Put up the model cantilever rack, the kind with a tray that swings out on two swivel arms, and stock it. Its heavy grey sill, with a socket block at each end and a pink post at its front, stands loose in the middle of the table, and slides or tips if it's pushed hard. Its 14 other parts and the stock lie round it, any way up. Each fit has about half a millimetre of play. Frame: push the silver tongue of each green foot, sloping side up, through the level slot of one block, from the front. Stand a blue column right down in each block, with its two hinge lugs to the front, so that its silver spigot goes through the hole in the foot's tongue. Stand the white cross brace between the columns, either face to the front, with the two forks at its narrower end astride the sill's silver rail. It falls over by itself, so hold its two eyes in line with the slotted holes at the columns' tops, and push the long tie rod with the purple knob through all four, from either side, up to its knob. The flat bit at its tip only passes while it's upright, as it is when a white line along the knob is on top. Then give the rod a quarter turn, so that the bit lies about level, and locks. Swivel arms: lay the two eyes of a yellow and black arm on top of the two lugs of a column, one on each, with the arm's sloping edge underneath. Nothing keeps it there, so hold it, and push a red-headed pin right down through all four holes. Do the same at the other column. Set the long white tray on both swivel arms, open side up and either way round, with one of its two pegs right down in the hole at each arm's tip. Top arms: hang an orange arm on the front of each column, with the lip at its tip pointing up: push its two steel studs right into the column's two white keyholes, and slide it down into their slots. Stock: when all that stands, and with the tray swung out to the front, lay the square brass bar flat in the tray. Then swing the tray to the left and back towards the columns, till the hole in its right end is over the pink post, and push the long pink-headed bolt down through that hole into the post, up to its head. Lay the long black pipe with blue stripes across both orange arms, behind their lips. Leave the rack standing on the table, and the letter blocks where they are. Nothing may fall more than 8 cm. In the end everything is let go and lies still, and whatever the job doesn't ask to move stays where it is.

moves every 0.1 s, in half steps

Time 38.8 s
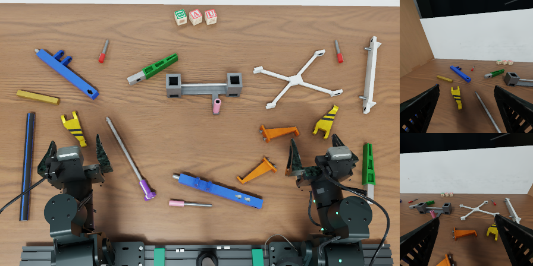C570 R567671310487507599599497513094 L437674312487513598599506512094

R497494497484500503486 L507492496486502496486
R496490493470502505486 L516484494472504492486
R494470487457504506493 L524460487461508489493
R496448483456506504500 L525436483460508487500
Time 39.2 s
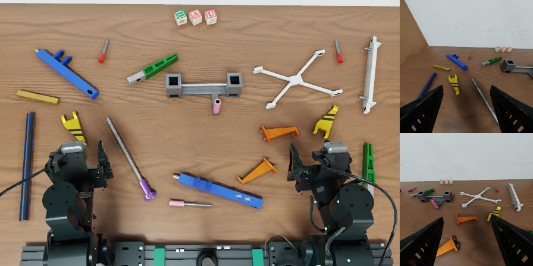C570 R566676308487529595599501514080 L440678310491534594600505508081

R500448476449508502500 L527436476453508488500
R503452473448510501500 L531438475450508488500
R503448473451510498500 L529436475451508490500
R505446472451510495500 L524434476454506493500
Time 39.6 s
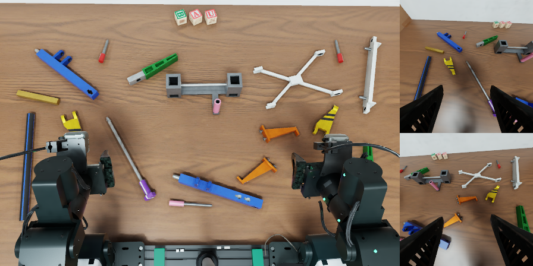C570 R565673301489564576599505510080 L445675303499567574600500501081

R506446473458508494500 L520438477461504495500
R506448479465508493500 L518440481468504496500
R505456482473506494500 L511450482475502498500
R504464483476504494500 L507458486477502501500
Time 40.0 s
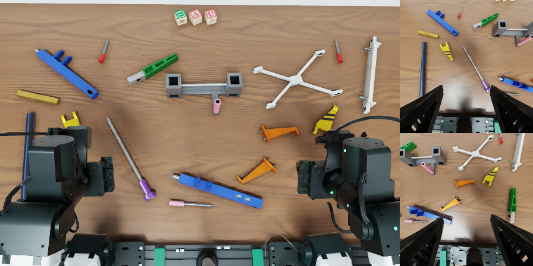C570 R566669293494586551600504506080 L449669295503587549600498498081

R503470495490504495500 L503468495490500501500
R501474504 L501474507
R501478507507502499500 L499478508
R502478506507502499500 L498478507
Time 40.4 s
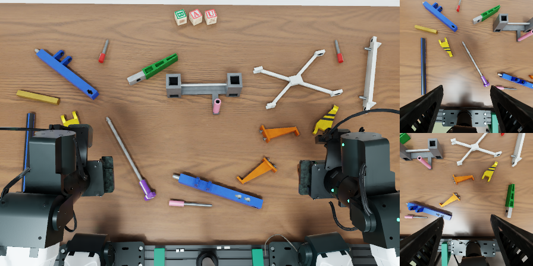C570 R566668292495588547600503505080 L449668294503589545600498497081

R502478506507502499500 L498478507
R502478506507502499500 L498478507
R502484506506502500500 L500482506
R500492503 L500490503
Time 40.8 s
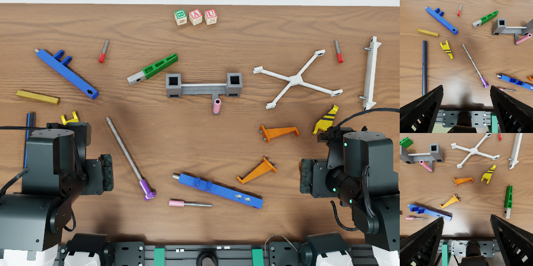C570 R566666293496587549600502505080 L449666295503588548600498498081

R501496502 L498496501
hold
hold
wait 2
R519518510493502498466
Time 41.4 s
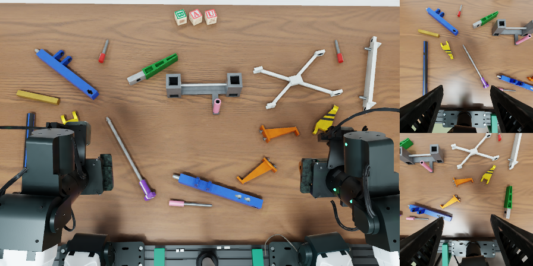C570 R566666293496587549600502505080 L449666295503588548600498498081

R540538521486504496466
R538544522485500498484
R541554520482494497500
R549560516480494499500
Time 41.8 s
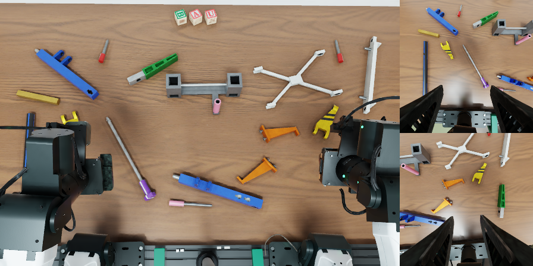C570 R574669297502589545600500496046 L449666295503588548600498498081

R558562515480494499500
R536552508484492500500
R535552501484490503500
R546552497486492505500
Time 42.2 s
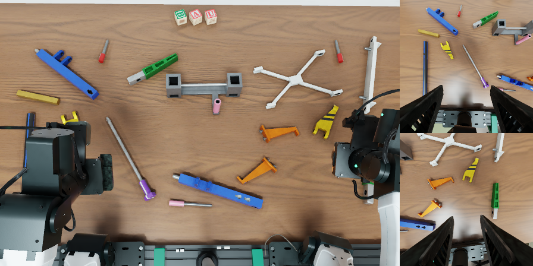C570 R584675300505592538600497493046 L449666295503588548600498498081

R560562498484496506500
R541558496487492506500
R539556487488490508500
R545558482489492509500
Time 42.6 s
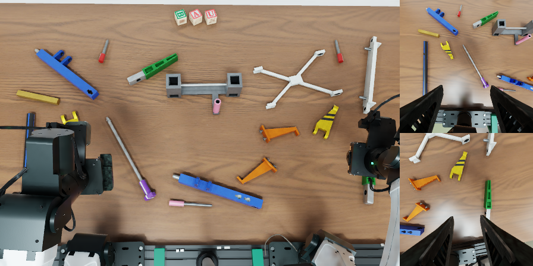C570 R597681300507594532599497489046 L449666295503588548600498498081

R555564478488494511500
R537556481489492512500
R534556475492492512500
R537558470494492511500
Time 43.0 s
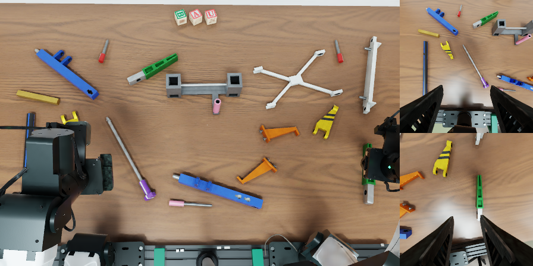C570 R608688297506596528599498486046 L449666295503588548600498498081

R541562464492494512500
R519550473495492512500
R510548478496492511500
R505548482498492510500
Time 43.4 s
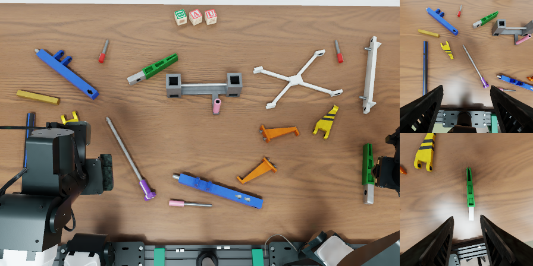C570 R615693293505597526599499485046 L449666295503588548600498498081

R506552479496494511500
R500550479495494512500
R494542484498494513500
R491538492501494510500
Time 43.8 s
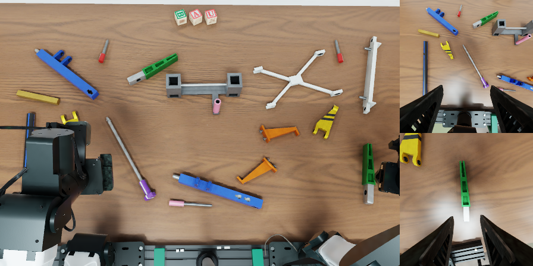C570 R618697291504597524599500484046 L449666295503588548600498498081

R489536499502494509500
R486536502502494509500
R484536503501494510500
R484536503501494510500
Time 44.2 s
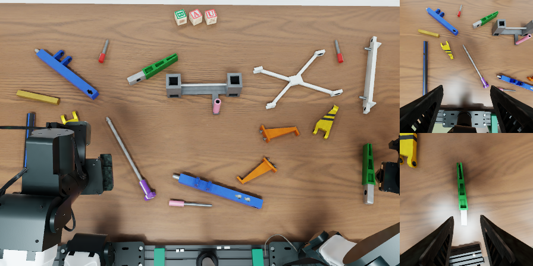C570 R620699292505597525599499485046 L449666295503588548600498498081

R483534502501494510500
R479532500501494510500
R476528497501494510500
R476524497501496510500
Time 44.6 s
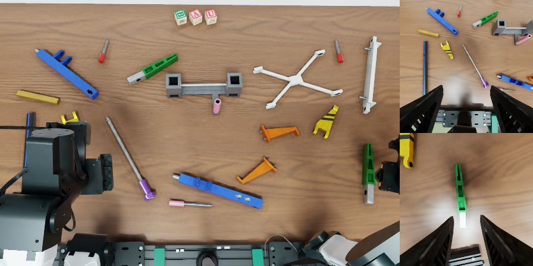C570 R621700293505597525599498485046 L449666295503588548600498498081

R476524497499496511500
R476522497501496510500
R478522496501496510500
R482518497499496508500
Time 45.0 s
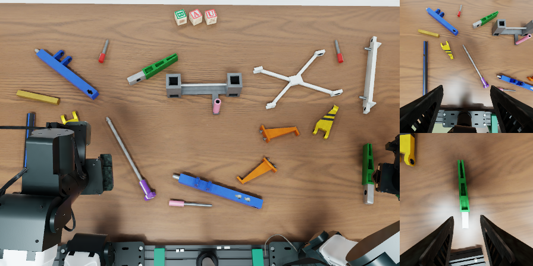C570 R619702292503597525599501485046 L449666295503588548600498498081

R490510501500496506500
R494506500
R497502500
hold
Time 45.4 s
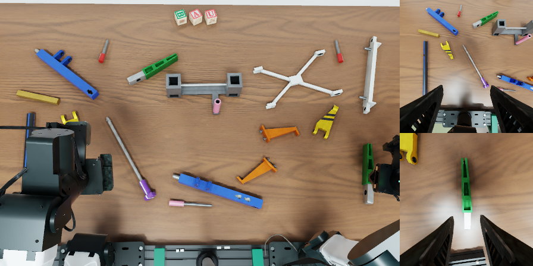C570 R618703292500597525599503486046 L449666295503588548600498498081

hold
hold
R501526504
R501546507
R497552505
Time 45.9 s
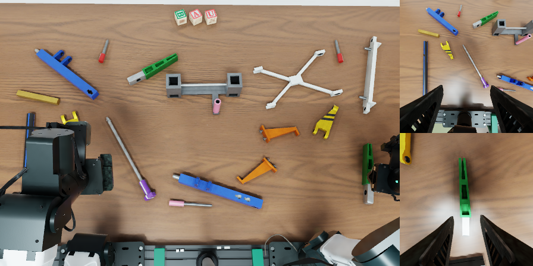C570 R619708293501597526599502487046 L449666295503588548600498498081

R493546504
R498536507
R498532507
R498526504
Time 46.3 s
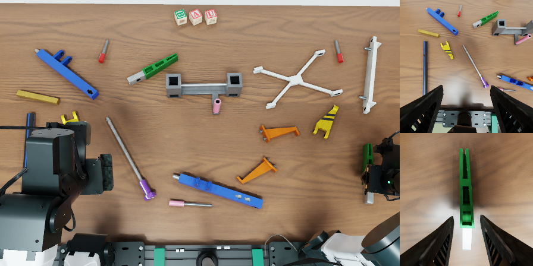C570 R619714294500597526599503489046 L449666295503588548600498498081

R498522504
R498518504
R498518504
R498518504
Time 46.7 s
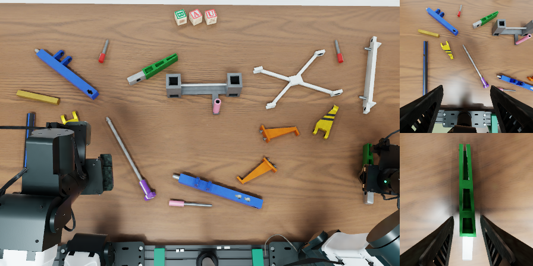C570 R619717295500597526599503489046 L449666295503588548600498498081

R500518503
R498512501
R499506498
hold
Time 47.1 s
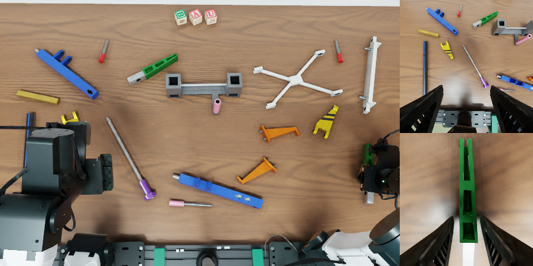C570 R618719295500597525599503489046 L449666295503588548600498498081

hold
hold
R500502500500504500460
R500502500499502498460
R499502498498502501477
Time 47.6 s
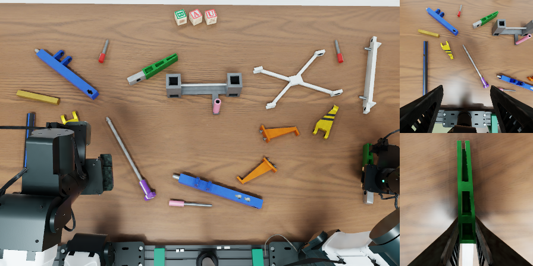C570 R619719296501597526599503488023 L449666295503588548600498498081

R497502497498500501478
R499502498498500501478
hold
R499466498500500500490 L522494513497512497466
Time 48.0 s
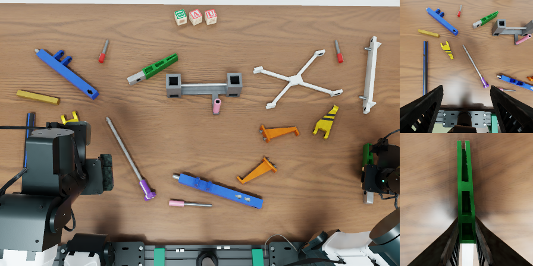C570 R619719296501597526599503488023 L449666295503588548600498498081

R499430498502500499490 L542488527495522491466
R476410515518478493490 L561484540494530490484
R470398545540458481490 L572484543492534488500
R449408558555440478490 L585482548494536487500
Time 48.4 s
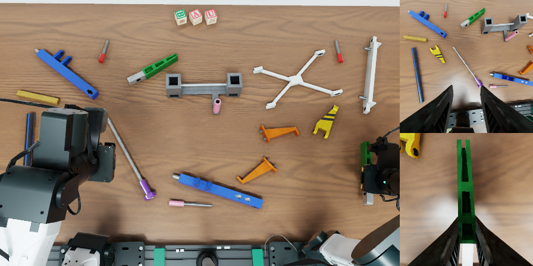C570 R612709295498595530600503496023 L458664301512590541598494483047

R419434547556428485490 L593480552494538484500
R405454538555424487490 L602484549492538485500
R408454541558422484490 L606488545491538484500
R412454548562422480490 L609492540491538484500
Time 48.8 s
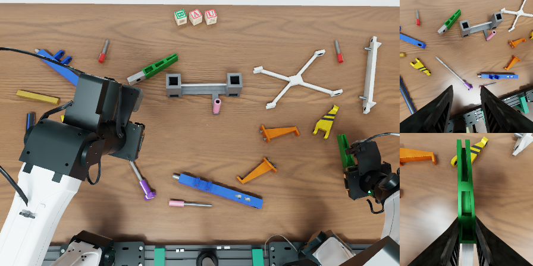C570 R599704299490586550596495529023 L474663309525592531592487464047

R414454551564422479490 L610496534491536484500
R414460554561422479490 L613500526491536487500
R414462554561422479490 L615502522491534487500
R414462557562424480490 L615506516490532485500
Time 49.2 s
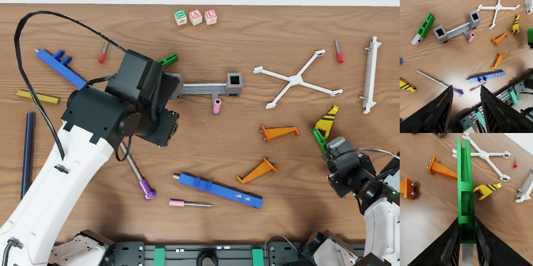C570 R587702307477571566578472557023 L491663314534592520583480448047

R411460554561426481490 L614510512488532486500
R404460552559426483490 L613514505488530486500
R399466548556426485490 L613518499488530486500
R391468542556428488490 L608520493487528488500
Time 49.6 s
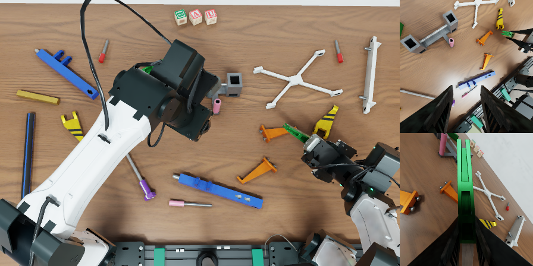C570 R573699317458553573549445568023 L509667315540591507573473437047

R387470535554428492490 L603520490488526489500
R385472518550432493490 L594522489489524491500
R385474505547434496490 L584522487491520492500
R394476491543440497490 L572526491495516494500
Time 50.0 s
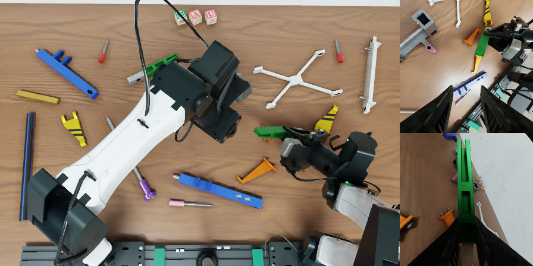C570 R555696322436537567523425563023 L523671313542591497565468431047

R406480484537446500490 L562528491496514495500
R424482476531454499490 L546532492496510495500
R435482477528460499490 L537534494497506497500
R460482482521474500490 L523524493
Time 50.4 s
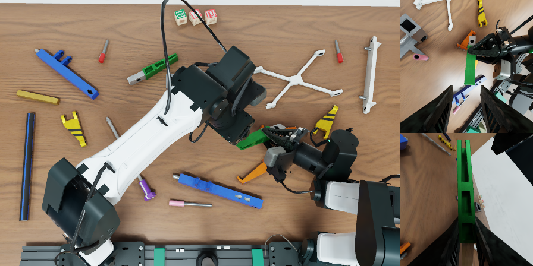C570 R543695320422528556510417555023 L530675313544590496560467427047

R480484489514484501490 L512522489494502500500
R492486494510490499490 L505522490493500501500
R496486498510492499490 L503520492493500501500
R496486498510492499490 L503520492493500501500
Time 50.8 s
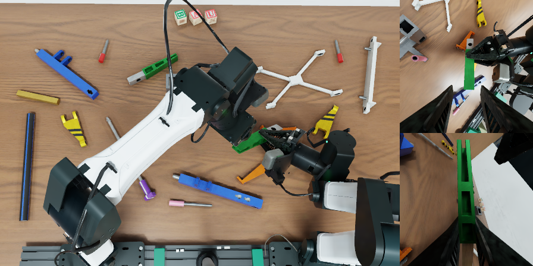C570 R542695319420527554508416554023 L530675313544590496560467427047

R497484500510492499490 L503520492493500501500
R498486501510494499490 L503518492494500500500
R498488504508496501490 L502514493
R500490506507498499490 L500508494
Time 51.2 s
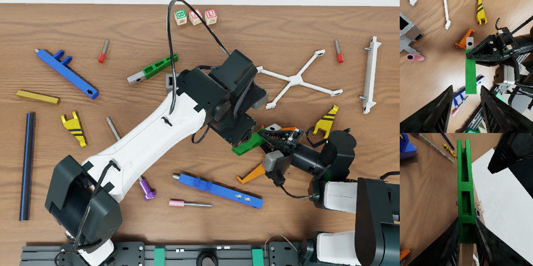C570 R541693318419525552507414551023 L531677312544590494560466428047

R502494506 L502502496
R502496506
R502496506
R502496506
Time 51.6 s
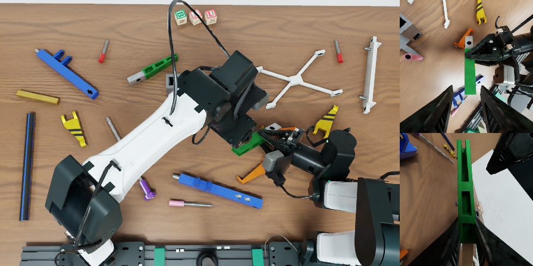C570 R541693318418525552506414551023 L531677312544590493560465428047

R501498504
hold
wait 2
L509516498500498503500
L514532495500496506500
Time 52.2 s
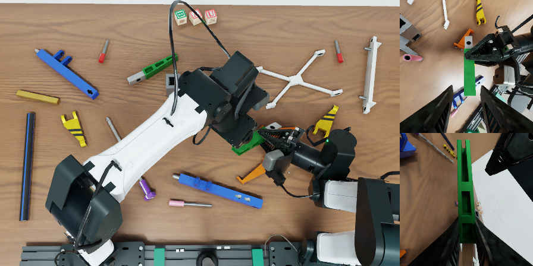C570 R541693319418525552506414550023 L532678312545589493560465428047

L515538492498496507500
L510538496498496507500
L505530503501496504500
L504526505
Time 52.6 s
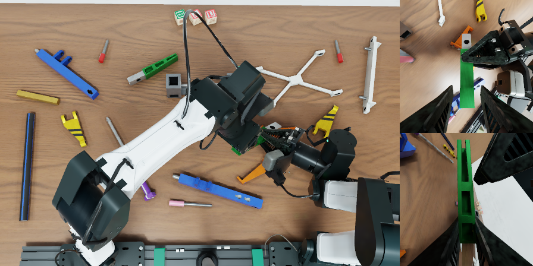C570 R541693319418525552506414550023 L535683310544589492560464429047

L503524503
L503520503
L503520503
L503520503
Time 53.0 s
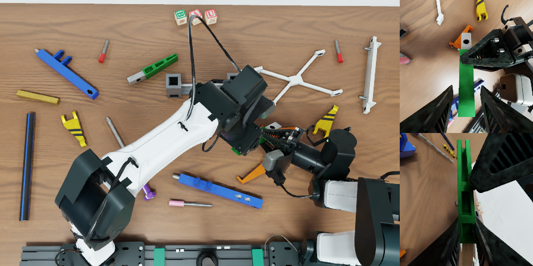C570 R541693319418525552506414550023 L536686310544589492560464429047

L503522503
L498516504
L497512505
L495506507
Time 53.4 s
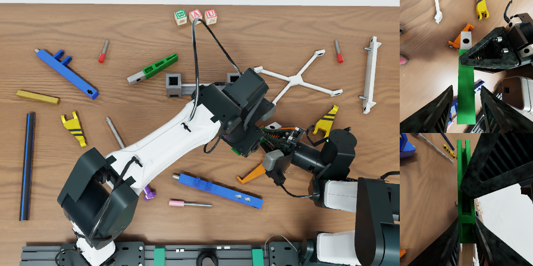C570 R541693319418525552506414550023 L537688310544590492560464429047

L495506507
L495506507
L495506507
L497504505
L498502504
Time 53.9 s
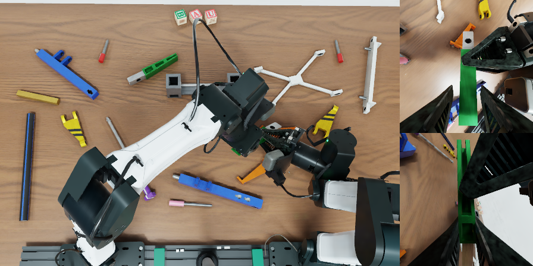C570 R541693319418525552506414550023 L537688310543590493561466429047

hold
hold
hold
hold
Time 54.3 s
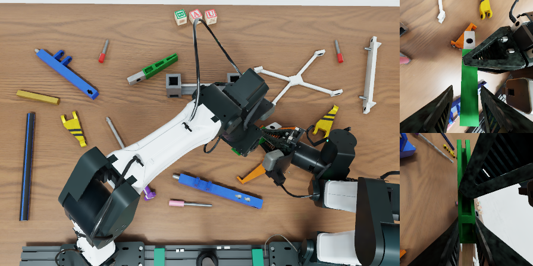C570 R541693319418525552506414550023 L537689311542591493562466429047

L502498499500500500460
L500498500500500500460
L500498500500500500475
L498498501500500500475
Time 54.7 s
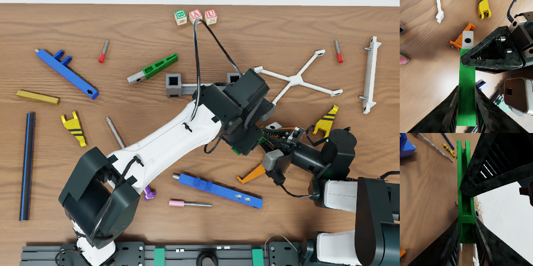C570 R541693319419525552506414550023 L537688310543590493561465429026

L498498501500500500475
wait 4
R500498500498500501518
R500498500500500500518
R500498500500500500515
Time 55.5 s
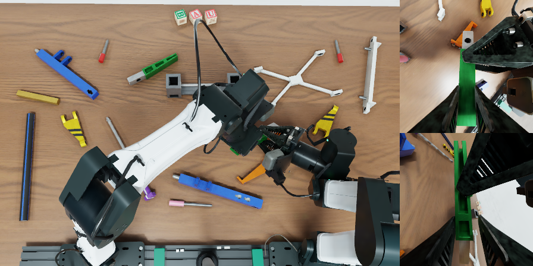C570 R541693319419525552506414550039 L536689310541591493562466429026

L504494502
L504492502
L504492502
R515490505504504499500 L472480490508492501490
R529478515507506496500 L440468480517484504490
R532480506507504496500 L396482482529464509490
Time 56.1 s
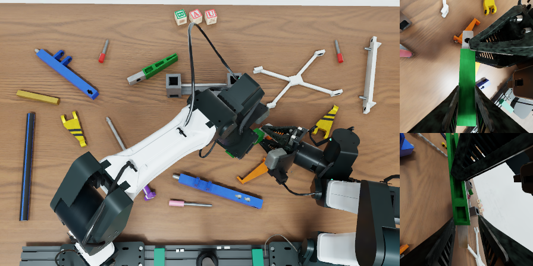C570 R544692320420526554508415552040 L531688308540591498565470430026

R530480501512500495500 L370500494540446515490
R524488485509496495500 L359532509544432517490
R519494476507494496500 L359552525547424517490
R514488477512494495500 L356560530549420516490
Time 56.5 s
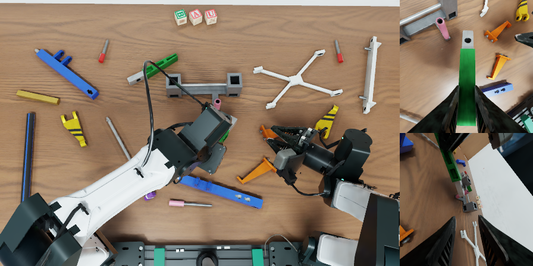C570 R548692319421527556509416553040 L514693309534591525582485445026

R513488475511492498500 L353562533550416515490
R511490477510492499500 L362560543549416510490
R509490476510494499500 L372558551549418508490
R500490479510492499500 L409556553541434504490
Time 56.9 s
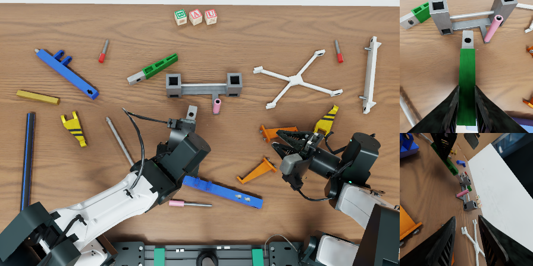C570 R551691315421526556509415552040 L496705316516579559598496480026

R494494478507490499500 L431562552528448505490
R493500482504490502500 L455566539515468508490
R495496491507492499500 L467560532508482509490
R496494495507494499500 L470536518505488509490
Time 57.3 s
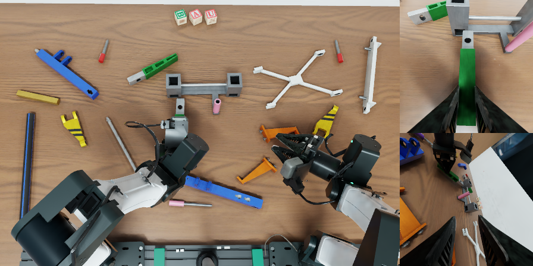C570 R551691313420526554508415553040 L493715323507574566600496493026

R497496497507496499500 L471518507502490509490
R497496497506496500500 L474504501504492507490
R497496497 L476502503505492506490
R499498496 L476502503505492506490
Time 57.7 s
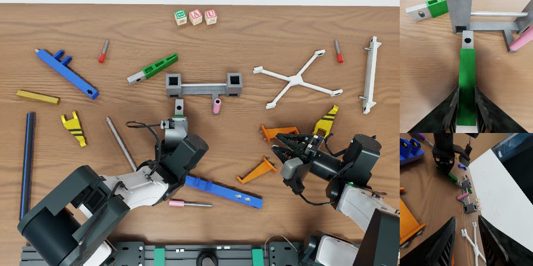C570 R550690313419525553507414551040 L493716324507575566600497494026

L474502501504492507490
L476504500504494507490
L484502500502496506490
L492500499
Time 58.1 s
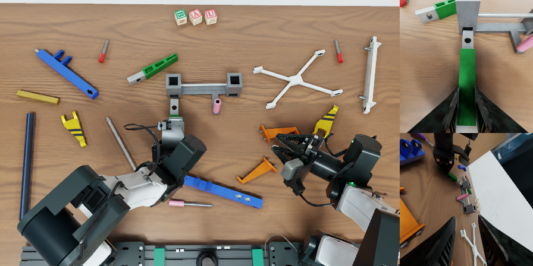C570 R550690313419524553507414550040 L490716324503573568600499497026

hold
hold
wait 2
L501502504496500498490
L504504510493498498490
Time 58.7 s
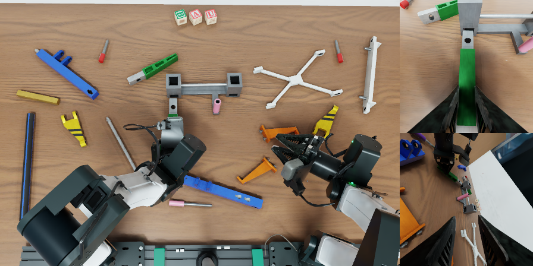C570 R550690313419524553507414550040 L489716324502573568600500497026

L504502510
L514496517
L519496518499502493490
L520496517500502494490
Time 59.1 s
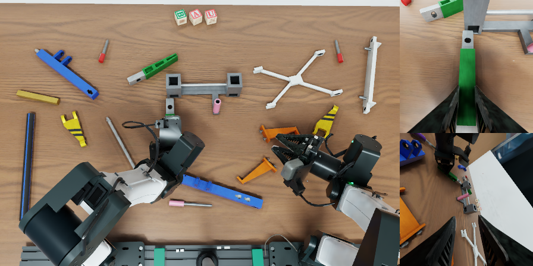C570 R550690313419524553507414550040 L487717325499575566600502500026

L517496514500504494490
L519496513499504496490
L518496511499504496490
L519494513498504494490
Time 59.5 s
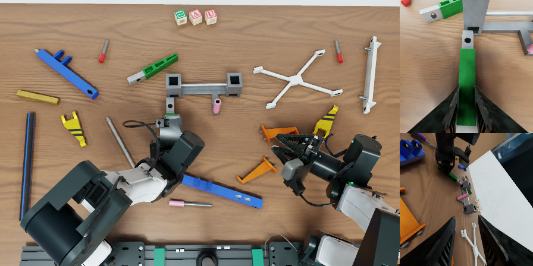C570 R550690313419524553507414550040 L488717326499575567600502500026

L517494514498504494490
L515496511499504496490
L514496509
L514496509
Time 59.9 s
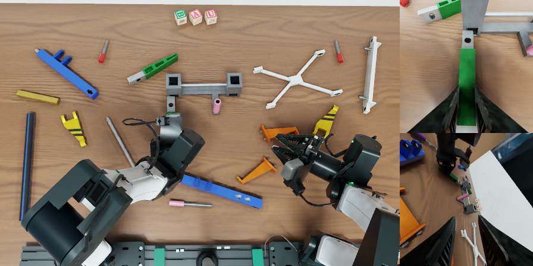C570 R550690313419524553507414550040 L488717326500575566600501499026

L514496509
L514496509
L514496509
L512496508
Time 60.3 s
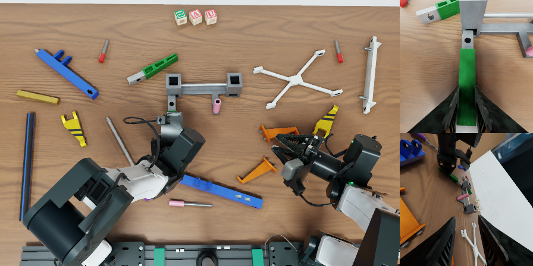C570 R550690313419524553507414550040 L488717327500575566600501499026

L509496508
L509496508
L508496506
L507496508
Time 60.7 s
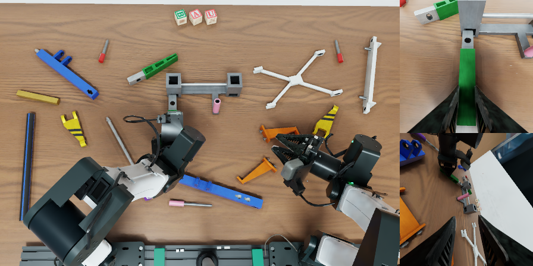C570 R550690313419524553507414550040 L489717328501575566600500498026

L506496510
L505496514
L503498516
L499498511
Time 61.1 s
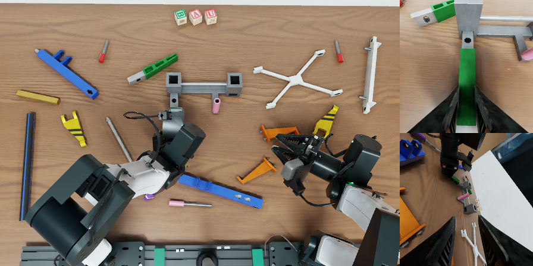C570 R550690313419524553507414550040 L490717330502575566600500498026

L498500507
hold
hold
hold
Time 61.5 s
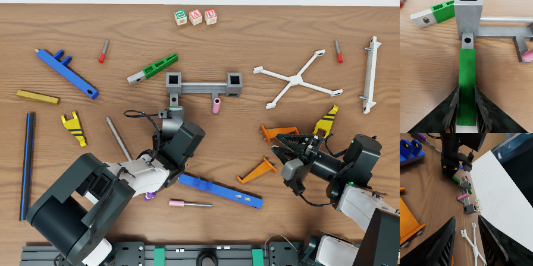C570 R550690313419524553507414550040 L490717330502575566600500497026

hold
L498500507
L496500511502502499490
L498500515
L496500517500504500490
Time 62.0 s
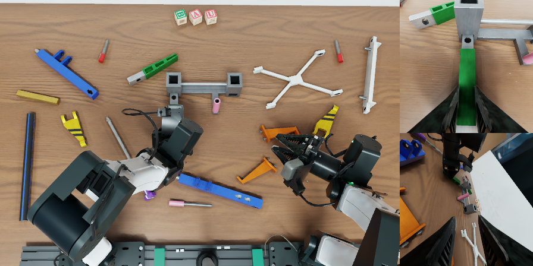C570 R550690313419524553507414550040 L490717332503575566600499497026

L498500513
L498500513
L501500513
L500500516
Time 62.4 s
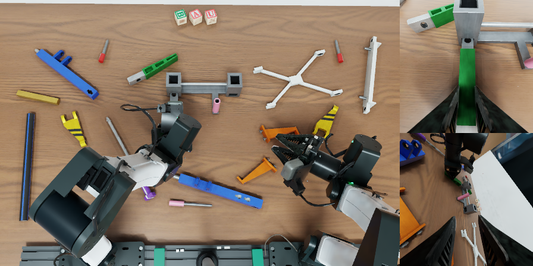C570 R550690313419524553507414550040 L489717335503575566600499496026

L500500516
L499500517502500499490
L499500517
L501500513
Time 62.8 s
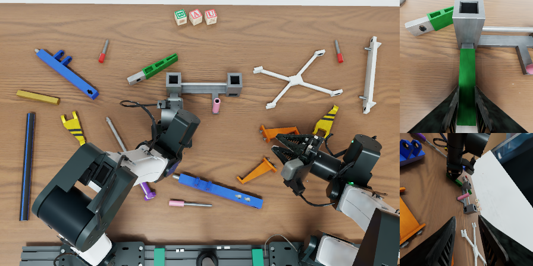C570 R550690313419524553507414551040 L489717337504575566600499496026

L501500513
L500500516
L499500514
L501500513
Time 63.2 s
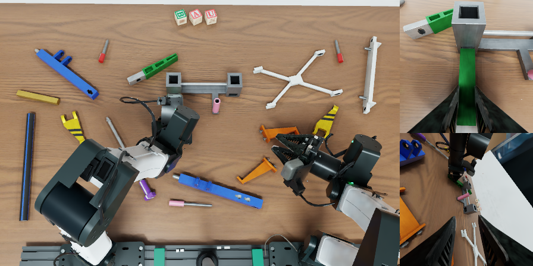C570 R550690313419524553507414551040 L489717340504575567600499496026

L499500511
L499500508
L500500506
hold
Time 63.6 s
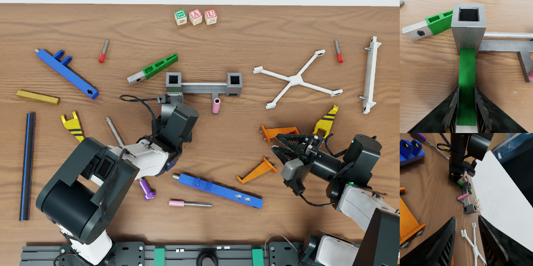C570 R550690313419524553507414551040 L489717341504575567600499496026

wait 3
L500500503500500500537
L500500503500500500537
L500500500500500500528
L500504494
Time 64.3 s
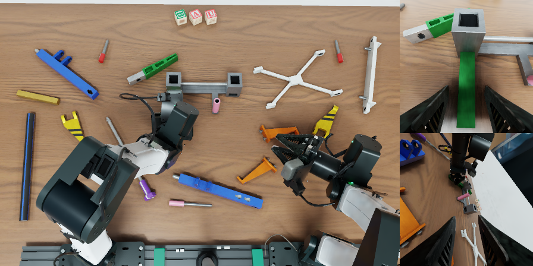C570 R550690313419524553507414551040 L490716342504574567600498496061

L499506493
L499506493
L499504493
L499504493
L499504493
L499506493
L499504493
L498504494
L498504494
L498504494
L497502497
hold
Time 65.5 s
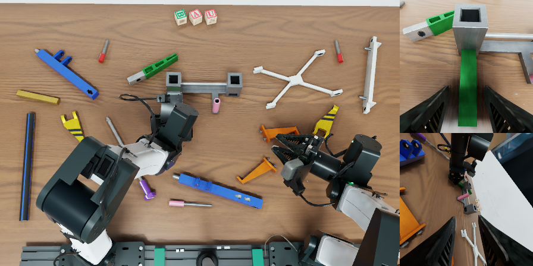C570 R550690313419524553507414551040 L489717341504575567600499496061

hold
hold
L506462489
L510424478504502499500
L505396482500512503500
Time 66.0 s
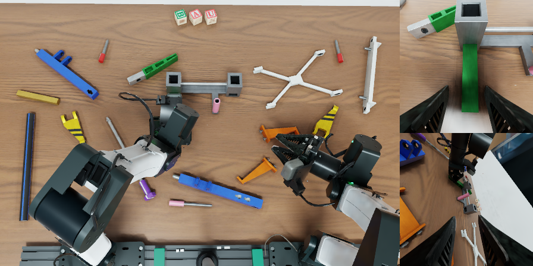C570 R550690313419524553507414551040 L488714337502578563600502494061

L499386493494522508500
L492416521483540514485
L494434548479556516485
L487452570478572514492
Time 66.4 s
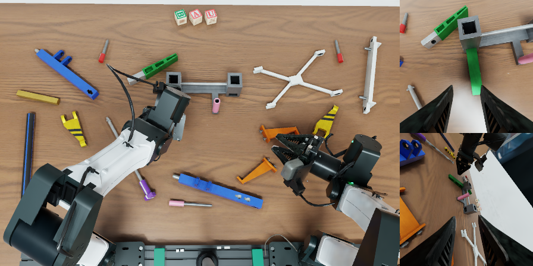C570 R550690313419524553507414551040 L484704337504586551597509477047

L489464581475582511500
L481474596477588504500
L476474606483592496500
L464468617495588486500
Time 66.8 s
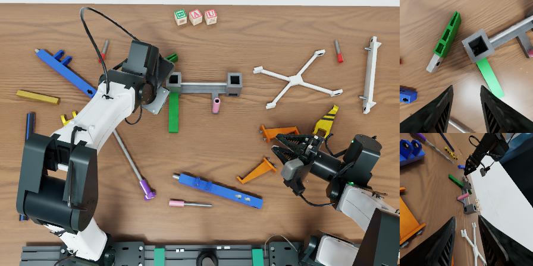C570 R550690313419524553507414551040 L476702351516594531582505443047

L455466619504586480500
L452474606511576477500
L452480595517570474500
L486502566517552480500
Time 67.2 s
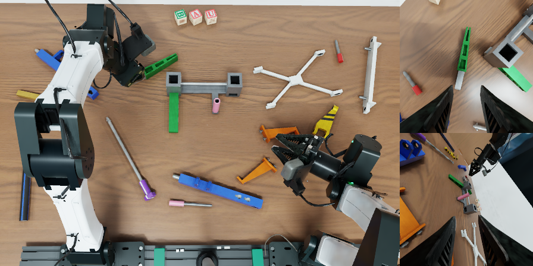C570 R550690313419524553507414551040 L465701367533592522560498420047

L518522548515538484500
L528516526509524489500
L526500520509514492500
L520486517508510493500
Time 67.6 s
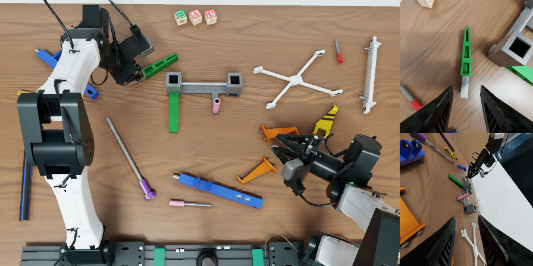C570 R550690313419524553507414551040 L465706369538590520552497415047

L517482517508506493500
L516482515506506495500
L515484514506504495500
L512488511505504496500
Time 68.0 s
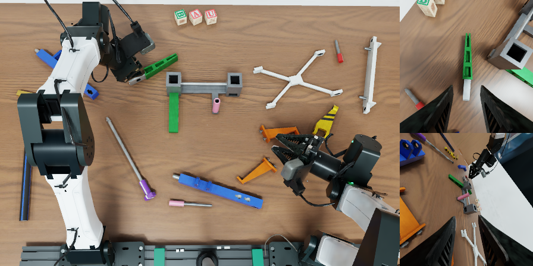C570 R550690313419524553507414551040 L467704371540589522550499413047

L508498503
L504498505
L501502502
hold
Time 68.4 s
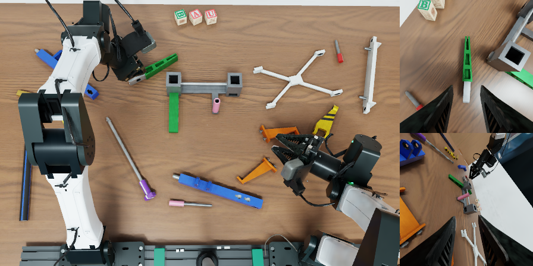C570 R550690313419524553507414551040 L468703372541588523549499413047

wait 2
L507526505498498501500
L512546511497496500500
L514554509496494501500
L511552504493494501500
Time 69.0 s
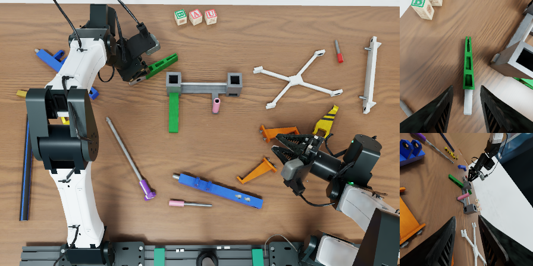C570 R550690313419524553507414551040 L470709374542588523549500413047

L510542502496494501500
L507538502496496501500
L507536499496496501500
L503534497496496501500
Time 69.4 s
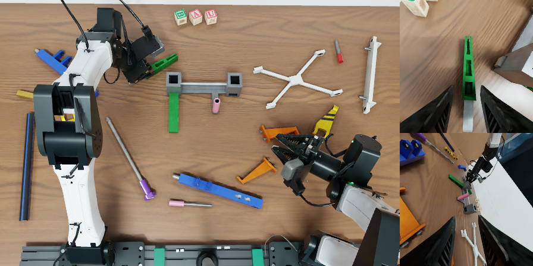C570 R550690313419524553507414551040 L473713376542588523548500412047

L503528497
L502526496496496501500
L503528495494496502500
L503530495494496502500
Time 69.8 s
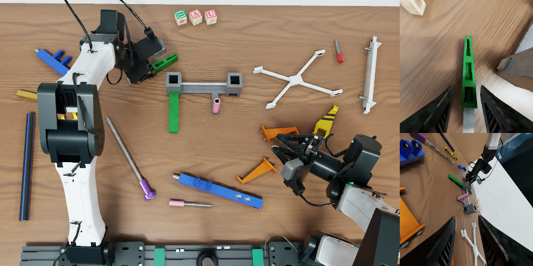C570 R550690313419524553507414551040 L474715376542588523548500412047

L500522497
L497514497
L493510498
L493508498
L493508498
L493508498
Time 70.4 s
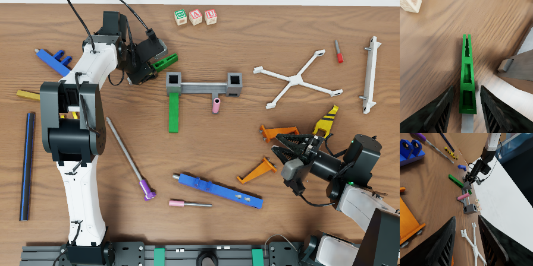C570 R550690313419524553507414551040 L474717376542588522548499412047

L493508498
L493508495
L496508495
L498508494
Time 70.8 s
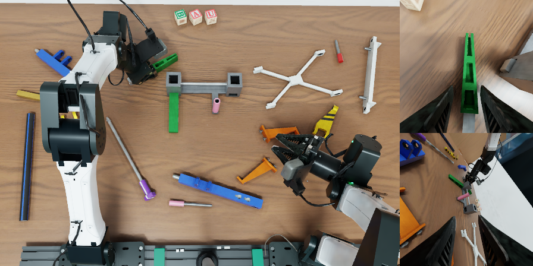C570 R550690313419524553507414551040 L474718376541588523550499413047

L498506494
L499506496
L500502497
hold
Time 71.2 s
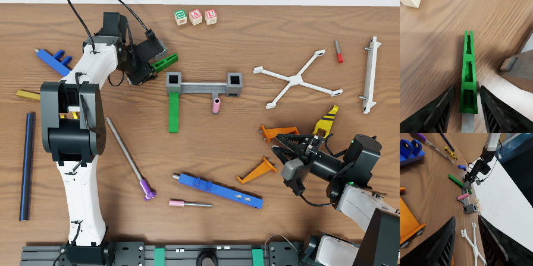C570 R550690313419524553507414551040 L474718376541588522550499413047

L500502497500502500460
L499500498500502500460
L500500500500502500476
L500500500500500500478
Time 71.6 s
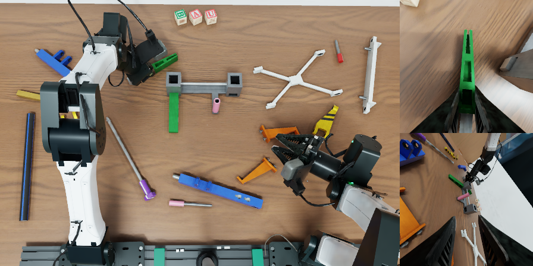C570 R550690313419524553507414551040 L474718376541588522550499413023

L500500500500500500478
L500500500500500500478
R476504524502496490506 L500460500
R454506548505494482506 L499418498503500500490
R428504566507492481500 L499384474503500500490
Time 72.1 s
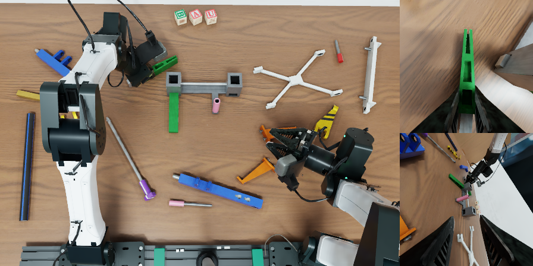C570 R547690316418526551501412547045 L474718374541589518550495413023

R416506571504498483500 L500352457507500499490
R402502567504502489500 L522330433509510495490
R395498562505506493500 L543330412508520488490
R396492551504508502500 L569376400497530484490
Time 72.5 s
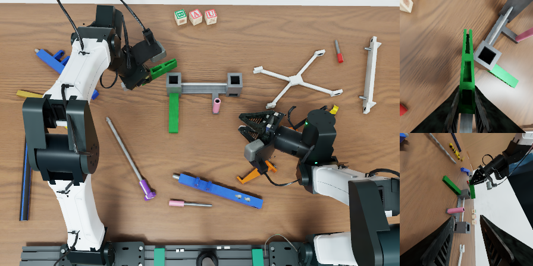C570 R527689326416528547489407536045 L475700359541591510547489412023

R401488541504510505500 L587422390483536480490
R413488531499510508500 L591450394477538480490
R420488527501510510500 L577456406480534480490
R442498524497508508500 L557456429487526482490
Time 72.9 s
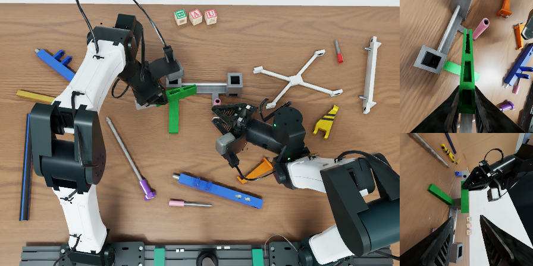C570 R512687330415524547491405531045 L486697340545588485530469410023

R456510523492508507500 L544458441491518487490
R478508517493506504500 L529460464498512489490
R488502511495504504500 L521460482502506490490
R494496505497504503500 L514458495506504489490
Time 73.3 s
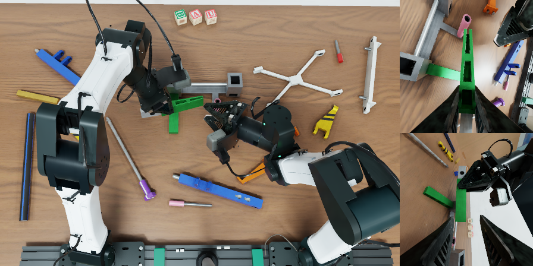C570 R508689332416524548492406533045 L489696335545586477525463410023

R494498502 L514460498508502491490
R493496501 L513460499509502489490
R493496501 L514460501509502489490
R494498500 L513460499509502492490
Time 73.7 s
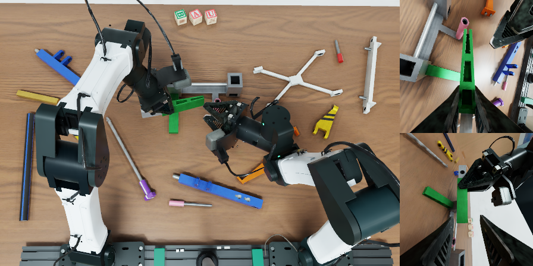C570 R508689333416524549493406534045 L490695334546586478524464410023

R496498501 L510468499508502493490
L506480500
L501494502
hold
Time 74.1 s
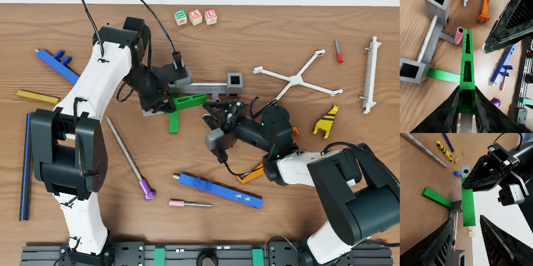C570 R507688333416524549494406535045 L491691334548585479522465409023

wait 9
R485502510
R472504519503500500500
R470506521
R477506520
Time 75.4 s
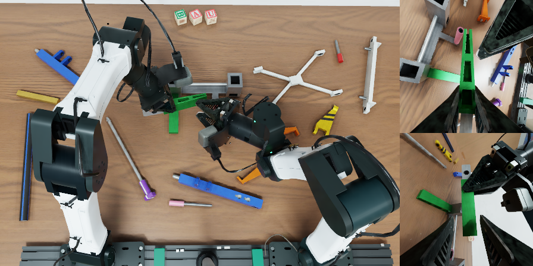C570 R503689335416524548493406534045 L491691334548585479522465409023

R482504519
R483502517
R485504513
R489502509
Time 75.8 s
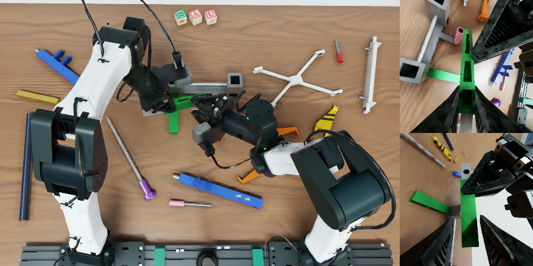C570 R500690337416524549493406533045 L491691334548585479522465409023

R489502509
R491502511
R489502512
R494502508
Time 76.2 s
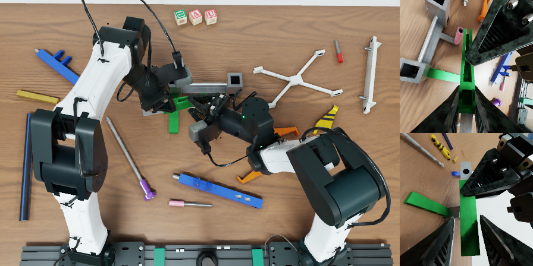C570 R498690339416523549493406533045 L491691334548585479522465409023

R497500505
hold
hold
hold
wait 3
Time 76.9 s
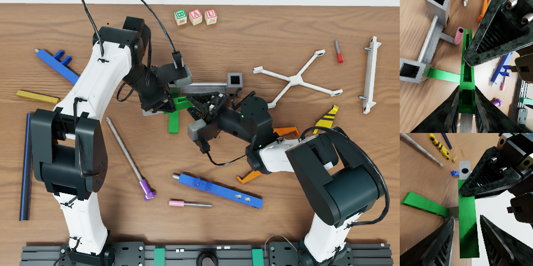C570 R498690339416523549494406533045 L491691334548585479522466409023

hold
R500502500500502500460
R500502500500502500460
R502502499500500500475
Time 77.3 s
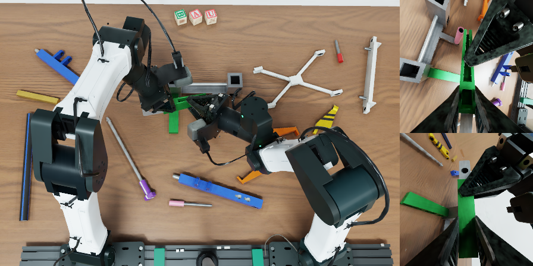C570 R498690339416523550494406533026 L491691334548585479522466409023

R502502499500500500475
R500502497500500500475
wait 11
L501500502499498498518
L501500502499498498518
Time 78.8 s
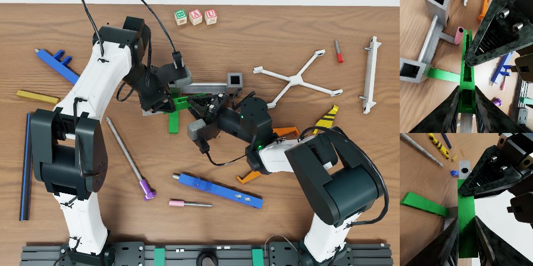C570 R497690339416523550494406533026 L491691334548585479522466409024

L502500499499498498515
R500496503
R500494503 L497504497
R500494503 L497504497
R508494506500500494490 L485490510500498503500
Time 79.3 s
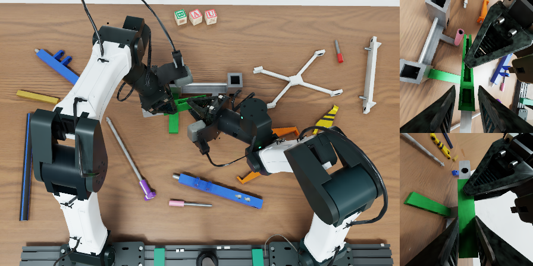C570 R498692339417525550493407535026 L492691334549585479522465409039

R516492510499500487490 L470478523503494503500
R521490506498498483490 L467468529504496502500
R519468507504498486490 L464472523
R518460503504496486490 L474478512
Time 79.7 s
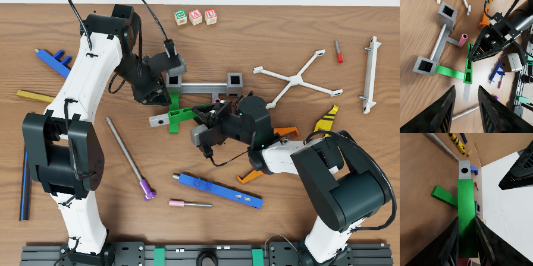C570 R502700336421542545482414548026 L488683337550585483524467409039

R516466497500494484490 L480486507501504502500
R525468486490498482490 L483496499497506503500
R535464480483502483490 L485504492494506502500
R548450488475522490490 L488510495495504504500
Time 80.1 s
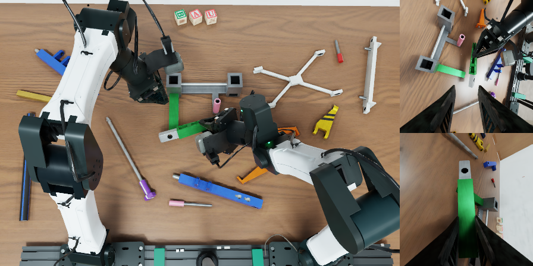C570 R508705327429562534470430565026 L487680336550585481523466409039

R555440499470538497490 L490514501
R557438514469556504490 L490516504
R558438521467568508490 L490516504
R555440526469578514490 L490516504
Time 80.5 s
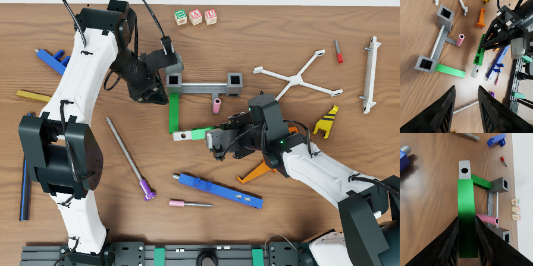C570 R518702324442574535486449585026 L487680336550585481523466409039

R552438529473582518490 L490516504
R553438531479588521490 L490514504
R556440531480590523490 L491512502
R555452521481592524490 L496506501
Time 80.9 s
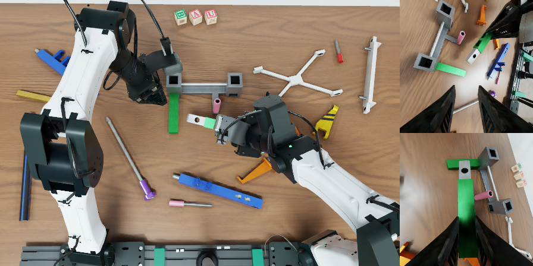C570 R526698324456578545525463589026 L486681336549585480523465409039

R555464511481594524490
R546468507487594527490
R540474503490596528490
R526488493495594531490
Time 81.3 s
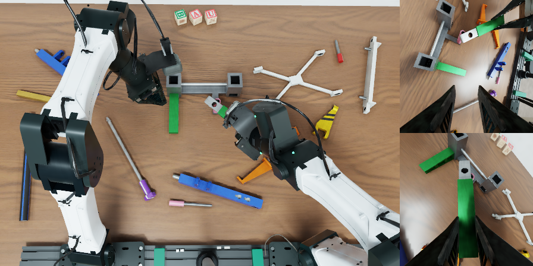C570 R532696325471578555565474571026 L486682336548585480523466409039

R518500487498594531490
R505504482506592534490
R499502480514592538490
R521528490513586534490
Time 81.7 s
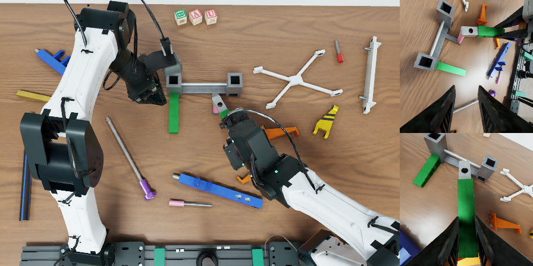C570 R528698321481576563588484545026 L486682336548585480523465409039

R542552503510580526490
R532572509504568523490
R513586499497558521490
R502574511499540517490
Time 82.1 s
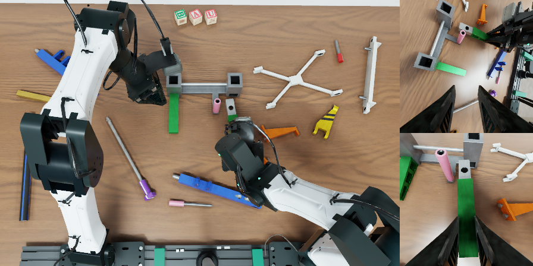C570 R529711321494573568599498512026 L486682336548585480523465409039

R505554530503530513490
R514526528505520506490
R516508518506514500490
R513492515507510499490
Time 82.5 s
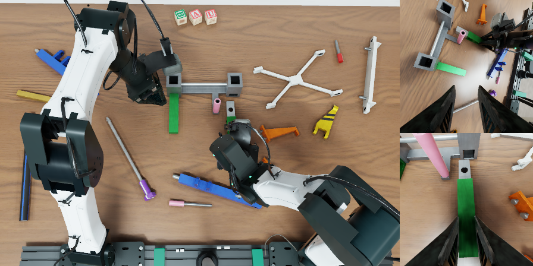C570 R528717323495573568600502504026 L486682336548585480523465409039

R512492514506508498490
R512490514506508498490
R512490514506506498490
R509492511504506499490
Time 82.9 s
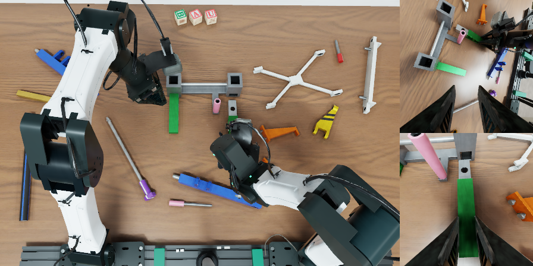C570 R529717323497572569600502503026 L486682336548585480523465409039

R505492509
R501494507
R500494506
R497494505
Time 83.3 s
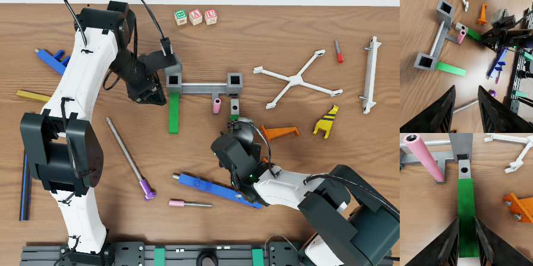C570 R530717324499571570600501501026 L486682336548585480523465409039

R495496504
R495496504
R497496503
R496498501
hold
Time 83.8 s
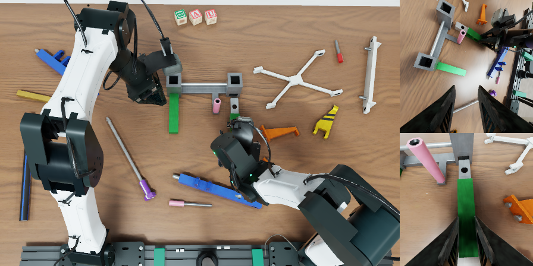C570 R530716324499571570600501501026 L486682336548585480523465409039

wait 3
R501502504497498500490
R501504510494498500490
R501504510494496500490
R498508507494494500490
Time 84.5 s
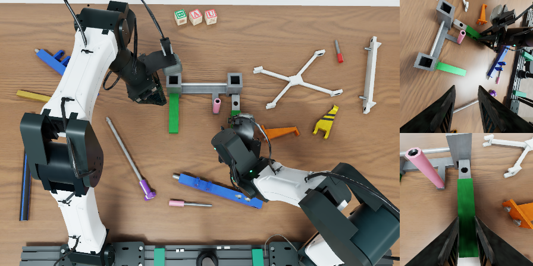C570 R530715326499571571600502499026 L486682336548585480523465409039

R497512505494494500490
R495510504494494500490
R494508502496494498490
R493506501496492498490
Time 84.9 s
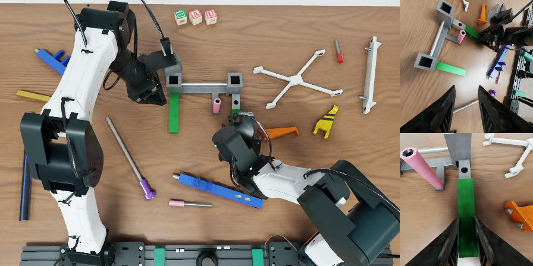C570 R531716328499572570600502499026 L486682336548585480523465409039

R494506500496492498490
R496506498496494498490
R497506500496494498490
R497506500496494498490
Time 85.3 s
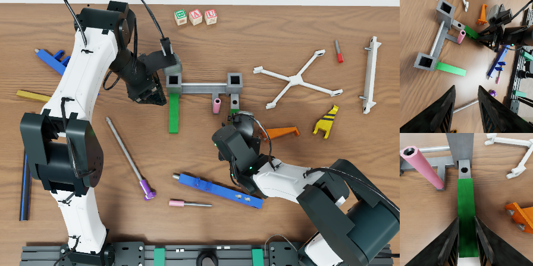C570 R530716328498572569600502500026 L486682336548585480523465409039

R498506501
R497504503
hold
R498502501
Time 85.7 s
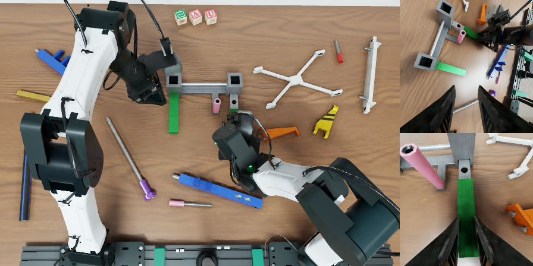C570 R530716328498573569600502501026 L486682336548585480523465409039

hold
R500502503
hold
R500502503
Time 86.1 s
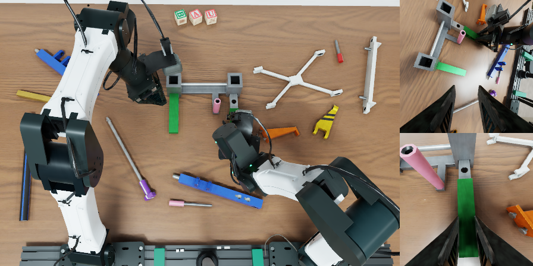C570 R530717329498573568600502501026 L486682336548585480523465409039

hold
R500500503
hold
R500500506
R498500507
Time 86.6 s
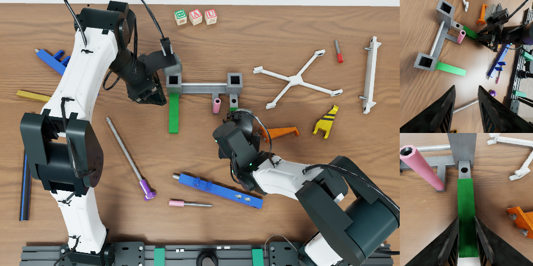C570 R530717329498573568600502502026 L486682336548585480523465409039

R499500511
R499500511
R499502508
R498502504503500500490
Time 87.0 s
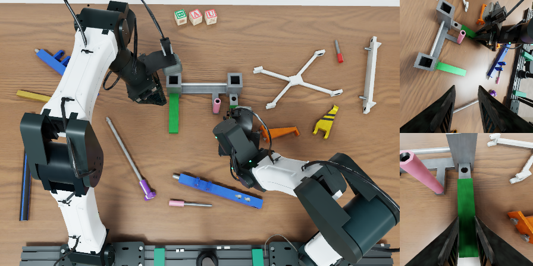C570 R530717331498573568600502501026 L486682336548585480523465409039

hold
hold
hold
hold
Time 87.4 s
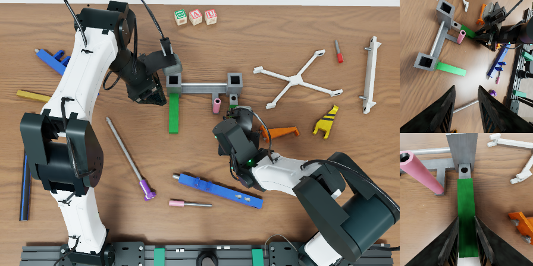C570 R530717331498573569600502501026 L486682336548585480523465409039

R501500504
R501502510
R502502514
R503500519
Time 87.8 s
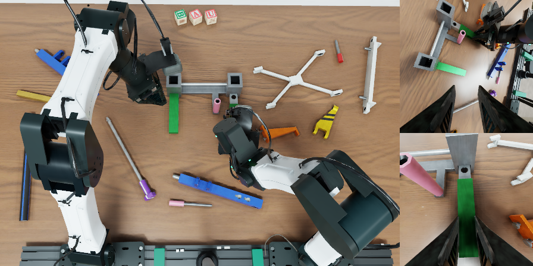C570 R530717333498572569600501501026 L486682336548585480523465409039

R501500520
R500500521
R500500521
R501500520
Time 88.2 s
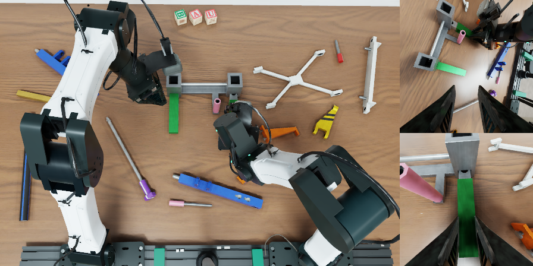C570 R530717336498572569600501501026 L486682336548585480523465409039

R501500520
R500500516
R500500516
R502500517
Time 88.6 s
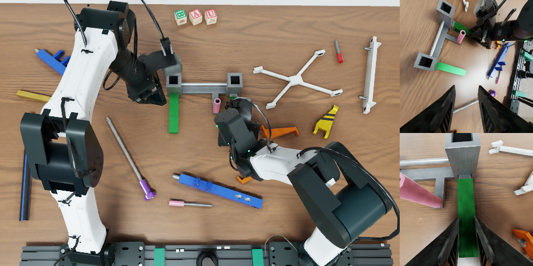C570 R530717338498572569600501501026 L486682336548585480523465409039

R500500516
R500500516
R500500516
R501500513
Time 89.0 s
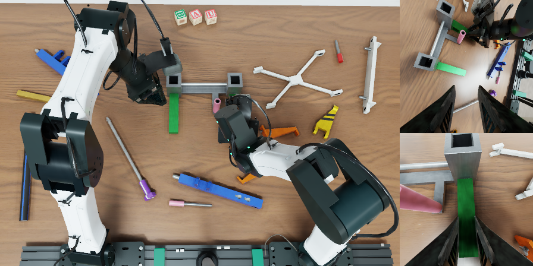C570 R530717340498572569600501501026 L486682336548585480523465409039

R501500507
R501500504
R501500504
R501500504
R501500504
R501500504
hold
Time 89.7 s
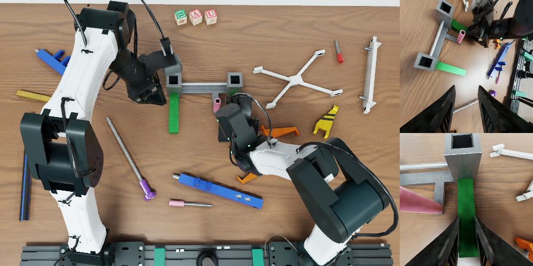C570 R530717340498572569600501502026 L486682336548585480523465409039

hold
hold
R498500501501500502537
R498500501501500502537
R500500500500500500528
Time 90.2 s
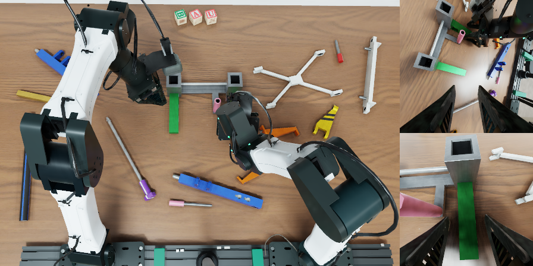C570 R530716342498571570600502501061 L486682336548585480523465409039

R499506493
R499506493
R499506493
R499506493
R499506493
R499506493
R502506493
R503504495
R503506495
R503504495
R503504495
R502504496
R502504496
R502504496
R502502496
hold
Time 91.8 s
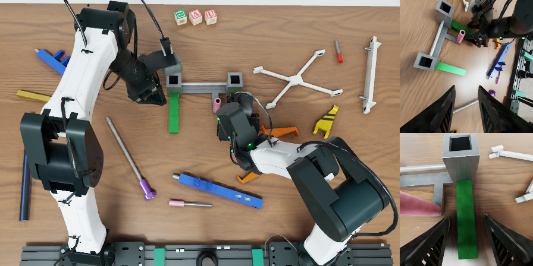C570 R531717341498572569600501501061 L486682336548585480523465409039

hold
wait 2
R495464488501500502500
R492428478503500503500
R514384483505508506500 L500500500500500500505
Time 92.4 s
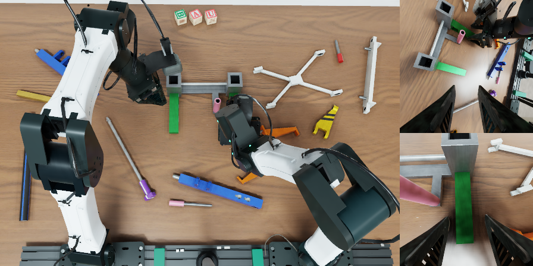C570 R532717337500576565600498502061 L486682336548585480523465409039

R540358494511518509500
R577362512508530512500 L532518472495512510500
R604370531508538512500 L563534445490522519500
R624380532505544512500 L591548415491534535500
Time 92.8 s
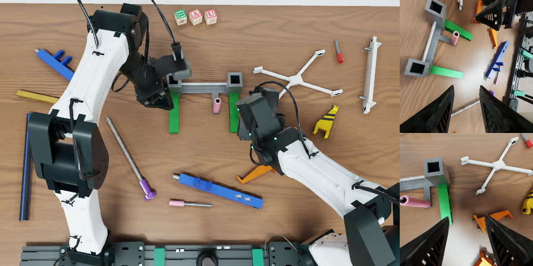C570 R547699333510579560599497487061 L492683331543586474517464408044

R625390524503544513500 L598556399493540546500
R624392508505542514500 L587556392502540554500
R622394497505542514500 L577558390509542559500
R612396482505540514500 L564556385520542562500
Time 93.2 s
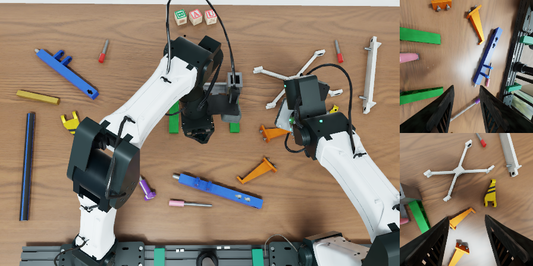C570 R570688330523584549593496463061 L512690311514593466498466406044

R605398475506540513500 L557550386530544562500
R587406469509534513500 L545546387537544558500
R576412468511532512500 L537538393546544553500
R557428471511526509500 L523536411548540543500
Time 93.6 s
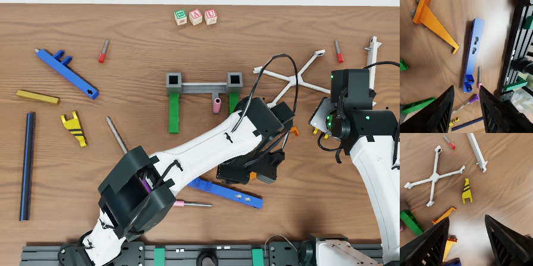C570 R584679322528587540585497447061 L523695291485597479479477405044

R546440476508522506500 L515534426550536536500
R526452490510514505500 L498544470539520524500
R512458505514508504500 L489550509532506512500
R505462512514504504500 L480540526522500510500
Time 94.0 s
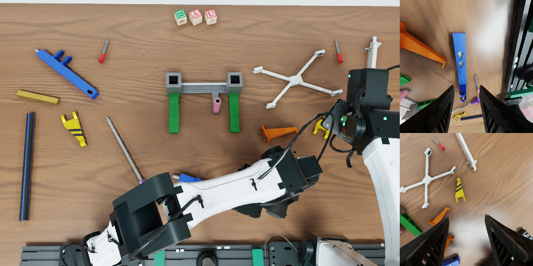C570 R590676318529589535580498440061 L528701280475597501465492407044

R505464512513504502500 L474524522515498511500
R505464512514504501500 L480512517511500509500
R505466512514502501500 L483512514509500508500
R504472507511502501500 L483510514507500508500
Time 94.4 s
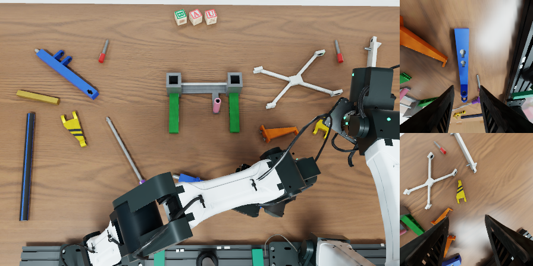C570 R590674319529588537579499439061 L527702281474596503465493406044

R502480506508502501500 L484510512507500508500
R500492506 L485510510505500506500
L489506509
L495504507
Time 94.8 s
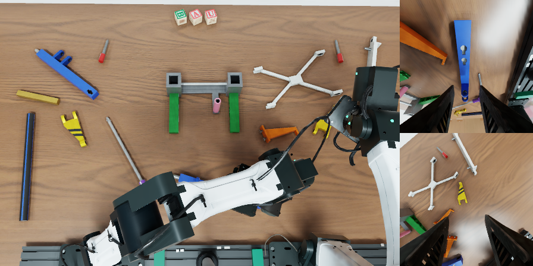C570 R590671319529587540579502439061 L525703282471596506465495406044

L498500504
hold
hold
hold
L495524507500498500500
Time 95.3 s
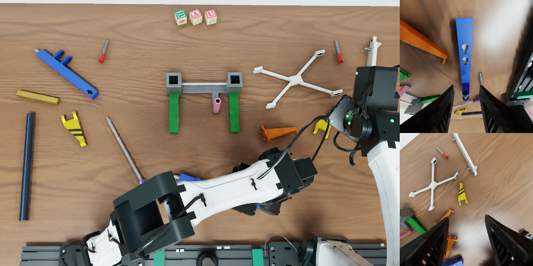C570 R590671320529587540579502439061 L525704283471596506465496406044

L491544514
L483550514500496503500
L484544509
L490536501
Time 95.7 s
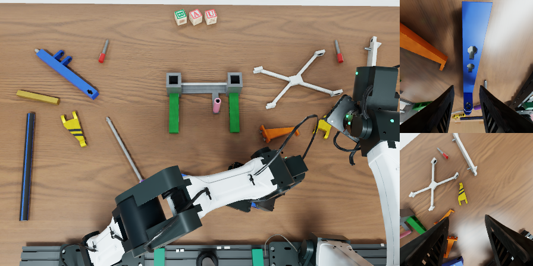C570 R590671320529587540579502439061 L523712285471595506468496405044

L493528498
L493524498498504501500
L494520500
L496516498
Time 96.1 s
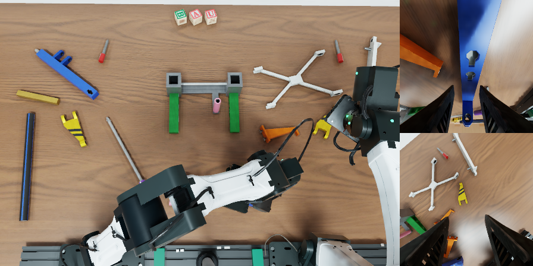C570 R590671320529587540579502439061 L522716285471596506468496405044

L496516498
L496516498
L496518498
L496512498
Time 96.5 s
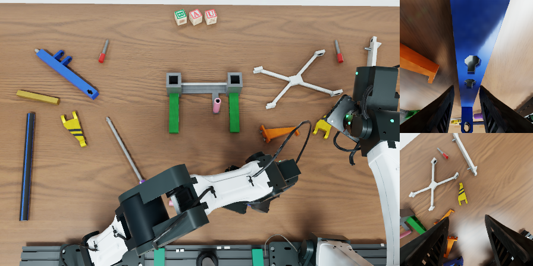C570 R590671320529587540579502439061 L522719285471595506468496405044

L497506500
hold
hold
hold
hold
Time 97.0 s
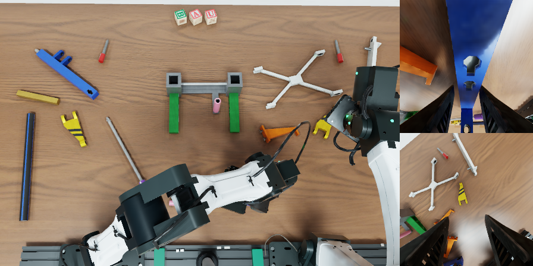C570 R590671320529587540579502439061 L522719285471595506468496405044

L500500500500504500460
L500500497500502500460
L499500498500502500480
L500500497500502500479
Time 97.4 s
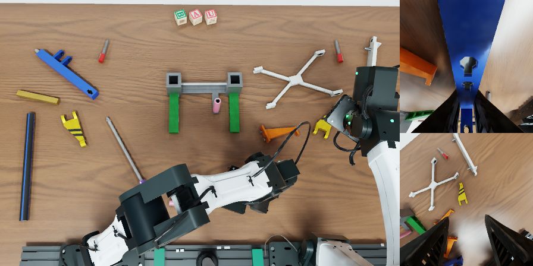C570 R590671320529587540579502439061 L522719285470595506467496406022

L500500497500502500479
L511454506503500495490
L522410513508500491490
L538374544523486475490
L563352578543472455490
L563342602555456444490
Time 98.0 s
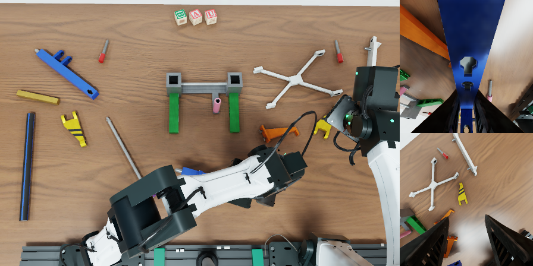C570 R590671320529587540579502439061 L525707290477597513472506404022

L552344611558446442490
L541352610558440442490
L530352607555438441490
L523358605554436440490
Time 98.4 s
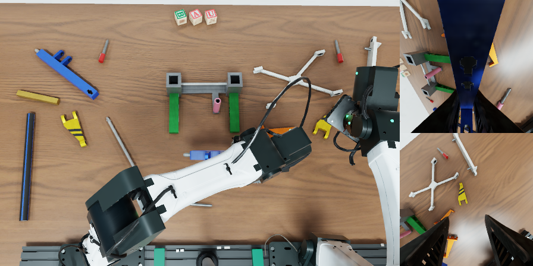C570 R590671320529587540579502439061 L532693306495594534502534406022

L518362606552436438490
L515370609550436438490
L514374610548436437490
L511374613550436433490
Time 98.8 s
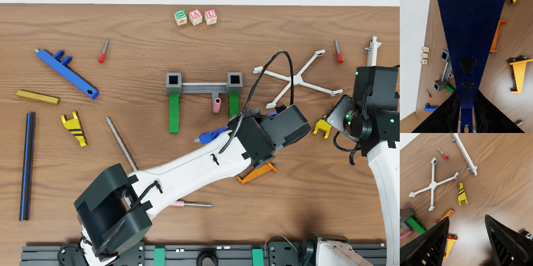C570 R590671320529587540579502439061 L535684321505586551534547419022

L508372613550436430490
L501378611550438430490
L494390609547438429490
L483408605544440432490
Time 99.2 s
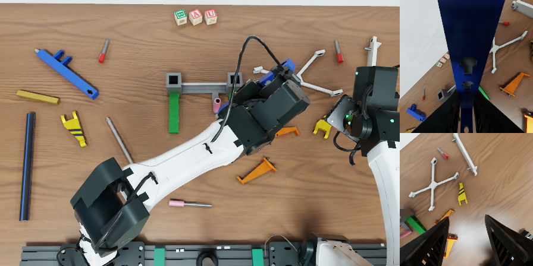C570 R590671320529587540579502439061 L540670340515566574571545446022

L476432600540440433490
L467456593535444437490
L460476582531448441490
L459486568526454448490
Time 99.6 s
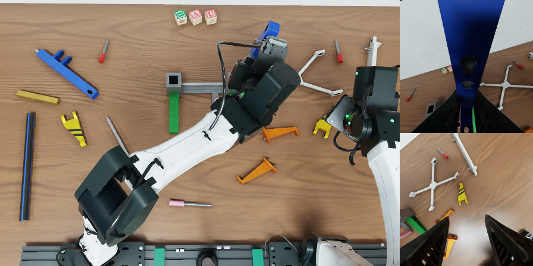C570 R590671320529587540579502439061 L537661358511540591596520479022

L458486558526458451490
L468508536517470464490
L477532520510480478490
L488526508505488488490
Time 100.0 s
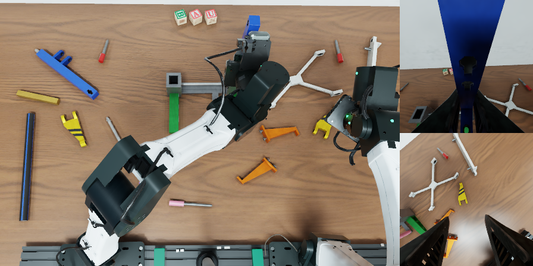C570 R590671320529587540579502439061 L533663364505531595600506493022

L493508504503492492490
L494486502505494490490
L495474504506496489490
L495476504505496490490
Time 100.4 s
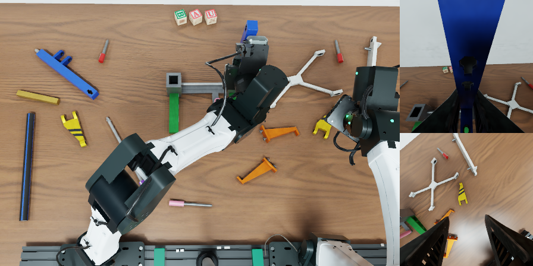C570 R590671320529587540579502439061 L533667364504532595600506494022

L495476504503496492490
L495476504503496492490
L495476504505496493490
L498476504503498495490
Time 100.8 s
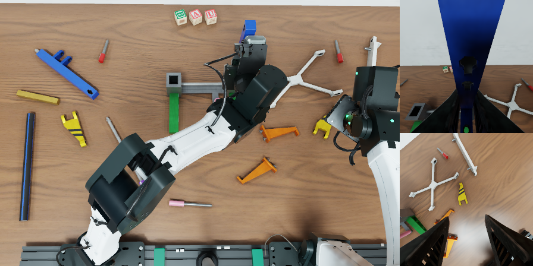C570 R590671320529587540579502439061 L532667364503531595600504496022

L500478503
L501478502
L501478502
L503480500
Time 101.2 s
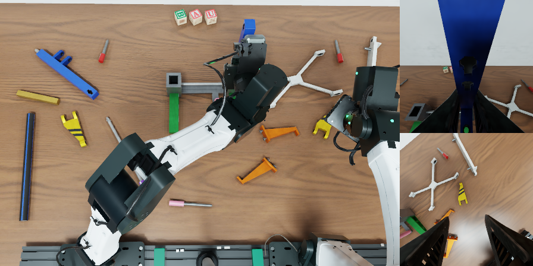C570 R590671320529587540579502439061 L532667365503531595600503496022

L503482500
L500486500
L499488498
L499490498
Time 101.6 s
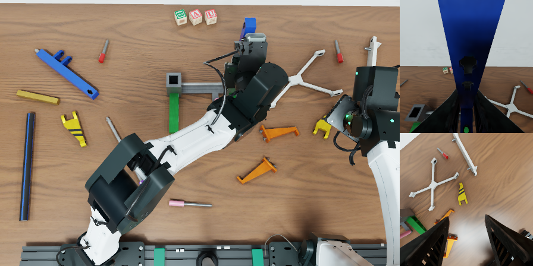C570 R590671320529587540579502439061 L532666365503530595600503496022

L499492498
hold
hold
hold
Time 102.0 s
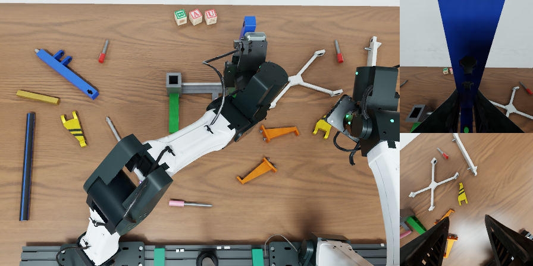C570 R590671320529587540579502439061 L532664365503530595600502496022

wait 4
L502508499
L503514497
L505520496
L506526495
L506532492
L506538492
L505546490495500504490
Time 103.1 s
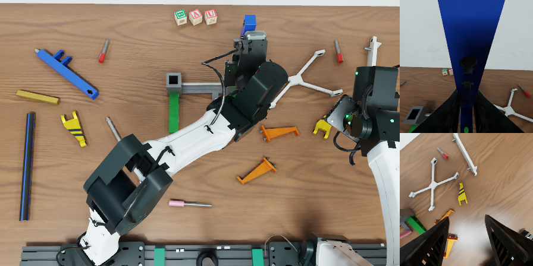C570 R590671320529587540579502439061 L532663365504528596600500496022

L503554492495500507490
L503556492495500507490
L502560493494500508490
L502564493494500508490
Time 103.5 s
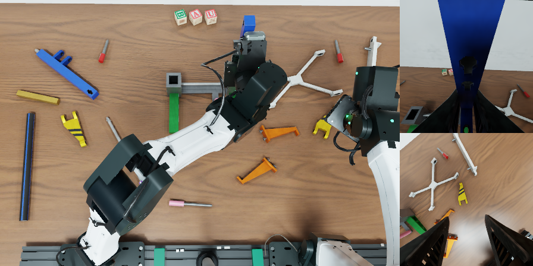C570 R590671320529587540579502439061 L532663365504527596600499496022

L503566492494500508490
L503564492492500509490
L503566492492500509490
L503566492492500509490
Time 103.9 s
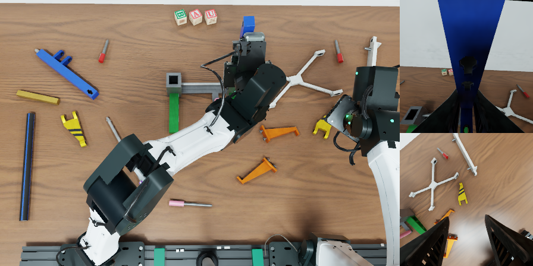C570 R590671320529587540579502439061 L532663365504527596600498496022

L503566492492500509490
L505566493492500509490
L505566493492500509490
L505566493492500509490
L505568493492500509490
L505570493491500511490
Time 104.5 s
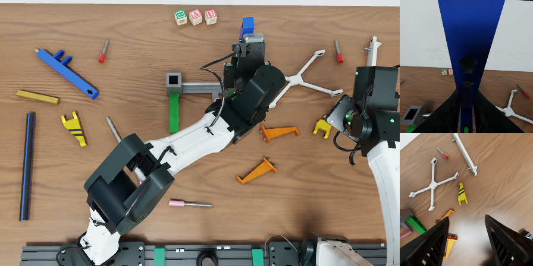C570 R590671320529587540579502439061 L532665365503527596600499497022

L503564495491500511490
L502544496495500507490
L502520496
L503508497
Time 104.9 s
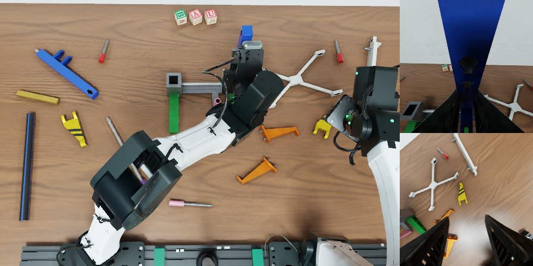C570 R590671320529587540579502439061 L532672365502529596600502497022

L503510497
L503510497
L503512497
L503512497
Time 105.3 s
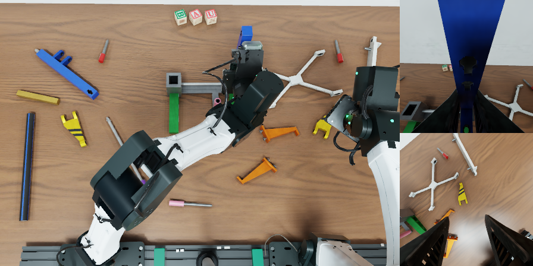C570 R590671320529587540579502439061 L532672365502529596600501497022

L505512496
L503512497
L502516499
L497518500
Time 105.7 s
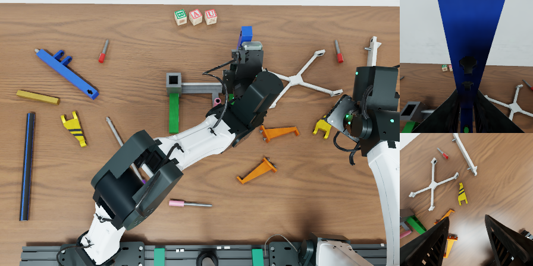C570 R590671320529587540579502439061 L532672365502529596600501497022

L497518500
L497514500
L497512500
L497512500
L497512500
L497512500
L497512500
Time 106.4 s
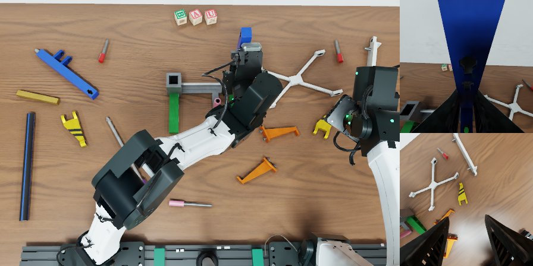C570 R590671320529587540579502439061 L532673365503528596600500497022

L499510498
L500510500
L500510500
L499510498
L499506498
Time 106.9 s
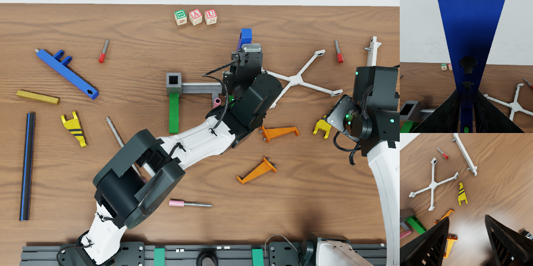C570 R590671320529587540579502439061 L532674365503529596600501497022

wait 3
L500504497
L505510496
L503516495498502501490
L503516495
L505518496
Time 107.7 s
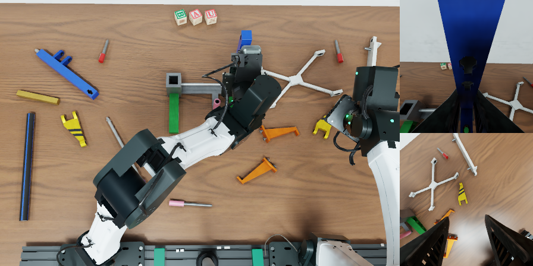C570 R590671320529587540579502439061 L532676364504530595600501496022

L503520497
L502522499
L502520499
L502514499
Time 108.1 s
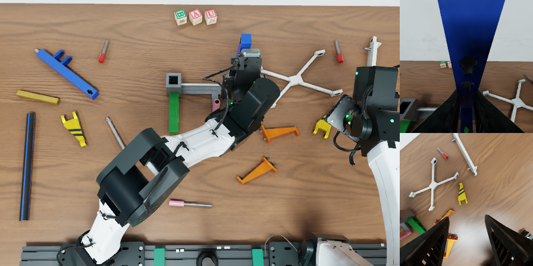C570 R590671320529587540579502439061 L532679364504530595600502495022

L502514499
L502516499
L502516499
L502516499
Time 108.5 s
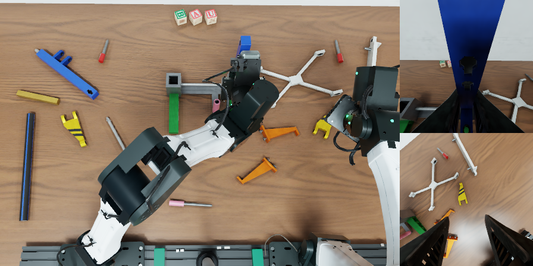C570 R590671320529587540579502439061 L532680364504530595600502495022

L502514499
L502510499
L502508499
L502506499
L502506499
L502506499
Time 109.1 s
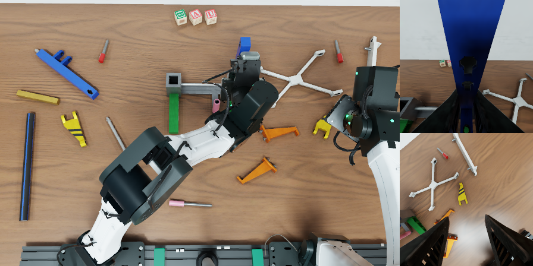C570 R590671320529587540579502439061 L532681364504530595600502495022

L502504499
L500504500
L500504500
L500504500
L501504502
L501504502
L501504502
L501504502
L501504502500500500537
L501504502500500500537
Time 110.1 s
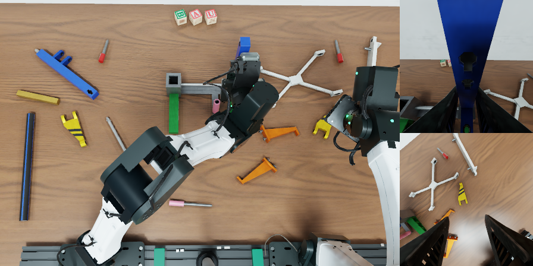C570 R590671320529587540579502439061 L532682364503530595600502496030

L503500500499500498527
L504478502
L507468502505502493500
L507468502505502493500
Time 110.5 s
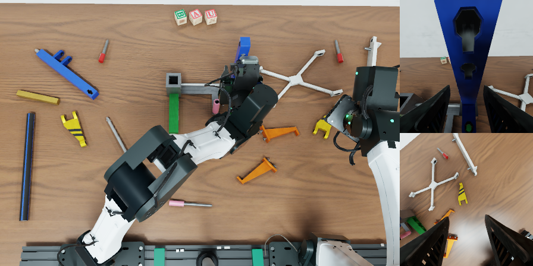C570 R590671320529587540579502439061 L531686364502532595600505497057

L507468502505502493500
L507468502505502493500
L507470502505502493500
L507470502505502493500
L505474503503502495500
L507482502
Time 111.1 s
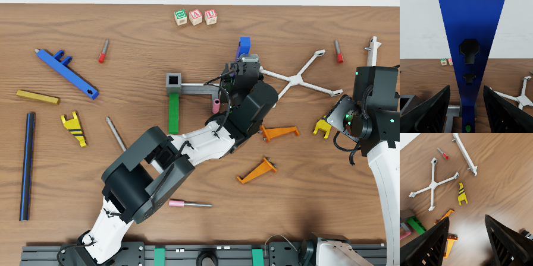C570 R590671320529587540579502439061 L532683364502531595600503496057

L504490502
L504496502
hold
hold
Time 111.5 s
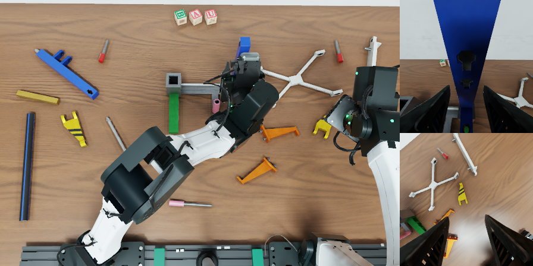C570 R590671320529587540579502439061 L532682364503530595600502496057

hold
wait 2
L495490464499498498500
L489478430500496497500
L448488404492490499500
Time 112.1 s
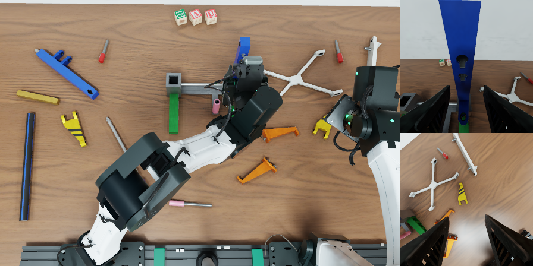C570 R590671320529587540579502439061 L533678358506530595600501494057

L406514399481484503500
L356542453474472504489
L331550504470464502489
L322554549469462501494
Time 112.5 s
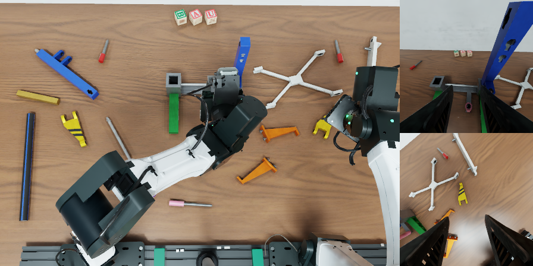C570 R590671320529587540579502439061 L518679349497542591600504502047

L330554564467464499500
L343554557465470496500
L350548554465472493500
L353534551470472487500
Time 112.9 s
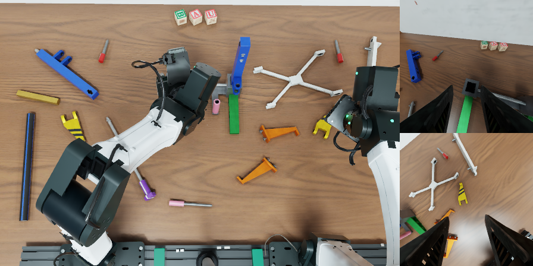C570 R590671320529587540579502439061 L485687360477560577597507523047

L351532545468472485500
L348538529466472482500
L348538521467472481500
L348542505466470476500
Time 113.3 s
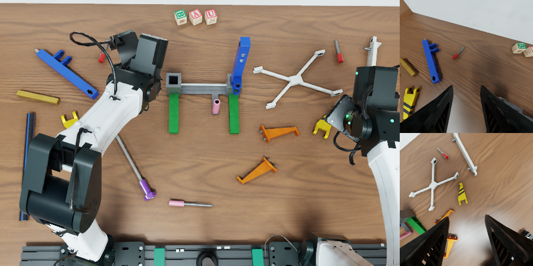C570 R590671320529587540579502439061 L461689365471572563593505538047

L347546495466470474500
L347546493465466469500
L347548493464464465500
L362540509467462462500
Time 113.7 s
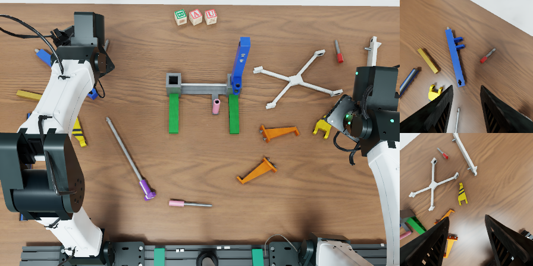C570 R590671320529587540579502439061 L430690363471587540582500558047

L375534524471462461500
L412534542480468467500
L437540550483474472500
L459558541482480479500
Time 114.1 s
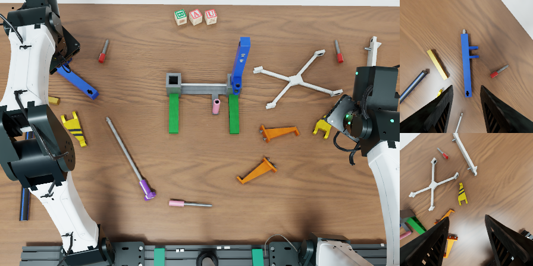C570 R590671320529587540579502439061 L415688370480594527570495571047

L465574530479484482500
L472594517481488487500
L476604513488492492500
L486586502488494495500
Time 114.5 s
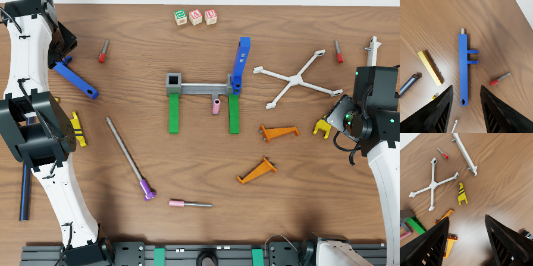C570 R590671320529587540579502439061 L413695375484596523567494574047

L488568492489494496500
L488560486486494496500
L488556486487496498500
L488556486487496498500
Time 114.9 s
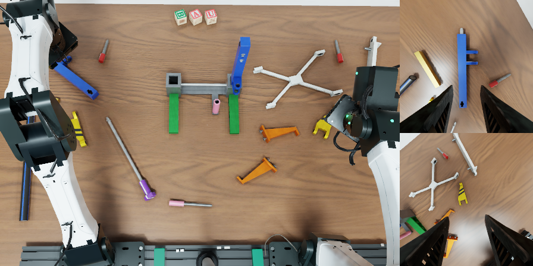C570 R590671320529587540579502439061 L413696375484596523567494574047

L488556486487496498500
L488550486487496498500
L491534487490498498500
L495516491
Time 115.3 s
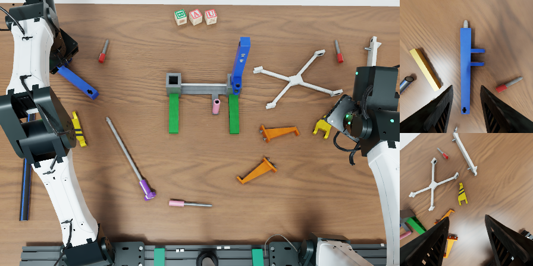C570 R590671320529587540579502439061 L411703374485597518565496576047

L500504494
L502502496
L502502496
L502502496
L502502496
hold
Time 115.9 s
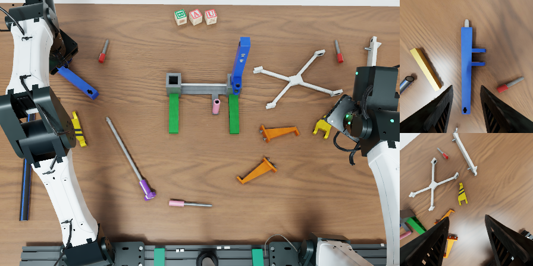C570 R590671320529587540579502439061 L411703374485597517565497576047

hold
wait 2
L498526501
L496546501
L494550502
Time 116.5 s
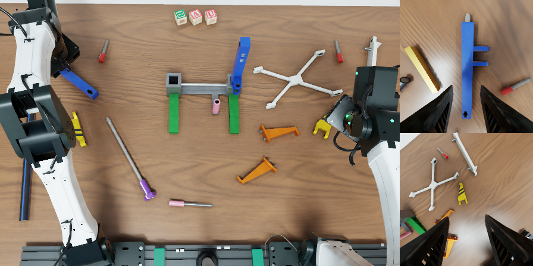C570 R590671320529587540579502439061 L411708373485598516565497576047

L491546505
L491538508
L489534509
L491528508
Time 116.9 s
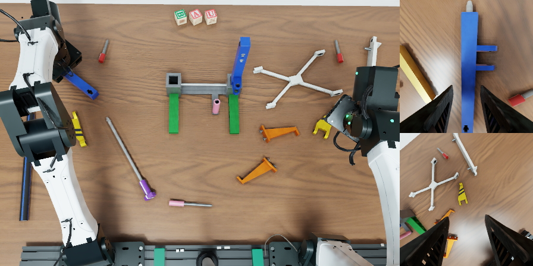C570 R590671320529587540579502439061 L410714373485598516565498576047

L492524509
L492520509
L492518509
L494520508
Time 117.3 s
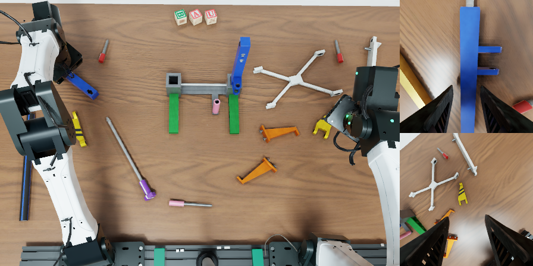C570 R590671320529587540579502439061 L410717374485598516565498576047

L494520508
L494514505
L494508505
L495504507
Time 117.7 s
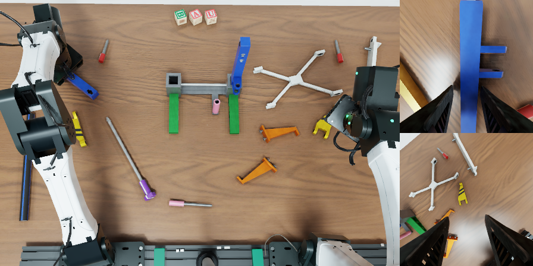C570 R590671320529587540579502439061 L409719374485598515565498576047

L497502508
L497502508
L497502508
L497502505
L497500503
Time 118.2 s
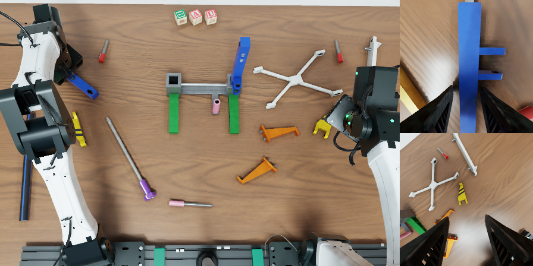C570 R590671320529587540579502439061 L409719374485598516565497576047

L497500503
hold
hold
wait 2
L501498502500500500460
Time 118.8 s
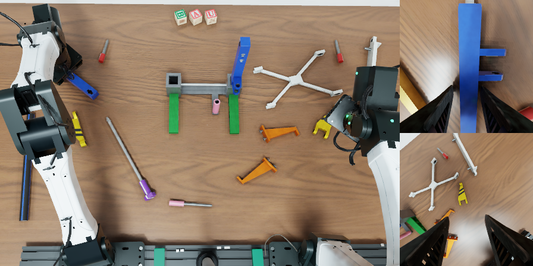C570 R590671320529587540579502439061 L409719374485598516565497576036

L501498502500500500460
L500498500500500500476
L500498500500498500477
L500498500500498500477
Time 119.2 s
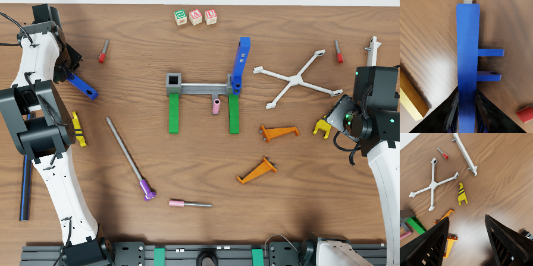C570 R590671320529587540579502439061 L409719375486598517566497575024

L500498500500498500477
R486510496498482491480 L501460502
R472522495494462484480 L503422503503500500490
R453524498495444473490 L530388495504512499490
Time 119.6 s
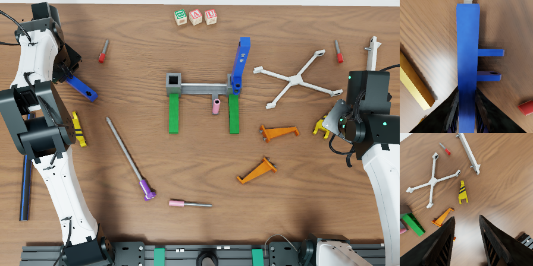C570 R587675320528586542584498446042 L410717372487598511566500575024

R444516506499432466500 L557362493508522501490
R429514519501426459500 L580344470507536496490
R422520529497424454500 L596326461512546495490
R407522533498422452500 L617348451509558492490
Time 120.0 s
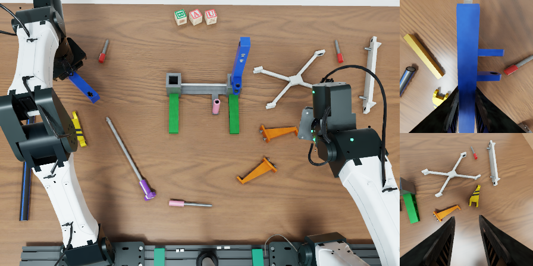C570 R573678324523580555597484483042 L420701365492599509576500565024

R401522533499424448500 L630384442504566489490
R388526526501426446500 L642422437497572487490
R382524520504428446500 L648440432494578484490
R376524507508430445500 L648444429496580483490
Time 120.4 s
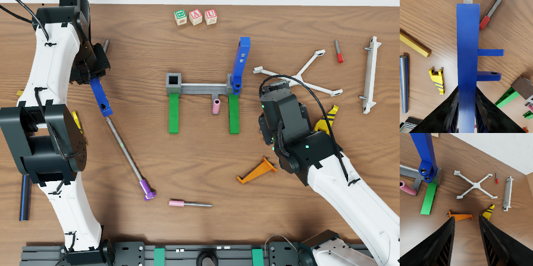C570 R552682330515572567590462522042 L441693354501600503594498535024

R373522497511430445500 L644442428497582481490
R368522480515432444500 L636444424499580480490
R367522470518432445500 L627448424500578479490
R371522453521434445500 L608456427500568479490
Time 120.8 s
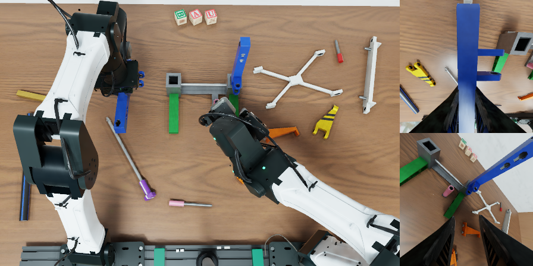C570 R526685327500563578564440548042 L462690343509599494599491496024

R376522443522436446500 L594462431499562480490
R376514433528440449500 L584472438499556480490
R373508430530442452500 L579480442499554480490
R380508427533444453500 L577488446499554480490
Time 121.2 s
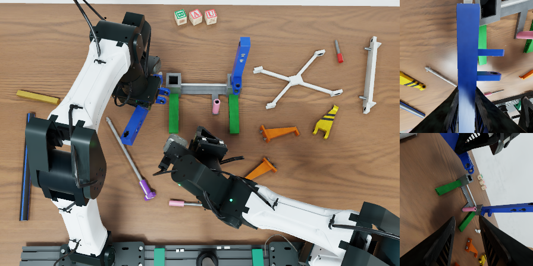C570 R501687315481551584531423555042 L475692334513598484594482470024

R389512427534446454500 L574492448499552480490
R396514445533450458500 L569508464501548480490
R399516463531454460500 L564526479501544480490
R431516500524472466500 L549536492500536482490
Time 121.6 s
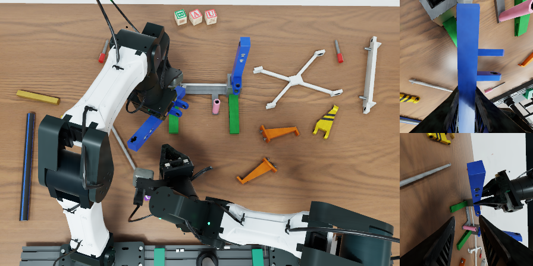C570 R484689307466542584508412547042 L483694330515597480585477452024

R451508526517486477500 L536546495497530484490
R468492528511492491500 L525534492495520488490
R479486521507496496500 L519512489498514491490
R484486512 L518494490501508492490
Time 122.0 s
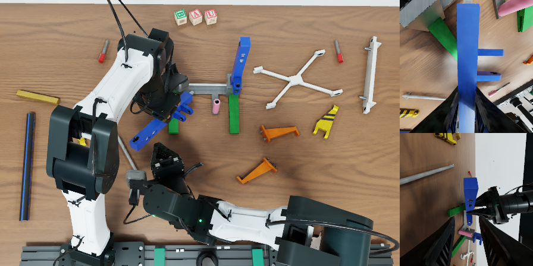C570 R480691309465540585495409541042 L485701330517596476578472444024

R482488507 L518492490502506493490
R482488507 L516492491502506493490
R482488507 L516492491502506493490
R487490506 L515490492502504493490
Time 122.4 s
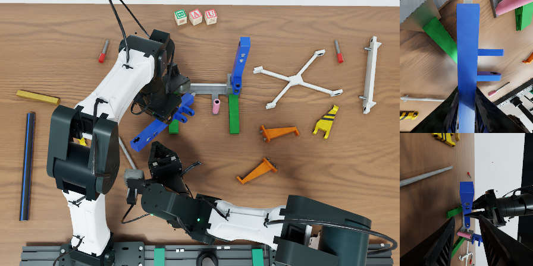C570 R479690310465539585496409540042 L486702329517595475577471443024

R493496504 L512488495502502496490
R496500501 L506486498
L501486502
L500488503
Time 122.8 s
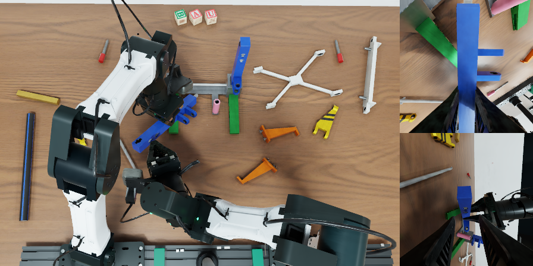C570 R478690310464539585495409541042 L488702328518595475576470442024

L500488503
L498490501
L500492503
hold
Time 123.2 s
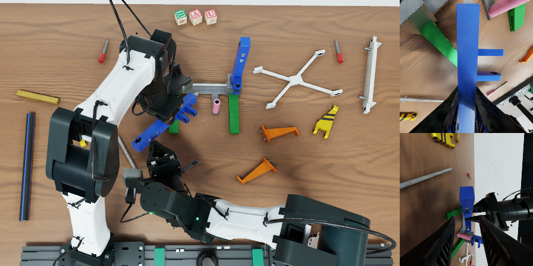C570 R478690310464539585496409541042 L488700329519595476576470442024

hold
hold
R493506517
R487512530
R485514532
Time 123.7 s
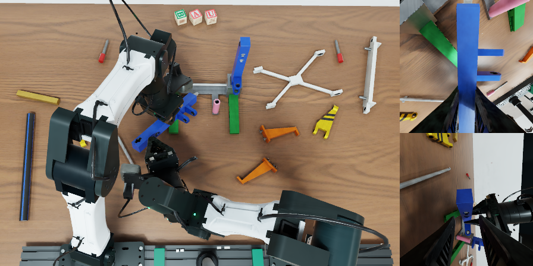C570 R477690312464539585497409540042 L488700329519595476576470442024

R488516526
R487510519
R489510518
R490510516
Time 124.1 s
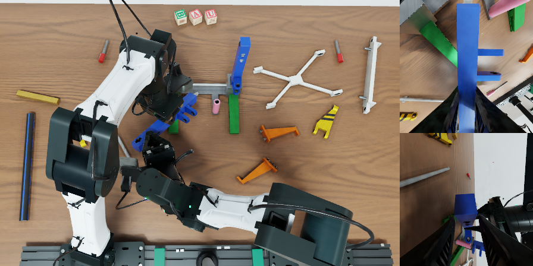C570 R475692317464539585497409540042 L488700329519595476576470442024

R492508512
R495508512
R495506512
R493508514
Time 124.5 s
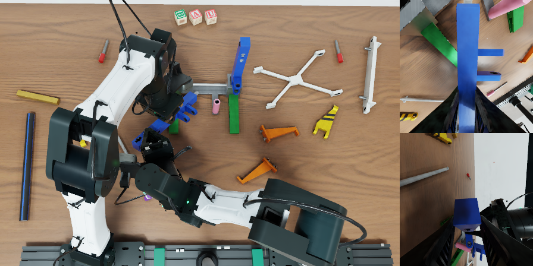C570 R474693319464539585496409541042 L488700329519595477576470442024

R495506510
R497506503
hold
hold
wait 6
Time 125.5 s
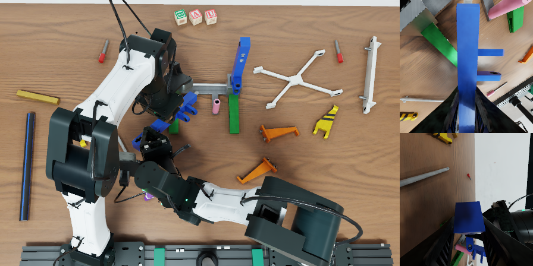C570 R473694320464539585496409541042 L488700329519595477576470442024

R500500500498500501460
R500500500498500501460
R502504499497500500479
R502504499497500500479
R502502499497500500479
hold
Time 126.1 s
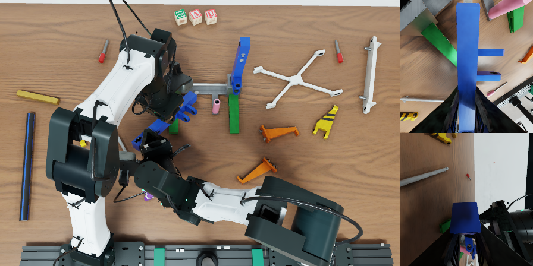C570 R473694320464539585496409540022 L488700329519595477576471442024

hold
hold
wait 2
L499502498499500498517
L499502498499500498517
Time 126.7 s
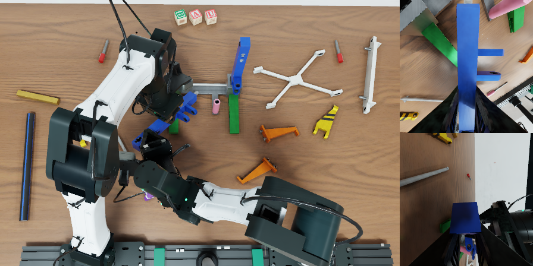C570 R473695320464541584495409542022 L488700329519595477576471442032

L500502497499500498514
R503490503
R504490505504502502490
R504490505506502500490
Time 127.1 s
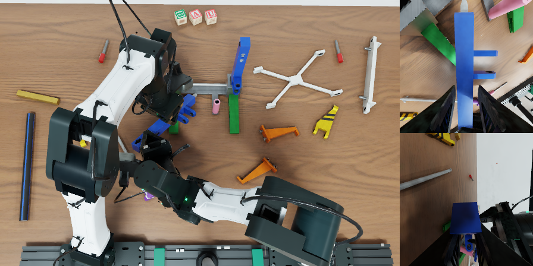C570 R473695320463541583496410543022 L488700329519595477576470442039

R505494503 L485474510501498502500
R507496502 L473446524503496500500
R506500500 L457428530511492501500
R506500500 L440432529517488501500
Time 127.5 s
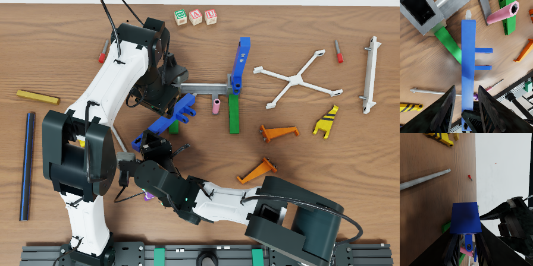C570 R473694320463540583496409542022 L484693331520595478578470444039

R504498502 L413434513521480500500
L394424510531474499500
L370428494535466501500
L361442483537462502500
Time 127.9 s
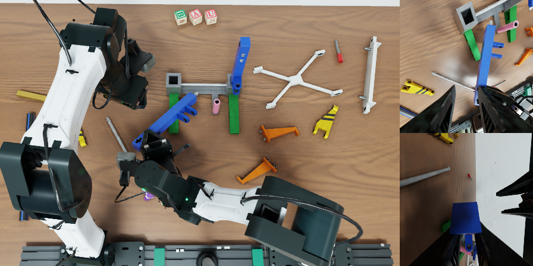C570 R473694320464540584495409541022 L468681333525597497586476455039

R496468517493510517490 L356456466536458505500
R491438532486520533490 L359462454536456508500
R486392554481534554490 L368468440536456511500
R480344571479544574490 L377474435535456512500
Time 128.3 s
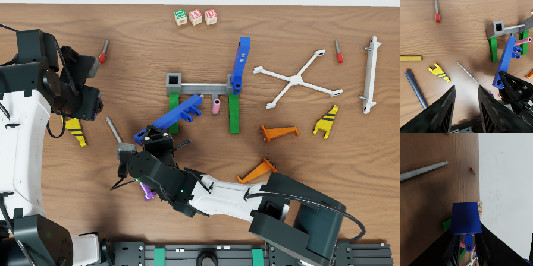C570 R474692325471547583503413550022 L444673328521594527596486475039

R488322574480550584490 L394486433529460515500
R499324572480554589490 L408496434526464515500
R512336569481556591490 L433508444519472513500
R521344567483558590490 L448514453512478511500
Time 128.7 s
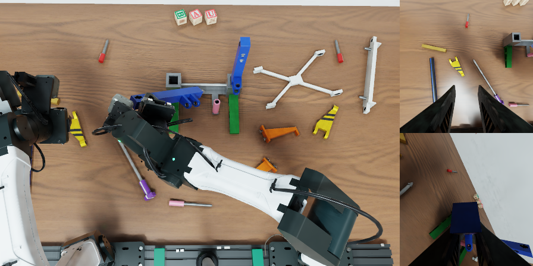C570 R476672336480550584543427553022 L430669319508589545600494493039

R525352568487558591490 L469516471505488509500
R525362571488560593490 L483516483500494506500
R525390577490560591490 L489514491
R521422582488560587490 L489514491
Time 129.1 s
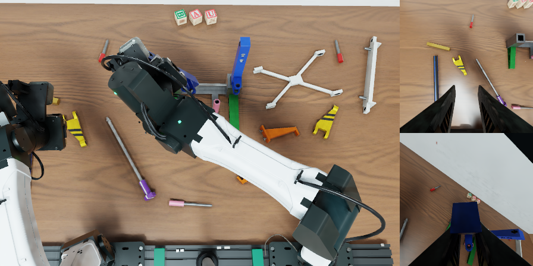C570 R481650348487548587581455537022 L429670317506588547600495496039

R520460581488558580490 L491514492
R520478578488556577490 L491512492
R520486568492550570490 L490508495
R520490559496544565490 L492504497
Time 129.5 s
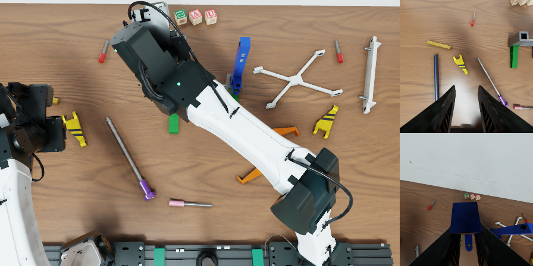C570 R486648360497550586597480515022 L428671316505588546600496497039

R509514537498530547490 L496502498
R499538520499516533490
R490536506499506520490
R493534498492502509490
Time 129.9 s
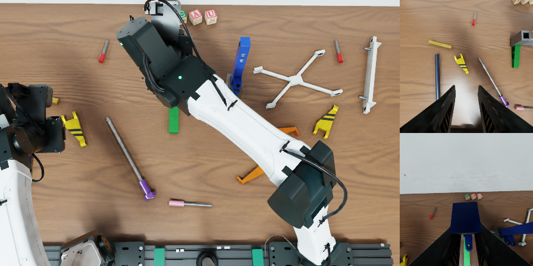C570 R488651365500549587600496503022 L427671316504589546600497497039

R493508498495502510490
R493502498498500510490
R492500499498500510490
R492502499498500510490
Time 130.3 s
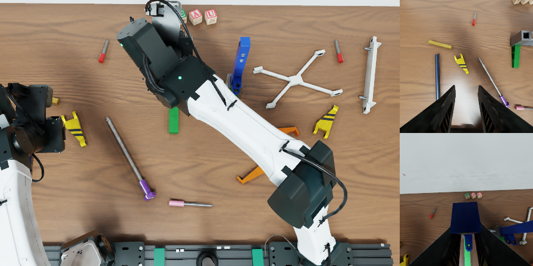C570 R488652365500550587600497502022 L427672316504589546600497497039

R492500499498500507490
R494500500
R496498501
R496496501
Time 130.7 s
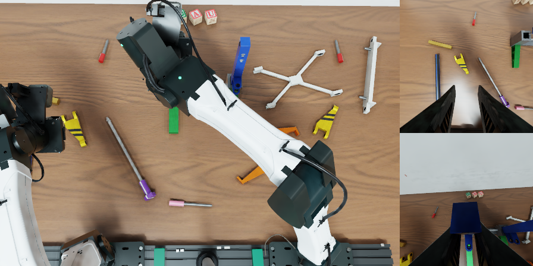C570 R488652364498551586600500502022 L427672316504589546600497497039

R496496501
R498498501
hold
hold
hold
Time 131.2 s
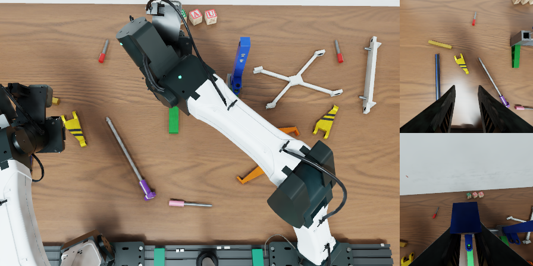C570 R488652364498551586600501502022 L427672316504589546600497497039

hold
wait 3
R500504500
R500512500
R500518497
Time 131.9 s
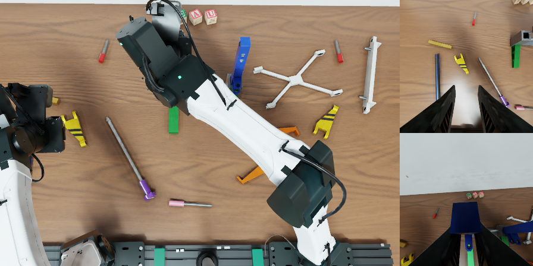C570 R487652365498550586600501502022 L427672316504589546600497497039

R502524496
R506534495
R505528493
R505524493
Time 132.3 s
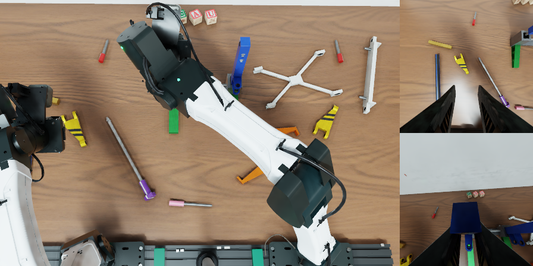C570 R487655365498550586600501502022 L427672316504589546600497497039

R505524493
R505518493
R502518490
R498514489500498500490
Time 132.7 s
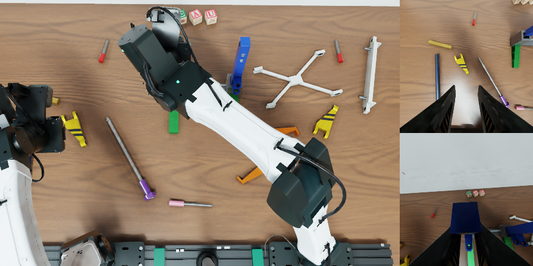C570 R487657365498551586600501502022 L427672316504589546600497497039

R501514489
R505512490
R505506490
R505502490
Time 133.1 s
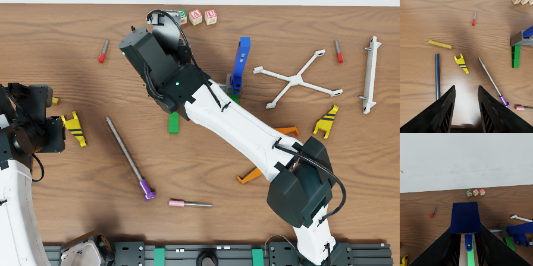C570 R487660365498551586600501502022 L427672316504589546600497497039

R505502490
R505502490
R504502489
R504504489
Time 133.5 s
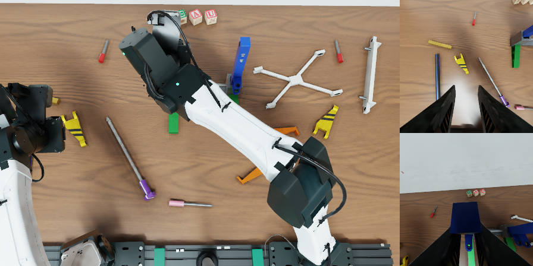C570 R487660365498550587600502502022 L427672316504589546600497497039

R505504490
R503506492
R502506493
R500508494
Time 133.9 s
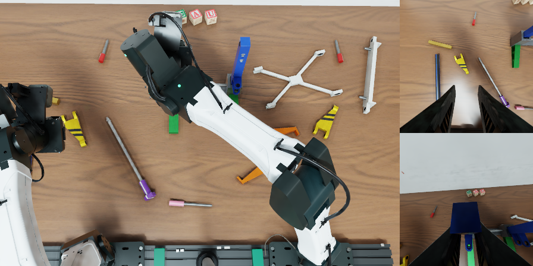C570 R487660365498550587600502502022 L427672316504589546600497497039

R500508494
R500508494
R499510496
R499510496
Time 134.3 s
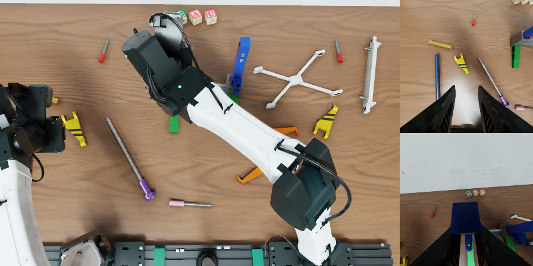C570 R488660364498550587600502502022 L427672316504589546600497497039

R499510496
R499510498
R497504500
R497504500
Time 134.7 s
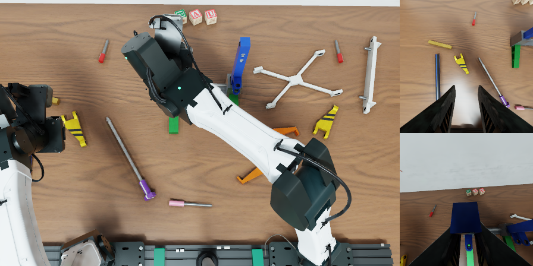C570 R488661364498550587600501502022 L427672316504589546600497497039

R497506500
R497508500
R497510500
R497508500
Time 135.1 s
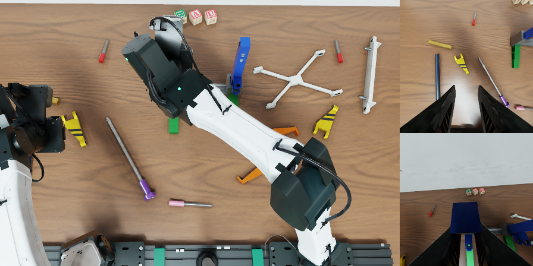C570 R488662364498550587600501502022 L427672316504589546600497497039

R497504500
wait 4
R500508503
R503512503
R504516505499502498490
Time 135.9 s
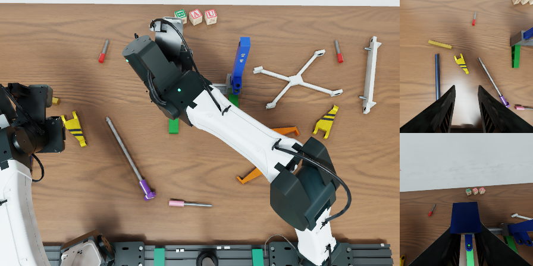C570 R488663364498550586600501502022 L427672316504589546600497497039

R504516505
R504518505
R504524505
R504528505
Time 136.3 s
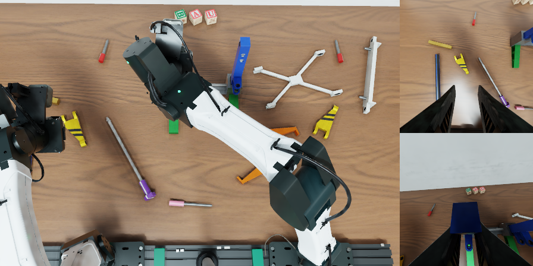C570 R488664364498550587600501502022 L427672316504589546600497497039

R504524505
R504524505
R504526505
R504526505
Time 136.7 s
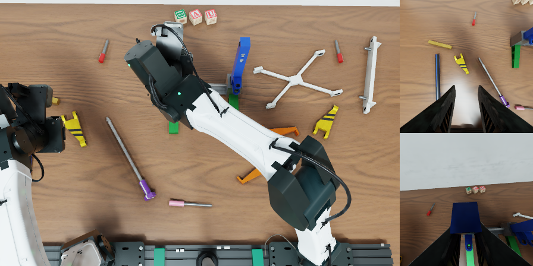C570 R488667364498550587600502502022 L427672316504589546600497497039

R504526505
R504522505
R504520505
R504520505
R504520505
R504520505
R504520505
R504520505
R504520505
R501514504
R501508504499500498490
R498502504
R497496503
R494492502500500500490
R494490502
R496492501
R497494500499500498490
R497494500
R497492500
R496492501
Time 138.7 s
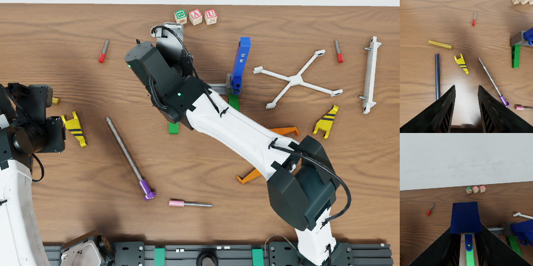C570 R488667364498550586600502502022 L427671316504589546600497497039

R496492501
R497494503
R498496504
R500498506
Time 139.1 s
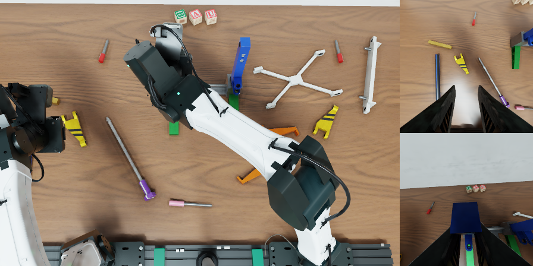C570 R488667363498551586600501502022 L427671316504589546600497497039

R498500504
R498500504
R498502504
R500504506
R498506504
R498508504
R498508504
R498508504
R498510504
R498510504
R501512504
R501514504
R501516504
R503518503
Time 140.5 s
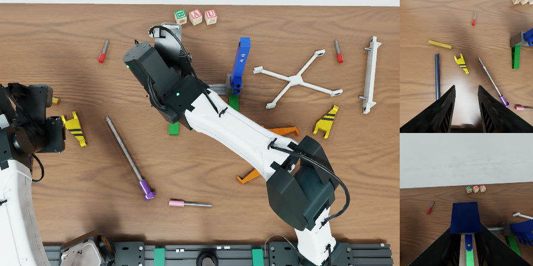C570 R487667363498551586600500503022 L427671316504589546600497497039

R503522503
R503520503
R503518503
R503516503
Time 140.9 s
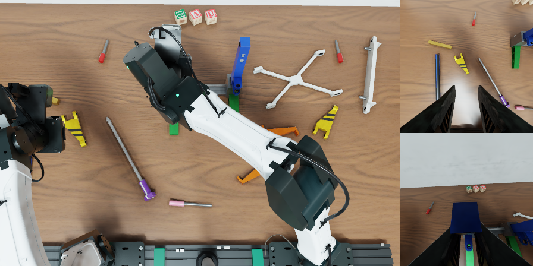C570 R487668363498551586600500503022 L427671316504589546600497497039

R503514503
R503514503
R503514503
R503514503
R503510503
R504508502
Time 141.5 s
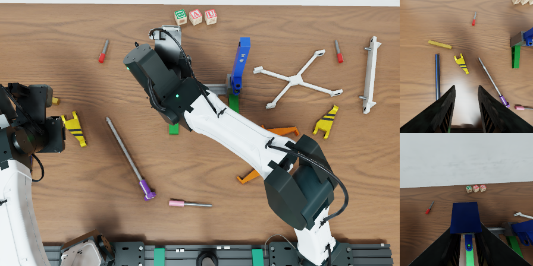C570 R487669364498550586600500503022 L427671316504589546600497497039

R503506500
R501506502
R500506500498500501537
R500506500498500501537
R502506499497500500527
R502500496
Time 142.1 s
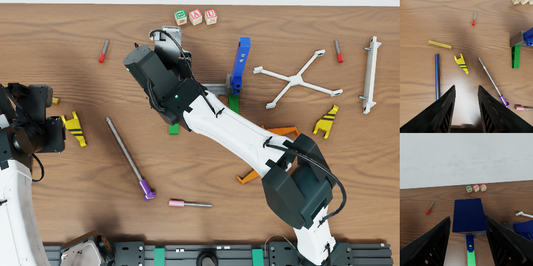C570 R487670364498550587600501502057 L427671316504589546600497497039

R502496496
R502496496
R500496497
R500494497
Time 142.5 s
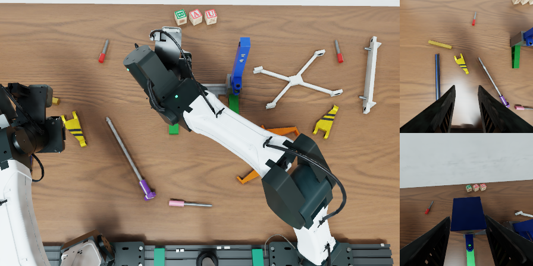C570 R487671364498551586600501502057 L427671316504589546600497497039

R500494500
R500494500
R499494498
R499494498
R499492498
R500494500
R500492500
R500492500
R500492500
R500492500
R500494500
R500494500
R500494500
R500494500
R500494500
R500494500
R500494500
R500494500
R500494500
R500494500
R500494500
R500496500
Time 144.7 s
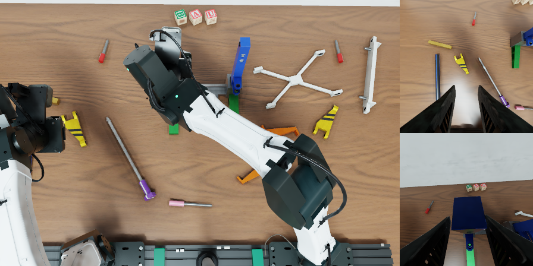C570 R487671364498551586600501502057 L427671316504589546600497497039

hold
hold
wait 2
R494474466501498502500 L521512497495516507500
R486450432501496502500 L544524496489534512500
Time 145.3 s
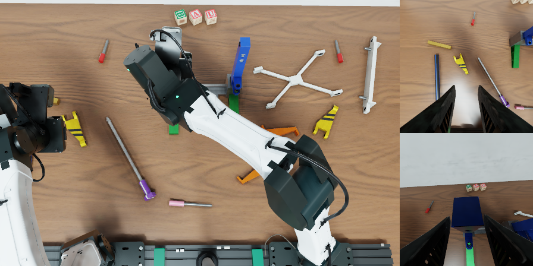C570 R487669361497552586600500503057 L429672316505589546600498494039

R474418416501490507500 L557534493486550520500
R463400418500484516500 L558536487485560526500
R511412485484498533473 L555538481484566530500
R553420549468508549473 L556538475484572533500
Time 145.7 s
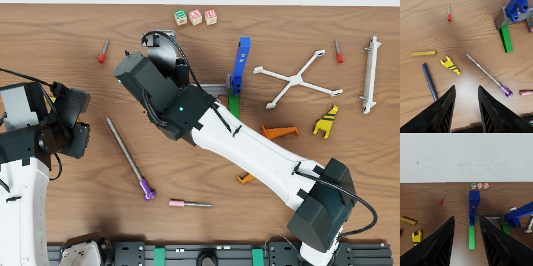C570 R486654351489556582599505510037 L441677315510592538593506463039

R588434585460522567487 L553538472483574536500
R604452595457528572500 L549538471485576537500
R597480575453528573500 L545538469488576537500
R586500563453528573500 L542538466486576536500
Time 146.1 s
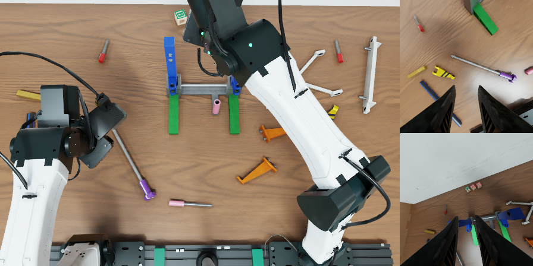C570 R509639364483566573592537488031 L451682311509595529569515429039

R587524551450532570500 L539536463486578536500
R590536546450536567500 L537532463489578536500
R590548539452542561500 L534532463489578536500
R587556536454544556500 L530532461489578536500
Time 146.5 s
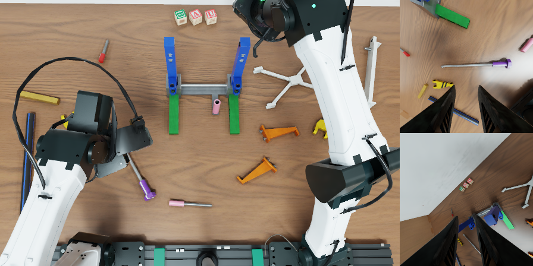C570 R528639369478574563575554462031 L459686306506597523537519409039

R590578533451552548500 L527530461489578536500
R596594533450558543500 L524532461491578535500
R607620529447566533500 L520530459491580535500
R617638525446572523500 L517530459491580535500
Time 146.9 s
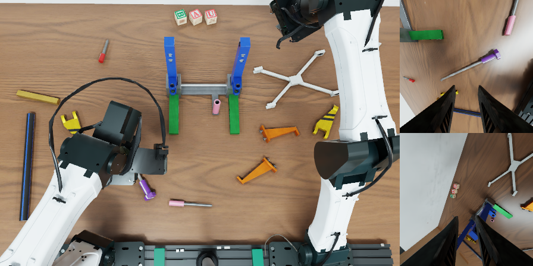C570 R549651372481585548544552426031 L466690299500598518489518402039

R616644518448574516500 L515528460492580536500
R612646513451574511500 L513526460492580536500
R612646500451574505500 L510526460492580536500
R616652489449576499500 L505524461493580535500
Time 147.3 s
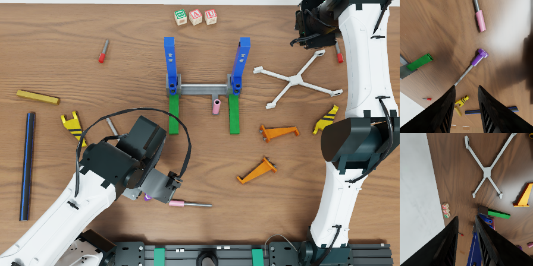C570 R567669372490594533511534406031 L471693292494598517448511416039

R616652478449574497500 L502522463495576534500
R615650474451574492500 L499520466495574534500
R593642469456564496500 L496524474495564531500
R573636468460554497500 L490528479495556528500
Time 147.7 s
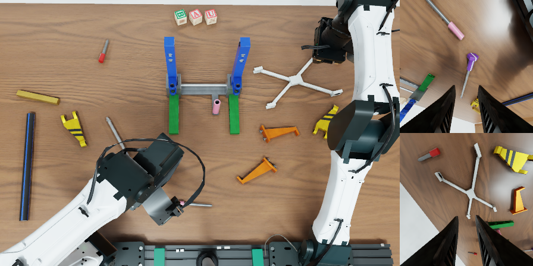C570 R583686368499599514480514403031 L473696287488598518420501440039

R546624476470538499500 L485540492497538521500
R528616486479524497500 L486546505501524513500
R516592488482514497500 L487534509501514510500
R511568485485510498500 L486518502499508511500
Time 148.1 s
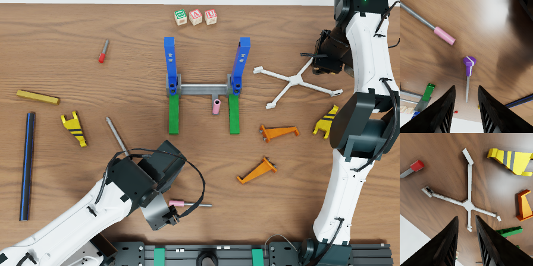C570 R586696367500600509470508405031 L473701286487597520413498450039

R512552489487508498500 L486508502501504510500
R511548488487508498500 L487506503501502507500
R511542491487508498500 L489506502501502507500
R511542491487506498500 L489506502501502507500
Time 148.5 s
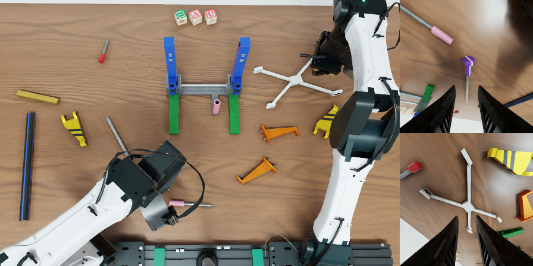C570 R586698367500600507469507405031 L472702286486597520413497451039

R509540492490506498500 L490506501500500506500
R508528493493504498500 L493504501
R506512495 L496502501
R504506499
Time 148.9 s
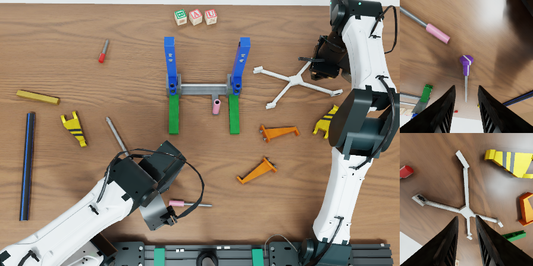C570 R587701365501600504467504406031 L471702287484597520413495452039

R503506500
R500504500
hold
hold
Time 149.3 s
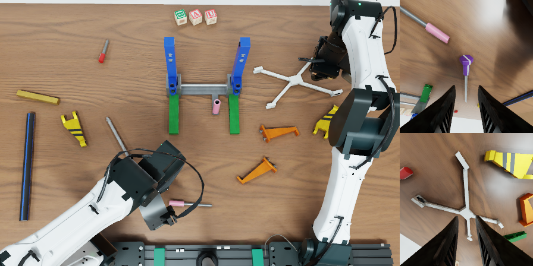C570 R587702365501600503467503406031 L471702287484597520413495452039

hold
R500528500 L498528504
R500552500 L498550507501502502500
R499550493 L494550502
R496538493 L493540501
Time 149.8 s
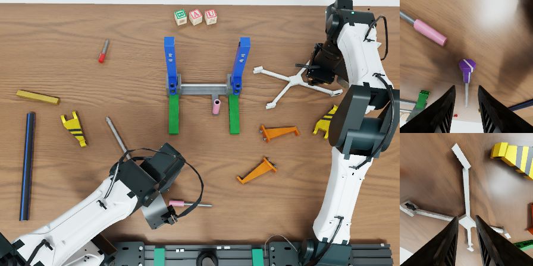C570 R587710365501600503467503406031 L471709288484596521413496452039

R497530497497500500500 L494530505
R496528498 L495528504
R494526500 L494524502
R495526497 L497520503
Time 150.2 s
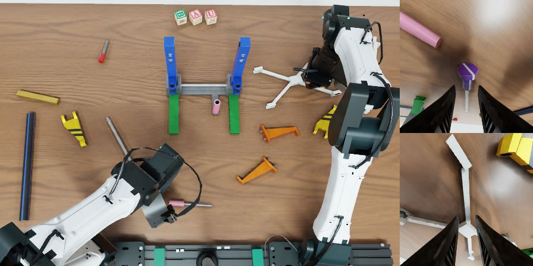C570 R587715365501600503466503406031 L470714289484596521413495452039

R495522497 L497516503
R494516500 L498512501
R494512500 L498512501
R494512500 L497514503
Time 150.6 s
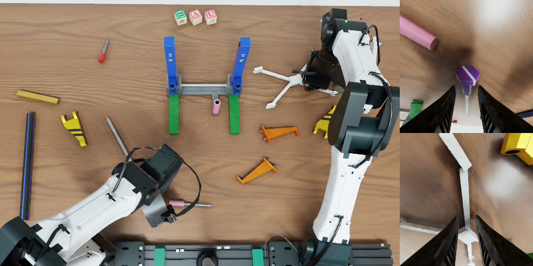C570 R588718365501600502466503406031 L470717289483596521412495452039

R493512501500498500500 L497516503
R493510501 L497510500
R494506500 L499504498
R494502500
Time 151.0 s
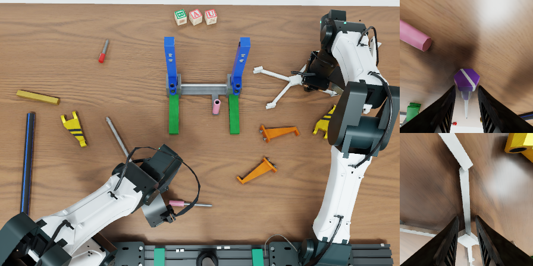C570 R588719365501600502466503406031 L469718289483596520412495452039

R494502500
R494502500
R494502500
R493500501
R496500501
hold
R498500501500498500469 L501500502502500499461
R498500501500498500469 L501500502502500499461
R497500500500498500491 L500500500500500500484
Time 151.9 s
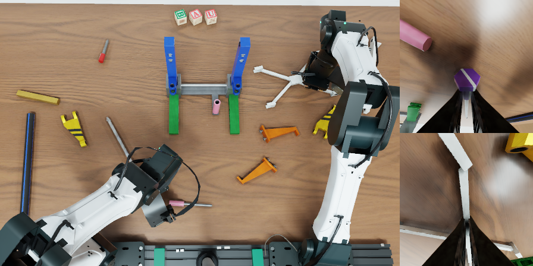C570 R588719365501600502466503406007 L470718289483596521412495452016

R497500500500500500493 L500500500500498500485
R497500500500500500493 L500500500500498500485
R497500500500500500493
R501466502 L506458510505494496490
R503434500503498500493 L513416518506490492490
R505400496509492498493 L520398535511468482490
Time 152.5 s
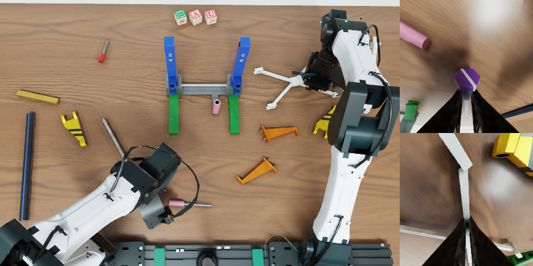C570 R587717363501600498466499406007 L468713289481596519414493450016

R506376498519488494493 L529402554516446473490
R500348479527480492493 L519428550511428470490
R496330459530474489493 L515444545506418468490
R494340436531470486493 L515450545505414466490
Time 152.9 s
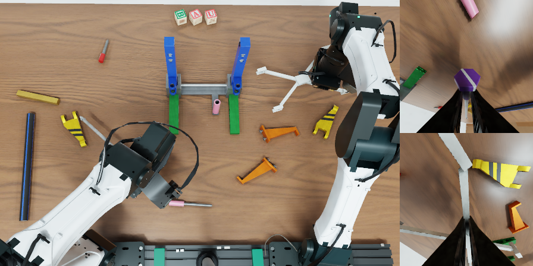C570 R587700357503600505474506404008 L470702296486597519436506424016

R495362425531468484493 L513454545504414465490
R480386419530460477493 L511456543502412466490
R468398424532452470493 L510454545501412465490
R454412442534448463493 L508454546501412465490
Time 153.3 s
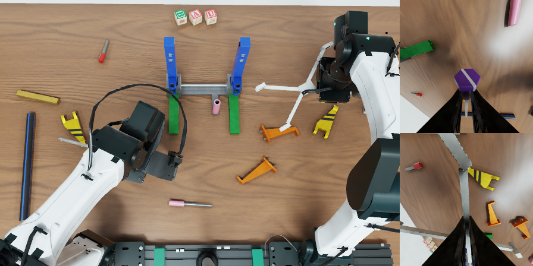C570 R582685344511597522495522403008 L469697303493598516476514404016

R451420456534446460493 L507452547501412465490
R450430470534450457493 L505452549501412465490
R449434475534452457493 L504450550501412465490
R445432482537454457493 L499450551500412463490
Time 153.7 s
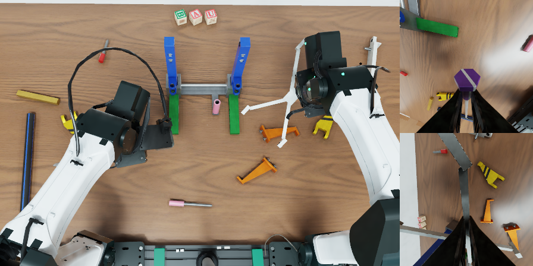C570 R570678340519588543528537411008 L468692310500599515522515404016

R444428485540456457493 L498450552500414463490
R439422485543458458493 L496450554498414464490
R436420481545462458493 L496448556498414464490
R431416475548464461493 L492448558497414463490
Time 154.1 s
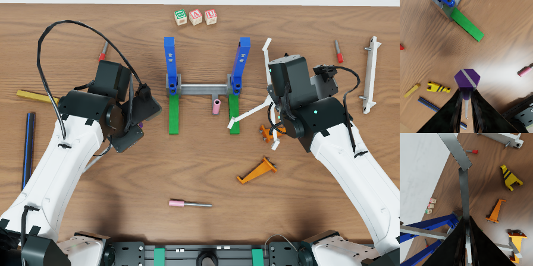C570 R555669339520572567557547433008 L464686319508598516563507423016

R430414471549468462493 L489448560498412462490
R427410462553470467493 L486448560498414462490
R428408457556474470493 L485446561497414460490
R427418450554478474493 L480446562497414460490
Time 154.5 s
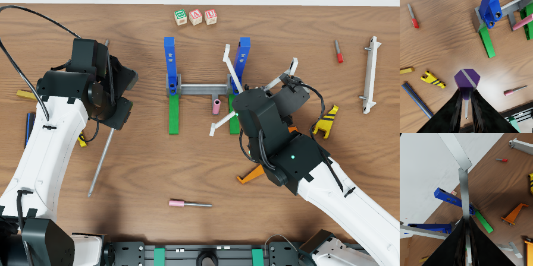C570 R539660334511551585574553459008 L460680327514597519588496453016

R430428450554480477493 L477448565497414460490
R441446456548486482493 L473448563496416459490
R454458463542492484493 L470450563496416459490
R467474484532496488493 L466450564496416459490
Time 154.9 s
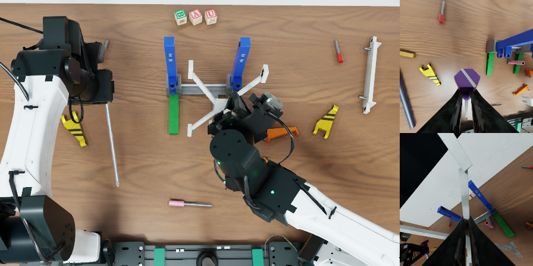C570 R521651328499521598580559488008 L452674338521594526598478500016

R472490501526500488493 L464450566496416459490
R479518531518500487493 L459452565496416456490
R484536551514498485493 L456454565496418456490
R490542565512498484493 L450456562496418453490
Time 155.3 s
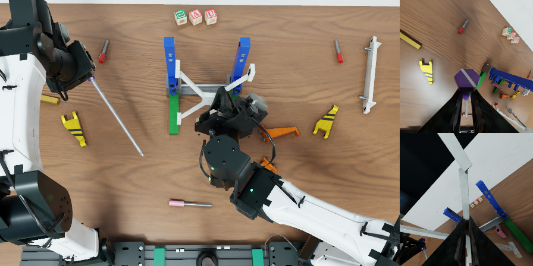C570 R516653333500507600580560496008 L442669349525591534583462541016

R494544572512496484493 L449456560496418453490
R492530579514492488493 L445458556495420451490
R490516586516492491493 L443458553495420451490
R493498589513490494493 L440462550498424452490
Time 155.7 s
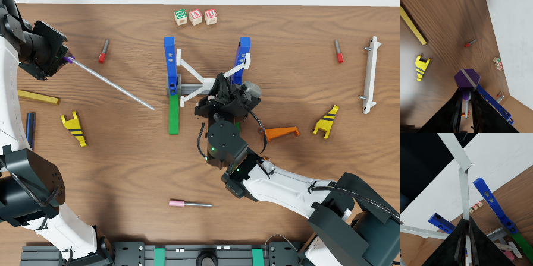C570 R517662346502501600582557498008 L430664357526587542550450571016

R490480591513490497493 L442464546498426452490
R488462587511490501493 L454476535495434454490
R487458586510490502493 L467488526492440457490
R488474569506490500493 L510492518495460467490
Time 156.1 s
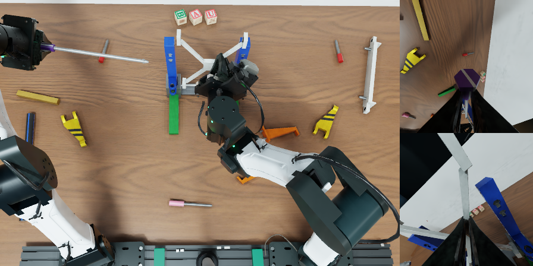C570 R517663358502499600583556499008 L421663362526583548516447583016

R491490553503492497493 L546488516499478477490
R491490532503492497493 L547486512502490485490
R490480519506494500493 L541484504502496490490
R491468514507494502493 L528476502505500493490
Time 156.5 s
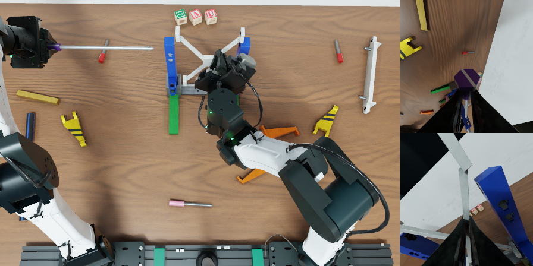C570 R517667363501501600584554499008 L423666363528583548502449586016

R493464514508494503493 L521472503507500496490
R493464514508494503493 L520472501507502496490
R493464514508496503493 L521472500507502496490
R495470510505496503493 L518472500506502498490
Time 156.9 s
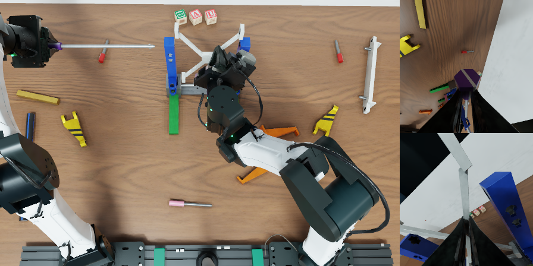C570 R516665364500500600584555500008 L424665363528583549502449586016

R498480504 L514478498504502499490
R501488502 L508486501
R500490500 L503494500
R502490499 L500496500
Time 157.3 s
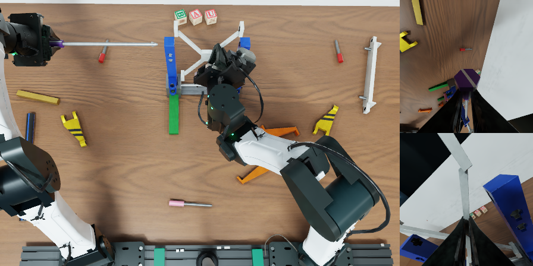C570 R516664365498499600583555502008 L426663363529581550502447585016

R502490499 L498496501
R502492499 L498496501
R502490499 L498494501
R502490499 L497496503
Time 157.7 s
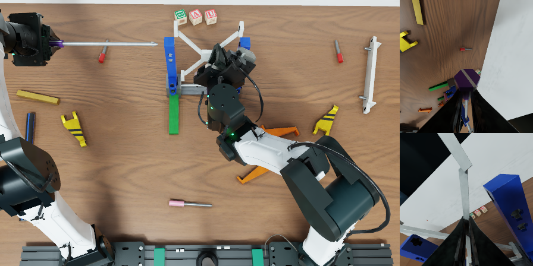C570 R516664365498499600584555502008 L426662363529581550502447585016

R502490499
R502490499
R502492499
R502496499
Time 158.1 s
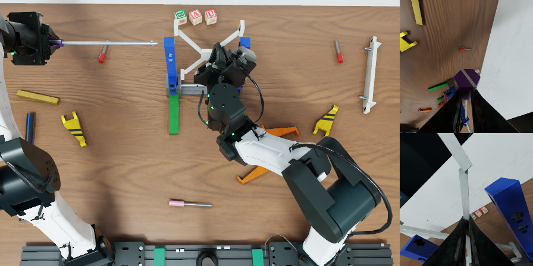C570 R516662365498499600583555502008 L426661363529581551502446584016

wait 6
R499506498
R496512495
R495516494
R495518494
R493526495
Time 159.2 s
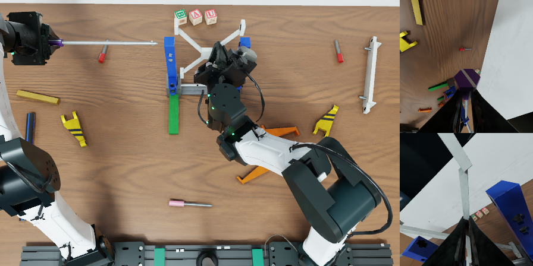C570 R516661365498497600583556503008 L426661363529581551502446584016

R496534495
R496536495
R497540497495500494493
R497544497493500492493
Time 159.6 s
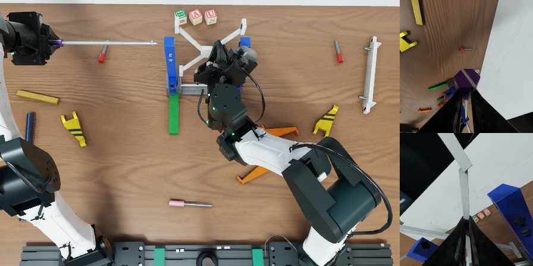C570 R516660365498495600582557505008 L426661363529581551502446584016

R496548495493500492493
R495550497491500492493
R495554497491500492493
R497556497491500492493
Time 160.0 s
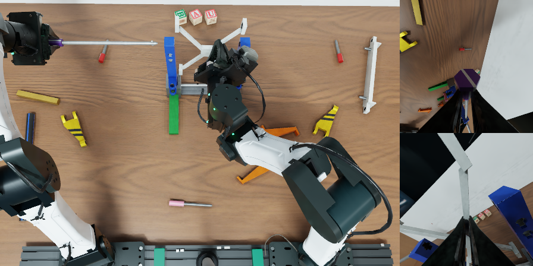C570 R516659365498494600581558505008 L426661363529581551502446584016

R497558497489500491493
R497560497489500491493
R495560497489500491493
R495562497489500491493
R495562497489500491493
R496560495489500491493
R496560495491500492493
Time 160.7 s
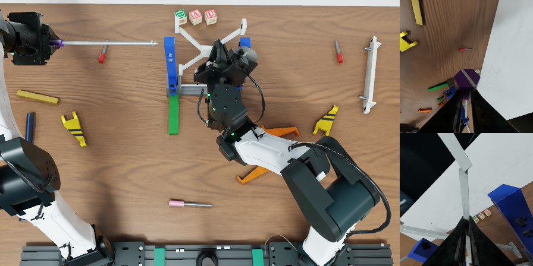C570 R516660365498494600581558505008 L426662363529581551502447585016

R497560497491500492493
R497564497489500491493
R496566495488500489493
R496566495489500491493
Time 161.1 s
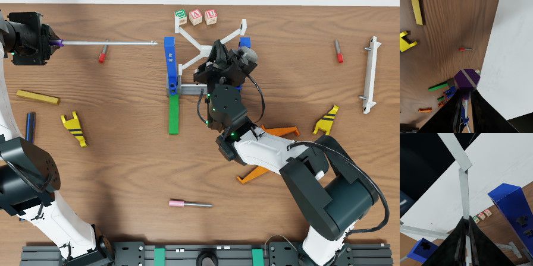C570 R516660365498493600581558506008 L426662363529581551502447585016

R498572494489500491493
R498578494488500489493
R498578494488500489493
R498578494488500489493
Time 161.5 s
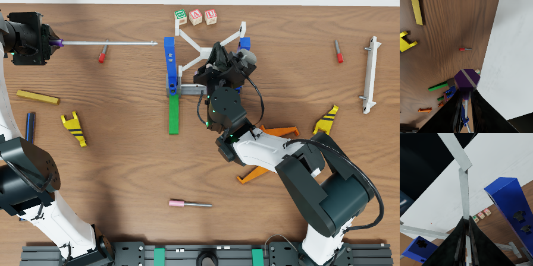C570 R516662365498493600581558506008 L426662363529581551502447585016

R498576494489500491493
R498574494488500489493
R498572494488500489493
R498570494488500489493
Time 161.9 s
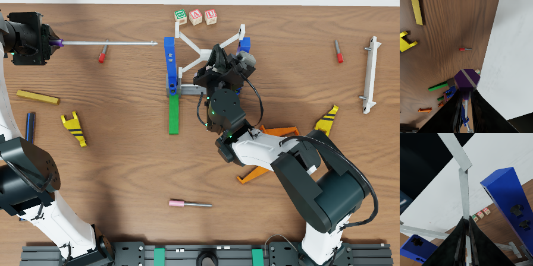C570 R515664365498493600581558506008 L426662363529581551502447585016

R498568494489500491493
R499568493488500489493
R499564493488500489493
R499562493489500491493
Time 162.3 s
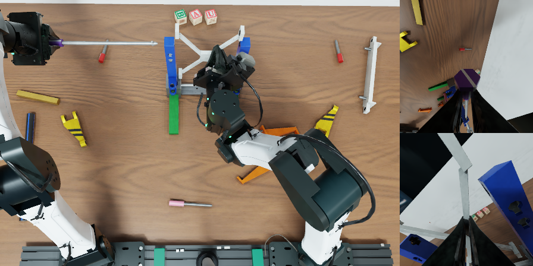C570 R515665365498493600581558506008 L426662363529581551502447585016

R499562493489500491493
R499564493489500491493
R499556493489500491493
R498550494489500491493
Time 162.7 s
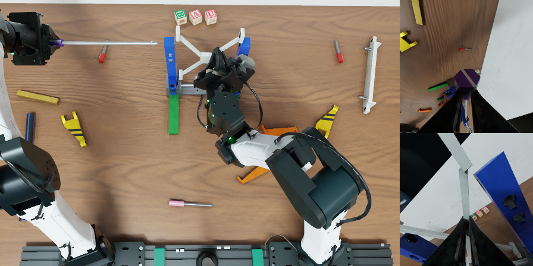C570 R516667365498493600581558506008 L426662363529581551502447585016

R498550494489500491493
R498550494489500491493
R498554494489500491493
R497556497489500491493
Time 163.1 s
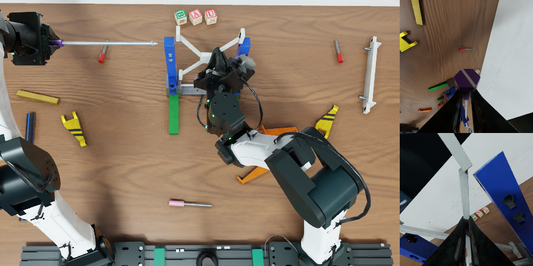C570 R516667365498492600581559506008 L426662363529581551502447585016

R497562497488500489493
R497566497488500489493
R497570497488500489493
R497572497487500488493
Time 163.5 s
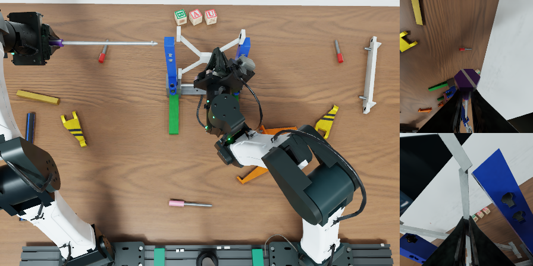C570 R516668365499490600580560507008 L426662363529581551502447585016

R496572495485500486493
R496570495483500486493
R496570495483500486493
R496568495484500485493
R496566495484500485493
R496568495484500485493
R496568495484500485493
R495568497484498485493
R497558497485500486493
R499548498487500488493
R502538499489500491493
R500528500491500492493
R500518500493500495493
R500508500496500495493
R501498502499500498493
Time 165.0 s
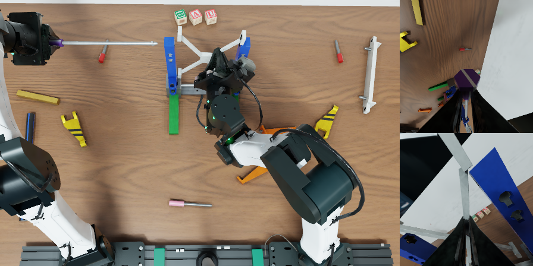C570 R516668365499490599579561507008 L426662363529581551502447585016

R501488502500500500493
R496478495489500491493
R492466491480500483493
R494468490487500485493
R495480494498500494493
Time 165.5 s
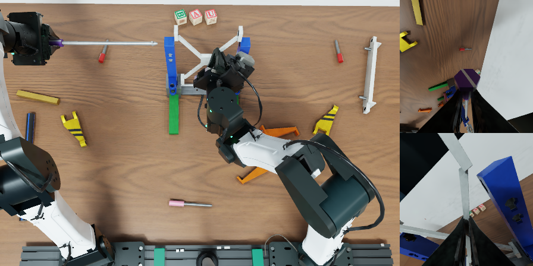C570 R516667364498500600584555501008 L426662363529581551502447585016

R499480498
R499480498
R499480498
R499480498
R499480498
R499480498
R500480500
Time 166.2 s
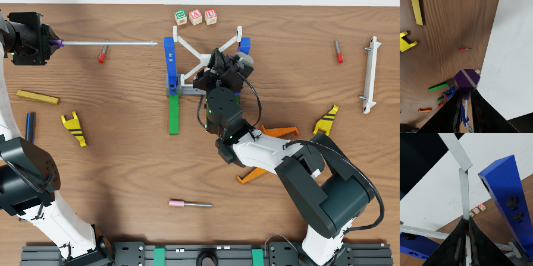C570 R515667364498501600584554501008 L426662363529581551502447585016

R500480500
R501480502
R501480502
R500486500
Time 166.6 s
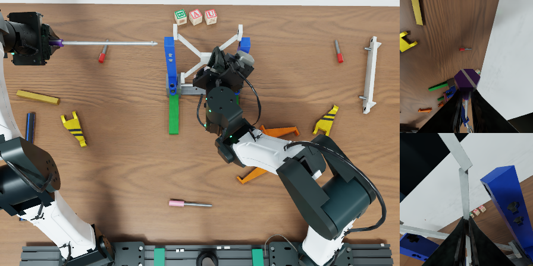C570 R515665364499499600584554501008 L426662363529581551502447585016

R498494501
hold
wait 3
R498506501501498502493
R498510501
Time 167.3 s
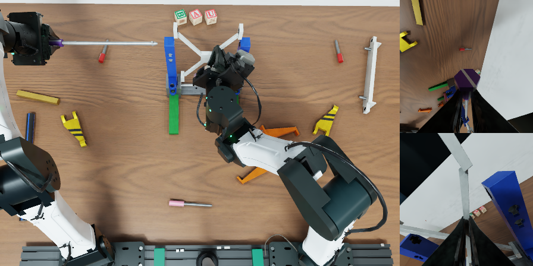C570 R516664364500499600584554501008 L426662363529581551502447585016

R501512504
R504518507
R502520506
R500520506
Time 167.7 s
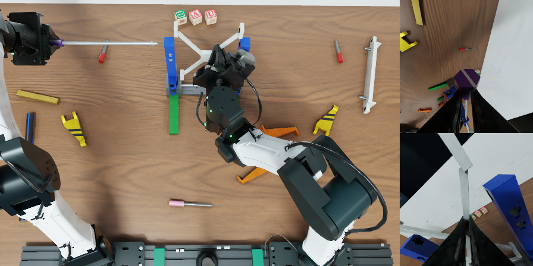C570 R515663364500497600583555502008 L426662363529581550502447585016

R500520506
R500520506
R500520506
R500520506
R500522506
R501520504
R500516503
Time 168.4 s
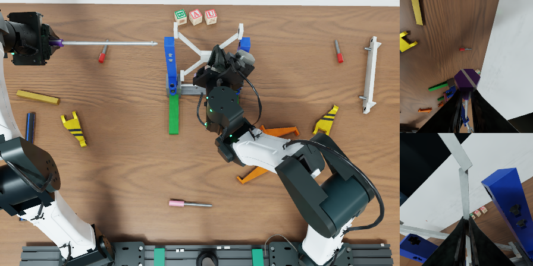C570 R515665365499498600584555502008 L426662363529581550502447585017

R500508500
R500506500
R502504499
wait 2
R502508496
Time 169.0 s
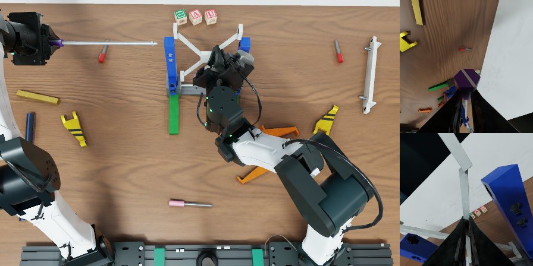C570 R515665365499498600583555502008 L426662363529581550502447585017

R502514493497500497493
R501520489495498497493
R501526486493498495493
R501528486493498495493
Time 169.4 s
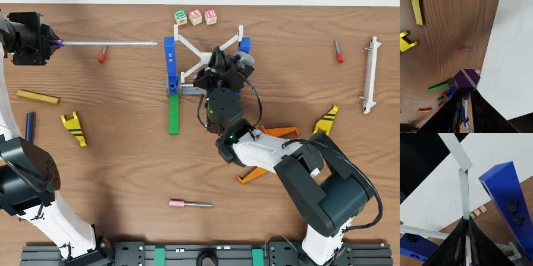C570 R516666364498498600584555502008 L426662363529581550502447585017

R499520487495498497493
R498518489
R499518490
R499518490
R499518490
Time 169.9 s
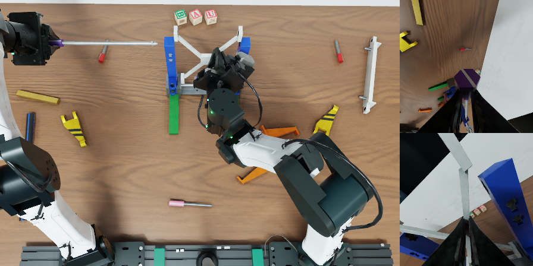C570 R515667364498499600584555503008 L426662363529581550502447585017

R499518490
R502516493
R503510497
R502506499
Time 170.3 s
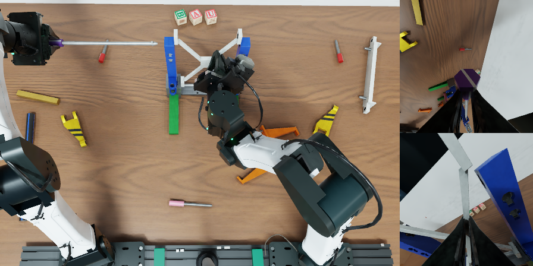C570 R515669363497500600584555503008 L426662363529581550502447585017

R503506500
R503506500
R503506500
R503506500502502499493
R503506500
R501504502
R501502502
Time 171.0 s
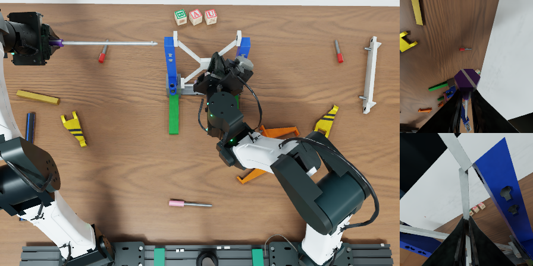C570 R515670363497500600584554503008 L426662363529581550502447585017

R501504502
R501508504503502500493
R501512504
R498512504
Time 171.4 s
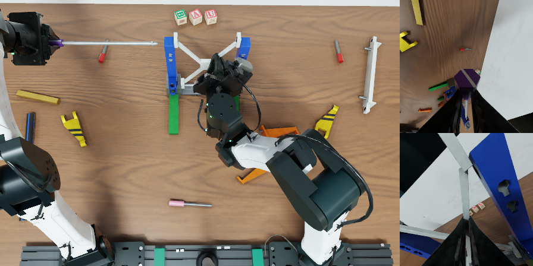C570 R515672364497500600584554502008 L426662363529581550502447585017

R497510503501500502493
R497506503
R498504501
hold
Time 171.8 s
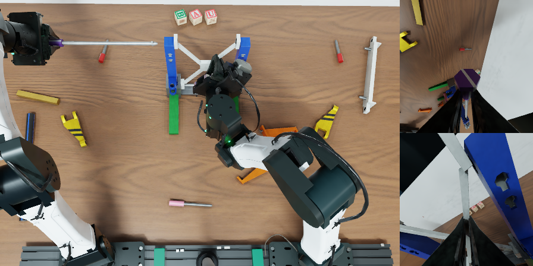C570 R515673364498500600584554502008 L426662363529581550502447585017

R497502503
hold
hold
R497502503
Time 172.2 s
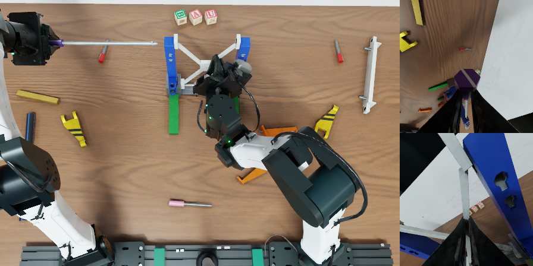C570 R515674364498499600584554502008 L426662363529581550502447585017

R497502503503498503493
R497502503
R496502501
R496502501
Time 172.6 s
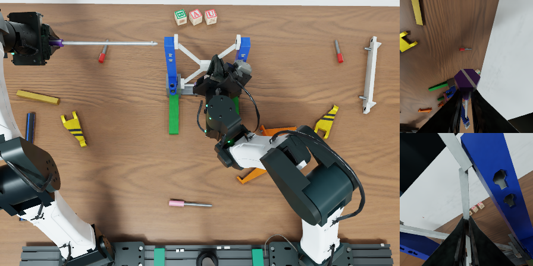C570 R515674364498498600584555502008 L426662363529581550502447585017

R496504501
R496508501
R496512501
R497518503
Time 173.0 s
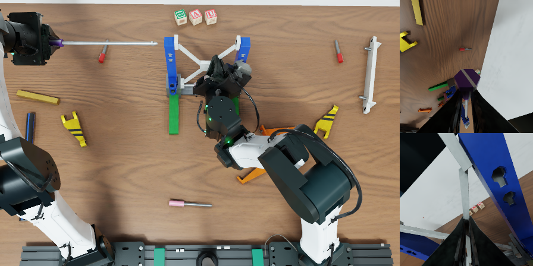C570 R515675364498497600583555503008 L426662363529581550502447585017

R497520503
R496520501
R496516501
R496514501
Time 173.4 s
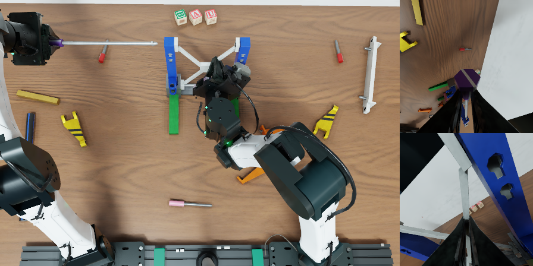C570 R515677364498498600584555503008 L426662363529581550502447585017

R497506500
R497502500
hold
R500502503 L507500499
R501502504498500501493 L513500497501498502490
R501502504 L517500496
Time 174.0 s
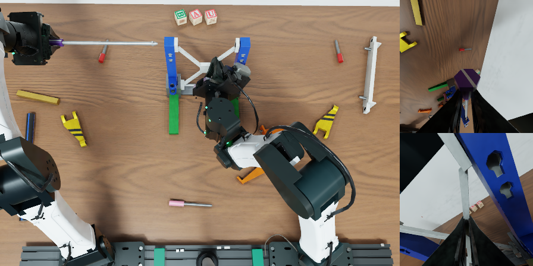C570 R515677364498498600584555503008 L426662364529581551502446584017

R501500504 L518500493
R501500504 L513490491
R501500504 L506484492
R498500504 L506482492
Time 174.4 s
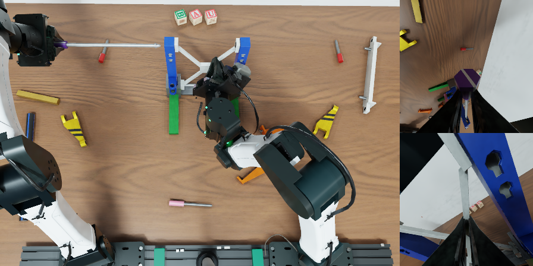C570 R515677364498498600583555502008 L427664364529582549502448585017

L506482492
L506482492
L505482493
L505488496
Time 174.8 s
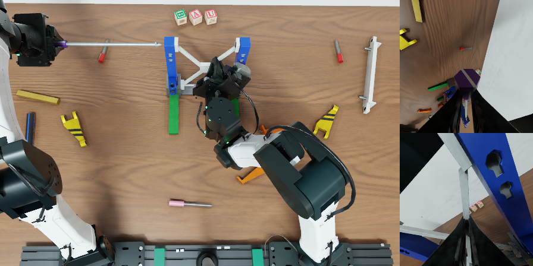C570 R515677364498498600583555502008 L428662363528581551502446584017

L503496497
hold
hold
hold
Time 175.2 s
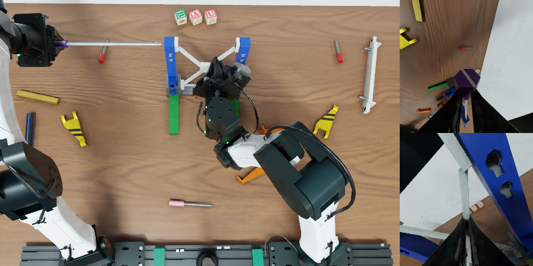C570 R515677365498498600583555502008 L428662363528581551502446584017

hold
L498502501498498501490
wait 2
L500500503
L503500503
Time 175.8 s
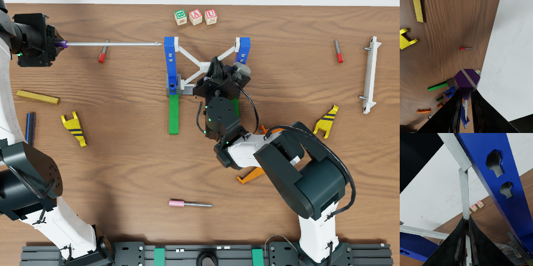C570 R515677365498498600583555502008 L428662363527582551501447585017

L503500503
L503500503
L501500502
L501500502
L503500503
L504500502
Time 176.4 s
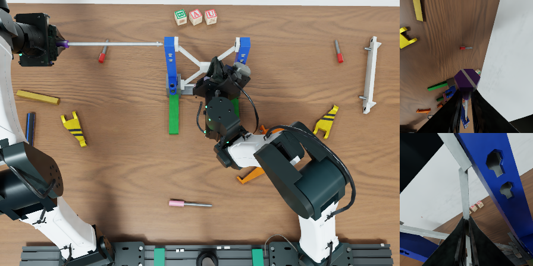C570 R515677365498498600583555502008 L429662363527582551501447585017

hold
L503500500
L503500500
hold
L504500499
hold
L504500499
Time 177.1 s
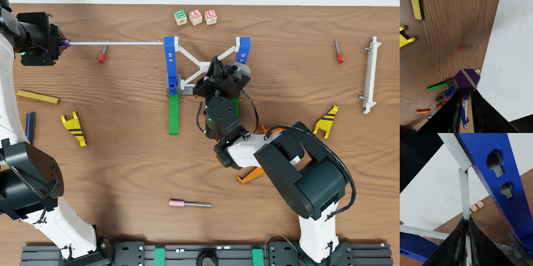C570 R515677365498498600583555502008 L429662363527582551501447585017

L504500499
L504500499
L503500497
L503500497
L506500498
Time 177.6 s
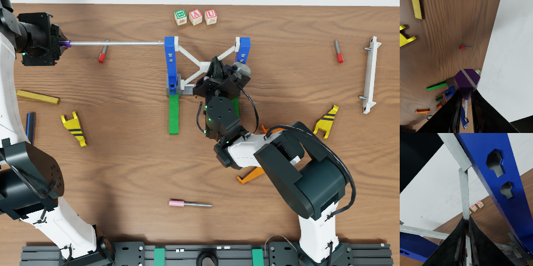C570 R515677365498498600583555502008 L430662363527582551501447585017

L506498498
L507496499
L507496499
L508496501
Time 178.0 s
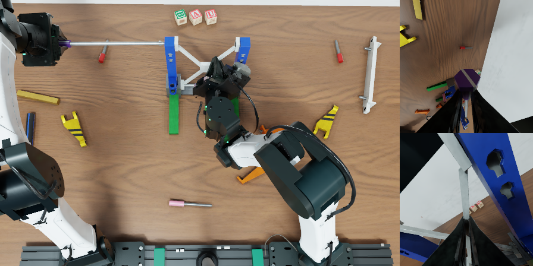C570 R515677365498498600583555502008 L430662363526582551501447585017

L510496499
L510496499
L510496499
L513498499
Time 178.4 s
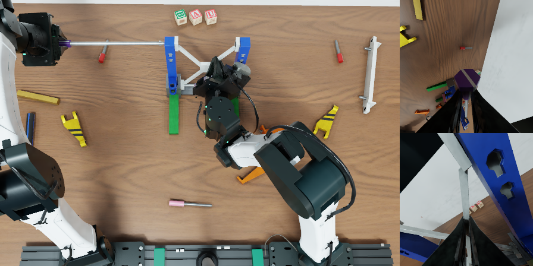C570 R515677365499498600583555502008 L430662363526582551501447585017

L513498499
L513498499
L516500500
L516500500
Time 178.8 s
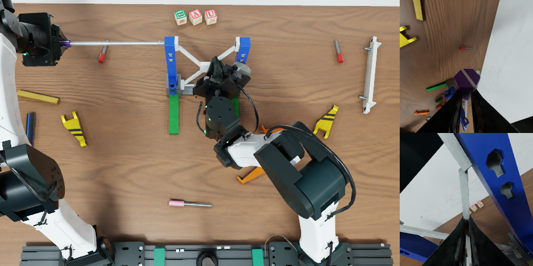C570 R515677365499498600583555502008 L430662363525582551501447585017

L517500501
L520500501
L523500502
L527500500
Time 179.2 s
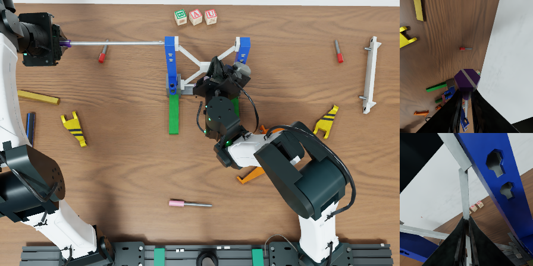C570 R515677365499498600583555502008 L430662363524582551501447585017

L533500501500504494490
L535502501500504494490
L538502501499506493490
L537504500498506491490
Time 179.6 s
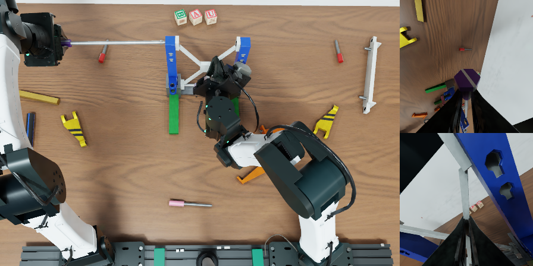C570 R516677365499498600583556502008 L430661363521582552500446584017

L535504501498508491490
L535504501499508490490
L524502500499508493490
L510502496500506494490
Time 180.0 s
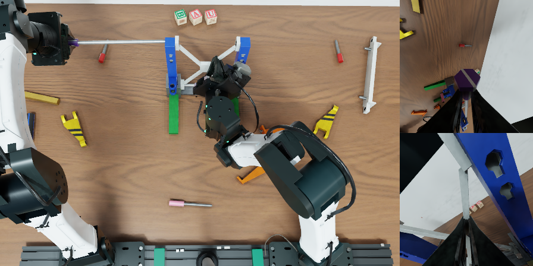C570 R516677365499498600583556502007 L434662363524582552500447585016

L507502499499506496490
L506502498499506496490
L504500499
hold
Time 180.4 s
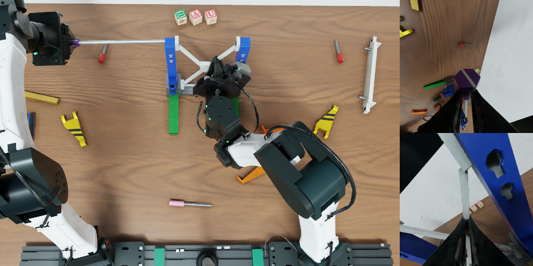C570 R516677365499498600583555502007 L434662363525582552499447585016

hold
hold
hold
hold
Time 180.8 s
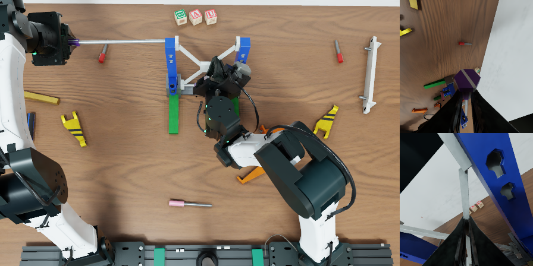C570 R516677365499498600583555502007 L435661363526581552500446584016

hold
L501504502
L501506502
L500506500
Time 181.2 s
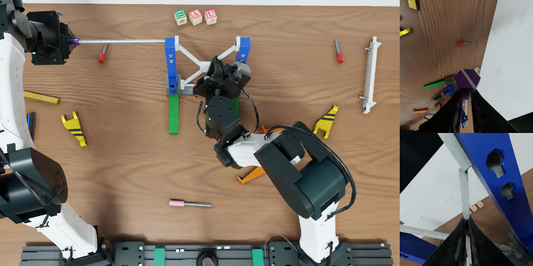C570 R515677365499498600583555502007 L435661364527581552500446584016

L498506494
L495504488
L492504485
L498504486
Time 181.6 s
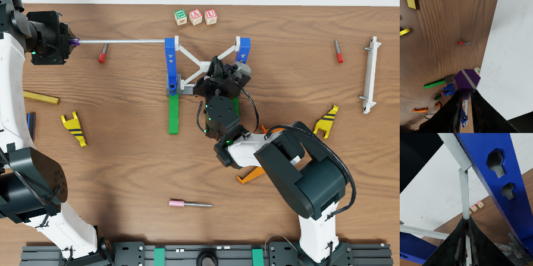C570 R515677365498498600583555502007 L435661364527581552501446584016

L507504486
L507504486
L505504488
L505504488
L507504486
L507504486
L507504486
L508504488
L508502488
L509498489
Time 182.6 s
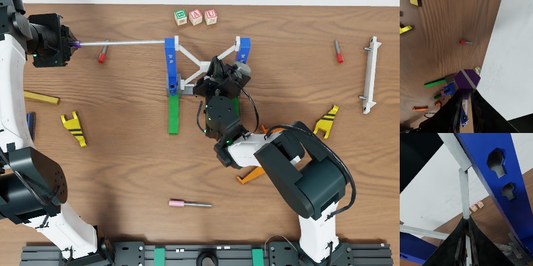C570 R515677365498498600583555502007 L435662363528581551498447585016

L508494493
L508494493502502506490
L509492495502504506490
L509494495502504506490
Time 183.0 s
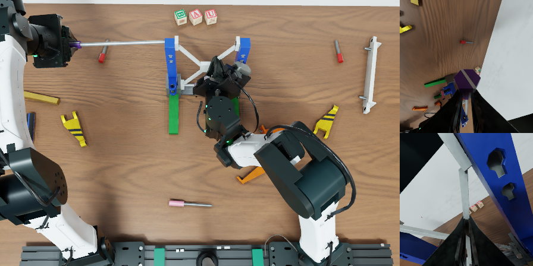C570 R515677365498498600583555502007 L435662362528581551498447585016

L512492495502504506490
L512494495502504506490
L512494495
L513498497
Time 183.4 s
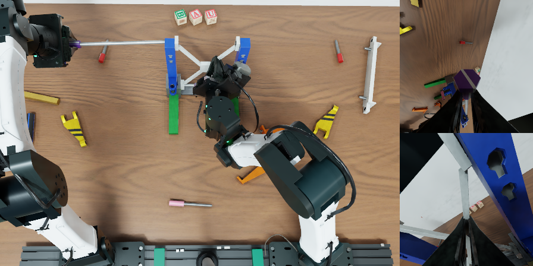C570 R515677365498498600583555502007 L435662362527581552499447584016

L513498497
L514498495
L516498497
L519498497
L521500497
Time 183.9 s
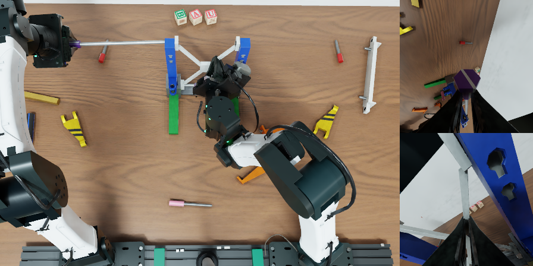C570 R515677365498498600583555502007 L435661362526581552499446584016

L527500498
L533502498
L536504498
L541506499
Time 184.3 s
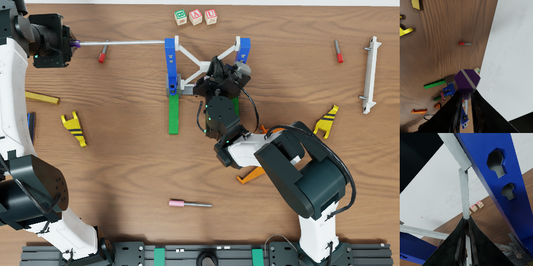C570 R515677365498498600583555502007 L435660362524581553499445584016

L548508500497504497490
L552510502496506495490
L557512501495506494490
L561512503496508493490
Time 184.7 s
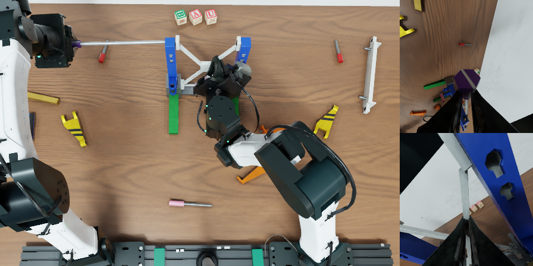C570 R516677365499498600583556502008 L436660362522582553499446584016

L500500500500500500490
L500500500
L503500503
L503500503
L498502504500504497490
R497502497500502497493 L493504504499506493490
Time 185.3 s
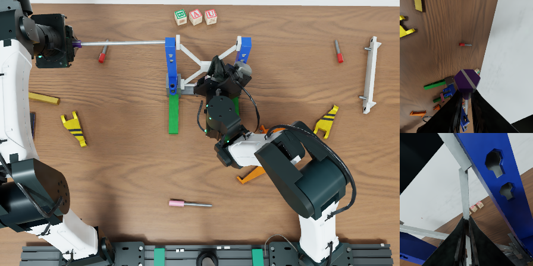C570 R516677365499498600583556502008 L436660361521582553499446584016

R497502497 L488504505499508490490
R498502494503502497493 L484506506498508489490
R498502494 L481508509499510487490
R499502496 L485504508499508490490
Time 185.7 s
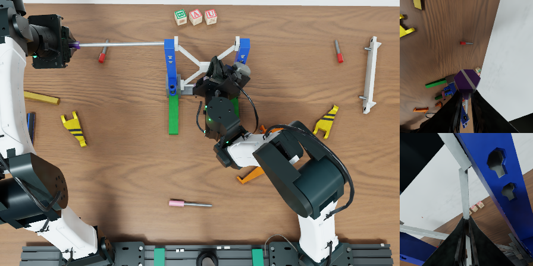C570 R515677365498497600583555503008 L435661361527582551500447585016

R502502496 L490502506502508493490
R503502497 L492498507502506496490
R503502497 L492498507
R503502497 L492500507
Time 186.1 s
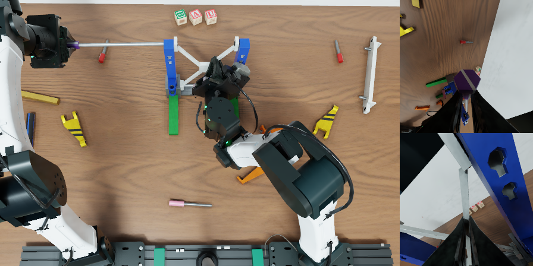C570 R515677365498497600583555503008 L435661361529581551500447585016

R503502497 L491500505
R503502497 L491502505
R503502497 L491502505
R503502497 L491502505
R503502497 L492504499499504493490
R503502497 L493504492498506489490
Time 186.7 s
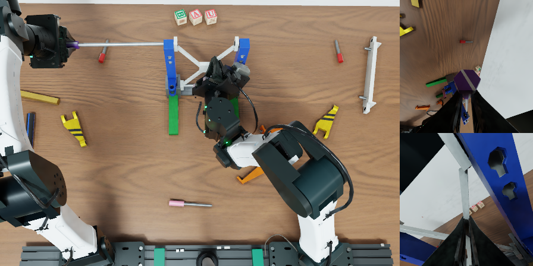C570 R515677365498497600583555503008 L435661361530581551500447585016

R503502497 L493506492498506489490
R503502497 L497506497498506491490
R503502497 L503506500498506494490
R503502497 L501506502
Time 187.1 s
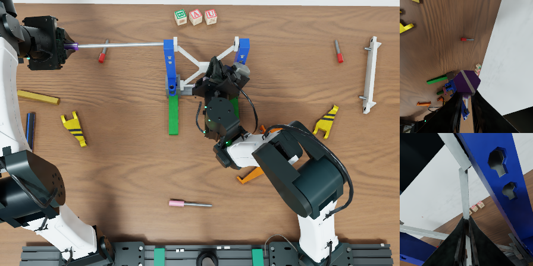C570 R515677365498497600583555503008 L435661360533580550499447585016

R503502497 L498508501
R503502497 L500508503
R503502497 L500508503
R503502497 L501508502
L503508503
L503508503
L504508502
L504508502
L505508503
L507508502
L507508502
L508508503
L510508502
L510508502
L510508502
L513508502
L513508502
L515508502
L518508503
L523508502
L528508502
L531508502
L537508502
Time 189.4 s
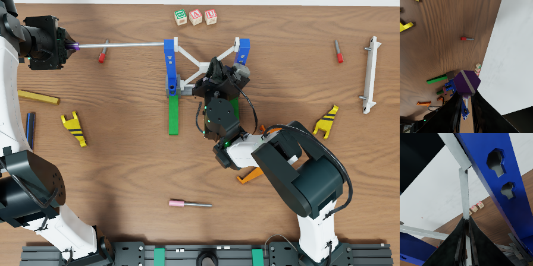C570 R515677364499497600583555503008 L435661360534580550499447585016

L541508501
L545508500
L500500500500500500490
R496502501 L500500500
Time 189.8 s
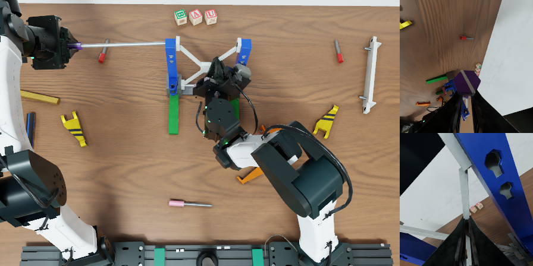C570 R516677364501496600583556501008 L436661361533580550499447585016

R493502501
R493502501
R494502500500496497493 L496500501497502497490
R493502498502498496493 L490502501495504494490
R495502497 L484502503495506491490
R495502497503498497493 L480504507495508491490
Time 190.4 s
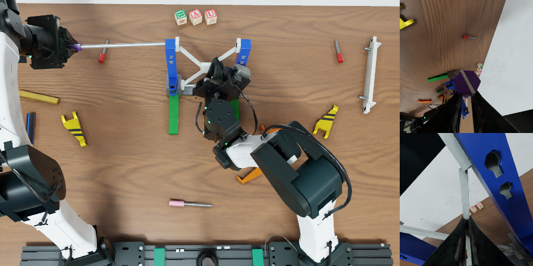C570 R516677364501496600583556502008 L436662360536581547498451587016

R495502497 L478500506498508491490
R496502498 L480496507495510494490
L482490507492512494490
L487490509497510497490
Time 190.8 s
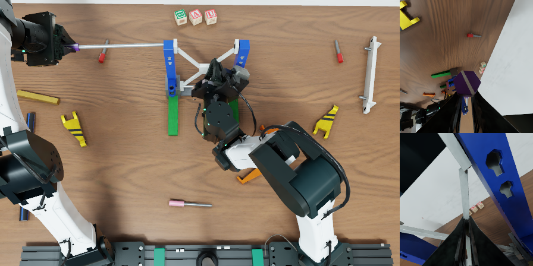C570 R515677363500495600584555503008 L435662361541582539499457590017

L488492508504508499490
L489490502506504500490
L490492501
L490492501
L490492501
L490492501
L490494501
L493494495500504497490
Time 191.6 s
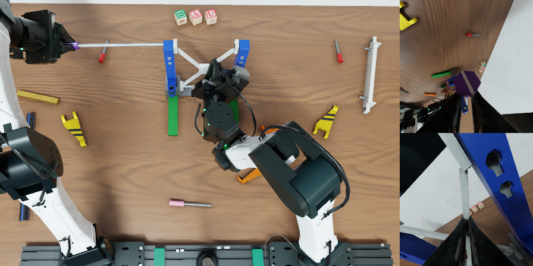C570 R515677363500495600584555503008 L435662361542582539500457590017

L498496491496504495490
L502496487493506492490
R503502503 L505496488493506492490
R503502503 L508494493498508494490
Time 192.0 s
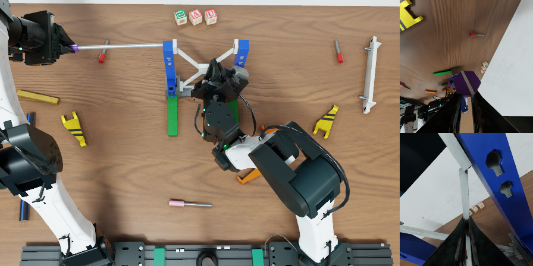C570 R515677363499495600584555503008 L435663360543583535498462592017

R505502503 L510492496502508496490
R505502503 L512490495505508496490
R503502503 L512490495505508496490
R504502505 L514492495505508496490
R505502503 L514492495505508496490
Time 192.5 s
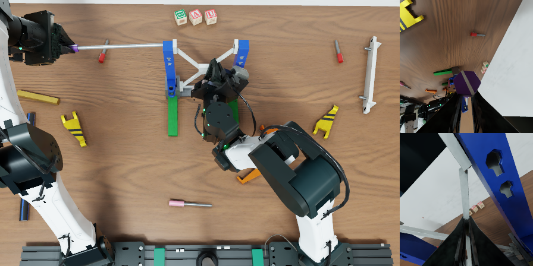C570 R515677363499495600583555503008 L435663360544583535498462593017

R505502503 L514492495505508496490
R504502505 L514490495503508497490
R505502503 L516490494503508497490
R505500503 L516490494504508499490
R504502505 L517490496504508499490
R504502505 L519490494503508497490
R505502503 L519490494503508497490
R503500503 L519490494504508499490
R503502503 L520490496504508499490
R503502503 L522490494504508499490
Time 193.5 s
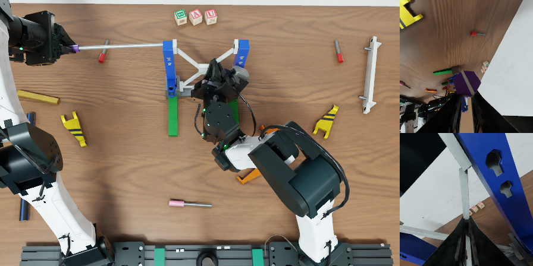C570 R515677363499495600583555503008 L435663360544583535498462593017

R503502503 L522490494504508499490
R503500503 L522490494504508499490
R503502503 L523488493504508499490
R504500505 L523488493504508499490
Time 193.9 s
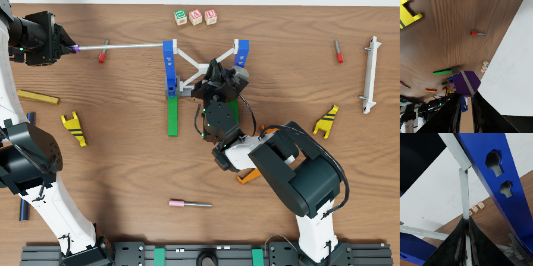C570 R515677363499495600583555503008 L435664360545582535498462593017

R503502503 L526486493503508500490
R503500503 L526486493503508500490
R503500503 L529486493503508500490
R503500503 L532486494503508500490
R503500503 L537486494503508500490
L543486494503508500490
L547486493503508500490
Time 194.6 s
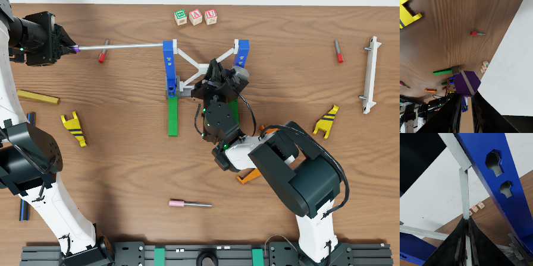C570 R515677363499495600583555503008 L435664360545582535498462592017

L553486494503508500490
L557488495503508500490
L500500500500500500490
L500500500500500500490
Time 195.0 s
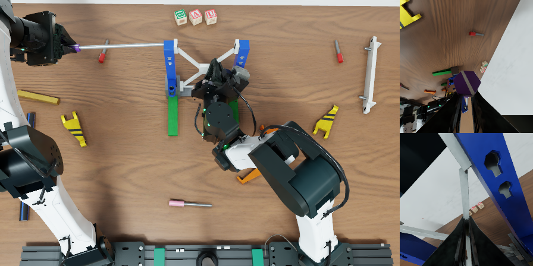C570 R515677363500495600583555503008 L435663360543582536498461592017

hold
hold
R498500501 L497498500506502498490
R497502500502500499493 L490496498510502496490
R497500500 L488494495513502497490
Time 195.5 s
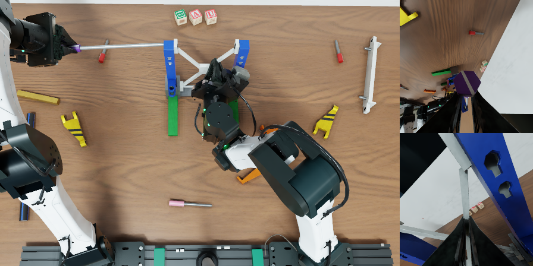C570 R515677363500494600583555503008 L435665361546581537498459591017

R499502498 L482484492516502500490
R499502498502500499493 L477476489518502503490
L478474487524502506490
L484474485528504508490
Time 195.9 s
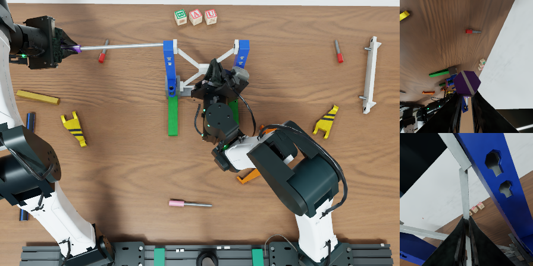C570 R515677363500494600584555503008 L435666362548577541498454589017

L484472482522504507490
L484474482514502507490
L485476486511504506490
L487478488510502505490
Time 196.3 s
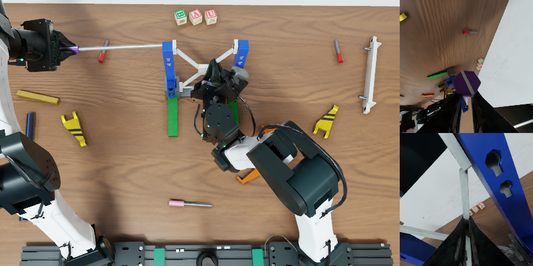C570 R514677363499494600584555504008 L435665361548575545498449586017

L488476489511502506490
L488476489510502505490
L487476488508502506490
L487476488508502506490
L492476485508502506490
L496476483510502505490
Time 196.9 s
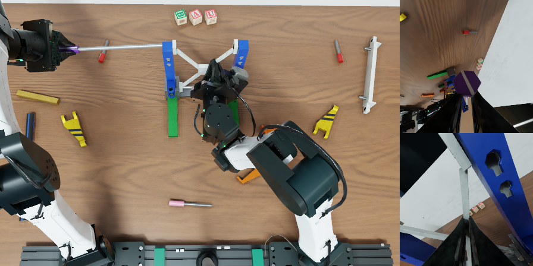C570 R514677363499493600584555504008 L434665361548575546498449586017

L500476479510502505490
L504476478510502505490
L506476479507502505490
L507478483507504505490
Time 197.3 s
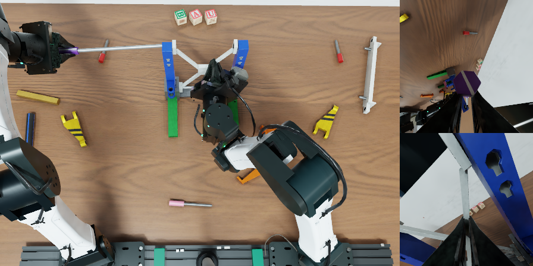C570 R514677363499493600584555504008 L434664360546575547497448585017

L509478486507506505490
L509478486505506503490
L511478485505506503490
L512478487508506503490
L512478487508506503490
L514478488507506505490
L514480488505506503490
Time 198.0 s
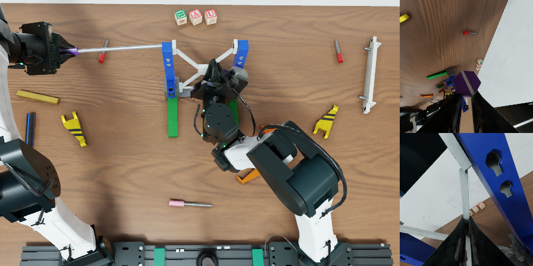C570 R514677363499493600584555504008 L434664359546575547497448585017

L515480490505506503490
L516480488505506503490
L516480488505506503490
L518480490505506503490
L519480489505506503490
L519480489507506502490
L519480489507506502490
L521480490507506502490
L521480490505508503490
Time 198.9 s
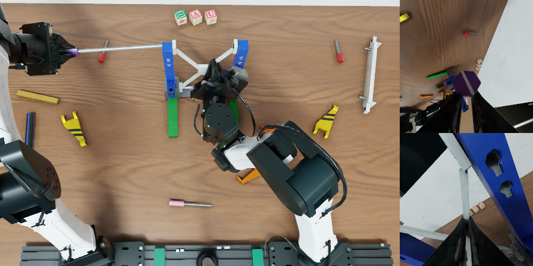C570 R514677363499493600584555504008 L434664359546575548496448585017

L522480492505508503490
L522480492507508502490
L522480492507508502490
L523480490505508503490
L525480492505508503490
L527480492507508502490
L530482492507508502490
L536482490507508502490
L542484490504508502490
L546486492503508500490
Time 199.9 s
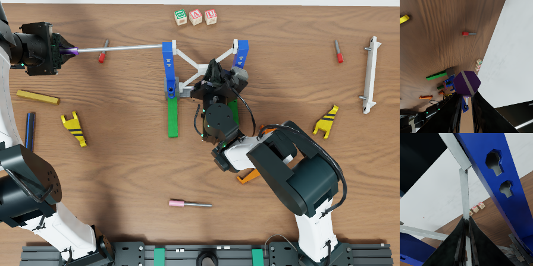C570 R514677363499493600583555504008 L435663359543575549497446584017

L550488493502508499490
L556490494502510496490
L561492494502510496490
L565494496502510496490
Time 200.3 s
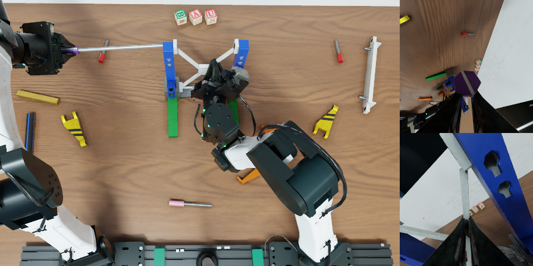C570 R515677363500493600583556504008 L435662359542576550497446584017

L570496495500510494490
L500500500500500500490
R496502498 L500500500
R494502500
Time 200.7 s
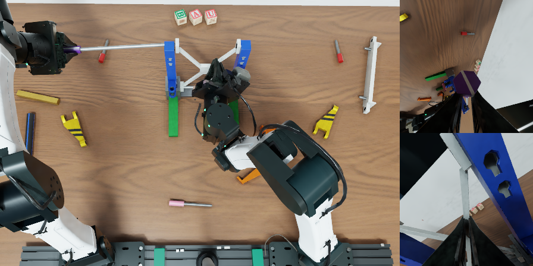C570 R516677363502493600583556502008 L436662359541576551497445584017

R496502498
R495502497 L497498500496504498490
R495502497502498496493 L492498499492506497490
R495502497 L487498501490508495490
R496502495503498497493 L483496502493510495490
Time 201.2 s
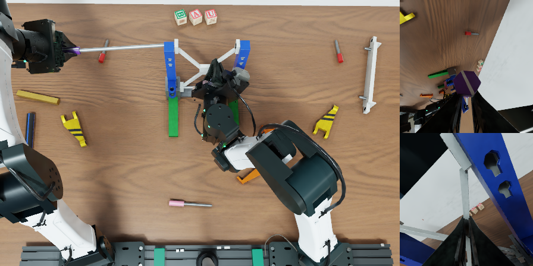C570 R515677363501492600583555503008 L436662358543578545496452588017

R496502495 L479494500496512495490
R499502496 L483492502500512497490
R503502497 L489490502504510499490
R506502498 L491490502507508499490
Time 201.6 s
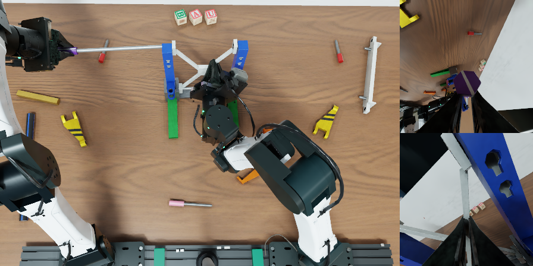C570 R514677363499492600584555505008 L434663358545579541498455589017

R506502498 L492490499506506500490
R506502498 L493490498506506500490
R506502498 L493492498504506499490
R506502498 L493492498504506499490
R506502498 L494492500504506499490
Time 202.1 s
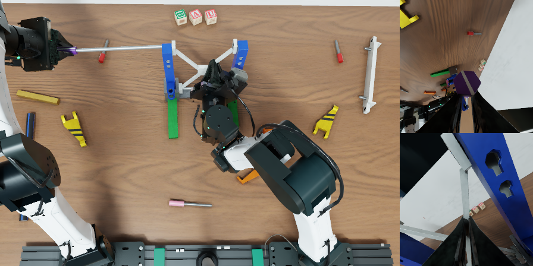C570 R514677363499492600584555505008 L434663358545579541498455589017

R506502498 L494492500504506499490
R506502498 L494492500504504499490
R506502498 L498492494504504499490
R506502498 L502494487
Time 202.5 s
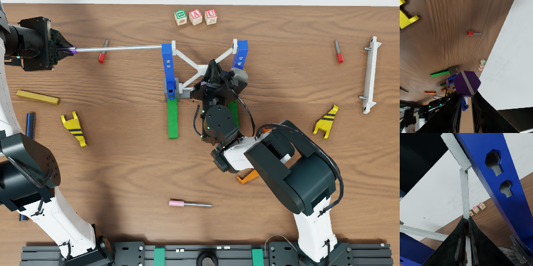C570 R514677363499492600584555505008 L434662359545579541498455589017

R506502498 L505494485
R506502498 L508494479
R506502498 L508486479
R506502498 L508482479505504503490
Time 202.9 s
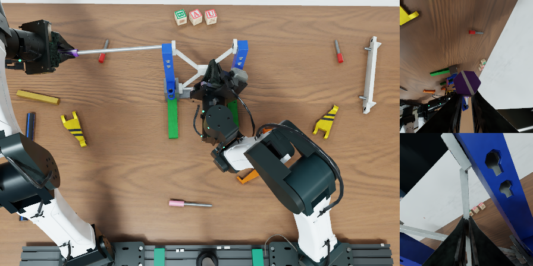C570 R514677363499492600584555505008 L434664358547578541495456590017

R506502498 L510482484507504505490
R506502498 L511482485507506505490
R506502498 L512482487507506505490
R506502498 L512482487505506503490
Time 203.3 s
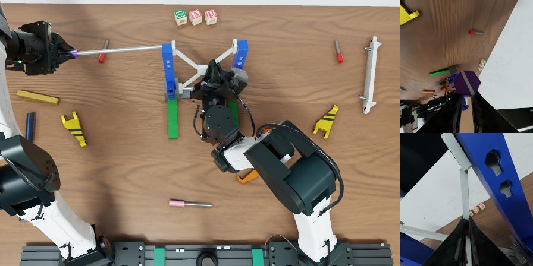C570 R514677363499492600584555505008 L434664357547578542495455589017

R506502498 L514482488505508503490
R506502498 L514482488505508503490
R506502498 L515482487505508503490
R506502498 L516482488505508503490
R506502498 L516482488505508503490
R506502498 L518482487505508503490
R504502499 L519482489505506503490
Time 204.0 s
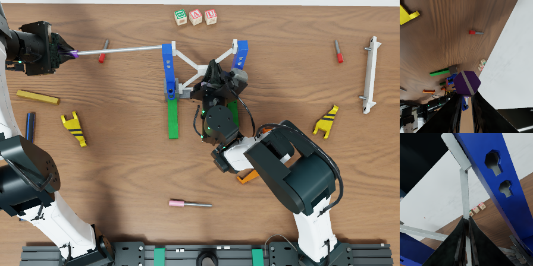C570 R514677363499491600584555506008 L435664357547578542495455589017

R504502499 L519482489505506503490
R504502499 L519482489505506503490
R504502499 L522482489505508503490
R504500499 L523482490505508503490
R504500499 L523482490505508503490
R504500499 L523484490505508503490
R504500499 L526484490505508503490
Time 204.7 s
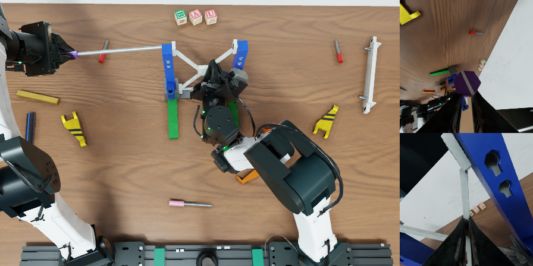C570 R514677363499491600584555506008 L435664357546578542495455589017

R504500499 L526484490505508503490
R504502499 L526484490505508503490
L527484492504508502490
L530484492504508502490
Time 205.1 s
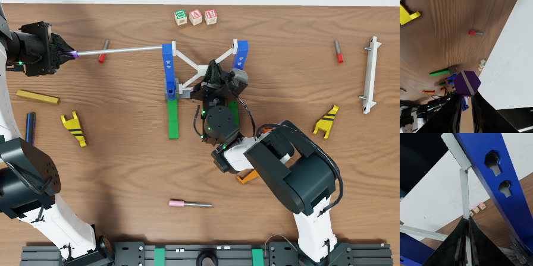C570 R514677362499491600583555506008 L435664357546578543495455589017

R504502499 L533484492504508502490
L539484493504508502490
L544486493504508502490
L547488493503508500490
L553490494502508499490
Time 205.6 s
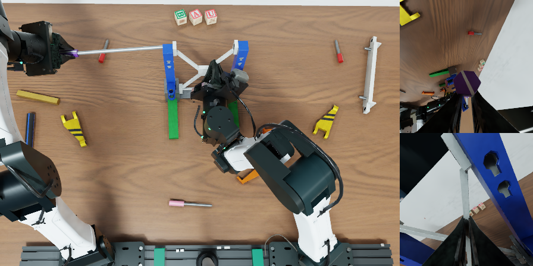C570 R514677362499491600583555506008 L435663357544578544495453588017

L557492493502508499490
L561494494500510497490
L563494493500510497490
R494502502 L566496493499510496490
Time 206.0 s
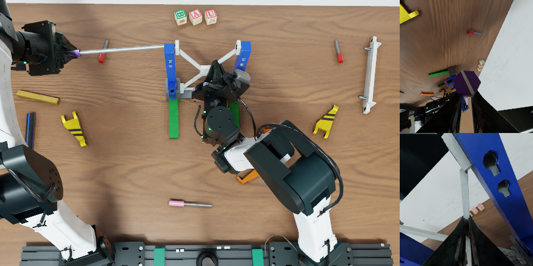C570 R516677362502491600583556503008 L436662357542579545495453588017

R491502502 L568496493499512496490
R491502502 L570496495499512496490
R489500502500494497493 L573498495500512494490
R486500502500494497493 L500500500500500500490
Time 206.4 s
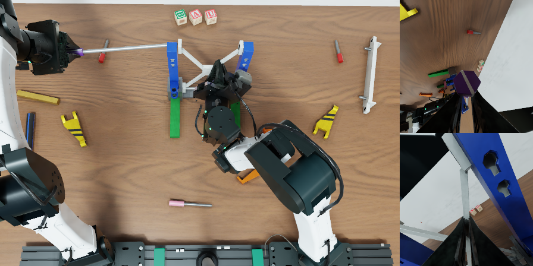C570 R517677362505491599583556501008 L438662357541579545495453588017

R482502500499492496493 L500500500
R480502501499490496493
R480502501499490496493
R480502501499490496493
R482502500500492497493 L497498505497504500490
R483502499503492497493 L492496507497506500490
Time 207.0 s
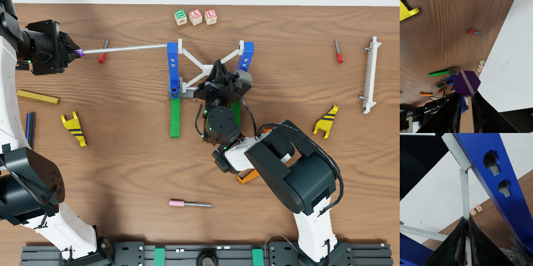C570 R517677362505490599583556501008 L438662357541580544494454589017

R485502498503494497493 L488496511497508500490
R486502496503494497493 L482494510497508500490
R486502496503496497493 L478494511497508500490
R487502498 L478494508500508500490
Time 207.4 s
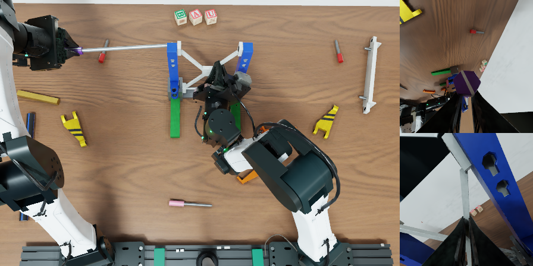C570 R517677362505489599583555502008 L437662358543581539496458591017

R489502499 L481494506493510498490
R490502501 L484496500483512496490
R490502501 L487498503489512499490
R493502501 L490500506501512502490
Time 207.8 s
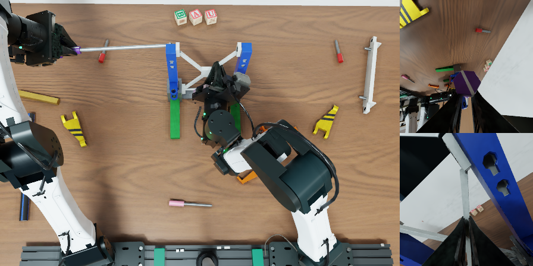C570 R516677361504488599584555503008 L436662358547583530498468595017

R494500502 L490496504505508503490
R494500502 L490496498504506505490
R494500502 L490496498503504503490
R494502502 L490498495
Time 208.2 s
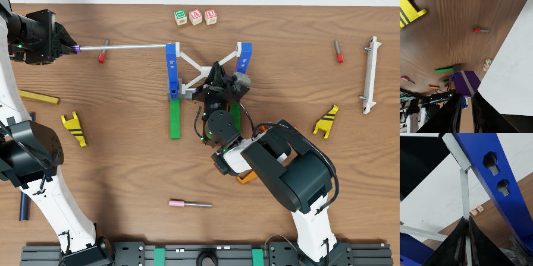C570 R516677361504488599584555503008 L436662359547583530499466594017

R494500502 L490498495
R494500502 L490498495
R494502502 L496498493
R494500502 L501498489
R494500502 L504500483
R494500502 L505496482
R494502502 L504488483502504506490
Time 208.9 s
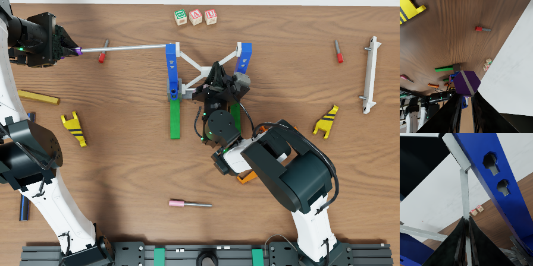C570 R516677361504488599584555503008 L437663358549582530498467594017

R494500502 L505486485504506507490
R494502502 L507488486504506507490
R494500502 L507488486504506507490
R494502502 L508488488504506507490
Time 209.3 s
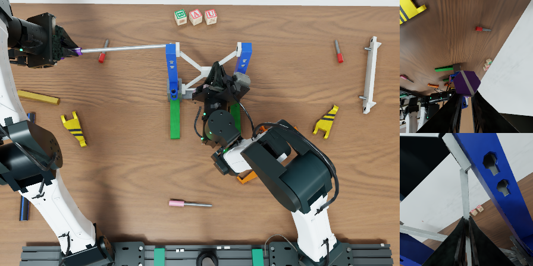C570 R516677361504488599584555503008 L437663358549582530497467594017

R494500502 L508486488504506507490
R494500502 L511488488502506509490
R494502502 L511486488504506507490
R494500502 L511486488504506507490
R494500502 L514486488504506507490
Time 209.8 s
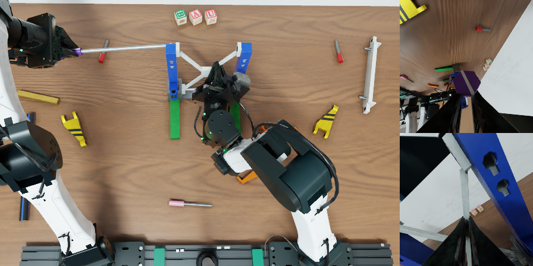C570 R516677361504488599584555503008 L437663358549582530497467594017

R494500502 L514486488504506507490
R494500502 L514486488502506509490
R494500502 L515486490501506507490
R494502502 L516486488504506507490
R494500502 L518486490504506507490
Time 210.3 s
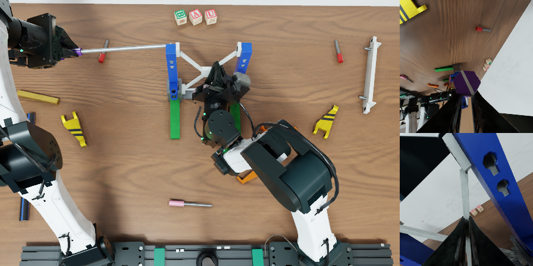C570 R516677361504488599584555503008 L437663358549582531497467594017

R494502502 L518486490501506507490
R494502502 L519488491501508507490
R494500502 L519486491502508506490
R494502502 L520486493504508507490
R494500502 L522486492504508507490
R494500502 L522486492504508507490
R494502502 L523486490502508506490
R494502502 L526486490502508506490
R494502502 L529486491504508507490
R494500502 L535486491504508507490
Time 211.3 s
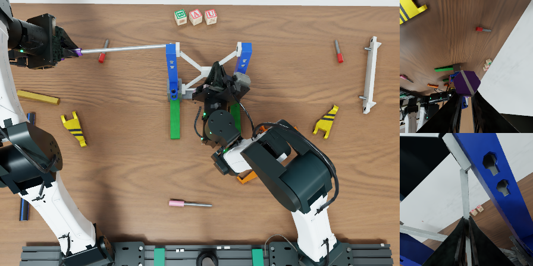C570 R516677361504488599584555503008 L437663358548582531496466594017

R494502502 L540488491502508506490
R494502502 L543490492501508504490
R493502501 L550492493500508503490
R493502501 L556492494500510503490
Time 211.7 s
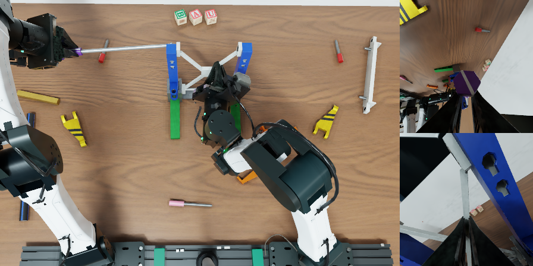C570 R517677361504488599583555503008 L437663357547582532496466594017

R493502501 L559494494500510503490
R490502501 L560494493500510503490
R489502502500494497493 L563494493498510501490
R486502502500494497493 L566494493498510501490
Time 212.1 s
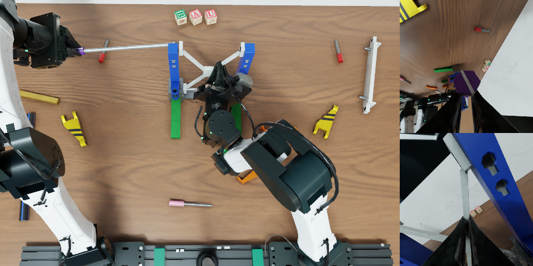C570 R518677361507488599583556501008 L439662357545583533496465594017

R483502502500492497493 L568496493499512498490
R480502501500490497493 L570496492500512497490
R477502501500490497493 L573496492500512497490
R476502503500488497493 L576494492499514496490
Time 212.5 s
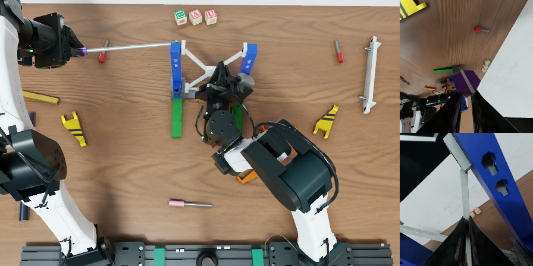C570 R520677361509488599583556499008 L440662358543584533495465594017

R473502502500488497493 L580494491499514496490
R470502502500486497493 L581494493500516494490
R467502502500484497493 L586494492500516494490
R464502502500482497493 L586494492499516493490
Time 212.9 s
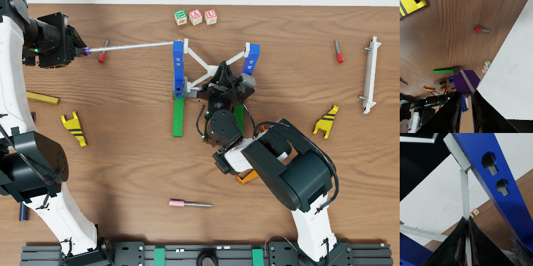C570 R521677362512488599583556497008 L442663358541585534494465594017

R462502502500482497493 L588494492499518493490
R460502500500480497493 L591494492499518490490
R457502500500480497493 L500500500500500500490
R455502500500478497493 L500500500
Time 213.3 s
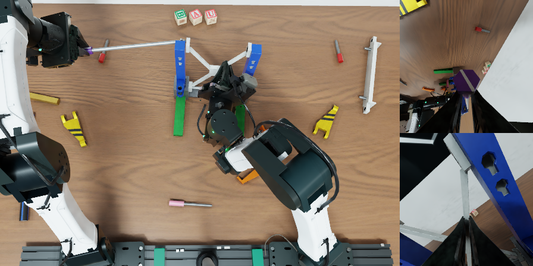C570 R522677362513488598583556496008 L443663358540585533494466594017

R455502500500478497493 L506498500
R455502500500478497493 L506498500
R467502499500486497493 L498496504510504499490
R480502499503492497493 L492496507516506500490
R490502498503496497493 L488494505518508500490
R496502498503498497493 L487486501518506503490
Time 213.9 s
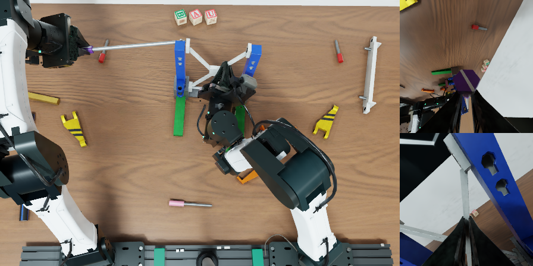C570 R522677361513486598583556497008 L443664360543583536496462592017

R502502499502502499493 L485482498518504503490
L482480500525508505490
L479478503533510508490
L477476498528508508490
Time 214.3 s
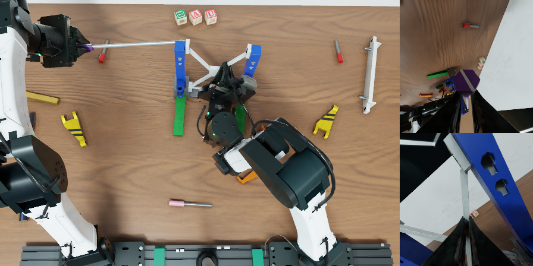C570 R522677361513485598583556497008 L442664362545578543500452588017

L482478497528510510490
L486482502532512512490
L486484496526510512490
L484488490514504509490
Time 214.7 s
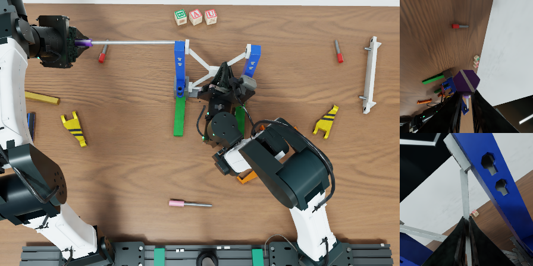C570 R522677361513485598583555497008 L442662364545572552504440580017

L484490488508504509490
L482492489508504509490
L482492489508502509490
L484490490508502509490
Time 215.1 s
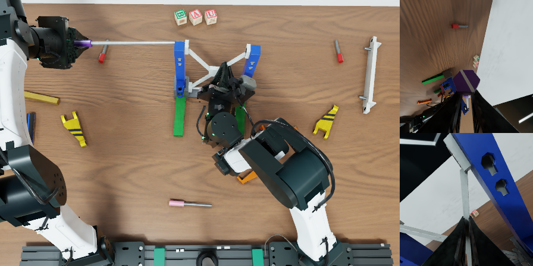C570 R521677361513485598583555497008 L442662364545572553504439579017

L484490490505502509490
L484490490505502509490
L484490490505502509490
L489490491505504509490
L496490490505506509490
L501490489507508508490
L504490489507508508490
L504490489507508508490
L505490488507508508490
L505490488507508508490
L506490489507508508490
L508490488505508506490
L508492488505508506490
L509490489505508506490
L511492488505508506490
L511492488505508506490
L512492489505508506490
L514492488504508507490
L514492488504508507490
L515492490505508506490
L515492490505508506490
L516492488504508507490
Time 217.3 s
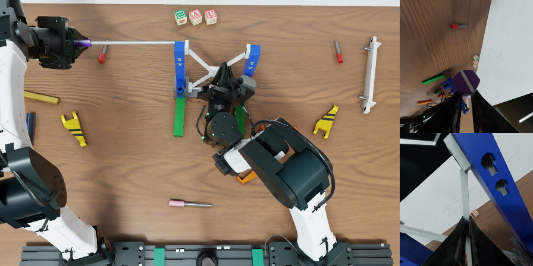C570 R521677361513485598583555497008 L442662364545572553504438579017

L518494490504508507490
L519494489504508507490
L519494489502508506490
L521496490504508505490
L521496490504508505490
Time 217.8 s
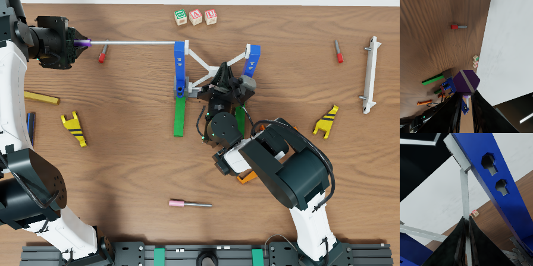C570 R521677361513485598583555497008 L442661364544572554505438579017

L525496489504508505490
L528498489502508506490
L533498489501508504490
L539498490501508504490
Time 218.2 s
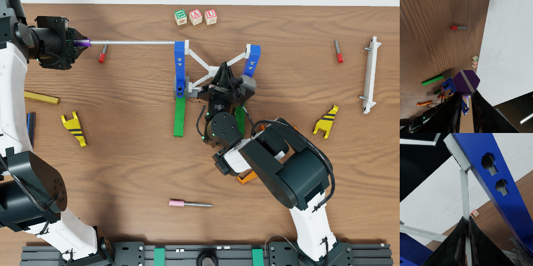C570 R521677361513485598583555497008 L442661363543572555505437578017

L542500490500508503490
L547502490501510502490
L553504491500510500490
L556506491499510498490
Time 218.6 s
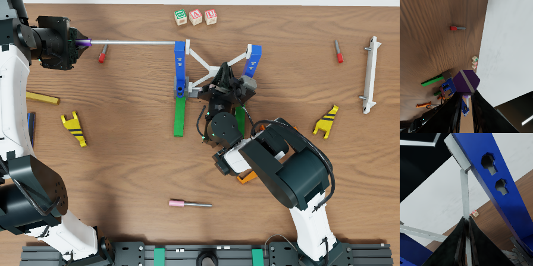C570 R522677361514485598583556497008 L442660363542572556505437577017

L562506491499510498490
R497502503 L564506492497512497490
R495502504 L569508490497512497490
R493502504 L569508490496512495490
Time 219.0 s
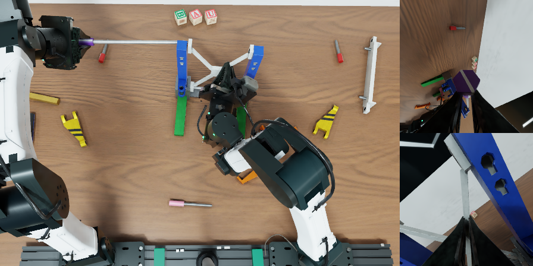C570 R523677361516485598583556495008 L444660363540572557505437577017

R490502504 L570508489498512494490
R488502505500494497493 L573510489498514494490
R487502503500492497493 L577510488496514493490
R486502505499492498493 L572506488496514493490
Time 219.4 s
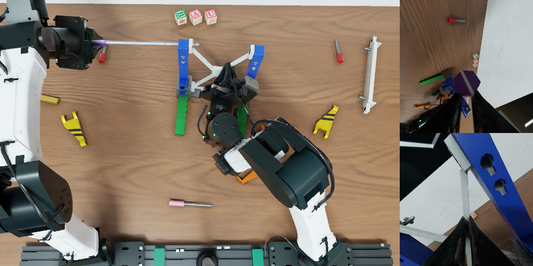C570 R524677361517485597583555494008 L451661364541573555507437577017

R487502503500492500493 L546502486498510494490
R487500503500492500493 L543500486499508493490
R488500505500492500493 L539498487499506493490
R488500505500492500493 L541496486499506493490
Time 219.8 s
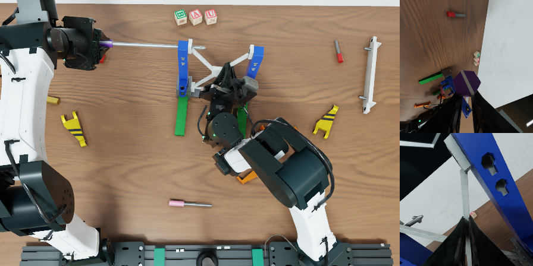C570 R523677361517485598583555494008 L454662364542573554508438578017

R487500503500492500493 L539494484500506494490
R487500503500492500493 L541492486500506494490
R487500503500492500493 L541490483500504494490
R487500503500492500493 L541490483500504494490
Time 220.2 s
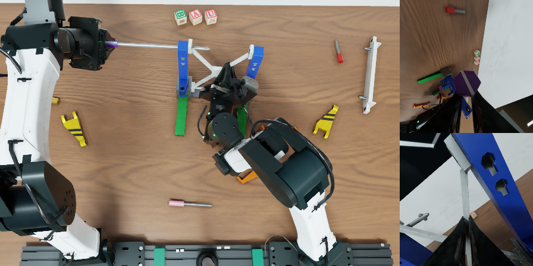C570 R523677361516485598583555494008 L457662364542573554509437577017

R487502503500492500493 L541490483500504494490
R488500505500492500493 L538488483499504493490
R488500505500494500493 L540488481499504493490
R487500503500492500493 L540488481499504493490
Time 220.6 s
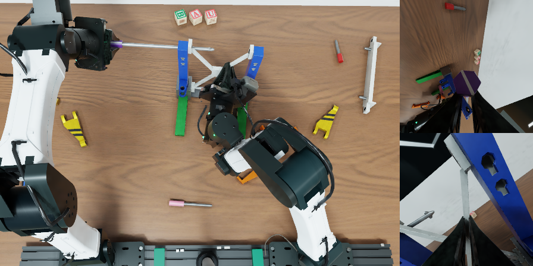C570 R523677361516485598583555494008 L459663364541573554509438578017

R487500503500492500493 L542488482499504493490
R488500505500494500493 L544488480501504492490
R488500505500494500493 L544488480501504492490
R488500505500492500493 L544488480499504490490
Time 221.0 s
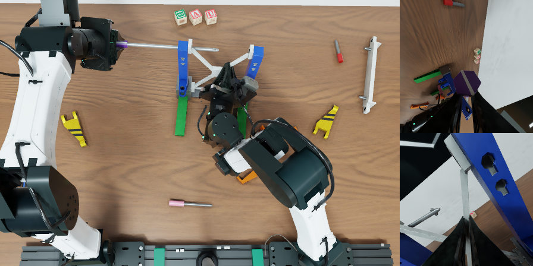C570 R523677361516485598583555494008 L462663364540573555510437577017

R488500505500494500493 L541488480498504491490
R488500505500494500493 L544488480499504490490
R488502505500492500493 L544488480499504490490
R488500505500494500493 L545488479498504489490
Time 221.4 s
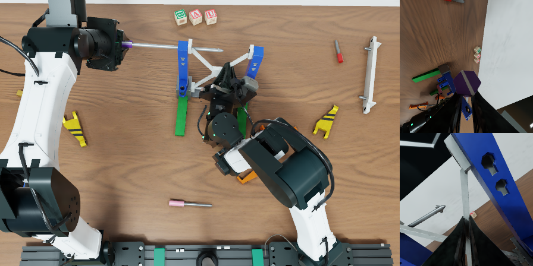C570 R523677361516485598583555494008 L465663364540573555510437577017

R488502505500494500493 L545486479496504490490
R487500503500492500493 L545486479498504489490
R488500505500494500493 L545486479498504489490
R488500505500494500493 L548486479498504489490
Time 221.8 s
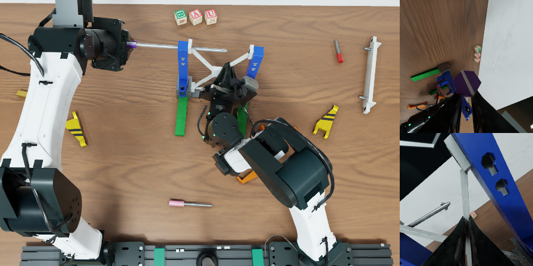C570 R523677361516485598583555494008 L467663364540574555510437577017

R488500505500494500493 L547486478498504489490
R488500505500494500493 L544486477498504489490
R488500505500494500493 L541486477498504489490
R488500505500494500493 L541486477498504489490
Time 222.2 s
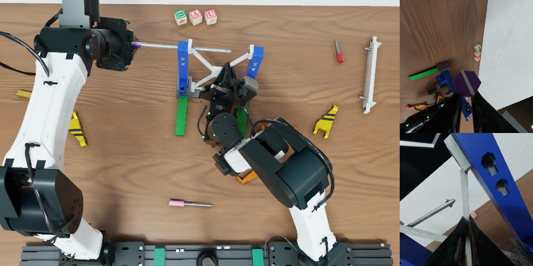C570 R523677361516485598583555494008 L470663364540574555511437577017

R488500505500494500493 L538486477498504489490
R488500505500494500493 L536488477497504487490
R488500505500494500493 L531488478497504487490
R488500505500494500493 L531488478497504487490
R488502505500494500493 L531486478497504487490
R488500505500494500493 L531488478497504487490
R488500505500494500493 L531488478497504487490
R488500505500494500493 L531488478497504487490
R489500502501494502493 L518486479490504482490
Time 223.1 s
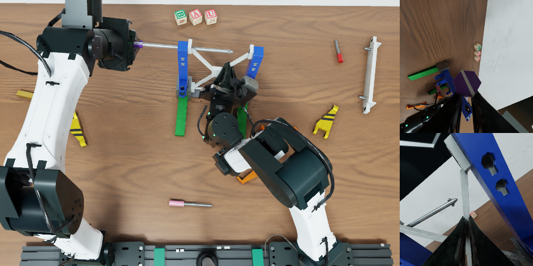C570 R523677361516485598583555494008 L470663364540574555511437577017

R489500499503494500493 L508486482484504479490
R489502499 L501484483482506476490
R492500499504496499493 L500484494485508476490
R493500498 L503480500489506478490
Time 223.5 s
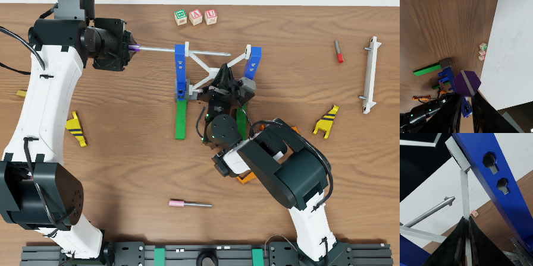C570 R522677360514485598584555497008 L469664362543577547509445583017

R496500501 L500478503489506481490
L495476504487508482490
L492476507487508482490
L492474507491508484490
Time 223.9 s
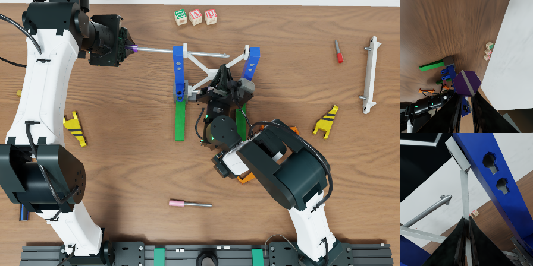C570 R521677359513485598584555498008 L468665362547580537510454588017

R501500504 L497472505499506487490
R504500505 L501470504505504488490
R504500505 L501470502506502489490
R504500505 L500470500505502488490
R504500505 L500470500505502488490
R504500505 L501470502505502488490
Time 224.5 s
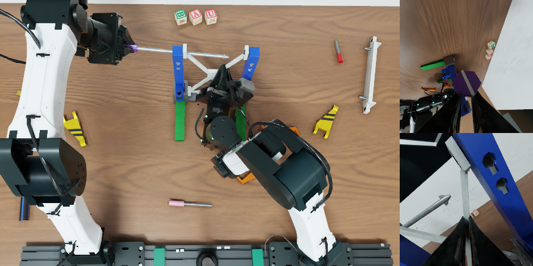C570 R521677359513485598584555498008 L468665362548581535511455589017

R504500505 L501470502505500488490
R504500505 L501470502505500488490
R502500506500500500493 L503470492504498489490
R502500506 L505470485504496489490
R502498506 L504472478504494489490
R502498506 L506472471502490487490
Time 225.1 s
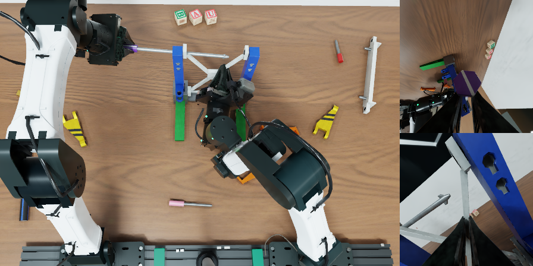C570 R521677359513485598584555498008 L468665362549580536510454588017

R502498506 L508470464502490490490
R502498506 L508468464501492492490
R502498506 L518468469501494492490
R502498506 L524466473503498492490
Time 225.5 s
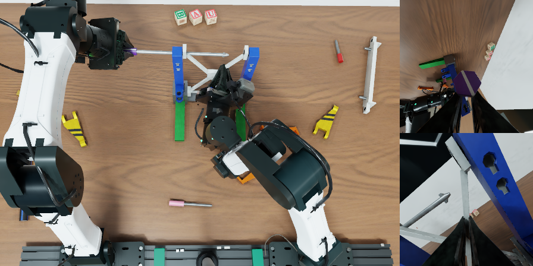C570 R520677359513485598584555498008 L467665360548579537505455589017

R505498506 L526466475503500492490
R505498506 L533468477503500492490
R504498505 L538468477502502490490
R505500506 L544470477501502489490
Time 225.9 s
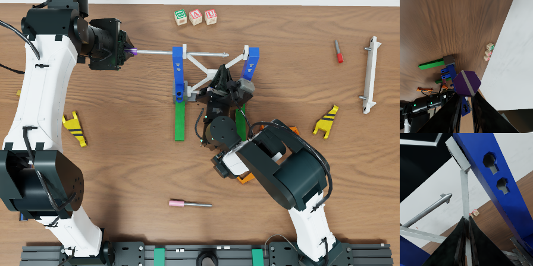C570 R520677359513485598584555498008 L468665360546580539505454589017

R505500506 L541470477501502489490
R504500505 L543472479499502487490
R504498505 L543472479499502487490
R505498506 L543472479499502487490
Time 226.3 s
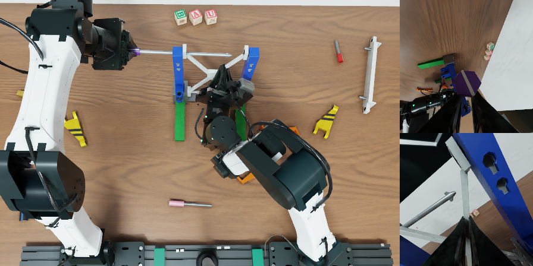C570 R520677359513485598584555498008 L469665360546580539505454589017

R505498506 L541472477499502487490
R505500506 L538472477499502487490
R504498505 L536472477499502487490
R504500505 L534472478499502487490
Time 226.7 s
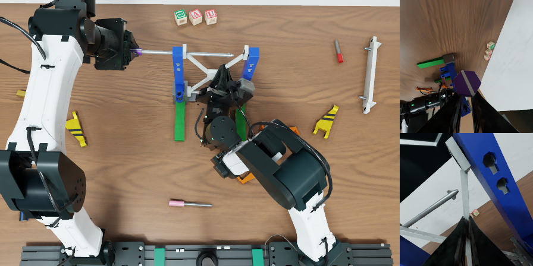C570 R520677359513485598584555498008 L470665360546580539505454589016

R505500506 L534472478499502487490
R505498506 L534470478501502486490
R505498506 L533470480501502486490
R504498505 L531472478499502487490
R505500506 L531470478499502487490
R505500506 L528470483501502486490
R505500506 L525470489500502484490
R504498505 L519470491500502484490
R504498505 L515470492501502486490
R505500506 L509470495501502486490
R505498506 L503470497501502486490
R505500506 L502470499501502486490
R505500506 L502470499502502487490
R505498506 L503470497502500487490
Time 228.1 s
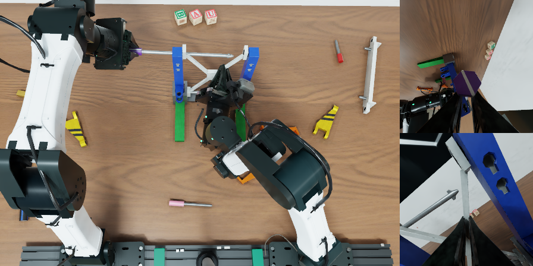C570 R520677359512484598584555498008 L470665360546580538506455589016

R505498506 L503470497502500487490
R505498506 L503470497502500487490
R505498506 L503470497502500487490
R505498506 L503470497502500487490
R505498506 L503470497502500487490
R505500506 L504470499502500487490
R505498506 L505480503502502493490
R505498506 L507488508502502499490
R505498506 L507490508
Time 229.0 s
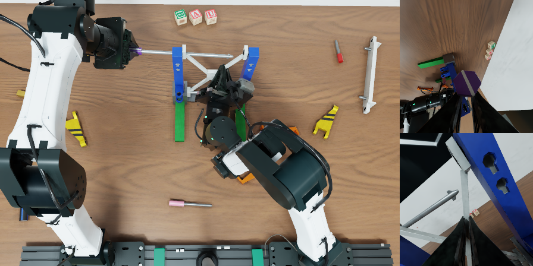C570 R520677359512484598584554498008 L470665360546580537507455589016

R505498506 L501492510
R505500506 L495494512
R505498506 L493496514
R505498506 L486498512
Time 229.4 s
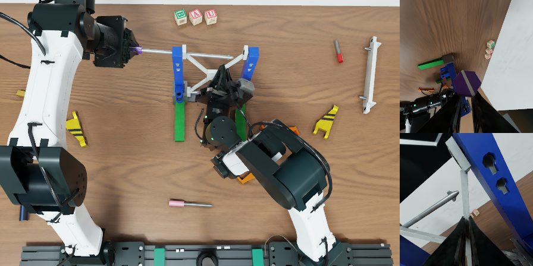C570 R520677359512484598584554498008 L470665361547580537509454588016

R505496506 L481500511499494496490
R505496506 L477500510497492497490
R505496506 L477500510497492497490
R505496506 L479500510497492497490
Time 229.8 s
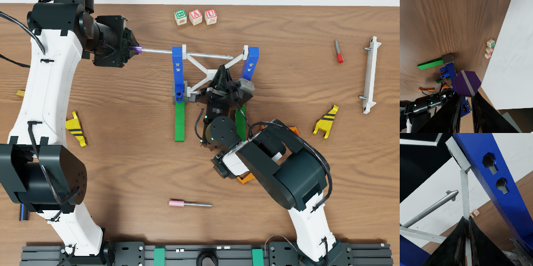C570 R520677359512484598584554498008 L470665361548580537510454588016

R505496506 L480500507497492500490
R505496506 L480498507497492500490
R505496506 L480498507497492500490
R505496506 L480498507497492500490
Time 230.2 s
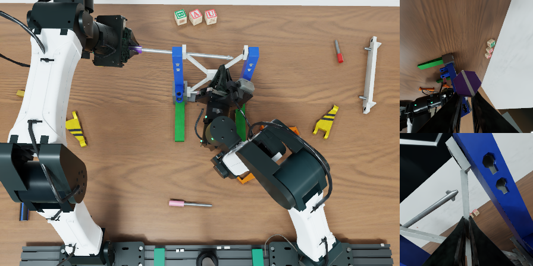C570 R520677359512484598584554498008 L470665361548580536510454588016

R505496506 L480498507497492500490
R505498506 L480498507497490500490
R505496506 L480498507499490498490
R505496506 L480500507499490498490
R505496506 L468500512497484500490
R505496506 L456498520497478500490
R505496506 L447498522497476500490
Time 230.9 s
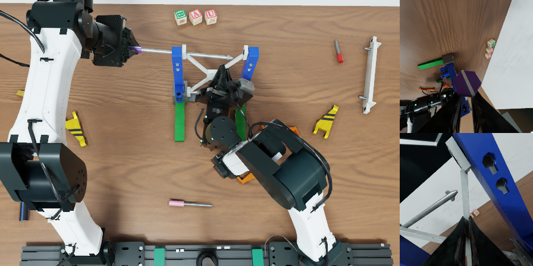C570 R520677359512484598584554498008 L470665361548580536510454588016

R505496506 L440498523497474500490
R504496505 L444498525500474500490
R504496505 L447498525501478502490
R505496503 L449498523498478501490
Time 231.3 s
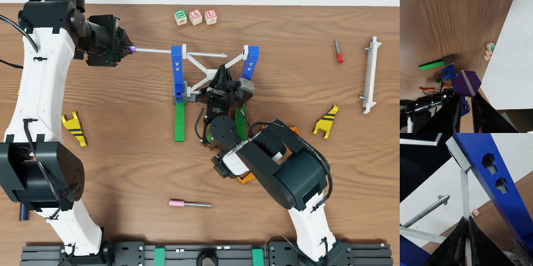C570 R520677359512485598584554498008 L466665361548580536508455589016

R504496505 L447498522498478501490
R504496505 L444498525500478503490
R505496503 L447498525500480503490
R505496503 L452498524500482503490
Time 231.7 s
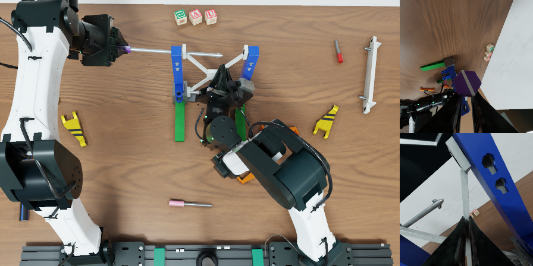C570 R520677359512485598584554498008 L464665361548580536507455589016

R505496503 L454498524500484503490
R505496503 L459498523500482503490
R505496503 L460498521501482502490
R505496503 L462498520500482503490
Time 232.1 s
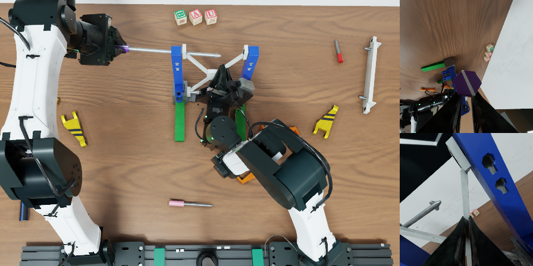C570 R520677359512485598584554498008 L463665362549580536508455589016

R505496503 L463498519500482503490
R505496503 L465498520500480503490
R505496503 L468498518500482503490
R505496503 L479500516500484503490
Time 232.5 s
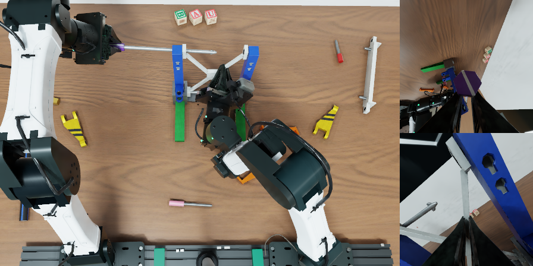C570 R520677359512485598584554498008 L460664363548580538505455589016

R505496503 L485502513500488503490
R505496503 L489504509500492503490
R505496503 L492504507
R505496503 L495502504
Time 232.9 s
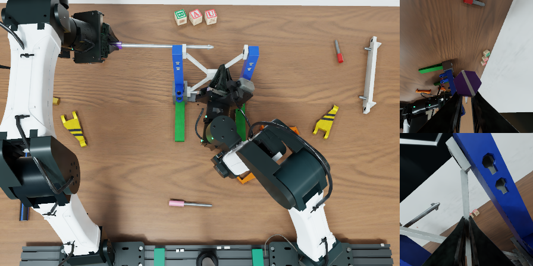C570 R520677359512485598584554498008 L458665364545580539502455590016

R505496503
R505496503
R505496503
R505496503
R503498500 L531502496497502497490
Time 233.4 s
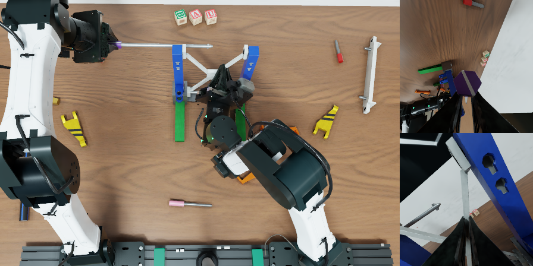C570 R520677359512485598584554498008 L458665364545580540501455589016

R500498500 L560504493498504494490
R497498497502502499493 L579506490496506493490
R497498497 L582510481493508492490
R497498497 L562492477495506491490
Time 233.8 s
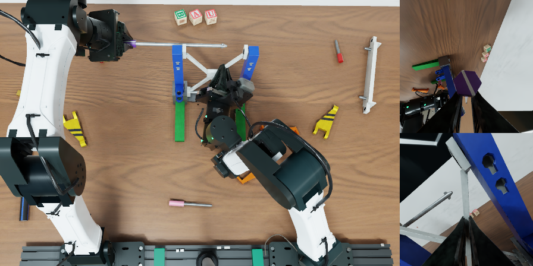C570 R520677359512485598584554498008 L467665365547579539502455589016

R497498497 L541476480499504493490
R497498497 L530464482503504492490
R497498497 L527464482505506493490
R497500497 L523466475505506493490
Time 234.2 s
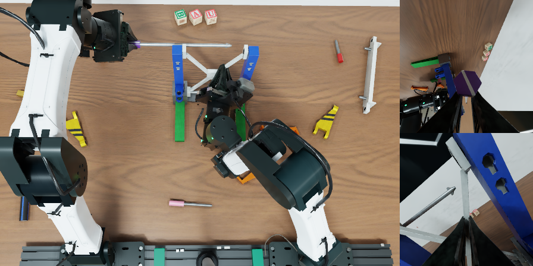C570 R520677359512485598584554498008 L469665365548579538501456590016

R497500497 L521468469503504495490
R497498497 L518470463503504495490
L517476459502504496490
L515482460500506494490
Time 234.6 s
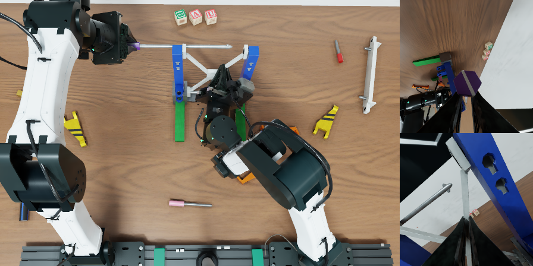C570 R520677359512485598584554498008 L469664362548579539501456590016

L514486461500504494490
L514484464502504496490
L513482470502504496490
L515482471502506496490
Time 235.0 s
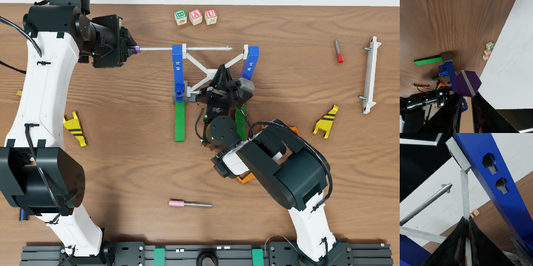C570 R520677359512485598584554498008 L469664361548578539500456590016

L515482471502508496490
L516480473502508496490
L516480473503508497490
L513482475503508497490
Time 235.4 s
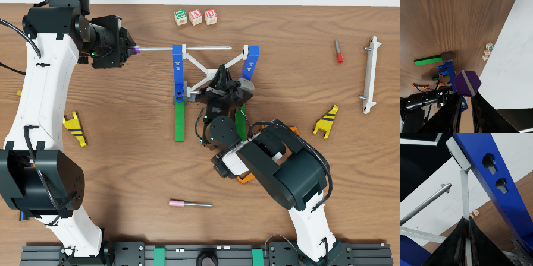C570 R520677359512485598584554498008 L469664360548578539499456590016

L514482480502508496490
L515486481502510496490
L517488483502510496490
L517488483502510496490
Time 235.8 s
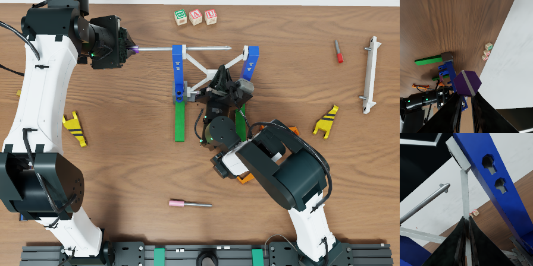C570 R520677359513485598584554497008 L468663360547578540499455589016

L517488486500510494490
L517490486500510494490
L517490486500510494490
L509492508505512493490
L502494533506514492490
L485494534506514492490
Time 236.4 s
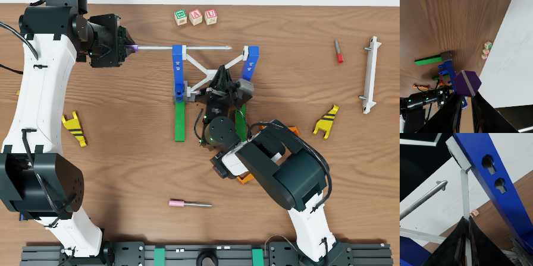C570 R520677359513485598584554497008 L469661360549577540501453588016

L471500533503512492490
L441514530499506496490
L423518530
L410518528
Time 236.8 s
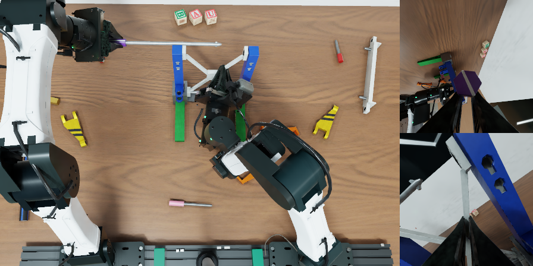C570 R520677359514485598584554497008 L461659362553575539502453588016

L406518529
L405518528
L403520529504500505490
L404524520501498504490
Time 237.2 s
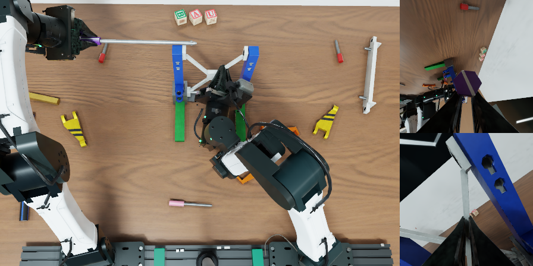C570 R520677359514485598584554497008 L447658362554575538503453588016

L410526512497498505490
L425528512497498505490
L436530508497496505490
L444530503497496505490
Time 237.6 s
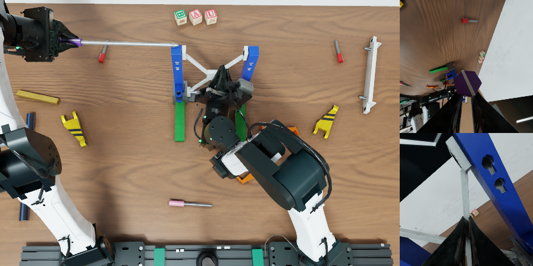C570 R520677359514485598584554497008 L439657360554575539503452588016

L448530501494494505490
L450528501494494505490
L457528503494492505490
L464526507494494505490
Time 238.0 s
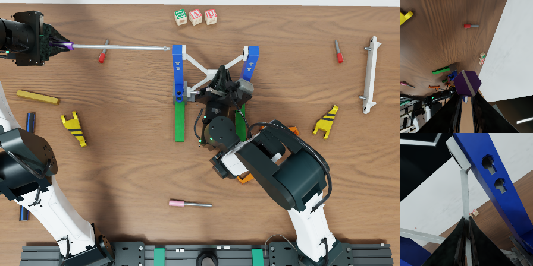C570 R520677359514485598584554497008 L434657358553575539504452588016

L476528505493494504490
L484526503493494504490
L489526499493494504490
L492524497494494502490
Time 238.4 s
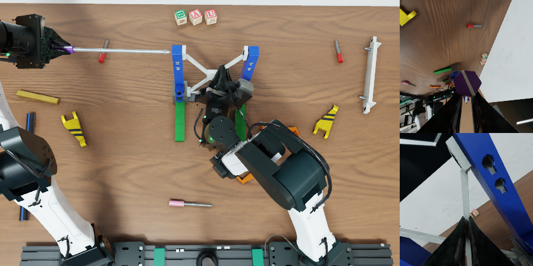C570 R520677359514485598584554497008 L434660357554576537503454589016

L490514498497494505490
L489506502500494506490
L487506506500494506490
L487510509500494506490
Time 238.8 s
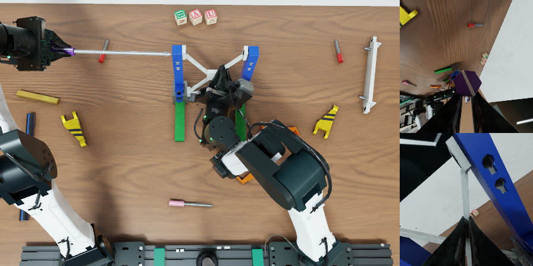C570 R520677359513485598584554497008 L435659356554576537504454589016

L487512509497494505490
L487512509497494505490
L487512506497494505490
L488510508498494504490
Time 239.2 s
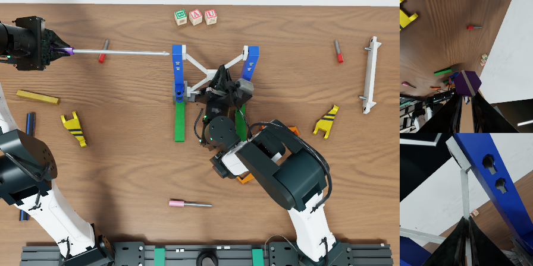C570 R520677359513485598584554497008 L434660357552576538504454588016

L493508504
L497508500
L497508500
L500506500
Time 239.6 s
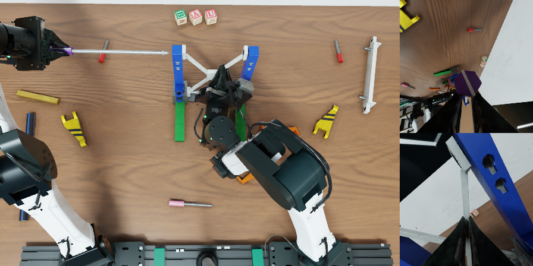C570 R520677359513485598584554497008 L433660357550577538502454589016

hold
hold
hold
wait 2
L505500503
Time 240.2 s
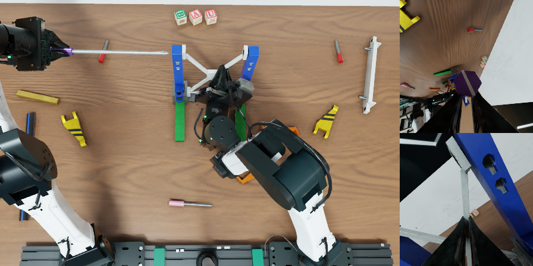C570 R520677359513485598584554497008 L433661357550577538502455589016

L509502508
L509502508500502500490
L510502505
L508502503
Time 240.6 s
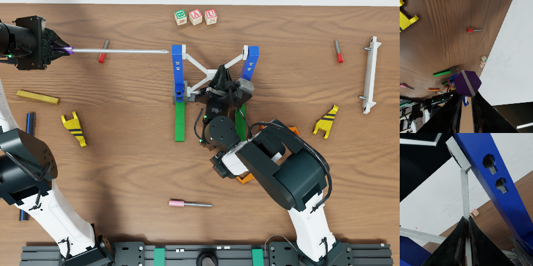C570 R520677359513485598584554497008 L433661358550577539502454589016

L505502503
L504502505
L503502503
L503502503
L503502503
hold
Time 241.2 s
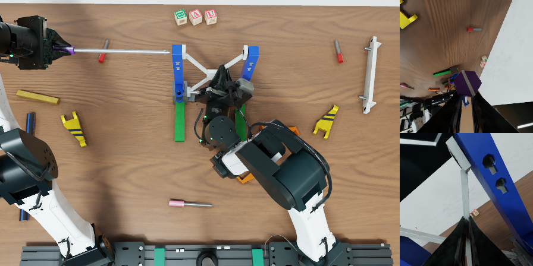C570 R520677359513485598584554497008 L434661358551577538503454589016

hold
hold
L498504501
L498504501
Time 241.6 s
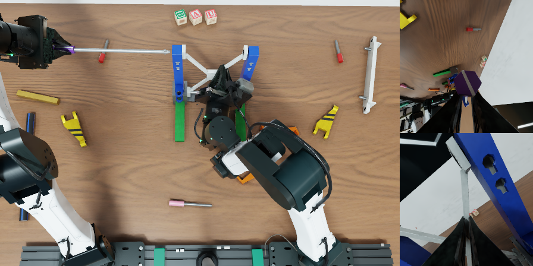C570 R520677359513485598584554497008 L434661358550577539503454589016

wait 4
L502504499499500498490
L503506497497498497490
L505506496
L506506495
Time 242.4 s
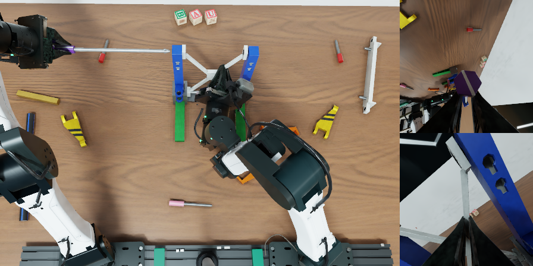C570 R520677359513485598584554497008 L434661358550577538502454589016

L506506495
L506508495
L509508495
L509508495
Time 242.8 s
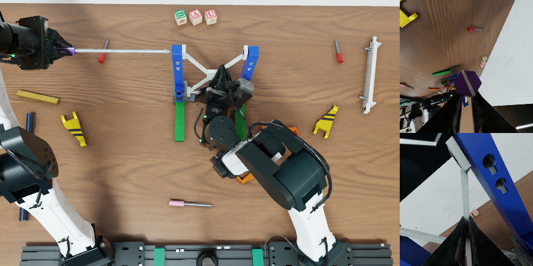C570 R520677359513485598584554497008 L434662358551578537501456590016

L507502496
L506498498
L506496498
L506496498
L506496498
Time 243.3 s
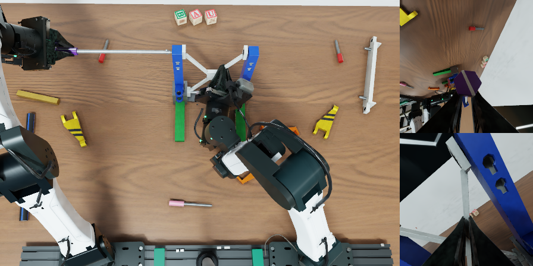C570 R520677359513485598584554497008 L435663358551578537501456590016

L506496498
L507496496
L507492496
L507488496
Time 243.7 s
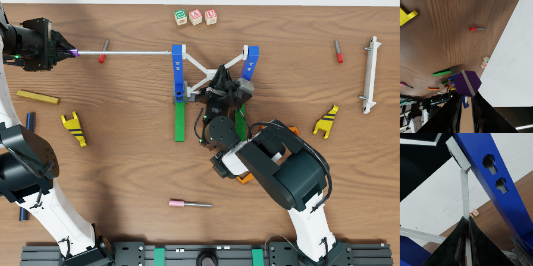C570 R520677359513485598584554497008 L435664358551578536501457590016

L507486496
L510486496
L510484496
L510484496
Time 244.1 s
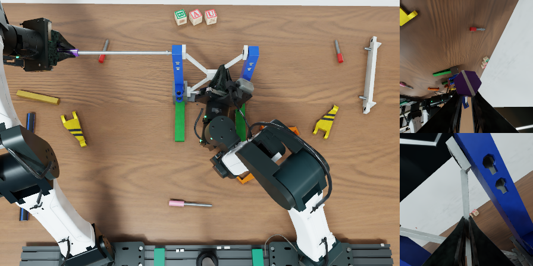C570 R520677359513485598584554497008 L435664358551578537501457590016

L511486498
L513486497
L514486498
L516486497
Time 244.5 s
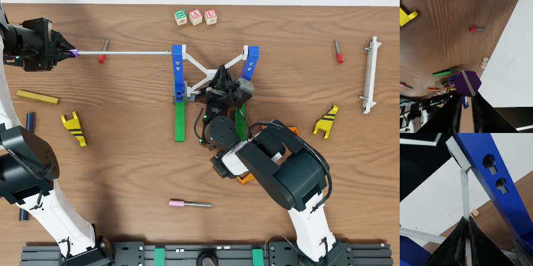C570 R520677359513485598584554497008 L435664358550578537501457590016

L516486497
L516488497
L517488498
L519488497
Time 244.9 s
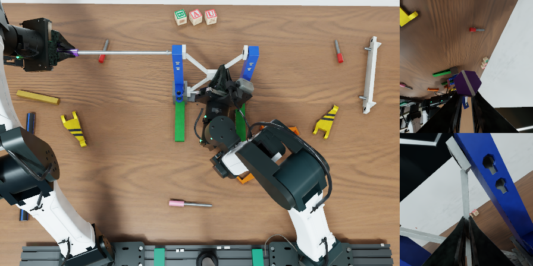C570 R520677359513485598584554497008 L435664358550578538501456590016

L520488499
L520492499
L521494500500504494490
L521494500500504494490
L521494500500504494490
L524494500500504494490
L527494500500504494490
L533494501500504494490
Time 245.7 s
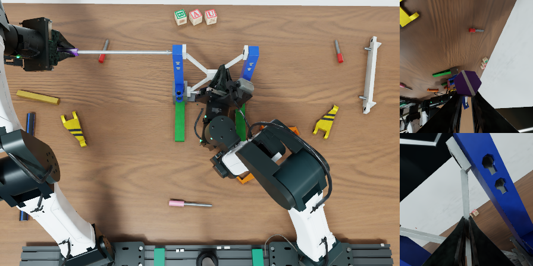C570 R520677359513485598584554497008 L435663358548579538501456590016

L537496500500504494490
L537496500502504493490
L500500500500500500490
L500500500
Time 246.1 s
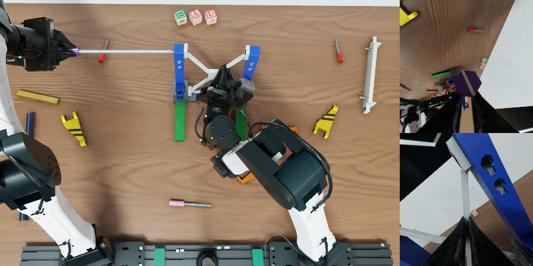C570 R521677359515485598584554496008 L436662358547579539500455589016

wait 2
L484494506504500499490
L467490508506500498490
L455490515507504496490
L450494522506510495490
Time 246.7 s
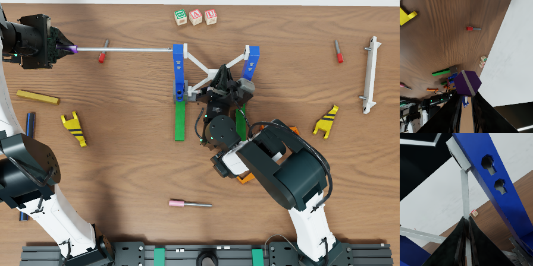C570 R521677359514485598584554496008 L435659358549578539502454589016

L452510524503508495490
L459520514500504497490
L470518502499500498490
L476512500
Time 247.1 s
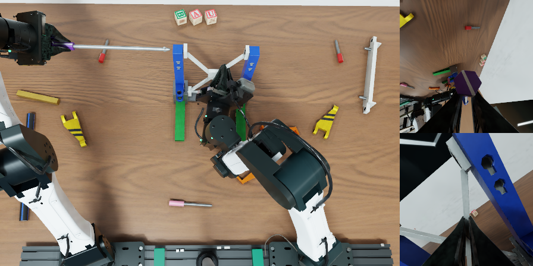C570 R521677359514485598584554496008 L434660360552576538504454589016

L477512501498498501490
L482514500
L484512500
L486514499
L489514499
L492512499
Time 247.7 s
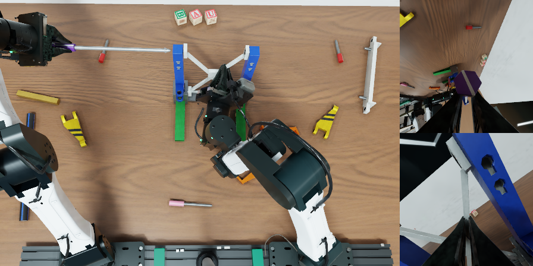C570 R521677359514485598584554496008 L434661359553577537504455589016

L492506499
L490500498
L487498498
L487494498
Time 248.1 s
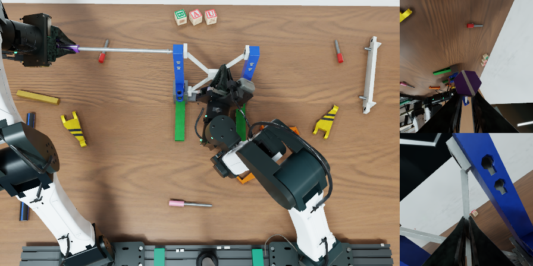C570 R521677359514485598584554496008 L436662360553577536504456590016

L486494496
L485494498
L486494496
L485494498
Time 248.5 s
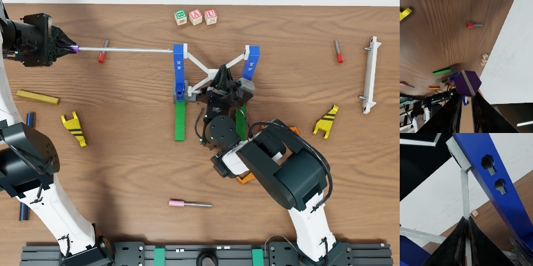C570 R521677359514485598584554496008 L436662360553577536503456590016

L485494498
L485494498
L485494498
L485496498
L487500498
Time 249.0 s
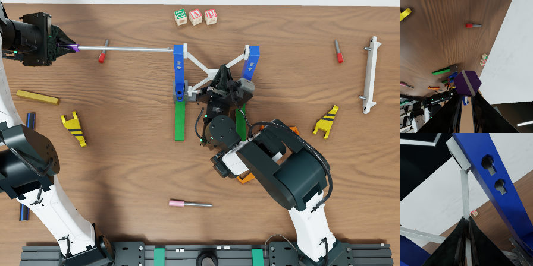C570 R521677359514485598584554496008 L436661360553576537503454589016

L490502498
L492504499
L492504499
L492504499
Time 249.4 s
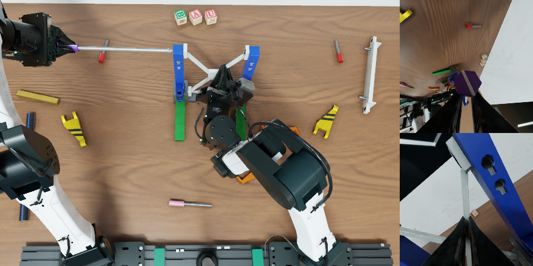C570 R521677359514485598584554496008 L436661359552577537504455589016

L494502500
L494502500
hold
hold
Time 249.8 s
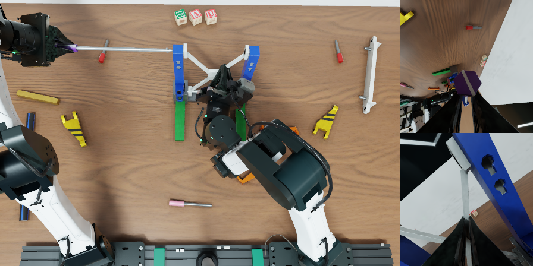C570 R521677359514485598584554496008 L435661359552577537503455589016

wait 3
L503502500
L504502502
L506502500
L506502500
L507502499
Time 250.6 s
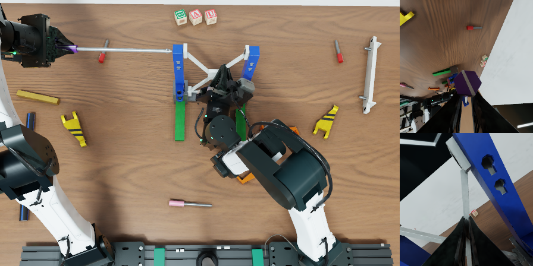C570 R521677359514485598584554496008 L435662359552577537503455589016

L508498501
L508496501
L510492499
L511494501
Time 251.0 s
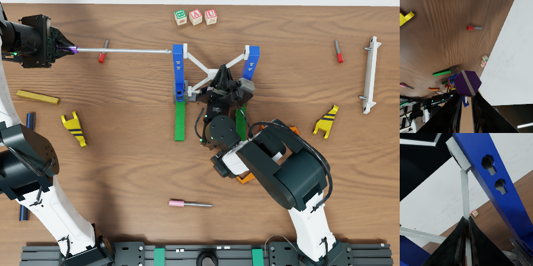C570 R521677359514485598584554496008 L435663359552577537503455589016

L510492499
L508496501
L510498499
L510502499
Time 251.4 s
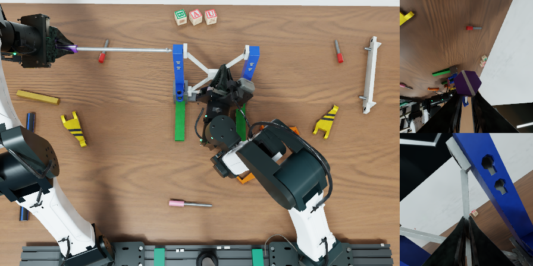C570 R521677359514485598584554496008 L435662359551577538502455589016

L511500501
L511500501
L511500501
L510498499
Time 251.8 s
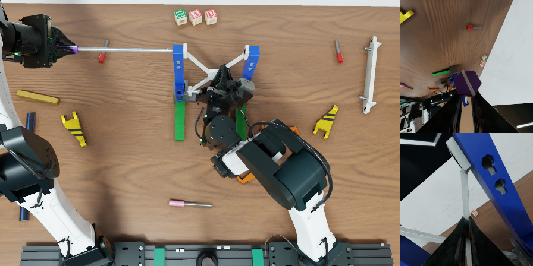C570 R521677359514485598584554496008 L435662359551577538502455589016

L510498499
L510500499
L511500501
L508500501
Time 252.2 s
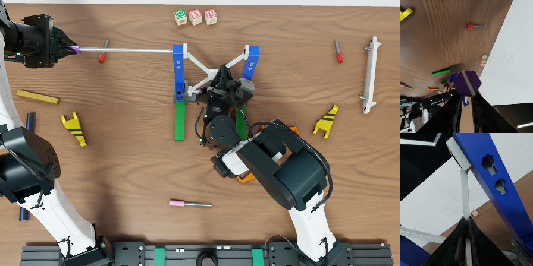C570 R521677359514485598584554496008 L437662359551577538503455589016

L506500500
L504500502
L506500500
L506500500
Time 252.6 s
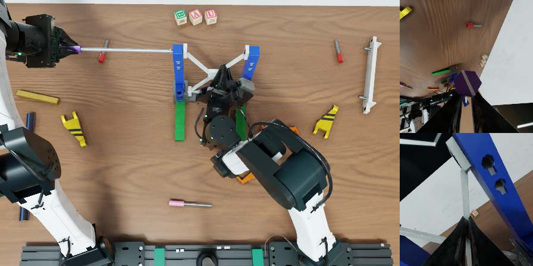C570 R521677359514485598584554496008 L437662359551577538503455589016

L504500499
L504498499
L506500500
L508500501
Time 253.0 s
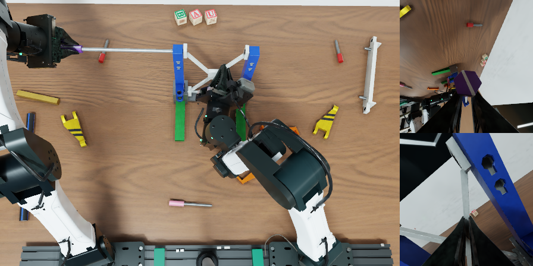C570 R521677359514485598584554496008 L438662359551577538503455589016

L510500499
L507500499
hold
hold
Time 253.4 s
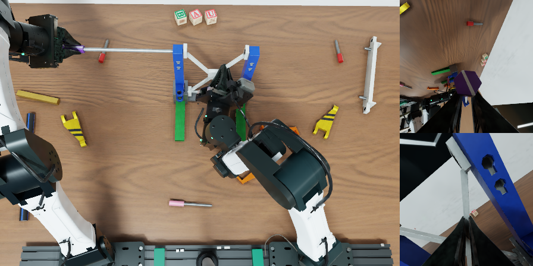C570 R521677359514485598584554496008 L439662359551577538503455589016

hold
R497500500 L503500500
R496498498500500500493
R496498498 L504500502
R496498498 L503500500
R496498498 L503500500
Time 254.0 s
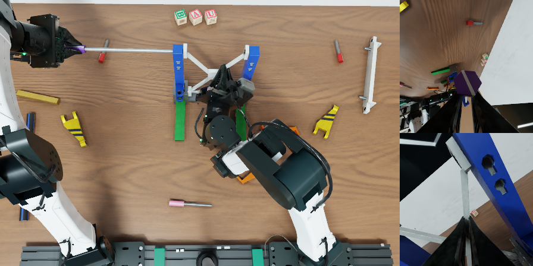C570 R521677359514485598584554496008 L439662359551577538503455589016

R496498498 L503500500
R497498497 L503498500
R496498498 L504500499
L504500499
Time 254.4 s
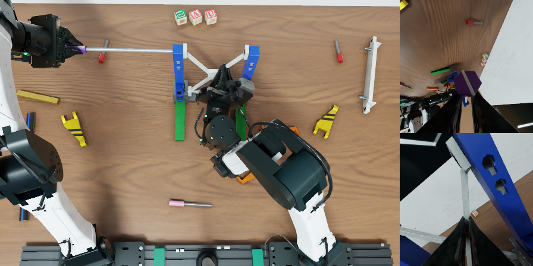C570 R521677359514485598584554496008 L440662359551577538503455589016

L504500499
L506500500
L506500500
L506500500
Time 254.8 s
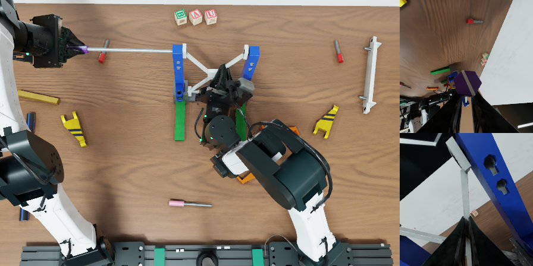C570 R521677359514485598584553496008 L441662359551577538503455589016

hold
L503500500
L502500499
L504500499
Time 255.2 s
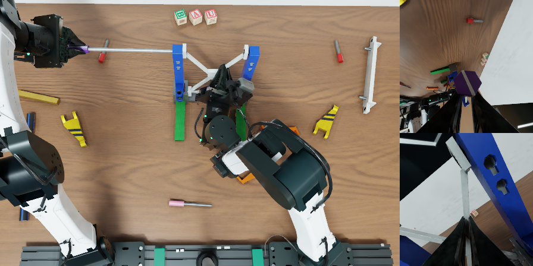C570 R521677359514485598584553496008 L441662359551577538503455589016

L504500499
L504500499
L504500499
L504500499
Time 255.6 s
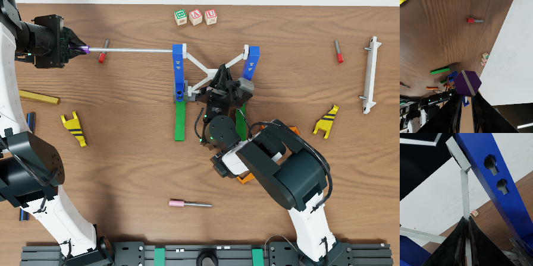C570 R521677359514485598584553496008 L442662359551577538502455589016

L506500500
L506500500
L506500500
L504500499
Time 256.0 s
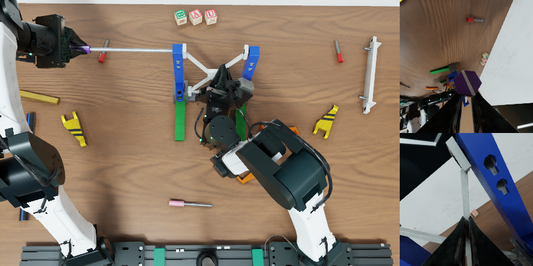C570 R521677359514485598584553496008 L442662359551577538502455589016

L504500499
L504500499
L507500499
L507500499
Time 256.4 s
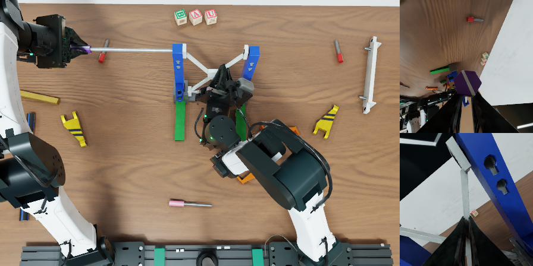C570 R521677359514485598584553496008 L443662359551577538502455589016

L507500499
L507500499
L507500499
L510500499
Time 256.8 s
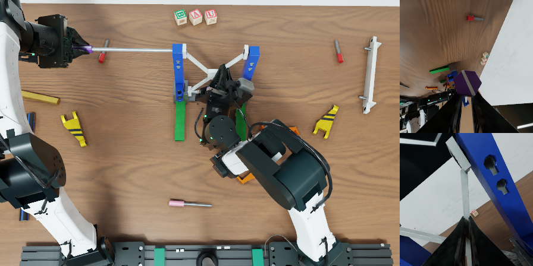C570 R521677359514485598584553496008 L443662359551577538502455589016

L510500499
L514500498
L517500498
L511500498
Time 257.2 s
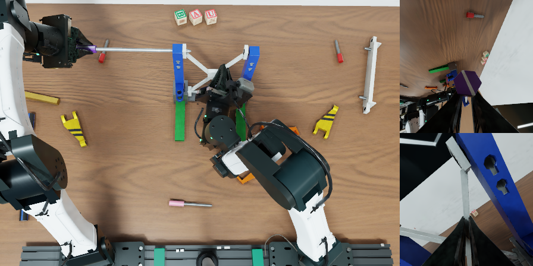C570 R521677359514485598584553496008 L446662359551577538502455589016

L511500498
L514500498
L517500498
L519500497
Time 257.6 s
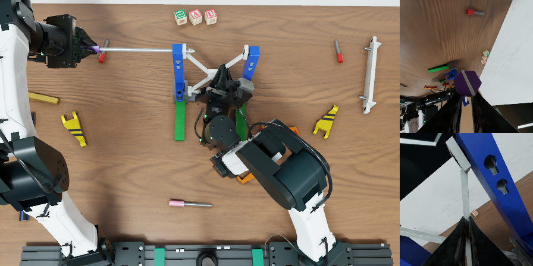C570 R521677359514485598585553496008 L448661359551577538503454589016

L516500497
L517500498
L517502498
L519502497
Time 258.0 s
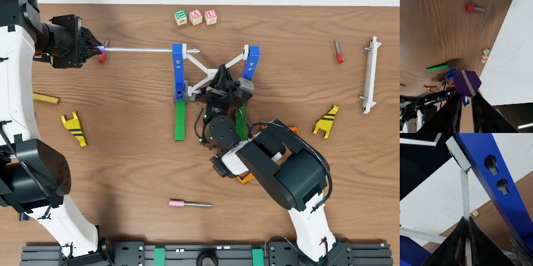C570 R521677359514485598585553496008 L451661359551577538503454589016

L519502497499502498490
L519500497
L520502499
L519500497
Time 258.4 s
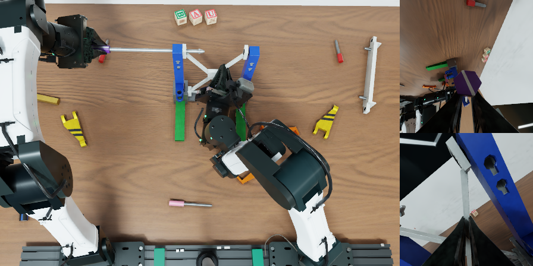C570 R521677359514485598585553496008 L453662359551577538503455589016

L519500497
L519500497
L521500497
L521502497
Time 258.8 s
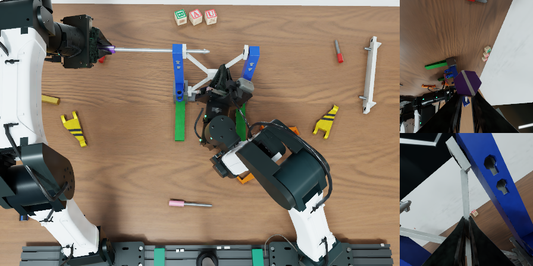C570 R521677359514485598585553496008 L456661359551577538503455589016

L520502496
L520502496
L517500496
L519500497
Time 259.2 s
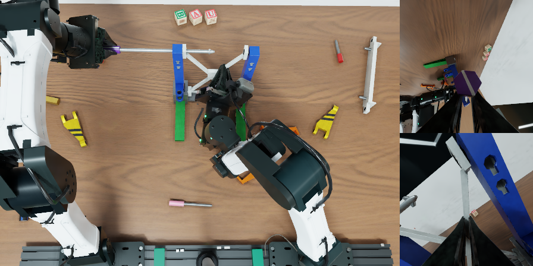C570 R521677359514485598585553496008 L459661359551577538503455589016

L519502497
L521502497
L521502497
L521502497
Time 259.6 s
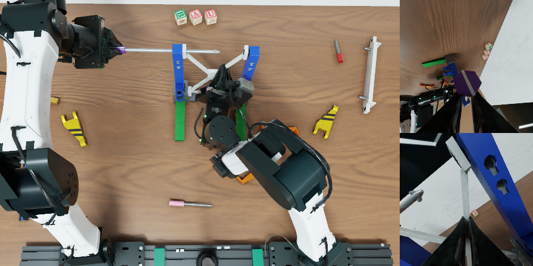C570 R521677359514485598585553496008 L462661359551577538503454589016

L520502496
L517502496
L516502497
L519502497
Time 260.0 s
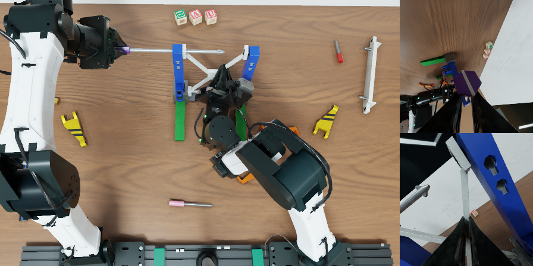C570 R520677359514485598585553496008 L465661358551577538503454589016

L521502497
L521502497
L520502496
L519502497
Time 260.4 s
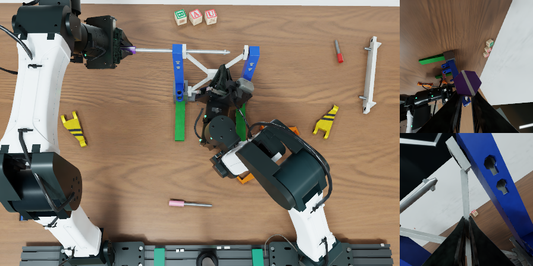C570 R520677359514485598585553496008 L467661358551577538503454589016

L519502497
L520502496
L520502496
L520502496
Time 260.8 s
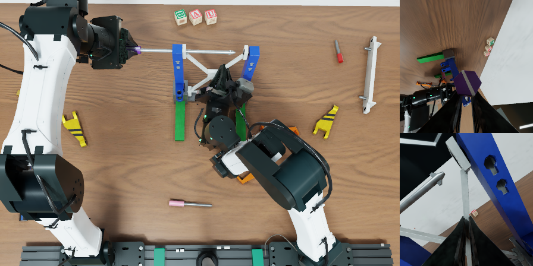C570 R520677359514485598585553496008 L471661358551577538503454589016

L519502497
L511502498
L506502498
L503502497
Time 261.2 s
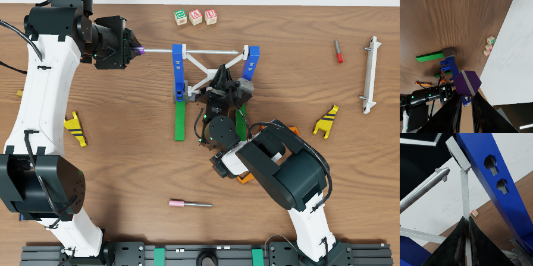C570 R520677359514485598584554496008 L472661358551577538503454589016

L503502497
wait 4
L506502498
L509502498500500497490
L511502498
L511502498
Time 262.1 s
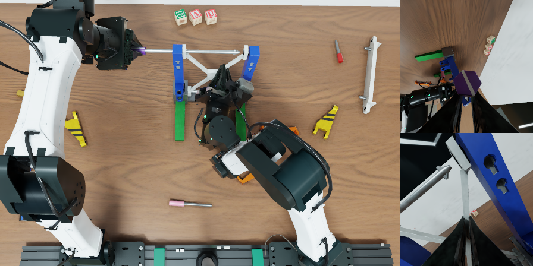C570 R520677359514485598584554496008 L473662358551577538502454589016

L511502498
L511500498
L510500499
L510500499
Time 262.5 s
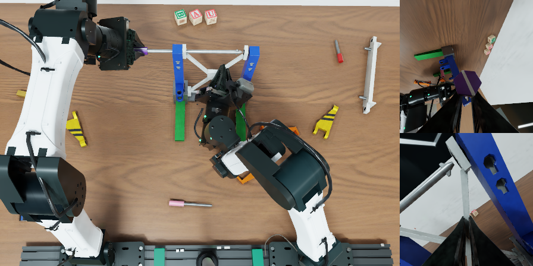C570 R520677359514485598584554496008 L474662358552577538502454589016

L510500499
L507500499
L507500499
L507500499
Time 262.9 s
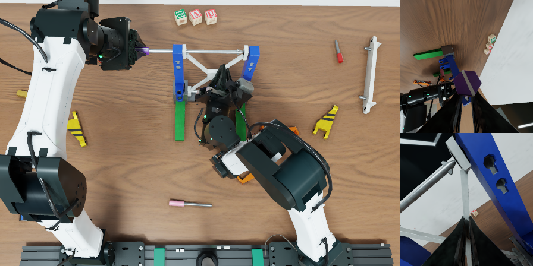C570 R520677359514485598584554496008 L475662358551577538502454589016

L507500499
L506500498
L504500499
L506500498
L507500499
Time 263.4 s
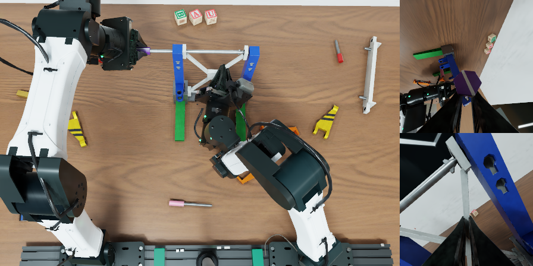C570 R520677359514485598584554496008 L476662358552577538502454589016

L507500499
L504500499
L504500499
L504500499
L506500498
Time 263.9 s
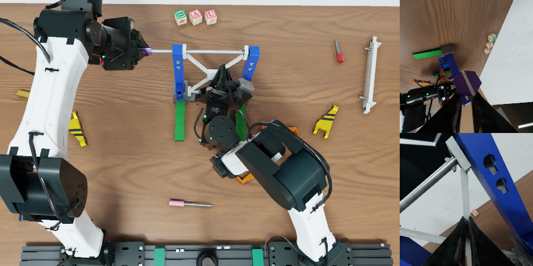C570 R520677359514485598584554496008 L476662358552577538502454589016

L506500498
L504500499
L504500499
L504500499
L506500498
L506500498
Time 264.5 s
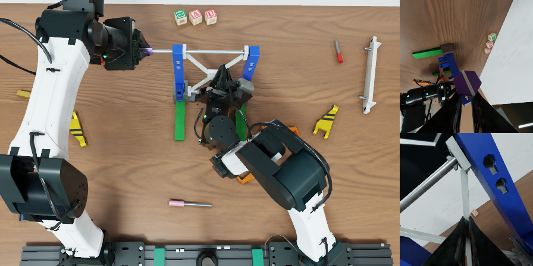C570 R520677359514485598584554496008 L477662358551577538502454589016

L506500498
L506500498
L506502498
L509502498
L509502498
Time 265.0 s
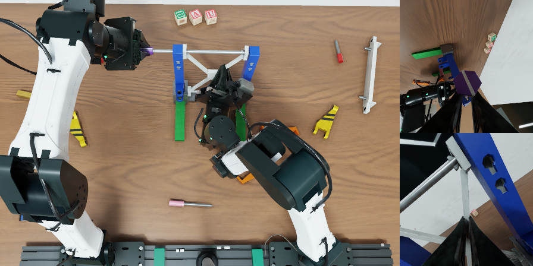C570 R521677359515485598584554496008 L477661358551577539502454589016

L509502498
L509502498
L509502498
L509502498
L507502499
L509502498
L509502498
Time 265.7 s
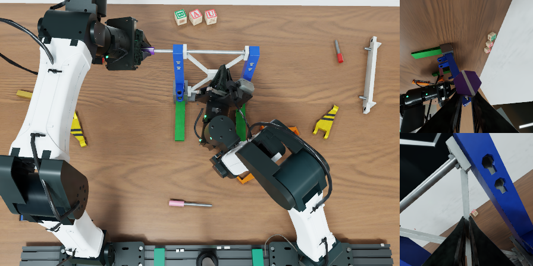C570 R521677359515485598584554496008 L478661358551577539502454589016

L509502498
L506502498
L504502499
L504502499
L507502499
L510502499
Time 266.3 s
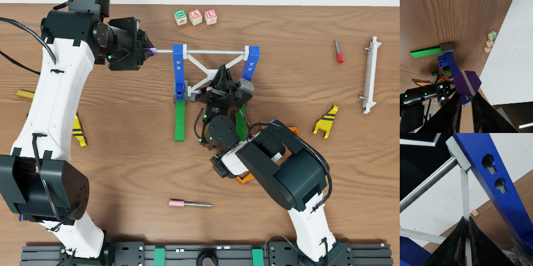C570 R521677359515485598584554496008 L479662358551577539502454589016

L514502498
L514502498
L511502498
L504502499
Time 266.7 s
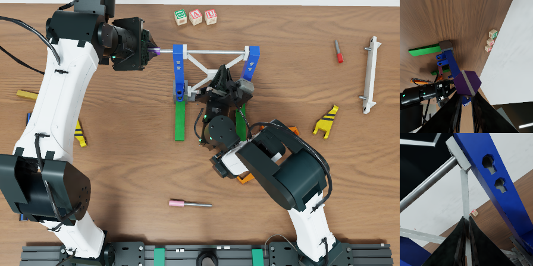C570 R521677359515485598584554496008 L481662358551577539502454589016

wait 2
L503502500
L504502499
L508502501
L511502501
L514502501
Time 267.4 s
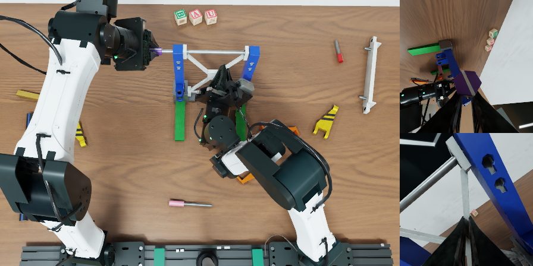C570 R521677359515485598584554496008 L482661358551577539502454589016

L514502501
L511502501
L511502501
L508502501
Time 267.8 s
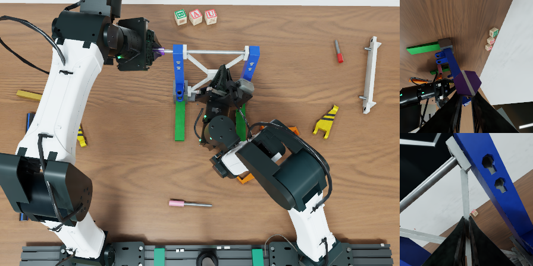C570 R521677359515485598584554496008 L484661358551577539502454589016

L508502501
L508502501
L508502501
L508502501
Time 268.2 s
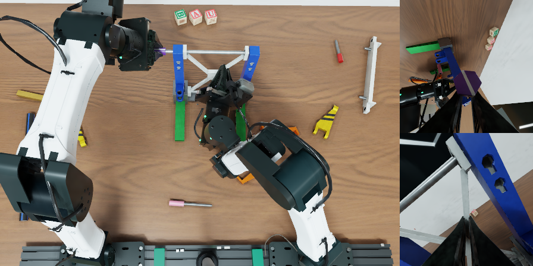C570 R521677359515485598584554496008 L484661358551577539502454589016

L508502501
L508502501
L508502501
L511502501
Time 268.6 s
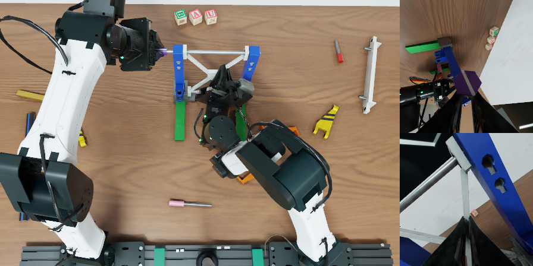C570 R521677359515485598584554496008 L485661358551577539502454589016

L513502502
L514502501
L514502501
L514502501
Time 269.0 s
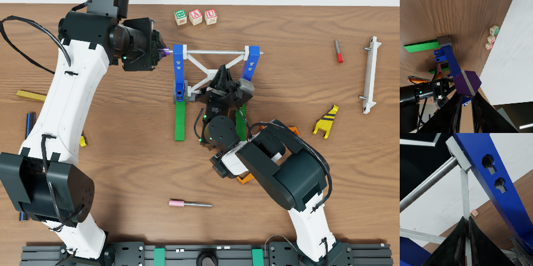C570 R521677359515485598584554496008 L486661358551577539502454589016

L514502501
L514504501
L514504501
L514502501
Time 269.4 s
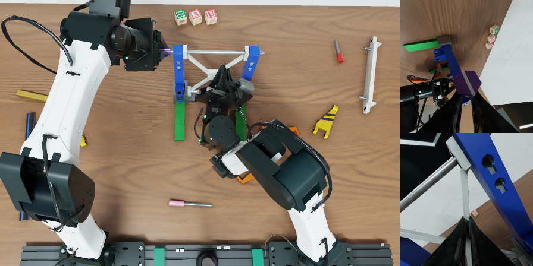C570 R521677359515485598584554495008 L487661357551577539502454589016

L514502501
L513502502
L513504502
L511502501
L511502501
L510504502
L510504502
L510504502
L510504502
L511502504
L510504505
L511502506
L511502506
L512502508
L512502508
L515502508
L515502508
L515502508
L515502508
L515502508
L515502508
L512502508
L512502508
L512502508
L512502508
L512502508
L512502508
L503502503509500498490
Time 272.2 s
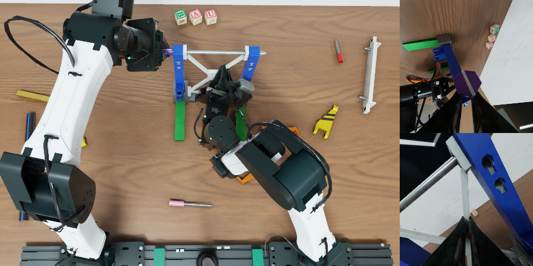C570 R521677359515485598584554495008 L488661357551577540502453588016

L495502497520500499490
L501502492528502499490
L514502488530504501490
L512502489533504501490
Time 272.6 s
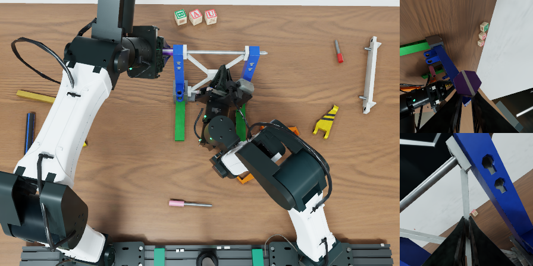C570 R521677359515485598584554495008 L488661358551569551502440580016

L512504489536504498490
L512504489538504498490
L512504489541504499490
L508504491544504499490
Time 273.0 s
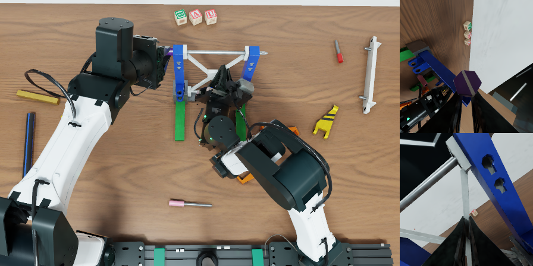C570 R521677359515485598584554495008 L488660358551551570502419558016

L506504492544504499490
L503506495544502499490
L500506494547502499490
L500512497545502500490
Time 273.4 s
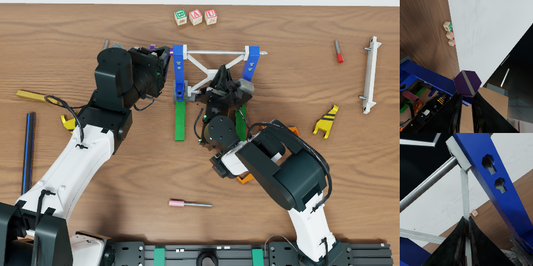C570 R521677359515485598584554495008 L488659358551526582501405530016

L497518500543500500490
L497518500541502501490
L500518503541502501490
L500518503538502501490
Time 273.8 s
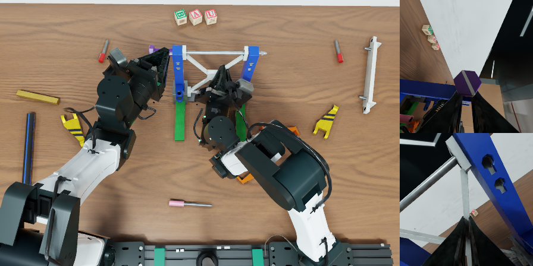C570 R520677359515485598584554495008 L488659358551501586500400501016

L500518503537504502490
L498518504534502502490
L498518504531502502490
L497512503530502503490
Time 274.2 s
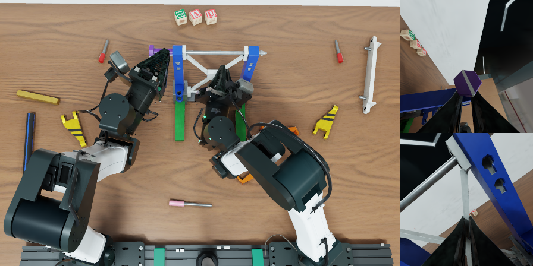C570 R520677359515485598584554495008 L488658358551481584500402478016

L495504504528500502490
L495506504517502501490
L495506504508502501490
L495506504
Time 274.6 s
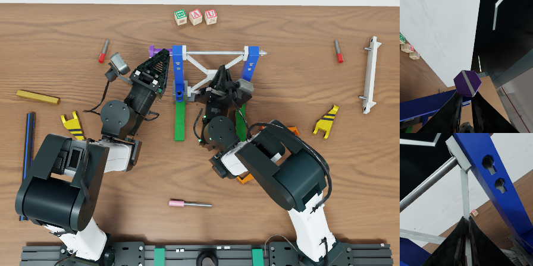C570 R520677359515485598584554495008 L488658358551474582500405470016

L495506504
L495506504
L495506504
L495506504
L495506504
R501500502500500497529 L495504504503502500538
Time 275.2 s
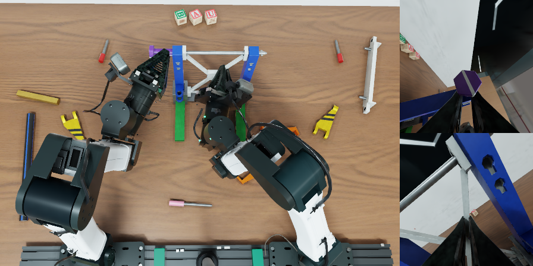C570 R520677359515486598584554495012 L488658357551474582500405469021

R501500502500500497529 L495506504503502500538
R501496502502500499519 L492506507501500502526
R507494502 L483512514498492501500
R508494501 L483508514498492501500
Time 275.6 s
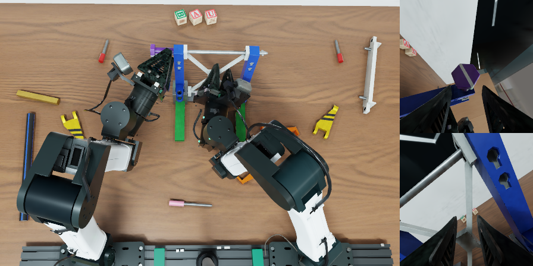C570 R519678359513486598585552496035 L490658356554473579499405468053

R508494501 L486506512500492500500
R507494502 L486498512502492499500
R506496500 L487494509502494499500
R506498500 L488492508503494500500
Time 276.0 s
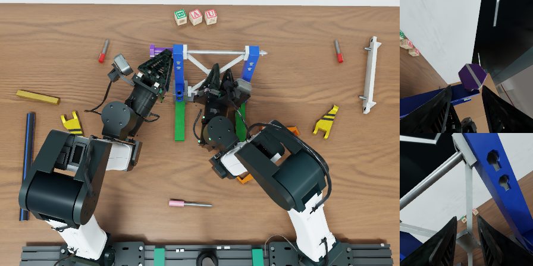C570 R519677359513486598585552496035 L490659357554474580499405470053

R503498500 L490490506
L494490505
L495490504
L497490503
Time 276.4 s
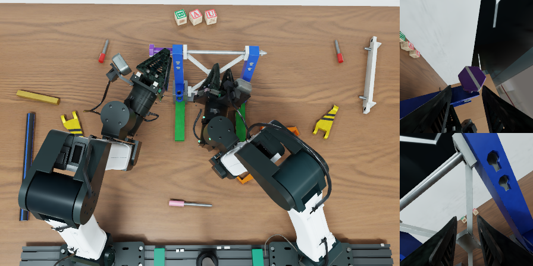C570 R519677359513486598585552497035 L489659357553474581500405469053

L498492501
L498494501
L500494500
L500496500
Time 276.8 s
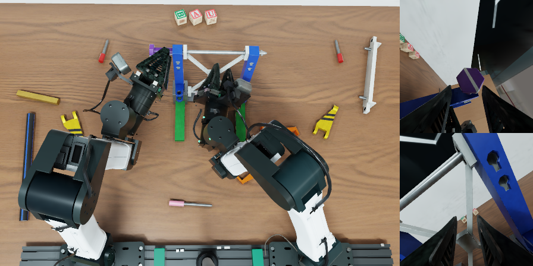C570 R519677359513486598585552497035 L488659358552473581500405469053

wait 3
R513490470496502495500 L496502490490502498500
R525482438489506491500 L492504478479502497500
R554470400486510483500 L486498469476502497500
R566448378487512482500 L483494462479502497500
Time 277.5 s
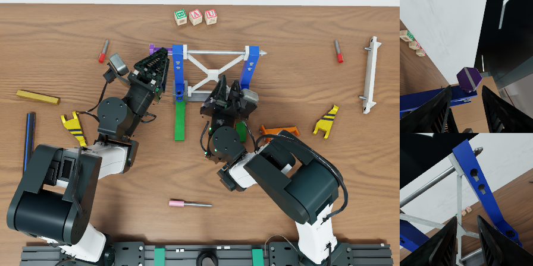C570 R524678351514491599588547492035 L487659357552481583501403477053

R612454415478520466500 L481506460476500500510
R650468459471530451500 L482516458473500502510
R667464508472530450500 L471520454473494505505
R662460536472528453500 L461524455475490508500
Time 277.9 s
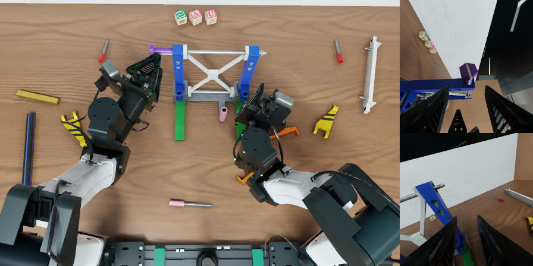C570 R550673343532504595593518468035 L483660351550496586504400493062

R650468541466518455500 L446532459480484523500
R643472539463510461500 L436540466482480537500
R640464529465504469500 L428558481480480550500
R638462521466502476500 L424574492479480558500
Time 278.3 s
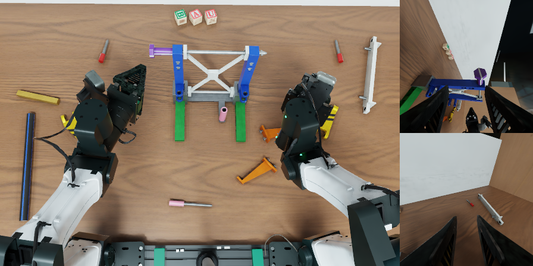C570 R580674347549521585587486453035 L472667347540518590522403509062

R636460501466500482500 L419578502477484562500
R634460489465498488500 L415564506477488565500
R629458465468498494500 L413548507477494565500
R622456452472496498500 L413542507476500564500
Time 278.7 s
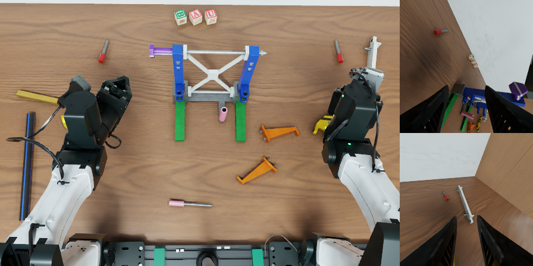C570 R608674340557540571582468452035 L458679346524545586549418529062

R610456428474496504500 L414546498472504562500
R599454416475496508500 L413552491465508560500
R579452399479496513500 L413550480461512558500
R563448389483496517500 L413546473459516554500
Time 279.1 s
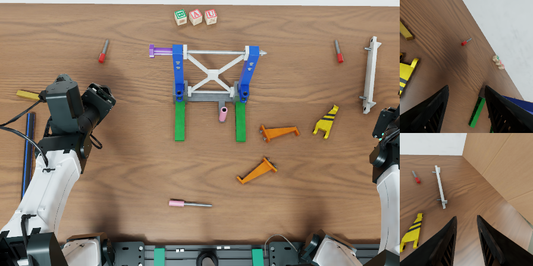C570 R628674320558560555581465453035 L443688342510568573570443544062

R537444378490496522500 L417542463457520551500
R517440374495498525500 L418538458454524548500
R480434380504500531500 L425532457452528542500
R452430388511500533500 L428526460451530538500
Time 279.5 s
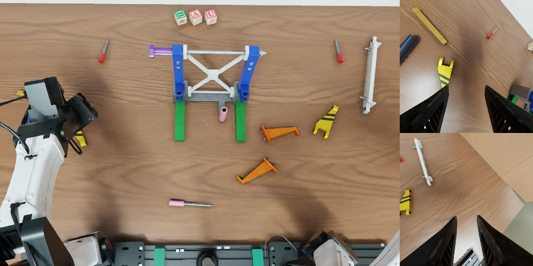C570 R632670296550575543582474449035 L431694335500584554582469548062

R427428428517506541500 L436518476455532531500
R414428466520512544500 L443514489457532527500
R433444529513512534500 L456520507463530519500
R456464565507516523500 L465530517468528512500
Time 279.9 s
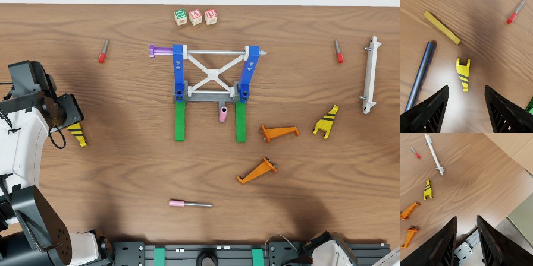C570 R618660287533584542583495445035 L422696332495595530592493539062

R464488571500514518500 L478546517478520506500
R467504550496520517500 L487554509487512503500
R480502523498520510500 L494542502493506501500
R492488507503518503500 L497530497494502500500
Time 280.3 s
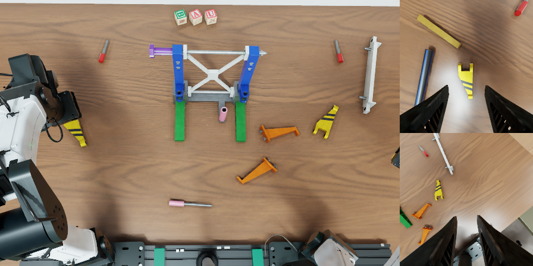C570 R613662296527589538582500443035 L419700335495596526595497532062

R499486498504514502500 L501526492493500498500
R499488498504508502500 L502524490493500498500
R497488500503506500500 L503524492493500498500
R497488500 L503520492
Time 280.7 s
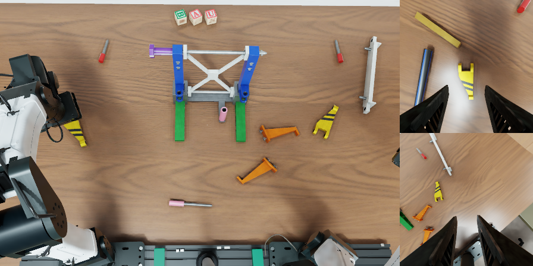C570 R614661296528589537580500440035 L419702335495597525595497532062

R497490500 L503516492
R497494500 L503512492
R497496500 L502508493
L500504497
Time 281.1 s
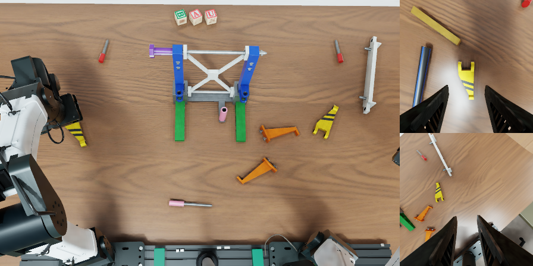C570 R613661296528588537579501438035 L419703334495597523595497532062

hold
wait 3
L498526501
L497546505
L497552500
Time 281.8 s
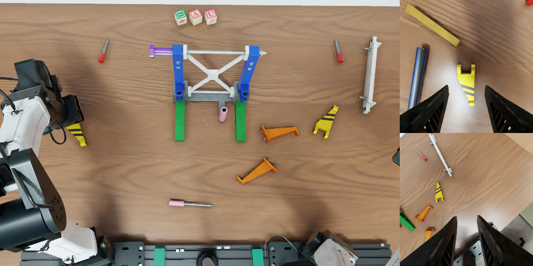C570 R613661296528588537579501438035 L419706335495597525595497532062

L497546500
L497534505
L495528507
L497524503
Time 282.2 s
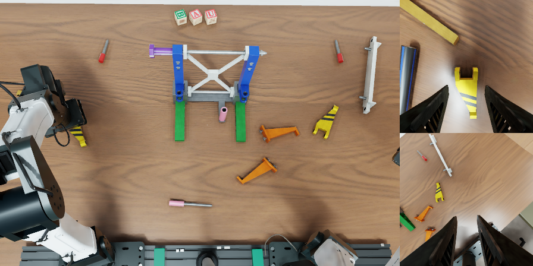C570 R613660296528588538579501438035 L418714335495597523595497532062

L497520503
L497516503
L497516503
L497516503
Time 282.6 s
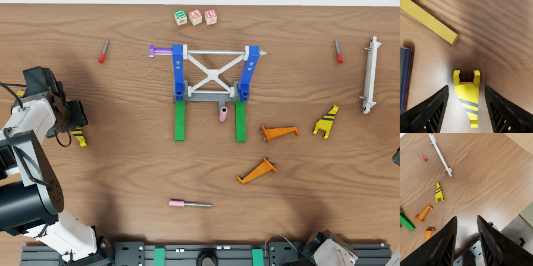C570 R613660296528588538579501438035 L418717336495597523595497532062

L498516504
L498512501
L498506501
hold
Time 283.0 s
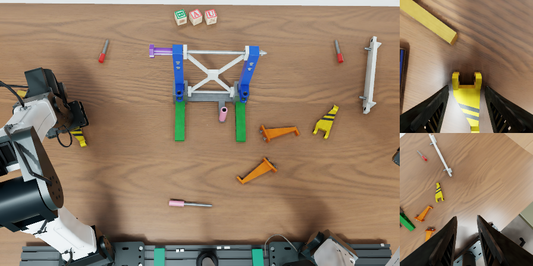C570 R613660296528588538579501438035 L418719336495597523595497532062

hold
hold
L498498501500498500460
L498500501500498500460
L500500500500500500460
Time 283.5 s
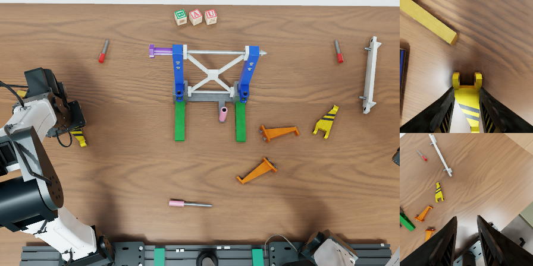C570 R613660296529588538579501438035 L418719336495597523595497532040

L500500500500500500461
L500500500500498500461
L500500500500498500461
R484518524503494497500 L496472511504500502490
R466536549505488493500 L491442524508500503490
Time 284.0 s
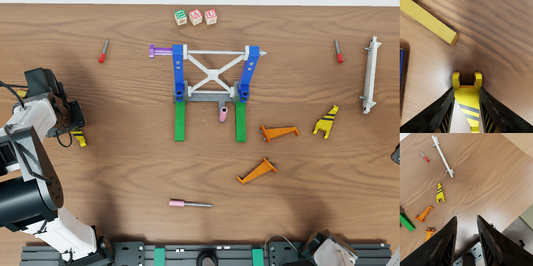C570 R613660297529587539580500440035 L418719336495597523595497532040

R440554574508484491500 L502432517507498502490
R425570581506486492500 L510426518510498499490
R409570582512490492500 L534424526516500488490
R400568574515492492500 L554426541524502479490
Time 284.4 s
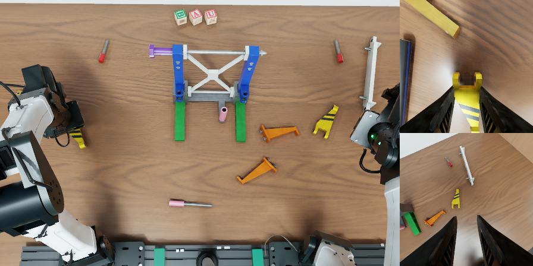C570 R596667317527579555590499457035 L419715334498598519594496534040

R392562562517494496500 L572436549529504469490
R390556556520496499500 L585444548530506461490
R386552549521496503500 L589450544527506455490
R384554543519496507500 L591452543527504452490
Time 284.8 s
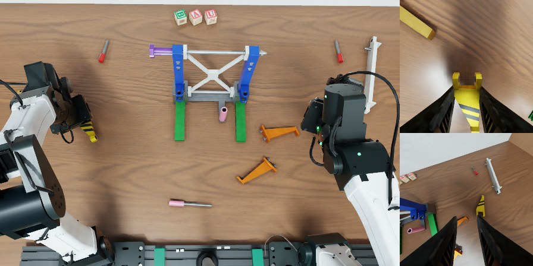C570 R572670330519568571595504470035 L429712338514595526592478533040

R378542537520496511500 L594452538526506451490
R373532537522496513500 L597452529525506449490
R371530528522496516500 L599454519521508448490
R371536520519496518500 L600450514519510449490
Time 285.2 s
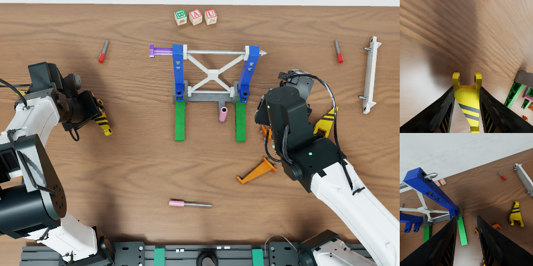C570 R546670338504555584597518484035 L440711342534588534585456530040

R372544506514496519500 L594446513518510450490
R371550498511494519500 L590444509516510451490
R372556487509494519500 L582442508516510454490
R372558481509494519500 L576442505514510456490
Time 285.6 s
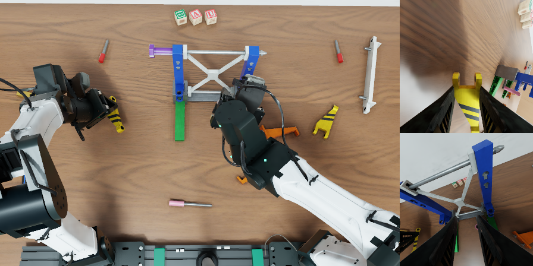C570 R522672338490546588595530495035 L448708343549580536576441527040

R374558472507494520500 L569442503514510458490
R375554466507492520500 L564442500514510461490
R377552453507492523500 L560444498514510464490
R377548448507492526500 L557444498514510467490
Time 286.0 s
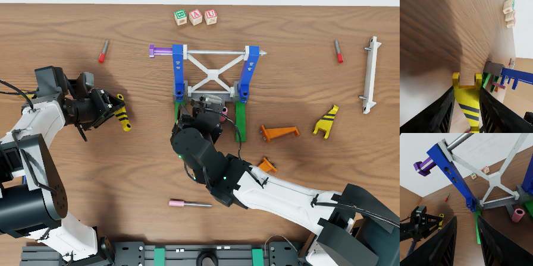C570 R494679330473536589589544509035 L455705343562569538565428524040

R385546438504492526500 L551444498513510470490
R397546433504492526500 L547444496513512473490
R415546436501494523500 L540448497513510478490
R427548441499496520500 L534452499512510484490
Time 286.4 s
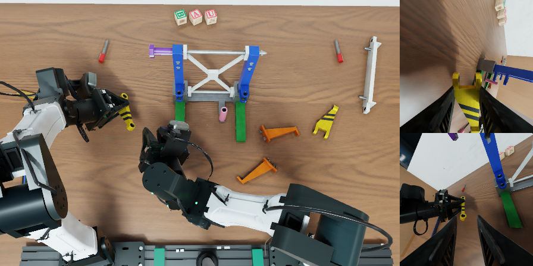C570 R474684318460529587580556519035 L458703342568563537559423522040

R450544480499500514500 L528456499512508487490
R464540513498504510500 L525458502512508489490
R486532523498506504500 L524460500511506491490
R499524517 L524460500511506491490
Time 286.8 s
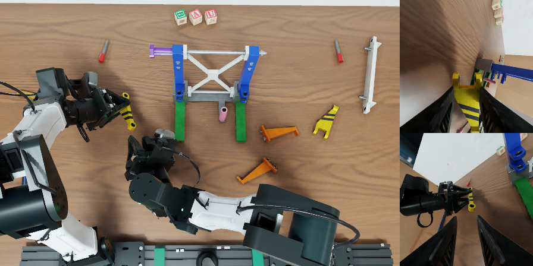C570 R467687316457526586577561520035 L459702342570561537558421521040

R508520515 L520466501509506492490
R509518513 L513478499506504495490
R509520513 L506492500
R509520513 L503496500
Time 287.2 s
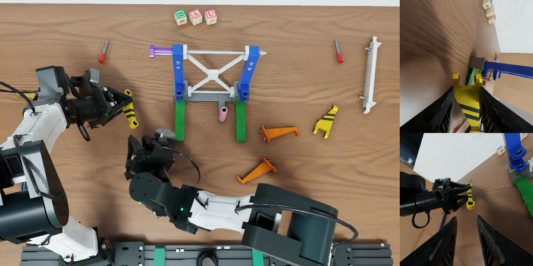C570 R467688316457526586576562520035 L462697343573557538556419516040

R509518511
R505510506
R503502503
hold
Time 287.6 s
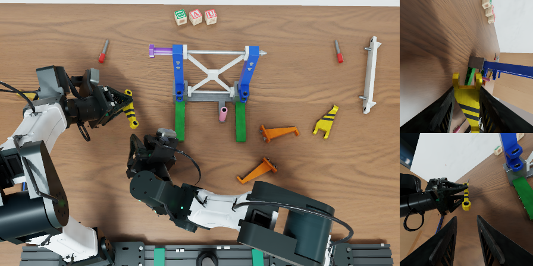C570 R468690317458527587577561518035 L462697343573557538556418516040

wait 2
R492504518
R487508530499500498500
R484508533
R481508524
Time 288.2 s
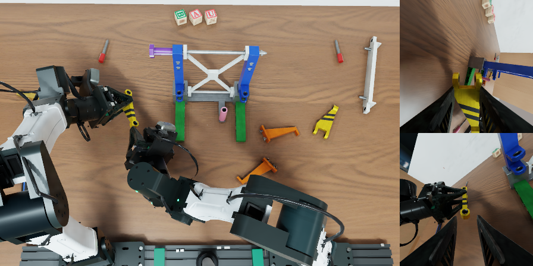C570 R467690323461526589577562515035 L462697343573557538556418516040

R479510518497492497500
R481512514497492497500
R482512510498492494500
R484510506498492494500
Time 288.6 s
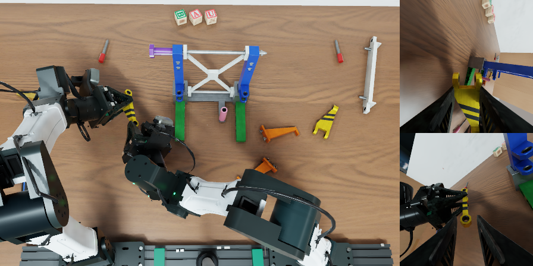C570 R465691326462526589577563515035 L462697343573557538556418516040

R484508506499492496500
R485508508499492496500
R484510509499492496500
R486508505499492496500
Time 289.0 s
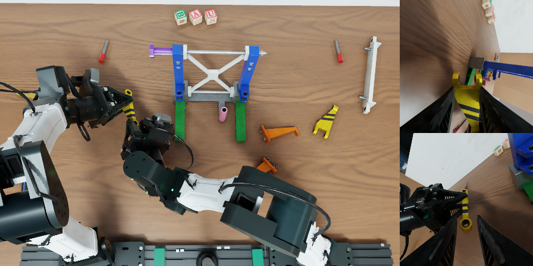C570 R464692328462526589576563514035 L462697343573557538556419516040

R487506498499492496500
R489504496499492496500
R490504495499492496500
R490504495499492496500
R490504495499492496500
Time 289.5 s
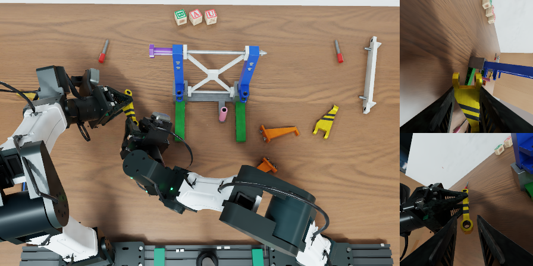C570 R464692328461527588576563515035 L462697343573557538556419516040

R493504495499494496500
R495504497499496496500
R496502498
hold
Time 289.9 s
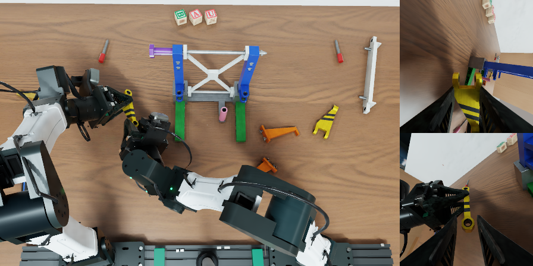C570 R463692328459528587577562516035 L462697343573557538556419516040

hold
hold
hold
R502500499500500500464
R502500499500500500464
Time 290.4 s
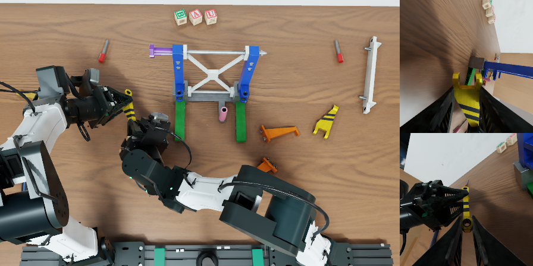C570 R463693328460528587577561516018 L462697343572557538556419516040

R500498500501500502483
R499498498501498502483
R499500498500498500483
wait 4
L500500500500500500518
L500500500500500500518
L500500500500500500515
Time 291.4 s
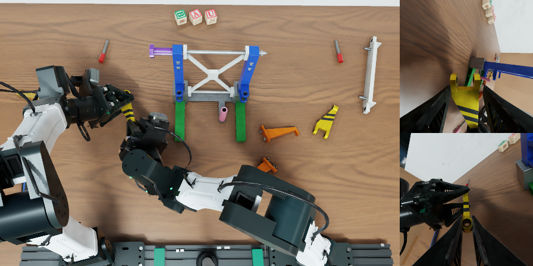C570 R462693328458528586577561517018 L462697343572557538556419516056

hold
R506498500
R506500500
R521504482502506487490 L472478495503500503500
R538510461503510473490 L442454492507498505500
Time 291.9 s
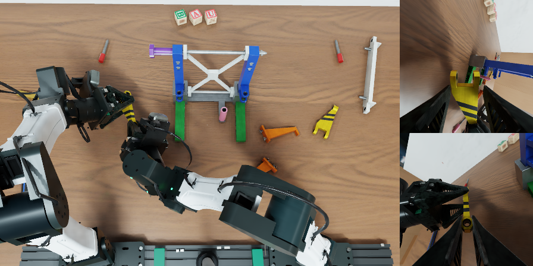C570 R464695327460531586580558517018 L461697340573558536556419519056

R558506454505516464490 L422460523522504528500
R563482453511518464490 L409476563540512552500
R569456461517522464490 L423504586545520570479
R580450464520524459490 L430528593540520576479
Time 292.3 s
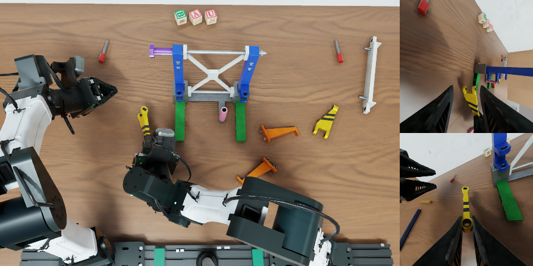C570 R473700319473539588593536513018 L450691349561565545573431501041

R585450463521522458490 L429542602536518580490
R585448466523522459490 L432548602530516583500
R579444478524522463490 L431538600529512581500
R576442490524522466490 L428530600527508580500
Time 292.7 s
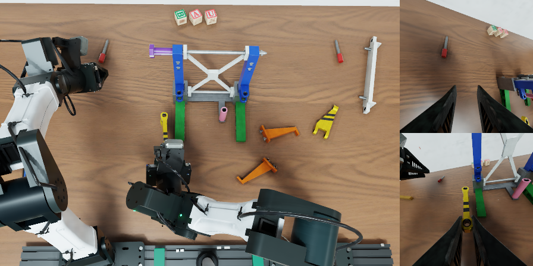C570 R484697314487538592599513509018 L443695363541573555591461484036

R561446506522518473490 L436528593523506572500
R544452514518512479490 L442528588520504565500
R530462525514508488490 L457554564507502544500
R522468534510508494490 L472574543498500528500
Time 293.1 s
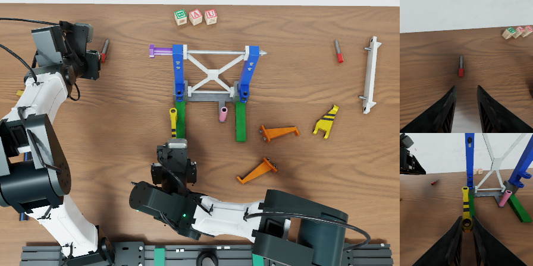C570 R490694316495532594600501505018 L437698377520574564597494477036

R521472527507508496490 L479566524493498517500
R516478515506506498490 L485544516494498511500
R510478505506504500490 L486518515498498507500
R508480503506504500490 L486512515500498506500
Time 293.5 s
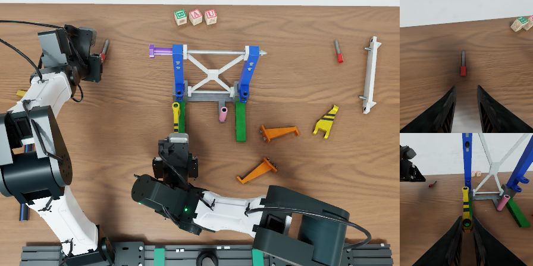C570 R491693318496531595600499504018 L436703378518576562597496477036

R510480502504504502490 L488514513500498506500
R510482502504504502490 L488514513500498506500
R510482502504504502490 L491514511
R510484502504504502490 L494512505
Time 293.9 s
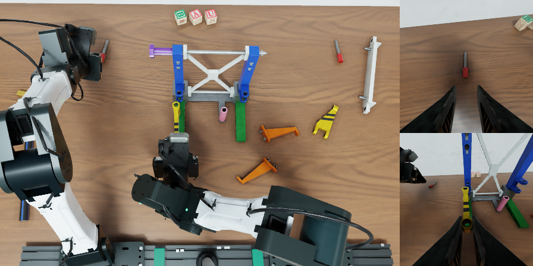C570 R491692318496531595600499504018 L435704379516576562597498477036

R507488502 L495506504
R504494502
hold
hold
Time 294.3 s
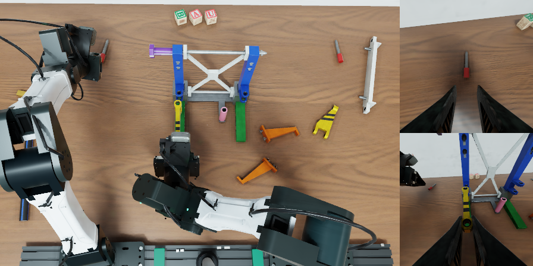C570 R492690319498530596600499503018 L434705380515577562597499478036

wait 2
L502520514
L501536526499498498500
L504544526
L507542520
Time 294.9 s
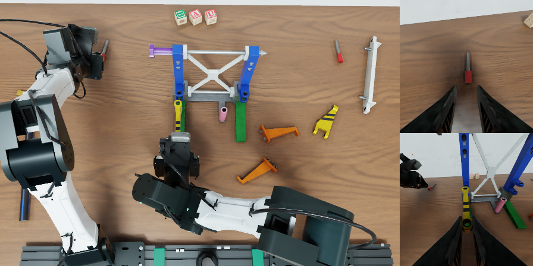C570 R492690319498529596600499503018 L434711383515577562597499478036

L508528522
L507518520
L507516518
L506516513
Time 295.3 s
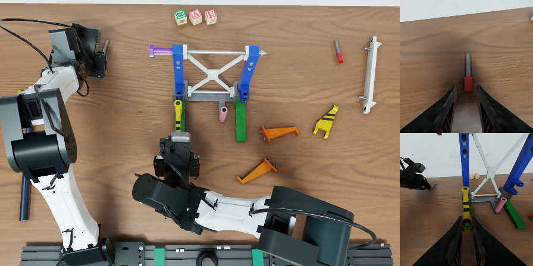C570 R492690319498529596600499503018 L435714387515577562597499477036

L505514512
L505514509
L505512509500498500500
L506514510
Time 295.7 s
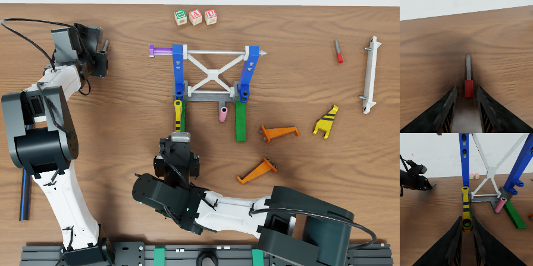C570 R492690319498529596600499503018 L435716389515577562597500477036

L505510506
L504506502
L503502500
hold
hold
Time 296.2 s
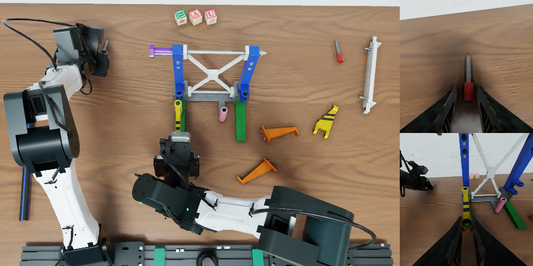C570 R492690319498529596600499503018 L435717389515577562597500477036

hold
hold
hold
hold
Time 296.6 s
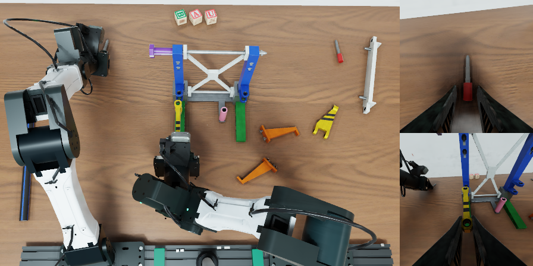C570 R492690319498529596600499503018 L436717389515577562598499478036

hold
L500502500500500500464
L500500500500500500464
L500500500500500500487
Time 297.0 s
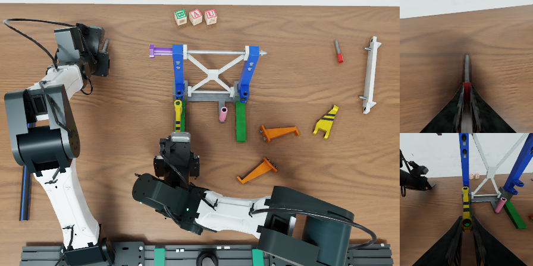C570 R492690319498529596600499503018 L436717389515577562598499478013

L500500500500500500488
L500500500500500500488
L500460500500498497490
L500418500502496496490
L513384478503490492490
L523354459506486489490
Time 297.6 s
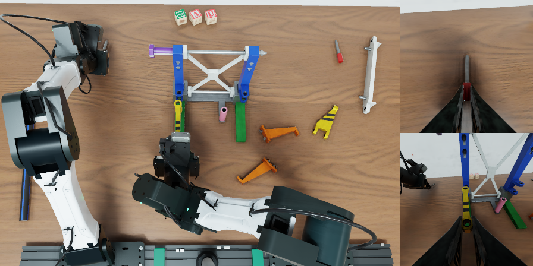C570 R492690319498529596600499503018 L436712387515579559598495481013

L541314459517488498490
L553306457521494508490
L565328459515508532490
L568352459509518553490
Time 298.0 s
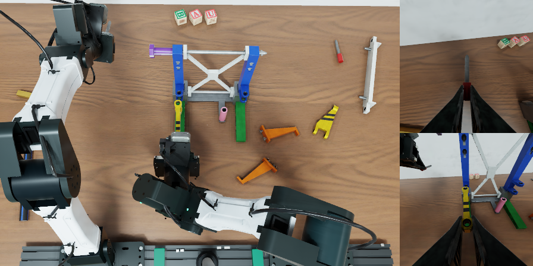C570 R492690319498529596600499503018 L446686382513575565598500481013

L562368470508526570490
L550362478512532580490
L537354476513534584490
L530350471513536584490
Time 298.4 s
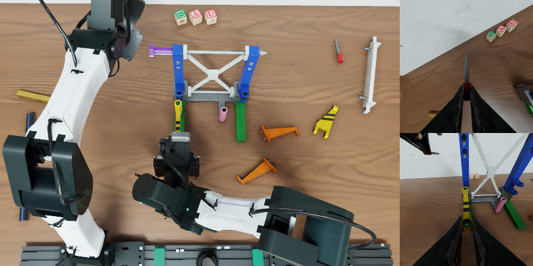C570 R492690319498529596600499503018 L460673378498579562588531463013

L525350462511536586490
L523350456510536587490
L519348446508536586490
L517346440507534587490
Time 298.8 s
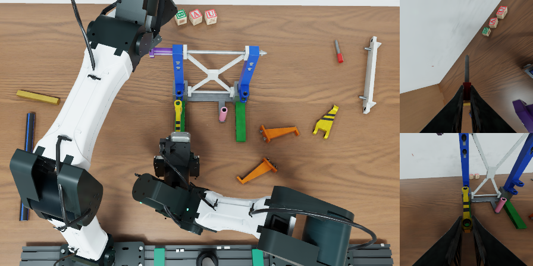C570 R492690319498529596600499503018 L469656372481574564557561446013

L512350434507534587490
L510354430504534587490
L504364422500532588490
L503368421498532586490
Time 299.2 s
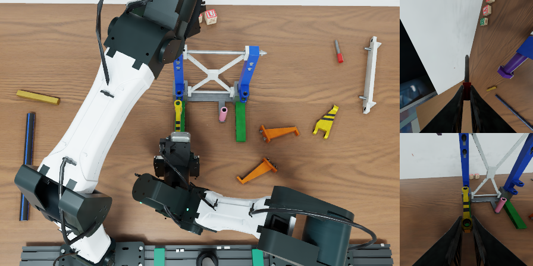C570 R492690319498529596600499503018 L477638361465564569508575434013

L501378419497530585490
L501384419494530585490
L506412425489532581490
L513438433483534578490
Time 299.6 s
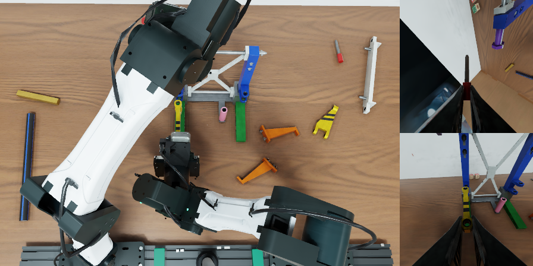C570 R492690319498529596600499503018 L482625349456552573464564432013

L530514450467536571490
L548572466452538566490
L548622485441532557490
L546652497436528551490
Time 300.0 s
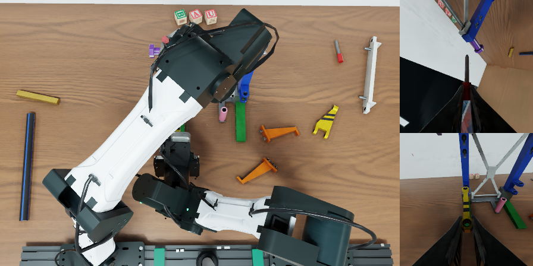C570 R492690319498529596600499503018 L490636344453555569436532431013

L520650511440516534490
L500638518443506520490
L491630508449502518490
L486626502455500518490
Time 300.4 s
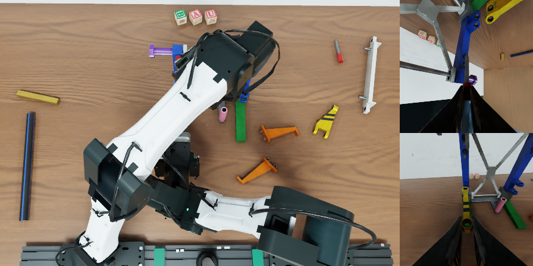C570 R492690319498529596600499503018 L493658347448565555430504429013

L490594495472502511490
L490574495484502506490
L487542498491500502490
L481520493493500504490
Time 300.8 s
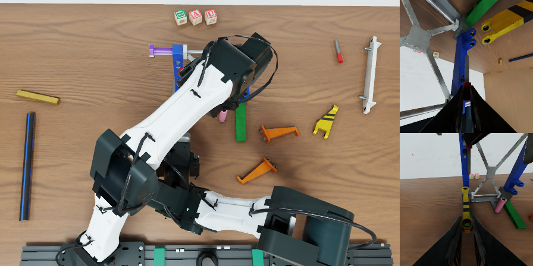C570 R492690319498529596600499503018 L495669347447568551429498429013

L481506493495500504490
L481504493495500504490
L481500493
L482500495
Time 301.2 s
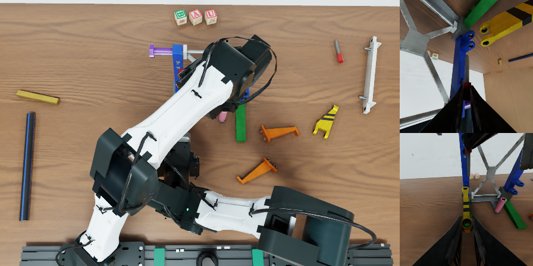C570 R492690319498529596600499503018 L494670346447568550429496430013

L483494496
L487490498
L493486498
L496488498
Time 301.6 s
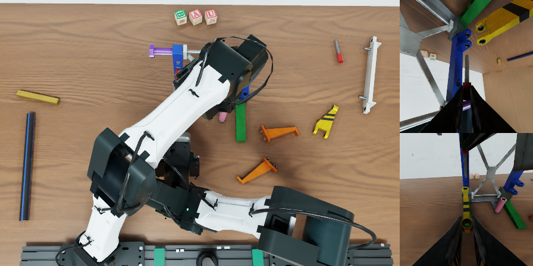C570 R492690319498529596600499503018 L492670346446568549429495429013

L499492498
hold
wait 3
R499496514501504502490
R498492525
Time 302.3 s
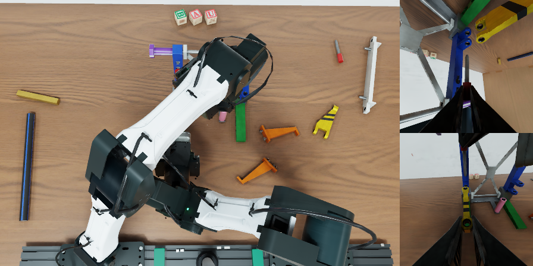C570 R492690319498529596600499502018 L492669346446568550429495430013

R497490530500506503490
R491492529
R485494526
R487500525
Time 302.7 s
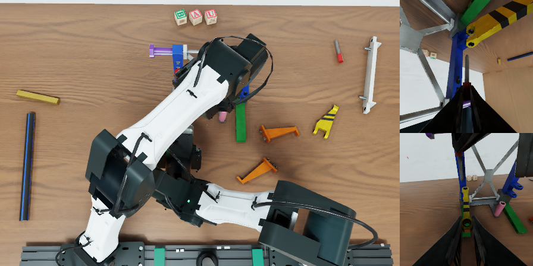C570 R494689323501529596600501499018 L492669346446568550429495430013

R487500522
R486504520
R484504522
R485506519
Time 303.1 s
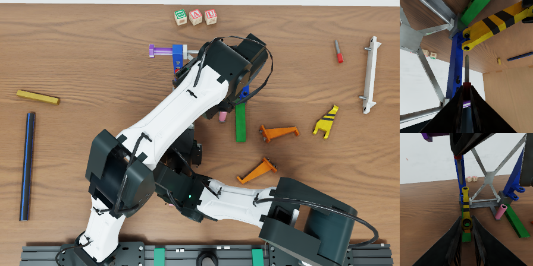C570 R494688326501529596600502499018 L492669346446568550429495430013

R485508513
R484512509
R485512508
R485510508
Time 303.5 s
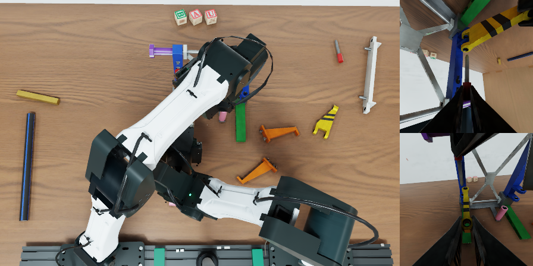C570 R494688326500529596600501499018 L492669346446568550429495430013

R485510508
R490510506
R494506502
hold
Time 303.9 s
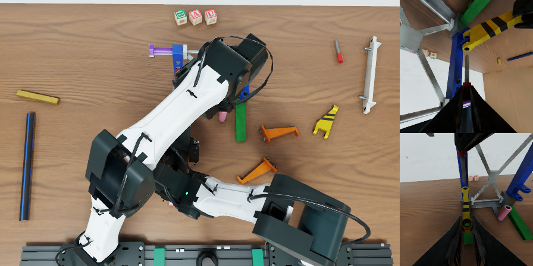C570 R492689327500530595600500500018 L492669346446568550429495430013

hold
hold
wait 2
R500506500503500500490
R500510500
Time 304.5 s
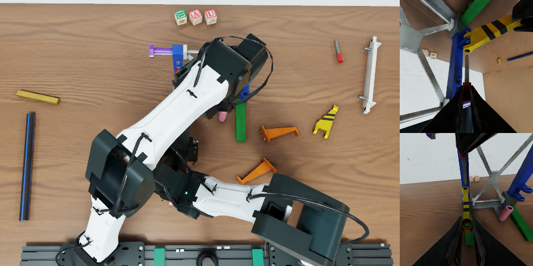C570 R491689328499529596600502500018 L492669346446568550429495430013

R503514497 L500506500
R507516496 L497512500
R507512496 L497512500
R507510496 L498504501
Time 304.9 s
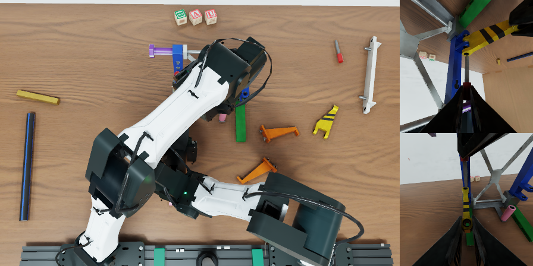C570 R491690328499528596600502500018 L492672345445568549429494430013

R509508495 L500496503
R509508495 L500494503
R509506495 L500494503
R509506495 L500494503
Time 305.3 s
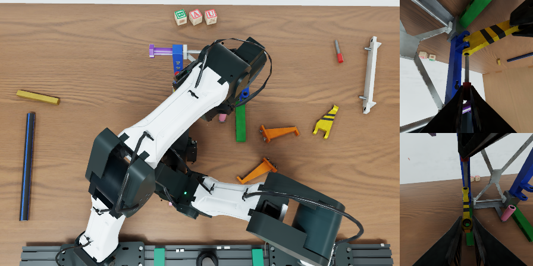C570 R491690328499528596600502500018 L492672346446568549429494430013

R509506495 L498494501
R509508495 L500494500
R507506496 L500494500
R506502498 L500494500
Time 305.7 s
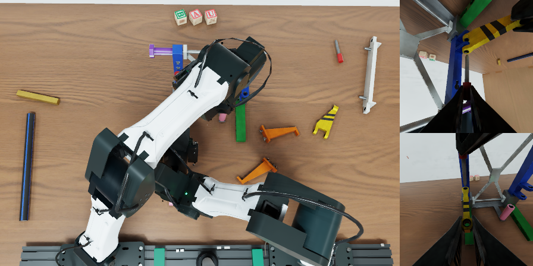C570 R491691328500529596600501500018 L492672346446568549429495429013

L500494500
hold
hold
hold
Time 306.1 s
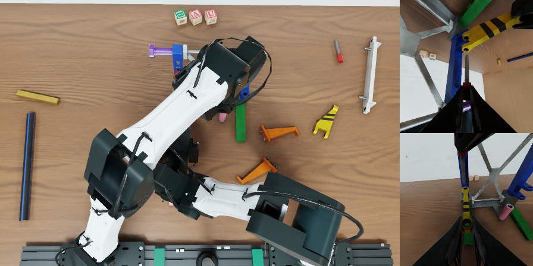C570 R492691328500529596600500500018 L492671346446568549429495429014

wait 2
L501506502
L503510500500502497490
L503514500
L499512498
L499508498
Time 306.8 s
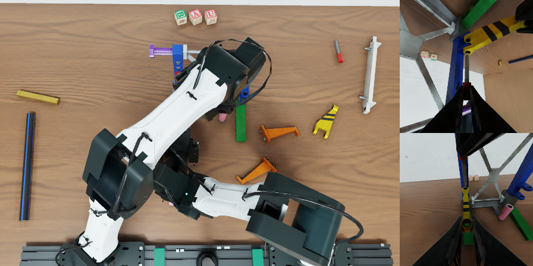C570 R492691328500529596600500500018 L492673346447569550429497430014

L499506498
L499506498
L499504498
L499504498
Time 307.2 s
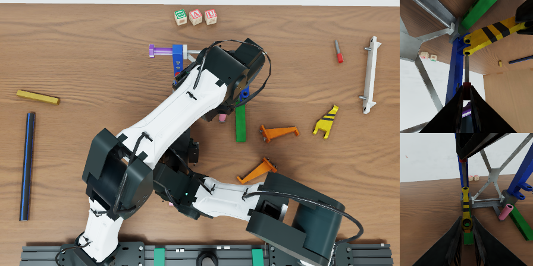C570 R492691328500529596600500500018 L492673346447569550429497430014

L499504498
L499506498
L499504498
L499504498
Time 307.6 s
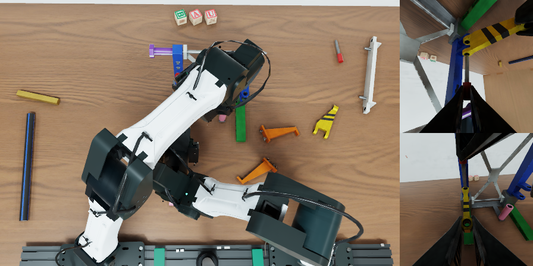C570 R492691328500529596600500500018 L492674346447569550429496430014

L500504500
L500504500
L500504500
L500504500
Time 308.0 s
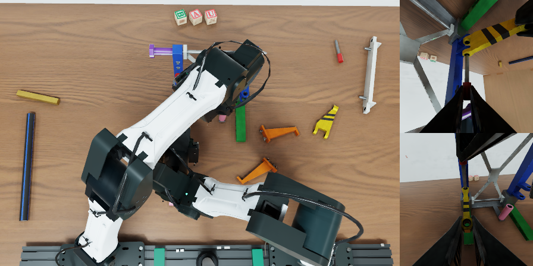C570 R492691328500529596600500500018 L492674346447569550429496430014

L500506500
L500506500
L499506498
L499504498
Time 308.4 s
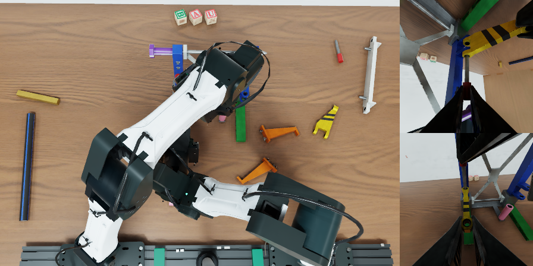C570 R492691328500529596600500500018 L492675346447569550429496430014

L502504499
L503502497
L506502498
L506504498
L506504498
L506504498
L506504498
L506504498
L506504498
L503504497
L502504499
L500504500
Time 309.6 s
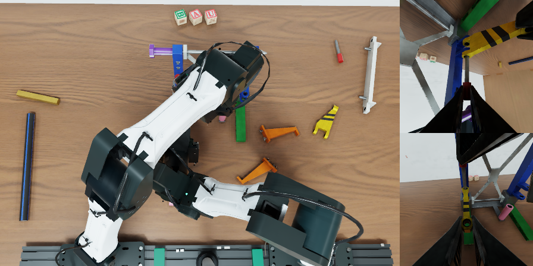C570 R492691328500529596600500500018 L492675346447569550429496430013

hold
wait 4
L498506501
L496508501497500500490
L496506501
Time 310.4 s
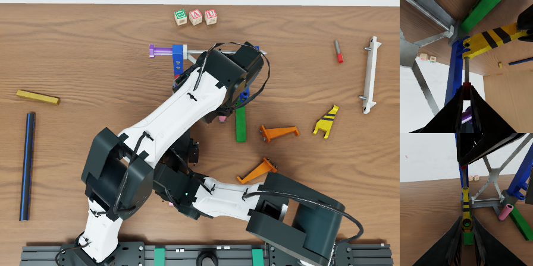C570 R492691328500529596600500500018 L492676346447569550429497430013

L497504500
L499506498
L499506498
L499506498
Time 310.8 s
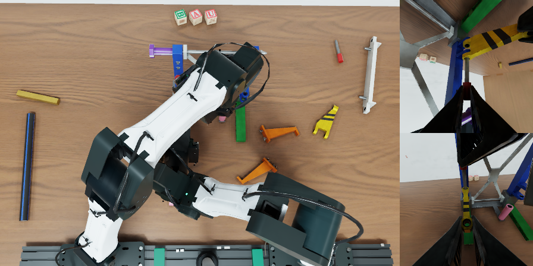C570 R492691328500529596600500500018 L492677346447569550429497430013

L499506498
L499508498
L499510498
L499512498
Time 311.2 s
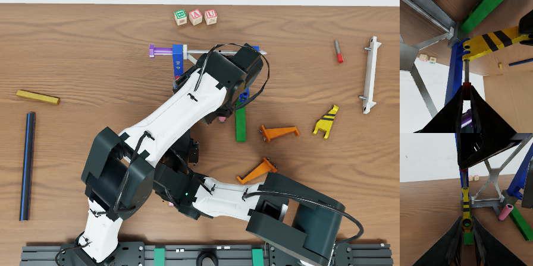C570 R492691327500529596600500500018 L492678346447569550429497430013

L499516498
L499516498
L500518500
L498518501
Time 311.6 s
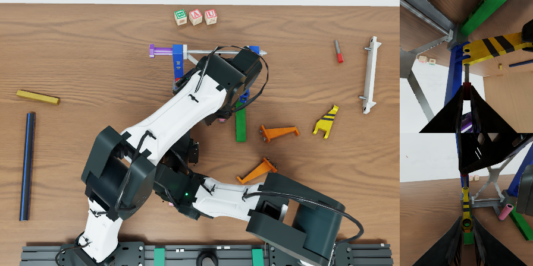C570 R492691327500529596600500500018 L492680346447569550429496430013

L498520501
L498520501
L498520501
L498520501
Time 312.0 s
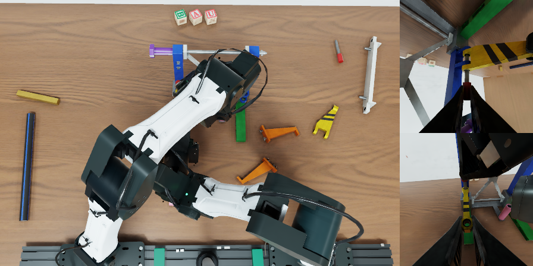C570 R492691327500529596600500500018 L492683346447569550429497430013

L498518501
L498520501
L498522501
L500524500
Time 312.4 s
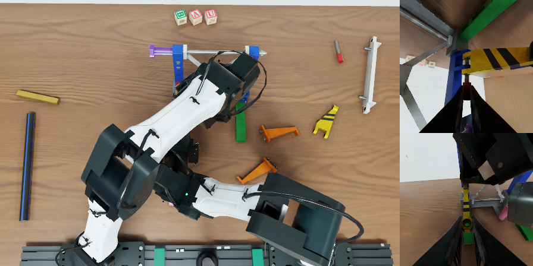C570 R492691327500529596600500500018 L492685346447569550429497430013

L500524500
L500526500
L500524500
L499524498
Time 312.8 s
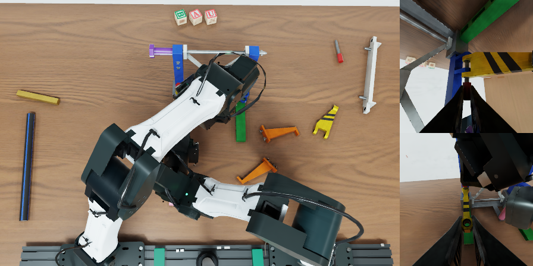C570 R492691327500529596600500500018 L492686346448569550428496430013

L499520498
L500518500
L500518500
L500518500
L500516500
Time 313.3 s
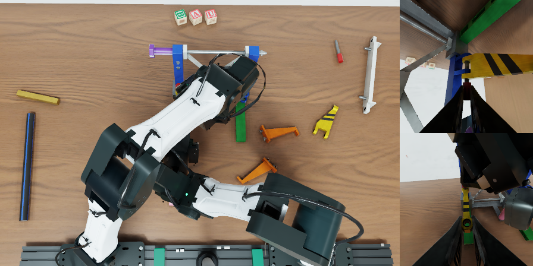C570 R492691327500529596600500500018 L492687346448569550428497430013

L500516500
L500514500
L500514500
L500514500
L498512501
L498512501
L498510501
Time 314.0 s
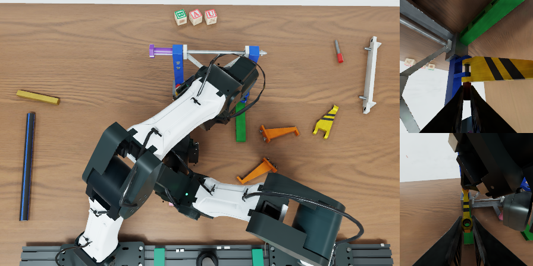C570 R492691327500529596600500500018 L492688346448569550429496430013

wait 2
L500504500497498500490
L500506500494498500490
L500510500
L501514502
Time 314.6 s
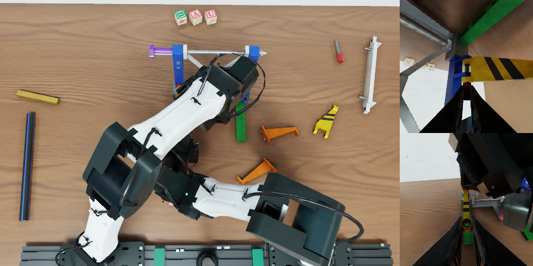C570 R492691327500529596600500500018 L492688346447569550429496430013

L500514500
L500514500
L500514500
L500514500
L500514500
L500514500
L500514500
L500514500
R500500500500500500537 L500514500494500500537
R500500500500500500537 L500514500494500500537
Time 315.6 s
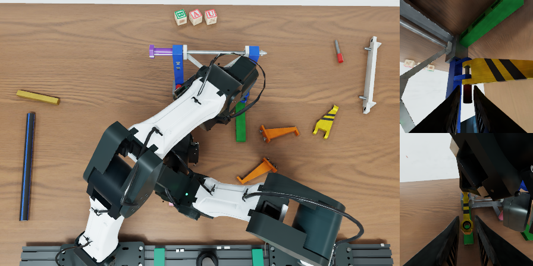C570 R492691327500528596600500500040 L492690346447570548429495430036

R500502500499498498525 L500508500496500501525
R497504500 L500494500
R497504500 L502490499
R496504498 L503490500
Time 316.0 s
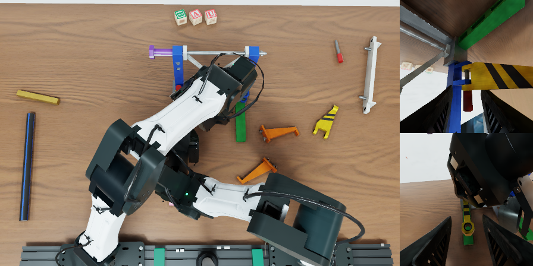C570 R492690327501528596600500499053 L492691346447570547429494429049

R496504498 L503490500
R497504500 L504490502
R497504500 L504490502
R497504500 L503490503
R497504500 L503490503
L501490502
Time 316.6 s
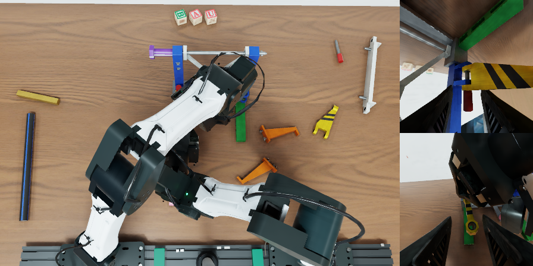C570 R492691327500529596600500500053 L492691346448571547429494429049

L500490503
L500490503
L500492503
L500492503
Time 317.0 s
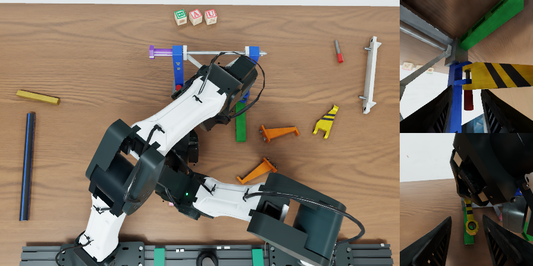C570 R492691327499529596600500501053 L492691346448571547429495429049

L498494501
L498494501
L498494501
L498494501
L497494503
L498494501
L498494501
L498496501
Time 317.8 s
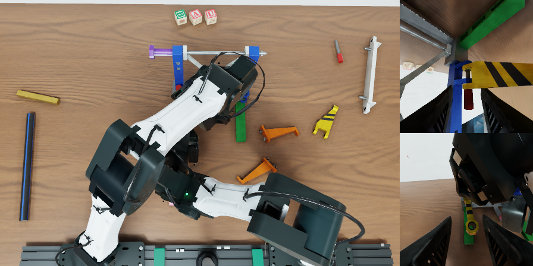C570 R492691327499529596600500501053 L492691346447571547429495429049

hold
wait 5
R504502465497500497500
R509506431492498494500
R499504435482488495500
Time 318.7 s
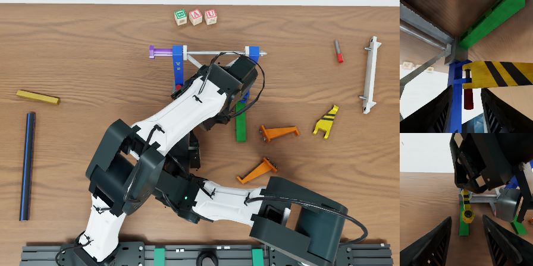C570 R493693322500534594600491503053 L492691346447571547429494430049

R490502453472482498500
R496526469457478493509
R496548471445472489509
R498550467438472493505
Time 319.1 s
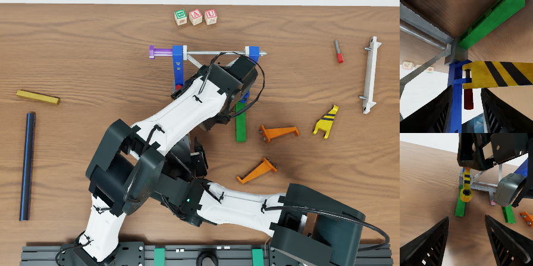C570 R495698317497552585597482514061 L492691346447571547429494430049

R503550460435472493500
R522550443431472488500
R544554429429472482500
R573548423432474474500
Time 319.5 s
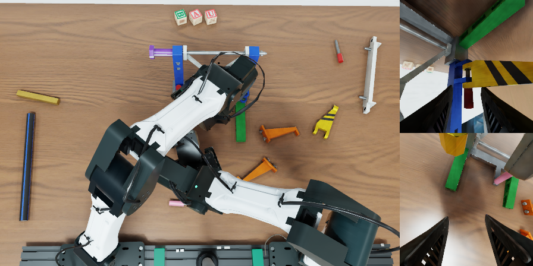C570 R503707309499580560592477531062 L492690346447571548429495430049

R595544417437474467500
R601536427450474464500
R598528439461476465500
R597516456476476463500
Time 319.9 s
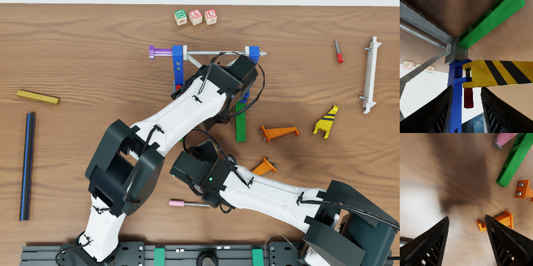C570 R522712298514593534582470549062 L492690346447571548429495430049

R603510466486478459500
R604504473490478458500 L515478487
R606502479492478457500 L529458472502502499500
R591494489493484464500 L497434457503500497500
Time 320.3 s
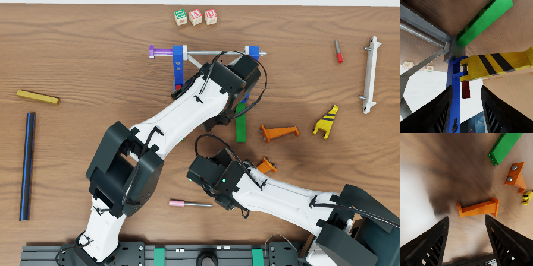C570 R535713293527592529572460558062 L492688344446571546429492430049

R578490495491488471500 L460422445503500497500
R585488506489502478500 L409422439
R600490511486514481500 L382438435
R600490527489534494500 L378466439494498505500
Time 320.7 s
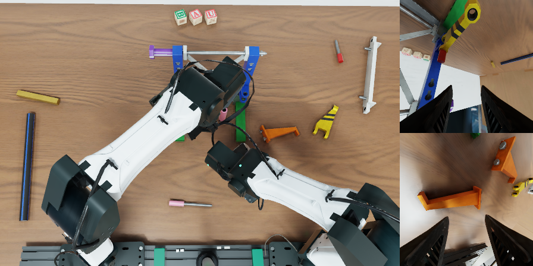C570 R550710296539590520570457556062 L480670333449570550429498430049

R588490537494546508500 L389486443491500508500
R565490544500552518500 L417498453492502507500
R541488550505552527500 L437502465494500505500
R532484557511552533500 L464512481493500504500
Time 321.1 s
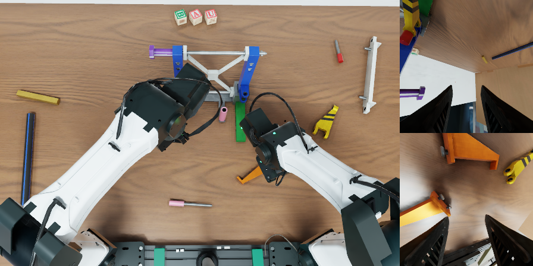C570 R563708303536593509587463532062 L467664326449570550429499430049

R533486559512554535500 L481520490493500504500
R545480570519560537500 L492528494491500505500
R556478576523566541500 L495528497491500505500
R571474576524568540500 L495526497493500504500
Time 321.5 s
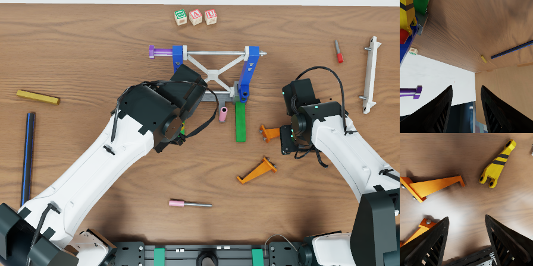C570 R574702316523597511597478495062 L465665325448570550429498430049

R579474572526566539500 L495526497493500504500
R577480560525554534500 L496520498494500502500
R574484555525546531500 L500514500
R547512539517530525500 L501510502
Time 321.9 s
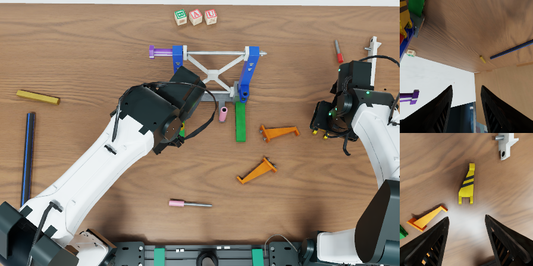C570 R589698325515597520593493465062 L465666325448570549429496430049

R523536530510518518500 L503510500
R499538517503508513500 L503508500
R490532501496504511500 L503508500
R491526492495502510500 L501506502
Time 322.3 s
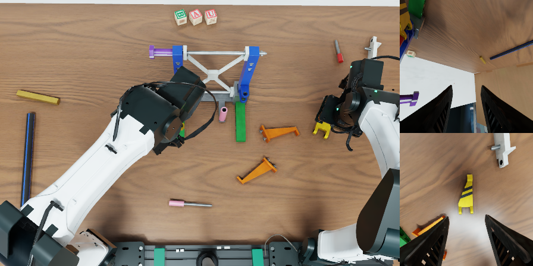C570 R593699330511596526591500459062 L465667325448570549429495430049

R492526491495502507500
R492524491494502505500
R491526489494502505500
R491522489494502505500
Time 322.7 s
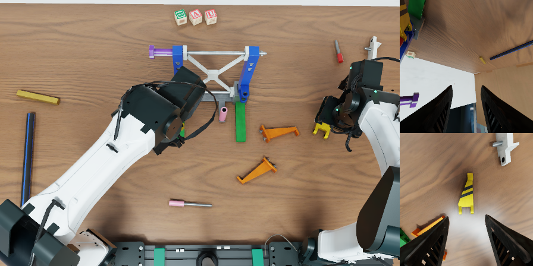C570 R593700330510596525591501459062 L465667325448570548429495430049

R492516494495502504500
R496506498
R497502500
hold
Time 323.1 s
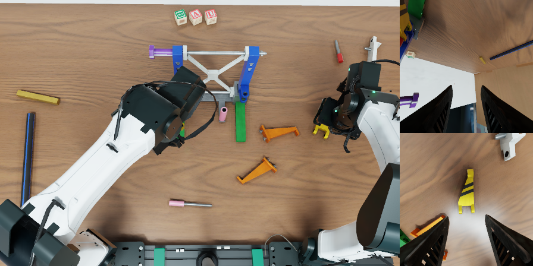C570 R592702329509597523590502457062 L465667325448570548429495430049

hold
R498526504
R498548507
R498554501
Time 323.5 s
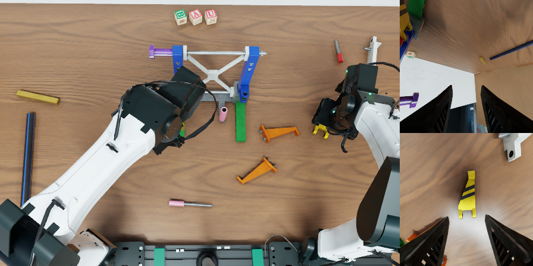C570 R592707330509597524590502457062 L465667325448570548429495430049

R500548500
R502534506
R504530507
R503526503
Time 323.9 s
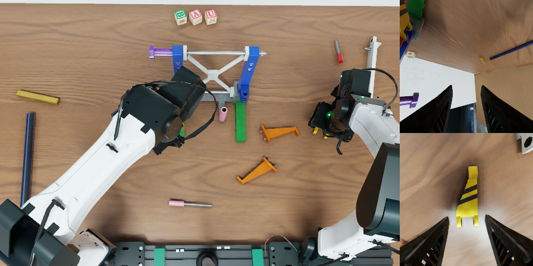C570 R593713331509597524590502457062 L465667325448570548429495430049

R503522503
R503518503
R503516503
R501516502
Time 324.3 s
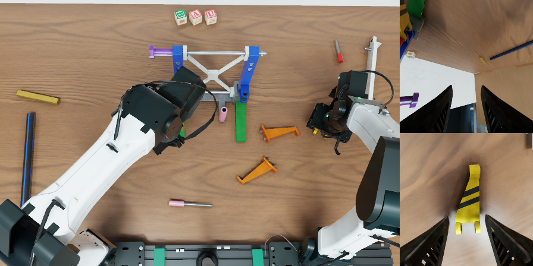C570 R593716332509597523590502457062 L465667325448570548429495430049

R503518503
R501512502
R500506500
hold
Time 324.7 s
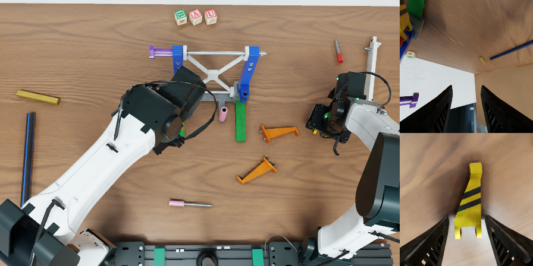C570 R593718332509597523590502457062 L465667325448570548429495430049

hold
hold
R500500500500498500460
R500500500500500500460
R500500500500500500460
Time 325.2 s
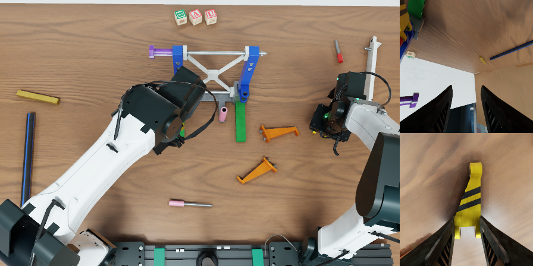C570 R593718332509597523590502457040 L465667325448570548429495430049

R500500500500500500461
R500500500500500500461
R500500500500500500461
R494462502504494502490 L488500471500498497489
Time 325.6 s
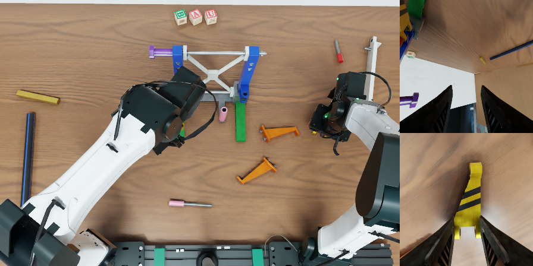C570 R593718332509597523590502457040 L465668325447570548429494430047

R487424506505490503490 L474500443503498495489
R454406493515466505490 L487496427519490476494
R427396492531446508490 L509486428536482456500
R405406485541428507490 L538488443542472439500
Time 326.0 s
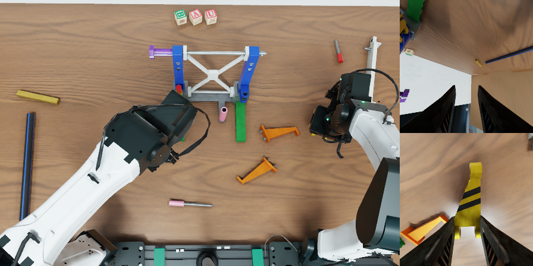C570 R586708328502596528595507471040 L463668315453571552432507427039

R393428474539420505490 L550494457544466432500
R393444469541416504490 L555496463540460428500
R396446466542414503490 L553496464536458423500
R399450466545414500490 L553492464534458417500
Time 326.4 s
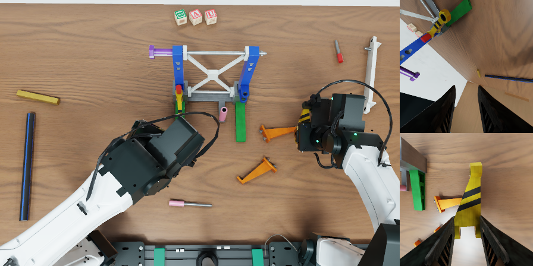C570 R570701322484588544599511513040 L472669310468573560452542423039

R400454468548414500490 L552492462531458414500
R401460469550416499490 L550492459526458414500
R404464469551416498490 L548494458520458413500
R405468474553418496490 L547494456516460412500
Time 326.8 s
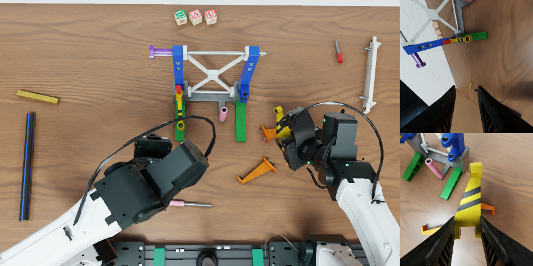C570 R556697317464576554585502553040 L481668305486573566488565425039

R408470474554420495490 L547494456512460410500
R411472474556420494490 L544494456505460408500
R413474473556422494490 L543494455501462406500
R414470474559424494490 L540494452494464407500
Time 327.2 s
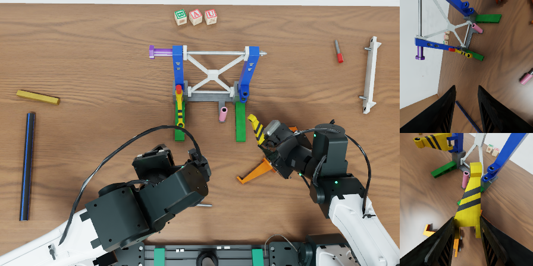C570 R544695315444561556559481579040 L488668299507572569529565430039

R415468473560424493490 L539494450489464409500
R420468472561426494490 L537494451485466410500
R423472469561428494490 L536496450479466409500
R425478462561430494490 L533496450475468410500
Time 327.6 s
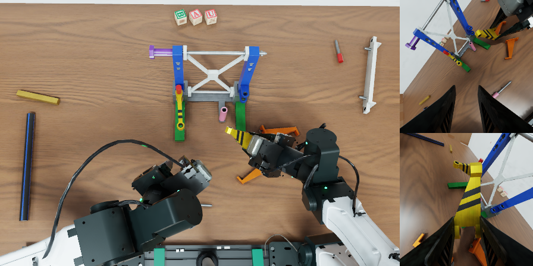C570 R532690313427545551528452583040 L495667292528568568563541434039

R428478457563432496490 L533496450471468412500
R434480452564436497490 L530496450466472415500
R438482448561438497490 L528496449464474420500
R447480448557444498490 L523498459465476430500
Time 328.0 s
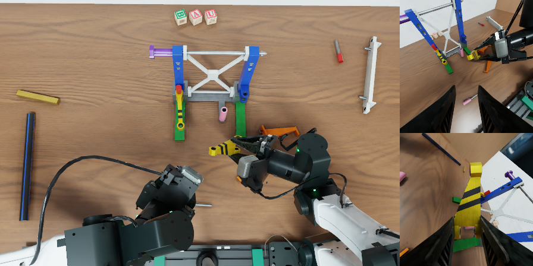C570 R523688309414532541506428569040 L500666285545563564579507439039

R454474453555450499490 L518500469467478438500
R464474465547462502490 L518508493475482456500
R472478474538470501490 L520514511484488469500
R484488482521482500490 L514512509490494482500
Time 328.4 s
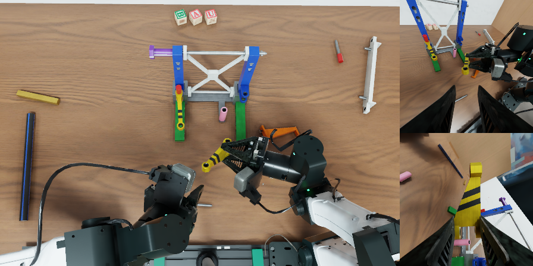C570 R517684304407522529494412546040 L504667284555556562582477448039

R491492487513488499490 L504510502493498492500
R492492491508492501490 L503506495
R493492492506494500490 L502502496
R495492494
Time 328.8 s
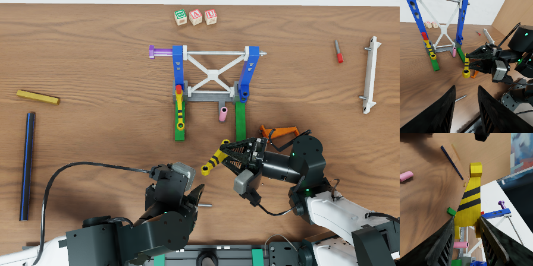C570 R516684304406521528492410543040 L504668284555556561582475449039

R495492494
R496492495
R497492497
R499492498
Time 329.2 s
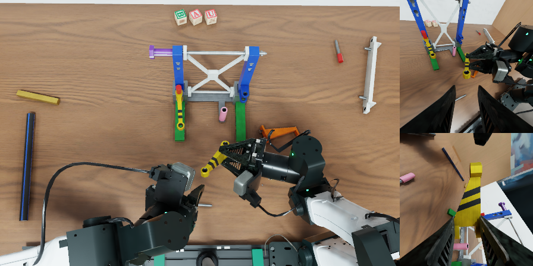C570 R516684303406521526491410543040 L504668284555557561582474449039

R498492501
R500494503
R500496503
R500496503
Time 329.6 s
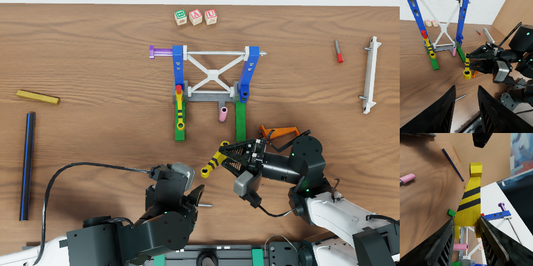C570 R516683303406521526492410542040 L504668284556557561582474449039

R500496503
R500496503
R500498503
R500498503
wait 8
L512510514500502500500
L518518524497504500500
L517522525497504503500
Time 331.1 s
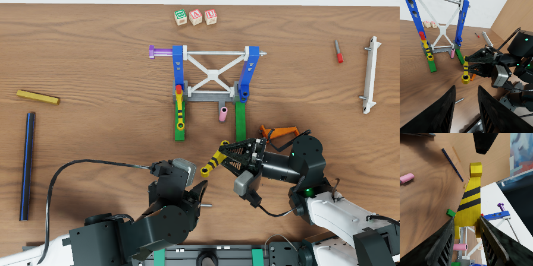C570 R515683303406521526492410542040 L506668286557554561581470450039

L517528517497508505500
L516524512498508504500
L513522512500506506500
L511518512500504506500
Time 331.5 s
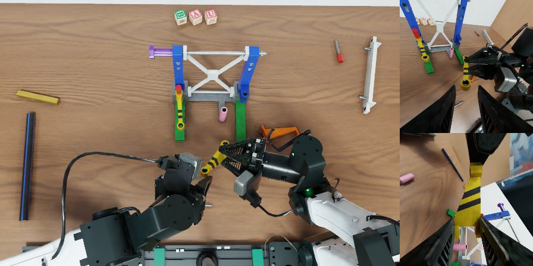C570 R515683303406521526492410542040 L509671289558555560581470449039

L508514509500504506500
L506514510500504506500
L508512512
L508514512
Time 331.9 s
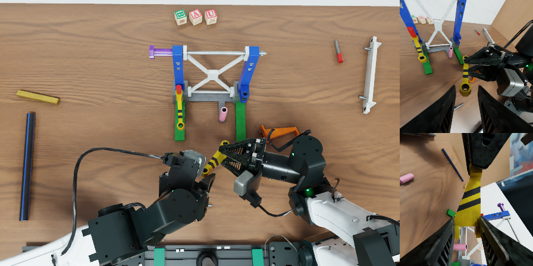C570 R515683303406521526492410542040 L511673291558556559581470449039

L504512507
L501508504
L500504503
L500504503
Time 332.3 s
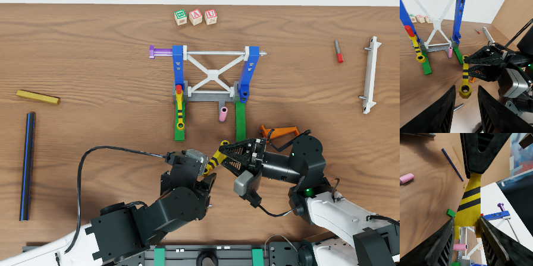C570 R515683303406521526492410542040 L511674291558557559581471449039

L500504503
L500504503
L500502503
hold
hold
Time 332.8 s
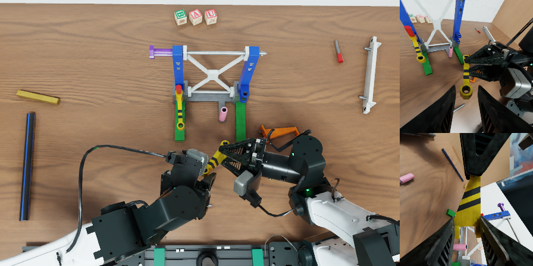C570 R515683303406521526492410542040 L511675292557557558581472448039

hold
hold
L500500500500500500461
L500500500500498500461
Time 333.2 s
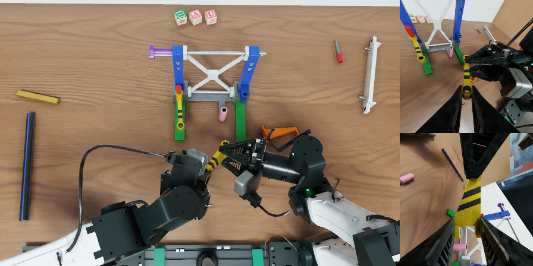C570 R516683303406521526492410542040 L511675292557558559581473448018

L500498500500500500483
L500498500500500500483
L500498500500500500483
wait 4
R500500500500500500517
R500500500500500500517
R500500500500500500515
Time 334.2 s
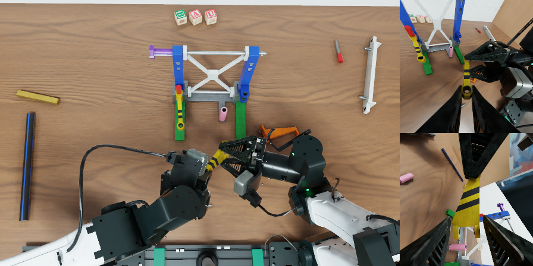C570 R515683303406521526492410542055 L511675292557558558581473448018

hold
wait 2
R518494505500502500500
R536488511503506500500
R541480507507504499500
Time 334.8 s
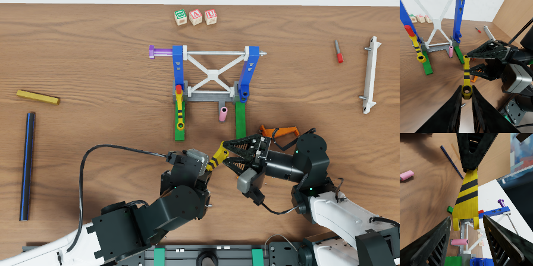C570 R518683304406522528492411544056 L511675292557558558581473448018

R536474498511498501500
R533476501508498501480 L501496502
R533480508501500502480
R543482537487514501490
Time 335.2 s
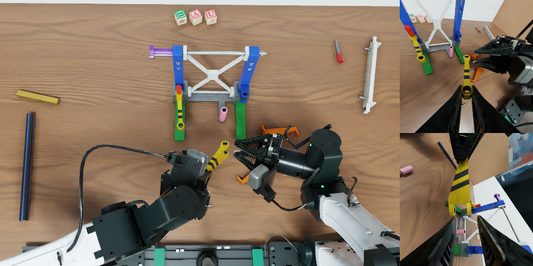C570 R525681307408523532494412547036 L511675292557558558581473448018

R552480566477528501500
R563478596466540503500 L508478533503480492490
R573486617454550505500 L513460566505460485490
R586500629446560508500 L524460601514444485490
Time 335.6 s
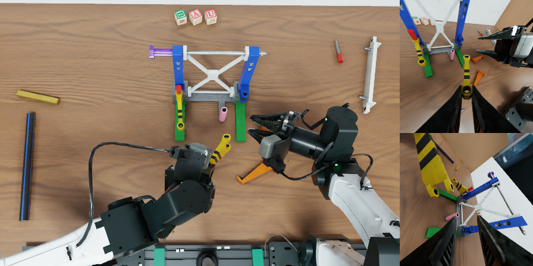C570 R535677322415529545506421561036 L514673297553556564584471455018

R593506634443566510500 L529468618522434492490
R603512630442570513500 L553494603529438506490
R609518628442572516500 L571508581537444518490
R621524620444574517500 L576520553542452524490
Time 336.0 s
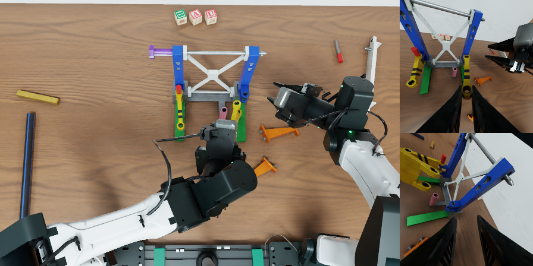C570 R548678341429538559528439574036 L524673313534549580594477474018

R626528613445576519500 L574526531546456529490
R635530603449578521500 L547546517542460530490
R640532596450578522500 L525562510539464532490
R647538587453580522500 L501564504527474524490
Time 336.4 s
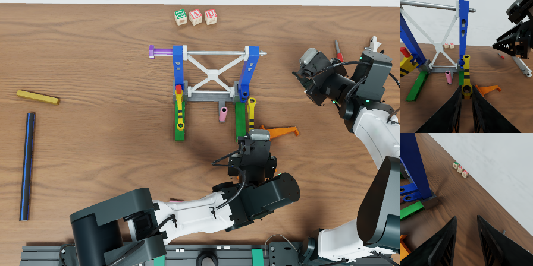C570 R570682361452552570564466569036 L537685317513535593599496488018

R651540578456582523500 L493558501517482517490
R656544566459584523500 L490528498511488509490
R659546558462584523500 L492510497508492506490
R660548543466584522500 L493500495508494503490
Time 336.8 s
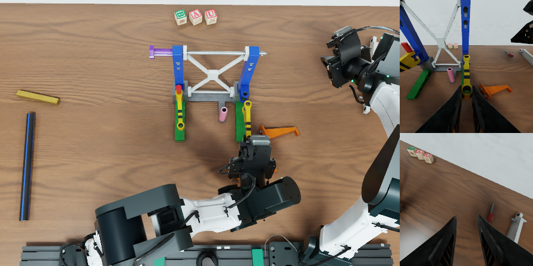C570 R593688373475564573589486543036 L537690318507531595600501492018

R657550533469582522500 L495500494505496503490
R627550527475572520500 L496502493504496505490
R602548528480562517500 L496504493504498505490
R555564524482540513500 L498504494
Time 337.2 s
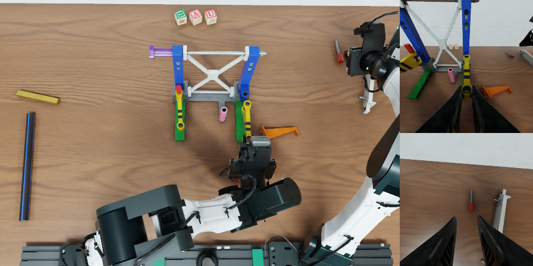C570 R611695379493571570599497513036 L537689317506530595600501493018

R524580519485522510500 L497502497
R510566505488512508500 L496504498
R504542499493508504500 L497504497
R506512500 L497504497
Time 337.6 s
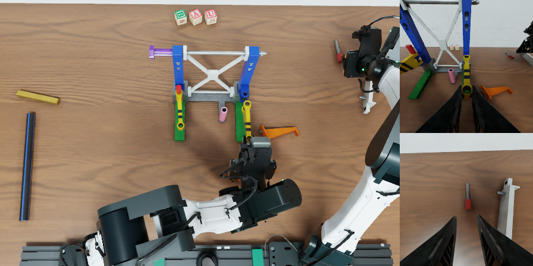C570 R613704380495575566600501507036 L537689317505529596600502494018

R506506500 L499504498
R504506499 L497504500
R504508499 L497504500
R504506499 L497506500
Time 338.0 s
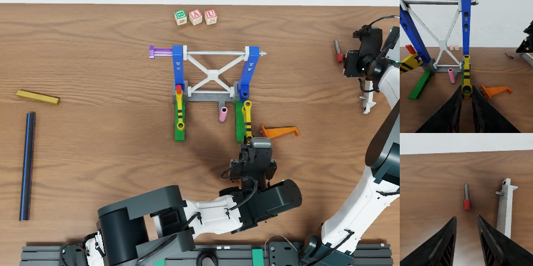C570 R614704380496575566600501505036 L537689317506529596600502494018

R502506499 L497504500
R502506499 L497504500
R500506500
R500506500
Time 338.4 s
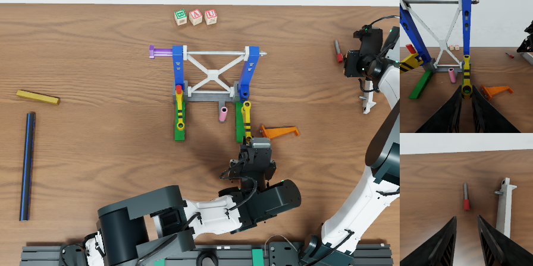C570 R614704380496575566600501504036 L536690317505529596600502494018

R499504498
hold
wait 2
R498522513
R498540523
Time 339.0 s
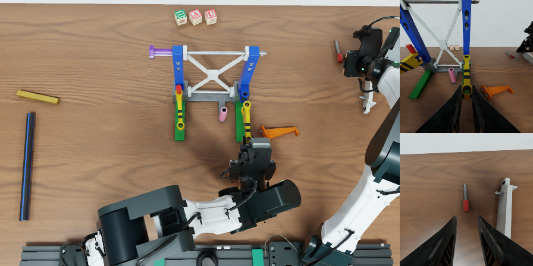C570 R614706381497575566600501504036 L536690317505529596600502494018

R497548524
R495542525
R498522528
R499508530
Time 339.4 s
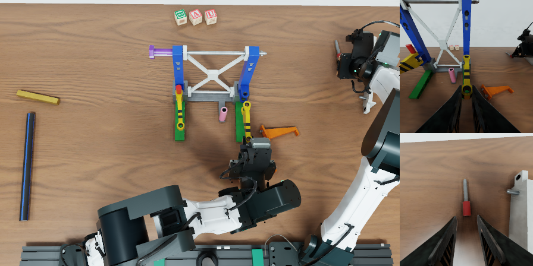C570 R614714384496576565600502505036 L536690317505529596600502494018

R500506524
R499508520
R497508518
R496508517
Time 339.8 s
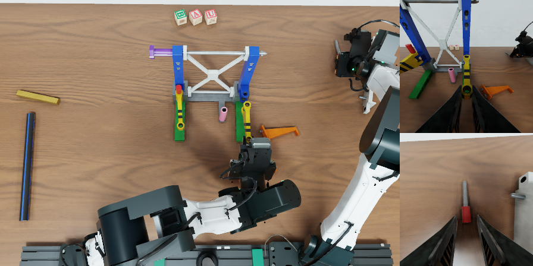C570 R614716387496576565600501504036 L536690317506529596600502493018

R497506518
R497506518
R499502514
R498498510
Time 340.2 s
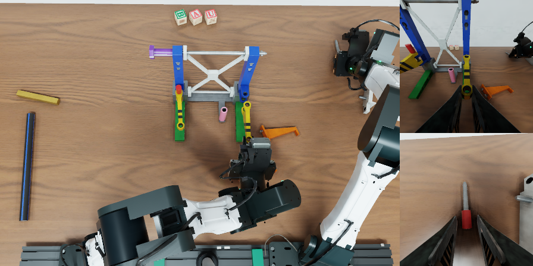C570 R614718388496576565600501504036 L536690317506529596600502493018

R498496507
R498496507
R498496507
R500498503
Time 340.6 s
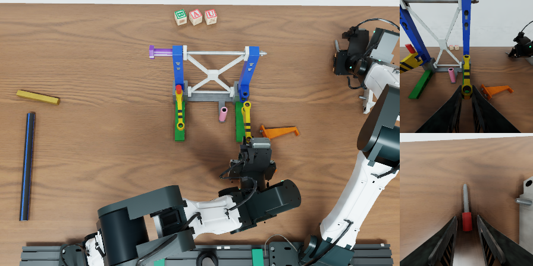C570 R614717389496575566600501505036 L536690317506529596600502493018

hold
hold
hold
R500502500498498501464
R500502500498498501464
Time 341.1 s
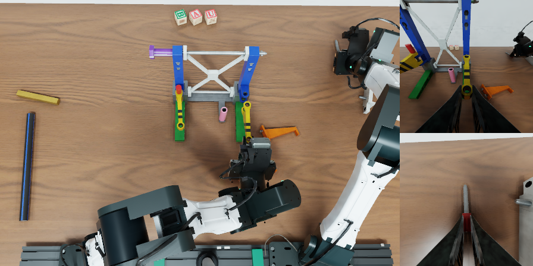C570 R614717389496575566600501505013 L536690317506529596600502493018

R500500500500498500487
R497500497500498500487
R499500496498498501487
R496458495499496498490
R495416497500494494490
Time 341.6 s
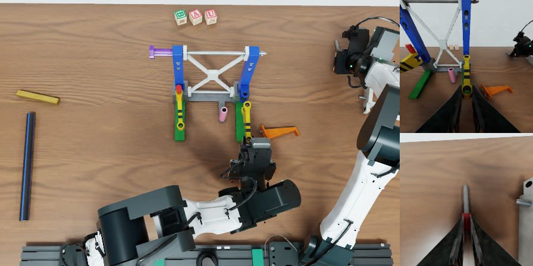C570 R614717389496576565600501505013 L536690317506529596600502493018

R459396477495484486490
R426376464492476475490
R398356456494464463490
R386356446495458454490
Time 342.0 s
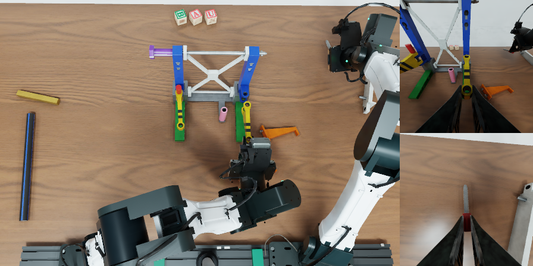C570 R600703382494583555598495518013 L536690317506529596600502493018

R394372428492454451490
R407390411489454448490
R419400398488454447490
R424402391490452445490
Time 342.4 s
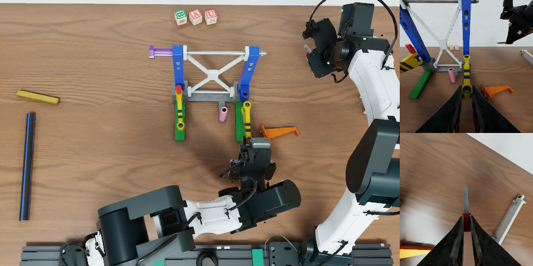C570 R581688367499589545587479544013 L536690317506529596600502493018

R431396390491446441490
R435390392494442439490
R447404397493438437490
R457422402490438434490
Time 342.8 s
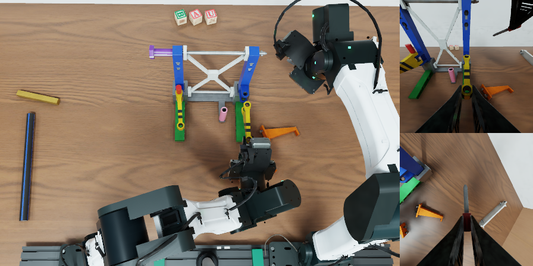C570 R568672350509591540560463571013 L536690317506529596600502493018

R467448417485436434490
R472464431480436432490
R476466454482436434490
R475454474487434434490
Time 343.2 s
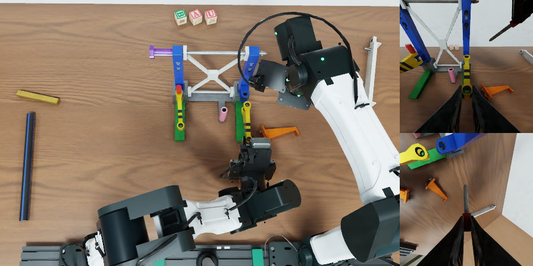C570 R560669338524591533519462591013 L536690317506529596600502493018

R467450502492434436490
R462460514487434434490
R456476525483434432490
R450482531482434431490
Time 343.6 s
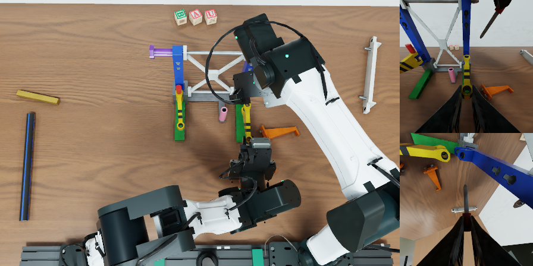C570 R550665340537585537475471592013 L536690317506529596600502493018

R447480530485436434490
R446478529487438434490
R450484525490446440490
R453490522491452444490
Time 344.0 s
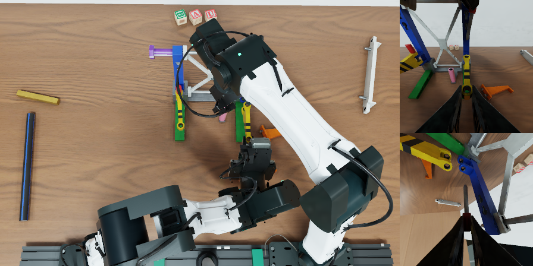C570 R539664344547577543441491580013 L536690317506529596600502493018

R473512515496468459490
R491532511499480472490
R507524505501490480490
R516516497498494483490
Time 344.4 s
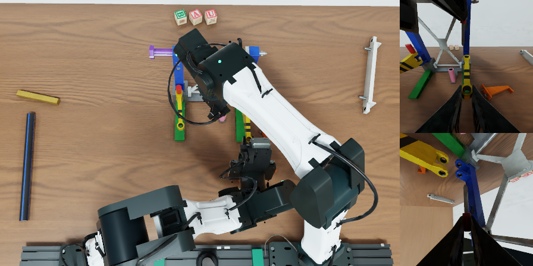C570 R535669346550572548433498574013 L536690317506529596600502493018

R513502497499496487490
R510500496501498489490
R510498496499498490490
R510498496499498490490
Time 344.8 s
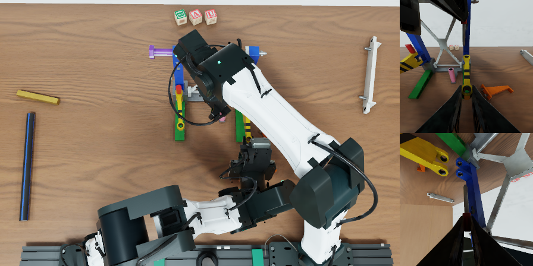C570 R535669346551571548432499573013 L536690317506529596600502493018

R510500496501498492490
R507500496500498494490
R503498497
R500490500
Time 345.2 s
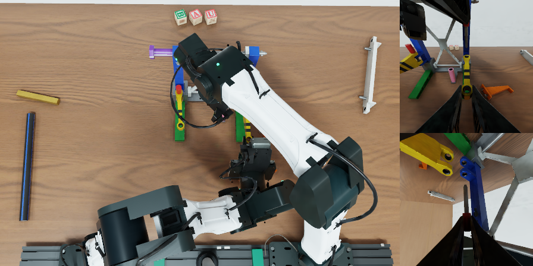C570 R537670346554570548431503573013 L536690317506529596600502493018

R500492500
R500492500
R500492500
R502492499
R502492499
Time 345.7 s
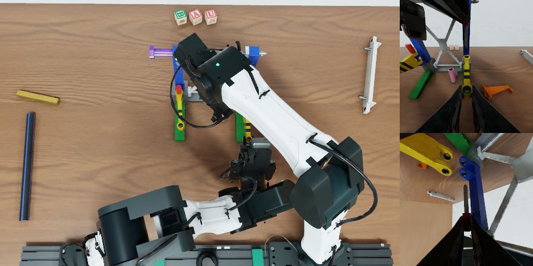C570 R536669346553570548431503573013 L536690317506529596600502493018

R500492500 L499498517499498498490
R500494500 L498498528
L499496535497500497490
L502494538
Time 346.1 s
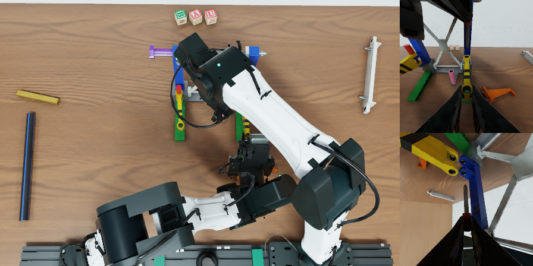C570 R537669346553569548431502573013 L536690320505530595600501494018

L504496529496500498490
L507498523
L508496522
L510494526
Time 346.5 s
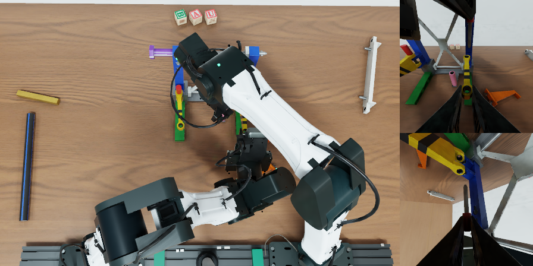C570 R537669346553569548431502573013 L535690323505531595600502494018

L509494529
L510494523
L513494518502502499490
L516490515
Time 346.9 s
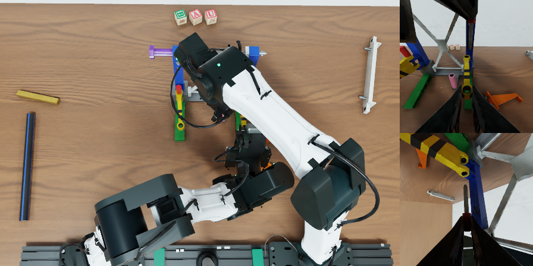C570 R537669346553569548431502573013 L534690325505531595600502494018

L515492514
L513494512
L513492512
L513490512
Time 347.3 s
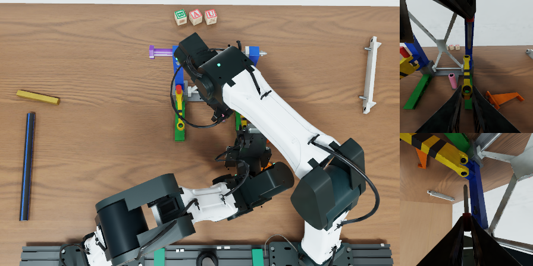C570 R537669346553569548431502573013 L535691325505531595600503493018

L513490512
L509492511
L505496506
hold
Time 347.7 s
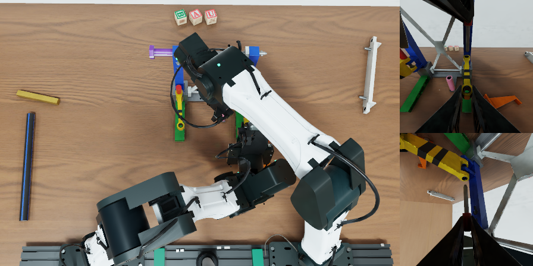C570 R536669346553569548431502573013 L536690326506531595600501494018

hold
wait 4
L500506500
L500512500501500502490
L500512500
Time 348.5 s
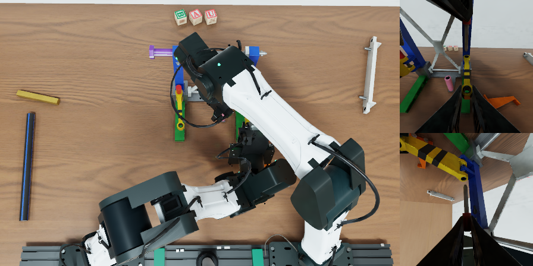C570 R536669346553569549431502573013 L537690326506530595600500493018

R500508497 L499510498
R500514497499500498490 L496506498
R500516497 L496504498
R502516496 L496504498
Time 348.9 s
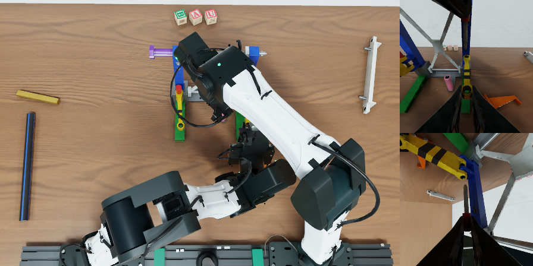C570 R536668346553569549431501573013 L537691326506530595600501493018

R502516496 L496504498
R502516496 L496504498
R502516496 L496504498
R502516496 L496504498
R502516496 L496504498
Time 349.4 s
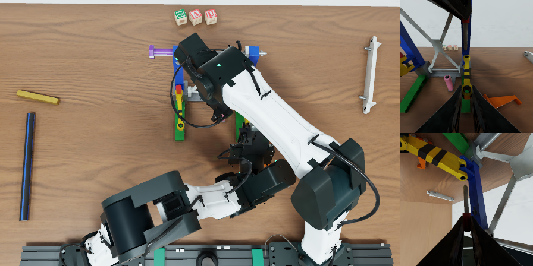C570 R536669346553569549431502573013 L537691326506530595600501493018

R502512496 L496504498
R500508497 L496502498
L496502498
L496502498
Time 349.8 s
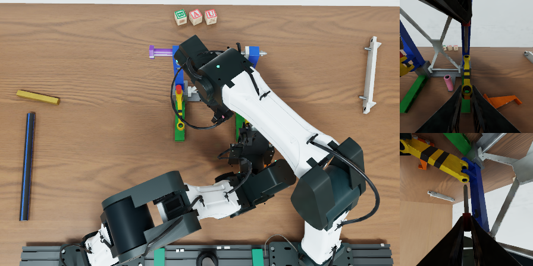C570 R537670346553570548431503572013 L537691326506530595600501493018

L496502498
L496502498
L499502498
L499502498
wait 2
R504504502
R508508503501504502490
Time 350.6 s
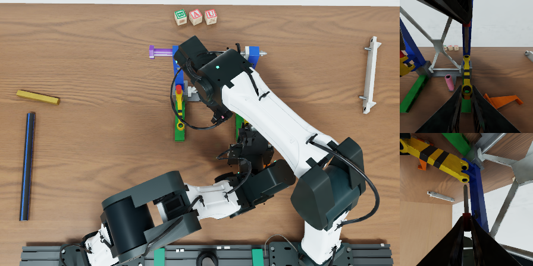C570 R536671346553570548431503572013 L536691326506530595600502494018

R507508502
R507506502
R504506502
R506504500
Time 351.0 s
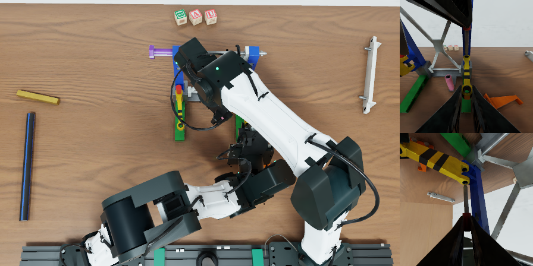C570 R536672346553570548431502573013 L536691326506530595600502494018

R504504502
R505504503
R505504503
R506504500
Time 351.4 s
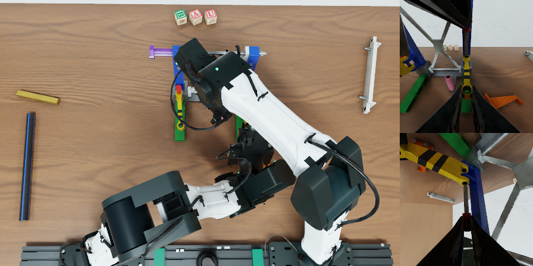C570 R536673346553570548431502573013 L536691326506530595600502494018

R506504500
R506504500
R505502503
R505502503
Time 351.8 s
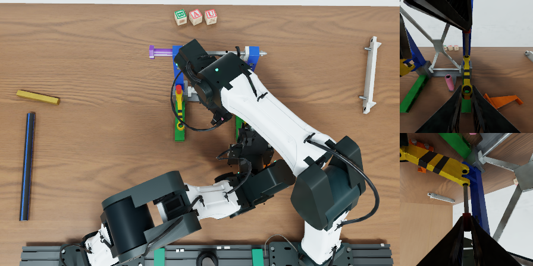C570 R537673346553570548431502573013 L536691326506530595600502494018

R504502502
R504502502
R506504500
R504504502
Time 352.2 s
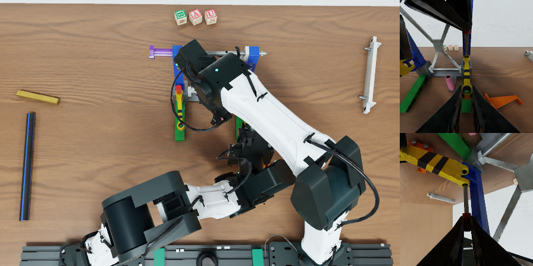C570 R537674346553570548431502573013 L536691326506530595600502494018

R504504502
R504502502
R500504500
R499504498499500498490
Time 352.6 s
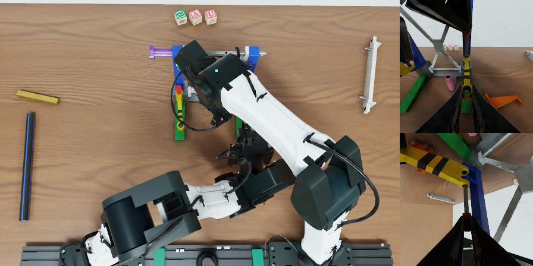C570 R537674346553570548432502573013 L536691326505530595600502494018

R499504498
R500506500
R500506500
R500508500
R500508500
R500508500
R500506500
R500506500
R500506500
R500506500
R500506500
R500506500
R501506502
R503508503497502500490
R503508503
R503508503
R503506503
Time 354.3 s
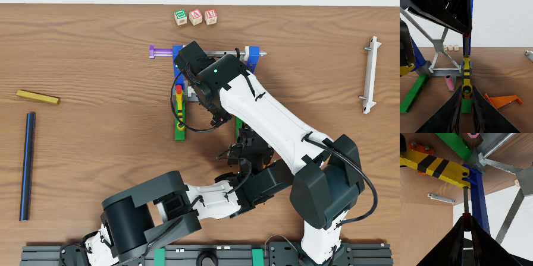C570 R537675346554570547432502573013 L536691326505530595600502494018

R503504503
R503506503
R503506503
R501508502
R501508502
R501508502
R500510500
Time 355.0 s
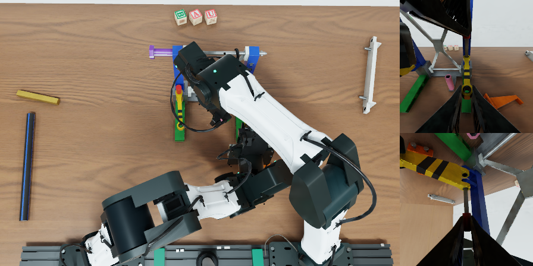C570 R537676346554570547432503573013 L536691326505530595600502494018

R500516500
R501520502
R501520502
R500520500
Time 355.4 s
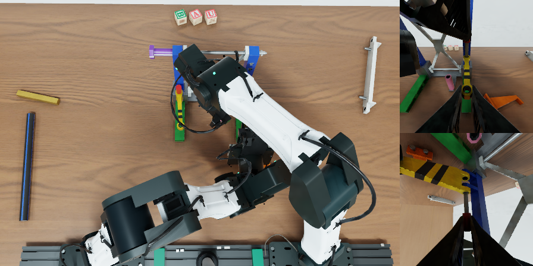C570 R537678346554570547432503573013 L536691326505530595600502494018

R500520500
R500520500
R497522500
R497522500500498500490
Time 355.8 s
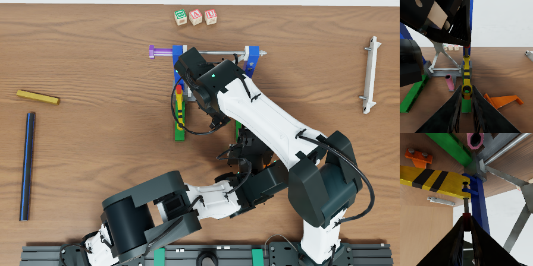C570 R537681346554570547432503573013 L536691326505530595600502494018

R497522500
R499518498
R500516500
R500518500
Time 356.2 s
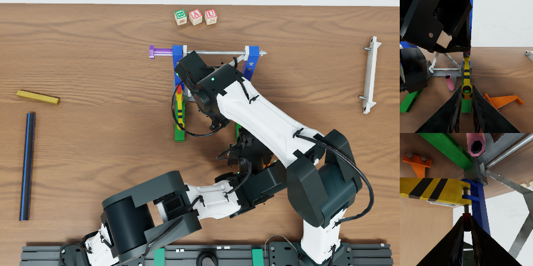C570 R537684346554570547432502573013 L536691326505530595600502494018

R500518500
R500518500
R500518500
R500516500
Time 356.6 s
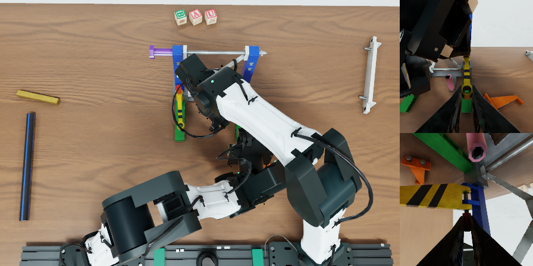C570 R537686346553570548432502573013 L536691326505530595600502494018

R500514500
R498510501
R500508500
R500504500
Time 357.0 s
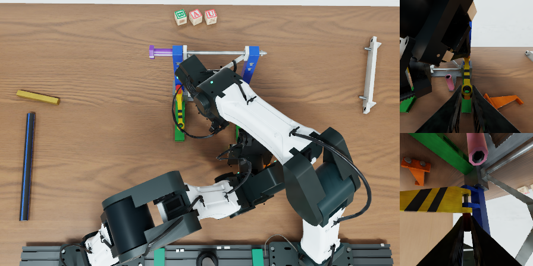C570 R537687346554570547432502573013 L536691326505530595600502494018

hold
hold
R500502500500500500537 L500500500500500500537
R500502500500500500537 L500500500500500500537
R500502500500500500525 L500500500500500500526
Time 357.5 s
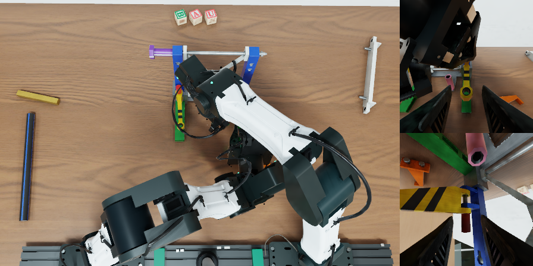C570 R536687346554570548432502573049 L536691326505530595600502494053

hold
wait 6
R473466487504500507500
R445432474508500515500
R404422472519504540500
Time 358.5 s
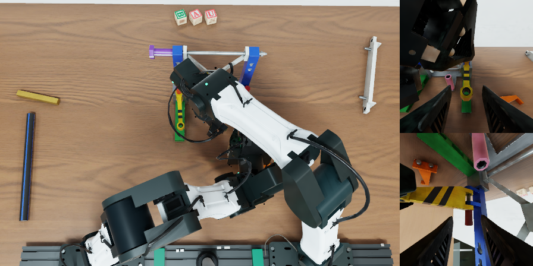C570 R533684342553570547431503572049 L536691326505530595600502494053

R375424479528510563500
R366434474527514580484
R360430471528518590484
R360418471524520601492
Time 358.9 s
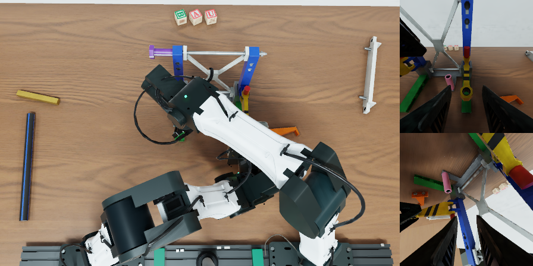C570 R512681339531578555438473574034 L536691326505530595600502494053

R362406469520520605500
R395392486513524606500 L495492470
R422382502504528605500 L491486438497502500500
R470366526499528602500 L488440447492506497500
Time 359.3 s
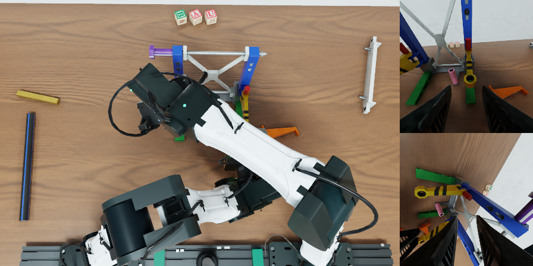C570 R495672337501582558466446577034 L534694321504534594599510492053

R508352552497528600500 L496380471490508485500
R555360572498530586500 L476344500483512480500
R578372580499530575500 L462342512476516481500
R596390576501530562500 L437376510471518485500
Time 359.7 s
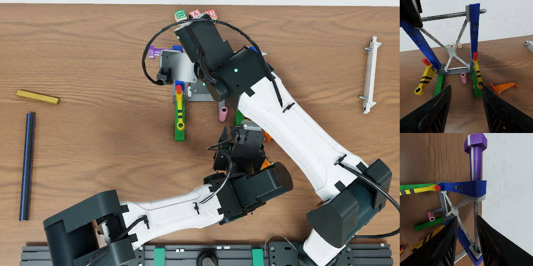C570 R505660349485580558500441581034 L528679318507543590599511487053

R604398574503530556500 L428408497467522489500
R613398566507532550500 L430446481467526492500
R618394562510534547500 L435470472468528491500
R625404552511536543500 L448484471474524491500
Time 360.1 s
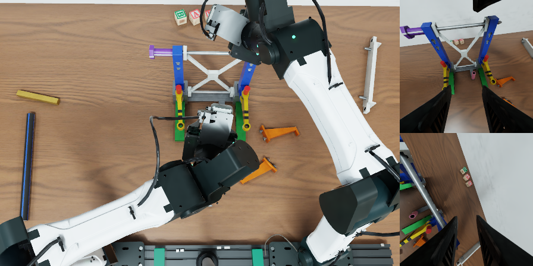C570 R529651365482576562534445577034 L512666317515558580597504478053

R631414547509536540500 L458490473478520493500
R635424539509536537500 L481492482485516495500
R636426538510536536500 L494496490492512497500
R640444529509538535500 L502500493496508498500
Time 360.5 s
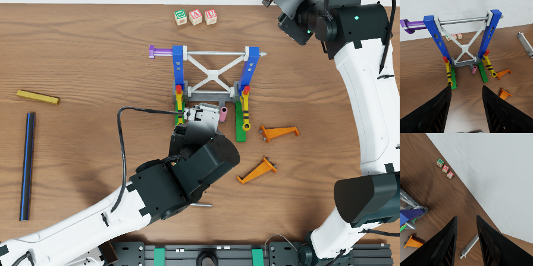C570 R555643373488572569559450563034 L508666315521563575596501472053

R641452525509538532500 L499498496496506498500
R644458515508538530500 L497496497
R644458510508538530500 L497496497
R646464500509538532500 L497494497
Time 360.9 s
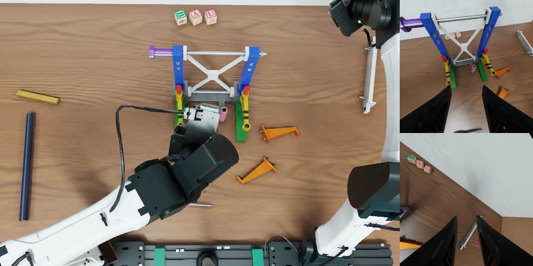C570 R583640376497570571578457545034 L508666314523564573596500471053

R648470493509540532500 L497494497
R649492482504542531500
R649510476501546531500
R644532467496548532500
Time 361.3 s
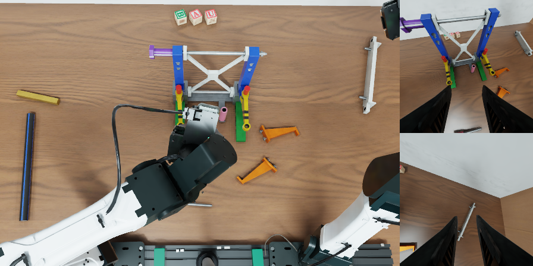C570 R611644373508572569592468523034 L508666314523564573595499470053

R637544463493550535500
R603570466486546536500
R577590473482542537500
R537612478475538535500
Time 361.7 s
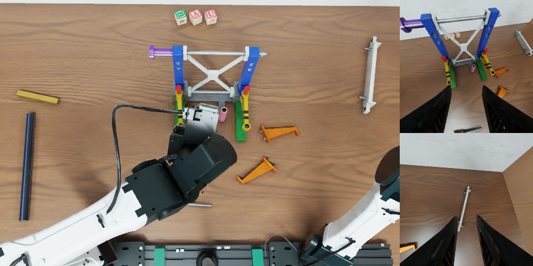C570 R628660366511581557599486501034 L508666314523564573595499470053

R517630477469536532500
R505638469464536529500
R501644462461536526500
R498628462465532520500
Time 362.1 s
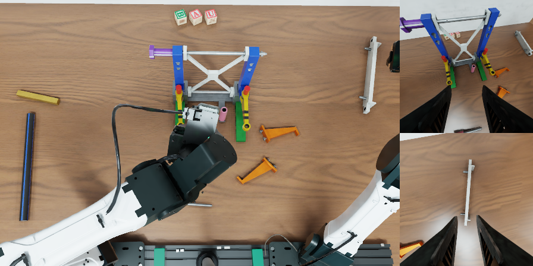C570 R629683361506593537599499486034 L508666314523564573595499470053

R498612464468528515500
R500588479481520509500
R500574494490512504500
R500542503496508501500
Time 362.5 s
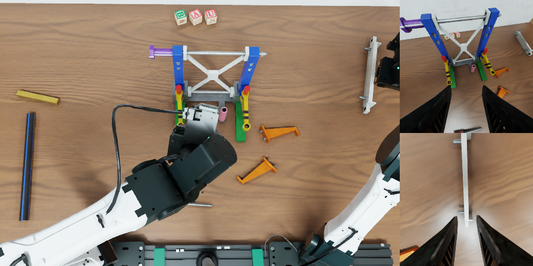C570 R629699357504597525597502477034 L508666314523564573595499470053

R497518503
R497502505
R497496505
R497496505
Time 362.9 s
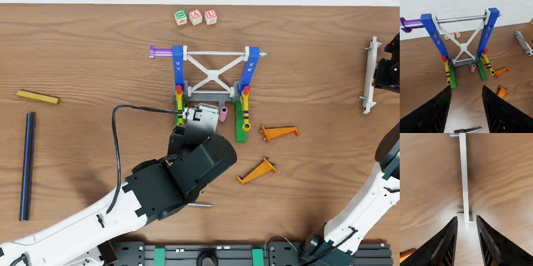C570 R629701357504597524597502476034 L508666314523564573595499470053

R497496505
R498496504
R498496504
R500496503
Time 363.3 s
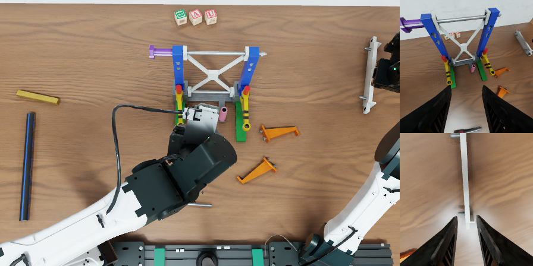C570 R629701357504597524597502475034 L508666314523564573595499470053

R500496503
R501496502
R501496502
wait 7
R502522506
R505542509
R501556504
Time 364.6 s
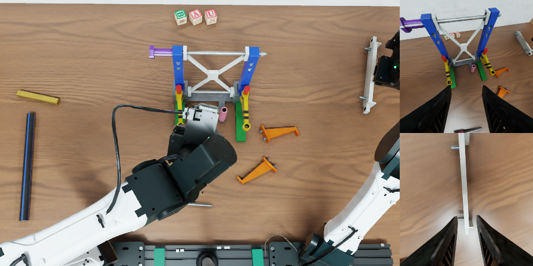C570 R630701360507596528597501475034 L508666314523564573595499470053

R495570494492500507500
R493566492492500507500
R495556494494500505500
R493548495494500505500
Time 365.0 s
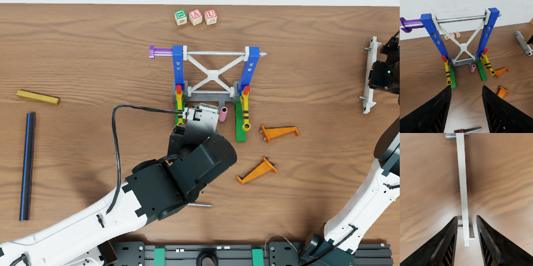C570 R631708361506596527597501475034 L508666314523564573595499470053

R493544495494500505500
R492542494494500505500
R492540494495500504500
R492538494495500504500
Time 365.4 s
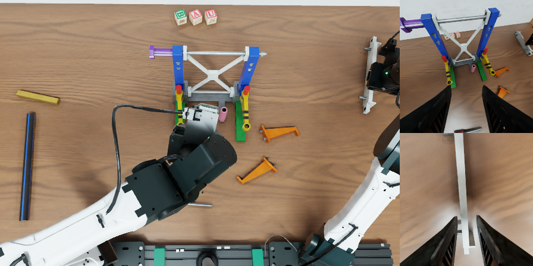C570 R632711362506596528597501475034 L508666314523564573595499470053

R491540492494500505500
R491536492493500504500
R489532491493500504500
R489526491494500505500
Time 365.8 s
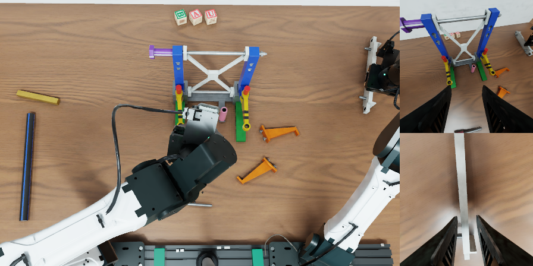C570 R631713362506596527597501475034 L508666314523564573595499470053

R492522491494500505500
R492522491495500504500
R492522491495500504500
R493518492
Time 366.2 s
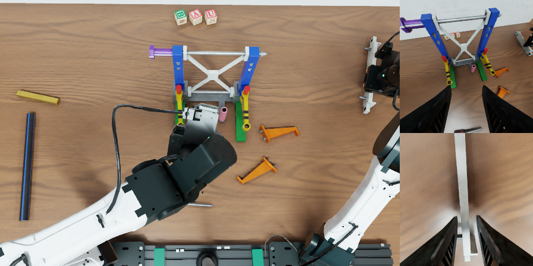C570 R631715361505596526597501475034 L508666314523564573595499470053

R495514494
R495508497
R496502498
hold
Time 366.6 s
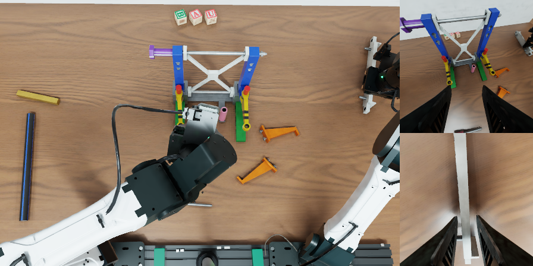C570 R631716360505597525597502475034 L508666314523564573595499470053

hold
R498500501500500500466
R498500501500500500466
R498500501500500500490
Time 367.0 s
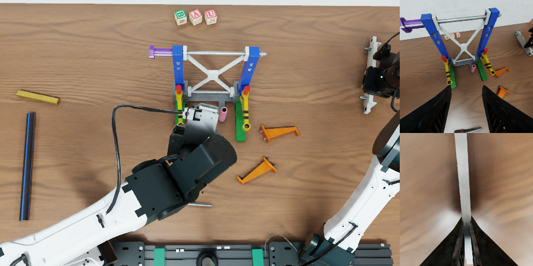C570 R630716360505597525597502475010 L508666314523564573595499470053

R500500500500500500490
R500498500500500500490
R498460501502498499490
R497420500502496499490
R473386494503486495490
R454362493509476486490
R432334495520464477490
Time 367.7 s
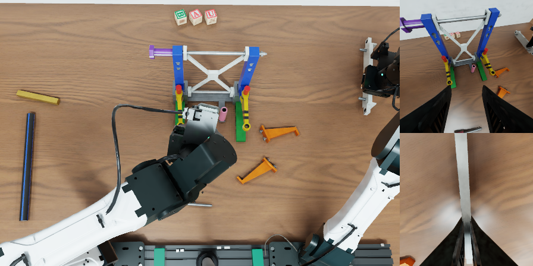C570 R624708357501598521598503481010 L508666314523564573595499470053

R420318488523456472490
R415322473523452469490
R415338460522452467490
R416356443521452466490
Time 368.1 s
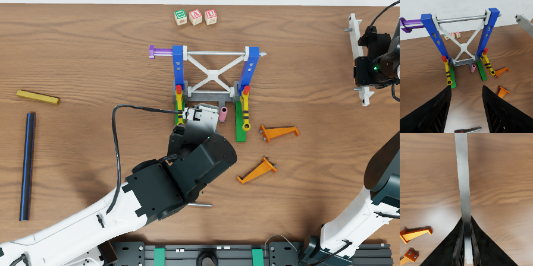C570 R609687354505595531600495501010 L508666314523564573595499470053

R418366434519450464490
R417374421521448463490
R418382412522448462490
R416400404525444459490
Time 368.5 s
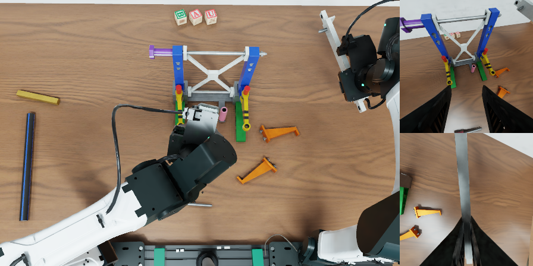C570 R590668341507590543593478530010 L508666314523564573595499470053

R416414398528440457490
R421438407531436454490
R426456418534434451490
R433482439535436448490
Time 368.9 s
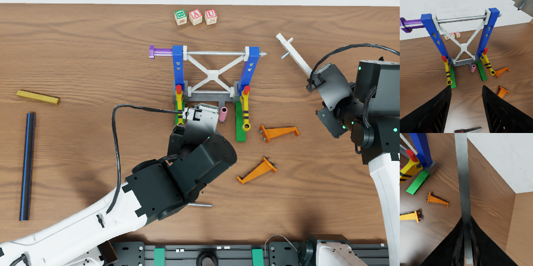C570 R574661326504580560571455554010 L508666314523564573595499470053

R441500453535438448490
R442516473536440447490
R442526485538442446490
R437538494541444446490
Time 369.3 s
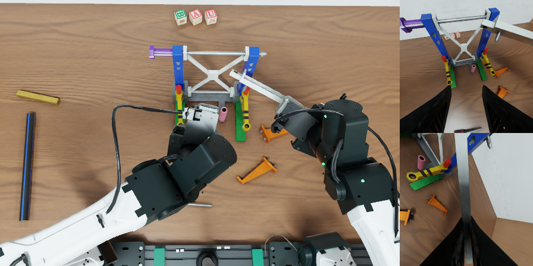C570 R560667323495565576537430561010 L508666314523564573595499470053

R433546500542446448490
R435546493543452449490
R442546485542456450491
R455536476538464456491 L511496509495510510500
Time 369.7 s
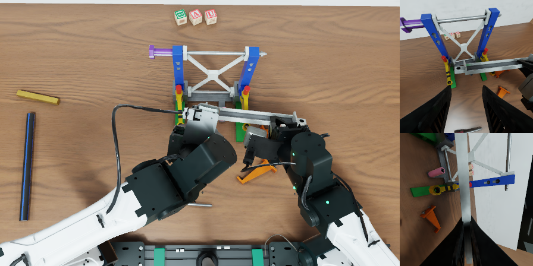C570 R546677322481548586503413549010 L508666314523565573595500470053

R465530475535470461491 L522492516490520519500
R473506478536478471490 L534494521482534529500
R477486486534484478491 L544502520475548535500
R492478494525494486491 L544514514469560538500
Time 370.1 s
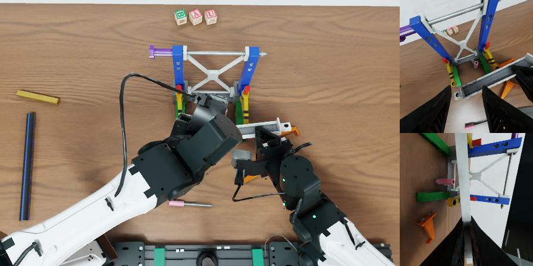C570 R539682319472538588487407535010 L508666317519573565592511462053

R503478500516500491490 L547516512465568536500
R511480504510504494491 L546514507461574531500
R511478504510506496491 L546512507459578526500
R510478505509506498491 L546510505458582516500
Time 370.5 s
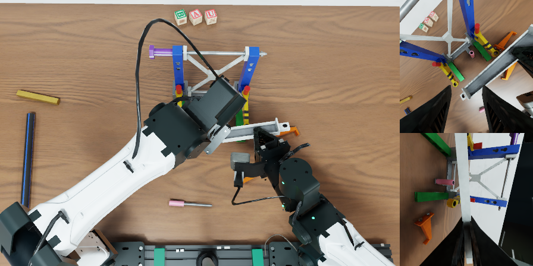C570 R539681318472536589482407532010 L510669319516591539570517431053

R510478505510506499491 L547510502457584506500
R508480503508504501490 L544506499456586496500
R505484503506502500491 L543502497455586488500
R504492502 L541494496459584477500
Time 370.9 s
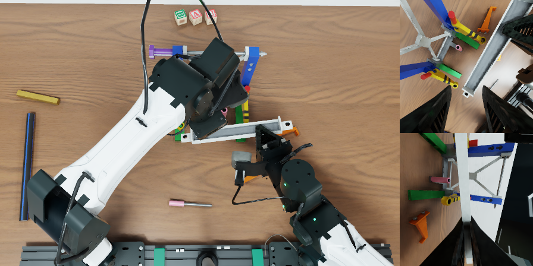C570 R539679319473533591483406529010 L511670319519598508541499409053

R503498503 L543490497461580468500
R501498502 L537488494466570461500
L536490493467560457500
L543506486477546462500
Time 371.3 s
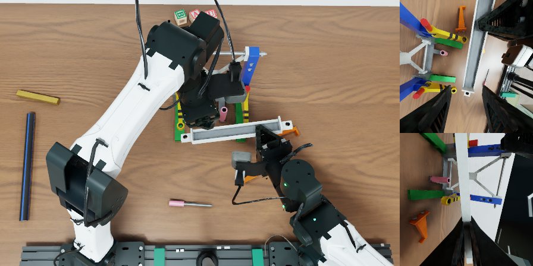C570 R539679319473533591482406529010 L512669318529594482512478403053

L555522484485534465500
L548520482489524475500
L535520483488516484500
L526514488489510488500
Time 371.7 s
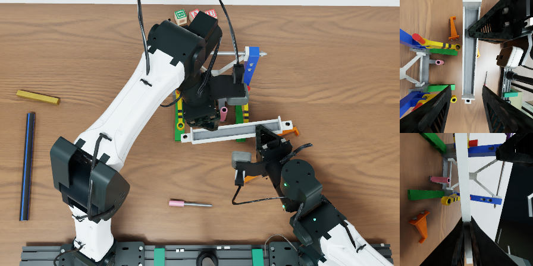C570 R539679319473533591482406529010 L515670317535591477501475403053

L522516489489508491500
L522516489491506492500
L521518490491506492500
L518514493492504494500
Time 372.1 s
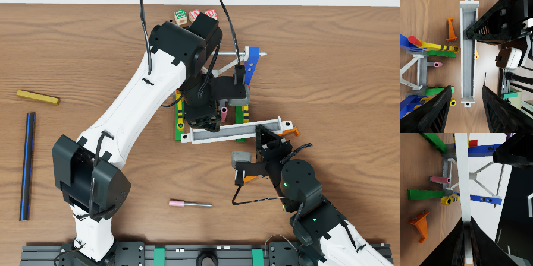C570 R539679319473533591482406529010 L516671317536590475499474404053

L513508494495504497500
L509502495
L506498498
hold
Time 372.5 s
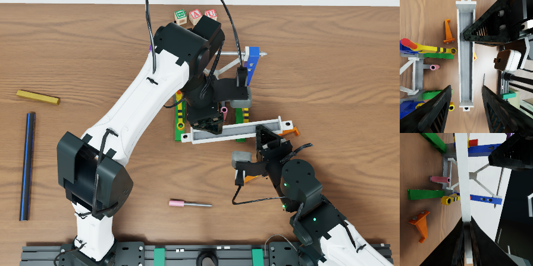C570 R540679319473533591482406529010 L517672316537588472497471404053

hold
hold
L507518496502496499500
L512532492502492499500
L505532482497490500500
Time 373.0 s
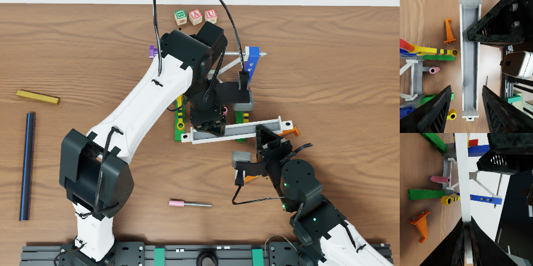C570 R540679319473533591482406529010 L519678316538588472497471404053

L503514482500492500500
L504498486502494499500
L504492489503496497500
L502492490503496497500
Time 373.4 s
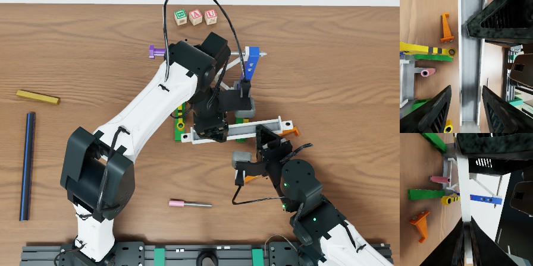C570 R540679319473533591482406529010 L521683314537588471498470405053

L501492492503496497500
L501486492503496497500
L502486493506498498500
L503488492506498498500
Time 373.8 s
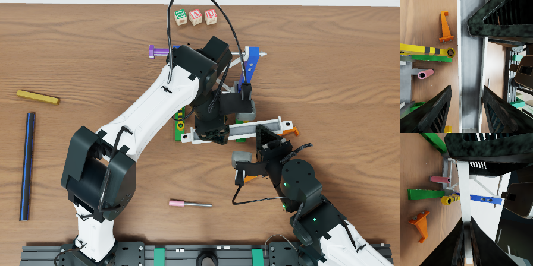C570 R540679319473533591482406529010 L522685314537588471498470405053

L503490492506498498500
L499484493505498496500
L496480495505496496500
L495476497506496498500
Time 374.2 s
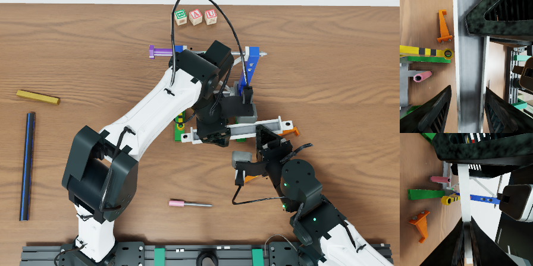C570 R540679319473533591482406529010 L522687313537588471497470405053

L496474498506496498500
L496472498506496498500
L496472498506496498500
L496478498
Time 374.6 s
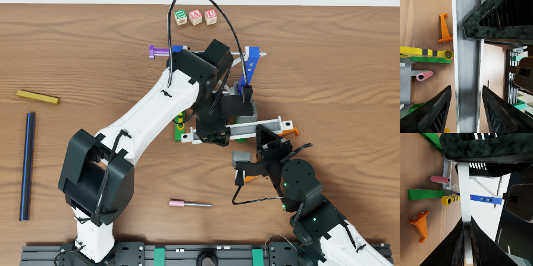C570 R540679319473533591482406529010 L522685313539588473498472404053

L497490500
hold
L497504500
L498504501
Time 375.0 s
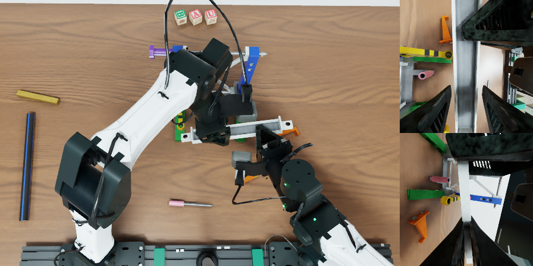C570 R540679319473533591482406529010 L522683313539588474499472404053

L498504501
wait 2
L498502501500500500460
L500502500500500500460
L498502501500500500467
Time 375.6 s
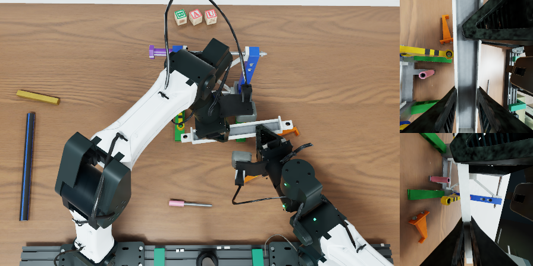C570 R540679319473533591482406529010 L522684313539588474499473404034

L500502500497500500467
L500502500497500500467
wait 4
R500500500500500500518
R500500500500500500518
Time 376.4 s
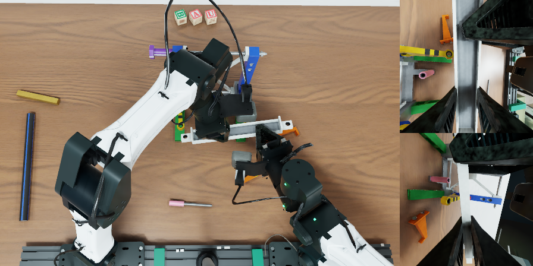C570 R539678319473532591483406529020 L522684313539588474499473404034

R500500500500500500513
hold
R502504499
R502504499
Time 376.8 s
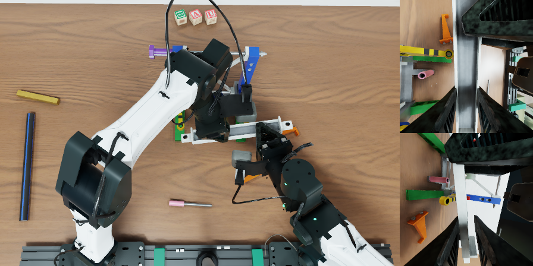C570 R539678319473532591483406528026 L522684313539588474499472404034

R500496484500500503500
R501490470498500504500 L503496500
R504478462 L501496502
R505474461502500506500 L501496502
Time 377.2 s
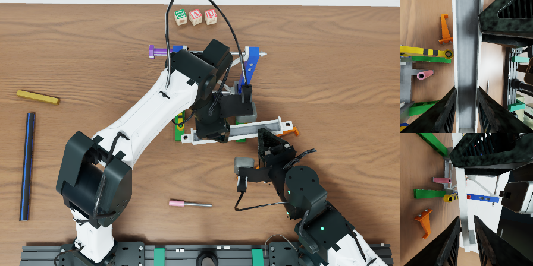C570 R540677314472533590484406530026 L522684313539588473499471404034

R506462468505502506500 L493470517510502499490
R505454472507502505500 L484446530518502500490
R503456479505504503500 L480438538526502499490
R506448471504504505500 L455450542533504508490
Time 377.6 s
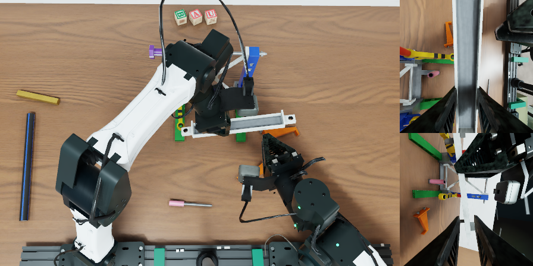C570 R541669309470530591486405527026 L522678315539589477497476403034

R511444461 L434458537536506517490
R511448467 L438460530534506515490
R515446474504506505500 L450472528535504509490
R517460477500506500500 L460488524531504508490
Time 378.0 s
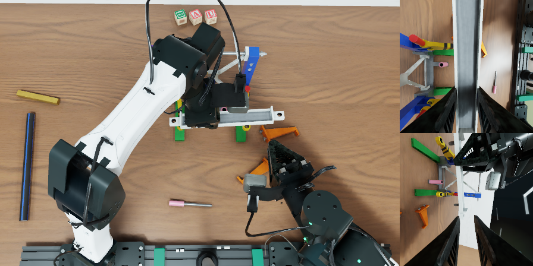C570 R542662303470530591487405527026 L515676319533593485496485401034

R516462478 L462506517526502509490
R513462481 L462516512520502511490
R511478488 L467510508516500510490
R511490491 L473506505514500507490
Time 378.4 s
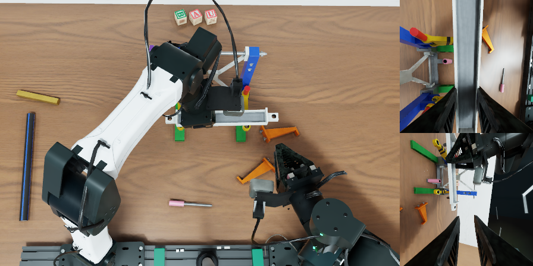C570 R544656299470529591487404527026 L513680321530595492494494400034

R511498491499504496500 L477504504511500504490
R509498492499504496500 L479506503508498503490
R509494492499504496500 L480508501508498503490
R510496494500502494500 L481508503508498503490
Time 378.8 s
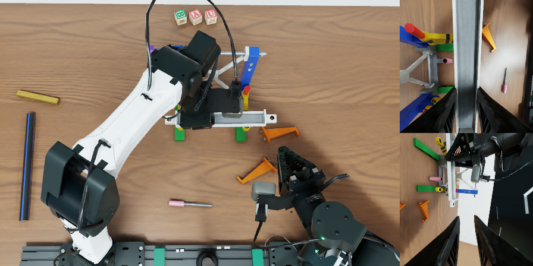C570 R545656298472531591485405528026 L512682321530595493494494400034

R510496494 L480508501508498503490
R508498493500502494500 L480504501508498503490
R505498496 L480498501508498503490
L481492503508498503490
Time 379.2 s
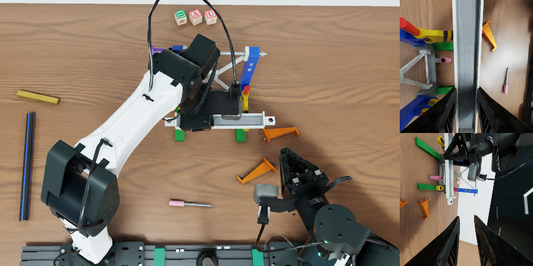C570 R546656297472532591484405528026 L512684321530595492494494400034

L483490504508498503490
L483490504508498503490
L483490504510498502490
L486492502507498502490
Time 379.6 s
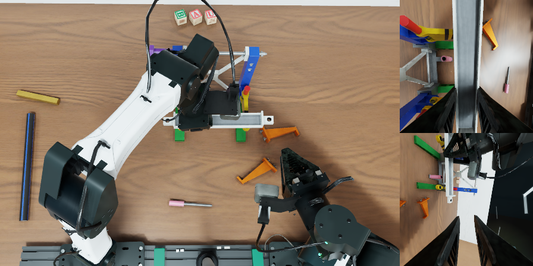C570 R546655297473531591484405528026 L511684321529596495494496400034

L490494501
L496498501
L497502500
hold
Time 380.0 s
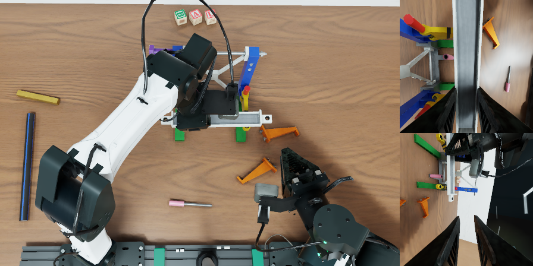C570 R546656297473532591484405528026 L510683322529596496495498400034

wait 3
L500506500502500499490
L500512500505500496490
L500512500
L500506497
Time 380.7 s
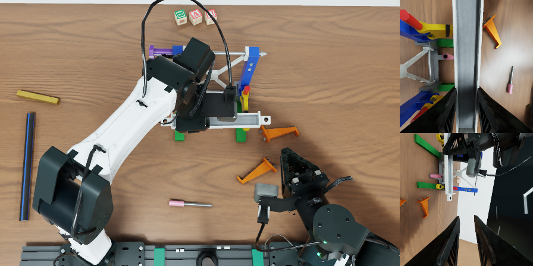C570 R546656297473532591483405528026 L510685322529596498495499400034

hold
L503500500
hold
L503500500
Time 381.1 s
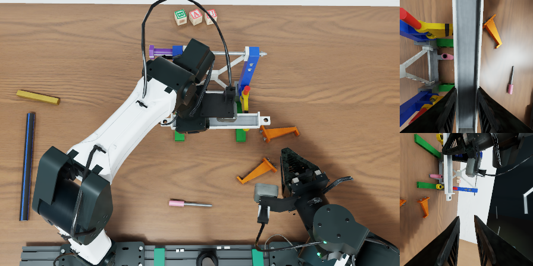C570 R546656297473532591483405528026 L510686321529596498495499400034

hold
L503500500
L503500500
L503502500
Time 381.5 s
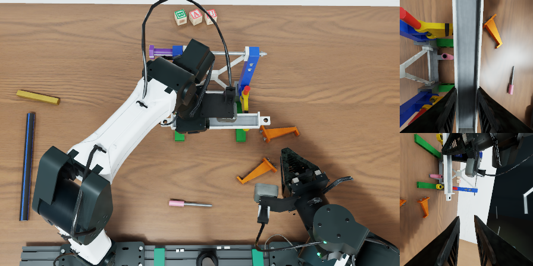C570 R546656297473532591483405528026 L510686322529596498495499400034

hold
L502502499
hold
L502502499
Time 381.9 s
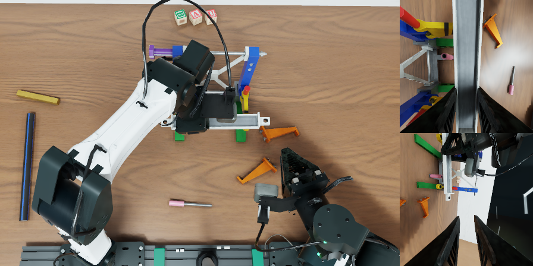C570 R546656297473532591483405528026 L510687322530596498495500400034

L502502499
L502504499
L502506499
L503508500
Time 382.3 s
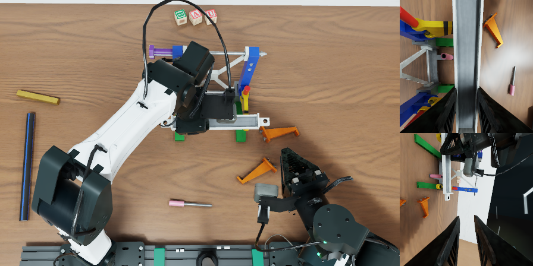C570 R546656297473532591483405528026 L510687321530595498495500400034

L496506501
L489504499
L492502499
hold
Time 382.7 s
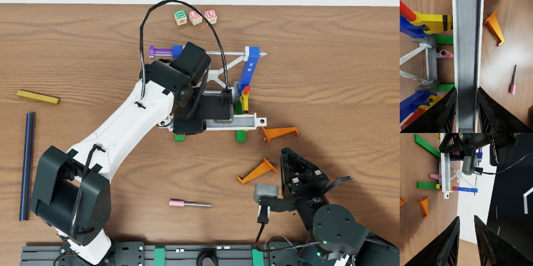C570 R546656297473532591483405528026 L508689322529596498495500400034

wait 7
L503500500
L504502499
L506502498498502501490
L505502496
L504502499
L504502499
L504502499498502504490
L504502499
L501502502
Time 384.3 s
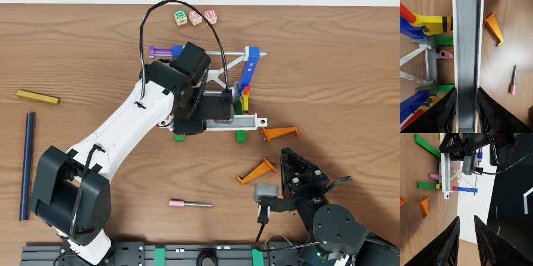C570 R546656297473532591483405528026 L508688321530595498494499400034

L504502505501500504490
L503504503
L501508502501500507490
L501510502498500507490
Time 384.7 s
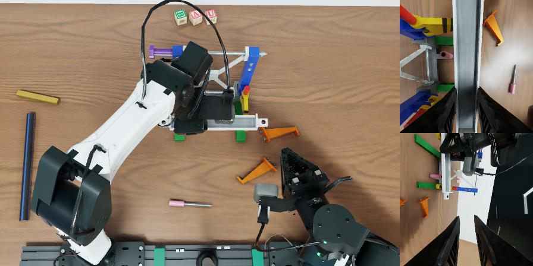C570 R546656297473532591483405528026 L509688321528596498494500400034

L500512503498498510490
L498510501499498511490
L498512501502498509490
L498516501
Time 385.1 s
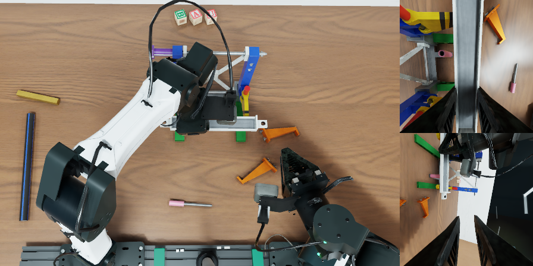C570 R546656297473532591483405528026 L509689322524597498494499400034

L498516501
L497520500
L497524500
L496524498
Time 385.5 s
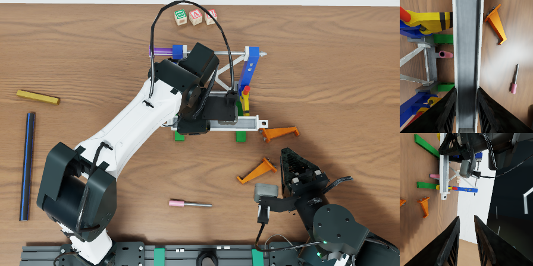C570 R546656297473532591483405528026 L509690322524597499494500400034

L493524498
L493522498
L493520498
L493520498
L493520498
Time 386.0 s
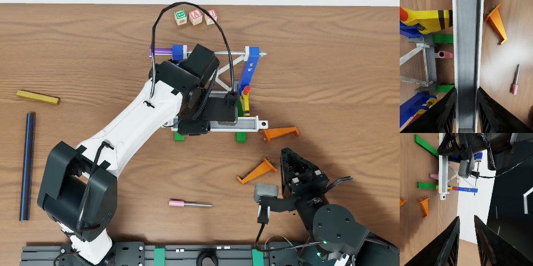C570 R546656297473532591483405528026 L509691322524597498494500400034

L493516498
L493510498
L494504500
L496504498
L496504498
L496504498498500501537
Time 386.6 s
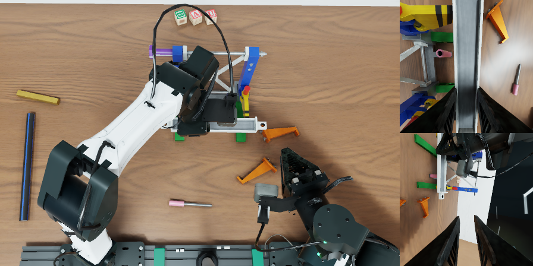C570 R546656297473532591483405528026 L509692322524597498494500400034

L499504498498500501537
L499502498498500501529
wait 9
L503496500
L503496500
L503496500
hold
hold
hold
hold
hold
hold
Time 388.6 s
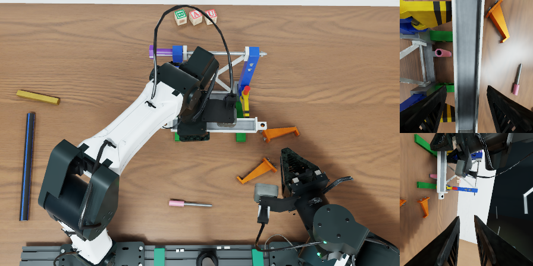C570 R546656297473532591483405528026 L509693322523597498494499400069

hold
hold
R492522507487500488520 L491454511503500495500
R485544516472498474520 L480410520508500491500
R479564521456498462510 L459386523511502491500
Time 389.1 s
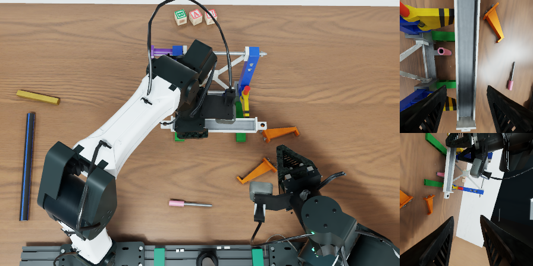C570 R545659298476540589476409534046 L508688321523597496494497400069

R477572520448498458500 L438382517512502492500
R479578516443498459500 L427392508513502494500
R482582513439500460500 L427404505514504495500
R489584509436502463500 L441436493507504499500
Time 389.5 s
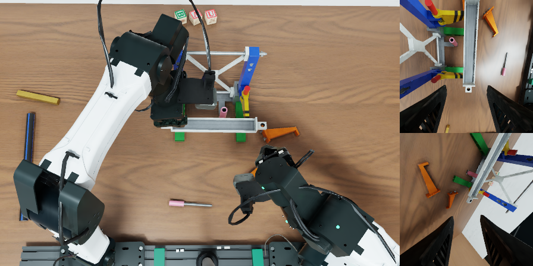C570 R543676300496576565450442565046 L495671323524597498496499400069

R493584504436506466500 L454462484501506502500
R499584498435508469500 L474480485
R502578493437510473500 L486482493
R509572495445510476500 L493482498506502498500
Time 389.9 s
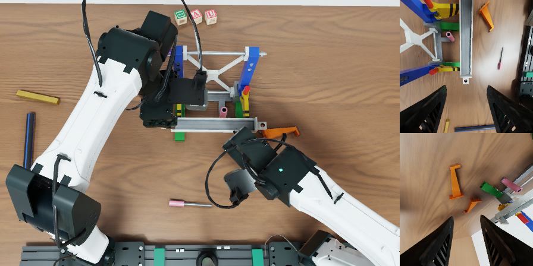C570 R544691299519593531444484582046 L492670321522597495494496400069

R512570495451508477500 L493482498506500498500
R511564498470506487500 L494482500506500498500
R508560501485504495500 L494484500506500498500
R509538498 L494486500506500498500
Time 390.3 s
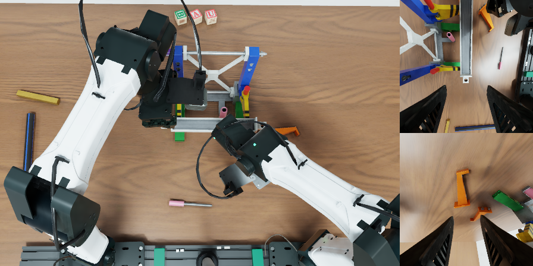C570 R544700301527595517446500584046 L491668321523597496494498400069

R516528488493502498500 L494490500
R518518487493502498500 L497496500
R515516490495502497500
R514516488495502497500
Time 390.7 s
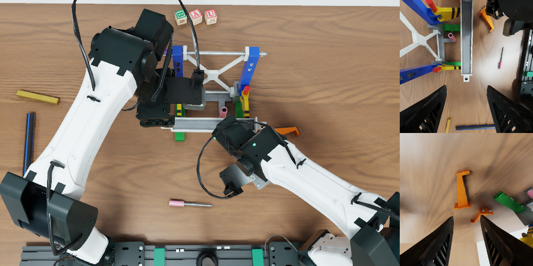C570 R544701300527595516446501584046 L491667321524597498494499400069

R514516488
R513512491
R509508495
R503504497
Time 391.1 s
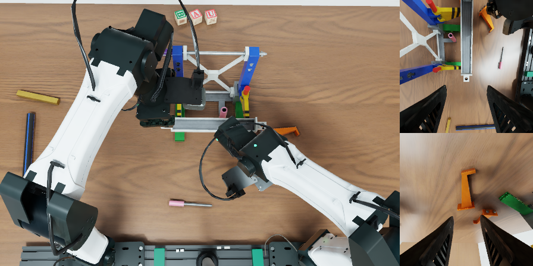C570 R546702299528595514447503585046 L491667321524597498494499400069

hold
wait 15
R503524503501498502500
R507544505
R513548502
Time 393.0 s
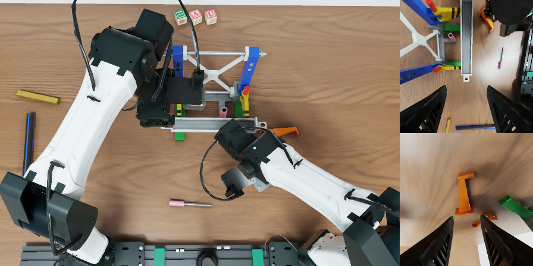C570 R546707300527595515447501584046 L491667321524597498494499400069

R517542501
R512534505
R511528504
R510522502
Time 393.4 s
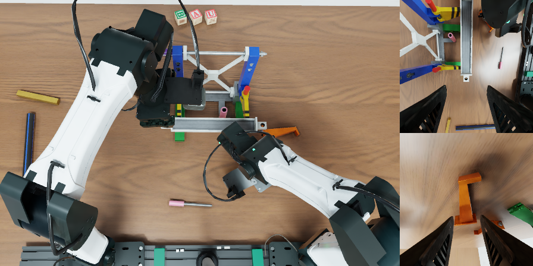C570 R547713300527595515446502584046 L491667321524597498494499400069

R510518502
R508516503
R508516503
R508516503
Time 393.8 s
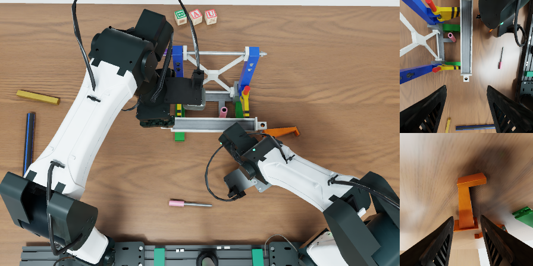C570 R548716301527595515446502584046 L491667321524597498494499400069

R507516502
R507510502
R506504500
hold
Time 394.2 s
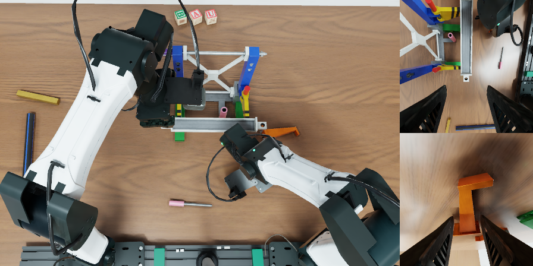C570 R549718301527595514446503584046 L491667321524597498494499400069

hold
hold
hold
hold
hold
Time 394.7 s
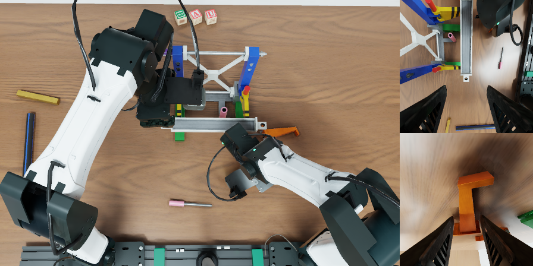C570 R549718301527595514446503584046 L491667321524597498494499400069

hold
hold
R498498501501500502460
R498498501501500502460
R500500500500500500475
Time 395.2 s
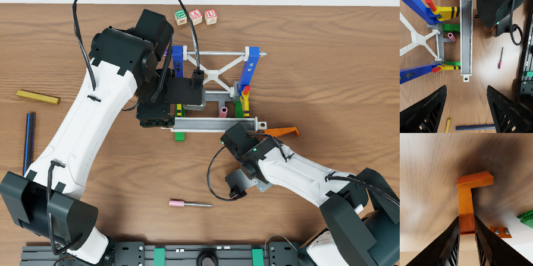C570 R549718301527595514446503584025 L491667321524597498494499400069

R500498500500500500476
R500498500500500500476
R488458508501500507490 L497506503496498495500
R476416515503500513490 L495510507494496490500
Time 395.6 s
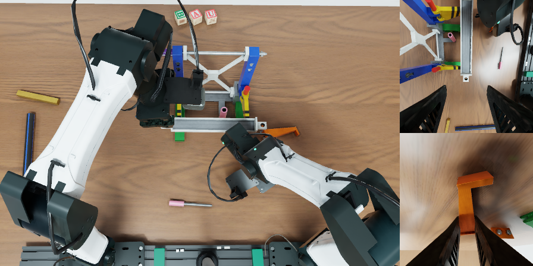C570 R550717299528595511447506584025 L490668321524597497495498400069

R457382521514502538490 L495512510492496485500
R440364531529504560490 L498510513494498481500
R443378507525500571490 L501506513497500479500
R446398486520496575490 L502502514497500476500
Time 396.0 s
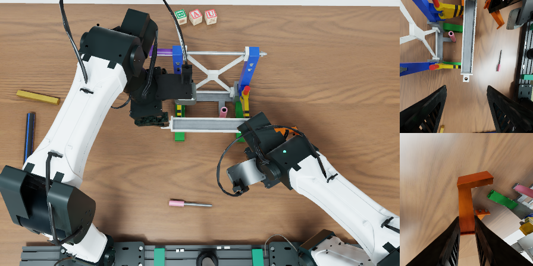C570 R544698302501597523451481585025 L488670323532594493499493400069

R439402485522488577490 L502500514497500476500
R434402486525484577490 L500498516499498474500
R419400507528478574490 L497496518501498470500
R411402522528474571490 L496494520501496467500
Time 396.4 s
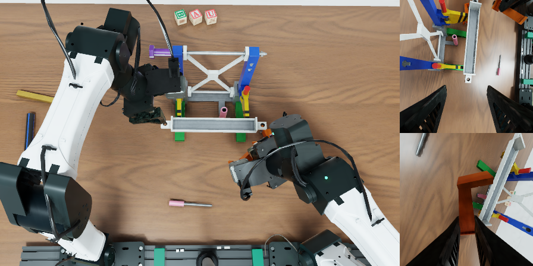C570 R534682305463584539461447576024 L486670325544590492503490401069

R398394544531468569490 L493490522502496463500
R391384558535466568490 L490488525504494459500
R383398560531462560490 L485484529507494454500
R381418556526460551490 L482480529510492451500
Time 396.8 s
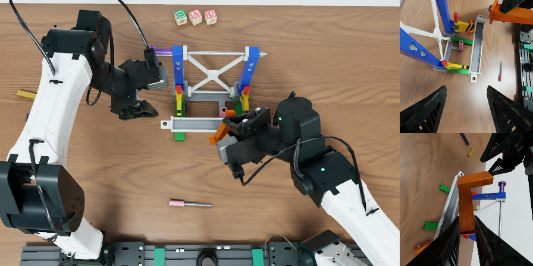C570 R519668316434558548472422555024 L483670329558581495507489401069

R384440553521460545490 L480474528513492451500
R387448553521462543490 L480468526515492453500
R396462545520462538490 L480464526517492456500
R404472542520464535490 L479464524520492459500
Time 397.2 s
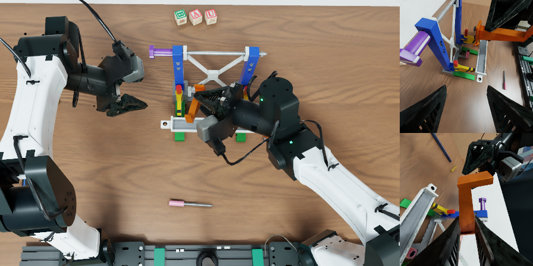C570 R501663330415530542484407533024 L476667334576565506515491401069

R418484534519466531490 L479466521520494462500
R427492526518468530490 L479466518521494466500
R441498517518470524490 L479468518521494469500
R445504510517470520490 L479470516519494473500
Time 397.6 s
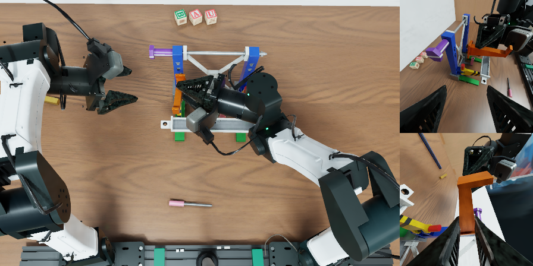C570 R491665337406512533494402517024 L471663336584552515520495402069

R472508522508480512490 L482470513517494477500
R496514538500490506490 L485472513517496480500
R501500528497494505490 L492478509514498485500
R501484523500498506490 L498484507512500489500
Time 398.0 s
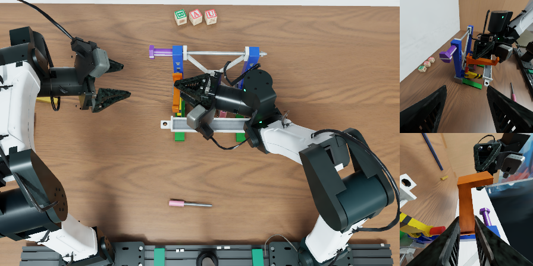C570 R490670340405510528494401516024 L468660338588543520523498403069

R494474511500498506490 L503490503509502495500
R491474508502498506490 L503492503507502496500
R492474509 L501492504507502499500
R492476509 L501492504506502498500
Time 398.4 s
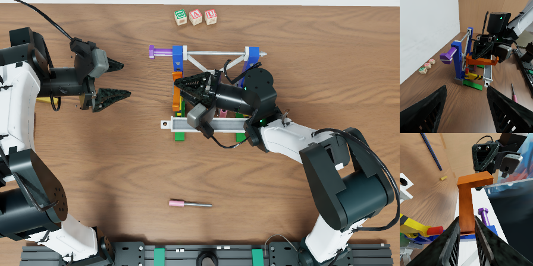C570 R490669341404509528495401515024 L468660338588542520523499403069

R492482507 L501494504
R495492504 L501494504
R496498501 L500494503
L500494503
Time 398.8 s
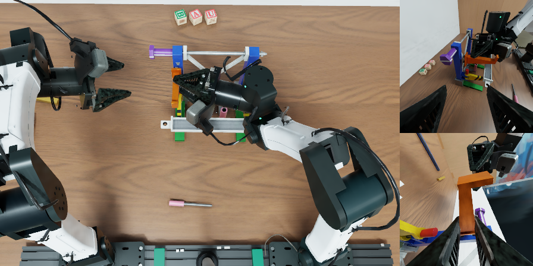C570 R490667342404507527497401516024 L468660338589541520522500402069

L500496503
L500496503
L500496503
L500496503
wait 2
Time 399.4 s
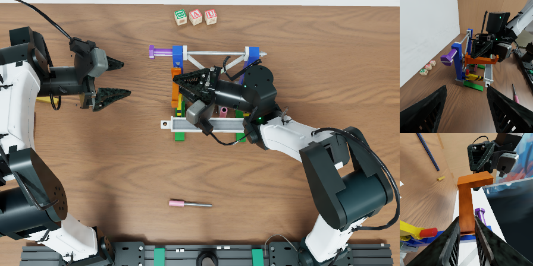C570 R490667342404507527497401516024 L468659338589541521522501402069

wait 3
R505500506
R508502512500502500490
R506502510
R508502512
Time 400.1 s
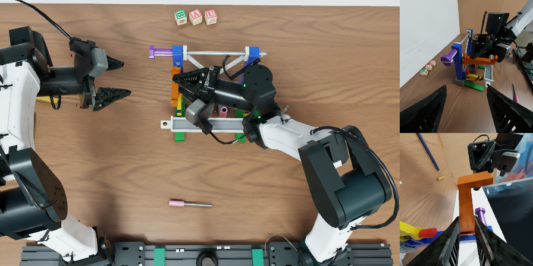C570 R489667342404507527497401516024 L468659339589541521522501402069

R508500509
R509500508
R507500505
R507500505
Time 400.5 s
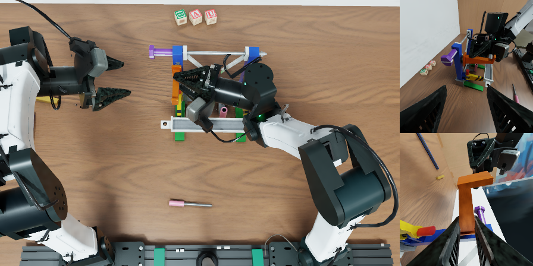C570 R490667343404507528497401515024 L468659339589541521522501402069

R507502505
R507502505
R508504506
R505502506
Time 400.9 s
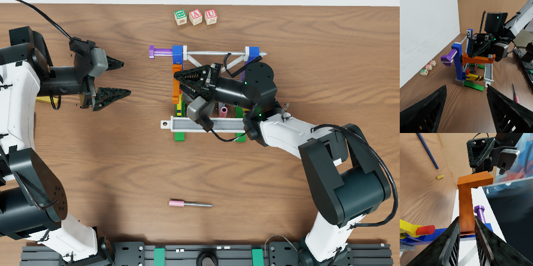C570 R490667344404507528497401515024 L468659339589541521522501402069

R505502506
R504502505
R504504505
R504504505
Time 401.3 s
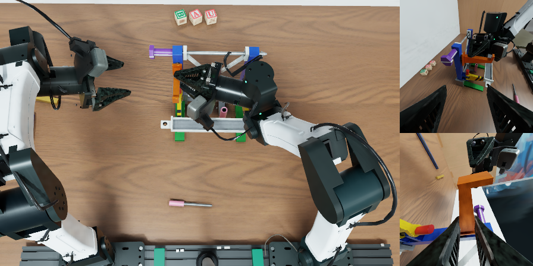C570 R490667344404507527497401515024 L468659339589541521522501402069

R504504505
R505504506
R504504507
R504502507
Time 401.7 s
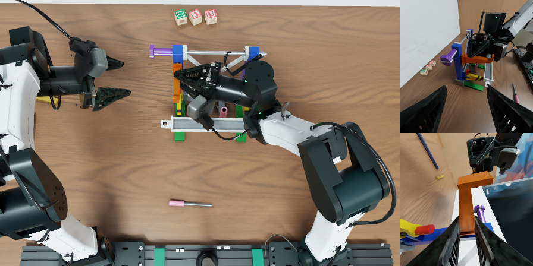C570 R490667345404507527497401515024 L468659339589541521522501402069

R504502507
R504502505
R504502505
R504502505
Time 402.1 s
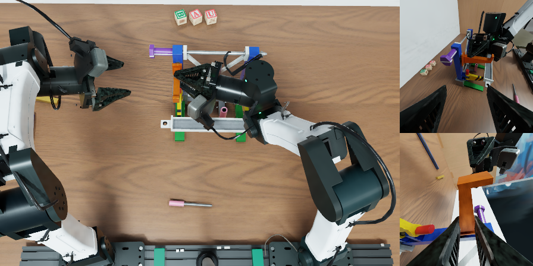C570 R490667345404507527497401515024 L468659339589541521522501402069

R504502505
R503502503
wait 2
R498500504
R497500505500502500490
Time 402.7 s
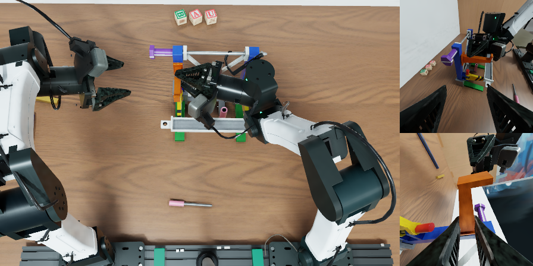C570 R491667345404507527497401515024 L468659339589541521522501402069

R498500504
R498500504
R498500504
R498500504
hold
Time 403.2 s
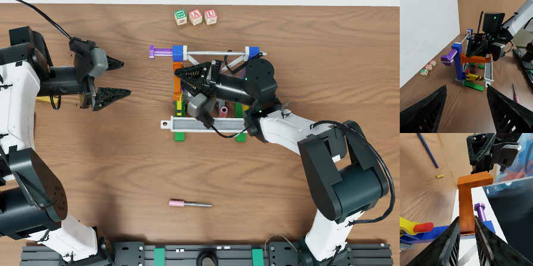C570 R490667346404507528497401515024 L468659339589541521522501402069

hold
hold
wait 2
R500500500498500501490
R500500503
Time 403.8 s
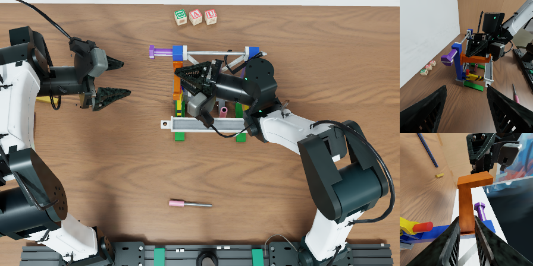C570 R490667346404507528497401516024 L468659339589541521522501402069

hold
hold
R501498502
hold
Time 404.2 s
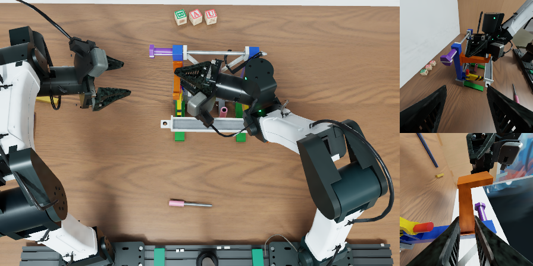C570 R490668346404507528497401516024 L468659339589541521522501402069

R501500502
hold
R500502500
R500502500
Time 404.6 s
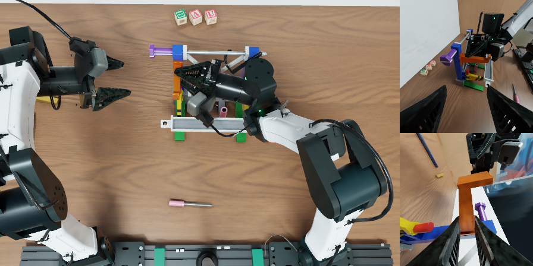C570 R490668347404507528498401516024 L468659339589541521522501402069

R502504499
R502504499
R499506496
R496506495
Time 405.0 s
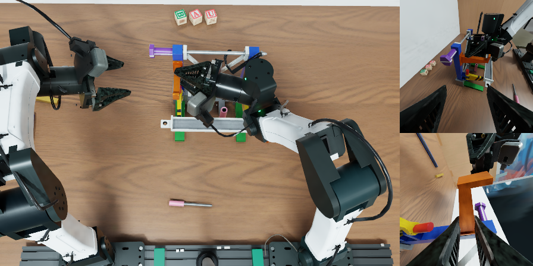C570 R490668347404506528498401516024 L468659339589541521522501402069

R498508494
R498510494
R498514494
R498520494
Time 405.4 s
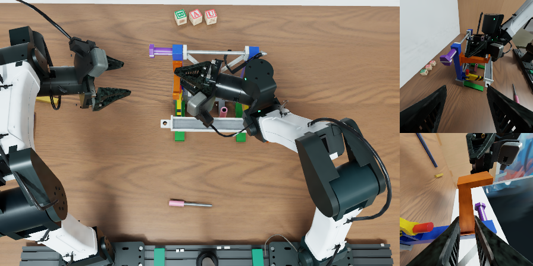C570 R490668347404506528499401515024 L468659339589541521522501402069

R498520494
R498518494
R498516494
R498516494
R498516494
R498516494
R500516494
R502516496
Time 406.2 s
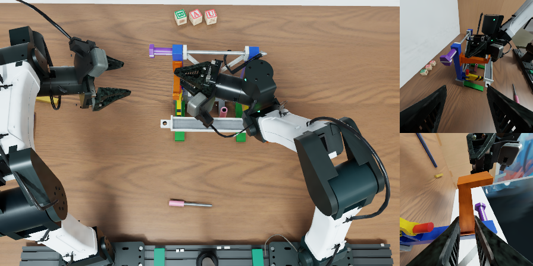C570 R490668347404505528499401515024 L468659339589541521522501402069

R503516497
R500514497
R499506498
hold
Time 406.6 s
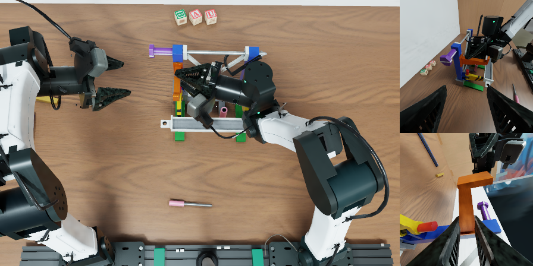C570 R490670347404506529498401516024 L468659339589541521522501402069

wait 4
R500502497499498498538
R500502497499498498538
R500500497500498500528
R499492498
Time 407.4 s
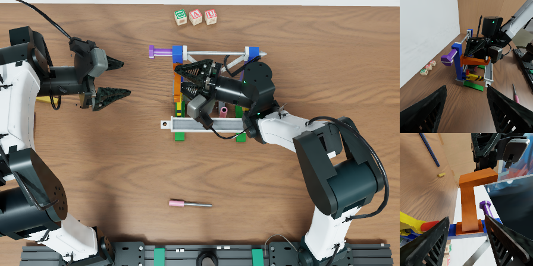C570 R490671347405508529497402517061 L468659339589541521522501402069

R499492498
R499494498
R499494498
R500494500
R500496500
R500496500
R500496500
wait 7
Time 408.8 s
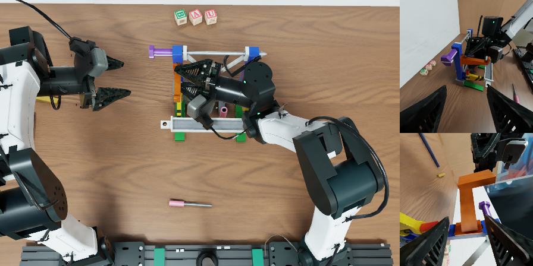C570 R490670346404507528498401516061 L468659339589541521522501402069

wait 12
R537492494497502500500
R575484488496504501500
R601468467471510504500
R609450445449514505500
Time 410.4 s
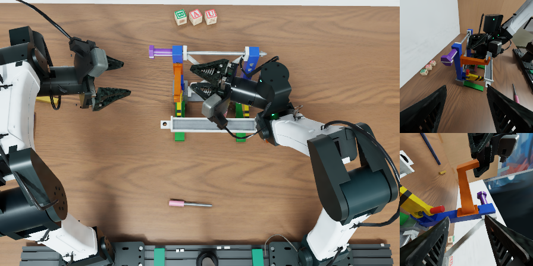C570 R501670345406511532498403526061 L468659339589541521522501402069

R592446435433520508486
R581454440428528512486
R572486458424532513493
R570510476420536514500
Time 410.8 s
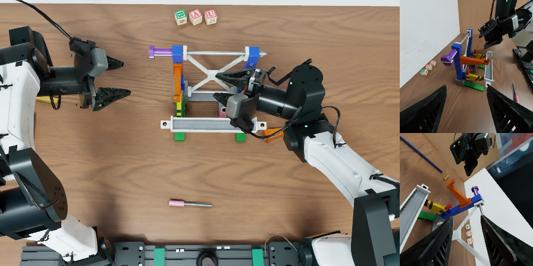C570 R514662336409520537506420559048 L468659339589541521522501402069

R568518499421540516500
R566514512424542516500
R566520514424544516500
R565516517427544516500
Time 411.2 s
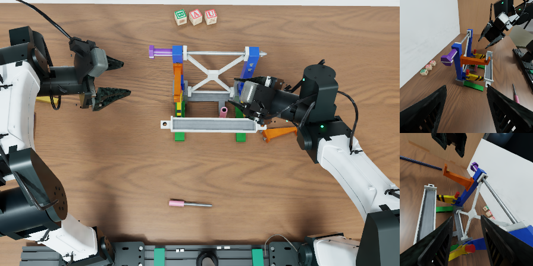C570 R524668337416534543525454585048 L468659339589541521522501402069

R565514517431546518500
R564516516432548517500
R564520513432550517500
R564520513432550517500
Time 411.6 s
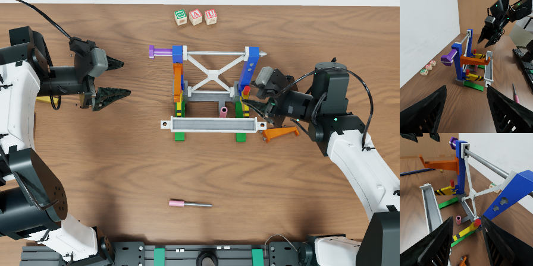C570 R533673337424546545547492588048 L468659339589541521522501402069

R566522509432552517500
R565526507432554517500
R565532502429554516500
R565534499429556516500
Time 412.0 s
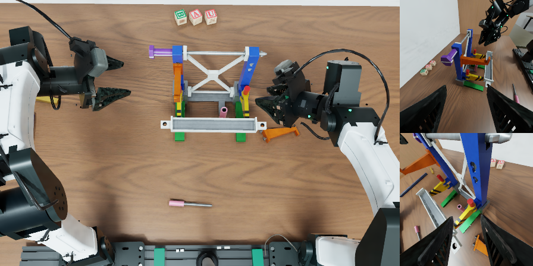C570 R542678337431558544567527569048 L468659339589541521522501402069

R564530494432556517500
R563528490434558515500
R561526484434558515500
R561524481434558513500
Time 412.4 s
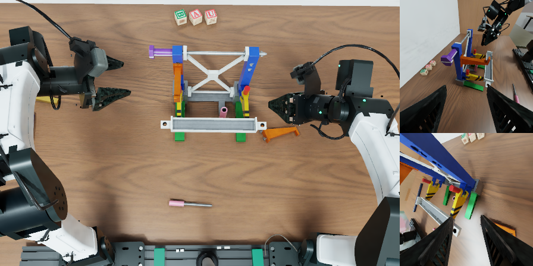C570 R551682334438568538578553533048 L468659339589541521522501402069

R558522478434560513500
R557518477435560511500
R553516472435560511500
R550516472435562511500
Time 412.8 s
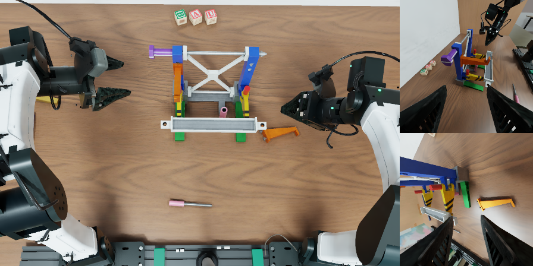C570 R559684329442577528577562489048 L468659339589541521522501402069

R547514472436562508500
R544512472436562508500
R541512474434562507500
R537512478433562505500
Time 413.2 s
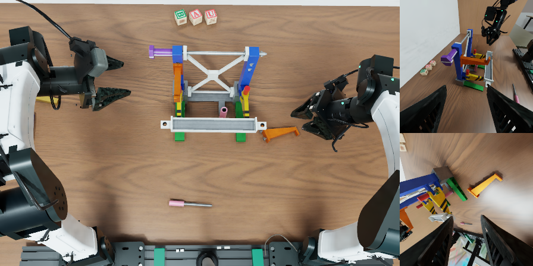C570 R564685325445581518566556451048 L468659339589541521522501402069

R531516486433560503500
R527518492435560501500
R515530514436558500500
R504542531435558498500
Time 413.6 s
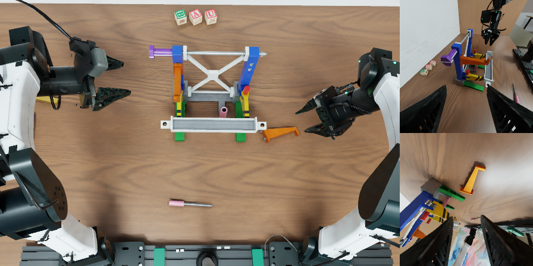C570 R568689326446584505543533416048 L468659339589541521522501402069

R492560531436554497500
R482572516439550497500
R479568500455536497500
R479562494472524495500
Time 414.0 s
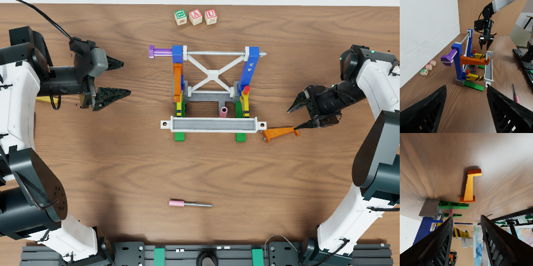C570 R565699331446584495524509403048 L468659339589541521522501402069

R486538491485512495500
R490526477485506498500
R497520476487504498500
R497518476487502498500
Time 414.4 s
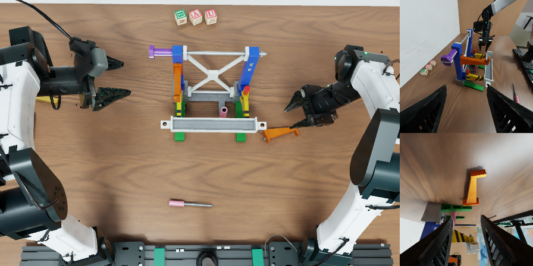C570 R564701332446584495520507402048 L468659339589541521522501402069

R499518477489502499500
R499516477490500498500
R500514482490500498500
R499510490495500497500
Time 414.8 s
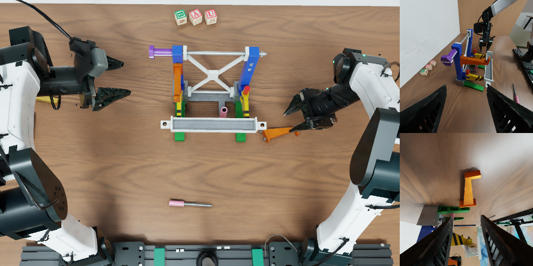C570 R564703330446584493520504402048 L468659339589541521522501402069

R500506494
R499502496
hold
hold
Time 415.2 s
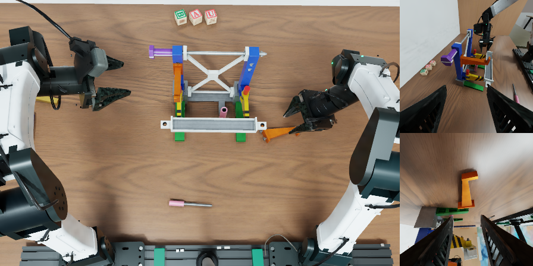C570 R564704329447584491520502402048 L468659339589541521522501402069

hold
R487520498501500502500
R479538497
R475540495498502504500
R476536494
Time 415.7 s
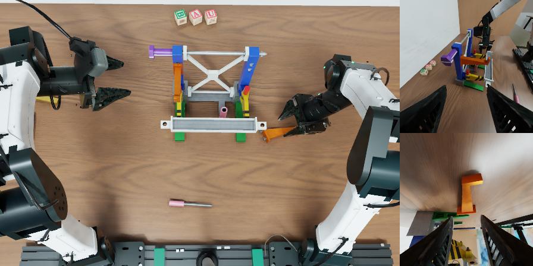C570 R561709328448585492521503402048 L468659339589541521522501402069

R480532496
R480526496
R482520497
R483516499498502504500
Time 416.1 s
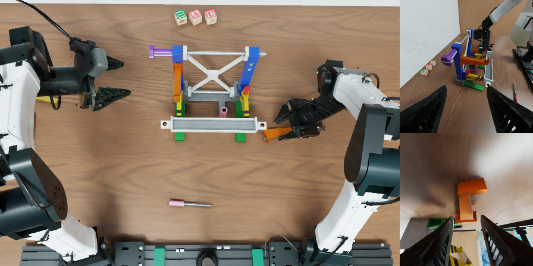C570 R559714328448585491520502402048 L468659339589541521522501402069

R483514499
R484514500
R486514499
R486514499
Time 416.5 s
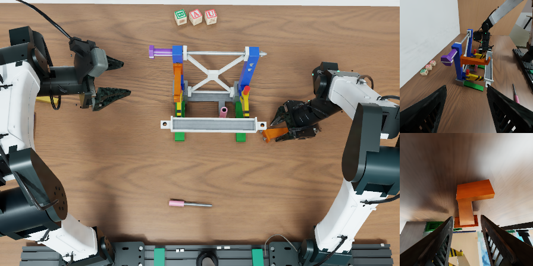C570 R558716327449585491520502402048 L468659339589541521522501402069

R489510499
R492504499
R493500501
R493500501
R494500502
R493500504
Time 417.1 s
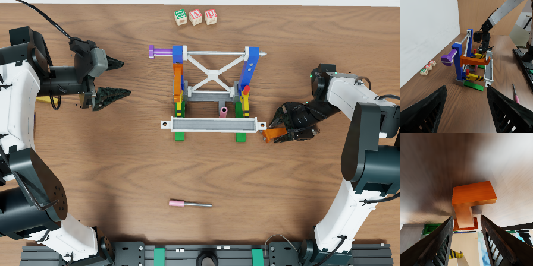C570 R557717327448585491520502402048 L468659339589541521522501402069

R494500502
R496498501
hold
hold
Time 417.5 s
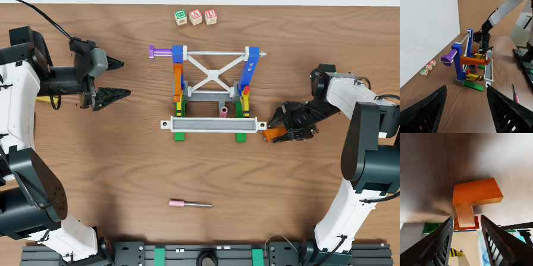C570 R556717327447584491519502402048 L468659339589541521522501402069

hold
hold
hold
R501500502502500499460
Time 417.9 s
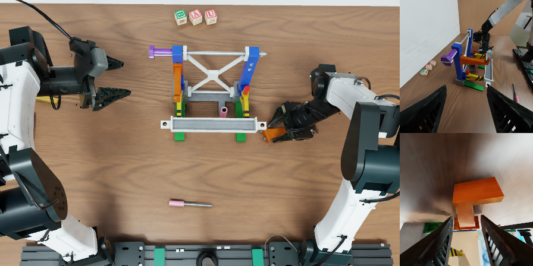C570 R556717327447584491519502402036 L468659339589541521522501402069

R500500500502500499460
R500500500499500498475
R500500500499500498476
R500500500500500500476
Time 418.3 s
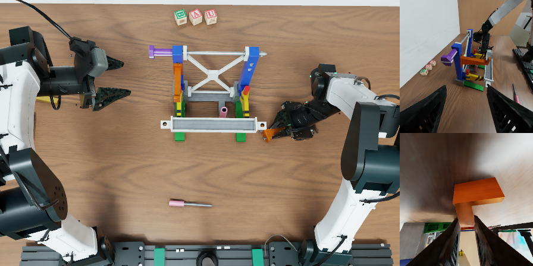C570 R556717327447584492519502402025 L468659339589541521522501402069

R500500500500498500476
R505460503504498499490
R512422508510496499490
R515402532538486498490
R517392565572474498490
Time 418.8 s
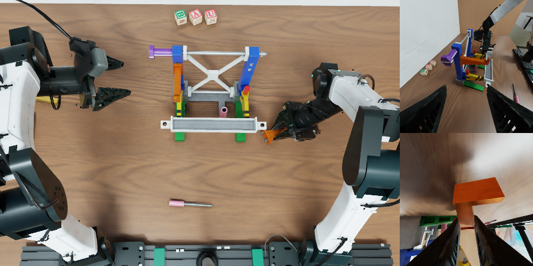C570 R556711326447584492522505403025 L468659339589541521522501402069

R516400573588464497490
R513416560587458496490
R506428543581454496490
R502430536581452493490
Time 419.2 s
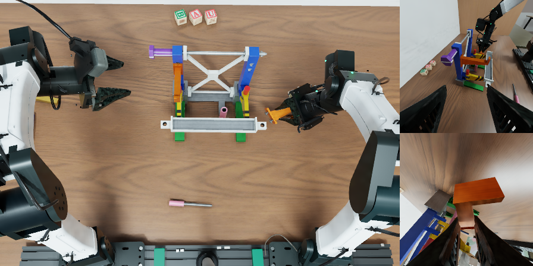C570 R557702336448584517537540416025 L468659339589541521522501402069

R502420536583452489490
R499412533585452484490
R498408528585452482490
R497406524585452479490
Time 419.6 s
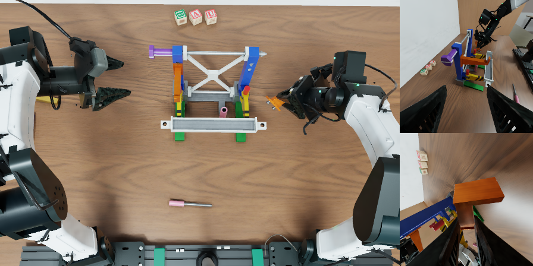C570 R557692343447575539556566450025 L468659339589541521522501402069

R495404518584452474490
R493402514584454472490
R494400508584456469490
R493402504585456466490
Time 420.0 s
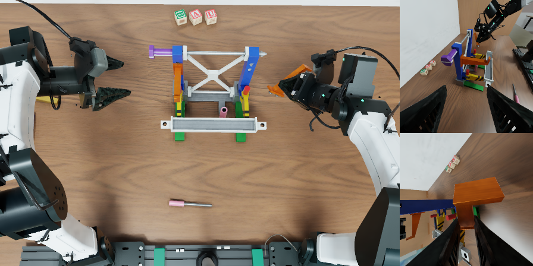C570 R555679347445560558573569498025 L468659339589541521522501402069

R492404497583458465490
R492406494583460462490
R492408488582462457490
R492410485581464456490
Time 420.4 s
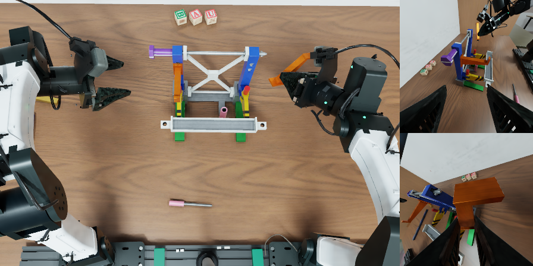C570 R553667347442544569580548537025 L468659339589541521522501402069

R487414482581466453490
R483418478583466452490
R479426473581468450490
R478434472582468447490
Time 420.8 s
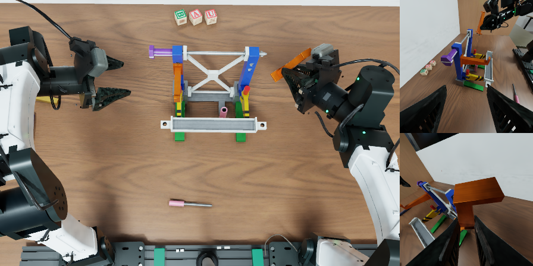C570 R551657346439528574578509561025 L468659339589541521522501402069

R476448473577470446490
R473458473576470444490
R468468472576470444490
R465470469578470443490
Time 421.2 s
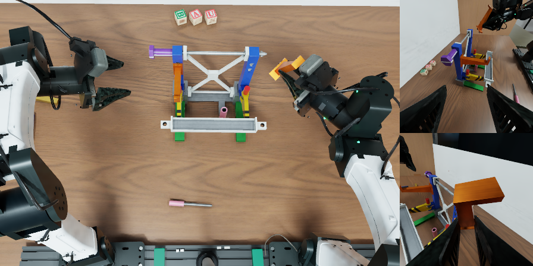C570 R548653343434517573566467567025 L468659339589541521522501402069

R459484472578468440490
R456496474578468440490
R452520478576466439490
R449546484572466440490
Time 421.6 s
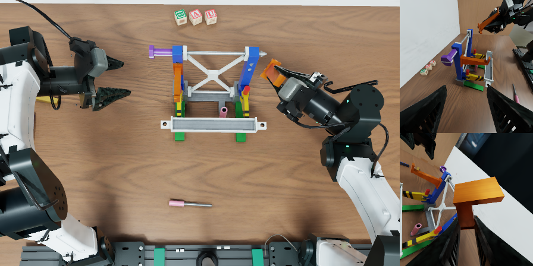C570 R541654340426510566540427556025 L468659339589541521522501402069

R447560482571466441490
R448558479570466444490
R456548480567468449490
R461540483565472456490
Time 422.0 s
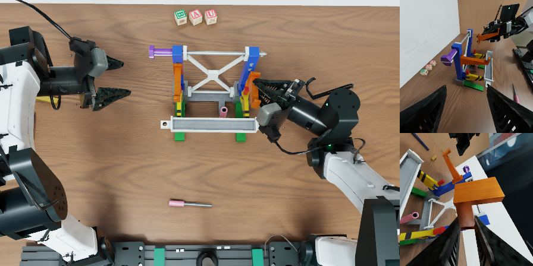C570 R533665338418512555510407534025 L468659339589541521522501402069

R484524506550480469490
R504514529531486481490
R511498528519492489490
R508476522520496493490
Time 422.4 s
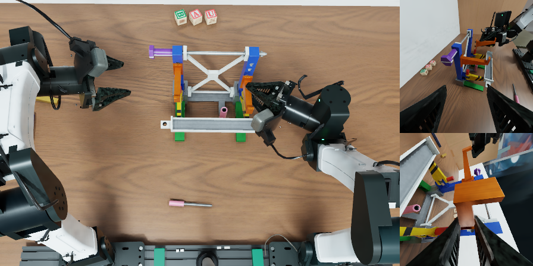C570 R531671340415514550499403525025 L468659339589541521522501402069

R508470512517498496490
R508474512514498498490
R508474512513500499490
R508474512511500498490
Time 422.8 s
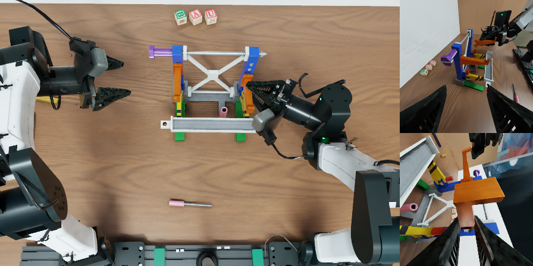C570 R531670340414512550498402521025 L468659339589541521522501402069

R506480510509500498490
R505486506507500499490
R501490502
R500494500
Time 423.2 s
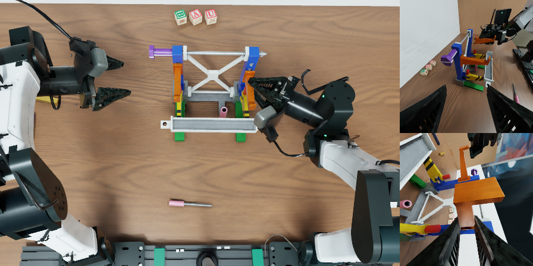C570 R532668341414512550497402518025 L468659339589541521522501402069

hold
hold
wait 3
R504496505
R506494510
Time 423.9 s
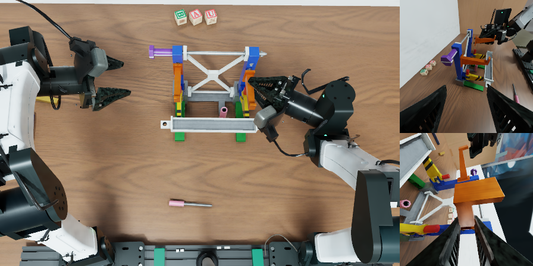C570 R532667342414511550497401517025 L468659339589541521522501402069

R509496513
R508502512
R506510510
R504514507
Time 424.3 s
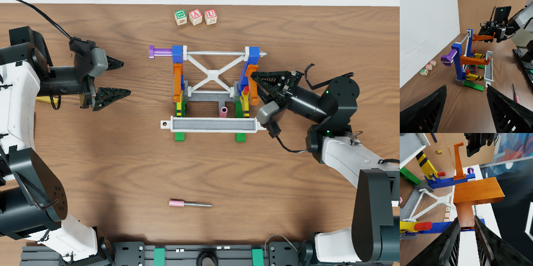C570 R533665343414510551497401514025 L468659339589541521522501402069

R504516507
R502516506
R502518506
R502518506
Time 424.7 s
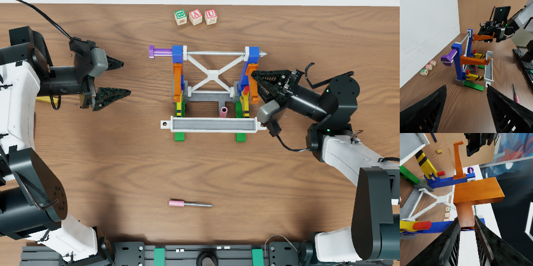C570 R533665344414509550497401514025 L468659339589541521522501402069

R502518506
R502516506
R502516506
R502514506
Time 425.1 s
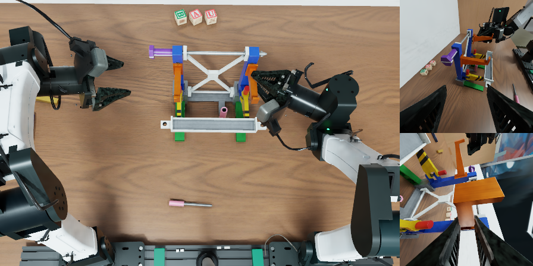C570 R534666345414510550497401516025 L468659339589541521522501402069

R501508504
R501504504
R501502504
R501502507
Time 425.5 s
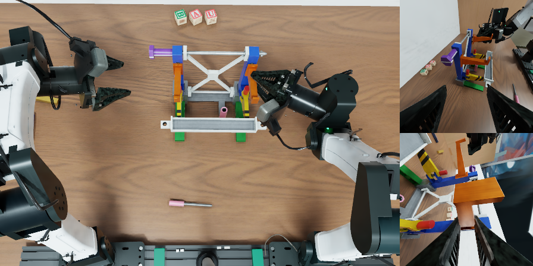C570 R534667345414511550497401516025 L468659339589541521522501402069

R501504507
R501504507
R501504507
R502502506
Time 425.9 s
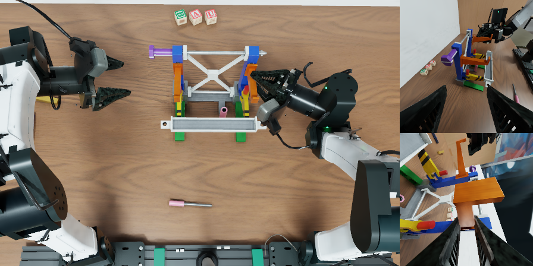C570 R533667345414511549497401517025 L468659339589541521522501402069

R502502506
R502502506
R502502506
R502500506
R502500506
R501500504
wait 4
R503498500500500497490
R503498497499498498490
R502496496
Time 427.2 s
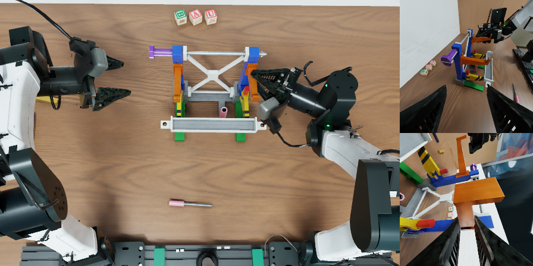C570 R534667346414512549497402518025 L468659339589541521522501402069

R499498490
R499498490
R499500490
R498498491
R499500493
R499498493
R498498494
R499500496
R499500496
R499500498
hold
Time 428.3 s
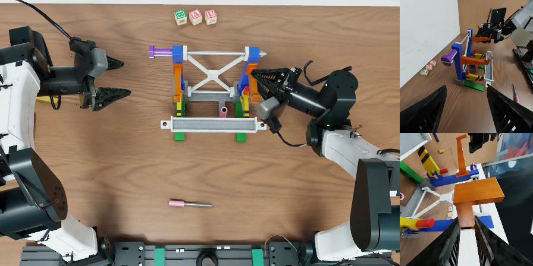C570 R534667346414512549497402518025 L468659339589541521522501402069

hold
R499500498
R496500498499496498490
R493500498
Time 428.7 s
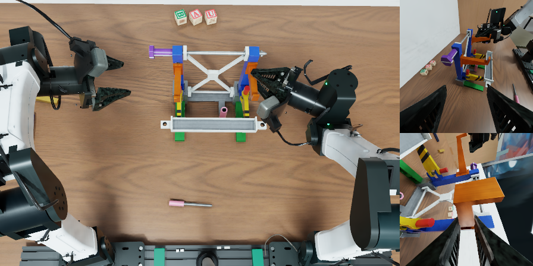C570 R534668347414513549496402518025 L468659339589541521522501402069

R495498497
R495498497
R495498497
R495498497
R495498497
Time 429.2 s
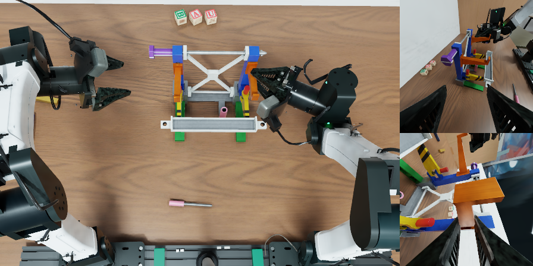C570 R534668347414513549496402518025 L468659339589541521522501402069

R495498497
R495498497
R496498495
R497498497
hold
R501496502500496500490
R504496505
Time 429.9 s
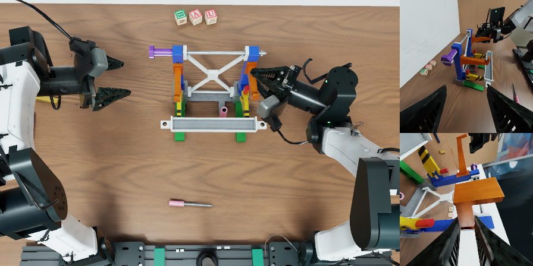C570 R534667347413513548496402519025 L468659339589541521522501402069

R501496504
R503498503
R503498503
hold
R503502503
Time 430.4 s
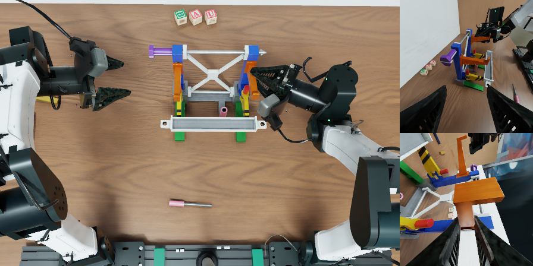C570 R534667347413513547495402519025 L468659339589541521522501402069

R503502503
R503504500
R503506500
R503506500
R503506500
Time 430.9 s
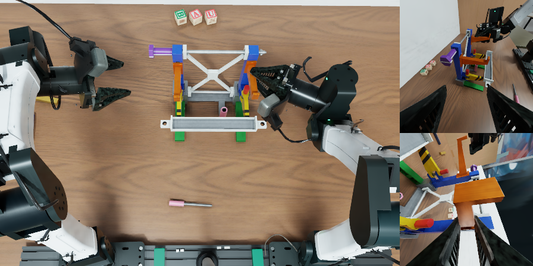C570 R534667347412513547495402518025 L468659339589541521522501402069

R503508500
R503508500
R503510500
R503514500
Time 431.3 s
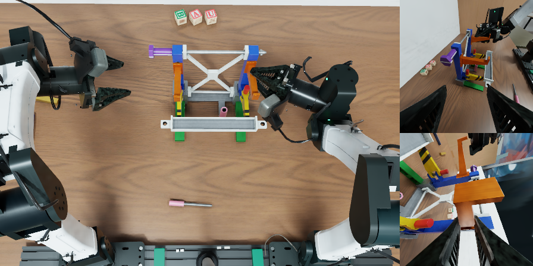C570 R534667347412512546495402517025 L468659339589541521522501402069

R503518500
R503522500
R502520499
R503520497
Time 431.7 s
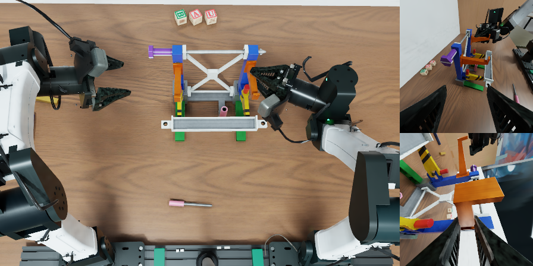C570 R534667347412512546495401516025 L468659339589541521522501402069

R503520497494502500490
R503520497494502500490
R503520497494502500490
R503520497494502500490
R503518497494502500490
R503518497494502500490
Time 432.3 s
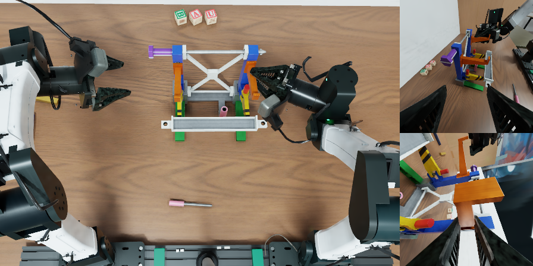C570 R534668347412511545495401516025 L468659339589541521522501402069

R502516496
R502510499
R501504502494500500490
R501498504494498500490
R502494506494496500490
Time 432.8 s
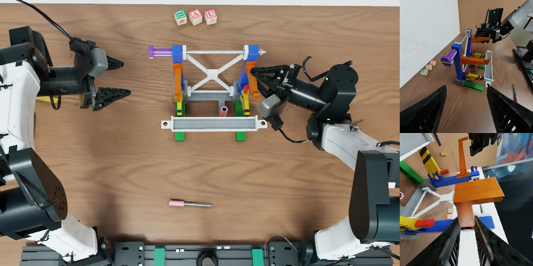C570 R534668347411512545495401516025 L468659339589541521522501402069

R502492506
R501492507
R500492506
R500492506
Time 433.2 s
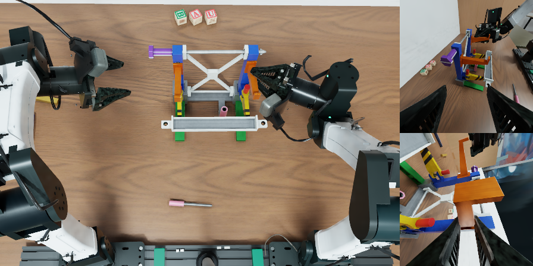C570 R534668347411513544494402517025 L468659339589541521522501402069

R501498504
R501502502
R500506500496502501490
R502510499493502501490
R502512499493502501490
R502512499493500501490
R502512499493500501490
R500512500
R497512500
R494512500496500501490
R494512500
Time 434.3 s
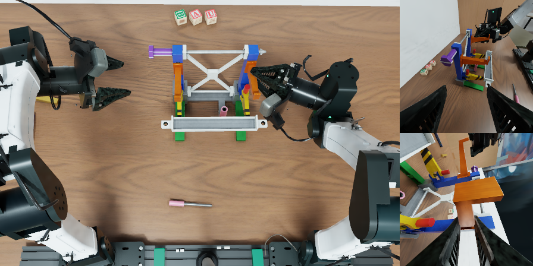C570 R534668347411513544494402517025 L468659339589541521522501402069

R496514501
R496516501
R496516501497500500490
R496516501
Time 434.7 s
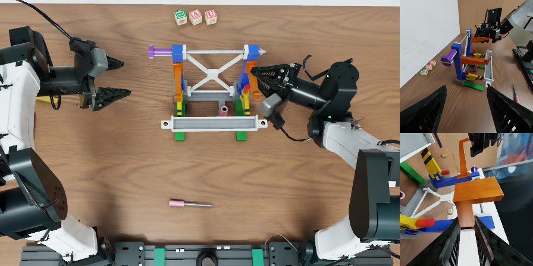C570 R534668348411512543495402517025 L468659339589541521522501402069

R497516503
R497516503
R497516503
R497516503
R497516503
R496516501
R496516501
R497510503
R498504504494498500490
R500500506
R498496504
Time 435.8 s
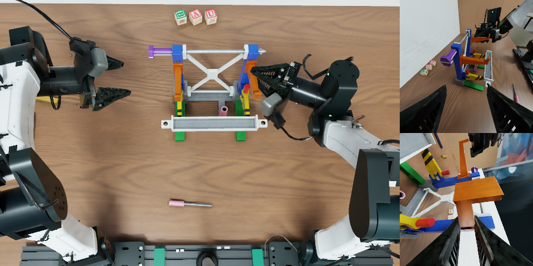C570 R534668348410513542494402518025 L468659339589541521522501402069

R498494504
R498494504
R498496504
R498502501
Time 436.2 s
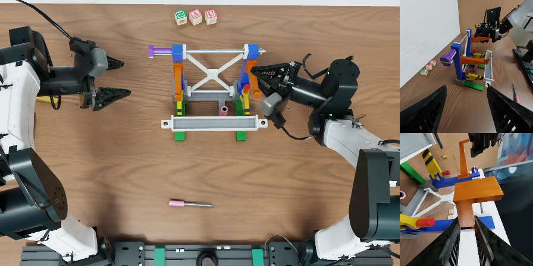C570 R534668348410513542494402518025 L468659339589541521522501402069

R498508501496500501490
R498510501
R499516498493500501490
R499522498491500502490
R499524498491500502490
R499524498490500501490
R499524498490502501490
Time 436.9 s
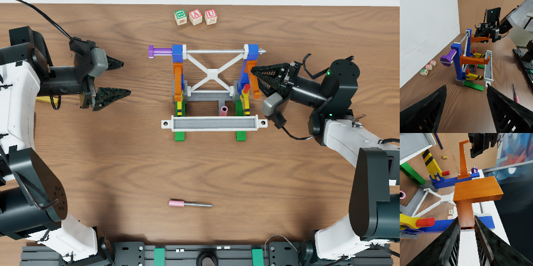C570 R534668348410513541494402517025 L468659339589541521522501402069

R497522500493502501490
R497524500493502501490
R497524500492502499490
R497524500492502499490
R498520501494502500490
R498516501499502498490
R498516501
R498518501
R498518501
R498518501
R498518501
R498518501
R498518501
R498518501
R500512503497500500490
R501506504
R501500507494498500490
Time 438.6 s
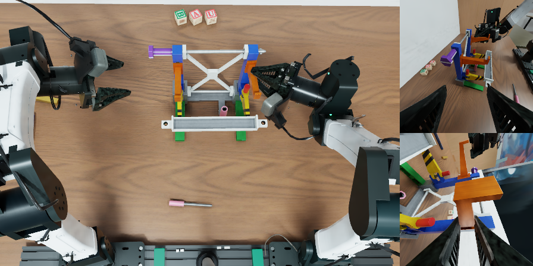C570 R534668348410512541494402517025 L468659339589541521522501402069

R501500507
R501496507
R500494506
R500494506
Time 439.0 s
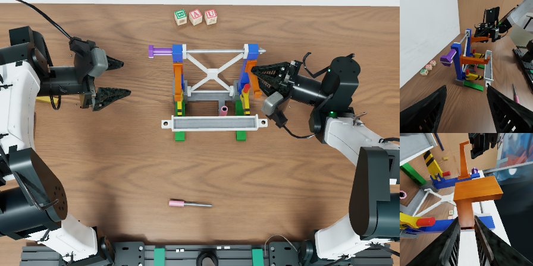C570 R534668348409513540494402518025 L468659339589541521522501402069

R500494506
R501500504
R500506503
R500510503496500501490
R501516502493500501490
R500522500491500502490
R500522500491500502490
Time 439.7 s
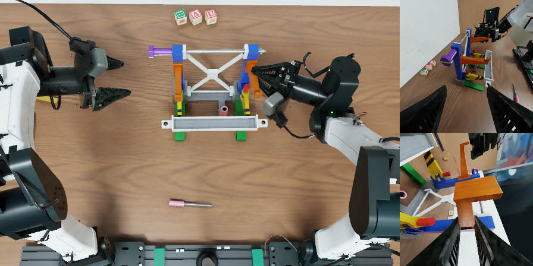C570 R534668348409513539494402517025 L468659339589541521522501402069

R500524500490502501490
R498522501490502501490
R500524503490502501490
R500524503490502501490
R496522501492502499490
R493522501493502501490
R494518502496502501490
R495516504497502500490
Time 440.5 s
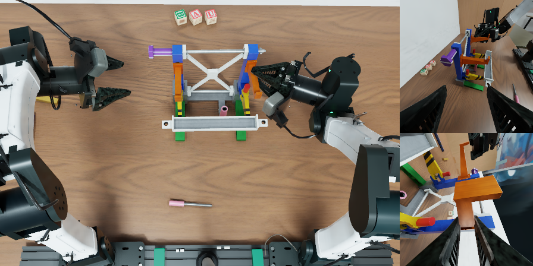C570 R534668348409512539494402517025 L468659339589541521522501402069

R497516503
R497516503
R497516503
R497516503
R497516503
R497516503
R497516503
R497516503
R498510504494500500490
R500504506
R501498507497496500490
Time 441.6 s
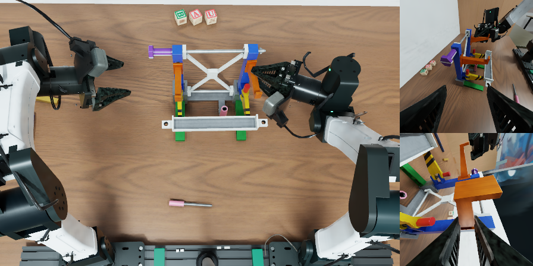C570 R534668348408513538494402517025 L468659339589541521522501402069

R498498507
R497496505
R498494504
R498496504
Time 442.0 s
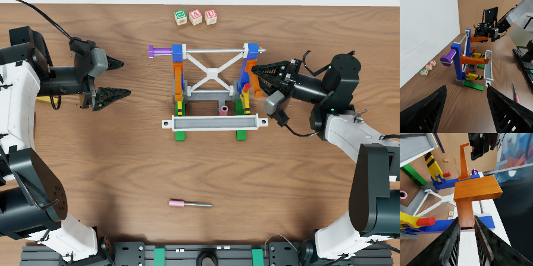C570 R534668348408513537493402518025 L468659339589541521522501402069

R497494505
R497502503
R497508503496500501490
R497510503494500502490
R497516500493500501490
R497522500490500501490
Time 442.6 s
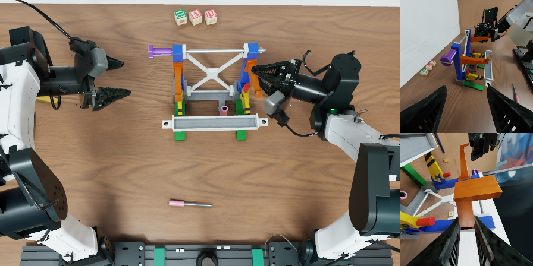C570 R534668348408513537493402517025 L468659339589541521522501402069

R496522498490500501490
R496520498493500501490
R497522500493500501490
R497524500491500502490
R497524500491500502490
R496522501490502501490
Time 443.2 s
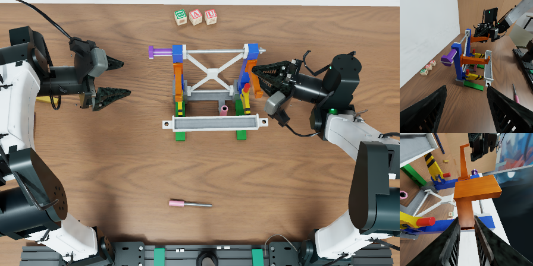C570 R534668348408512536494402517025 L468659339589541521522501402069

R496522501492502499490
R497518503494502500490
R497514503497502500490
R497516503
R497516503
R497516503
R497516503
R497516503
R497516503
R497516503
R496516501
R496510501496500501490
R496504501496496501490
R496500501496496501490
R496498501
R495496504
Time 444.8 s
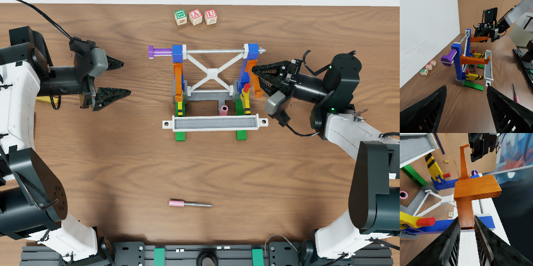C570 R534668348407512536494402517025 L468659339589541521522501402069

R497496503
R497496503
R496502501
R496508501496498501490
R497510500493498501490
R496516498493498501490
R496520498493498501490
R496522498490498501490
R496524498490498501490
R496522498493498501490
R496524498491498502490
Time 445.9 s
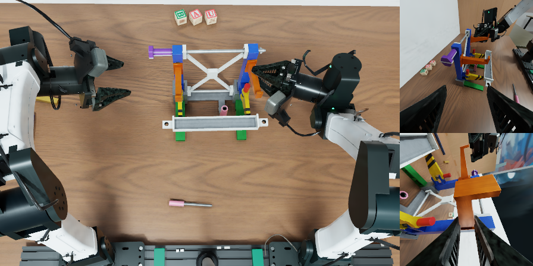C570 R534668348407512535494402517025 L468659339589541521522501402069

R497524500490498501490
R496524498490498501490
R494520500494498500490
R496518501497498500490
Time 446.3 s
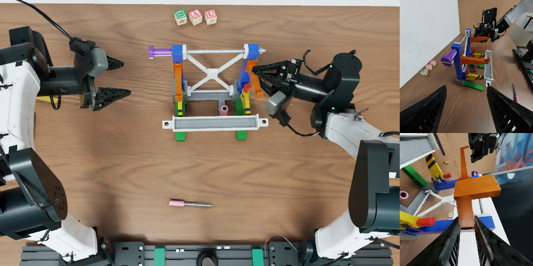C570 R535668348407512535494402517025 L468659339589541521522501402069

R496514501500500500490
R496516501
R496518501
R496518501
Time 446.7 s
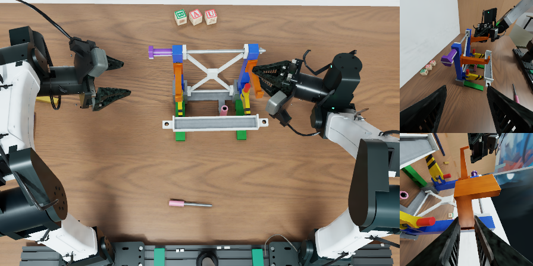C570 R535668348407511534494402516025 L468659339589541521522501402069

R496516501
R496516501
R497516503
R497516503
R497516503
R496510501497498500490
R495506504
R494500505496496501490
R494496505
R494496505
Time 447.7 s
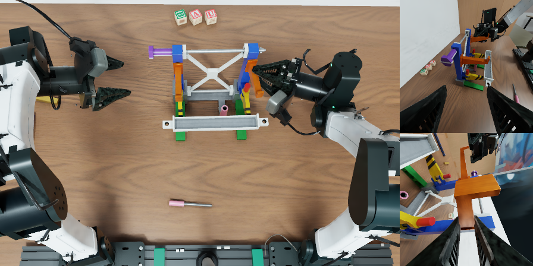C570 R535668348406512534494402517025 L468659339589541521522501402069

R495496504
R495496504
R494502502
R493508501
R493510501496498501490
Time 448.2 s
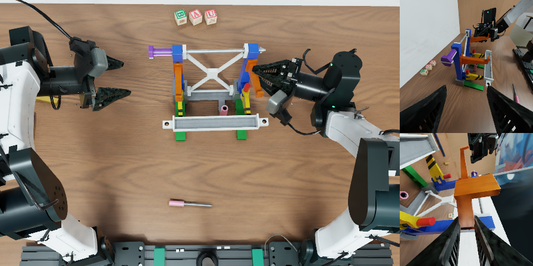C570 R535668348406512533494402517025 L468659339589541521522501402069

R496516501493498501490
R496522501492498499490
R496522501493498501490
R496520501494498500490
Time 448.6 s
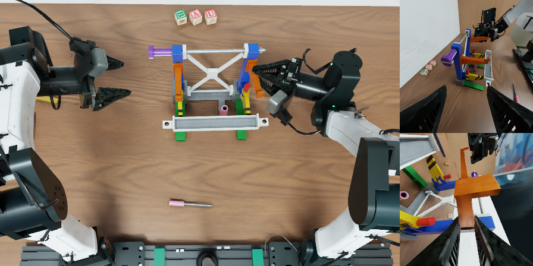C570 R535668348406511533494402517025 L468659339589541521522501402069

R494522500493500501490
R494520502493500501490
R496522501493500501490
R497520503494500500490
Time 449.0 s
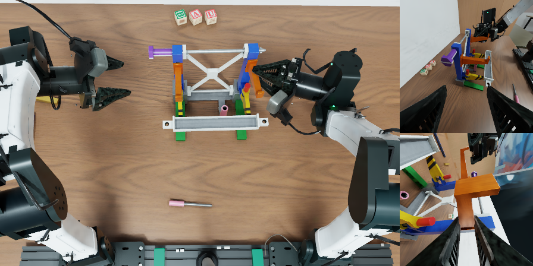C570 R535668348406511532494402516025 L468659339589541521522501402069

R497518503
R497516503497500500490
R497514503
R496516501
R496516501
R496516501
R496516501
R494516502
R494516502
R496516501
R493512504
R488506505
R487502506496498501490
R487500509
R487498509
R487496506
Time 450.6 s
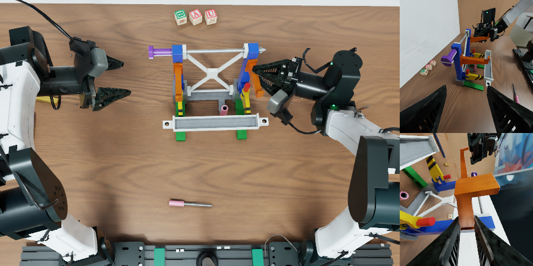C570 R535668348406511532494402516025 L468659339589541521522501402069

R487496506
R487496506
R488502505
R487508503496500501490
R487510503
R489516502493500501490
R489520502492500499490
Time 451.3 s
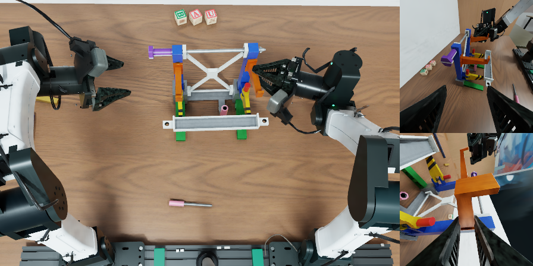C570 R535668348406511532494402517025 L468659339589541521522501402069

R489520502492500499490
R489520502493500501490
R487520503494500500490
R487522503492500499490
R493520504493500501490
R497520505
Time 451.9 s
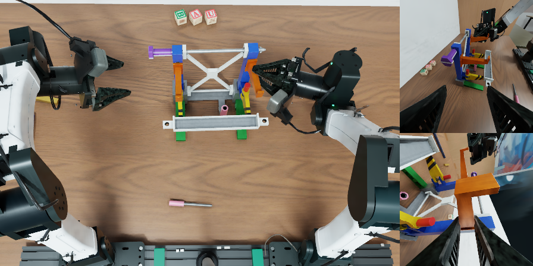C570 R535668348406511531494402516025 L468659339589541521522501402069

R497520505494502500490
R495518507497502500490
R495516507
R497518505
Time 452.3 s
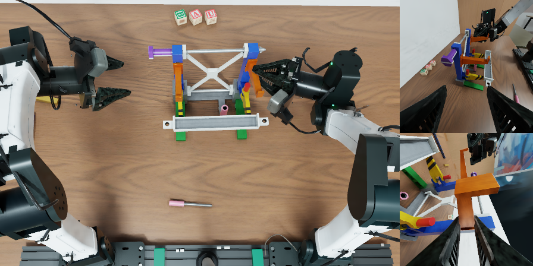C570 R535668348405510531495401516025 L468659339589541521522501402069

R497518505
R495518507
R495518507
R495518507
R497518505
R497518505
R497512505
R497506505
R497500505494502500490
R497498505
R497496505499502498490
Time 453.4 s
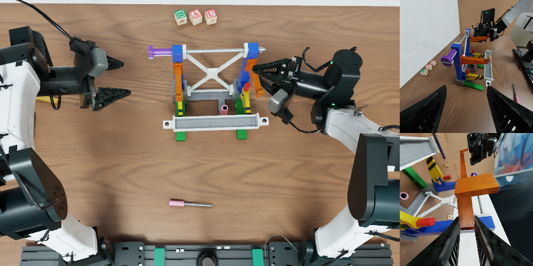C570 R535668349405510530494402517025 L468659339589541521522501402069

R497496505
R497496505
R497502505
R495508504496502501490
R495508504
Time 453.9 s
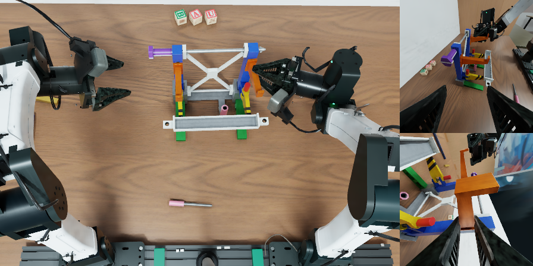C570 R535668349405511530494402516025 L468659339589541521522501402069

R497516503493502501490
R496522501490502501490
R496522501490502501490
R496522501490502501490
R497522503490502501490
R497522503492502499490
R497522503492502499490
R497522503494502500490
R497520503494502500490
R497518503496502501490
R495518504497502500490
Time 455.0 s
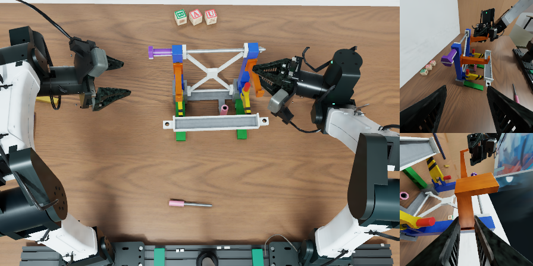C570 R535668349405510530494401516025 L468659339589541521522501402069

R497518503
R498518504
R497518503
R495518504
R495518504
R497518503
R498518504
R497518503
R493514501494508500490
R492510499493510501490
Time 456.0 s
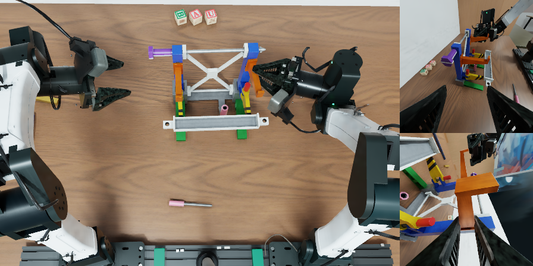C570 R535668348405510530495401516025 L468659339589541521522501402069

R494508500492510499490
R493506501492510499490
R493504501493508501490
R494504500494508500490
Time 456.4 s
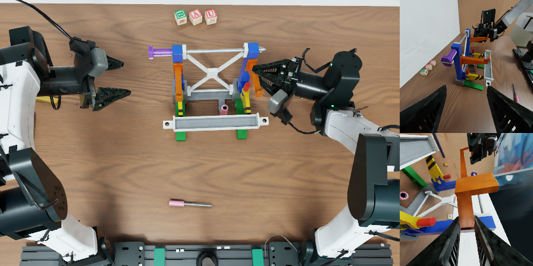C570 R535668349406510532495401516025 L468659339589541521522501402069

R494510500493506501490
R494514500490506501490
R494516500490506501490
R493520501490506501490
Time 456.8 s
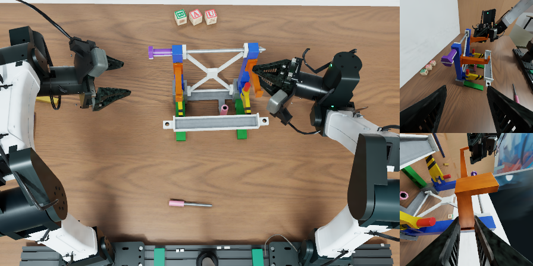C570 R535668349406510532495401516025 L468659339589541521522501402069

R494520502490506501490
R494520502490506501490
R494520502490504501490
R494522502490506501490
R494520502490506501490
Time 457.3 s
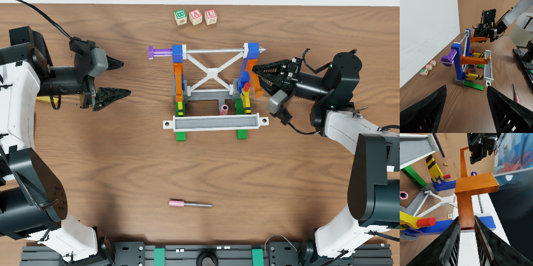C570 R535668349406510532495401516025 L468659339589541521522501402069

R494520502490504501490
R494520502492504499490
R495518504493504501490
R495516504494504500490
R495516504496504501490
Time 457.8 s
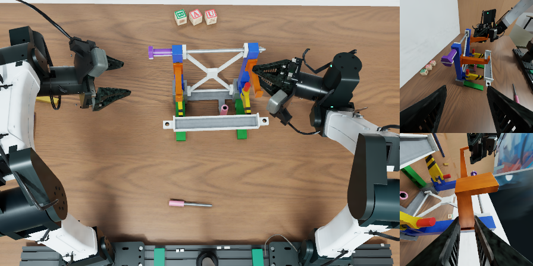C570 R535668349406510532495401516025 L468659339589541521522501402069

R495516504496504501490
R494516502494504500490
R495516504494504500490
R495516504496504498490
R495514504496504498490
R495514504496504498490
R495514504
R495514504
R497508503496506498490
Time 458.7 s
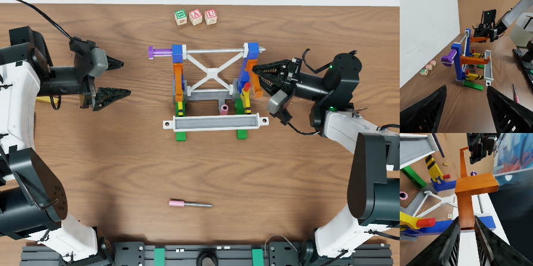C570 R535668349406509532495401516025 L468659339589541521522501402069

R498502504496506498490
R500500503496508498490
R498498504496506498490
R498496504497506500490
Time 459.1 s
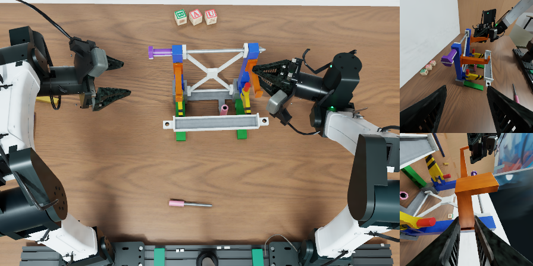C570 R535668349406510533495401516025 L468659339589541521522501402069

R498496504497506500490
R498498504497506500490
R497504503494506500490
R498510501493506501490
R498510501493506501490
R497516500490506501490
R496522498490506501490
R499522498490506501490
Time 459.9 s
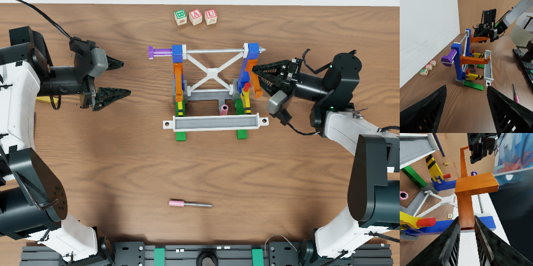C570 R535668348406510533495401516025 L468659339589541521522501402069

R499524498487506501490
R497524500487506501490
R497524500490504501490
R498524501490504501490
R498524501490506501490
R497522500490504501490
R498520501493504501490
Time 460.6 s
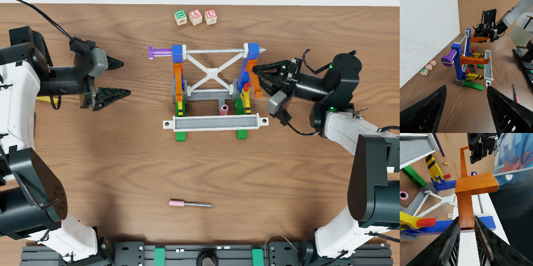C570 R535668348406510533495401516025 L468659339589541521522501402069

R497516503496504501490
R496516501496504501490
R496518501494504500490
R498518501494504500490
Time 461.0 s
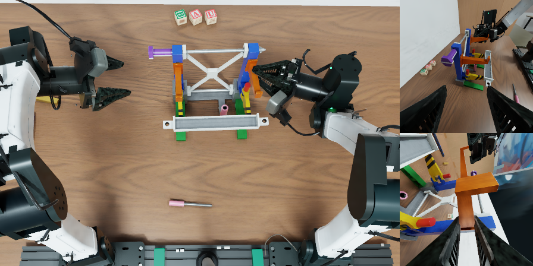C570 R535668348406509533495401515025 L468659339589541521522501402069

R498516501494504500490
R497516503494504500490
R496516501494504500490
R497516503494504500490
R498516501494504500490
R497510503494504500490
R495506504494504500490
R494498505496504498490
R494498505496504498490
R495496504
R495494504
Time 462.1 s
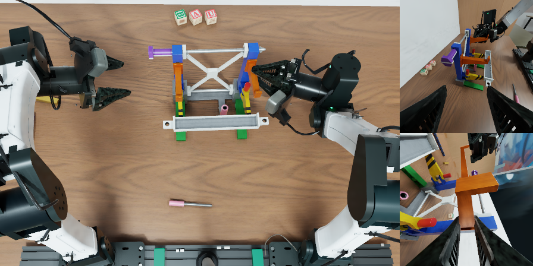C570 R534669349406511534495402517025 L468659339589541521522501402069

R495492504
R497490503
R497496503
R497500503496504501490
R497502500
R497508500493504501490
R497514500491504502490
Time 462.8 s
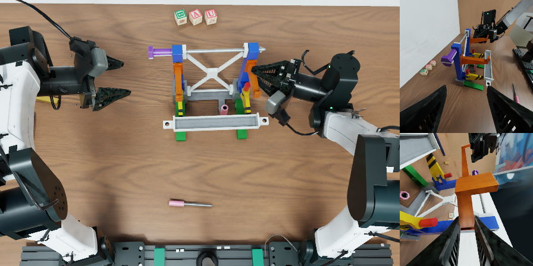C570 R534669349407511534494402517025 L468659339589541521522501402069

R497514500493502501490
R497512500493502501490
R497510500493502501490
R497512500493502501490
R497510500493502501490
R497508500494502502490
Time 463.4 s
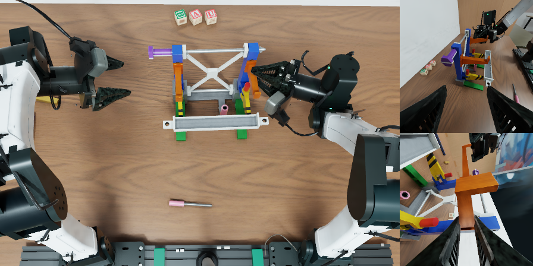C570 R534670349407511534494402516025 L468659339589541521522501402069

R497506500496502501490
R498504501498502501490
R497504503
R497504503
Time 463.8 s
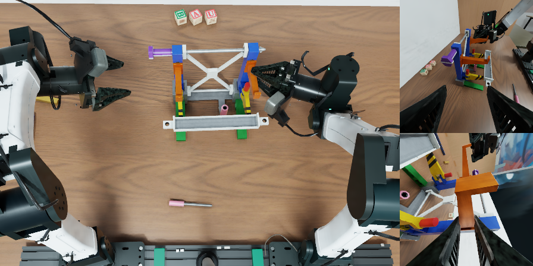C570 R534670349407511534495401516025 L468659339589541521522501402069

R498504501
R498504501
R498504501
R497504503
R498504501
R498504501
R498504501497502500537
R498504501497502500537
R497500500498502501527
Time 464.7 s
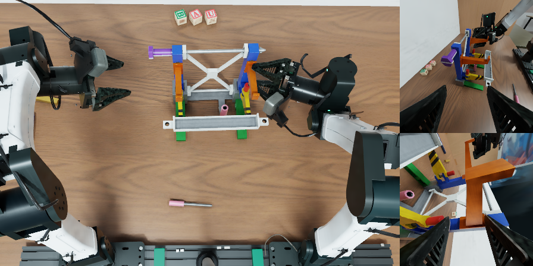C570 R535673349408512536495402520060 L468659339589541521522501402069

R496482498506498500500
R495480497506496500500
R495480497506496500500
R496480498507496499500
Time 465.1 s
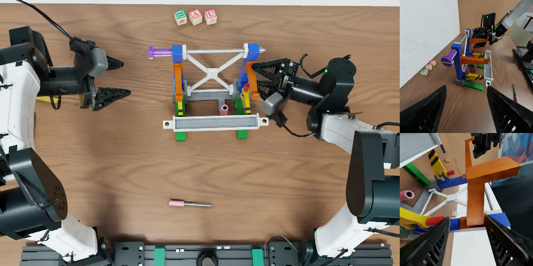C570 R535673349408512537495402521060 L468659339589541521522501402069

R497480497506496500500
R499480498507496499500
R499480498508496501500
R499480498508496501500
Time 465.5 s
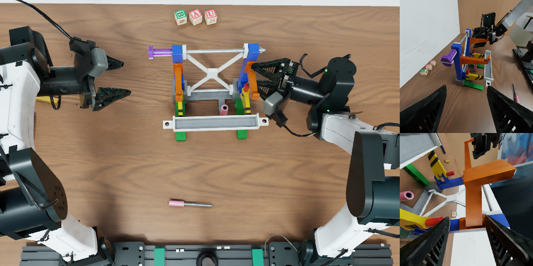C570 R534672349407512536495402520060 L468659339589541521522501402069

R499486498506498500500
R500492500
R500496500
hold
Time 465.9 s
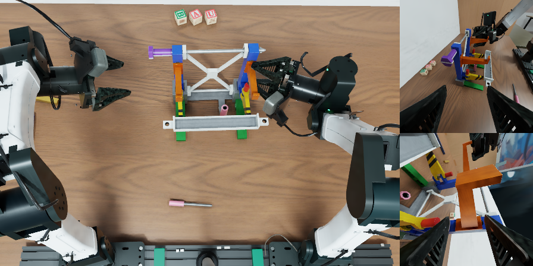C570 R534671349407511535495402518060 L468659339589541521522501402069

hold
hold
hold
R520496496502500499500 L488508511487490509467
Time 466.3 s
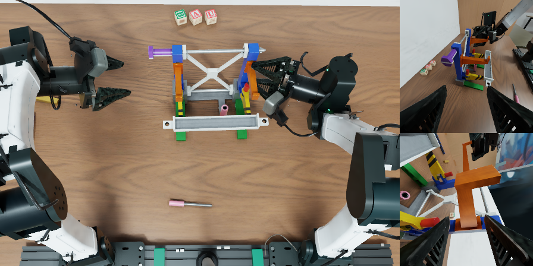C570 R534671349407511535495402518060 L468659339589541521522501403061

R539490490506500498500 L473518521473482515467
R545486485509498498500 L460534530455470521485
R545488485510498496500 L448546535443462523500
R537498484507498499500 L438560535433452524500
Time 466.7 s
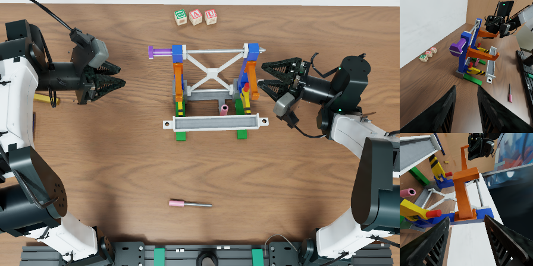C570 R540669347407511535495402518060 L464664342582553521535483408037

R535500485507498499500 L430566535429444525500
R526506488502500499500 L422564536429438525500
R518512490497500500500 L418562534432434525500
R510510494 L414560532435430525500
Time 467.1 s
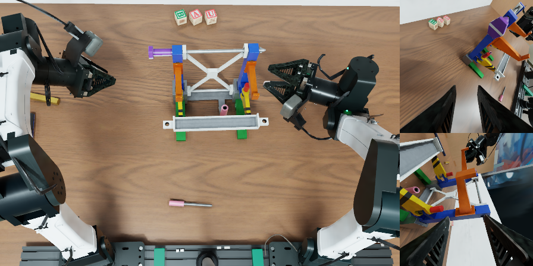C570 R543668346407511535495402517060 L455673347570569521560460431037

R509510495 L412558529439428527500
R510508496 L407554528443424526500
R510510496 L403550526447420528500
R509510498 L402548525450418528500
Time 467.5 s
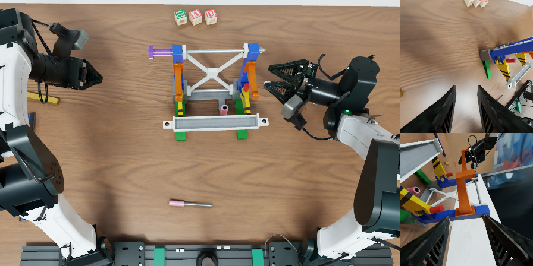C570 R543668346407510534495402517060 L444681350554582520583453470037

R509510498 L399544524453416528500
R506510498 L396542521458412528500
R505510496 L395540517463410530500
R502510496 L393534514465408530500
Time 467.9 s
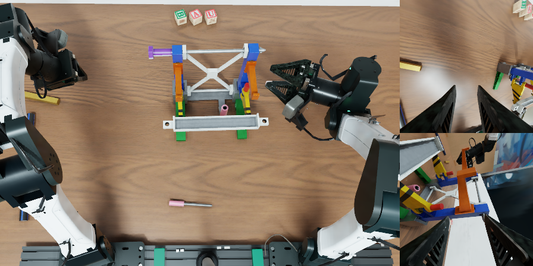C570 R544668346407510535495401515060 L433687353537591520591460509037

R499508496 L391530515469408532500
R500506497 L389526512475406532500
R499504498 L389524507478404533500
L388520505483404536500
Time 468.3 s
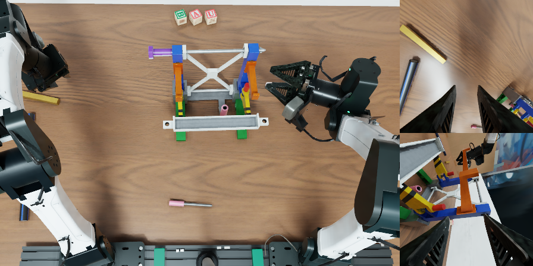C570 R544669345407511535495401517060 L418691355515597518580478556037

L388516505488404537500
L391516500490406538500
L394516494492408536500
L404520491495418534500
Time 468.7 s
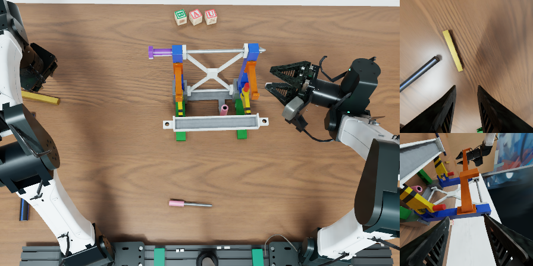C570 R544669345407511535495402517060 L407694355497599514555490583037

L413524491497426530500
L429538495497448524500
L441552499497466518500
L456540496496480514500
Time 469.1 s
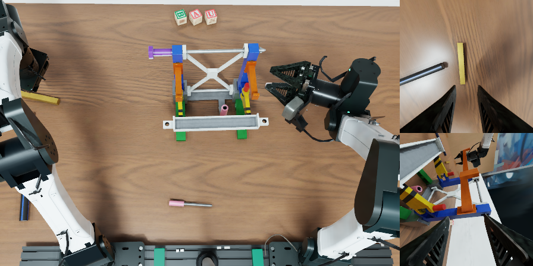C570 R544669345407511535495402517060 L398698356484598513532493595037

L468530485494488511500
L476522484492492509500
L477518486492494509500
L477516486492494509500
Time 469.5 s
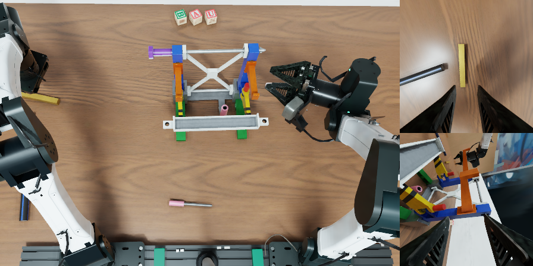C570 R544669345407511535495402517060 L397700356483598512529493595037

L477516486494494508500
L481516487492494507500
L488512489495496504500
L495506494
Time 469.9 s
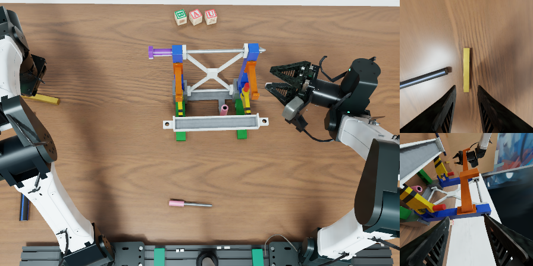C570 R544669345407511535495402517060 L394702354479597509527497596037

hold
L498496501
L500494503
L500494503
L500494503
L500496503
L500496503
L501496502
L501496502
L501496502
L501496502
L501496502
L501496502
L501496502
L501496502
L501496502
L497522503
L494542505500502500500
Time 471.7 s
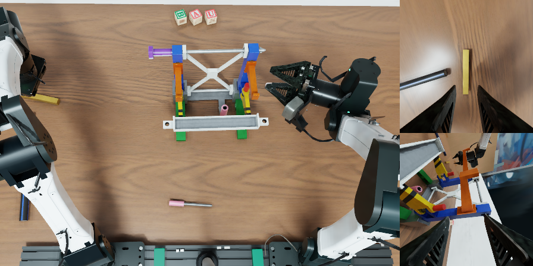C570 R544669345407511535495402517060 L393703355478597511527495596037

L496552498
L496558493493502498500
L496562493492502497500
L496562493492502497500
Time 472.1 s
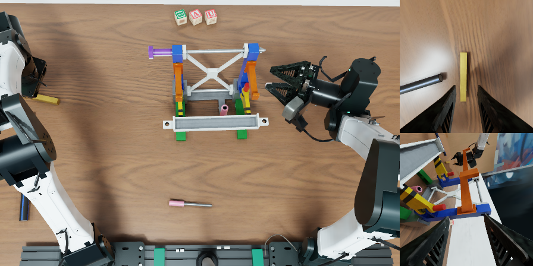C570 R544669345407511535495402517060 L392707356477596513526493596037

L496560490490502495500
L499554490490502495500
L501550492492502497500
L502548490492502497500
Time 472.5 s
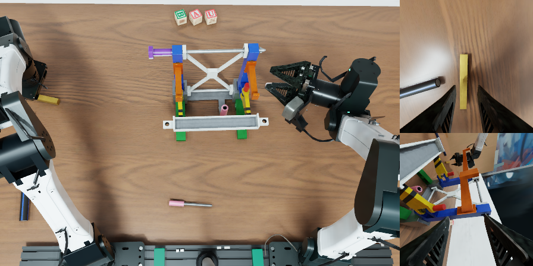C570 R544669345407511535495402517060 L391711357477597512525494597037

L502548490492502497500
L501550489492502497500
L501546489492502497500
L502540487490502495500
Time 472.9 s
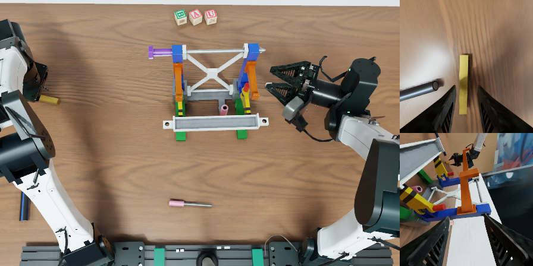C570 R544669345407511535495402517060 L390713357477597512525494597037

L504534489490504495500
L505532490492504497500
L506530492492504497500
L506530492492502497500
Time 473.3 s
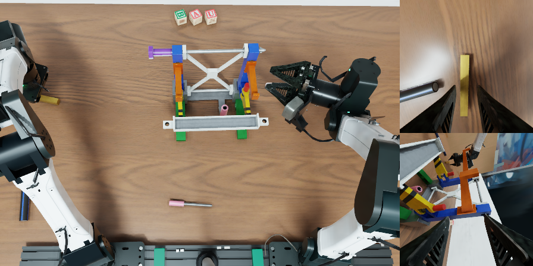C570 R544669345407511535495402517060 L390715356478597511525495597037

L505526493493502498500
L503516495
L503504497
hold
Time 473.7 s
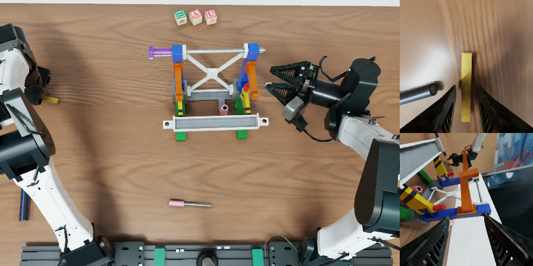C570 R544669345407511535495402517060 L391718355478597509526497597037

hold
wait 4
L501498502500500500463
L501498502500500500463
L500498503500500500486
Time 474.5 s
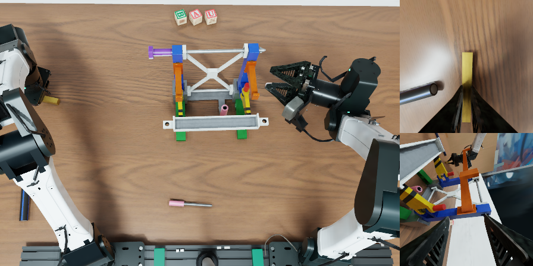C570 R544669345407511535495402517060 L391718355479597509526497597015

L500498500500500500486
L498498501500500500486
L501458502502502499490
L504418499
L513384475506514500490
L517356461515526502490
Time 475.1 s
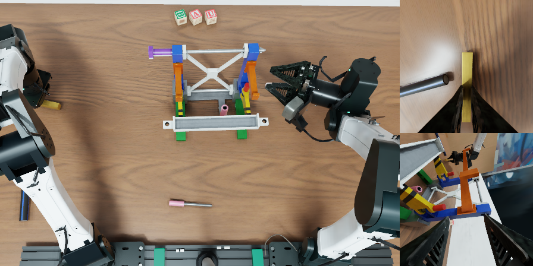C570 R544669345407511535495402517060 L394714349483598502529503596015

L529348424518538505490
L538358398518546505490
L575390403512564505490
L607416425510578505490
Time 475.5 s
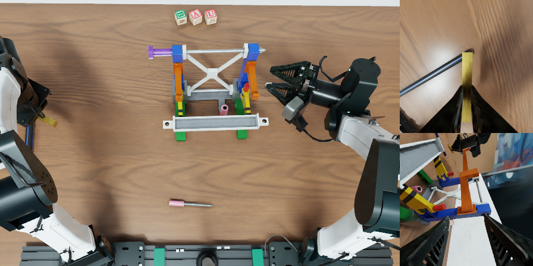C570 R544669345407511535495402517060 L401698334484598508547500588015

L632434456508590503490
L646440479508596503490
L645444490508594503490
L643446487507592505490
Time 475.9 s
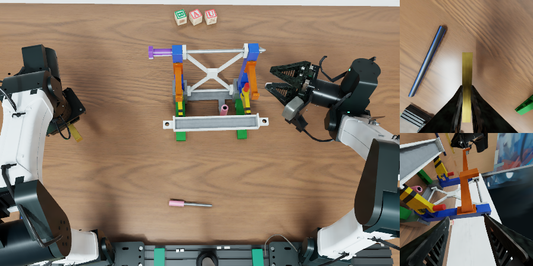C570 R544669345407511535495402517060 L428690327490598515586501552015

L640446487508590503490
L640448484510588502490
L640438484513588502490
L642428483517588501490
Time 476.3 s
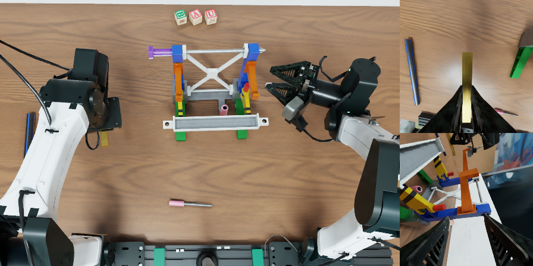C570 R544669345407511535495402517060 L449686324495598518599503511015

L639428474517586501490
L635426469520586499490
L632428462517586498490
L626430459516586497490
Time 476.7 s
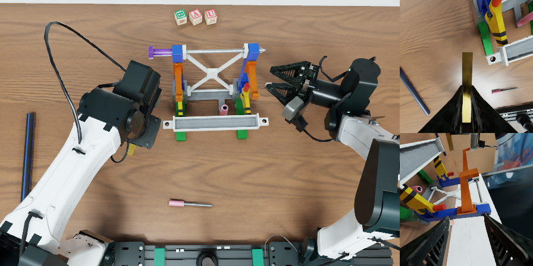C570 R544669345407511535495402517060 L475680315503598518591505458015

L622430454517586496490
L617430451518586493490
L614428454519586491490
L612426455518586490490
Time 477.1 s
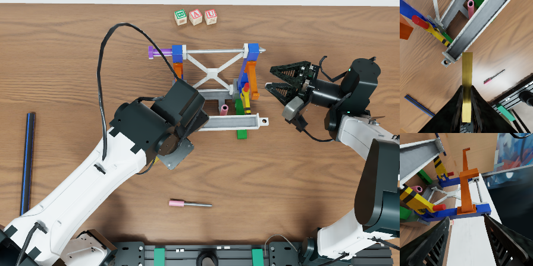C570 R544669345407511535495402517060 L493676305510598517562508422015

L610430481518586490490
L607440504516584491490
L600466556516576494490
L592482593516572494490
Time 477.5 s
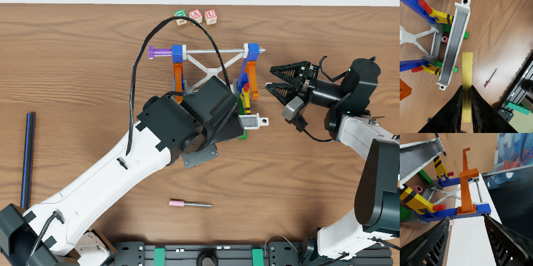C570 R544669345407511535495402517060 L509672307516597516526511404015

L575506601513562494490
L553522597512552495490
L532530565510536494490
L524528540511524491490
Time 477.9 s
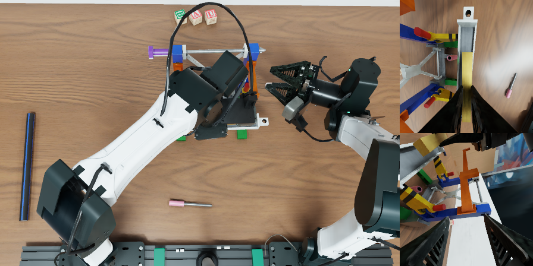C570 R544669345407511535495402517060 L516680320517598514505513401015

L517506517506514489490
L507500502502508493490
L505490503501504492490
L505488503501502492490
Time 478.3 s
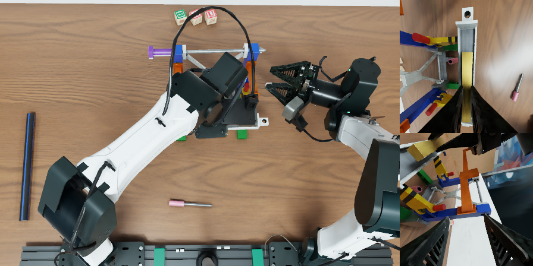C570 R544669345407511535495402517060 L517682322519597516500516401015

L507486505501502492490
L507486505501502492490
L507488505502502493490
L507488505502500493490
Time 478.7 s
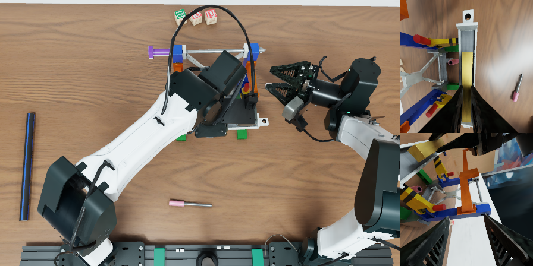C570 R544669345407511535495402517060 L517682322521597515499515401015

L504488502
L501490502
L501490502
L500490503
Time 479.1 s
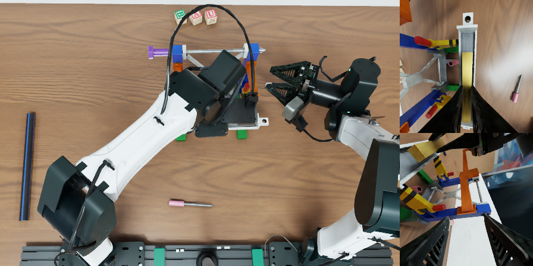C570 R544669345407511535495402517060 L518682322522596515499515401015

L500490503
L500490503
L501492502
L501492502
L501492502
L500492500
L500492500
L500492500
L500496500
hold
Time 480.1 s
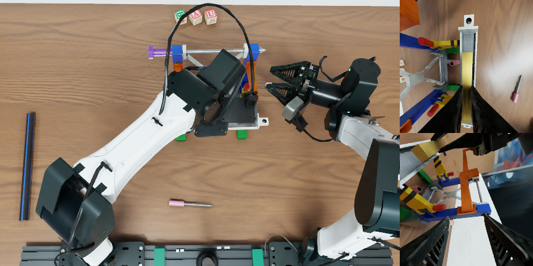C570 R544669345407511535495402517060 L518681322523596515500516401015

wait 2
L500508503
L500516503
L500522503501500502490
L493532498
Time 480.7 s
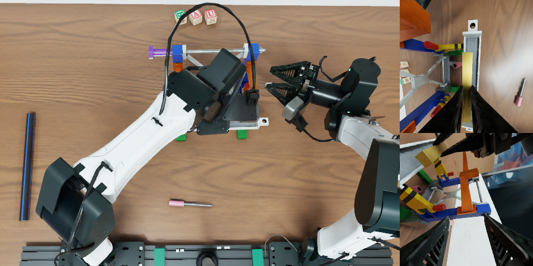C570 R544669345407511535495402517060 L519681324525595518500519402015

L489536494497500505490
L489534494495500507490
L489532494497500505490
L490530495497500505490
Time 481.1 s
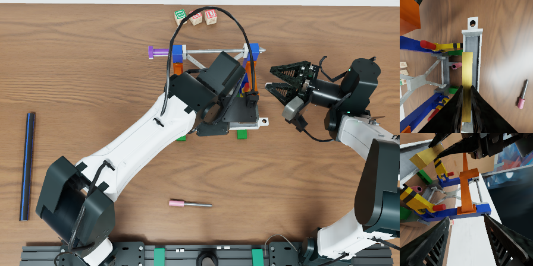C570 R544669345407511535495402517060 L519683324525595518500519402015

L488532492495500507490
L489526494495500507490
L489526494495500507490
L489524494497500505490
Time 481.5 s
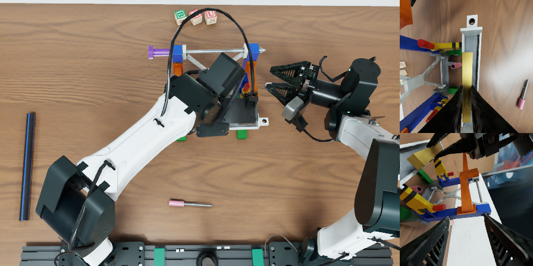C570 R544669345407511535495402517060 L519684324525595518500519402015

L489524494497500505490
L489524494495500507490
L489520494495500507490
L490518495497500505490
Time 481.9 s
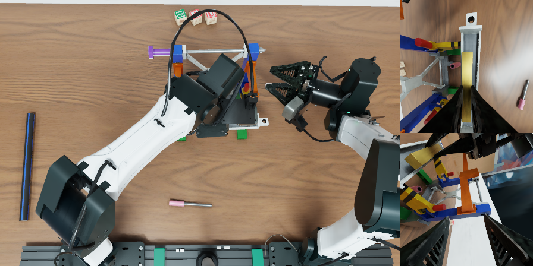C570 R544669345407511535495402517060 L519685323525595518500518402015

L492516497497500505490
L493512498
L497506500
L497506500
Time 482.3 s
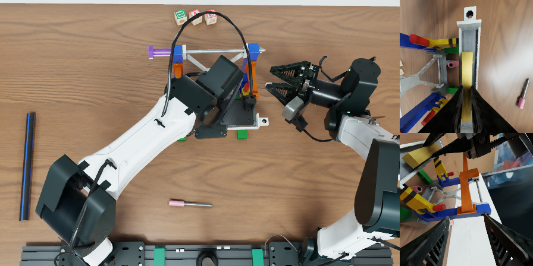C570 R544669345407511535495402517060 L518686323524596517500518402015

L499506498
L499506498
L499506498
L500506500
L500506500
L500504500
L500506500
L500504500
L500504500
hold
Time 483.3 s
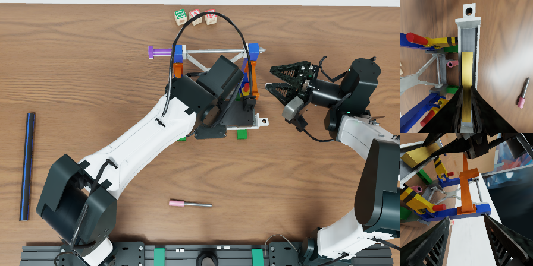C570 R544669345407511535495402517060 L518686323523596517500517401015

hold
hold
L502500499500500500537
L502500499500500500537
L500500500500500500526
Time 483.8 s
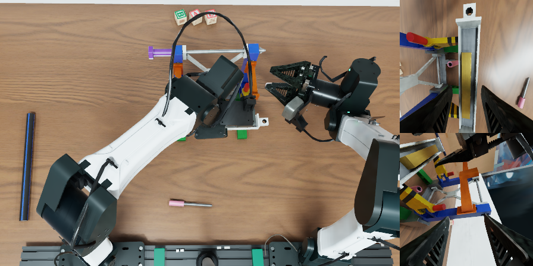C570 R544669345407511535495402517060 L518686323523596517500517401050

hold
hold
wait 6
R519484534493520498474 L501466502503500497500
R538466568486538499474 L500430503508500493500
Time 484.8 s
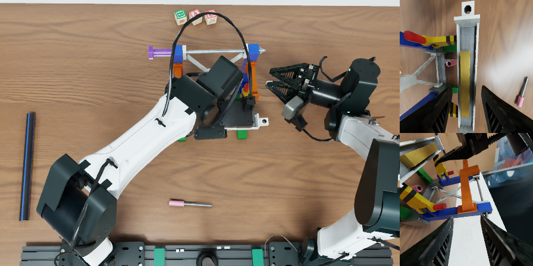C570 R544670346407511536495402518047 L517687322522596516499516401051

R557440602480558501488 L490396506509492492500
R570414622478570506500 L482372510512486489500
R584398623476578513500 L453354520511468488500
R593388618476582518500 L433346529511452488500
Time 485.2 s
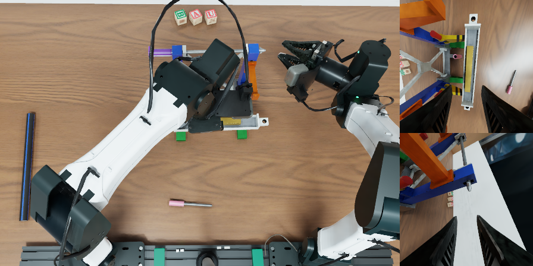C570 R553663364424518562506406535035 L512671323520597516507515401051

R602380605479586524500 L406374535508432488500
R610372592481588527500 L391408534506422489500
R592372579482586534500 L382434526506414489500
R570372569482582540500 L381442525508412488500
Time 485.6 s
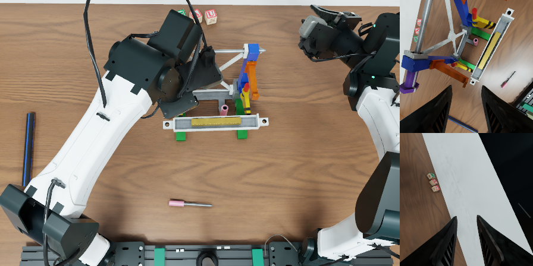C570 R567650378453524585533415542035 L494659329515596524544515412051

R515386548474572546500 L381448516509410486500
R461396531468560552500 L379458505509410486500
R410420507467540547500 L380474493508410488500
R387438492469526540500 L379484489506410489500
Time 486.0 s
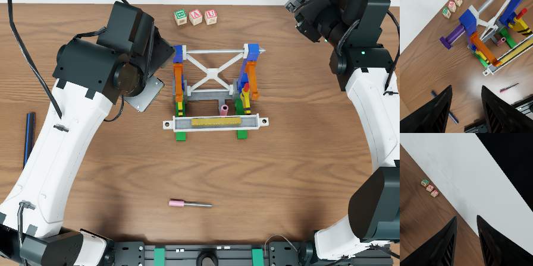C570 R557643382468539586559437550035 L474654331508594533579514441051

R374466474469512532500 L382488486508410488500
R369478466471504528500 L384490482511410488500
R368494456470496521500 L388492475514412488500
R369502450470490518500 L390494471516412488500
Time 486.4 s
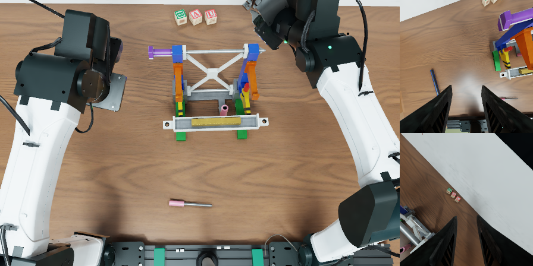C570 R533644373461553575563456563035 L455654329496593536598511482051

R367510439468482515500 L393502466516410488500
R363518428466478513500 L395508462519410489500
R366518420467476511500 L402522458519414489500
R371516413468476509500 L408530456519416491500
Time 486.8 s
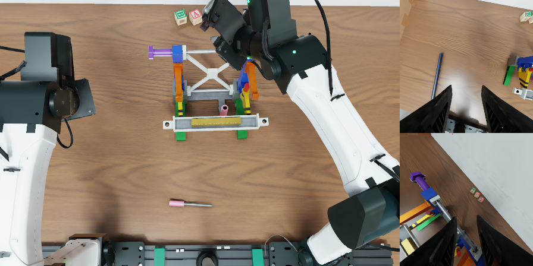C570 R511650359452566557556473578035 L438657324485591539596505527051

R379514404467474508500 L422548456518428493500
R382516396466474506500 L433560460516436494500
R389518388464474502500 L449566463509450495500
R393520381465476499500 L460562466506460498500
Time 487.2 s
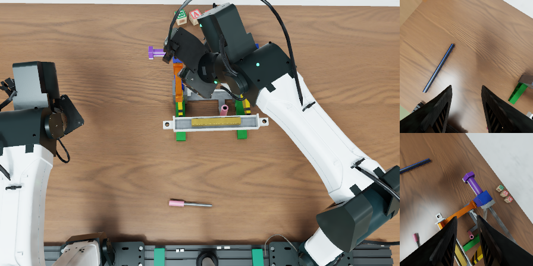C570 R496656342448576538545487588035 L428667319477589539585499553051

R406520377465476496500 L474536480504474499500
R415522375465478493500 L485512486504484502500
R429526376468480485500 L490494495507492502500
R439532378472482480500 L492492497505494503500
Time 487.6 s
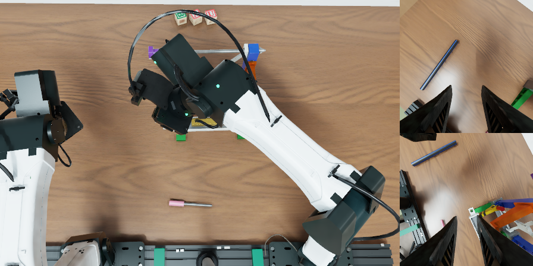C570 R483662319452587514532503595035 L426672317475590536580498560051

R450542376475482474500 L493492495505494503500
R460550375477484467500 L495494497505494503500
R478572381482482455500 L495496497503496503500
R490590392490482445500 L497498497
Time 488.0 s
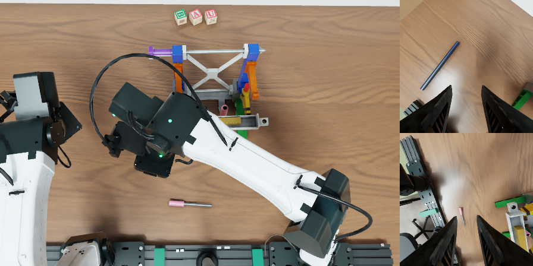C570 R478674292476597491519514597035 L425672316473589538579498562051

R511610419499480438500
R527620442509480434500
R531606465514480443500
R534594475515482450500
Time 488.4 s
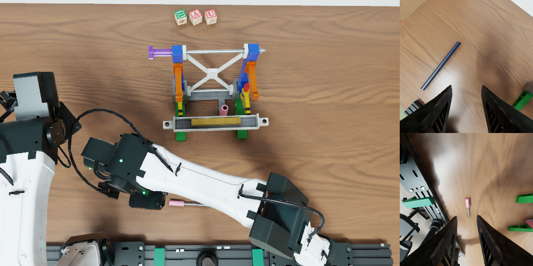C570 R481692280509599491510508599035 L425671316472588537578498562051

R528578489511488467500
R517568498507494483500
R510542505505498493500
R507522502
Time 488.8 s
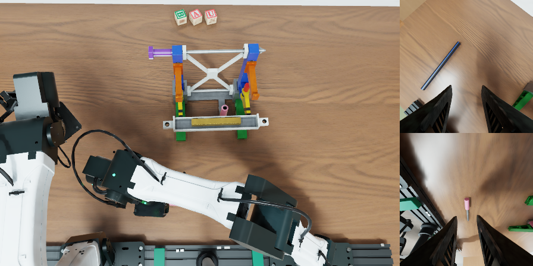C570 R484701279519598494507504600035 L425671316472588537578498562051

R504510502
R503508500
R503508500
R503508500
R503508500
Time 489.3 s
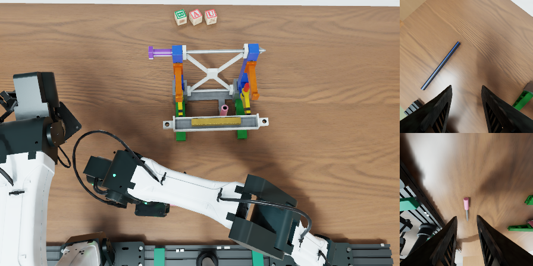C570 R485701279520598495507504600035 L425671316472588537578498562051

R500506500
R500504500
hold
hold
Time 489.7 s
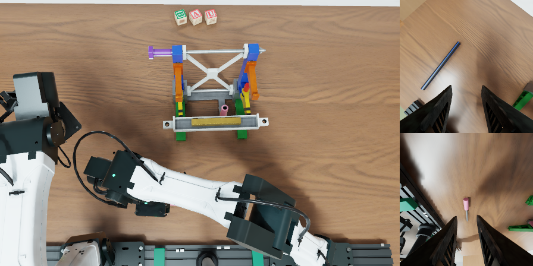C570 R485702279521598495507504600035 L425671316472588537578498562051

R504524502
R508544503500500497500
R517554501499500493500
R515540502
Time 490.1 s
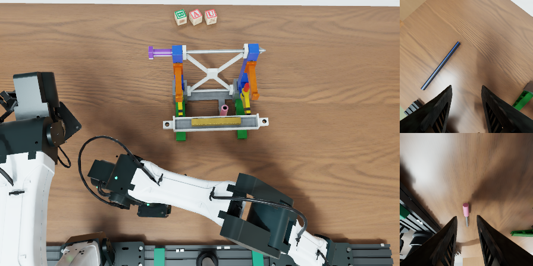C570 R486709279522598495507503600035 L425671316472588537578498562051

R513532502
R510526502
R508526501
R508524501
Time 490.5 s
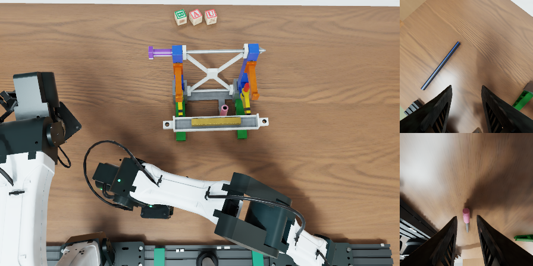C570 R487714279522597495507503600035 L425671316472588537578498562051

R508522501
R507520502500500500500
R507512502
R507512502
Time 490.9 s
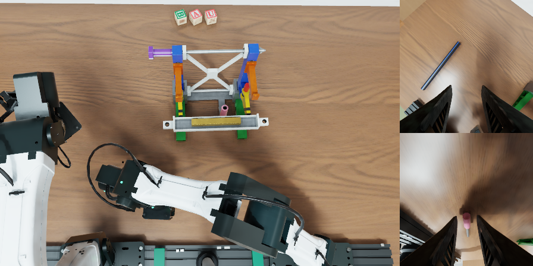C570 R487716279522597496507503600035 L425671316472588537578498562051

R505514503
R505512503498500501500
R507508502
R504502502
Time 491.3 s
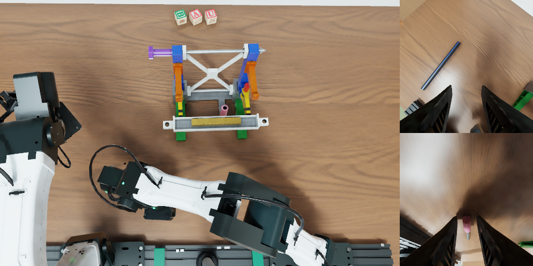C570 R488718279522598496507503600035 L425671316472588537578498562051

hold
hold
hold
R501498502498500501465
R500498500498500501465
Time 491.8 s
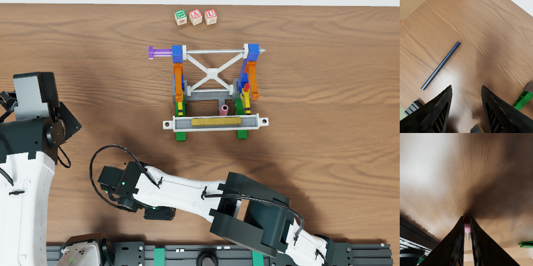C570 R488718279522598496507503600012 L425671316472588537578498562051

R500498500500500500488
R501498502500500500489
R501498502500500500489
R500462503500500503490
R498426504501500504490
R520398520517512517490
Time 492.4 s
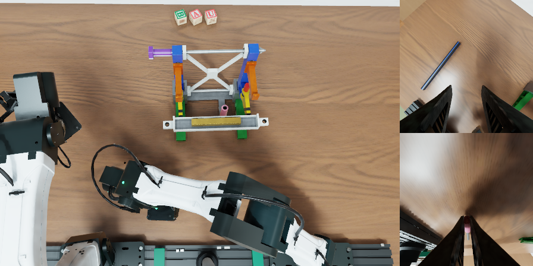C570 R491716278525597494507504600012 L425671316472588537578498562051

R530378537537524534490
R551378559551538540490
R562396574558548539490
R566414588558554537490
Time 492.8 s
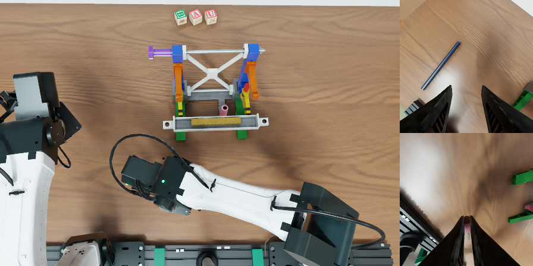C570 R495701285505599511521488597012 L425671316472589537578498562051

R569418594557556535490
R569410597558558537490
R572406594558560537490
R579402588558562537490
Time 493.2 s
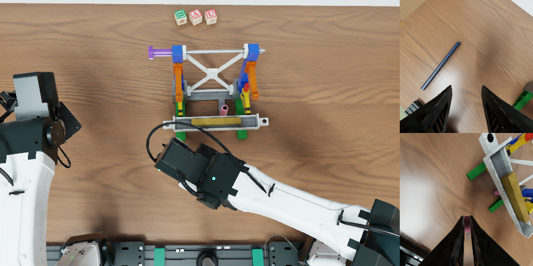C570 R505690299492592539550470581012 L425671316472589537578498562051

R585402582557562538490
R594402572555562539490
R601402564555562539490
R604404552554564541490
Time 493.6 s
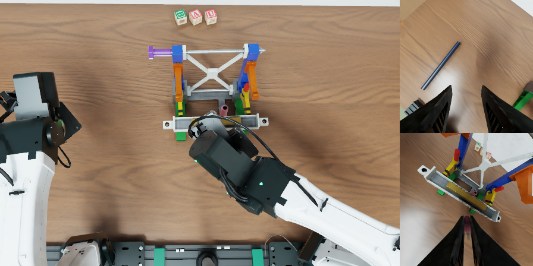C570 R519674313489572569580465549012 L425671316472589537578498562051

R609406546554564541490
R611412539552564542490
R611414533552564542490
R600426532548562540490
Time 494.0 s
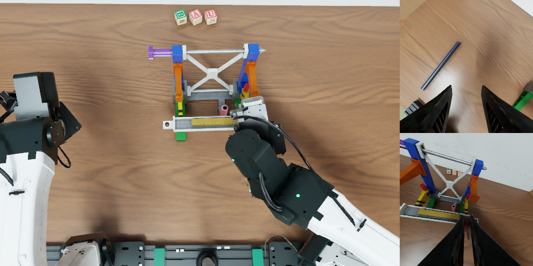C570 R532663320497552585595475519012 L425671316472589537578498562051

R589436532546560537490
R570452532540552534490
R558464527537546534490
R543496516525532523490
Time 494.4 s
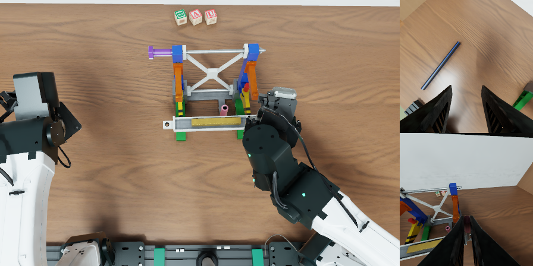C570 R541654326512532594599493490012 L425671316472589537578498562051

R529530506515522514490
R520532499505514506490
R514516498503510503490
R511496498504508505490
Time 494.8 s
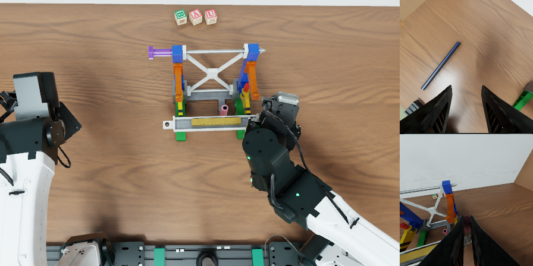C570 R544659327516528595599498484012 L425671316472589537578498562051

R510492499505508503490
R510492499505508503490
R510494499504508505490
R507496499503506503490
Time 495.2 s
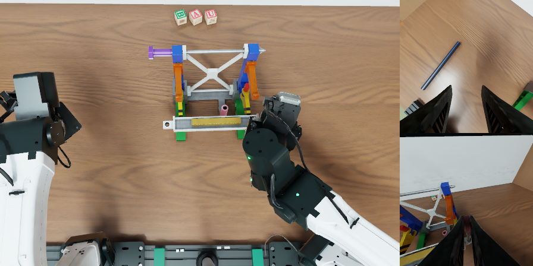C570 R544658327518527595598499482012 L425671316472589537578498562051

R504496499
hold
hold
hold
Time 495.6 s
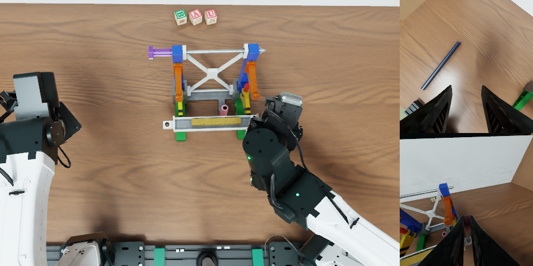C570 R545658327520527594598500480012 L425671316472589537578498562051

hold
R497504497500498500509
R495510497
R496510495
R497510497
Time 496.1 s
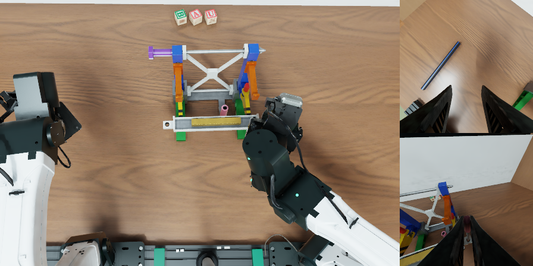C570 R545659327520527594598500479013 L425671316472589537578498562051

R496510498
R496508498
R496508498
R496508498
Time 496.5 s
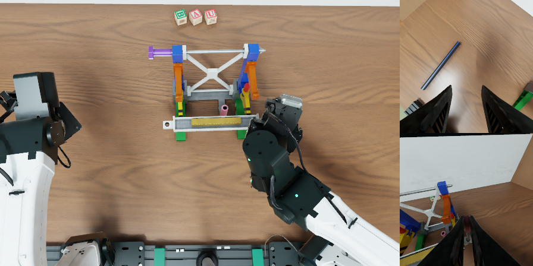C570 R545660327520526594598500479013 L425671316472589537578498562051

R494508500
R494508500
R494508500
R496508498
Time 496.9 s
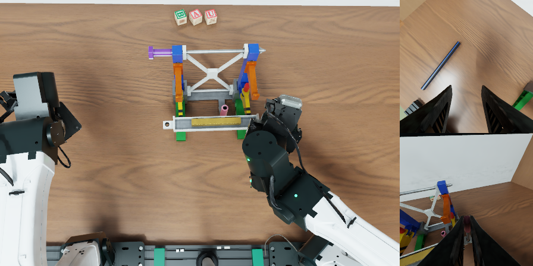C570 R545660327520526594598500479013 L425671316472589537578498562051

R496506498
R496506498
R496506498
R494508500
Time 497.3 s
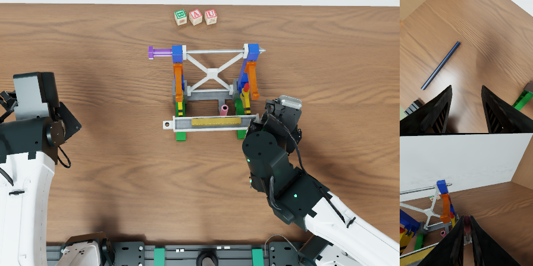C570 R546661327520526594598500479013 L425671316472589537578498562051

R494506500
R496506498
R496504498
R496504498
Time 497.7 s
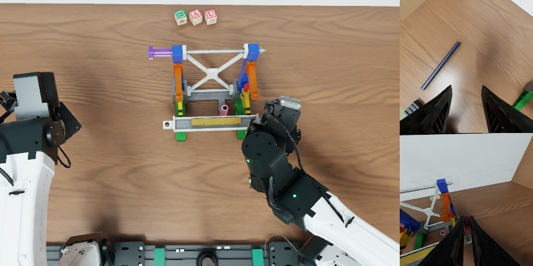C570 R545661327520526594598500479013 L425671316472589537578498562051

R496504498
R497506500
R497506500
R497506500
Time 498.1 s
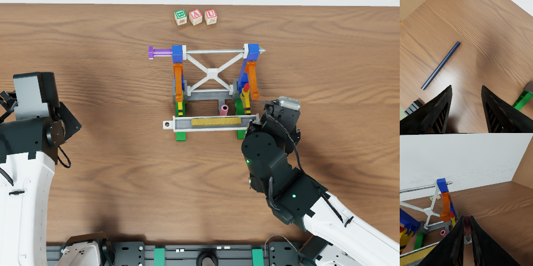C570 R545662327520526594598500480013 L425671316472589537578498562051

R497506500
R497506500
R497506500
R499506498
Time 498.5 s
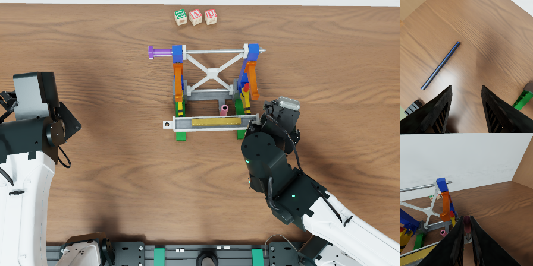C570 R545663327520526594598500480013 L425671316472589537578498562051

R499506498
R497504500
hold
hold
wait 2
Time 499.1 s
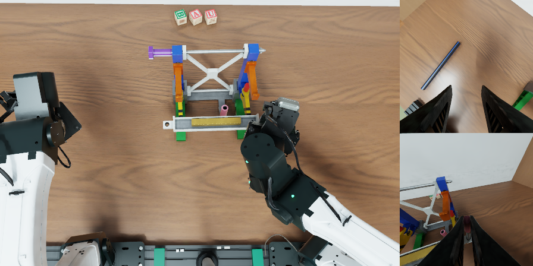C570 R545663327520526594598500480013 L425671316472589537578498562051

R502506499502500499490
R506512498
R507516496499502496490
R510516496498504494490
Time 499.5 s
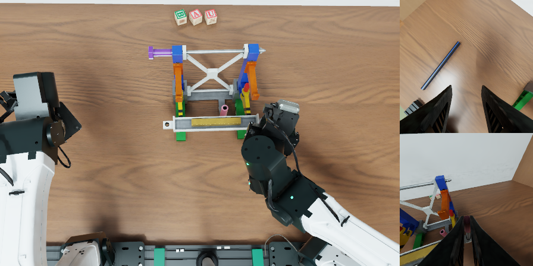C570 R545664327520526595598501479012 L425671316472589537578498562051

R510516496498504494490
R512518495498504494490
R510520496498504494490
R509524498498502494490
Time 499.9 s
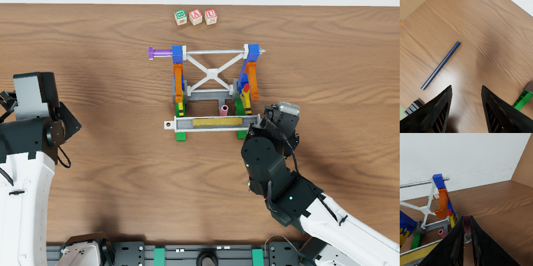C570 R546666326521525595598501478012 L425671316472589537578498562051

R506526498498502494490
R506520498496502495490
R503512500499502496490
R498504504502502499490
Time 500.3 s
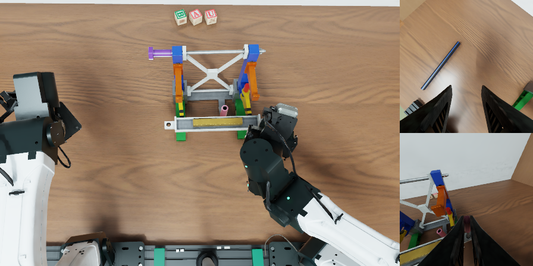C570 R546669327521525594598500478012 L425671316472589537578498562051

R494504502
R490502501502498499490
R486500499
R483500499
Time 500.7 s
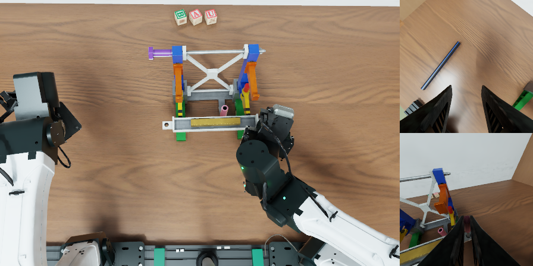C570 R545669327521524595598500478012 L425671316472589537578498562051

R485502498500498500490
R483498499
R480496501
R476496503
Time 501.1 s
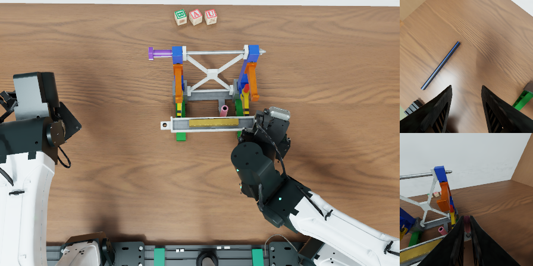C570 R543670326522524595597499478012 L425671316472589537578498562051

R474494504
R471492507
R471492507
R468490506
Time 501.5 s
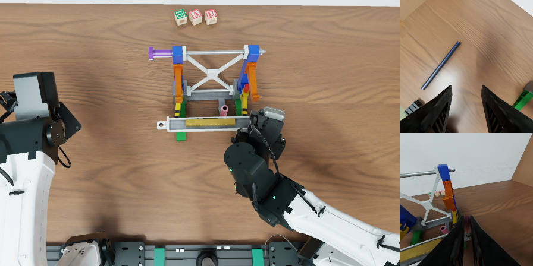C570 R541671326522524595597498478012 L425671316472589537578498562051

R468488506
R470488508
R470488511500496506490
R471488512500496506490
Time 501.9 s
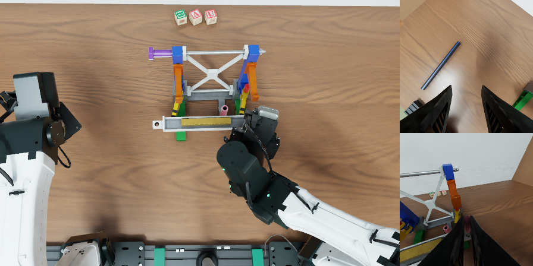C570 R538671327522524594597498478012 L425671316472589537578498562051

R469488514500496506490
R469486514500496506490
R468484515501496507490
R471482515502496509490
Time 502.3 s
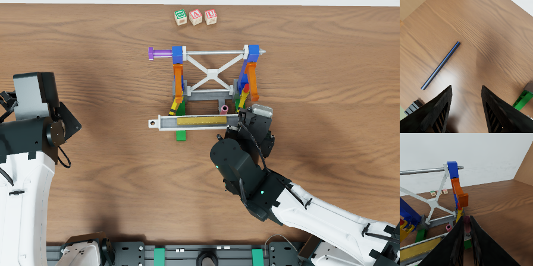C570 R535672328522525594598497478012 L425671316472589537578498562051

R472482517502496509490
R472480517502496509490
R469480519502496509490
R470480521502496509490
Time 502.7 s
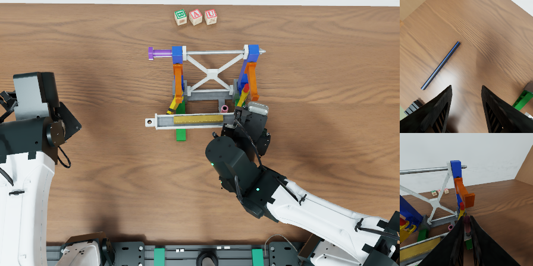C570 R533672329521526594598497479012 L425671316472589537578498562051

R469480522502496509490
R472480519502498509490
R472480522504498507490
R474478522504498507490
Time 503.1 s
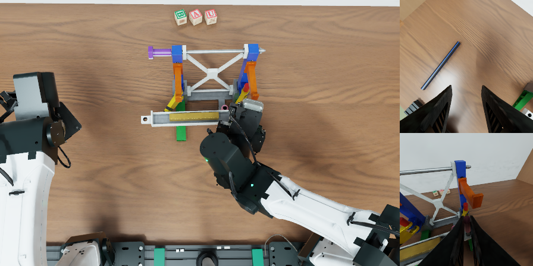C570 R531672331521526594598497479012 L425671316472589537578498562051

R476478524502498506490
R476478524502498506490
R477478525
R480478523
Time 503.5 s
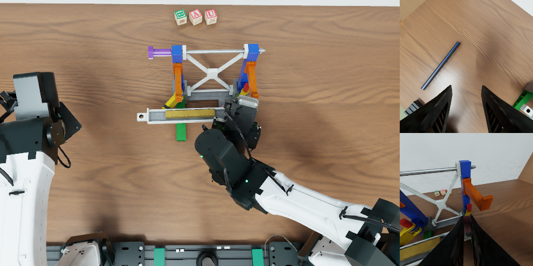C570 R529673333521526594598497479012 L425671316472589537578498562051

R480478523
R480478526
R478478527504498505490
R478478530
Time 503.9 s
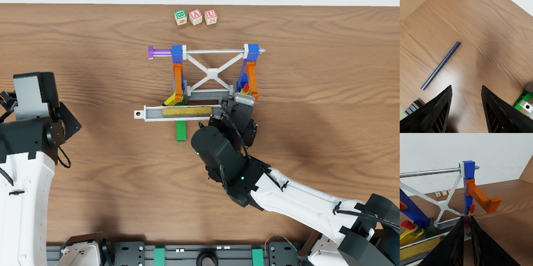C570 R527672334521526594598498479012 L425671316472589537578498562051

R480478528
R482478529
R484478530
R484478533502498506490
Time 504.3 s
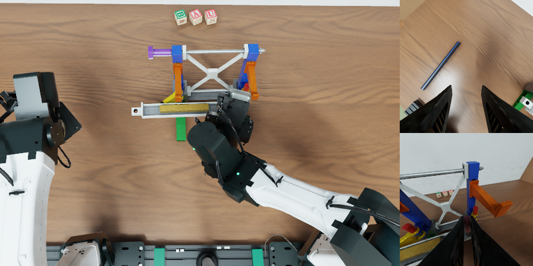C570 R525672336521525594598498479012 L425671316472589537578498562051

R482480531502498506490
R485480532502498506490
R485478532502498506490
R487480530502498506490
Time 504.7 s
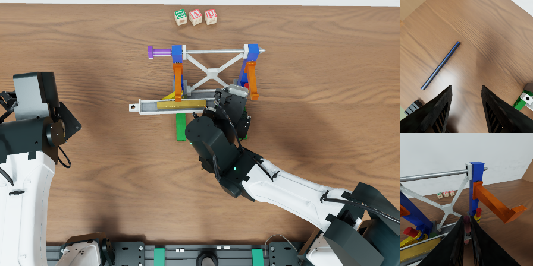C570 R524672339521526594598499479012 L425671316472589537578498562051

R487484522501496504490
R489490515
R491494511500496500490
R491494511
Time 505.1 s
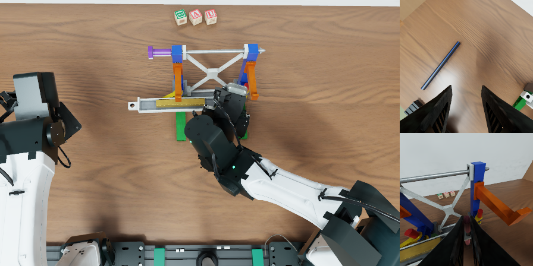C570 R523672340521525595598500479012 L425671316472589537578498562051

R491494511501496502490
R489496512
R491498511
R492498509
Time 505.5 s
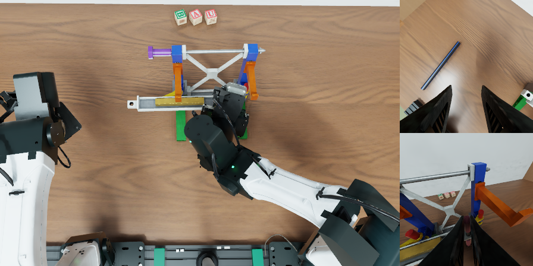C570 R523672340520525595598500479012 L425671316472589537578498562051

R492498509
R492498509
R492498509
R494496508
R494494508
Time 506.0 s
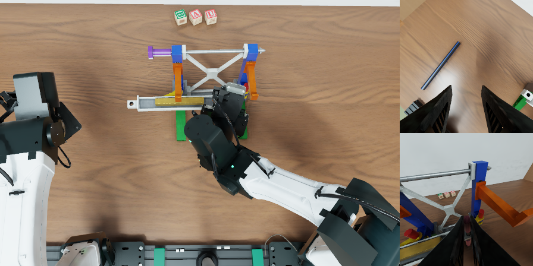C570 R523673340520525595598499480012 L425671316472589537578498562051

R494492505
R494492505
R495492504
R497492503
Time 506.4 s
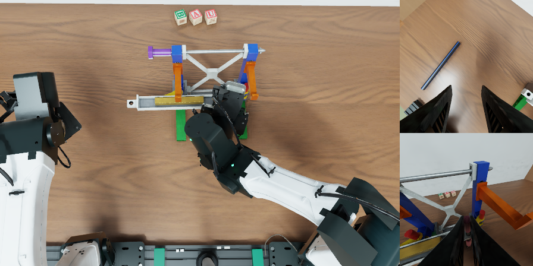C570 R522673341520525595598499480012 L425671316472589537578498562051

R496494501
R497496500
R497496500
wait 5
R503504500497502503509
R504508502
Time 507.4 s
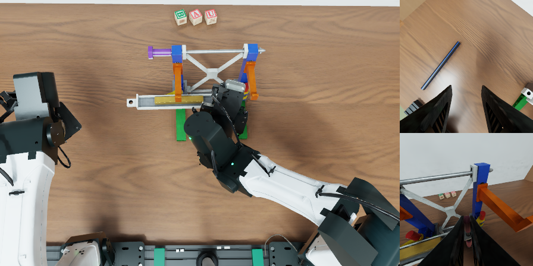C570 R522672341520525595598499480013 L425671316472589537578498562051

R504508502
R503510500
R503510500
R503512500
R503512500
R502514499
R504514499
R504516499
R503516497
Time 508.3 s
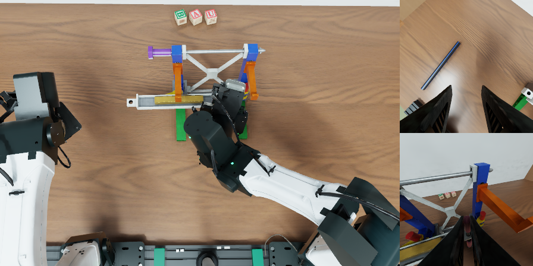C570 R522672342520525595598500480013 L425671316472589537578498562051

R503518497
R503518497
R503520497
R503520497
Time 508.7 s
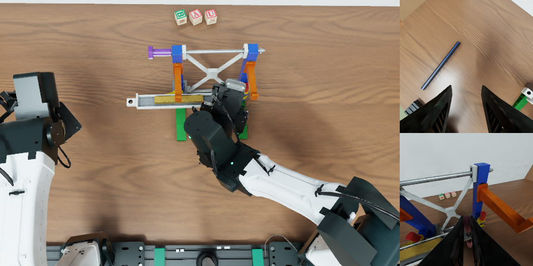C570 R522672342520525595598500479013 L425671316472589537578498562051

R503522497
R505522496
R503524495
R503524495
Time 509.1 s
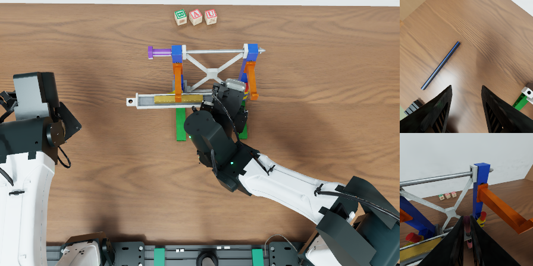C570 R522672342520525595598501479013 L425671316472589537578498562051

R503526495
R506526495
R506528495
R506528495
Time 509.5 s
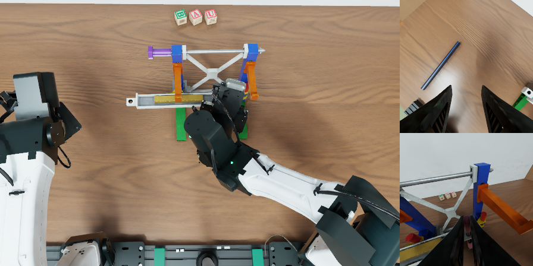C570 R522672342520525595598501479013 L425671316472589537578498562051

R506530495
R505530493
R505532493
R508532493
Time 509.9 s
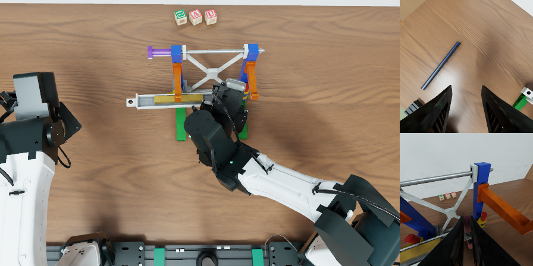C570 R522672342520524595598501479013 L425671316472589537578498562051

R508530493
R506530492493500498500
R506530492493500498500
R506528492
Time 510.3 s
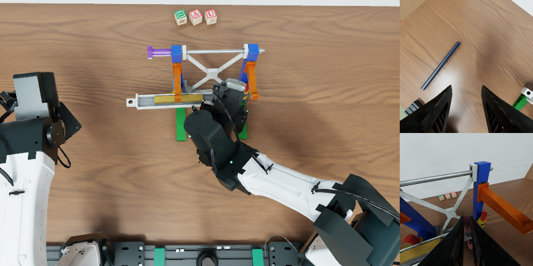C570 R522673342520525595598502478013 L425671316472589537578498562051

R506526492
R505524493
R506516495
R506514495
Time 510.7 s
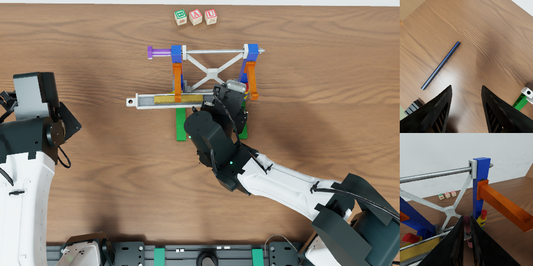C570 R522674342520525595598503478013 L425671316472589537578498562051

R505514496
R505510490
R505506488496496495500
R505502485496496495500
R502498487496496495500
R501492492498496494500
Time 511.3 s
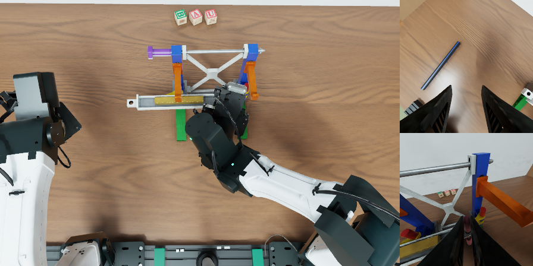C570 R523675341519527594598502480013 L425671316472589537578498562051

R500482494
R500478497
R500474497
R500474497
R500474497
R502478496503502497500
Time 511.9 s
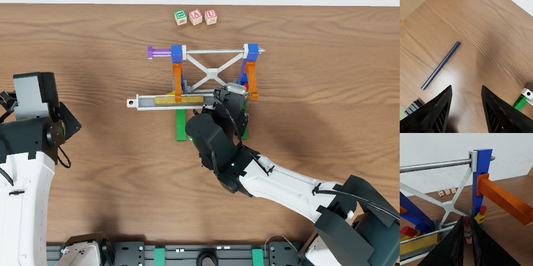C570 R523676341518529594598501481013 L425671316472589537578498562051

R506484495
R506490495502502496500
R507490496
R510492496
R510494496
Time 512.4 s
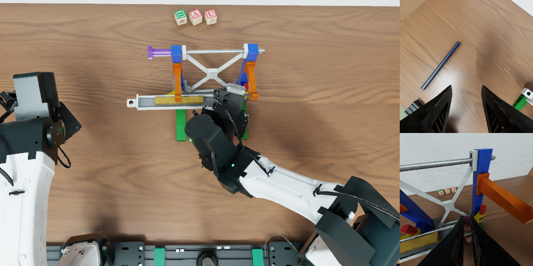C570 R522677340518529594598500481013 L425671316472589537578498562051

R507494496
R509492498
R509490498
R507490499
R507490499
R507492499
R507492499
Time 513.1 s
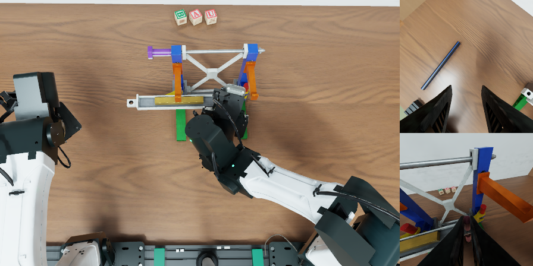C570 R522677340517530594598500482013 L425671316472589537578498562051

R506492500504504499500
R506492500
R506494500
R505494503
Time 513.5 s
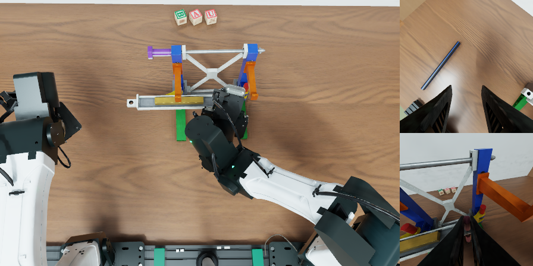C570 R522677340518529594598500482013 L425671316472589537578498562051

R505496503
R505496503
R503498503
hold
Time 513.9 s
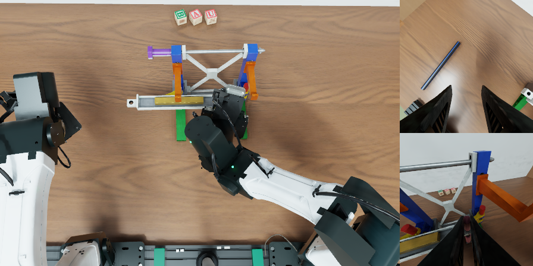C570 R523676340518528594598500481013 L425671316472589537578498562051

hold
R498502504
R497502503501500502500
R497504503
R497506503
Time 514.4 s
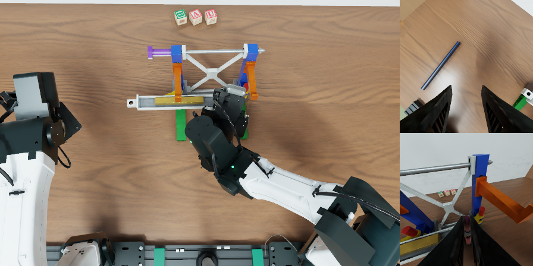C570 R523675340519526595598500480013 L425671316472589537578498562051

R498510504
R500512506
R500514506
R500516506
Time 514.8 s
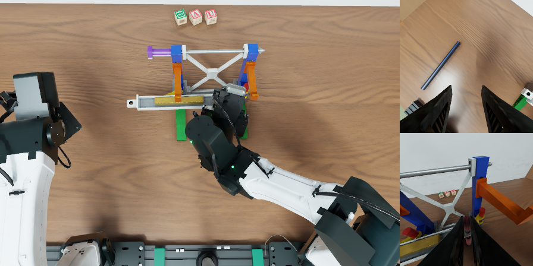C570 R523675340519526595598500480013 L425671316472589537578498562051

R500516506
R501518504
R500518503
R500518503
R500518503
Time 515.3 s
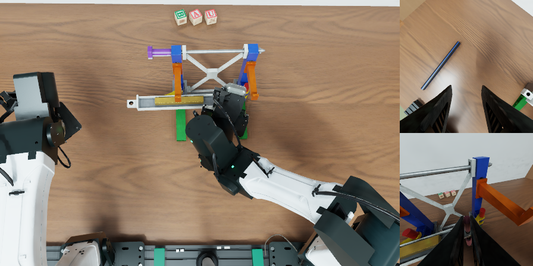C570 R523674341519525595598501480013 L425671316472589537578498562051

R498516501
R498512501
R499506498
hold
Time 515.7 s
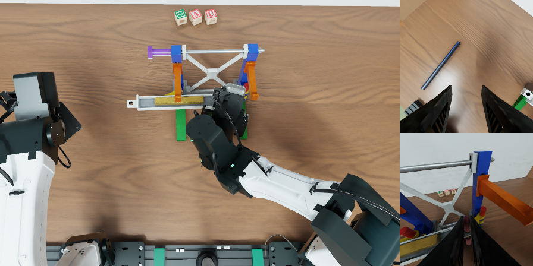C570 R523676341519527595598500481013 L425671316472589537578498562051

hold
hold
R499506498498500501500
R498512501
R498516501496500501500
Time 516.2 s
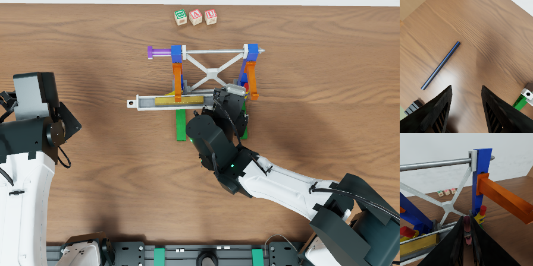C570 R523677341519527594598500480013 L425671316472589537578498562051

R498518501
R498516501
R498514501
R498514501
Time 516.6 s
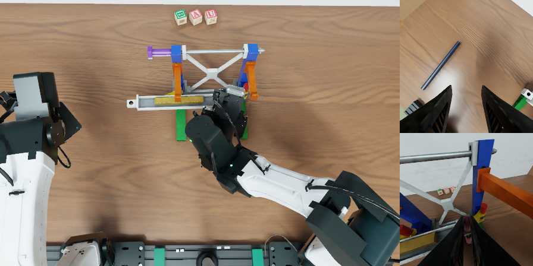C570 R523679341519528594598501480013 L425671316472589537578498562051

R498514501
R499514498
R499514498
R499514498
R499514498
R499514498
R499512498
R499514498
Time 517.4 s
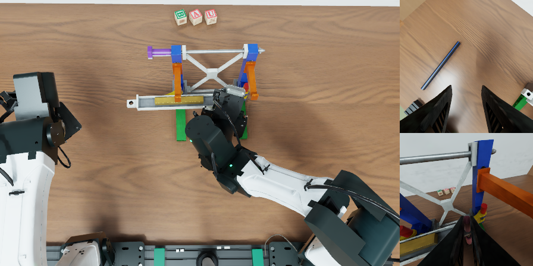C570 R523679341519528594598501480013 L425671316472589537578498562051

R499512498499500498536
R499512498497500500536
R497502500498500501518
R494484502504500505500
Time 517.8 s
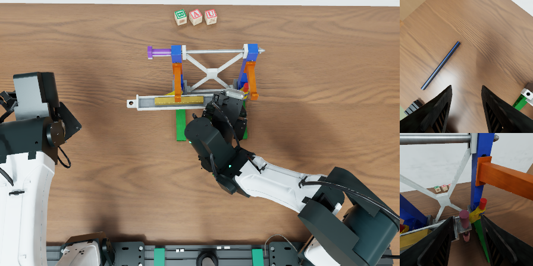C570 R523683341520530593598498480048 L425671316472589537578498562051

R493482504504500505500
R493482504
R494482502
R494484502
R494484502
R495484504
R495486504
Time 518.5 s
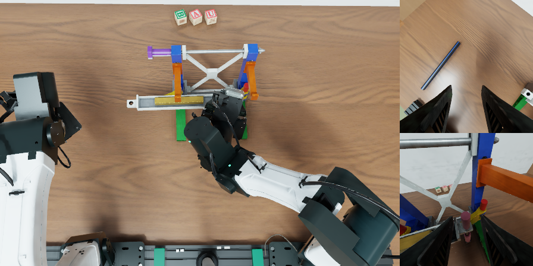C570 R523682341520529594598499480048 L425671316472589537578498562051

R497490500
R499492498
R500494500
hold
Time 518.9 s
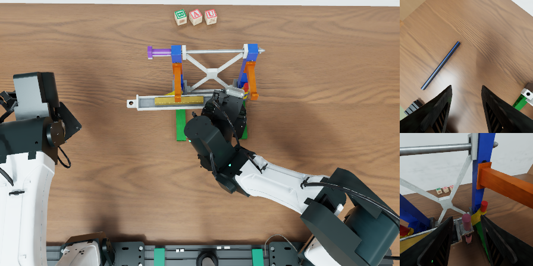C570 R523681341519529594598500480048 L425671316472589537578498562051

hold
hold
R497492484 L480508504489510499491
R494484468503500500500 L460516509476522500491
R491478463505502503500 L434536507462536499495
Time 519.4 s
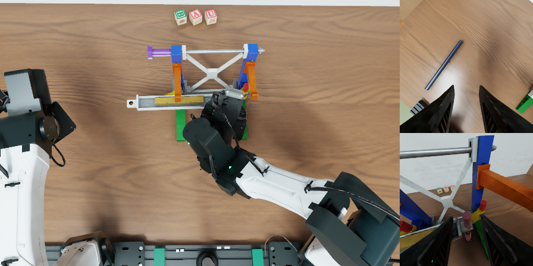C570 R522680340519529594598500480048 L422673316473590533579501561043

R493482461504502502500 L425548505454550495500
R498494464 L417558493453560488500
R498496467 L414562490456566483500
R499502474 L416562483466568476500
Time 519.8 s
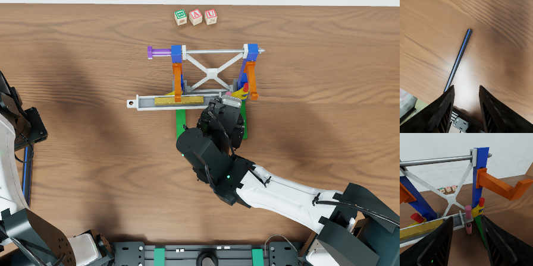C570 R520677334518528594598500481048 L405685312484598509591510540042

R501506480500502500500 L421562479472568471500
R504508486 L435566472479562470500
R505508490 L447572467482556470500
R505506493 L472568480490542479500
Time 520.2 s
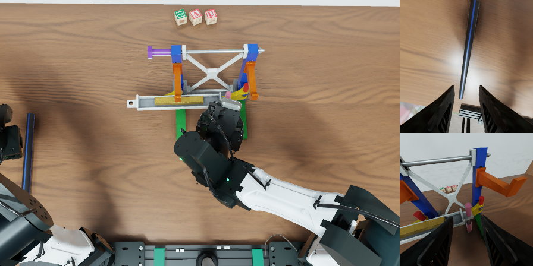C570 R520677332518529594598501481048 L395696306499600497598502519042

R505508493 L487562498498528489500
R505508493 L498540507505518493500
R505508493 L509530498501510492500
R506508495 L509520495499504490500
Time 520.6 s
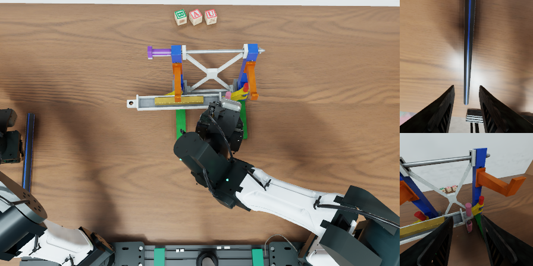C570 R520677332519528594598501480048 L393701306501600497600499507042

R506508495 L506518498499502493500
R506510495 L506518498499502493500
R505508496 L505518496499500493500
R503506497 L505514496500500494500
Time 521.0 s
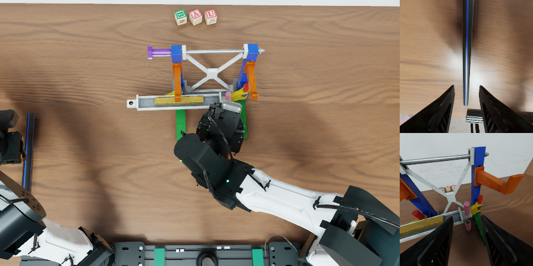C570 R520677332519528594598500480048 L393702305503600496600497507042

L503508497
L503504500
hold
hold
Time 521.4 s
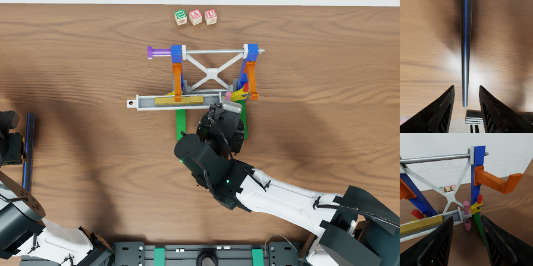C570 R520678331519528594598500480048 L394703305504600497600496507042

hold
L497526500
L497548500500502500500
L500552497
L503546495
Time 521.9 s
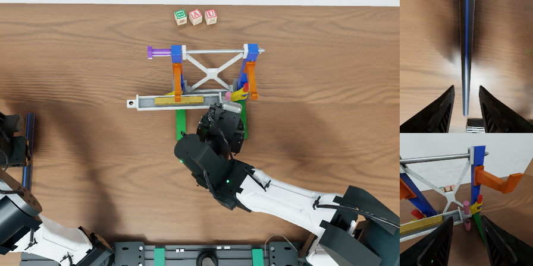C570 R520678331519528594598500480048 L393709306504600497600496506042

L500534497
L500530497
L502526499
L502522499
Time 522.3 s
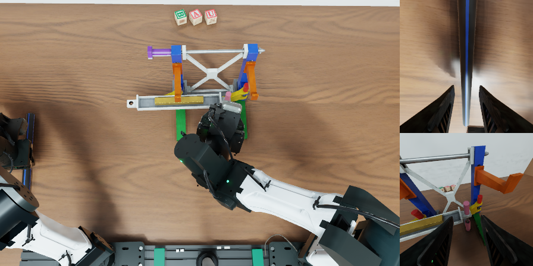C570 R520678331519528594598500480048 L393716306504600497600496506042

L502518499
L502516499
L500516500
L500516500
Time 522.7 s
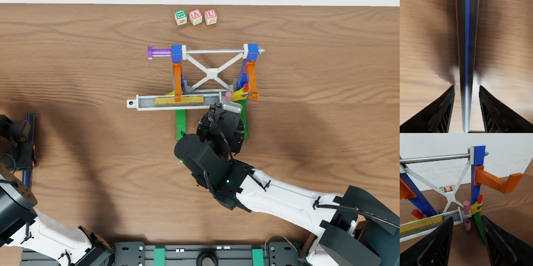C570 R520678331519528594598500480048 L393718306504600497600496506042

L502512499
L502506499
hold
hold
hold
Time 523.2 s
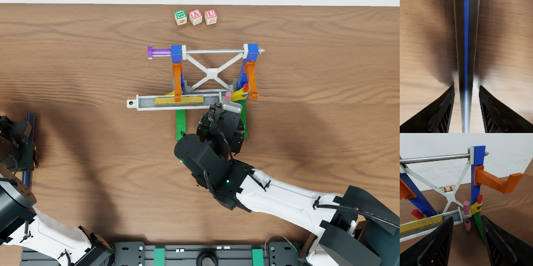C570 R520678331519528594598500480048 L393720305504600497600496506042

L500500500500500500460
L500500500500500500460
L501500502500500500482
L500500500500500500482
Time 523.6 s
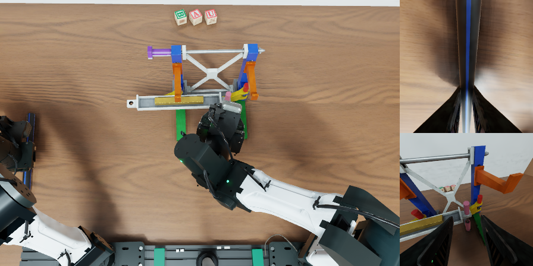C570 R520678331519528594598500480048 L393720305504600497600496506019

L500500500500500500481
R505500488501502502500 L499456514501504504490
R509498476501502504500 L497412527505508509490
R512498465 L514372543507520518490
R515496463502502506500 L525346565512532529490
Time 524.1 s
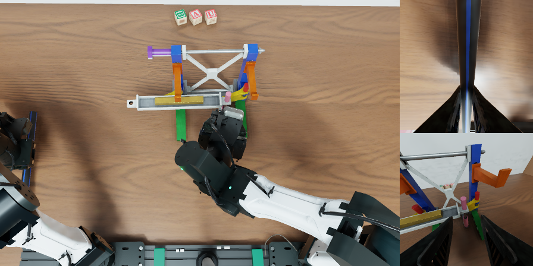C570 R521678328519529594598500481048 L396714305507600493600493504020

R528496465 L553338573515544535490
R540494470501502502500 L571346566513548536490
R557494480500504500500 L585354548513550536490
R565494489498506501500 L588354537516548537490
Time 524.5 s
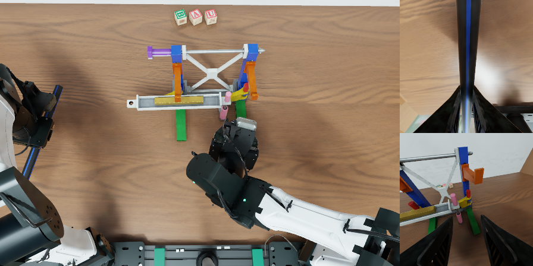C570 R528677321518529594598501480048 L413692315493600497596506473020

R566498493 L590352525522550537490
R564500497 L591352516524550537490
R556504497 L595358515526554536490
R550504499495496497500 L598364518527556534490
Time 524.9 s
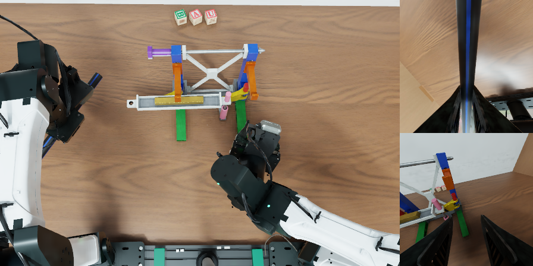C570 R539676320522529593597504476048 L429675316482598507584519448020

R544506499495494497500 L603372530532558533490
R540508500496494495500 L605376538535560531490
R533510498495492494500 L609386551538556528490
R531512496495492491500 L609394558538554525490
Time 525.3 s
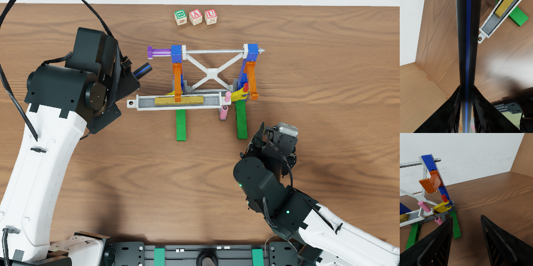C570 R548676318521529593597504476048 L453659324477592531553538425020

R527510498496492493500 L613416569535548522490
R526510499496494493500 L617434579534544521490
R520510499496494493500 L621448575530538519490
R516508497498494491500 L626450571530536516490
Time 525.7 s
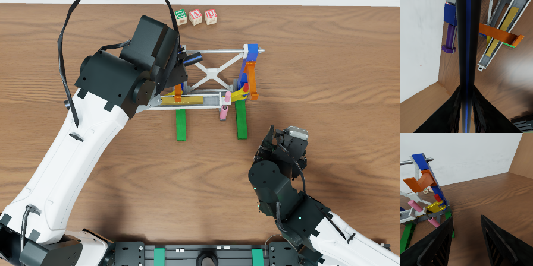C570 R552677317521528594597503477048 L472653334481587546531550419020

R507508499498494494500 L632452560532534512490
R501506502498494494500 L635452552532532512490
R497506505496494495500 L632462536529530512490
R497504505496496495500 L630470527528528510490
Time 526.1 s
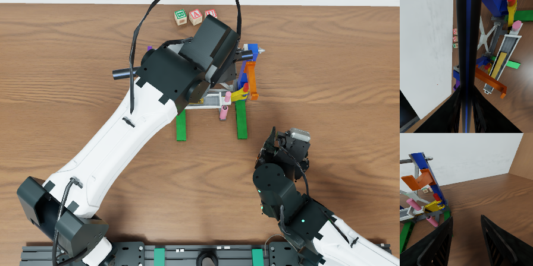C570 R553677316520528594598502478048 L500653344490579560509561421020

R497504505 L608482520522522507490
R497504505 L591490519520518504490
R497502505 L551500522517508501490
R498502504 L523510523516502500490
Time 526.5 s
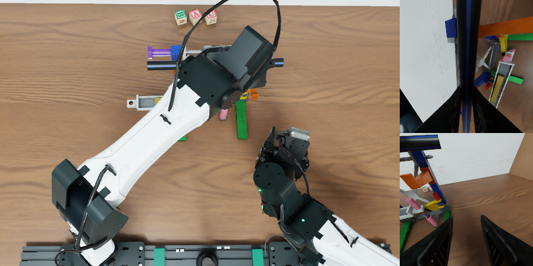C570 R553678317520529594598501479048 L515657347496576565500565424020

R497500503 L502504514511498501490
L493500501507498505490
L496482501508498503490
R498496501 L496478501507496502490
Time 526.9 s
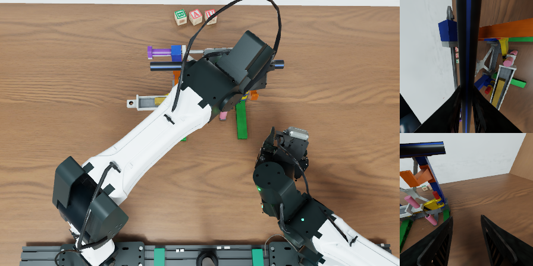C570 R553678317520529594598500480048 L516660348496575566499566424020

R498496501 L494478502508496501490
R498496501 L494476502508496501490
R498496501 L494478502507496502490
R498496501 L496480501506498500490
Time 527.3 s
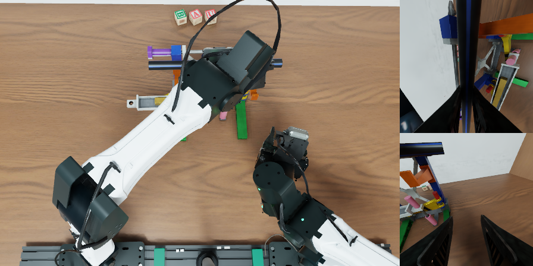C570 R553678317520529594598500480048 L514660348494574567499567426020

R498496501 L500482500
R498496501 L502484499
R498496501 L503484497
R498496501 L504484499
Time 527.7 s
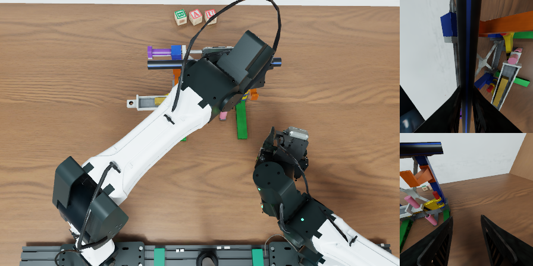C570 R553678317520529594598500480048 L514659348493574567499567426020

R498496501 L503486497
R498496501 L502490499
L500494497
L500494497
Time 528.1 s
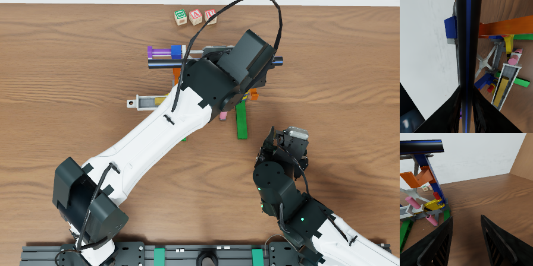C570 R553678317520529594598500480048 L515658348494573568499568426020

L499494498
L500494500
L499494498
L500494500
L500496500
hold
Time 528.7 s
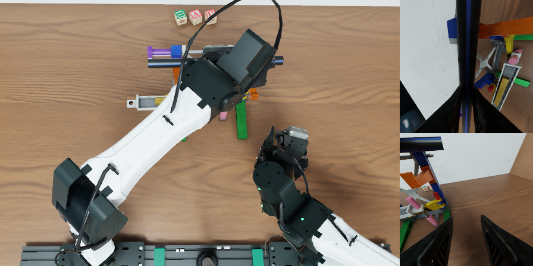C570 R553678317520529594598500480048 L515657348494573568499568427020

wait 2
L500514503
L500526506
L500530506
L494542502
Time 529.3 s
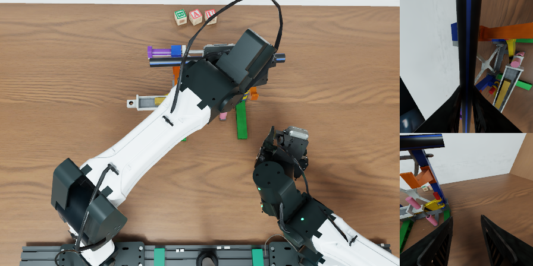C570 R553678317520529594598500480048 L516657349496572569501570428020

L493546504
L495546504
L494544502497500503490
L494544502
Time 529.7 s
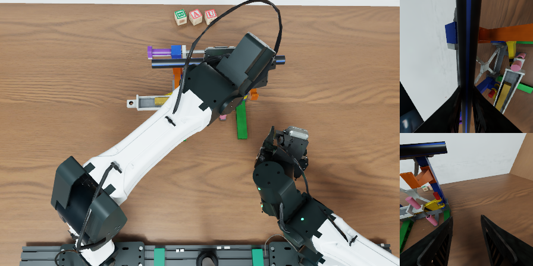C570 R553678317520529594598500480048 L516660350496571570500570429020

L492546499494500505490
L492540499495500504490
L492536499
L490534498495500504490
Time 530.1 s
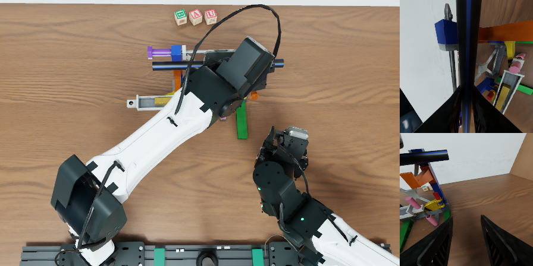C570 R553678317520529594598500480048 L516663350496571570500570429020

L490528498495498504490
L492524499
L492524499
L492522499
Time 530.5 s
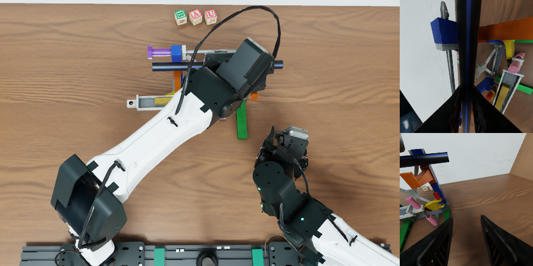C570 R553678317520529594598500480048 L516664350496572570499570428020

L492520499
L493514501
L494510502
L495506504
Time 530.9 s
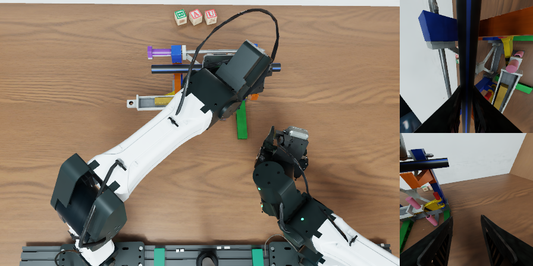C570 R553678317520529594598500480048 L515666349495572569499569427020

L497504503
hold
hold
hold
L500502500499500498521
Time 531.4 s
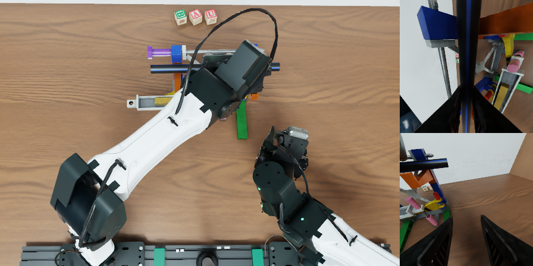C570 R553678317520529594598500480048 L515666350494572569499569427020

L501502502499500498521
L501502502499500498517
hold
hold
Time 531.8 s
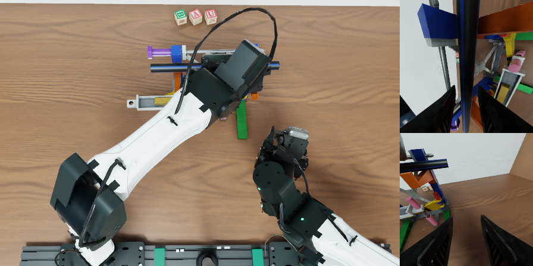C570 R553678317520529594598500480048 L515666350494572569499569428039

hold
hold
hold
hold
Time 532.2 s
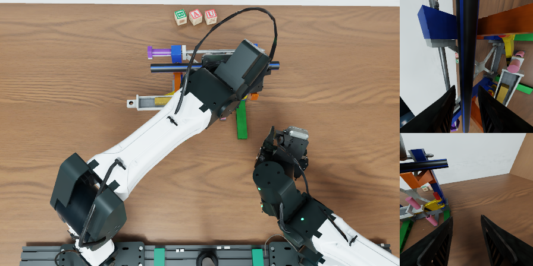C570 R553678317520529594598500480048 L515666350495573569499569427039

hold
L509474474500502500500
L518450450500504500500
L499426435506494476500
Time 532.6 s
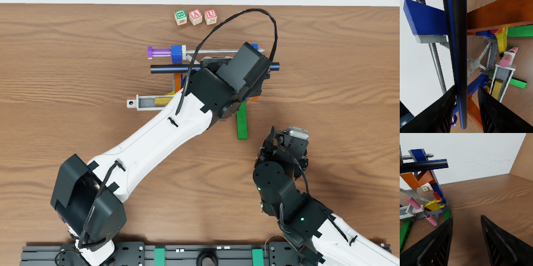C570 R553678317520529594598500480048 L514665346494575566498566425039

L484406427515482450500
L454426423515472432500
L450460424508468424500
L454502423500470423500
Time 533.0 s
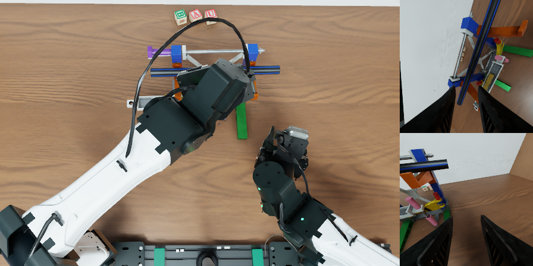C570 R553678317520529594598500480048 L509652336508568573527569433039

L460524424497472420500
L461534422494474417500
L458538422491476417500
L462544427490480419500
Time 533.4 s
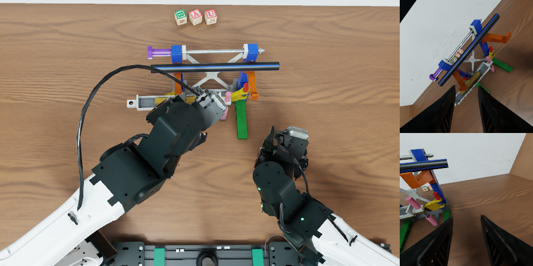C570 R553678317520529594598500480048 L500654322528557577566547442039

L466552431488482420500
L473558439486486430500
L478560445484490437500
L486554457487494448500
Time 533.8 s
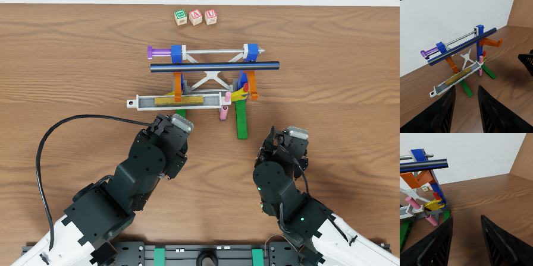C570 R553678317520529594598500480048 L495661313542545579583517446039

L490550464489496457500
L497536479490498474500
L501526489491500487500
L503516497493500495500
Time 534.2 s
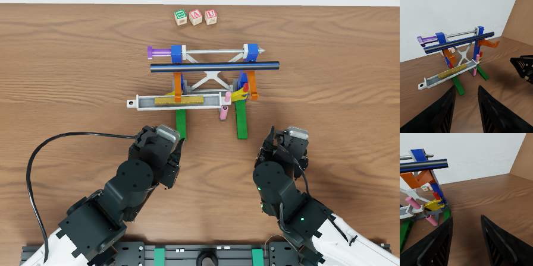C570 R553678317520529594598500480048 L494664309547541578585502447039

L502514499
L502514499
L500514497
L500514497
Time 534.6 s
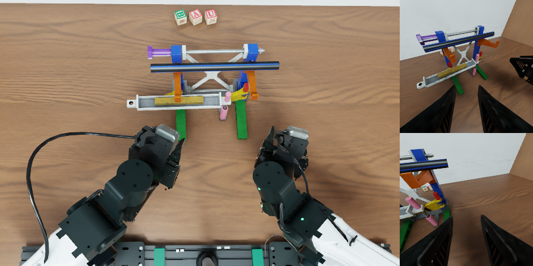C570 R553678317520529594598500480048 L494664309548541578585500448039

L502510499
L502506499
hold
hold
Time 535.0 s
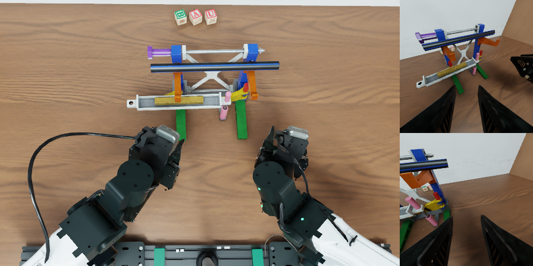C570 R553678317520529594598500480048 L494665309547542577585500448039

hold
hold
hold
hold
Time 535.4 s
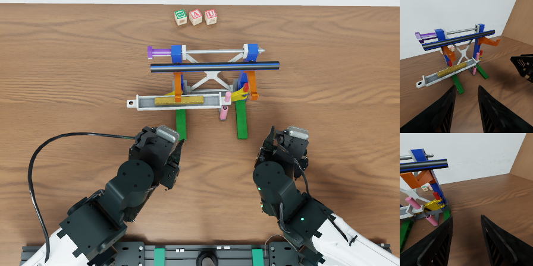C570 R553678317520529594598500480048 L494665309547542577585500448039

hold
hold
hold
hold
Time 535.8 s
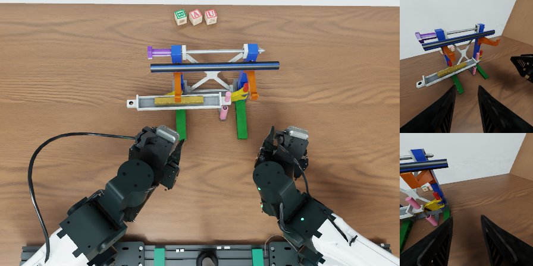C570 R553678317520529594598500480048 L494665309547542577585500448039

hold
hold
hold
hold
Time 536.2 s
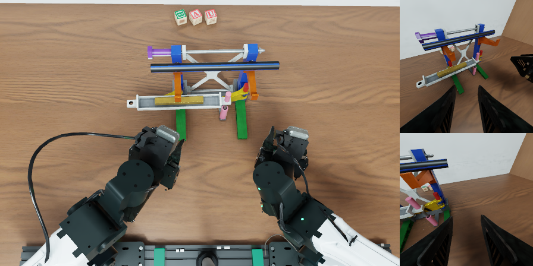C570 R553678317520529594598500480048 L494665309547542577585500448039

done
